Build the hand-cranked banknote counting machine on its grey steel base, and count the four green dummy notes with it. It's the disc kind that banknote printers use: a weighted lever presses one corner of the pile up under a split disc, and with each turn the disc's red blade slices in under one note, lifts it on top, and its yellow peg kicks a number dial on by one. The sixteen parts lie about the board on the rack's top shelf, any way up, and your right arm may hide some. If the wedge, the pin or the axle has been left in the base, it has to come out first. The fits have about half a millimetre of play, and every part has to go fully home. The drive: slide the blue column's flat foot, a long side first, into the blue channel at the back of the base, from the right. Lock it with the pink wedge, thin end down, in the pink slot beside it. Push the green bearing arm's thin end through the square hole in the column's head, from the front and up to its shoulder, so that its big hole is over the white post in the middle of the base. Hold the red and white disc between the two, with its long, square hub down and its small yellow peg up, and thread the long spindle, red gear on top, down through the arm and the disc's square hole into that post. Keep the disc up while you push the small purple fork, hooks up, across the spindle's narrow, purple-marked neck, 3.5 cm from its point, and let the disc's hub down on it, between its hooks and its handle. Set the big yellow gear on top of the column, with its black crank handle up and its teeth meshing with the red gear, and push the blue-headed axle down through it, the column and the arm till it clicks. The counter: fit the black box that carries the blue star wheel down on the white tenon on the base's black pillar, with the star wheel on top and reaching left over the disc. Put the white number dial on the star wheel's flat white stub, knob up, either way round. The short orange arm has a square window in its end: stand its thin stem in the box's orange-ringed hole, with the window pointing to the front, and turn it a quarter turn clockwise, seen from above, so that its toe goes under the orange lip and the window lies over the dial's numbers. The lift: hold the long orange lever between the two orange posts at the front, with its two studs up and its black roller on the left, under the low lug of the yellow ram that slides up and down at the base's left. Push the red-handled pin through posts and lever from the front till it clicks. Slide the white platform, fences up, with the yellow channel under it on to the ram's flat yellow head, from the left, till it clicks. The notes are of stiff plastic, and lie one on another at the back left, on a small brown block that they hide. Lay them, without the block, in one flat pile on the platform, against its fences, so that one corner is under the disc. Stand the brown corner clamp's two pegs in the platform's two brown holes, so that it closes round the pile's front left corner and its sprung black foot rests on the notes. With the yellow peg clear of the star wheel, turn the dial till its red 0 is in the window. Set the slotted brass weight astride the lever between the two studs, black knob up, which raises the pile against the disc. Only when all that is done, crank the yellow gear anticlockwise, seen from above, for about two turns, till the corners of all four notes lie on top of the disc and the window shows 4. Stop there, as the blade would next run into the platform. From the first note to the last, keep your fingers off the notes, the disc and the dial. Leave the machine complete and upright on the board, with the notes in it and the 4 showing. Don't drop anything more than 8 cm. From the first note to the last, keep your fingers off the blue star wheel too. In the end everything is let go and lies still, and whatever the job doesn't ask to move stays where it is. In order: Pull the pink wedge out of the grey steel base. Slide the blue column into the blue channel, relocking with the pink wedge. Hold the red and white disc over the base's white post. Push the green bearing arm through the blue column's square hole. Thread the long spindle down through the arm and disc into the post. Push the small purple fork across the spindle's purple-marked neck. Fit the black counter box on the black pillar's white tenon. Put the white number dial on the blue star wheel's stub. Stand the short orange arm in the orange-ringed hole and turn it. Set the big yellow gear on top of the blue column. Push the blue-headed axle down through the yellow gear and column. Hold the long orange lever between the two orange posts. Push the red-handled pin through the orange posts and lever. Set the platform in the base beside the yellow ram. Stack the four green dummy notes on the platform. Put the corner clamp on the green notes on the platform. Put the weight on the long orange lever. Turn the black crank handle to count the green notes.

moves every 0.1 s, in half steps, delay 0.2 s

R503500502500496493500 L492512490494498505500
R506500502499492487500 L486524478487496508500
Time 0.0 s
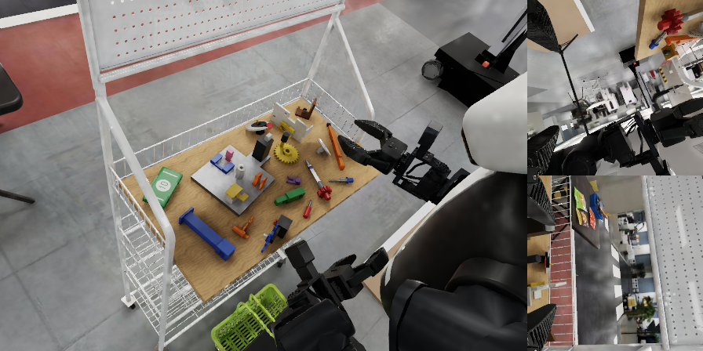C551 R585654418422507562562510578094e698638317 L612681348573510568531407480095e598649237

R511496505501488481500e561486563 L462542452477494516500
R514498505500484476500e575480585 L443554434469492525500e484478453
R520496506500480471500 L422548423466492528500e473478450
R523494509501482470500 L414534417469494527500
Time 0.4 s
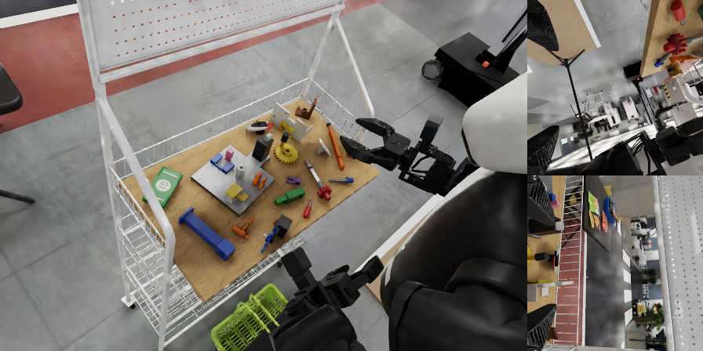C551 R587655419419519555556503582094e705636325 L605689340567528568542409496095e597647234

R525494513501482470500e541482579 L420522433476496525500
R525492513500480471500e535482587 L434512445481498521500
R529494518503480468500 L436506452484498520500
R529494518503480468500 L433502449484500520500
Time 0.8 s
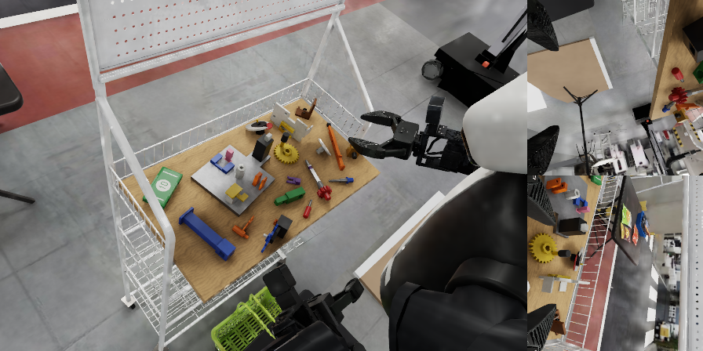C551 R593656420418538543544494590094e713633342 L590694327559551563556418513095e590643226

R531494519503480468500 L418498439481502524500
R535496519501480467500 L403496433479502527500
R535494519501478467500 L385486434479504534500
R534496521502478465500e509440615 L379478439478508539500e386436461
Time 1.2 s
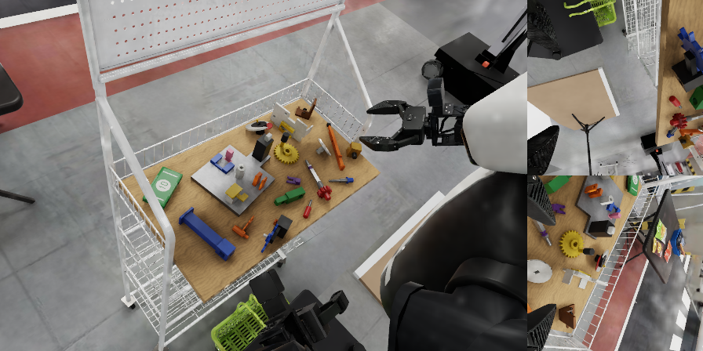C551 R600657422424558530527486595094e716628361 L575693315550568554569431523095e574637217

R536500522502478462500e504422619 L373466459483512542500e373426474
R536500522500478461500 L373458476485514543500
R532498520498478460500 L375450502489518544500
R529498518498476460500 L379444524494520544500
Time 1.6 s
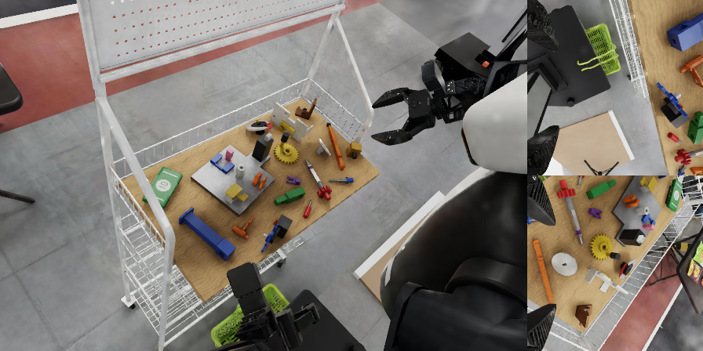C551 R607658425439577518506482598094e717615383 L550687306530586541587458524095e550623212

R518498512500482471500 L397448536497518537500e388390523
R512502511500490483500 L420456540498516528500e407390526
R506504502498496492500e496466517 L434462537497516525500
Re500478507 L440462541501514523500
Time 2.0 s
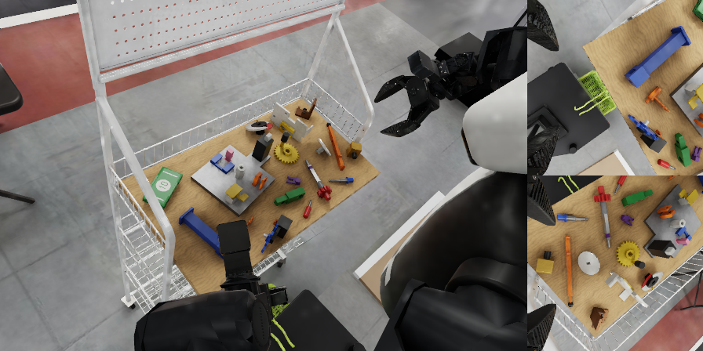C551 R611657427454588510490483598094e713601398 L529676313512592536598482513095e528605216

L446460548503516521500
L449460553503516521500e451404547
L455458559503518524500
L465456566504520522500
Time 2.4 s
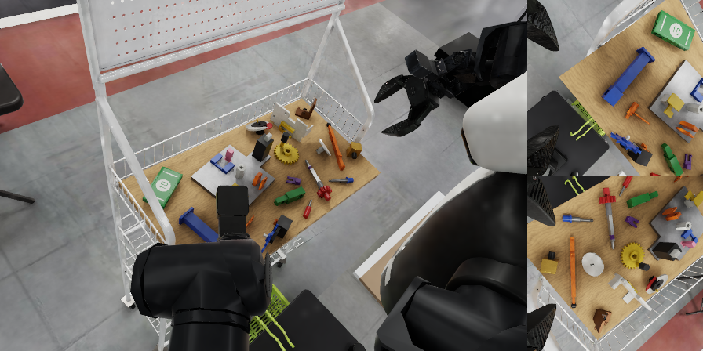C551 R612658428455589510489483598094e713597399 L518668323501593538600498503095e517587224

L485452575507524522500
L505452581510528521500e480412564
Re503486499 L520468555507522512500e488438545
Re503486499 L521484526503514507500
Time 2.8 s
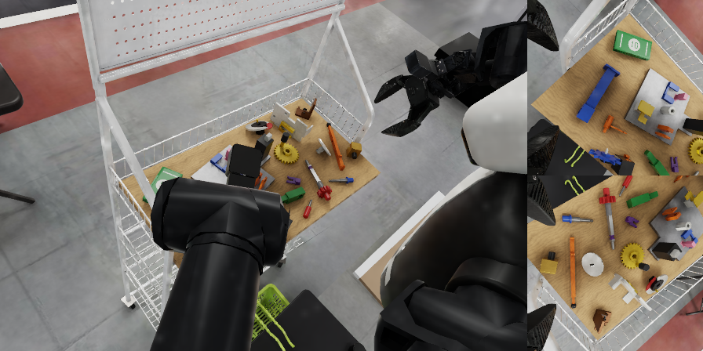C551 R612658428455589510489483598094e713597399 L514658339493590544598514487095e511572234

L514496512501506503500
L507498505
hold
hold
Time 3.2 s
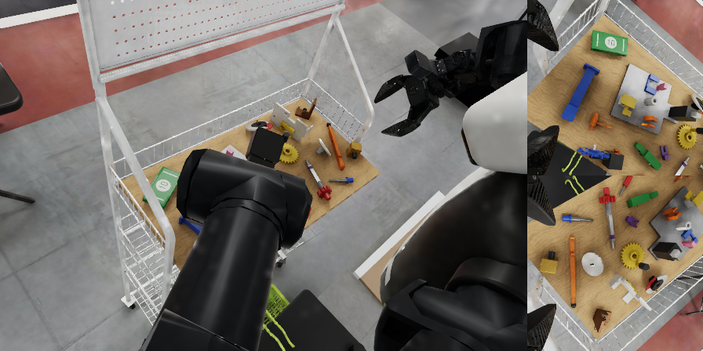C551 R611658428455589510489483598094e713596400 L517656342493589545597517481095e509565239

hold
hold
hold
R498500499502496501460
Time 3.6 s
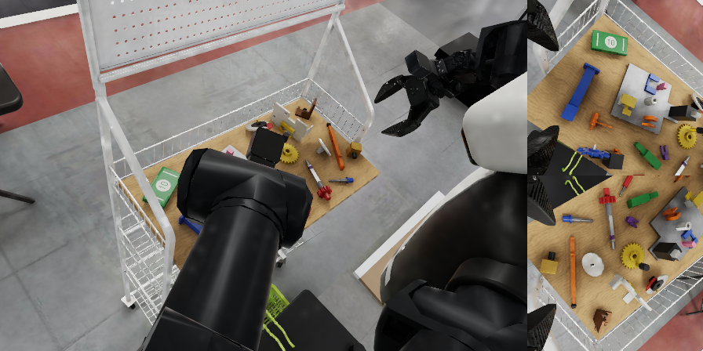C551 R612658427455589510489483598094e713596399 L517656342493589545597517481095e509565240

R496500499503490502460
R493502495508478503460
R489502495512470503460
R481502489519456504469
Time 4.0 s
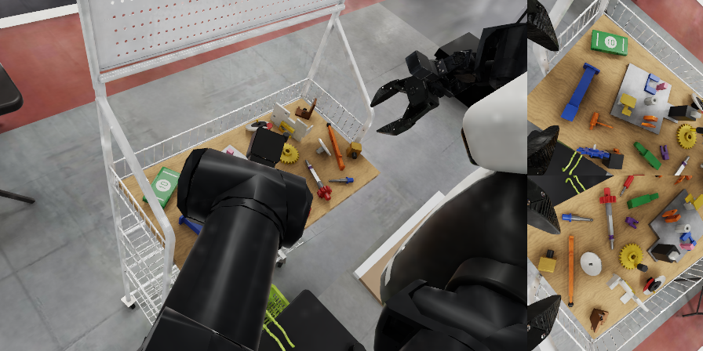C551 R610657428453588510482479596060e715595397 L517656342493589545597517481095e509565240

R475498490524446504479
R469500489525442505489
R465498495528442505500
R460496495529442503500
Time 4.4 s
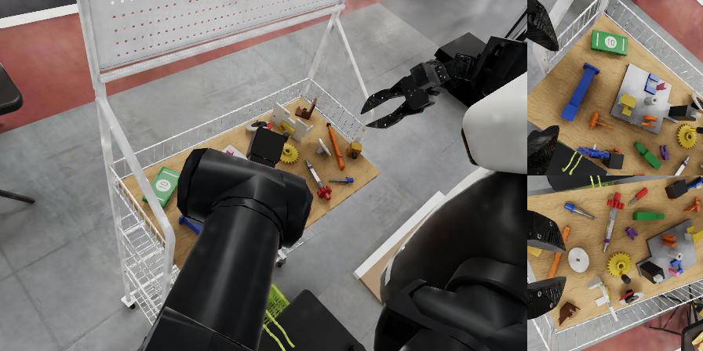C551 R604656427446584506451462579031e717594395 L517656342493589545597517481095e509565240

R457496495529442503500
R453496497530442501500
R452498499532442503500
R449498497532440503500
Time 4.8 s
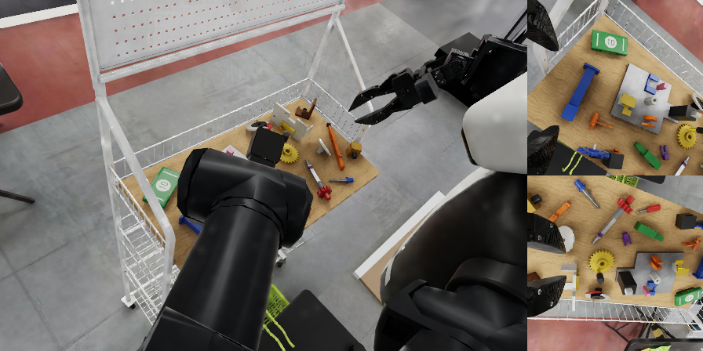C551 R594654426441581500427447542030e713591399 L517656342493589545597517481095e509565240

R451502498532442500500
R447504500534442499500
R447504500534442499500
R445510499533440498500
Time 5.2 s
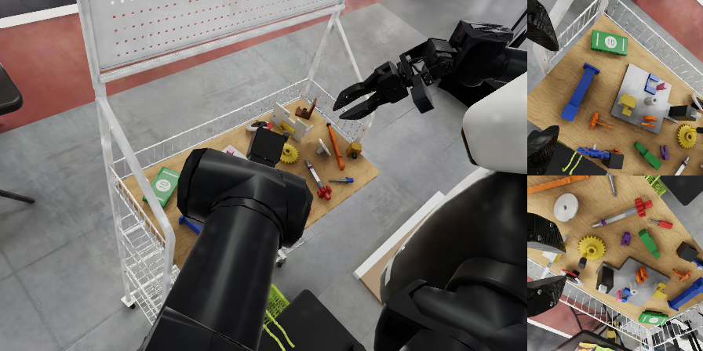C551 R582653424440580493420440494030e702585410 L517656342493589545597517481095e509565240

R442514499531440497500
R442520499532442495500
R443524498531440494500
R441530494528438495500
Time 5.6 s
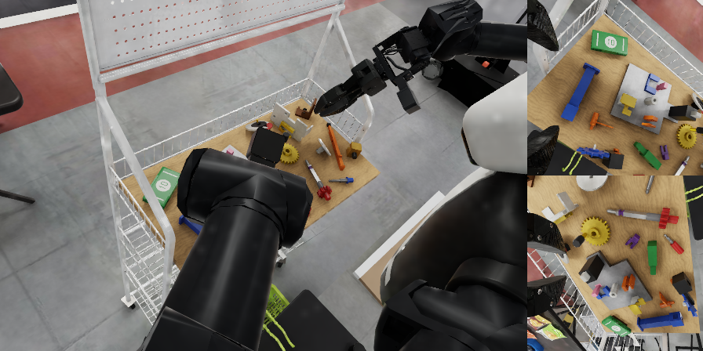C551 R569655423445582487433447448030e682577420 L517656342493589545597517481095e509565240

R437534496527440496500
R437542493525440495500
R436544490523438494500
R436546490522438496500
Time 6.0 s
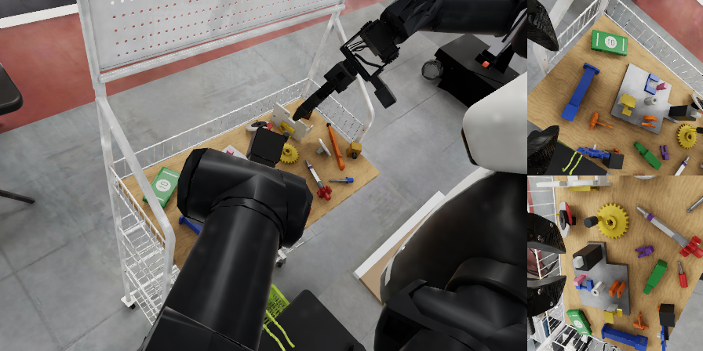C551 R555661419454586479465460415030e657572424 L517656342493589545597517481095e509565240

R435546492521438497500
R436546490521438497500
R437546489521438497500
R441544491522438500500
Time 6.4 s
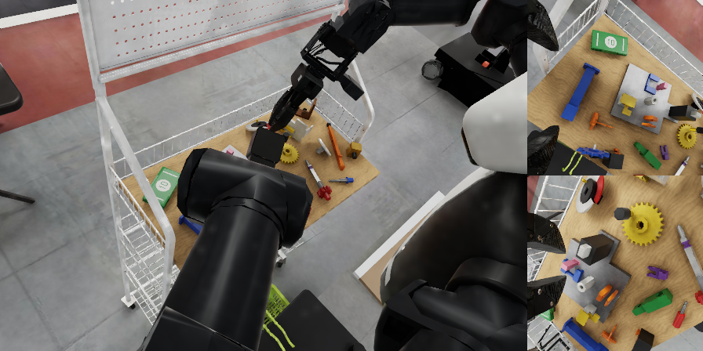C551 R541669415467590472508474404030e632571420 L517656342493589545597517481095e509565240

R446540494521438502500
R454534500522438503500
R458532501524438504500
R470524501521444505500
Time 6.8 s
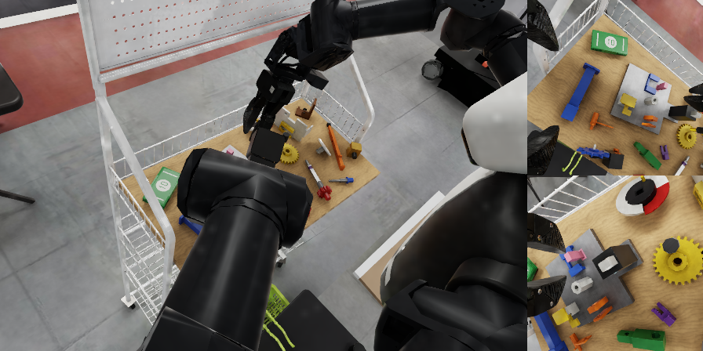C551 R529676412479594473552487416030e614573412 L517656342493589545597517481095e509565240

R479518503519450504500
R488510507515468503500
R492508504511480502500e502514504
R500506507506490502500e507514507
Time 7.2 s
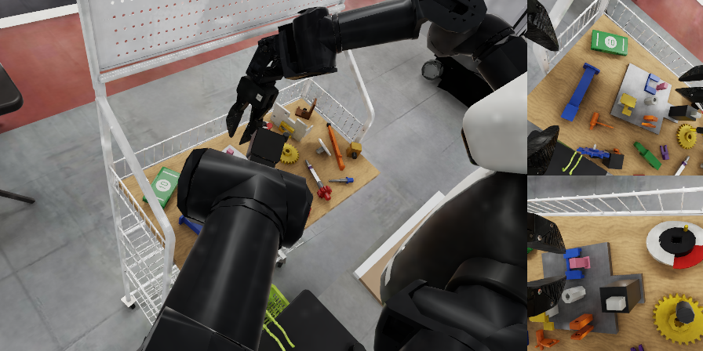C551 R523679410484596477578498437030e608575408 L517656342493589545597517481095e509565240

R501504498
R501504503
R498502506
R498502506
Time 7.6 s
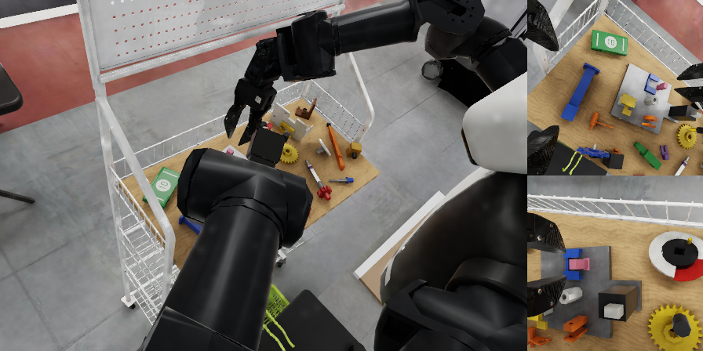C551 R524679410485596478581499441030e608576408 L517656342493589545597517481095e509565240

R499504504
R501504503
hold
hold
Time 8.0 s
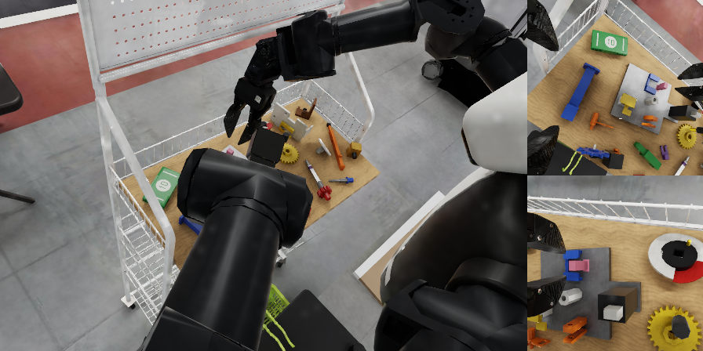C551 R523679411484597479581500441030e608576408 L517656342493589545597517481095e509565240

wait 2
R501518498
R501532496
R502536494500502500500
R498526496
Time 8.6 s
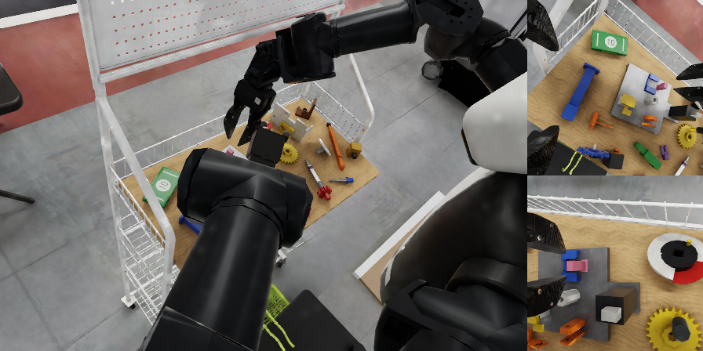C551 R524683411485597479581500441030e608578408 L517656342493589545597517481095e509565240

R498520496
R495516497
R495514497e502526501
R496510499e504524505
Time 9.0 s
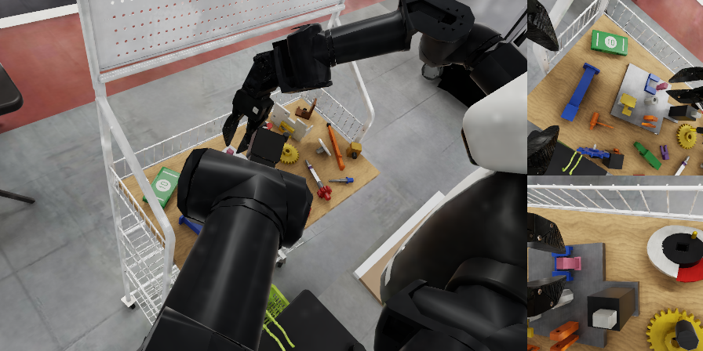C551 R523687410484597480580500440030e607581407 L517656342493589545597517481095e509565240

R496510495
R495510497
R497510498
R497504498500500500477
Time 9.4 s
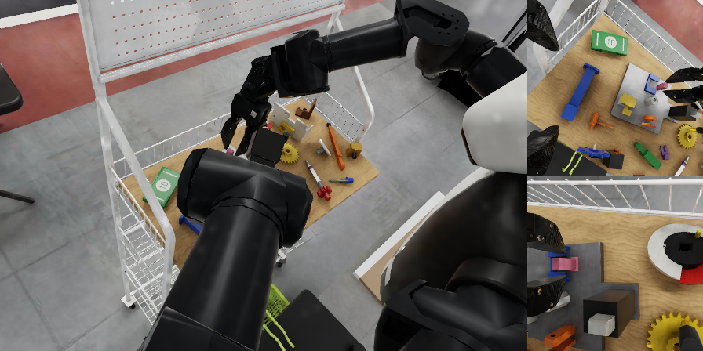C551 R523690409484597480580500440030e607585407 L517656342493589545597517481095e509565240

R497500501500500500477
R497498501500500500482
R498498499500500500492
R498498499500500500492
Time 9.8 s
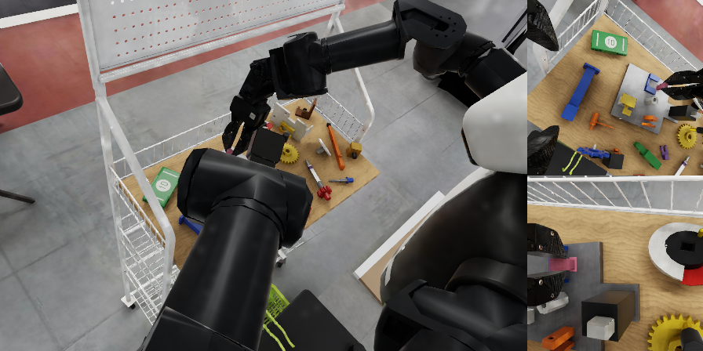C551 R523691409485597480580500440016e606585407 L517656342493589545597517481095e509565240

R498498499500500500492
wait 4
R500492500
R500484500
R500478500
R500478500
R500478500
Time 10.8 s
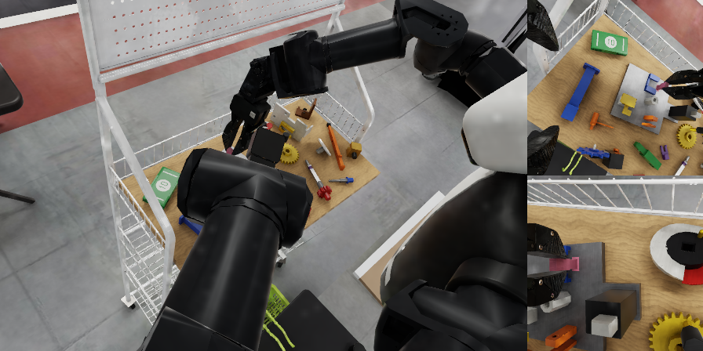C551 R523688409485597480580500440016e607584407 L517656342493589545597517481095e509565240

R500478500e510498510
R500478500e512500511
R501482496
R501492496
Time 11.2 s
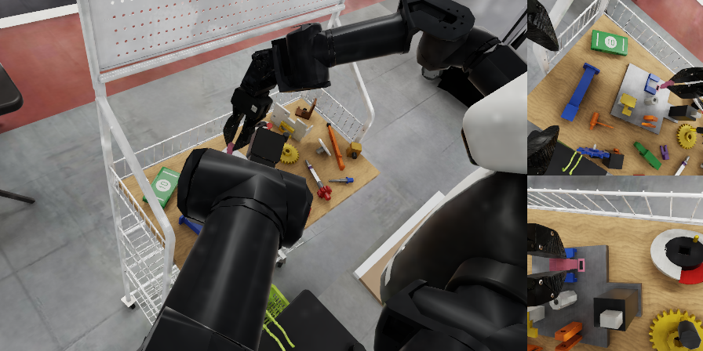C551 R522684410484597480580501440016e608582408 L517656342493589545597517481095e509565240

R499496502
hold
hold
hold
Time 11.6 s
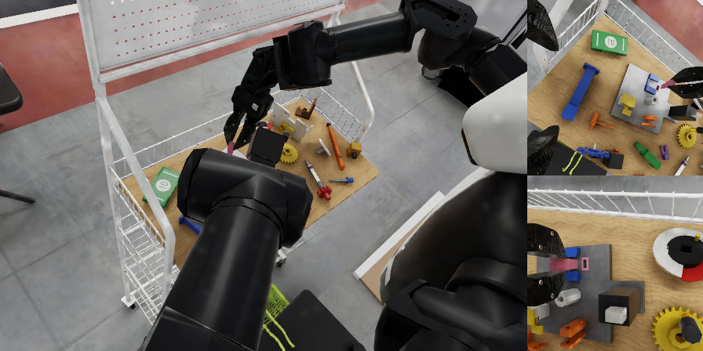C551 R523683409485597480580500440016e608582409 L517656342493589545597517481095e509565240

hold
R504496501494508501490 L499506502503494499460
R508494498489514502490 L501510503506488499460
R522482500478528504490 L502526504511472498460
R532470495467540506490 L503538507514460497460
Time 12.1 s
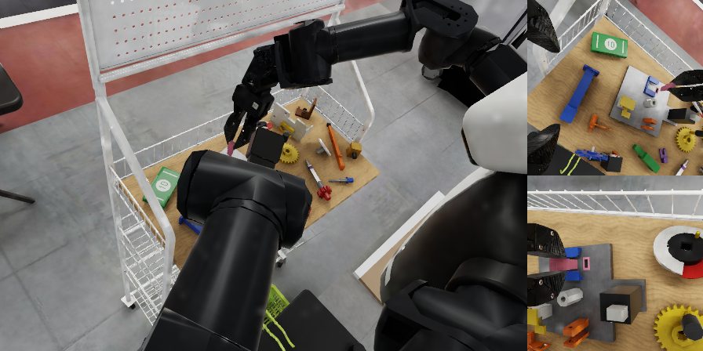C551 R523682409483596477577499436016e612582411 L516656343491588546597518485079e509567239

R552444502461548507490 L508556506515454493475
R566426496459550506490 L508564510516450494485
R583412496461550507490 L508570506515454493493
R593410488462550510490 L512570503512460493500
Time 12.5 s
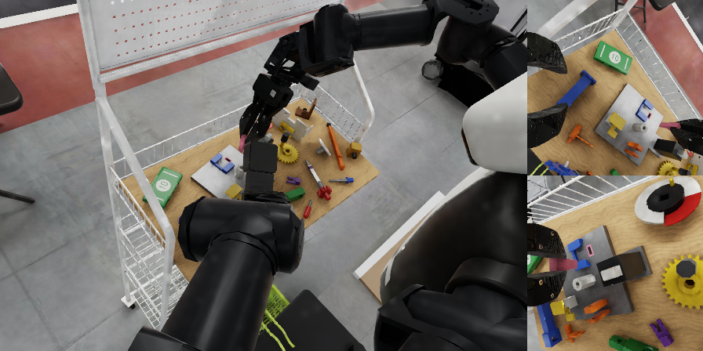C551 R533672410468586461552481416016e630581420 L515664347475581553596517521040e507573241

R611428484460550509490 L509566504512460496500
R618446476459548511490 L511564505511462495500
R623472475457550509490 L510562507511462495500
R624490471457550509490 L503560509514458497500
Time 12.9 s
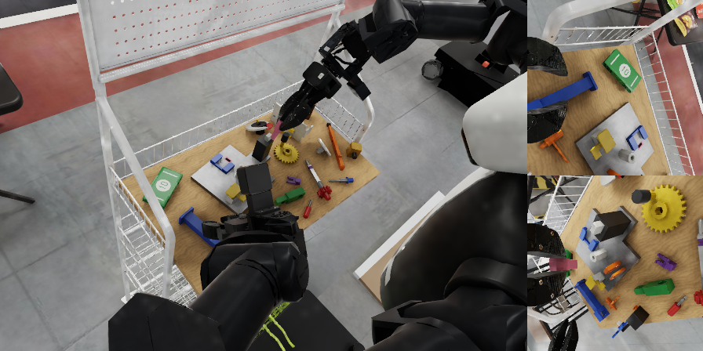C551 R554656409445570455520459411016e664581423 L515676348461577551586510550037e503582251

R619508468458548508490 L508554506515460496500
R615518467456548508490 L508548503512462496500
R606526469454548507490 L505532503509472497500
R599528473454550507490 L507522505507484497500
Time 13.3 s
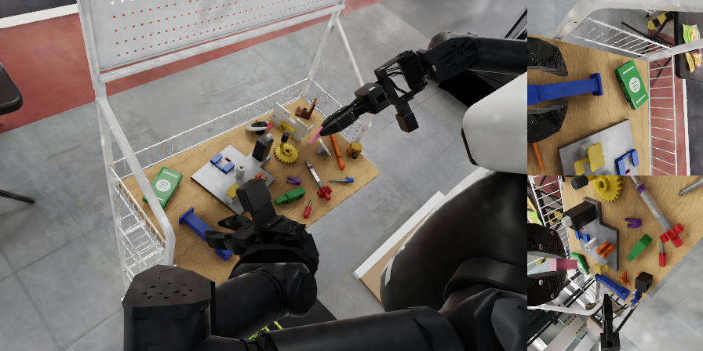C551 R578655405425552460493434425016e699586412 L515685350447572545567503574037e501595265

R587526475453550509490 L499510502503492499500
R581526478453550509490
R571524481454550507490e559504407 L496498502
R565520484454550507490e550504409 L497498501
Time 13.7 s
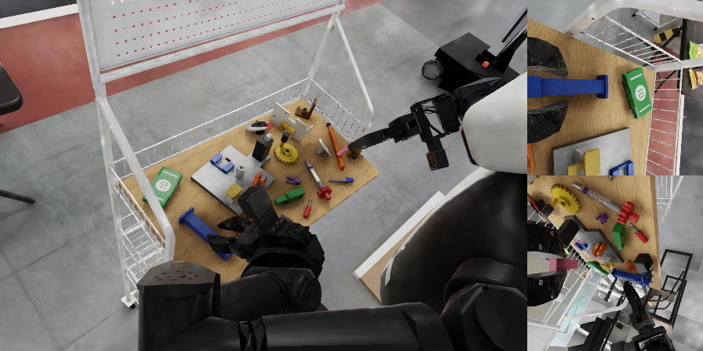C551 R596660402410535476477413457016e719587392 L516688350445571544562500578037e502601270

R544508489458546508490
R534504492464540507490
R521502490475526505490
R513502492484516501490
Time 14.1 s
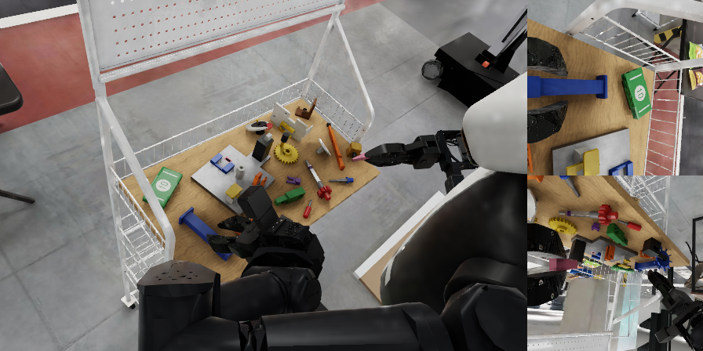C551 R607663401404527499473404493016e727586378 L516688350445571544562500579037e502601270

R503498495493508500490
R502502497
hold
hold
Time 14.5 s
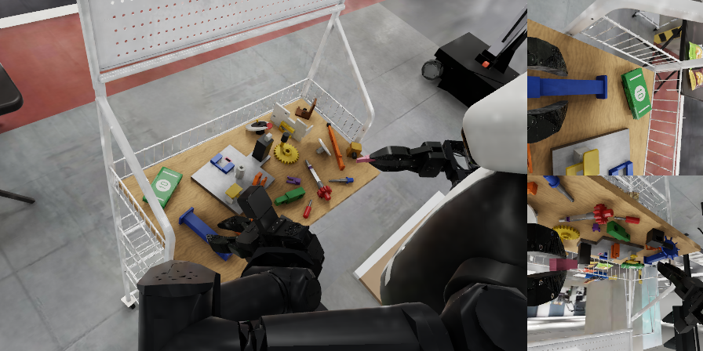C551 R608663400404526504474404500016e729586374 L516688350445571543562500579037e502601270

hold
L485512507
L474520514
L474522514501498503500
L489512509
L495514507
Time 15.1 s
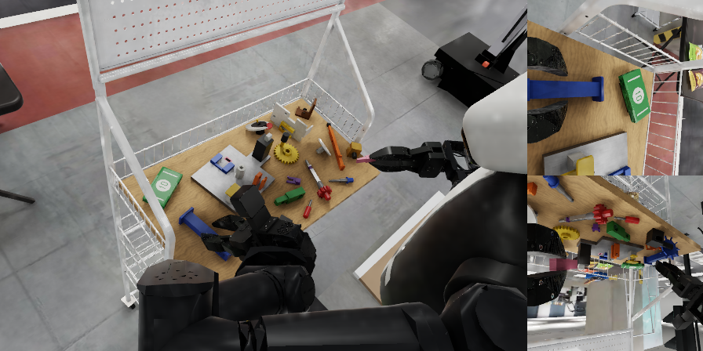C551 R608663400404526504474404501016e729586374 L511690352444571543561500579037e502602270

L493514507
L493514507
L494512505
L497510505
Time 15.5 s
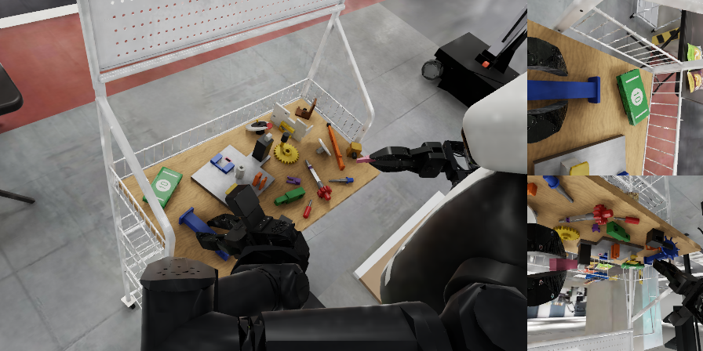C551 R608663400404526504474404501016e729586374 L509693354443570543561500579037e503603272

L497512505
L495512507
L497512505
L501506503498502499474
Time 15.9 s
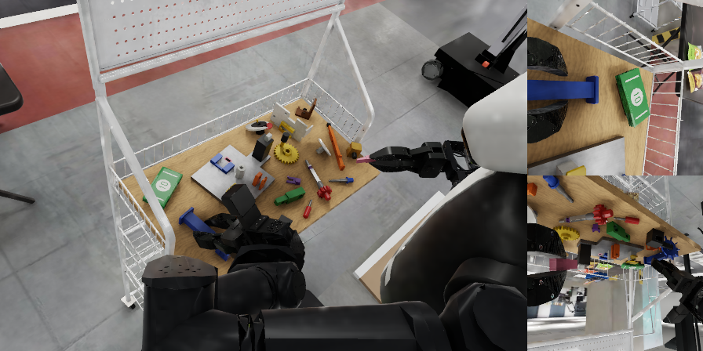C551 R608663400404526504474404501016e729586374 L508695355444570543561500579037e503603272

L503504499498502499474
L502500501500500500479
L503502499500500500488
L503502499501500498488
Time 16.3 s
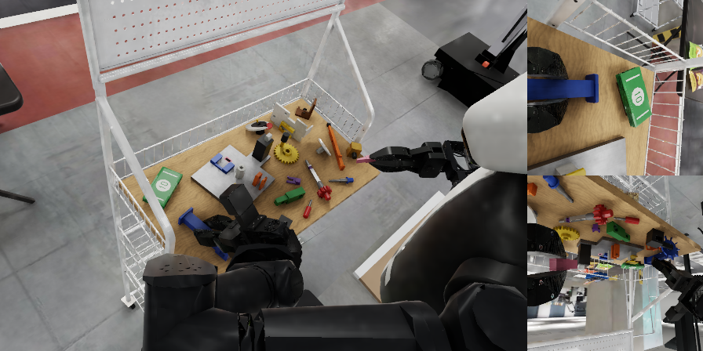C551 R608663400404526504474404501016e729586374 L508695355444571543561501579024e503603273

L503502499501500498488
hold
hold
hold
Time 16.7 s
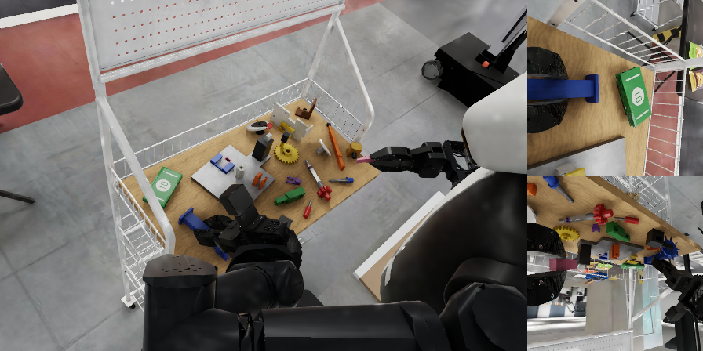C551 R608663400404526504474404501016e729586374 L508695355444571544561500579024e503603272

hold
L500496500
L500490500
L500472500
L498454503
L498436538513484485490
L499424572523468470490
L506428594527464460490
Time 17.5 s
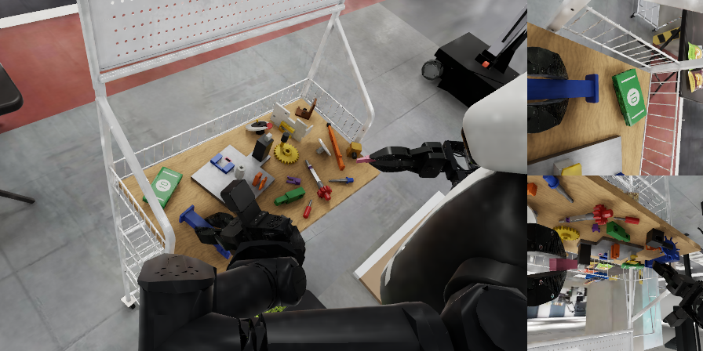C551 R608663400404526504474404501016e729586374 L508689356445573541557496582024e502601272

L518444595528464456490
L521456590523464453490
L521460590518464452490
L518458590518464452490
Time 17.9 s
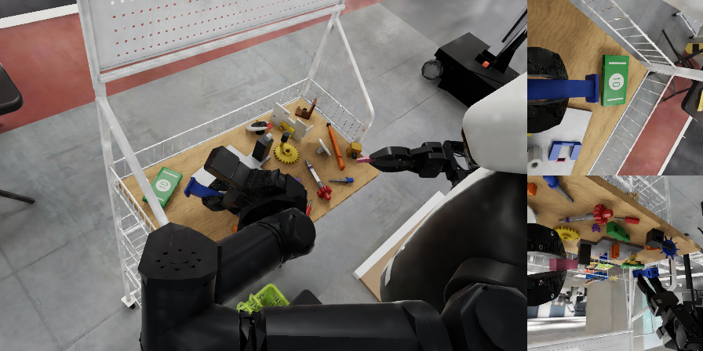C551 R608663400404526504474404501016e729586374 L511679373459581541527468591024e502601277

L519462588517464451490
L520470581513466449490
L521474580515466447490
L518484573511466445490
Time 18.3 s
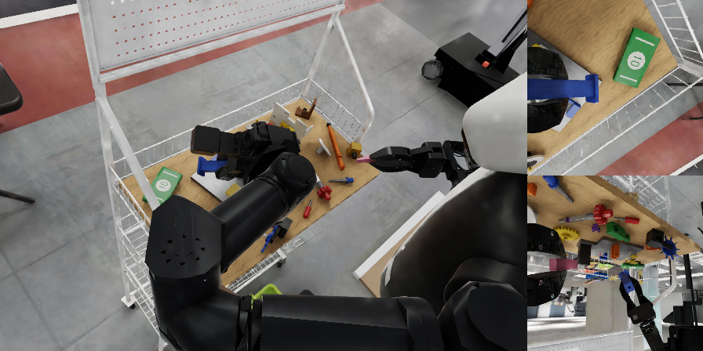C551 R608663400404526504474404501016e729586374 L515673389479589541490456589024e505605285

L517492567508468445490
L514500561508468445490e538570526
L516510555510470444490e546578522
L517526543507470440490
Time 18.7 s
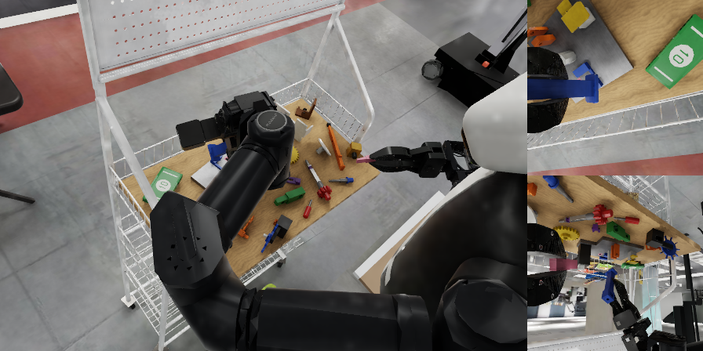C551 R608663400404526504474404501016e729586374 L519672402504589545454462580024e510614291

L511528537506470441490
L509524530505476450490
L511524522504480455490
L508516517505482465490
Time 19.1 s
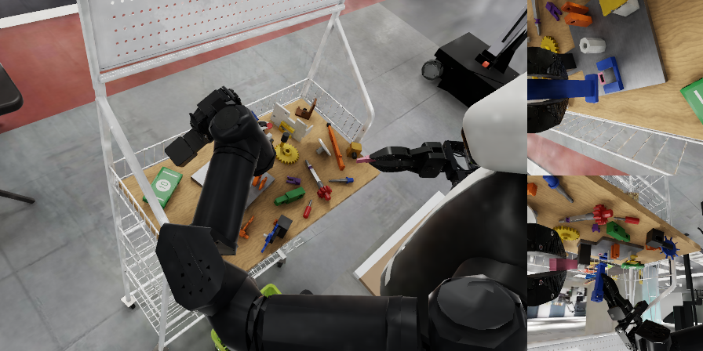C551 R608663400404526504474404501016e729586374 L523678409529581552428483568024e518626294

L505510513503486471490
L505502511502492479490
L503498507502494487490
L502498504502498494490e522518507
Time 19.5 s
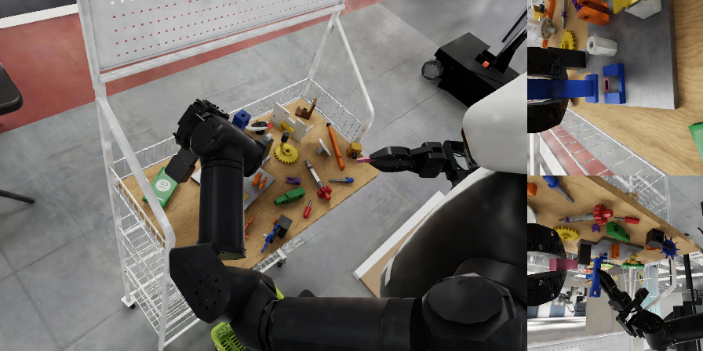C551 R608663400404526504474404501016e729586374 L524681412540572556420497560024e525633296

L502498504e517514507
L502498504
L499496502
L499496502
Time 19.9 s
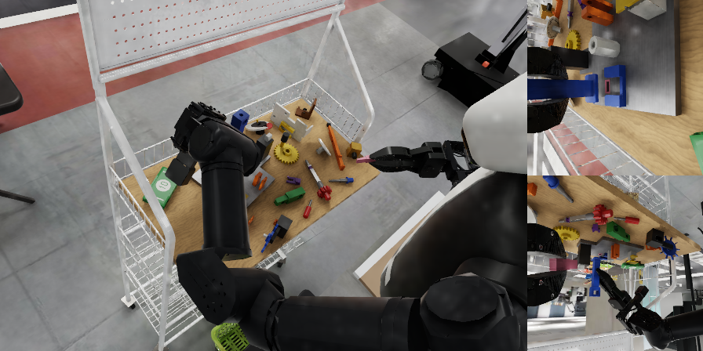C551 R608663400404526504474404501016e729586374 L525681412541571557420499559024e527635298

hold
hold
hold
hold
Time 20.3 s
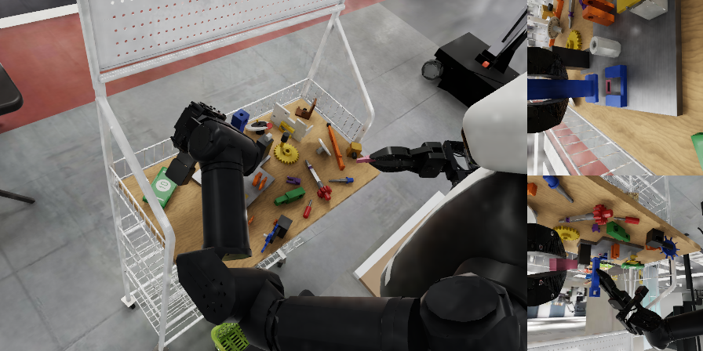C551 R608663400404526504474404501016e729586374 L525681412542571557420499559024e527635298

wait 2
L503506499
L503512499
L502516497
L502516497e528522505
L502518497e533524508
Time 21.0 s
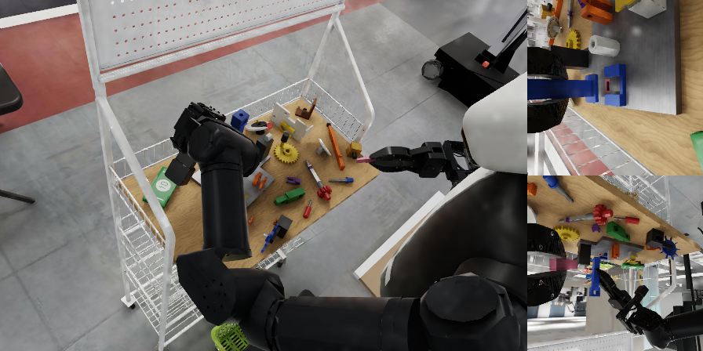C551 R608663400404526504474404501016e729586374 L525682412542571557420499560024e529636298

L508518498500500500490
L502510497
L503504499
hold
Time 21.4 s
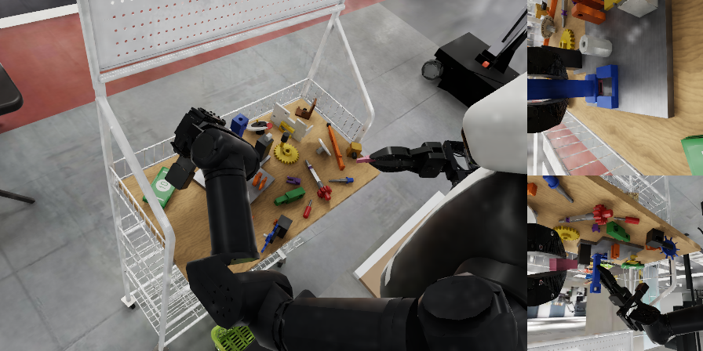C551 R608663400404526504474404501016e729586374 L525685411541571557420498560024e532639298

hold
L503504499
L503506499
L503508499
L500508500
L500510500e514508505
L503508499e514508505
L500500500
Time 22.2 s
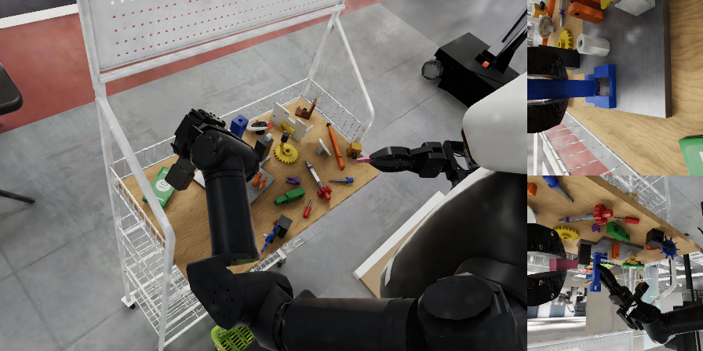C551 R608663400404526504474404501016e729586374 L524686412541572557420498560024e532639298

L500500500
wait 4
L501500498
L502500497
L501500496
L499500494
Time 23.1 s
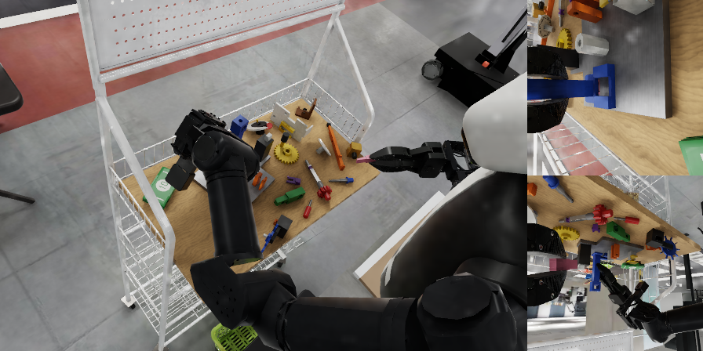C551 R608663400404526504474404501016e729586374 L525686412541571557420498560024e534640299

L496500492
L496500492
L494500491
L494500491
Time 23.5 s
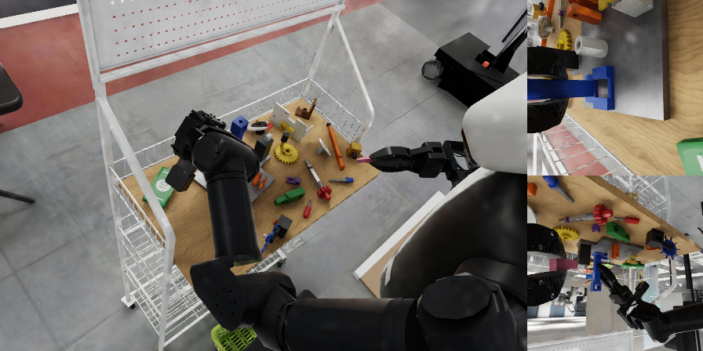C551 R608663400404526504474404501016e729586374 L525686411541571557420498560024e533640298

L492500490
L492500490
L492500490
L492500490
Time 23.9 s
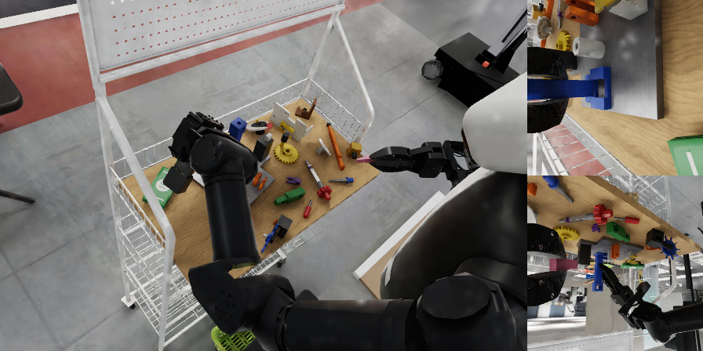C551 R608663400404526504474404501016e729586374 L524686409541571557420498560024e533640297

L491500489
L492500487
L492500487
L492500490
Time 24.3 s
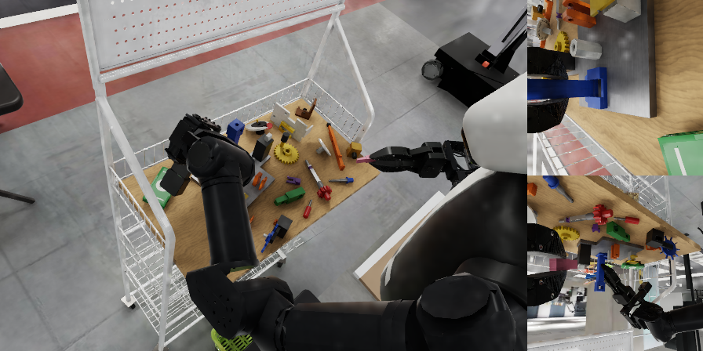C551 R608663400404526504474404501016e729586374 L522686407541571557420498560024e532641296

L492500490
L491500489
L492500490
L494500491
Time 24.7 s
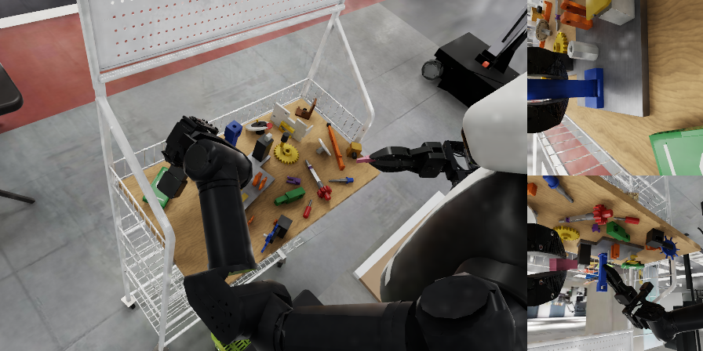C551 R608663400404526504474404501016e729586374 L521686406541571557420498560024e532641294

L496500492
L495500494
L495500494
L494500491
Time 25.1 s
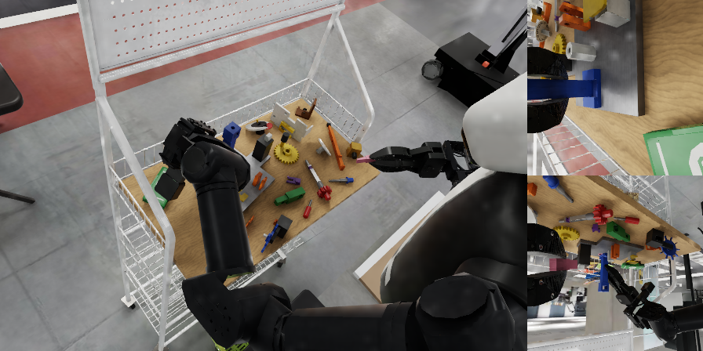C551 R608663400404526504474404501016e729586374 L521686405541571557420498560024e532641293

L492500490
L500500500
L500500500
hold
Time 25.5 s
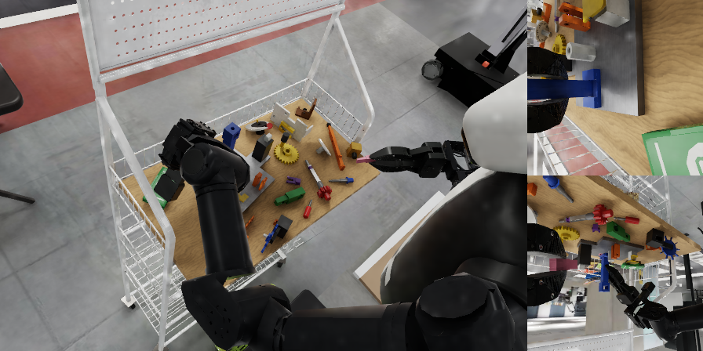C551 R608663400404526504474404501016e729586374 L520686404541571557420498560024e531641293

hold
hold
L498500499500500500514
L498500499500500500509
L500500500500500500507
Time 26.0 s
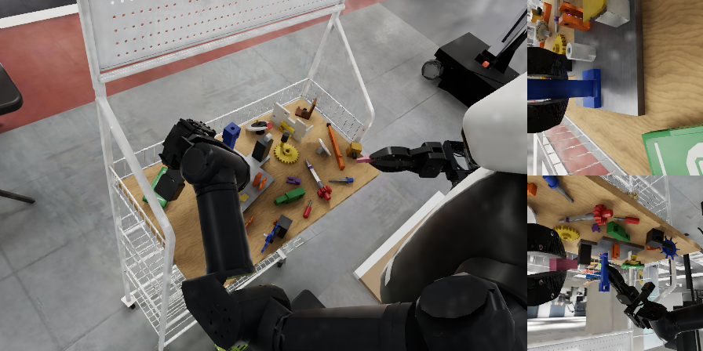C551 R608663400404526504474404501016e729586374 L520686404541571557420498560025e532641293

hold
hold
hold
hold
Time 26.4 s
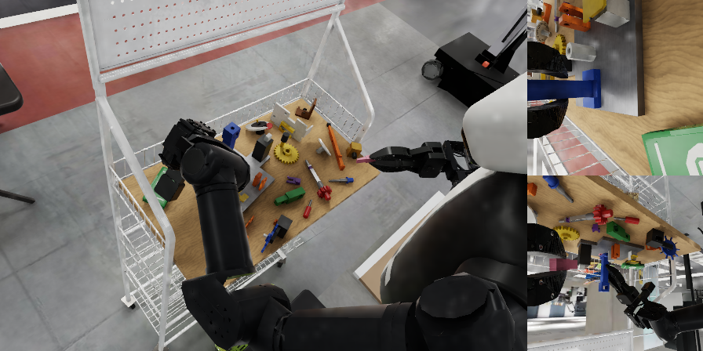C551 R608663400404526504474404501016e728586375 L520686404541571557420498560032e531641293

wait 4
R496500499506494499490 L498496496496500502500
R493500500511486498490 L496494492494500505500
R482498505522474496490 L494486491489502509500
R474496509531464494490 L492484487485502511500
R460488512538456494490 L491480489485500514500
R453484516541452494490 L490482486484500513500
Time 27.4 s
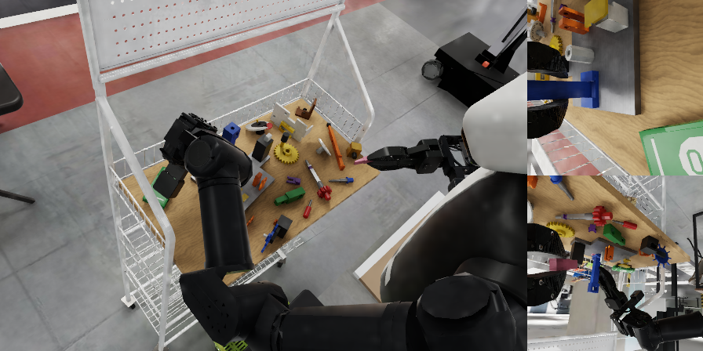C551 R605663399405530491472405483016e725586381 L519684402537577551420499560032e529639294

R443476519541452494490 L491480484481502514500
R438472523541452494490 L487476484481502516500e462450517
R431470523541450494490 L488472482489504519500e460456499
R425472524541452494490 L485470480495508521500
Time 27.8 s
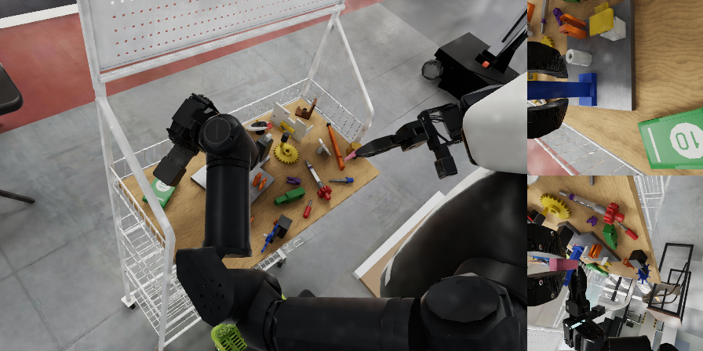C551 R595659401414540468480416449016e715587397 L517680399530586541420499560032e525633296

R417476523542452495490 L493468476504510522500
R410480521542452495490 L498462472510512524500
R402488520541452494490 L507450458518518534500
R396498521541452494490 L513438449524522546500e463482402
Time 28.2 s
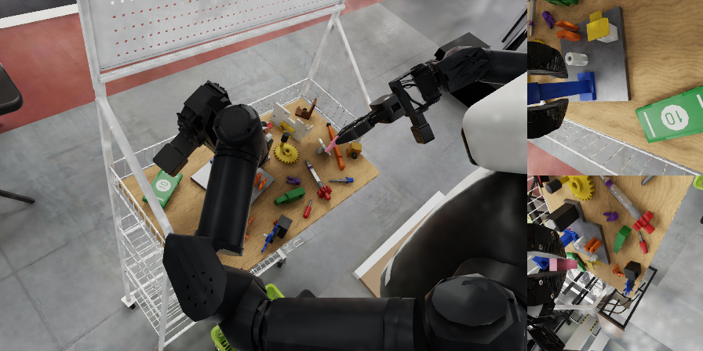C551 R578656404431556453499436424016e694585414 L514673394518589541425485564032e518628290

R392516520539452495490 L521440441526526554500e462474392
R387530520539452495490 L526446438522528556500
R389548516538454494490 L528462437520528555500
R393560519537456496490e334484488 L527474436520530555500
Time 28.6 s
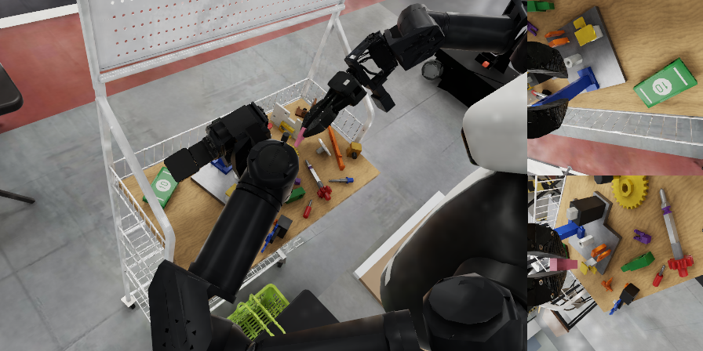C551 R557659406452573450528459413016e663581424 L515659384493582556448449568032e513625271

R400572519537456496490e342494472 L524492429517532553500
R406578521539456495490 L522502425514532553500
R415572517539456495490 L521514420513534552500
R428568516541456494490 L523522417511536551500
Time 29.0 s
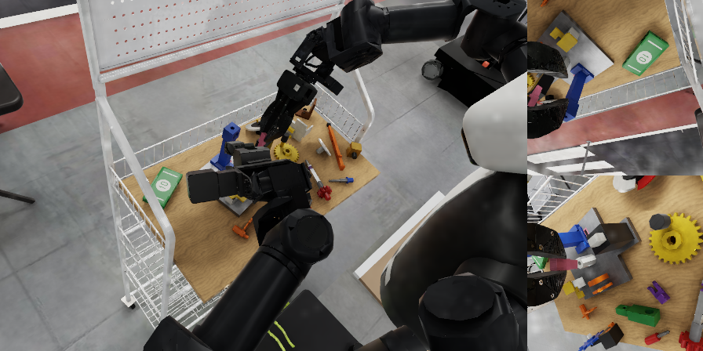C551 R535673408470586459557482420016e631579420 L517654372475565572490425565032e513616247

R450544517535462495490 L518532410509536550500
R468524512527470496490 L518538406506538548500
R484510513518482498490 L517542400506540545500
R491504506511488498490 L514542398507542546500
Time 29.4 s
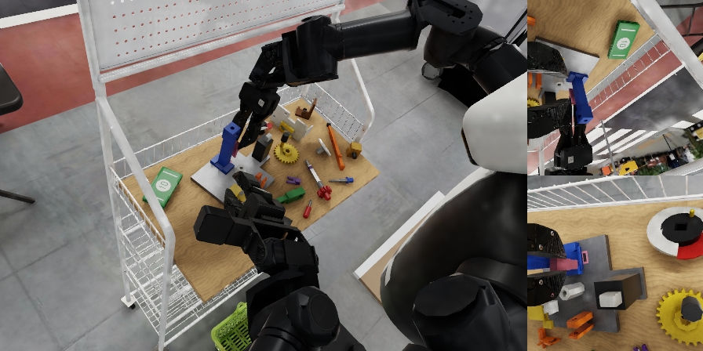C551 R524683410483595475577497436016e612582411 L521655356475546585536423552032e517599226

R495500507506494499490 L513540395508544544500
R495496507 L517538393507544543500
R498496506 L512528404507538539500
R499496504 L513522417509534533500e517484485
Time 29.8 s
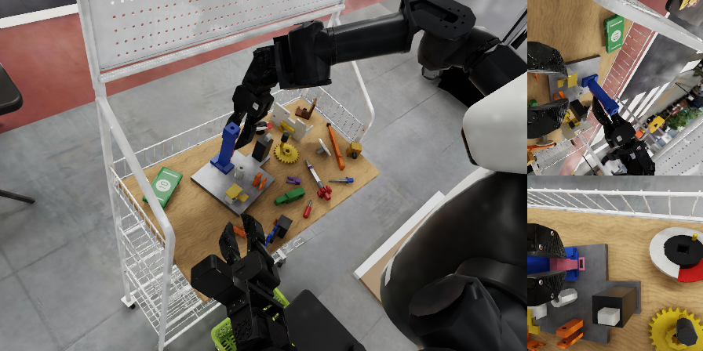C551 R523684410485596478580499440016e608582409 L525659338492532595574438527032e522583217

R499496504 L507514444506522523500e513496487
Re507512505 L499508466504512515500
Re507512505 L502500487503506507500
R500502493 L500506493
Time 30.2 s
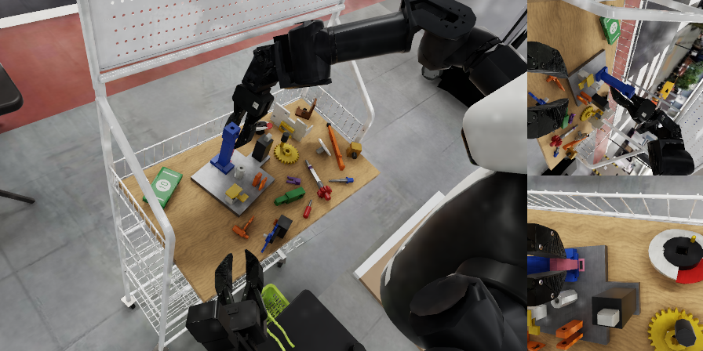C551 R523683411485597480581500441016e609583409 L527661326504525597587451509032e524579215

R501502496
hold
hold
hold
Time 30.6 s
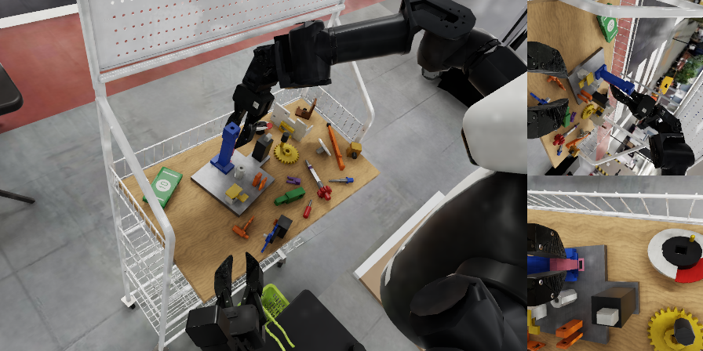C551 R523683411485597479580500440016e609584409 L527661325504526597587452509032e524579215

hold
hold
hold
hold
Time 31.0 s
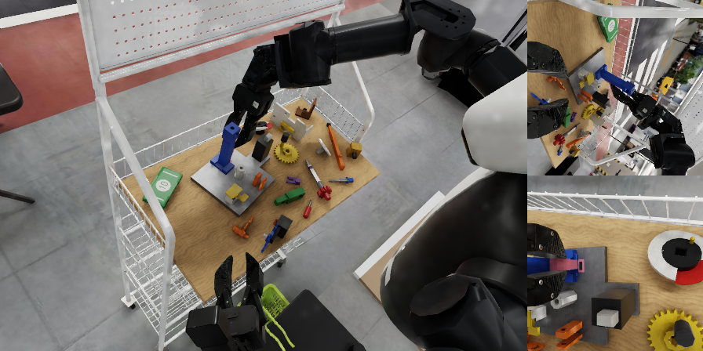C551 R523683411485597479580500440016e609584409 L527662325504526597587452509032e524579215

R499506497501498498490
R499512494
R497514493501498498490
R498510499
R497510498
R498512499
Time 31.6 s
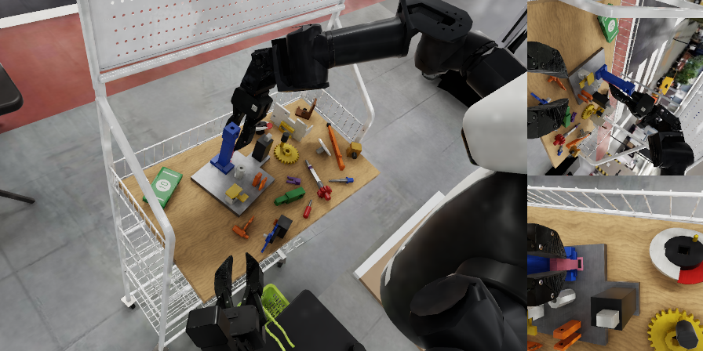C551 R523685409486597479581499441016e608585408 L527662325504526597587452509032e524579215

R498510499
R498504503
R498500503e503510502
Re503510502
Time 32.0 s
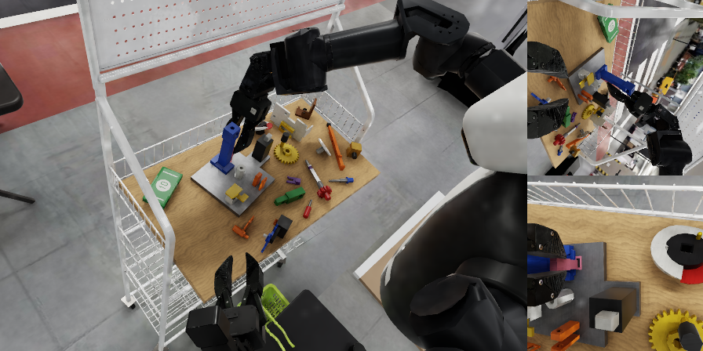C551 R523687409486597479581499441016e608586408 L527662325504526597587452509032e524579215

hold
hold
hold
hold
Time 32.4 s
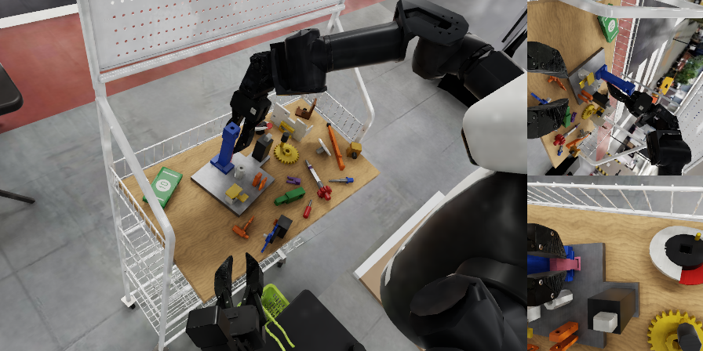C551 R523687409487597479581499441016e608587408 L527662325504526597587452509032e524579215

R497500501
R497500498
R499504497
R501508498
R502512501
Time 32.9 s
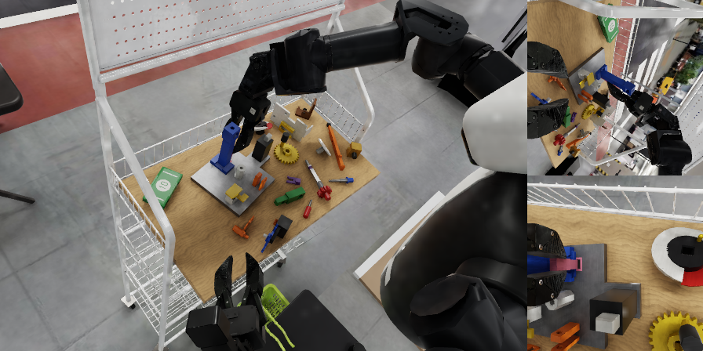C551 R522687409486597479581499442016e608587408 L527662325504526597587452509032e524579215

R502512501
R500514500
R500518500
R502514501e504520501
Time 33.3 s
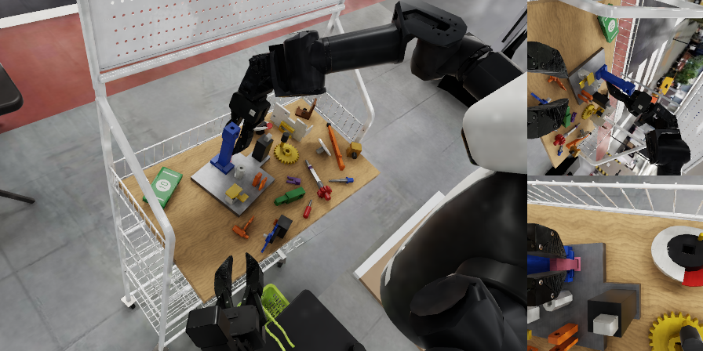C551 R522689409486597479581499441016e608589408 L527662325504526597587452509032e524579215

R502510501e505520503
R501508498
R501510498
R503510499
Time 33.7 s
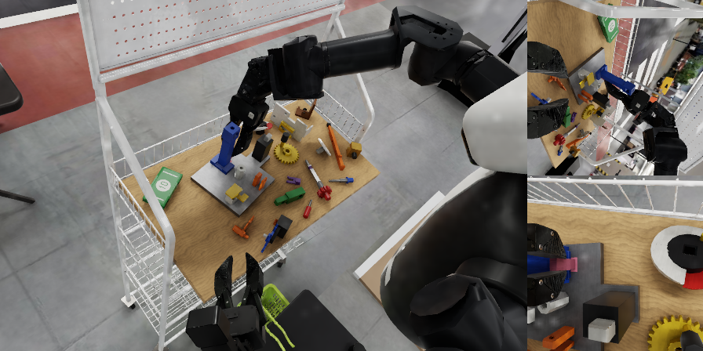C551 R522691409486597479581499442016e608591408 L527662325504526597587452509032e524579215

R503512499
R500500500
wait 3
R500502500500500500514
R500502500500500500510
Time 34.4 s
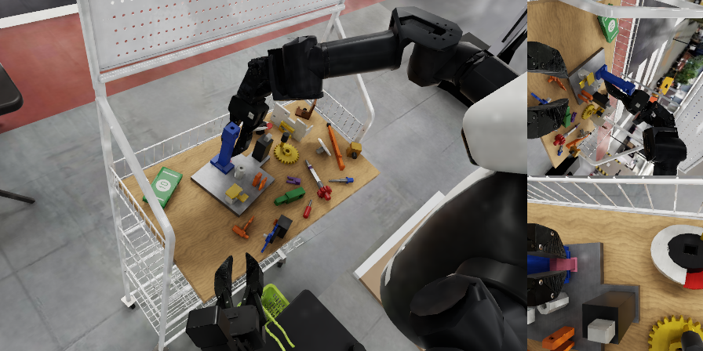C551 R522691409486597479581499442016e608591408 L527662325504526597587452509032e524579215

R500502500500500500508
hold
hold
hold
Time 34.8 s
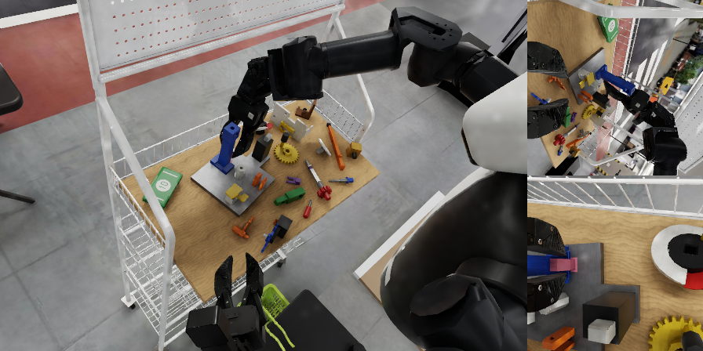C551 R522691409486597479581499442024e608591408 L527662325504526597587452509032e524579215

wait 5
R502494501
R502490501
R504474505
R504460508
R506440516495512511540
R509428518489524519540
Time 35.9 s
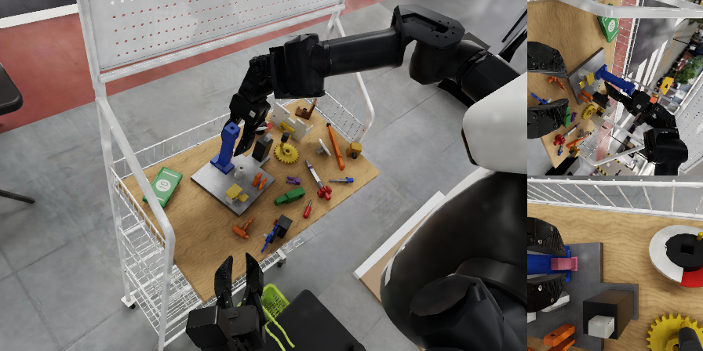C551 R523687410486597479581499441024e612589411 L527662325504526597587452509032e524579215

R516436526485540526540
R515450520481550531540
R523468520484556528531
R523478516485558521521
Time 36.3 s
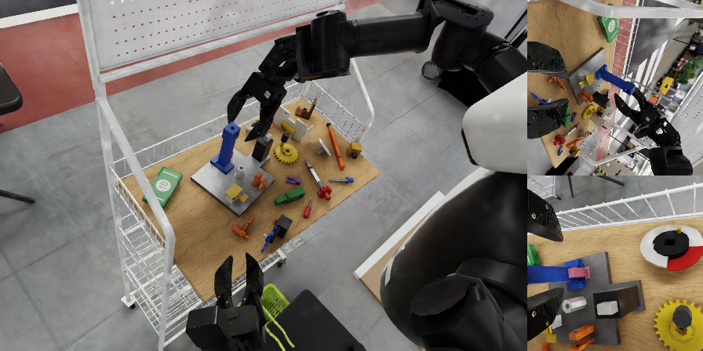C551 R525675417462590478560506421072e626586419 L527662325504526597587452509032e524579215

R519486511489558517510
R519494518489558512500
R520502516490554508500
R520506521492554504500e528514502
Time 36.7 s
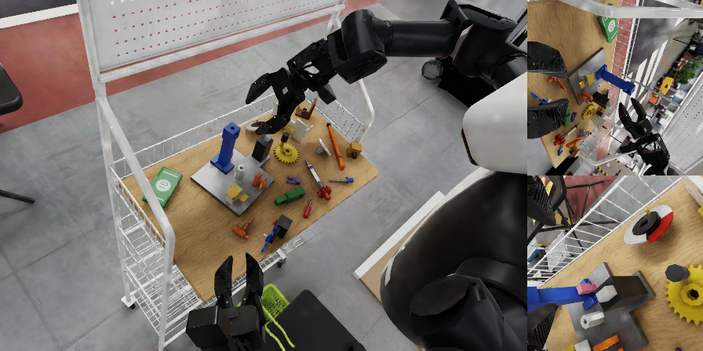C551 R529672422443582493519505402094e642590424 L527662325504526597587452509032e524579215

R519510518492556497500e510510500
R520514524493556493500
R517520524492558490500
R520528528493562485500
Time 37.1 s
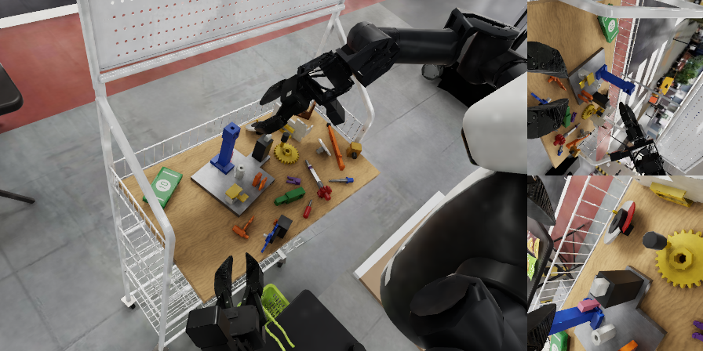C551 R534674428445583513477500403094e645595424 L527662325504526597587452509032e524579215

R521532526492560480500
R521534529490560476500
R522538535488560472500
R522540535485558468500e419500474
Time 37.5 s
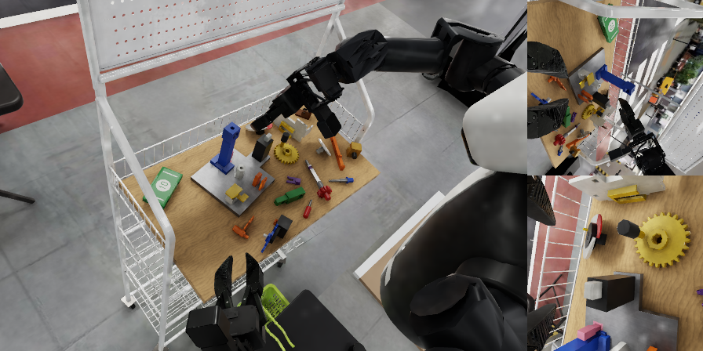C551 R539680434468590528437502422094e638599422 L527662325504526597587452509032e524579215

R521532534487548469500e420492472
R518518537491538474500
R514508529492524483500
R508504520495514489500
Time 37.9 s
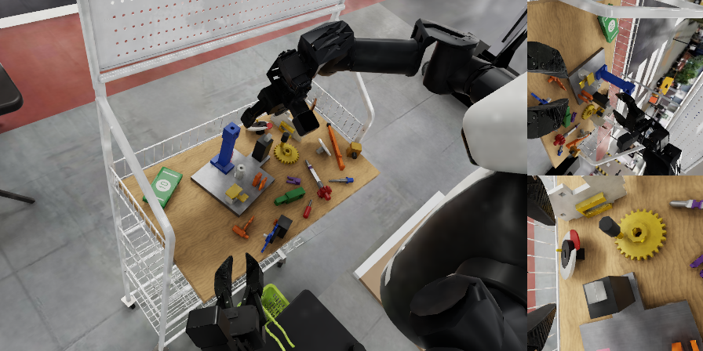C551 R543687439497597525416511447094e625600417 L527662325504526597587452509032e524579215

R502498511498506496500
R499498504
hold
hold
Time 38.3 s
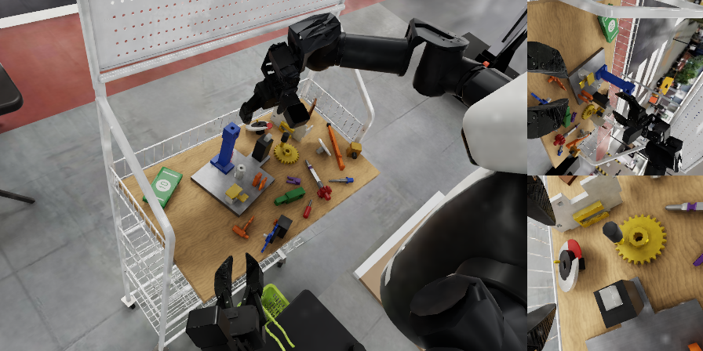C551 R544688441503597523413514452094e619600414 L527662325504526597587452509032e524579215

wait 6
R501516503
R501532506503500499500
R504536505
R503532502
R503524507
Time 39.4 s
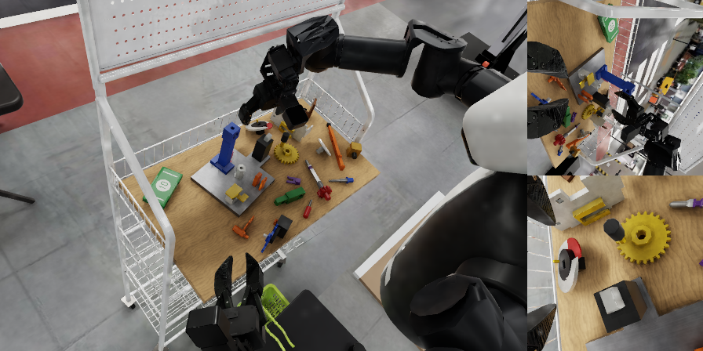C551 R544692442503597524414514452094e618601413 L527662325504526597587452509032e524579215

R504522505
R503520502
R503516499
R503516502
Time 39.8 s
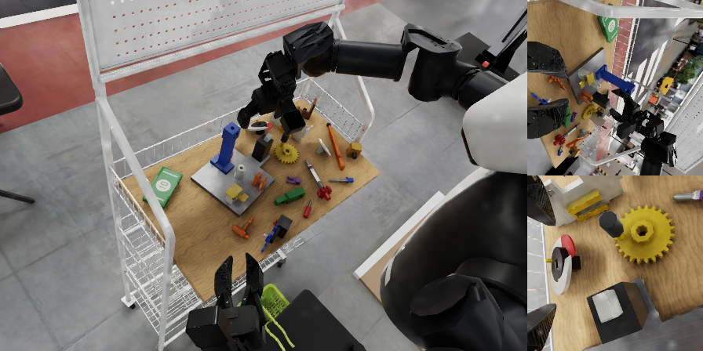C551 R544696443503597524413514452094e616603412 L527662325504526597587452509032e524579215

R503516502
R503516502
R503512499498502499473
R503506499500502500473
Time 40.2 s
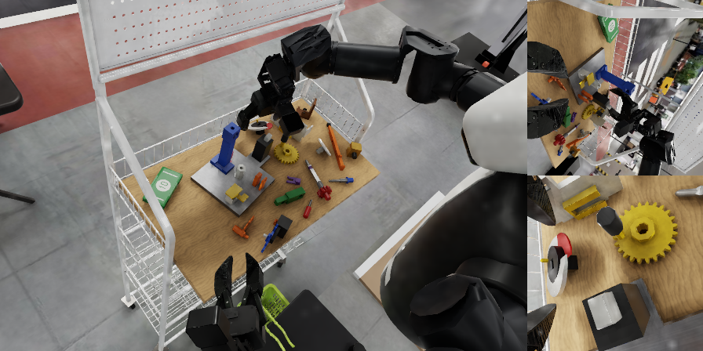C551 R544698444503597524413514452094e616604411 L527662325504526597587452509032e524579215

R503504499500500500477
R502504497500500500487
R501504498501500498488
R502504497499500497488
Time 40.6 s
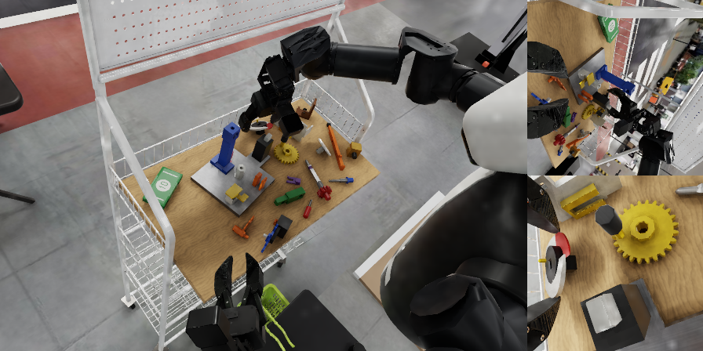C551 R544698444503597524413514453080e615604410 L527662325504526597587452509032e524579215

R501504498
hold
hold
hold
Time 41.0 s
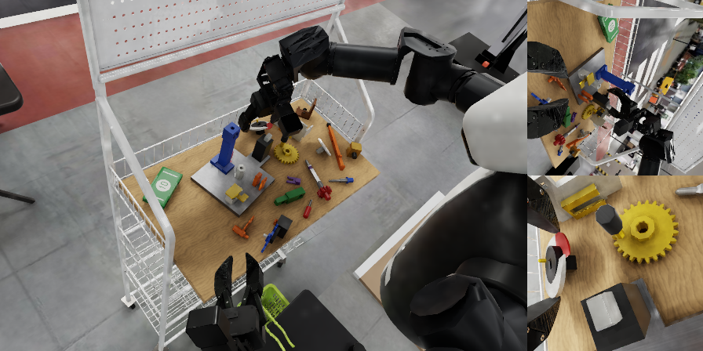C551 R544698444504597524413515453080e614604410 L527662325504526597587452509032e524579215

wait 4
R501498498
R501494498
R501476498
R500458500502498501490
R504440498507494507490
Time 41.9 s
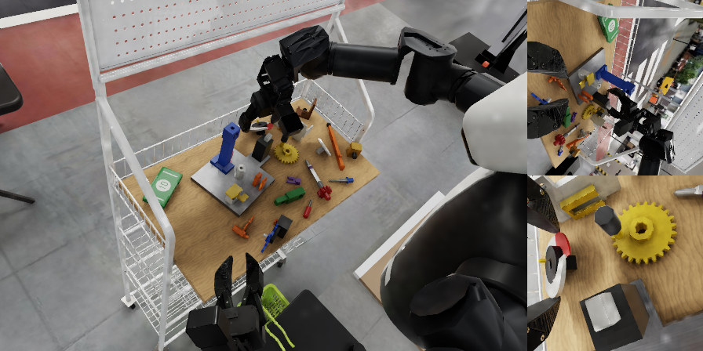C551 R545698443505597523413516453080e617603412 L527662325504526597587452509032e524579215

R511434491511492512490
R519436479511488515490
R521436469510486517490
R528438459513484521490
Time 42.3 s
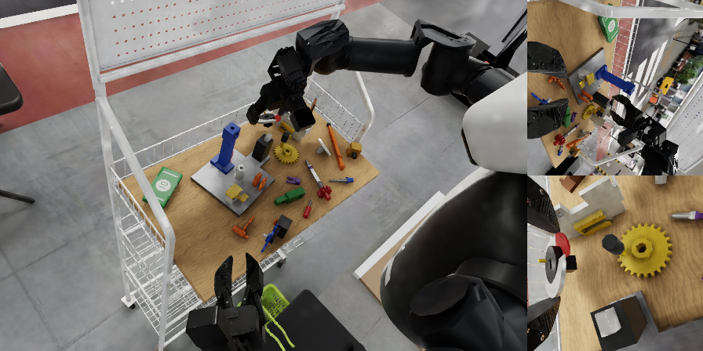C551 R549686443498596529414513450080e630600419 L527662325504526597587452509032e524579215

R529438450514482522490
R525446425513478523490e590482518
R518448410514476526490e581484509
R497460391517472528490
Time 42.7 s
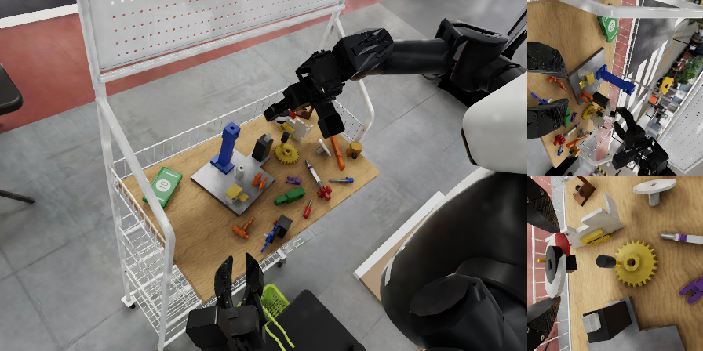C551 R555675435480591538419506442080e648598424 L527662325504526597587452509032e524579215

R475474377519470530490
R454506372516466523490
R435522386514464519490
R422538415511466515490e437522489
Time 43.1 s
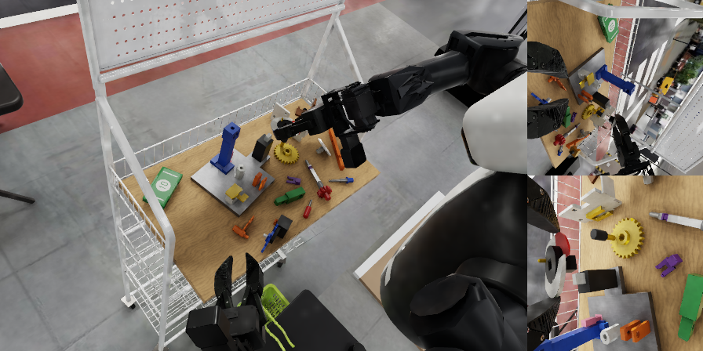C551 R550669414455578543432500427080e653600424 L527662325504526597587452509032e524579215

R421548441510468510490e436514488
R436540473508476506490
R447530485503482502490
R466518489501488503490
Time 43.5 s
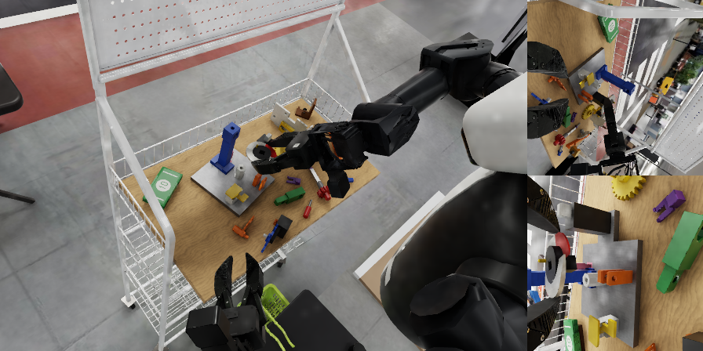C551 R535678399439572535451501413080e644605422 L527662325504526597587452509032e524579215

R480506491501492503490
R492500494
R497498498
hold
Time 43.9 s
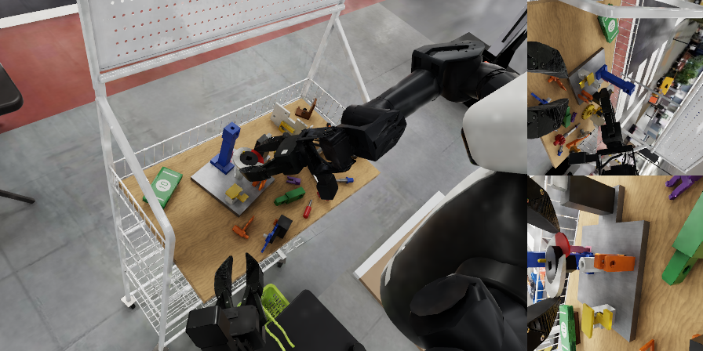C551 R530680397437571531456500410080e640606421 L527662325504526597587452509032e524579215

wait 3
R495502504
R491506506
R492508504499500502490
R492508504
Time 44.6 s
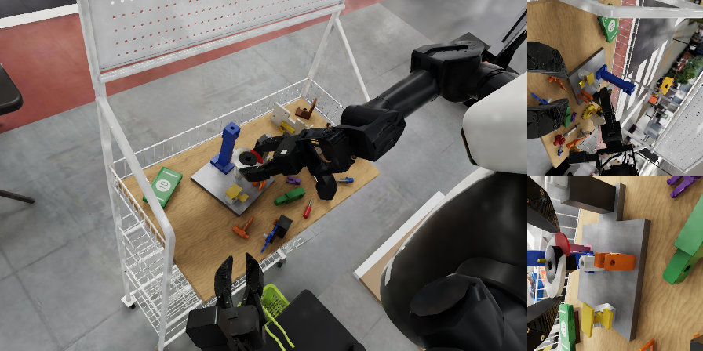C551 R529681398436571531456500410080e639606421 L527662325504526597587452509032e524579215

R494510505
R494508505
R496508502
R497508501
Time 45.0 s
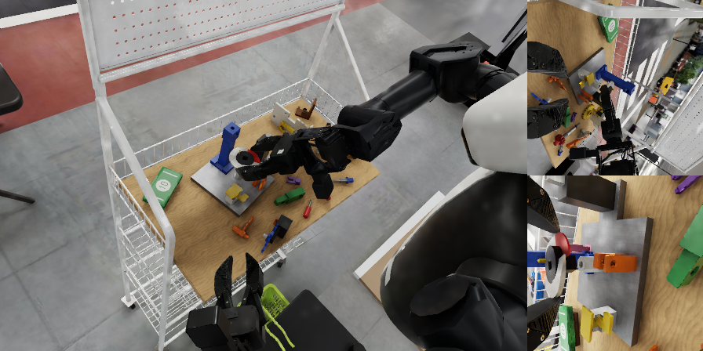C551 R528682399436571531456500410080e639607420 L527662325504526597587452509032e524579215

R498510499
R498512499
R500508500
hold
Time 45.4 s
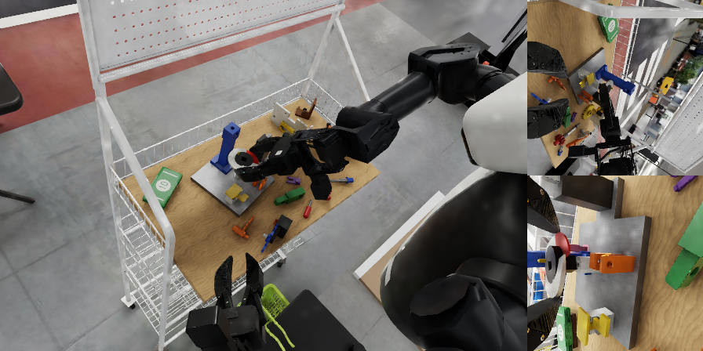C551 R528684399436570531456500410080e639607420 L527662325504526597587452509032e524579215

hold
hold
R498500499499500502514
R500500500499500502509
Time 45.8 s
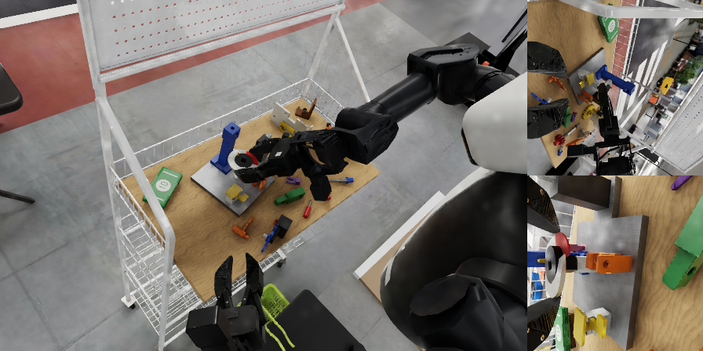C551 R528684399436571531456500410080e639608420 L527662325504526597587452509032e524579215

R502500501500500500507
hold
hold
hold
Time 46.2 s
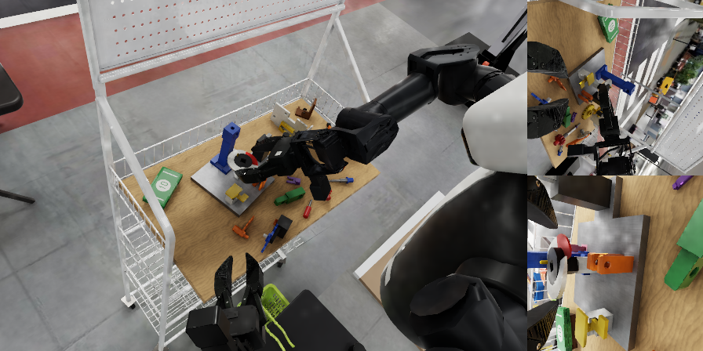C551 R527684399436570531456499410089e639608420 L527662325504526597587452509032e524579215

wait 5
R502496497
R505494496
R513484495
R521476495
R531448487500492507460
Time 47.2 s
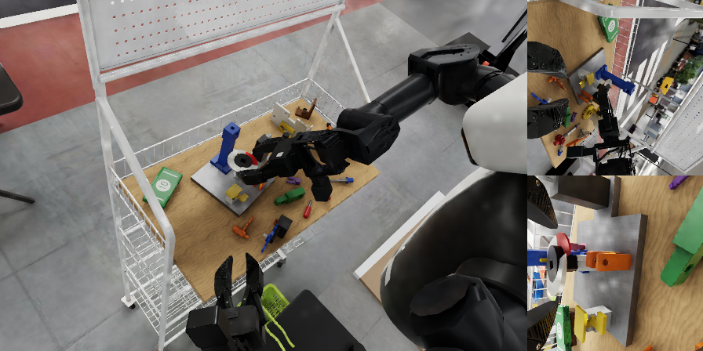C551 R529683398436571530456499410089e641607421 L527662325504526597587452509032e524579215

R538426483504486512460
R543424483508468520460
R546434478511452527464
R561488489511450515480
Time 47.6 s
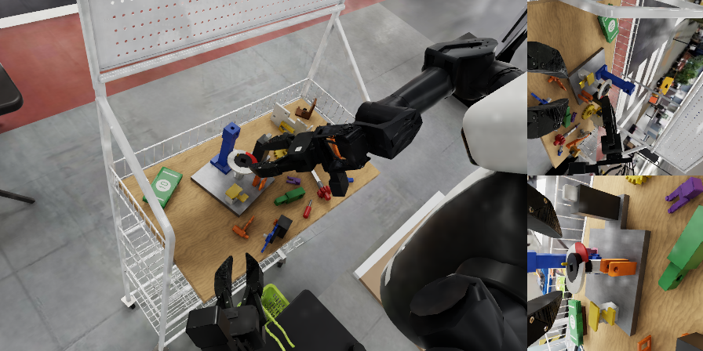C551 R536671395426563523468498405053e653602423 L527662325504526597587452509032e524579215

R561528481508450503489
R567552487507450493500
R569558494507452490500
R575560503505454486500
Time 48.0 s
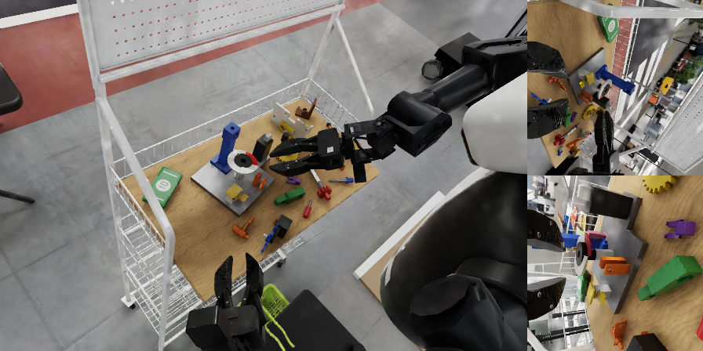C551 R548673390419558496507503400034e672597423 L527662325504526597587452509032e524579215

R582560508504456483500
R580550511503460485500
R579544508501466484500e522482496
R556528510501478488500e514484497
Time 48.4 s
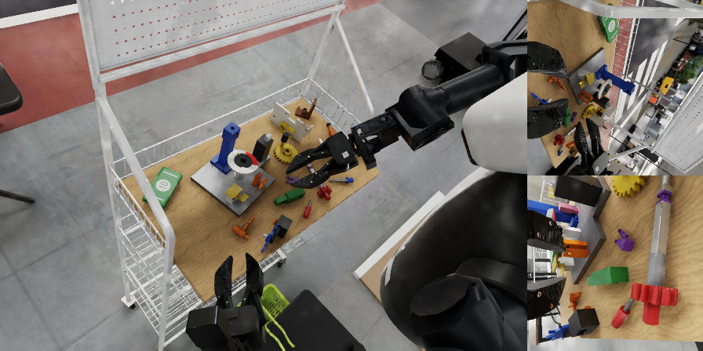C551 R564684389431567471540502408034e680594421 L527662325504526597587452509032e524579215

R535514509500486493500
R515504506501494498500
R504502505
hold
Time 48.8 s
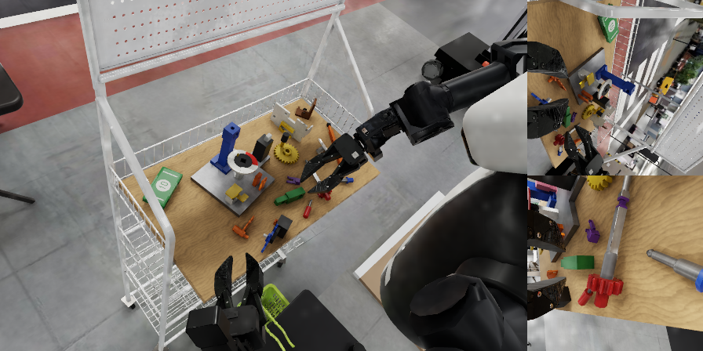C551 R573689389439571464551499414034e683592421 L527662325504526597587452509032e524579215

hold
hold
R487512494
R478522490501500498500
R481526489
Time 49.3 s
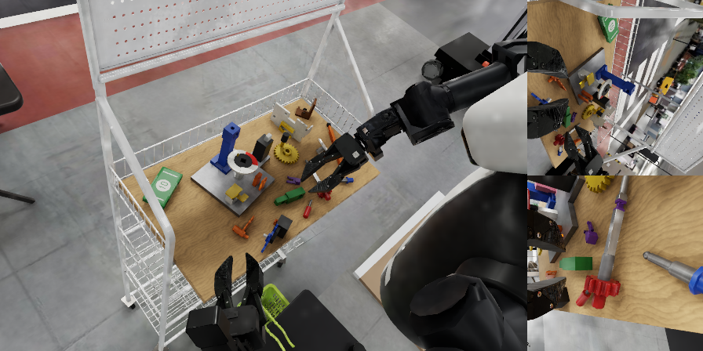C551 R572689389438570464551501414034e682593421 L527662325504526597587452509032e524579215

R486522493
R489518495
R489514495
R489512498
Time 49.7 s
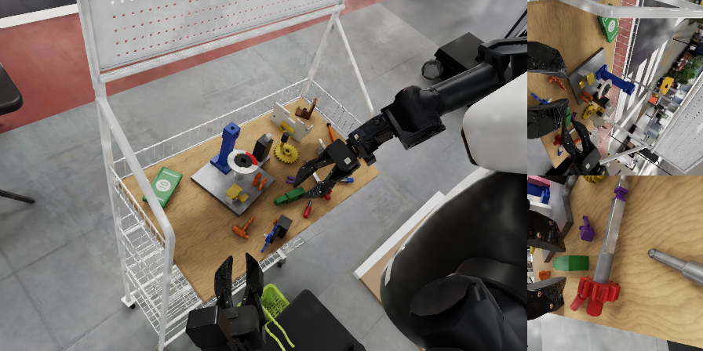C551 R569693387439571464551500414034e677594422 L527662325504526597587452509032e524579215

R491508499
R491508499
R491510496
R492510497
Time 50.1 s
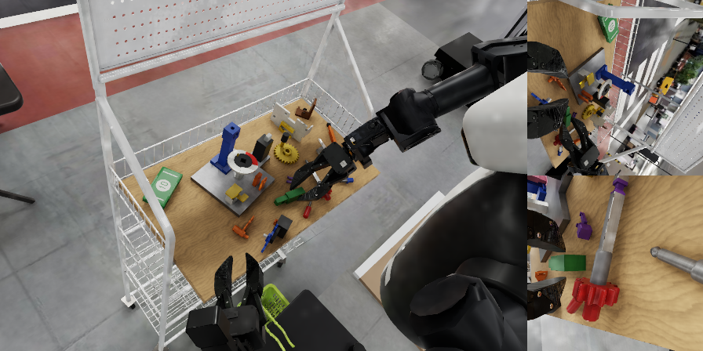C551 R567695386439571464551500414034e674595423 L527662325504526597587452509032e524579215

R496506499498500499475
R498502503498500499475
R499500502500500500480
R499500502500500500490
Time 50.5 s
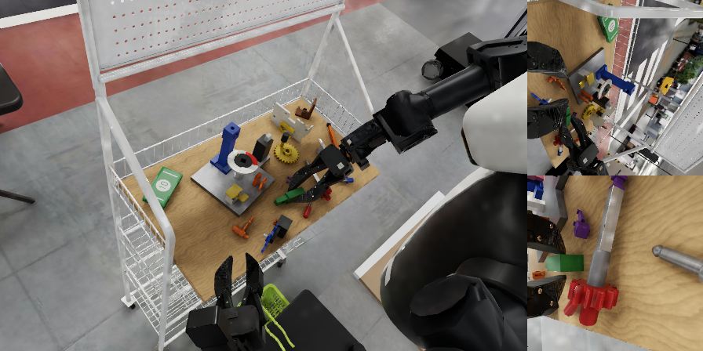C551 R566696386440571464551499414020e672596423 L527662325504526597587452509032e524579215

R499500502500500500490
R500500500500500500490
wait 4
R500496500
R500492500
R500470500497500501490
R497452501496502502490
R478430497474514499490
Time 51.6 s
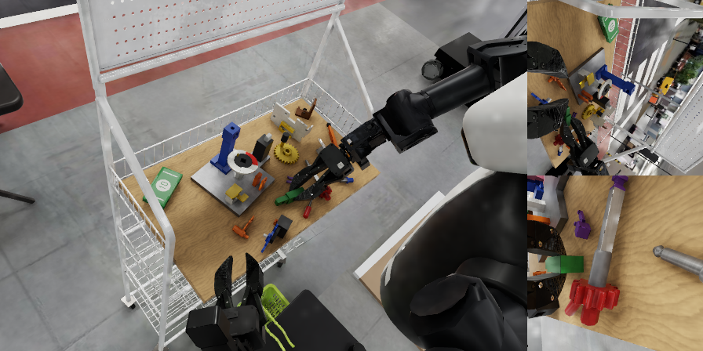C551 R566695385440571463551498414020e673595423 L527662325504526597587452509032e524579215

R465418491452526496490
R453426502447530495490
R452442503447532493490
R456458504448532494490
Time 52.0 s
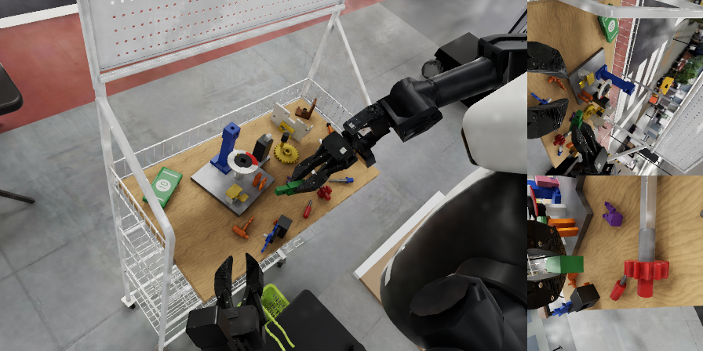C551 R561680384435561454537471411020e675594423 L527662325504526597587452509032e524579215

R462468503447534495490
R466478508446534497490
R466482511448534498490
R469490517448536501490
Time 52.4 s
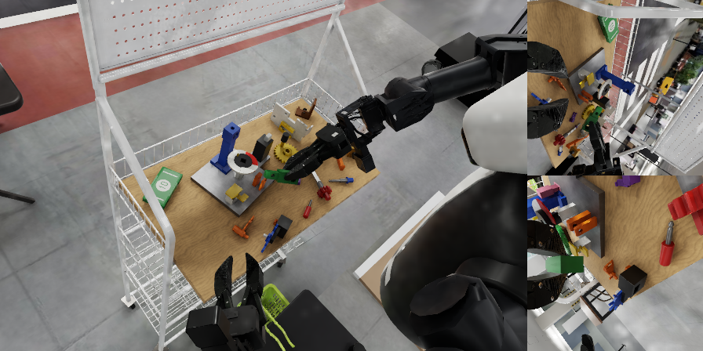C551 R552672384425543450515437424020e673596423 L527662325504526597587452509032e524579215

R470490516449536504490
R470494519448536505490
R466490521448536508490
R463492523448536508490
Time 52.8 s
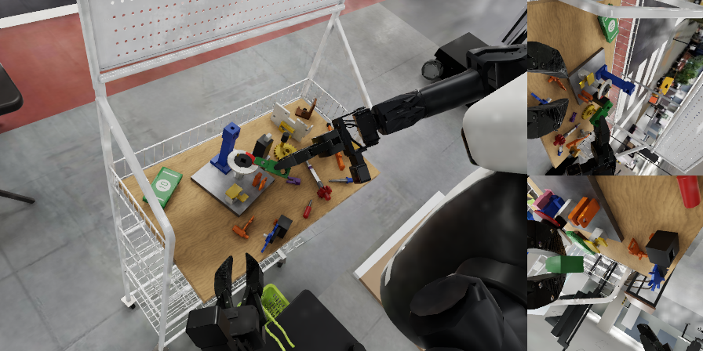C551 R545669387412523458500412452020e672603422 L527662325504526597587452509032e524579215

R461488522447534510490e475534495
R463486518454528507490e475528495
R468490515462522506490
R478490511475516505490
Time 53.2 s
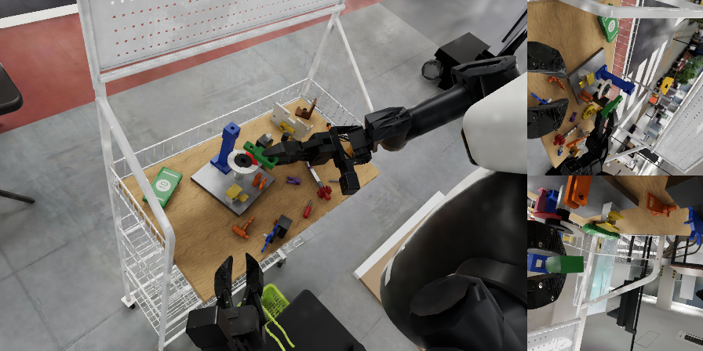C551 R537666392403505476498401487020e669609420 L527662325504526597587452509032e524579215

R487494505486510503490
R494494501493504500490
R498496496
hold
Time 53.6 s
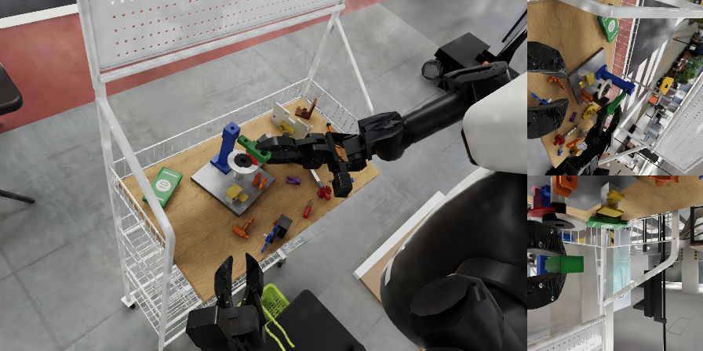C551 R534665394401501484499400500020e667613419 L527662325504526597587452509032e524579215

hold
hold
R495498504501500503490
R490496508
R491498506
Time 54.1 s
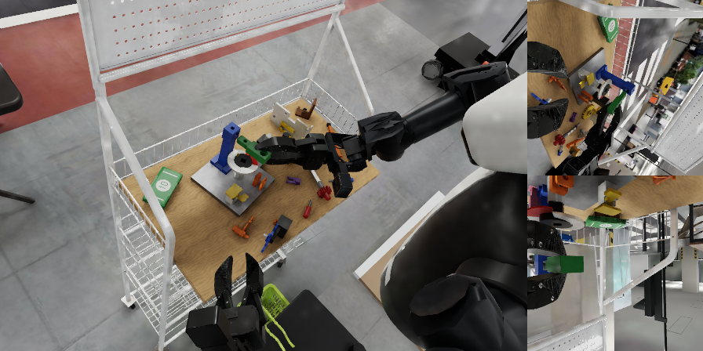C551 R534665394401500483500400500020e667613419 L527662325504526597587452509032e524579215

R496498502
hold
hold
R496498502
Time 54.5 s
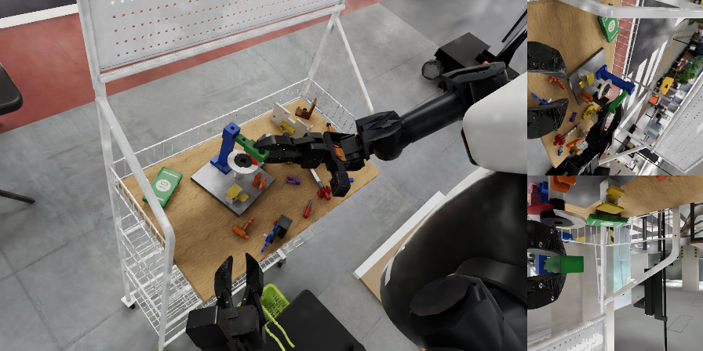C551 R533665394401500483500400500020e666613419 L527662325504526597587452509032e524579215

R494498505
R494498505
R494500505
R494500505
R493500507
R490498508
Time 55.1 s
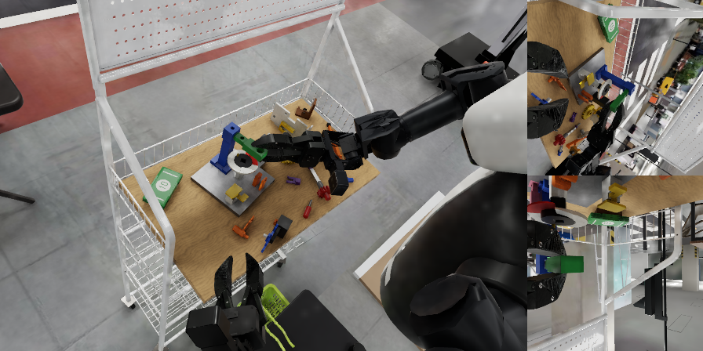C551 R532664395401500483500400500020e665613420 L527662325504526597587452509032e524579215

R488498507
R489500509
R489500509
R489500509
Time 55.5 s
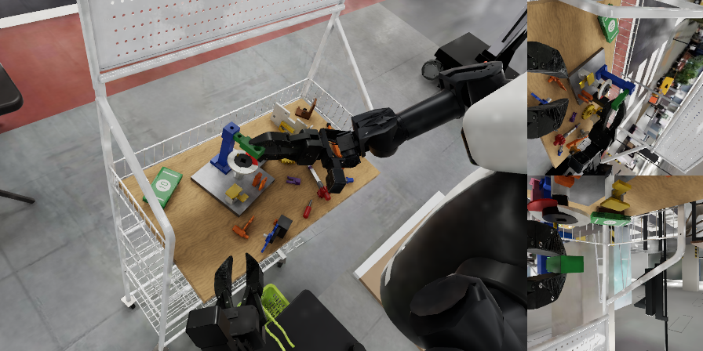C551 R530664396401500483500400500020e664613420 L527662325504526597587452509032e524579215

R489498509
R489498509
R488500511
R487500508
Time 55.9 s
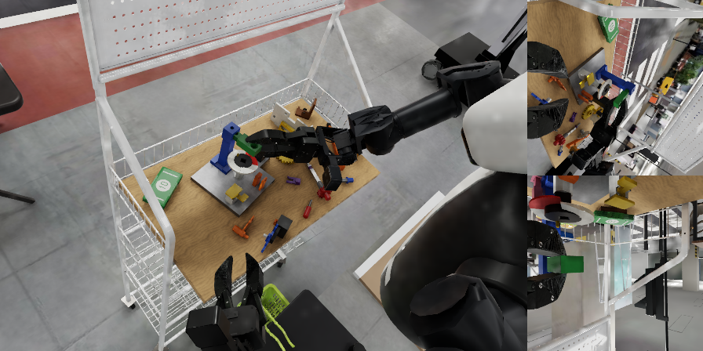C551 R528664398401500483500400500020e662613420 L527662325504526597587452509032e524579215

R489498509
R490498508
R493500507
R492500504
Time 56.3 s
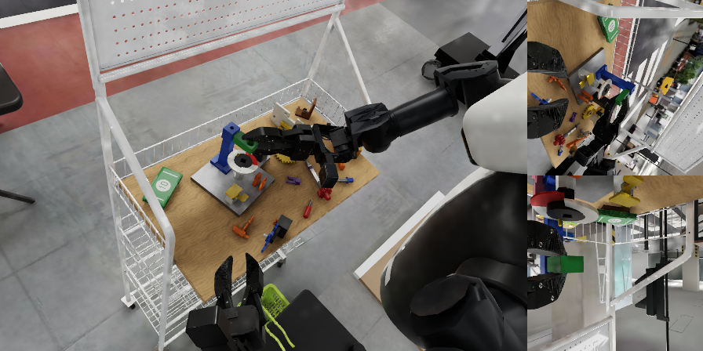C551 R526664400401500483500400500020e660613420 L527662325504526597587452509032e524579215

R494498505
R500500500
hold
R502500501
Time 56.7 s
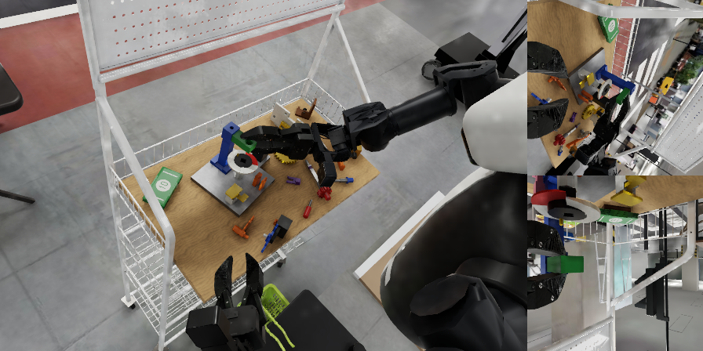C551 R525664400401500483500400501020e660614420 L527662325504526597587452509032e524579215

hold
hold
R500500500500500500514
R500500500500500500509
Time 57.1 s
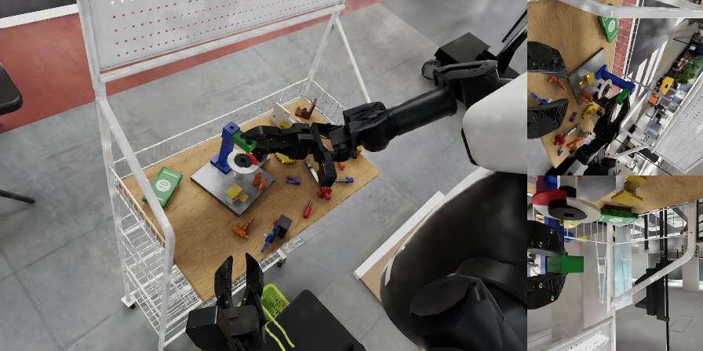C551 R525664400401500483500400500020e660613420 L527662325504526597587452509032e524579215

R500500500500500500507
hold
hold
hold
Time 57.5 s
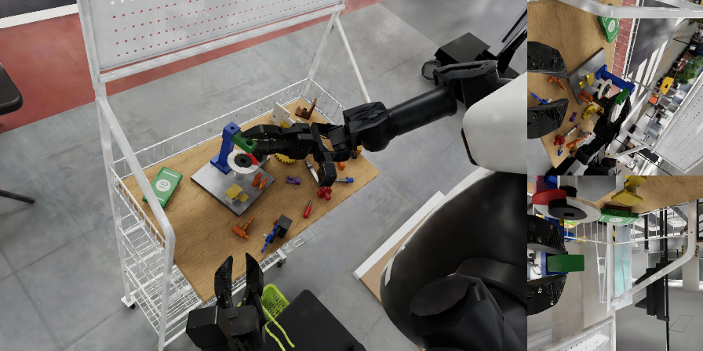C551 R525664400401500483500400500028e660613420 L527662325504526597587452509032e524579215

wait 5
R506500499
R512500501
R522500503
R529502503
R541504504499498497526
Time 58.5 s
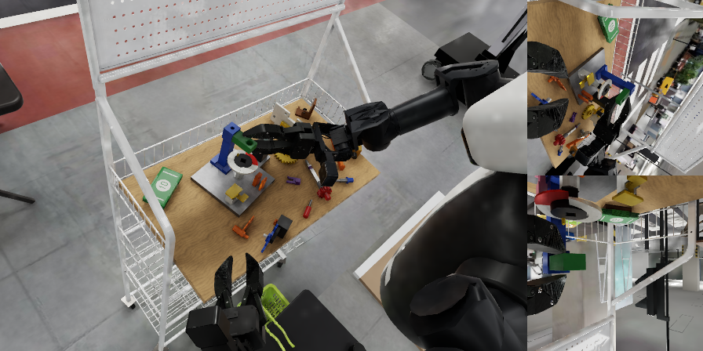C551 R527664401401499483501400500028e662613420 L527662325504526597587452509032e524579215

R549506502502498494526
R565510501509494480520
R573510496514490466508
R585510493521488456500
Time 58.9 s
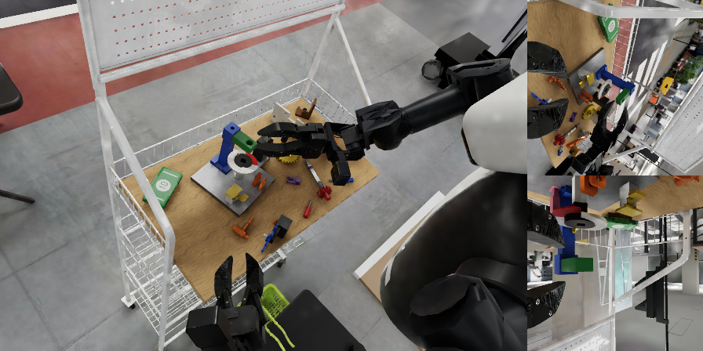C551 R538666402402508482493400497051e671608420 L527662325504526597587452509032e524579215

R591516480526488448500
R590520474529492447500
R584518470531494451500
R580522468532500454500
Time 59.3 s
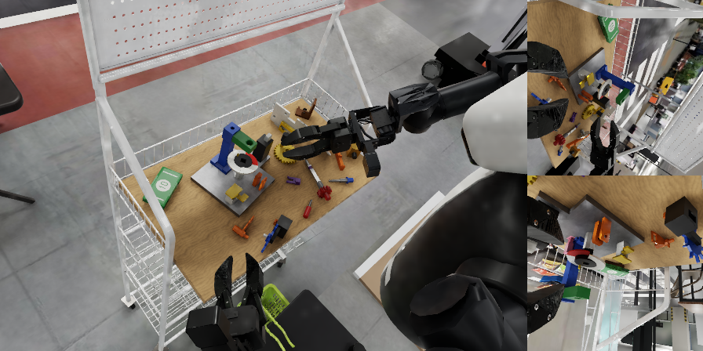C551 R557672401414547481457412478053e686597419 L527662325504526597587452509032e524579215

R577522468530506455500
R576524463529510457500
R575524464530514460500
R571528459522518464500
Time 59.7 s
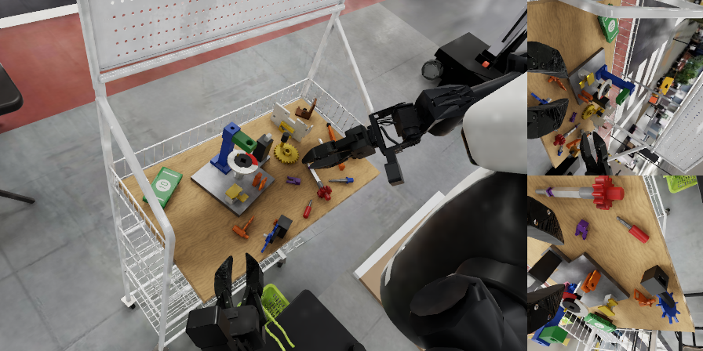C551 R574678398435576501429440463053e692594416 L527662325504526597587452509032e524579215

R569530460517520468500
R556524468513516475500
R545520470508514481500e448528515
R534516482507512486500e455522513
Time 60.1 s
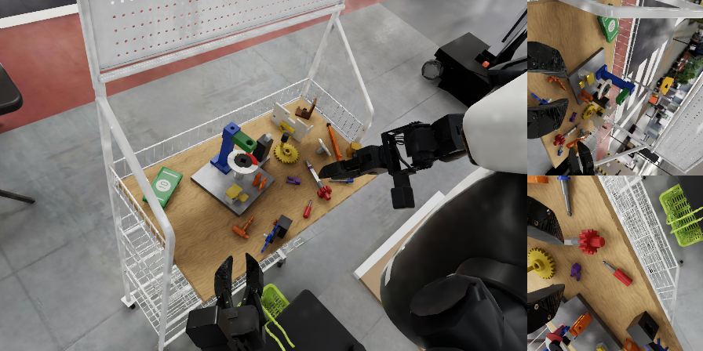C551 R587683393456587521413464466053e686599418 L527662325504526597587452509032e524579215

R527514485503508488500
R518510491503506492500
R513508492502504494500
R508506496
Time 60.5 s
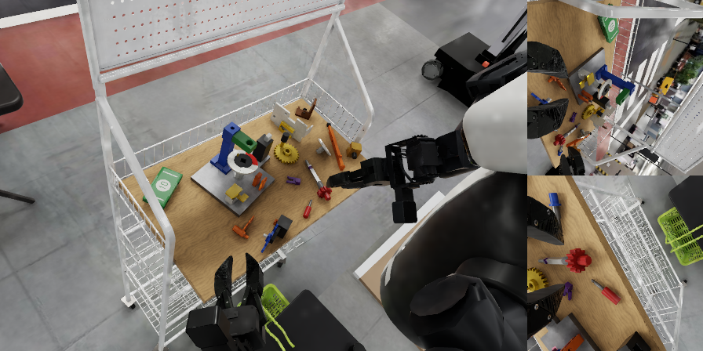C551 R593685390465589528408473471053e679603420 L527662325504526597587452509032e524579215

R503504499
hold
hold
hold
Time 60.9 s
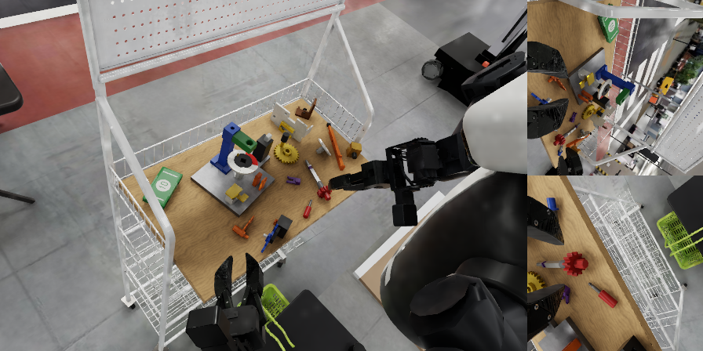C551 R594686390467590528408474472053e677605420 L527662325504526597587452509032e524579215

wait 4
R494518505
R489532509
R489534512
R494518505
R494514505
R492514504
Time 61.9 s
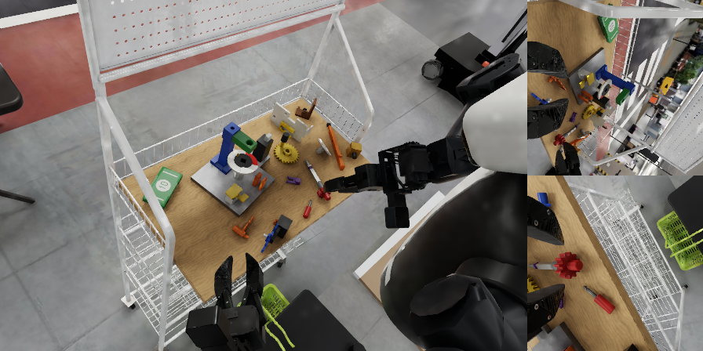C551 R592691391467590528407475472053e675606420 L527662325504526597587452509032e524579215

R493516507
R494514505
R494510505
R495508504
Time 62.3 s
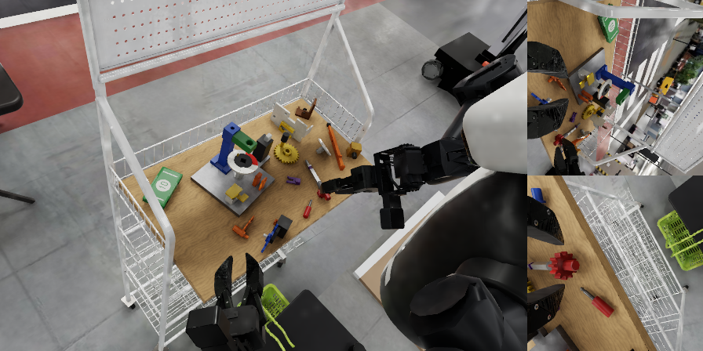C551 R591694392467590528407475472053e674607420 L527662325504526597587452509032e524579215

R492510504
R493512503
R496506502499500502474
R499500502499500502474
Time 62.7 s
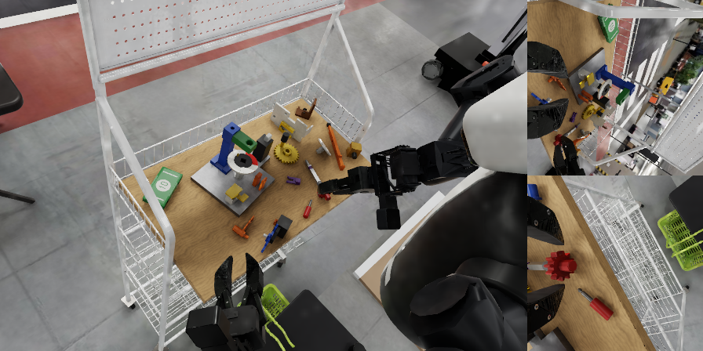C551 R590696393467590528407475472053e673608420 L527662325504526597587452509032e524579215

R499498502500500500480
R498498499500500500488
R498498499500500500488
R498498499500500500488
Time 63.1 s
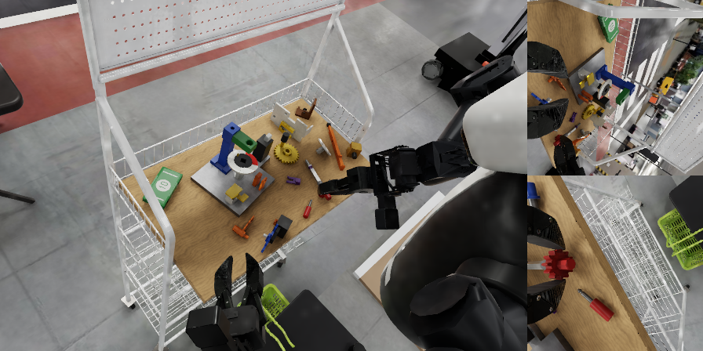C551 R590697393467590528407474472040e673608420 L527662325504526597587452509032e524579215

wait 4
R500494500
R500490500
R499470502
R496452502499500497490
R475414497494506491490
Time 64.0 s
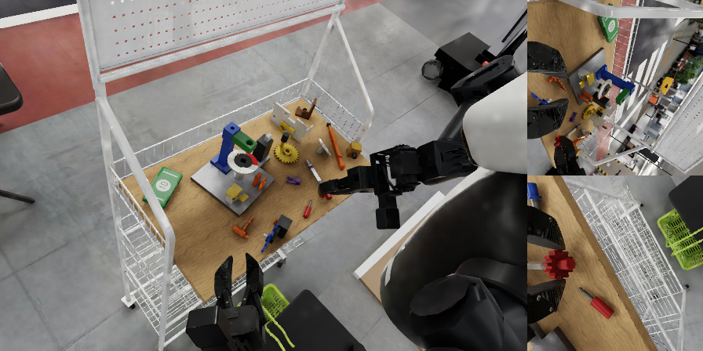C551 R590694393467590528407475472040e672606421 L527662325504526597587452509032e524579215

R456384497489510488490
R430368496486512495490
R426372498485514497490
R423374499481516499490
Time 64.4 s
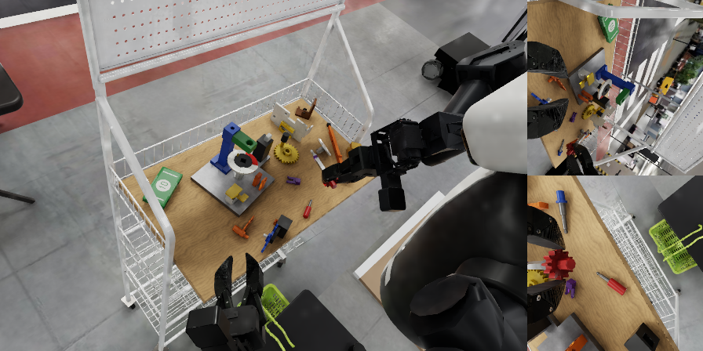C551 R585675391478595522403482481040e665599424 L527662325504526597587452509032e524579215

R423376503480518501490
R423378503477520501490e446438504
R420380501474520502490e448436501
R415378507469522506490
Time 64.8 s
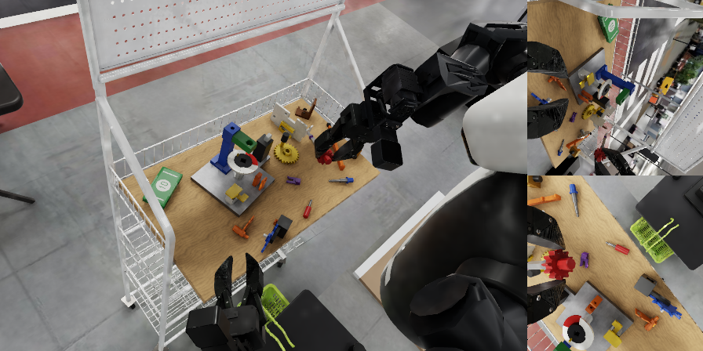C551 R572652388484598507401484495040e654590425 L527662325504526597587452509032e524579215

R416382506463524504490
R415392507453528504490
R412402508447530507490e466478493
R421434516442532507490e481496496
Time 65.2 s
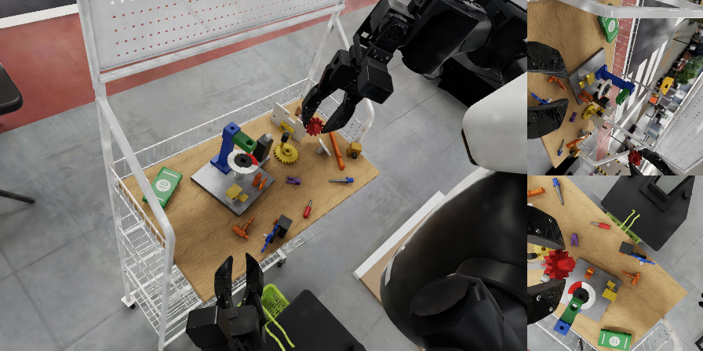C551 R556629387482597484402484515040e645584425 L527662325504526597587452509032e524579215

R425454524444532508490
R437498525441532508490
R443526526442532511490
R455548530445532513490
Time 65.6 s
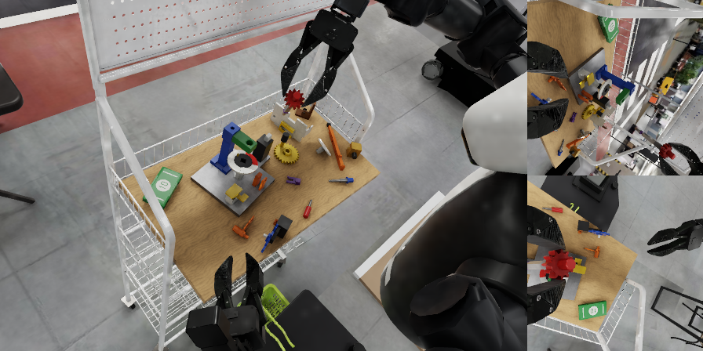C551 R541619389469582451409490541040e642588424 L527662325504526597587452509032e524579215

R462554530451532515490
R474542524462524513490
R480526515472518512490e529540493
R485508511483514510490e521520497
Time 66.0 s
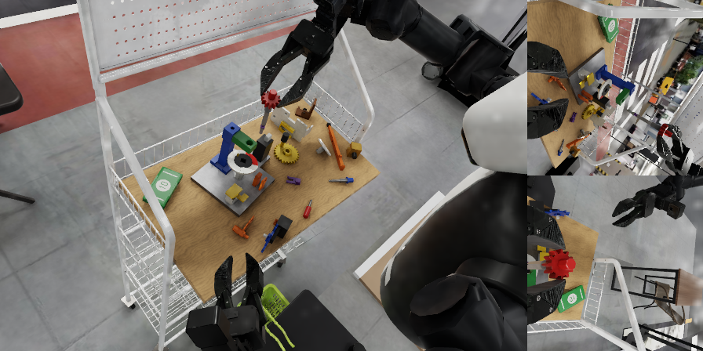C551 R533628394451558435420499560040e646602423 L527662325504526597587452509032e524579215

R492506509491510506490
R496500502495504504490
hold
hold
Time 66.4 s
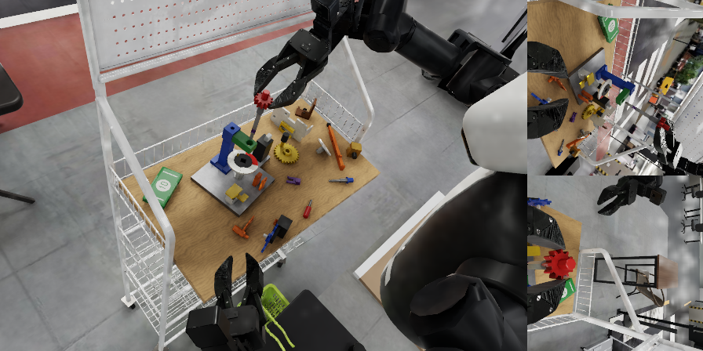C551 R530629395443549434424500565040e649607422 L527662325504526597587452509032e524579215

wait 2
R500514500
R498528499
R499538502
R500540500
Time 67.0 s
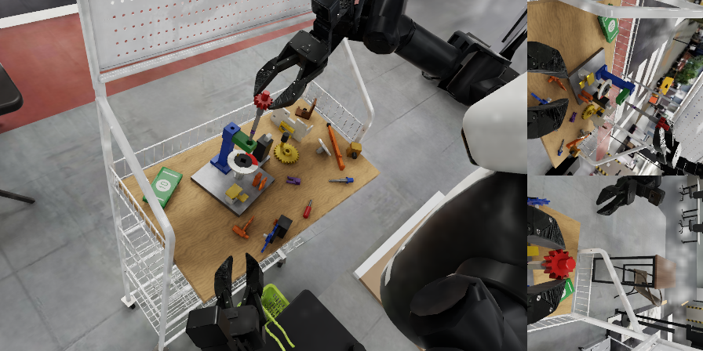C551 R530631395443549434424500565040e650608422 L527662325504526597587452509032e524579215

R498540499
R498540499499500497490
R498538499
R500532500
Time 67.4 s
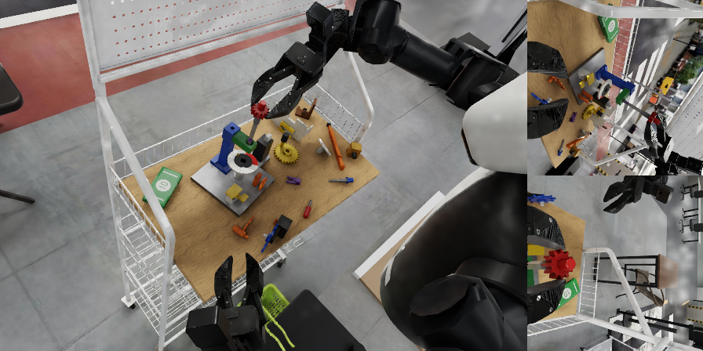C551 R530638395443549434424501565040e650611421 L527662325504526597587452509032e524579215

R500530500
R499518502
R500516500
R499516502
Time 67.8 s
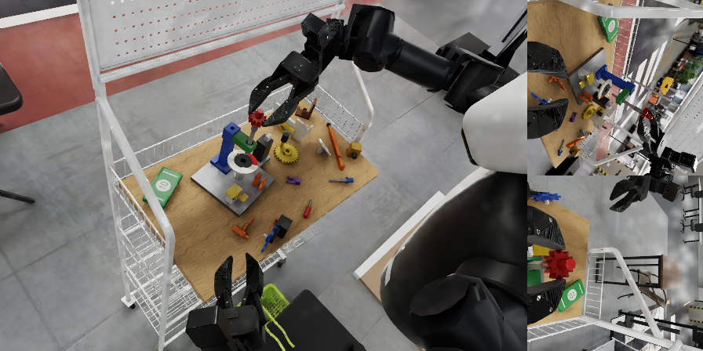C551 R530644395444549434424501565040e650613420 L527662325504526597587452509032e524579215

R500518500
R498518499
R498518499
R500516500e501496503
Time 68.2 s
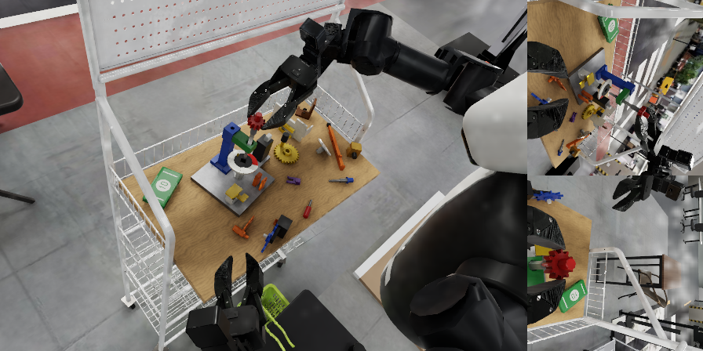C551 R530646395443549434424501565040e650614420 L527662325504526597587452509032e524579215

R499510502e501494503
R499502504
hold
hold
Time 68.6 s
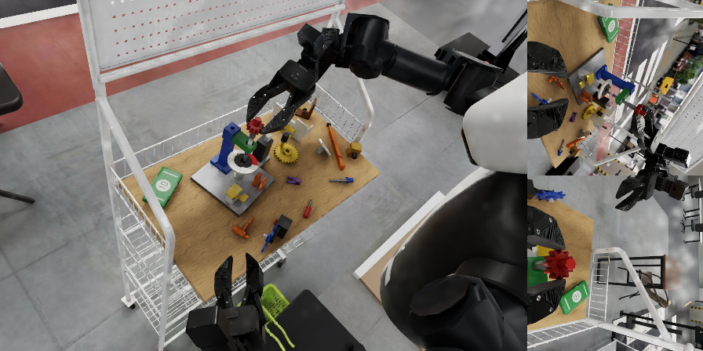C551 R530648395444549434424501565040e650614420 L527662325504526597587452509032e524579215

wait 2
R499502502
hold
R499504502
R497506501
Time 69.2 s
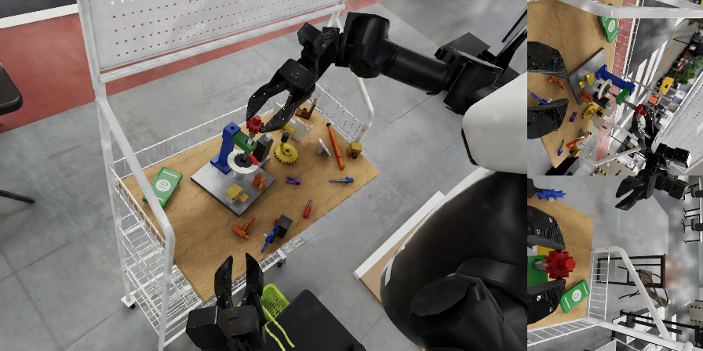C551 R530648395443549434424501565040e650613420 L527662325504526597587452509032e524579215

R500508500
R501510498
R501514498
R502518501
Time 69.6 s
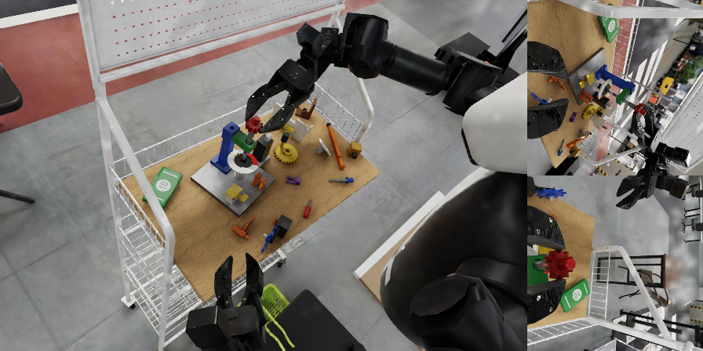C551 R530649395443549434424501565040e650614419 L527662325504526597587452509032e524579215

R500514500
R500514500
R500518500
R502516501
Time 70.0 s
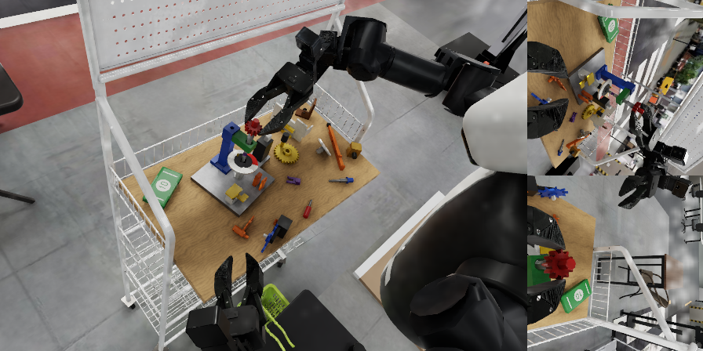C551 R530651395443549434424501565040e650615419 L527662325504526597587452509032e524579215

R502514501
R500516500
R501514498
R501514498
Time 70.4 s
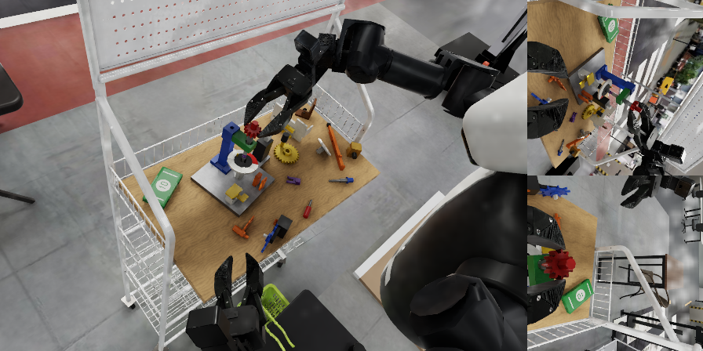C551 R530653395443549434424501565040e650615419 L527662325504526597587452509032e524579215

R500516500
R502516501
R502518501
R500516500
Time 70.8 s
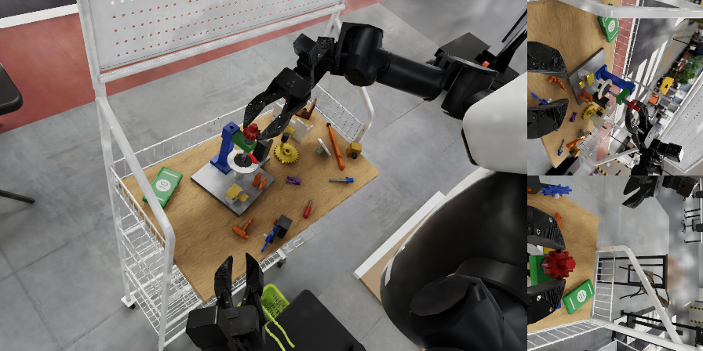C551 R530655395444549434424501565040e650616418 L527662325504526597587452509032e524579215

R502516501
R501516503
R501518503
R502516501
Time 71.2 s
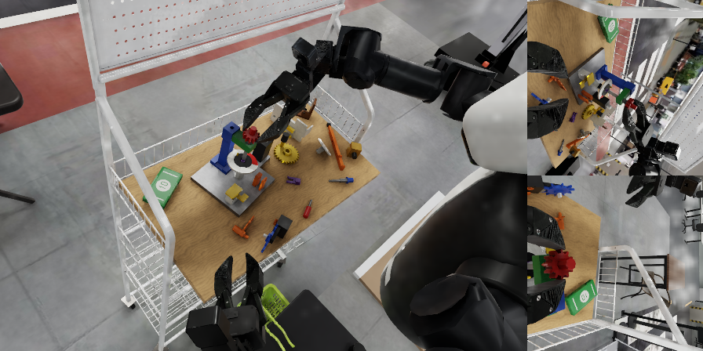C551 R530657395444549433424501565040e650617418 L527662325504526597587452509032e524579215

R502516501
R501516503
R501514503
R501512503
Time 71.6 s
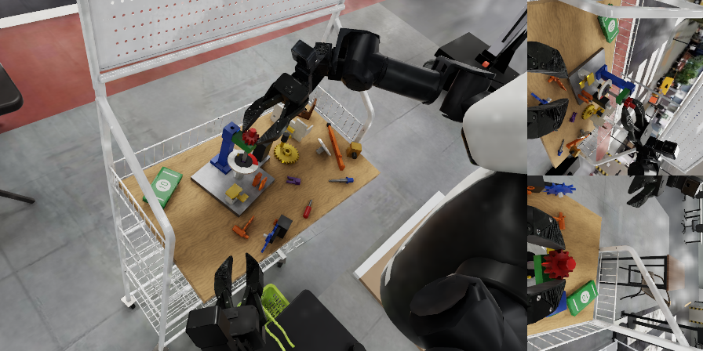C551 R530659395444549433424501565040e649618418 L527662325504526597587452509032e524579215

R501512503
R501514503
R501512503
R501514503
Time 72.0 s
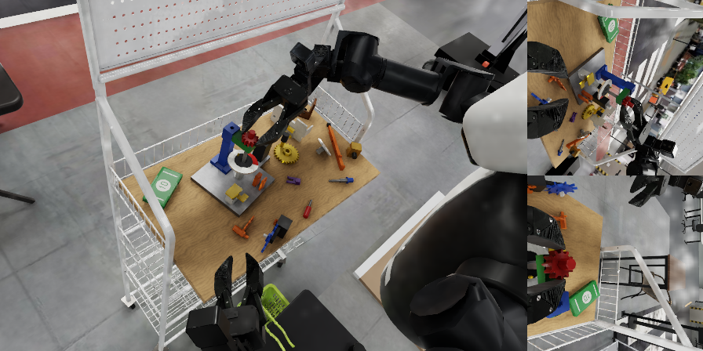C551 R530660395444549433424501565040e649618417 L527662325504526597587452509032e524579215

R501514503
R502514504
R500500500500500500490
hold
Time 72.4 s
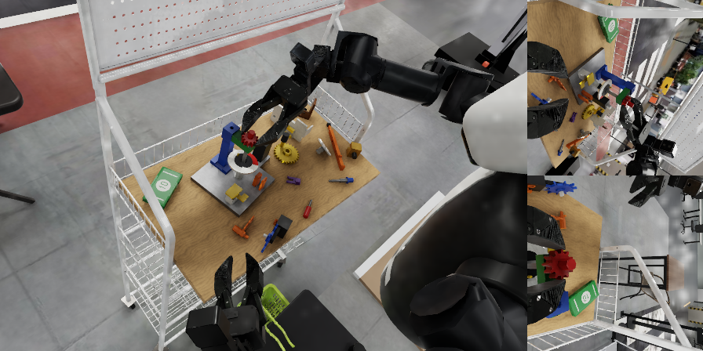C551 R529660395444548433424501565040e649618417 L527662325504526597587452509032e524579215

hold
hold
R500502500500500500514
R500502500500500500509
R500502500500500500507
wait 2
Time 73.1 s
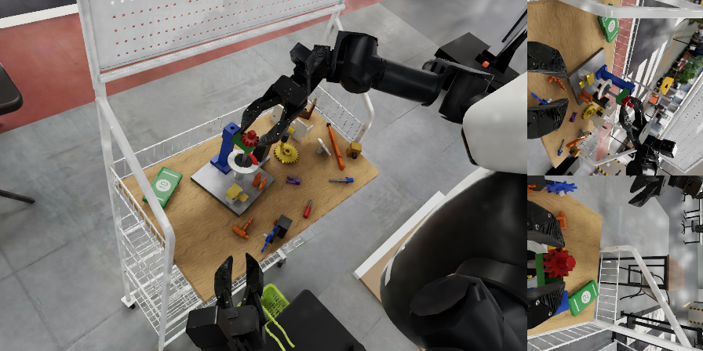C551 R529660395444548433424500565048e649618417 L527662325504526597587452509032e524579215

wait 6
R503498502
R505494506
R515488517
R520480524
R547476542504510505479
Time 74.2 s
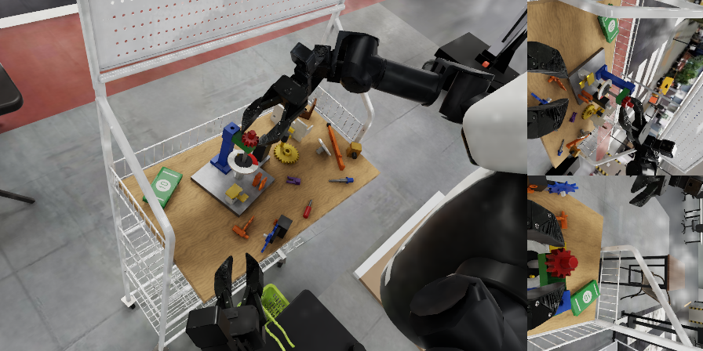C551 R531659396444548433424501565048e652617418 L527662325504526597587452509032e524579215

R569472552508520510479
R593514534508534513483
R598546502506540516493
R605576475498542511500e646462467
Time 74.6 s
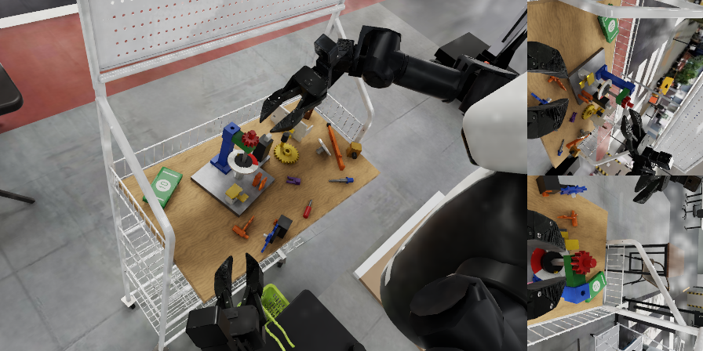C551 R542656407430547446436492576029e669613417 L527662325504526597587452509032e524579215

R595574468493544510500e615454467
R589582462489546505500
R586584459486548503500
R580580460485552497500
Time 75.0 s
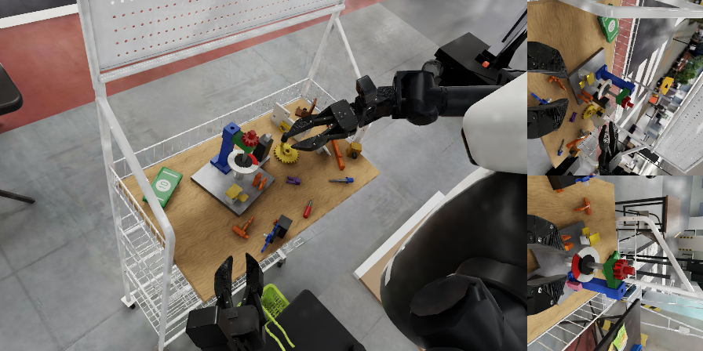C551 R561671405412540473467489594028e694608412 L527662325504526597587452509032e524579215

R578582464485554494500
R565566465486550493500
R559562470487544491500
R537536477490530493500
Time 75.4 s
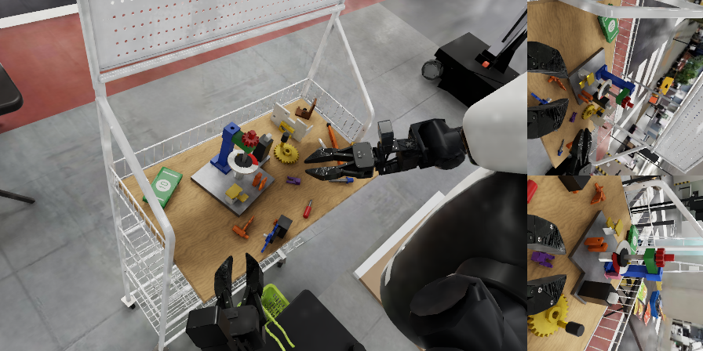C551 R576687400409541506506497600028e702607407 L527662325504526597587452509032e524579215

R526524484493518493500e492502504
R509506494497508498500e490496510
hold
hold
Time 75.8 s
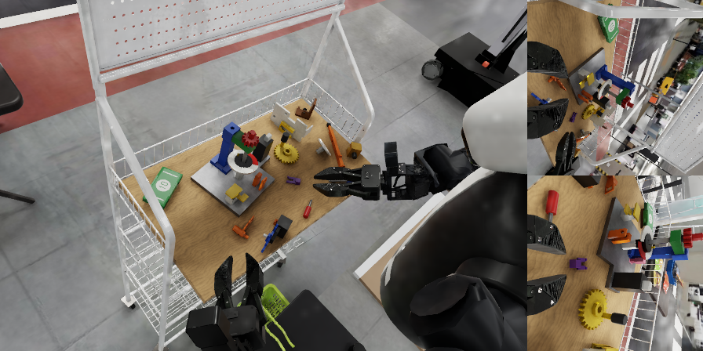C551 R582693397413545518521502598028e702609405 L527662325504526597587452509032e524579215

hold
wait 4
R484508506
R472514510501502498500
R468514507
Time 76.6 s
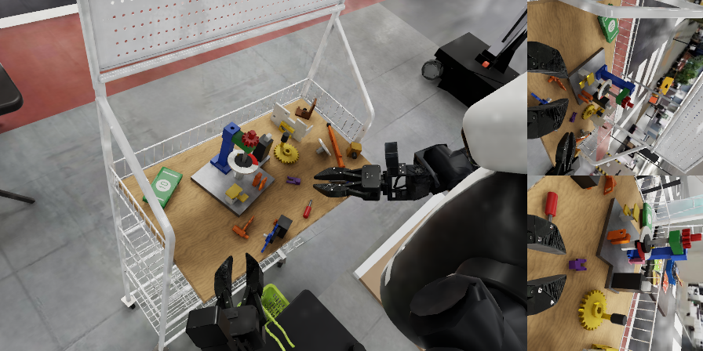C551 R581693398413545518521502598028e701609406 L527662325504526597587452509032e524579215

R474510506
R479510505
R482508505
R485506504
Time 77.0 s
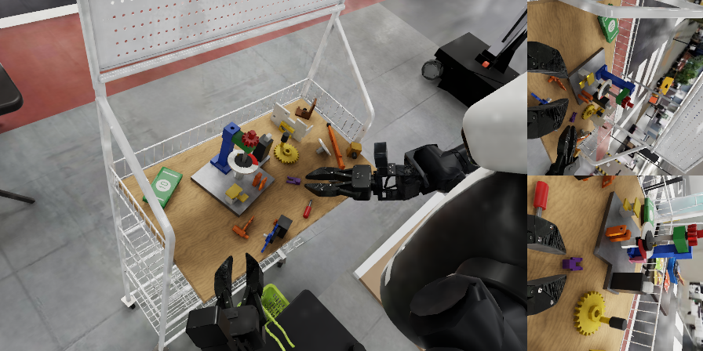C551 R575696399413545519522501598028e698613406 L527662325504526597587452509032e524579215

R488504504
R489506502
R487506501
R489506502
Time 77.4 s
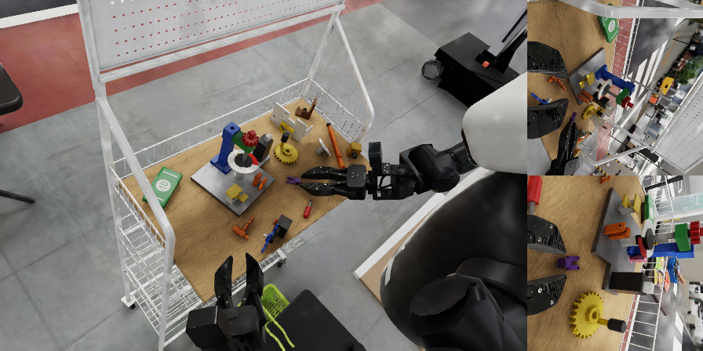C551 R573697400413545519522501598028e697616406 L527662325504526597587452509032e524579215

R492502502500500500478
R497502501501500498478
R497500501500500500484
R498498499500500500494
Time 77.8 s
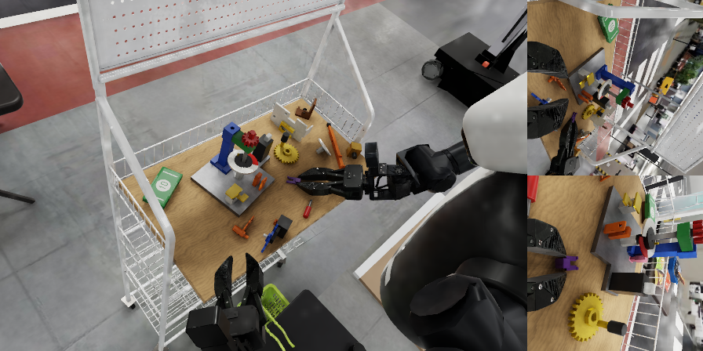C551 R572698400413546519522501598013e696617406 L527662325504526597587452509032e524579215

R498498499500500500494
R498498499500498500494
hold
hold
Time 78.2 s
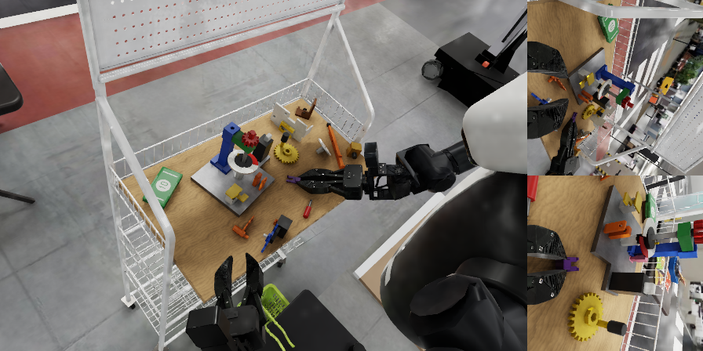C551 R572698400413546519522501598013e696617406 L527662325504526597587452509032e524579215

hold
hold
R500496500 L500502510494498501540
R500490500 L500504517488496504540
R498472499 L503502546481494506540
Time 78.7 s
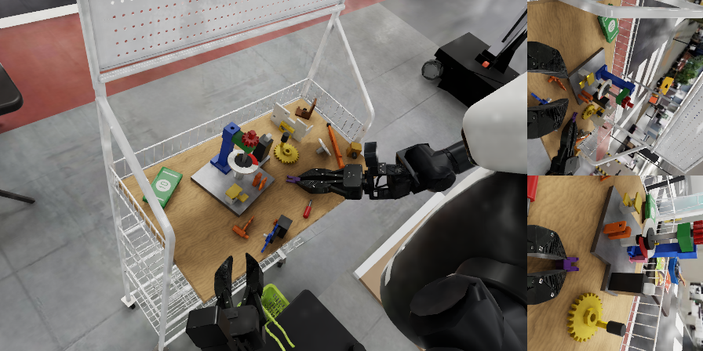C551 R572697400413546519521501598013e696616406 L527663325503528596587452511039e524579215

R497458498 L505506567473492508536
R458432493511504512490 L509500593473492508525
R426414488521506519490 L510502609473492508515
R413432467513498523490 L512500617476494507506
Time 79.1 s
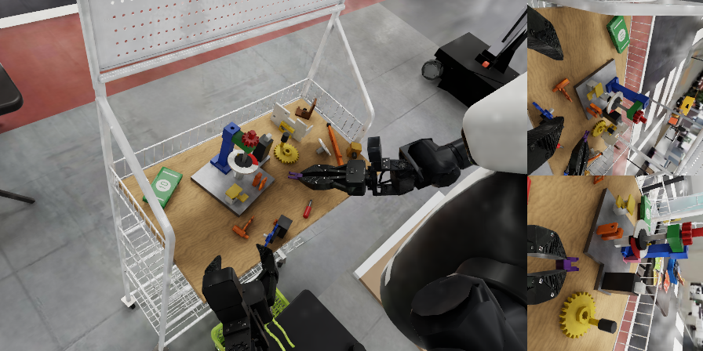C551 R569690401413543522523497597013e695616407 L527667336495548588588460526087e522582218

R418456464505492525490 L512498617478494507500
R440494474496492517490 L509500618478494507500
R457512485493494510490e464528500 L508502619478494507500
R475514495495496507490e473516504 L506504623476492507500
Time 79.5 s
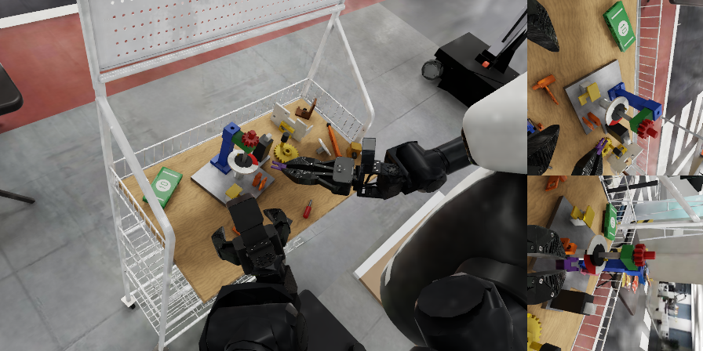C551 R553680394406528520520497598013e689623406 L530671358488565575588471539094e515600232

R483508496 L507508624474492506500e468570682
R494506498 L507508621473492508500e480540692
R497502498 L506512611467492509500
L507510585471492507500
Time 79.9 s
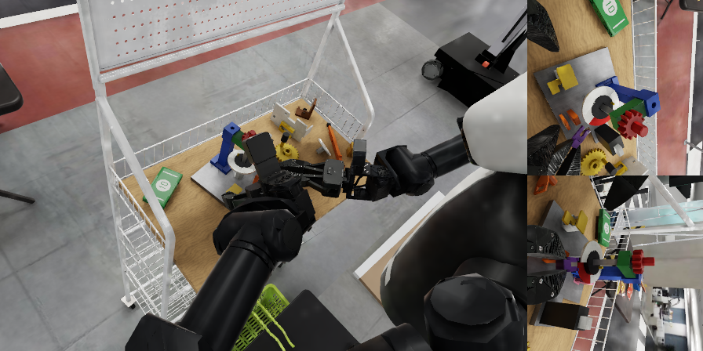C551 R549681393405525518519499598013e685626406 L530674381479578559586485550093e509616262

L503504563476492507500
L499506533482494505500
L501502523491498503500e502474547
L497504508494498501500e495476521
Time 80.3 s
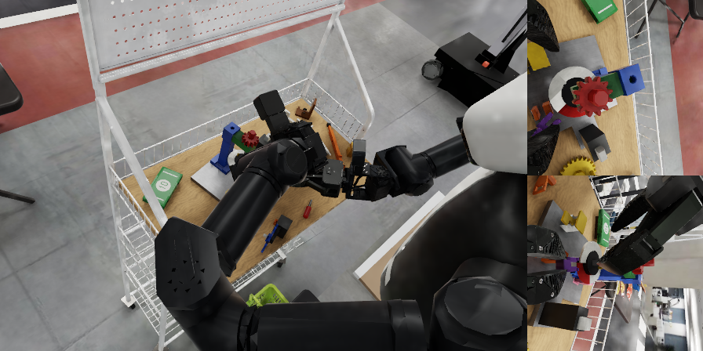C551 R549681393405525518519499598013e685627406 L532676394473586543583498555093e510618288

hold
hold
hold
hold
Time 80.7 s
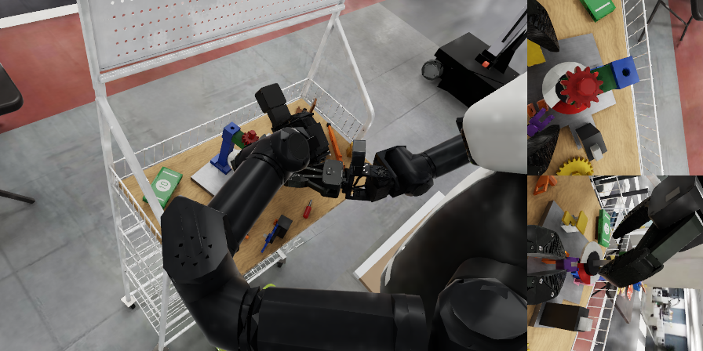C551 R549681393405526518519499598013e685627406 L532676395472587541583500556093e511615292

L494514508502500501500
L489528512
L489530509
L493526507
L495520507e498490511
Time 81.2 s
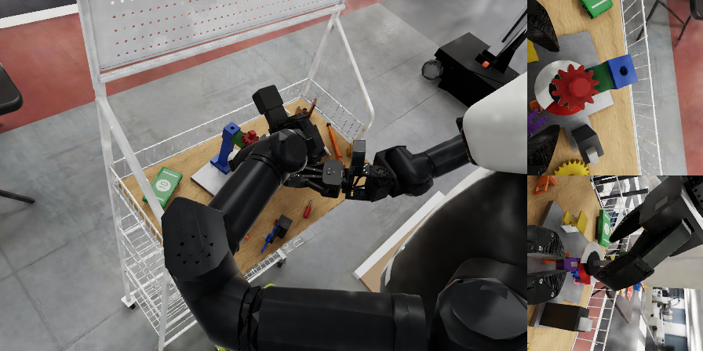C551 R549681393405526518519499598013e685627406 L530680397472586542583500556093e511615293

L495518504e496486509
L492514504
L495510504
L497510505
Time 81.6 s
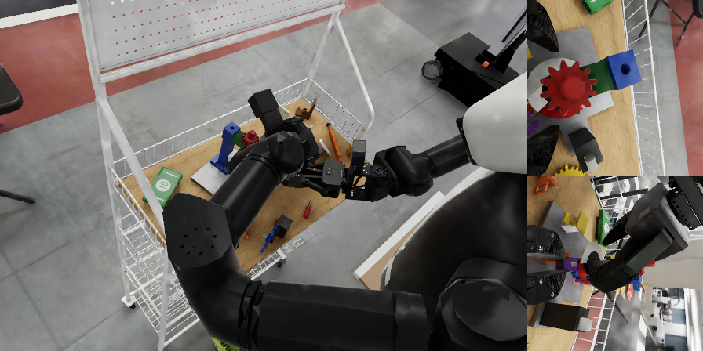C551 R549681393405526518519499598013e685627406 L529683398472587542583500556093e511615294

L495512507
L497512505
L499508502499498502480
L501504498500498500480e498492503
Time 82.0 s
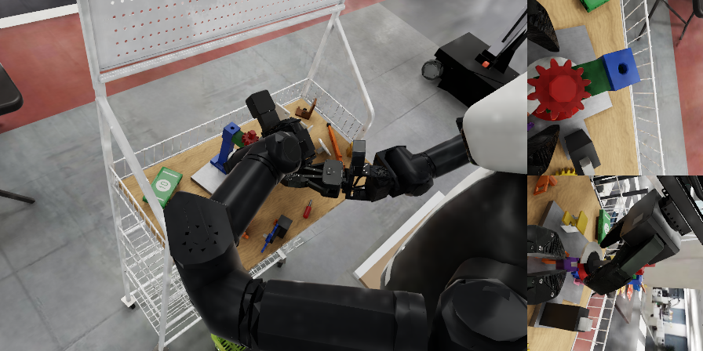C551 R549681393405526518519499598013e685627406 L528685400472586542583500556093e511615295

L501504498500500500482e496492502
L498500499499502502491
L498500499500500500494
L498500499500498500494
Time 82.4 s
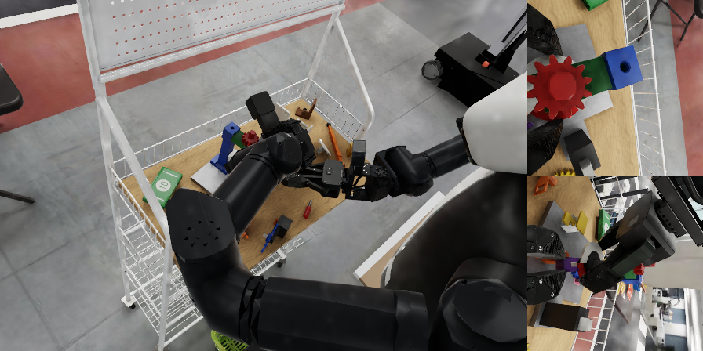C551 R549681393405526518519499598013e685627406 L528686400472586542583500556080e511614296

L500500500500500500494
L500500500500500500504
hold
hold
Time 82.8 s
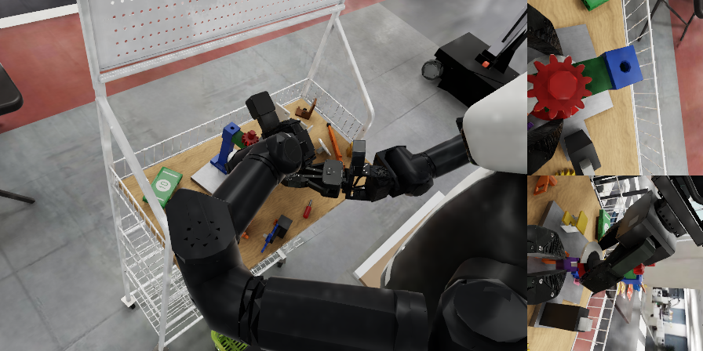C551 R549681393405526518519499598013e685627406 L528686400472587541582500557080e511614296

hold
L500496500
L500490500
L500482500
L500478500
L499474502
L499472502
L499468502e491472503
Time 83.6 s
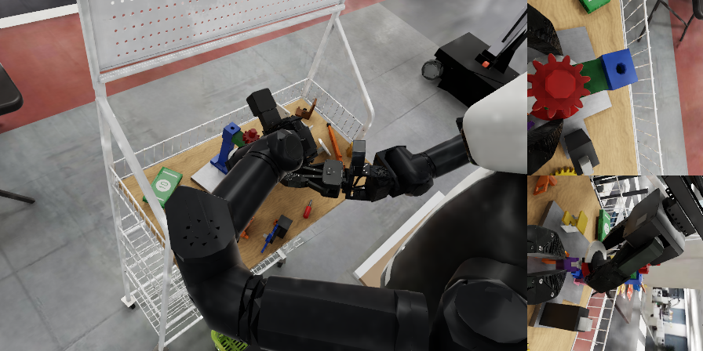C551 R549681393405526518519499598013e685627406 L528683399472587541582500557080e510612296

L499468502e489470505
R492500502 L499474502
R483500503499500502490 L500480500
R481502504 L500490500
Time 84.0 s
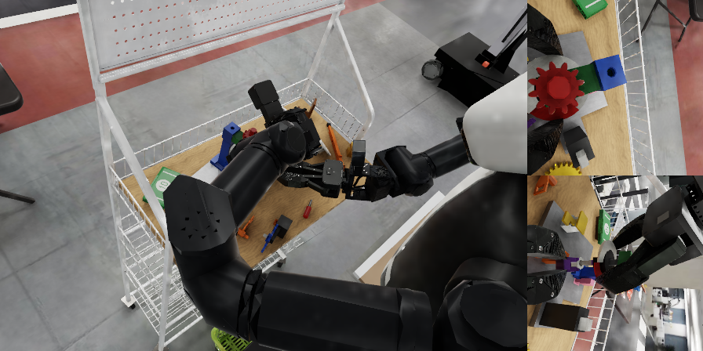C551 R549681393405525518519499598013e684627406 L528677399472587541582500557080e509609296

R481502506498500503490 L501496503
R482500505 Le497486505
R488500507 L499500502e497484505
R489500505
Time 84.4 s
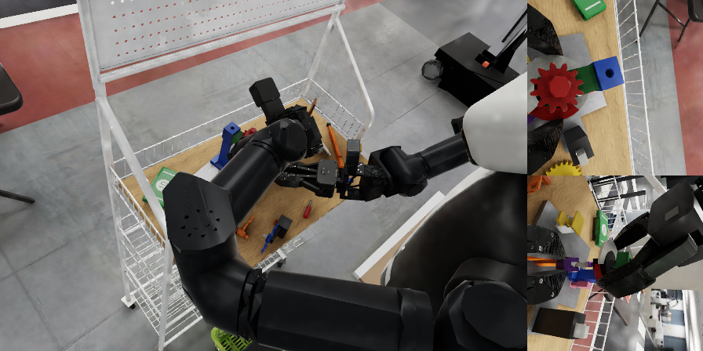C551 R545682393405524517518501598013e682629406 L528677399472587541582500557080e509607296

R487500505
R485500504501500503490
R491500503
hold
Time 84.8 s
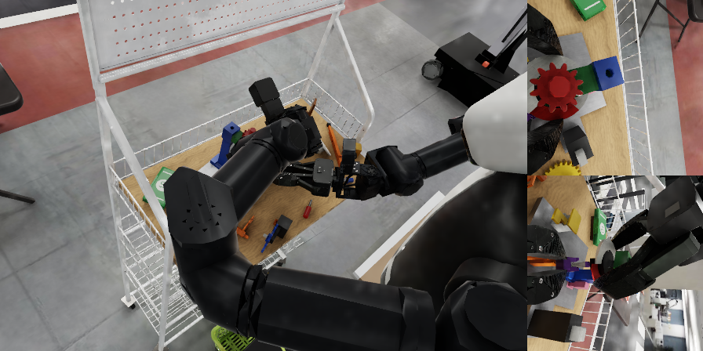C551 R542682394404523517518501598013e680630406 L528677399472587541582500557080e508606297

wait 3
L502504501
L502508501
L502512501
L500516500
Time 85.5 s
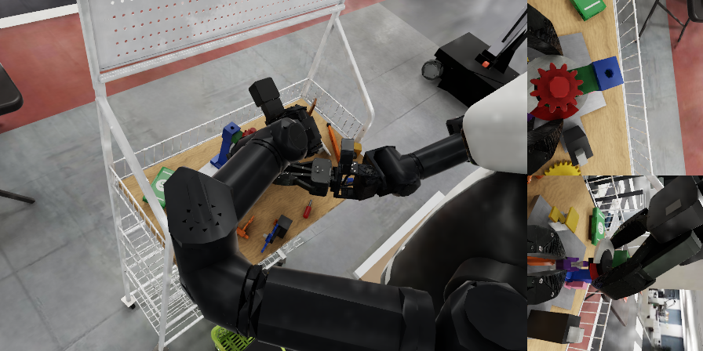C551 R542682394404523517518501598013e679631405 L528677400472586542582500557080e508606297

L500506500
L500496500
L500490500e496482502
L499486502e493478503
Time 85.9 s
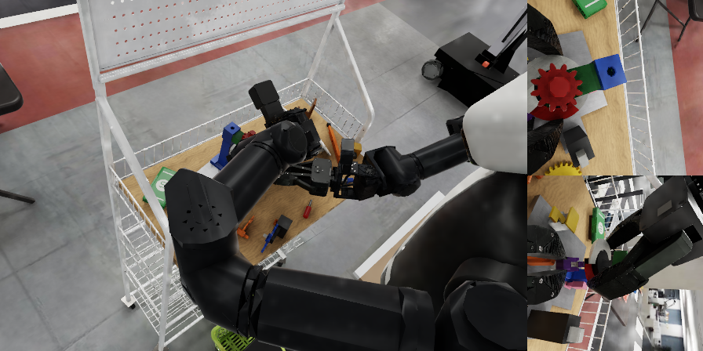C551 R542682394404523517518501598013e679631405 L528678399472586541582500557080e509606297

L499492502
hold
hold
hold
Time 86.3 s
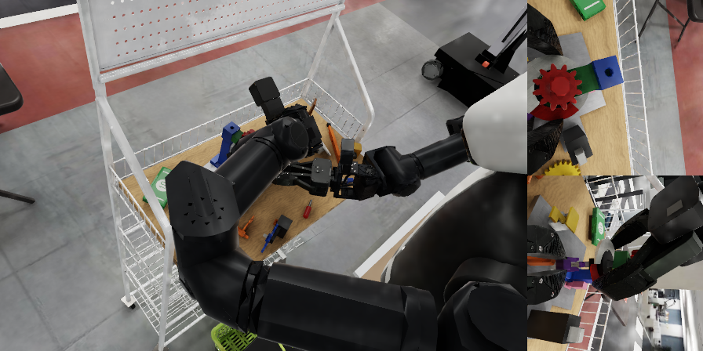C551 R542682394404523517518501598013e679631405 L528676400472587541582500557080e508604297

hold
R500498500
R500496500500502500490
R494496501
R488498499
R486498503
R491498506
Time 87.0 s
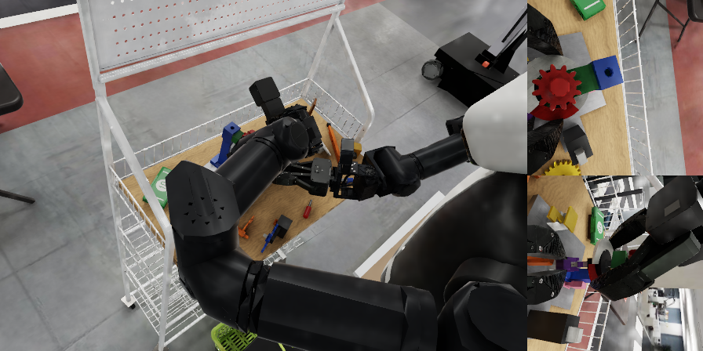C551 R541682393404523518518501598013e679631405 L528676400472586541582500557080e508604297

R494498505
R498500503
hold
hold
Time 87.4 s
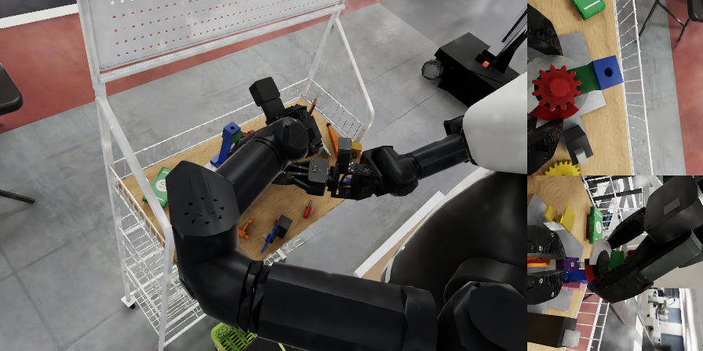C551 R540681394404523518519501598013e678631405 L528676400472586541582500557080e508604297

hold
R496500502
R494500501
R493500503
R493500503
R493500503
R492500502
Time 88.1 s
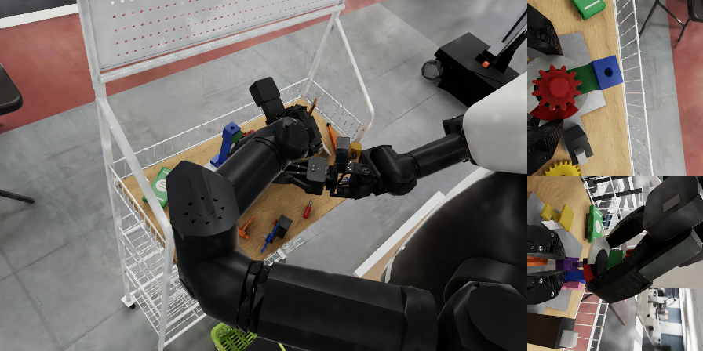C551 R539681395404523518519501598013e677632405 L528676400472586541582500557080e508604297

R489500502
R489498502
R488498504
R488498504
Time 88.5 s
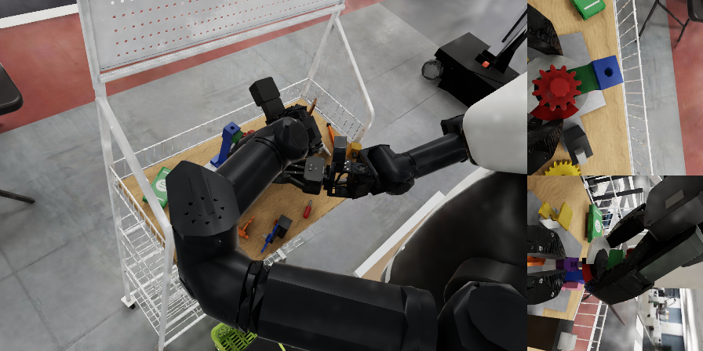C551 R537682395404523518519501598013e676632405 L528676400472586541582500557080e508604297

R488498504
R488498504
R489498502
R492498502
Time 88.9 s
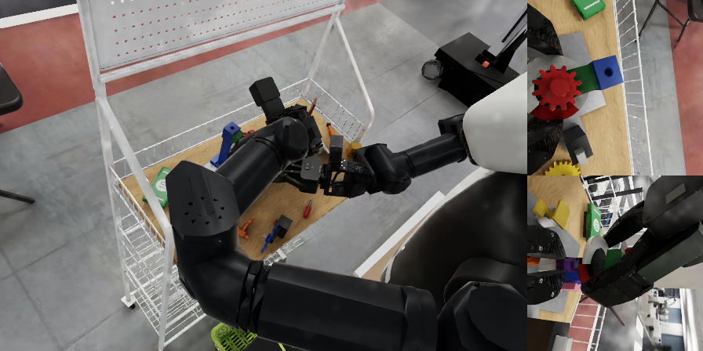C551 R535682395404523518519501598013e674633405 L528676400472586541582500557080e508604297

R492496502
R491496503
R500500500
R500500500
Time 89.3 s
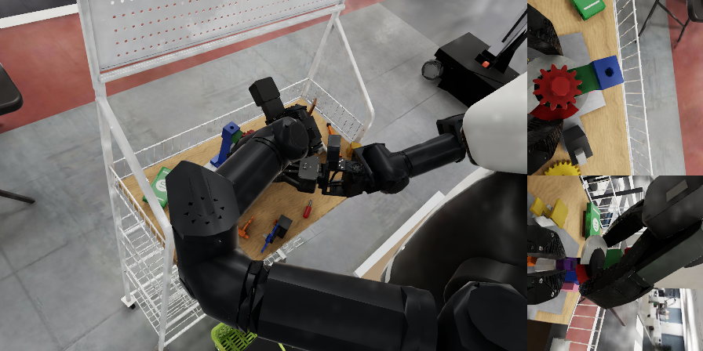C551 R534682395404523518519501598013e673633405 L528676400471586541582500557080e508604297

R503500499
hold
R500500500500500500514
R500500500500500500510
R500500500500500500508
hold
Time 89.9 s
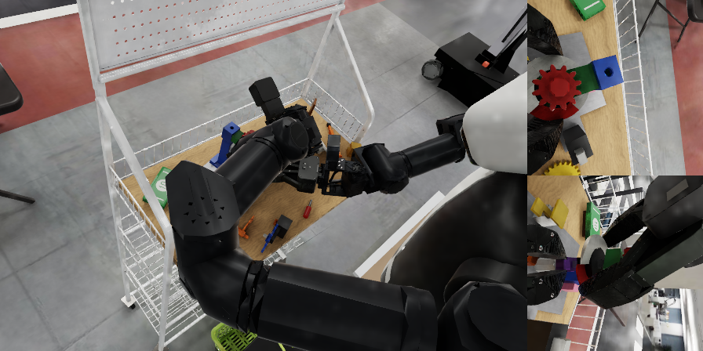C551 R534682395404523518519501598020e673633405 L528676400471586541582500557080e508604297

hold
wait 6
R508498498
R517496497
R527494492
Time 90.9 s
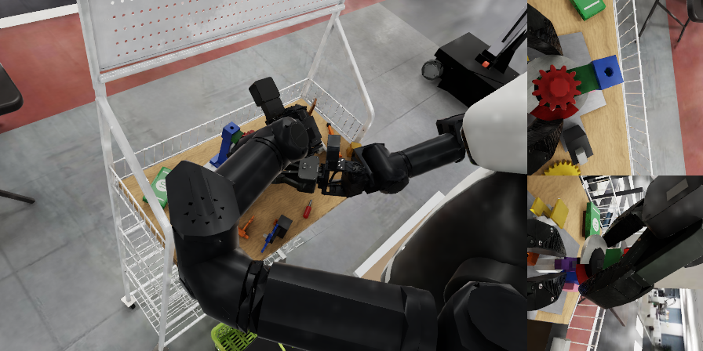C551 R534682396404523518519501598022e674633405 L528676400471586541582500557080e508604297

R534492489
R524496490
R520496492 L500502500
R520494492 L500506500
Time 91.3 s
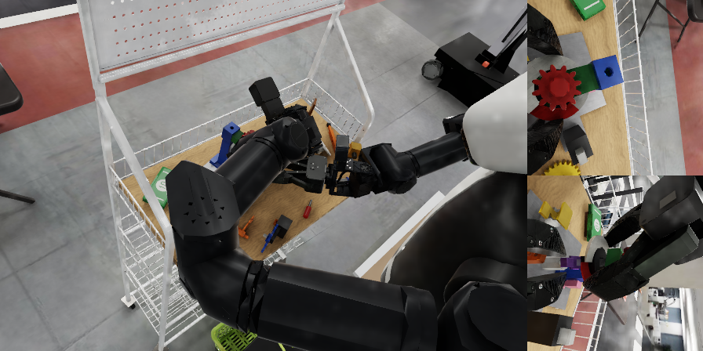C551 R540681395404523518519501598022e678631406 L528676400471586541582500557080e508604297

R523496491 L500508500
R517496490 L498508499e498488503
R515498493 L498510499e498488503
R516498494 L497512498
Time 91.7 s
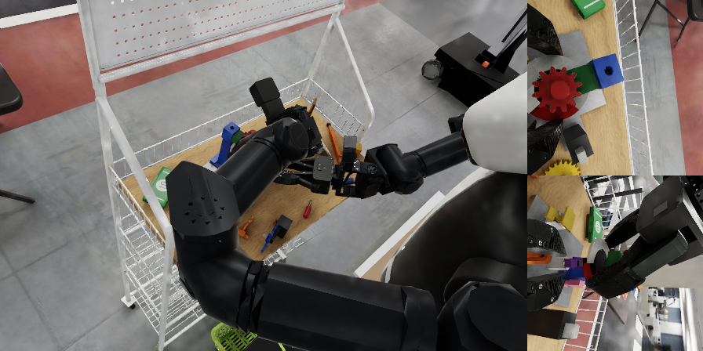C551 R543679394404523518519501598022e681629406 L528677400472586542582499557080e508604298

R513498495 L498510499
R509500494 L498510499
R503500495 L498512499
R502502497 L498510499
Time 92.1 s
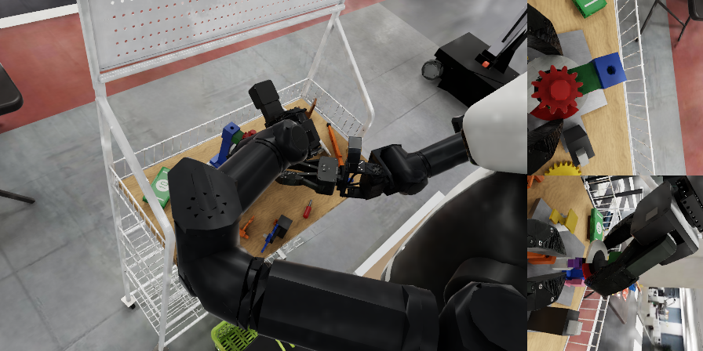C551 R545679394404523518519501598022e682628406 L528678400472586542583500557080e508603298

L498506499
hold
hold
hold
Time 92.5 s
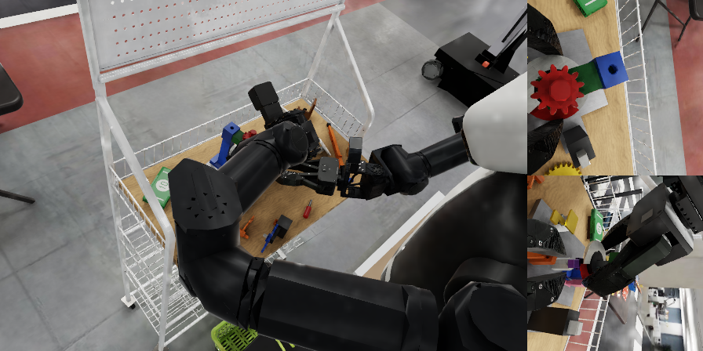C551 R545679393404523518519501598022e682628406 L528680400472586541582500557080e508603298

hold
hold
L500500500500500500514
L500500500500500500509
L500500500500500500507
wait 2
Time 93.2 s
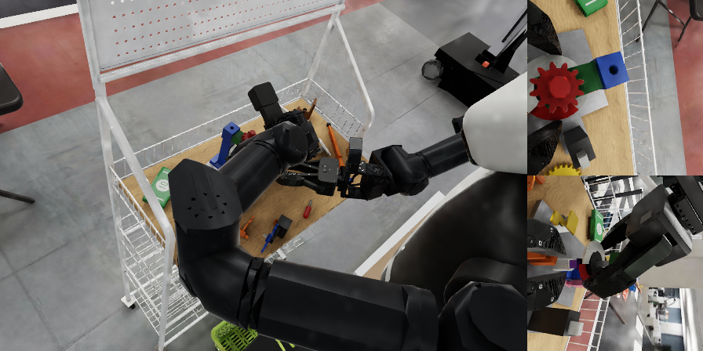C551 R545679393404523518519501598022e683628406 L528680400472586542582500557088e508603298

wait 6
R516496501 L501496498
R532492503500496500500 L502490497
R564484505499494497500 L508478488
R586476508499492497500 L509466484
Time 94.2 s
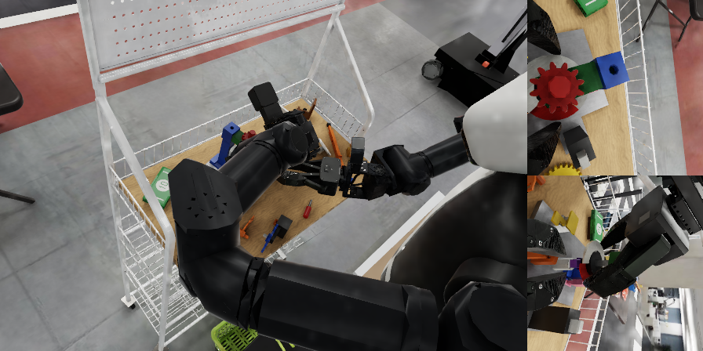C551 R549678394404523517518501598022e686624407 L529679399472587541583500557088e508603297

R605472506499492497500 L509434470512508503500
R614470507500494500500 L507406454524514504500
R618470505500494500500 L516406424532526503500e462458360
R619472506499494497500 L529418404538536502500e477460322
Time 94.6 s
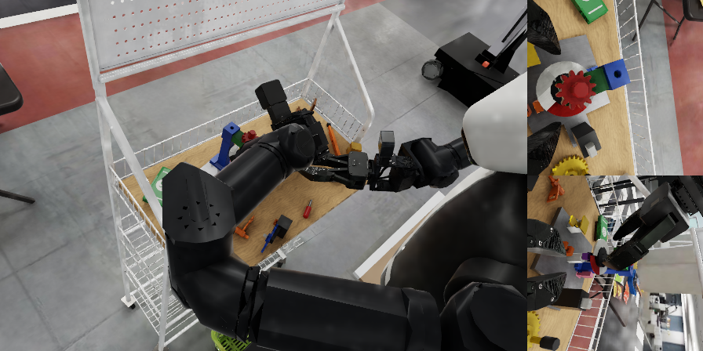C551 R569672396404523513513500599022e699609407 L530668393473583549585497552088e505600286

R618472508499492497500 L547462392534546504460
R618472508499492497500 L565496394530554506460
R607478510499494497500 L565536409519554508461
R597482511501494496500 L554558425510550510476
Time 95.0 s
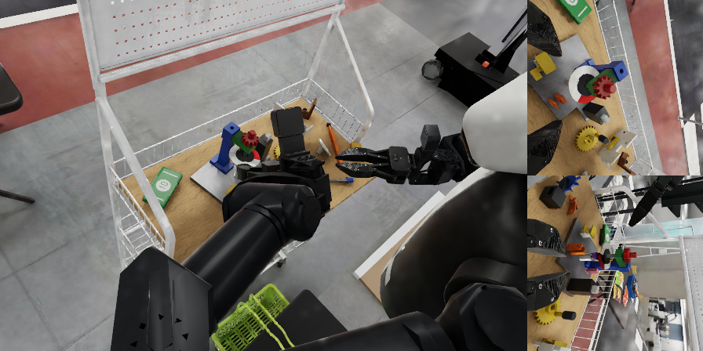C551 R593665397403524507508500600022e708590405 L540657375492565576598490519069e503595256

R566490506501494496500 L543580437505552511491
R543496508e513476485 L535594442502554511500
R519498504e511494488 L519592448498546511500
R504498508 L512580455496538509500
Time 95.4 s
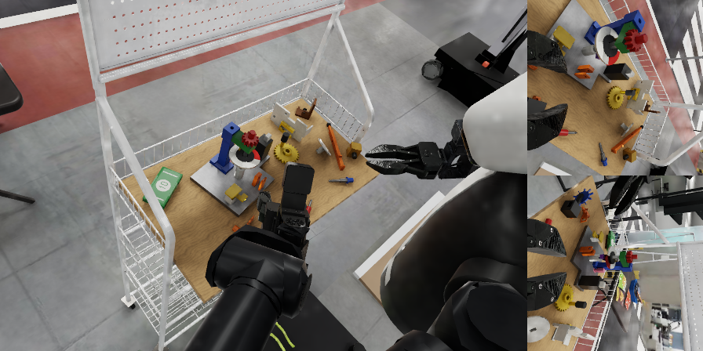C551 R608662398404526503504501600022e711579403 L551670363519560578598497478046e508596239

R498498503 L508554464498526506500
L508538467498518503500
L509522477497512501500
L503514485497508501500
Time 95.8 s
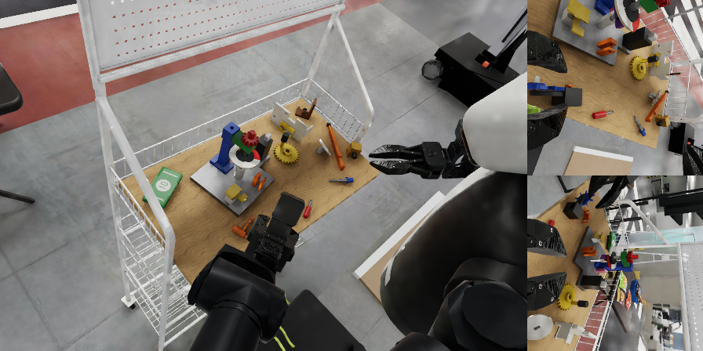C551 R608662399404526504504500600022e712578402 L554682355533562571590501457046e509597237

L500506493
hold
hold
hold
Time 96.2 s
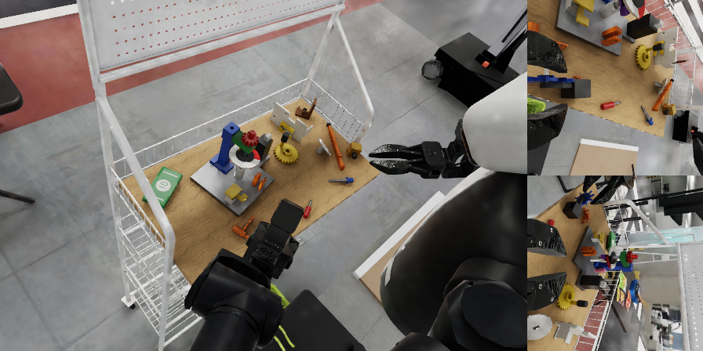C551 R608662399403526504504500600022e712578402 L555684353535563569589501454046e509598238

L504512512
L509520523
L513520523
L509516518
L509514516
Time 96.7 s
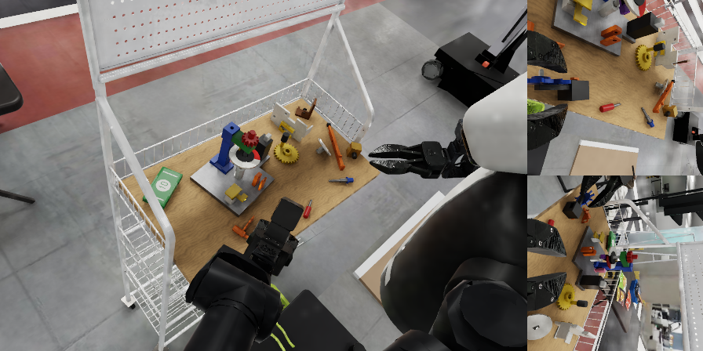C551 R608662399404526504504500600022e712578402 L556687357535563569589501454046e508600241

L508512513
L507510512
L504506508
L506506509
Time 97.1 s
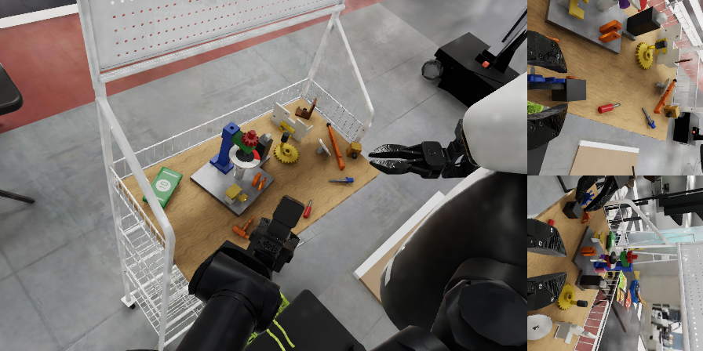C551 R608662399404526504504500600022e712578402 L557689359535563569589501454046e507602245

L505508511
L505508511
L503504507500498500473
L502500504500498500473
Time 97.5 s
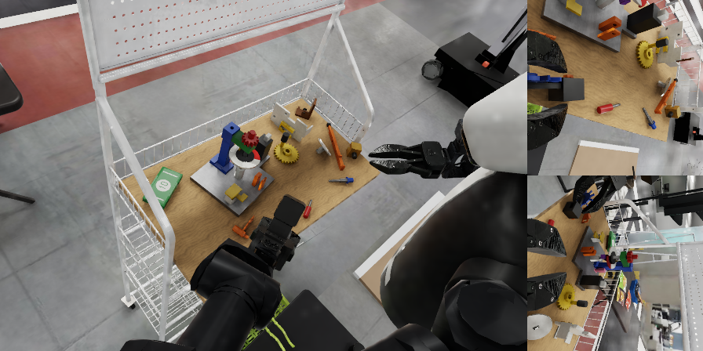C551 R608662399404526504504500600022e712578402 L558691361535563569589501454046e506603247

L502498501500500500479
L502498501500500500488
L502498501500500500488
L502498501500500500488
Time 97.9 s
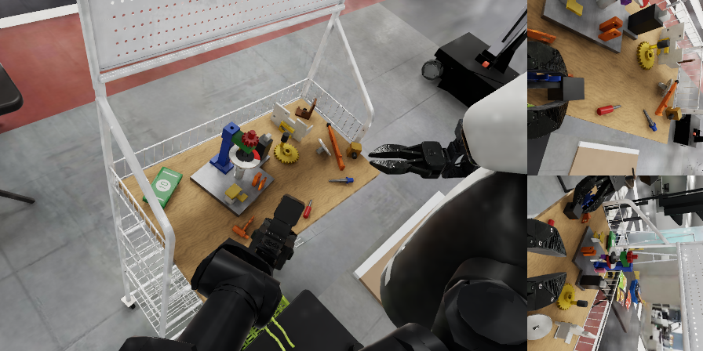C551 R608662399404526504504500600022e712578402 L558691361534564569589501455032e506603248

hold
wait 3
R488500497500492500528 L502494501
R477500494501486498528 L502490501
R442494489501474498523 L499468502502502504490
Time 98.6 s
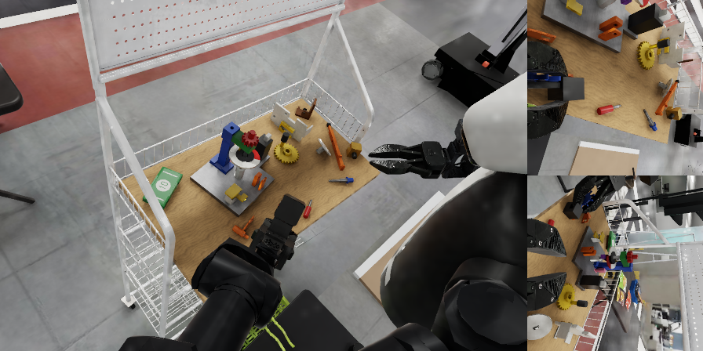C551 R608662398404526501502501600027e712578402 L558691361534564569589501455032e506603248

R413492479499466494509 L494450501504504508490
R387484474497462498500 L494436513517518524490
R379482468494462498500 L494436520527532542490
R375482470491460496500 L496446524529538549490
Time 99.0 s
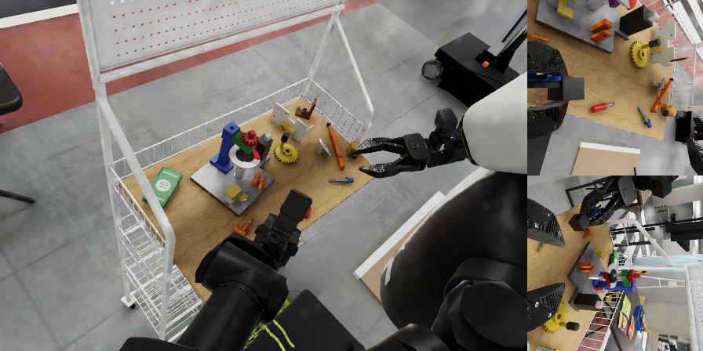C551 R593663394407530480480503598050e708584405 L558683362533563570586510450032e506600246

R376482473489458495500 L496456524529538549490
R396484485488462497500 L495466525529538549490
R416488491488466497500 L496468527529538546490
R448496501492478497500 L496472527529538546490
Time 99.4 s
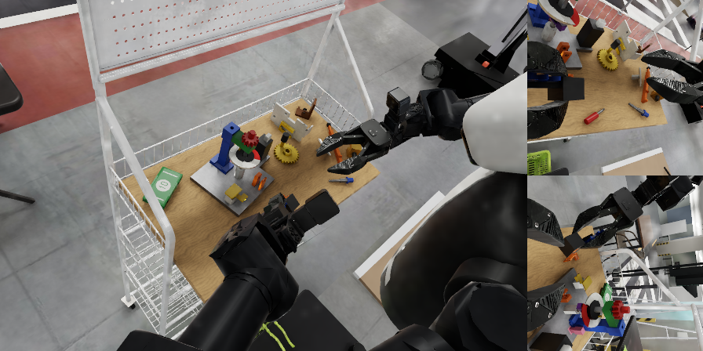C551 R569660386419530450451514586050e699598411 L557673367531559575558550436032e505597246

R468496505496486499500e456518518 L491474528529536549490
R488502507497494498500e478502511 L491476528528536551490
R495502504 L491476530528536551490
L490478529526534547490
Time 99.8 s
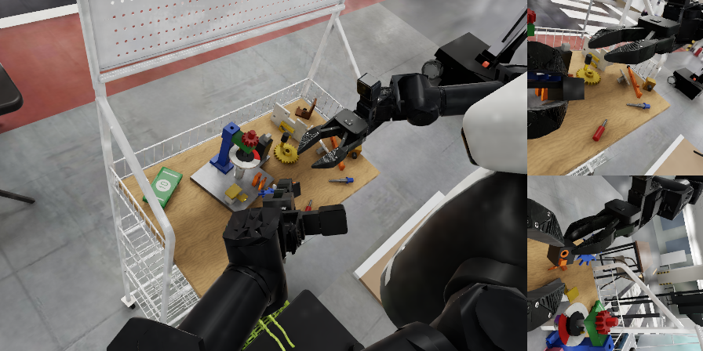C551 R562659386426529439441518579050e689606415 L557666372533553578518578440032e504595249

L489480526524532543490
L490484522519524532490
L490488518515518525490
L493492510509510516490
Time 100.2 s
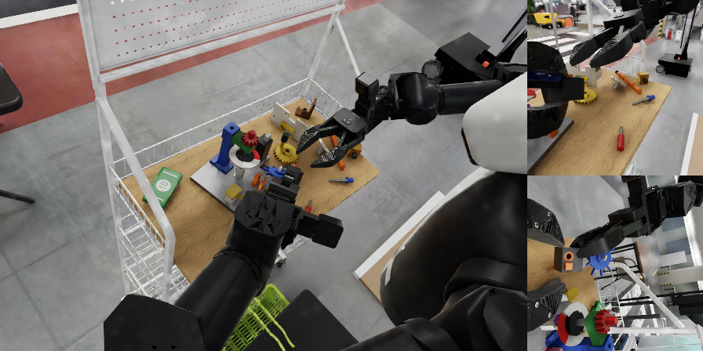C551 R562659386426529439442519579050e688606415 L557662378535549579481587454032e503593253

L494494505505506511490
L496498502e497490508
L496502502
L494504501
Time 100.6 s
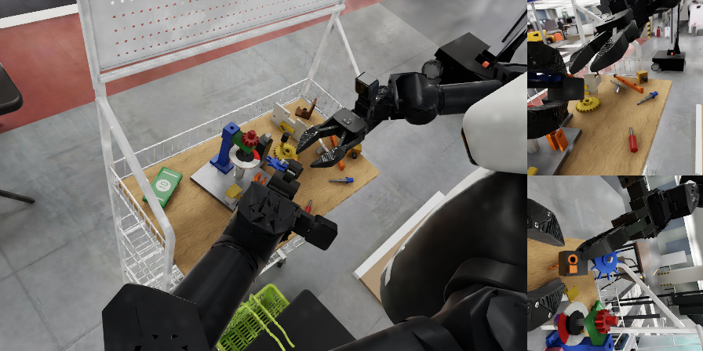C551 R562659386426529439442519579050e688606415 L556660379536548580471587460032e502591254

L496504499
L496502499
L496502499
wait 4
R488504489
R477510480501500503500
R480508479
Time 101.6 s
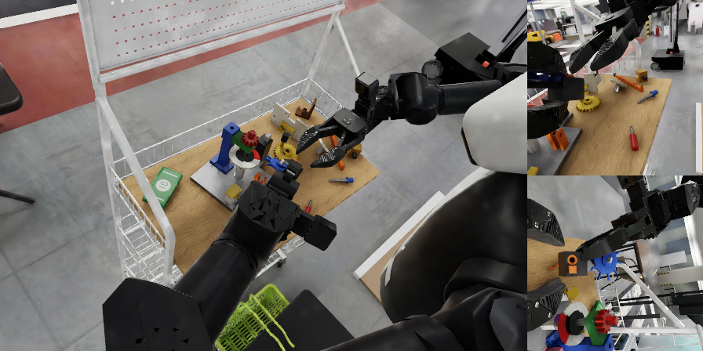C551 R561660386426529439442519579050e688606416 L556661379536549580471587460032e502590255

R486508485
R486508488
R487506487
R490506490
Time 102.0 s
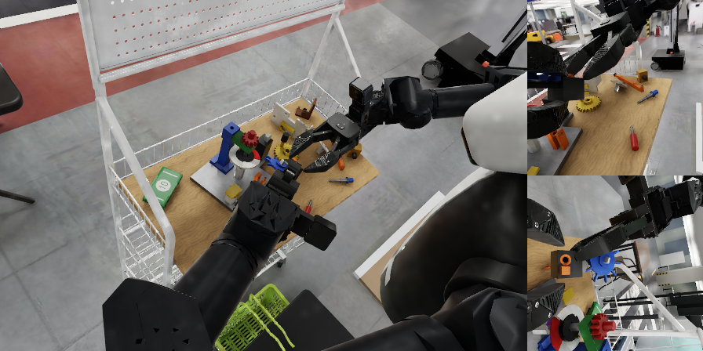C551 R557661382426528439441518579050e685609416 L556661379536549580471587460032e502590255

R493504493
R492504494
R490504493
R490504493
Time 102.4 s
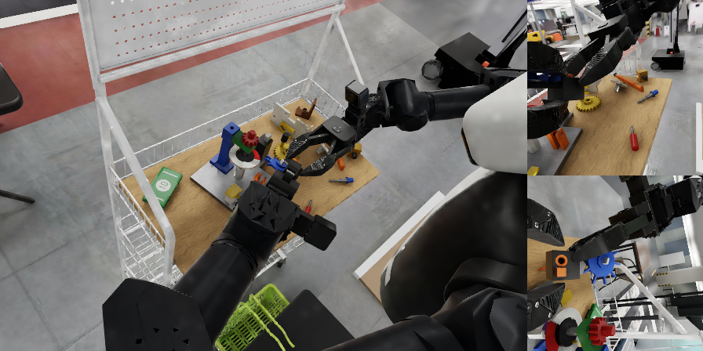C551 R555662380426528439441518579050e683610416 L556661379536549580471587460032e502590255

R495502497500500500475
R499500502500500500475
R499500502502500501480
R500500500502500501488
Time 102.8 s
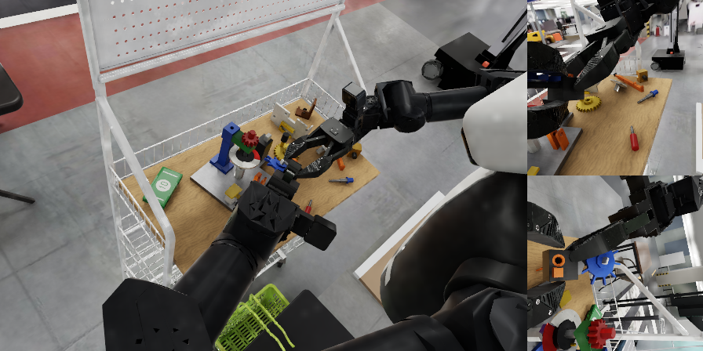C551 R554663380426528439441518579038e682611416 L556661379536549580471587460032e502590255

R500500500500500500488
R500500500500500500488
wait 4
L500500500500500500514
L500500500500500500510
L500500500500500500508
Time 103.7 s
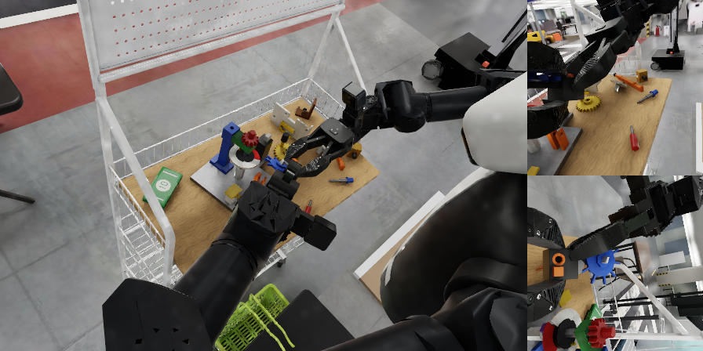C551 R554663380426528439441518579038e682611416 L556661379536549580471587460033e502590255

hold
hold
hold
hold
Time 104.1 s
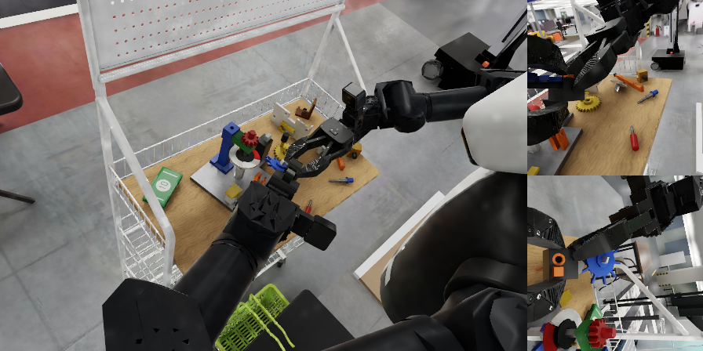C551 R554663380426528439441518579038e682611416 L556661379536549580471587460040e502590254

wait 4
L499498497
L497494493
L494490484
L494486477
L490484472
L488480468
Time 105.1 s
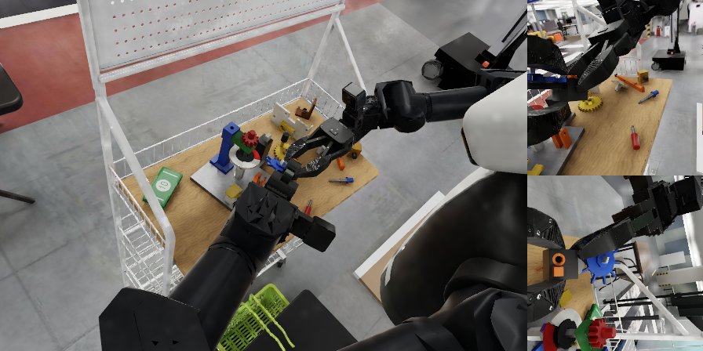C551 R554663380426528439441518579038e682611416 L554659376536549580471587460040e503590250

L490480464499500497500
L493480464499502494500
L506480453497504486500
L513480446497506479500
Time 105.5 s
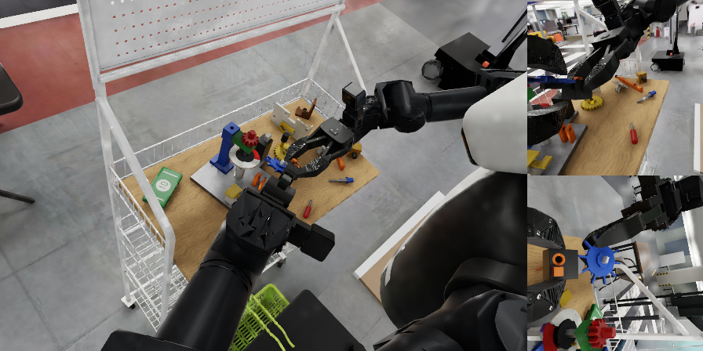C551 R554663380426528439441518579038e682611416 L553655369538548579473587460040e507589241

L512492416494498462500
L506504388489490449500
L474528385490472447500
L445542399493456454500
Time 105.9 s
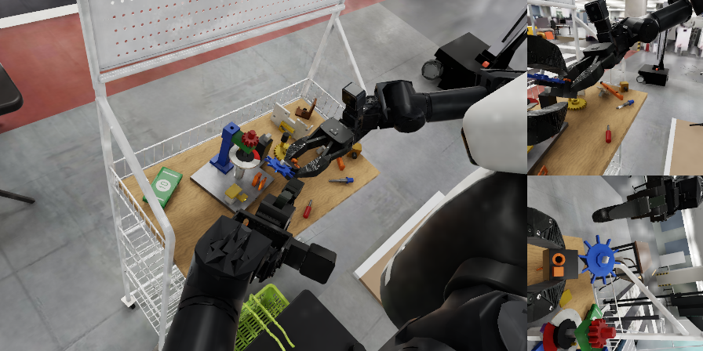C551 R554663380426528439441518579038e682611416 L556652352549540577496590456040e515590227

L425550412497446462500
L417544424501442470500
L418534432502444479500e589506437
L424522438502448487500e591508446
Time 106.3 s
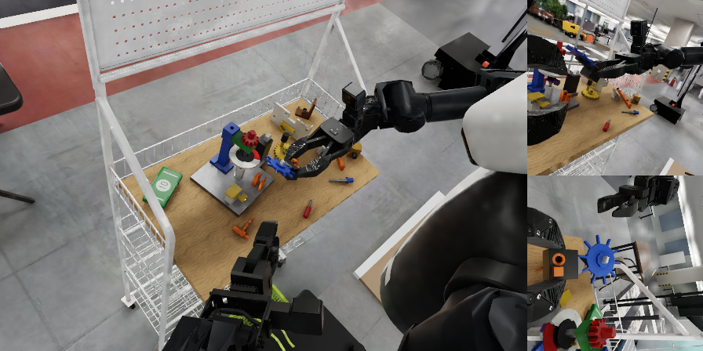C551 R554663380426528439441518579038e682611416 L541659335528528592535586463040e531592210

L446508458503466495500
L469502474501480498500
L489500488500492500500
L501500496
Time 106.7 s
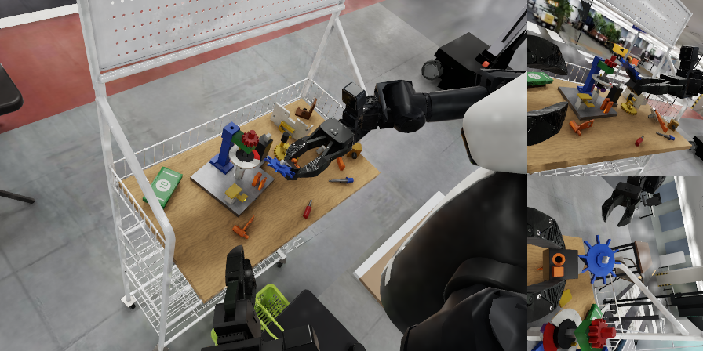C551 R554663380426528439441518579038e682611416 L529662326504526596548584475040e544592202

hold
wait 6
R501494513509496501490
R499486526517490504490
R500462560533486508490
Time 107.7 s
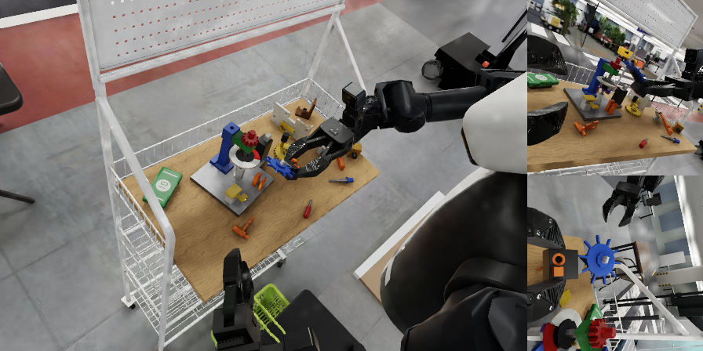C551 R555663380427529438440517579038e682610416 L529662325503526596548584475040e545592201

R502444586545482512490
R501444615556480517490
R502458628561480517490
R495512625549486507490
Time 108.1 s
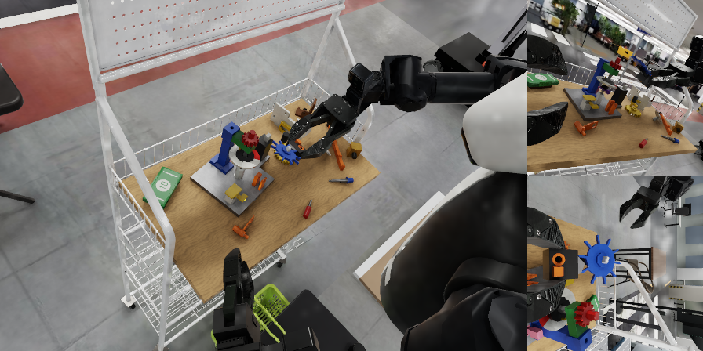C551 R556655395433542439430489570038e680606419 L529662325503526596548584475040e545592201

R486556612538490497490
R479580573516496484490
R474574548501500477490
R469552520492500473490e423504510
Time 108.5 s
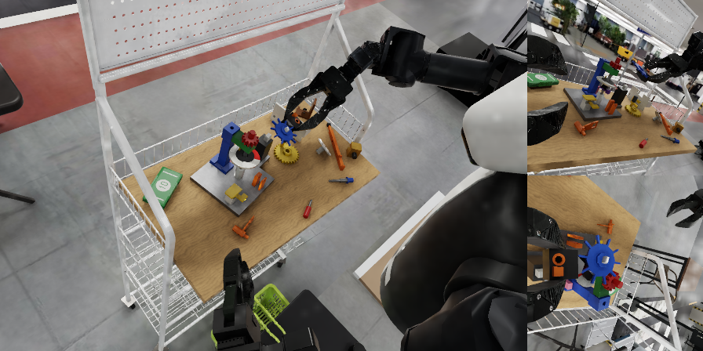C551 R554663416438558447424473558038e672606421 L529662325503526596548584475040e545592201

R472530510488502472490e427494508
R473508508492502473490
R476502507496500473490
R482496509500498483490
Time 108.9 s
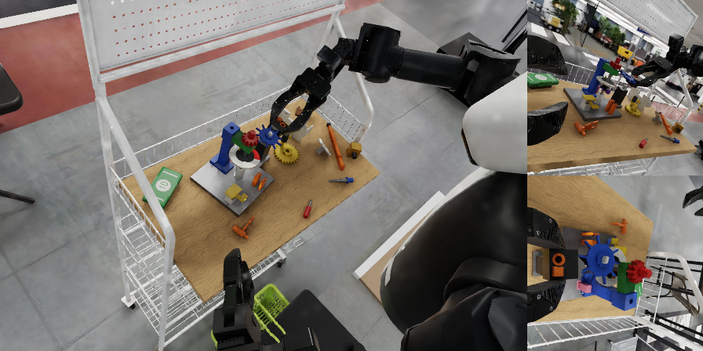C551 R548671418451566443420493560038e658607422 L529662325503526596548584475040e545592201

R488496511502498489490
R498502511502500494490
R498500503
hold
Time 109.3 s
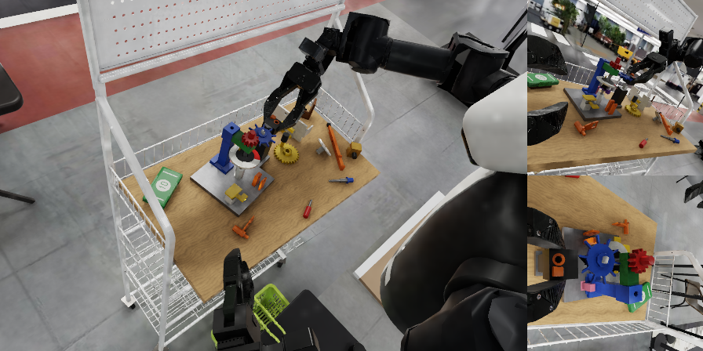C551 R545670419458570442419500559038e650605423 L529662325503526596548584475040e545592201

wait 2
R500506500
R499510497
R499512494502498501490
R497510493
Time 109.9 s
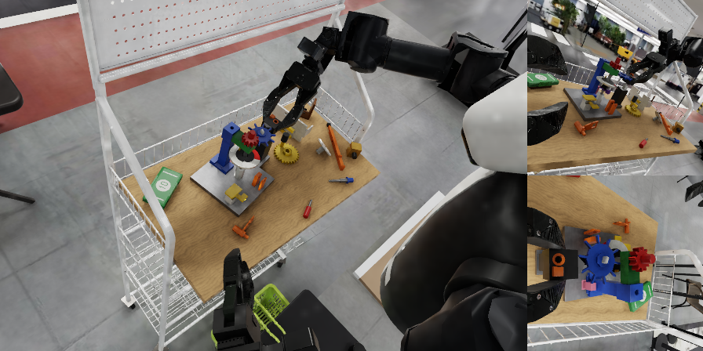C551 R545670419458570442419500559038e650606422 L529662325503526596548584475040e545592201

R494506491
R496504495
R499504497
R499504497
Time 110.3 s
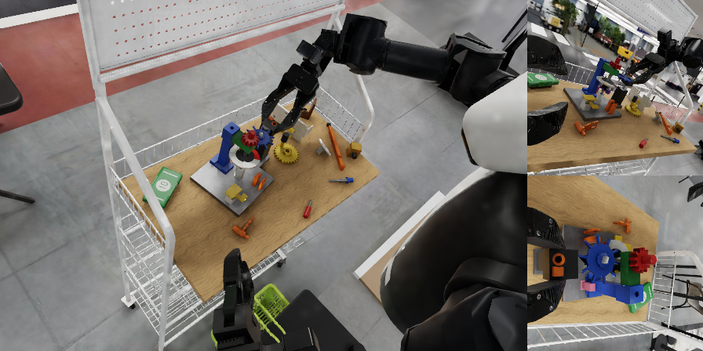C551 R545671418458570442419499558038e649606422 L529662325503526596548584475040e545592201

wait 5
R500502500
R500506500
R500508500
R500510500
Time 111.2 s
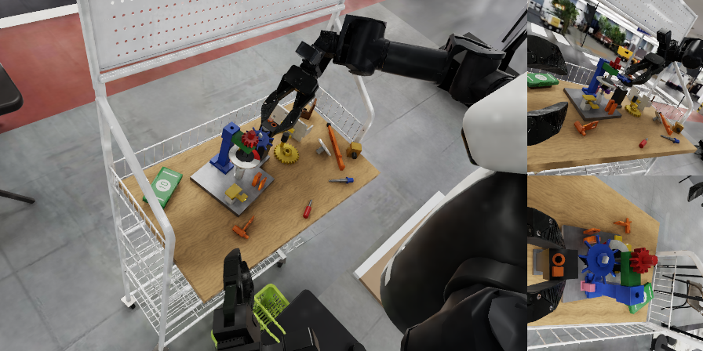C551 R545672418458570442419499558038e649606422 L529662325503526596548584475040e545592201

R500508500
R500508500
R500510500
R500510500
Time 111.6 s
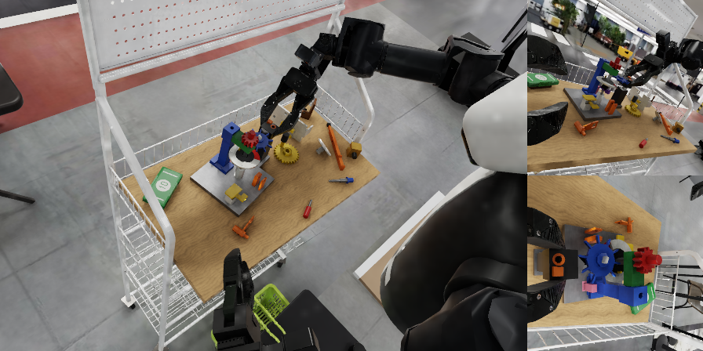C551 R545674418458570442419499558038e649607422 L529662325503526596548584475040e545592201

R500510500
R500510500
R500510500
R500508500
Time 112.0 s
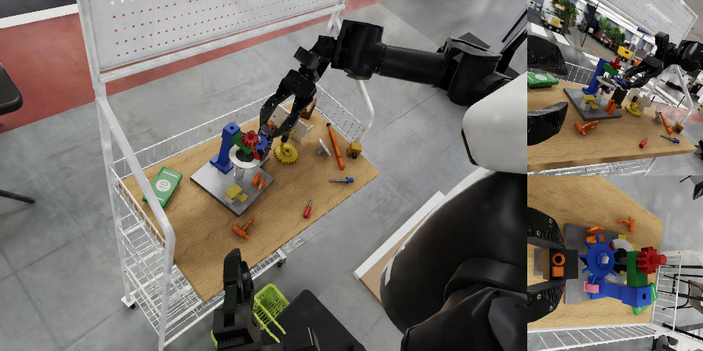C551 R545676418458570442419499558038e648608422 L529662325503526596548584475040e545592201

R500508500
R500500500
hold
R500498500
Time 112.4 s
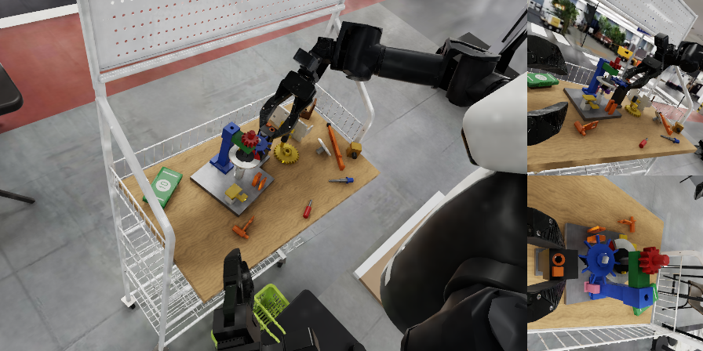C551 R545677418458570442419499558038e648608421 L529662325503526596548584475040e545592201

hold
R500500500500500500514
R500500500500500500509
R500498500500500500507
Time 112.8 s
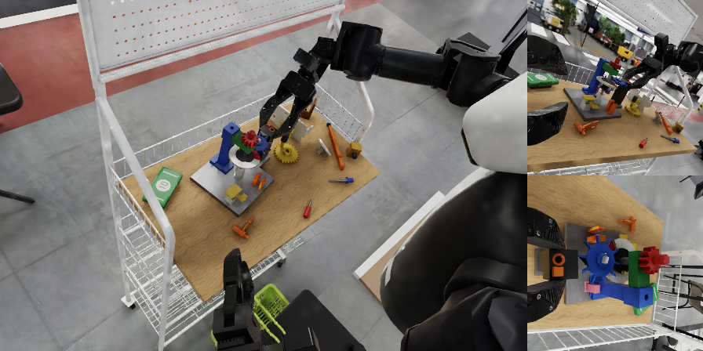C551 R545677418458570442419499558039e648608421 L529662325503526596548584475040e545592201

hold
hold
hold
hold
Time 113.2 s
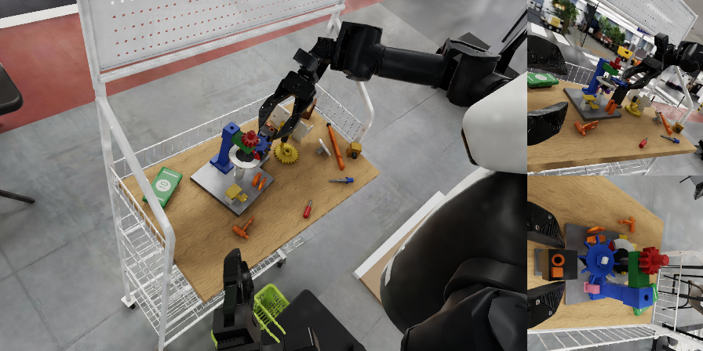C551 R545676417458570442419499558046e648608421 L529662325503526596548584475040e545592202

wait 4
R503498502 L502500504498498492477
R505494506 L505502511497494483477
R510484514 L522508532494488467481
R514476519 L537512549490484454491
R530454530495510504500 L562516576490484447500
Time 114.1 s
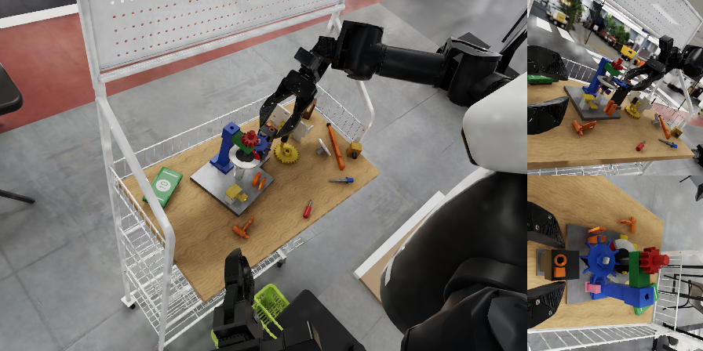C551 R546675419458570442419499558046e650607422 L529662328501528596560576477020e542592204

R546436536488518507500 L573520596490482444500
R570436519480534508500 L575518595492486451500
R581444488473546511500 L569516583493490461500
R598462463470550509500 L567522580492492466500
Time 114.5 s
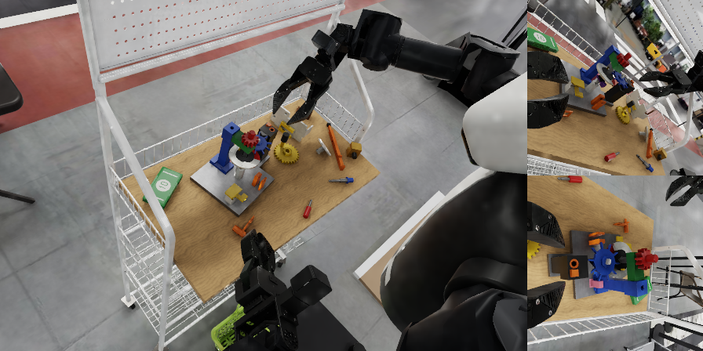C551 R554663425446563444429501570046e665602422 L540666346499534594587547483018e526594218

R597470447469548510500 L570522582492494466500e393498698
R601486441469548510500 L574528594490492462500e436528686
R599496437469548510500 L574528604490488462500
R601512431469548510500 L580522610493486461500
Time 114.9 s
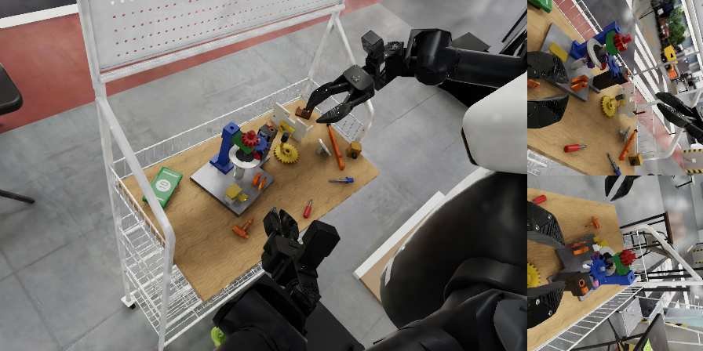C551 R573656420422546458460514591046e695592414 L552670363501540592597521489018e505596251

R601520431469548510500 L578522609494486459500
R597528433467548509500 L577524611493486457500
R592530437467546509500 L572524610492486458500
R582530444471540507500e526492469 L574522611492484456500
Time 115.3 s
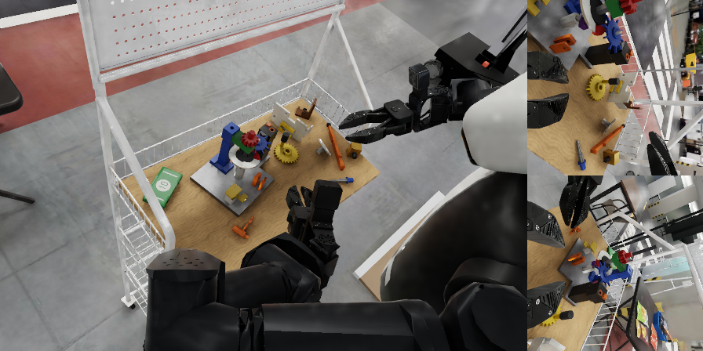C551 R593658409407532482492531595046e712580402 L568676385504545589600491500018e505608280

R573528453477536506500e519506479 L574520611491482453500
R546510471484526506500 L574520609490480447500
R531508480489514502500 L568520607491478443500e570572553
R513502492494506501500 L552516584490480447500e562564530
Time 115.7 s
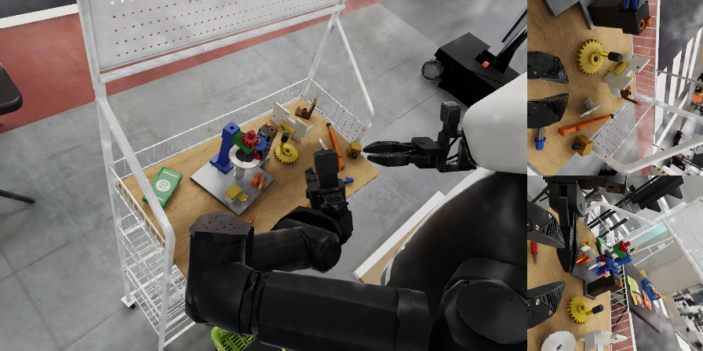C551 R607662400403526501514546587046e716578397 L583681406510549587590459513018e515620296

R505502493 L536512561491480453500
L517504536494486467500
L509502518497492479500
L499500509498496492500
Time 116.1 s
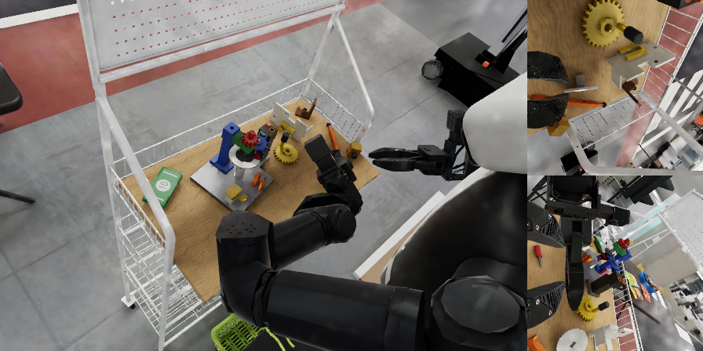C551 R608662399403525503516548586046e716578397 L592684419516550585570433527018e525630302

L498500503
L498498503
L498498503
L498498503
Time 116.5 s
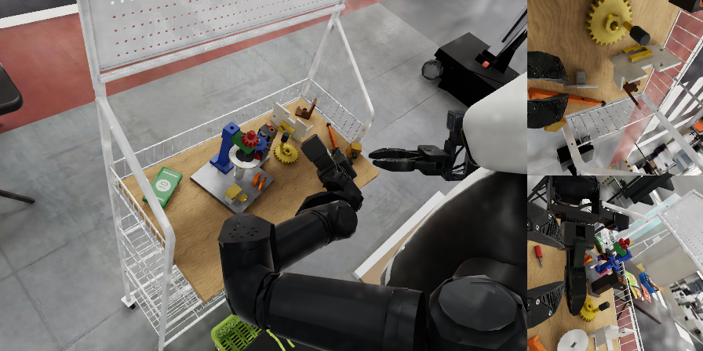C551 R608663399403526503516549586046e716578397 L591684420516550585567431528018e527632303

L498498503
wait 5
L501510516
L502520526
L500520524
L501518520
L502514518
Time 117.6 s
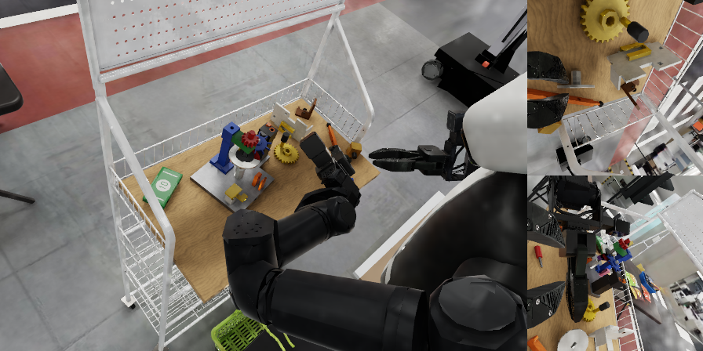C551 R608662399403526503516549586046e716578397 L591687424516550585567431528018e529632305

L503512514
L504510512
L504508508e514514497
L504506508e514514497
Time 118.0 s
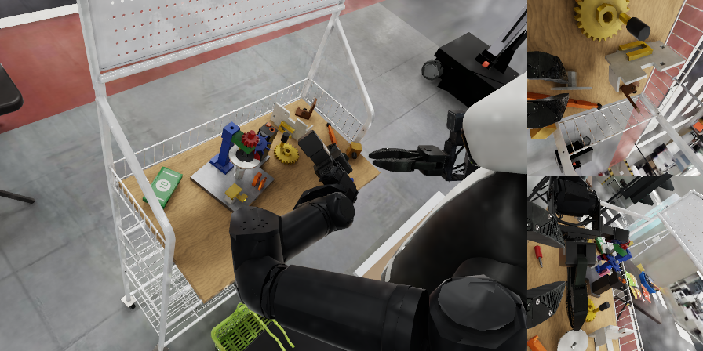C551 R608662399403526503516549586046e716578397 L591689427516550585567431528018e531633307

L500510510
L500508510
L502504504500498500483
L503502499500498500483
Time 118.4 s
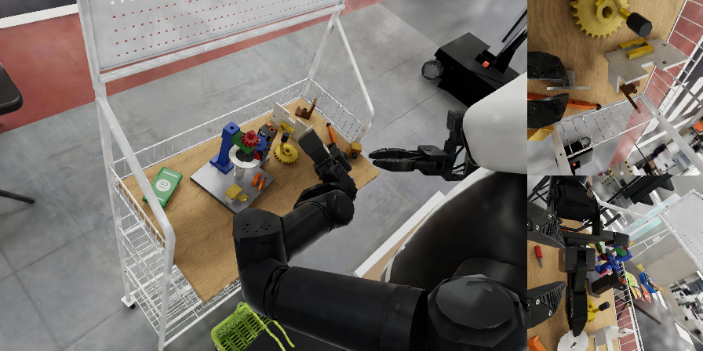C551 R608662399403526503516549586046e716578397 L592690429516550585567431528018e533634307

L501502498500500500488
hold
hold
hold
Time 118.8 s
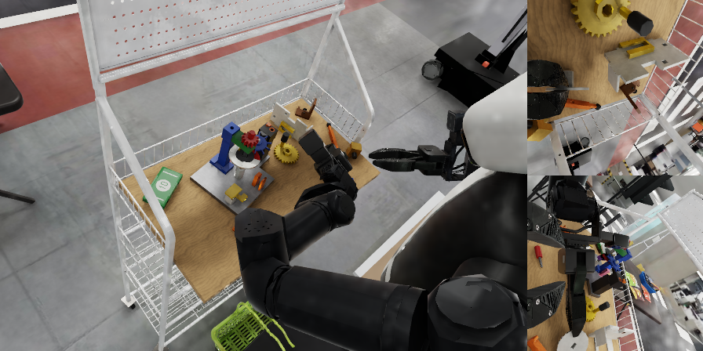C551 R608662399403526503516549586046e716578397 L592690429516550585567431528004e533634307

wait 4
L500496500
L500490500
L501468498501502503497
L500448500502504504497
L489430485512524518497
L476426464521540534497
L456440448525546541497e415428451
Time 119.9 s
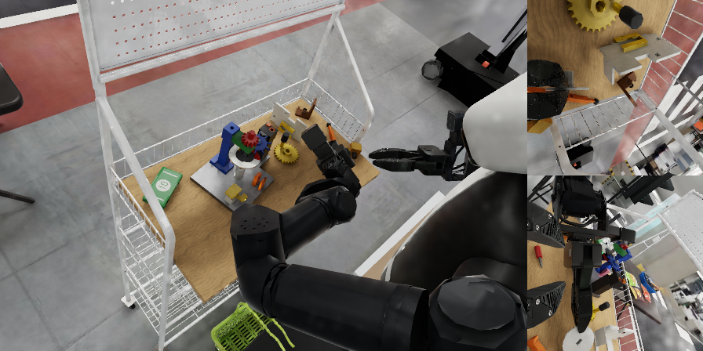C551 R608662399403526503516549586046e716578397 L593682428520549585572434521004e527629305

L458454437525548541497
L449470433523546540497
L450472432523546540497
L448478428525546541497
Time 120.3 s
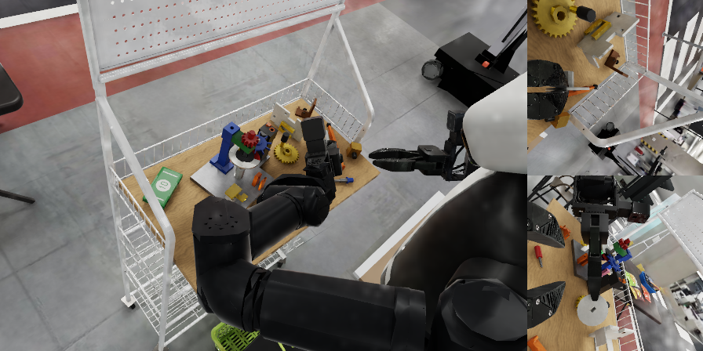C551 R608662399403526503516549586046e716578397 L584672416536541584589457483004e513616296

L449480426525546541497
L447486425522546542497
L446486427523544540497
L446486427523544540497
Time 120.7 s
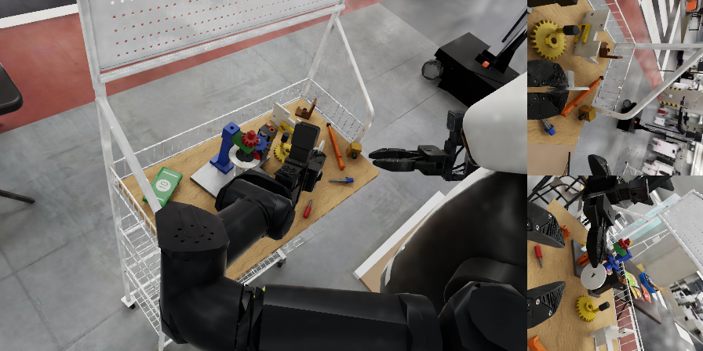C551 R608662399403526503516549586046e716578397 L575667401552539576584490447004e504603283

L445490424523546540497
L443488427525546541497
L440494428525544541497
L448492435521540536497
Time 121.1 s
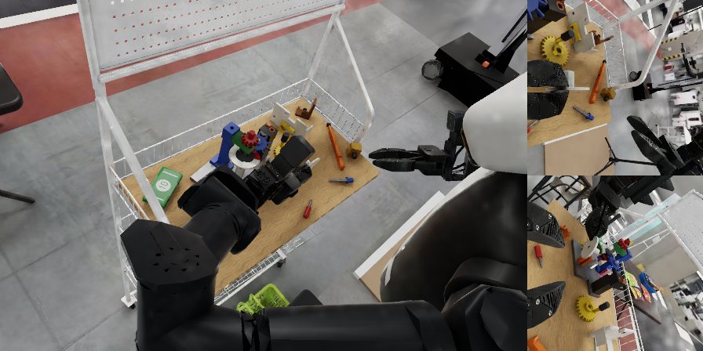C551 R608662399403526503516549586046e716578397 L565665385564544563560523423004e501595272

L452494443519534532497
L468492466514522522497
L480496479507514515497
L492496490503508507497
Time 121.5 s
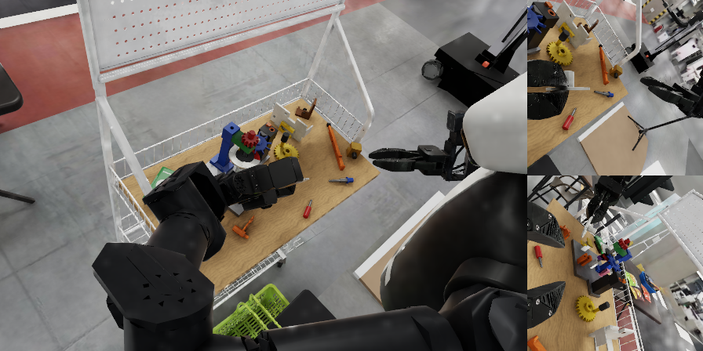C551 R608662399403526503516549586046e716578397 L556663373568551553532544416004e501591266

L494498498
hold
hold
hold
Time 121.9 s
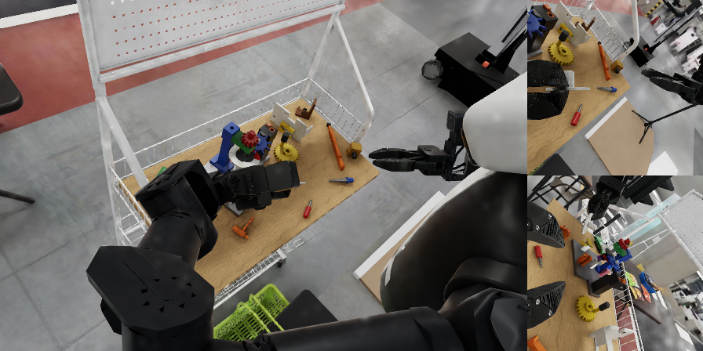C551 R608662399403526503516549586046e716578397 L555663372568552551528546416004e501590265

hold
R497500501509496504482
R494500498517494507482
R490504500532488507485
R484500499544482511493
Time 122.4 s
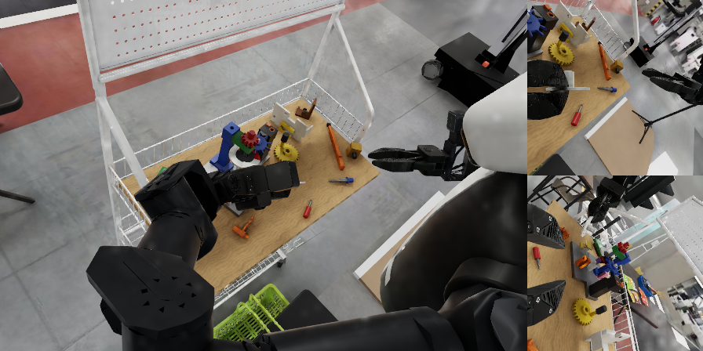C551 R607662398403522502512544589034e715581398 L555663372568552551528546416004e501590265

R478496500553478515500
R477496499560478515500
R471496500563478514500
R466492501561476513500
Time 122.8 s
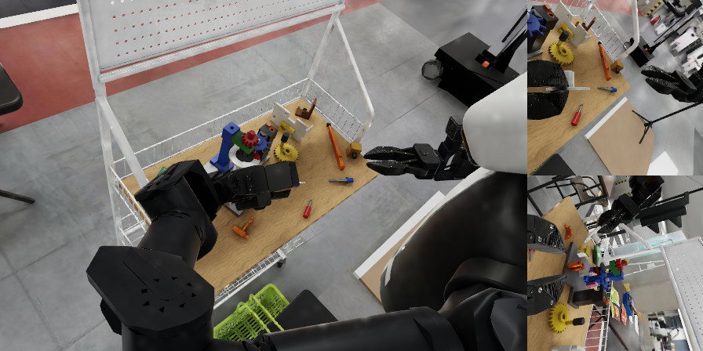C551 R603661395401514493494509599028e712588402 L555663372568552551528546416004e501590265

R457488502561474513500
R452486503561476513500
R444484503560474515500
R440484503560472515500
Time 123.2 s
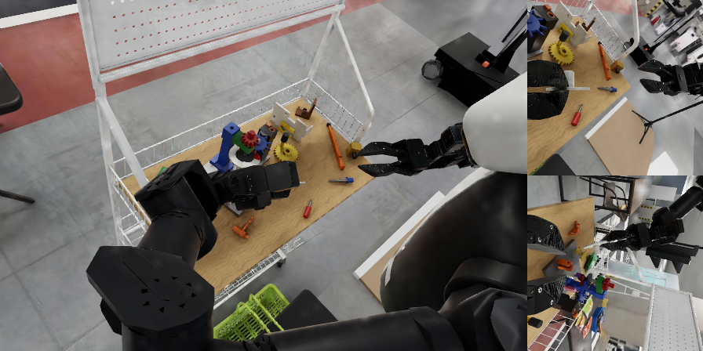C551 R595659393403511479476465591028e707592406 L555663372568552551528546416004e501590265

R436486505559472516500
R436486502558472518500
R437492500557470520500
R437494500556470521500
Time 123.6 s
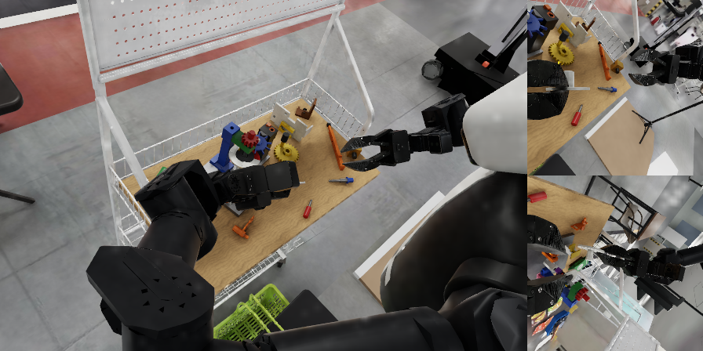C551 R584658391408513462465429561028e701595411 L555663372568552551528546416004e501590265

R442500497555470523500
R448502494555470523500
R454506493555470526500e445498528
R458504491554470527500e449494525
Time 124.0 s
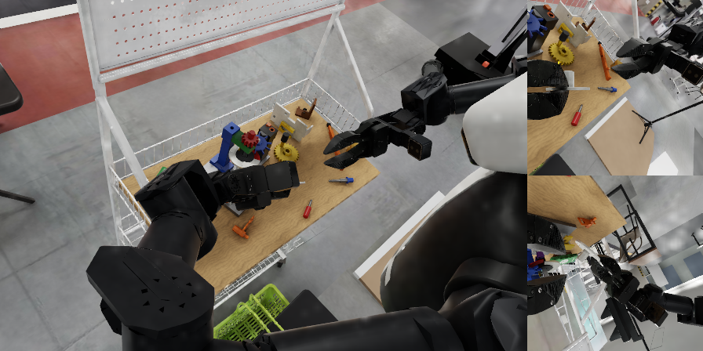C551 R573659388417518447468407519028e691598416 L555663372568552551528546416004e501590265

R467508487555470523500
R471508490555472523500
R474498489547474523500
R476496489542478519500
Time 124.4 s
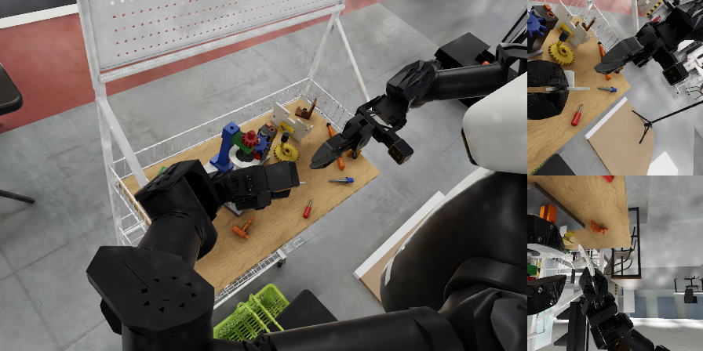C551 R567662386427528438485404475028e682597420 L555663372568552551528546416004e501590265

R483494496531486514500
R488492497518490510500
R494494501509496504500
R496494502
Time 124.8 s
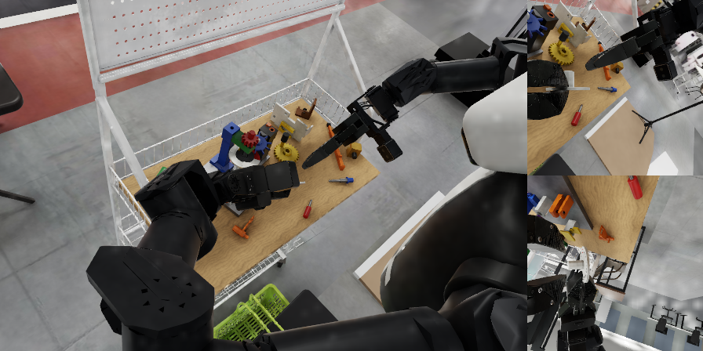C551 R564662384431535437499412453028e680597421 L555663372568552551528546416004e501590265

R498496503
R498498503
R498498503
R498498503
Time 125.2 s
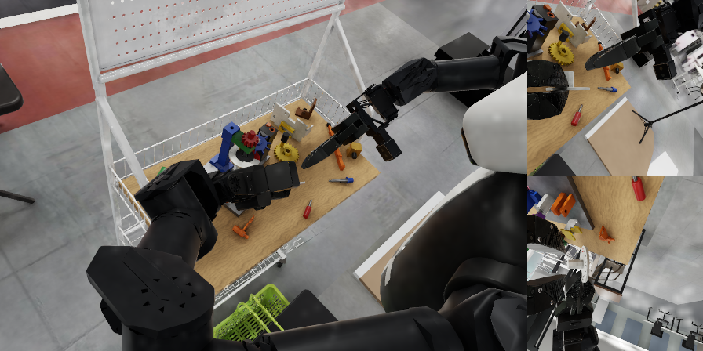C551 R563662384431536437499413452028e679596421 L555663372568552551528546416004e501590265

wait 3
R487506491497500501500
R477510484
R479514481
R486514485
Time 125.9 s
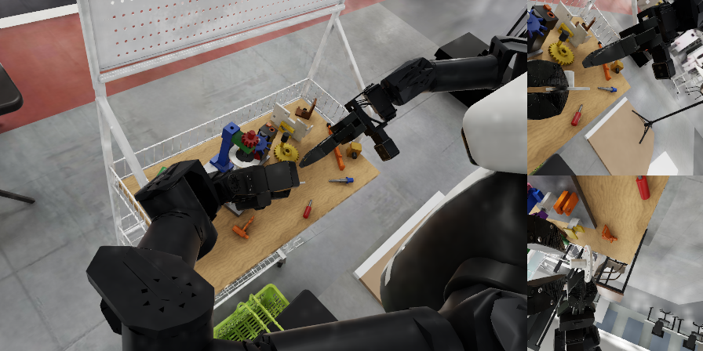C551 R560662383431535437500412452028e678597422 L555663372568552551528546416004e501590265

R487512487
R490510486
R492510487
R495508489
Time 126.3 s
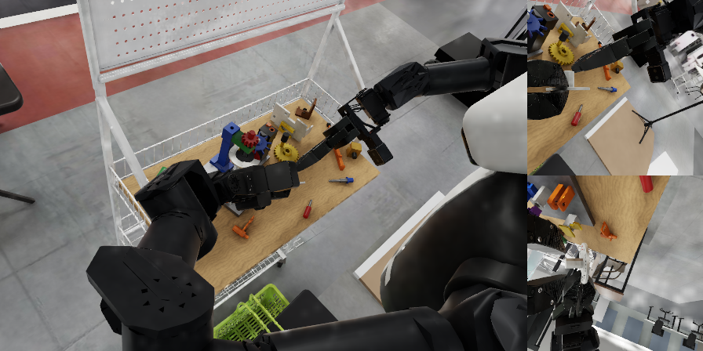C551 R557663381431535437500412452028e675599422 L555663372568552551528546416004e501590265

R493506488
R491508489
R493508488
R497506493498498499479
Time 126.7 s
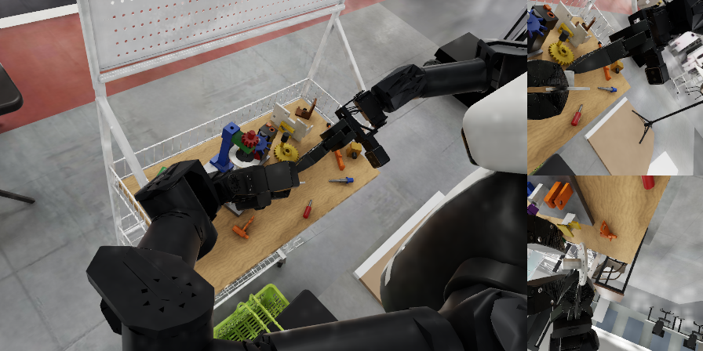C551 R555664379431535437500412452028e673599422 L555663372568552551528546416004e501590265

R499504497498500499479
R501504498500500500484
R502502497500500500493
R502502497498500499493
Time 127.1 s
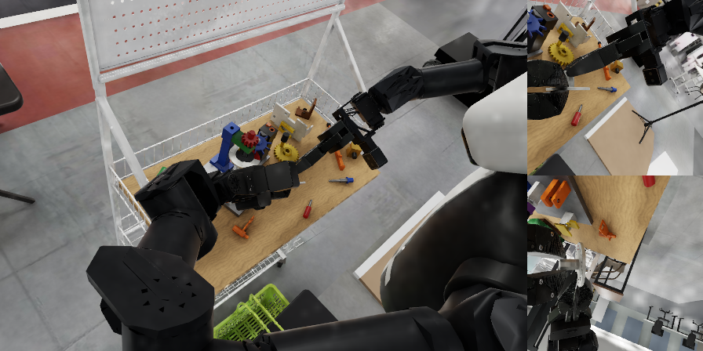C551 R555665378431535436500412452015e672600422 L555663372568552551528546416004e501590265

R502502497498500499493
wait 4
L500500500500500500514
L500500500500500500510
L500500500500500500508
hold
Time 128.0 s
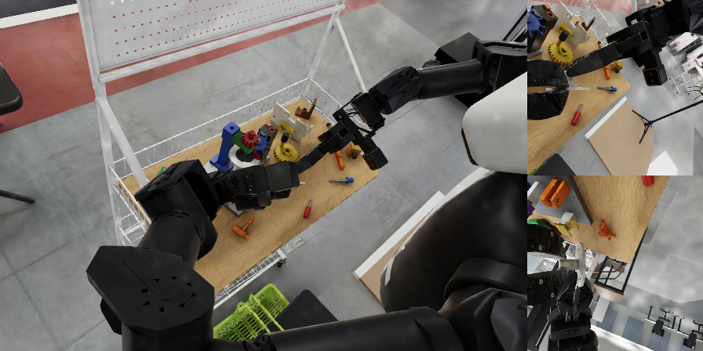C551 R555665378431535436500412452015e672600422 L556663372568552551528546416010e501590265

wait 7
L500498500
L498498499
L493496495
L490492493
L487490491
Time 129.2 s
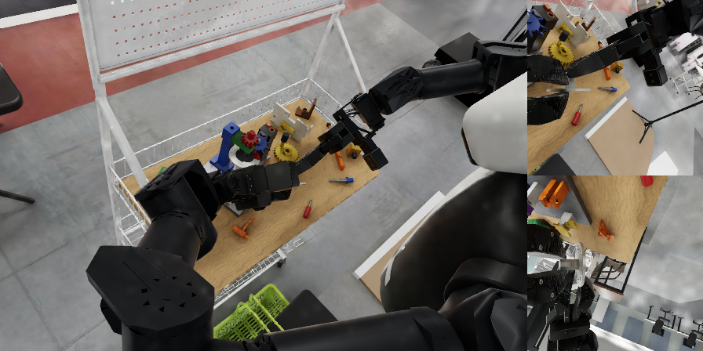C551 R555665378431535436500412452015e673600422 L555663371568552551528546416012e501590264

L487490491
R495500507508500506490 L482488488
R490500510517500511490 L480484484
R486486517530508520490 L459474467501490496500
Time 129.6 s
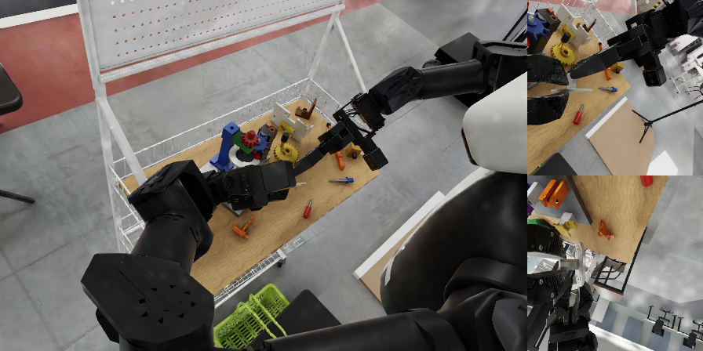C551 R555665378431535437501413450015e674600422 L553661370569552551527546416012e501589260

R484474520540516527490 L443462452501482491500
R501448537546516529490 L442472436500464478500
R515430556550516529490 L452484428500450471500
R512436593554502527490 L465506420498444467500
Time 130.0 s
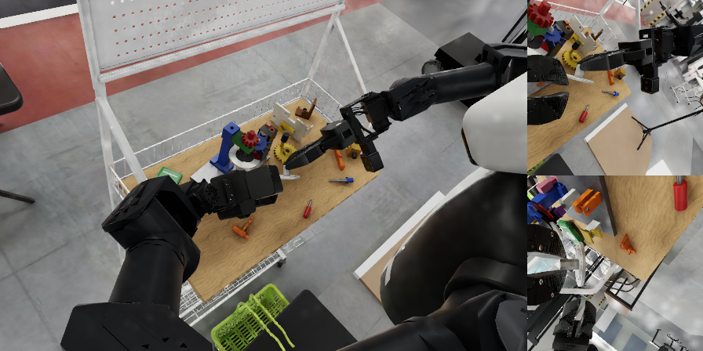C551 R553661385420538454509431428015e681597420 L542654362564546561542545421012e505589246

R508450605553486522490 L474510424499446466500
R472490602552472516490 L480516426499446466500
R441522576548460511490 L480518426501444467500
R428536538539460507490 L485520427499444466500
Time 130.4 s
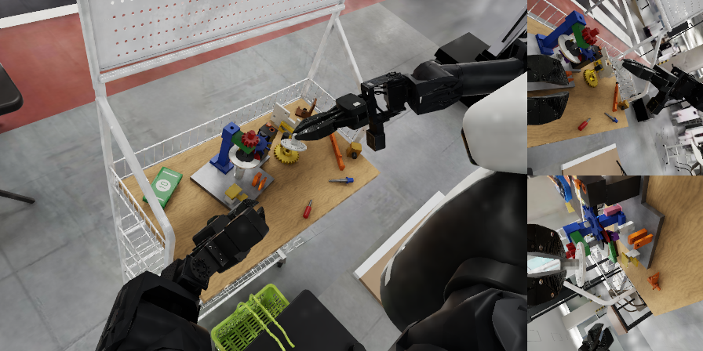C551 R553652403417540461526466410015e685594419 L534656347544534583578530446012e519591222

R431534526534468507490 L485524427499446466500
R447526507529472508490e422502515 L486522432499452470500
R459518506524476507490e440496510 L488524436499456473500e574498452
R479512510518484505490 L492512456501470481500e557502466
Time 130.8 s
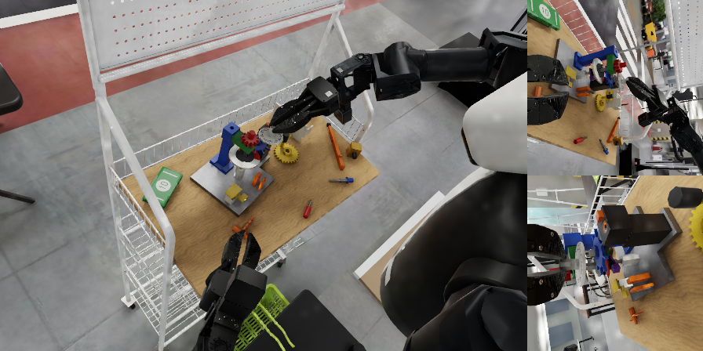C551 R540659406427547451551490415015e669596424 L529660332516527595598510481012e534591208

R488504507511490505490 L495506472501482488500
R497502505506496502490 L497498491501492496500
L502500494
hold
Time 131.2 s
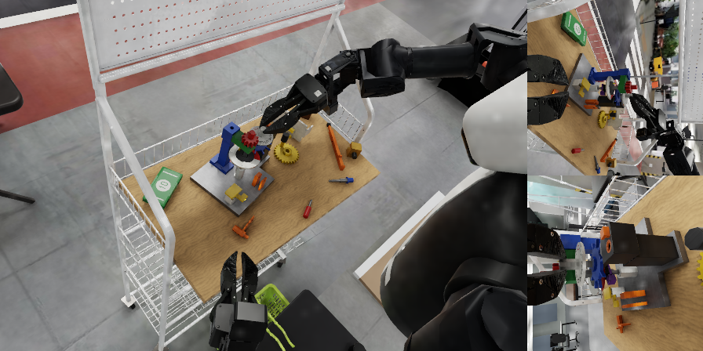C551 R537660407430550449559500419015e663596425 L528662326504526596600502496012e542590203

hold
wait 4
R498504496499502502490
R495508494
R500508493
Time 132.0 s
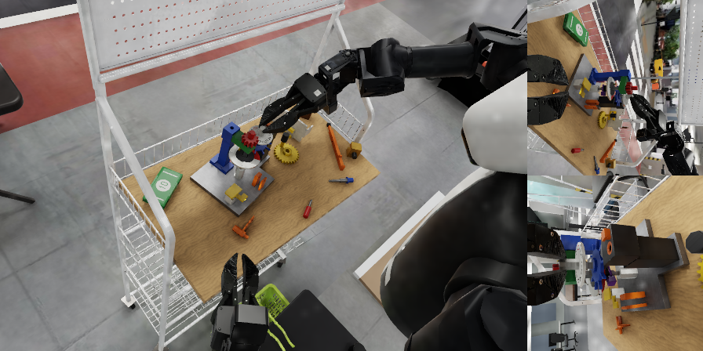C551 R536660408429550450558501418015e663596425 L528662325504526597600501496012e543590203

R499504497
hold
hold
R502504501
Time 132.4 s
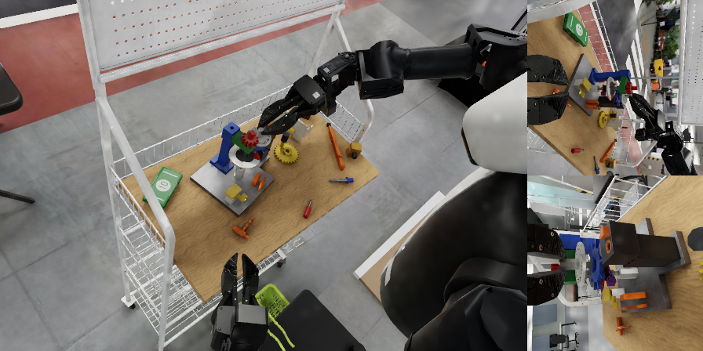C551 R536661406429549450558500419015e662597425 L528661325504526597600501496012e543590203

R503506499
R502508501
R502508501
R502510501
R501510498
R500510500
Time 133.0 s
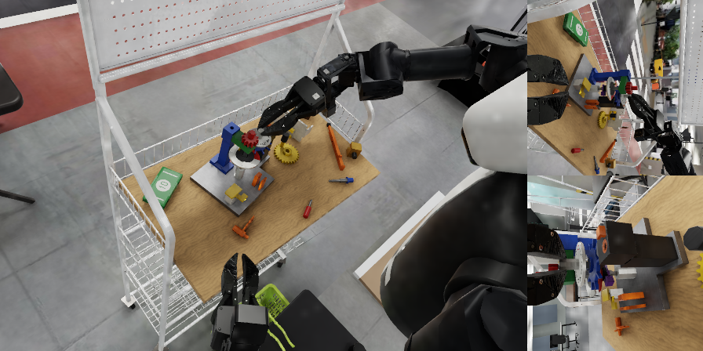C551 R536662407429549450558500418015e662597425 L528661325504526597600501496012e543590203

R500508500
R502510501
R502510501
R502510501
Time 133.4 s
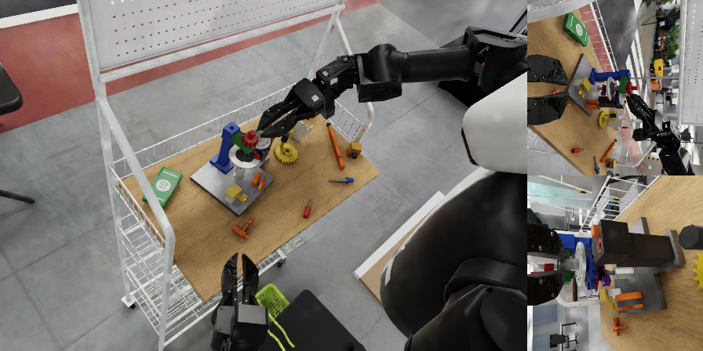C551 R536664406429549450558500418015e662598424 L528661325504526597600501496012e543590203

R500510500
R500510500
R502510501
R500500500
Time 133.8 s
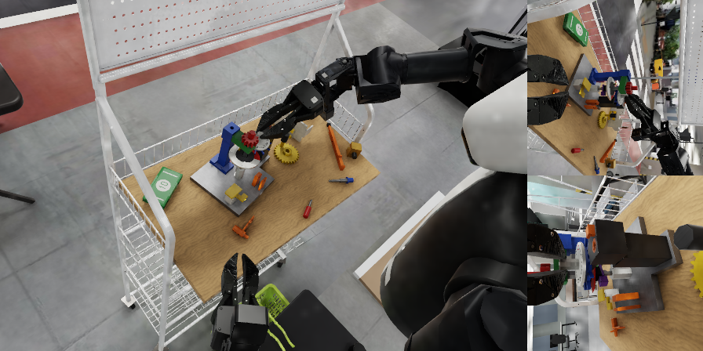C551 R536665406429549450558500418015e662598424 L528661325504526597600501496012e543590203

hold
hold
hold
hold
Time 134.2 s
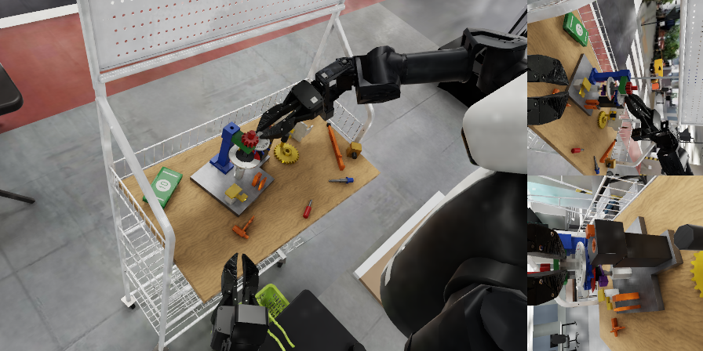C551 R536665406429549450558500418015e662598424 L528661325504526597600501496012e543590203

R500500500500512500490
R499500502500524500490
R500498500499528502490
R501500498499528502490
R501500498500528500490
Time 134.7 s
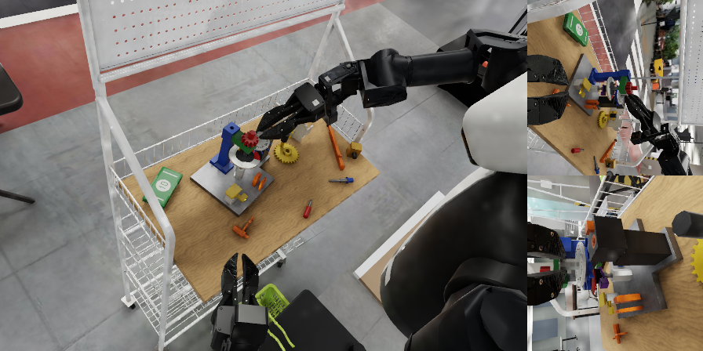C551 R536665407423549460546500411015e666598424 L528661325504526597600501496012e543590203

R501500498500528500490
R501500498502528501490
R501500498500528500490
R501500498500528500490
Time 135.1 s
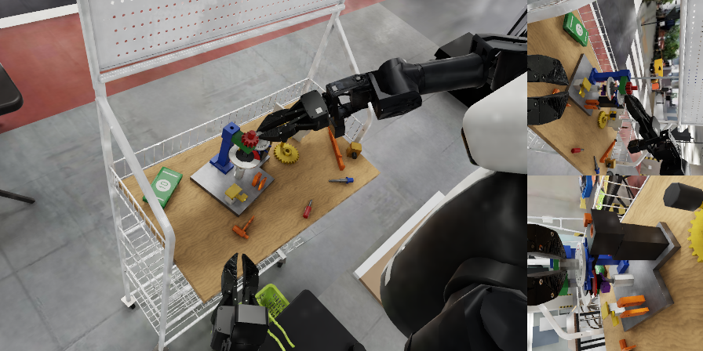C551 R536665407416548477527501404015e670598423 L528661325504526597600501496012e543590203

R501498498500528500490
R503498499499528502490
R503500499499528502490
R501500498500528500490
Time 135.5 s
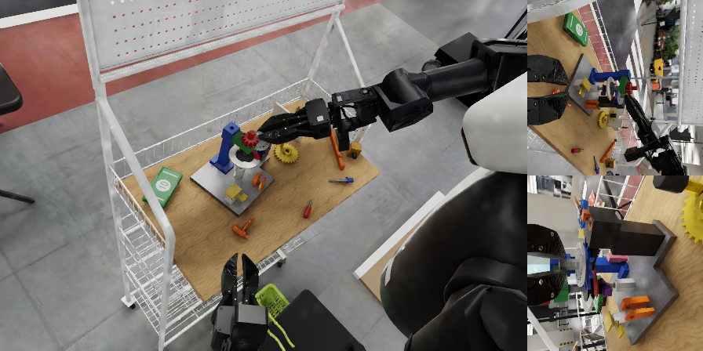C551 R536665407413549495506501400015e672599423 L528661325504526597600501496012e543590203

R500500500500528500490
R501500498499528502490
R501500498499528502490
R501500498498528499490e472510502
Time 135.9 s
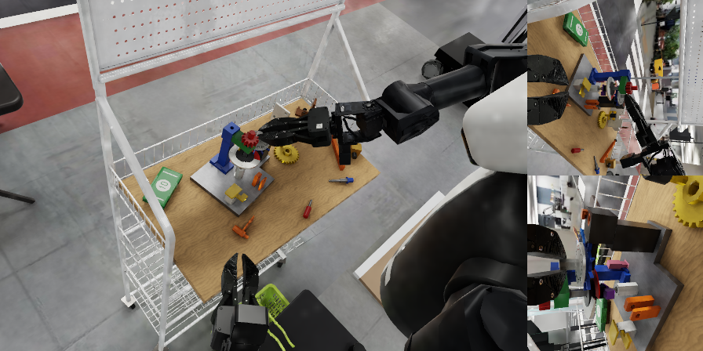C551 R536664408413548514485501401015e670602423 L528661325504526597600501496012e543590203

R500500500498528499490e467510502
R500500500500528500490
R500500500499528502490
R501502498499530502490
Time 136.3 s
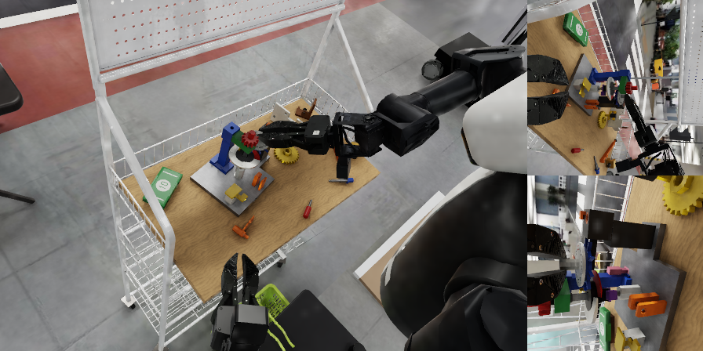C551 R537664408418548531465501406015e664605422 L528661325504526597600501496012e543590203

R503502499499530502490
R500502500499528502490
R499500502499528502490
R499502502498516499490
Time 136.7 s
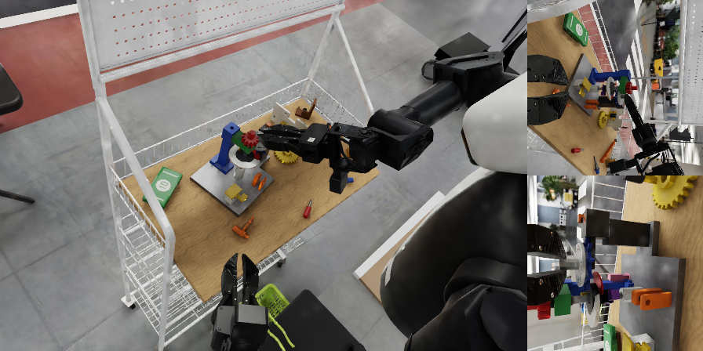C551 R537664408426548548446501416015e656610421 L528661325504526597600501496012e543590203

hold
hold
hold
hold
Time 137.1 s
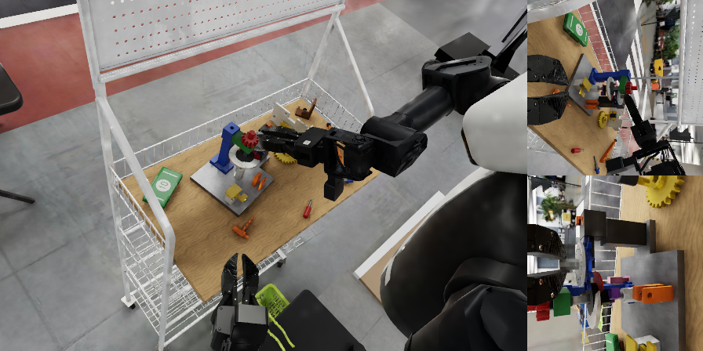C551 R537665408430548553440501420015e652613420 L528661325504526597600501496012e543590203

hold
hold
R500498500500500500514
R500498500500500500510
R500500500502500501508
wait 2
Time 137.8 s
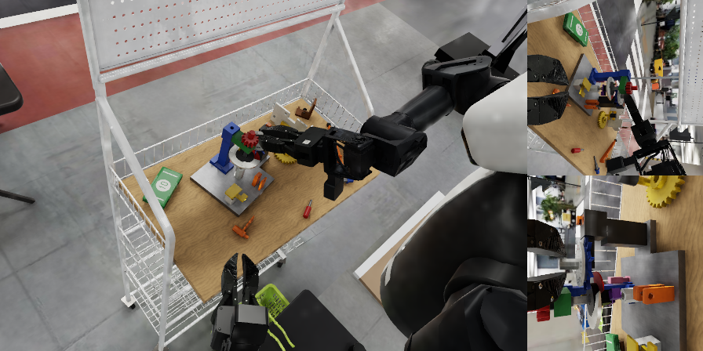C551 R537664408430548553440501420023e652613420 L528661325504526597600501496012e543590203

hold
hold
hold
hold
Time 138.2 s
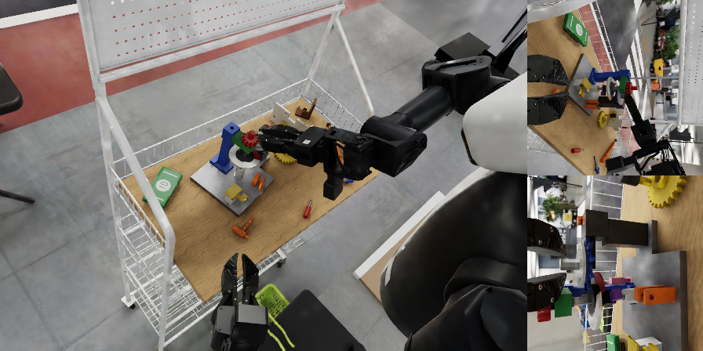C551 R537665408430548553440501420023e652613420 L528661325504526597600501496012e543590203

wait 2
R504496498 L501504506494502498500
R508494496 L502506508489504498500
R516488487 L503504517479508498500
R522484481 L505510521471512497500
R551480472497500501500 L509506533467516499500
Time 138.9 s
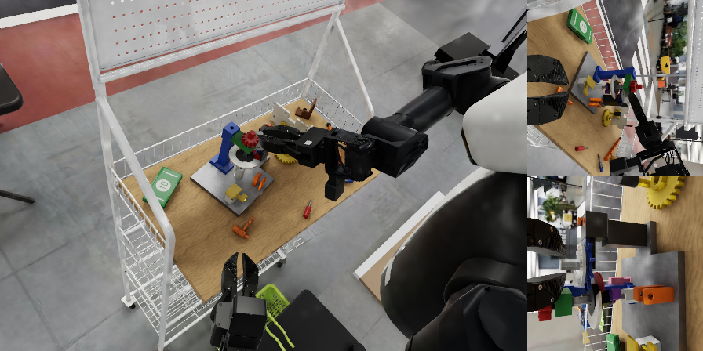C551 R539664407430548553440501420023e654613420 L528664327507535593600498493012e542589203

R577480465 L509512540464516502500
R601502472494500498500 L512510550462518506500
R615522484491500499500 L512514554461520507500
R624532495486504500500 L513516562460522512500
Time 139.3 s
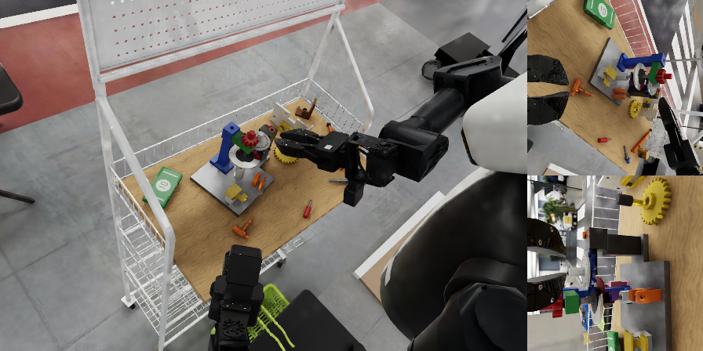C551 R553661403430548553439500421023e665611420 L530669333516560578599494484012e533587210

R624534495482504502500 L514520568459522513500
R624528495478508507500 L513522569457522517500
R627528495476514510500 L509524569456522518500
R627520492473518515500 L511524568458524519500
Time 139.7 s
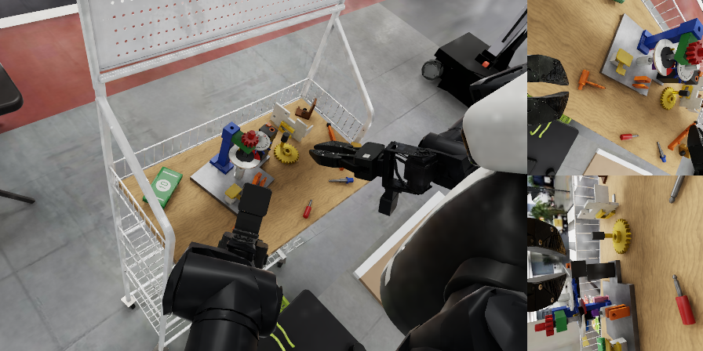C551 R578666403431552550436489424023e689604414 L534676344520583552596494472012e512588235

R628514490469522517500 L508524566458524519500
R606504490473524518500 L509524562455524523500
R584498490478524519500 L505524559456524526500e534456722
R553496493485516514500 L506520545460524523500e558456695
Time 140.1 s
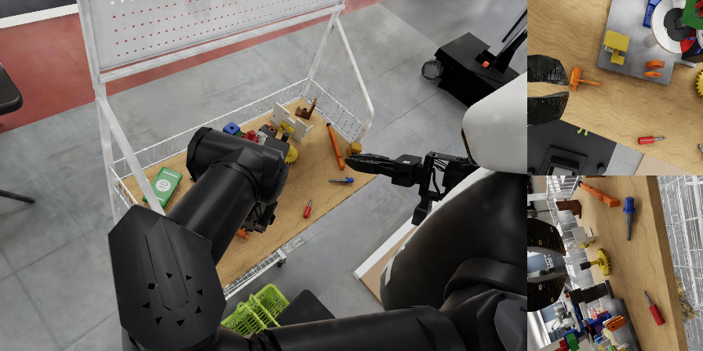C551 R602668402431552551429466438023e707595406 L537682356514597519591496458012e503583277

R535500495491510506500 L496518534463522523500
R514498497495504504500 L494512523475514519500
R506502499 L496506517485508514500
L494502505493502507500e525482531
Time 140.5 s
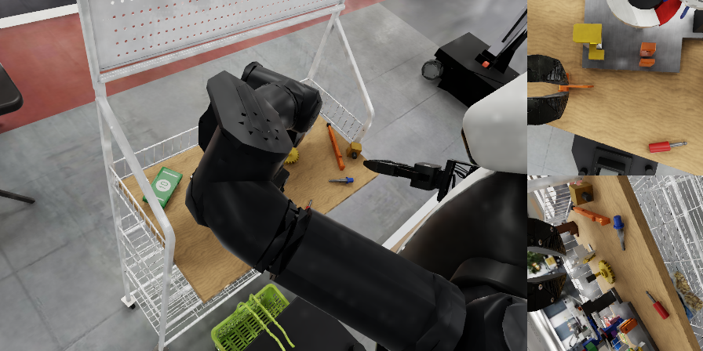C551 R609667401431550552427456447023e710593403 L539686363501600493584496445012e511577309

L497500505e511482512
L493498500
hold
hold
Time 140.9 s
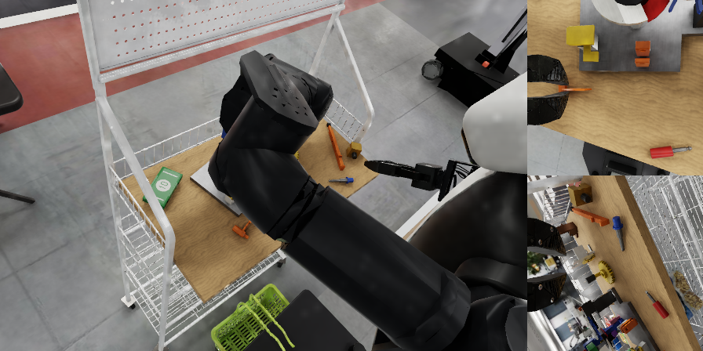C551 R609667401431551552427456447023e710593403 L538686363498599490583496445012e516575316

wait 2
L497520498
L495534494
L496540488
L498524492
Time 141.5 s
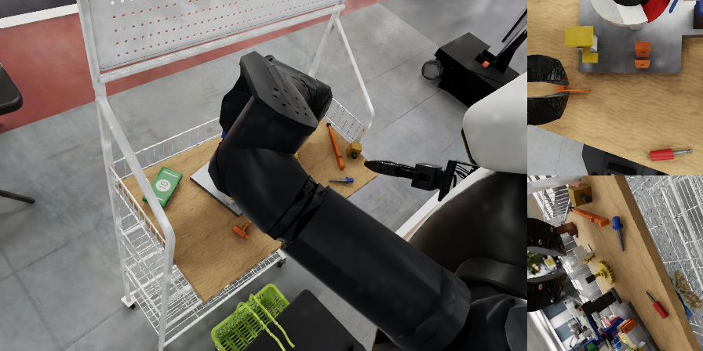C551 R609667401431551552427456447023e710593403 L538689363497599490583497444012e516576316

L499518494
L499518497e502502501
L498520496e501502503
L498518496
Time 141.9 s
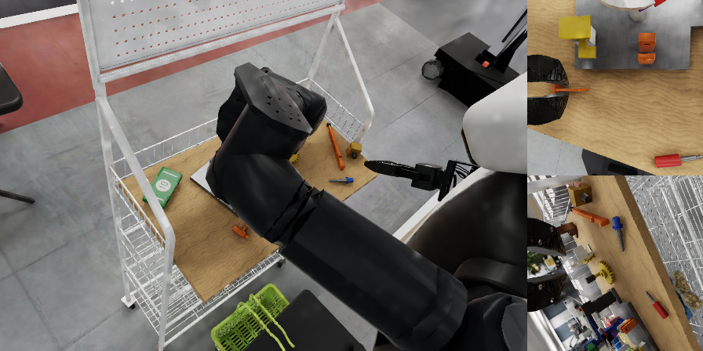C551 R609667401431551552427456447023e710593403 L538693362497599490583497445012e516579316

L498512499
L501514496
L502514497
L502514497
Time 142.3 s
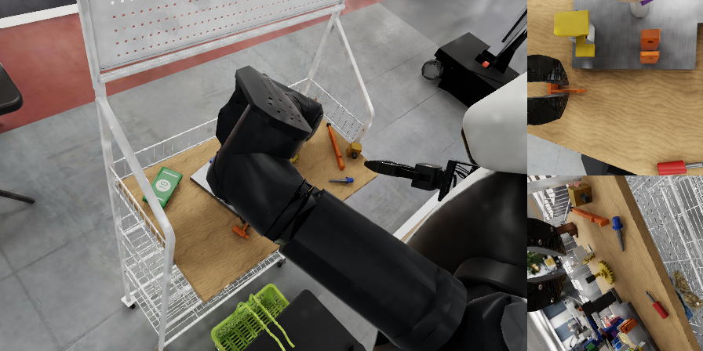C551 R609667401431551552427456447023e710593403 L537696362497599490583497445012e516580316

L500508500500502500487
L498504499500502500487
L501502498500500500492
L502502497
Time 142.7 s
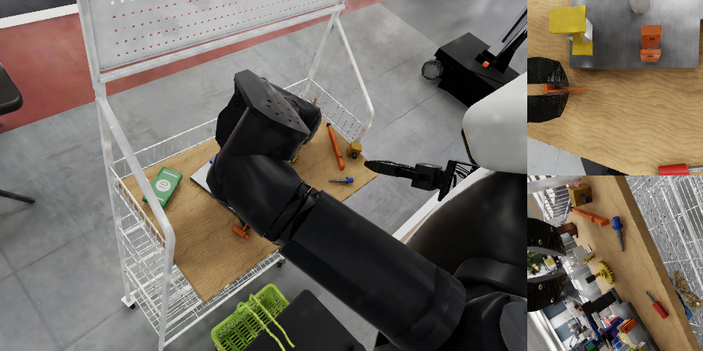C551 R609667401431551552427456447023e710593403 L537698362497599490583497444003e516581316

L502502497
hold
hold
hold
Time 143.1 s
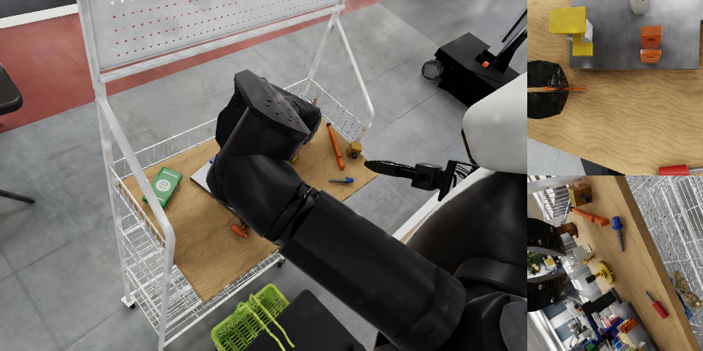C551 R609667401431551552427456447023e711592402 L537698362497599491583498444003e516581316

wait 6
R496498499503494499500 L503496499
R491496499503488499500 L503490499
R479492498504478501500 L503472499501502498498
R469486496508468503500 L498454503503504499498
R450480495512456501500 L499442512517520500498
R435476492513448499500 L506438516530538499498
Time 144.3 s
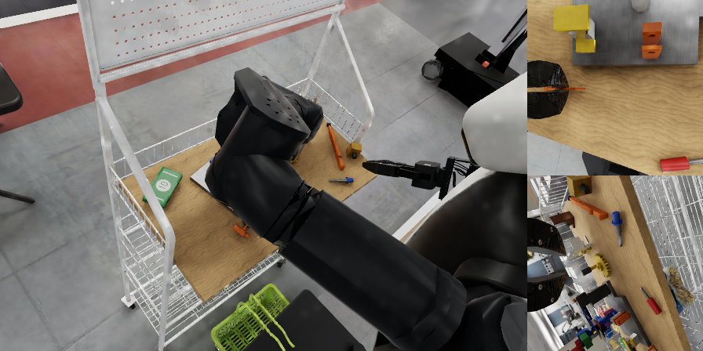C551 R606667400424549542437458435023e713586400 L537694361497600490582497443003e514578313

R418464492515444503500 L510446514532540500498
R410462489515442503500 L510456514529538500498
R406462492515442503500 L513464513529538500498
R405462493515442503500 L508468513529536500498
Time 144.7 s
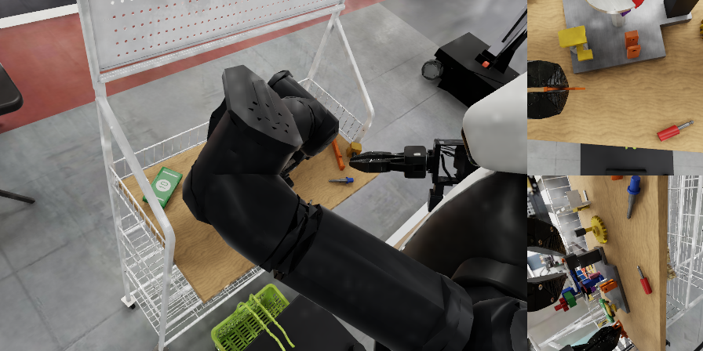C551 R591663396413548512468463413023e714580399 L540683364499599512564510424003e508571301

R404464495515442503500 L513468513533542498498
R406464496517442504500 L513466516537548499498
R413466499518444502500 L514468512536550500498
R421470502516444501500 L513470513536548500498
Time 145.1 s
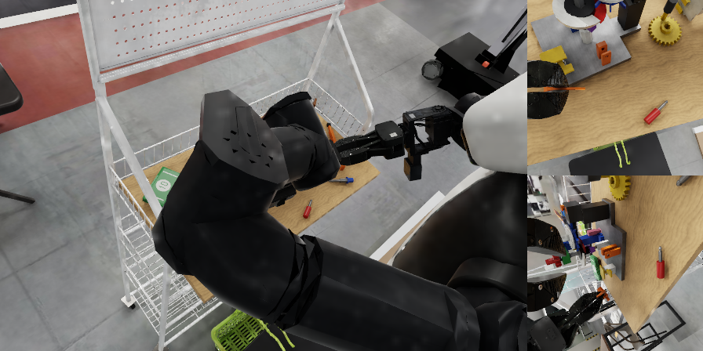C551 R572657392415547477509471405023e705586407 L543676369507593536538530413003e504568286

R434476504513450502500 L511470515539550500498
R448482508513458502500 L511472515539550500498
R468488507509472501500 L508474517539550500498
R480490508506482502500 L506474523539550500498
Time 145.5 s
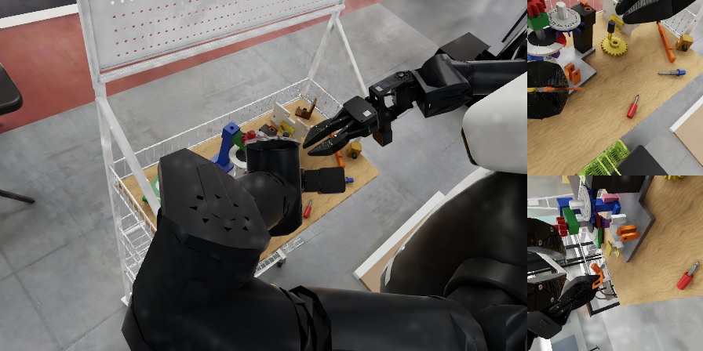C551 R560653389428550451545479413023e691594417 L549669372526580554505555417003e502569272

R492498504503492499500 L506476523539550500498
R495498504e492490504 L507476524540550501498
Re498490503 L506476523536546500498
R498498503 L505474525532540500498
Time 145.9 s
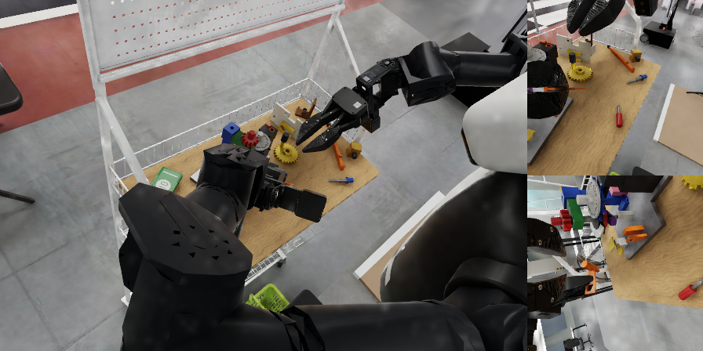C551 R558652390432550447551481416023e684595420 L553663375550562561477577440003e501573270

L503480521523526501498
L501488516514516500498
L502492508507508500498
L495496507
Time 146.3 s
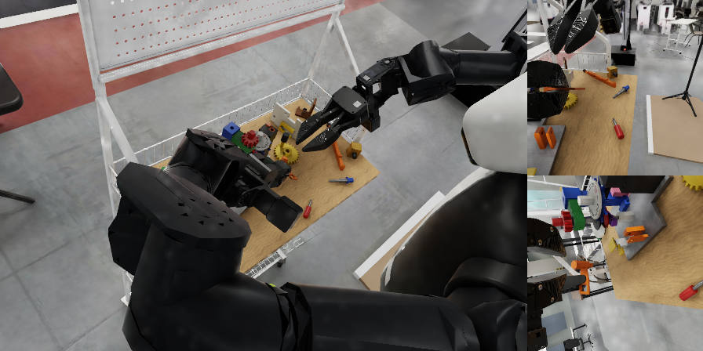C551 R557651390432550447551481416023e684594420 L555659378563551558467586460003e501575276

L497496505
L497496505
L497496505
L497496505
L498498503
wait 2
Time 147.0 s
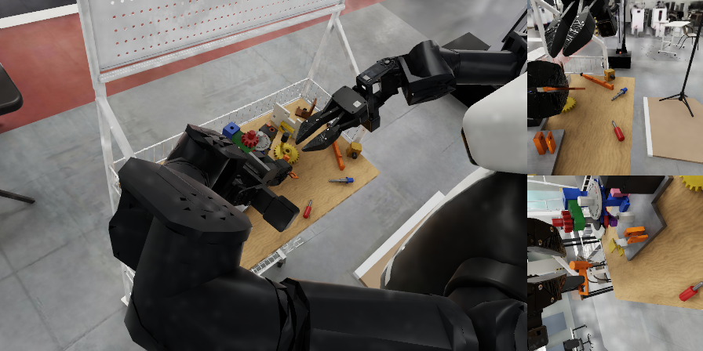C551 R557651390432551447551481416023e684595420 L555659378563551558466586461003e501575277

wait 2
R490510490502496501500
R481516482503492502500
R481516482502492504500
R486514485
R489514488
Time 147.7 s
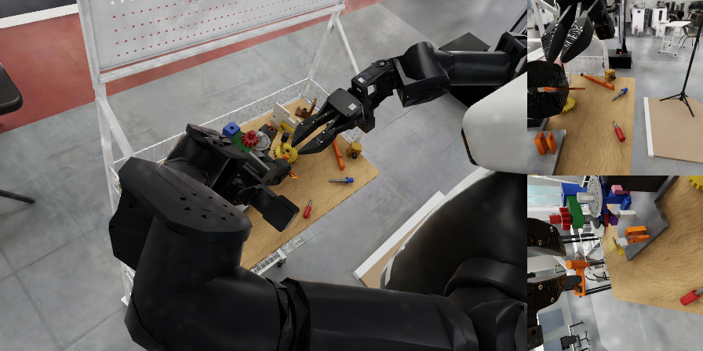C551 R554653388433550446555484418023e681596421 L554659378563551558466586461003e501575277

R489512488
R491510492
R493508493
R493508493
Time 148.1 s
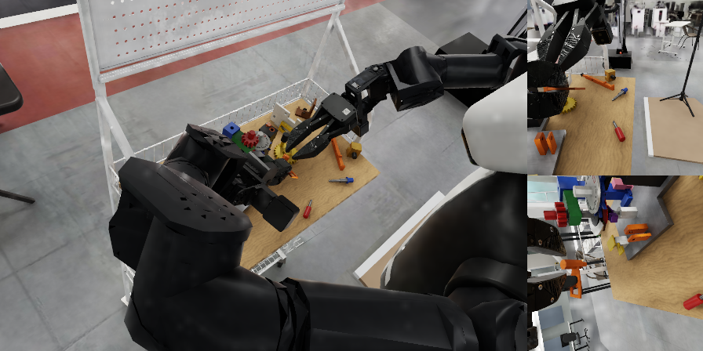C551 R552655386433550445555484418023e678598421 L554659378563551558466586461003e501575277

R492510490
R494508491
R496506495500500500483
R498502499500500500483
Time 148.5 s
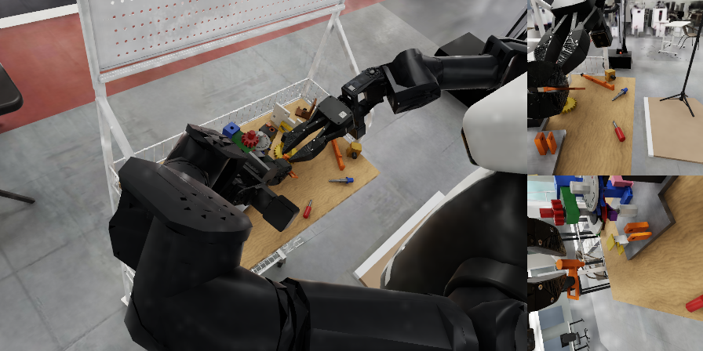C551 R550657384433550445555484418023e677599422 L554659378563551558466586461003e501575277

R501502498498500499487
R501502498498500499493
R501502498500500500493
R501502498500500500493
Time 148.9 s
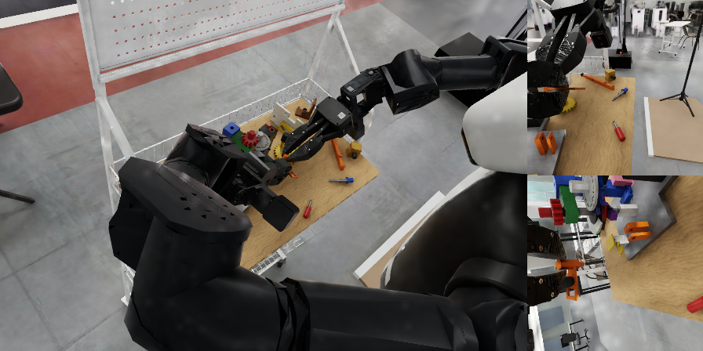C551 R550657384433550445555483418014e676599422 L554659379563551558466586461003e501575277

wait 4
L500500500500500500514
L500500500500500500510
L500500500500500500508
hold
hold
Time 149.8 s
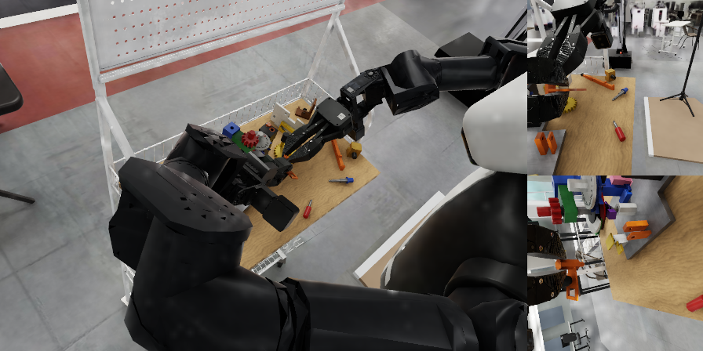C551 R550657384433550445555483418014e676599422 L554659379563551558466586461011e501575277

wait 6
L498498499
L495496497
L491492492
L485490487
L478488483
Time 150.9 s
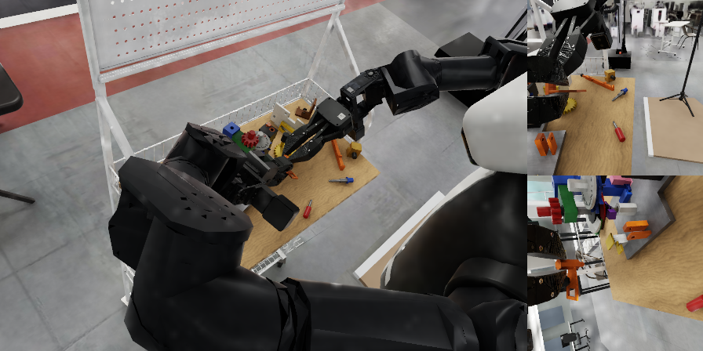C551 R550657384433550445555483418014e676599422 L554658378563551558466586462011e501575276

L476484479
R499498512506496495490 L466478472501496498500
R499494523514492490490 L460474466499494497500
R493476560524484483490 L455476452502472482500
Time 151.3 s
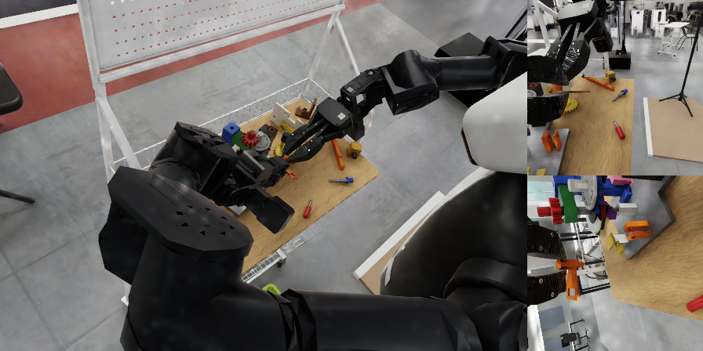C551 R551658385435552445555483418014e674598423 L549654374563550559467586462011e501574268

R491468591531478473490 L453478441507452468500
R480476622535478478490 L464496429507446461500
R481500627534476479490 L475498437507446461500
R488528603529478486490 L482506442507446461500
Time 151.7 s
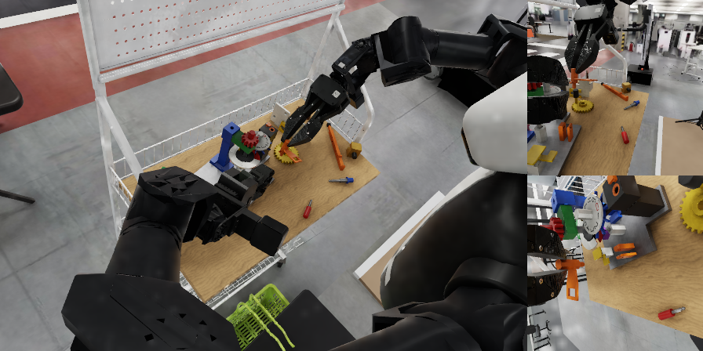C551 R549653400453572449566491426014e663592425 L540650364552537577494591460011e506580246

R484532574525478495490 L486510442507446461500
R491530545518482495490e462486498 L489512442508446460500
R492518529515486496490e467482499 L489514442508446460500
R495506521512490496490 L491518443507446461500
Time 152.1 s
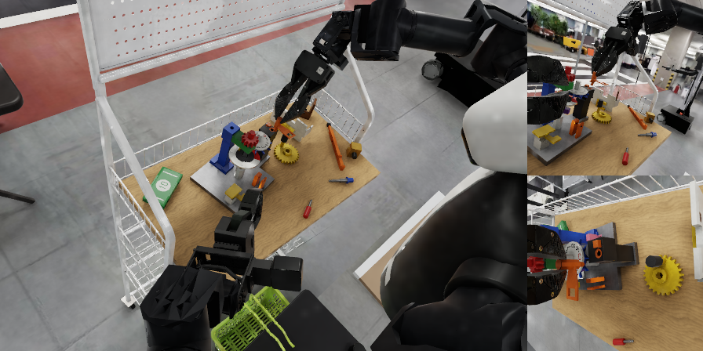C551 R547660416466584457576498436014e652588426 L535651353526521594532590471011e521592221

R499504512508494496490 L491518443507446461500
R499502504 L493520442508446460500
L493522442508446460500
L495524443507446461500e603522459
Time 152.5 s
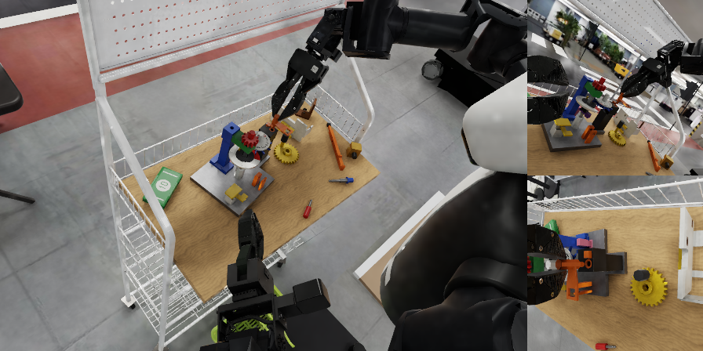C551 R546660419470587461580501439014e648586425 L530654342491513599562578496011e540599206

L493524442507446461500e611524465
L492518448508450464500
L493514454507458468500
L497510466506470477500
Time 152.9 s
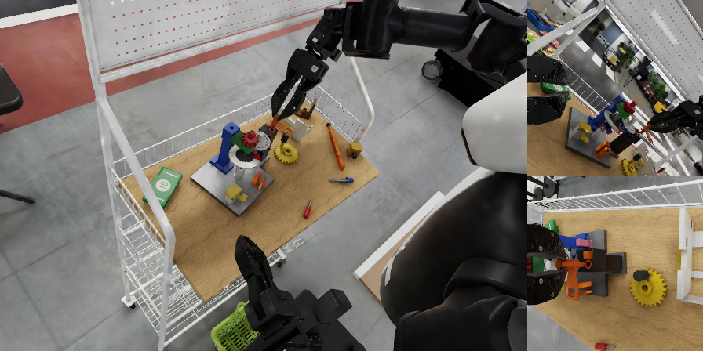C551 R546661419470587461580500439014e648586425 L527658330458514590576560526011e558602199

L499508477503482485500
L500504490502492494500
hold
hold
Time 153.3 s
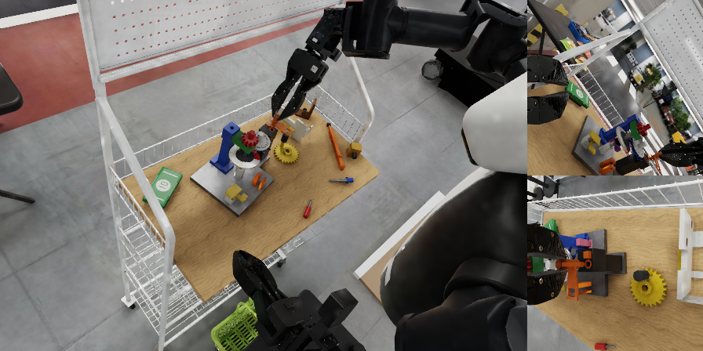C551 R546661419470587461580500439014e648586425 L526660325447517583577550539011e566603198

hold
hold
R499504502500498500490
R501510503
R502512501
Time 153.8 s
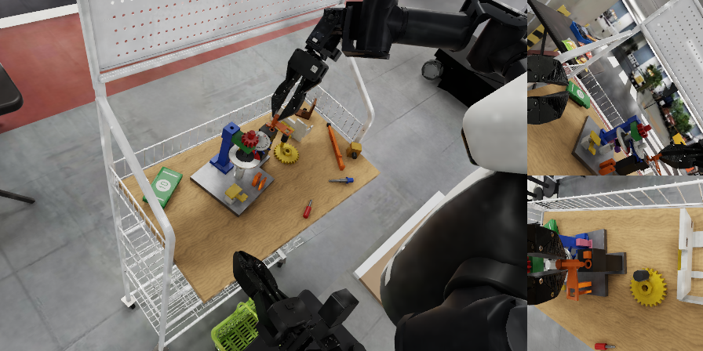C551 R546661419470587461580501440014e648586425 L527660325447517583577550539011e567603198

R503512499
R500510500
R500512500
R500512500
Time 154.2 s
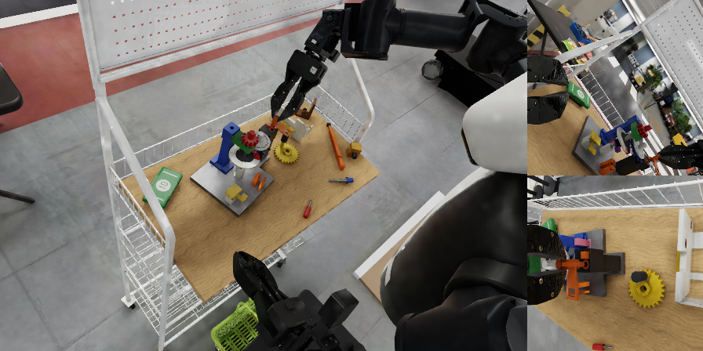C551 R546662419470587461580500440014e648587425 L527660325447517583577550539011e567603198

R500512500
R500512500
R501514498
R500514500
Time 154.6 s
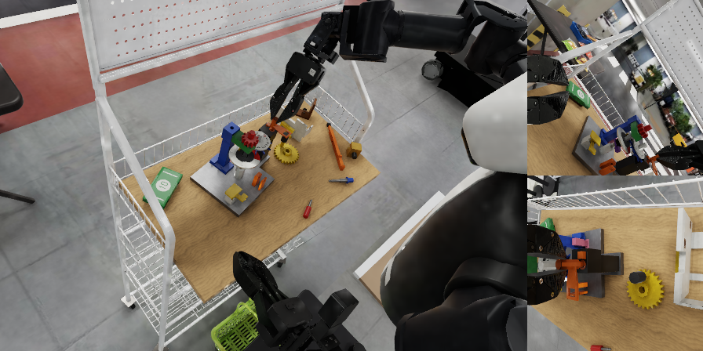C551 R546664419470587461580500440014e647588425 L527660325447517583577550539011e567603198

R500512500
R500510500
R500510500
R500510500
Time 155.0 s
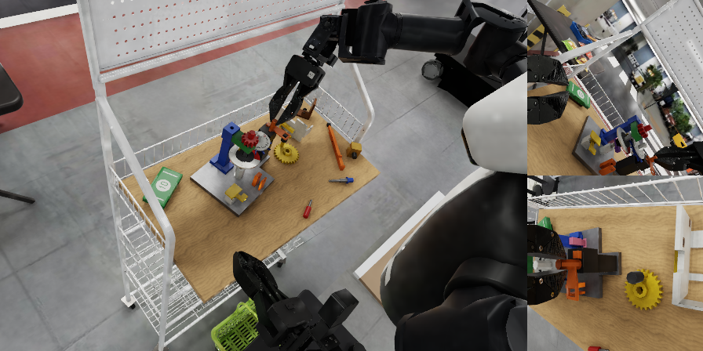C551 R546666419470587461580500440014e647588425 L527660325447517583577550539011e567603198

R500500500
hold
R500500500
hold
R500502500500516500490
R500506500500532500490
R500504500502538501490
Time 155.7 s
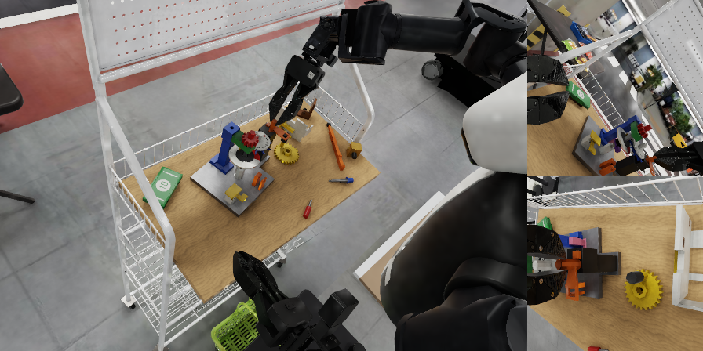C551 R546666419469587462577500437014e648588425 L527660325447517583577550539011e567603198

R500504500502538501490
R500504500500538500490
R500504500500538500490
R500504500502538501490
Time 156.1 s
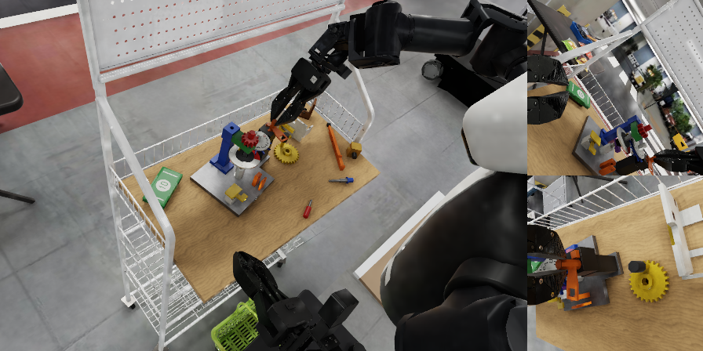C551 R546666420459587472556500417014e652589426 L527660325447517583577550539011e567603198

R500504500502538501490
R500504500500538500490e503502499
R502504501500538500490e500502500
R501504503501538498490
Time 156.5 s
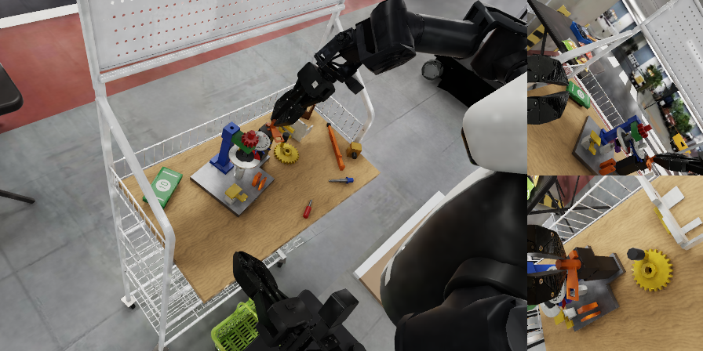C551 R546666420452587485530500405014e654590426 L527660325447517583577550539011e567603198

R501504503501538498490
R501504503500538500490
R501504503500538500490
R502504501500540500490
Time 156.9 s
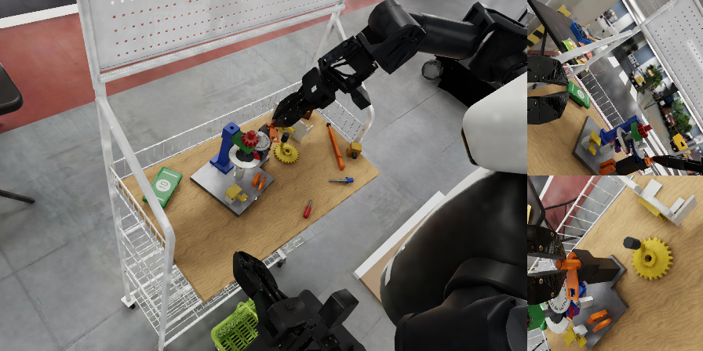C551 R546666420450587499503501400014e654592425 L527660325447517583577550539011e567603198

R502504501500540500490
R502506501500538500490
R501506503500538500490
R501504503500540500490e498508499
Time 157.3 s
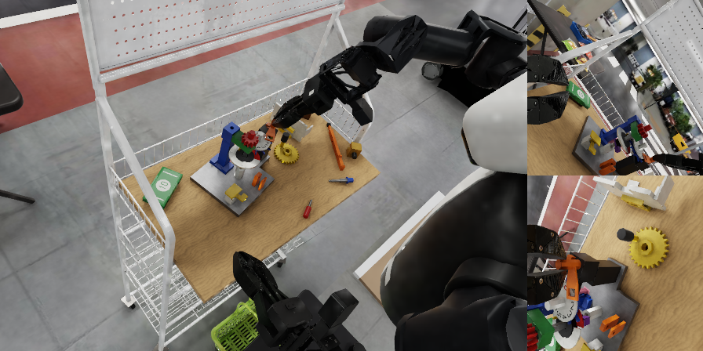C551 R547666420452587513474501403014e654596425 L527660325447517583577550539011e567603198

R502504501500540500490e496508499
R502502501502538501490
R502500501500538500490
R500500500500524500490
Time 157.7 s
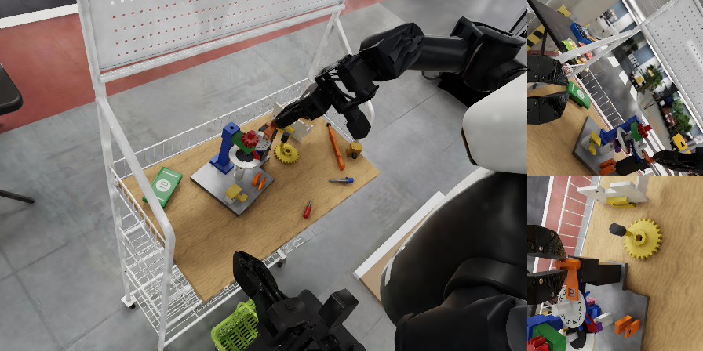C551 R547666421458587526448501414014e653598424 L527660325447517583577550539011e567603198

R500500500500508500490
hold
hold
hold
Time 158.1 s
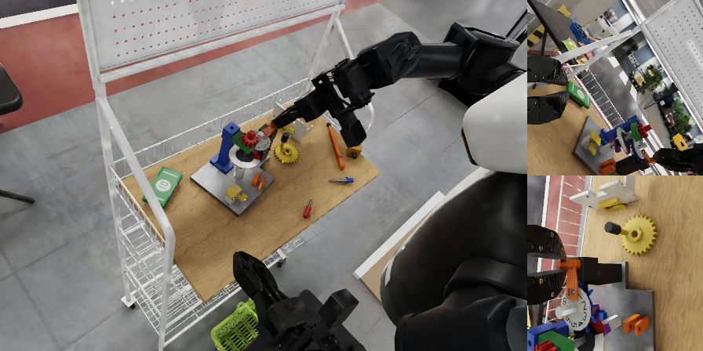C551 R547666421461587531440501420014e651600424 L527660325447517583577550539011e567603198

R501500503500500500514
R501500503500500500510
R499500502500500500508
hold
hold
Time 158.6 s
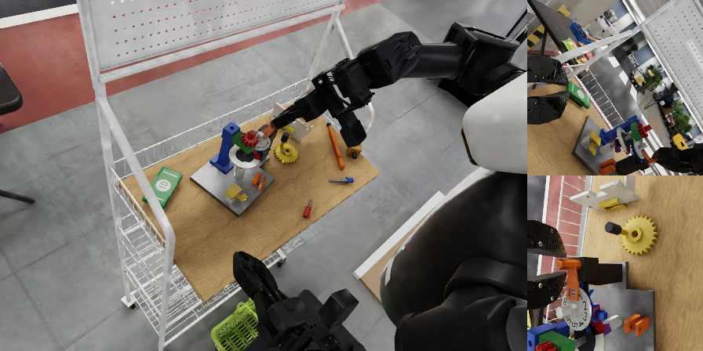C551 R547666421461587531440501420022e651600424 L527660325447517583577550539011e567603198

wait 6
R502496497
R505492496
R510478492
R514466490
R536472486493510495517
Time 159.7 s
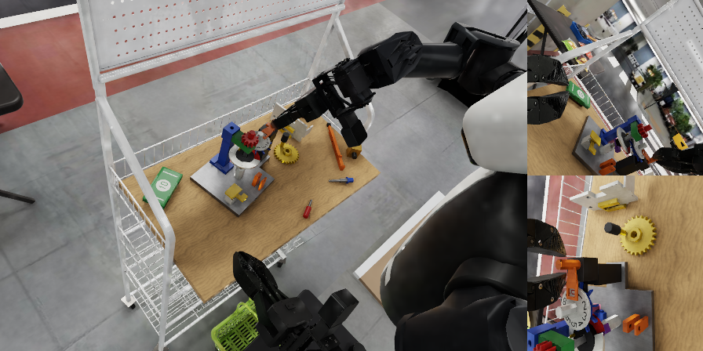C551 R548664420461587531440501420022e653599424 L527660325447517583577550539011e567603198

R559488485486520488517
R562546501483526486514
R556598514481528482506
R554618517482526480500e508520496
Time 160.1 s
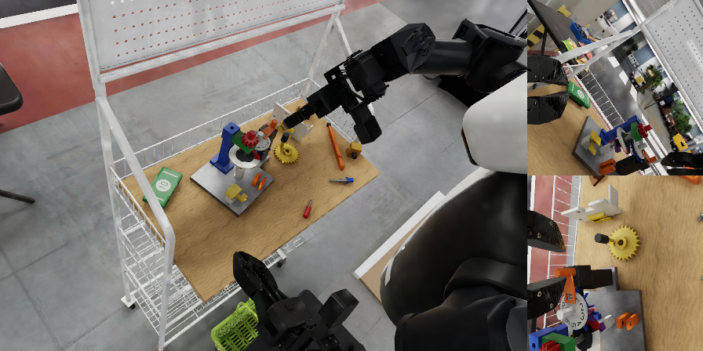C551 R557663418469591528431499428038e656599424 L527660325447517583577550539011e567603198

R542602517486524485500e502512497
R530568516490516490500
R520544509493510493500
R512520503
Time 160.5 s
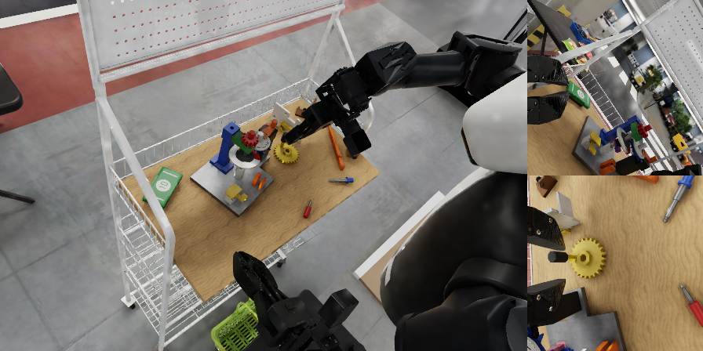C551 R566683422483596521420500440039e657602424 L527660325447517583577550539011e567603198

R507510497
hold
hold
hold
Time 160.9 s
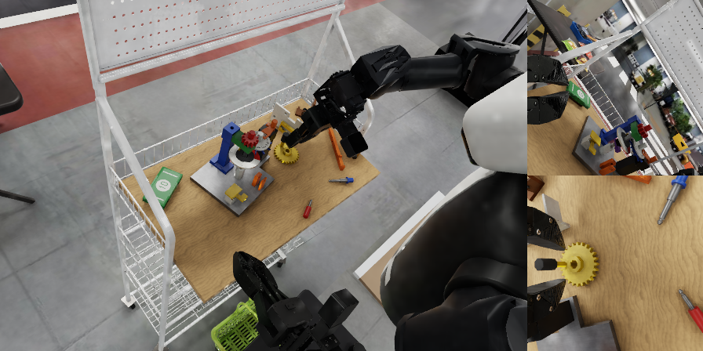C551 R567685422485597521419500441039e657603423 L527660325447517583577550539011e567603198

R499520502
R497534505
R498538506498500499500
R498530506
R498522506
R498518503
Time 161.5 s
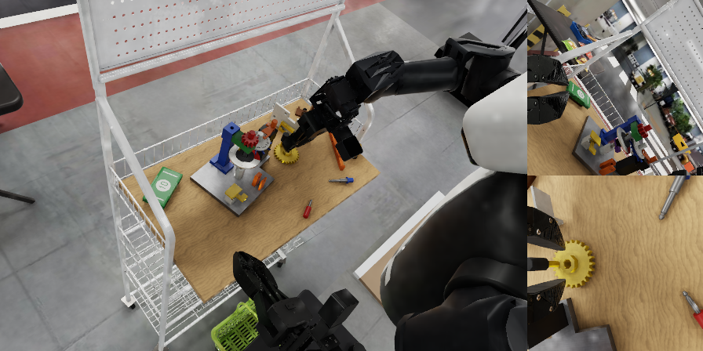C551 R566692423485597520419500441039e656605423 L527660325447517583577550539011e567603198

R498516503
R499514502
R501514503
R499514502
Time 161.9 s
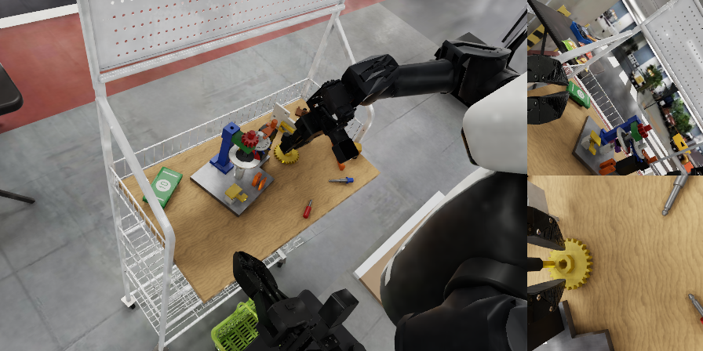C551 R566695424485597520419500441039e655606423 L527660325447517583577550539011e567603198

R499514502
R500508500500500500474
R502504501500500500474
R503504499500500500479
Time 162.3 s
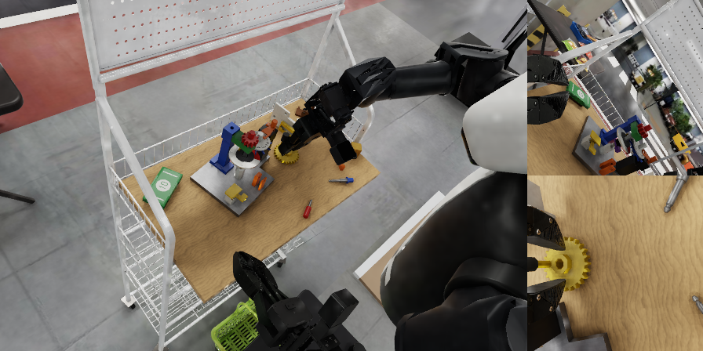C551 R565697424485597520419499441035e654607422 L527660325447517583577550539011e567603198

R504506498498500499488
R504506498498500499488
R504506498498500499488
R504506498
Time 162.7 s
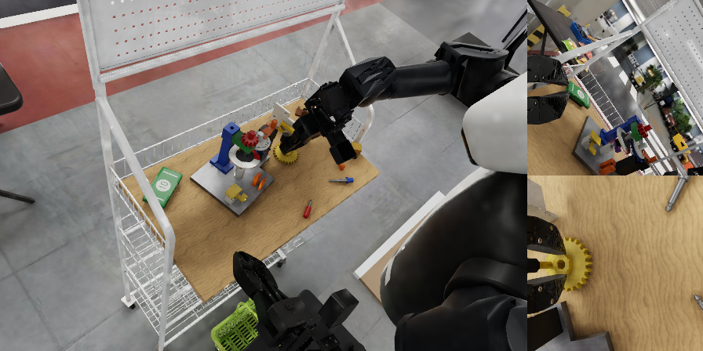C551 R565696425485597520419499441026e654606422 L527660325447517583577550539011e567603198

R504506498
R504506498
R504506498
R504506498
R504506498
R504506498
R504506498
R504500498
R504496498
R504474498500498500490
R503454499502496501490
R502424497504476522490
R507406490507458539490
R511400488509450540490
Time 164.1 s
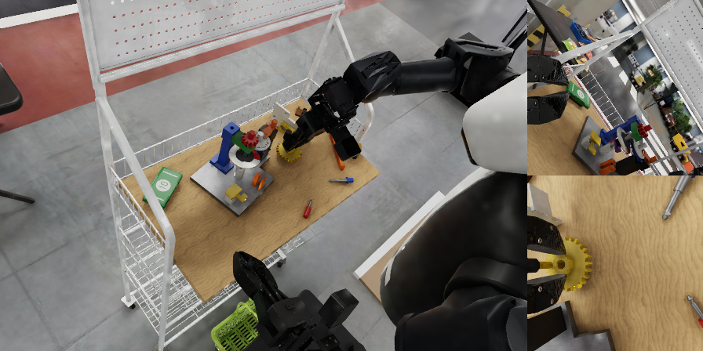C551 R565689424478596518424495436026e660603423 L527660325447517583577550539011e567603198

R496398478508446537490
R479392488511444534490
R464386492510444531490
R441384498511446522490e484452509
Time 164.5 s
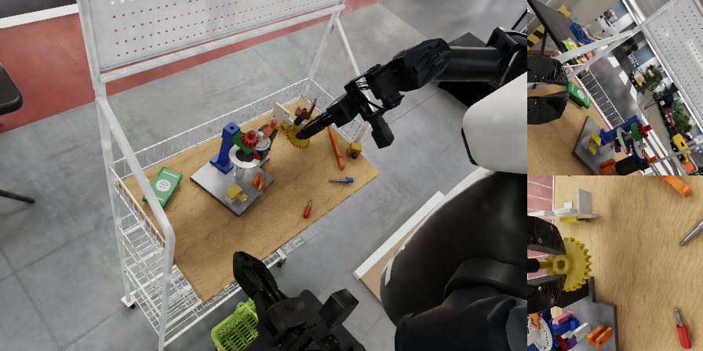C551 R565669421448585509457482412026e676593423 L527660325447517583577550539011e567603198

R426388502514450515490e447452517
R407398504516452509490
R401412503516454501490
R388436494517458490490
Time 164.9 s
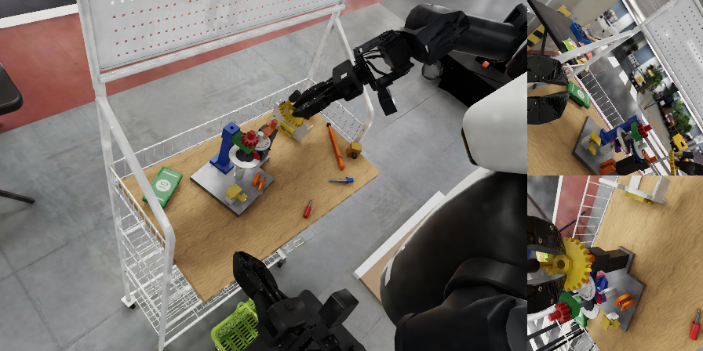C551 R551648419438578492496487401026e667584424 L527660325447517583577550539011e567603198

R381458486519462479490
R393504468519468469490
R409538462518476464490
R439554461514486466490e350460422
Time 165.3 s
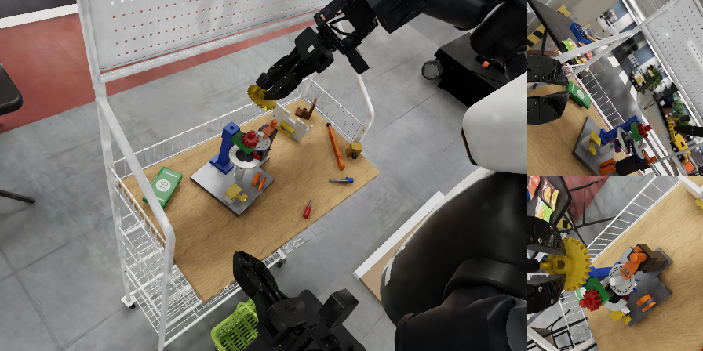C551 R528641414453587485525497403026e636575421 L527660325447517583577550539011e567603198

R460548470513494470490e383472420
R477526491511500481490
R482510495506500487490
R491498506
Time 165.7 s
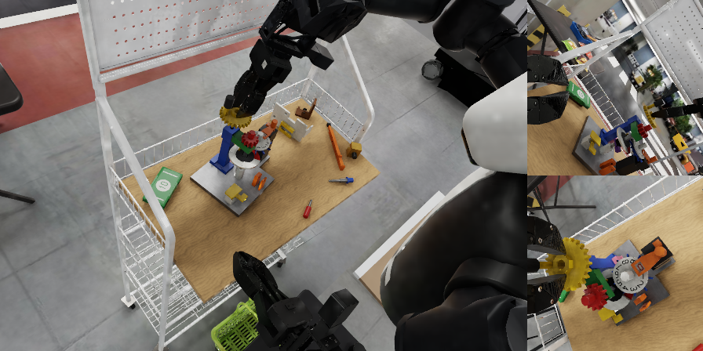C551 R519651405474596489533498406026e610569408 L527660325447517583577550539011e567603198

R495496504
R501496506
R501496503
R501496503
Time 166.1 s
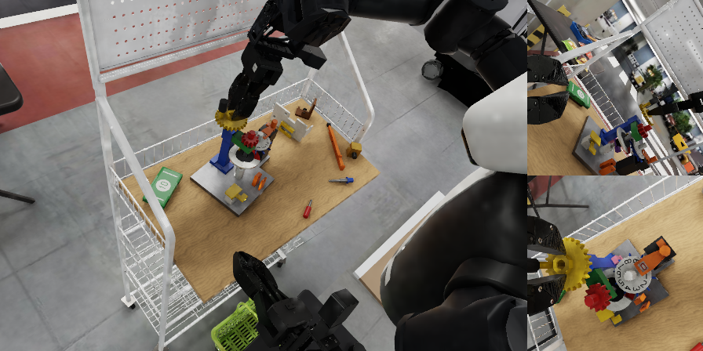C551 R517651405476597490533499405026e605569404 L527660325447517583577550539011e567603198

R499496502
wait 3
R502504501
R503512499500504500490
R503516499
R505518496500504500490
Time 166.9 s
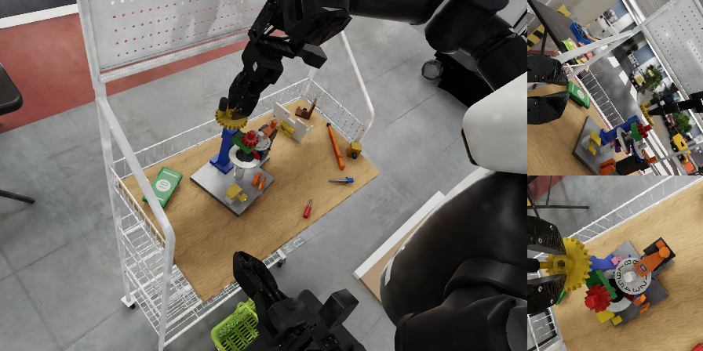C551 R518651407476597492531500405026e606569404 L527660325447517583577550539011e567603198

R502512497
R502506494
R501504496
R501504496
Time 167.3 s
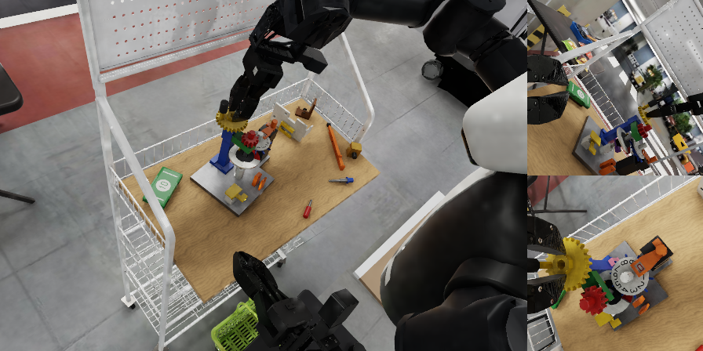C551 R518653406475597493529500404026e606571405 L527660325447517583577550539011e567603198

R501504496
R499502497
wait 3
R500506500
R500510500498498499490
R500512500
R500512500
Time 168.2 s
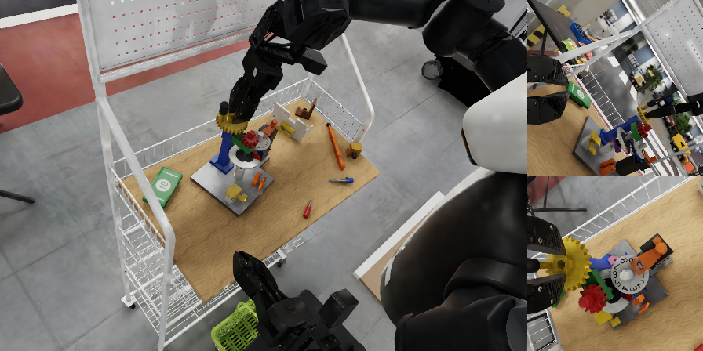C551 R518655406476597491530499405026e606571405 L527660325447517583577550539011e567603198

R500510500
R500508500
R504504498
R505504496
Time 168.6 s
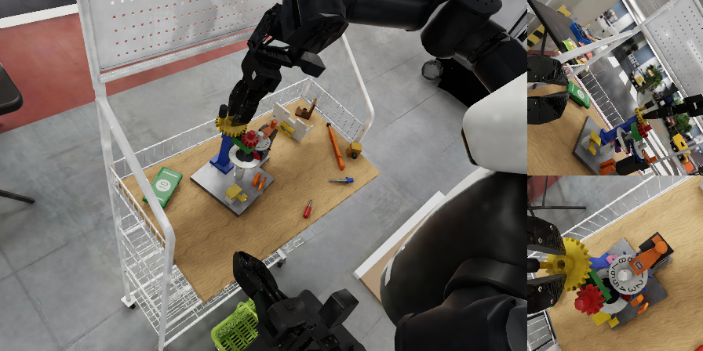C551 R518656406476597491530499405026e606572405 L527660325447517583577550539011e567603198

R505502496
R505500496
R504502498
R501504498
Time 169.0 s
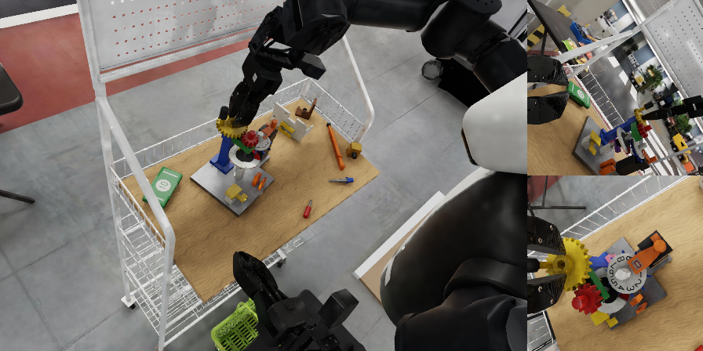C551 R519657405476597491530499405026e606572406 L527660325447517583577550539012e567603198

hold
hold
hold
hold
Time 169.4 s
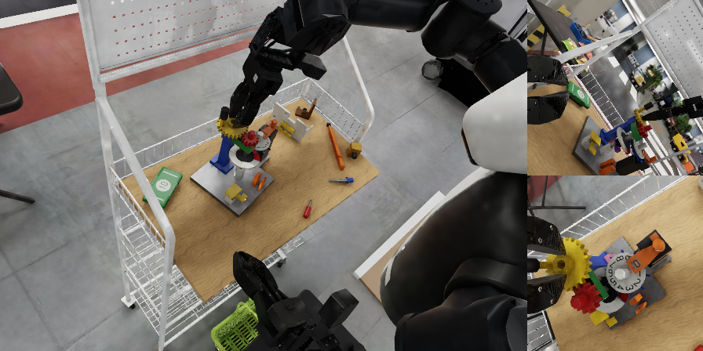C551 R519657405476597491530499405026e606573406 L527660325447517583577550539012e567603198

R501502498501500498514
R501500498501500498509
R500500500500500500507
hold
hold
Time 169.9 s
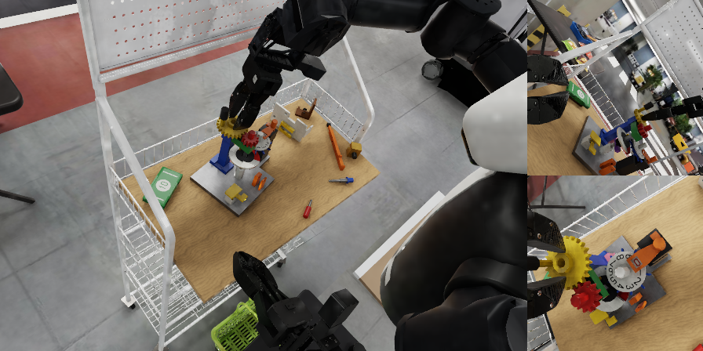C551 R519657405476597491530499405034e606573406 L527660325447517583577550539012e567603198

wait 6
R500498500
R500496500
R502490501
R503486502
R506478502
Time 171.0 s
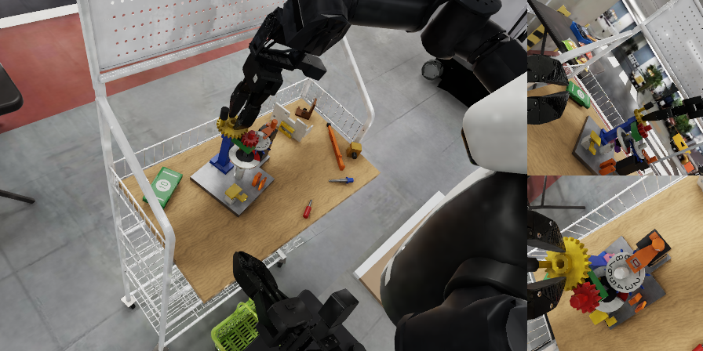C551 R519657405476597492530499405034e607572406 L527660325447517583577550539012e567603198

R508472503
R527452506499502497493
R548438508498504492493
R584466512498504489494e549452524
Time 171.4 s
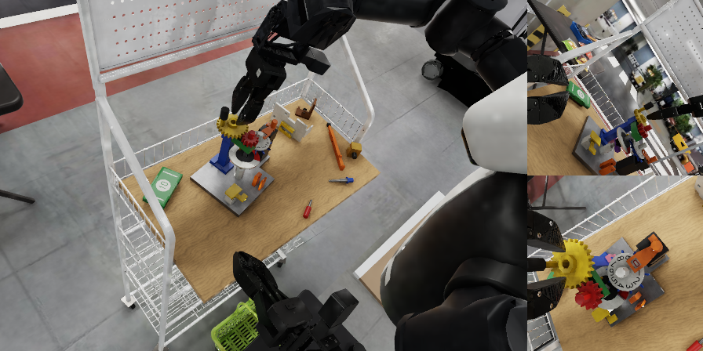C551 R522651405477597491530498405033e610569407 L527660325447517583577550539012e567603198

R615506509496504485500e569466537
R633540518498506482500
R626548507499504484500
R624556503496504485500
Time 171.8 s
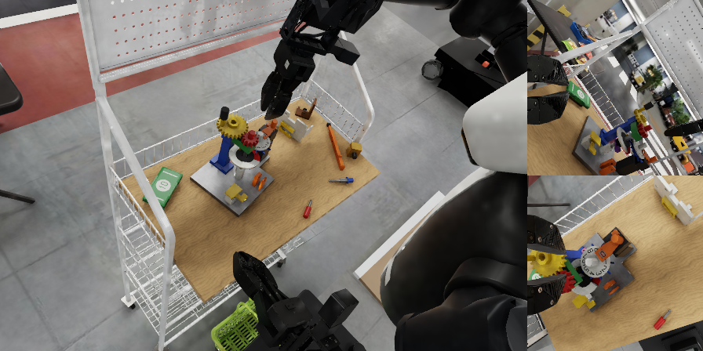C551 R542650408486598490525493403027e620563413 L527660325447517583577550539012e567603198

R625562501496504485500e570498529
R624566503496504485500e569494523
R624562507499502484500
R621566503496504485500
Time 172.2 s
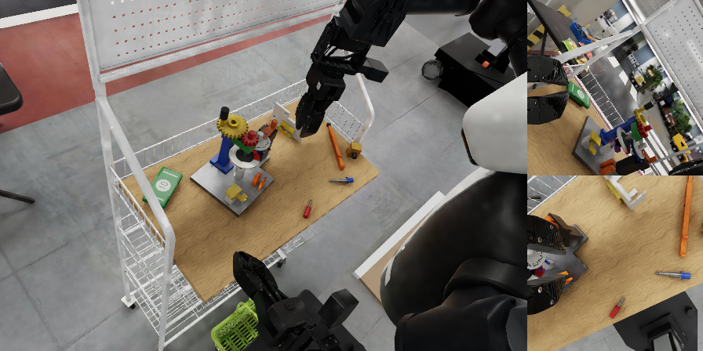C551 R567661408495599487521488403027e635566420 L527660325447517583577550539012e567603198

R619568499496504485500
R621570500496504485500e561520513
R618568501496504485500e559516509
R608560501497504486500
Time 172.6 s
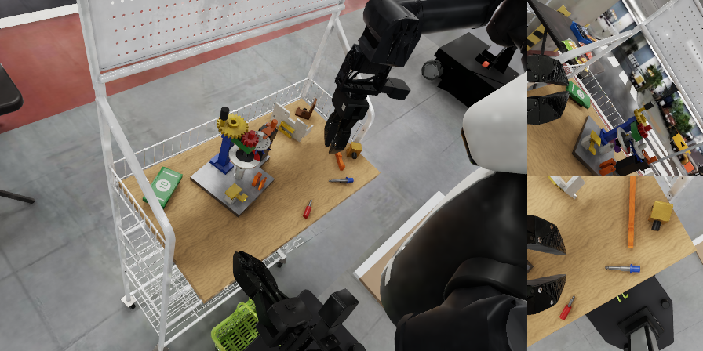C551 R591675410505599485517484403027e648570424 L527660325447517583577550539012e567603198

R594554501496504488500
R567538497496502492500
R544524496497502493500
R518510498
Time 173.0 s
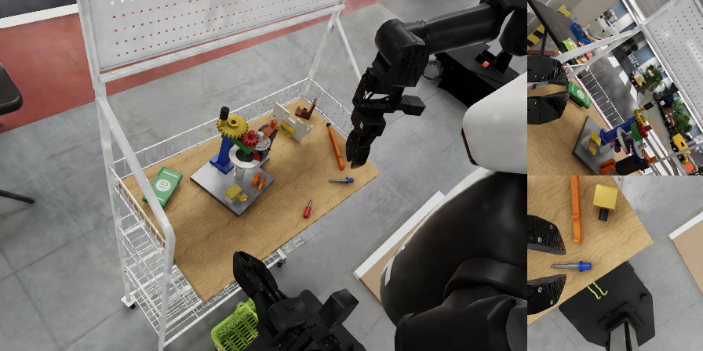C551 R610685411512598483512481403027e657573425 L527660325447517583577550539012e567603198

R508504498
hold
hold
R505520496
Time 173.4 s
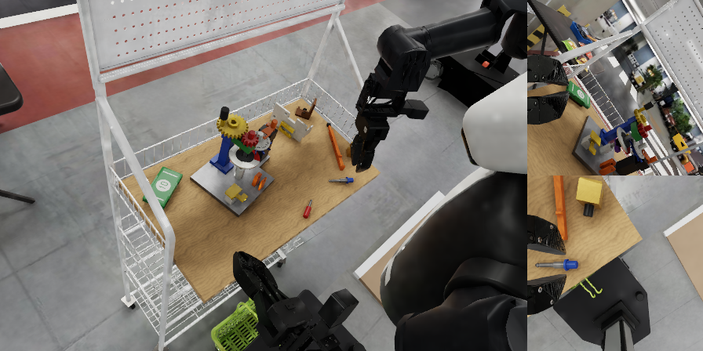C551 R612686410513598482512481403027e659575425 L527660325447517583577550539012e567603198

R505534493499500502500
R507538493
R506522495
R505518496
R502518497
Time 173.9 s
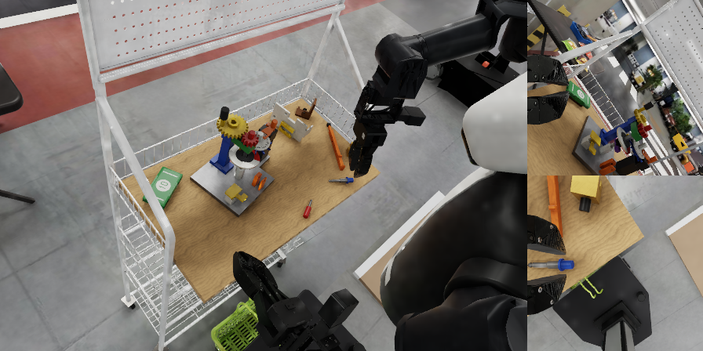C551 R613692409513597482512480403027e659577426 L527660325447517583577550539012e567603198

R505520496
R503516499
R502512501
R503514499
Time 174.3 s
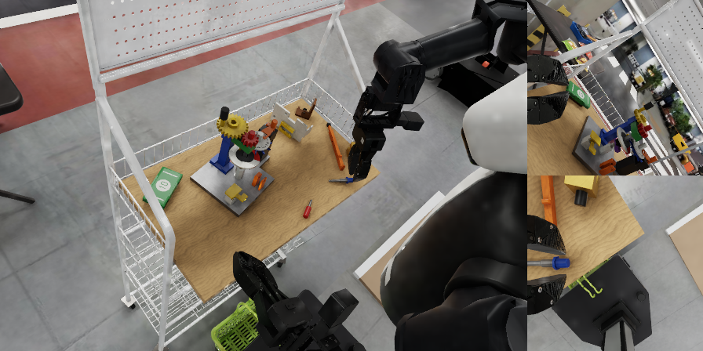C551 R613695408513597482512480403027e658579426 L527660325447517583577550539012e567603198

R503516499
R503514499
R502508501500500500473
R502504501500500500473
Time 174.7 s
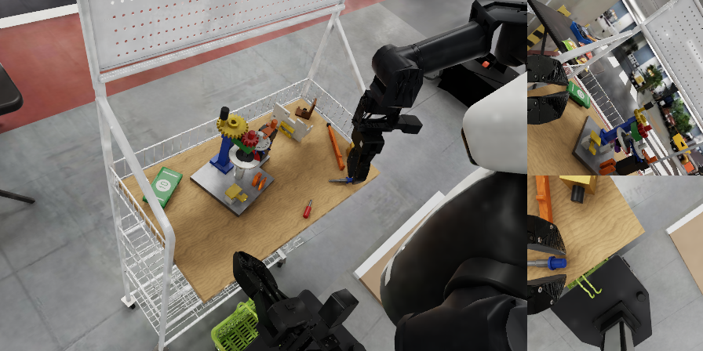C551 R613698408513597482512480403027e658580426 L527660325447517583577550539012e567603198

R502502501500500500481
R500502500500500500488
R500502500500500500488
R500502500500500500488
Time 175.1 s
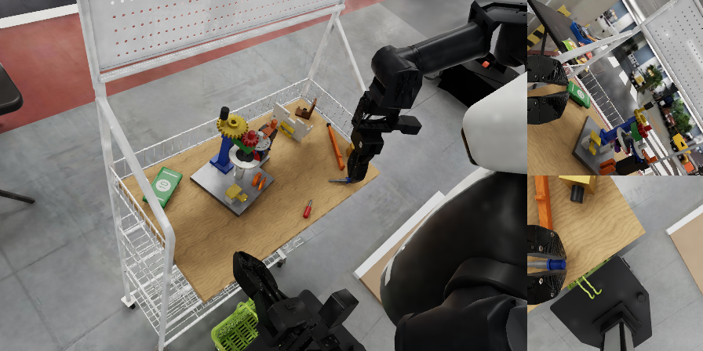C551 R613698408513598482512480403013e658579426 L527660325447517583577550539012e567603198

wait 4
R502496501
R502492501
R501470496497502501490
R497452491494504501490
R477430463478522507490
R462416435460538509490
R444410440456546511490
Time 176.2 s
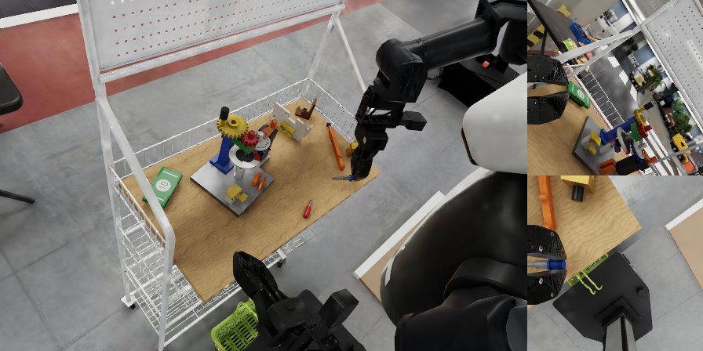C551 R613690403510596473506472404013e661577425 L527660325447517583577550539012e567603198

R431410448457548509490
R421408456457550507490
R417408462458550505490
R412412473459550503490
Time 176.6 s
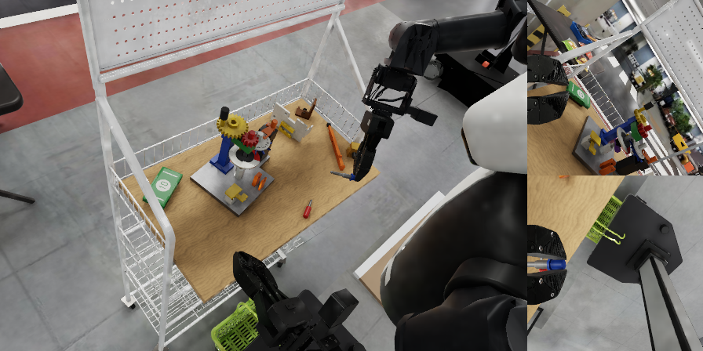C551 R600671389490581442478441422013e667576425 L527660325447517583577550539012e567603198

R408412476458550501490
R402414484459548496490
R401416488457548495490
R399424496457546492490
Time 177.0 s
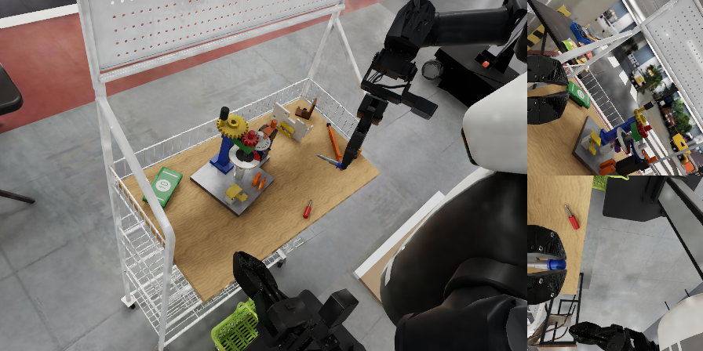C551 R581651382466559427455421458013e666575425 L527660325447517583577550539012e567603198

R398430500456544489490e473484501
R395438508456542487490
R398446515455542484490
R402462523453538480490
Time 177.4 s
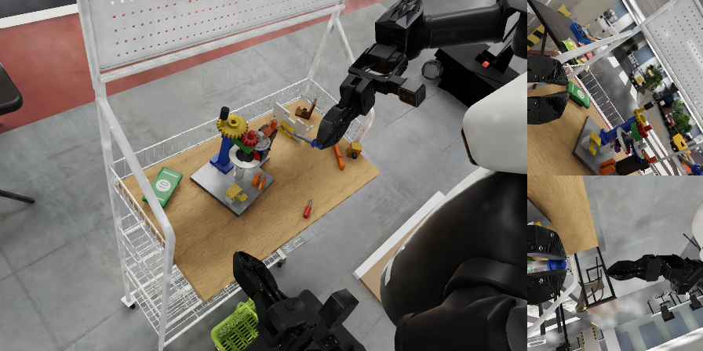C551 R558635381444537426443418503013e661573425 L527660325447517583577550539012e567603198

R407474523450534478490
R411494534448532477490
R417504540448530477490
R427522547446526476490
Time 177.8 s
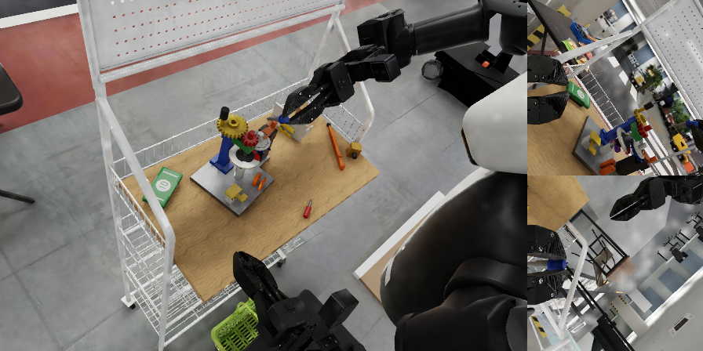C551 R538627386429520433438437547013e652575425 L527660325447517583577550539012e567603198

R433528549445524477490
R446538550445520477490
R454538549446516480490
R470530540457514485490
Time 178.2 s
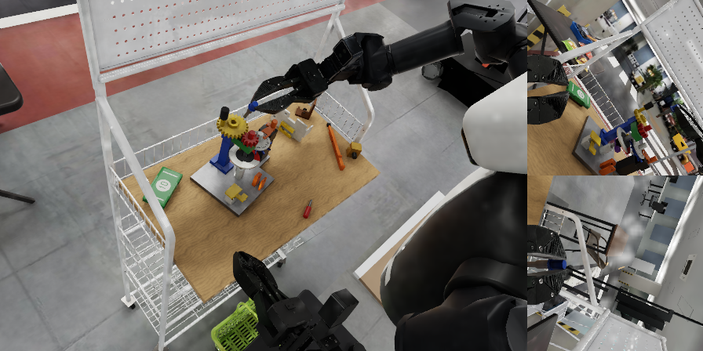C551 R524632396420507441441473576013e644584425 L527660325447517583577550539012e567603198

R482518529468510490490
R490504518479506495490
R495502511488504497490
R498498503
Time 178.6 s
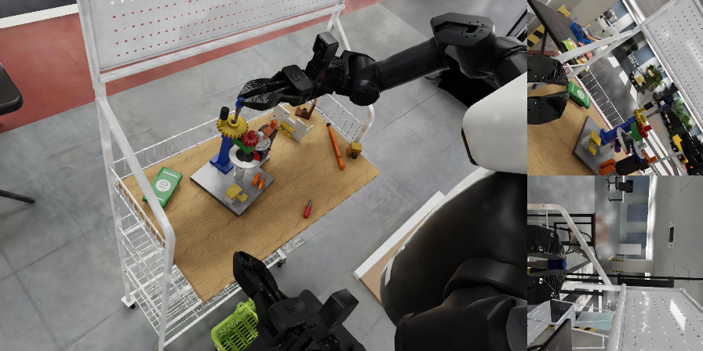C551 R520637403416500446446499584013e641592424 L527660325447517583577550539012e567603198

R497494501
R498496499
R498496499
R500496500
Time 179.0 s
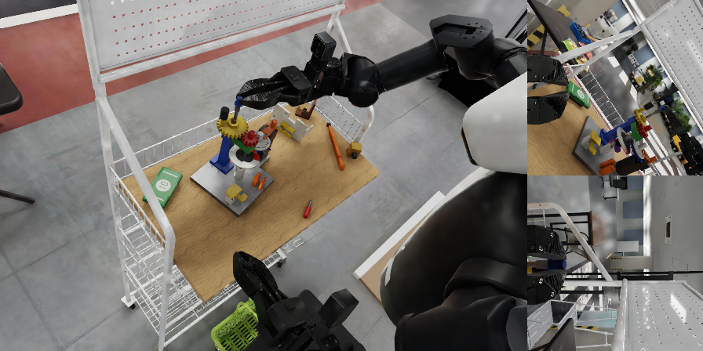C551 R519637404415500447447501585013e641593424 L527660325447517583577550539012e567603198

R500496500
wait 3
R498502499502502501490
R498504499503502502490
R499504497
R500504500
hold
hold
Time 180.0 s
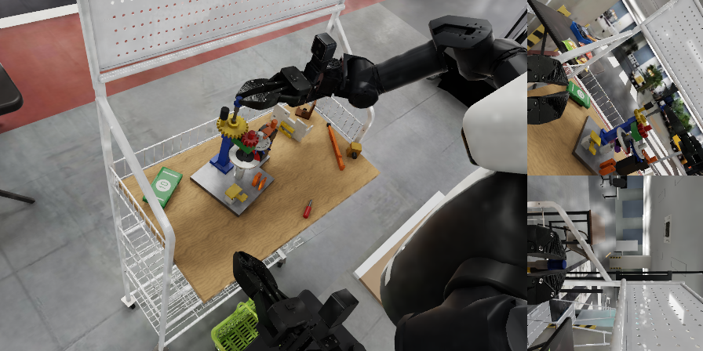C551 R519637403415499448448500585013e641593424 L527660325447517583577550539012e567603198

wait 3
R500504500
R500508500
R500510500
R500508500
R500506500
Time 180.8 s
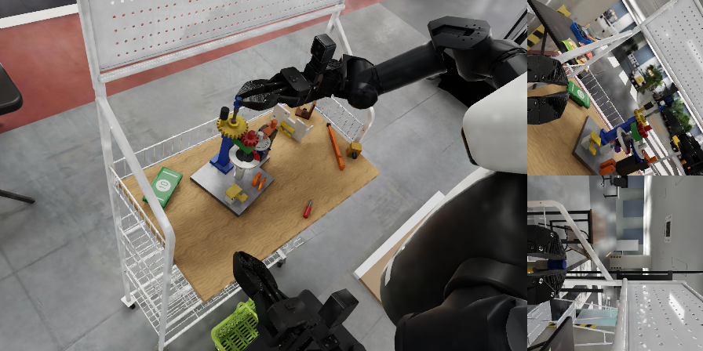C551 R519638404415500448448499585013e641594424 L527660325447517583577550539012e567603198

R500508500
R500510500
R500512500
R500508500
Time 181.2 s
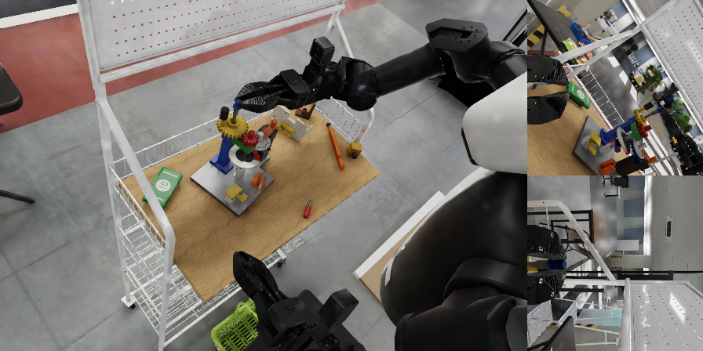C551 R519640404415500448448499585013e640595423 L527660325447517583577550539012e567603198

R500508500
R500510500
R500508500
R500508500
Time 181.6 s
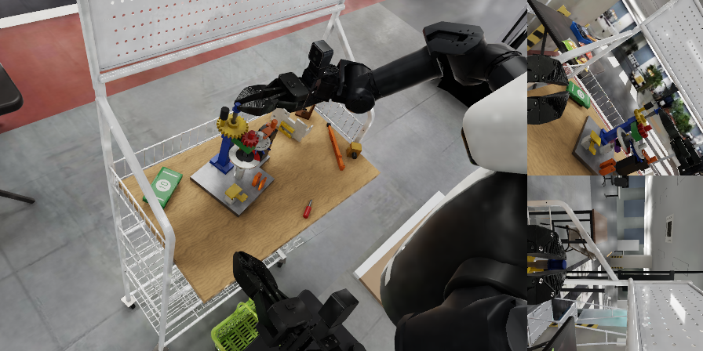C551 R519643404415500448448499585013e640597423 L527660325447517583577550539012e567603198

R499510502
R500510500
R499510502
R499510502
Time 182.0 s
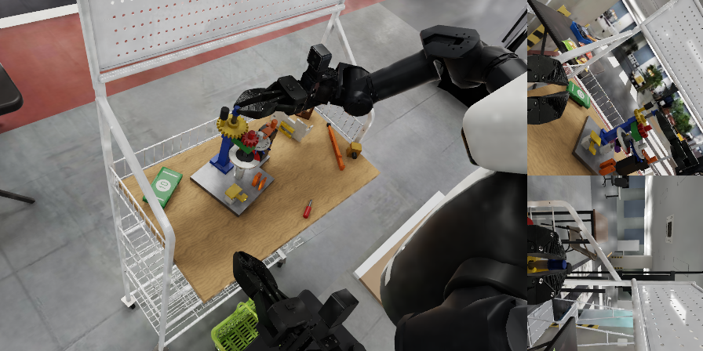C551 R519645404415500448448499585013e639598422 L527660325447517583577550539012e567603198

R500508500
R500508500
R499510502
R499510502
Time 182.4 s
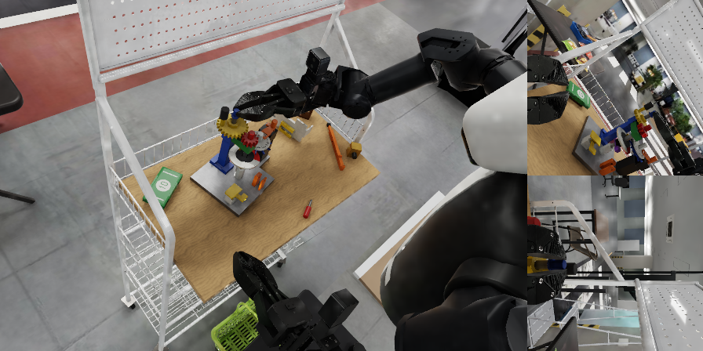C551 R519647404415500448448499585013e638600422 L527660325447517583577550539012e567603198

R499508502
R499510502
R499508502
R499508502
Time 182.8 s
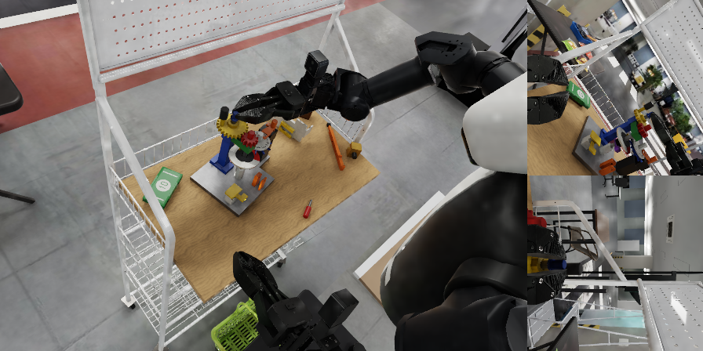C551 R519650404415500448448499585013e637602421 L527660325447517583577550539012e567603198

R499510502
R500510500
R502512501
R502512501
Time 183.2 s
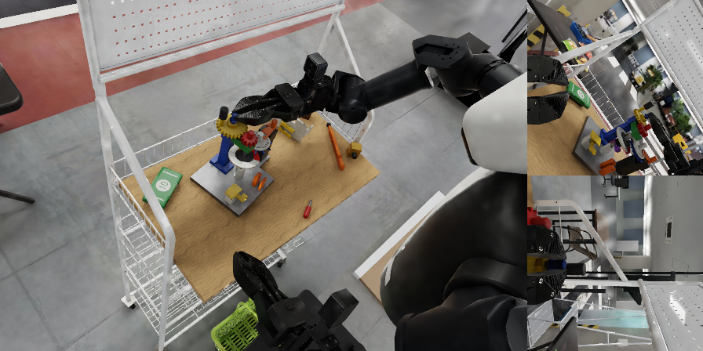C551 R519650404415499447447499585013e637604421 L527660325447517583577550539012e567603198

R500514500
R500516500
R502514501
R502514501
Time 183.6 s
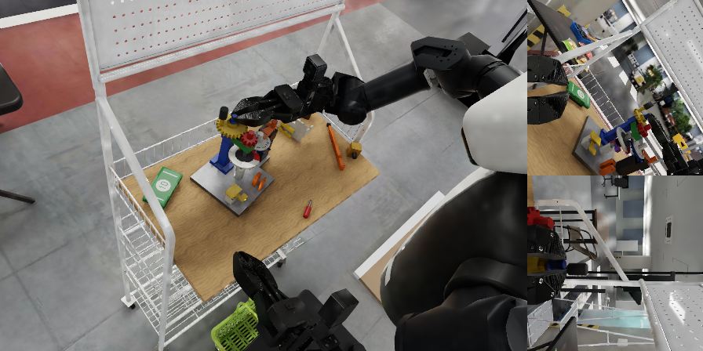C551 R519651404415499447447499585013e636605420 L527660325447517583577550539012e567603198

R500500500500500500490
hold
hold
hold
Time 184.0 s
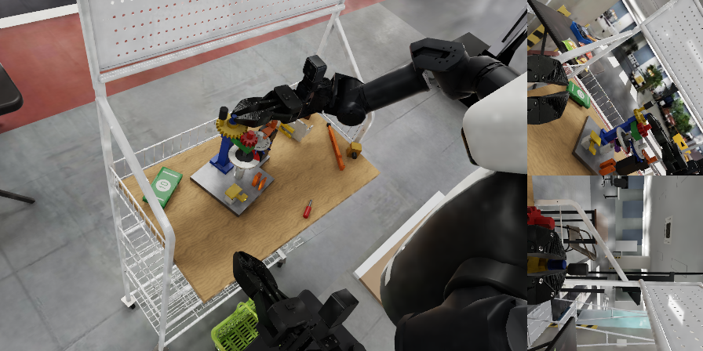C551 R519651403415498447447498585013e636605420 L527660325447517583577550539012e567603198

R500502500500500500514
R500502500500500500509
R500502500500500500508
hold
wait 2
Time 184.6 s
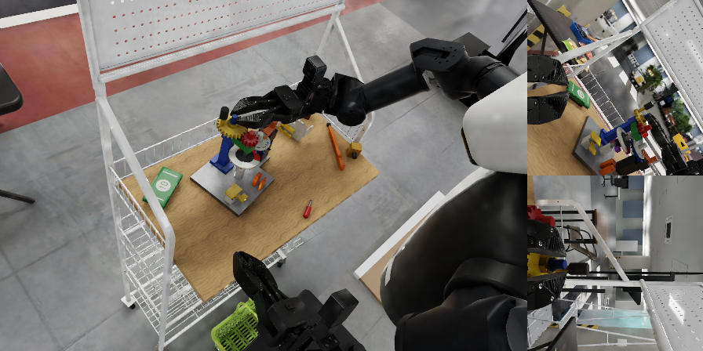C551 R519652404415499447448498585022e637605420 L527660325447517583577550539012e567603198

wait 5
R505498503
R508500506
R521500515
R531500519
R530492520496508495500
R521482515494512491500
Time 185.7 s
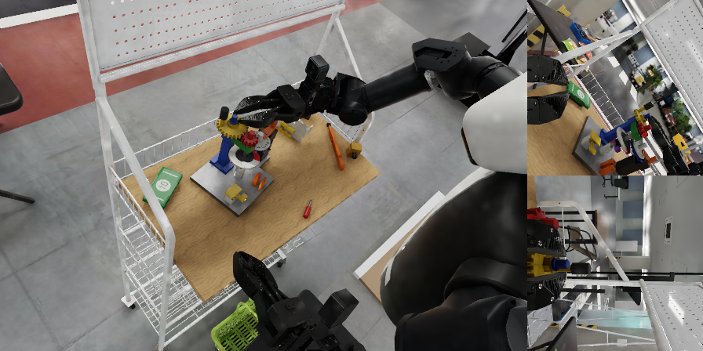C551 R522652406415498448448498585022e639603421 L527660325447517583577550539012e567603198

R496462492491518477500
R474450470490526464500
R468438447494524459500
R472446442495522458500
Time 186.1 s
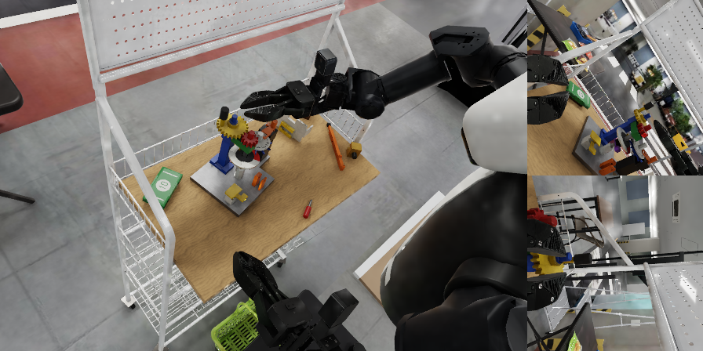C551 R522647408408511462463510592022e646591424 L527660325447517583577550539012e567603198

R478454451498522460500
R485462458500520461500
R490468464502520465500
R493472471504520466500
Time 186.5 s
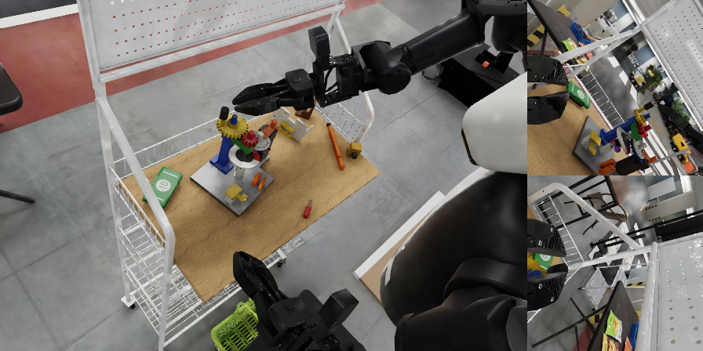C551 R517640400410538478486521597022e647569424 L527660325447517583577550539012e567603198

R499482477505520465500
R500480486507520466500
R509488494508520464500
R515492503509522465500
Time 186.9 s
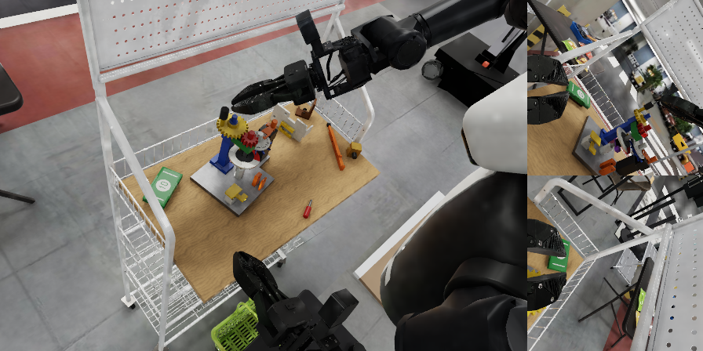C551 R516637396421561493507520598022e641555418 L527660325447517583577550539012e567603198

R528502516514528461500
R539510524516532455500
R561526542519534455500
R577538558524536458500
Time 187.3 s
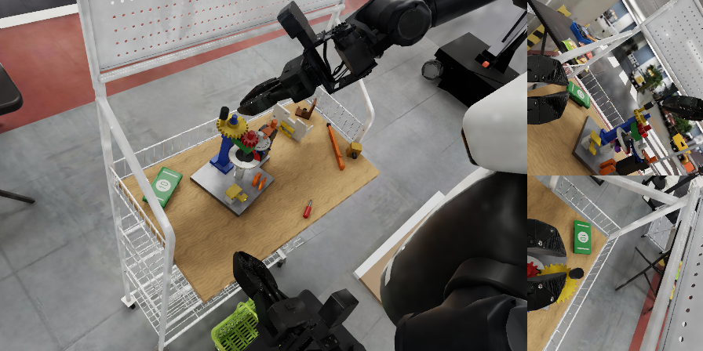C551 R523639398444582513531506595022e633545411 L527660325447517583577550539012e567603198

R595556567523534463500e483516503
R597560567520530470500e495532521
R602570560516530477500
R603572558515528481500
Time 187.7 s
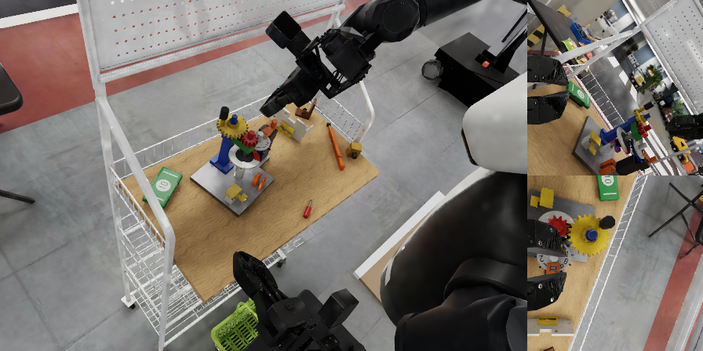C551 R540648412473588538552480583022e627544408 L527660325447517583577550539012e567603198

R606574558516526487500e523546537
R606574558516526491500e531556543
R608580547511526495500
R608576547510526500500
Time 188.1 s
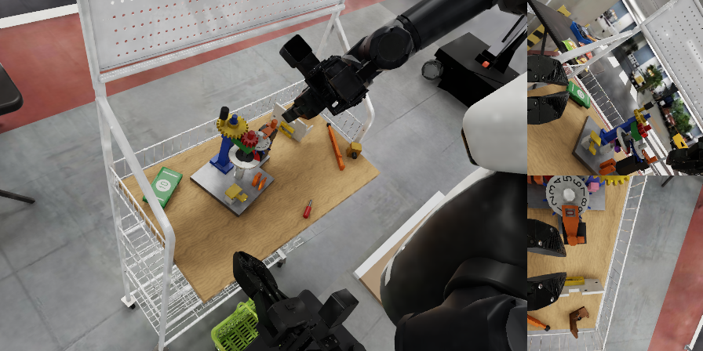C551 R560662425490584552565466568022e631552414 L527660325447517583577550539012e567603198

R613578541508528506500
R613578536508530510500
R616578519503534517500
R611574504500536524500
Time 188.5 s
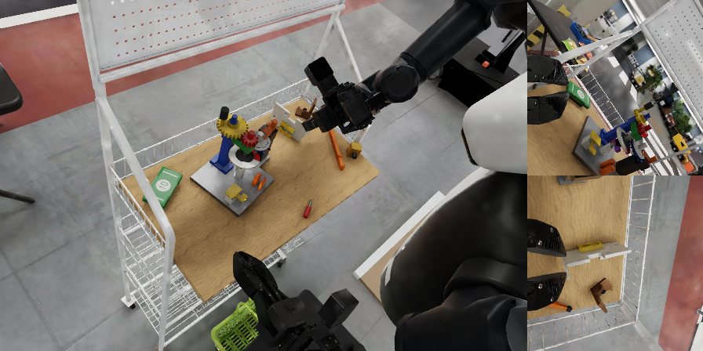C551 R580677436496580560579465551022e639563420 L527660325447517583577550539012e567603198

R601560470490538532500
R589548444484538538500e587578518
R567524420480532532500
R561510404475528522500
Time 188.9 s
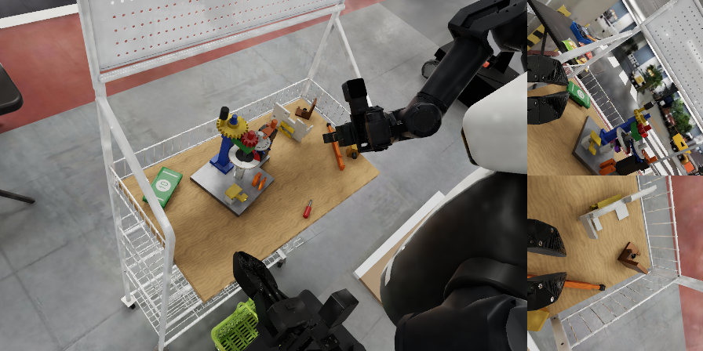C551 R597687433492580559595489528022e651576425 L527660325447517583577550539012e567603198

R537498428482518509500
R532500457488510497500
R514498483495504497500
R506498492
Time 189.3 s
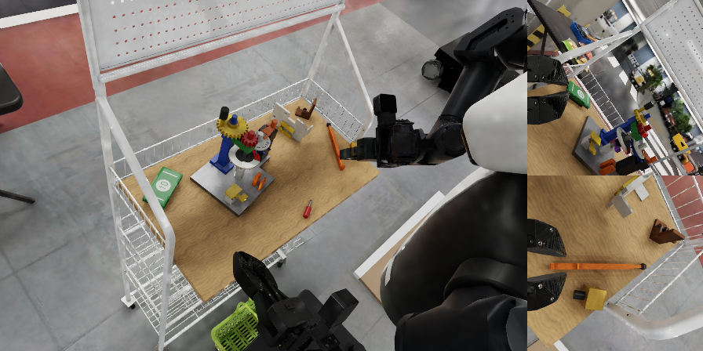C551 R607688420493586550599499514022e660583426 L527660325447517583577550539012e567603198

hold
hold
hold
R500518507
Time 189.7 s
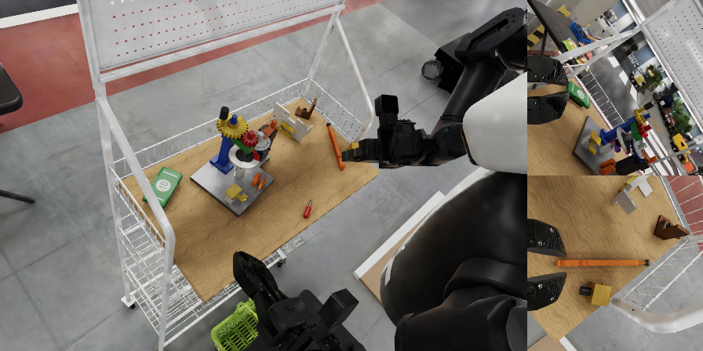C551 R607688419494587549599499514022e660584426 L527660325447517583577550539012e567603198

R497530515502500501500
R498534518
R497518508
R499514509
R499516509
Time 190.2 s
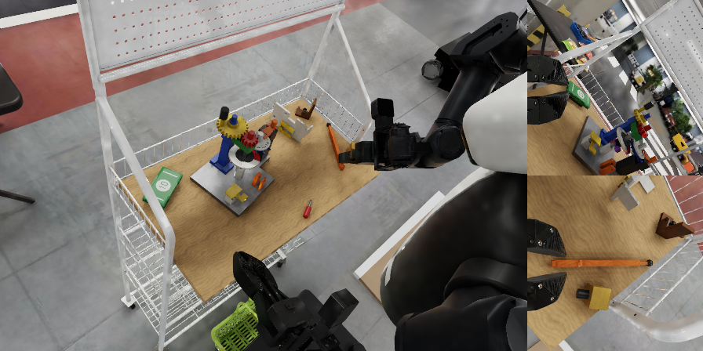C551 R607693421494586550599499514022e659586426 L527660325447517583577550539012e567603198

R500518510
R500516510
R500512507
R500510507
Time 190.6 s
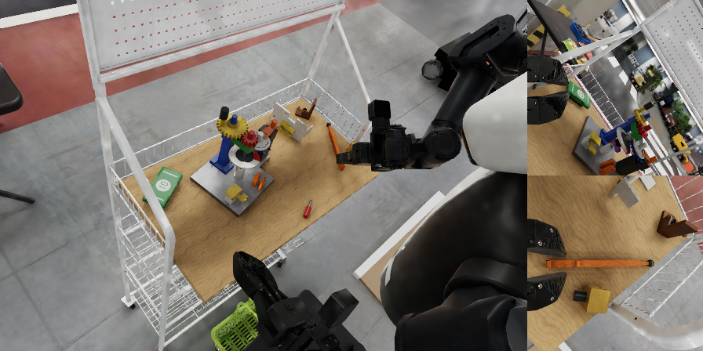C551 R607696423494586550599499514022e659587426 L527660325447517583577550539012e567603198

R500512507
R500512507
R501508503500500500478
R502504501500500500478
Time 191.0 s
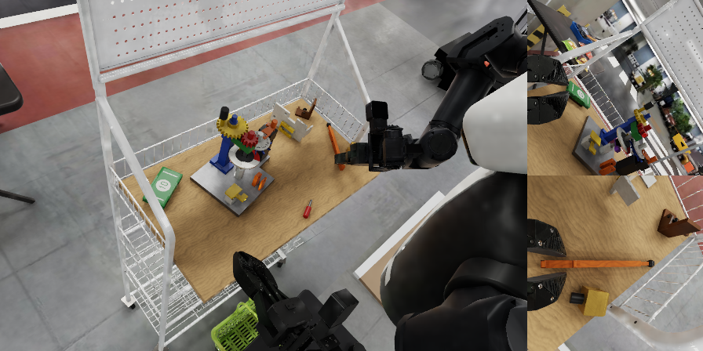C551 R606698424494586550599499514022e659588426 L527660325447517583577550539012e567603198

R500502500500500500485
R500502500500500500492
R500502500500500500492
R500502500500500500492
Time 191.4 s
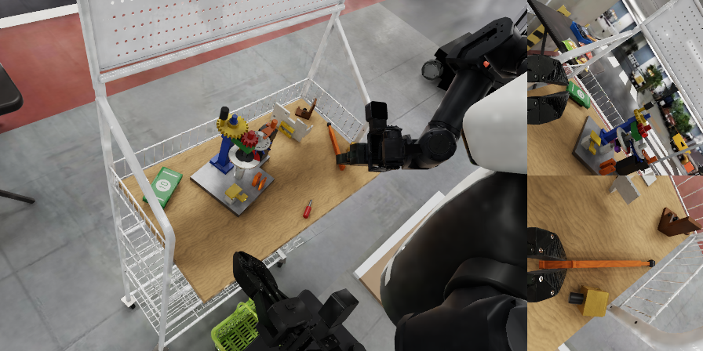C551 R606698425494586550599500513010e659589426 L527660325447517583577550539012e566603198

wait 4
R502496501 L503500502498508503515
R502492501 L505500503497516508515
R500472500500496500492 L510504507495530518512
R498454499500494500492 L513508509493540524506
R498440489505470506492 L514508512491548530500
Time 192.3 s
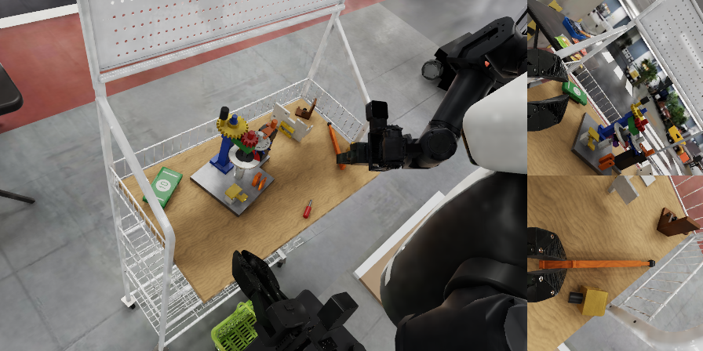C551 R607697424493586550599499514010e662586425 L528659326456515588578555530025e562601198

R499434477511446512492 L515508513491552535500
R514450466509442511492 L518508517490552539500
R511460466509444511492e590444472 L519508518492550540500e446498522
R514468466510444510492e566440470 L521508522491548542500e448500523
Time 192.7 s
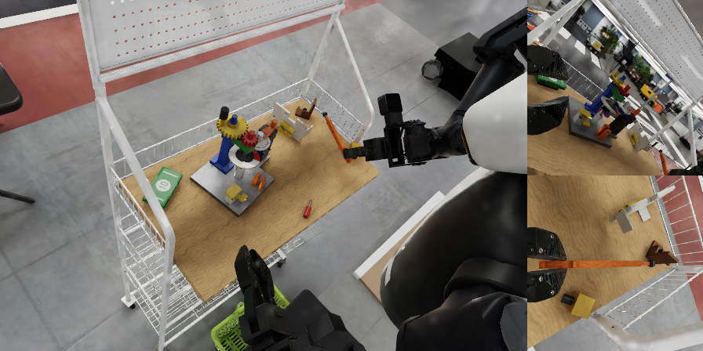C551 R605684420471582549589505545010e672575423 L533661329487514598568573499027e549598201

R512470465510444510492 L519508525491548542500
R514472461512442511492 L525508531491548542500
R514474461512440511492 L522510535489546544500
R517478465513440509492 L523512540487546544500
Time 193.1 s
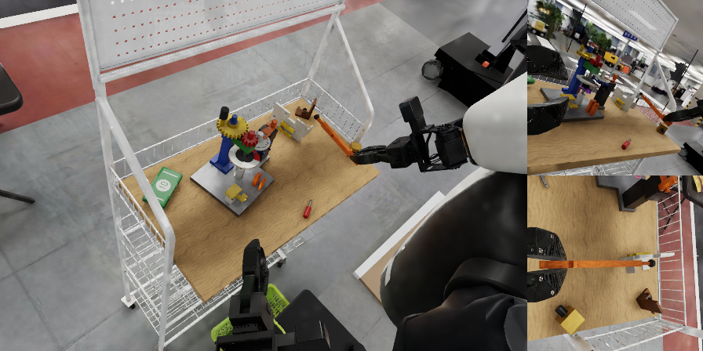C551 R606677411444574536561508579010e680562419 L539663334516522596539588474027e537597207

R515476467514440512492 L524514543487548544500
R514480469512446511492e503474488 L529516549488548543500
R513482475512454508492 L530520552486548541500
R506484485508468506492 L533522554485548540500
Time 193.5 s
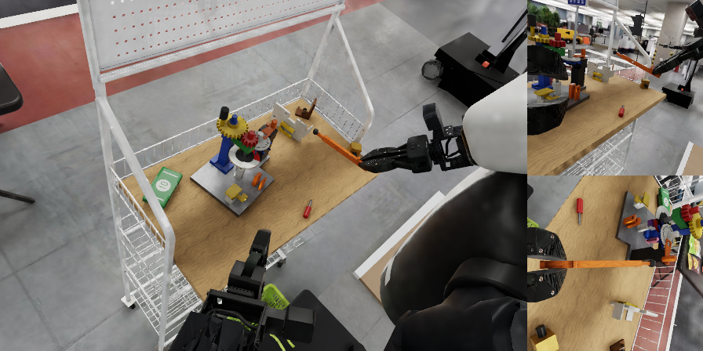C551 R608673401426566513521504598010e678554417 L545667342538539584499591458027e521592220

R505490493505480503492 L534524557485548540500
R501494498503492502492 L535528558485550540500
R501496503 L537528559484552538500
L541528557485552536500e472442682
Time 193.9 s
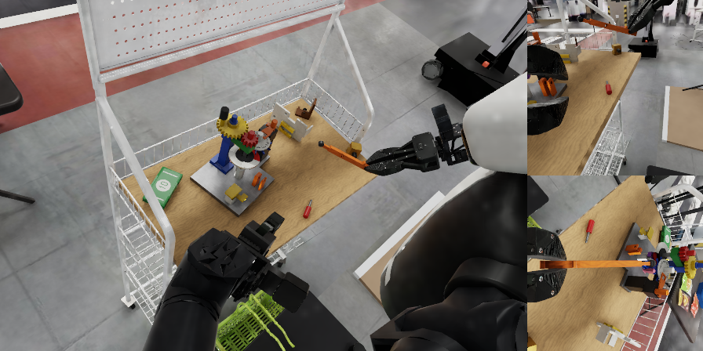C551 R609670399423564503504501600010e678552416 L552673352549561562459579455027e506583247

L545528555486554534500e496448684
L548530547489556534500
L545528548492556533500
L547526537495556533500
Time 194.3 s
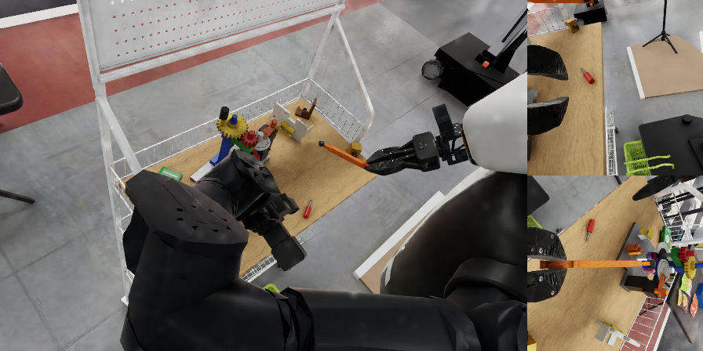C551 R609670399423564503504500600010e678552415 L560679363551578536426561470027e503573281

L547522537499556530500
L545520530503556531500
L541518528509556533500
L530512520511548530500
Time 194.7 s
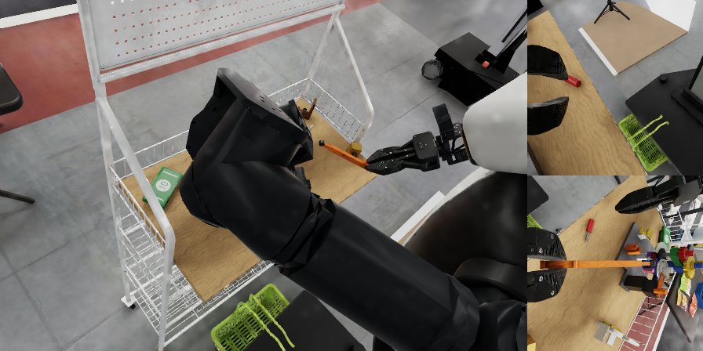C551 R609670399423564503504500600010e678552415 L569685369541590515409541503027e512568307

L522508517512540528500
L512504511510528521500e512514518
L514502505507518512500e497526505
L509500504503506502500
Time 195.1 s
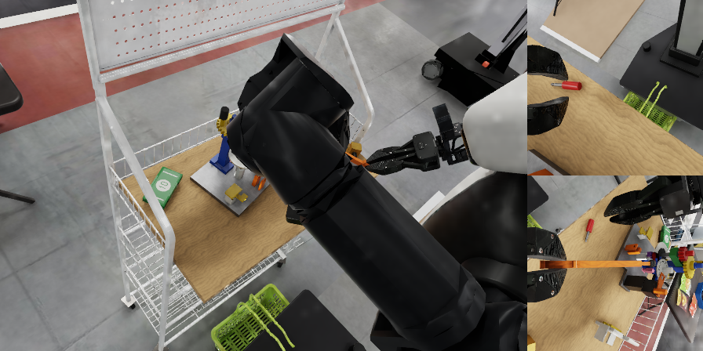C551 R609670399423564503504500600010e678552415 L573687372526596512408521533027e520567318

L506498502
hold
hold
L510520500501500498500
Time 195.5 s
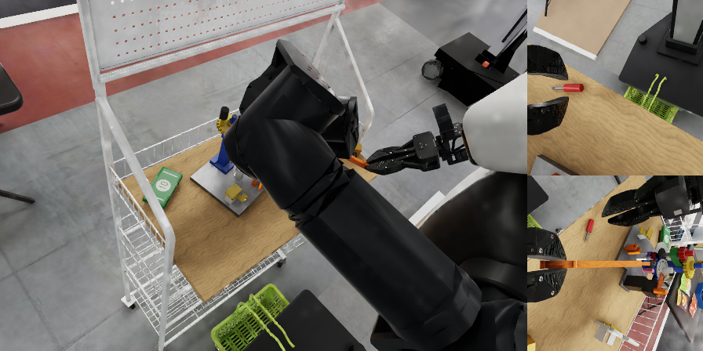C551 R609670399423564503504500600010e678552415 L574687373525596513408519535027e520570319

L514534500
L512538496501500498500
L506522499e486542493
L503520499e485544490
L510516507
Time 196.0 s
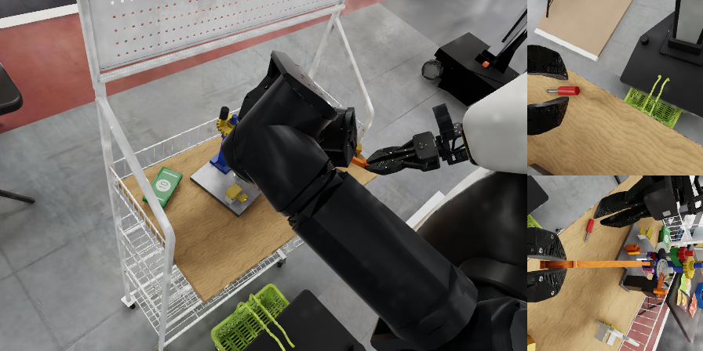C551 R609670399423564503504500600010e678552415 L576693372526596514409519536027e519574319

L508516506
L505516503
L502512504e493528495
L502514501e493532493
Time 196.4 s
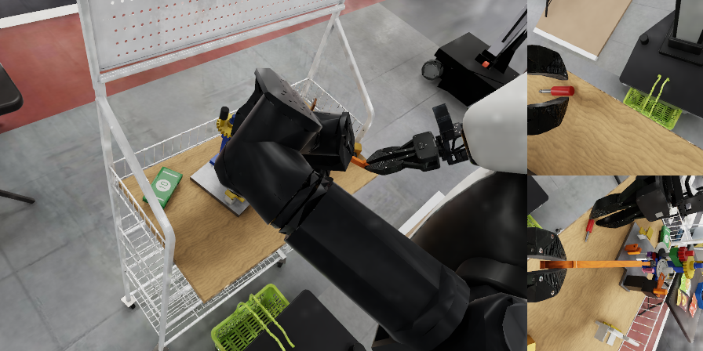C551 R609670399423564503504500600010e678552415 L577696373527595514409520536027e518580319

L505512506
L505512503
L502506504502500501479
L502504501502500501479e498512496
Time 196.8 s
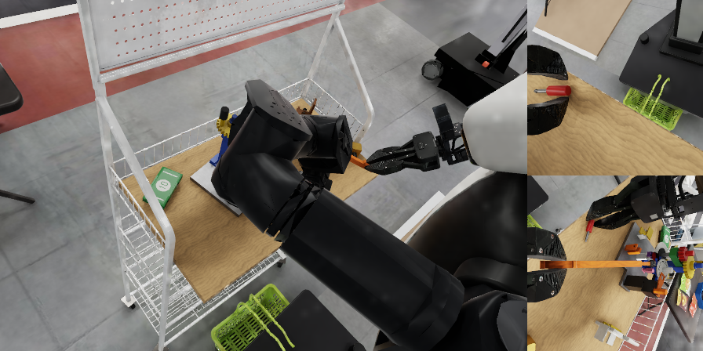C551 R609670399423564503504500600010e678552415 L578698373526595514409520535027e517584318

L503504499500500500483e498512496
L505504496499500497492
L503504495498500499492
L503504495498500499492
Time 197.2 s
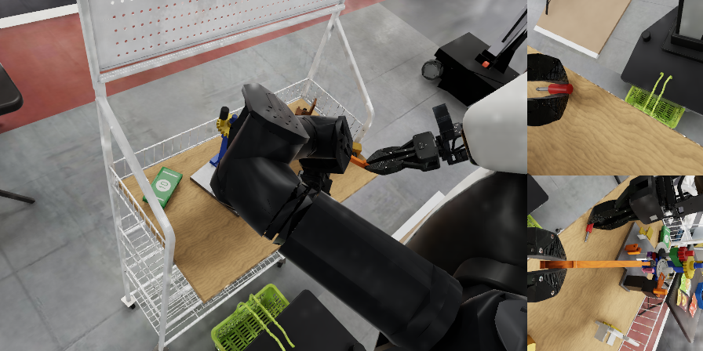C551 R609670399423564503504500600010e678552415 L577698374526595516408519536014e517585318

L502504497
L503504495
L503504495
L502504497
L502504497
L503504495
L503504495
L503504495
R489502502503492502492 L502498497
R476502503505484503492 L502494497
R443508512506468502492 L502476497
R414510519504456501492 L500458500500496500490
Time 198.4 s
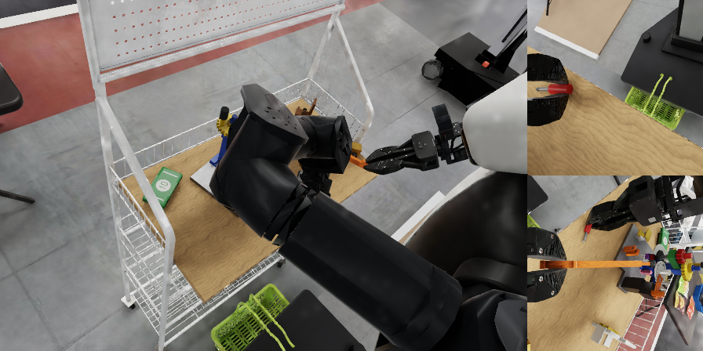C551 R606670399422562500499499600010e676552416 L578698374526595515409520535014e517585317

R394508527504448498492 L488452507501470506490e481494475
R390510526500444493492 L480458508500446510490e475506466
R391510528505442486492 L482474505497438508490
R396510528511442481492e391504503 L479486505497438508490
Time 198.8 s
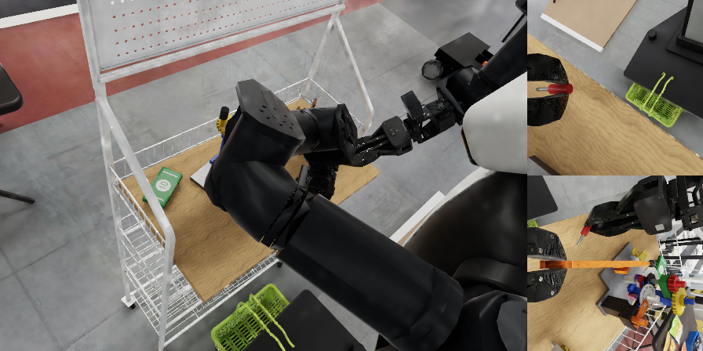C551 R588672402429564472464500593010e664552418 L575690375518596520402515515014e514584314

R407510523518446474492e385492487 L475496505499438509490
R413508525524452473491 L474500502499438509490
R429506519528462473492 L477502501497446508490
R443506519530472474492 L481502504498452506490
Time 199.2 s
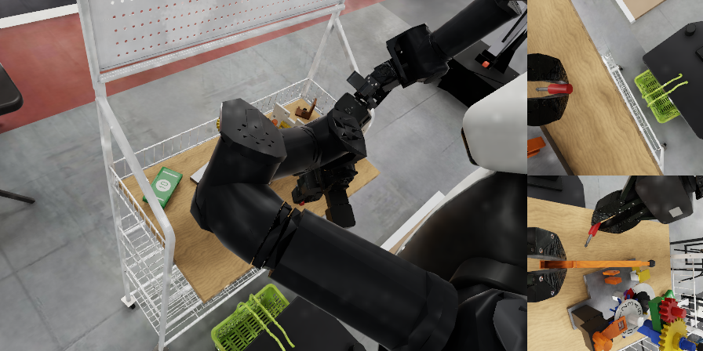C551 R570674406456579457431501572010e642551416 L569688377500597524405508469014e512588310

R463504511525482478492 L482502505499458504490
R470500509520490485492 L488504504499462504490
R484500506519494486491e483492486 L488504504499468504490
R482500505518494488492e491496492 L491502503498472503490
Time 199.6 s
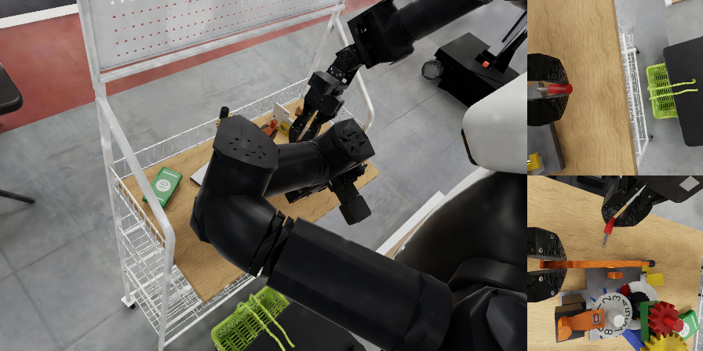C551 R562675408476591467421501562010e625547408 L564688379488597521420503440014e512593310

R481498499514496490491 L488502504498474503490
R486500500514498490492 L488502507499476504490
R491498503512500493491e497502501 L489502505501480503490
R492498502508498496491e513508513 L492500504501484503490
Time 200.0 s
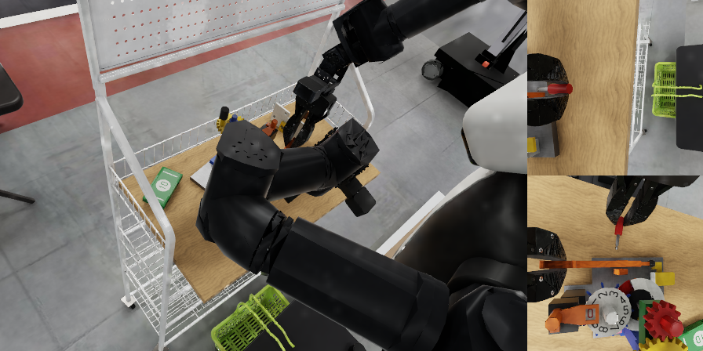C551 R559675409484596478420501559010e621546405 L561689379481597517433500426014e514596312

R495500497 L492498504499490502490
R497502493 L498498503500494500490
hold
Re511508512
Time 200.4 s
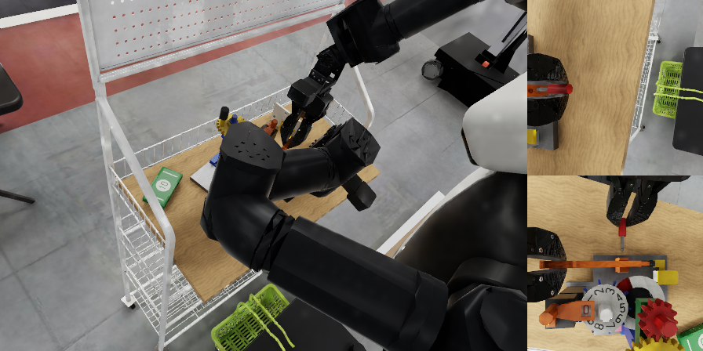C551 R558675410486597481419500558010e621546406 L559688380479597516440500420014e515597313

Re511508512
hold
hold
hold
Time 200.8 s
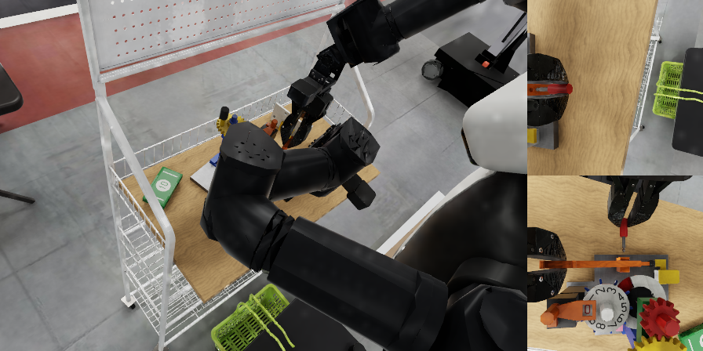C551 R558675409486597481419500559010e622547407 L559688380479597516440500420014e515597313

hold
R502506501
R503512499
R503510499
R502504501e513510513
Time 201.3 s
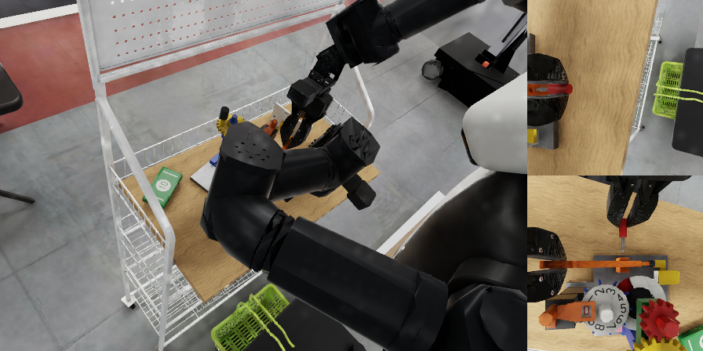C551 R558676409486597481419500559010e623547407 L559688380479597516440500420014e515597313

Re513510513
R501502496
R501502496
hold
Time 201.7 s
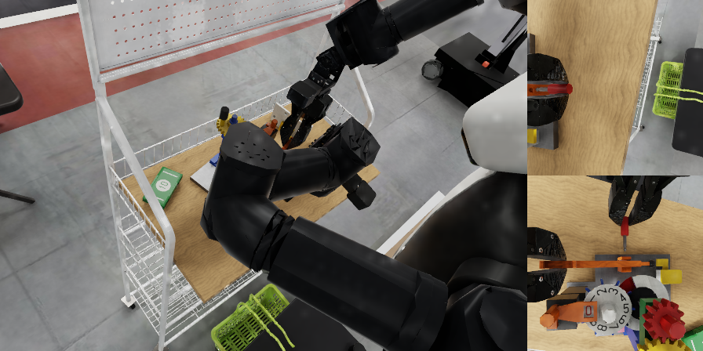C551 R558676410486597481419500559010e624549409 L559688380479597516440500420014e515597313

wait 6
R500504500
R500506500
R499508502e510514514
R500508500e513516516
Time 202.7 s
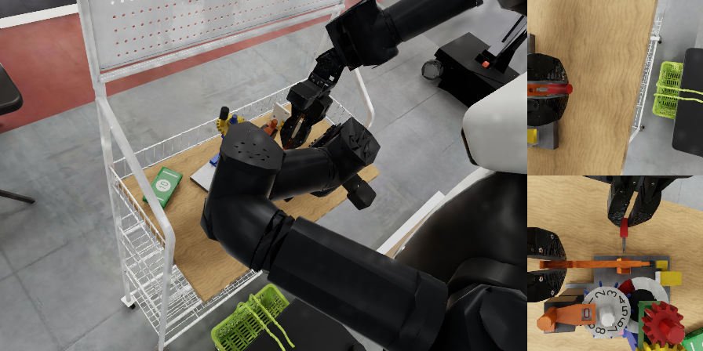C551 R559677409486597481419500559010e624550409 L559688380479597516440500420014e515597313

R501506498
R498504499
R500510500
R500514500
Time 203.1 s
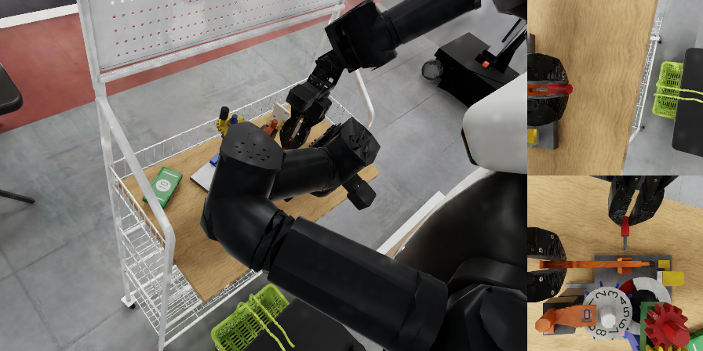C551 R559678410486597481419500559010e625552411 L559688380479597516440500420014e515597313

R500512500
R498512499e505516511
R498514499e507518512
R500510500
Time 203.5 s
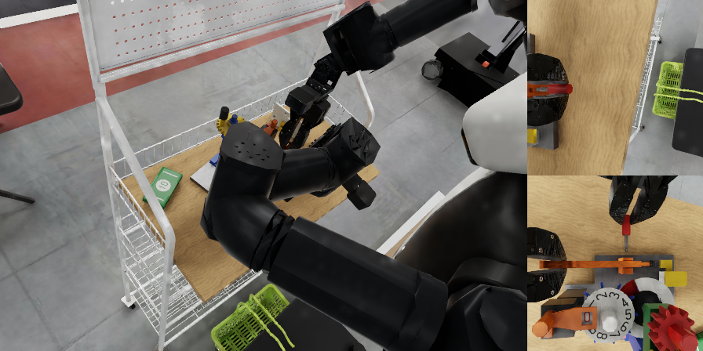C551 R559681410486597481419500558010e625553412 L559688380479597516440500420014e515597313

R497506498
R496504495
R496502492
R494502491
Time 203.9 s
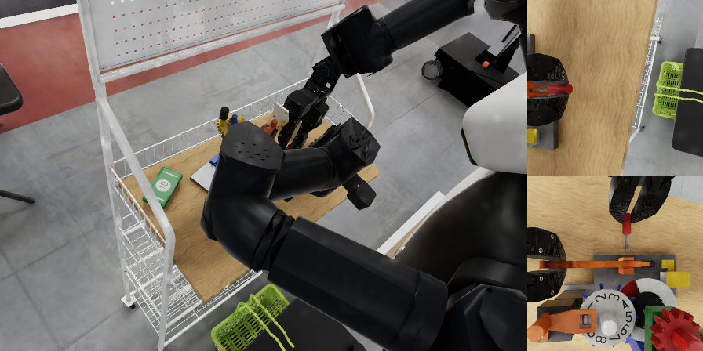C551 R558683409486597481419500559010e625555413 L559688380479597516440500420014e515597313

R492502490
R491500489
R492500490e504510505
R492500490e504510508
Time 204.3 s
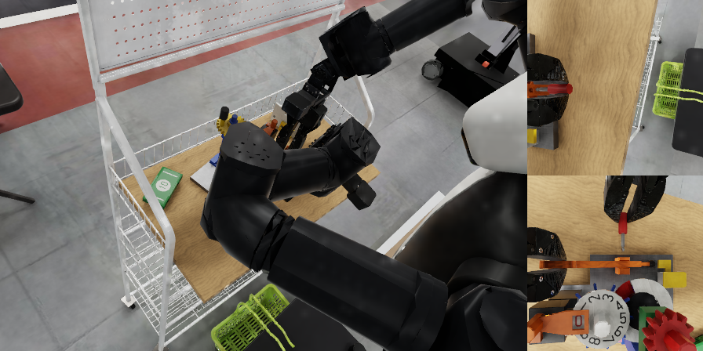C551 R557683408486597481419500559010e624556413 L559688380479597516440500420014e515597313

R492500487
R492498490
R496500495
hold
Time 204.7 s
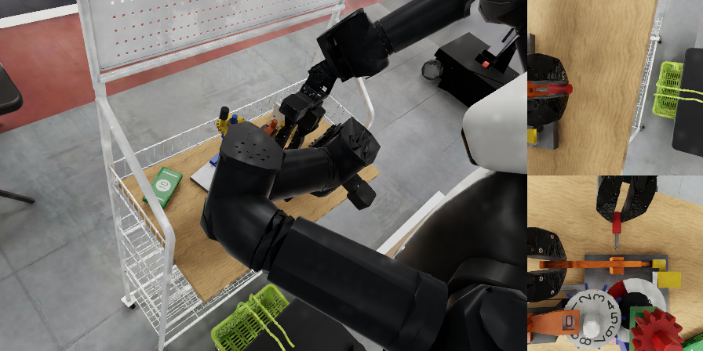C551 R556683406486597481419500559010e624557413 L559688380479597516440500420014e515597313

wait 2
L495502504502500504490
L490504508504500505490
L489506505
L489504505
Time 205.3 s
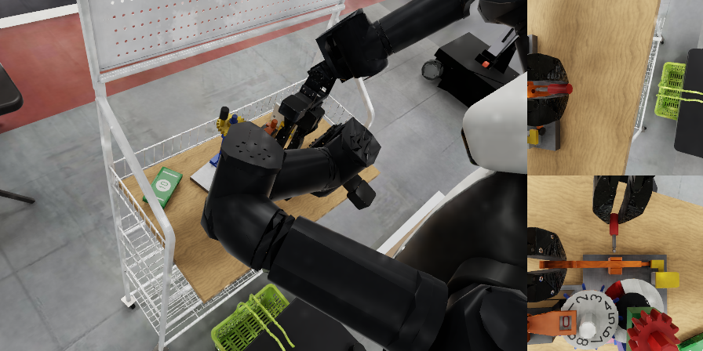C551 R556683405486597481419500559010e624557413 L559689381477596517440500420014e515597313

L488502507
L488500507
L488500507e497510493
L488500507e497512493
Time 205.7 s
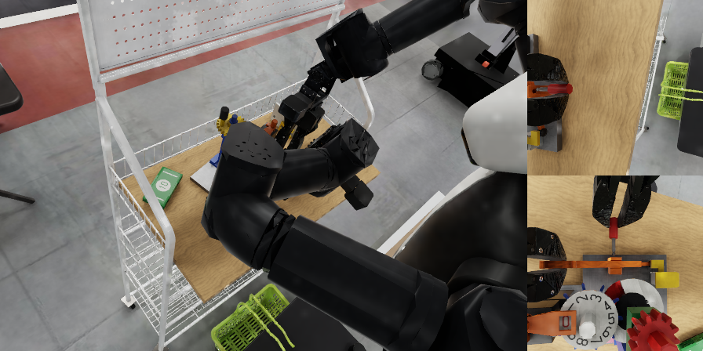C551 R556683405486597481419500559010e624557413 L558689382477596517440500420014e515598313

L487500508
L486498510
L500500500500500500490
hold
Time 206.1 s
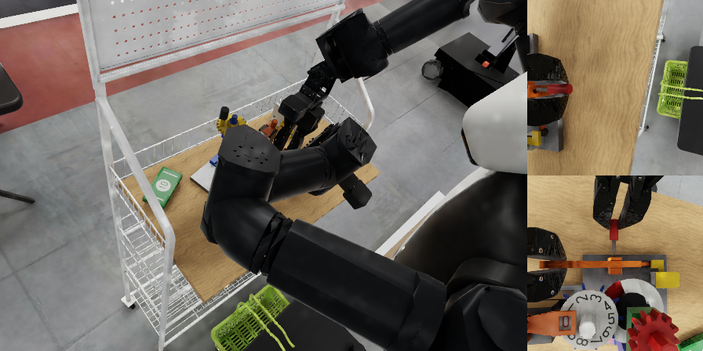C551 R556683405486597481419500559010e624557413 L557689382478596516439499421014e515598313

hold
hold
hold
hold
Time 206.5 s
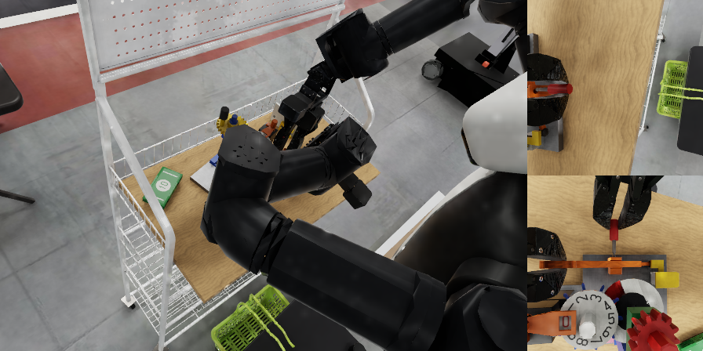C551 R556683405486597481419500559010e624557413 L557689382477596517439499421014e515599313

L500500500
L498498499
L499498497503498499490
hold
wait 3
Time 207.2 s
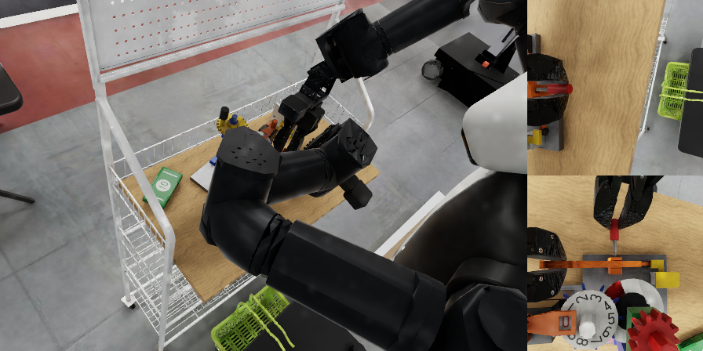C551 R556683405486597481419500559010e624557413 L557689382477596518440500420014e514599312

L497500501
L493500503
L492500504
L489500505
L491498506
L490498508
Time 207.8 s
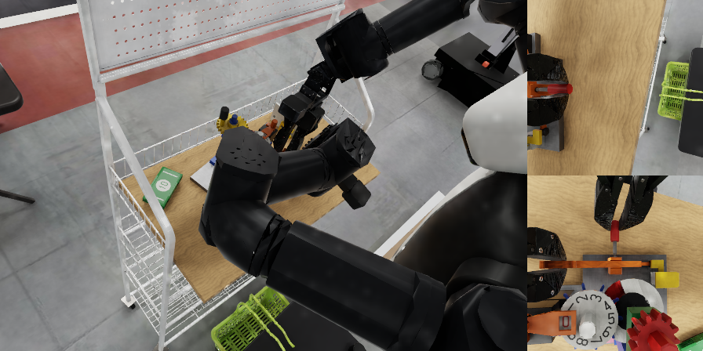C551 R556683405486597481419500559010e624557413 L556689382478596517439500420014e514599312

L488498511
L500500500500500500490
L500500500
hold
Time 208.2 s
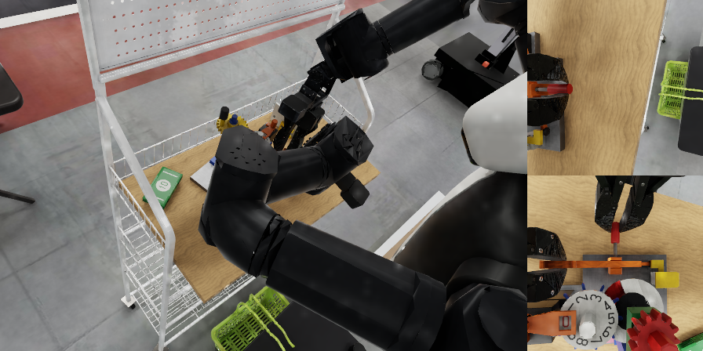C551 R556683405486597481419500559010e624557413 L556689383478596517439500420014e514598312

hold
hold
L496500502
L494500505
L491500506
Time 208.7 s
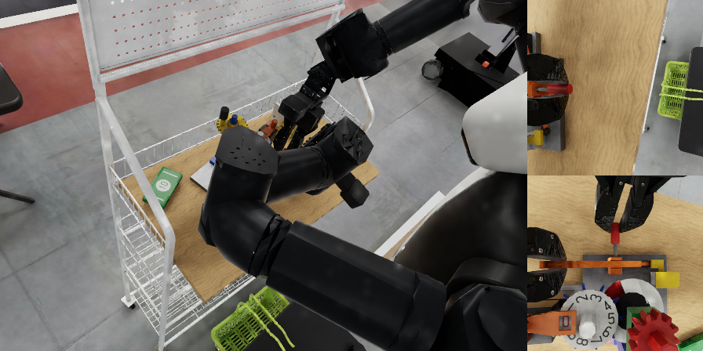C551 R556683405486597481419500559010e624557413 L556689382478596517439500421014e514598312

L491500506
L491500506
L489500509
L500500500500500500490
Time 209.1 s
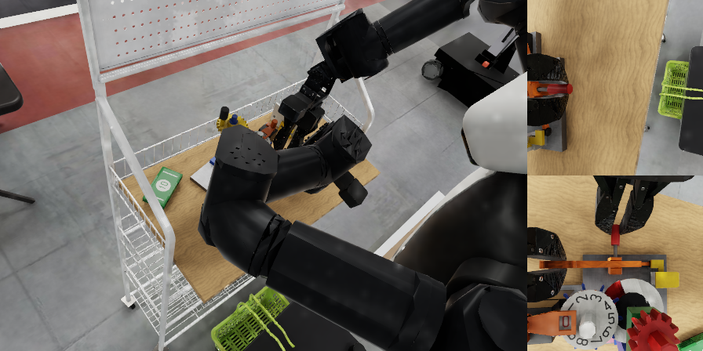C551 R556683405486597481419500559010e624557413 L555689383478596517438500421014e514598312

L500500500
hold
hold
hold
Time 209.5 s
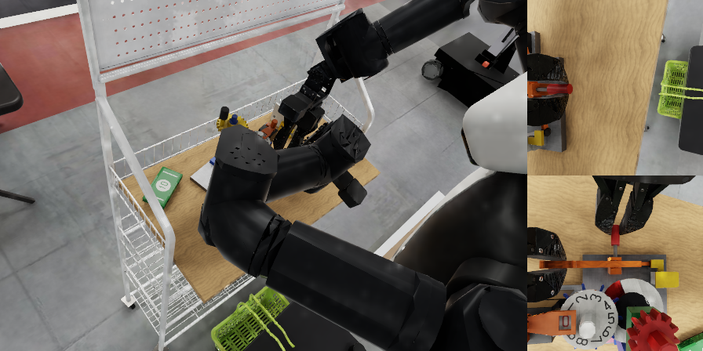C551 R556683405486597481419500559010e624557413 L555690383478596517438500421014e514598312

L504498498
L509500494
L509500494
L510500492
L514500490
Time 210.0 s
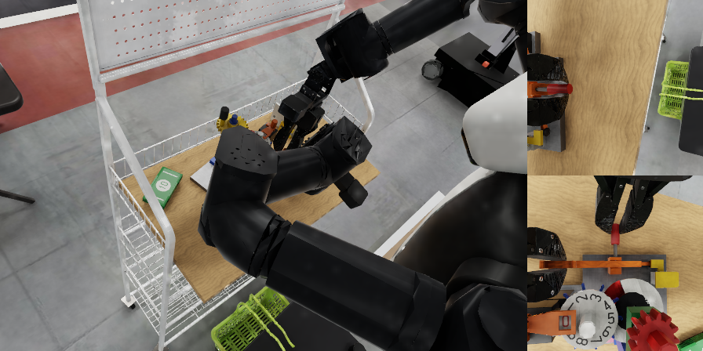C551 R556683405486597481419500559010e624557413 L556690382478596517439500421014e514598312

L513500492
L508500496
L502502497
L502502497
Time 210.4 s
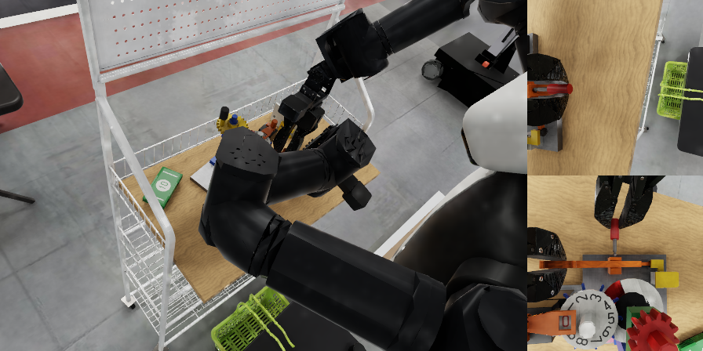C551 R556683405486597481419500559010e624557413 L557689381478596517439500421014e514599312

L502502497
L502502497
hold
hold
hold
R502500501
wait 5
L500496500502498504490
L501494503505494506490
L503496502504496505490
hold
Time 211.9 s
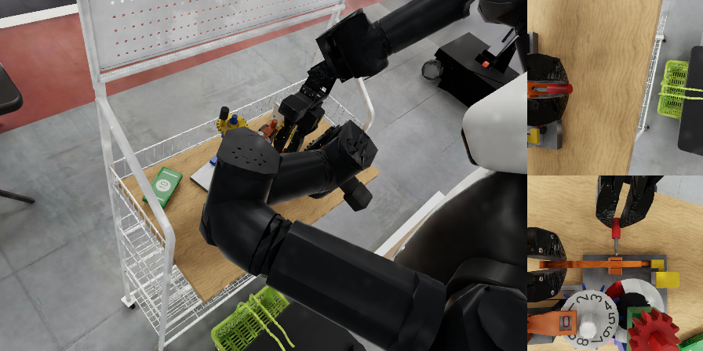C551 R556683406486597481419500559010e624557413 L558689381476595518440500420014e515599312

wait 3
L495500504
L491498506
L490498508
L487498508
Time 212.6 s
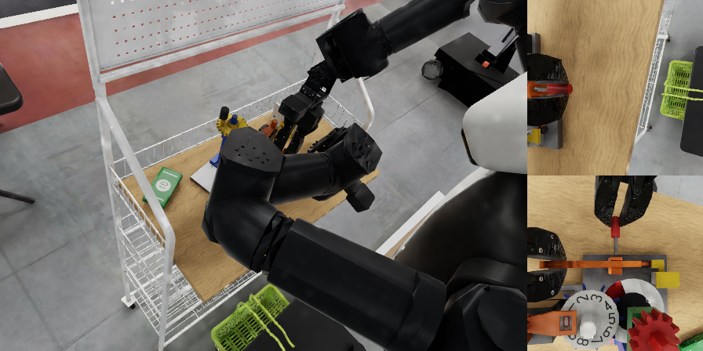C551 R556683406486597481419500559010e624557413 L558689381475595518440499420014e515599313

L489498509
L489496509
L488496511e496508492
L487494513e497508491
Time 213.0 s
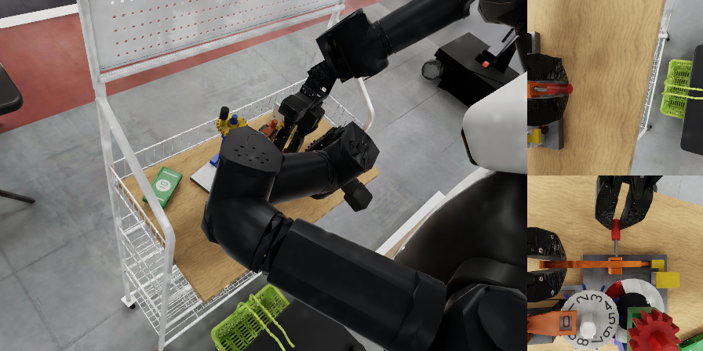C551 R556683406486597481419500559010e624557413 L557689381475595518440499420014e515599313

L483494515
L483494515
L500500500500500500490
L500500500
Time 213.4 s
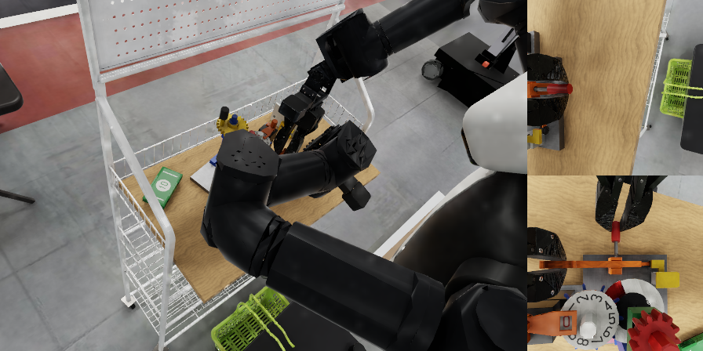C551 R556683406486597481419500559010e624557413 L556690382475595517439499420014e515600312

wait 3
L503498499
L508498496
L510500492
L508500496
L505500496
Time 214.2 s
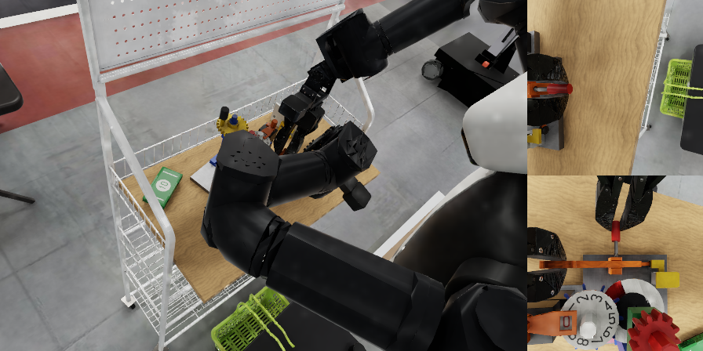C551 R556683406486597481419500559010e624557413 L557689381475595517440499420014e515601312

hold
hold
hold
hold
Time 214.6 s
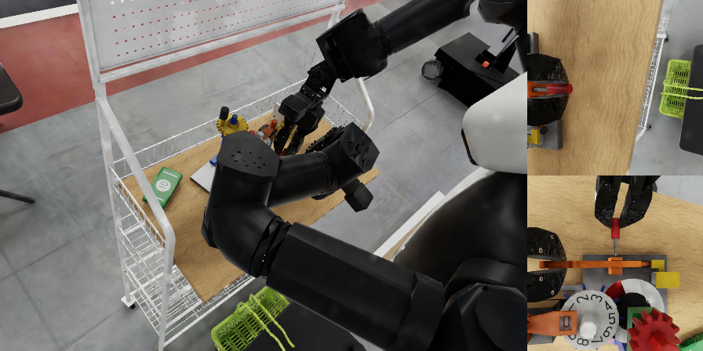C551 R556683406486597481419500559010e624557413 L558690381475595517440499420014e515601312

R500498500
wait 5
L499496502502498501490
L501492503506498502490
L501496503
L500500500
hold
hold
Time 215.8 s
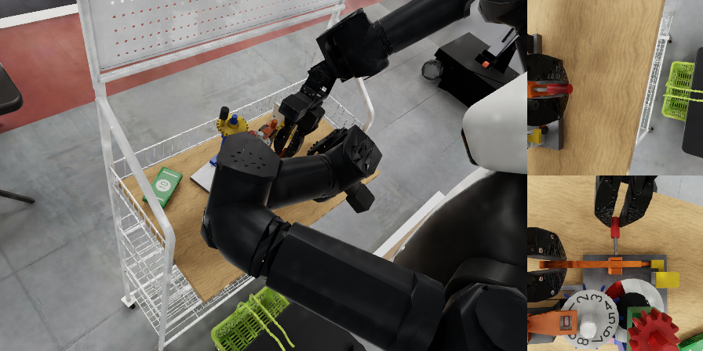C551 R556683406486597481419500559010e624557413 L558689381474595520440500420014e515601312

hold
L496500502
L493500503
L491500506
L491498506
L490498508
L489498509
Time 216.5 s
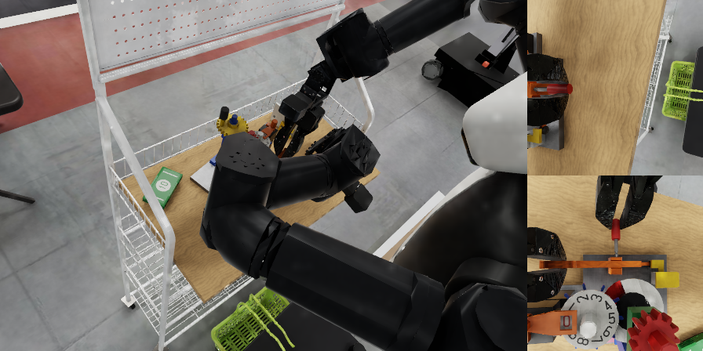C551 R556683406486597481419500559010e624557413 L557689381475595519440500420014e515601312

L488496511
L485494511
L484494513e499508494
L484492513e499508494
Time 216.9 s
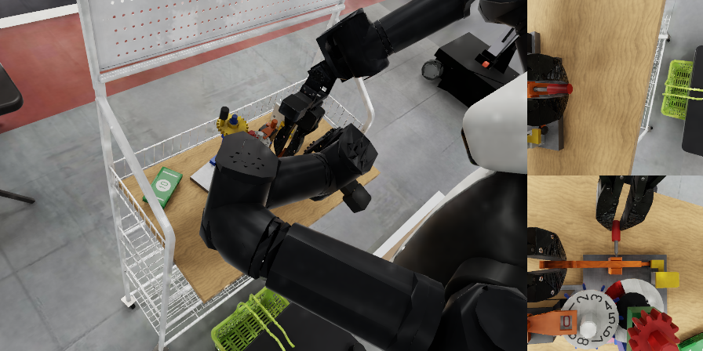C551 R556683406486597481419500559010e624557413 L556690382475595519439500420014e515601311

L500500500500500500490
L500500500
hold
hold
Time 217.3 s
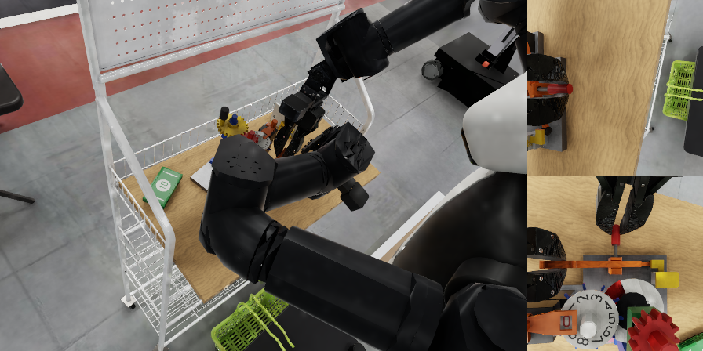C551 R556683406486597481419500559010e624557413 L556690382475595519439500421014e514602311

hold
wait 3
L498500503
L495500504
L494500505
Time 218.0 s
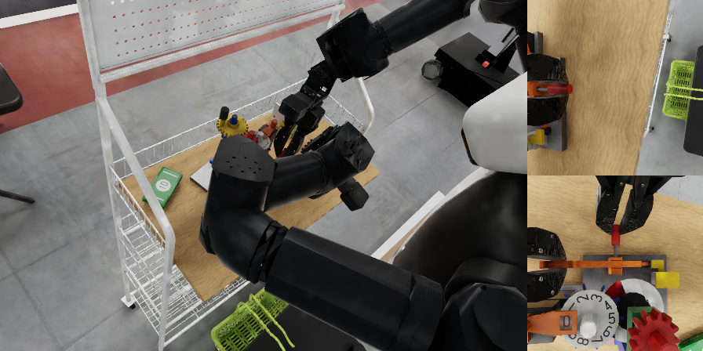C551 R556683406486597481419500559010e624557413 L555690383475595519439500421014e514602311

L491500506
L500500500
L500500500500500500490
hold
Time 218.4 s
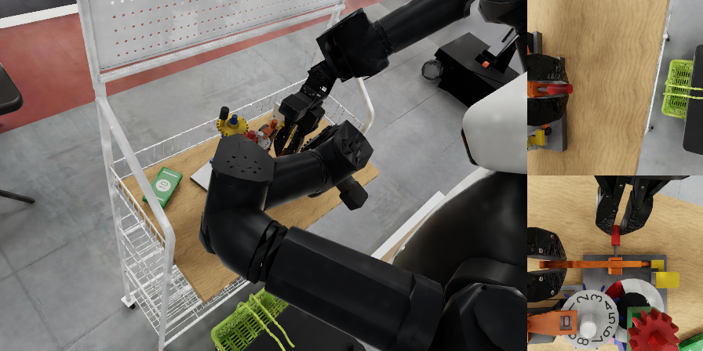C551 R556683406486597481419500559010e624557413 L555690383475595519439500421014e514602311

hold
hold
hold
L505500496
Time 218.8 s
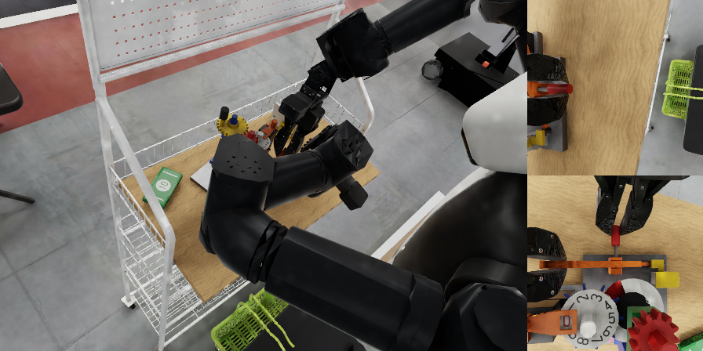C551 R556683406486597481419500559010e624557413 L555690383476595518439500421014e514602311

L509500494
L510500492
L515500489
L519502486
L519504486
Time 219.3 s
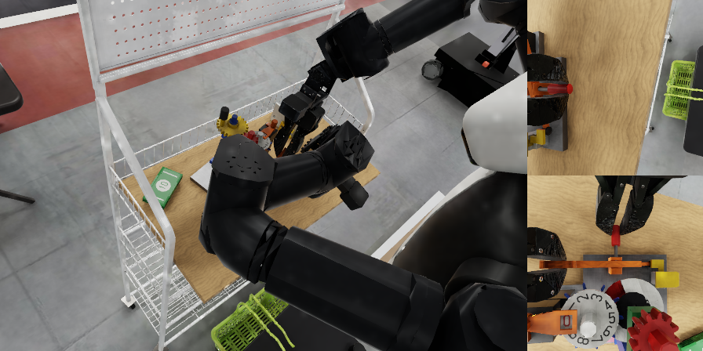C551 R556683406486597481419500559010e624557413 L555689383475595519440500420014e514602311

L511504491
L505500496
L504502498
L504502498
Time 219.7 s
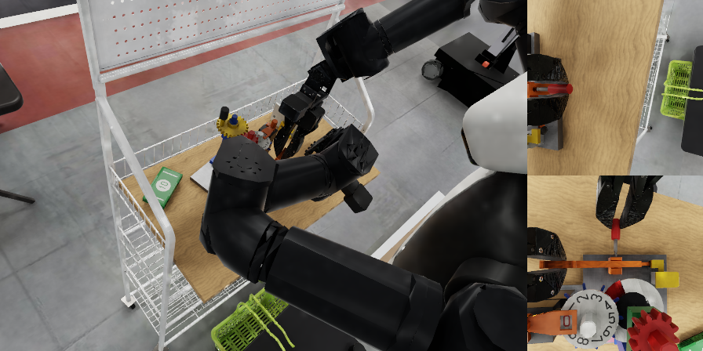C551 R556683406486597481419500559010e624557413 L557689381475595519439500421014e515602311

L504502498
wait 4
L500496500500498500490
L501492503501494498490
L501494503
L501496503
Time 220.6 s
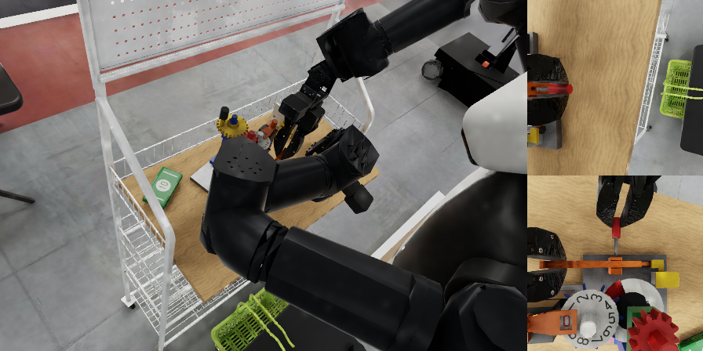C551 R556683406486597481419500559010e624557413 L558689381475595518440500420013e515602311

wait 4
L499498502
L498498503
L494498505
L491500506
L490498508
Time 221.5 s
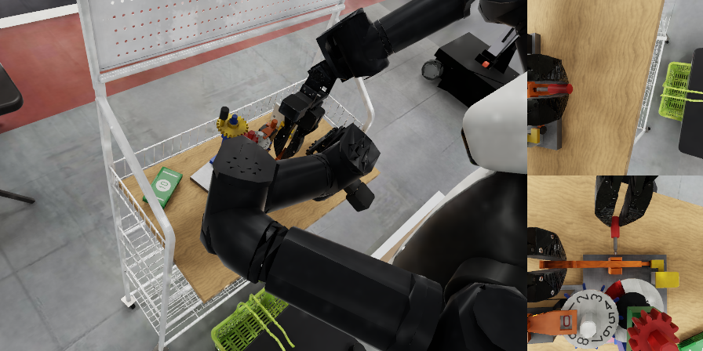C551 R556683406486597481419500559010e624557413 L558689381476595518441500419013e515602311

L490498508
L490498508
L490500508
L490498508
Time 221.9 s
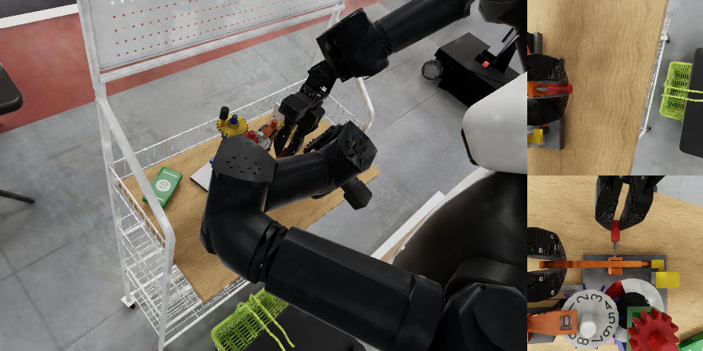C551 R556683406486597481419500559010e624557413 L556689382476595518441500419013e515602311

L490498508
L490498508
L489498509
L490498508
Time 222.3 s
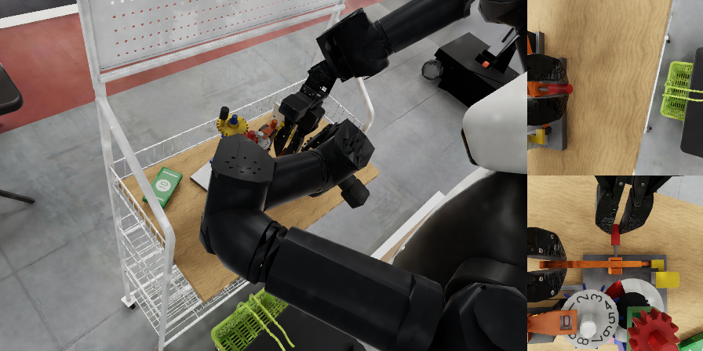C551 R556683406486597481419500559010e624557413 L555689383476595518441500419013e514602311

L490498508
L490500508
L490500508
L491498506
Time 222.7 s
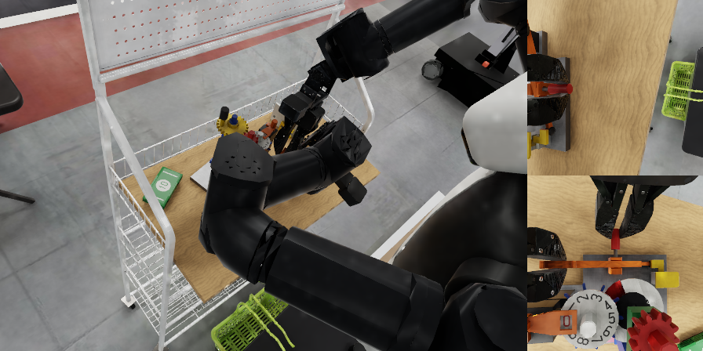C551 R556683406486597481419500559010e624557413 L554689384476595518441500419013e514601311

L490498508e501510496
L490500508e501510496
L489500509
L500500500500500500490
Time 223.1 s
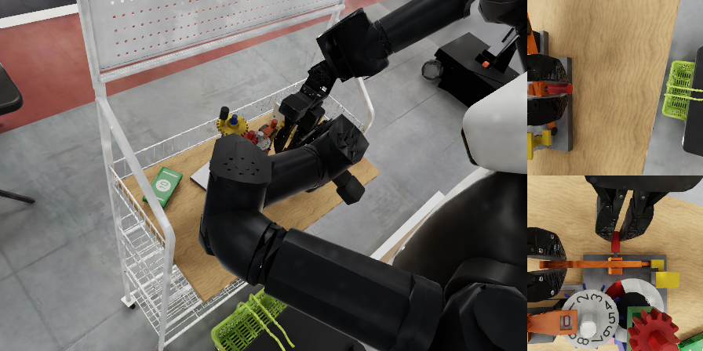C551 R556683406486597481419500559010e624557413 L553689384476596518440500420013e514602310

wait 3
L496500502
L494500505
L491500506
L490500508
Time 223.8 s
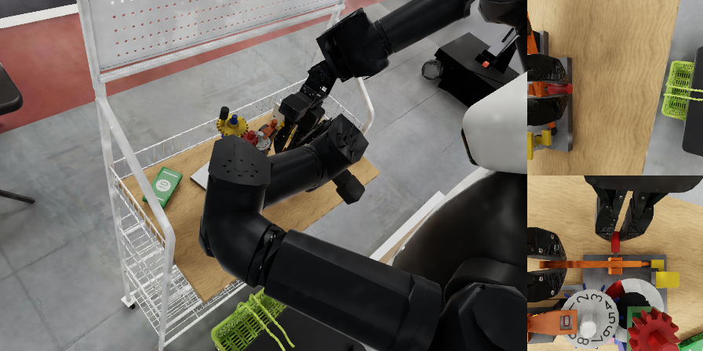C551 R556683406486597481419500559010e624557413 L553689384476596517440500420014e514602310

L500500500
L500500500500500500490
hold
hold
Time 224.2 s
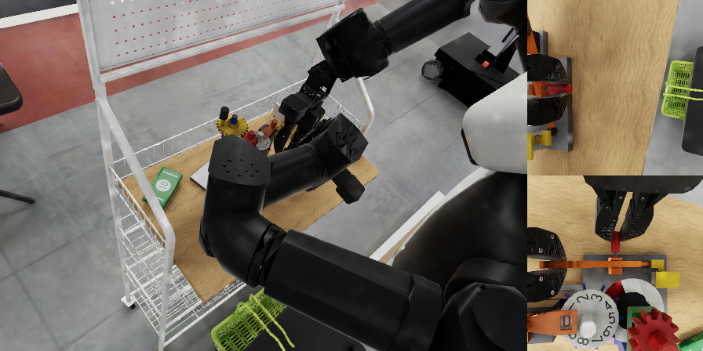C551 R556683406486597481419500559010e624557413 L553689384476596517440500420013e514602310

hold
hold
L499500502503500502490
L499498502507500507490
L501498503505500506490
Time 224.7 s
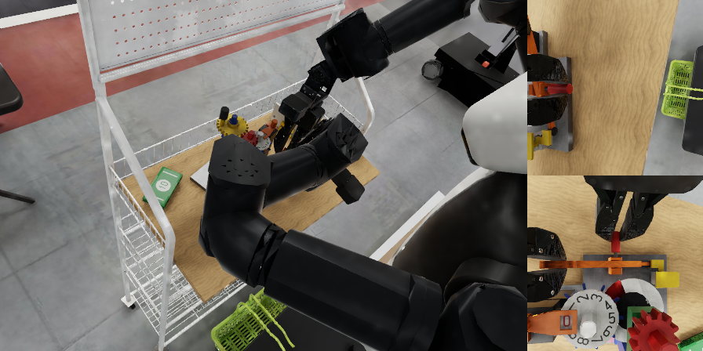C551 R556683406486597481419500559010e624557413 L553689384476596518440500420013e514602310

hold
hold
hold
L498500503
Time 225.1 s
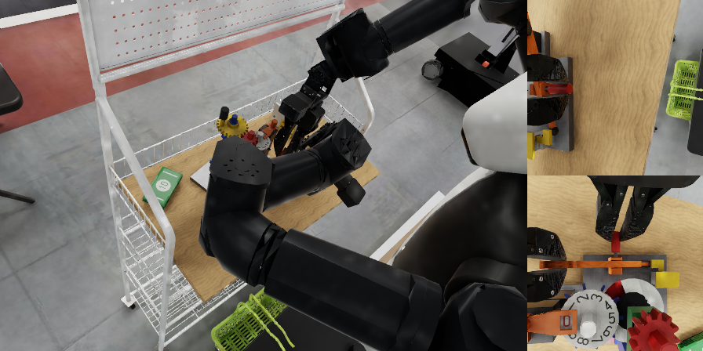C551 R556683406486597481419500559010e624557413 L553689384474595519440500420013e514602310

L495500504
L493500507
L500500500
hold
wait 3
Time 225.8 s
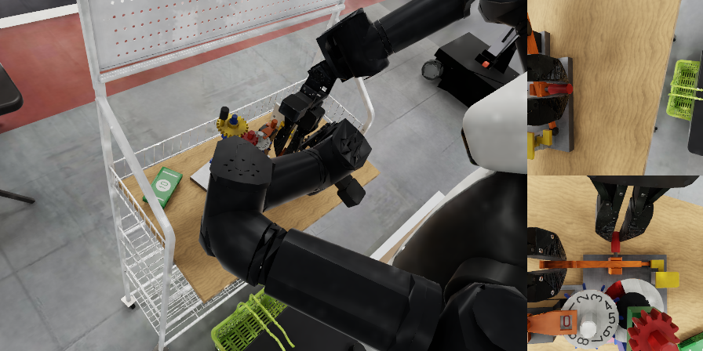C551 R556683406486597481419500559010e624557413 L553689385474594520440500420013e514602310

L496500502
L494500505
L491500506
L491500506
L494500505
L494500505
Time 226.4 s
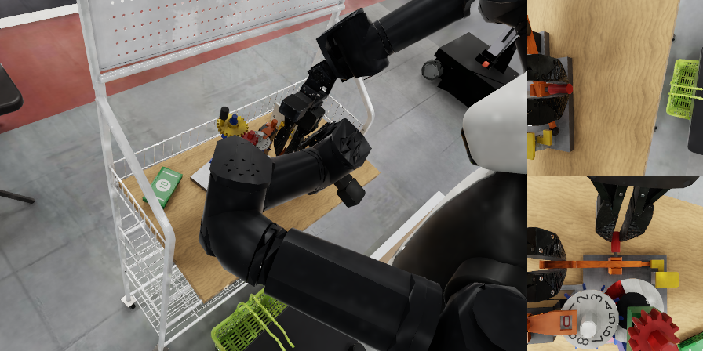C551 R556683406486597481419500559010e624557413 L553689384474595519439499421013e514602310

L494500505
L494500505
L494500505
L494500505
L494500505
L495500504
L495500504
L495500504
L495500504
L495500504
L496500502
L496500502
L496498502
L496498502
L497498505
L493498507
L493500507
L494500508
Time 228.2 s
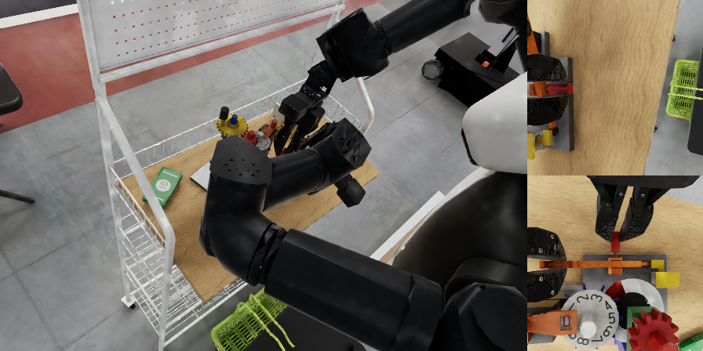C551 R556683406486597481419500559010e624557413 L553689384474595519439500420013e514602310

L495500507
L494502505
L495502504
L495502504
L495502504
L496502502
L497500501
hold
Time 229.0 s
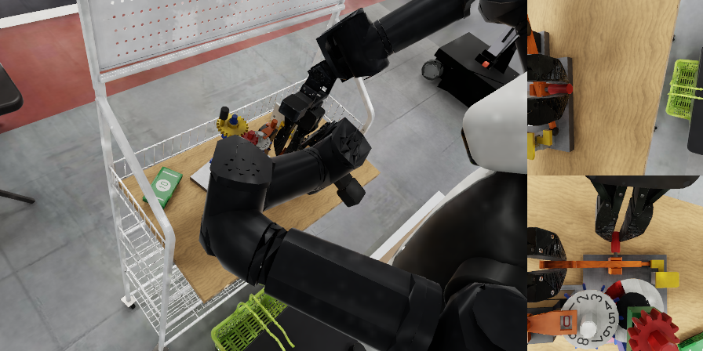C551 R556683406486597481419500559010e624557413 L553689385474595519440500420013e514602310

L496500499
L493498503
L491498503
L488498507
L488498507
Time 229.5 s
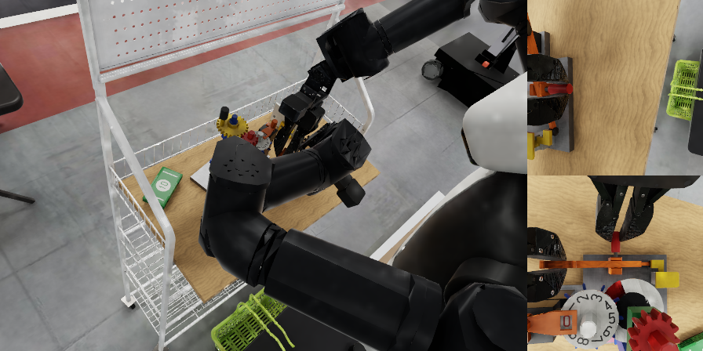C551 R556683406486597481419500559010e624557413 L553689384474595520439500421013e514602310

L490496508
L490496508
L493496507
L493498507
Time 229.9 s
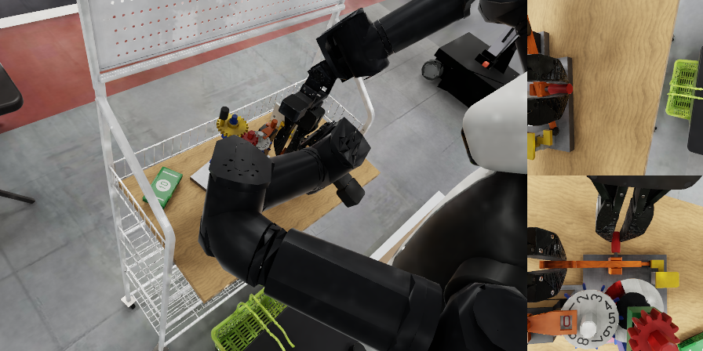C551 R556683406486597481419500559010e624557413 L553689384474595519439499421013e514602310

L494498508
L494498508
L494498508
L494500508
L495500507
L495500507
L497502505
L497502505
L498502503
hold
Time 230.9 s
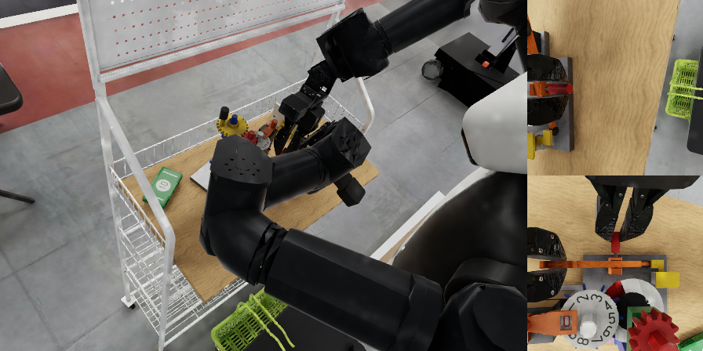C551 R556683406486597481419500559010e624557413 L553689385474595519440499420013e514602311

L499502502
hold
L497500501
hold
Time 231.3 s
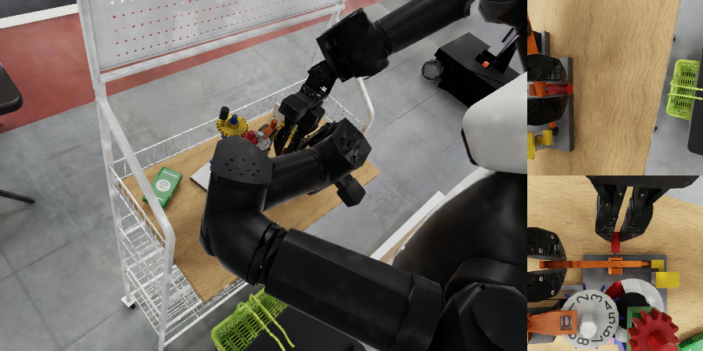C551 R556683406486597481419500559010e624557413 L553689385474595519440500420013e514602311

hold
L496500499
L494498501
L493498503
L489498505
L488496507
L490496508
L490496508
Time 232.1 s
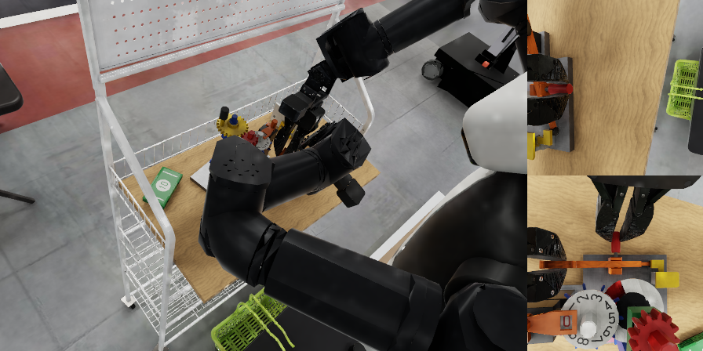C551 R556683406486597481419500559010e624557413 L553689384474595519439500421013e514602310

L492498509
L492498509
L493498510
L494498508
L494500508
L495500507
L495500507
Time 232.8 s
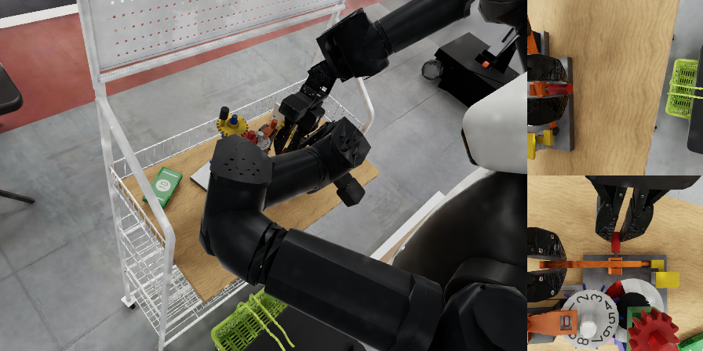C551 R556683406486597481419500559010e624557413 L553689385474595519439499421013e514602311

L498502506
L499502504
L498502503
L499502502
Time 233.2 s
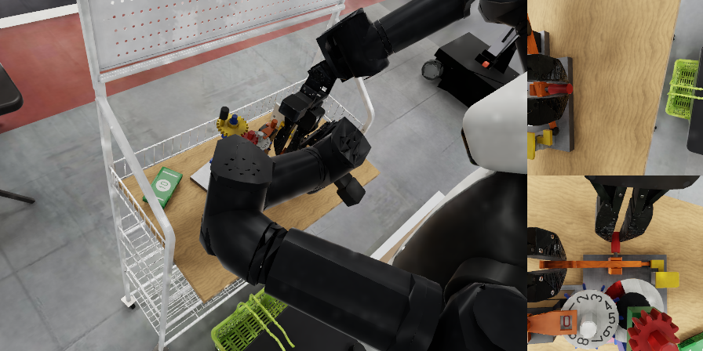C551 R556683406486597481419500559010e624557413 L553689385474595519440499420013e515602311

hold
hold
L497502501
hold
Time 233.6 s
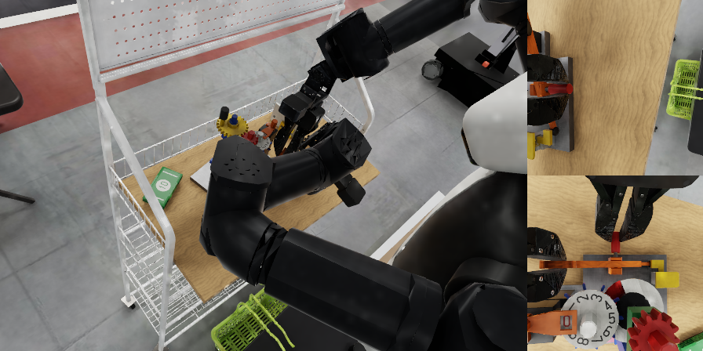C551 R556683406486597481419500559010e624557413 L553689385474594520440500420013e514602311

L497500501
L496500499
L496498499
L494498501
L492498504
L491498506
L491496506
L491496506
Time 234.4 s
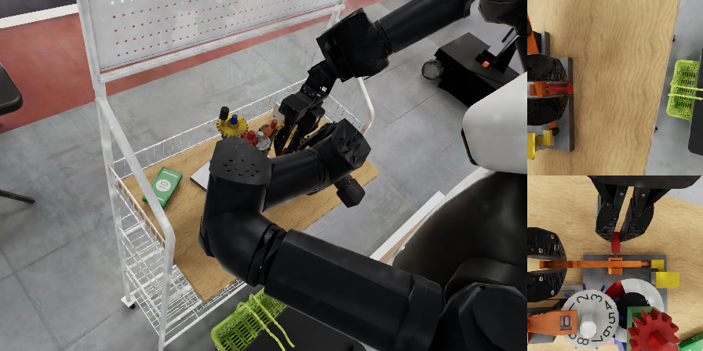C551 R556683406486597481419500559010e624557413 L553689384474595520439500421013e514602310

L493498507
L492498509
L493498507
L494498508
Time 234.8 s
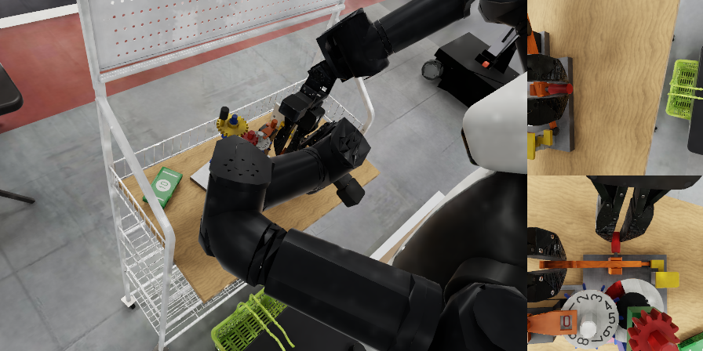C551 R556683406486597481419500559010e624557413 L553689385474595519439499421013e514602310

L494498508
L494500508
L495500507
L495502507
L497502505
L497502505
L498502503
Le501492503
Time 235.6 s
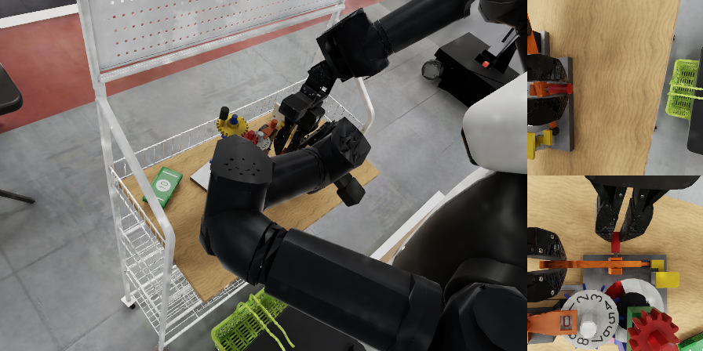C551 R556683406486597481419500559010e624557413 L553689385474595519440499420013e514602311

L499502502e501492503
hold
L498502499
L498500499
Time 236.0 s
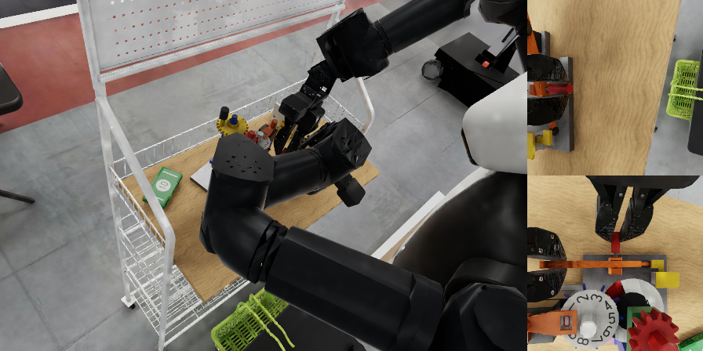C551 R556683406486597481419500559010e624557413 L553689385474595519440500420013e514601311

L497500501
L494500501
L492498504
L492498504
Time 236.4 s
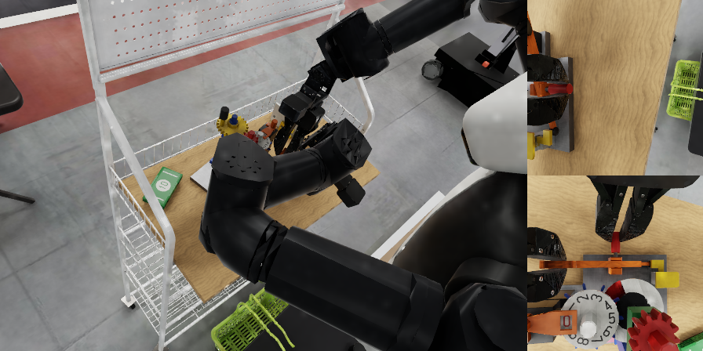C551 R556683406486597481419500559010e624557413 L553689385474594520440500420013e514601311

L492498504
L491498506
L491498506
L493496507
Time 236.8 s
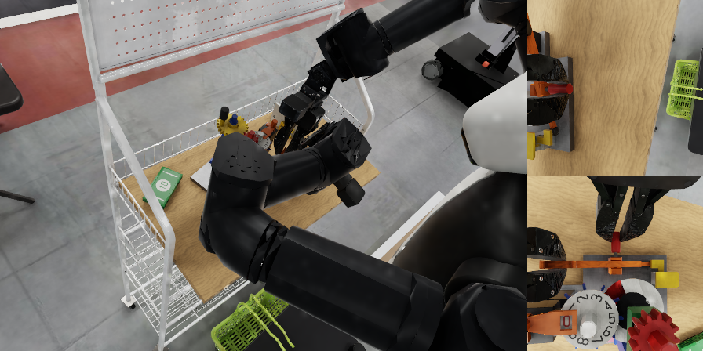C551 R556683406486597481419500559010e624557413 L553689385474595519439500421013e514601311

L493496507
L493498507
L494498508
L494498508
L494500508
L495500507
L495500507
L497502505
L497502505
L497502505
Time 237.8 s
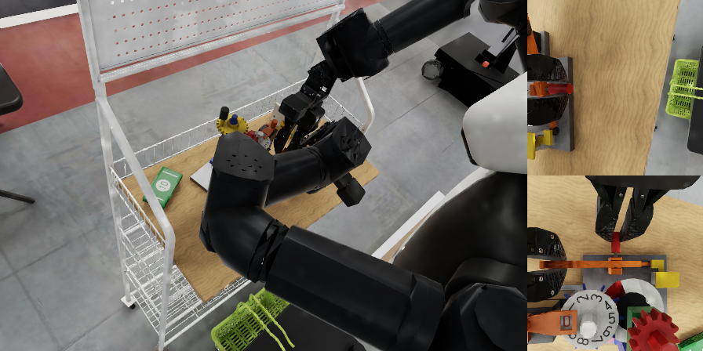C551 R556683406486597481419500559010e624557413 L553689385474595519440499420013e514601311

L498502503
L499502502
hold
L500502500
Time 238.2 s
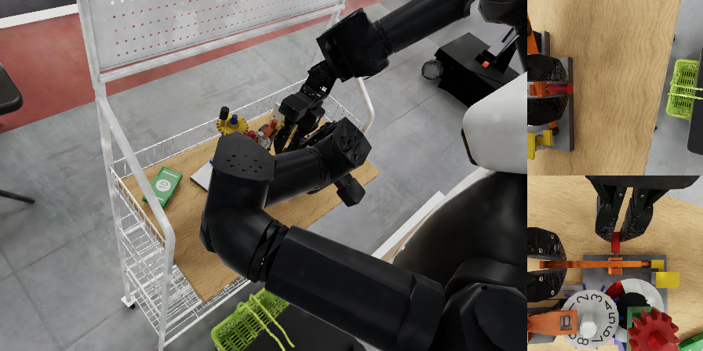C551 R556683406486597481419500559010e624557413 L553689385474595519440500420013e514601311

L498500499
hold
L494500501
L493500503
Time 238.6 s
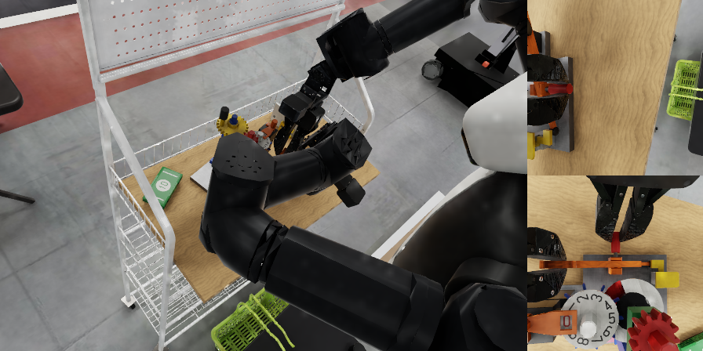C551 R556683406486597481419500559010e624557413 L553689385474594520440500420013e514601311

L492498504
L492498504
L492498504
L492498504
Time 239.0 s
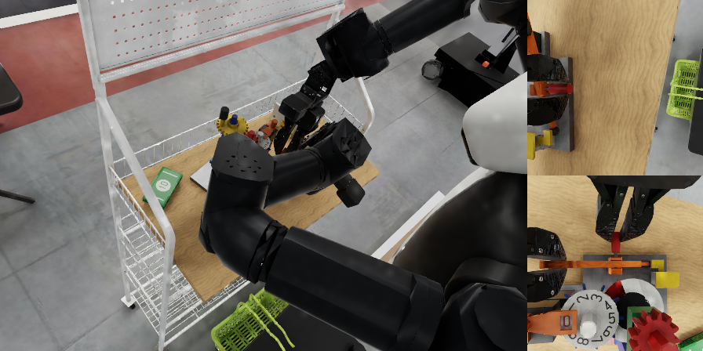C551 R556683406486597481419500559010e624557413 L553689385474595520439500421013e514601311

L494498505
L493496507
L493496507
L494498508
L494498508
L494498508
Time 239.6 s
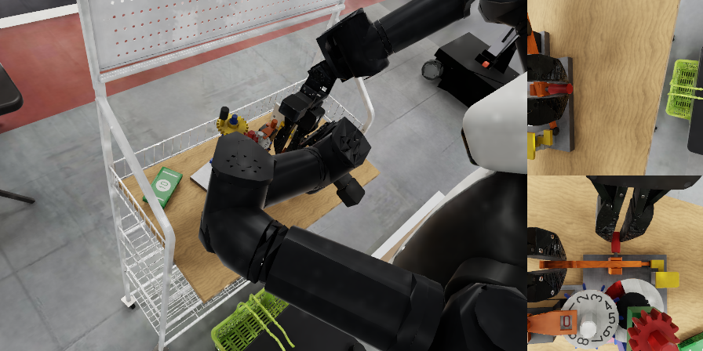C551 R556683406486597481419500559010e624557413 L553689385474595519440499420013e514601311

L495500507
L495500507
L495502507
L497502505
L497502505
L497502505
L498502503
L499502502
hold
L498502499
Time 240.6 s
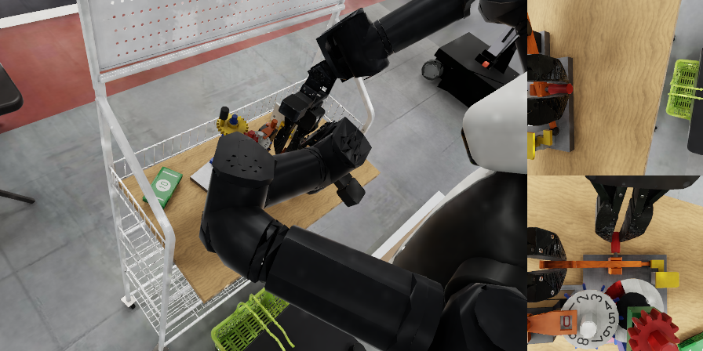C551 R556683406486597481419500559010e624557413 L553689385474595519440500420013e514601311

L498500499
L497500501
L494500501
L492498504
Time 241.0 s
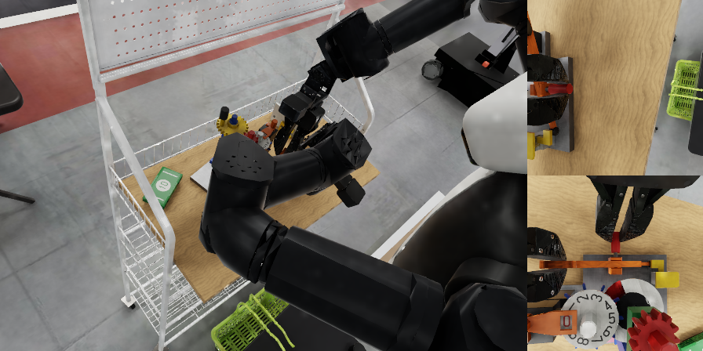C551 R556683406486597481419500559010e624557413 L553689385474594520440500420013e514601311

L492498504
L492498504
L492498504
L492498504
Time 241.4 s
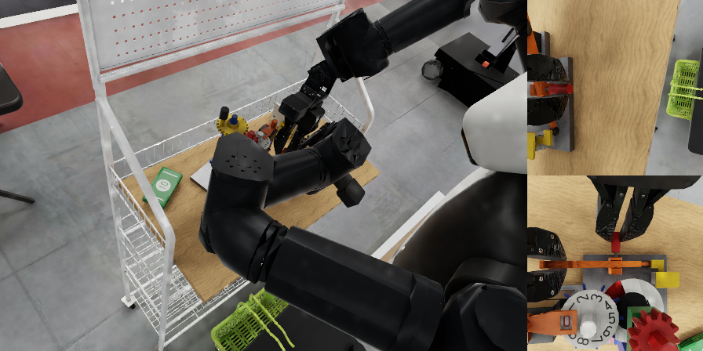C551 R556683406486597481419500559010e624557413 L553689385474595520439500421013e514601311

L494496505
L493496507
L493498507
L494498508
L494498508
L494498508
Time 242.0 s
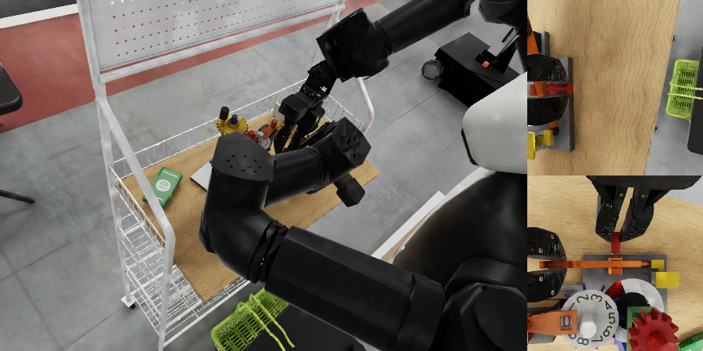C551 R556683406486597481419500559010e624557413 L553689384474595519439499420013e514601311

L495500507
L500500500500500500490
hold
L500498500
L501498498
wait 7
L498500499
L496500499
L494500501
L493498503
L493498503
L492498504
L489498505
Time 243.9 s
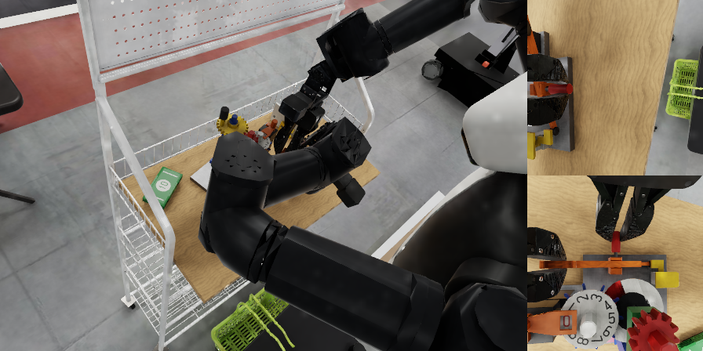C551 R556683406486597481419500559010e624557413 L553689384474595519439499421013e514601311

L488498507
L488498507
L487498508
L487498508
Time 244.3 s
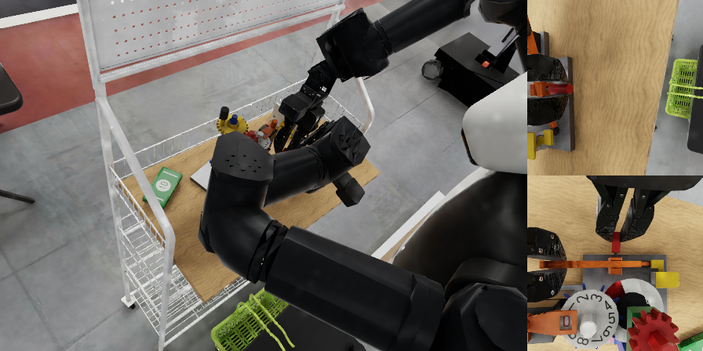C551 R556683406486597481419500559010e624557413 L553689384475595519438499421013e514601311

L484498509e499508494
L500500500500500500490
hold
hold
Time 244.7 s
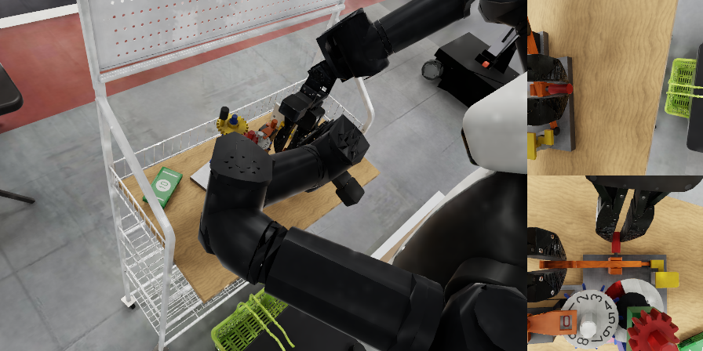C551 R556683406486597481419500559010e624557413 L553689384475595519438499421013e514601310

hold
hold
L497500501500500500514
L497500501500500500507
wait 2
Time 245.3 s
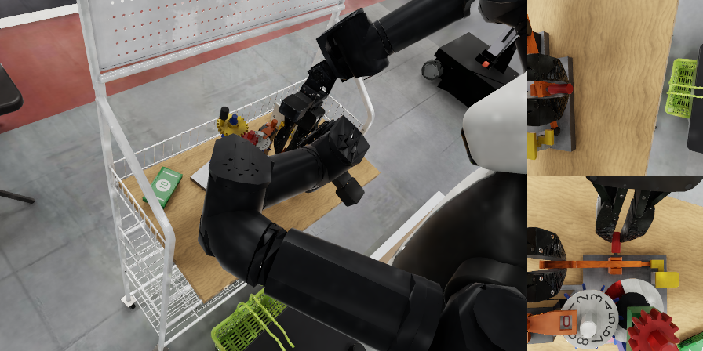C551 R556683406486597481419500559010e624557413 L552688385475595519438499421019e514602310

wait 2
L504502498502498501500
L504502498504496501500
L508504496
L505504496
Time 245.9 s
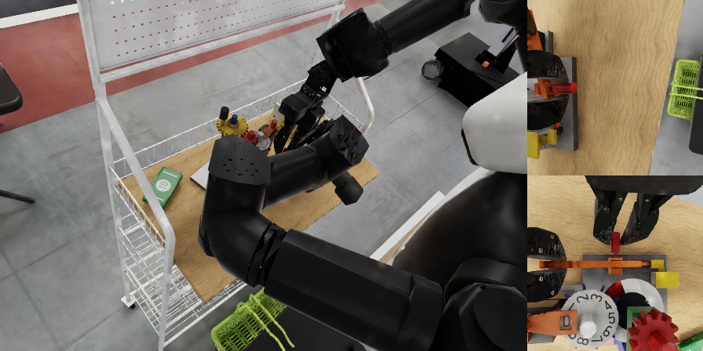C551 R556683406486597481419500559010e624557413 L552688385474594520440500420020e514602310

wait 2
L500500500
L500498500
L499498502499500502490
L499498502499500502490
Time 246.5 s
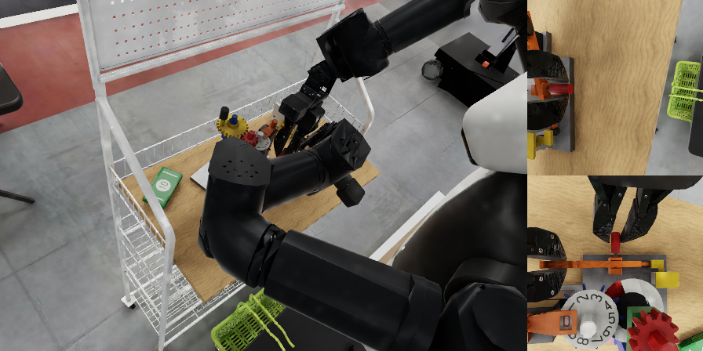C551 R556683406486597481419500559010e624557413 L553689385474594520440501420020e514603310

L501498503500500500492
hold
hold
hold
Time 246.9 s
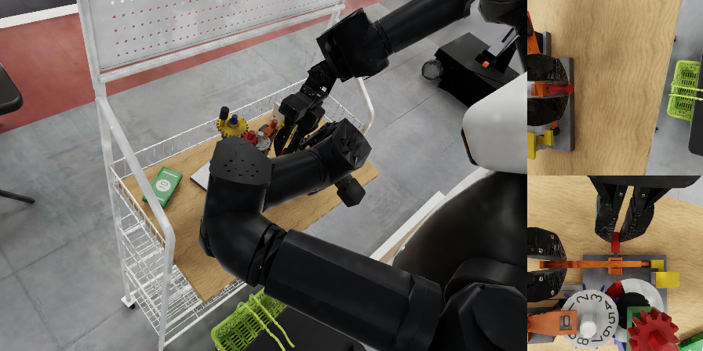C551 R556683406486597481419500559010e624557413 L553688385474594520440500420014e514602310

L499500502500500500505
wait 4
L499498502
hold
L498498503502500501500
L495496504
L495496504
L495496504502498501500
L495496504
L495496504
L494496505
L493496507
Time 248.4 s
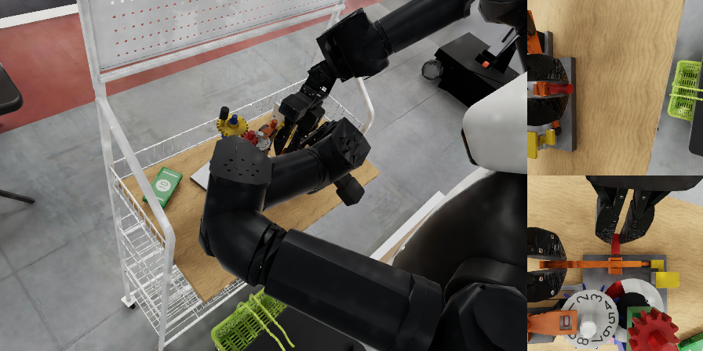C551 R556683406486597481419500559010e624557413 L552688385473594520440500420014e514602310

L491496506
L491496506
L494496505
L494496505
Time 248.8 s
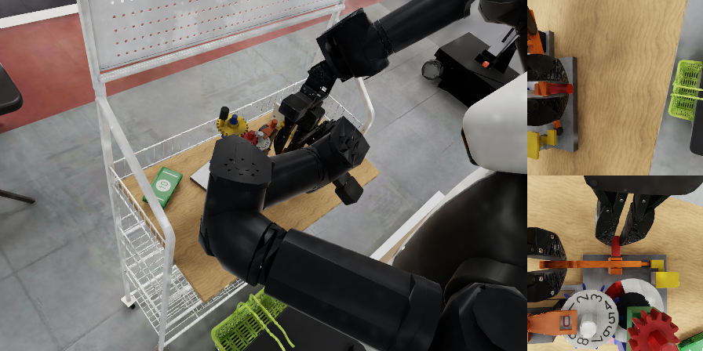C551 R556683406486597481419500559010e624557413 L551688386473594520440500420014e514602310

L491496506
L490496508
L490496508
L491496506
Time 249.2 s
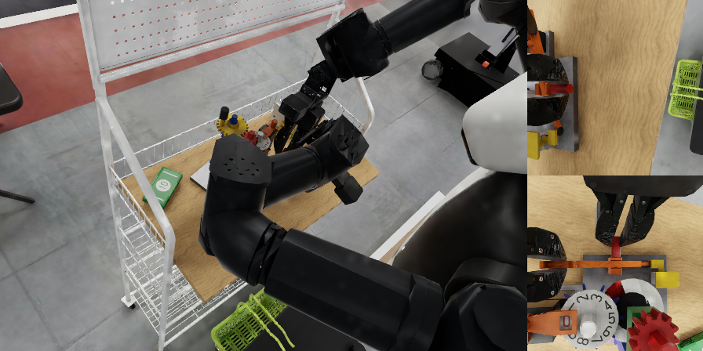C551 R556683406486597481419500559010e624557413 L551688386474594520440500420014e514602310

L491496506
L491496506
L491496506
L491496506
L491496506
L491496506
R500500500500502500514 L495498504502500501514
R500500500500502500510 L500500500500500500509
R500500500500500500508 L502502497500500500506
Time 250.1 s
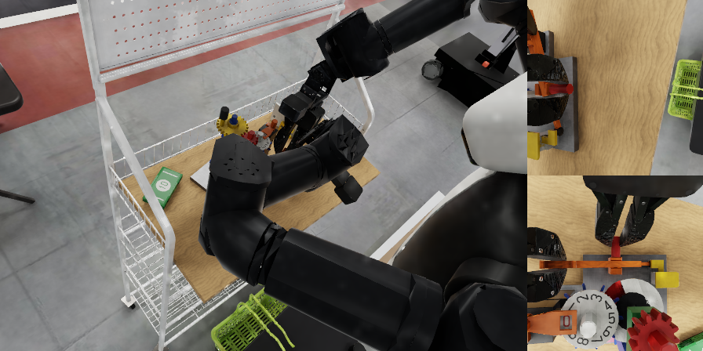C551 R556683406486597481419500559010e624557413 L551688386474594520440500420015e514602310

L502502497
L502502497
L502502497
L502502497
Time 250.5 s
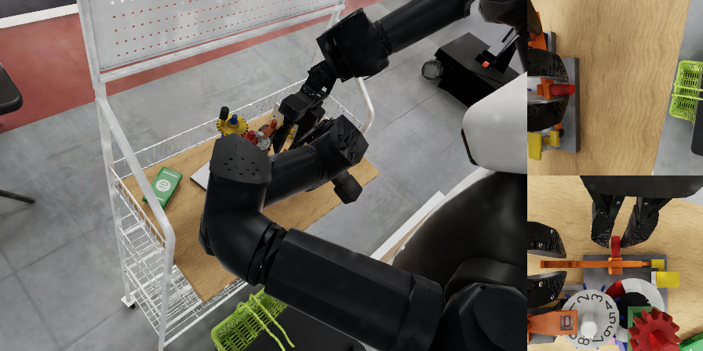C551 R556683406486597481419500559018e624557413 L551688386473594520440500420022e514602310

L502502497
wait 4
R500494500 L499494497
R501490503 L502490497
R502474504 L507474497
R504464508 L509462497
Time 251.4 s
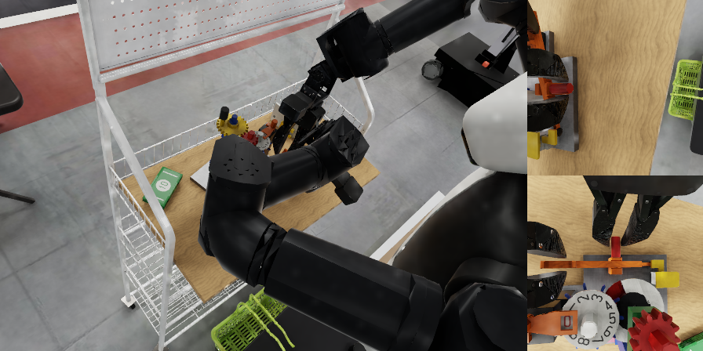C551 R556682406486597481419500559018e625556413 L552688385473594520440500420022e513601309

R521440519499504502500 L491448477507496490500
R538422529498506503500 L473442458515492479500
R561446563495510507500e604482525 L448464428520488470500
R578480587492512509500e615514537 L440490408523486467500
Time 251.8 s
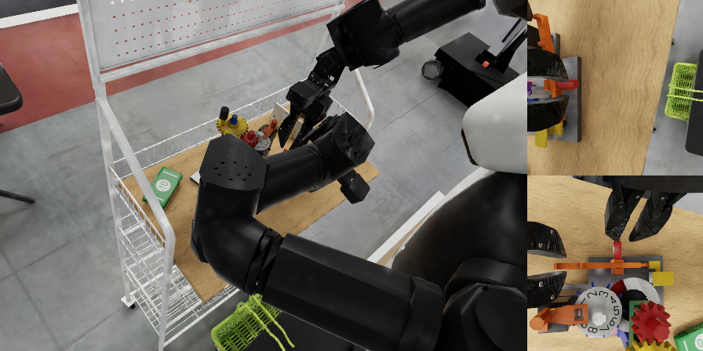C551 R560671409485597480421500561018e633552414 L550679380480595523442507419022e509599298

R579520605493510503500 L440508389523482467500
R558536610501504498500 L449506387527482468500e504476285
R549544599503502495500 L458502384529480469500e536466285
R549546584505502493500 L461498384529476472500
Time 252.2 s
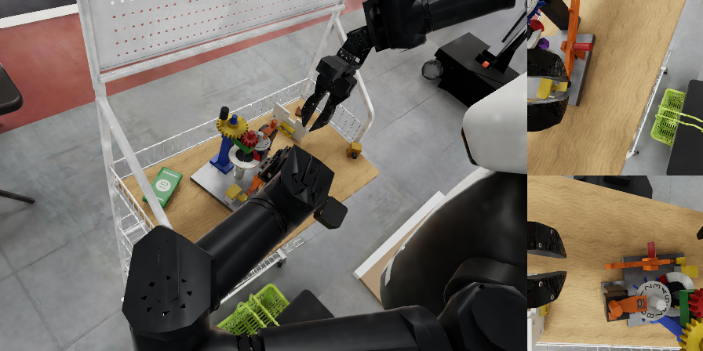C551 R573671429481596478423499564018e648554419 L539678361499592540456536418022e505597259

R535532558 L470488385532472474500
R524520539 L471482383534470475500
R512508518 L478474398534472479500
R505504506 L478470412533472484500
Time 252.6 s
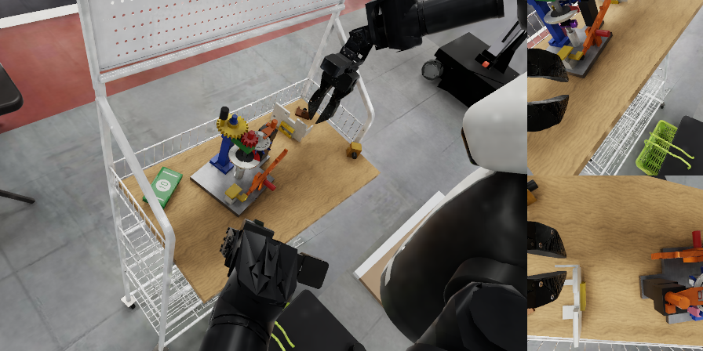C551 R581678441483597480424500564018e650559421 L532675338507578562480562425022e520589222

L489474442524480490500
L491486460513486495500
L496492485507494497500
L499498494
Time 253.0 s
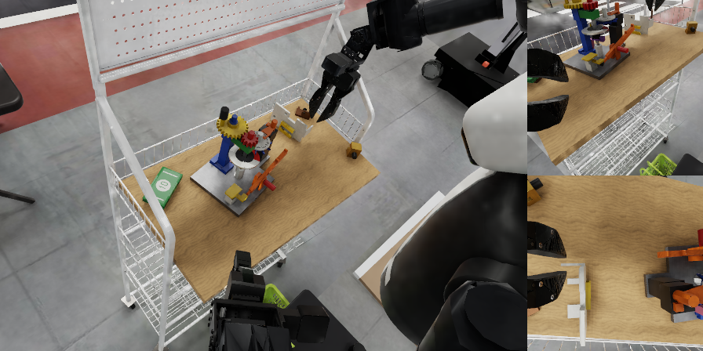C551 R581678442483597480424500565018e650560422 L529669325503565576496576435022e539582204

hold
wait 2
R497518498
R495532494
R493534493
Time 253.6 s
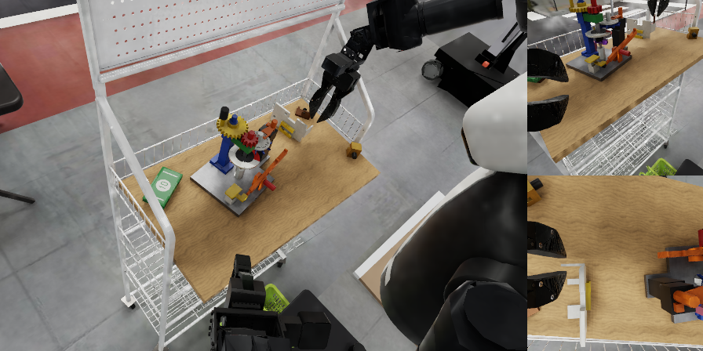C551 R582679442484597480424500565018e649561422 L529669325503564576497576436022e541581203

R492526494
R491520496
R493516495
R493514495
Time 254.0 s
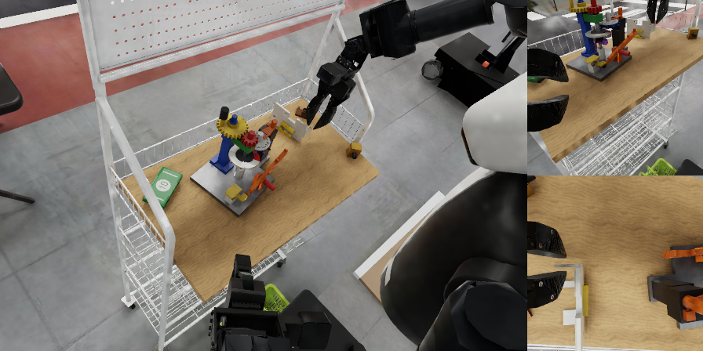C551 R581685441484597480424501565018e647564423 L529669325503564576497576436022e541581203

R495510497
R494508498
R492510497
R492512497
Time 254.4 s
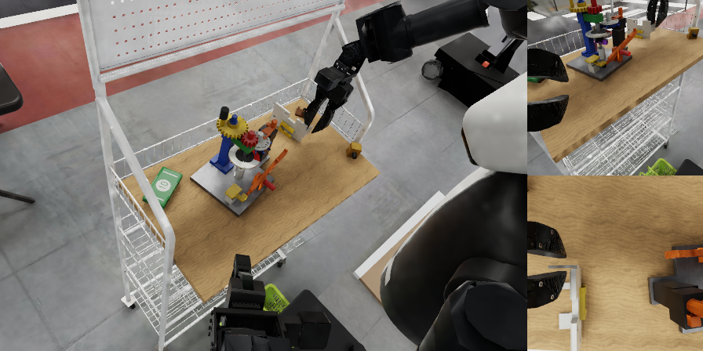C551 R580688440484597480424501565018e646566423 L529669325503564576497576436022e541581203

R494506498502498501482
R496500499501500503482
R497498501499500502488
hold
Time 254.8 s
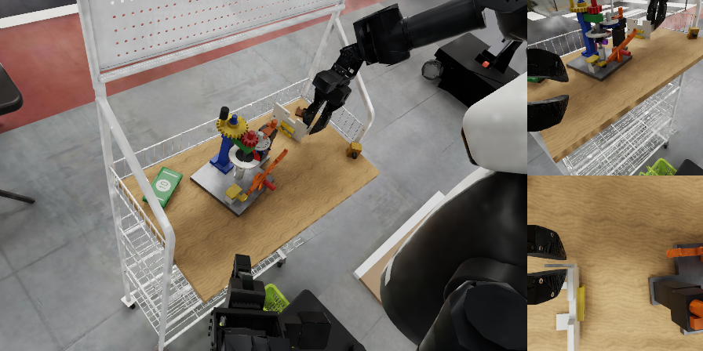C551 R580690440484597480424500564004e645567423 L529669325503564576497576436022e541581203

hold
hold
hold
hold
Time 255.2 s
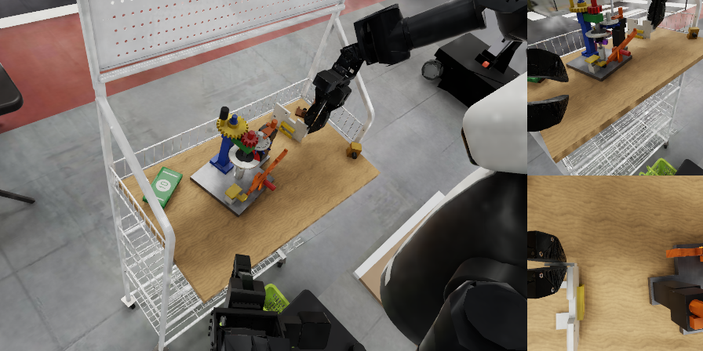C551 R580689440483596480423500564004e646566423 L529669325503564576497576436022e541581203

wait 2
R500494500
R500490500
R500470500501496498497
R502454501501492498497
R500440507500466500497
R500436510499442502497
R498436521499438509497
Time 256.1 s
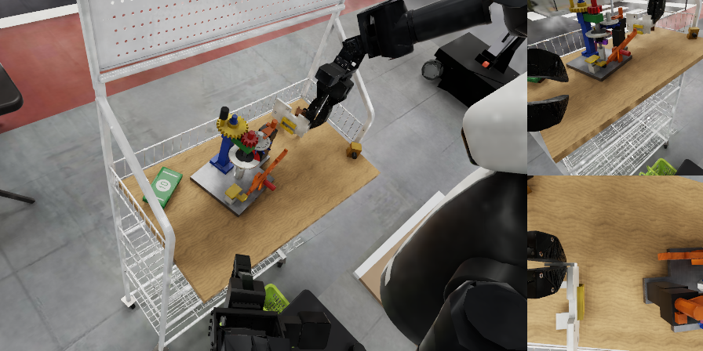C551 R580681439487596477416502555004e646564423 L529669325503564576497576436022e541581203

R495440518497440515497
R500446514498442521497
R496446509499442523497
R495442504501444527497
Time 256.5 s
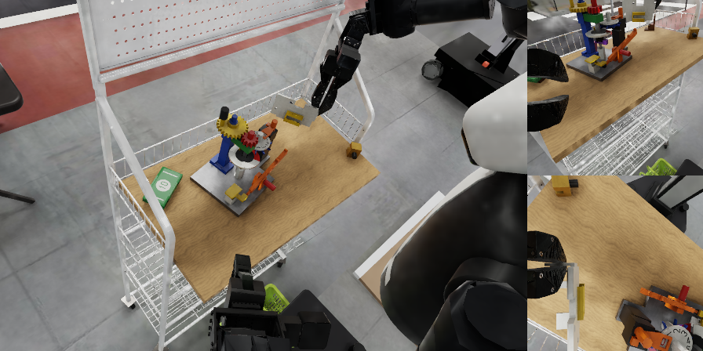C551 R580669441490595470401493512004e646566423 L529669325503564576497576436022e541581203

R493442500503444531497
R490436490505444535497
R487434484506446538497
R484432474506452541497
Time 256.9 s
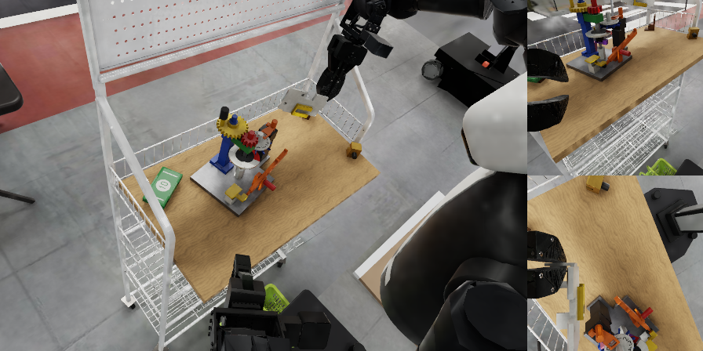C551 R579657440484593466409473470004e646569424 L529669325503564576497576436022e541581203

R483436472507458539497
R479430456508458542497
R471424444507458546497
R471422429510460553497
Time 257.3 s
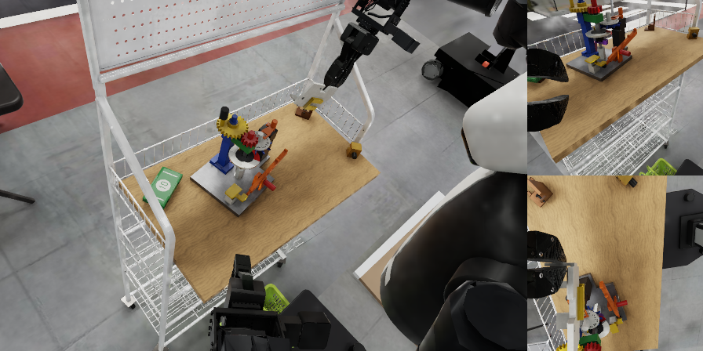C551 R575644435469588464434453441004e653570424 L529669325503564576497576436022e541581203

R467418414512462557497
R463422402515468556497
R461430394516472555497
R461446386517480550497
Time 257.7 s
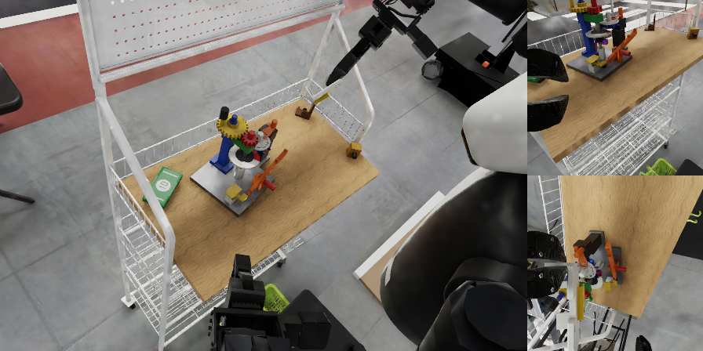C551 R569628421447575461472441424004e670573423 L529669325503564576497576436022e541581203

R459458380516488547497
R457482379518496541497
R458500381520504535497
R459522390519510525497
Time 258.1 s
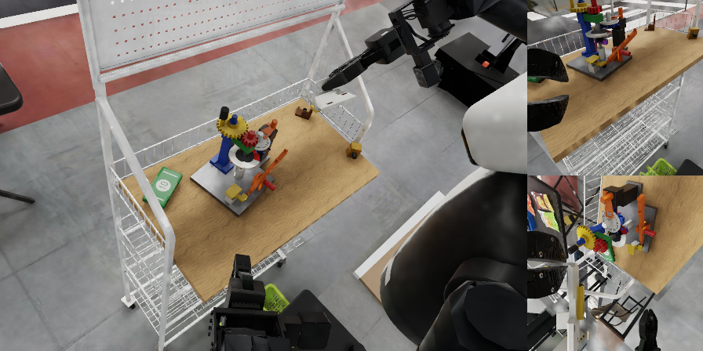C551 R558619400425557467497447415004e685578420 L529669325503564576497576436022e541581203

R461540398518514520497
R461562412520520516497
R462580418521526512497
R467596431518528505497
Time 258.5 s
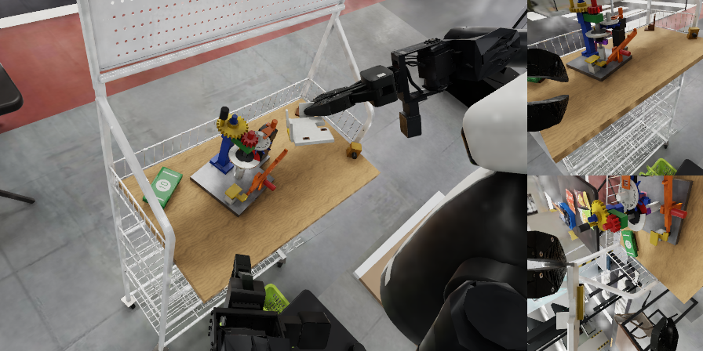C551 R548625385413547488492462408004e683585420 L529669325503564576497576436022e541581203

R472602445518528502497
R471616468522532500497
R469628479523534499497
R471636490526534498497
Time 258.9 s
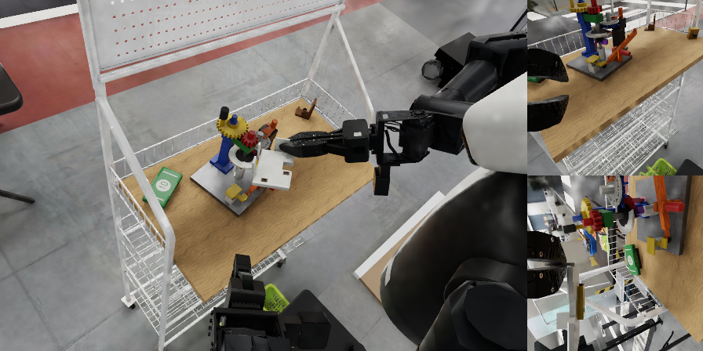C551 R541644376411543516472478407004e661601422 L529669325503564576497576436022e541581203

R471634500527536499497
R478610504523528499497
R485582504517520500497
R487558508515518503497
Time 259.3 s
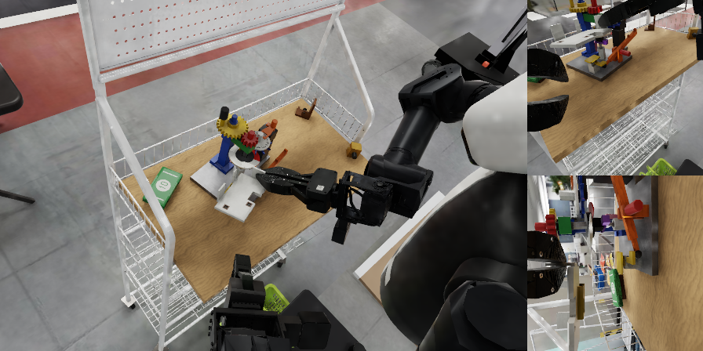C551 R535668374418537544451494413004e638621413 L529669325503564576497576436022e541581203

R487554501513516506497
R490538500512510508497
R494526498509508508497
R498512499504504505497e510528478
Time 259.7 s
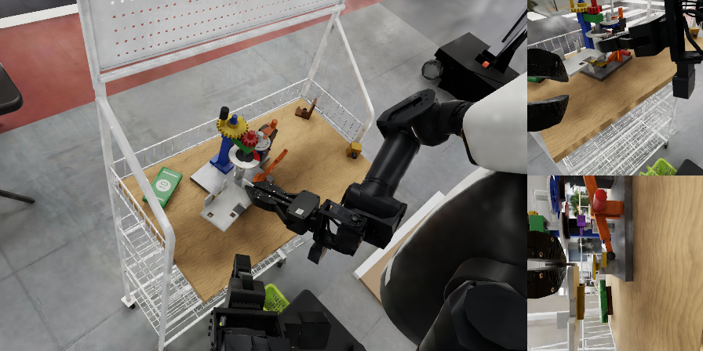C551 R532677375422529555442500418004e632631404 L529669325503564576497576436022e541581203

R499506497e514518490
hold
R499496497
hold
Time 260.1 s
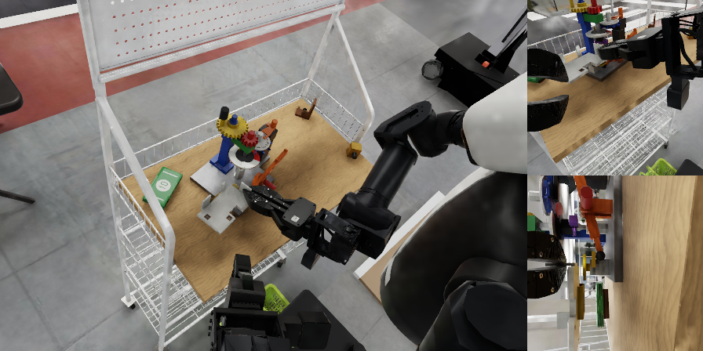C551 R532679376422527557440500420004e632635401 L529669325503564576497576436022e541581203

hold
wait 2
R503504502
R505510506
R504512508
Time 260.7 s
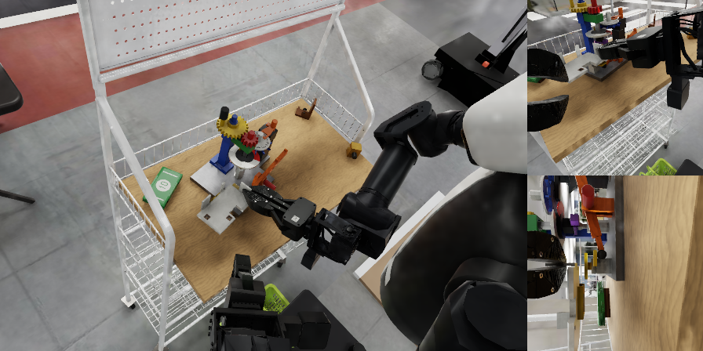C551 R532679375422526557441500419004e633635401 L529669325503564576497576436022e541581203

R504508505e515512496
R501504503e513510495
hold
hold
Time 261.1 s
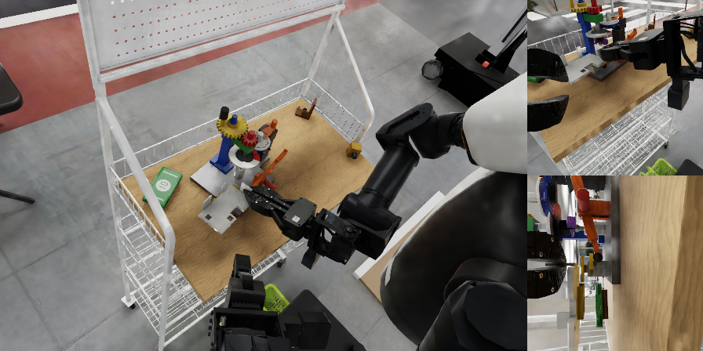C551 R533680376422526557441500419004e634636401 L529669325503564576497576436022e541581203

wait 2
R500502500
R500504500
R500506500
R500506500
R500506500e514516490
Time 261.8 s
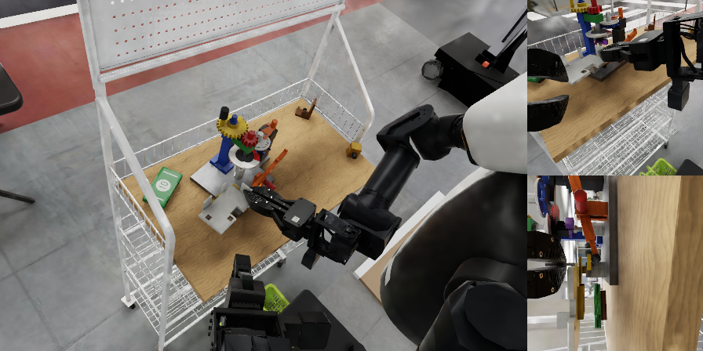C551 R533681376422526557441500419004e636637400 L529669325503564576497576436022e541581203

R501508498e518518488
R503508502
R503506502
R500500500
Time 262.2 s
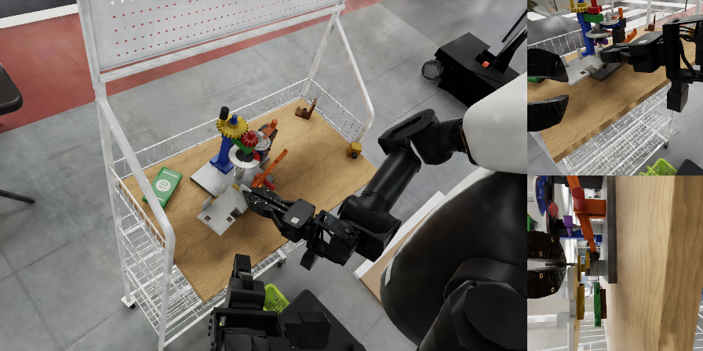C551 R532681376422526557441499419004e637639399 L529669325503564576497576436022e541581203

hold
hold
hold
hold
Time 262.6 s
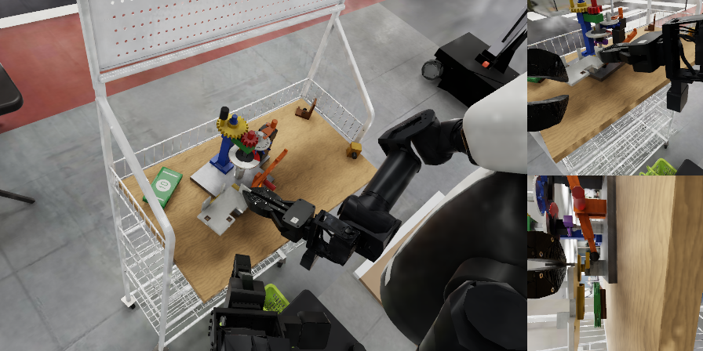C551 R532681376422526557441499419004e637639399 L529669325503564576497576436022e541581203

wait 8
R503500502
R505500503
R505500506
R505500506
R504500508e519506501
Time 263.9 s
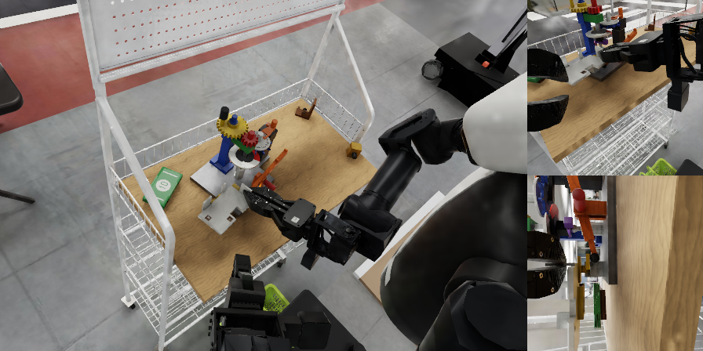C551 R533681376422526557441499419004e638639399 L529669325502564576497576436022e541581203

R505500506e520508499
R509500508
R507500507
R508500510
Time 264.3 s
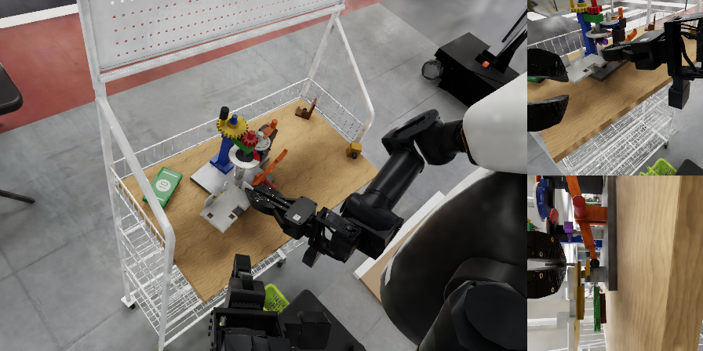C551 R534681378422526557441500419004e640639400 L529669325502564576497576436022e541581203

R508500510
R508500510
R508500510
R508500510
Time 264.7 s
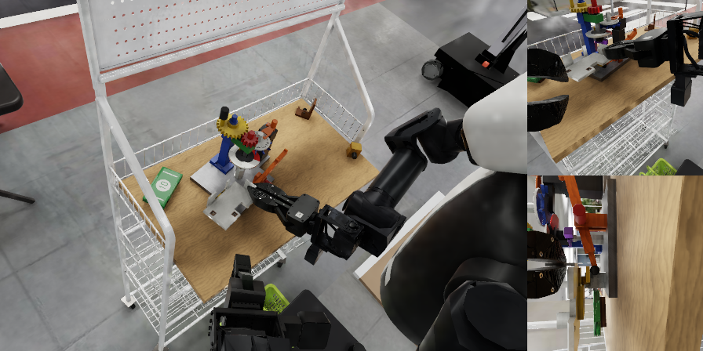C551 R535681380422526557441500419004e642638401 L529669325502564576497576436022e541581203

R508500510
R508500510e519502501
R508500510e521504502
R508500510
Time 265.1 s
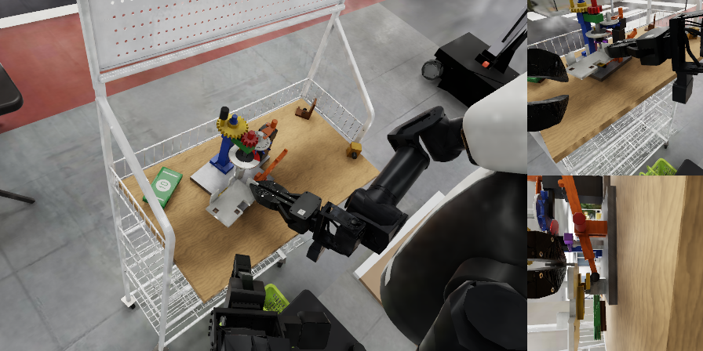C551 R537681382422526557441500419004e644638402 L529669325502564576497576436022e541581203

R508500510
R509502511
R508500510
R509500511
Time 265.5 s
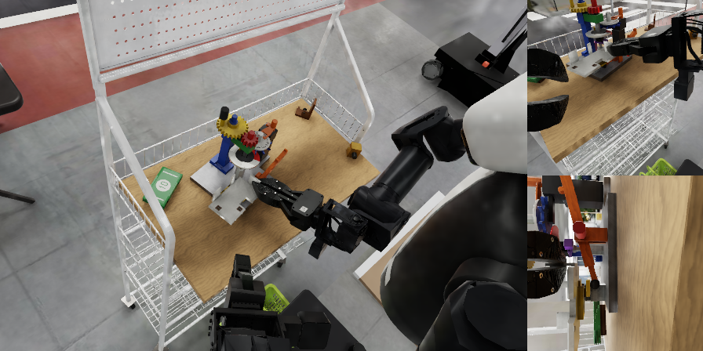C551 R538681384422526557441500419004e647638403 L529669325502564576497576436022e541581203

R509500511
R507500507
R504500505
R504500505
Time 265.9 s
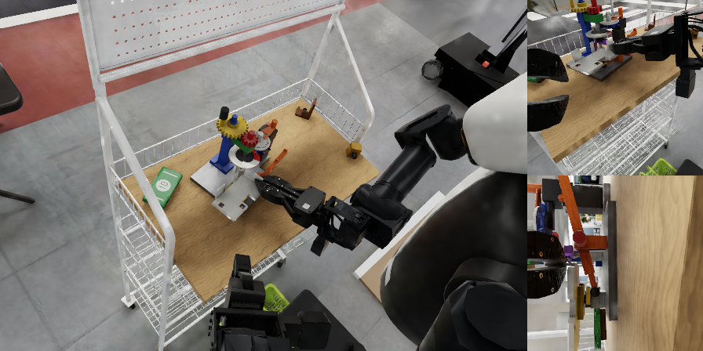C551 R540681386422526557441499419004e649637404 L529669325502564576497576436022e541581203

R505500506
R507502507
R500500500
hold
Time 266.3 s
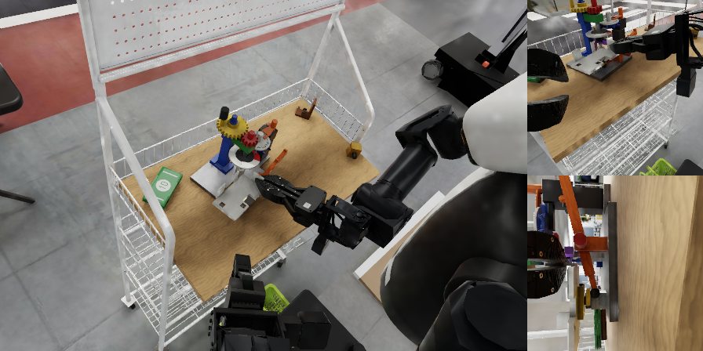C551 R540681386422526556441499419004e649637404 L529669325502564576497576436022e541581203

hold
hold
hold
R502500501500498500514
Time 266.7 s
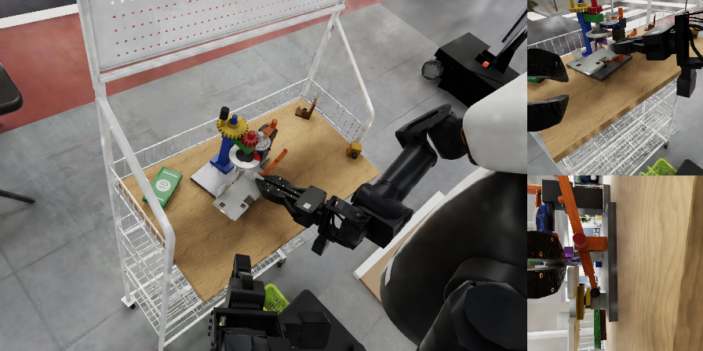C551 R540681386422527557441499419004e649637404 L529669325502564576497576436022e541581203

R502500501500498500509
R500498500500500500507
R497498498
hold
hold
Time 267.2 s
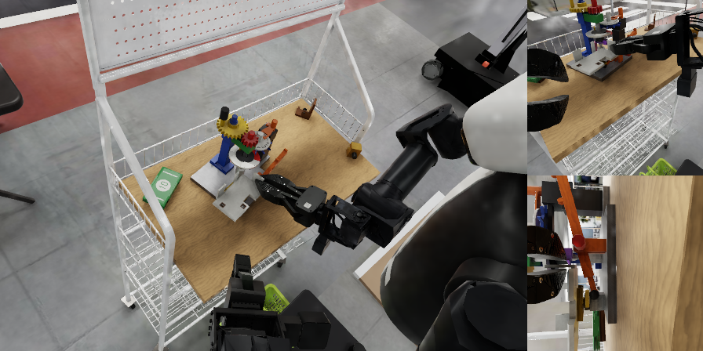C551 R540681386422527557441500419012e649636404 L529669325502564576497576436022e541581203

hold
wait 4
R503498499 L497502505495494497540
L493504510492486494540
R505498496 L487504525487478491540
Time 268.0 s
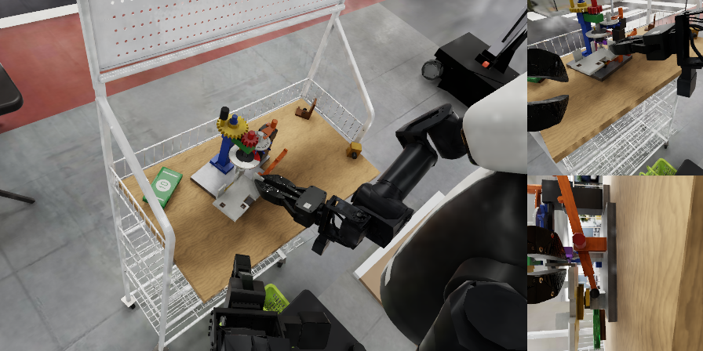C551 R540681386422527557441500419012e649636404 L528670324501566575499575434029e540582204

R507498493 L482508536481472485531
R510498492 L478508550481470485520
R511498491 L472510556481470485511
R512498489 L473512557483474486500
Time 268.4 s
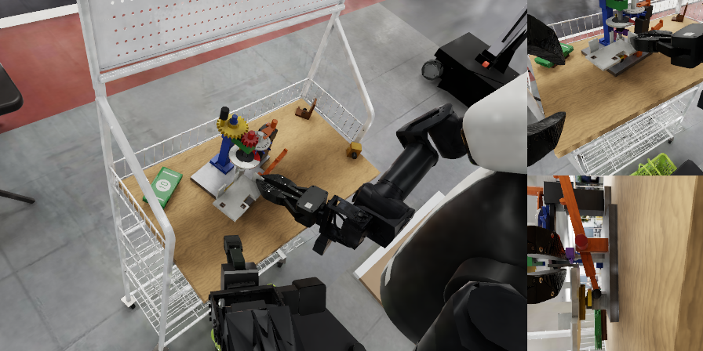C551 R541680386422526557441499419012e650636404 L522672331492575566519566427073e531586210

R515498486 L472510556485476487500
R517500485 L468508553485478490500
R517500485 L464508553486478493500
R520498485 L462510556487478491500
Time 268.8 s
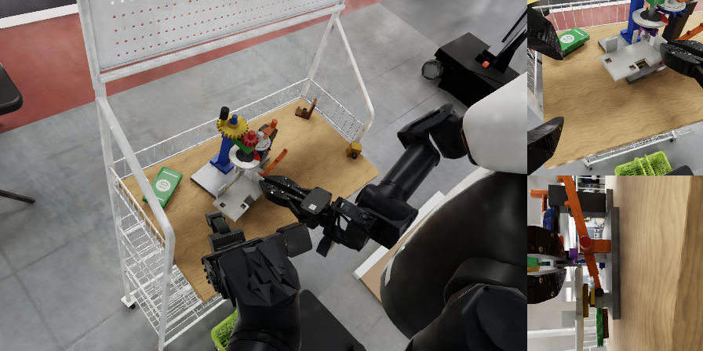C551 R543679384422526557441499419012e651636405 L515675341488584553540553426078e515590227

R521496483 L459510559487478491500
R558506501508488491500 L452510564485474490500
R594514518518478481500e590448542 L451512568483472489500
R615518547518480474500 L451512568483470489500e476496624
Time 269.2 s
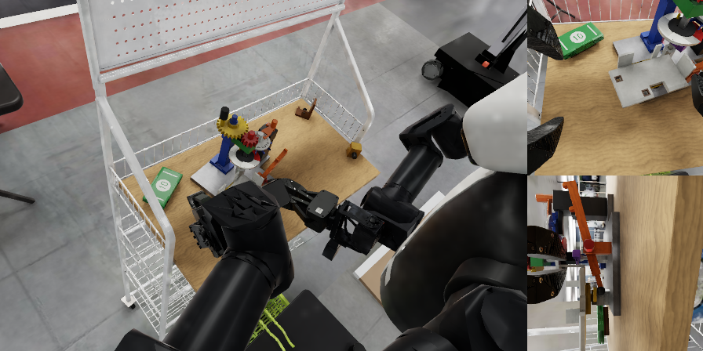C551 R549679382420526555444502417012e657633407 L507678352487590541557541429078e504591249

R614508554511484476500 L456514564483470489500e486496619
R616502560505492479500 L454510560482472490500
R619500557499498480500 L460512555483474489500
R620492551493504485500 L459514557482472488500
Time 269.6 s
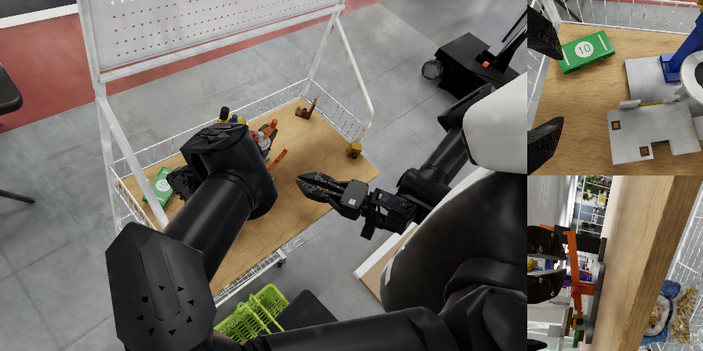C551 R573682394420536549455520413012e679617413 L497681364487596526574527438078e501591273

R621488546488510489500 L456516557480466486500
R621480529476518500500 L461512553480466486500
R618470518468526512500 L465510544482468488500
R590468499466528525500 L472508530483472489500
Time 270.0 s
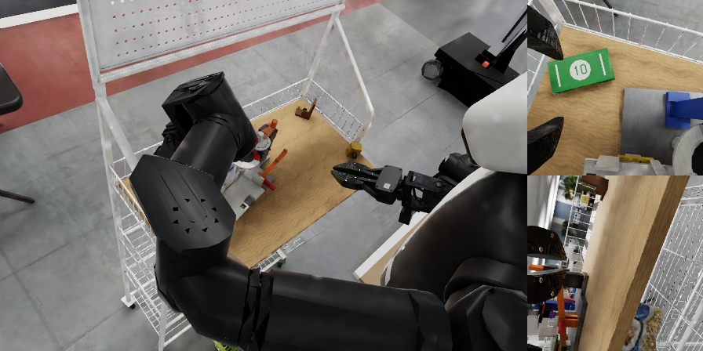C551 R597679404426545550451514414012e701601409 L489684375493599511588511453078e505592294

R561466489469526535500 L478508521484476491500
R532464485471522543500 L484504513491484496500
R516462484474522548500 L490502508494490498500
R500460486480518547500 L496502499497494498500
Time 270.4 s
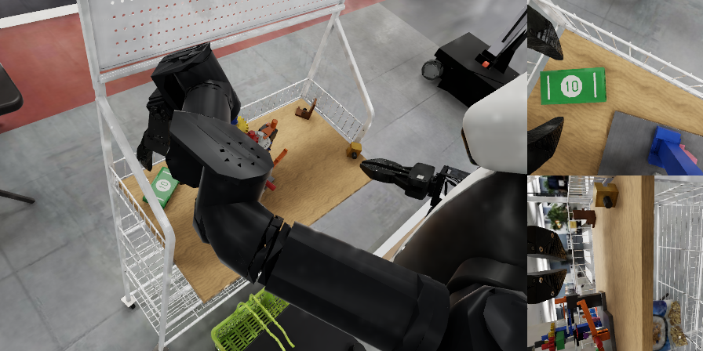C551 R610671404425538554437481425012e708596404 L485686380499600500595501468078e512592310

R495462487484514545500
R495472494490508532500e459552513
R495484494495504518500e474532506
R498492499500502507500
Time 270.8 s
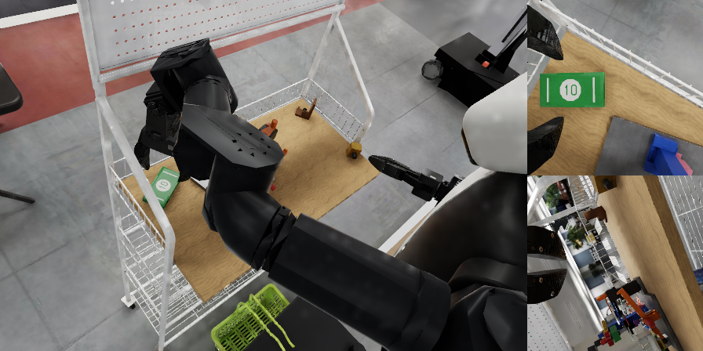C551 R609662402422520559440453436012e701606407 L484686380500600499595500470078e514592314

hold
hold
hold
hold
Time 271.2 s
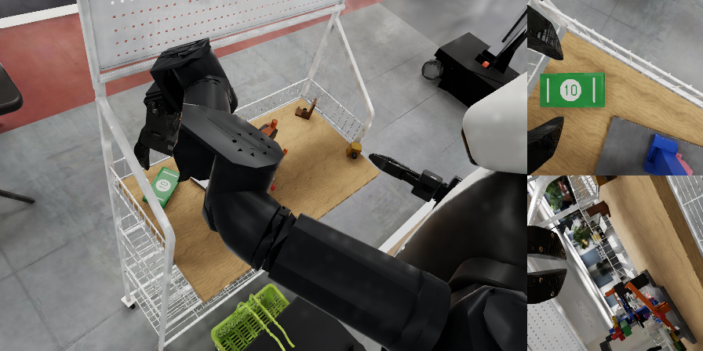C551 R609661402422518560441451436012e699609408 L484686380500600499595500470078e514593313

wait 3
L501520498501502498500
L502536497
L502540494503500499500
L497522498
L500516500
L501516503
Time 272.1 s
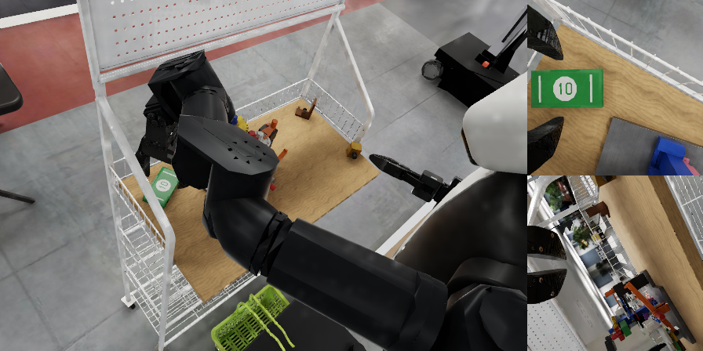C551 R609661402422518560441451436012e699609408 L485692379500600500595500470078e514596313

L501518503
L499516502
L499510502
L499510502
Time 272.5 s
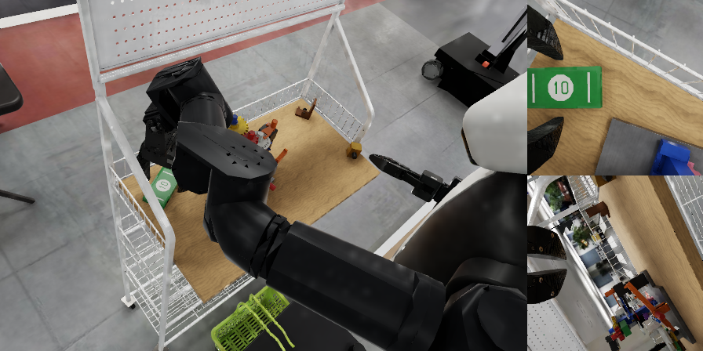C551 R609661402422518560441451436012e699609408 L485696379501600500595499470078e515598313

L499512504
L499512502
L499506502501500498463
L498500503501500498463
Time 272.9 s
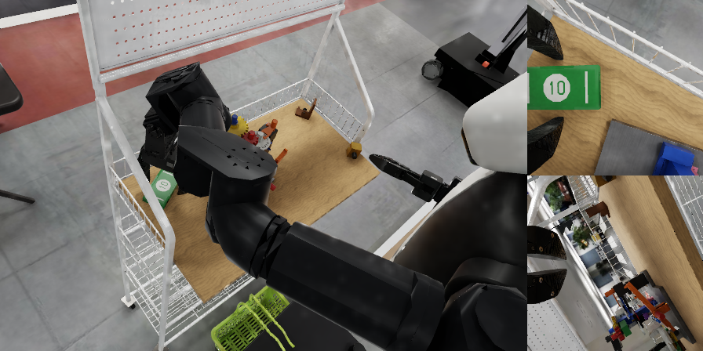C551 R609661402422518560441451436012e699609408 L485698379501600500595499470078e515599313

L499498502500500500468
L501498503500500500484
L499498502500500500488
L499498502502500501488
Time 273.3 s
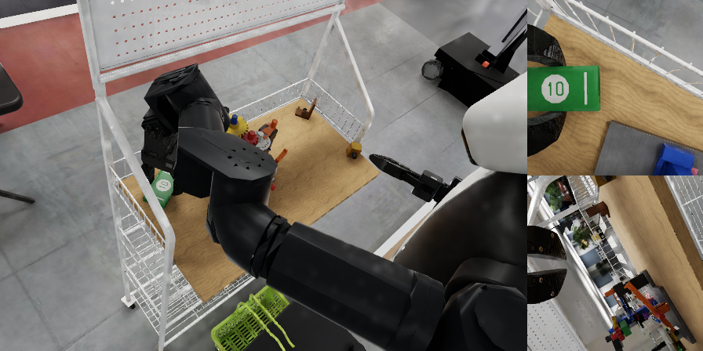C551 R609661402422518560441451436012e699609408 L485698379502600500595499470054e516600313

L499500502502500501488
L500500500
hold
hold
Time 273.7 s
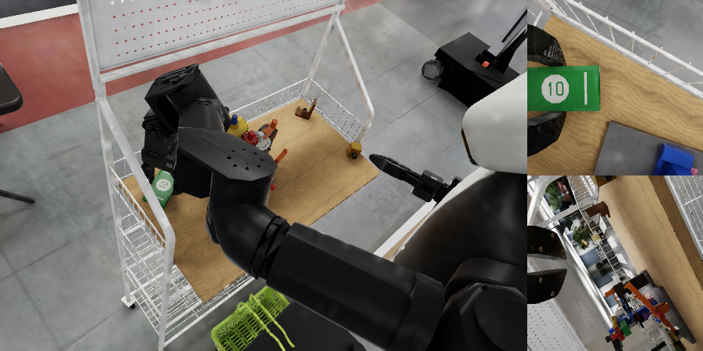C551 R609661402422518560441451436012e699609408 L485699380501600500595499470054e515599313

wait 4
L500494500
L500488500
L502466501
L503446499499502502490
L526414491499508502490
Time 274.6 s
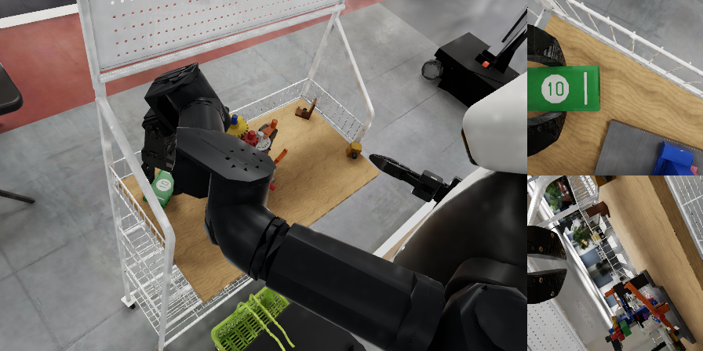C551 R609661402422518560441451436012e699609408 L485696379501600500595499470054e514597312

L549390478497512501490
L573392468499516502490
L588402463499516502490
L596428462500516500490
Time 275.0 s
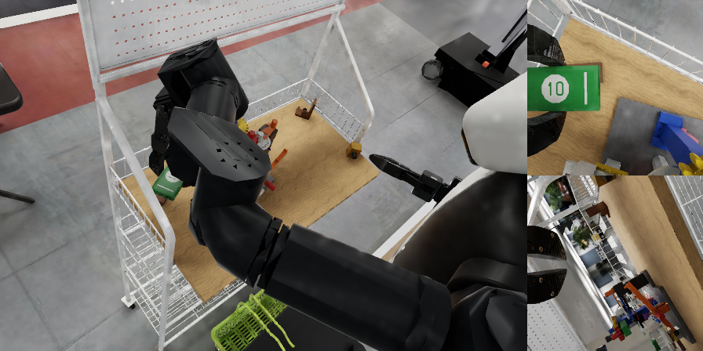C551 R609661402422518560441451436012e699609408 L494677374500600498593499464054e509588306

L593446467502516501490e492456480
L590470472500514500490e501448496
L582480476499512502490
L584512490500514500490
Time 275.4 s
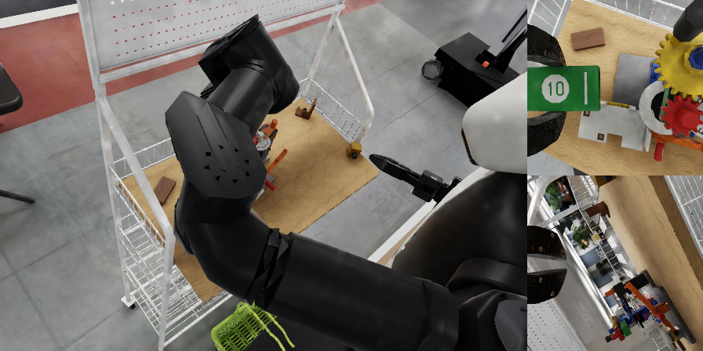C551 R609661402422518560441451436012e699609408 L513667367500600498589499455054e507581301

L591538504503518499490
L570550519503516499490
L544550525501512498490e516498533
L519540525502508501490e515480527
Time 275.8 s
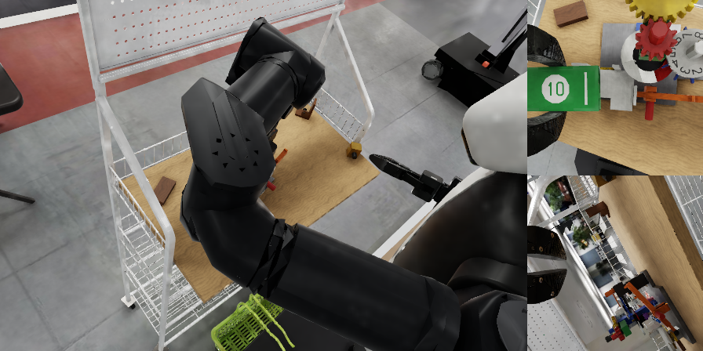C551 R609661402422518560441451436012e699609408 L530672367500600500584500445054e508580304

L507528515501506503490
L507514512
L508508506499504502490
L506504502e508476510
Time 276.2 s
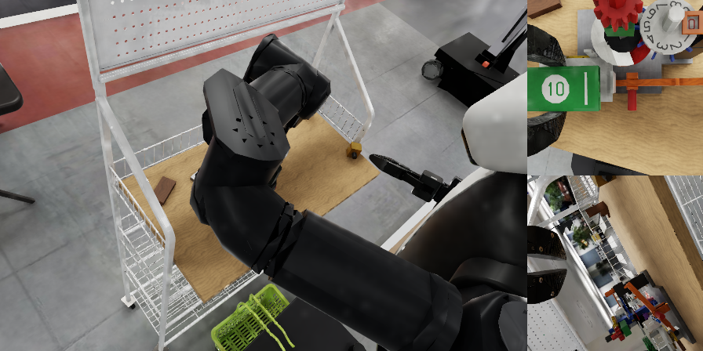C551 R609661402422518560441451436012e699609408 L533678372499600501581501442054e511579309

Le505474506
L493498500
L494500501
hold
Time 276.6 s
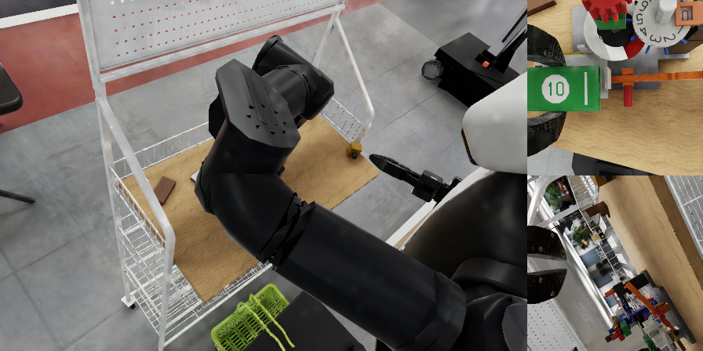C551 R609661402422518560441451436012e699609408 L534678372499600501580501441054e512577310

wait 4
L496514502
L492526504499498502490
L493532503
L495528504e511492515
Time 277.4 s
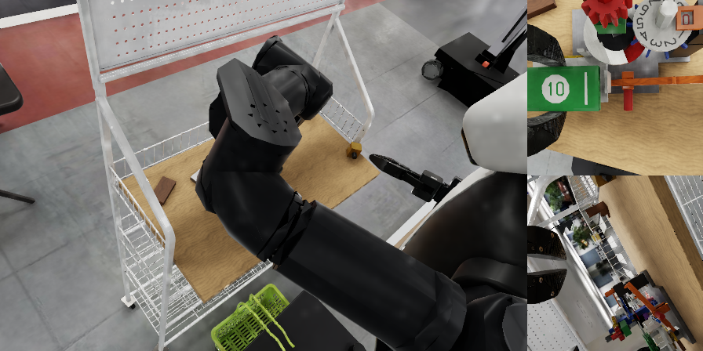C551 R609661402422518560441451436012e699609408 L533681373498600501581502441054e513577311

L494522501497500501490e511486515
L487512501
L488506507
L489506505
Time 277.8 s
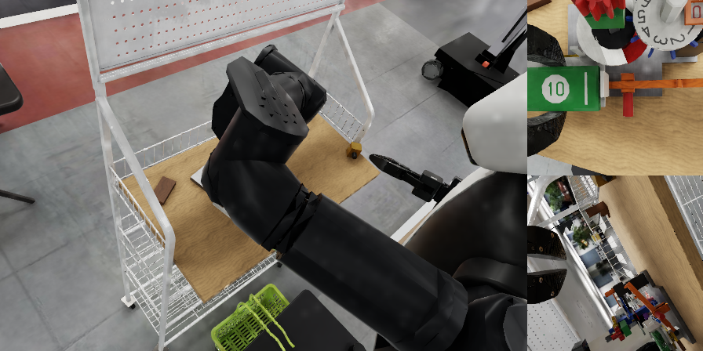C551 R609661402422518560441451436012e699609408 L532685374498600500581501441054e514577313

L489508505
L488510507
L488510504
L494510498
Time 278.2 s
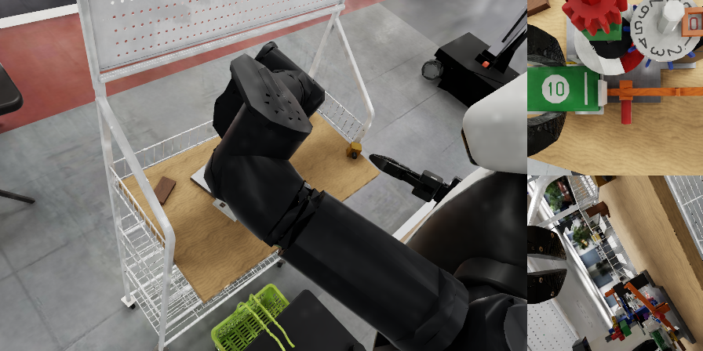C551 R609661402422518560441451436012e699609408 L530685376498600500581502441054e515577314

L501506496
hold
hold
hold
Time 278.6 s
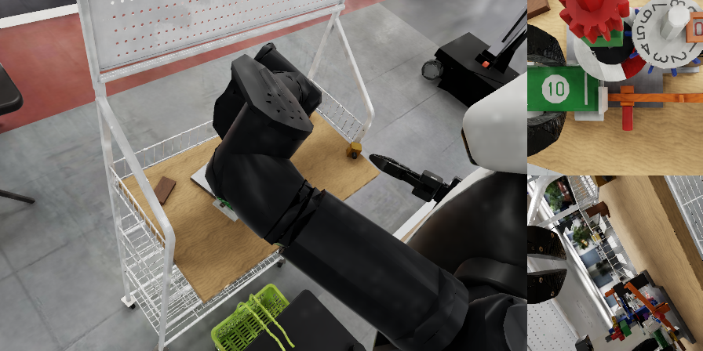C551 R609661402422518560441451436012e699609408 L529686376497600499581502441054e515577315

L503502502
L504502505
L503502507
L499502504
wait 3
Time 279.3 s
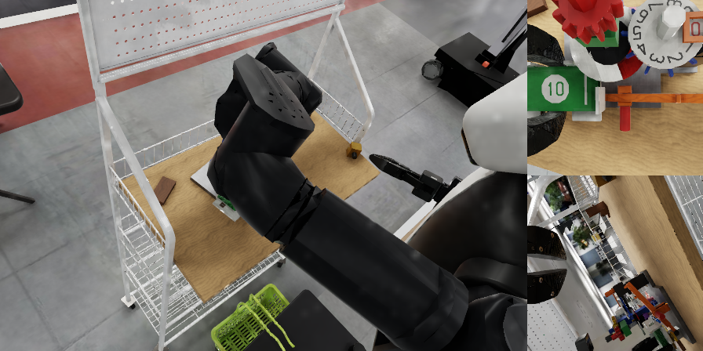C551 R609661402422518560441451436012e699609408 L530686377498600499581501441054e516577316

hold
L499502502500500500514
L499502502500500500509
L500500500498500499507
hold
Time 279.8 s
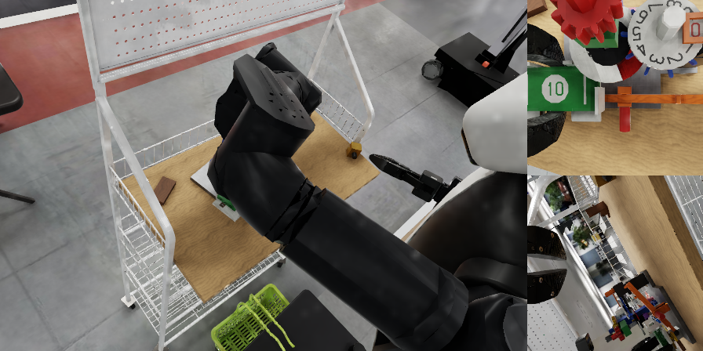C551 R609661402422518560441451436012e699609408 L529687377498600499581501441060e516577316

hold
hold
hold
hold
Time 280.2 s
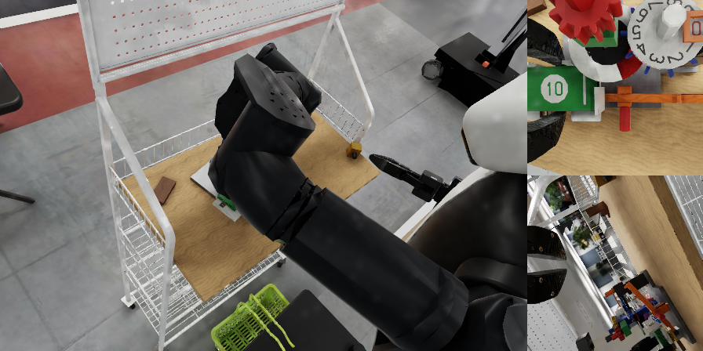C551 R609661402422518560441451436012e699609408 L530686377498600498581500441062e516577316

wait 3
R497504508496506495508 L500496500
R493508517492514490508 L500492500
R479512541488524482506 L500478500
R466518564484532477500 L503466499
R455516580484534477500 L495454511516502499500
R449520589484532477500 L485448519530504499500
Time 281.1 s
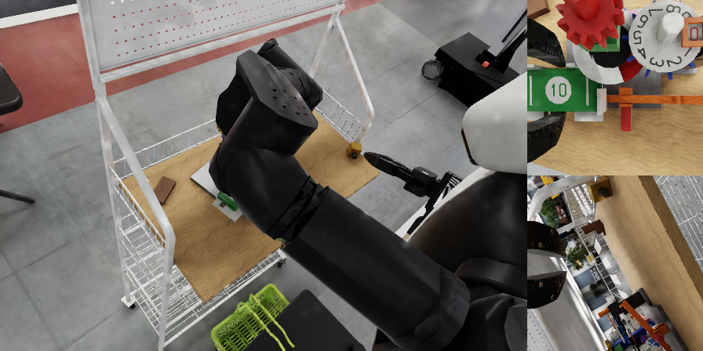C551 R607666410437534570424456452019e696609410 L529683377498600498581501441062e514575312

R446520594486530478500 L479460505547502498500
R446518594487530479500 L487474494558500496500
R447520599487530479500e436502526 L499492463559490495500
R447520602487530479500e430500525 L508498450560484497500
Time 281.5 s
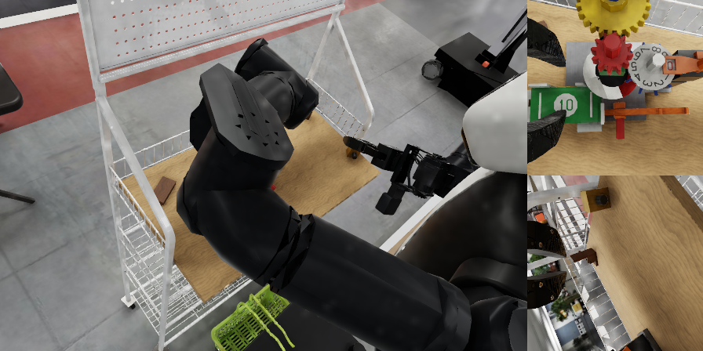C551 R598673428463553576408467478019e684609415 L525674379498595530580519443062e506576293

R448520605489532478500 L518504428556480500500
R447522606488534475500 L522506415555476501500
R456518596486536474500 L527508404549474502500
R464512584486536474500 L524508398544472503500
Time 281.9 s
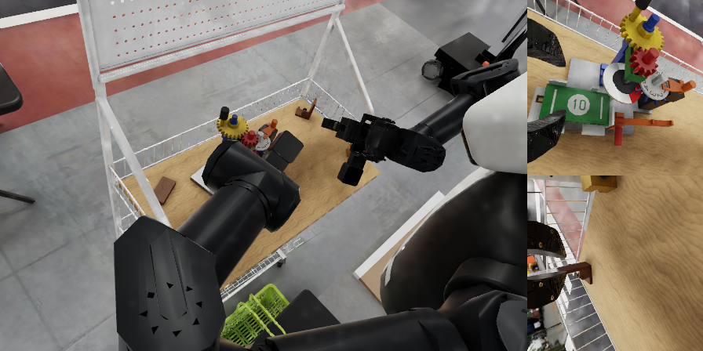C551 R589681447492566574401484503019e668610420 L524672369489573568586542470062e503587257

R476504556492526483500 L521502398538472504500
R488496535497516491500 L517502398535472505500
R498502513497508493500e472482505 L513488393537470506500
R497496508e481478506 L510484383539468507500
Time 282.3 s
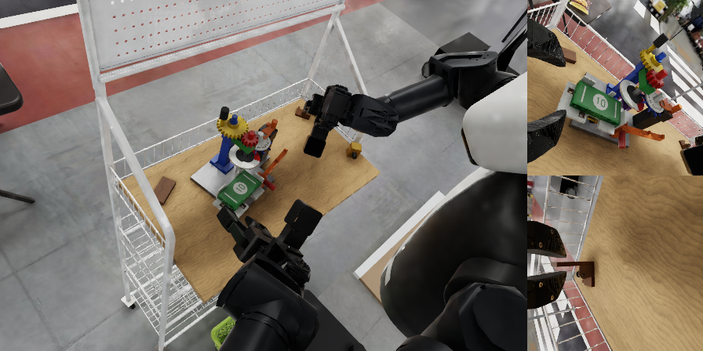C551 R584683458515572568402499522019e653609422 L526669351470546584585552503062e513595230

R498494506 L505478390533470505500
L505474401527474504500
L502474433516484501500
L502486458507492500500
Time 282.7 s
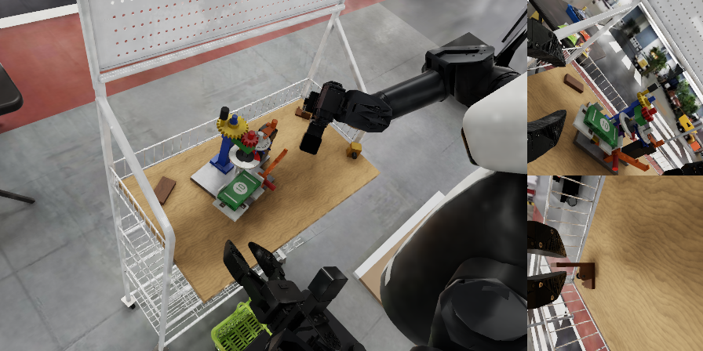C551 R584683459517572568403500523019e650607422 L527661330450520584578551535062e520595220

L498492482503494499500
Re495488504 L500500493
Re495488504
hold
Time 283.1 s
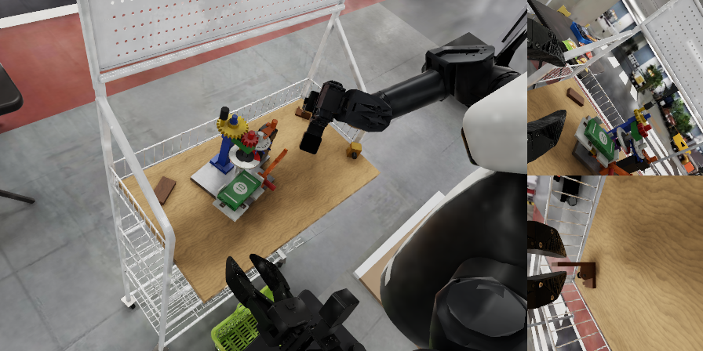C551 R584683459517572568403500524019e650607422 L527660325446517583577550539062e522594218

hold
hold
hold
hold
hold
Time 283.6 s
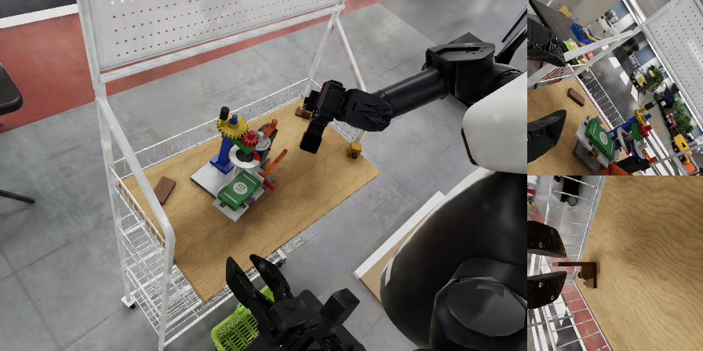C551 R584683459516571568403500523019e649606422 L527660325446518583577550539062e523594218

hold
R502514511
R504524519503498499500
R511526520
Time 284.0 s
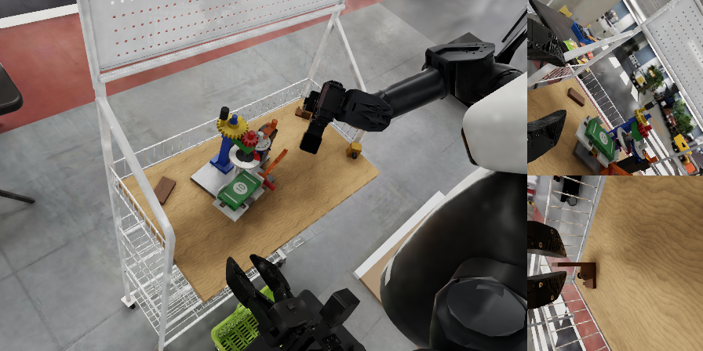C551 R583683460515572568403499523019e649606422 L527660325446518583577550539062e523594218

R510522517
R508518517e492494502
R507516515e490492500
R504508515
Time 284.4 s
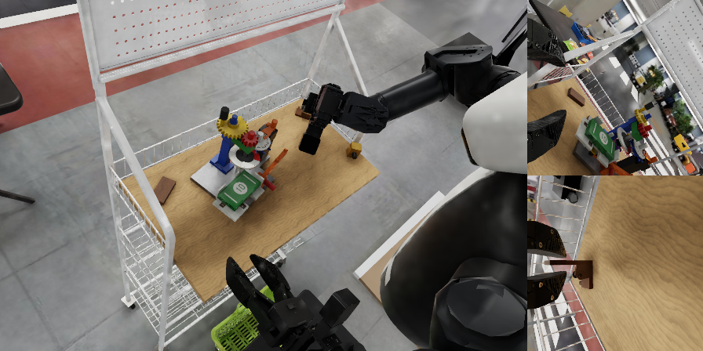C551 R585688463516571569403500522019e649607422 L527660325446518583577550539062e523594218

R504506512
R505510511
R506512509
R507512507
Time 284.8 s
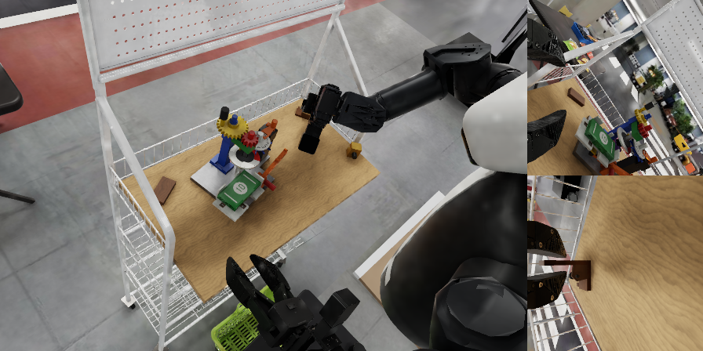C551 R585689466515571569403499522019e648606422 L527660325446518583577550539062e523594218

R504508505501500498481
R503506502501500498481e493494500
R503504499498500499487e494494501
R504502501498500499494
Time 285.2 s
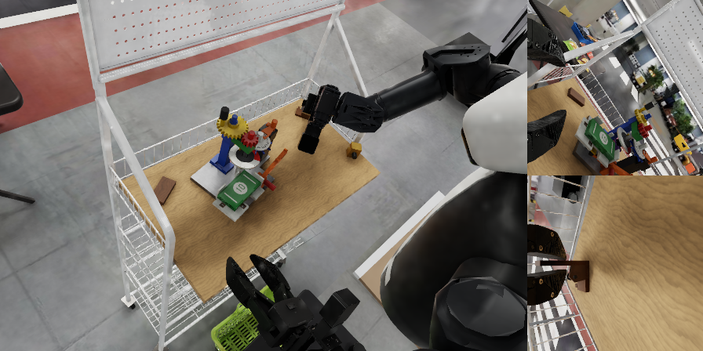C551 R585690467516570569403500522007e648606422 L527660325446518583577550539062e523594218

R503502499500500500494
R503502499500500500494
hold
hold
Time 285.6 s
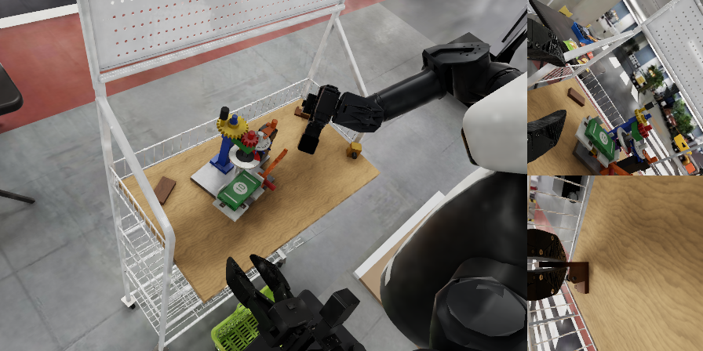C551 R585690467515570569402500522007e648606422 L527660325446518583577550539062e523594218

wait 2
R503496499
R502492501
R501468498497500501494
R497444498496498502494
R489408470483486510494
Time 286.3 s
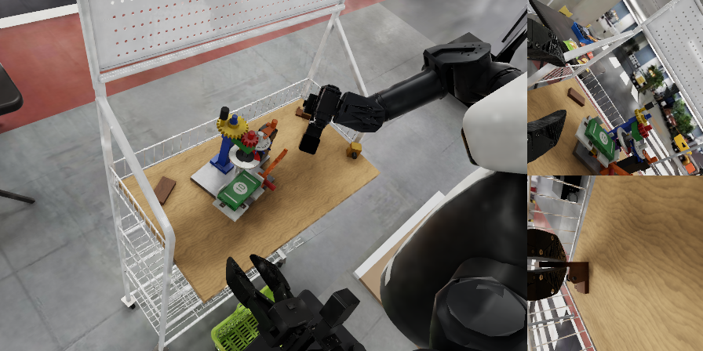C551 R587689466516571568403501522007e651603423 L527660325446518583577550539062e523594218

R487388438470472516494e594412516
R480378416466464521494e603414505
R476384404468462519494
R478398398467462516494
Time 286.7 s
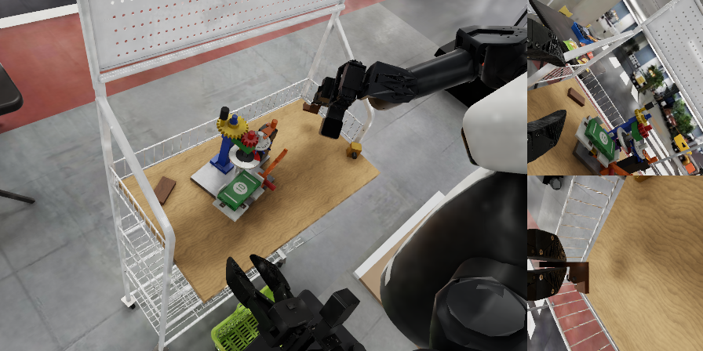C551 R586671455501584554400496508007e665592425 L527660325446518583577550539062e523594218

R474400397469462517494
R470408392469462517494
R468414391470464516494
R465426389471466514494
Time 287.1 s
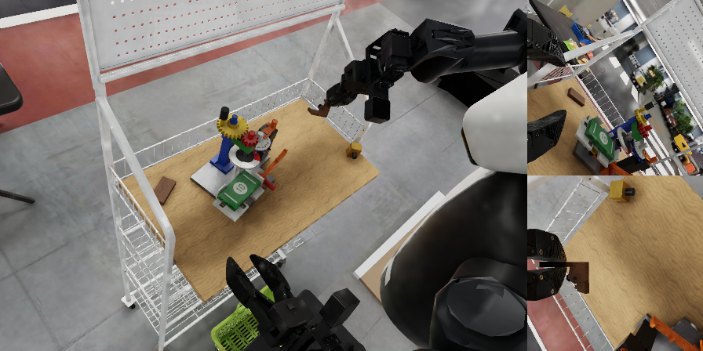C551 R583653432481594528402485484007e679583422 L527660325446518583577550539062e523594218

R461434386470468511494
R458448381470470509494
R450456381471472507494
R449468380472474502494e438476513
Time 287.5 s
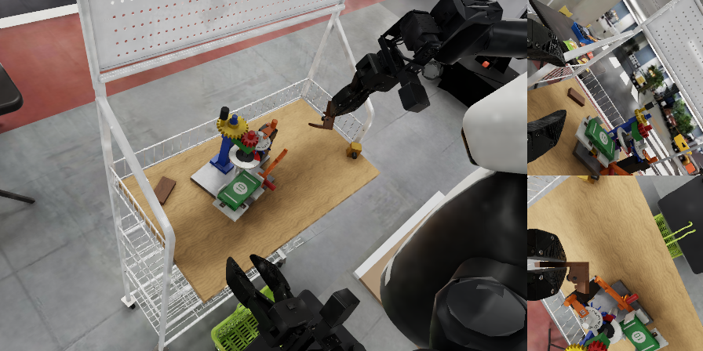C551 R576642407471596499410472467007e678579422 L527660325446518583577550539062e523594218

R446476381472476502494e426476512
R444490384472482498494
R439502383472486495494
R433518386471492492494
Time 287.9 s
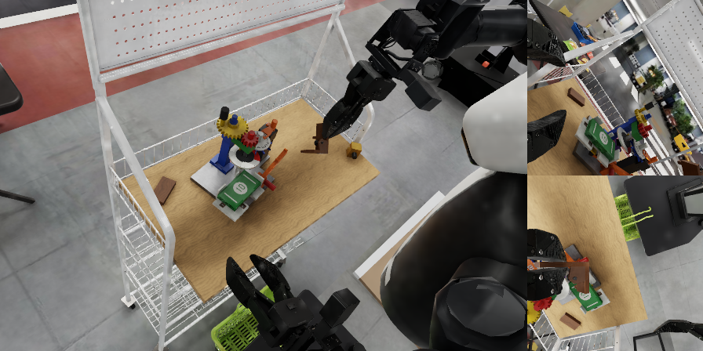C551 R566637381473592473416464459007e664576425 L527660325446518583577550539062e523594218

R429526391471498490494
R425544400470508484494
R421556410469516479494e389530478
R425574439469532474494e409540477
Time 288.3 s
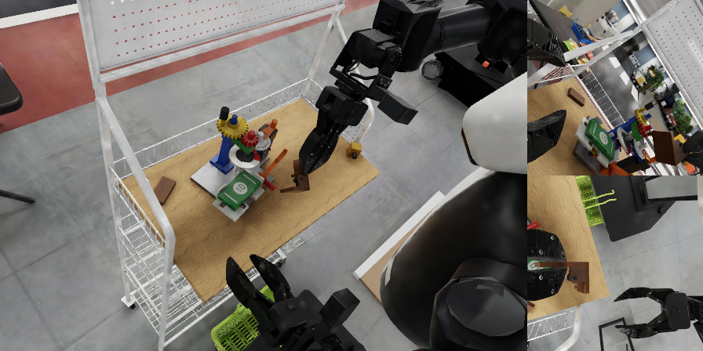C551 R552643357481586453414462466007e643580424 L527660325446518583577550539062e523594218

R428586468472544471494
R445586506473554472494
R460578531476558474494
R472568558480560476494
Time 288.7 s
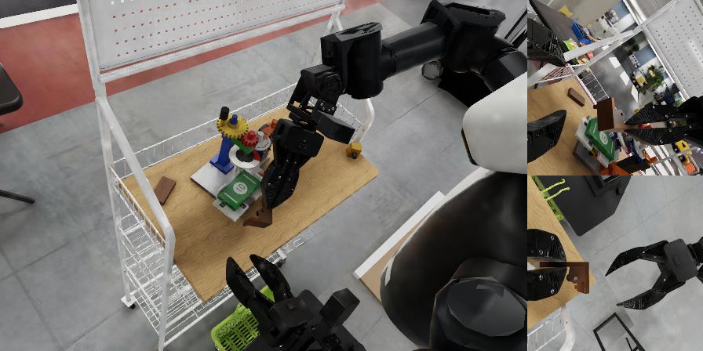C551 R538658348481577440403476500007e630589421 L527660325446518583577550539062e523594218

R482558565482560480494
R488540560487550487494
R495524543491534492494
R495512525491526496494
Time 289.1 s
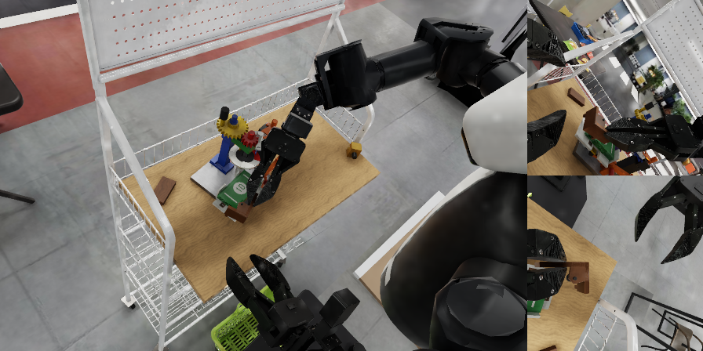C551 R535671360467574441409493542007e634597421 L527660325446518583577550539062e523594218

R496510524491524496494
R497506512492516497494e512502503
R493500503494510501494
R494498501
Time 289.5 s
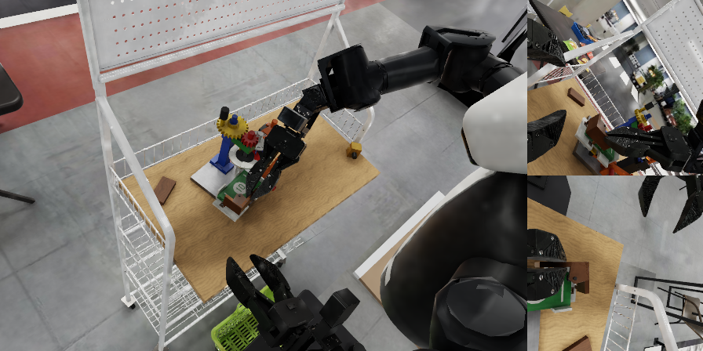C551 R534673364460571442417499556007e638600422 L527660325446518583577550539062e523594218

R496496502
R496496499
R496496499
R497496501
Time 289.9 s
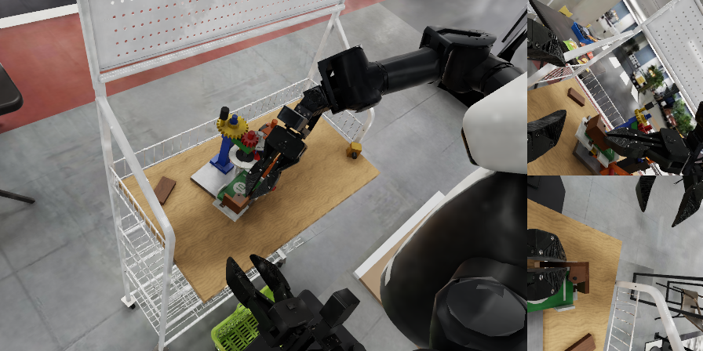C551 R534673364458570442418499558007e639600422 L527660325446518583577550539062e523594218

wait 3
R497504505
R494508508503500499494
R497510508
R501506503
R502504504
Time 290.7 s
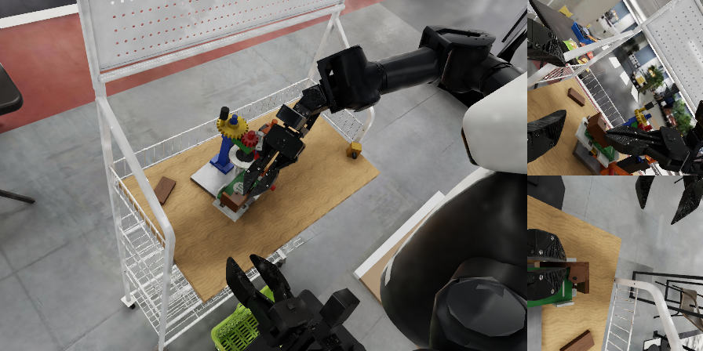C551 R532674365458570443418498558007e638600422 L527660325446518583577550539062e523594218

R503504502
R502504501
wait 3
R502500501
R503500502
R503504502
R502504501
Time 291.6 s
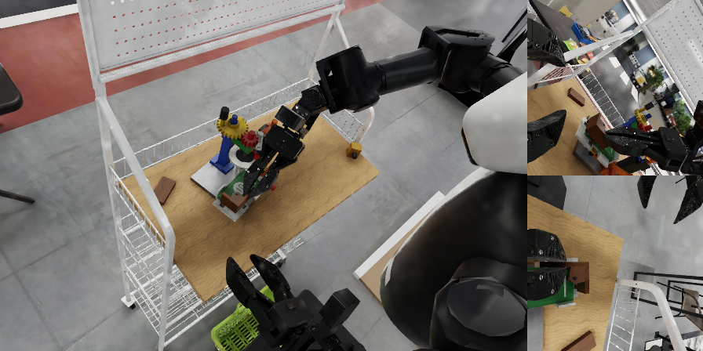C551 R533674366458571443418499558007e638600422 L527660325446518583577550539062e523594218

R501506498
R499508497
R501510498
R499508497
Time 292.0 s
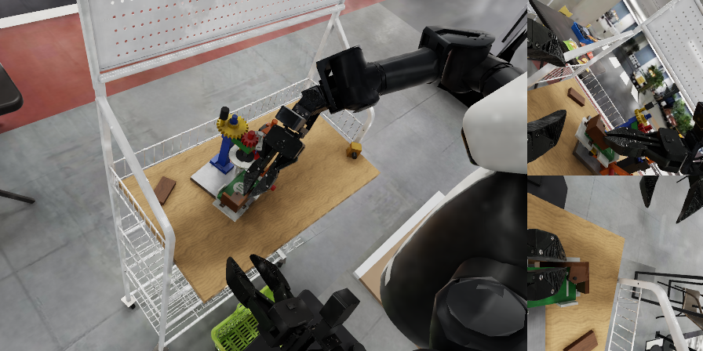C551 R533675366458571443418498558007e638600422 L527660325446518583577550539062e523594218

R501508498
R501510498
R500510500
R500510500
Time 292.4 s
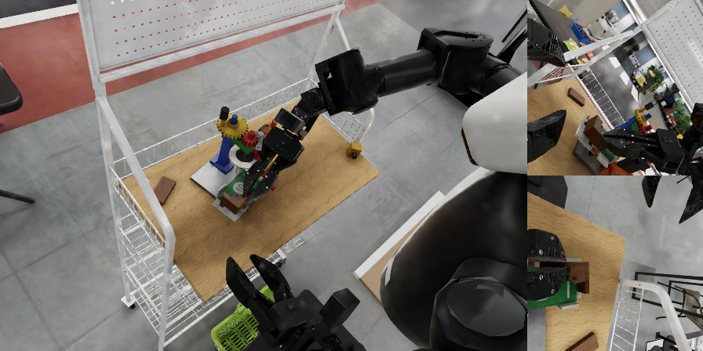C551 R533677366458571443418499558007e638601422 L527660325446518583577550539062e523594218

R500510500
R500510500
R500510500
R500510500
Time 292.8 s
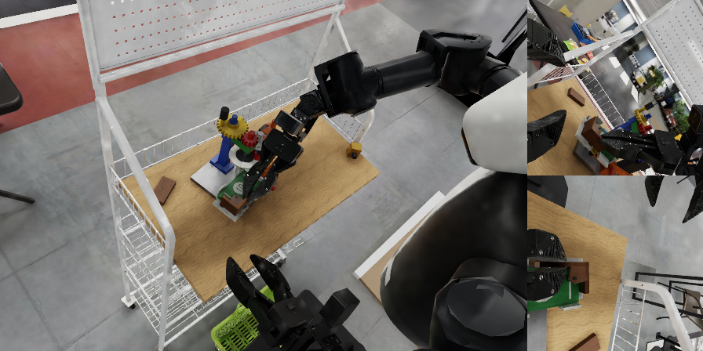C551 R533678366458571443418499558007e638601422 L527660325446518583577550539062e523594218

R500500500
hold
R500500500
hold
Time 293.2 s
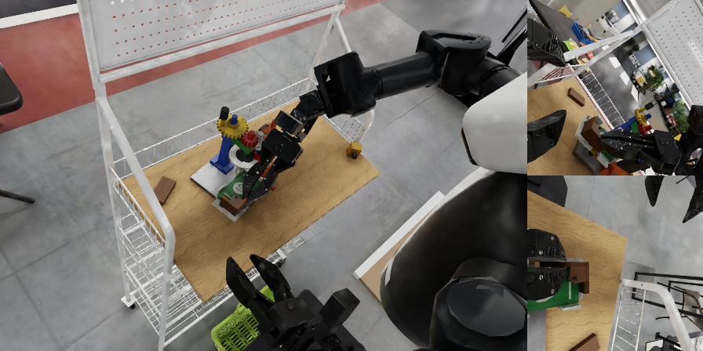C551 R533678366458571443418499558007e638602422 L527660325446518583577550539062e523594218

hold
R500500500500500500514
R500500500500500500509
R500500500500500500507
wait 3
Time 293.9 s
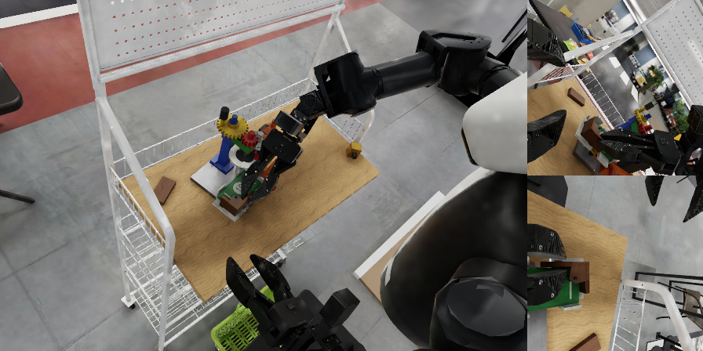C551 R533678366458571443418499558015e639601422 L527660325446518583577550539062e523594218

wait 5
R503496502
R505492506
R511482515
R515472520
R532456546505496503500
R547446569513492506500
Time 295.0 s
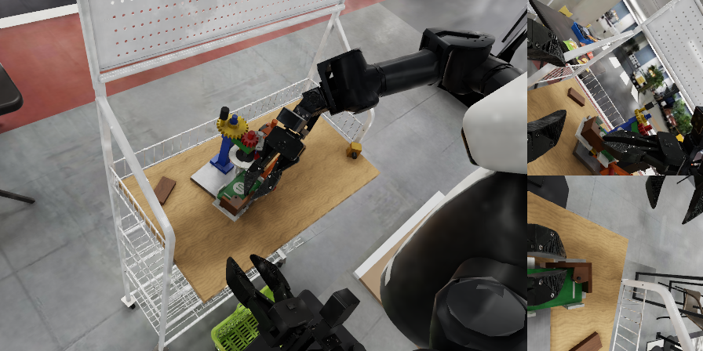C551 R535675369458571443418499558015e643599423 L527660325446518583577550539062e523594218

R569464591522488507500
R586486590525482505500
R598506591526482501530
R598510587526482501531
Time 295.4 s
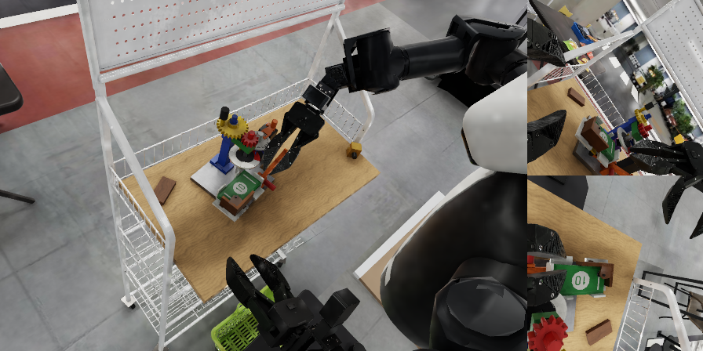C551 R549669386460577449414488549015e656592425 L527660325446518583577550539062e523594218

R604518581527482496524
R606522579529484493510e570474490
R606524575528484490500e565476486
R607526573528484488500
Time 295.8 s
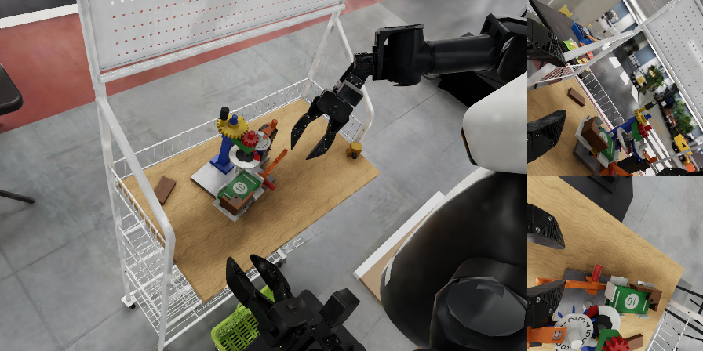C551 R570672404468587462408481535045e672588424 L527660325446518583577550539062e523594218

R608526572527484485500
R610524570527486485500
R612524570528486483500
R613524568529486479500
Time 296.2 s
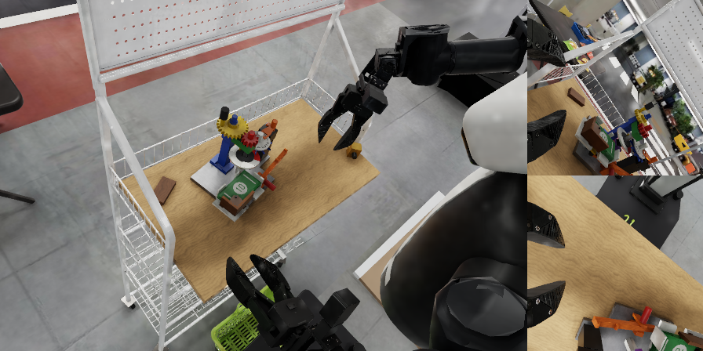C551 R592677420480596478403485520045e684586420 L527660325446518583577550539062e523594218

R601518557525490478500
R590514549522492481500
R562508533517494485500
R539502517510496490500
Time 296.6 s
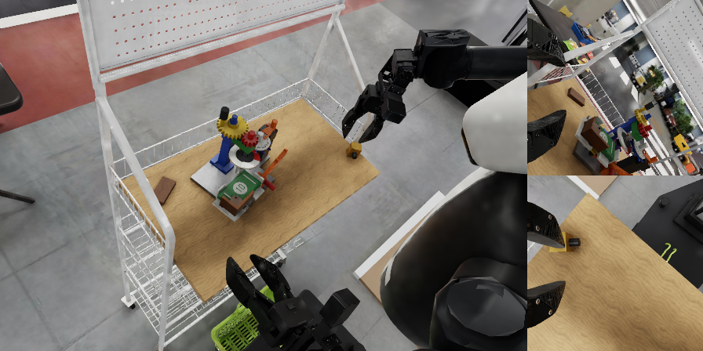C551 R614681434496600497401497510045e693586417 L527660325446518583577550539062e523594218

R514498507503498495500
R506500502
hold
hold
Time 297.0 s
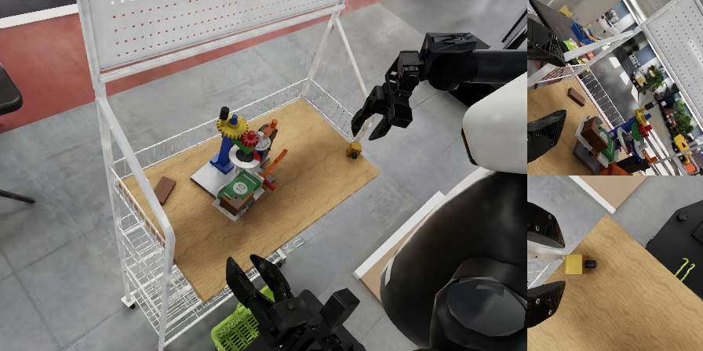C551 R619682436501600501400501509045e695586415 L527660325446518583577550539062e523594218

R501518498
R501534498497500501500
R503538495
R504530498
R503524499
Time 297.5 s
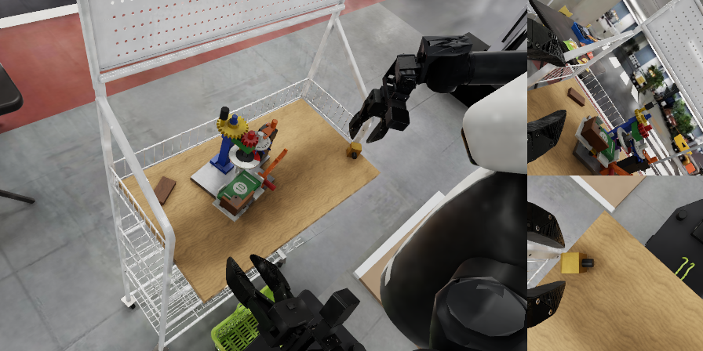C551 R618686435500600500400500509045e694587416 L527660325446518583577550539062e523594218

R504520501
R503520499
R503516499
R503514499
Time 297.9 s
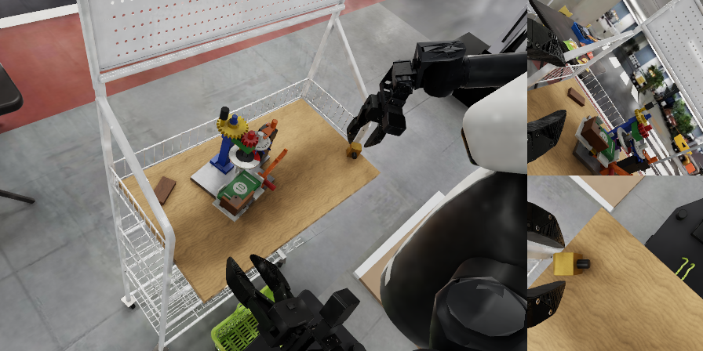C551 R618690435500600499400500509045e693587416 L527660325446518583577550539062e523594218

R502516501
R502516501
R504510501500502500474
R503504499500502500474
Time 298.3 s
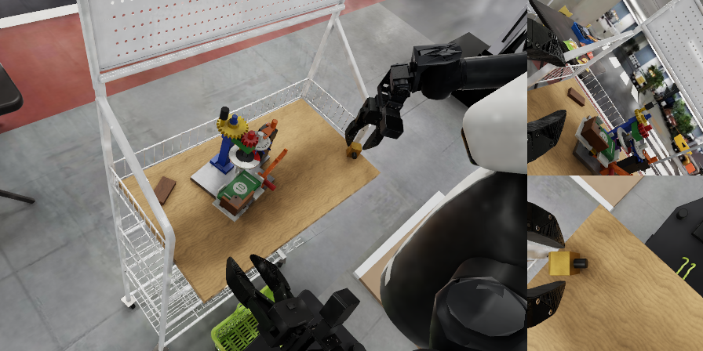C551 R618693435500600499400500508045e692588417 L527660325446518583577550539062e523594218

R503502499500500500480
R501502498500500500488
R501502498500500500488
R501502498500500500488
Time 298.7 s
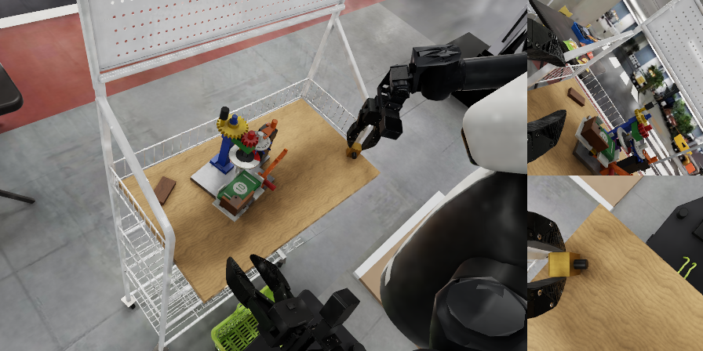C551 R619693435500600500400500509032e693588417 L527660325446518583577550539062e523594218

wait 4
R501496498
R501492498
R501472498499500502490
R497454501499502504490
R495436487496518527490
R498428467491534545490
R496434453492540550490
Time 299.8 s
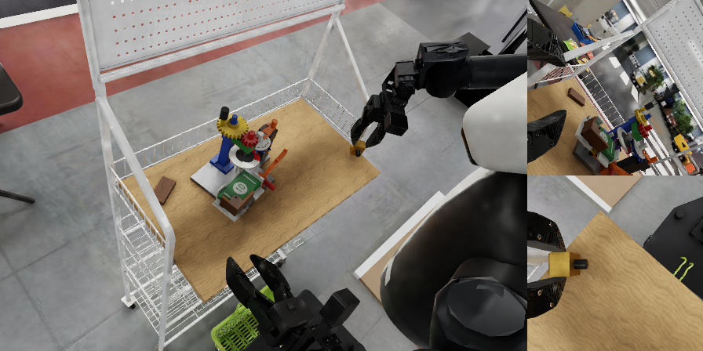C551 R619686434493600498401494514032e700588411 L527660325446518583577550539062e523594218

R480438448497540551490
R468442444498538552490
R464446446498538552490
R456450451497536554490
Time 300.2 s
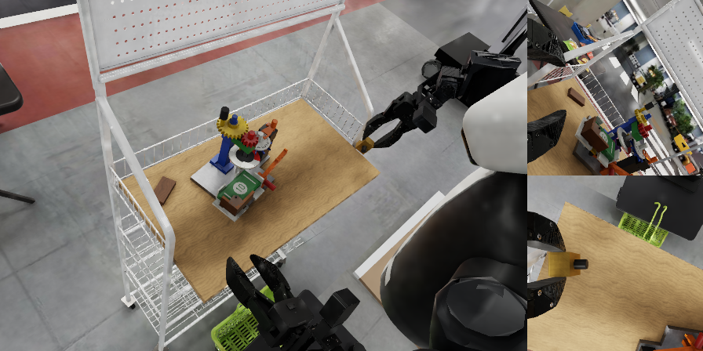C551 R617674425457590502419461543032e719589391 L527660325446518583577550539062e523594218

R451454454497536554490
R445458460497534554490
R438460463496532555490e513540431
R432466468493532556490e503550453
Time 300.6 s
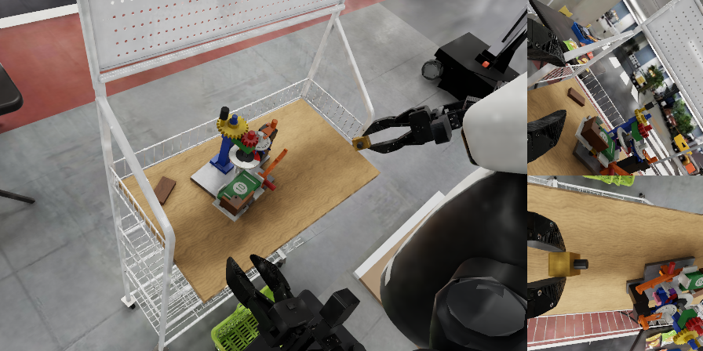C551 R608665417428568517454436561032e728594372 L527660325446518583577550539062e523594218

R429470473492532555490
R428478478491528552490
R429484480489526551490
R432496485487522544490
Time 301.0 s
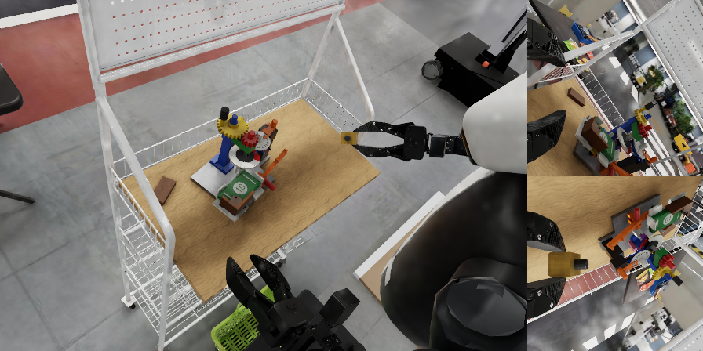C551 R594659412413537534497429570032e727605366 L527660325446518583577550539062e523594218

R432502485486518541490
R423510489483518542490
R414518487479520544490
R402538484472520544490
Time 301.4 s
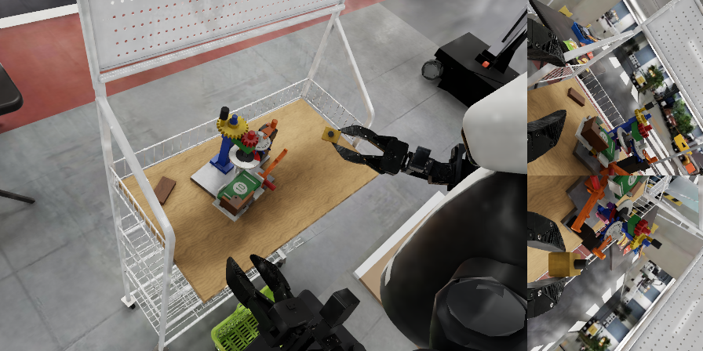C551 R581660410412514545529441575032e718623365 L527660325446518583577550539062e523594218

R394554481468518543490
R416556484475512529490
R441548487481508516490
R464530492490506508490
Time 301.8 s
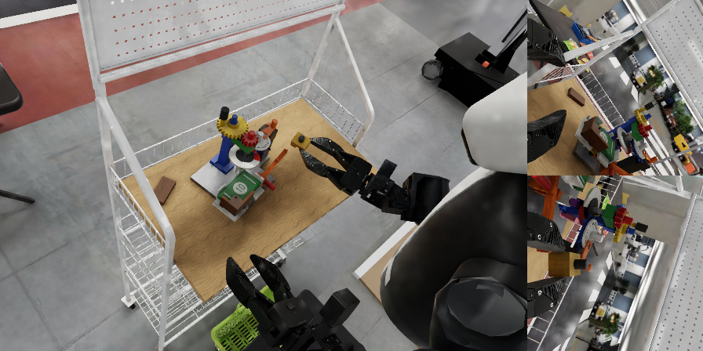C551 R562670405416501555552468579032e701645356 L527660325446518583577550539062e523594218

R474516492494504505490
R483504496
R489498495499502504490
R493492500
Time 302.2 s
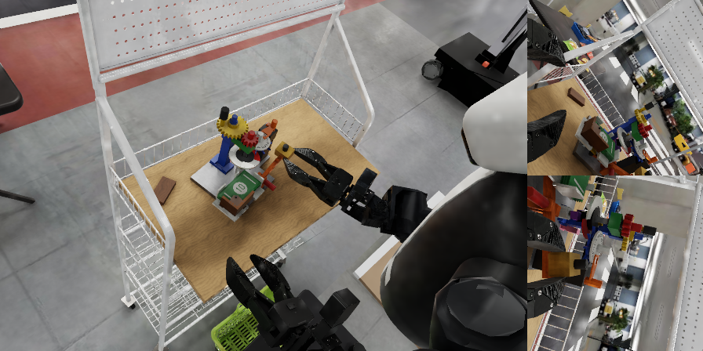C551 R557676404418502558555475579032e693650351 L527660325446518583577550539062e523594218

R494492501
R497492501
R497492501
R497492501
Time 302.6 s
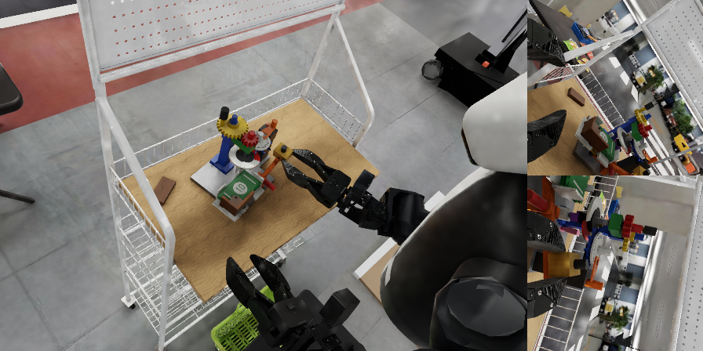C551 R557676404419501558556475579032e692651351 L527660325446518583577550539062e523594218

R497494501
R497494501
R497496501
hold
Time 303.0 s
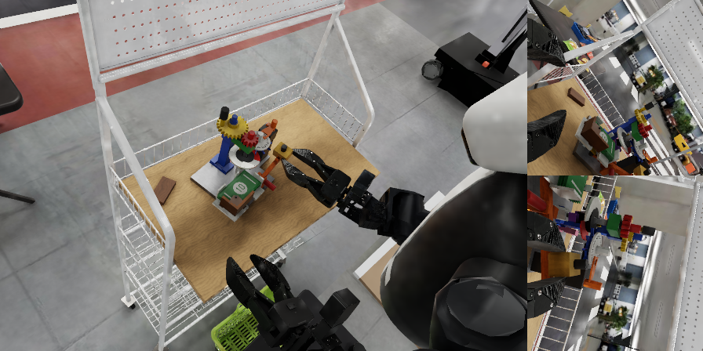C551 R556675404419500558556475579032e692651351 L527660325446518583577550539062e523594218

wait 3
R499504504
R502508508497498498490
R502510508
R504508508
R504514505
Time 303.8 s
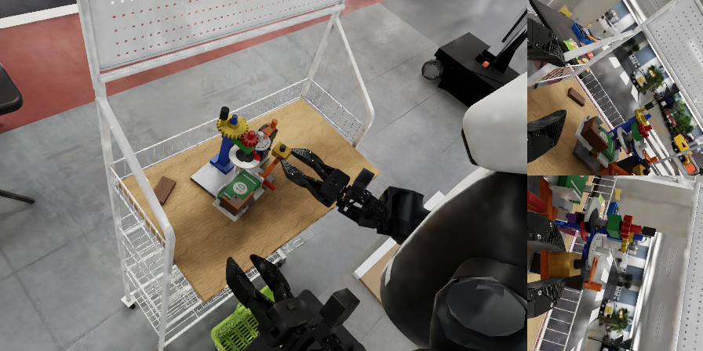C551 R556676404418502557555476580032e691651351 L527660325446518583577550539062e523594218

R504518505
R503518507
R503514507
R504512505
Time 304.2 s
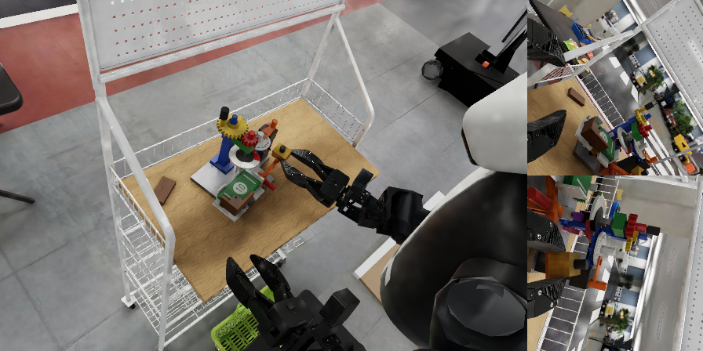C551 R556678405418502557555476580032e691651352 L527660325446518583577550539062e523594218

R504512505
R504512505
R504510505
R502508504
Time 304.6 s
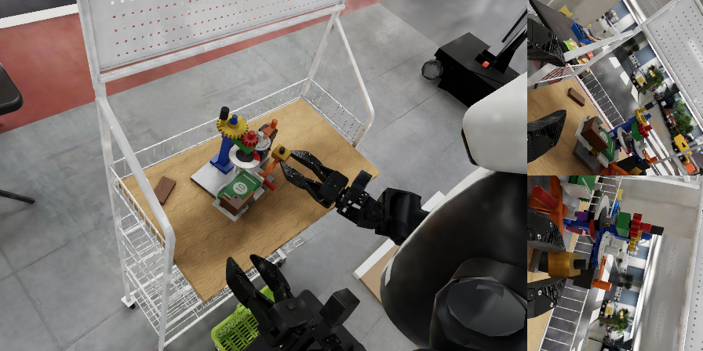C551 R556680405418501557555476580032e691652352 L527660325446518583577550539062e523594218

R502506501
R502506501
R502506501
R502504501
hold
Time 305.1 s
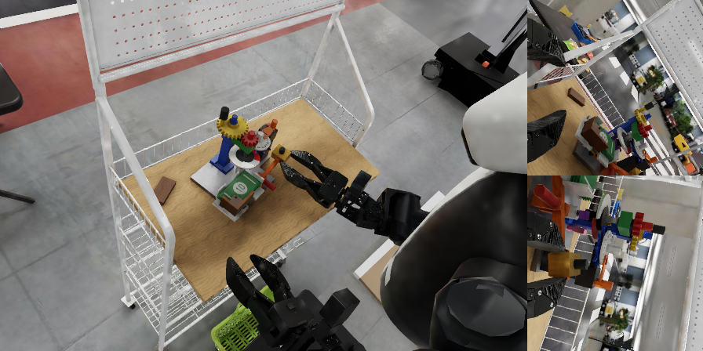C551 R557681406418502557555476580032e691652352 L527660325446518583577550539062e523594218

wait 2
R502506501495500504490
R503510502490500508490
R502514504486500510490
R502518504486500510490
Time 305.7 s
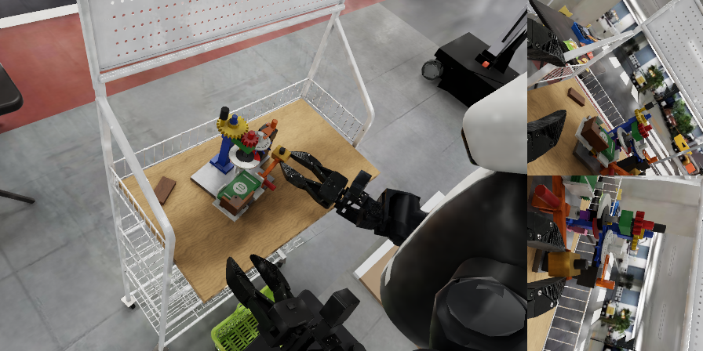C551 R557681406418501557556480581032e690652351 L527660325446518583577550539062e523594218

R502518504486500510490
R502520504486500510490
R502518501487500508490
R502518501488500507490
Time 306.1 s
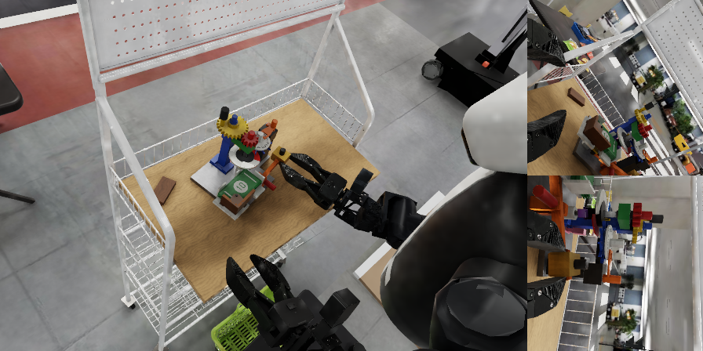C551 R557683406418500557557494582032e688653350 L527660325446518583577550539062e523594218

R502514501491500506490
R502512501492500504490e498500513
R500508500e501500516
R500504500
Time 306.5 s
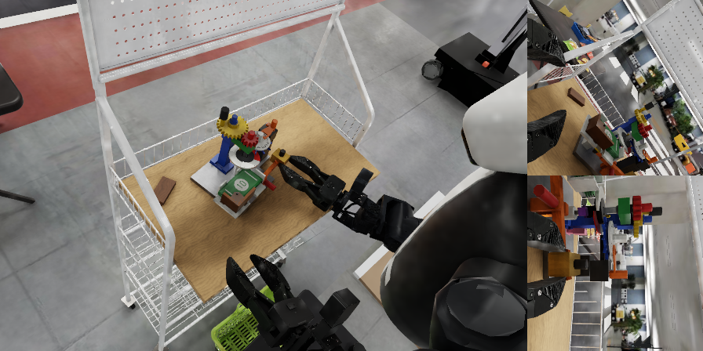C551 R557686407418500557557503582032e687653350 L527660325446518583577550539062e523594218

hold
hold
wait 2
R500502500501500498514
R500502500501500498512
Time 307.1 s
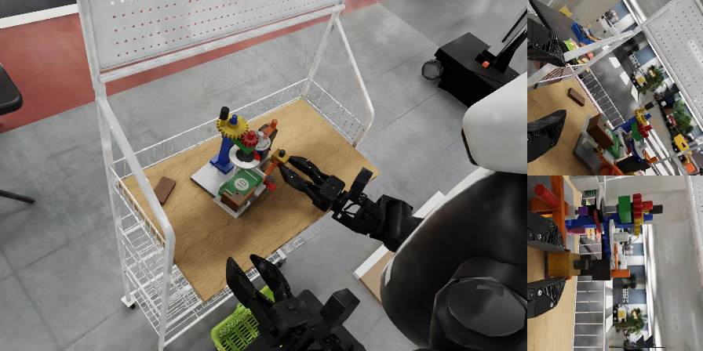C551 R557686407418501557557503582032e687653351 L527660325446518583577550539062e523594218

R500502500500500500510
hold
hold
hold
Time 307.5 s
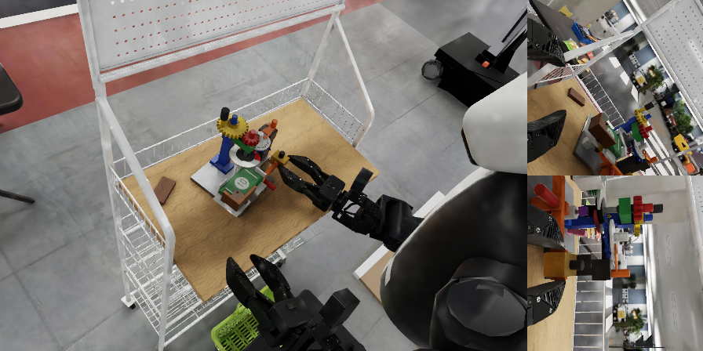C551 R557686407418501557557503582043e688653351 L527660325446518583577550539062e523594218

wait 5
R505500496
R509500494
R520500485
R530498477
R540496467513492492494
R543490462526484486494
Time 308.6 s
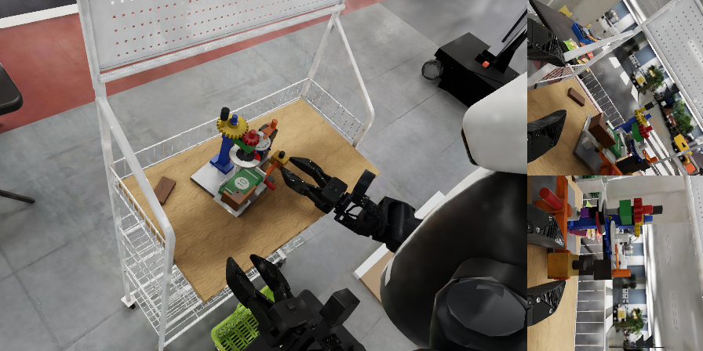C551 R561686404418501557557503582043e691651352 L527660325446518583577550539062e523594218

R520478470539474478495
R497466479547468474500
R479452488550466476500
R472448488550466476500
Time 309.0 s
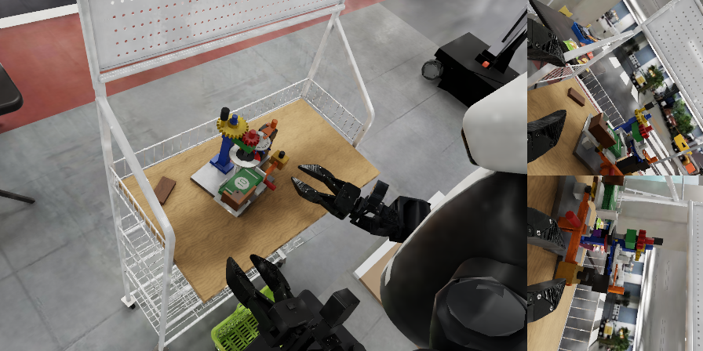C551 R565683397409501542540473588038e699646359 L527660325446518583577550539062e523594218

R466442493552466477500
R465438495552466477500
R462438498551466479500
R461436497551464479500
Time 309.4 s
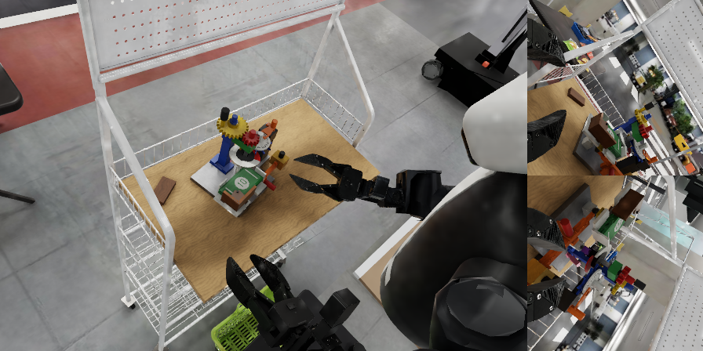C551 R559675395402508519509437577037e703639374 L527660325446518583577550539062e523594218

R461438500552464480500
R463436501554464481500
R463440501554466481500
R463440501554466481500e459480559
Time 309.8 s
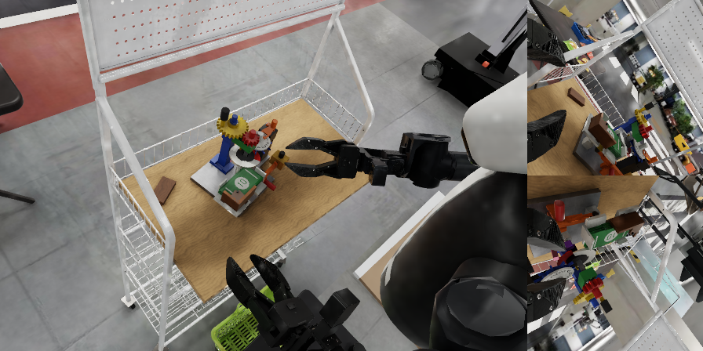C551 R552664395402522498480415548037e699632389 L527660325446518583577550539062e523594218

R462444503554466481500
R461444505553466483500
R461450507554468481500
R460456509556468482500
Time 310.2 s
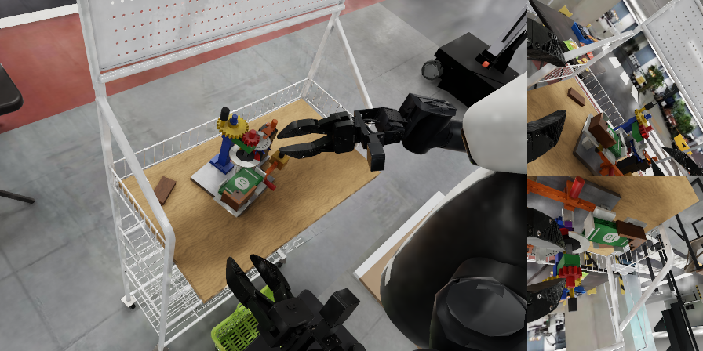C551 R545655395409540485459409506037e689628402 L527660325446518583577550539062e523594218

R457458509556468482500
R458462512556468482500
R457466514556468482500
R455470516556470482500
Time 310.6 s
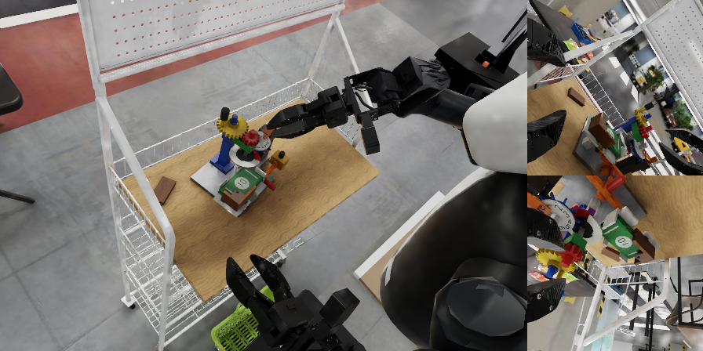C551 R537647396420559485451423460037e672624412 L527660325446518583577550539062e523594218

R453474516557472481500
R453478516557472481500
R450482517555472480500
R450484519556472478500
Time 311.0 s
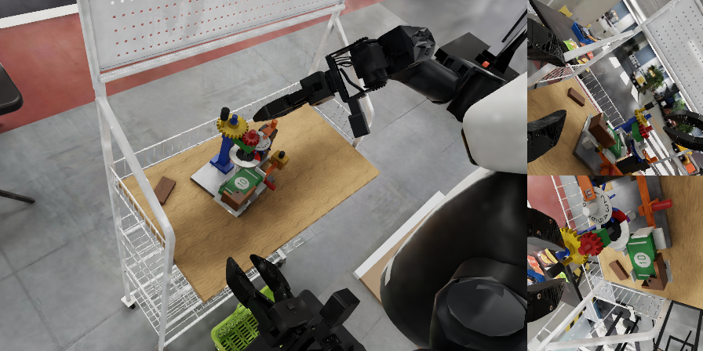C551 R528643398432574496454454424037e650615418 L527660325446518583577550539062e523594218

R457484517550474481500
R464484514544478482500
R477490513531486487500
R484490506519490494500
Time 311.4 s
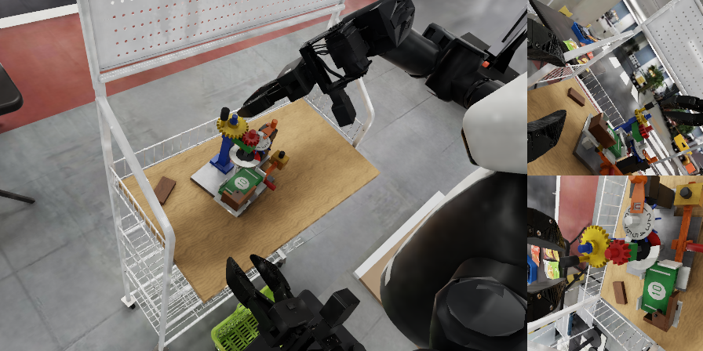C551 R520640401443581512467491406037e631603418 L527660325446518583577550539062e523594218

R494498508509498497500
hold
hold
hold
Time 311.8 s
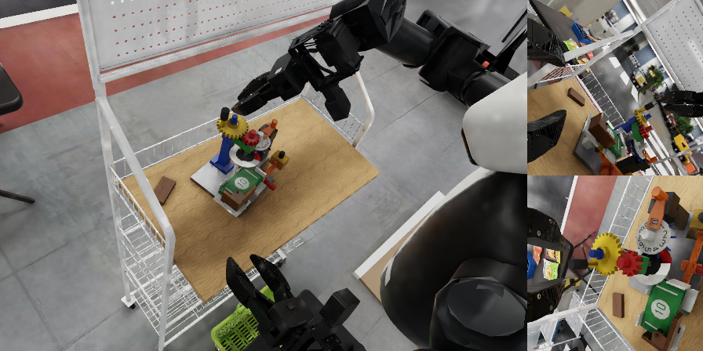C551 R518639402445582517470500405037e624599417 L527660325446518583577550539062e523594218

hold
R494516501
R489528502
R491532499499498497500
R491524499
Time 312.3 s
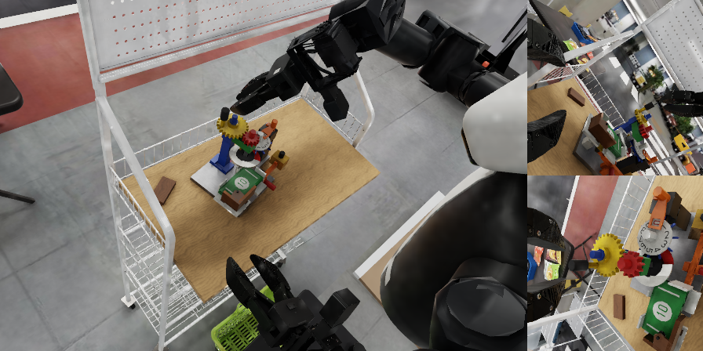C551 R516641402445582518470500405037e624599417 L527660325446518583577550539062e523594218

R490520500
R492518502
R494518501
R496512499
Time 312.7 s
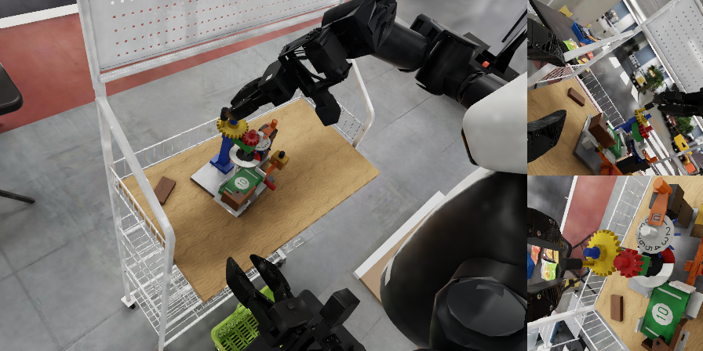C551 R514645402445582517470500404037e622600416 L527660325446518583577550539062e523594218

R496514499
R494514501
R494516501
R498510499498500499472
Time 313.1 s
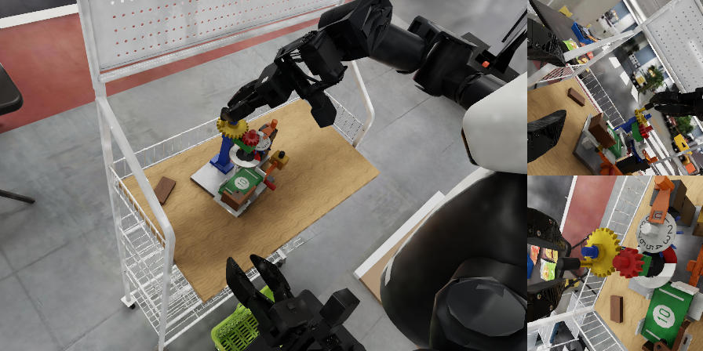C551 R513647403445582517470500404037e622601415 L527660325446518583577550539062e523594218

R501506498498500499472
R501504498498500499478
R501504498500500500492
R501504498500500500492
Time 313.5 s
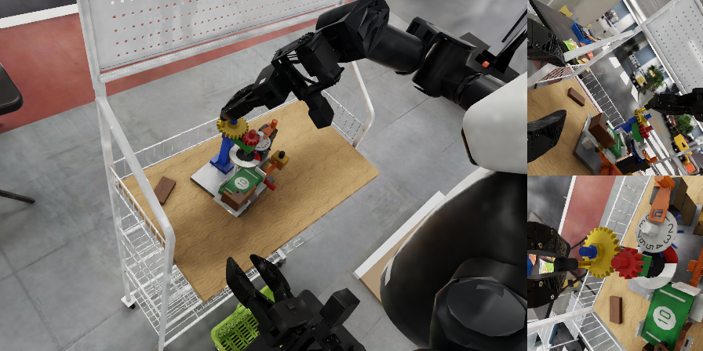C551 R512647403445582517470500405018e621601415 L527660325446518583577550539062e523594218

R502504497500500500492
R501504498
R501504498
hold
hold
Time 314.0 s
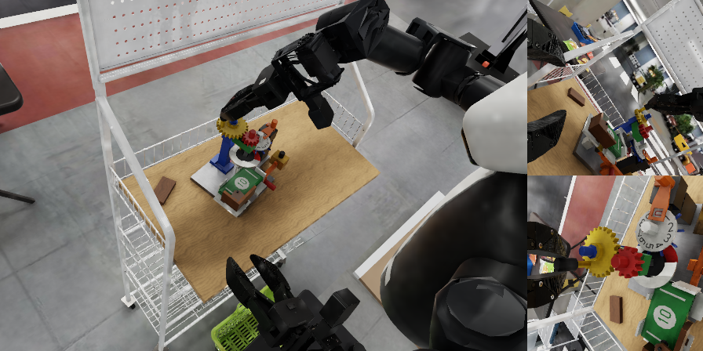C551 R512647403445582517470500405018e621602415 L527660325446518583577550539062e523594218

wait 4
R505504493
R508504488
R510504485
R510504485
R507504486
R511504488
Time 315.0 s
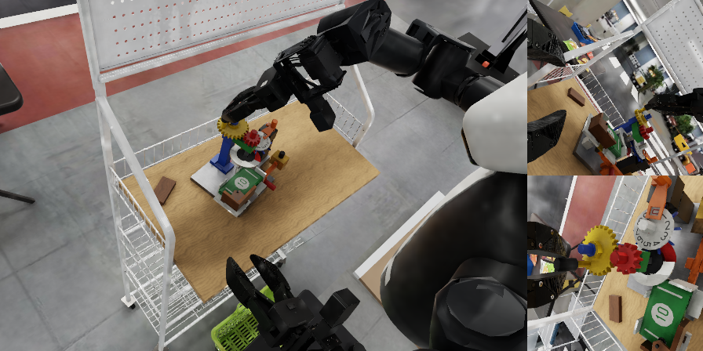C551 R514647401445582518470500405018e622602415 L527660325446518583577550539062e523594218

R514504490
R515504489
R515504489
R513504492
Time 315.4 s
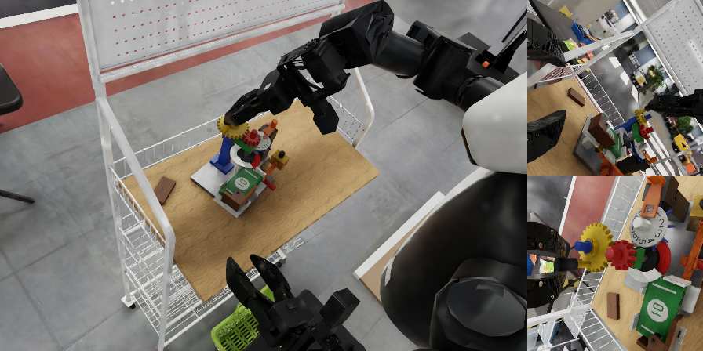C551 R515647400445582517470500405018e623603415 L527660325446518583577550539062e523594218

R515504493
R518504495
R519504496
R518504498
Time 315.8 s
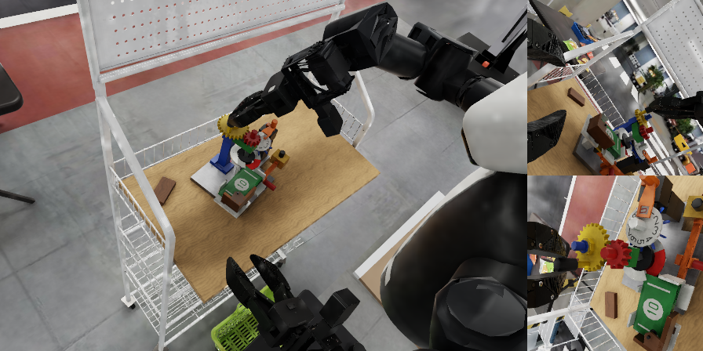C551 R518647399445582517470500405018e625604416 L527660325446518583577550539062e523594218

R514504497
R512504501
R515504503
R517504504
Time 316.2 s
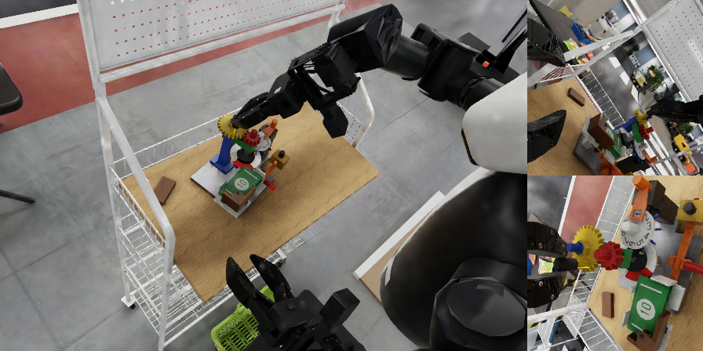C551 R520647399445582517470500405018e627605417 L527660325446518583577550539062e523594218

R518504505
R514502505
R512502508
R510502510
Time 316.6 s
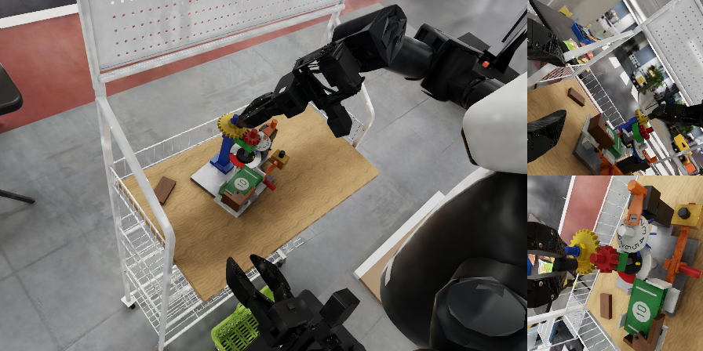C551 R523647400445582517470500405018e630605418 L527660325446518583577550539062e523594218

R512502511
R513502513
R509502511
R508502513
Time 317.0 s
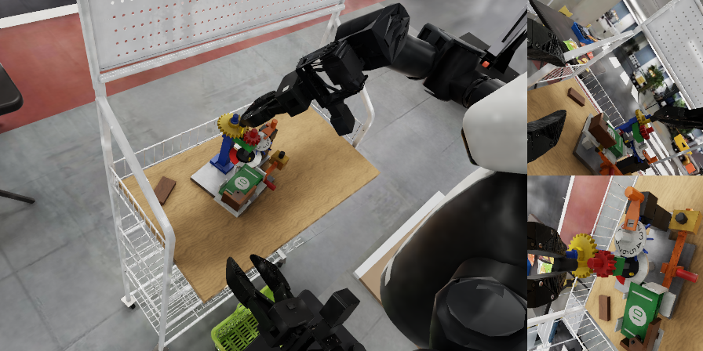C551 R524647401445582517470499405018e631605419 L527660325446518583577550539062e523594218

R506502516
R505502521
R506502523
R504502522
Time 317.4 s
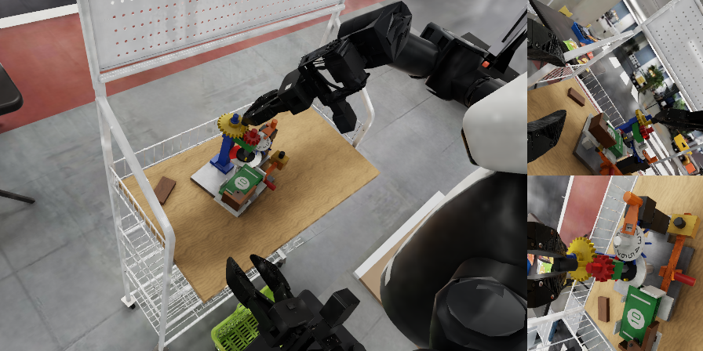C551 R525647402445582515471499404018e633604419 L527660325446518583577550539062e523594218

R502502526
R500502529
R499502533
R498502535
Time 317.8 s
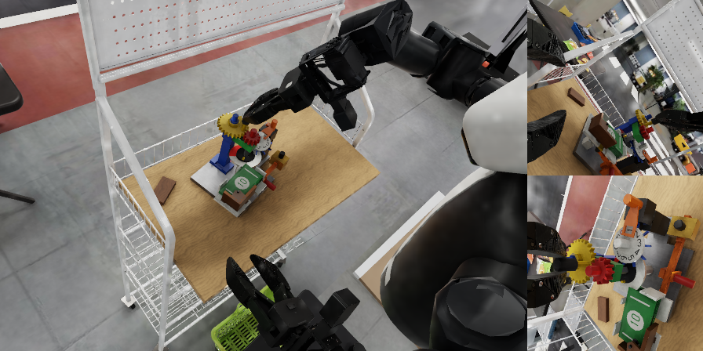C551 R525647403445582514472498404018e633604419 L527660325446518583577550539062e523594218

R499502530
R496502519
R492502519
R489502519
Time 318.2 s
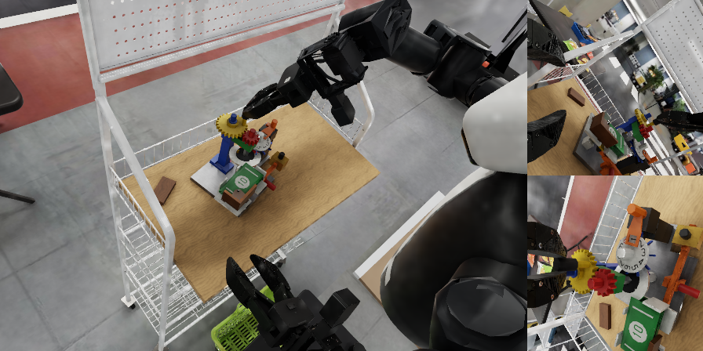C551 R525647408445582516471499404018e633603420 L527660325446518583577550539062e523594218

R490502515
R493502507
R491502506
R488502507
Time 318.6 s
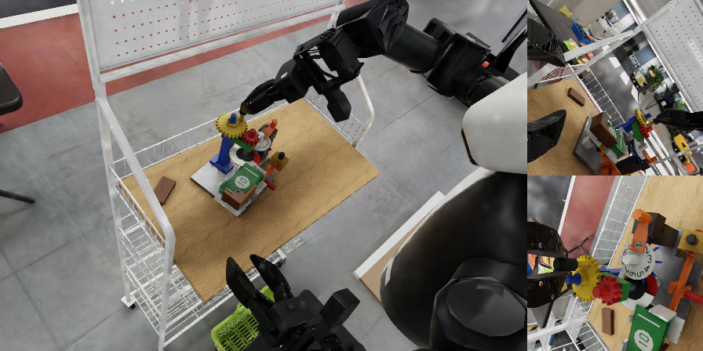C551 R523647411445582517470500405018e632602419 L527660325446518583577550539062e523594218

R485502504
R486502503
R489502502
R488502499
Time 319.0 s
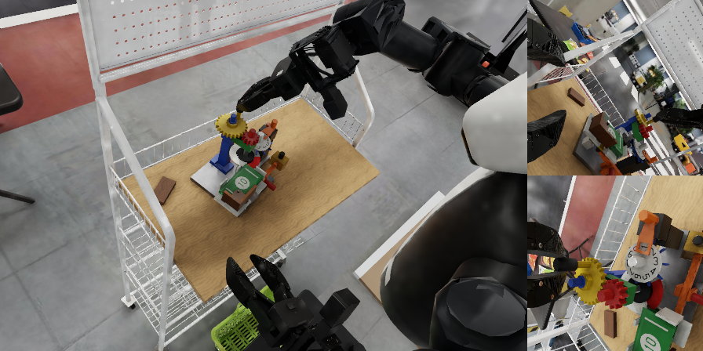C551 R521647412445582517470500405018e630602419 L527660325446518583577550539062e523594218

R486502495
R485502494
R485502494
R489502495
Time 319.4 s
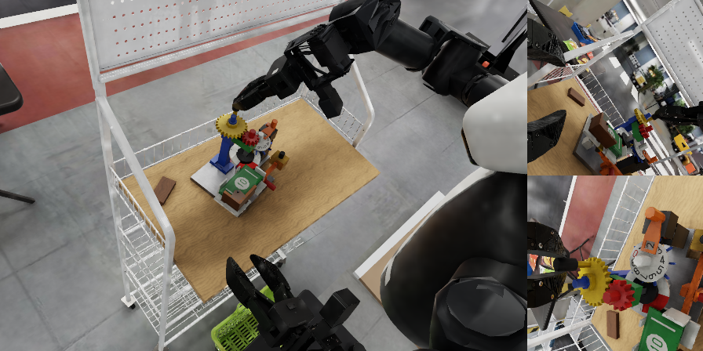C551 R518647412445582517470500405018e628601418 L527660325446518583577550539062e523594218

R490502493
R490502490
R486502488
R486502488
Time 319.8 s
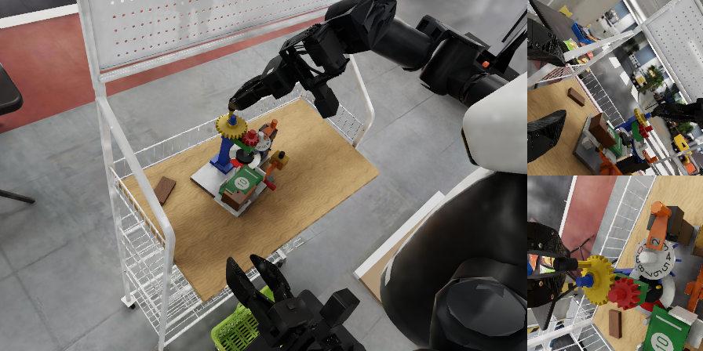C551 R516648412445582518470500405018e626601417 L527660325446518583577550539062e523594218

R489502488
R493502485
R492502483
R492502480
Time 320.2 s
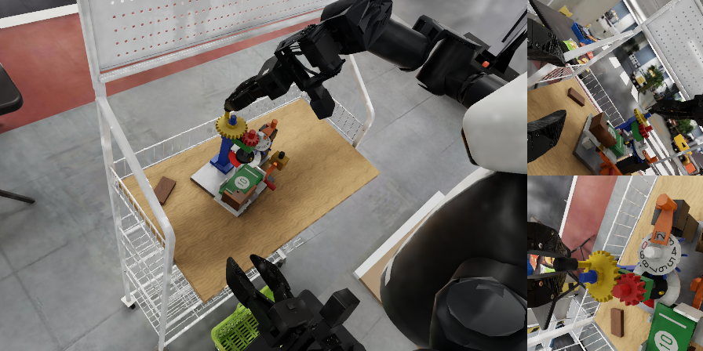C551 R514648411445582518469500405018e624601416 L527660325446518583577550539062e523594218

R491502477
R495502479
R497502476
R498502474
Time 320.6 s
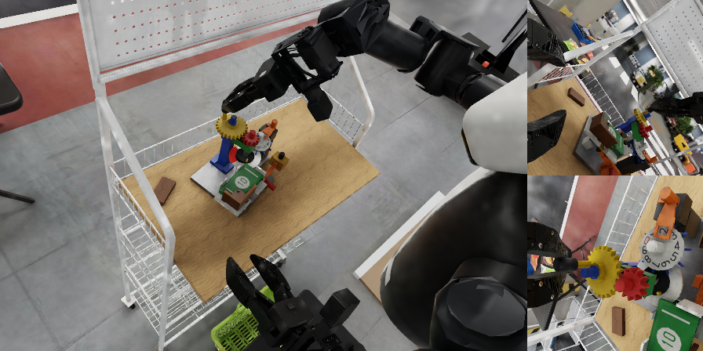C551 R512648409445582519469501405018e622601416 L527660325446518583577550539062e523594218

R499502470
R499502466496496499490
R499502470
R502502472
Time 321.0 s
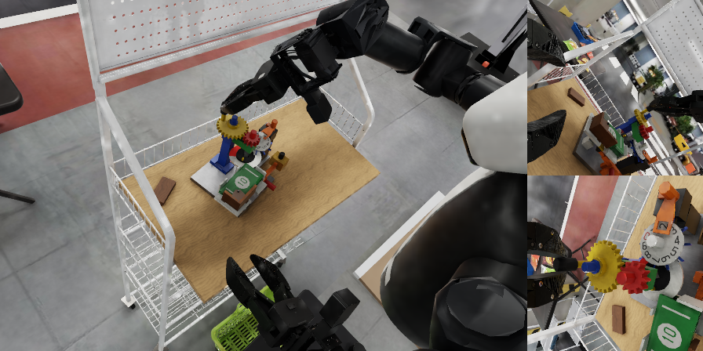C551 R512648407446582519468501405018e622601415 L527660325446518583577550539062e523594218

R506502477
R507502476
R509502477
R506502485
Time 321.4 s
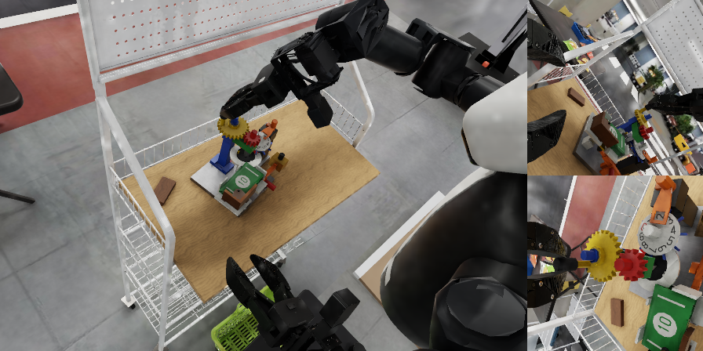C551 R513647403445582517470500405018e621602415 L527660325446518583577550539062e523594218

R510502485
R512502486
R513502485
R513502487
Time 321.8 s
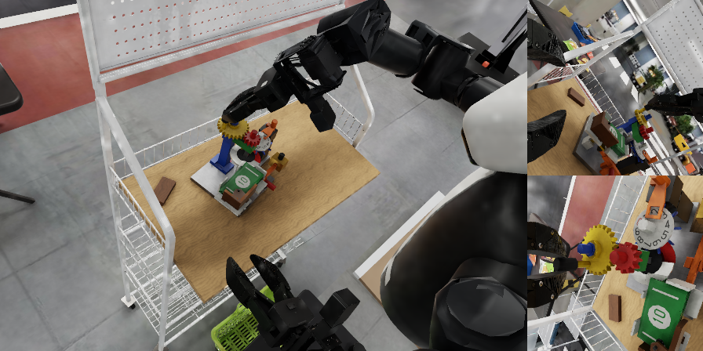C551 R514647401445582517470500405018e622603415 L527660325446518583577550539062e523594218

R511502488
R511502491
R515502493
R517502492
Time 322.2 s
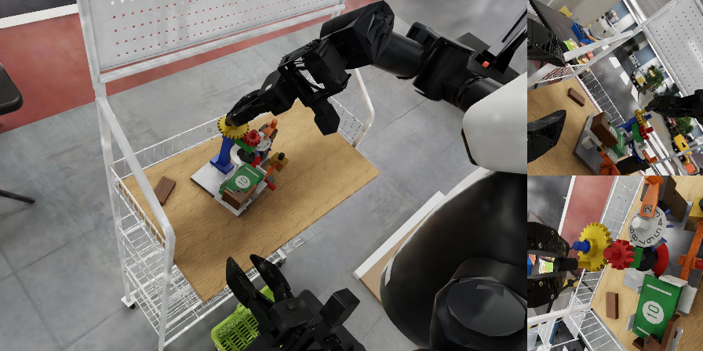C551 R516647399445582517470500405018e624604415 L527660325446518583577550539062e523594218

R519502494
R513504495
R513502499
R514502500
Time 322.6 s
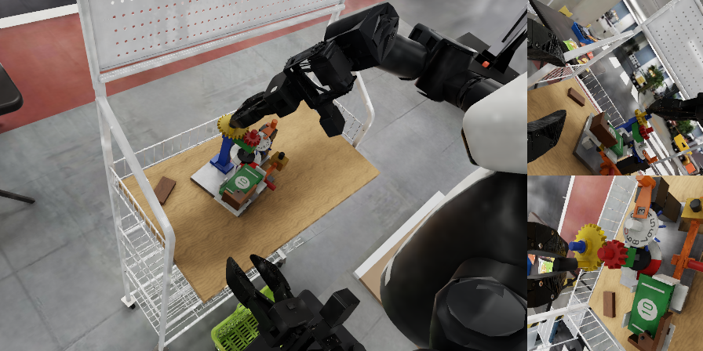C551 R518647399445582517470500405018e626605416 L527660325446518583577550539062e523594218

R518502502
R518502502
R513502502
R512502503
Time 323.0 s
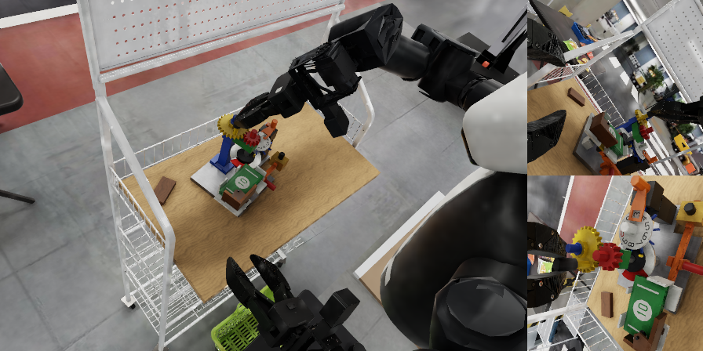C551 R521647399445582517470499405018e628605417 L527660325446518583577550539062e523594218

R514502507
R515502510
R513502509
R512502508
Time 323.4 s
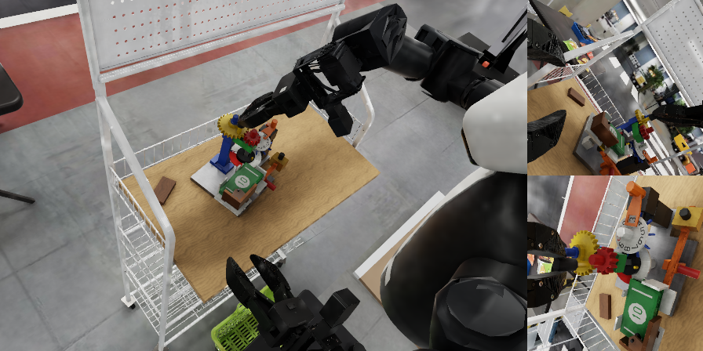C551 R523648400445582517470499405018e630605418 L527660325446518583577550539062e523594218

R509502508
R508502513
R509502516
R509502518
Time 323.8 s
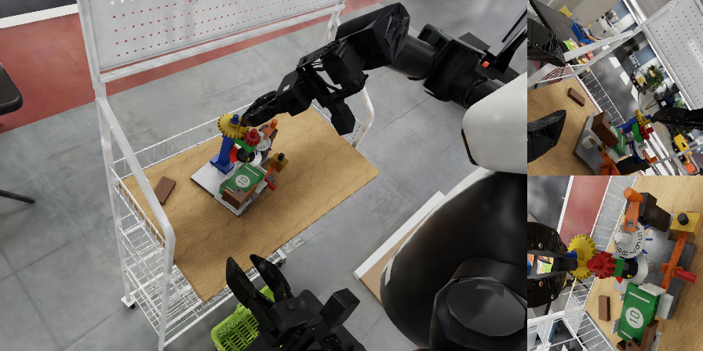C551 R524648401445582516470499404018e632605418 L527660325446518583577550539062e523594218

R506502516
R505502518
R503502521
R502502528
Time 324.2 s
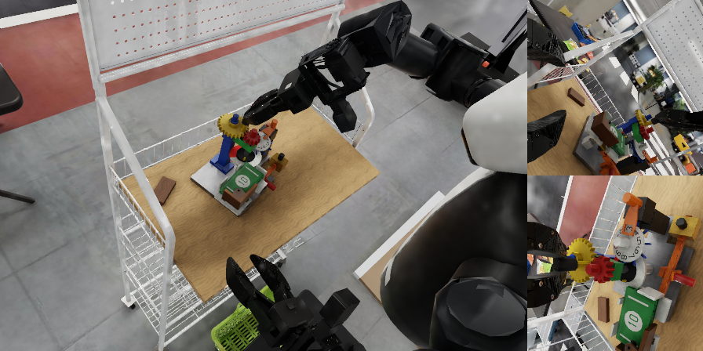C551 R525648403445582515471498404018e633605419 L527660325446518583577550539062e523594218

R502502533
R502502533506504499490e501504498
R499502533506504499490e497504498
R493502534504504501490
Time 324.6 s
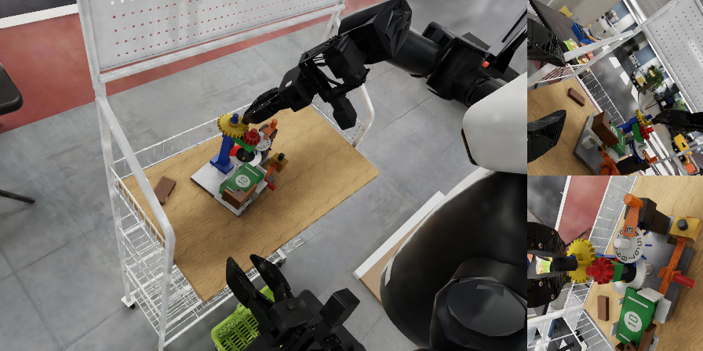C551 R525648404445582514473498404018e633604419 L527660325446518583577550539062e523594218

R492502526
R493502522
R494502515
R491502513
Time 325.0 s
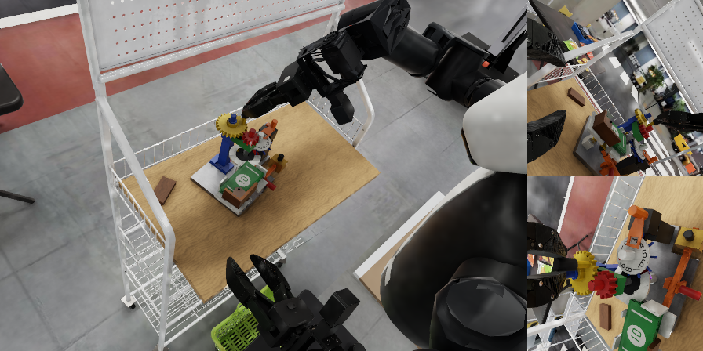C551 R524648409445582516471499404018e632604419 L527660325446518583577550539062e523594218

R488502511
R488502511
R487502508
R489502505
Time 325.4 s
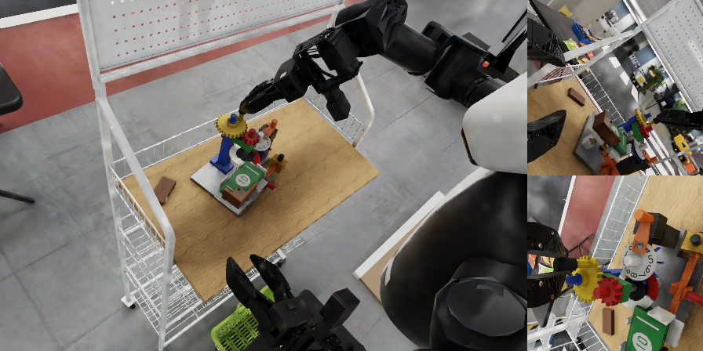C551 R522648411445582516471499404018e631604419 L527660325446518583577550539062e523594218

R489502502
R486502500
R484502499
R485502497
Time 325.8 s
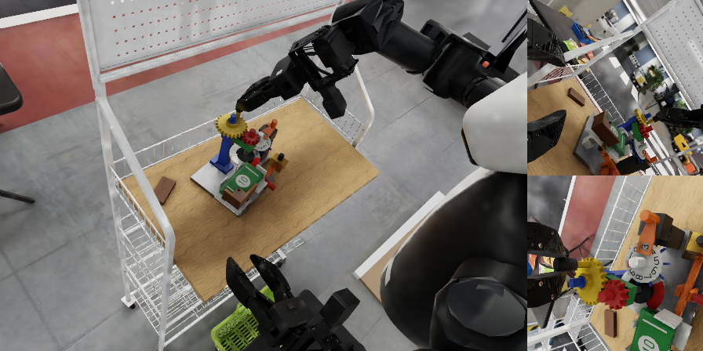C551 R520648412445582517470500404018e629603418 L527660325446518583577550539062e523594218

R489502498
R489502495
R487502494
R485502490
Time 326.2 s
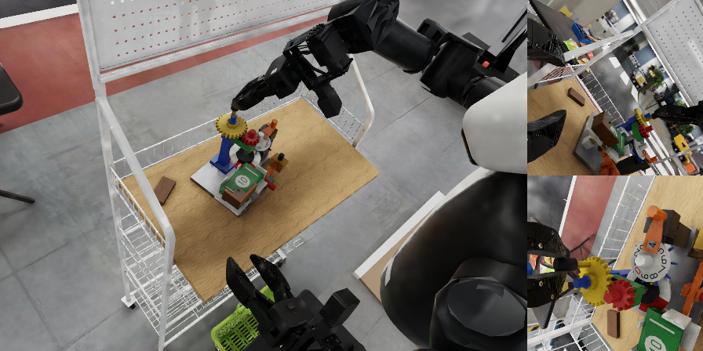C551 R518648412445582517470500405018e627602417 L527660325446518583577550539062e523594218

R485502490
R488502492
R491502489
R490502486
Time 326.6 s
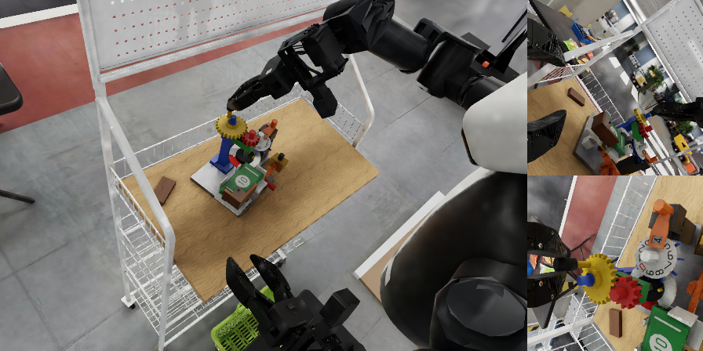C551 R515648411445582517470500405018e625602416 L527660325446518583577550539062e523594218

R490502483
R490502483
R491502484
R495502482
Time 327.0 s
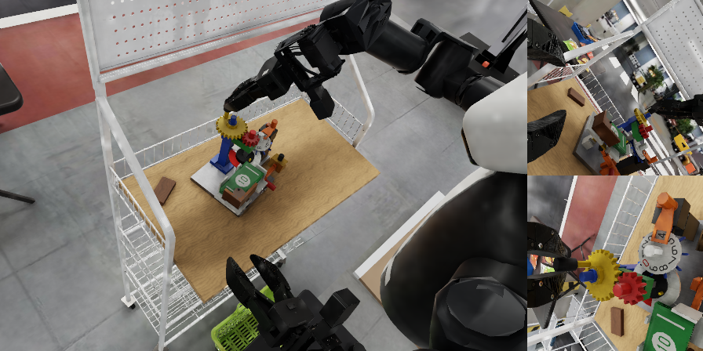C551 R513648410445582517470500405018e623602416 L527660325446518583577550539062e523594218

R497502479
R495502475
R496502471
R498502472
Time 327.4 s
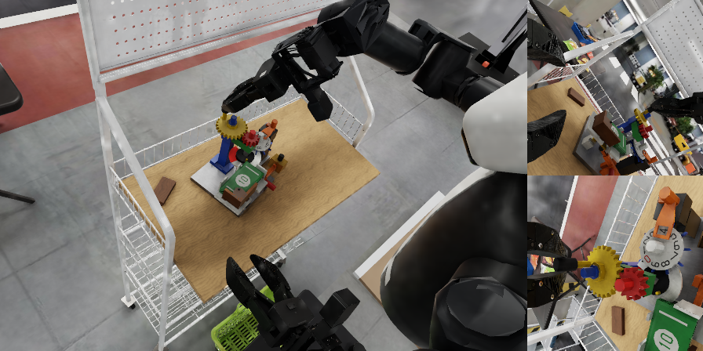C551 R513648409445582519469501405018e622602415 L527660325446518583577550539062e523594218

R499502477
R500502483
R500502483
R500502483
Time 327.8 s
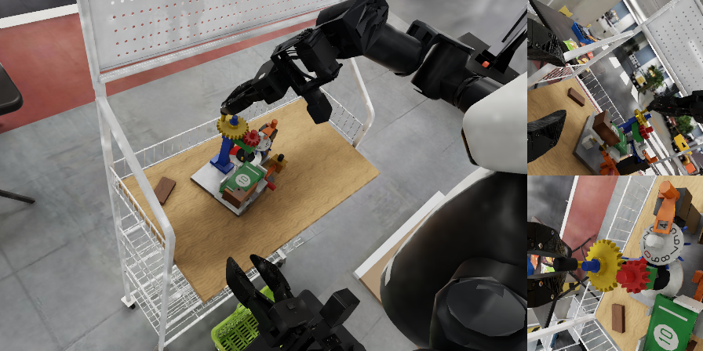C551 R512648408445582519469501405018e621603415 L527660325446518583577550539062e523594218

R500502483
R500502483
R500502483
R500502483
R500502483497498498516
R500502483497498498516
R499502487498498499513
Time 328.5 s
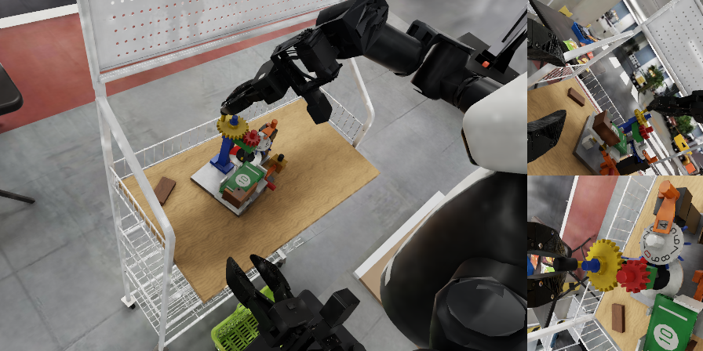C551 R512648407446582518469500405019e621603415 L527660325446518583577550539062e523594218

R498498499500500500506
hold
hold
hold
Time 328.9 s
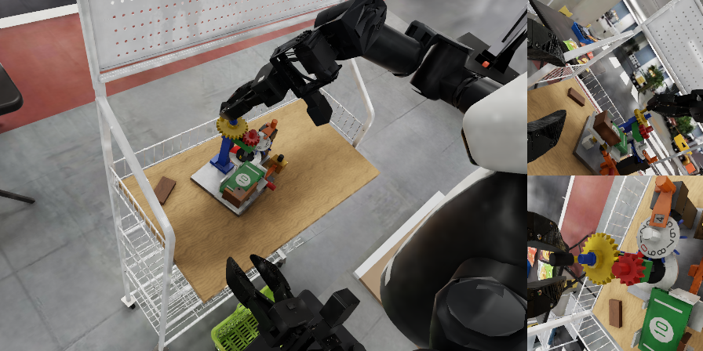C551 R512648405446582517470500405032e621603414 L527660325446518583577550539062e523594218

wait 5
R503494499
R506490499
R512480496
R518472495
R540454491502496504500
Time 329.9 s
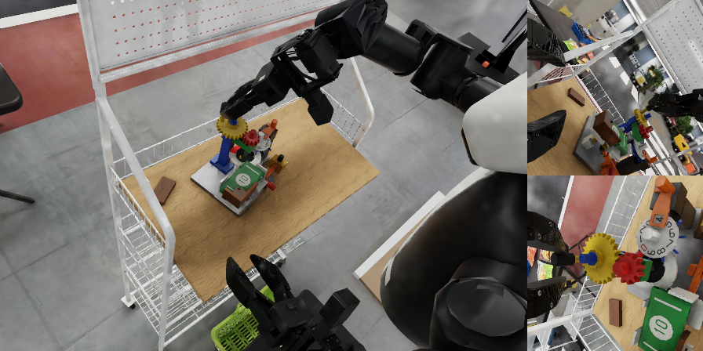C551 R514647405447583517470500405032e622602415 L527660325446518583577550539062e523594218

R560444487501496506500
R590466489502492508500
R613498487502490511500
R624526488503490509500
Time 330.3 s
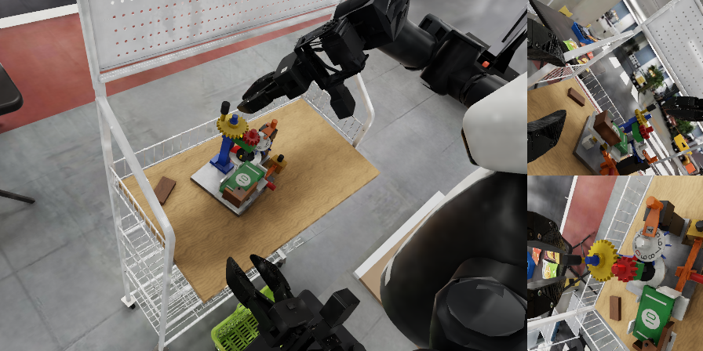C551 R525637403443581516473499404032e633602419 L527660325446518583577550539062e523594218

R621532483500488510500
R623540487502488508500
R620544490503490509500
R617546488502490508500
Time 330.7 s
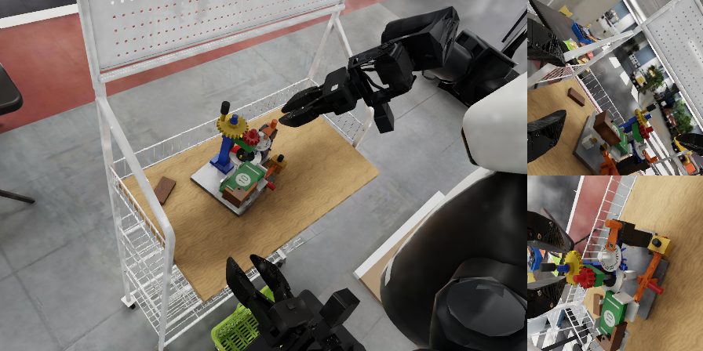C551 R550644402437577513479499402032e662606421 L527660325446518583577550539062e523594218

R616548490502490508500
R603546491503492507500e654406448
R597546486502492504500e618356448
R588542485501492503500
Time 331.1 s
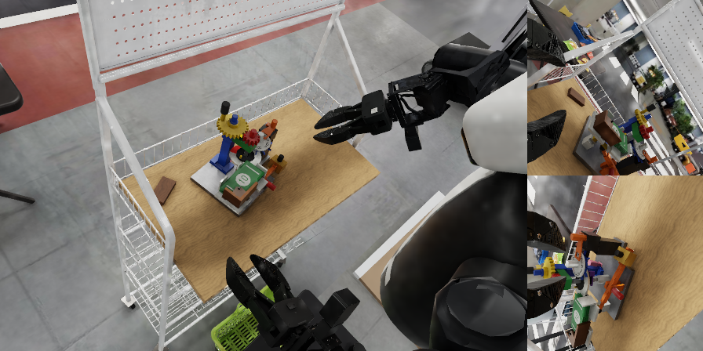C551 R572652402431571510485499401032e693595414 L527660325446518583577550539062e523594218

R588544488499494502500
R594550487498492503500e509358458
R604556489499492504500e495384465
R606560487499494502500
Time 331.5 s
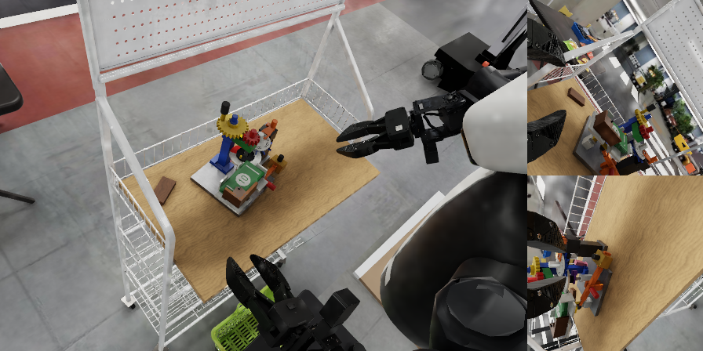C551 R588659402426567508491501400032e707570404 L527660325446518583577550539062e523594218

R599556493496496502500
R572540498
R550526501500498500500
R521508497
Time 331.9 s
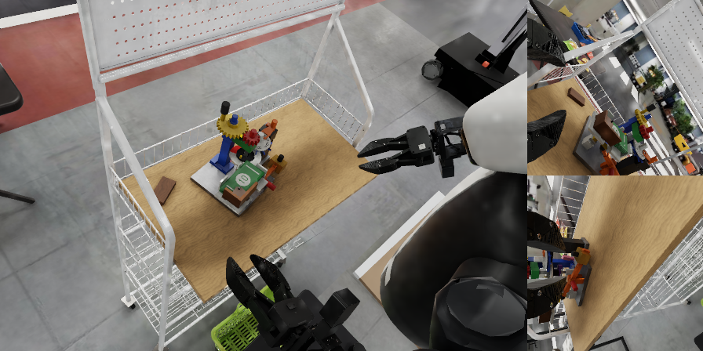C551 R606669400424565504495500400032e707557400 L527660325446518583577550539062e523594218

R512508501
hold
hold
hold
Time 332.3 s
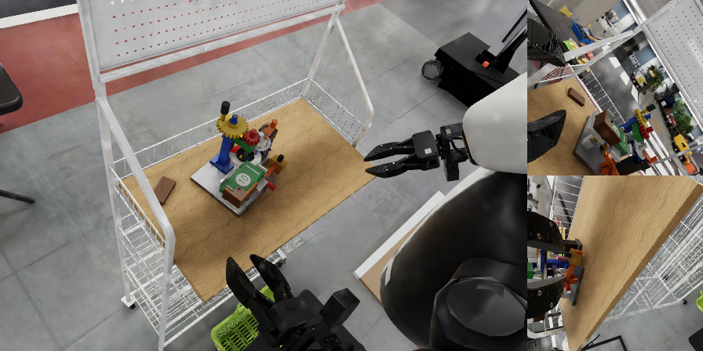C551 R609670400424565504496501400032e707557400 L527660325446518583577550539062e523594218

hold
hold
hold
hold
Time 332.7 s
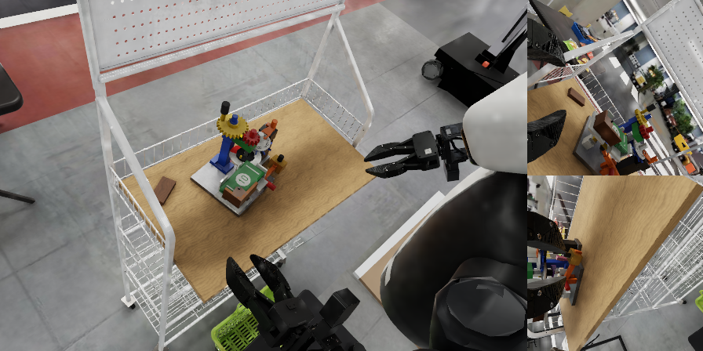C551 R609670400424565503496500400032e707557400 L527660325446518583577550539062e523594218

hold
hold
hold
hold
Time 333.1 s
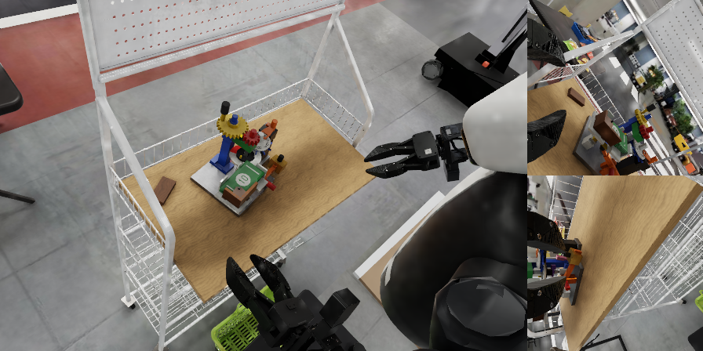C551 R609670400424565503496500400032e707557400 L527660325446518583577550539062e523594218

hold
hold
hold
hold
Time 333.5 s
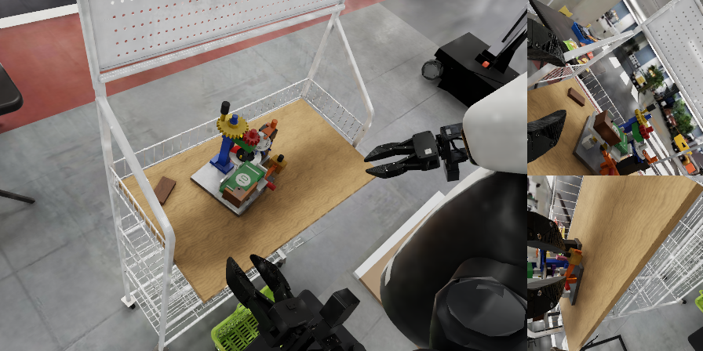C551 R609670400424565503496500400032e707557400 L527660325446518583577550539062e523594218

done
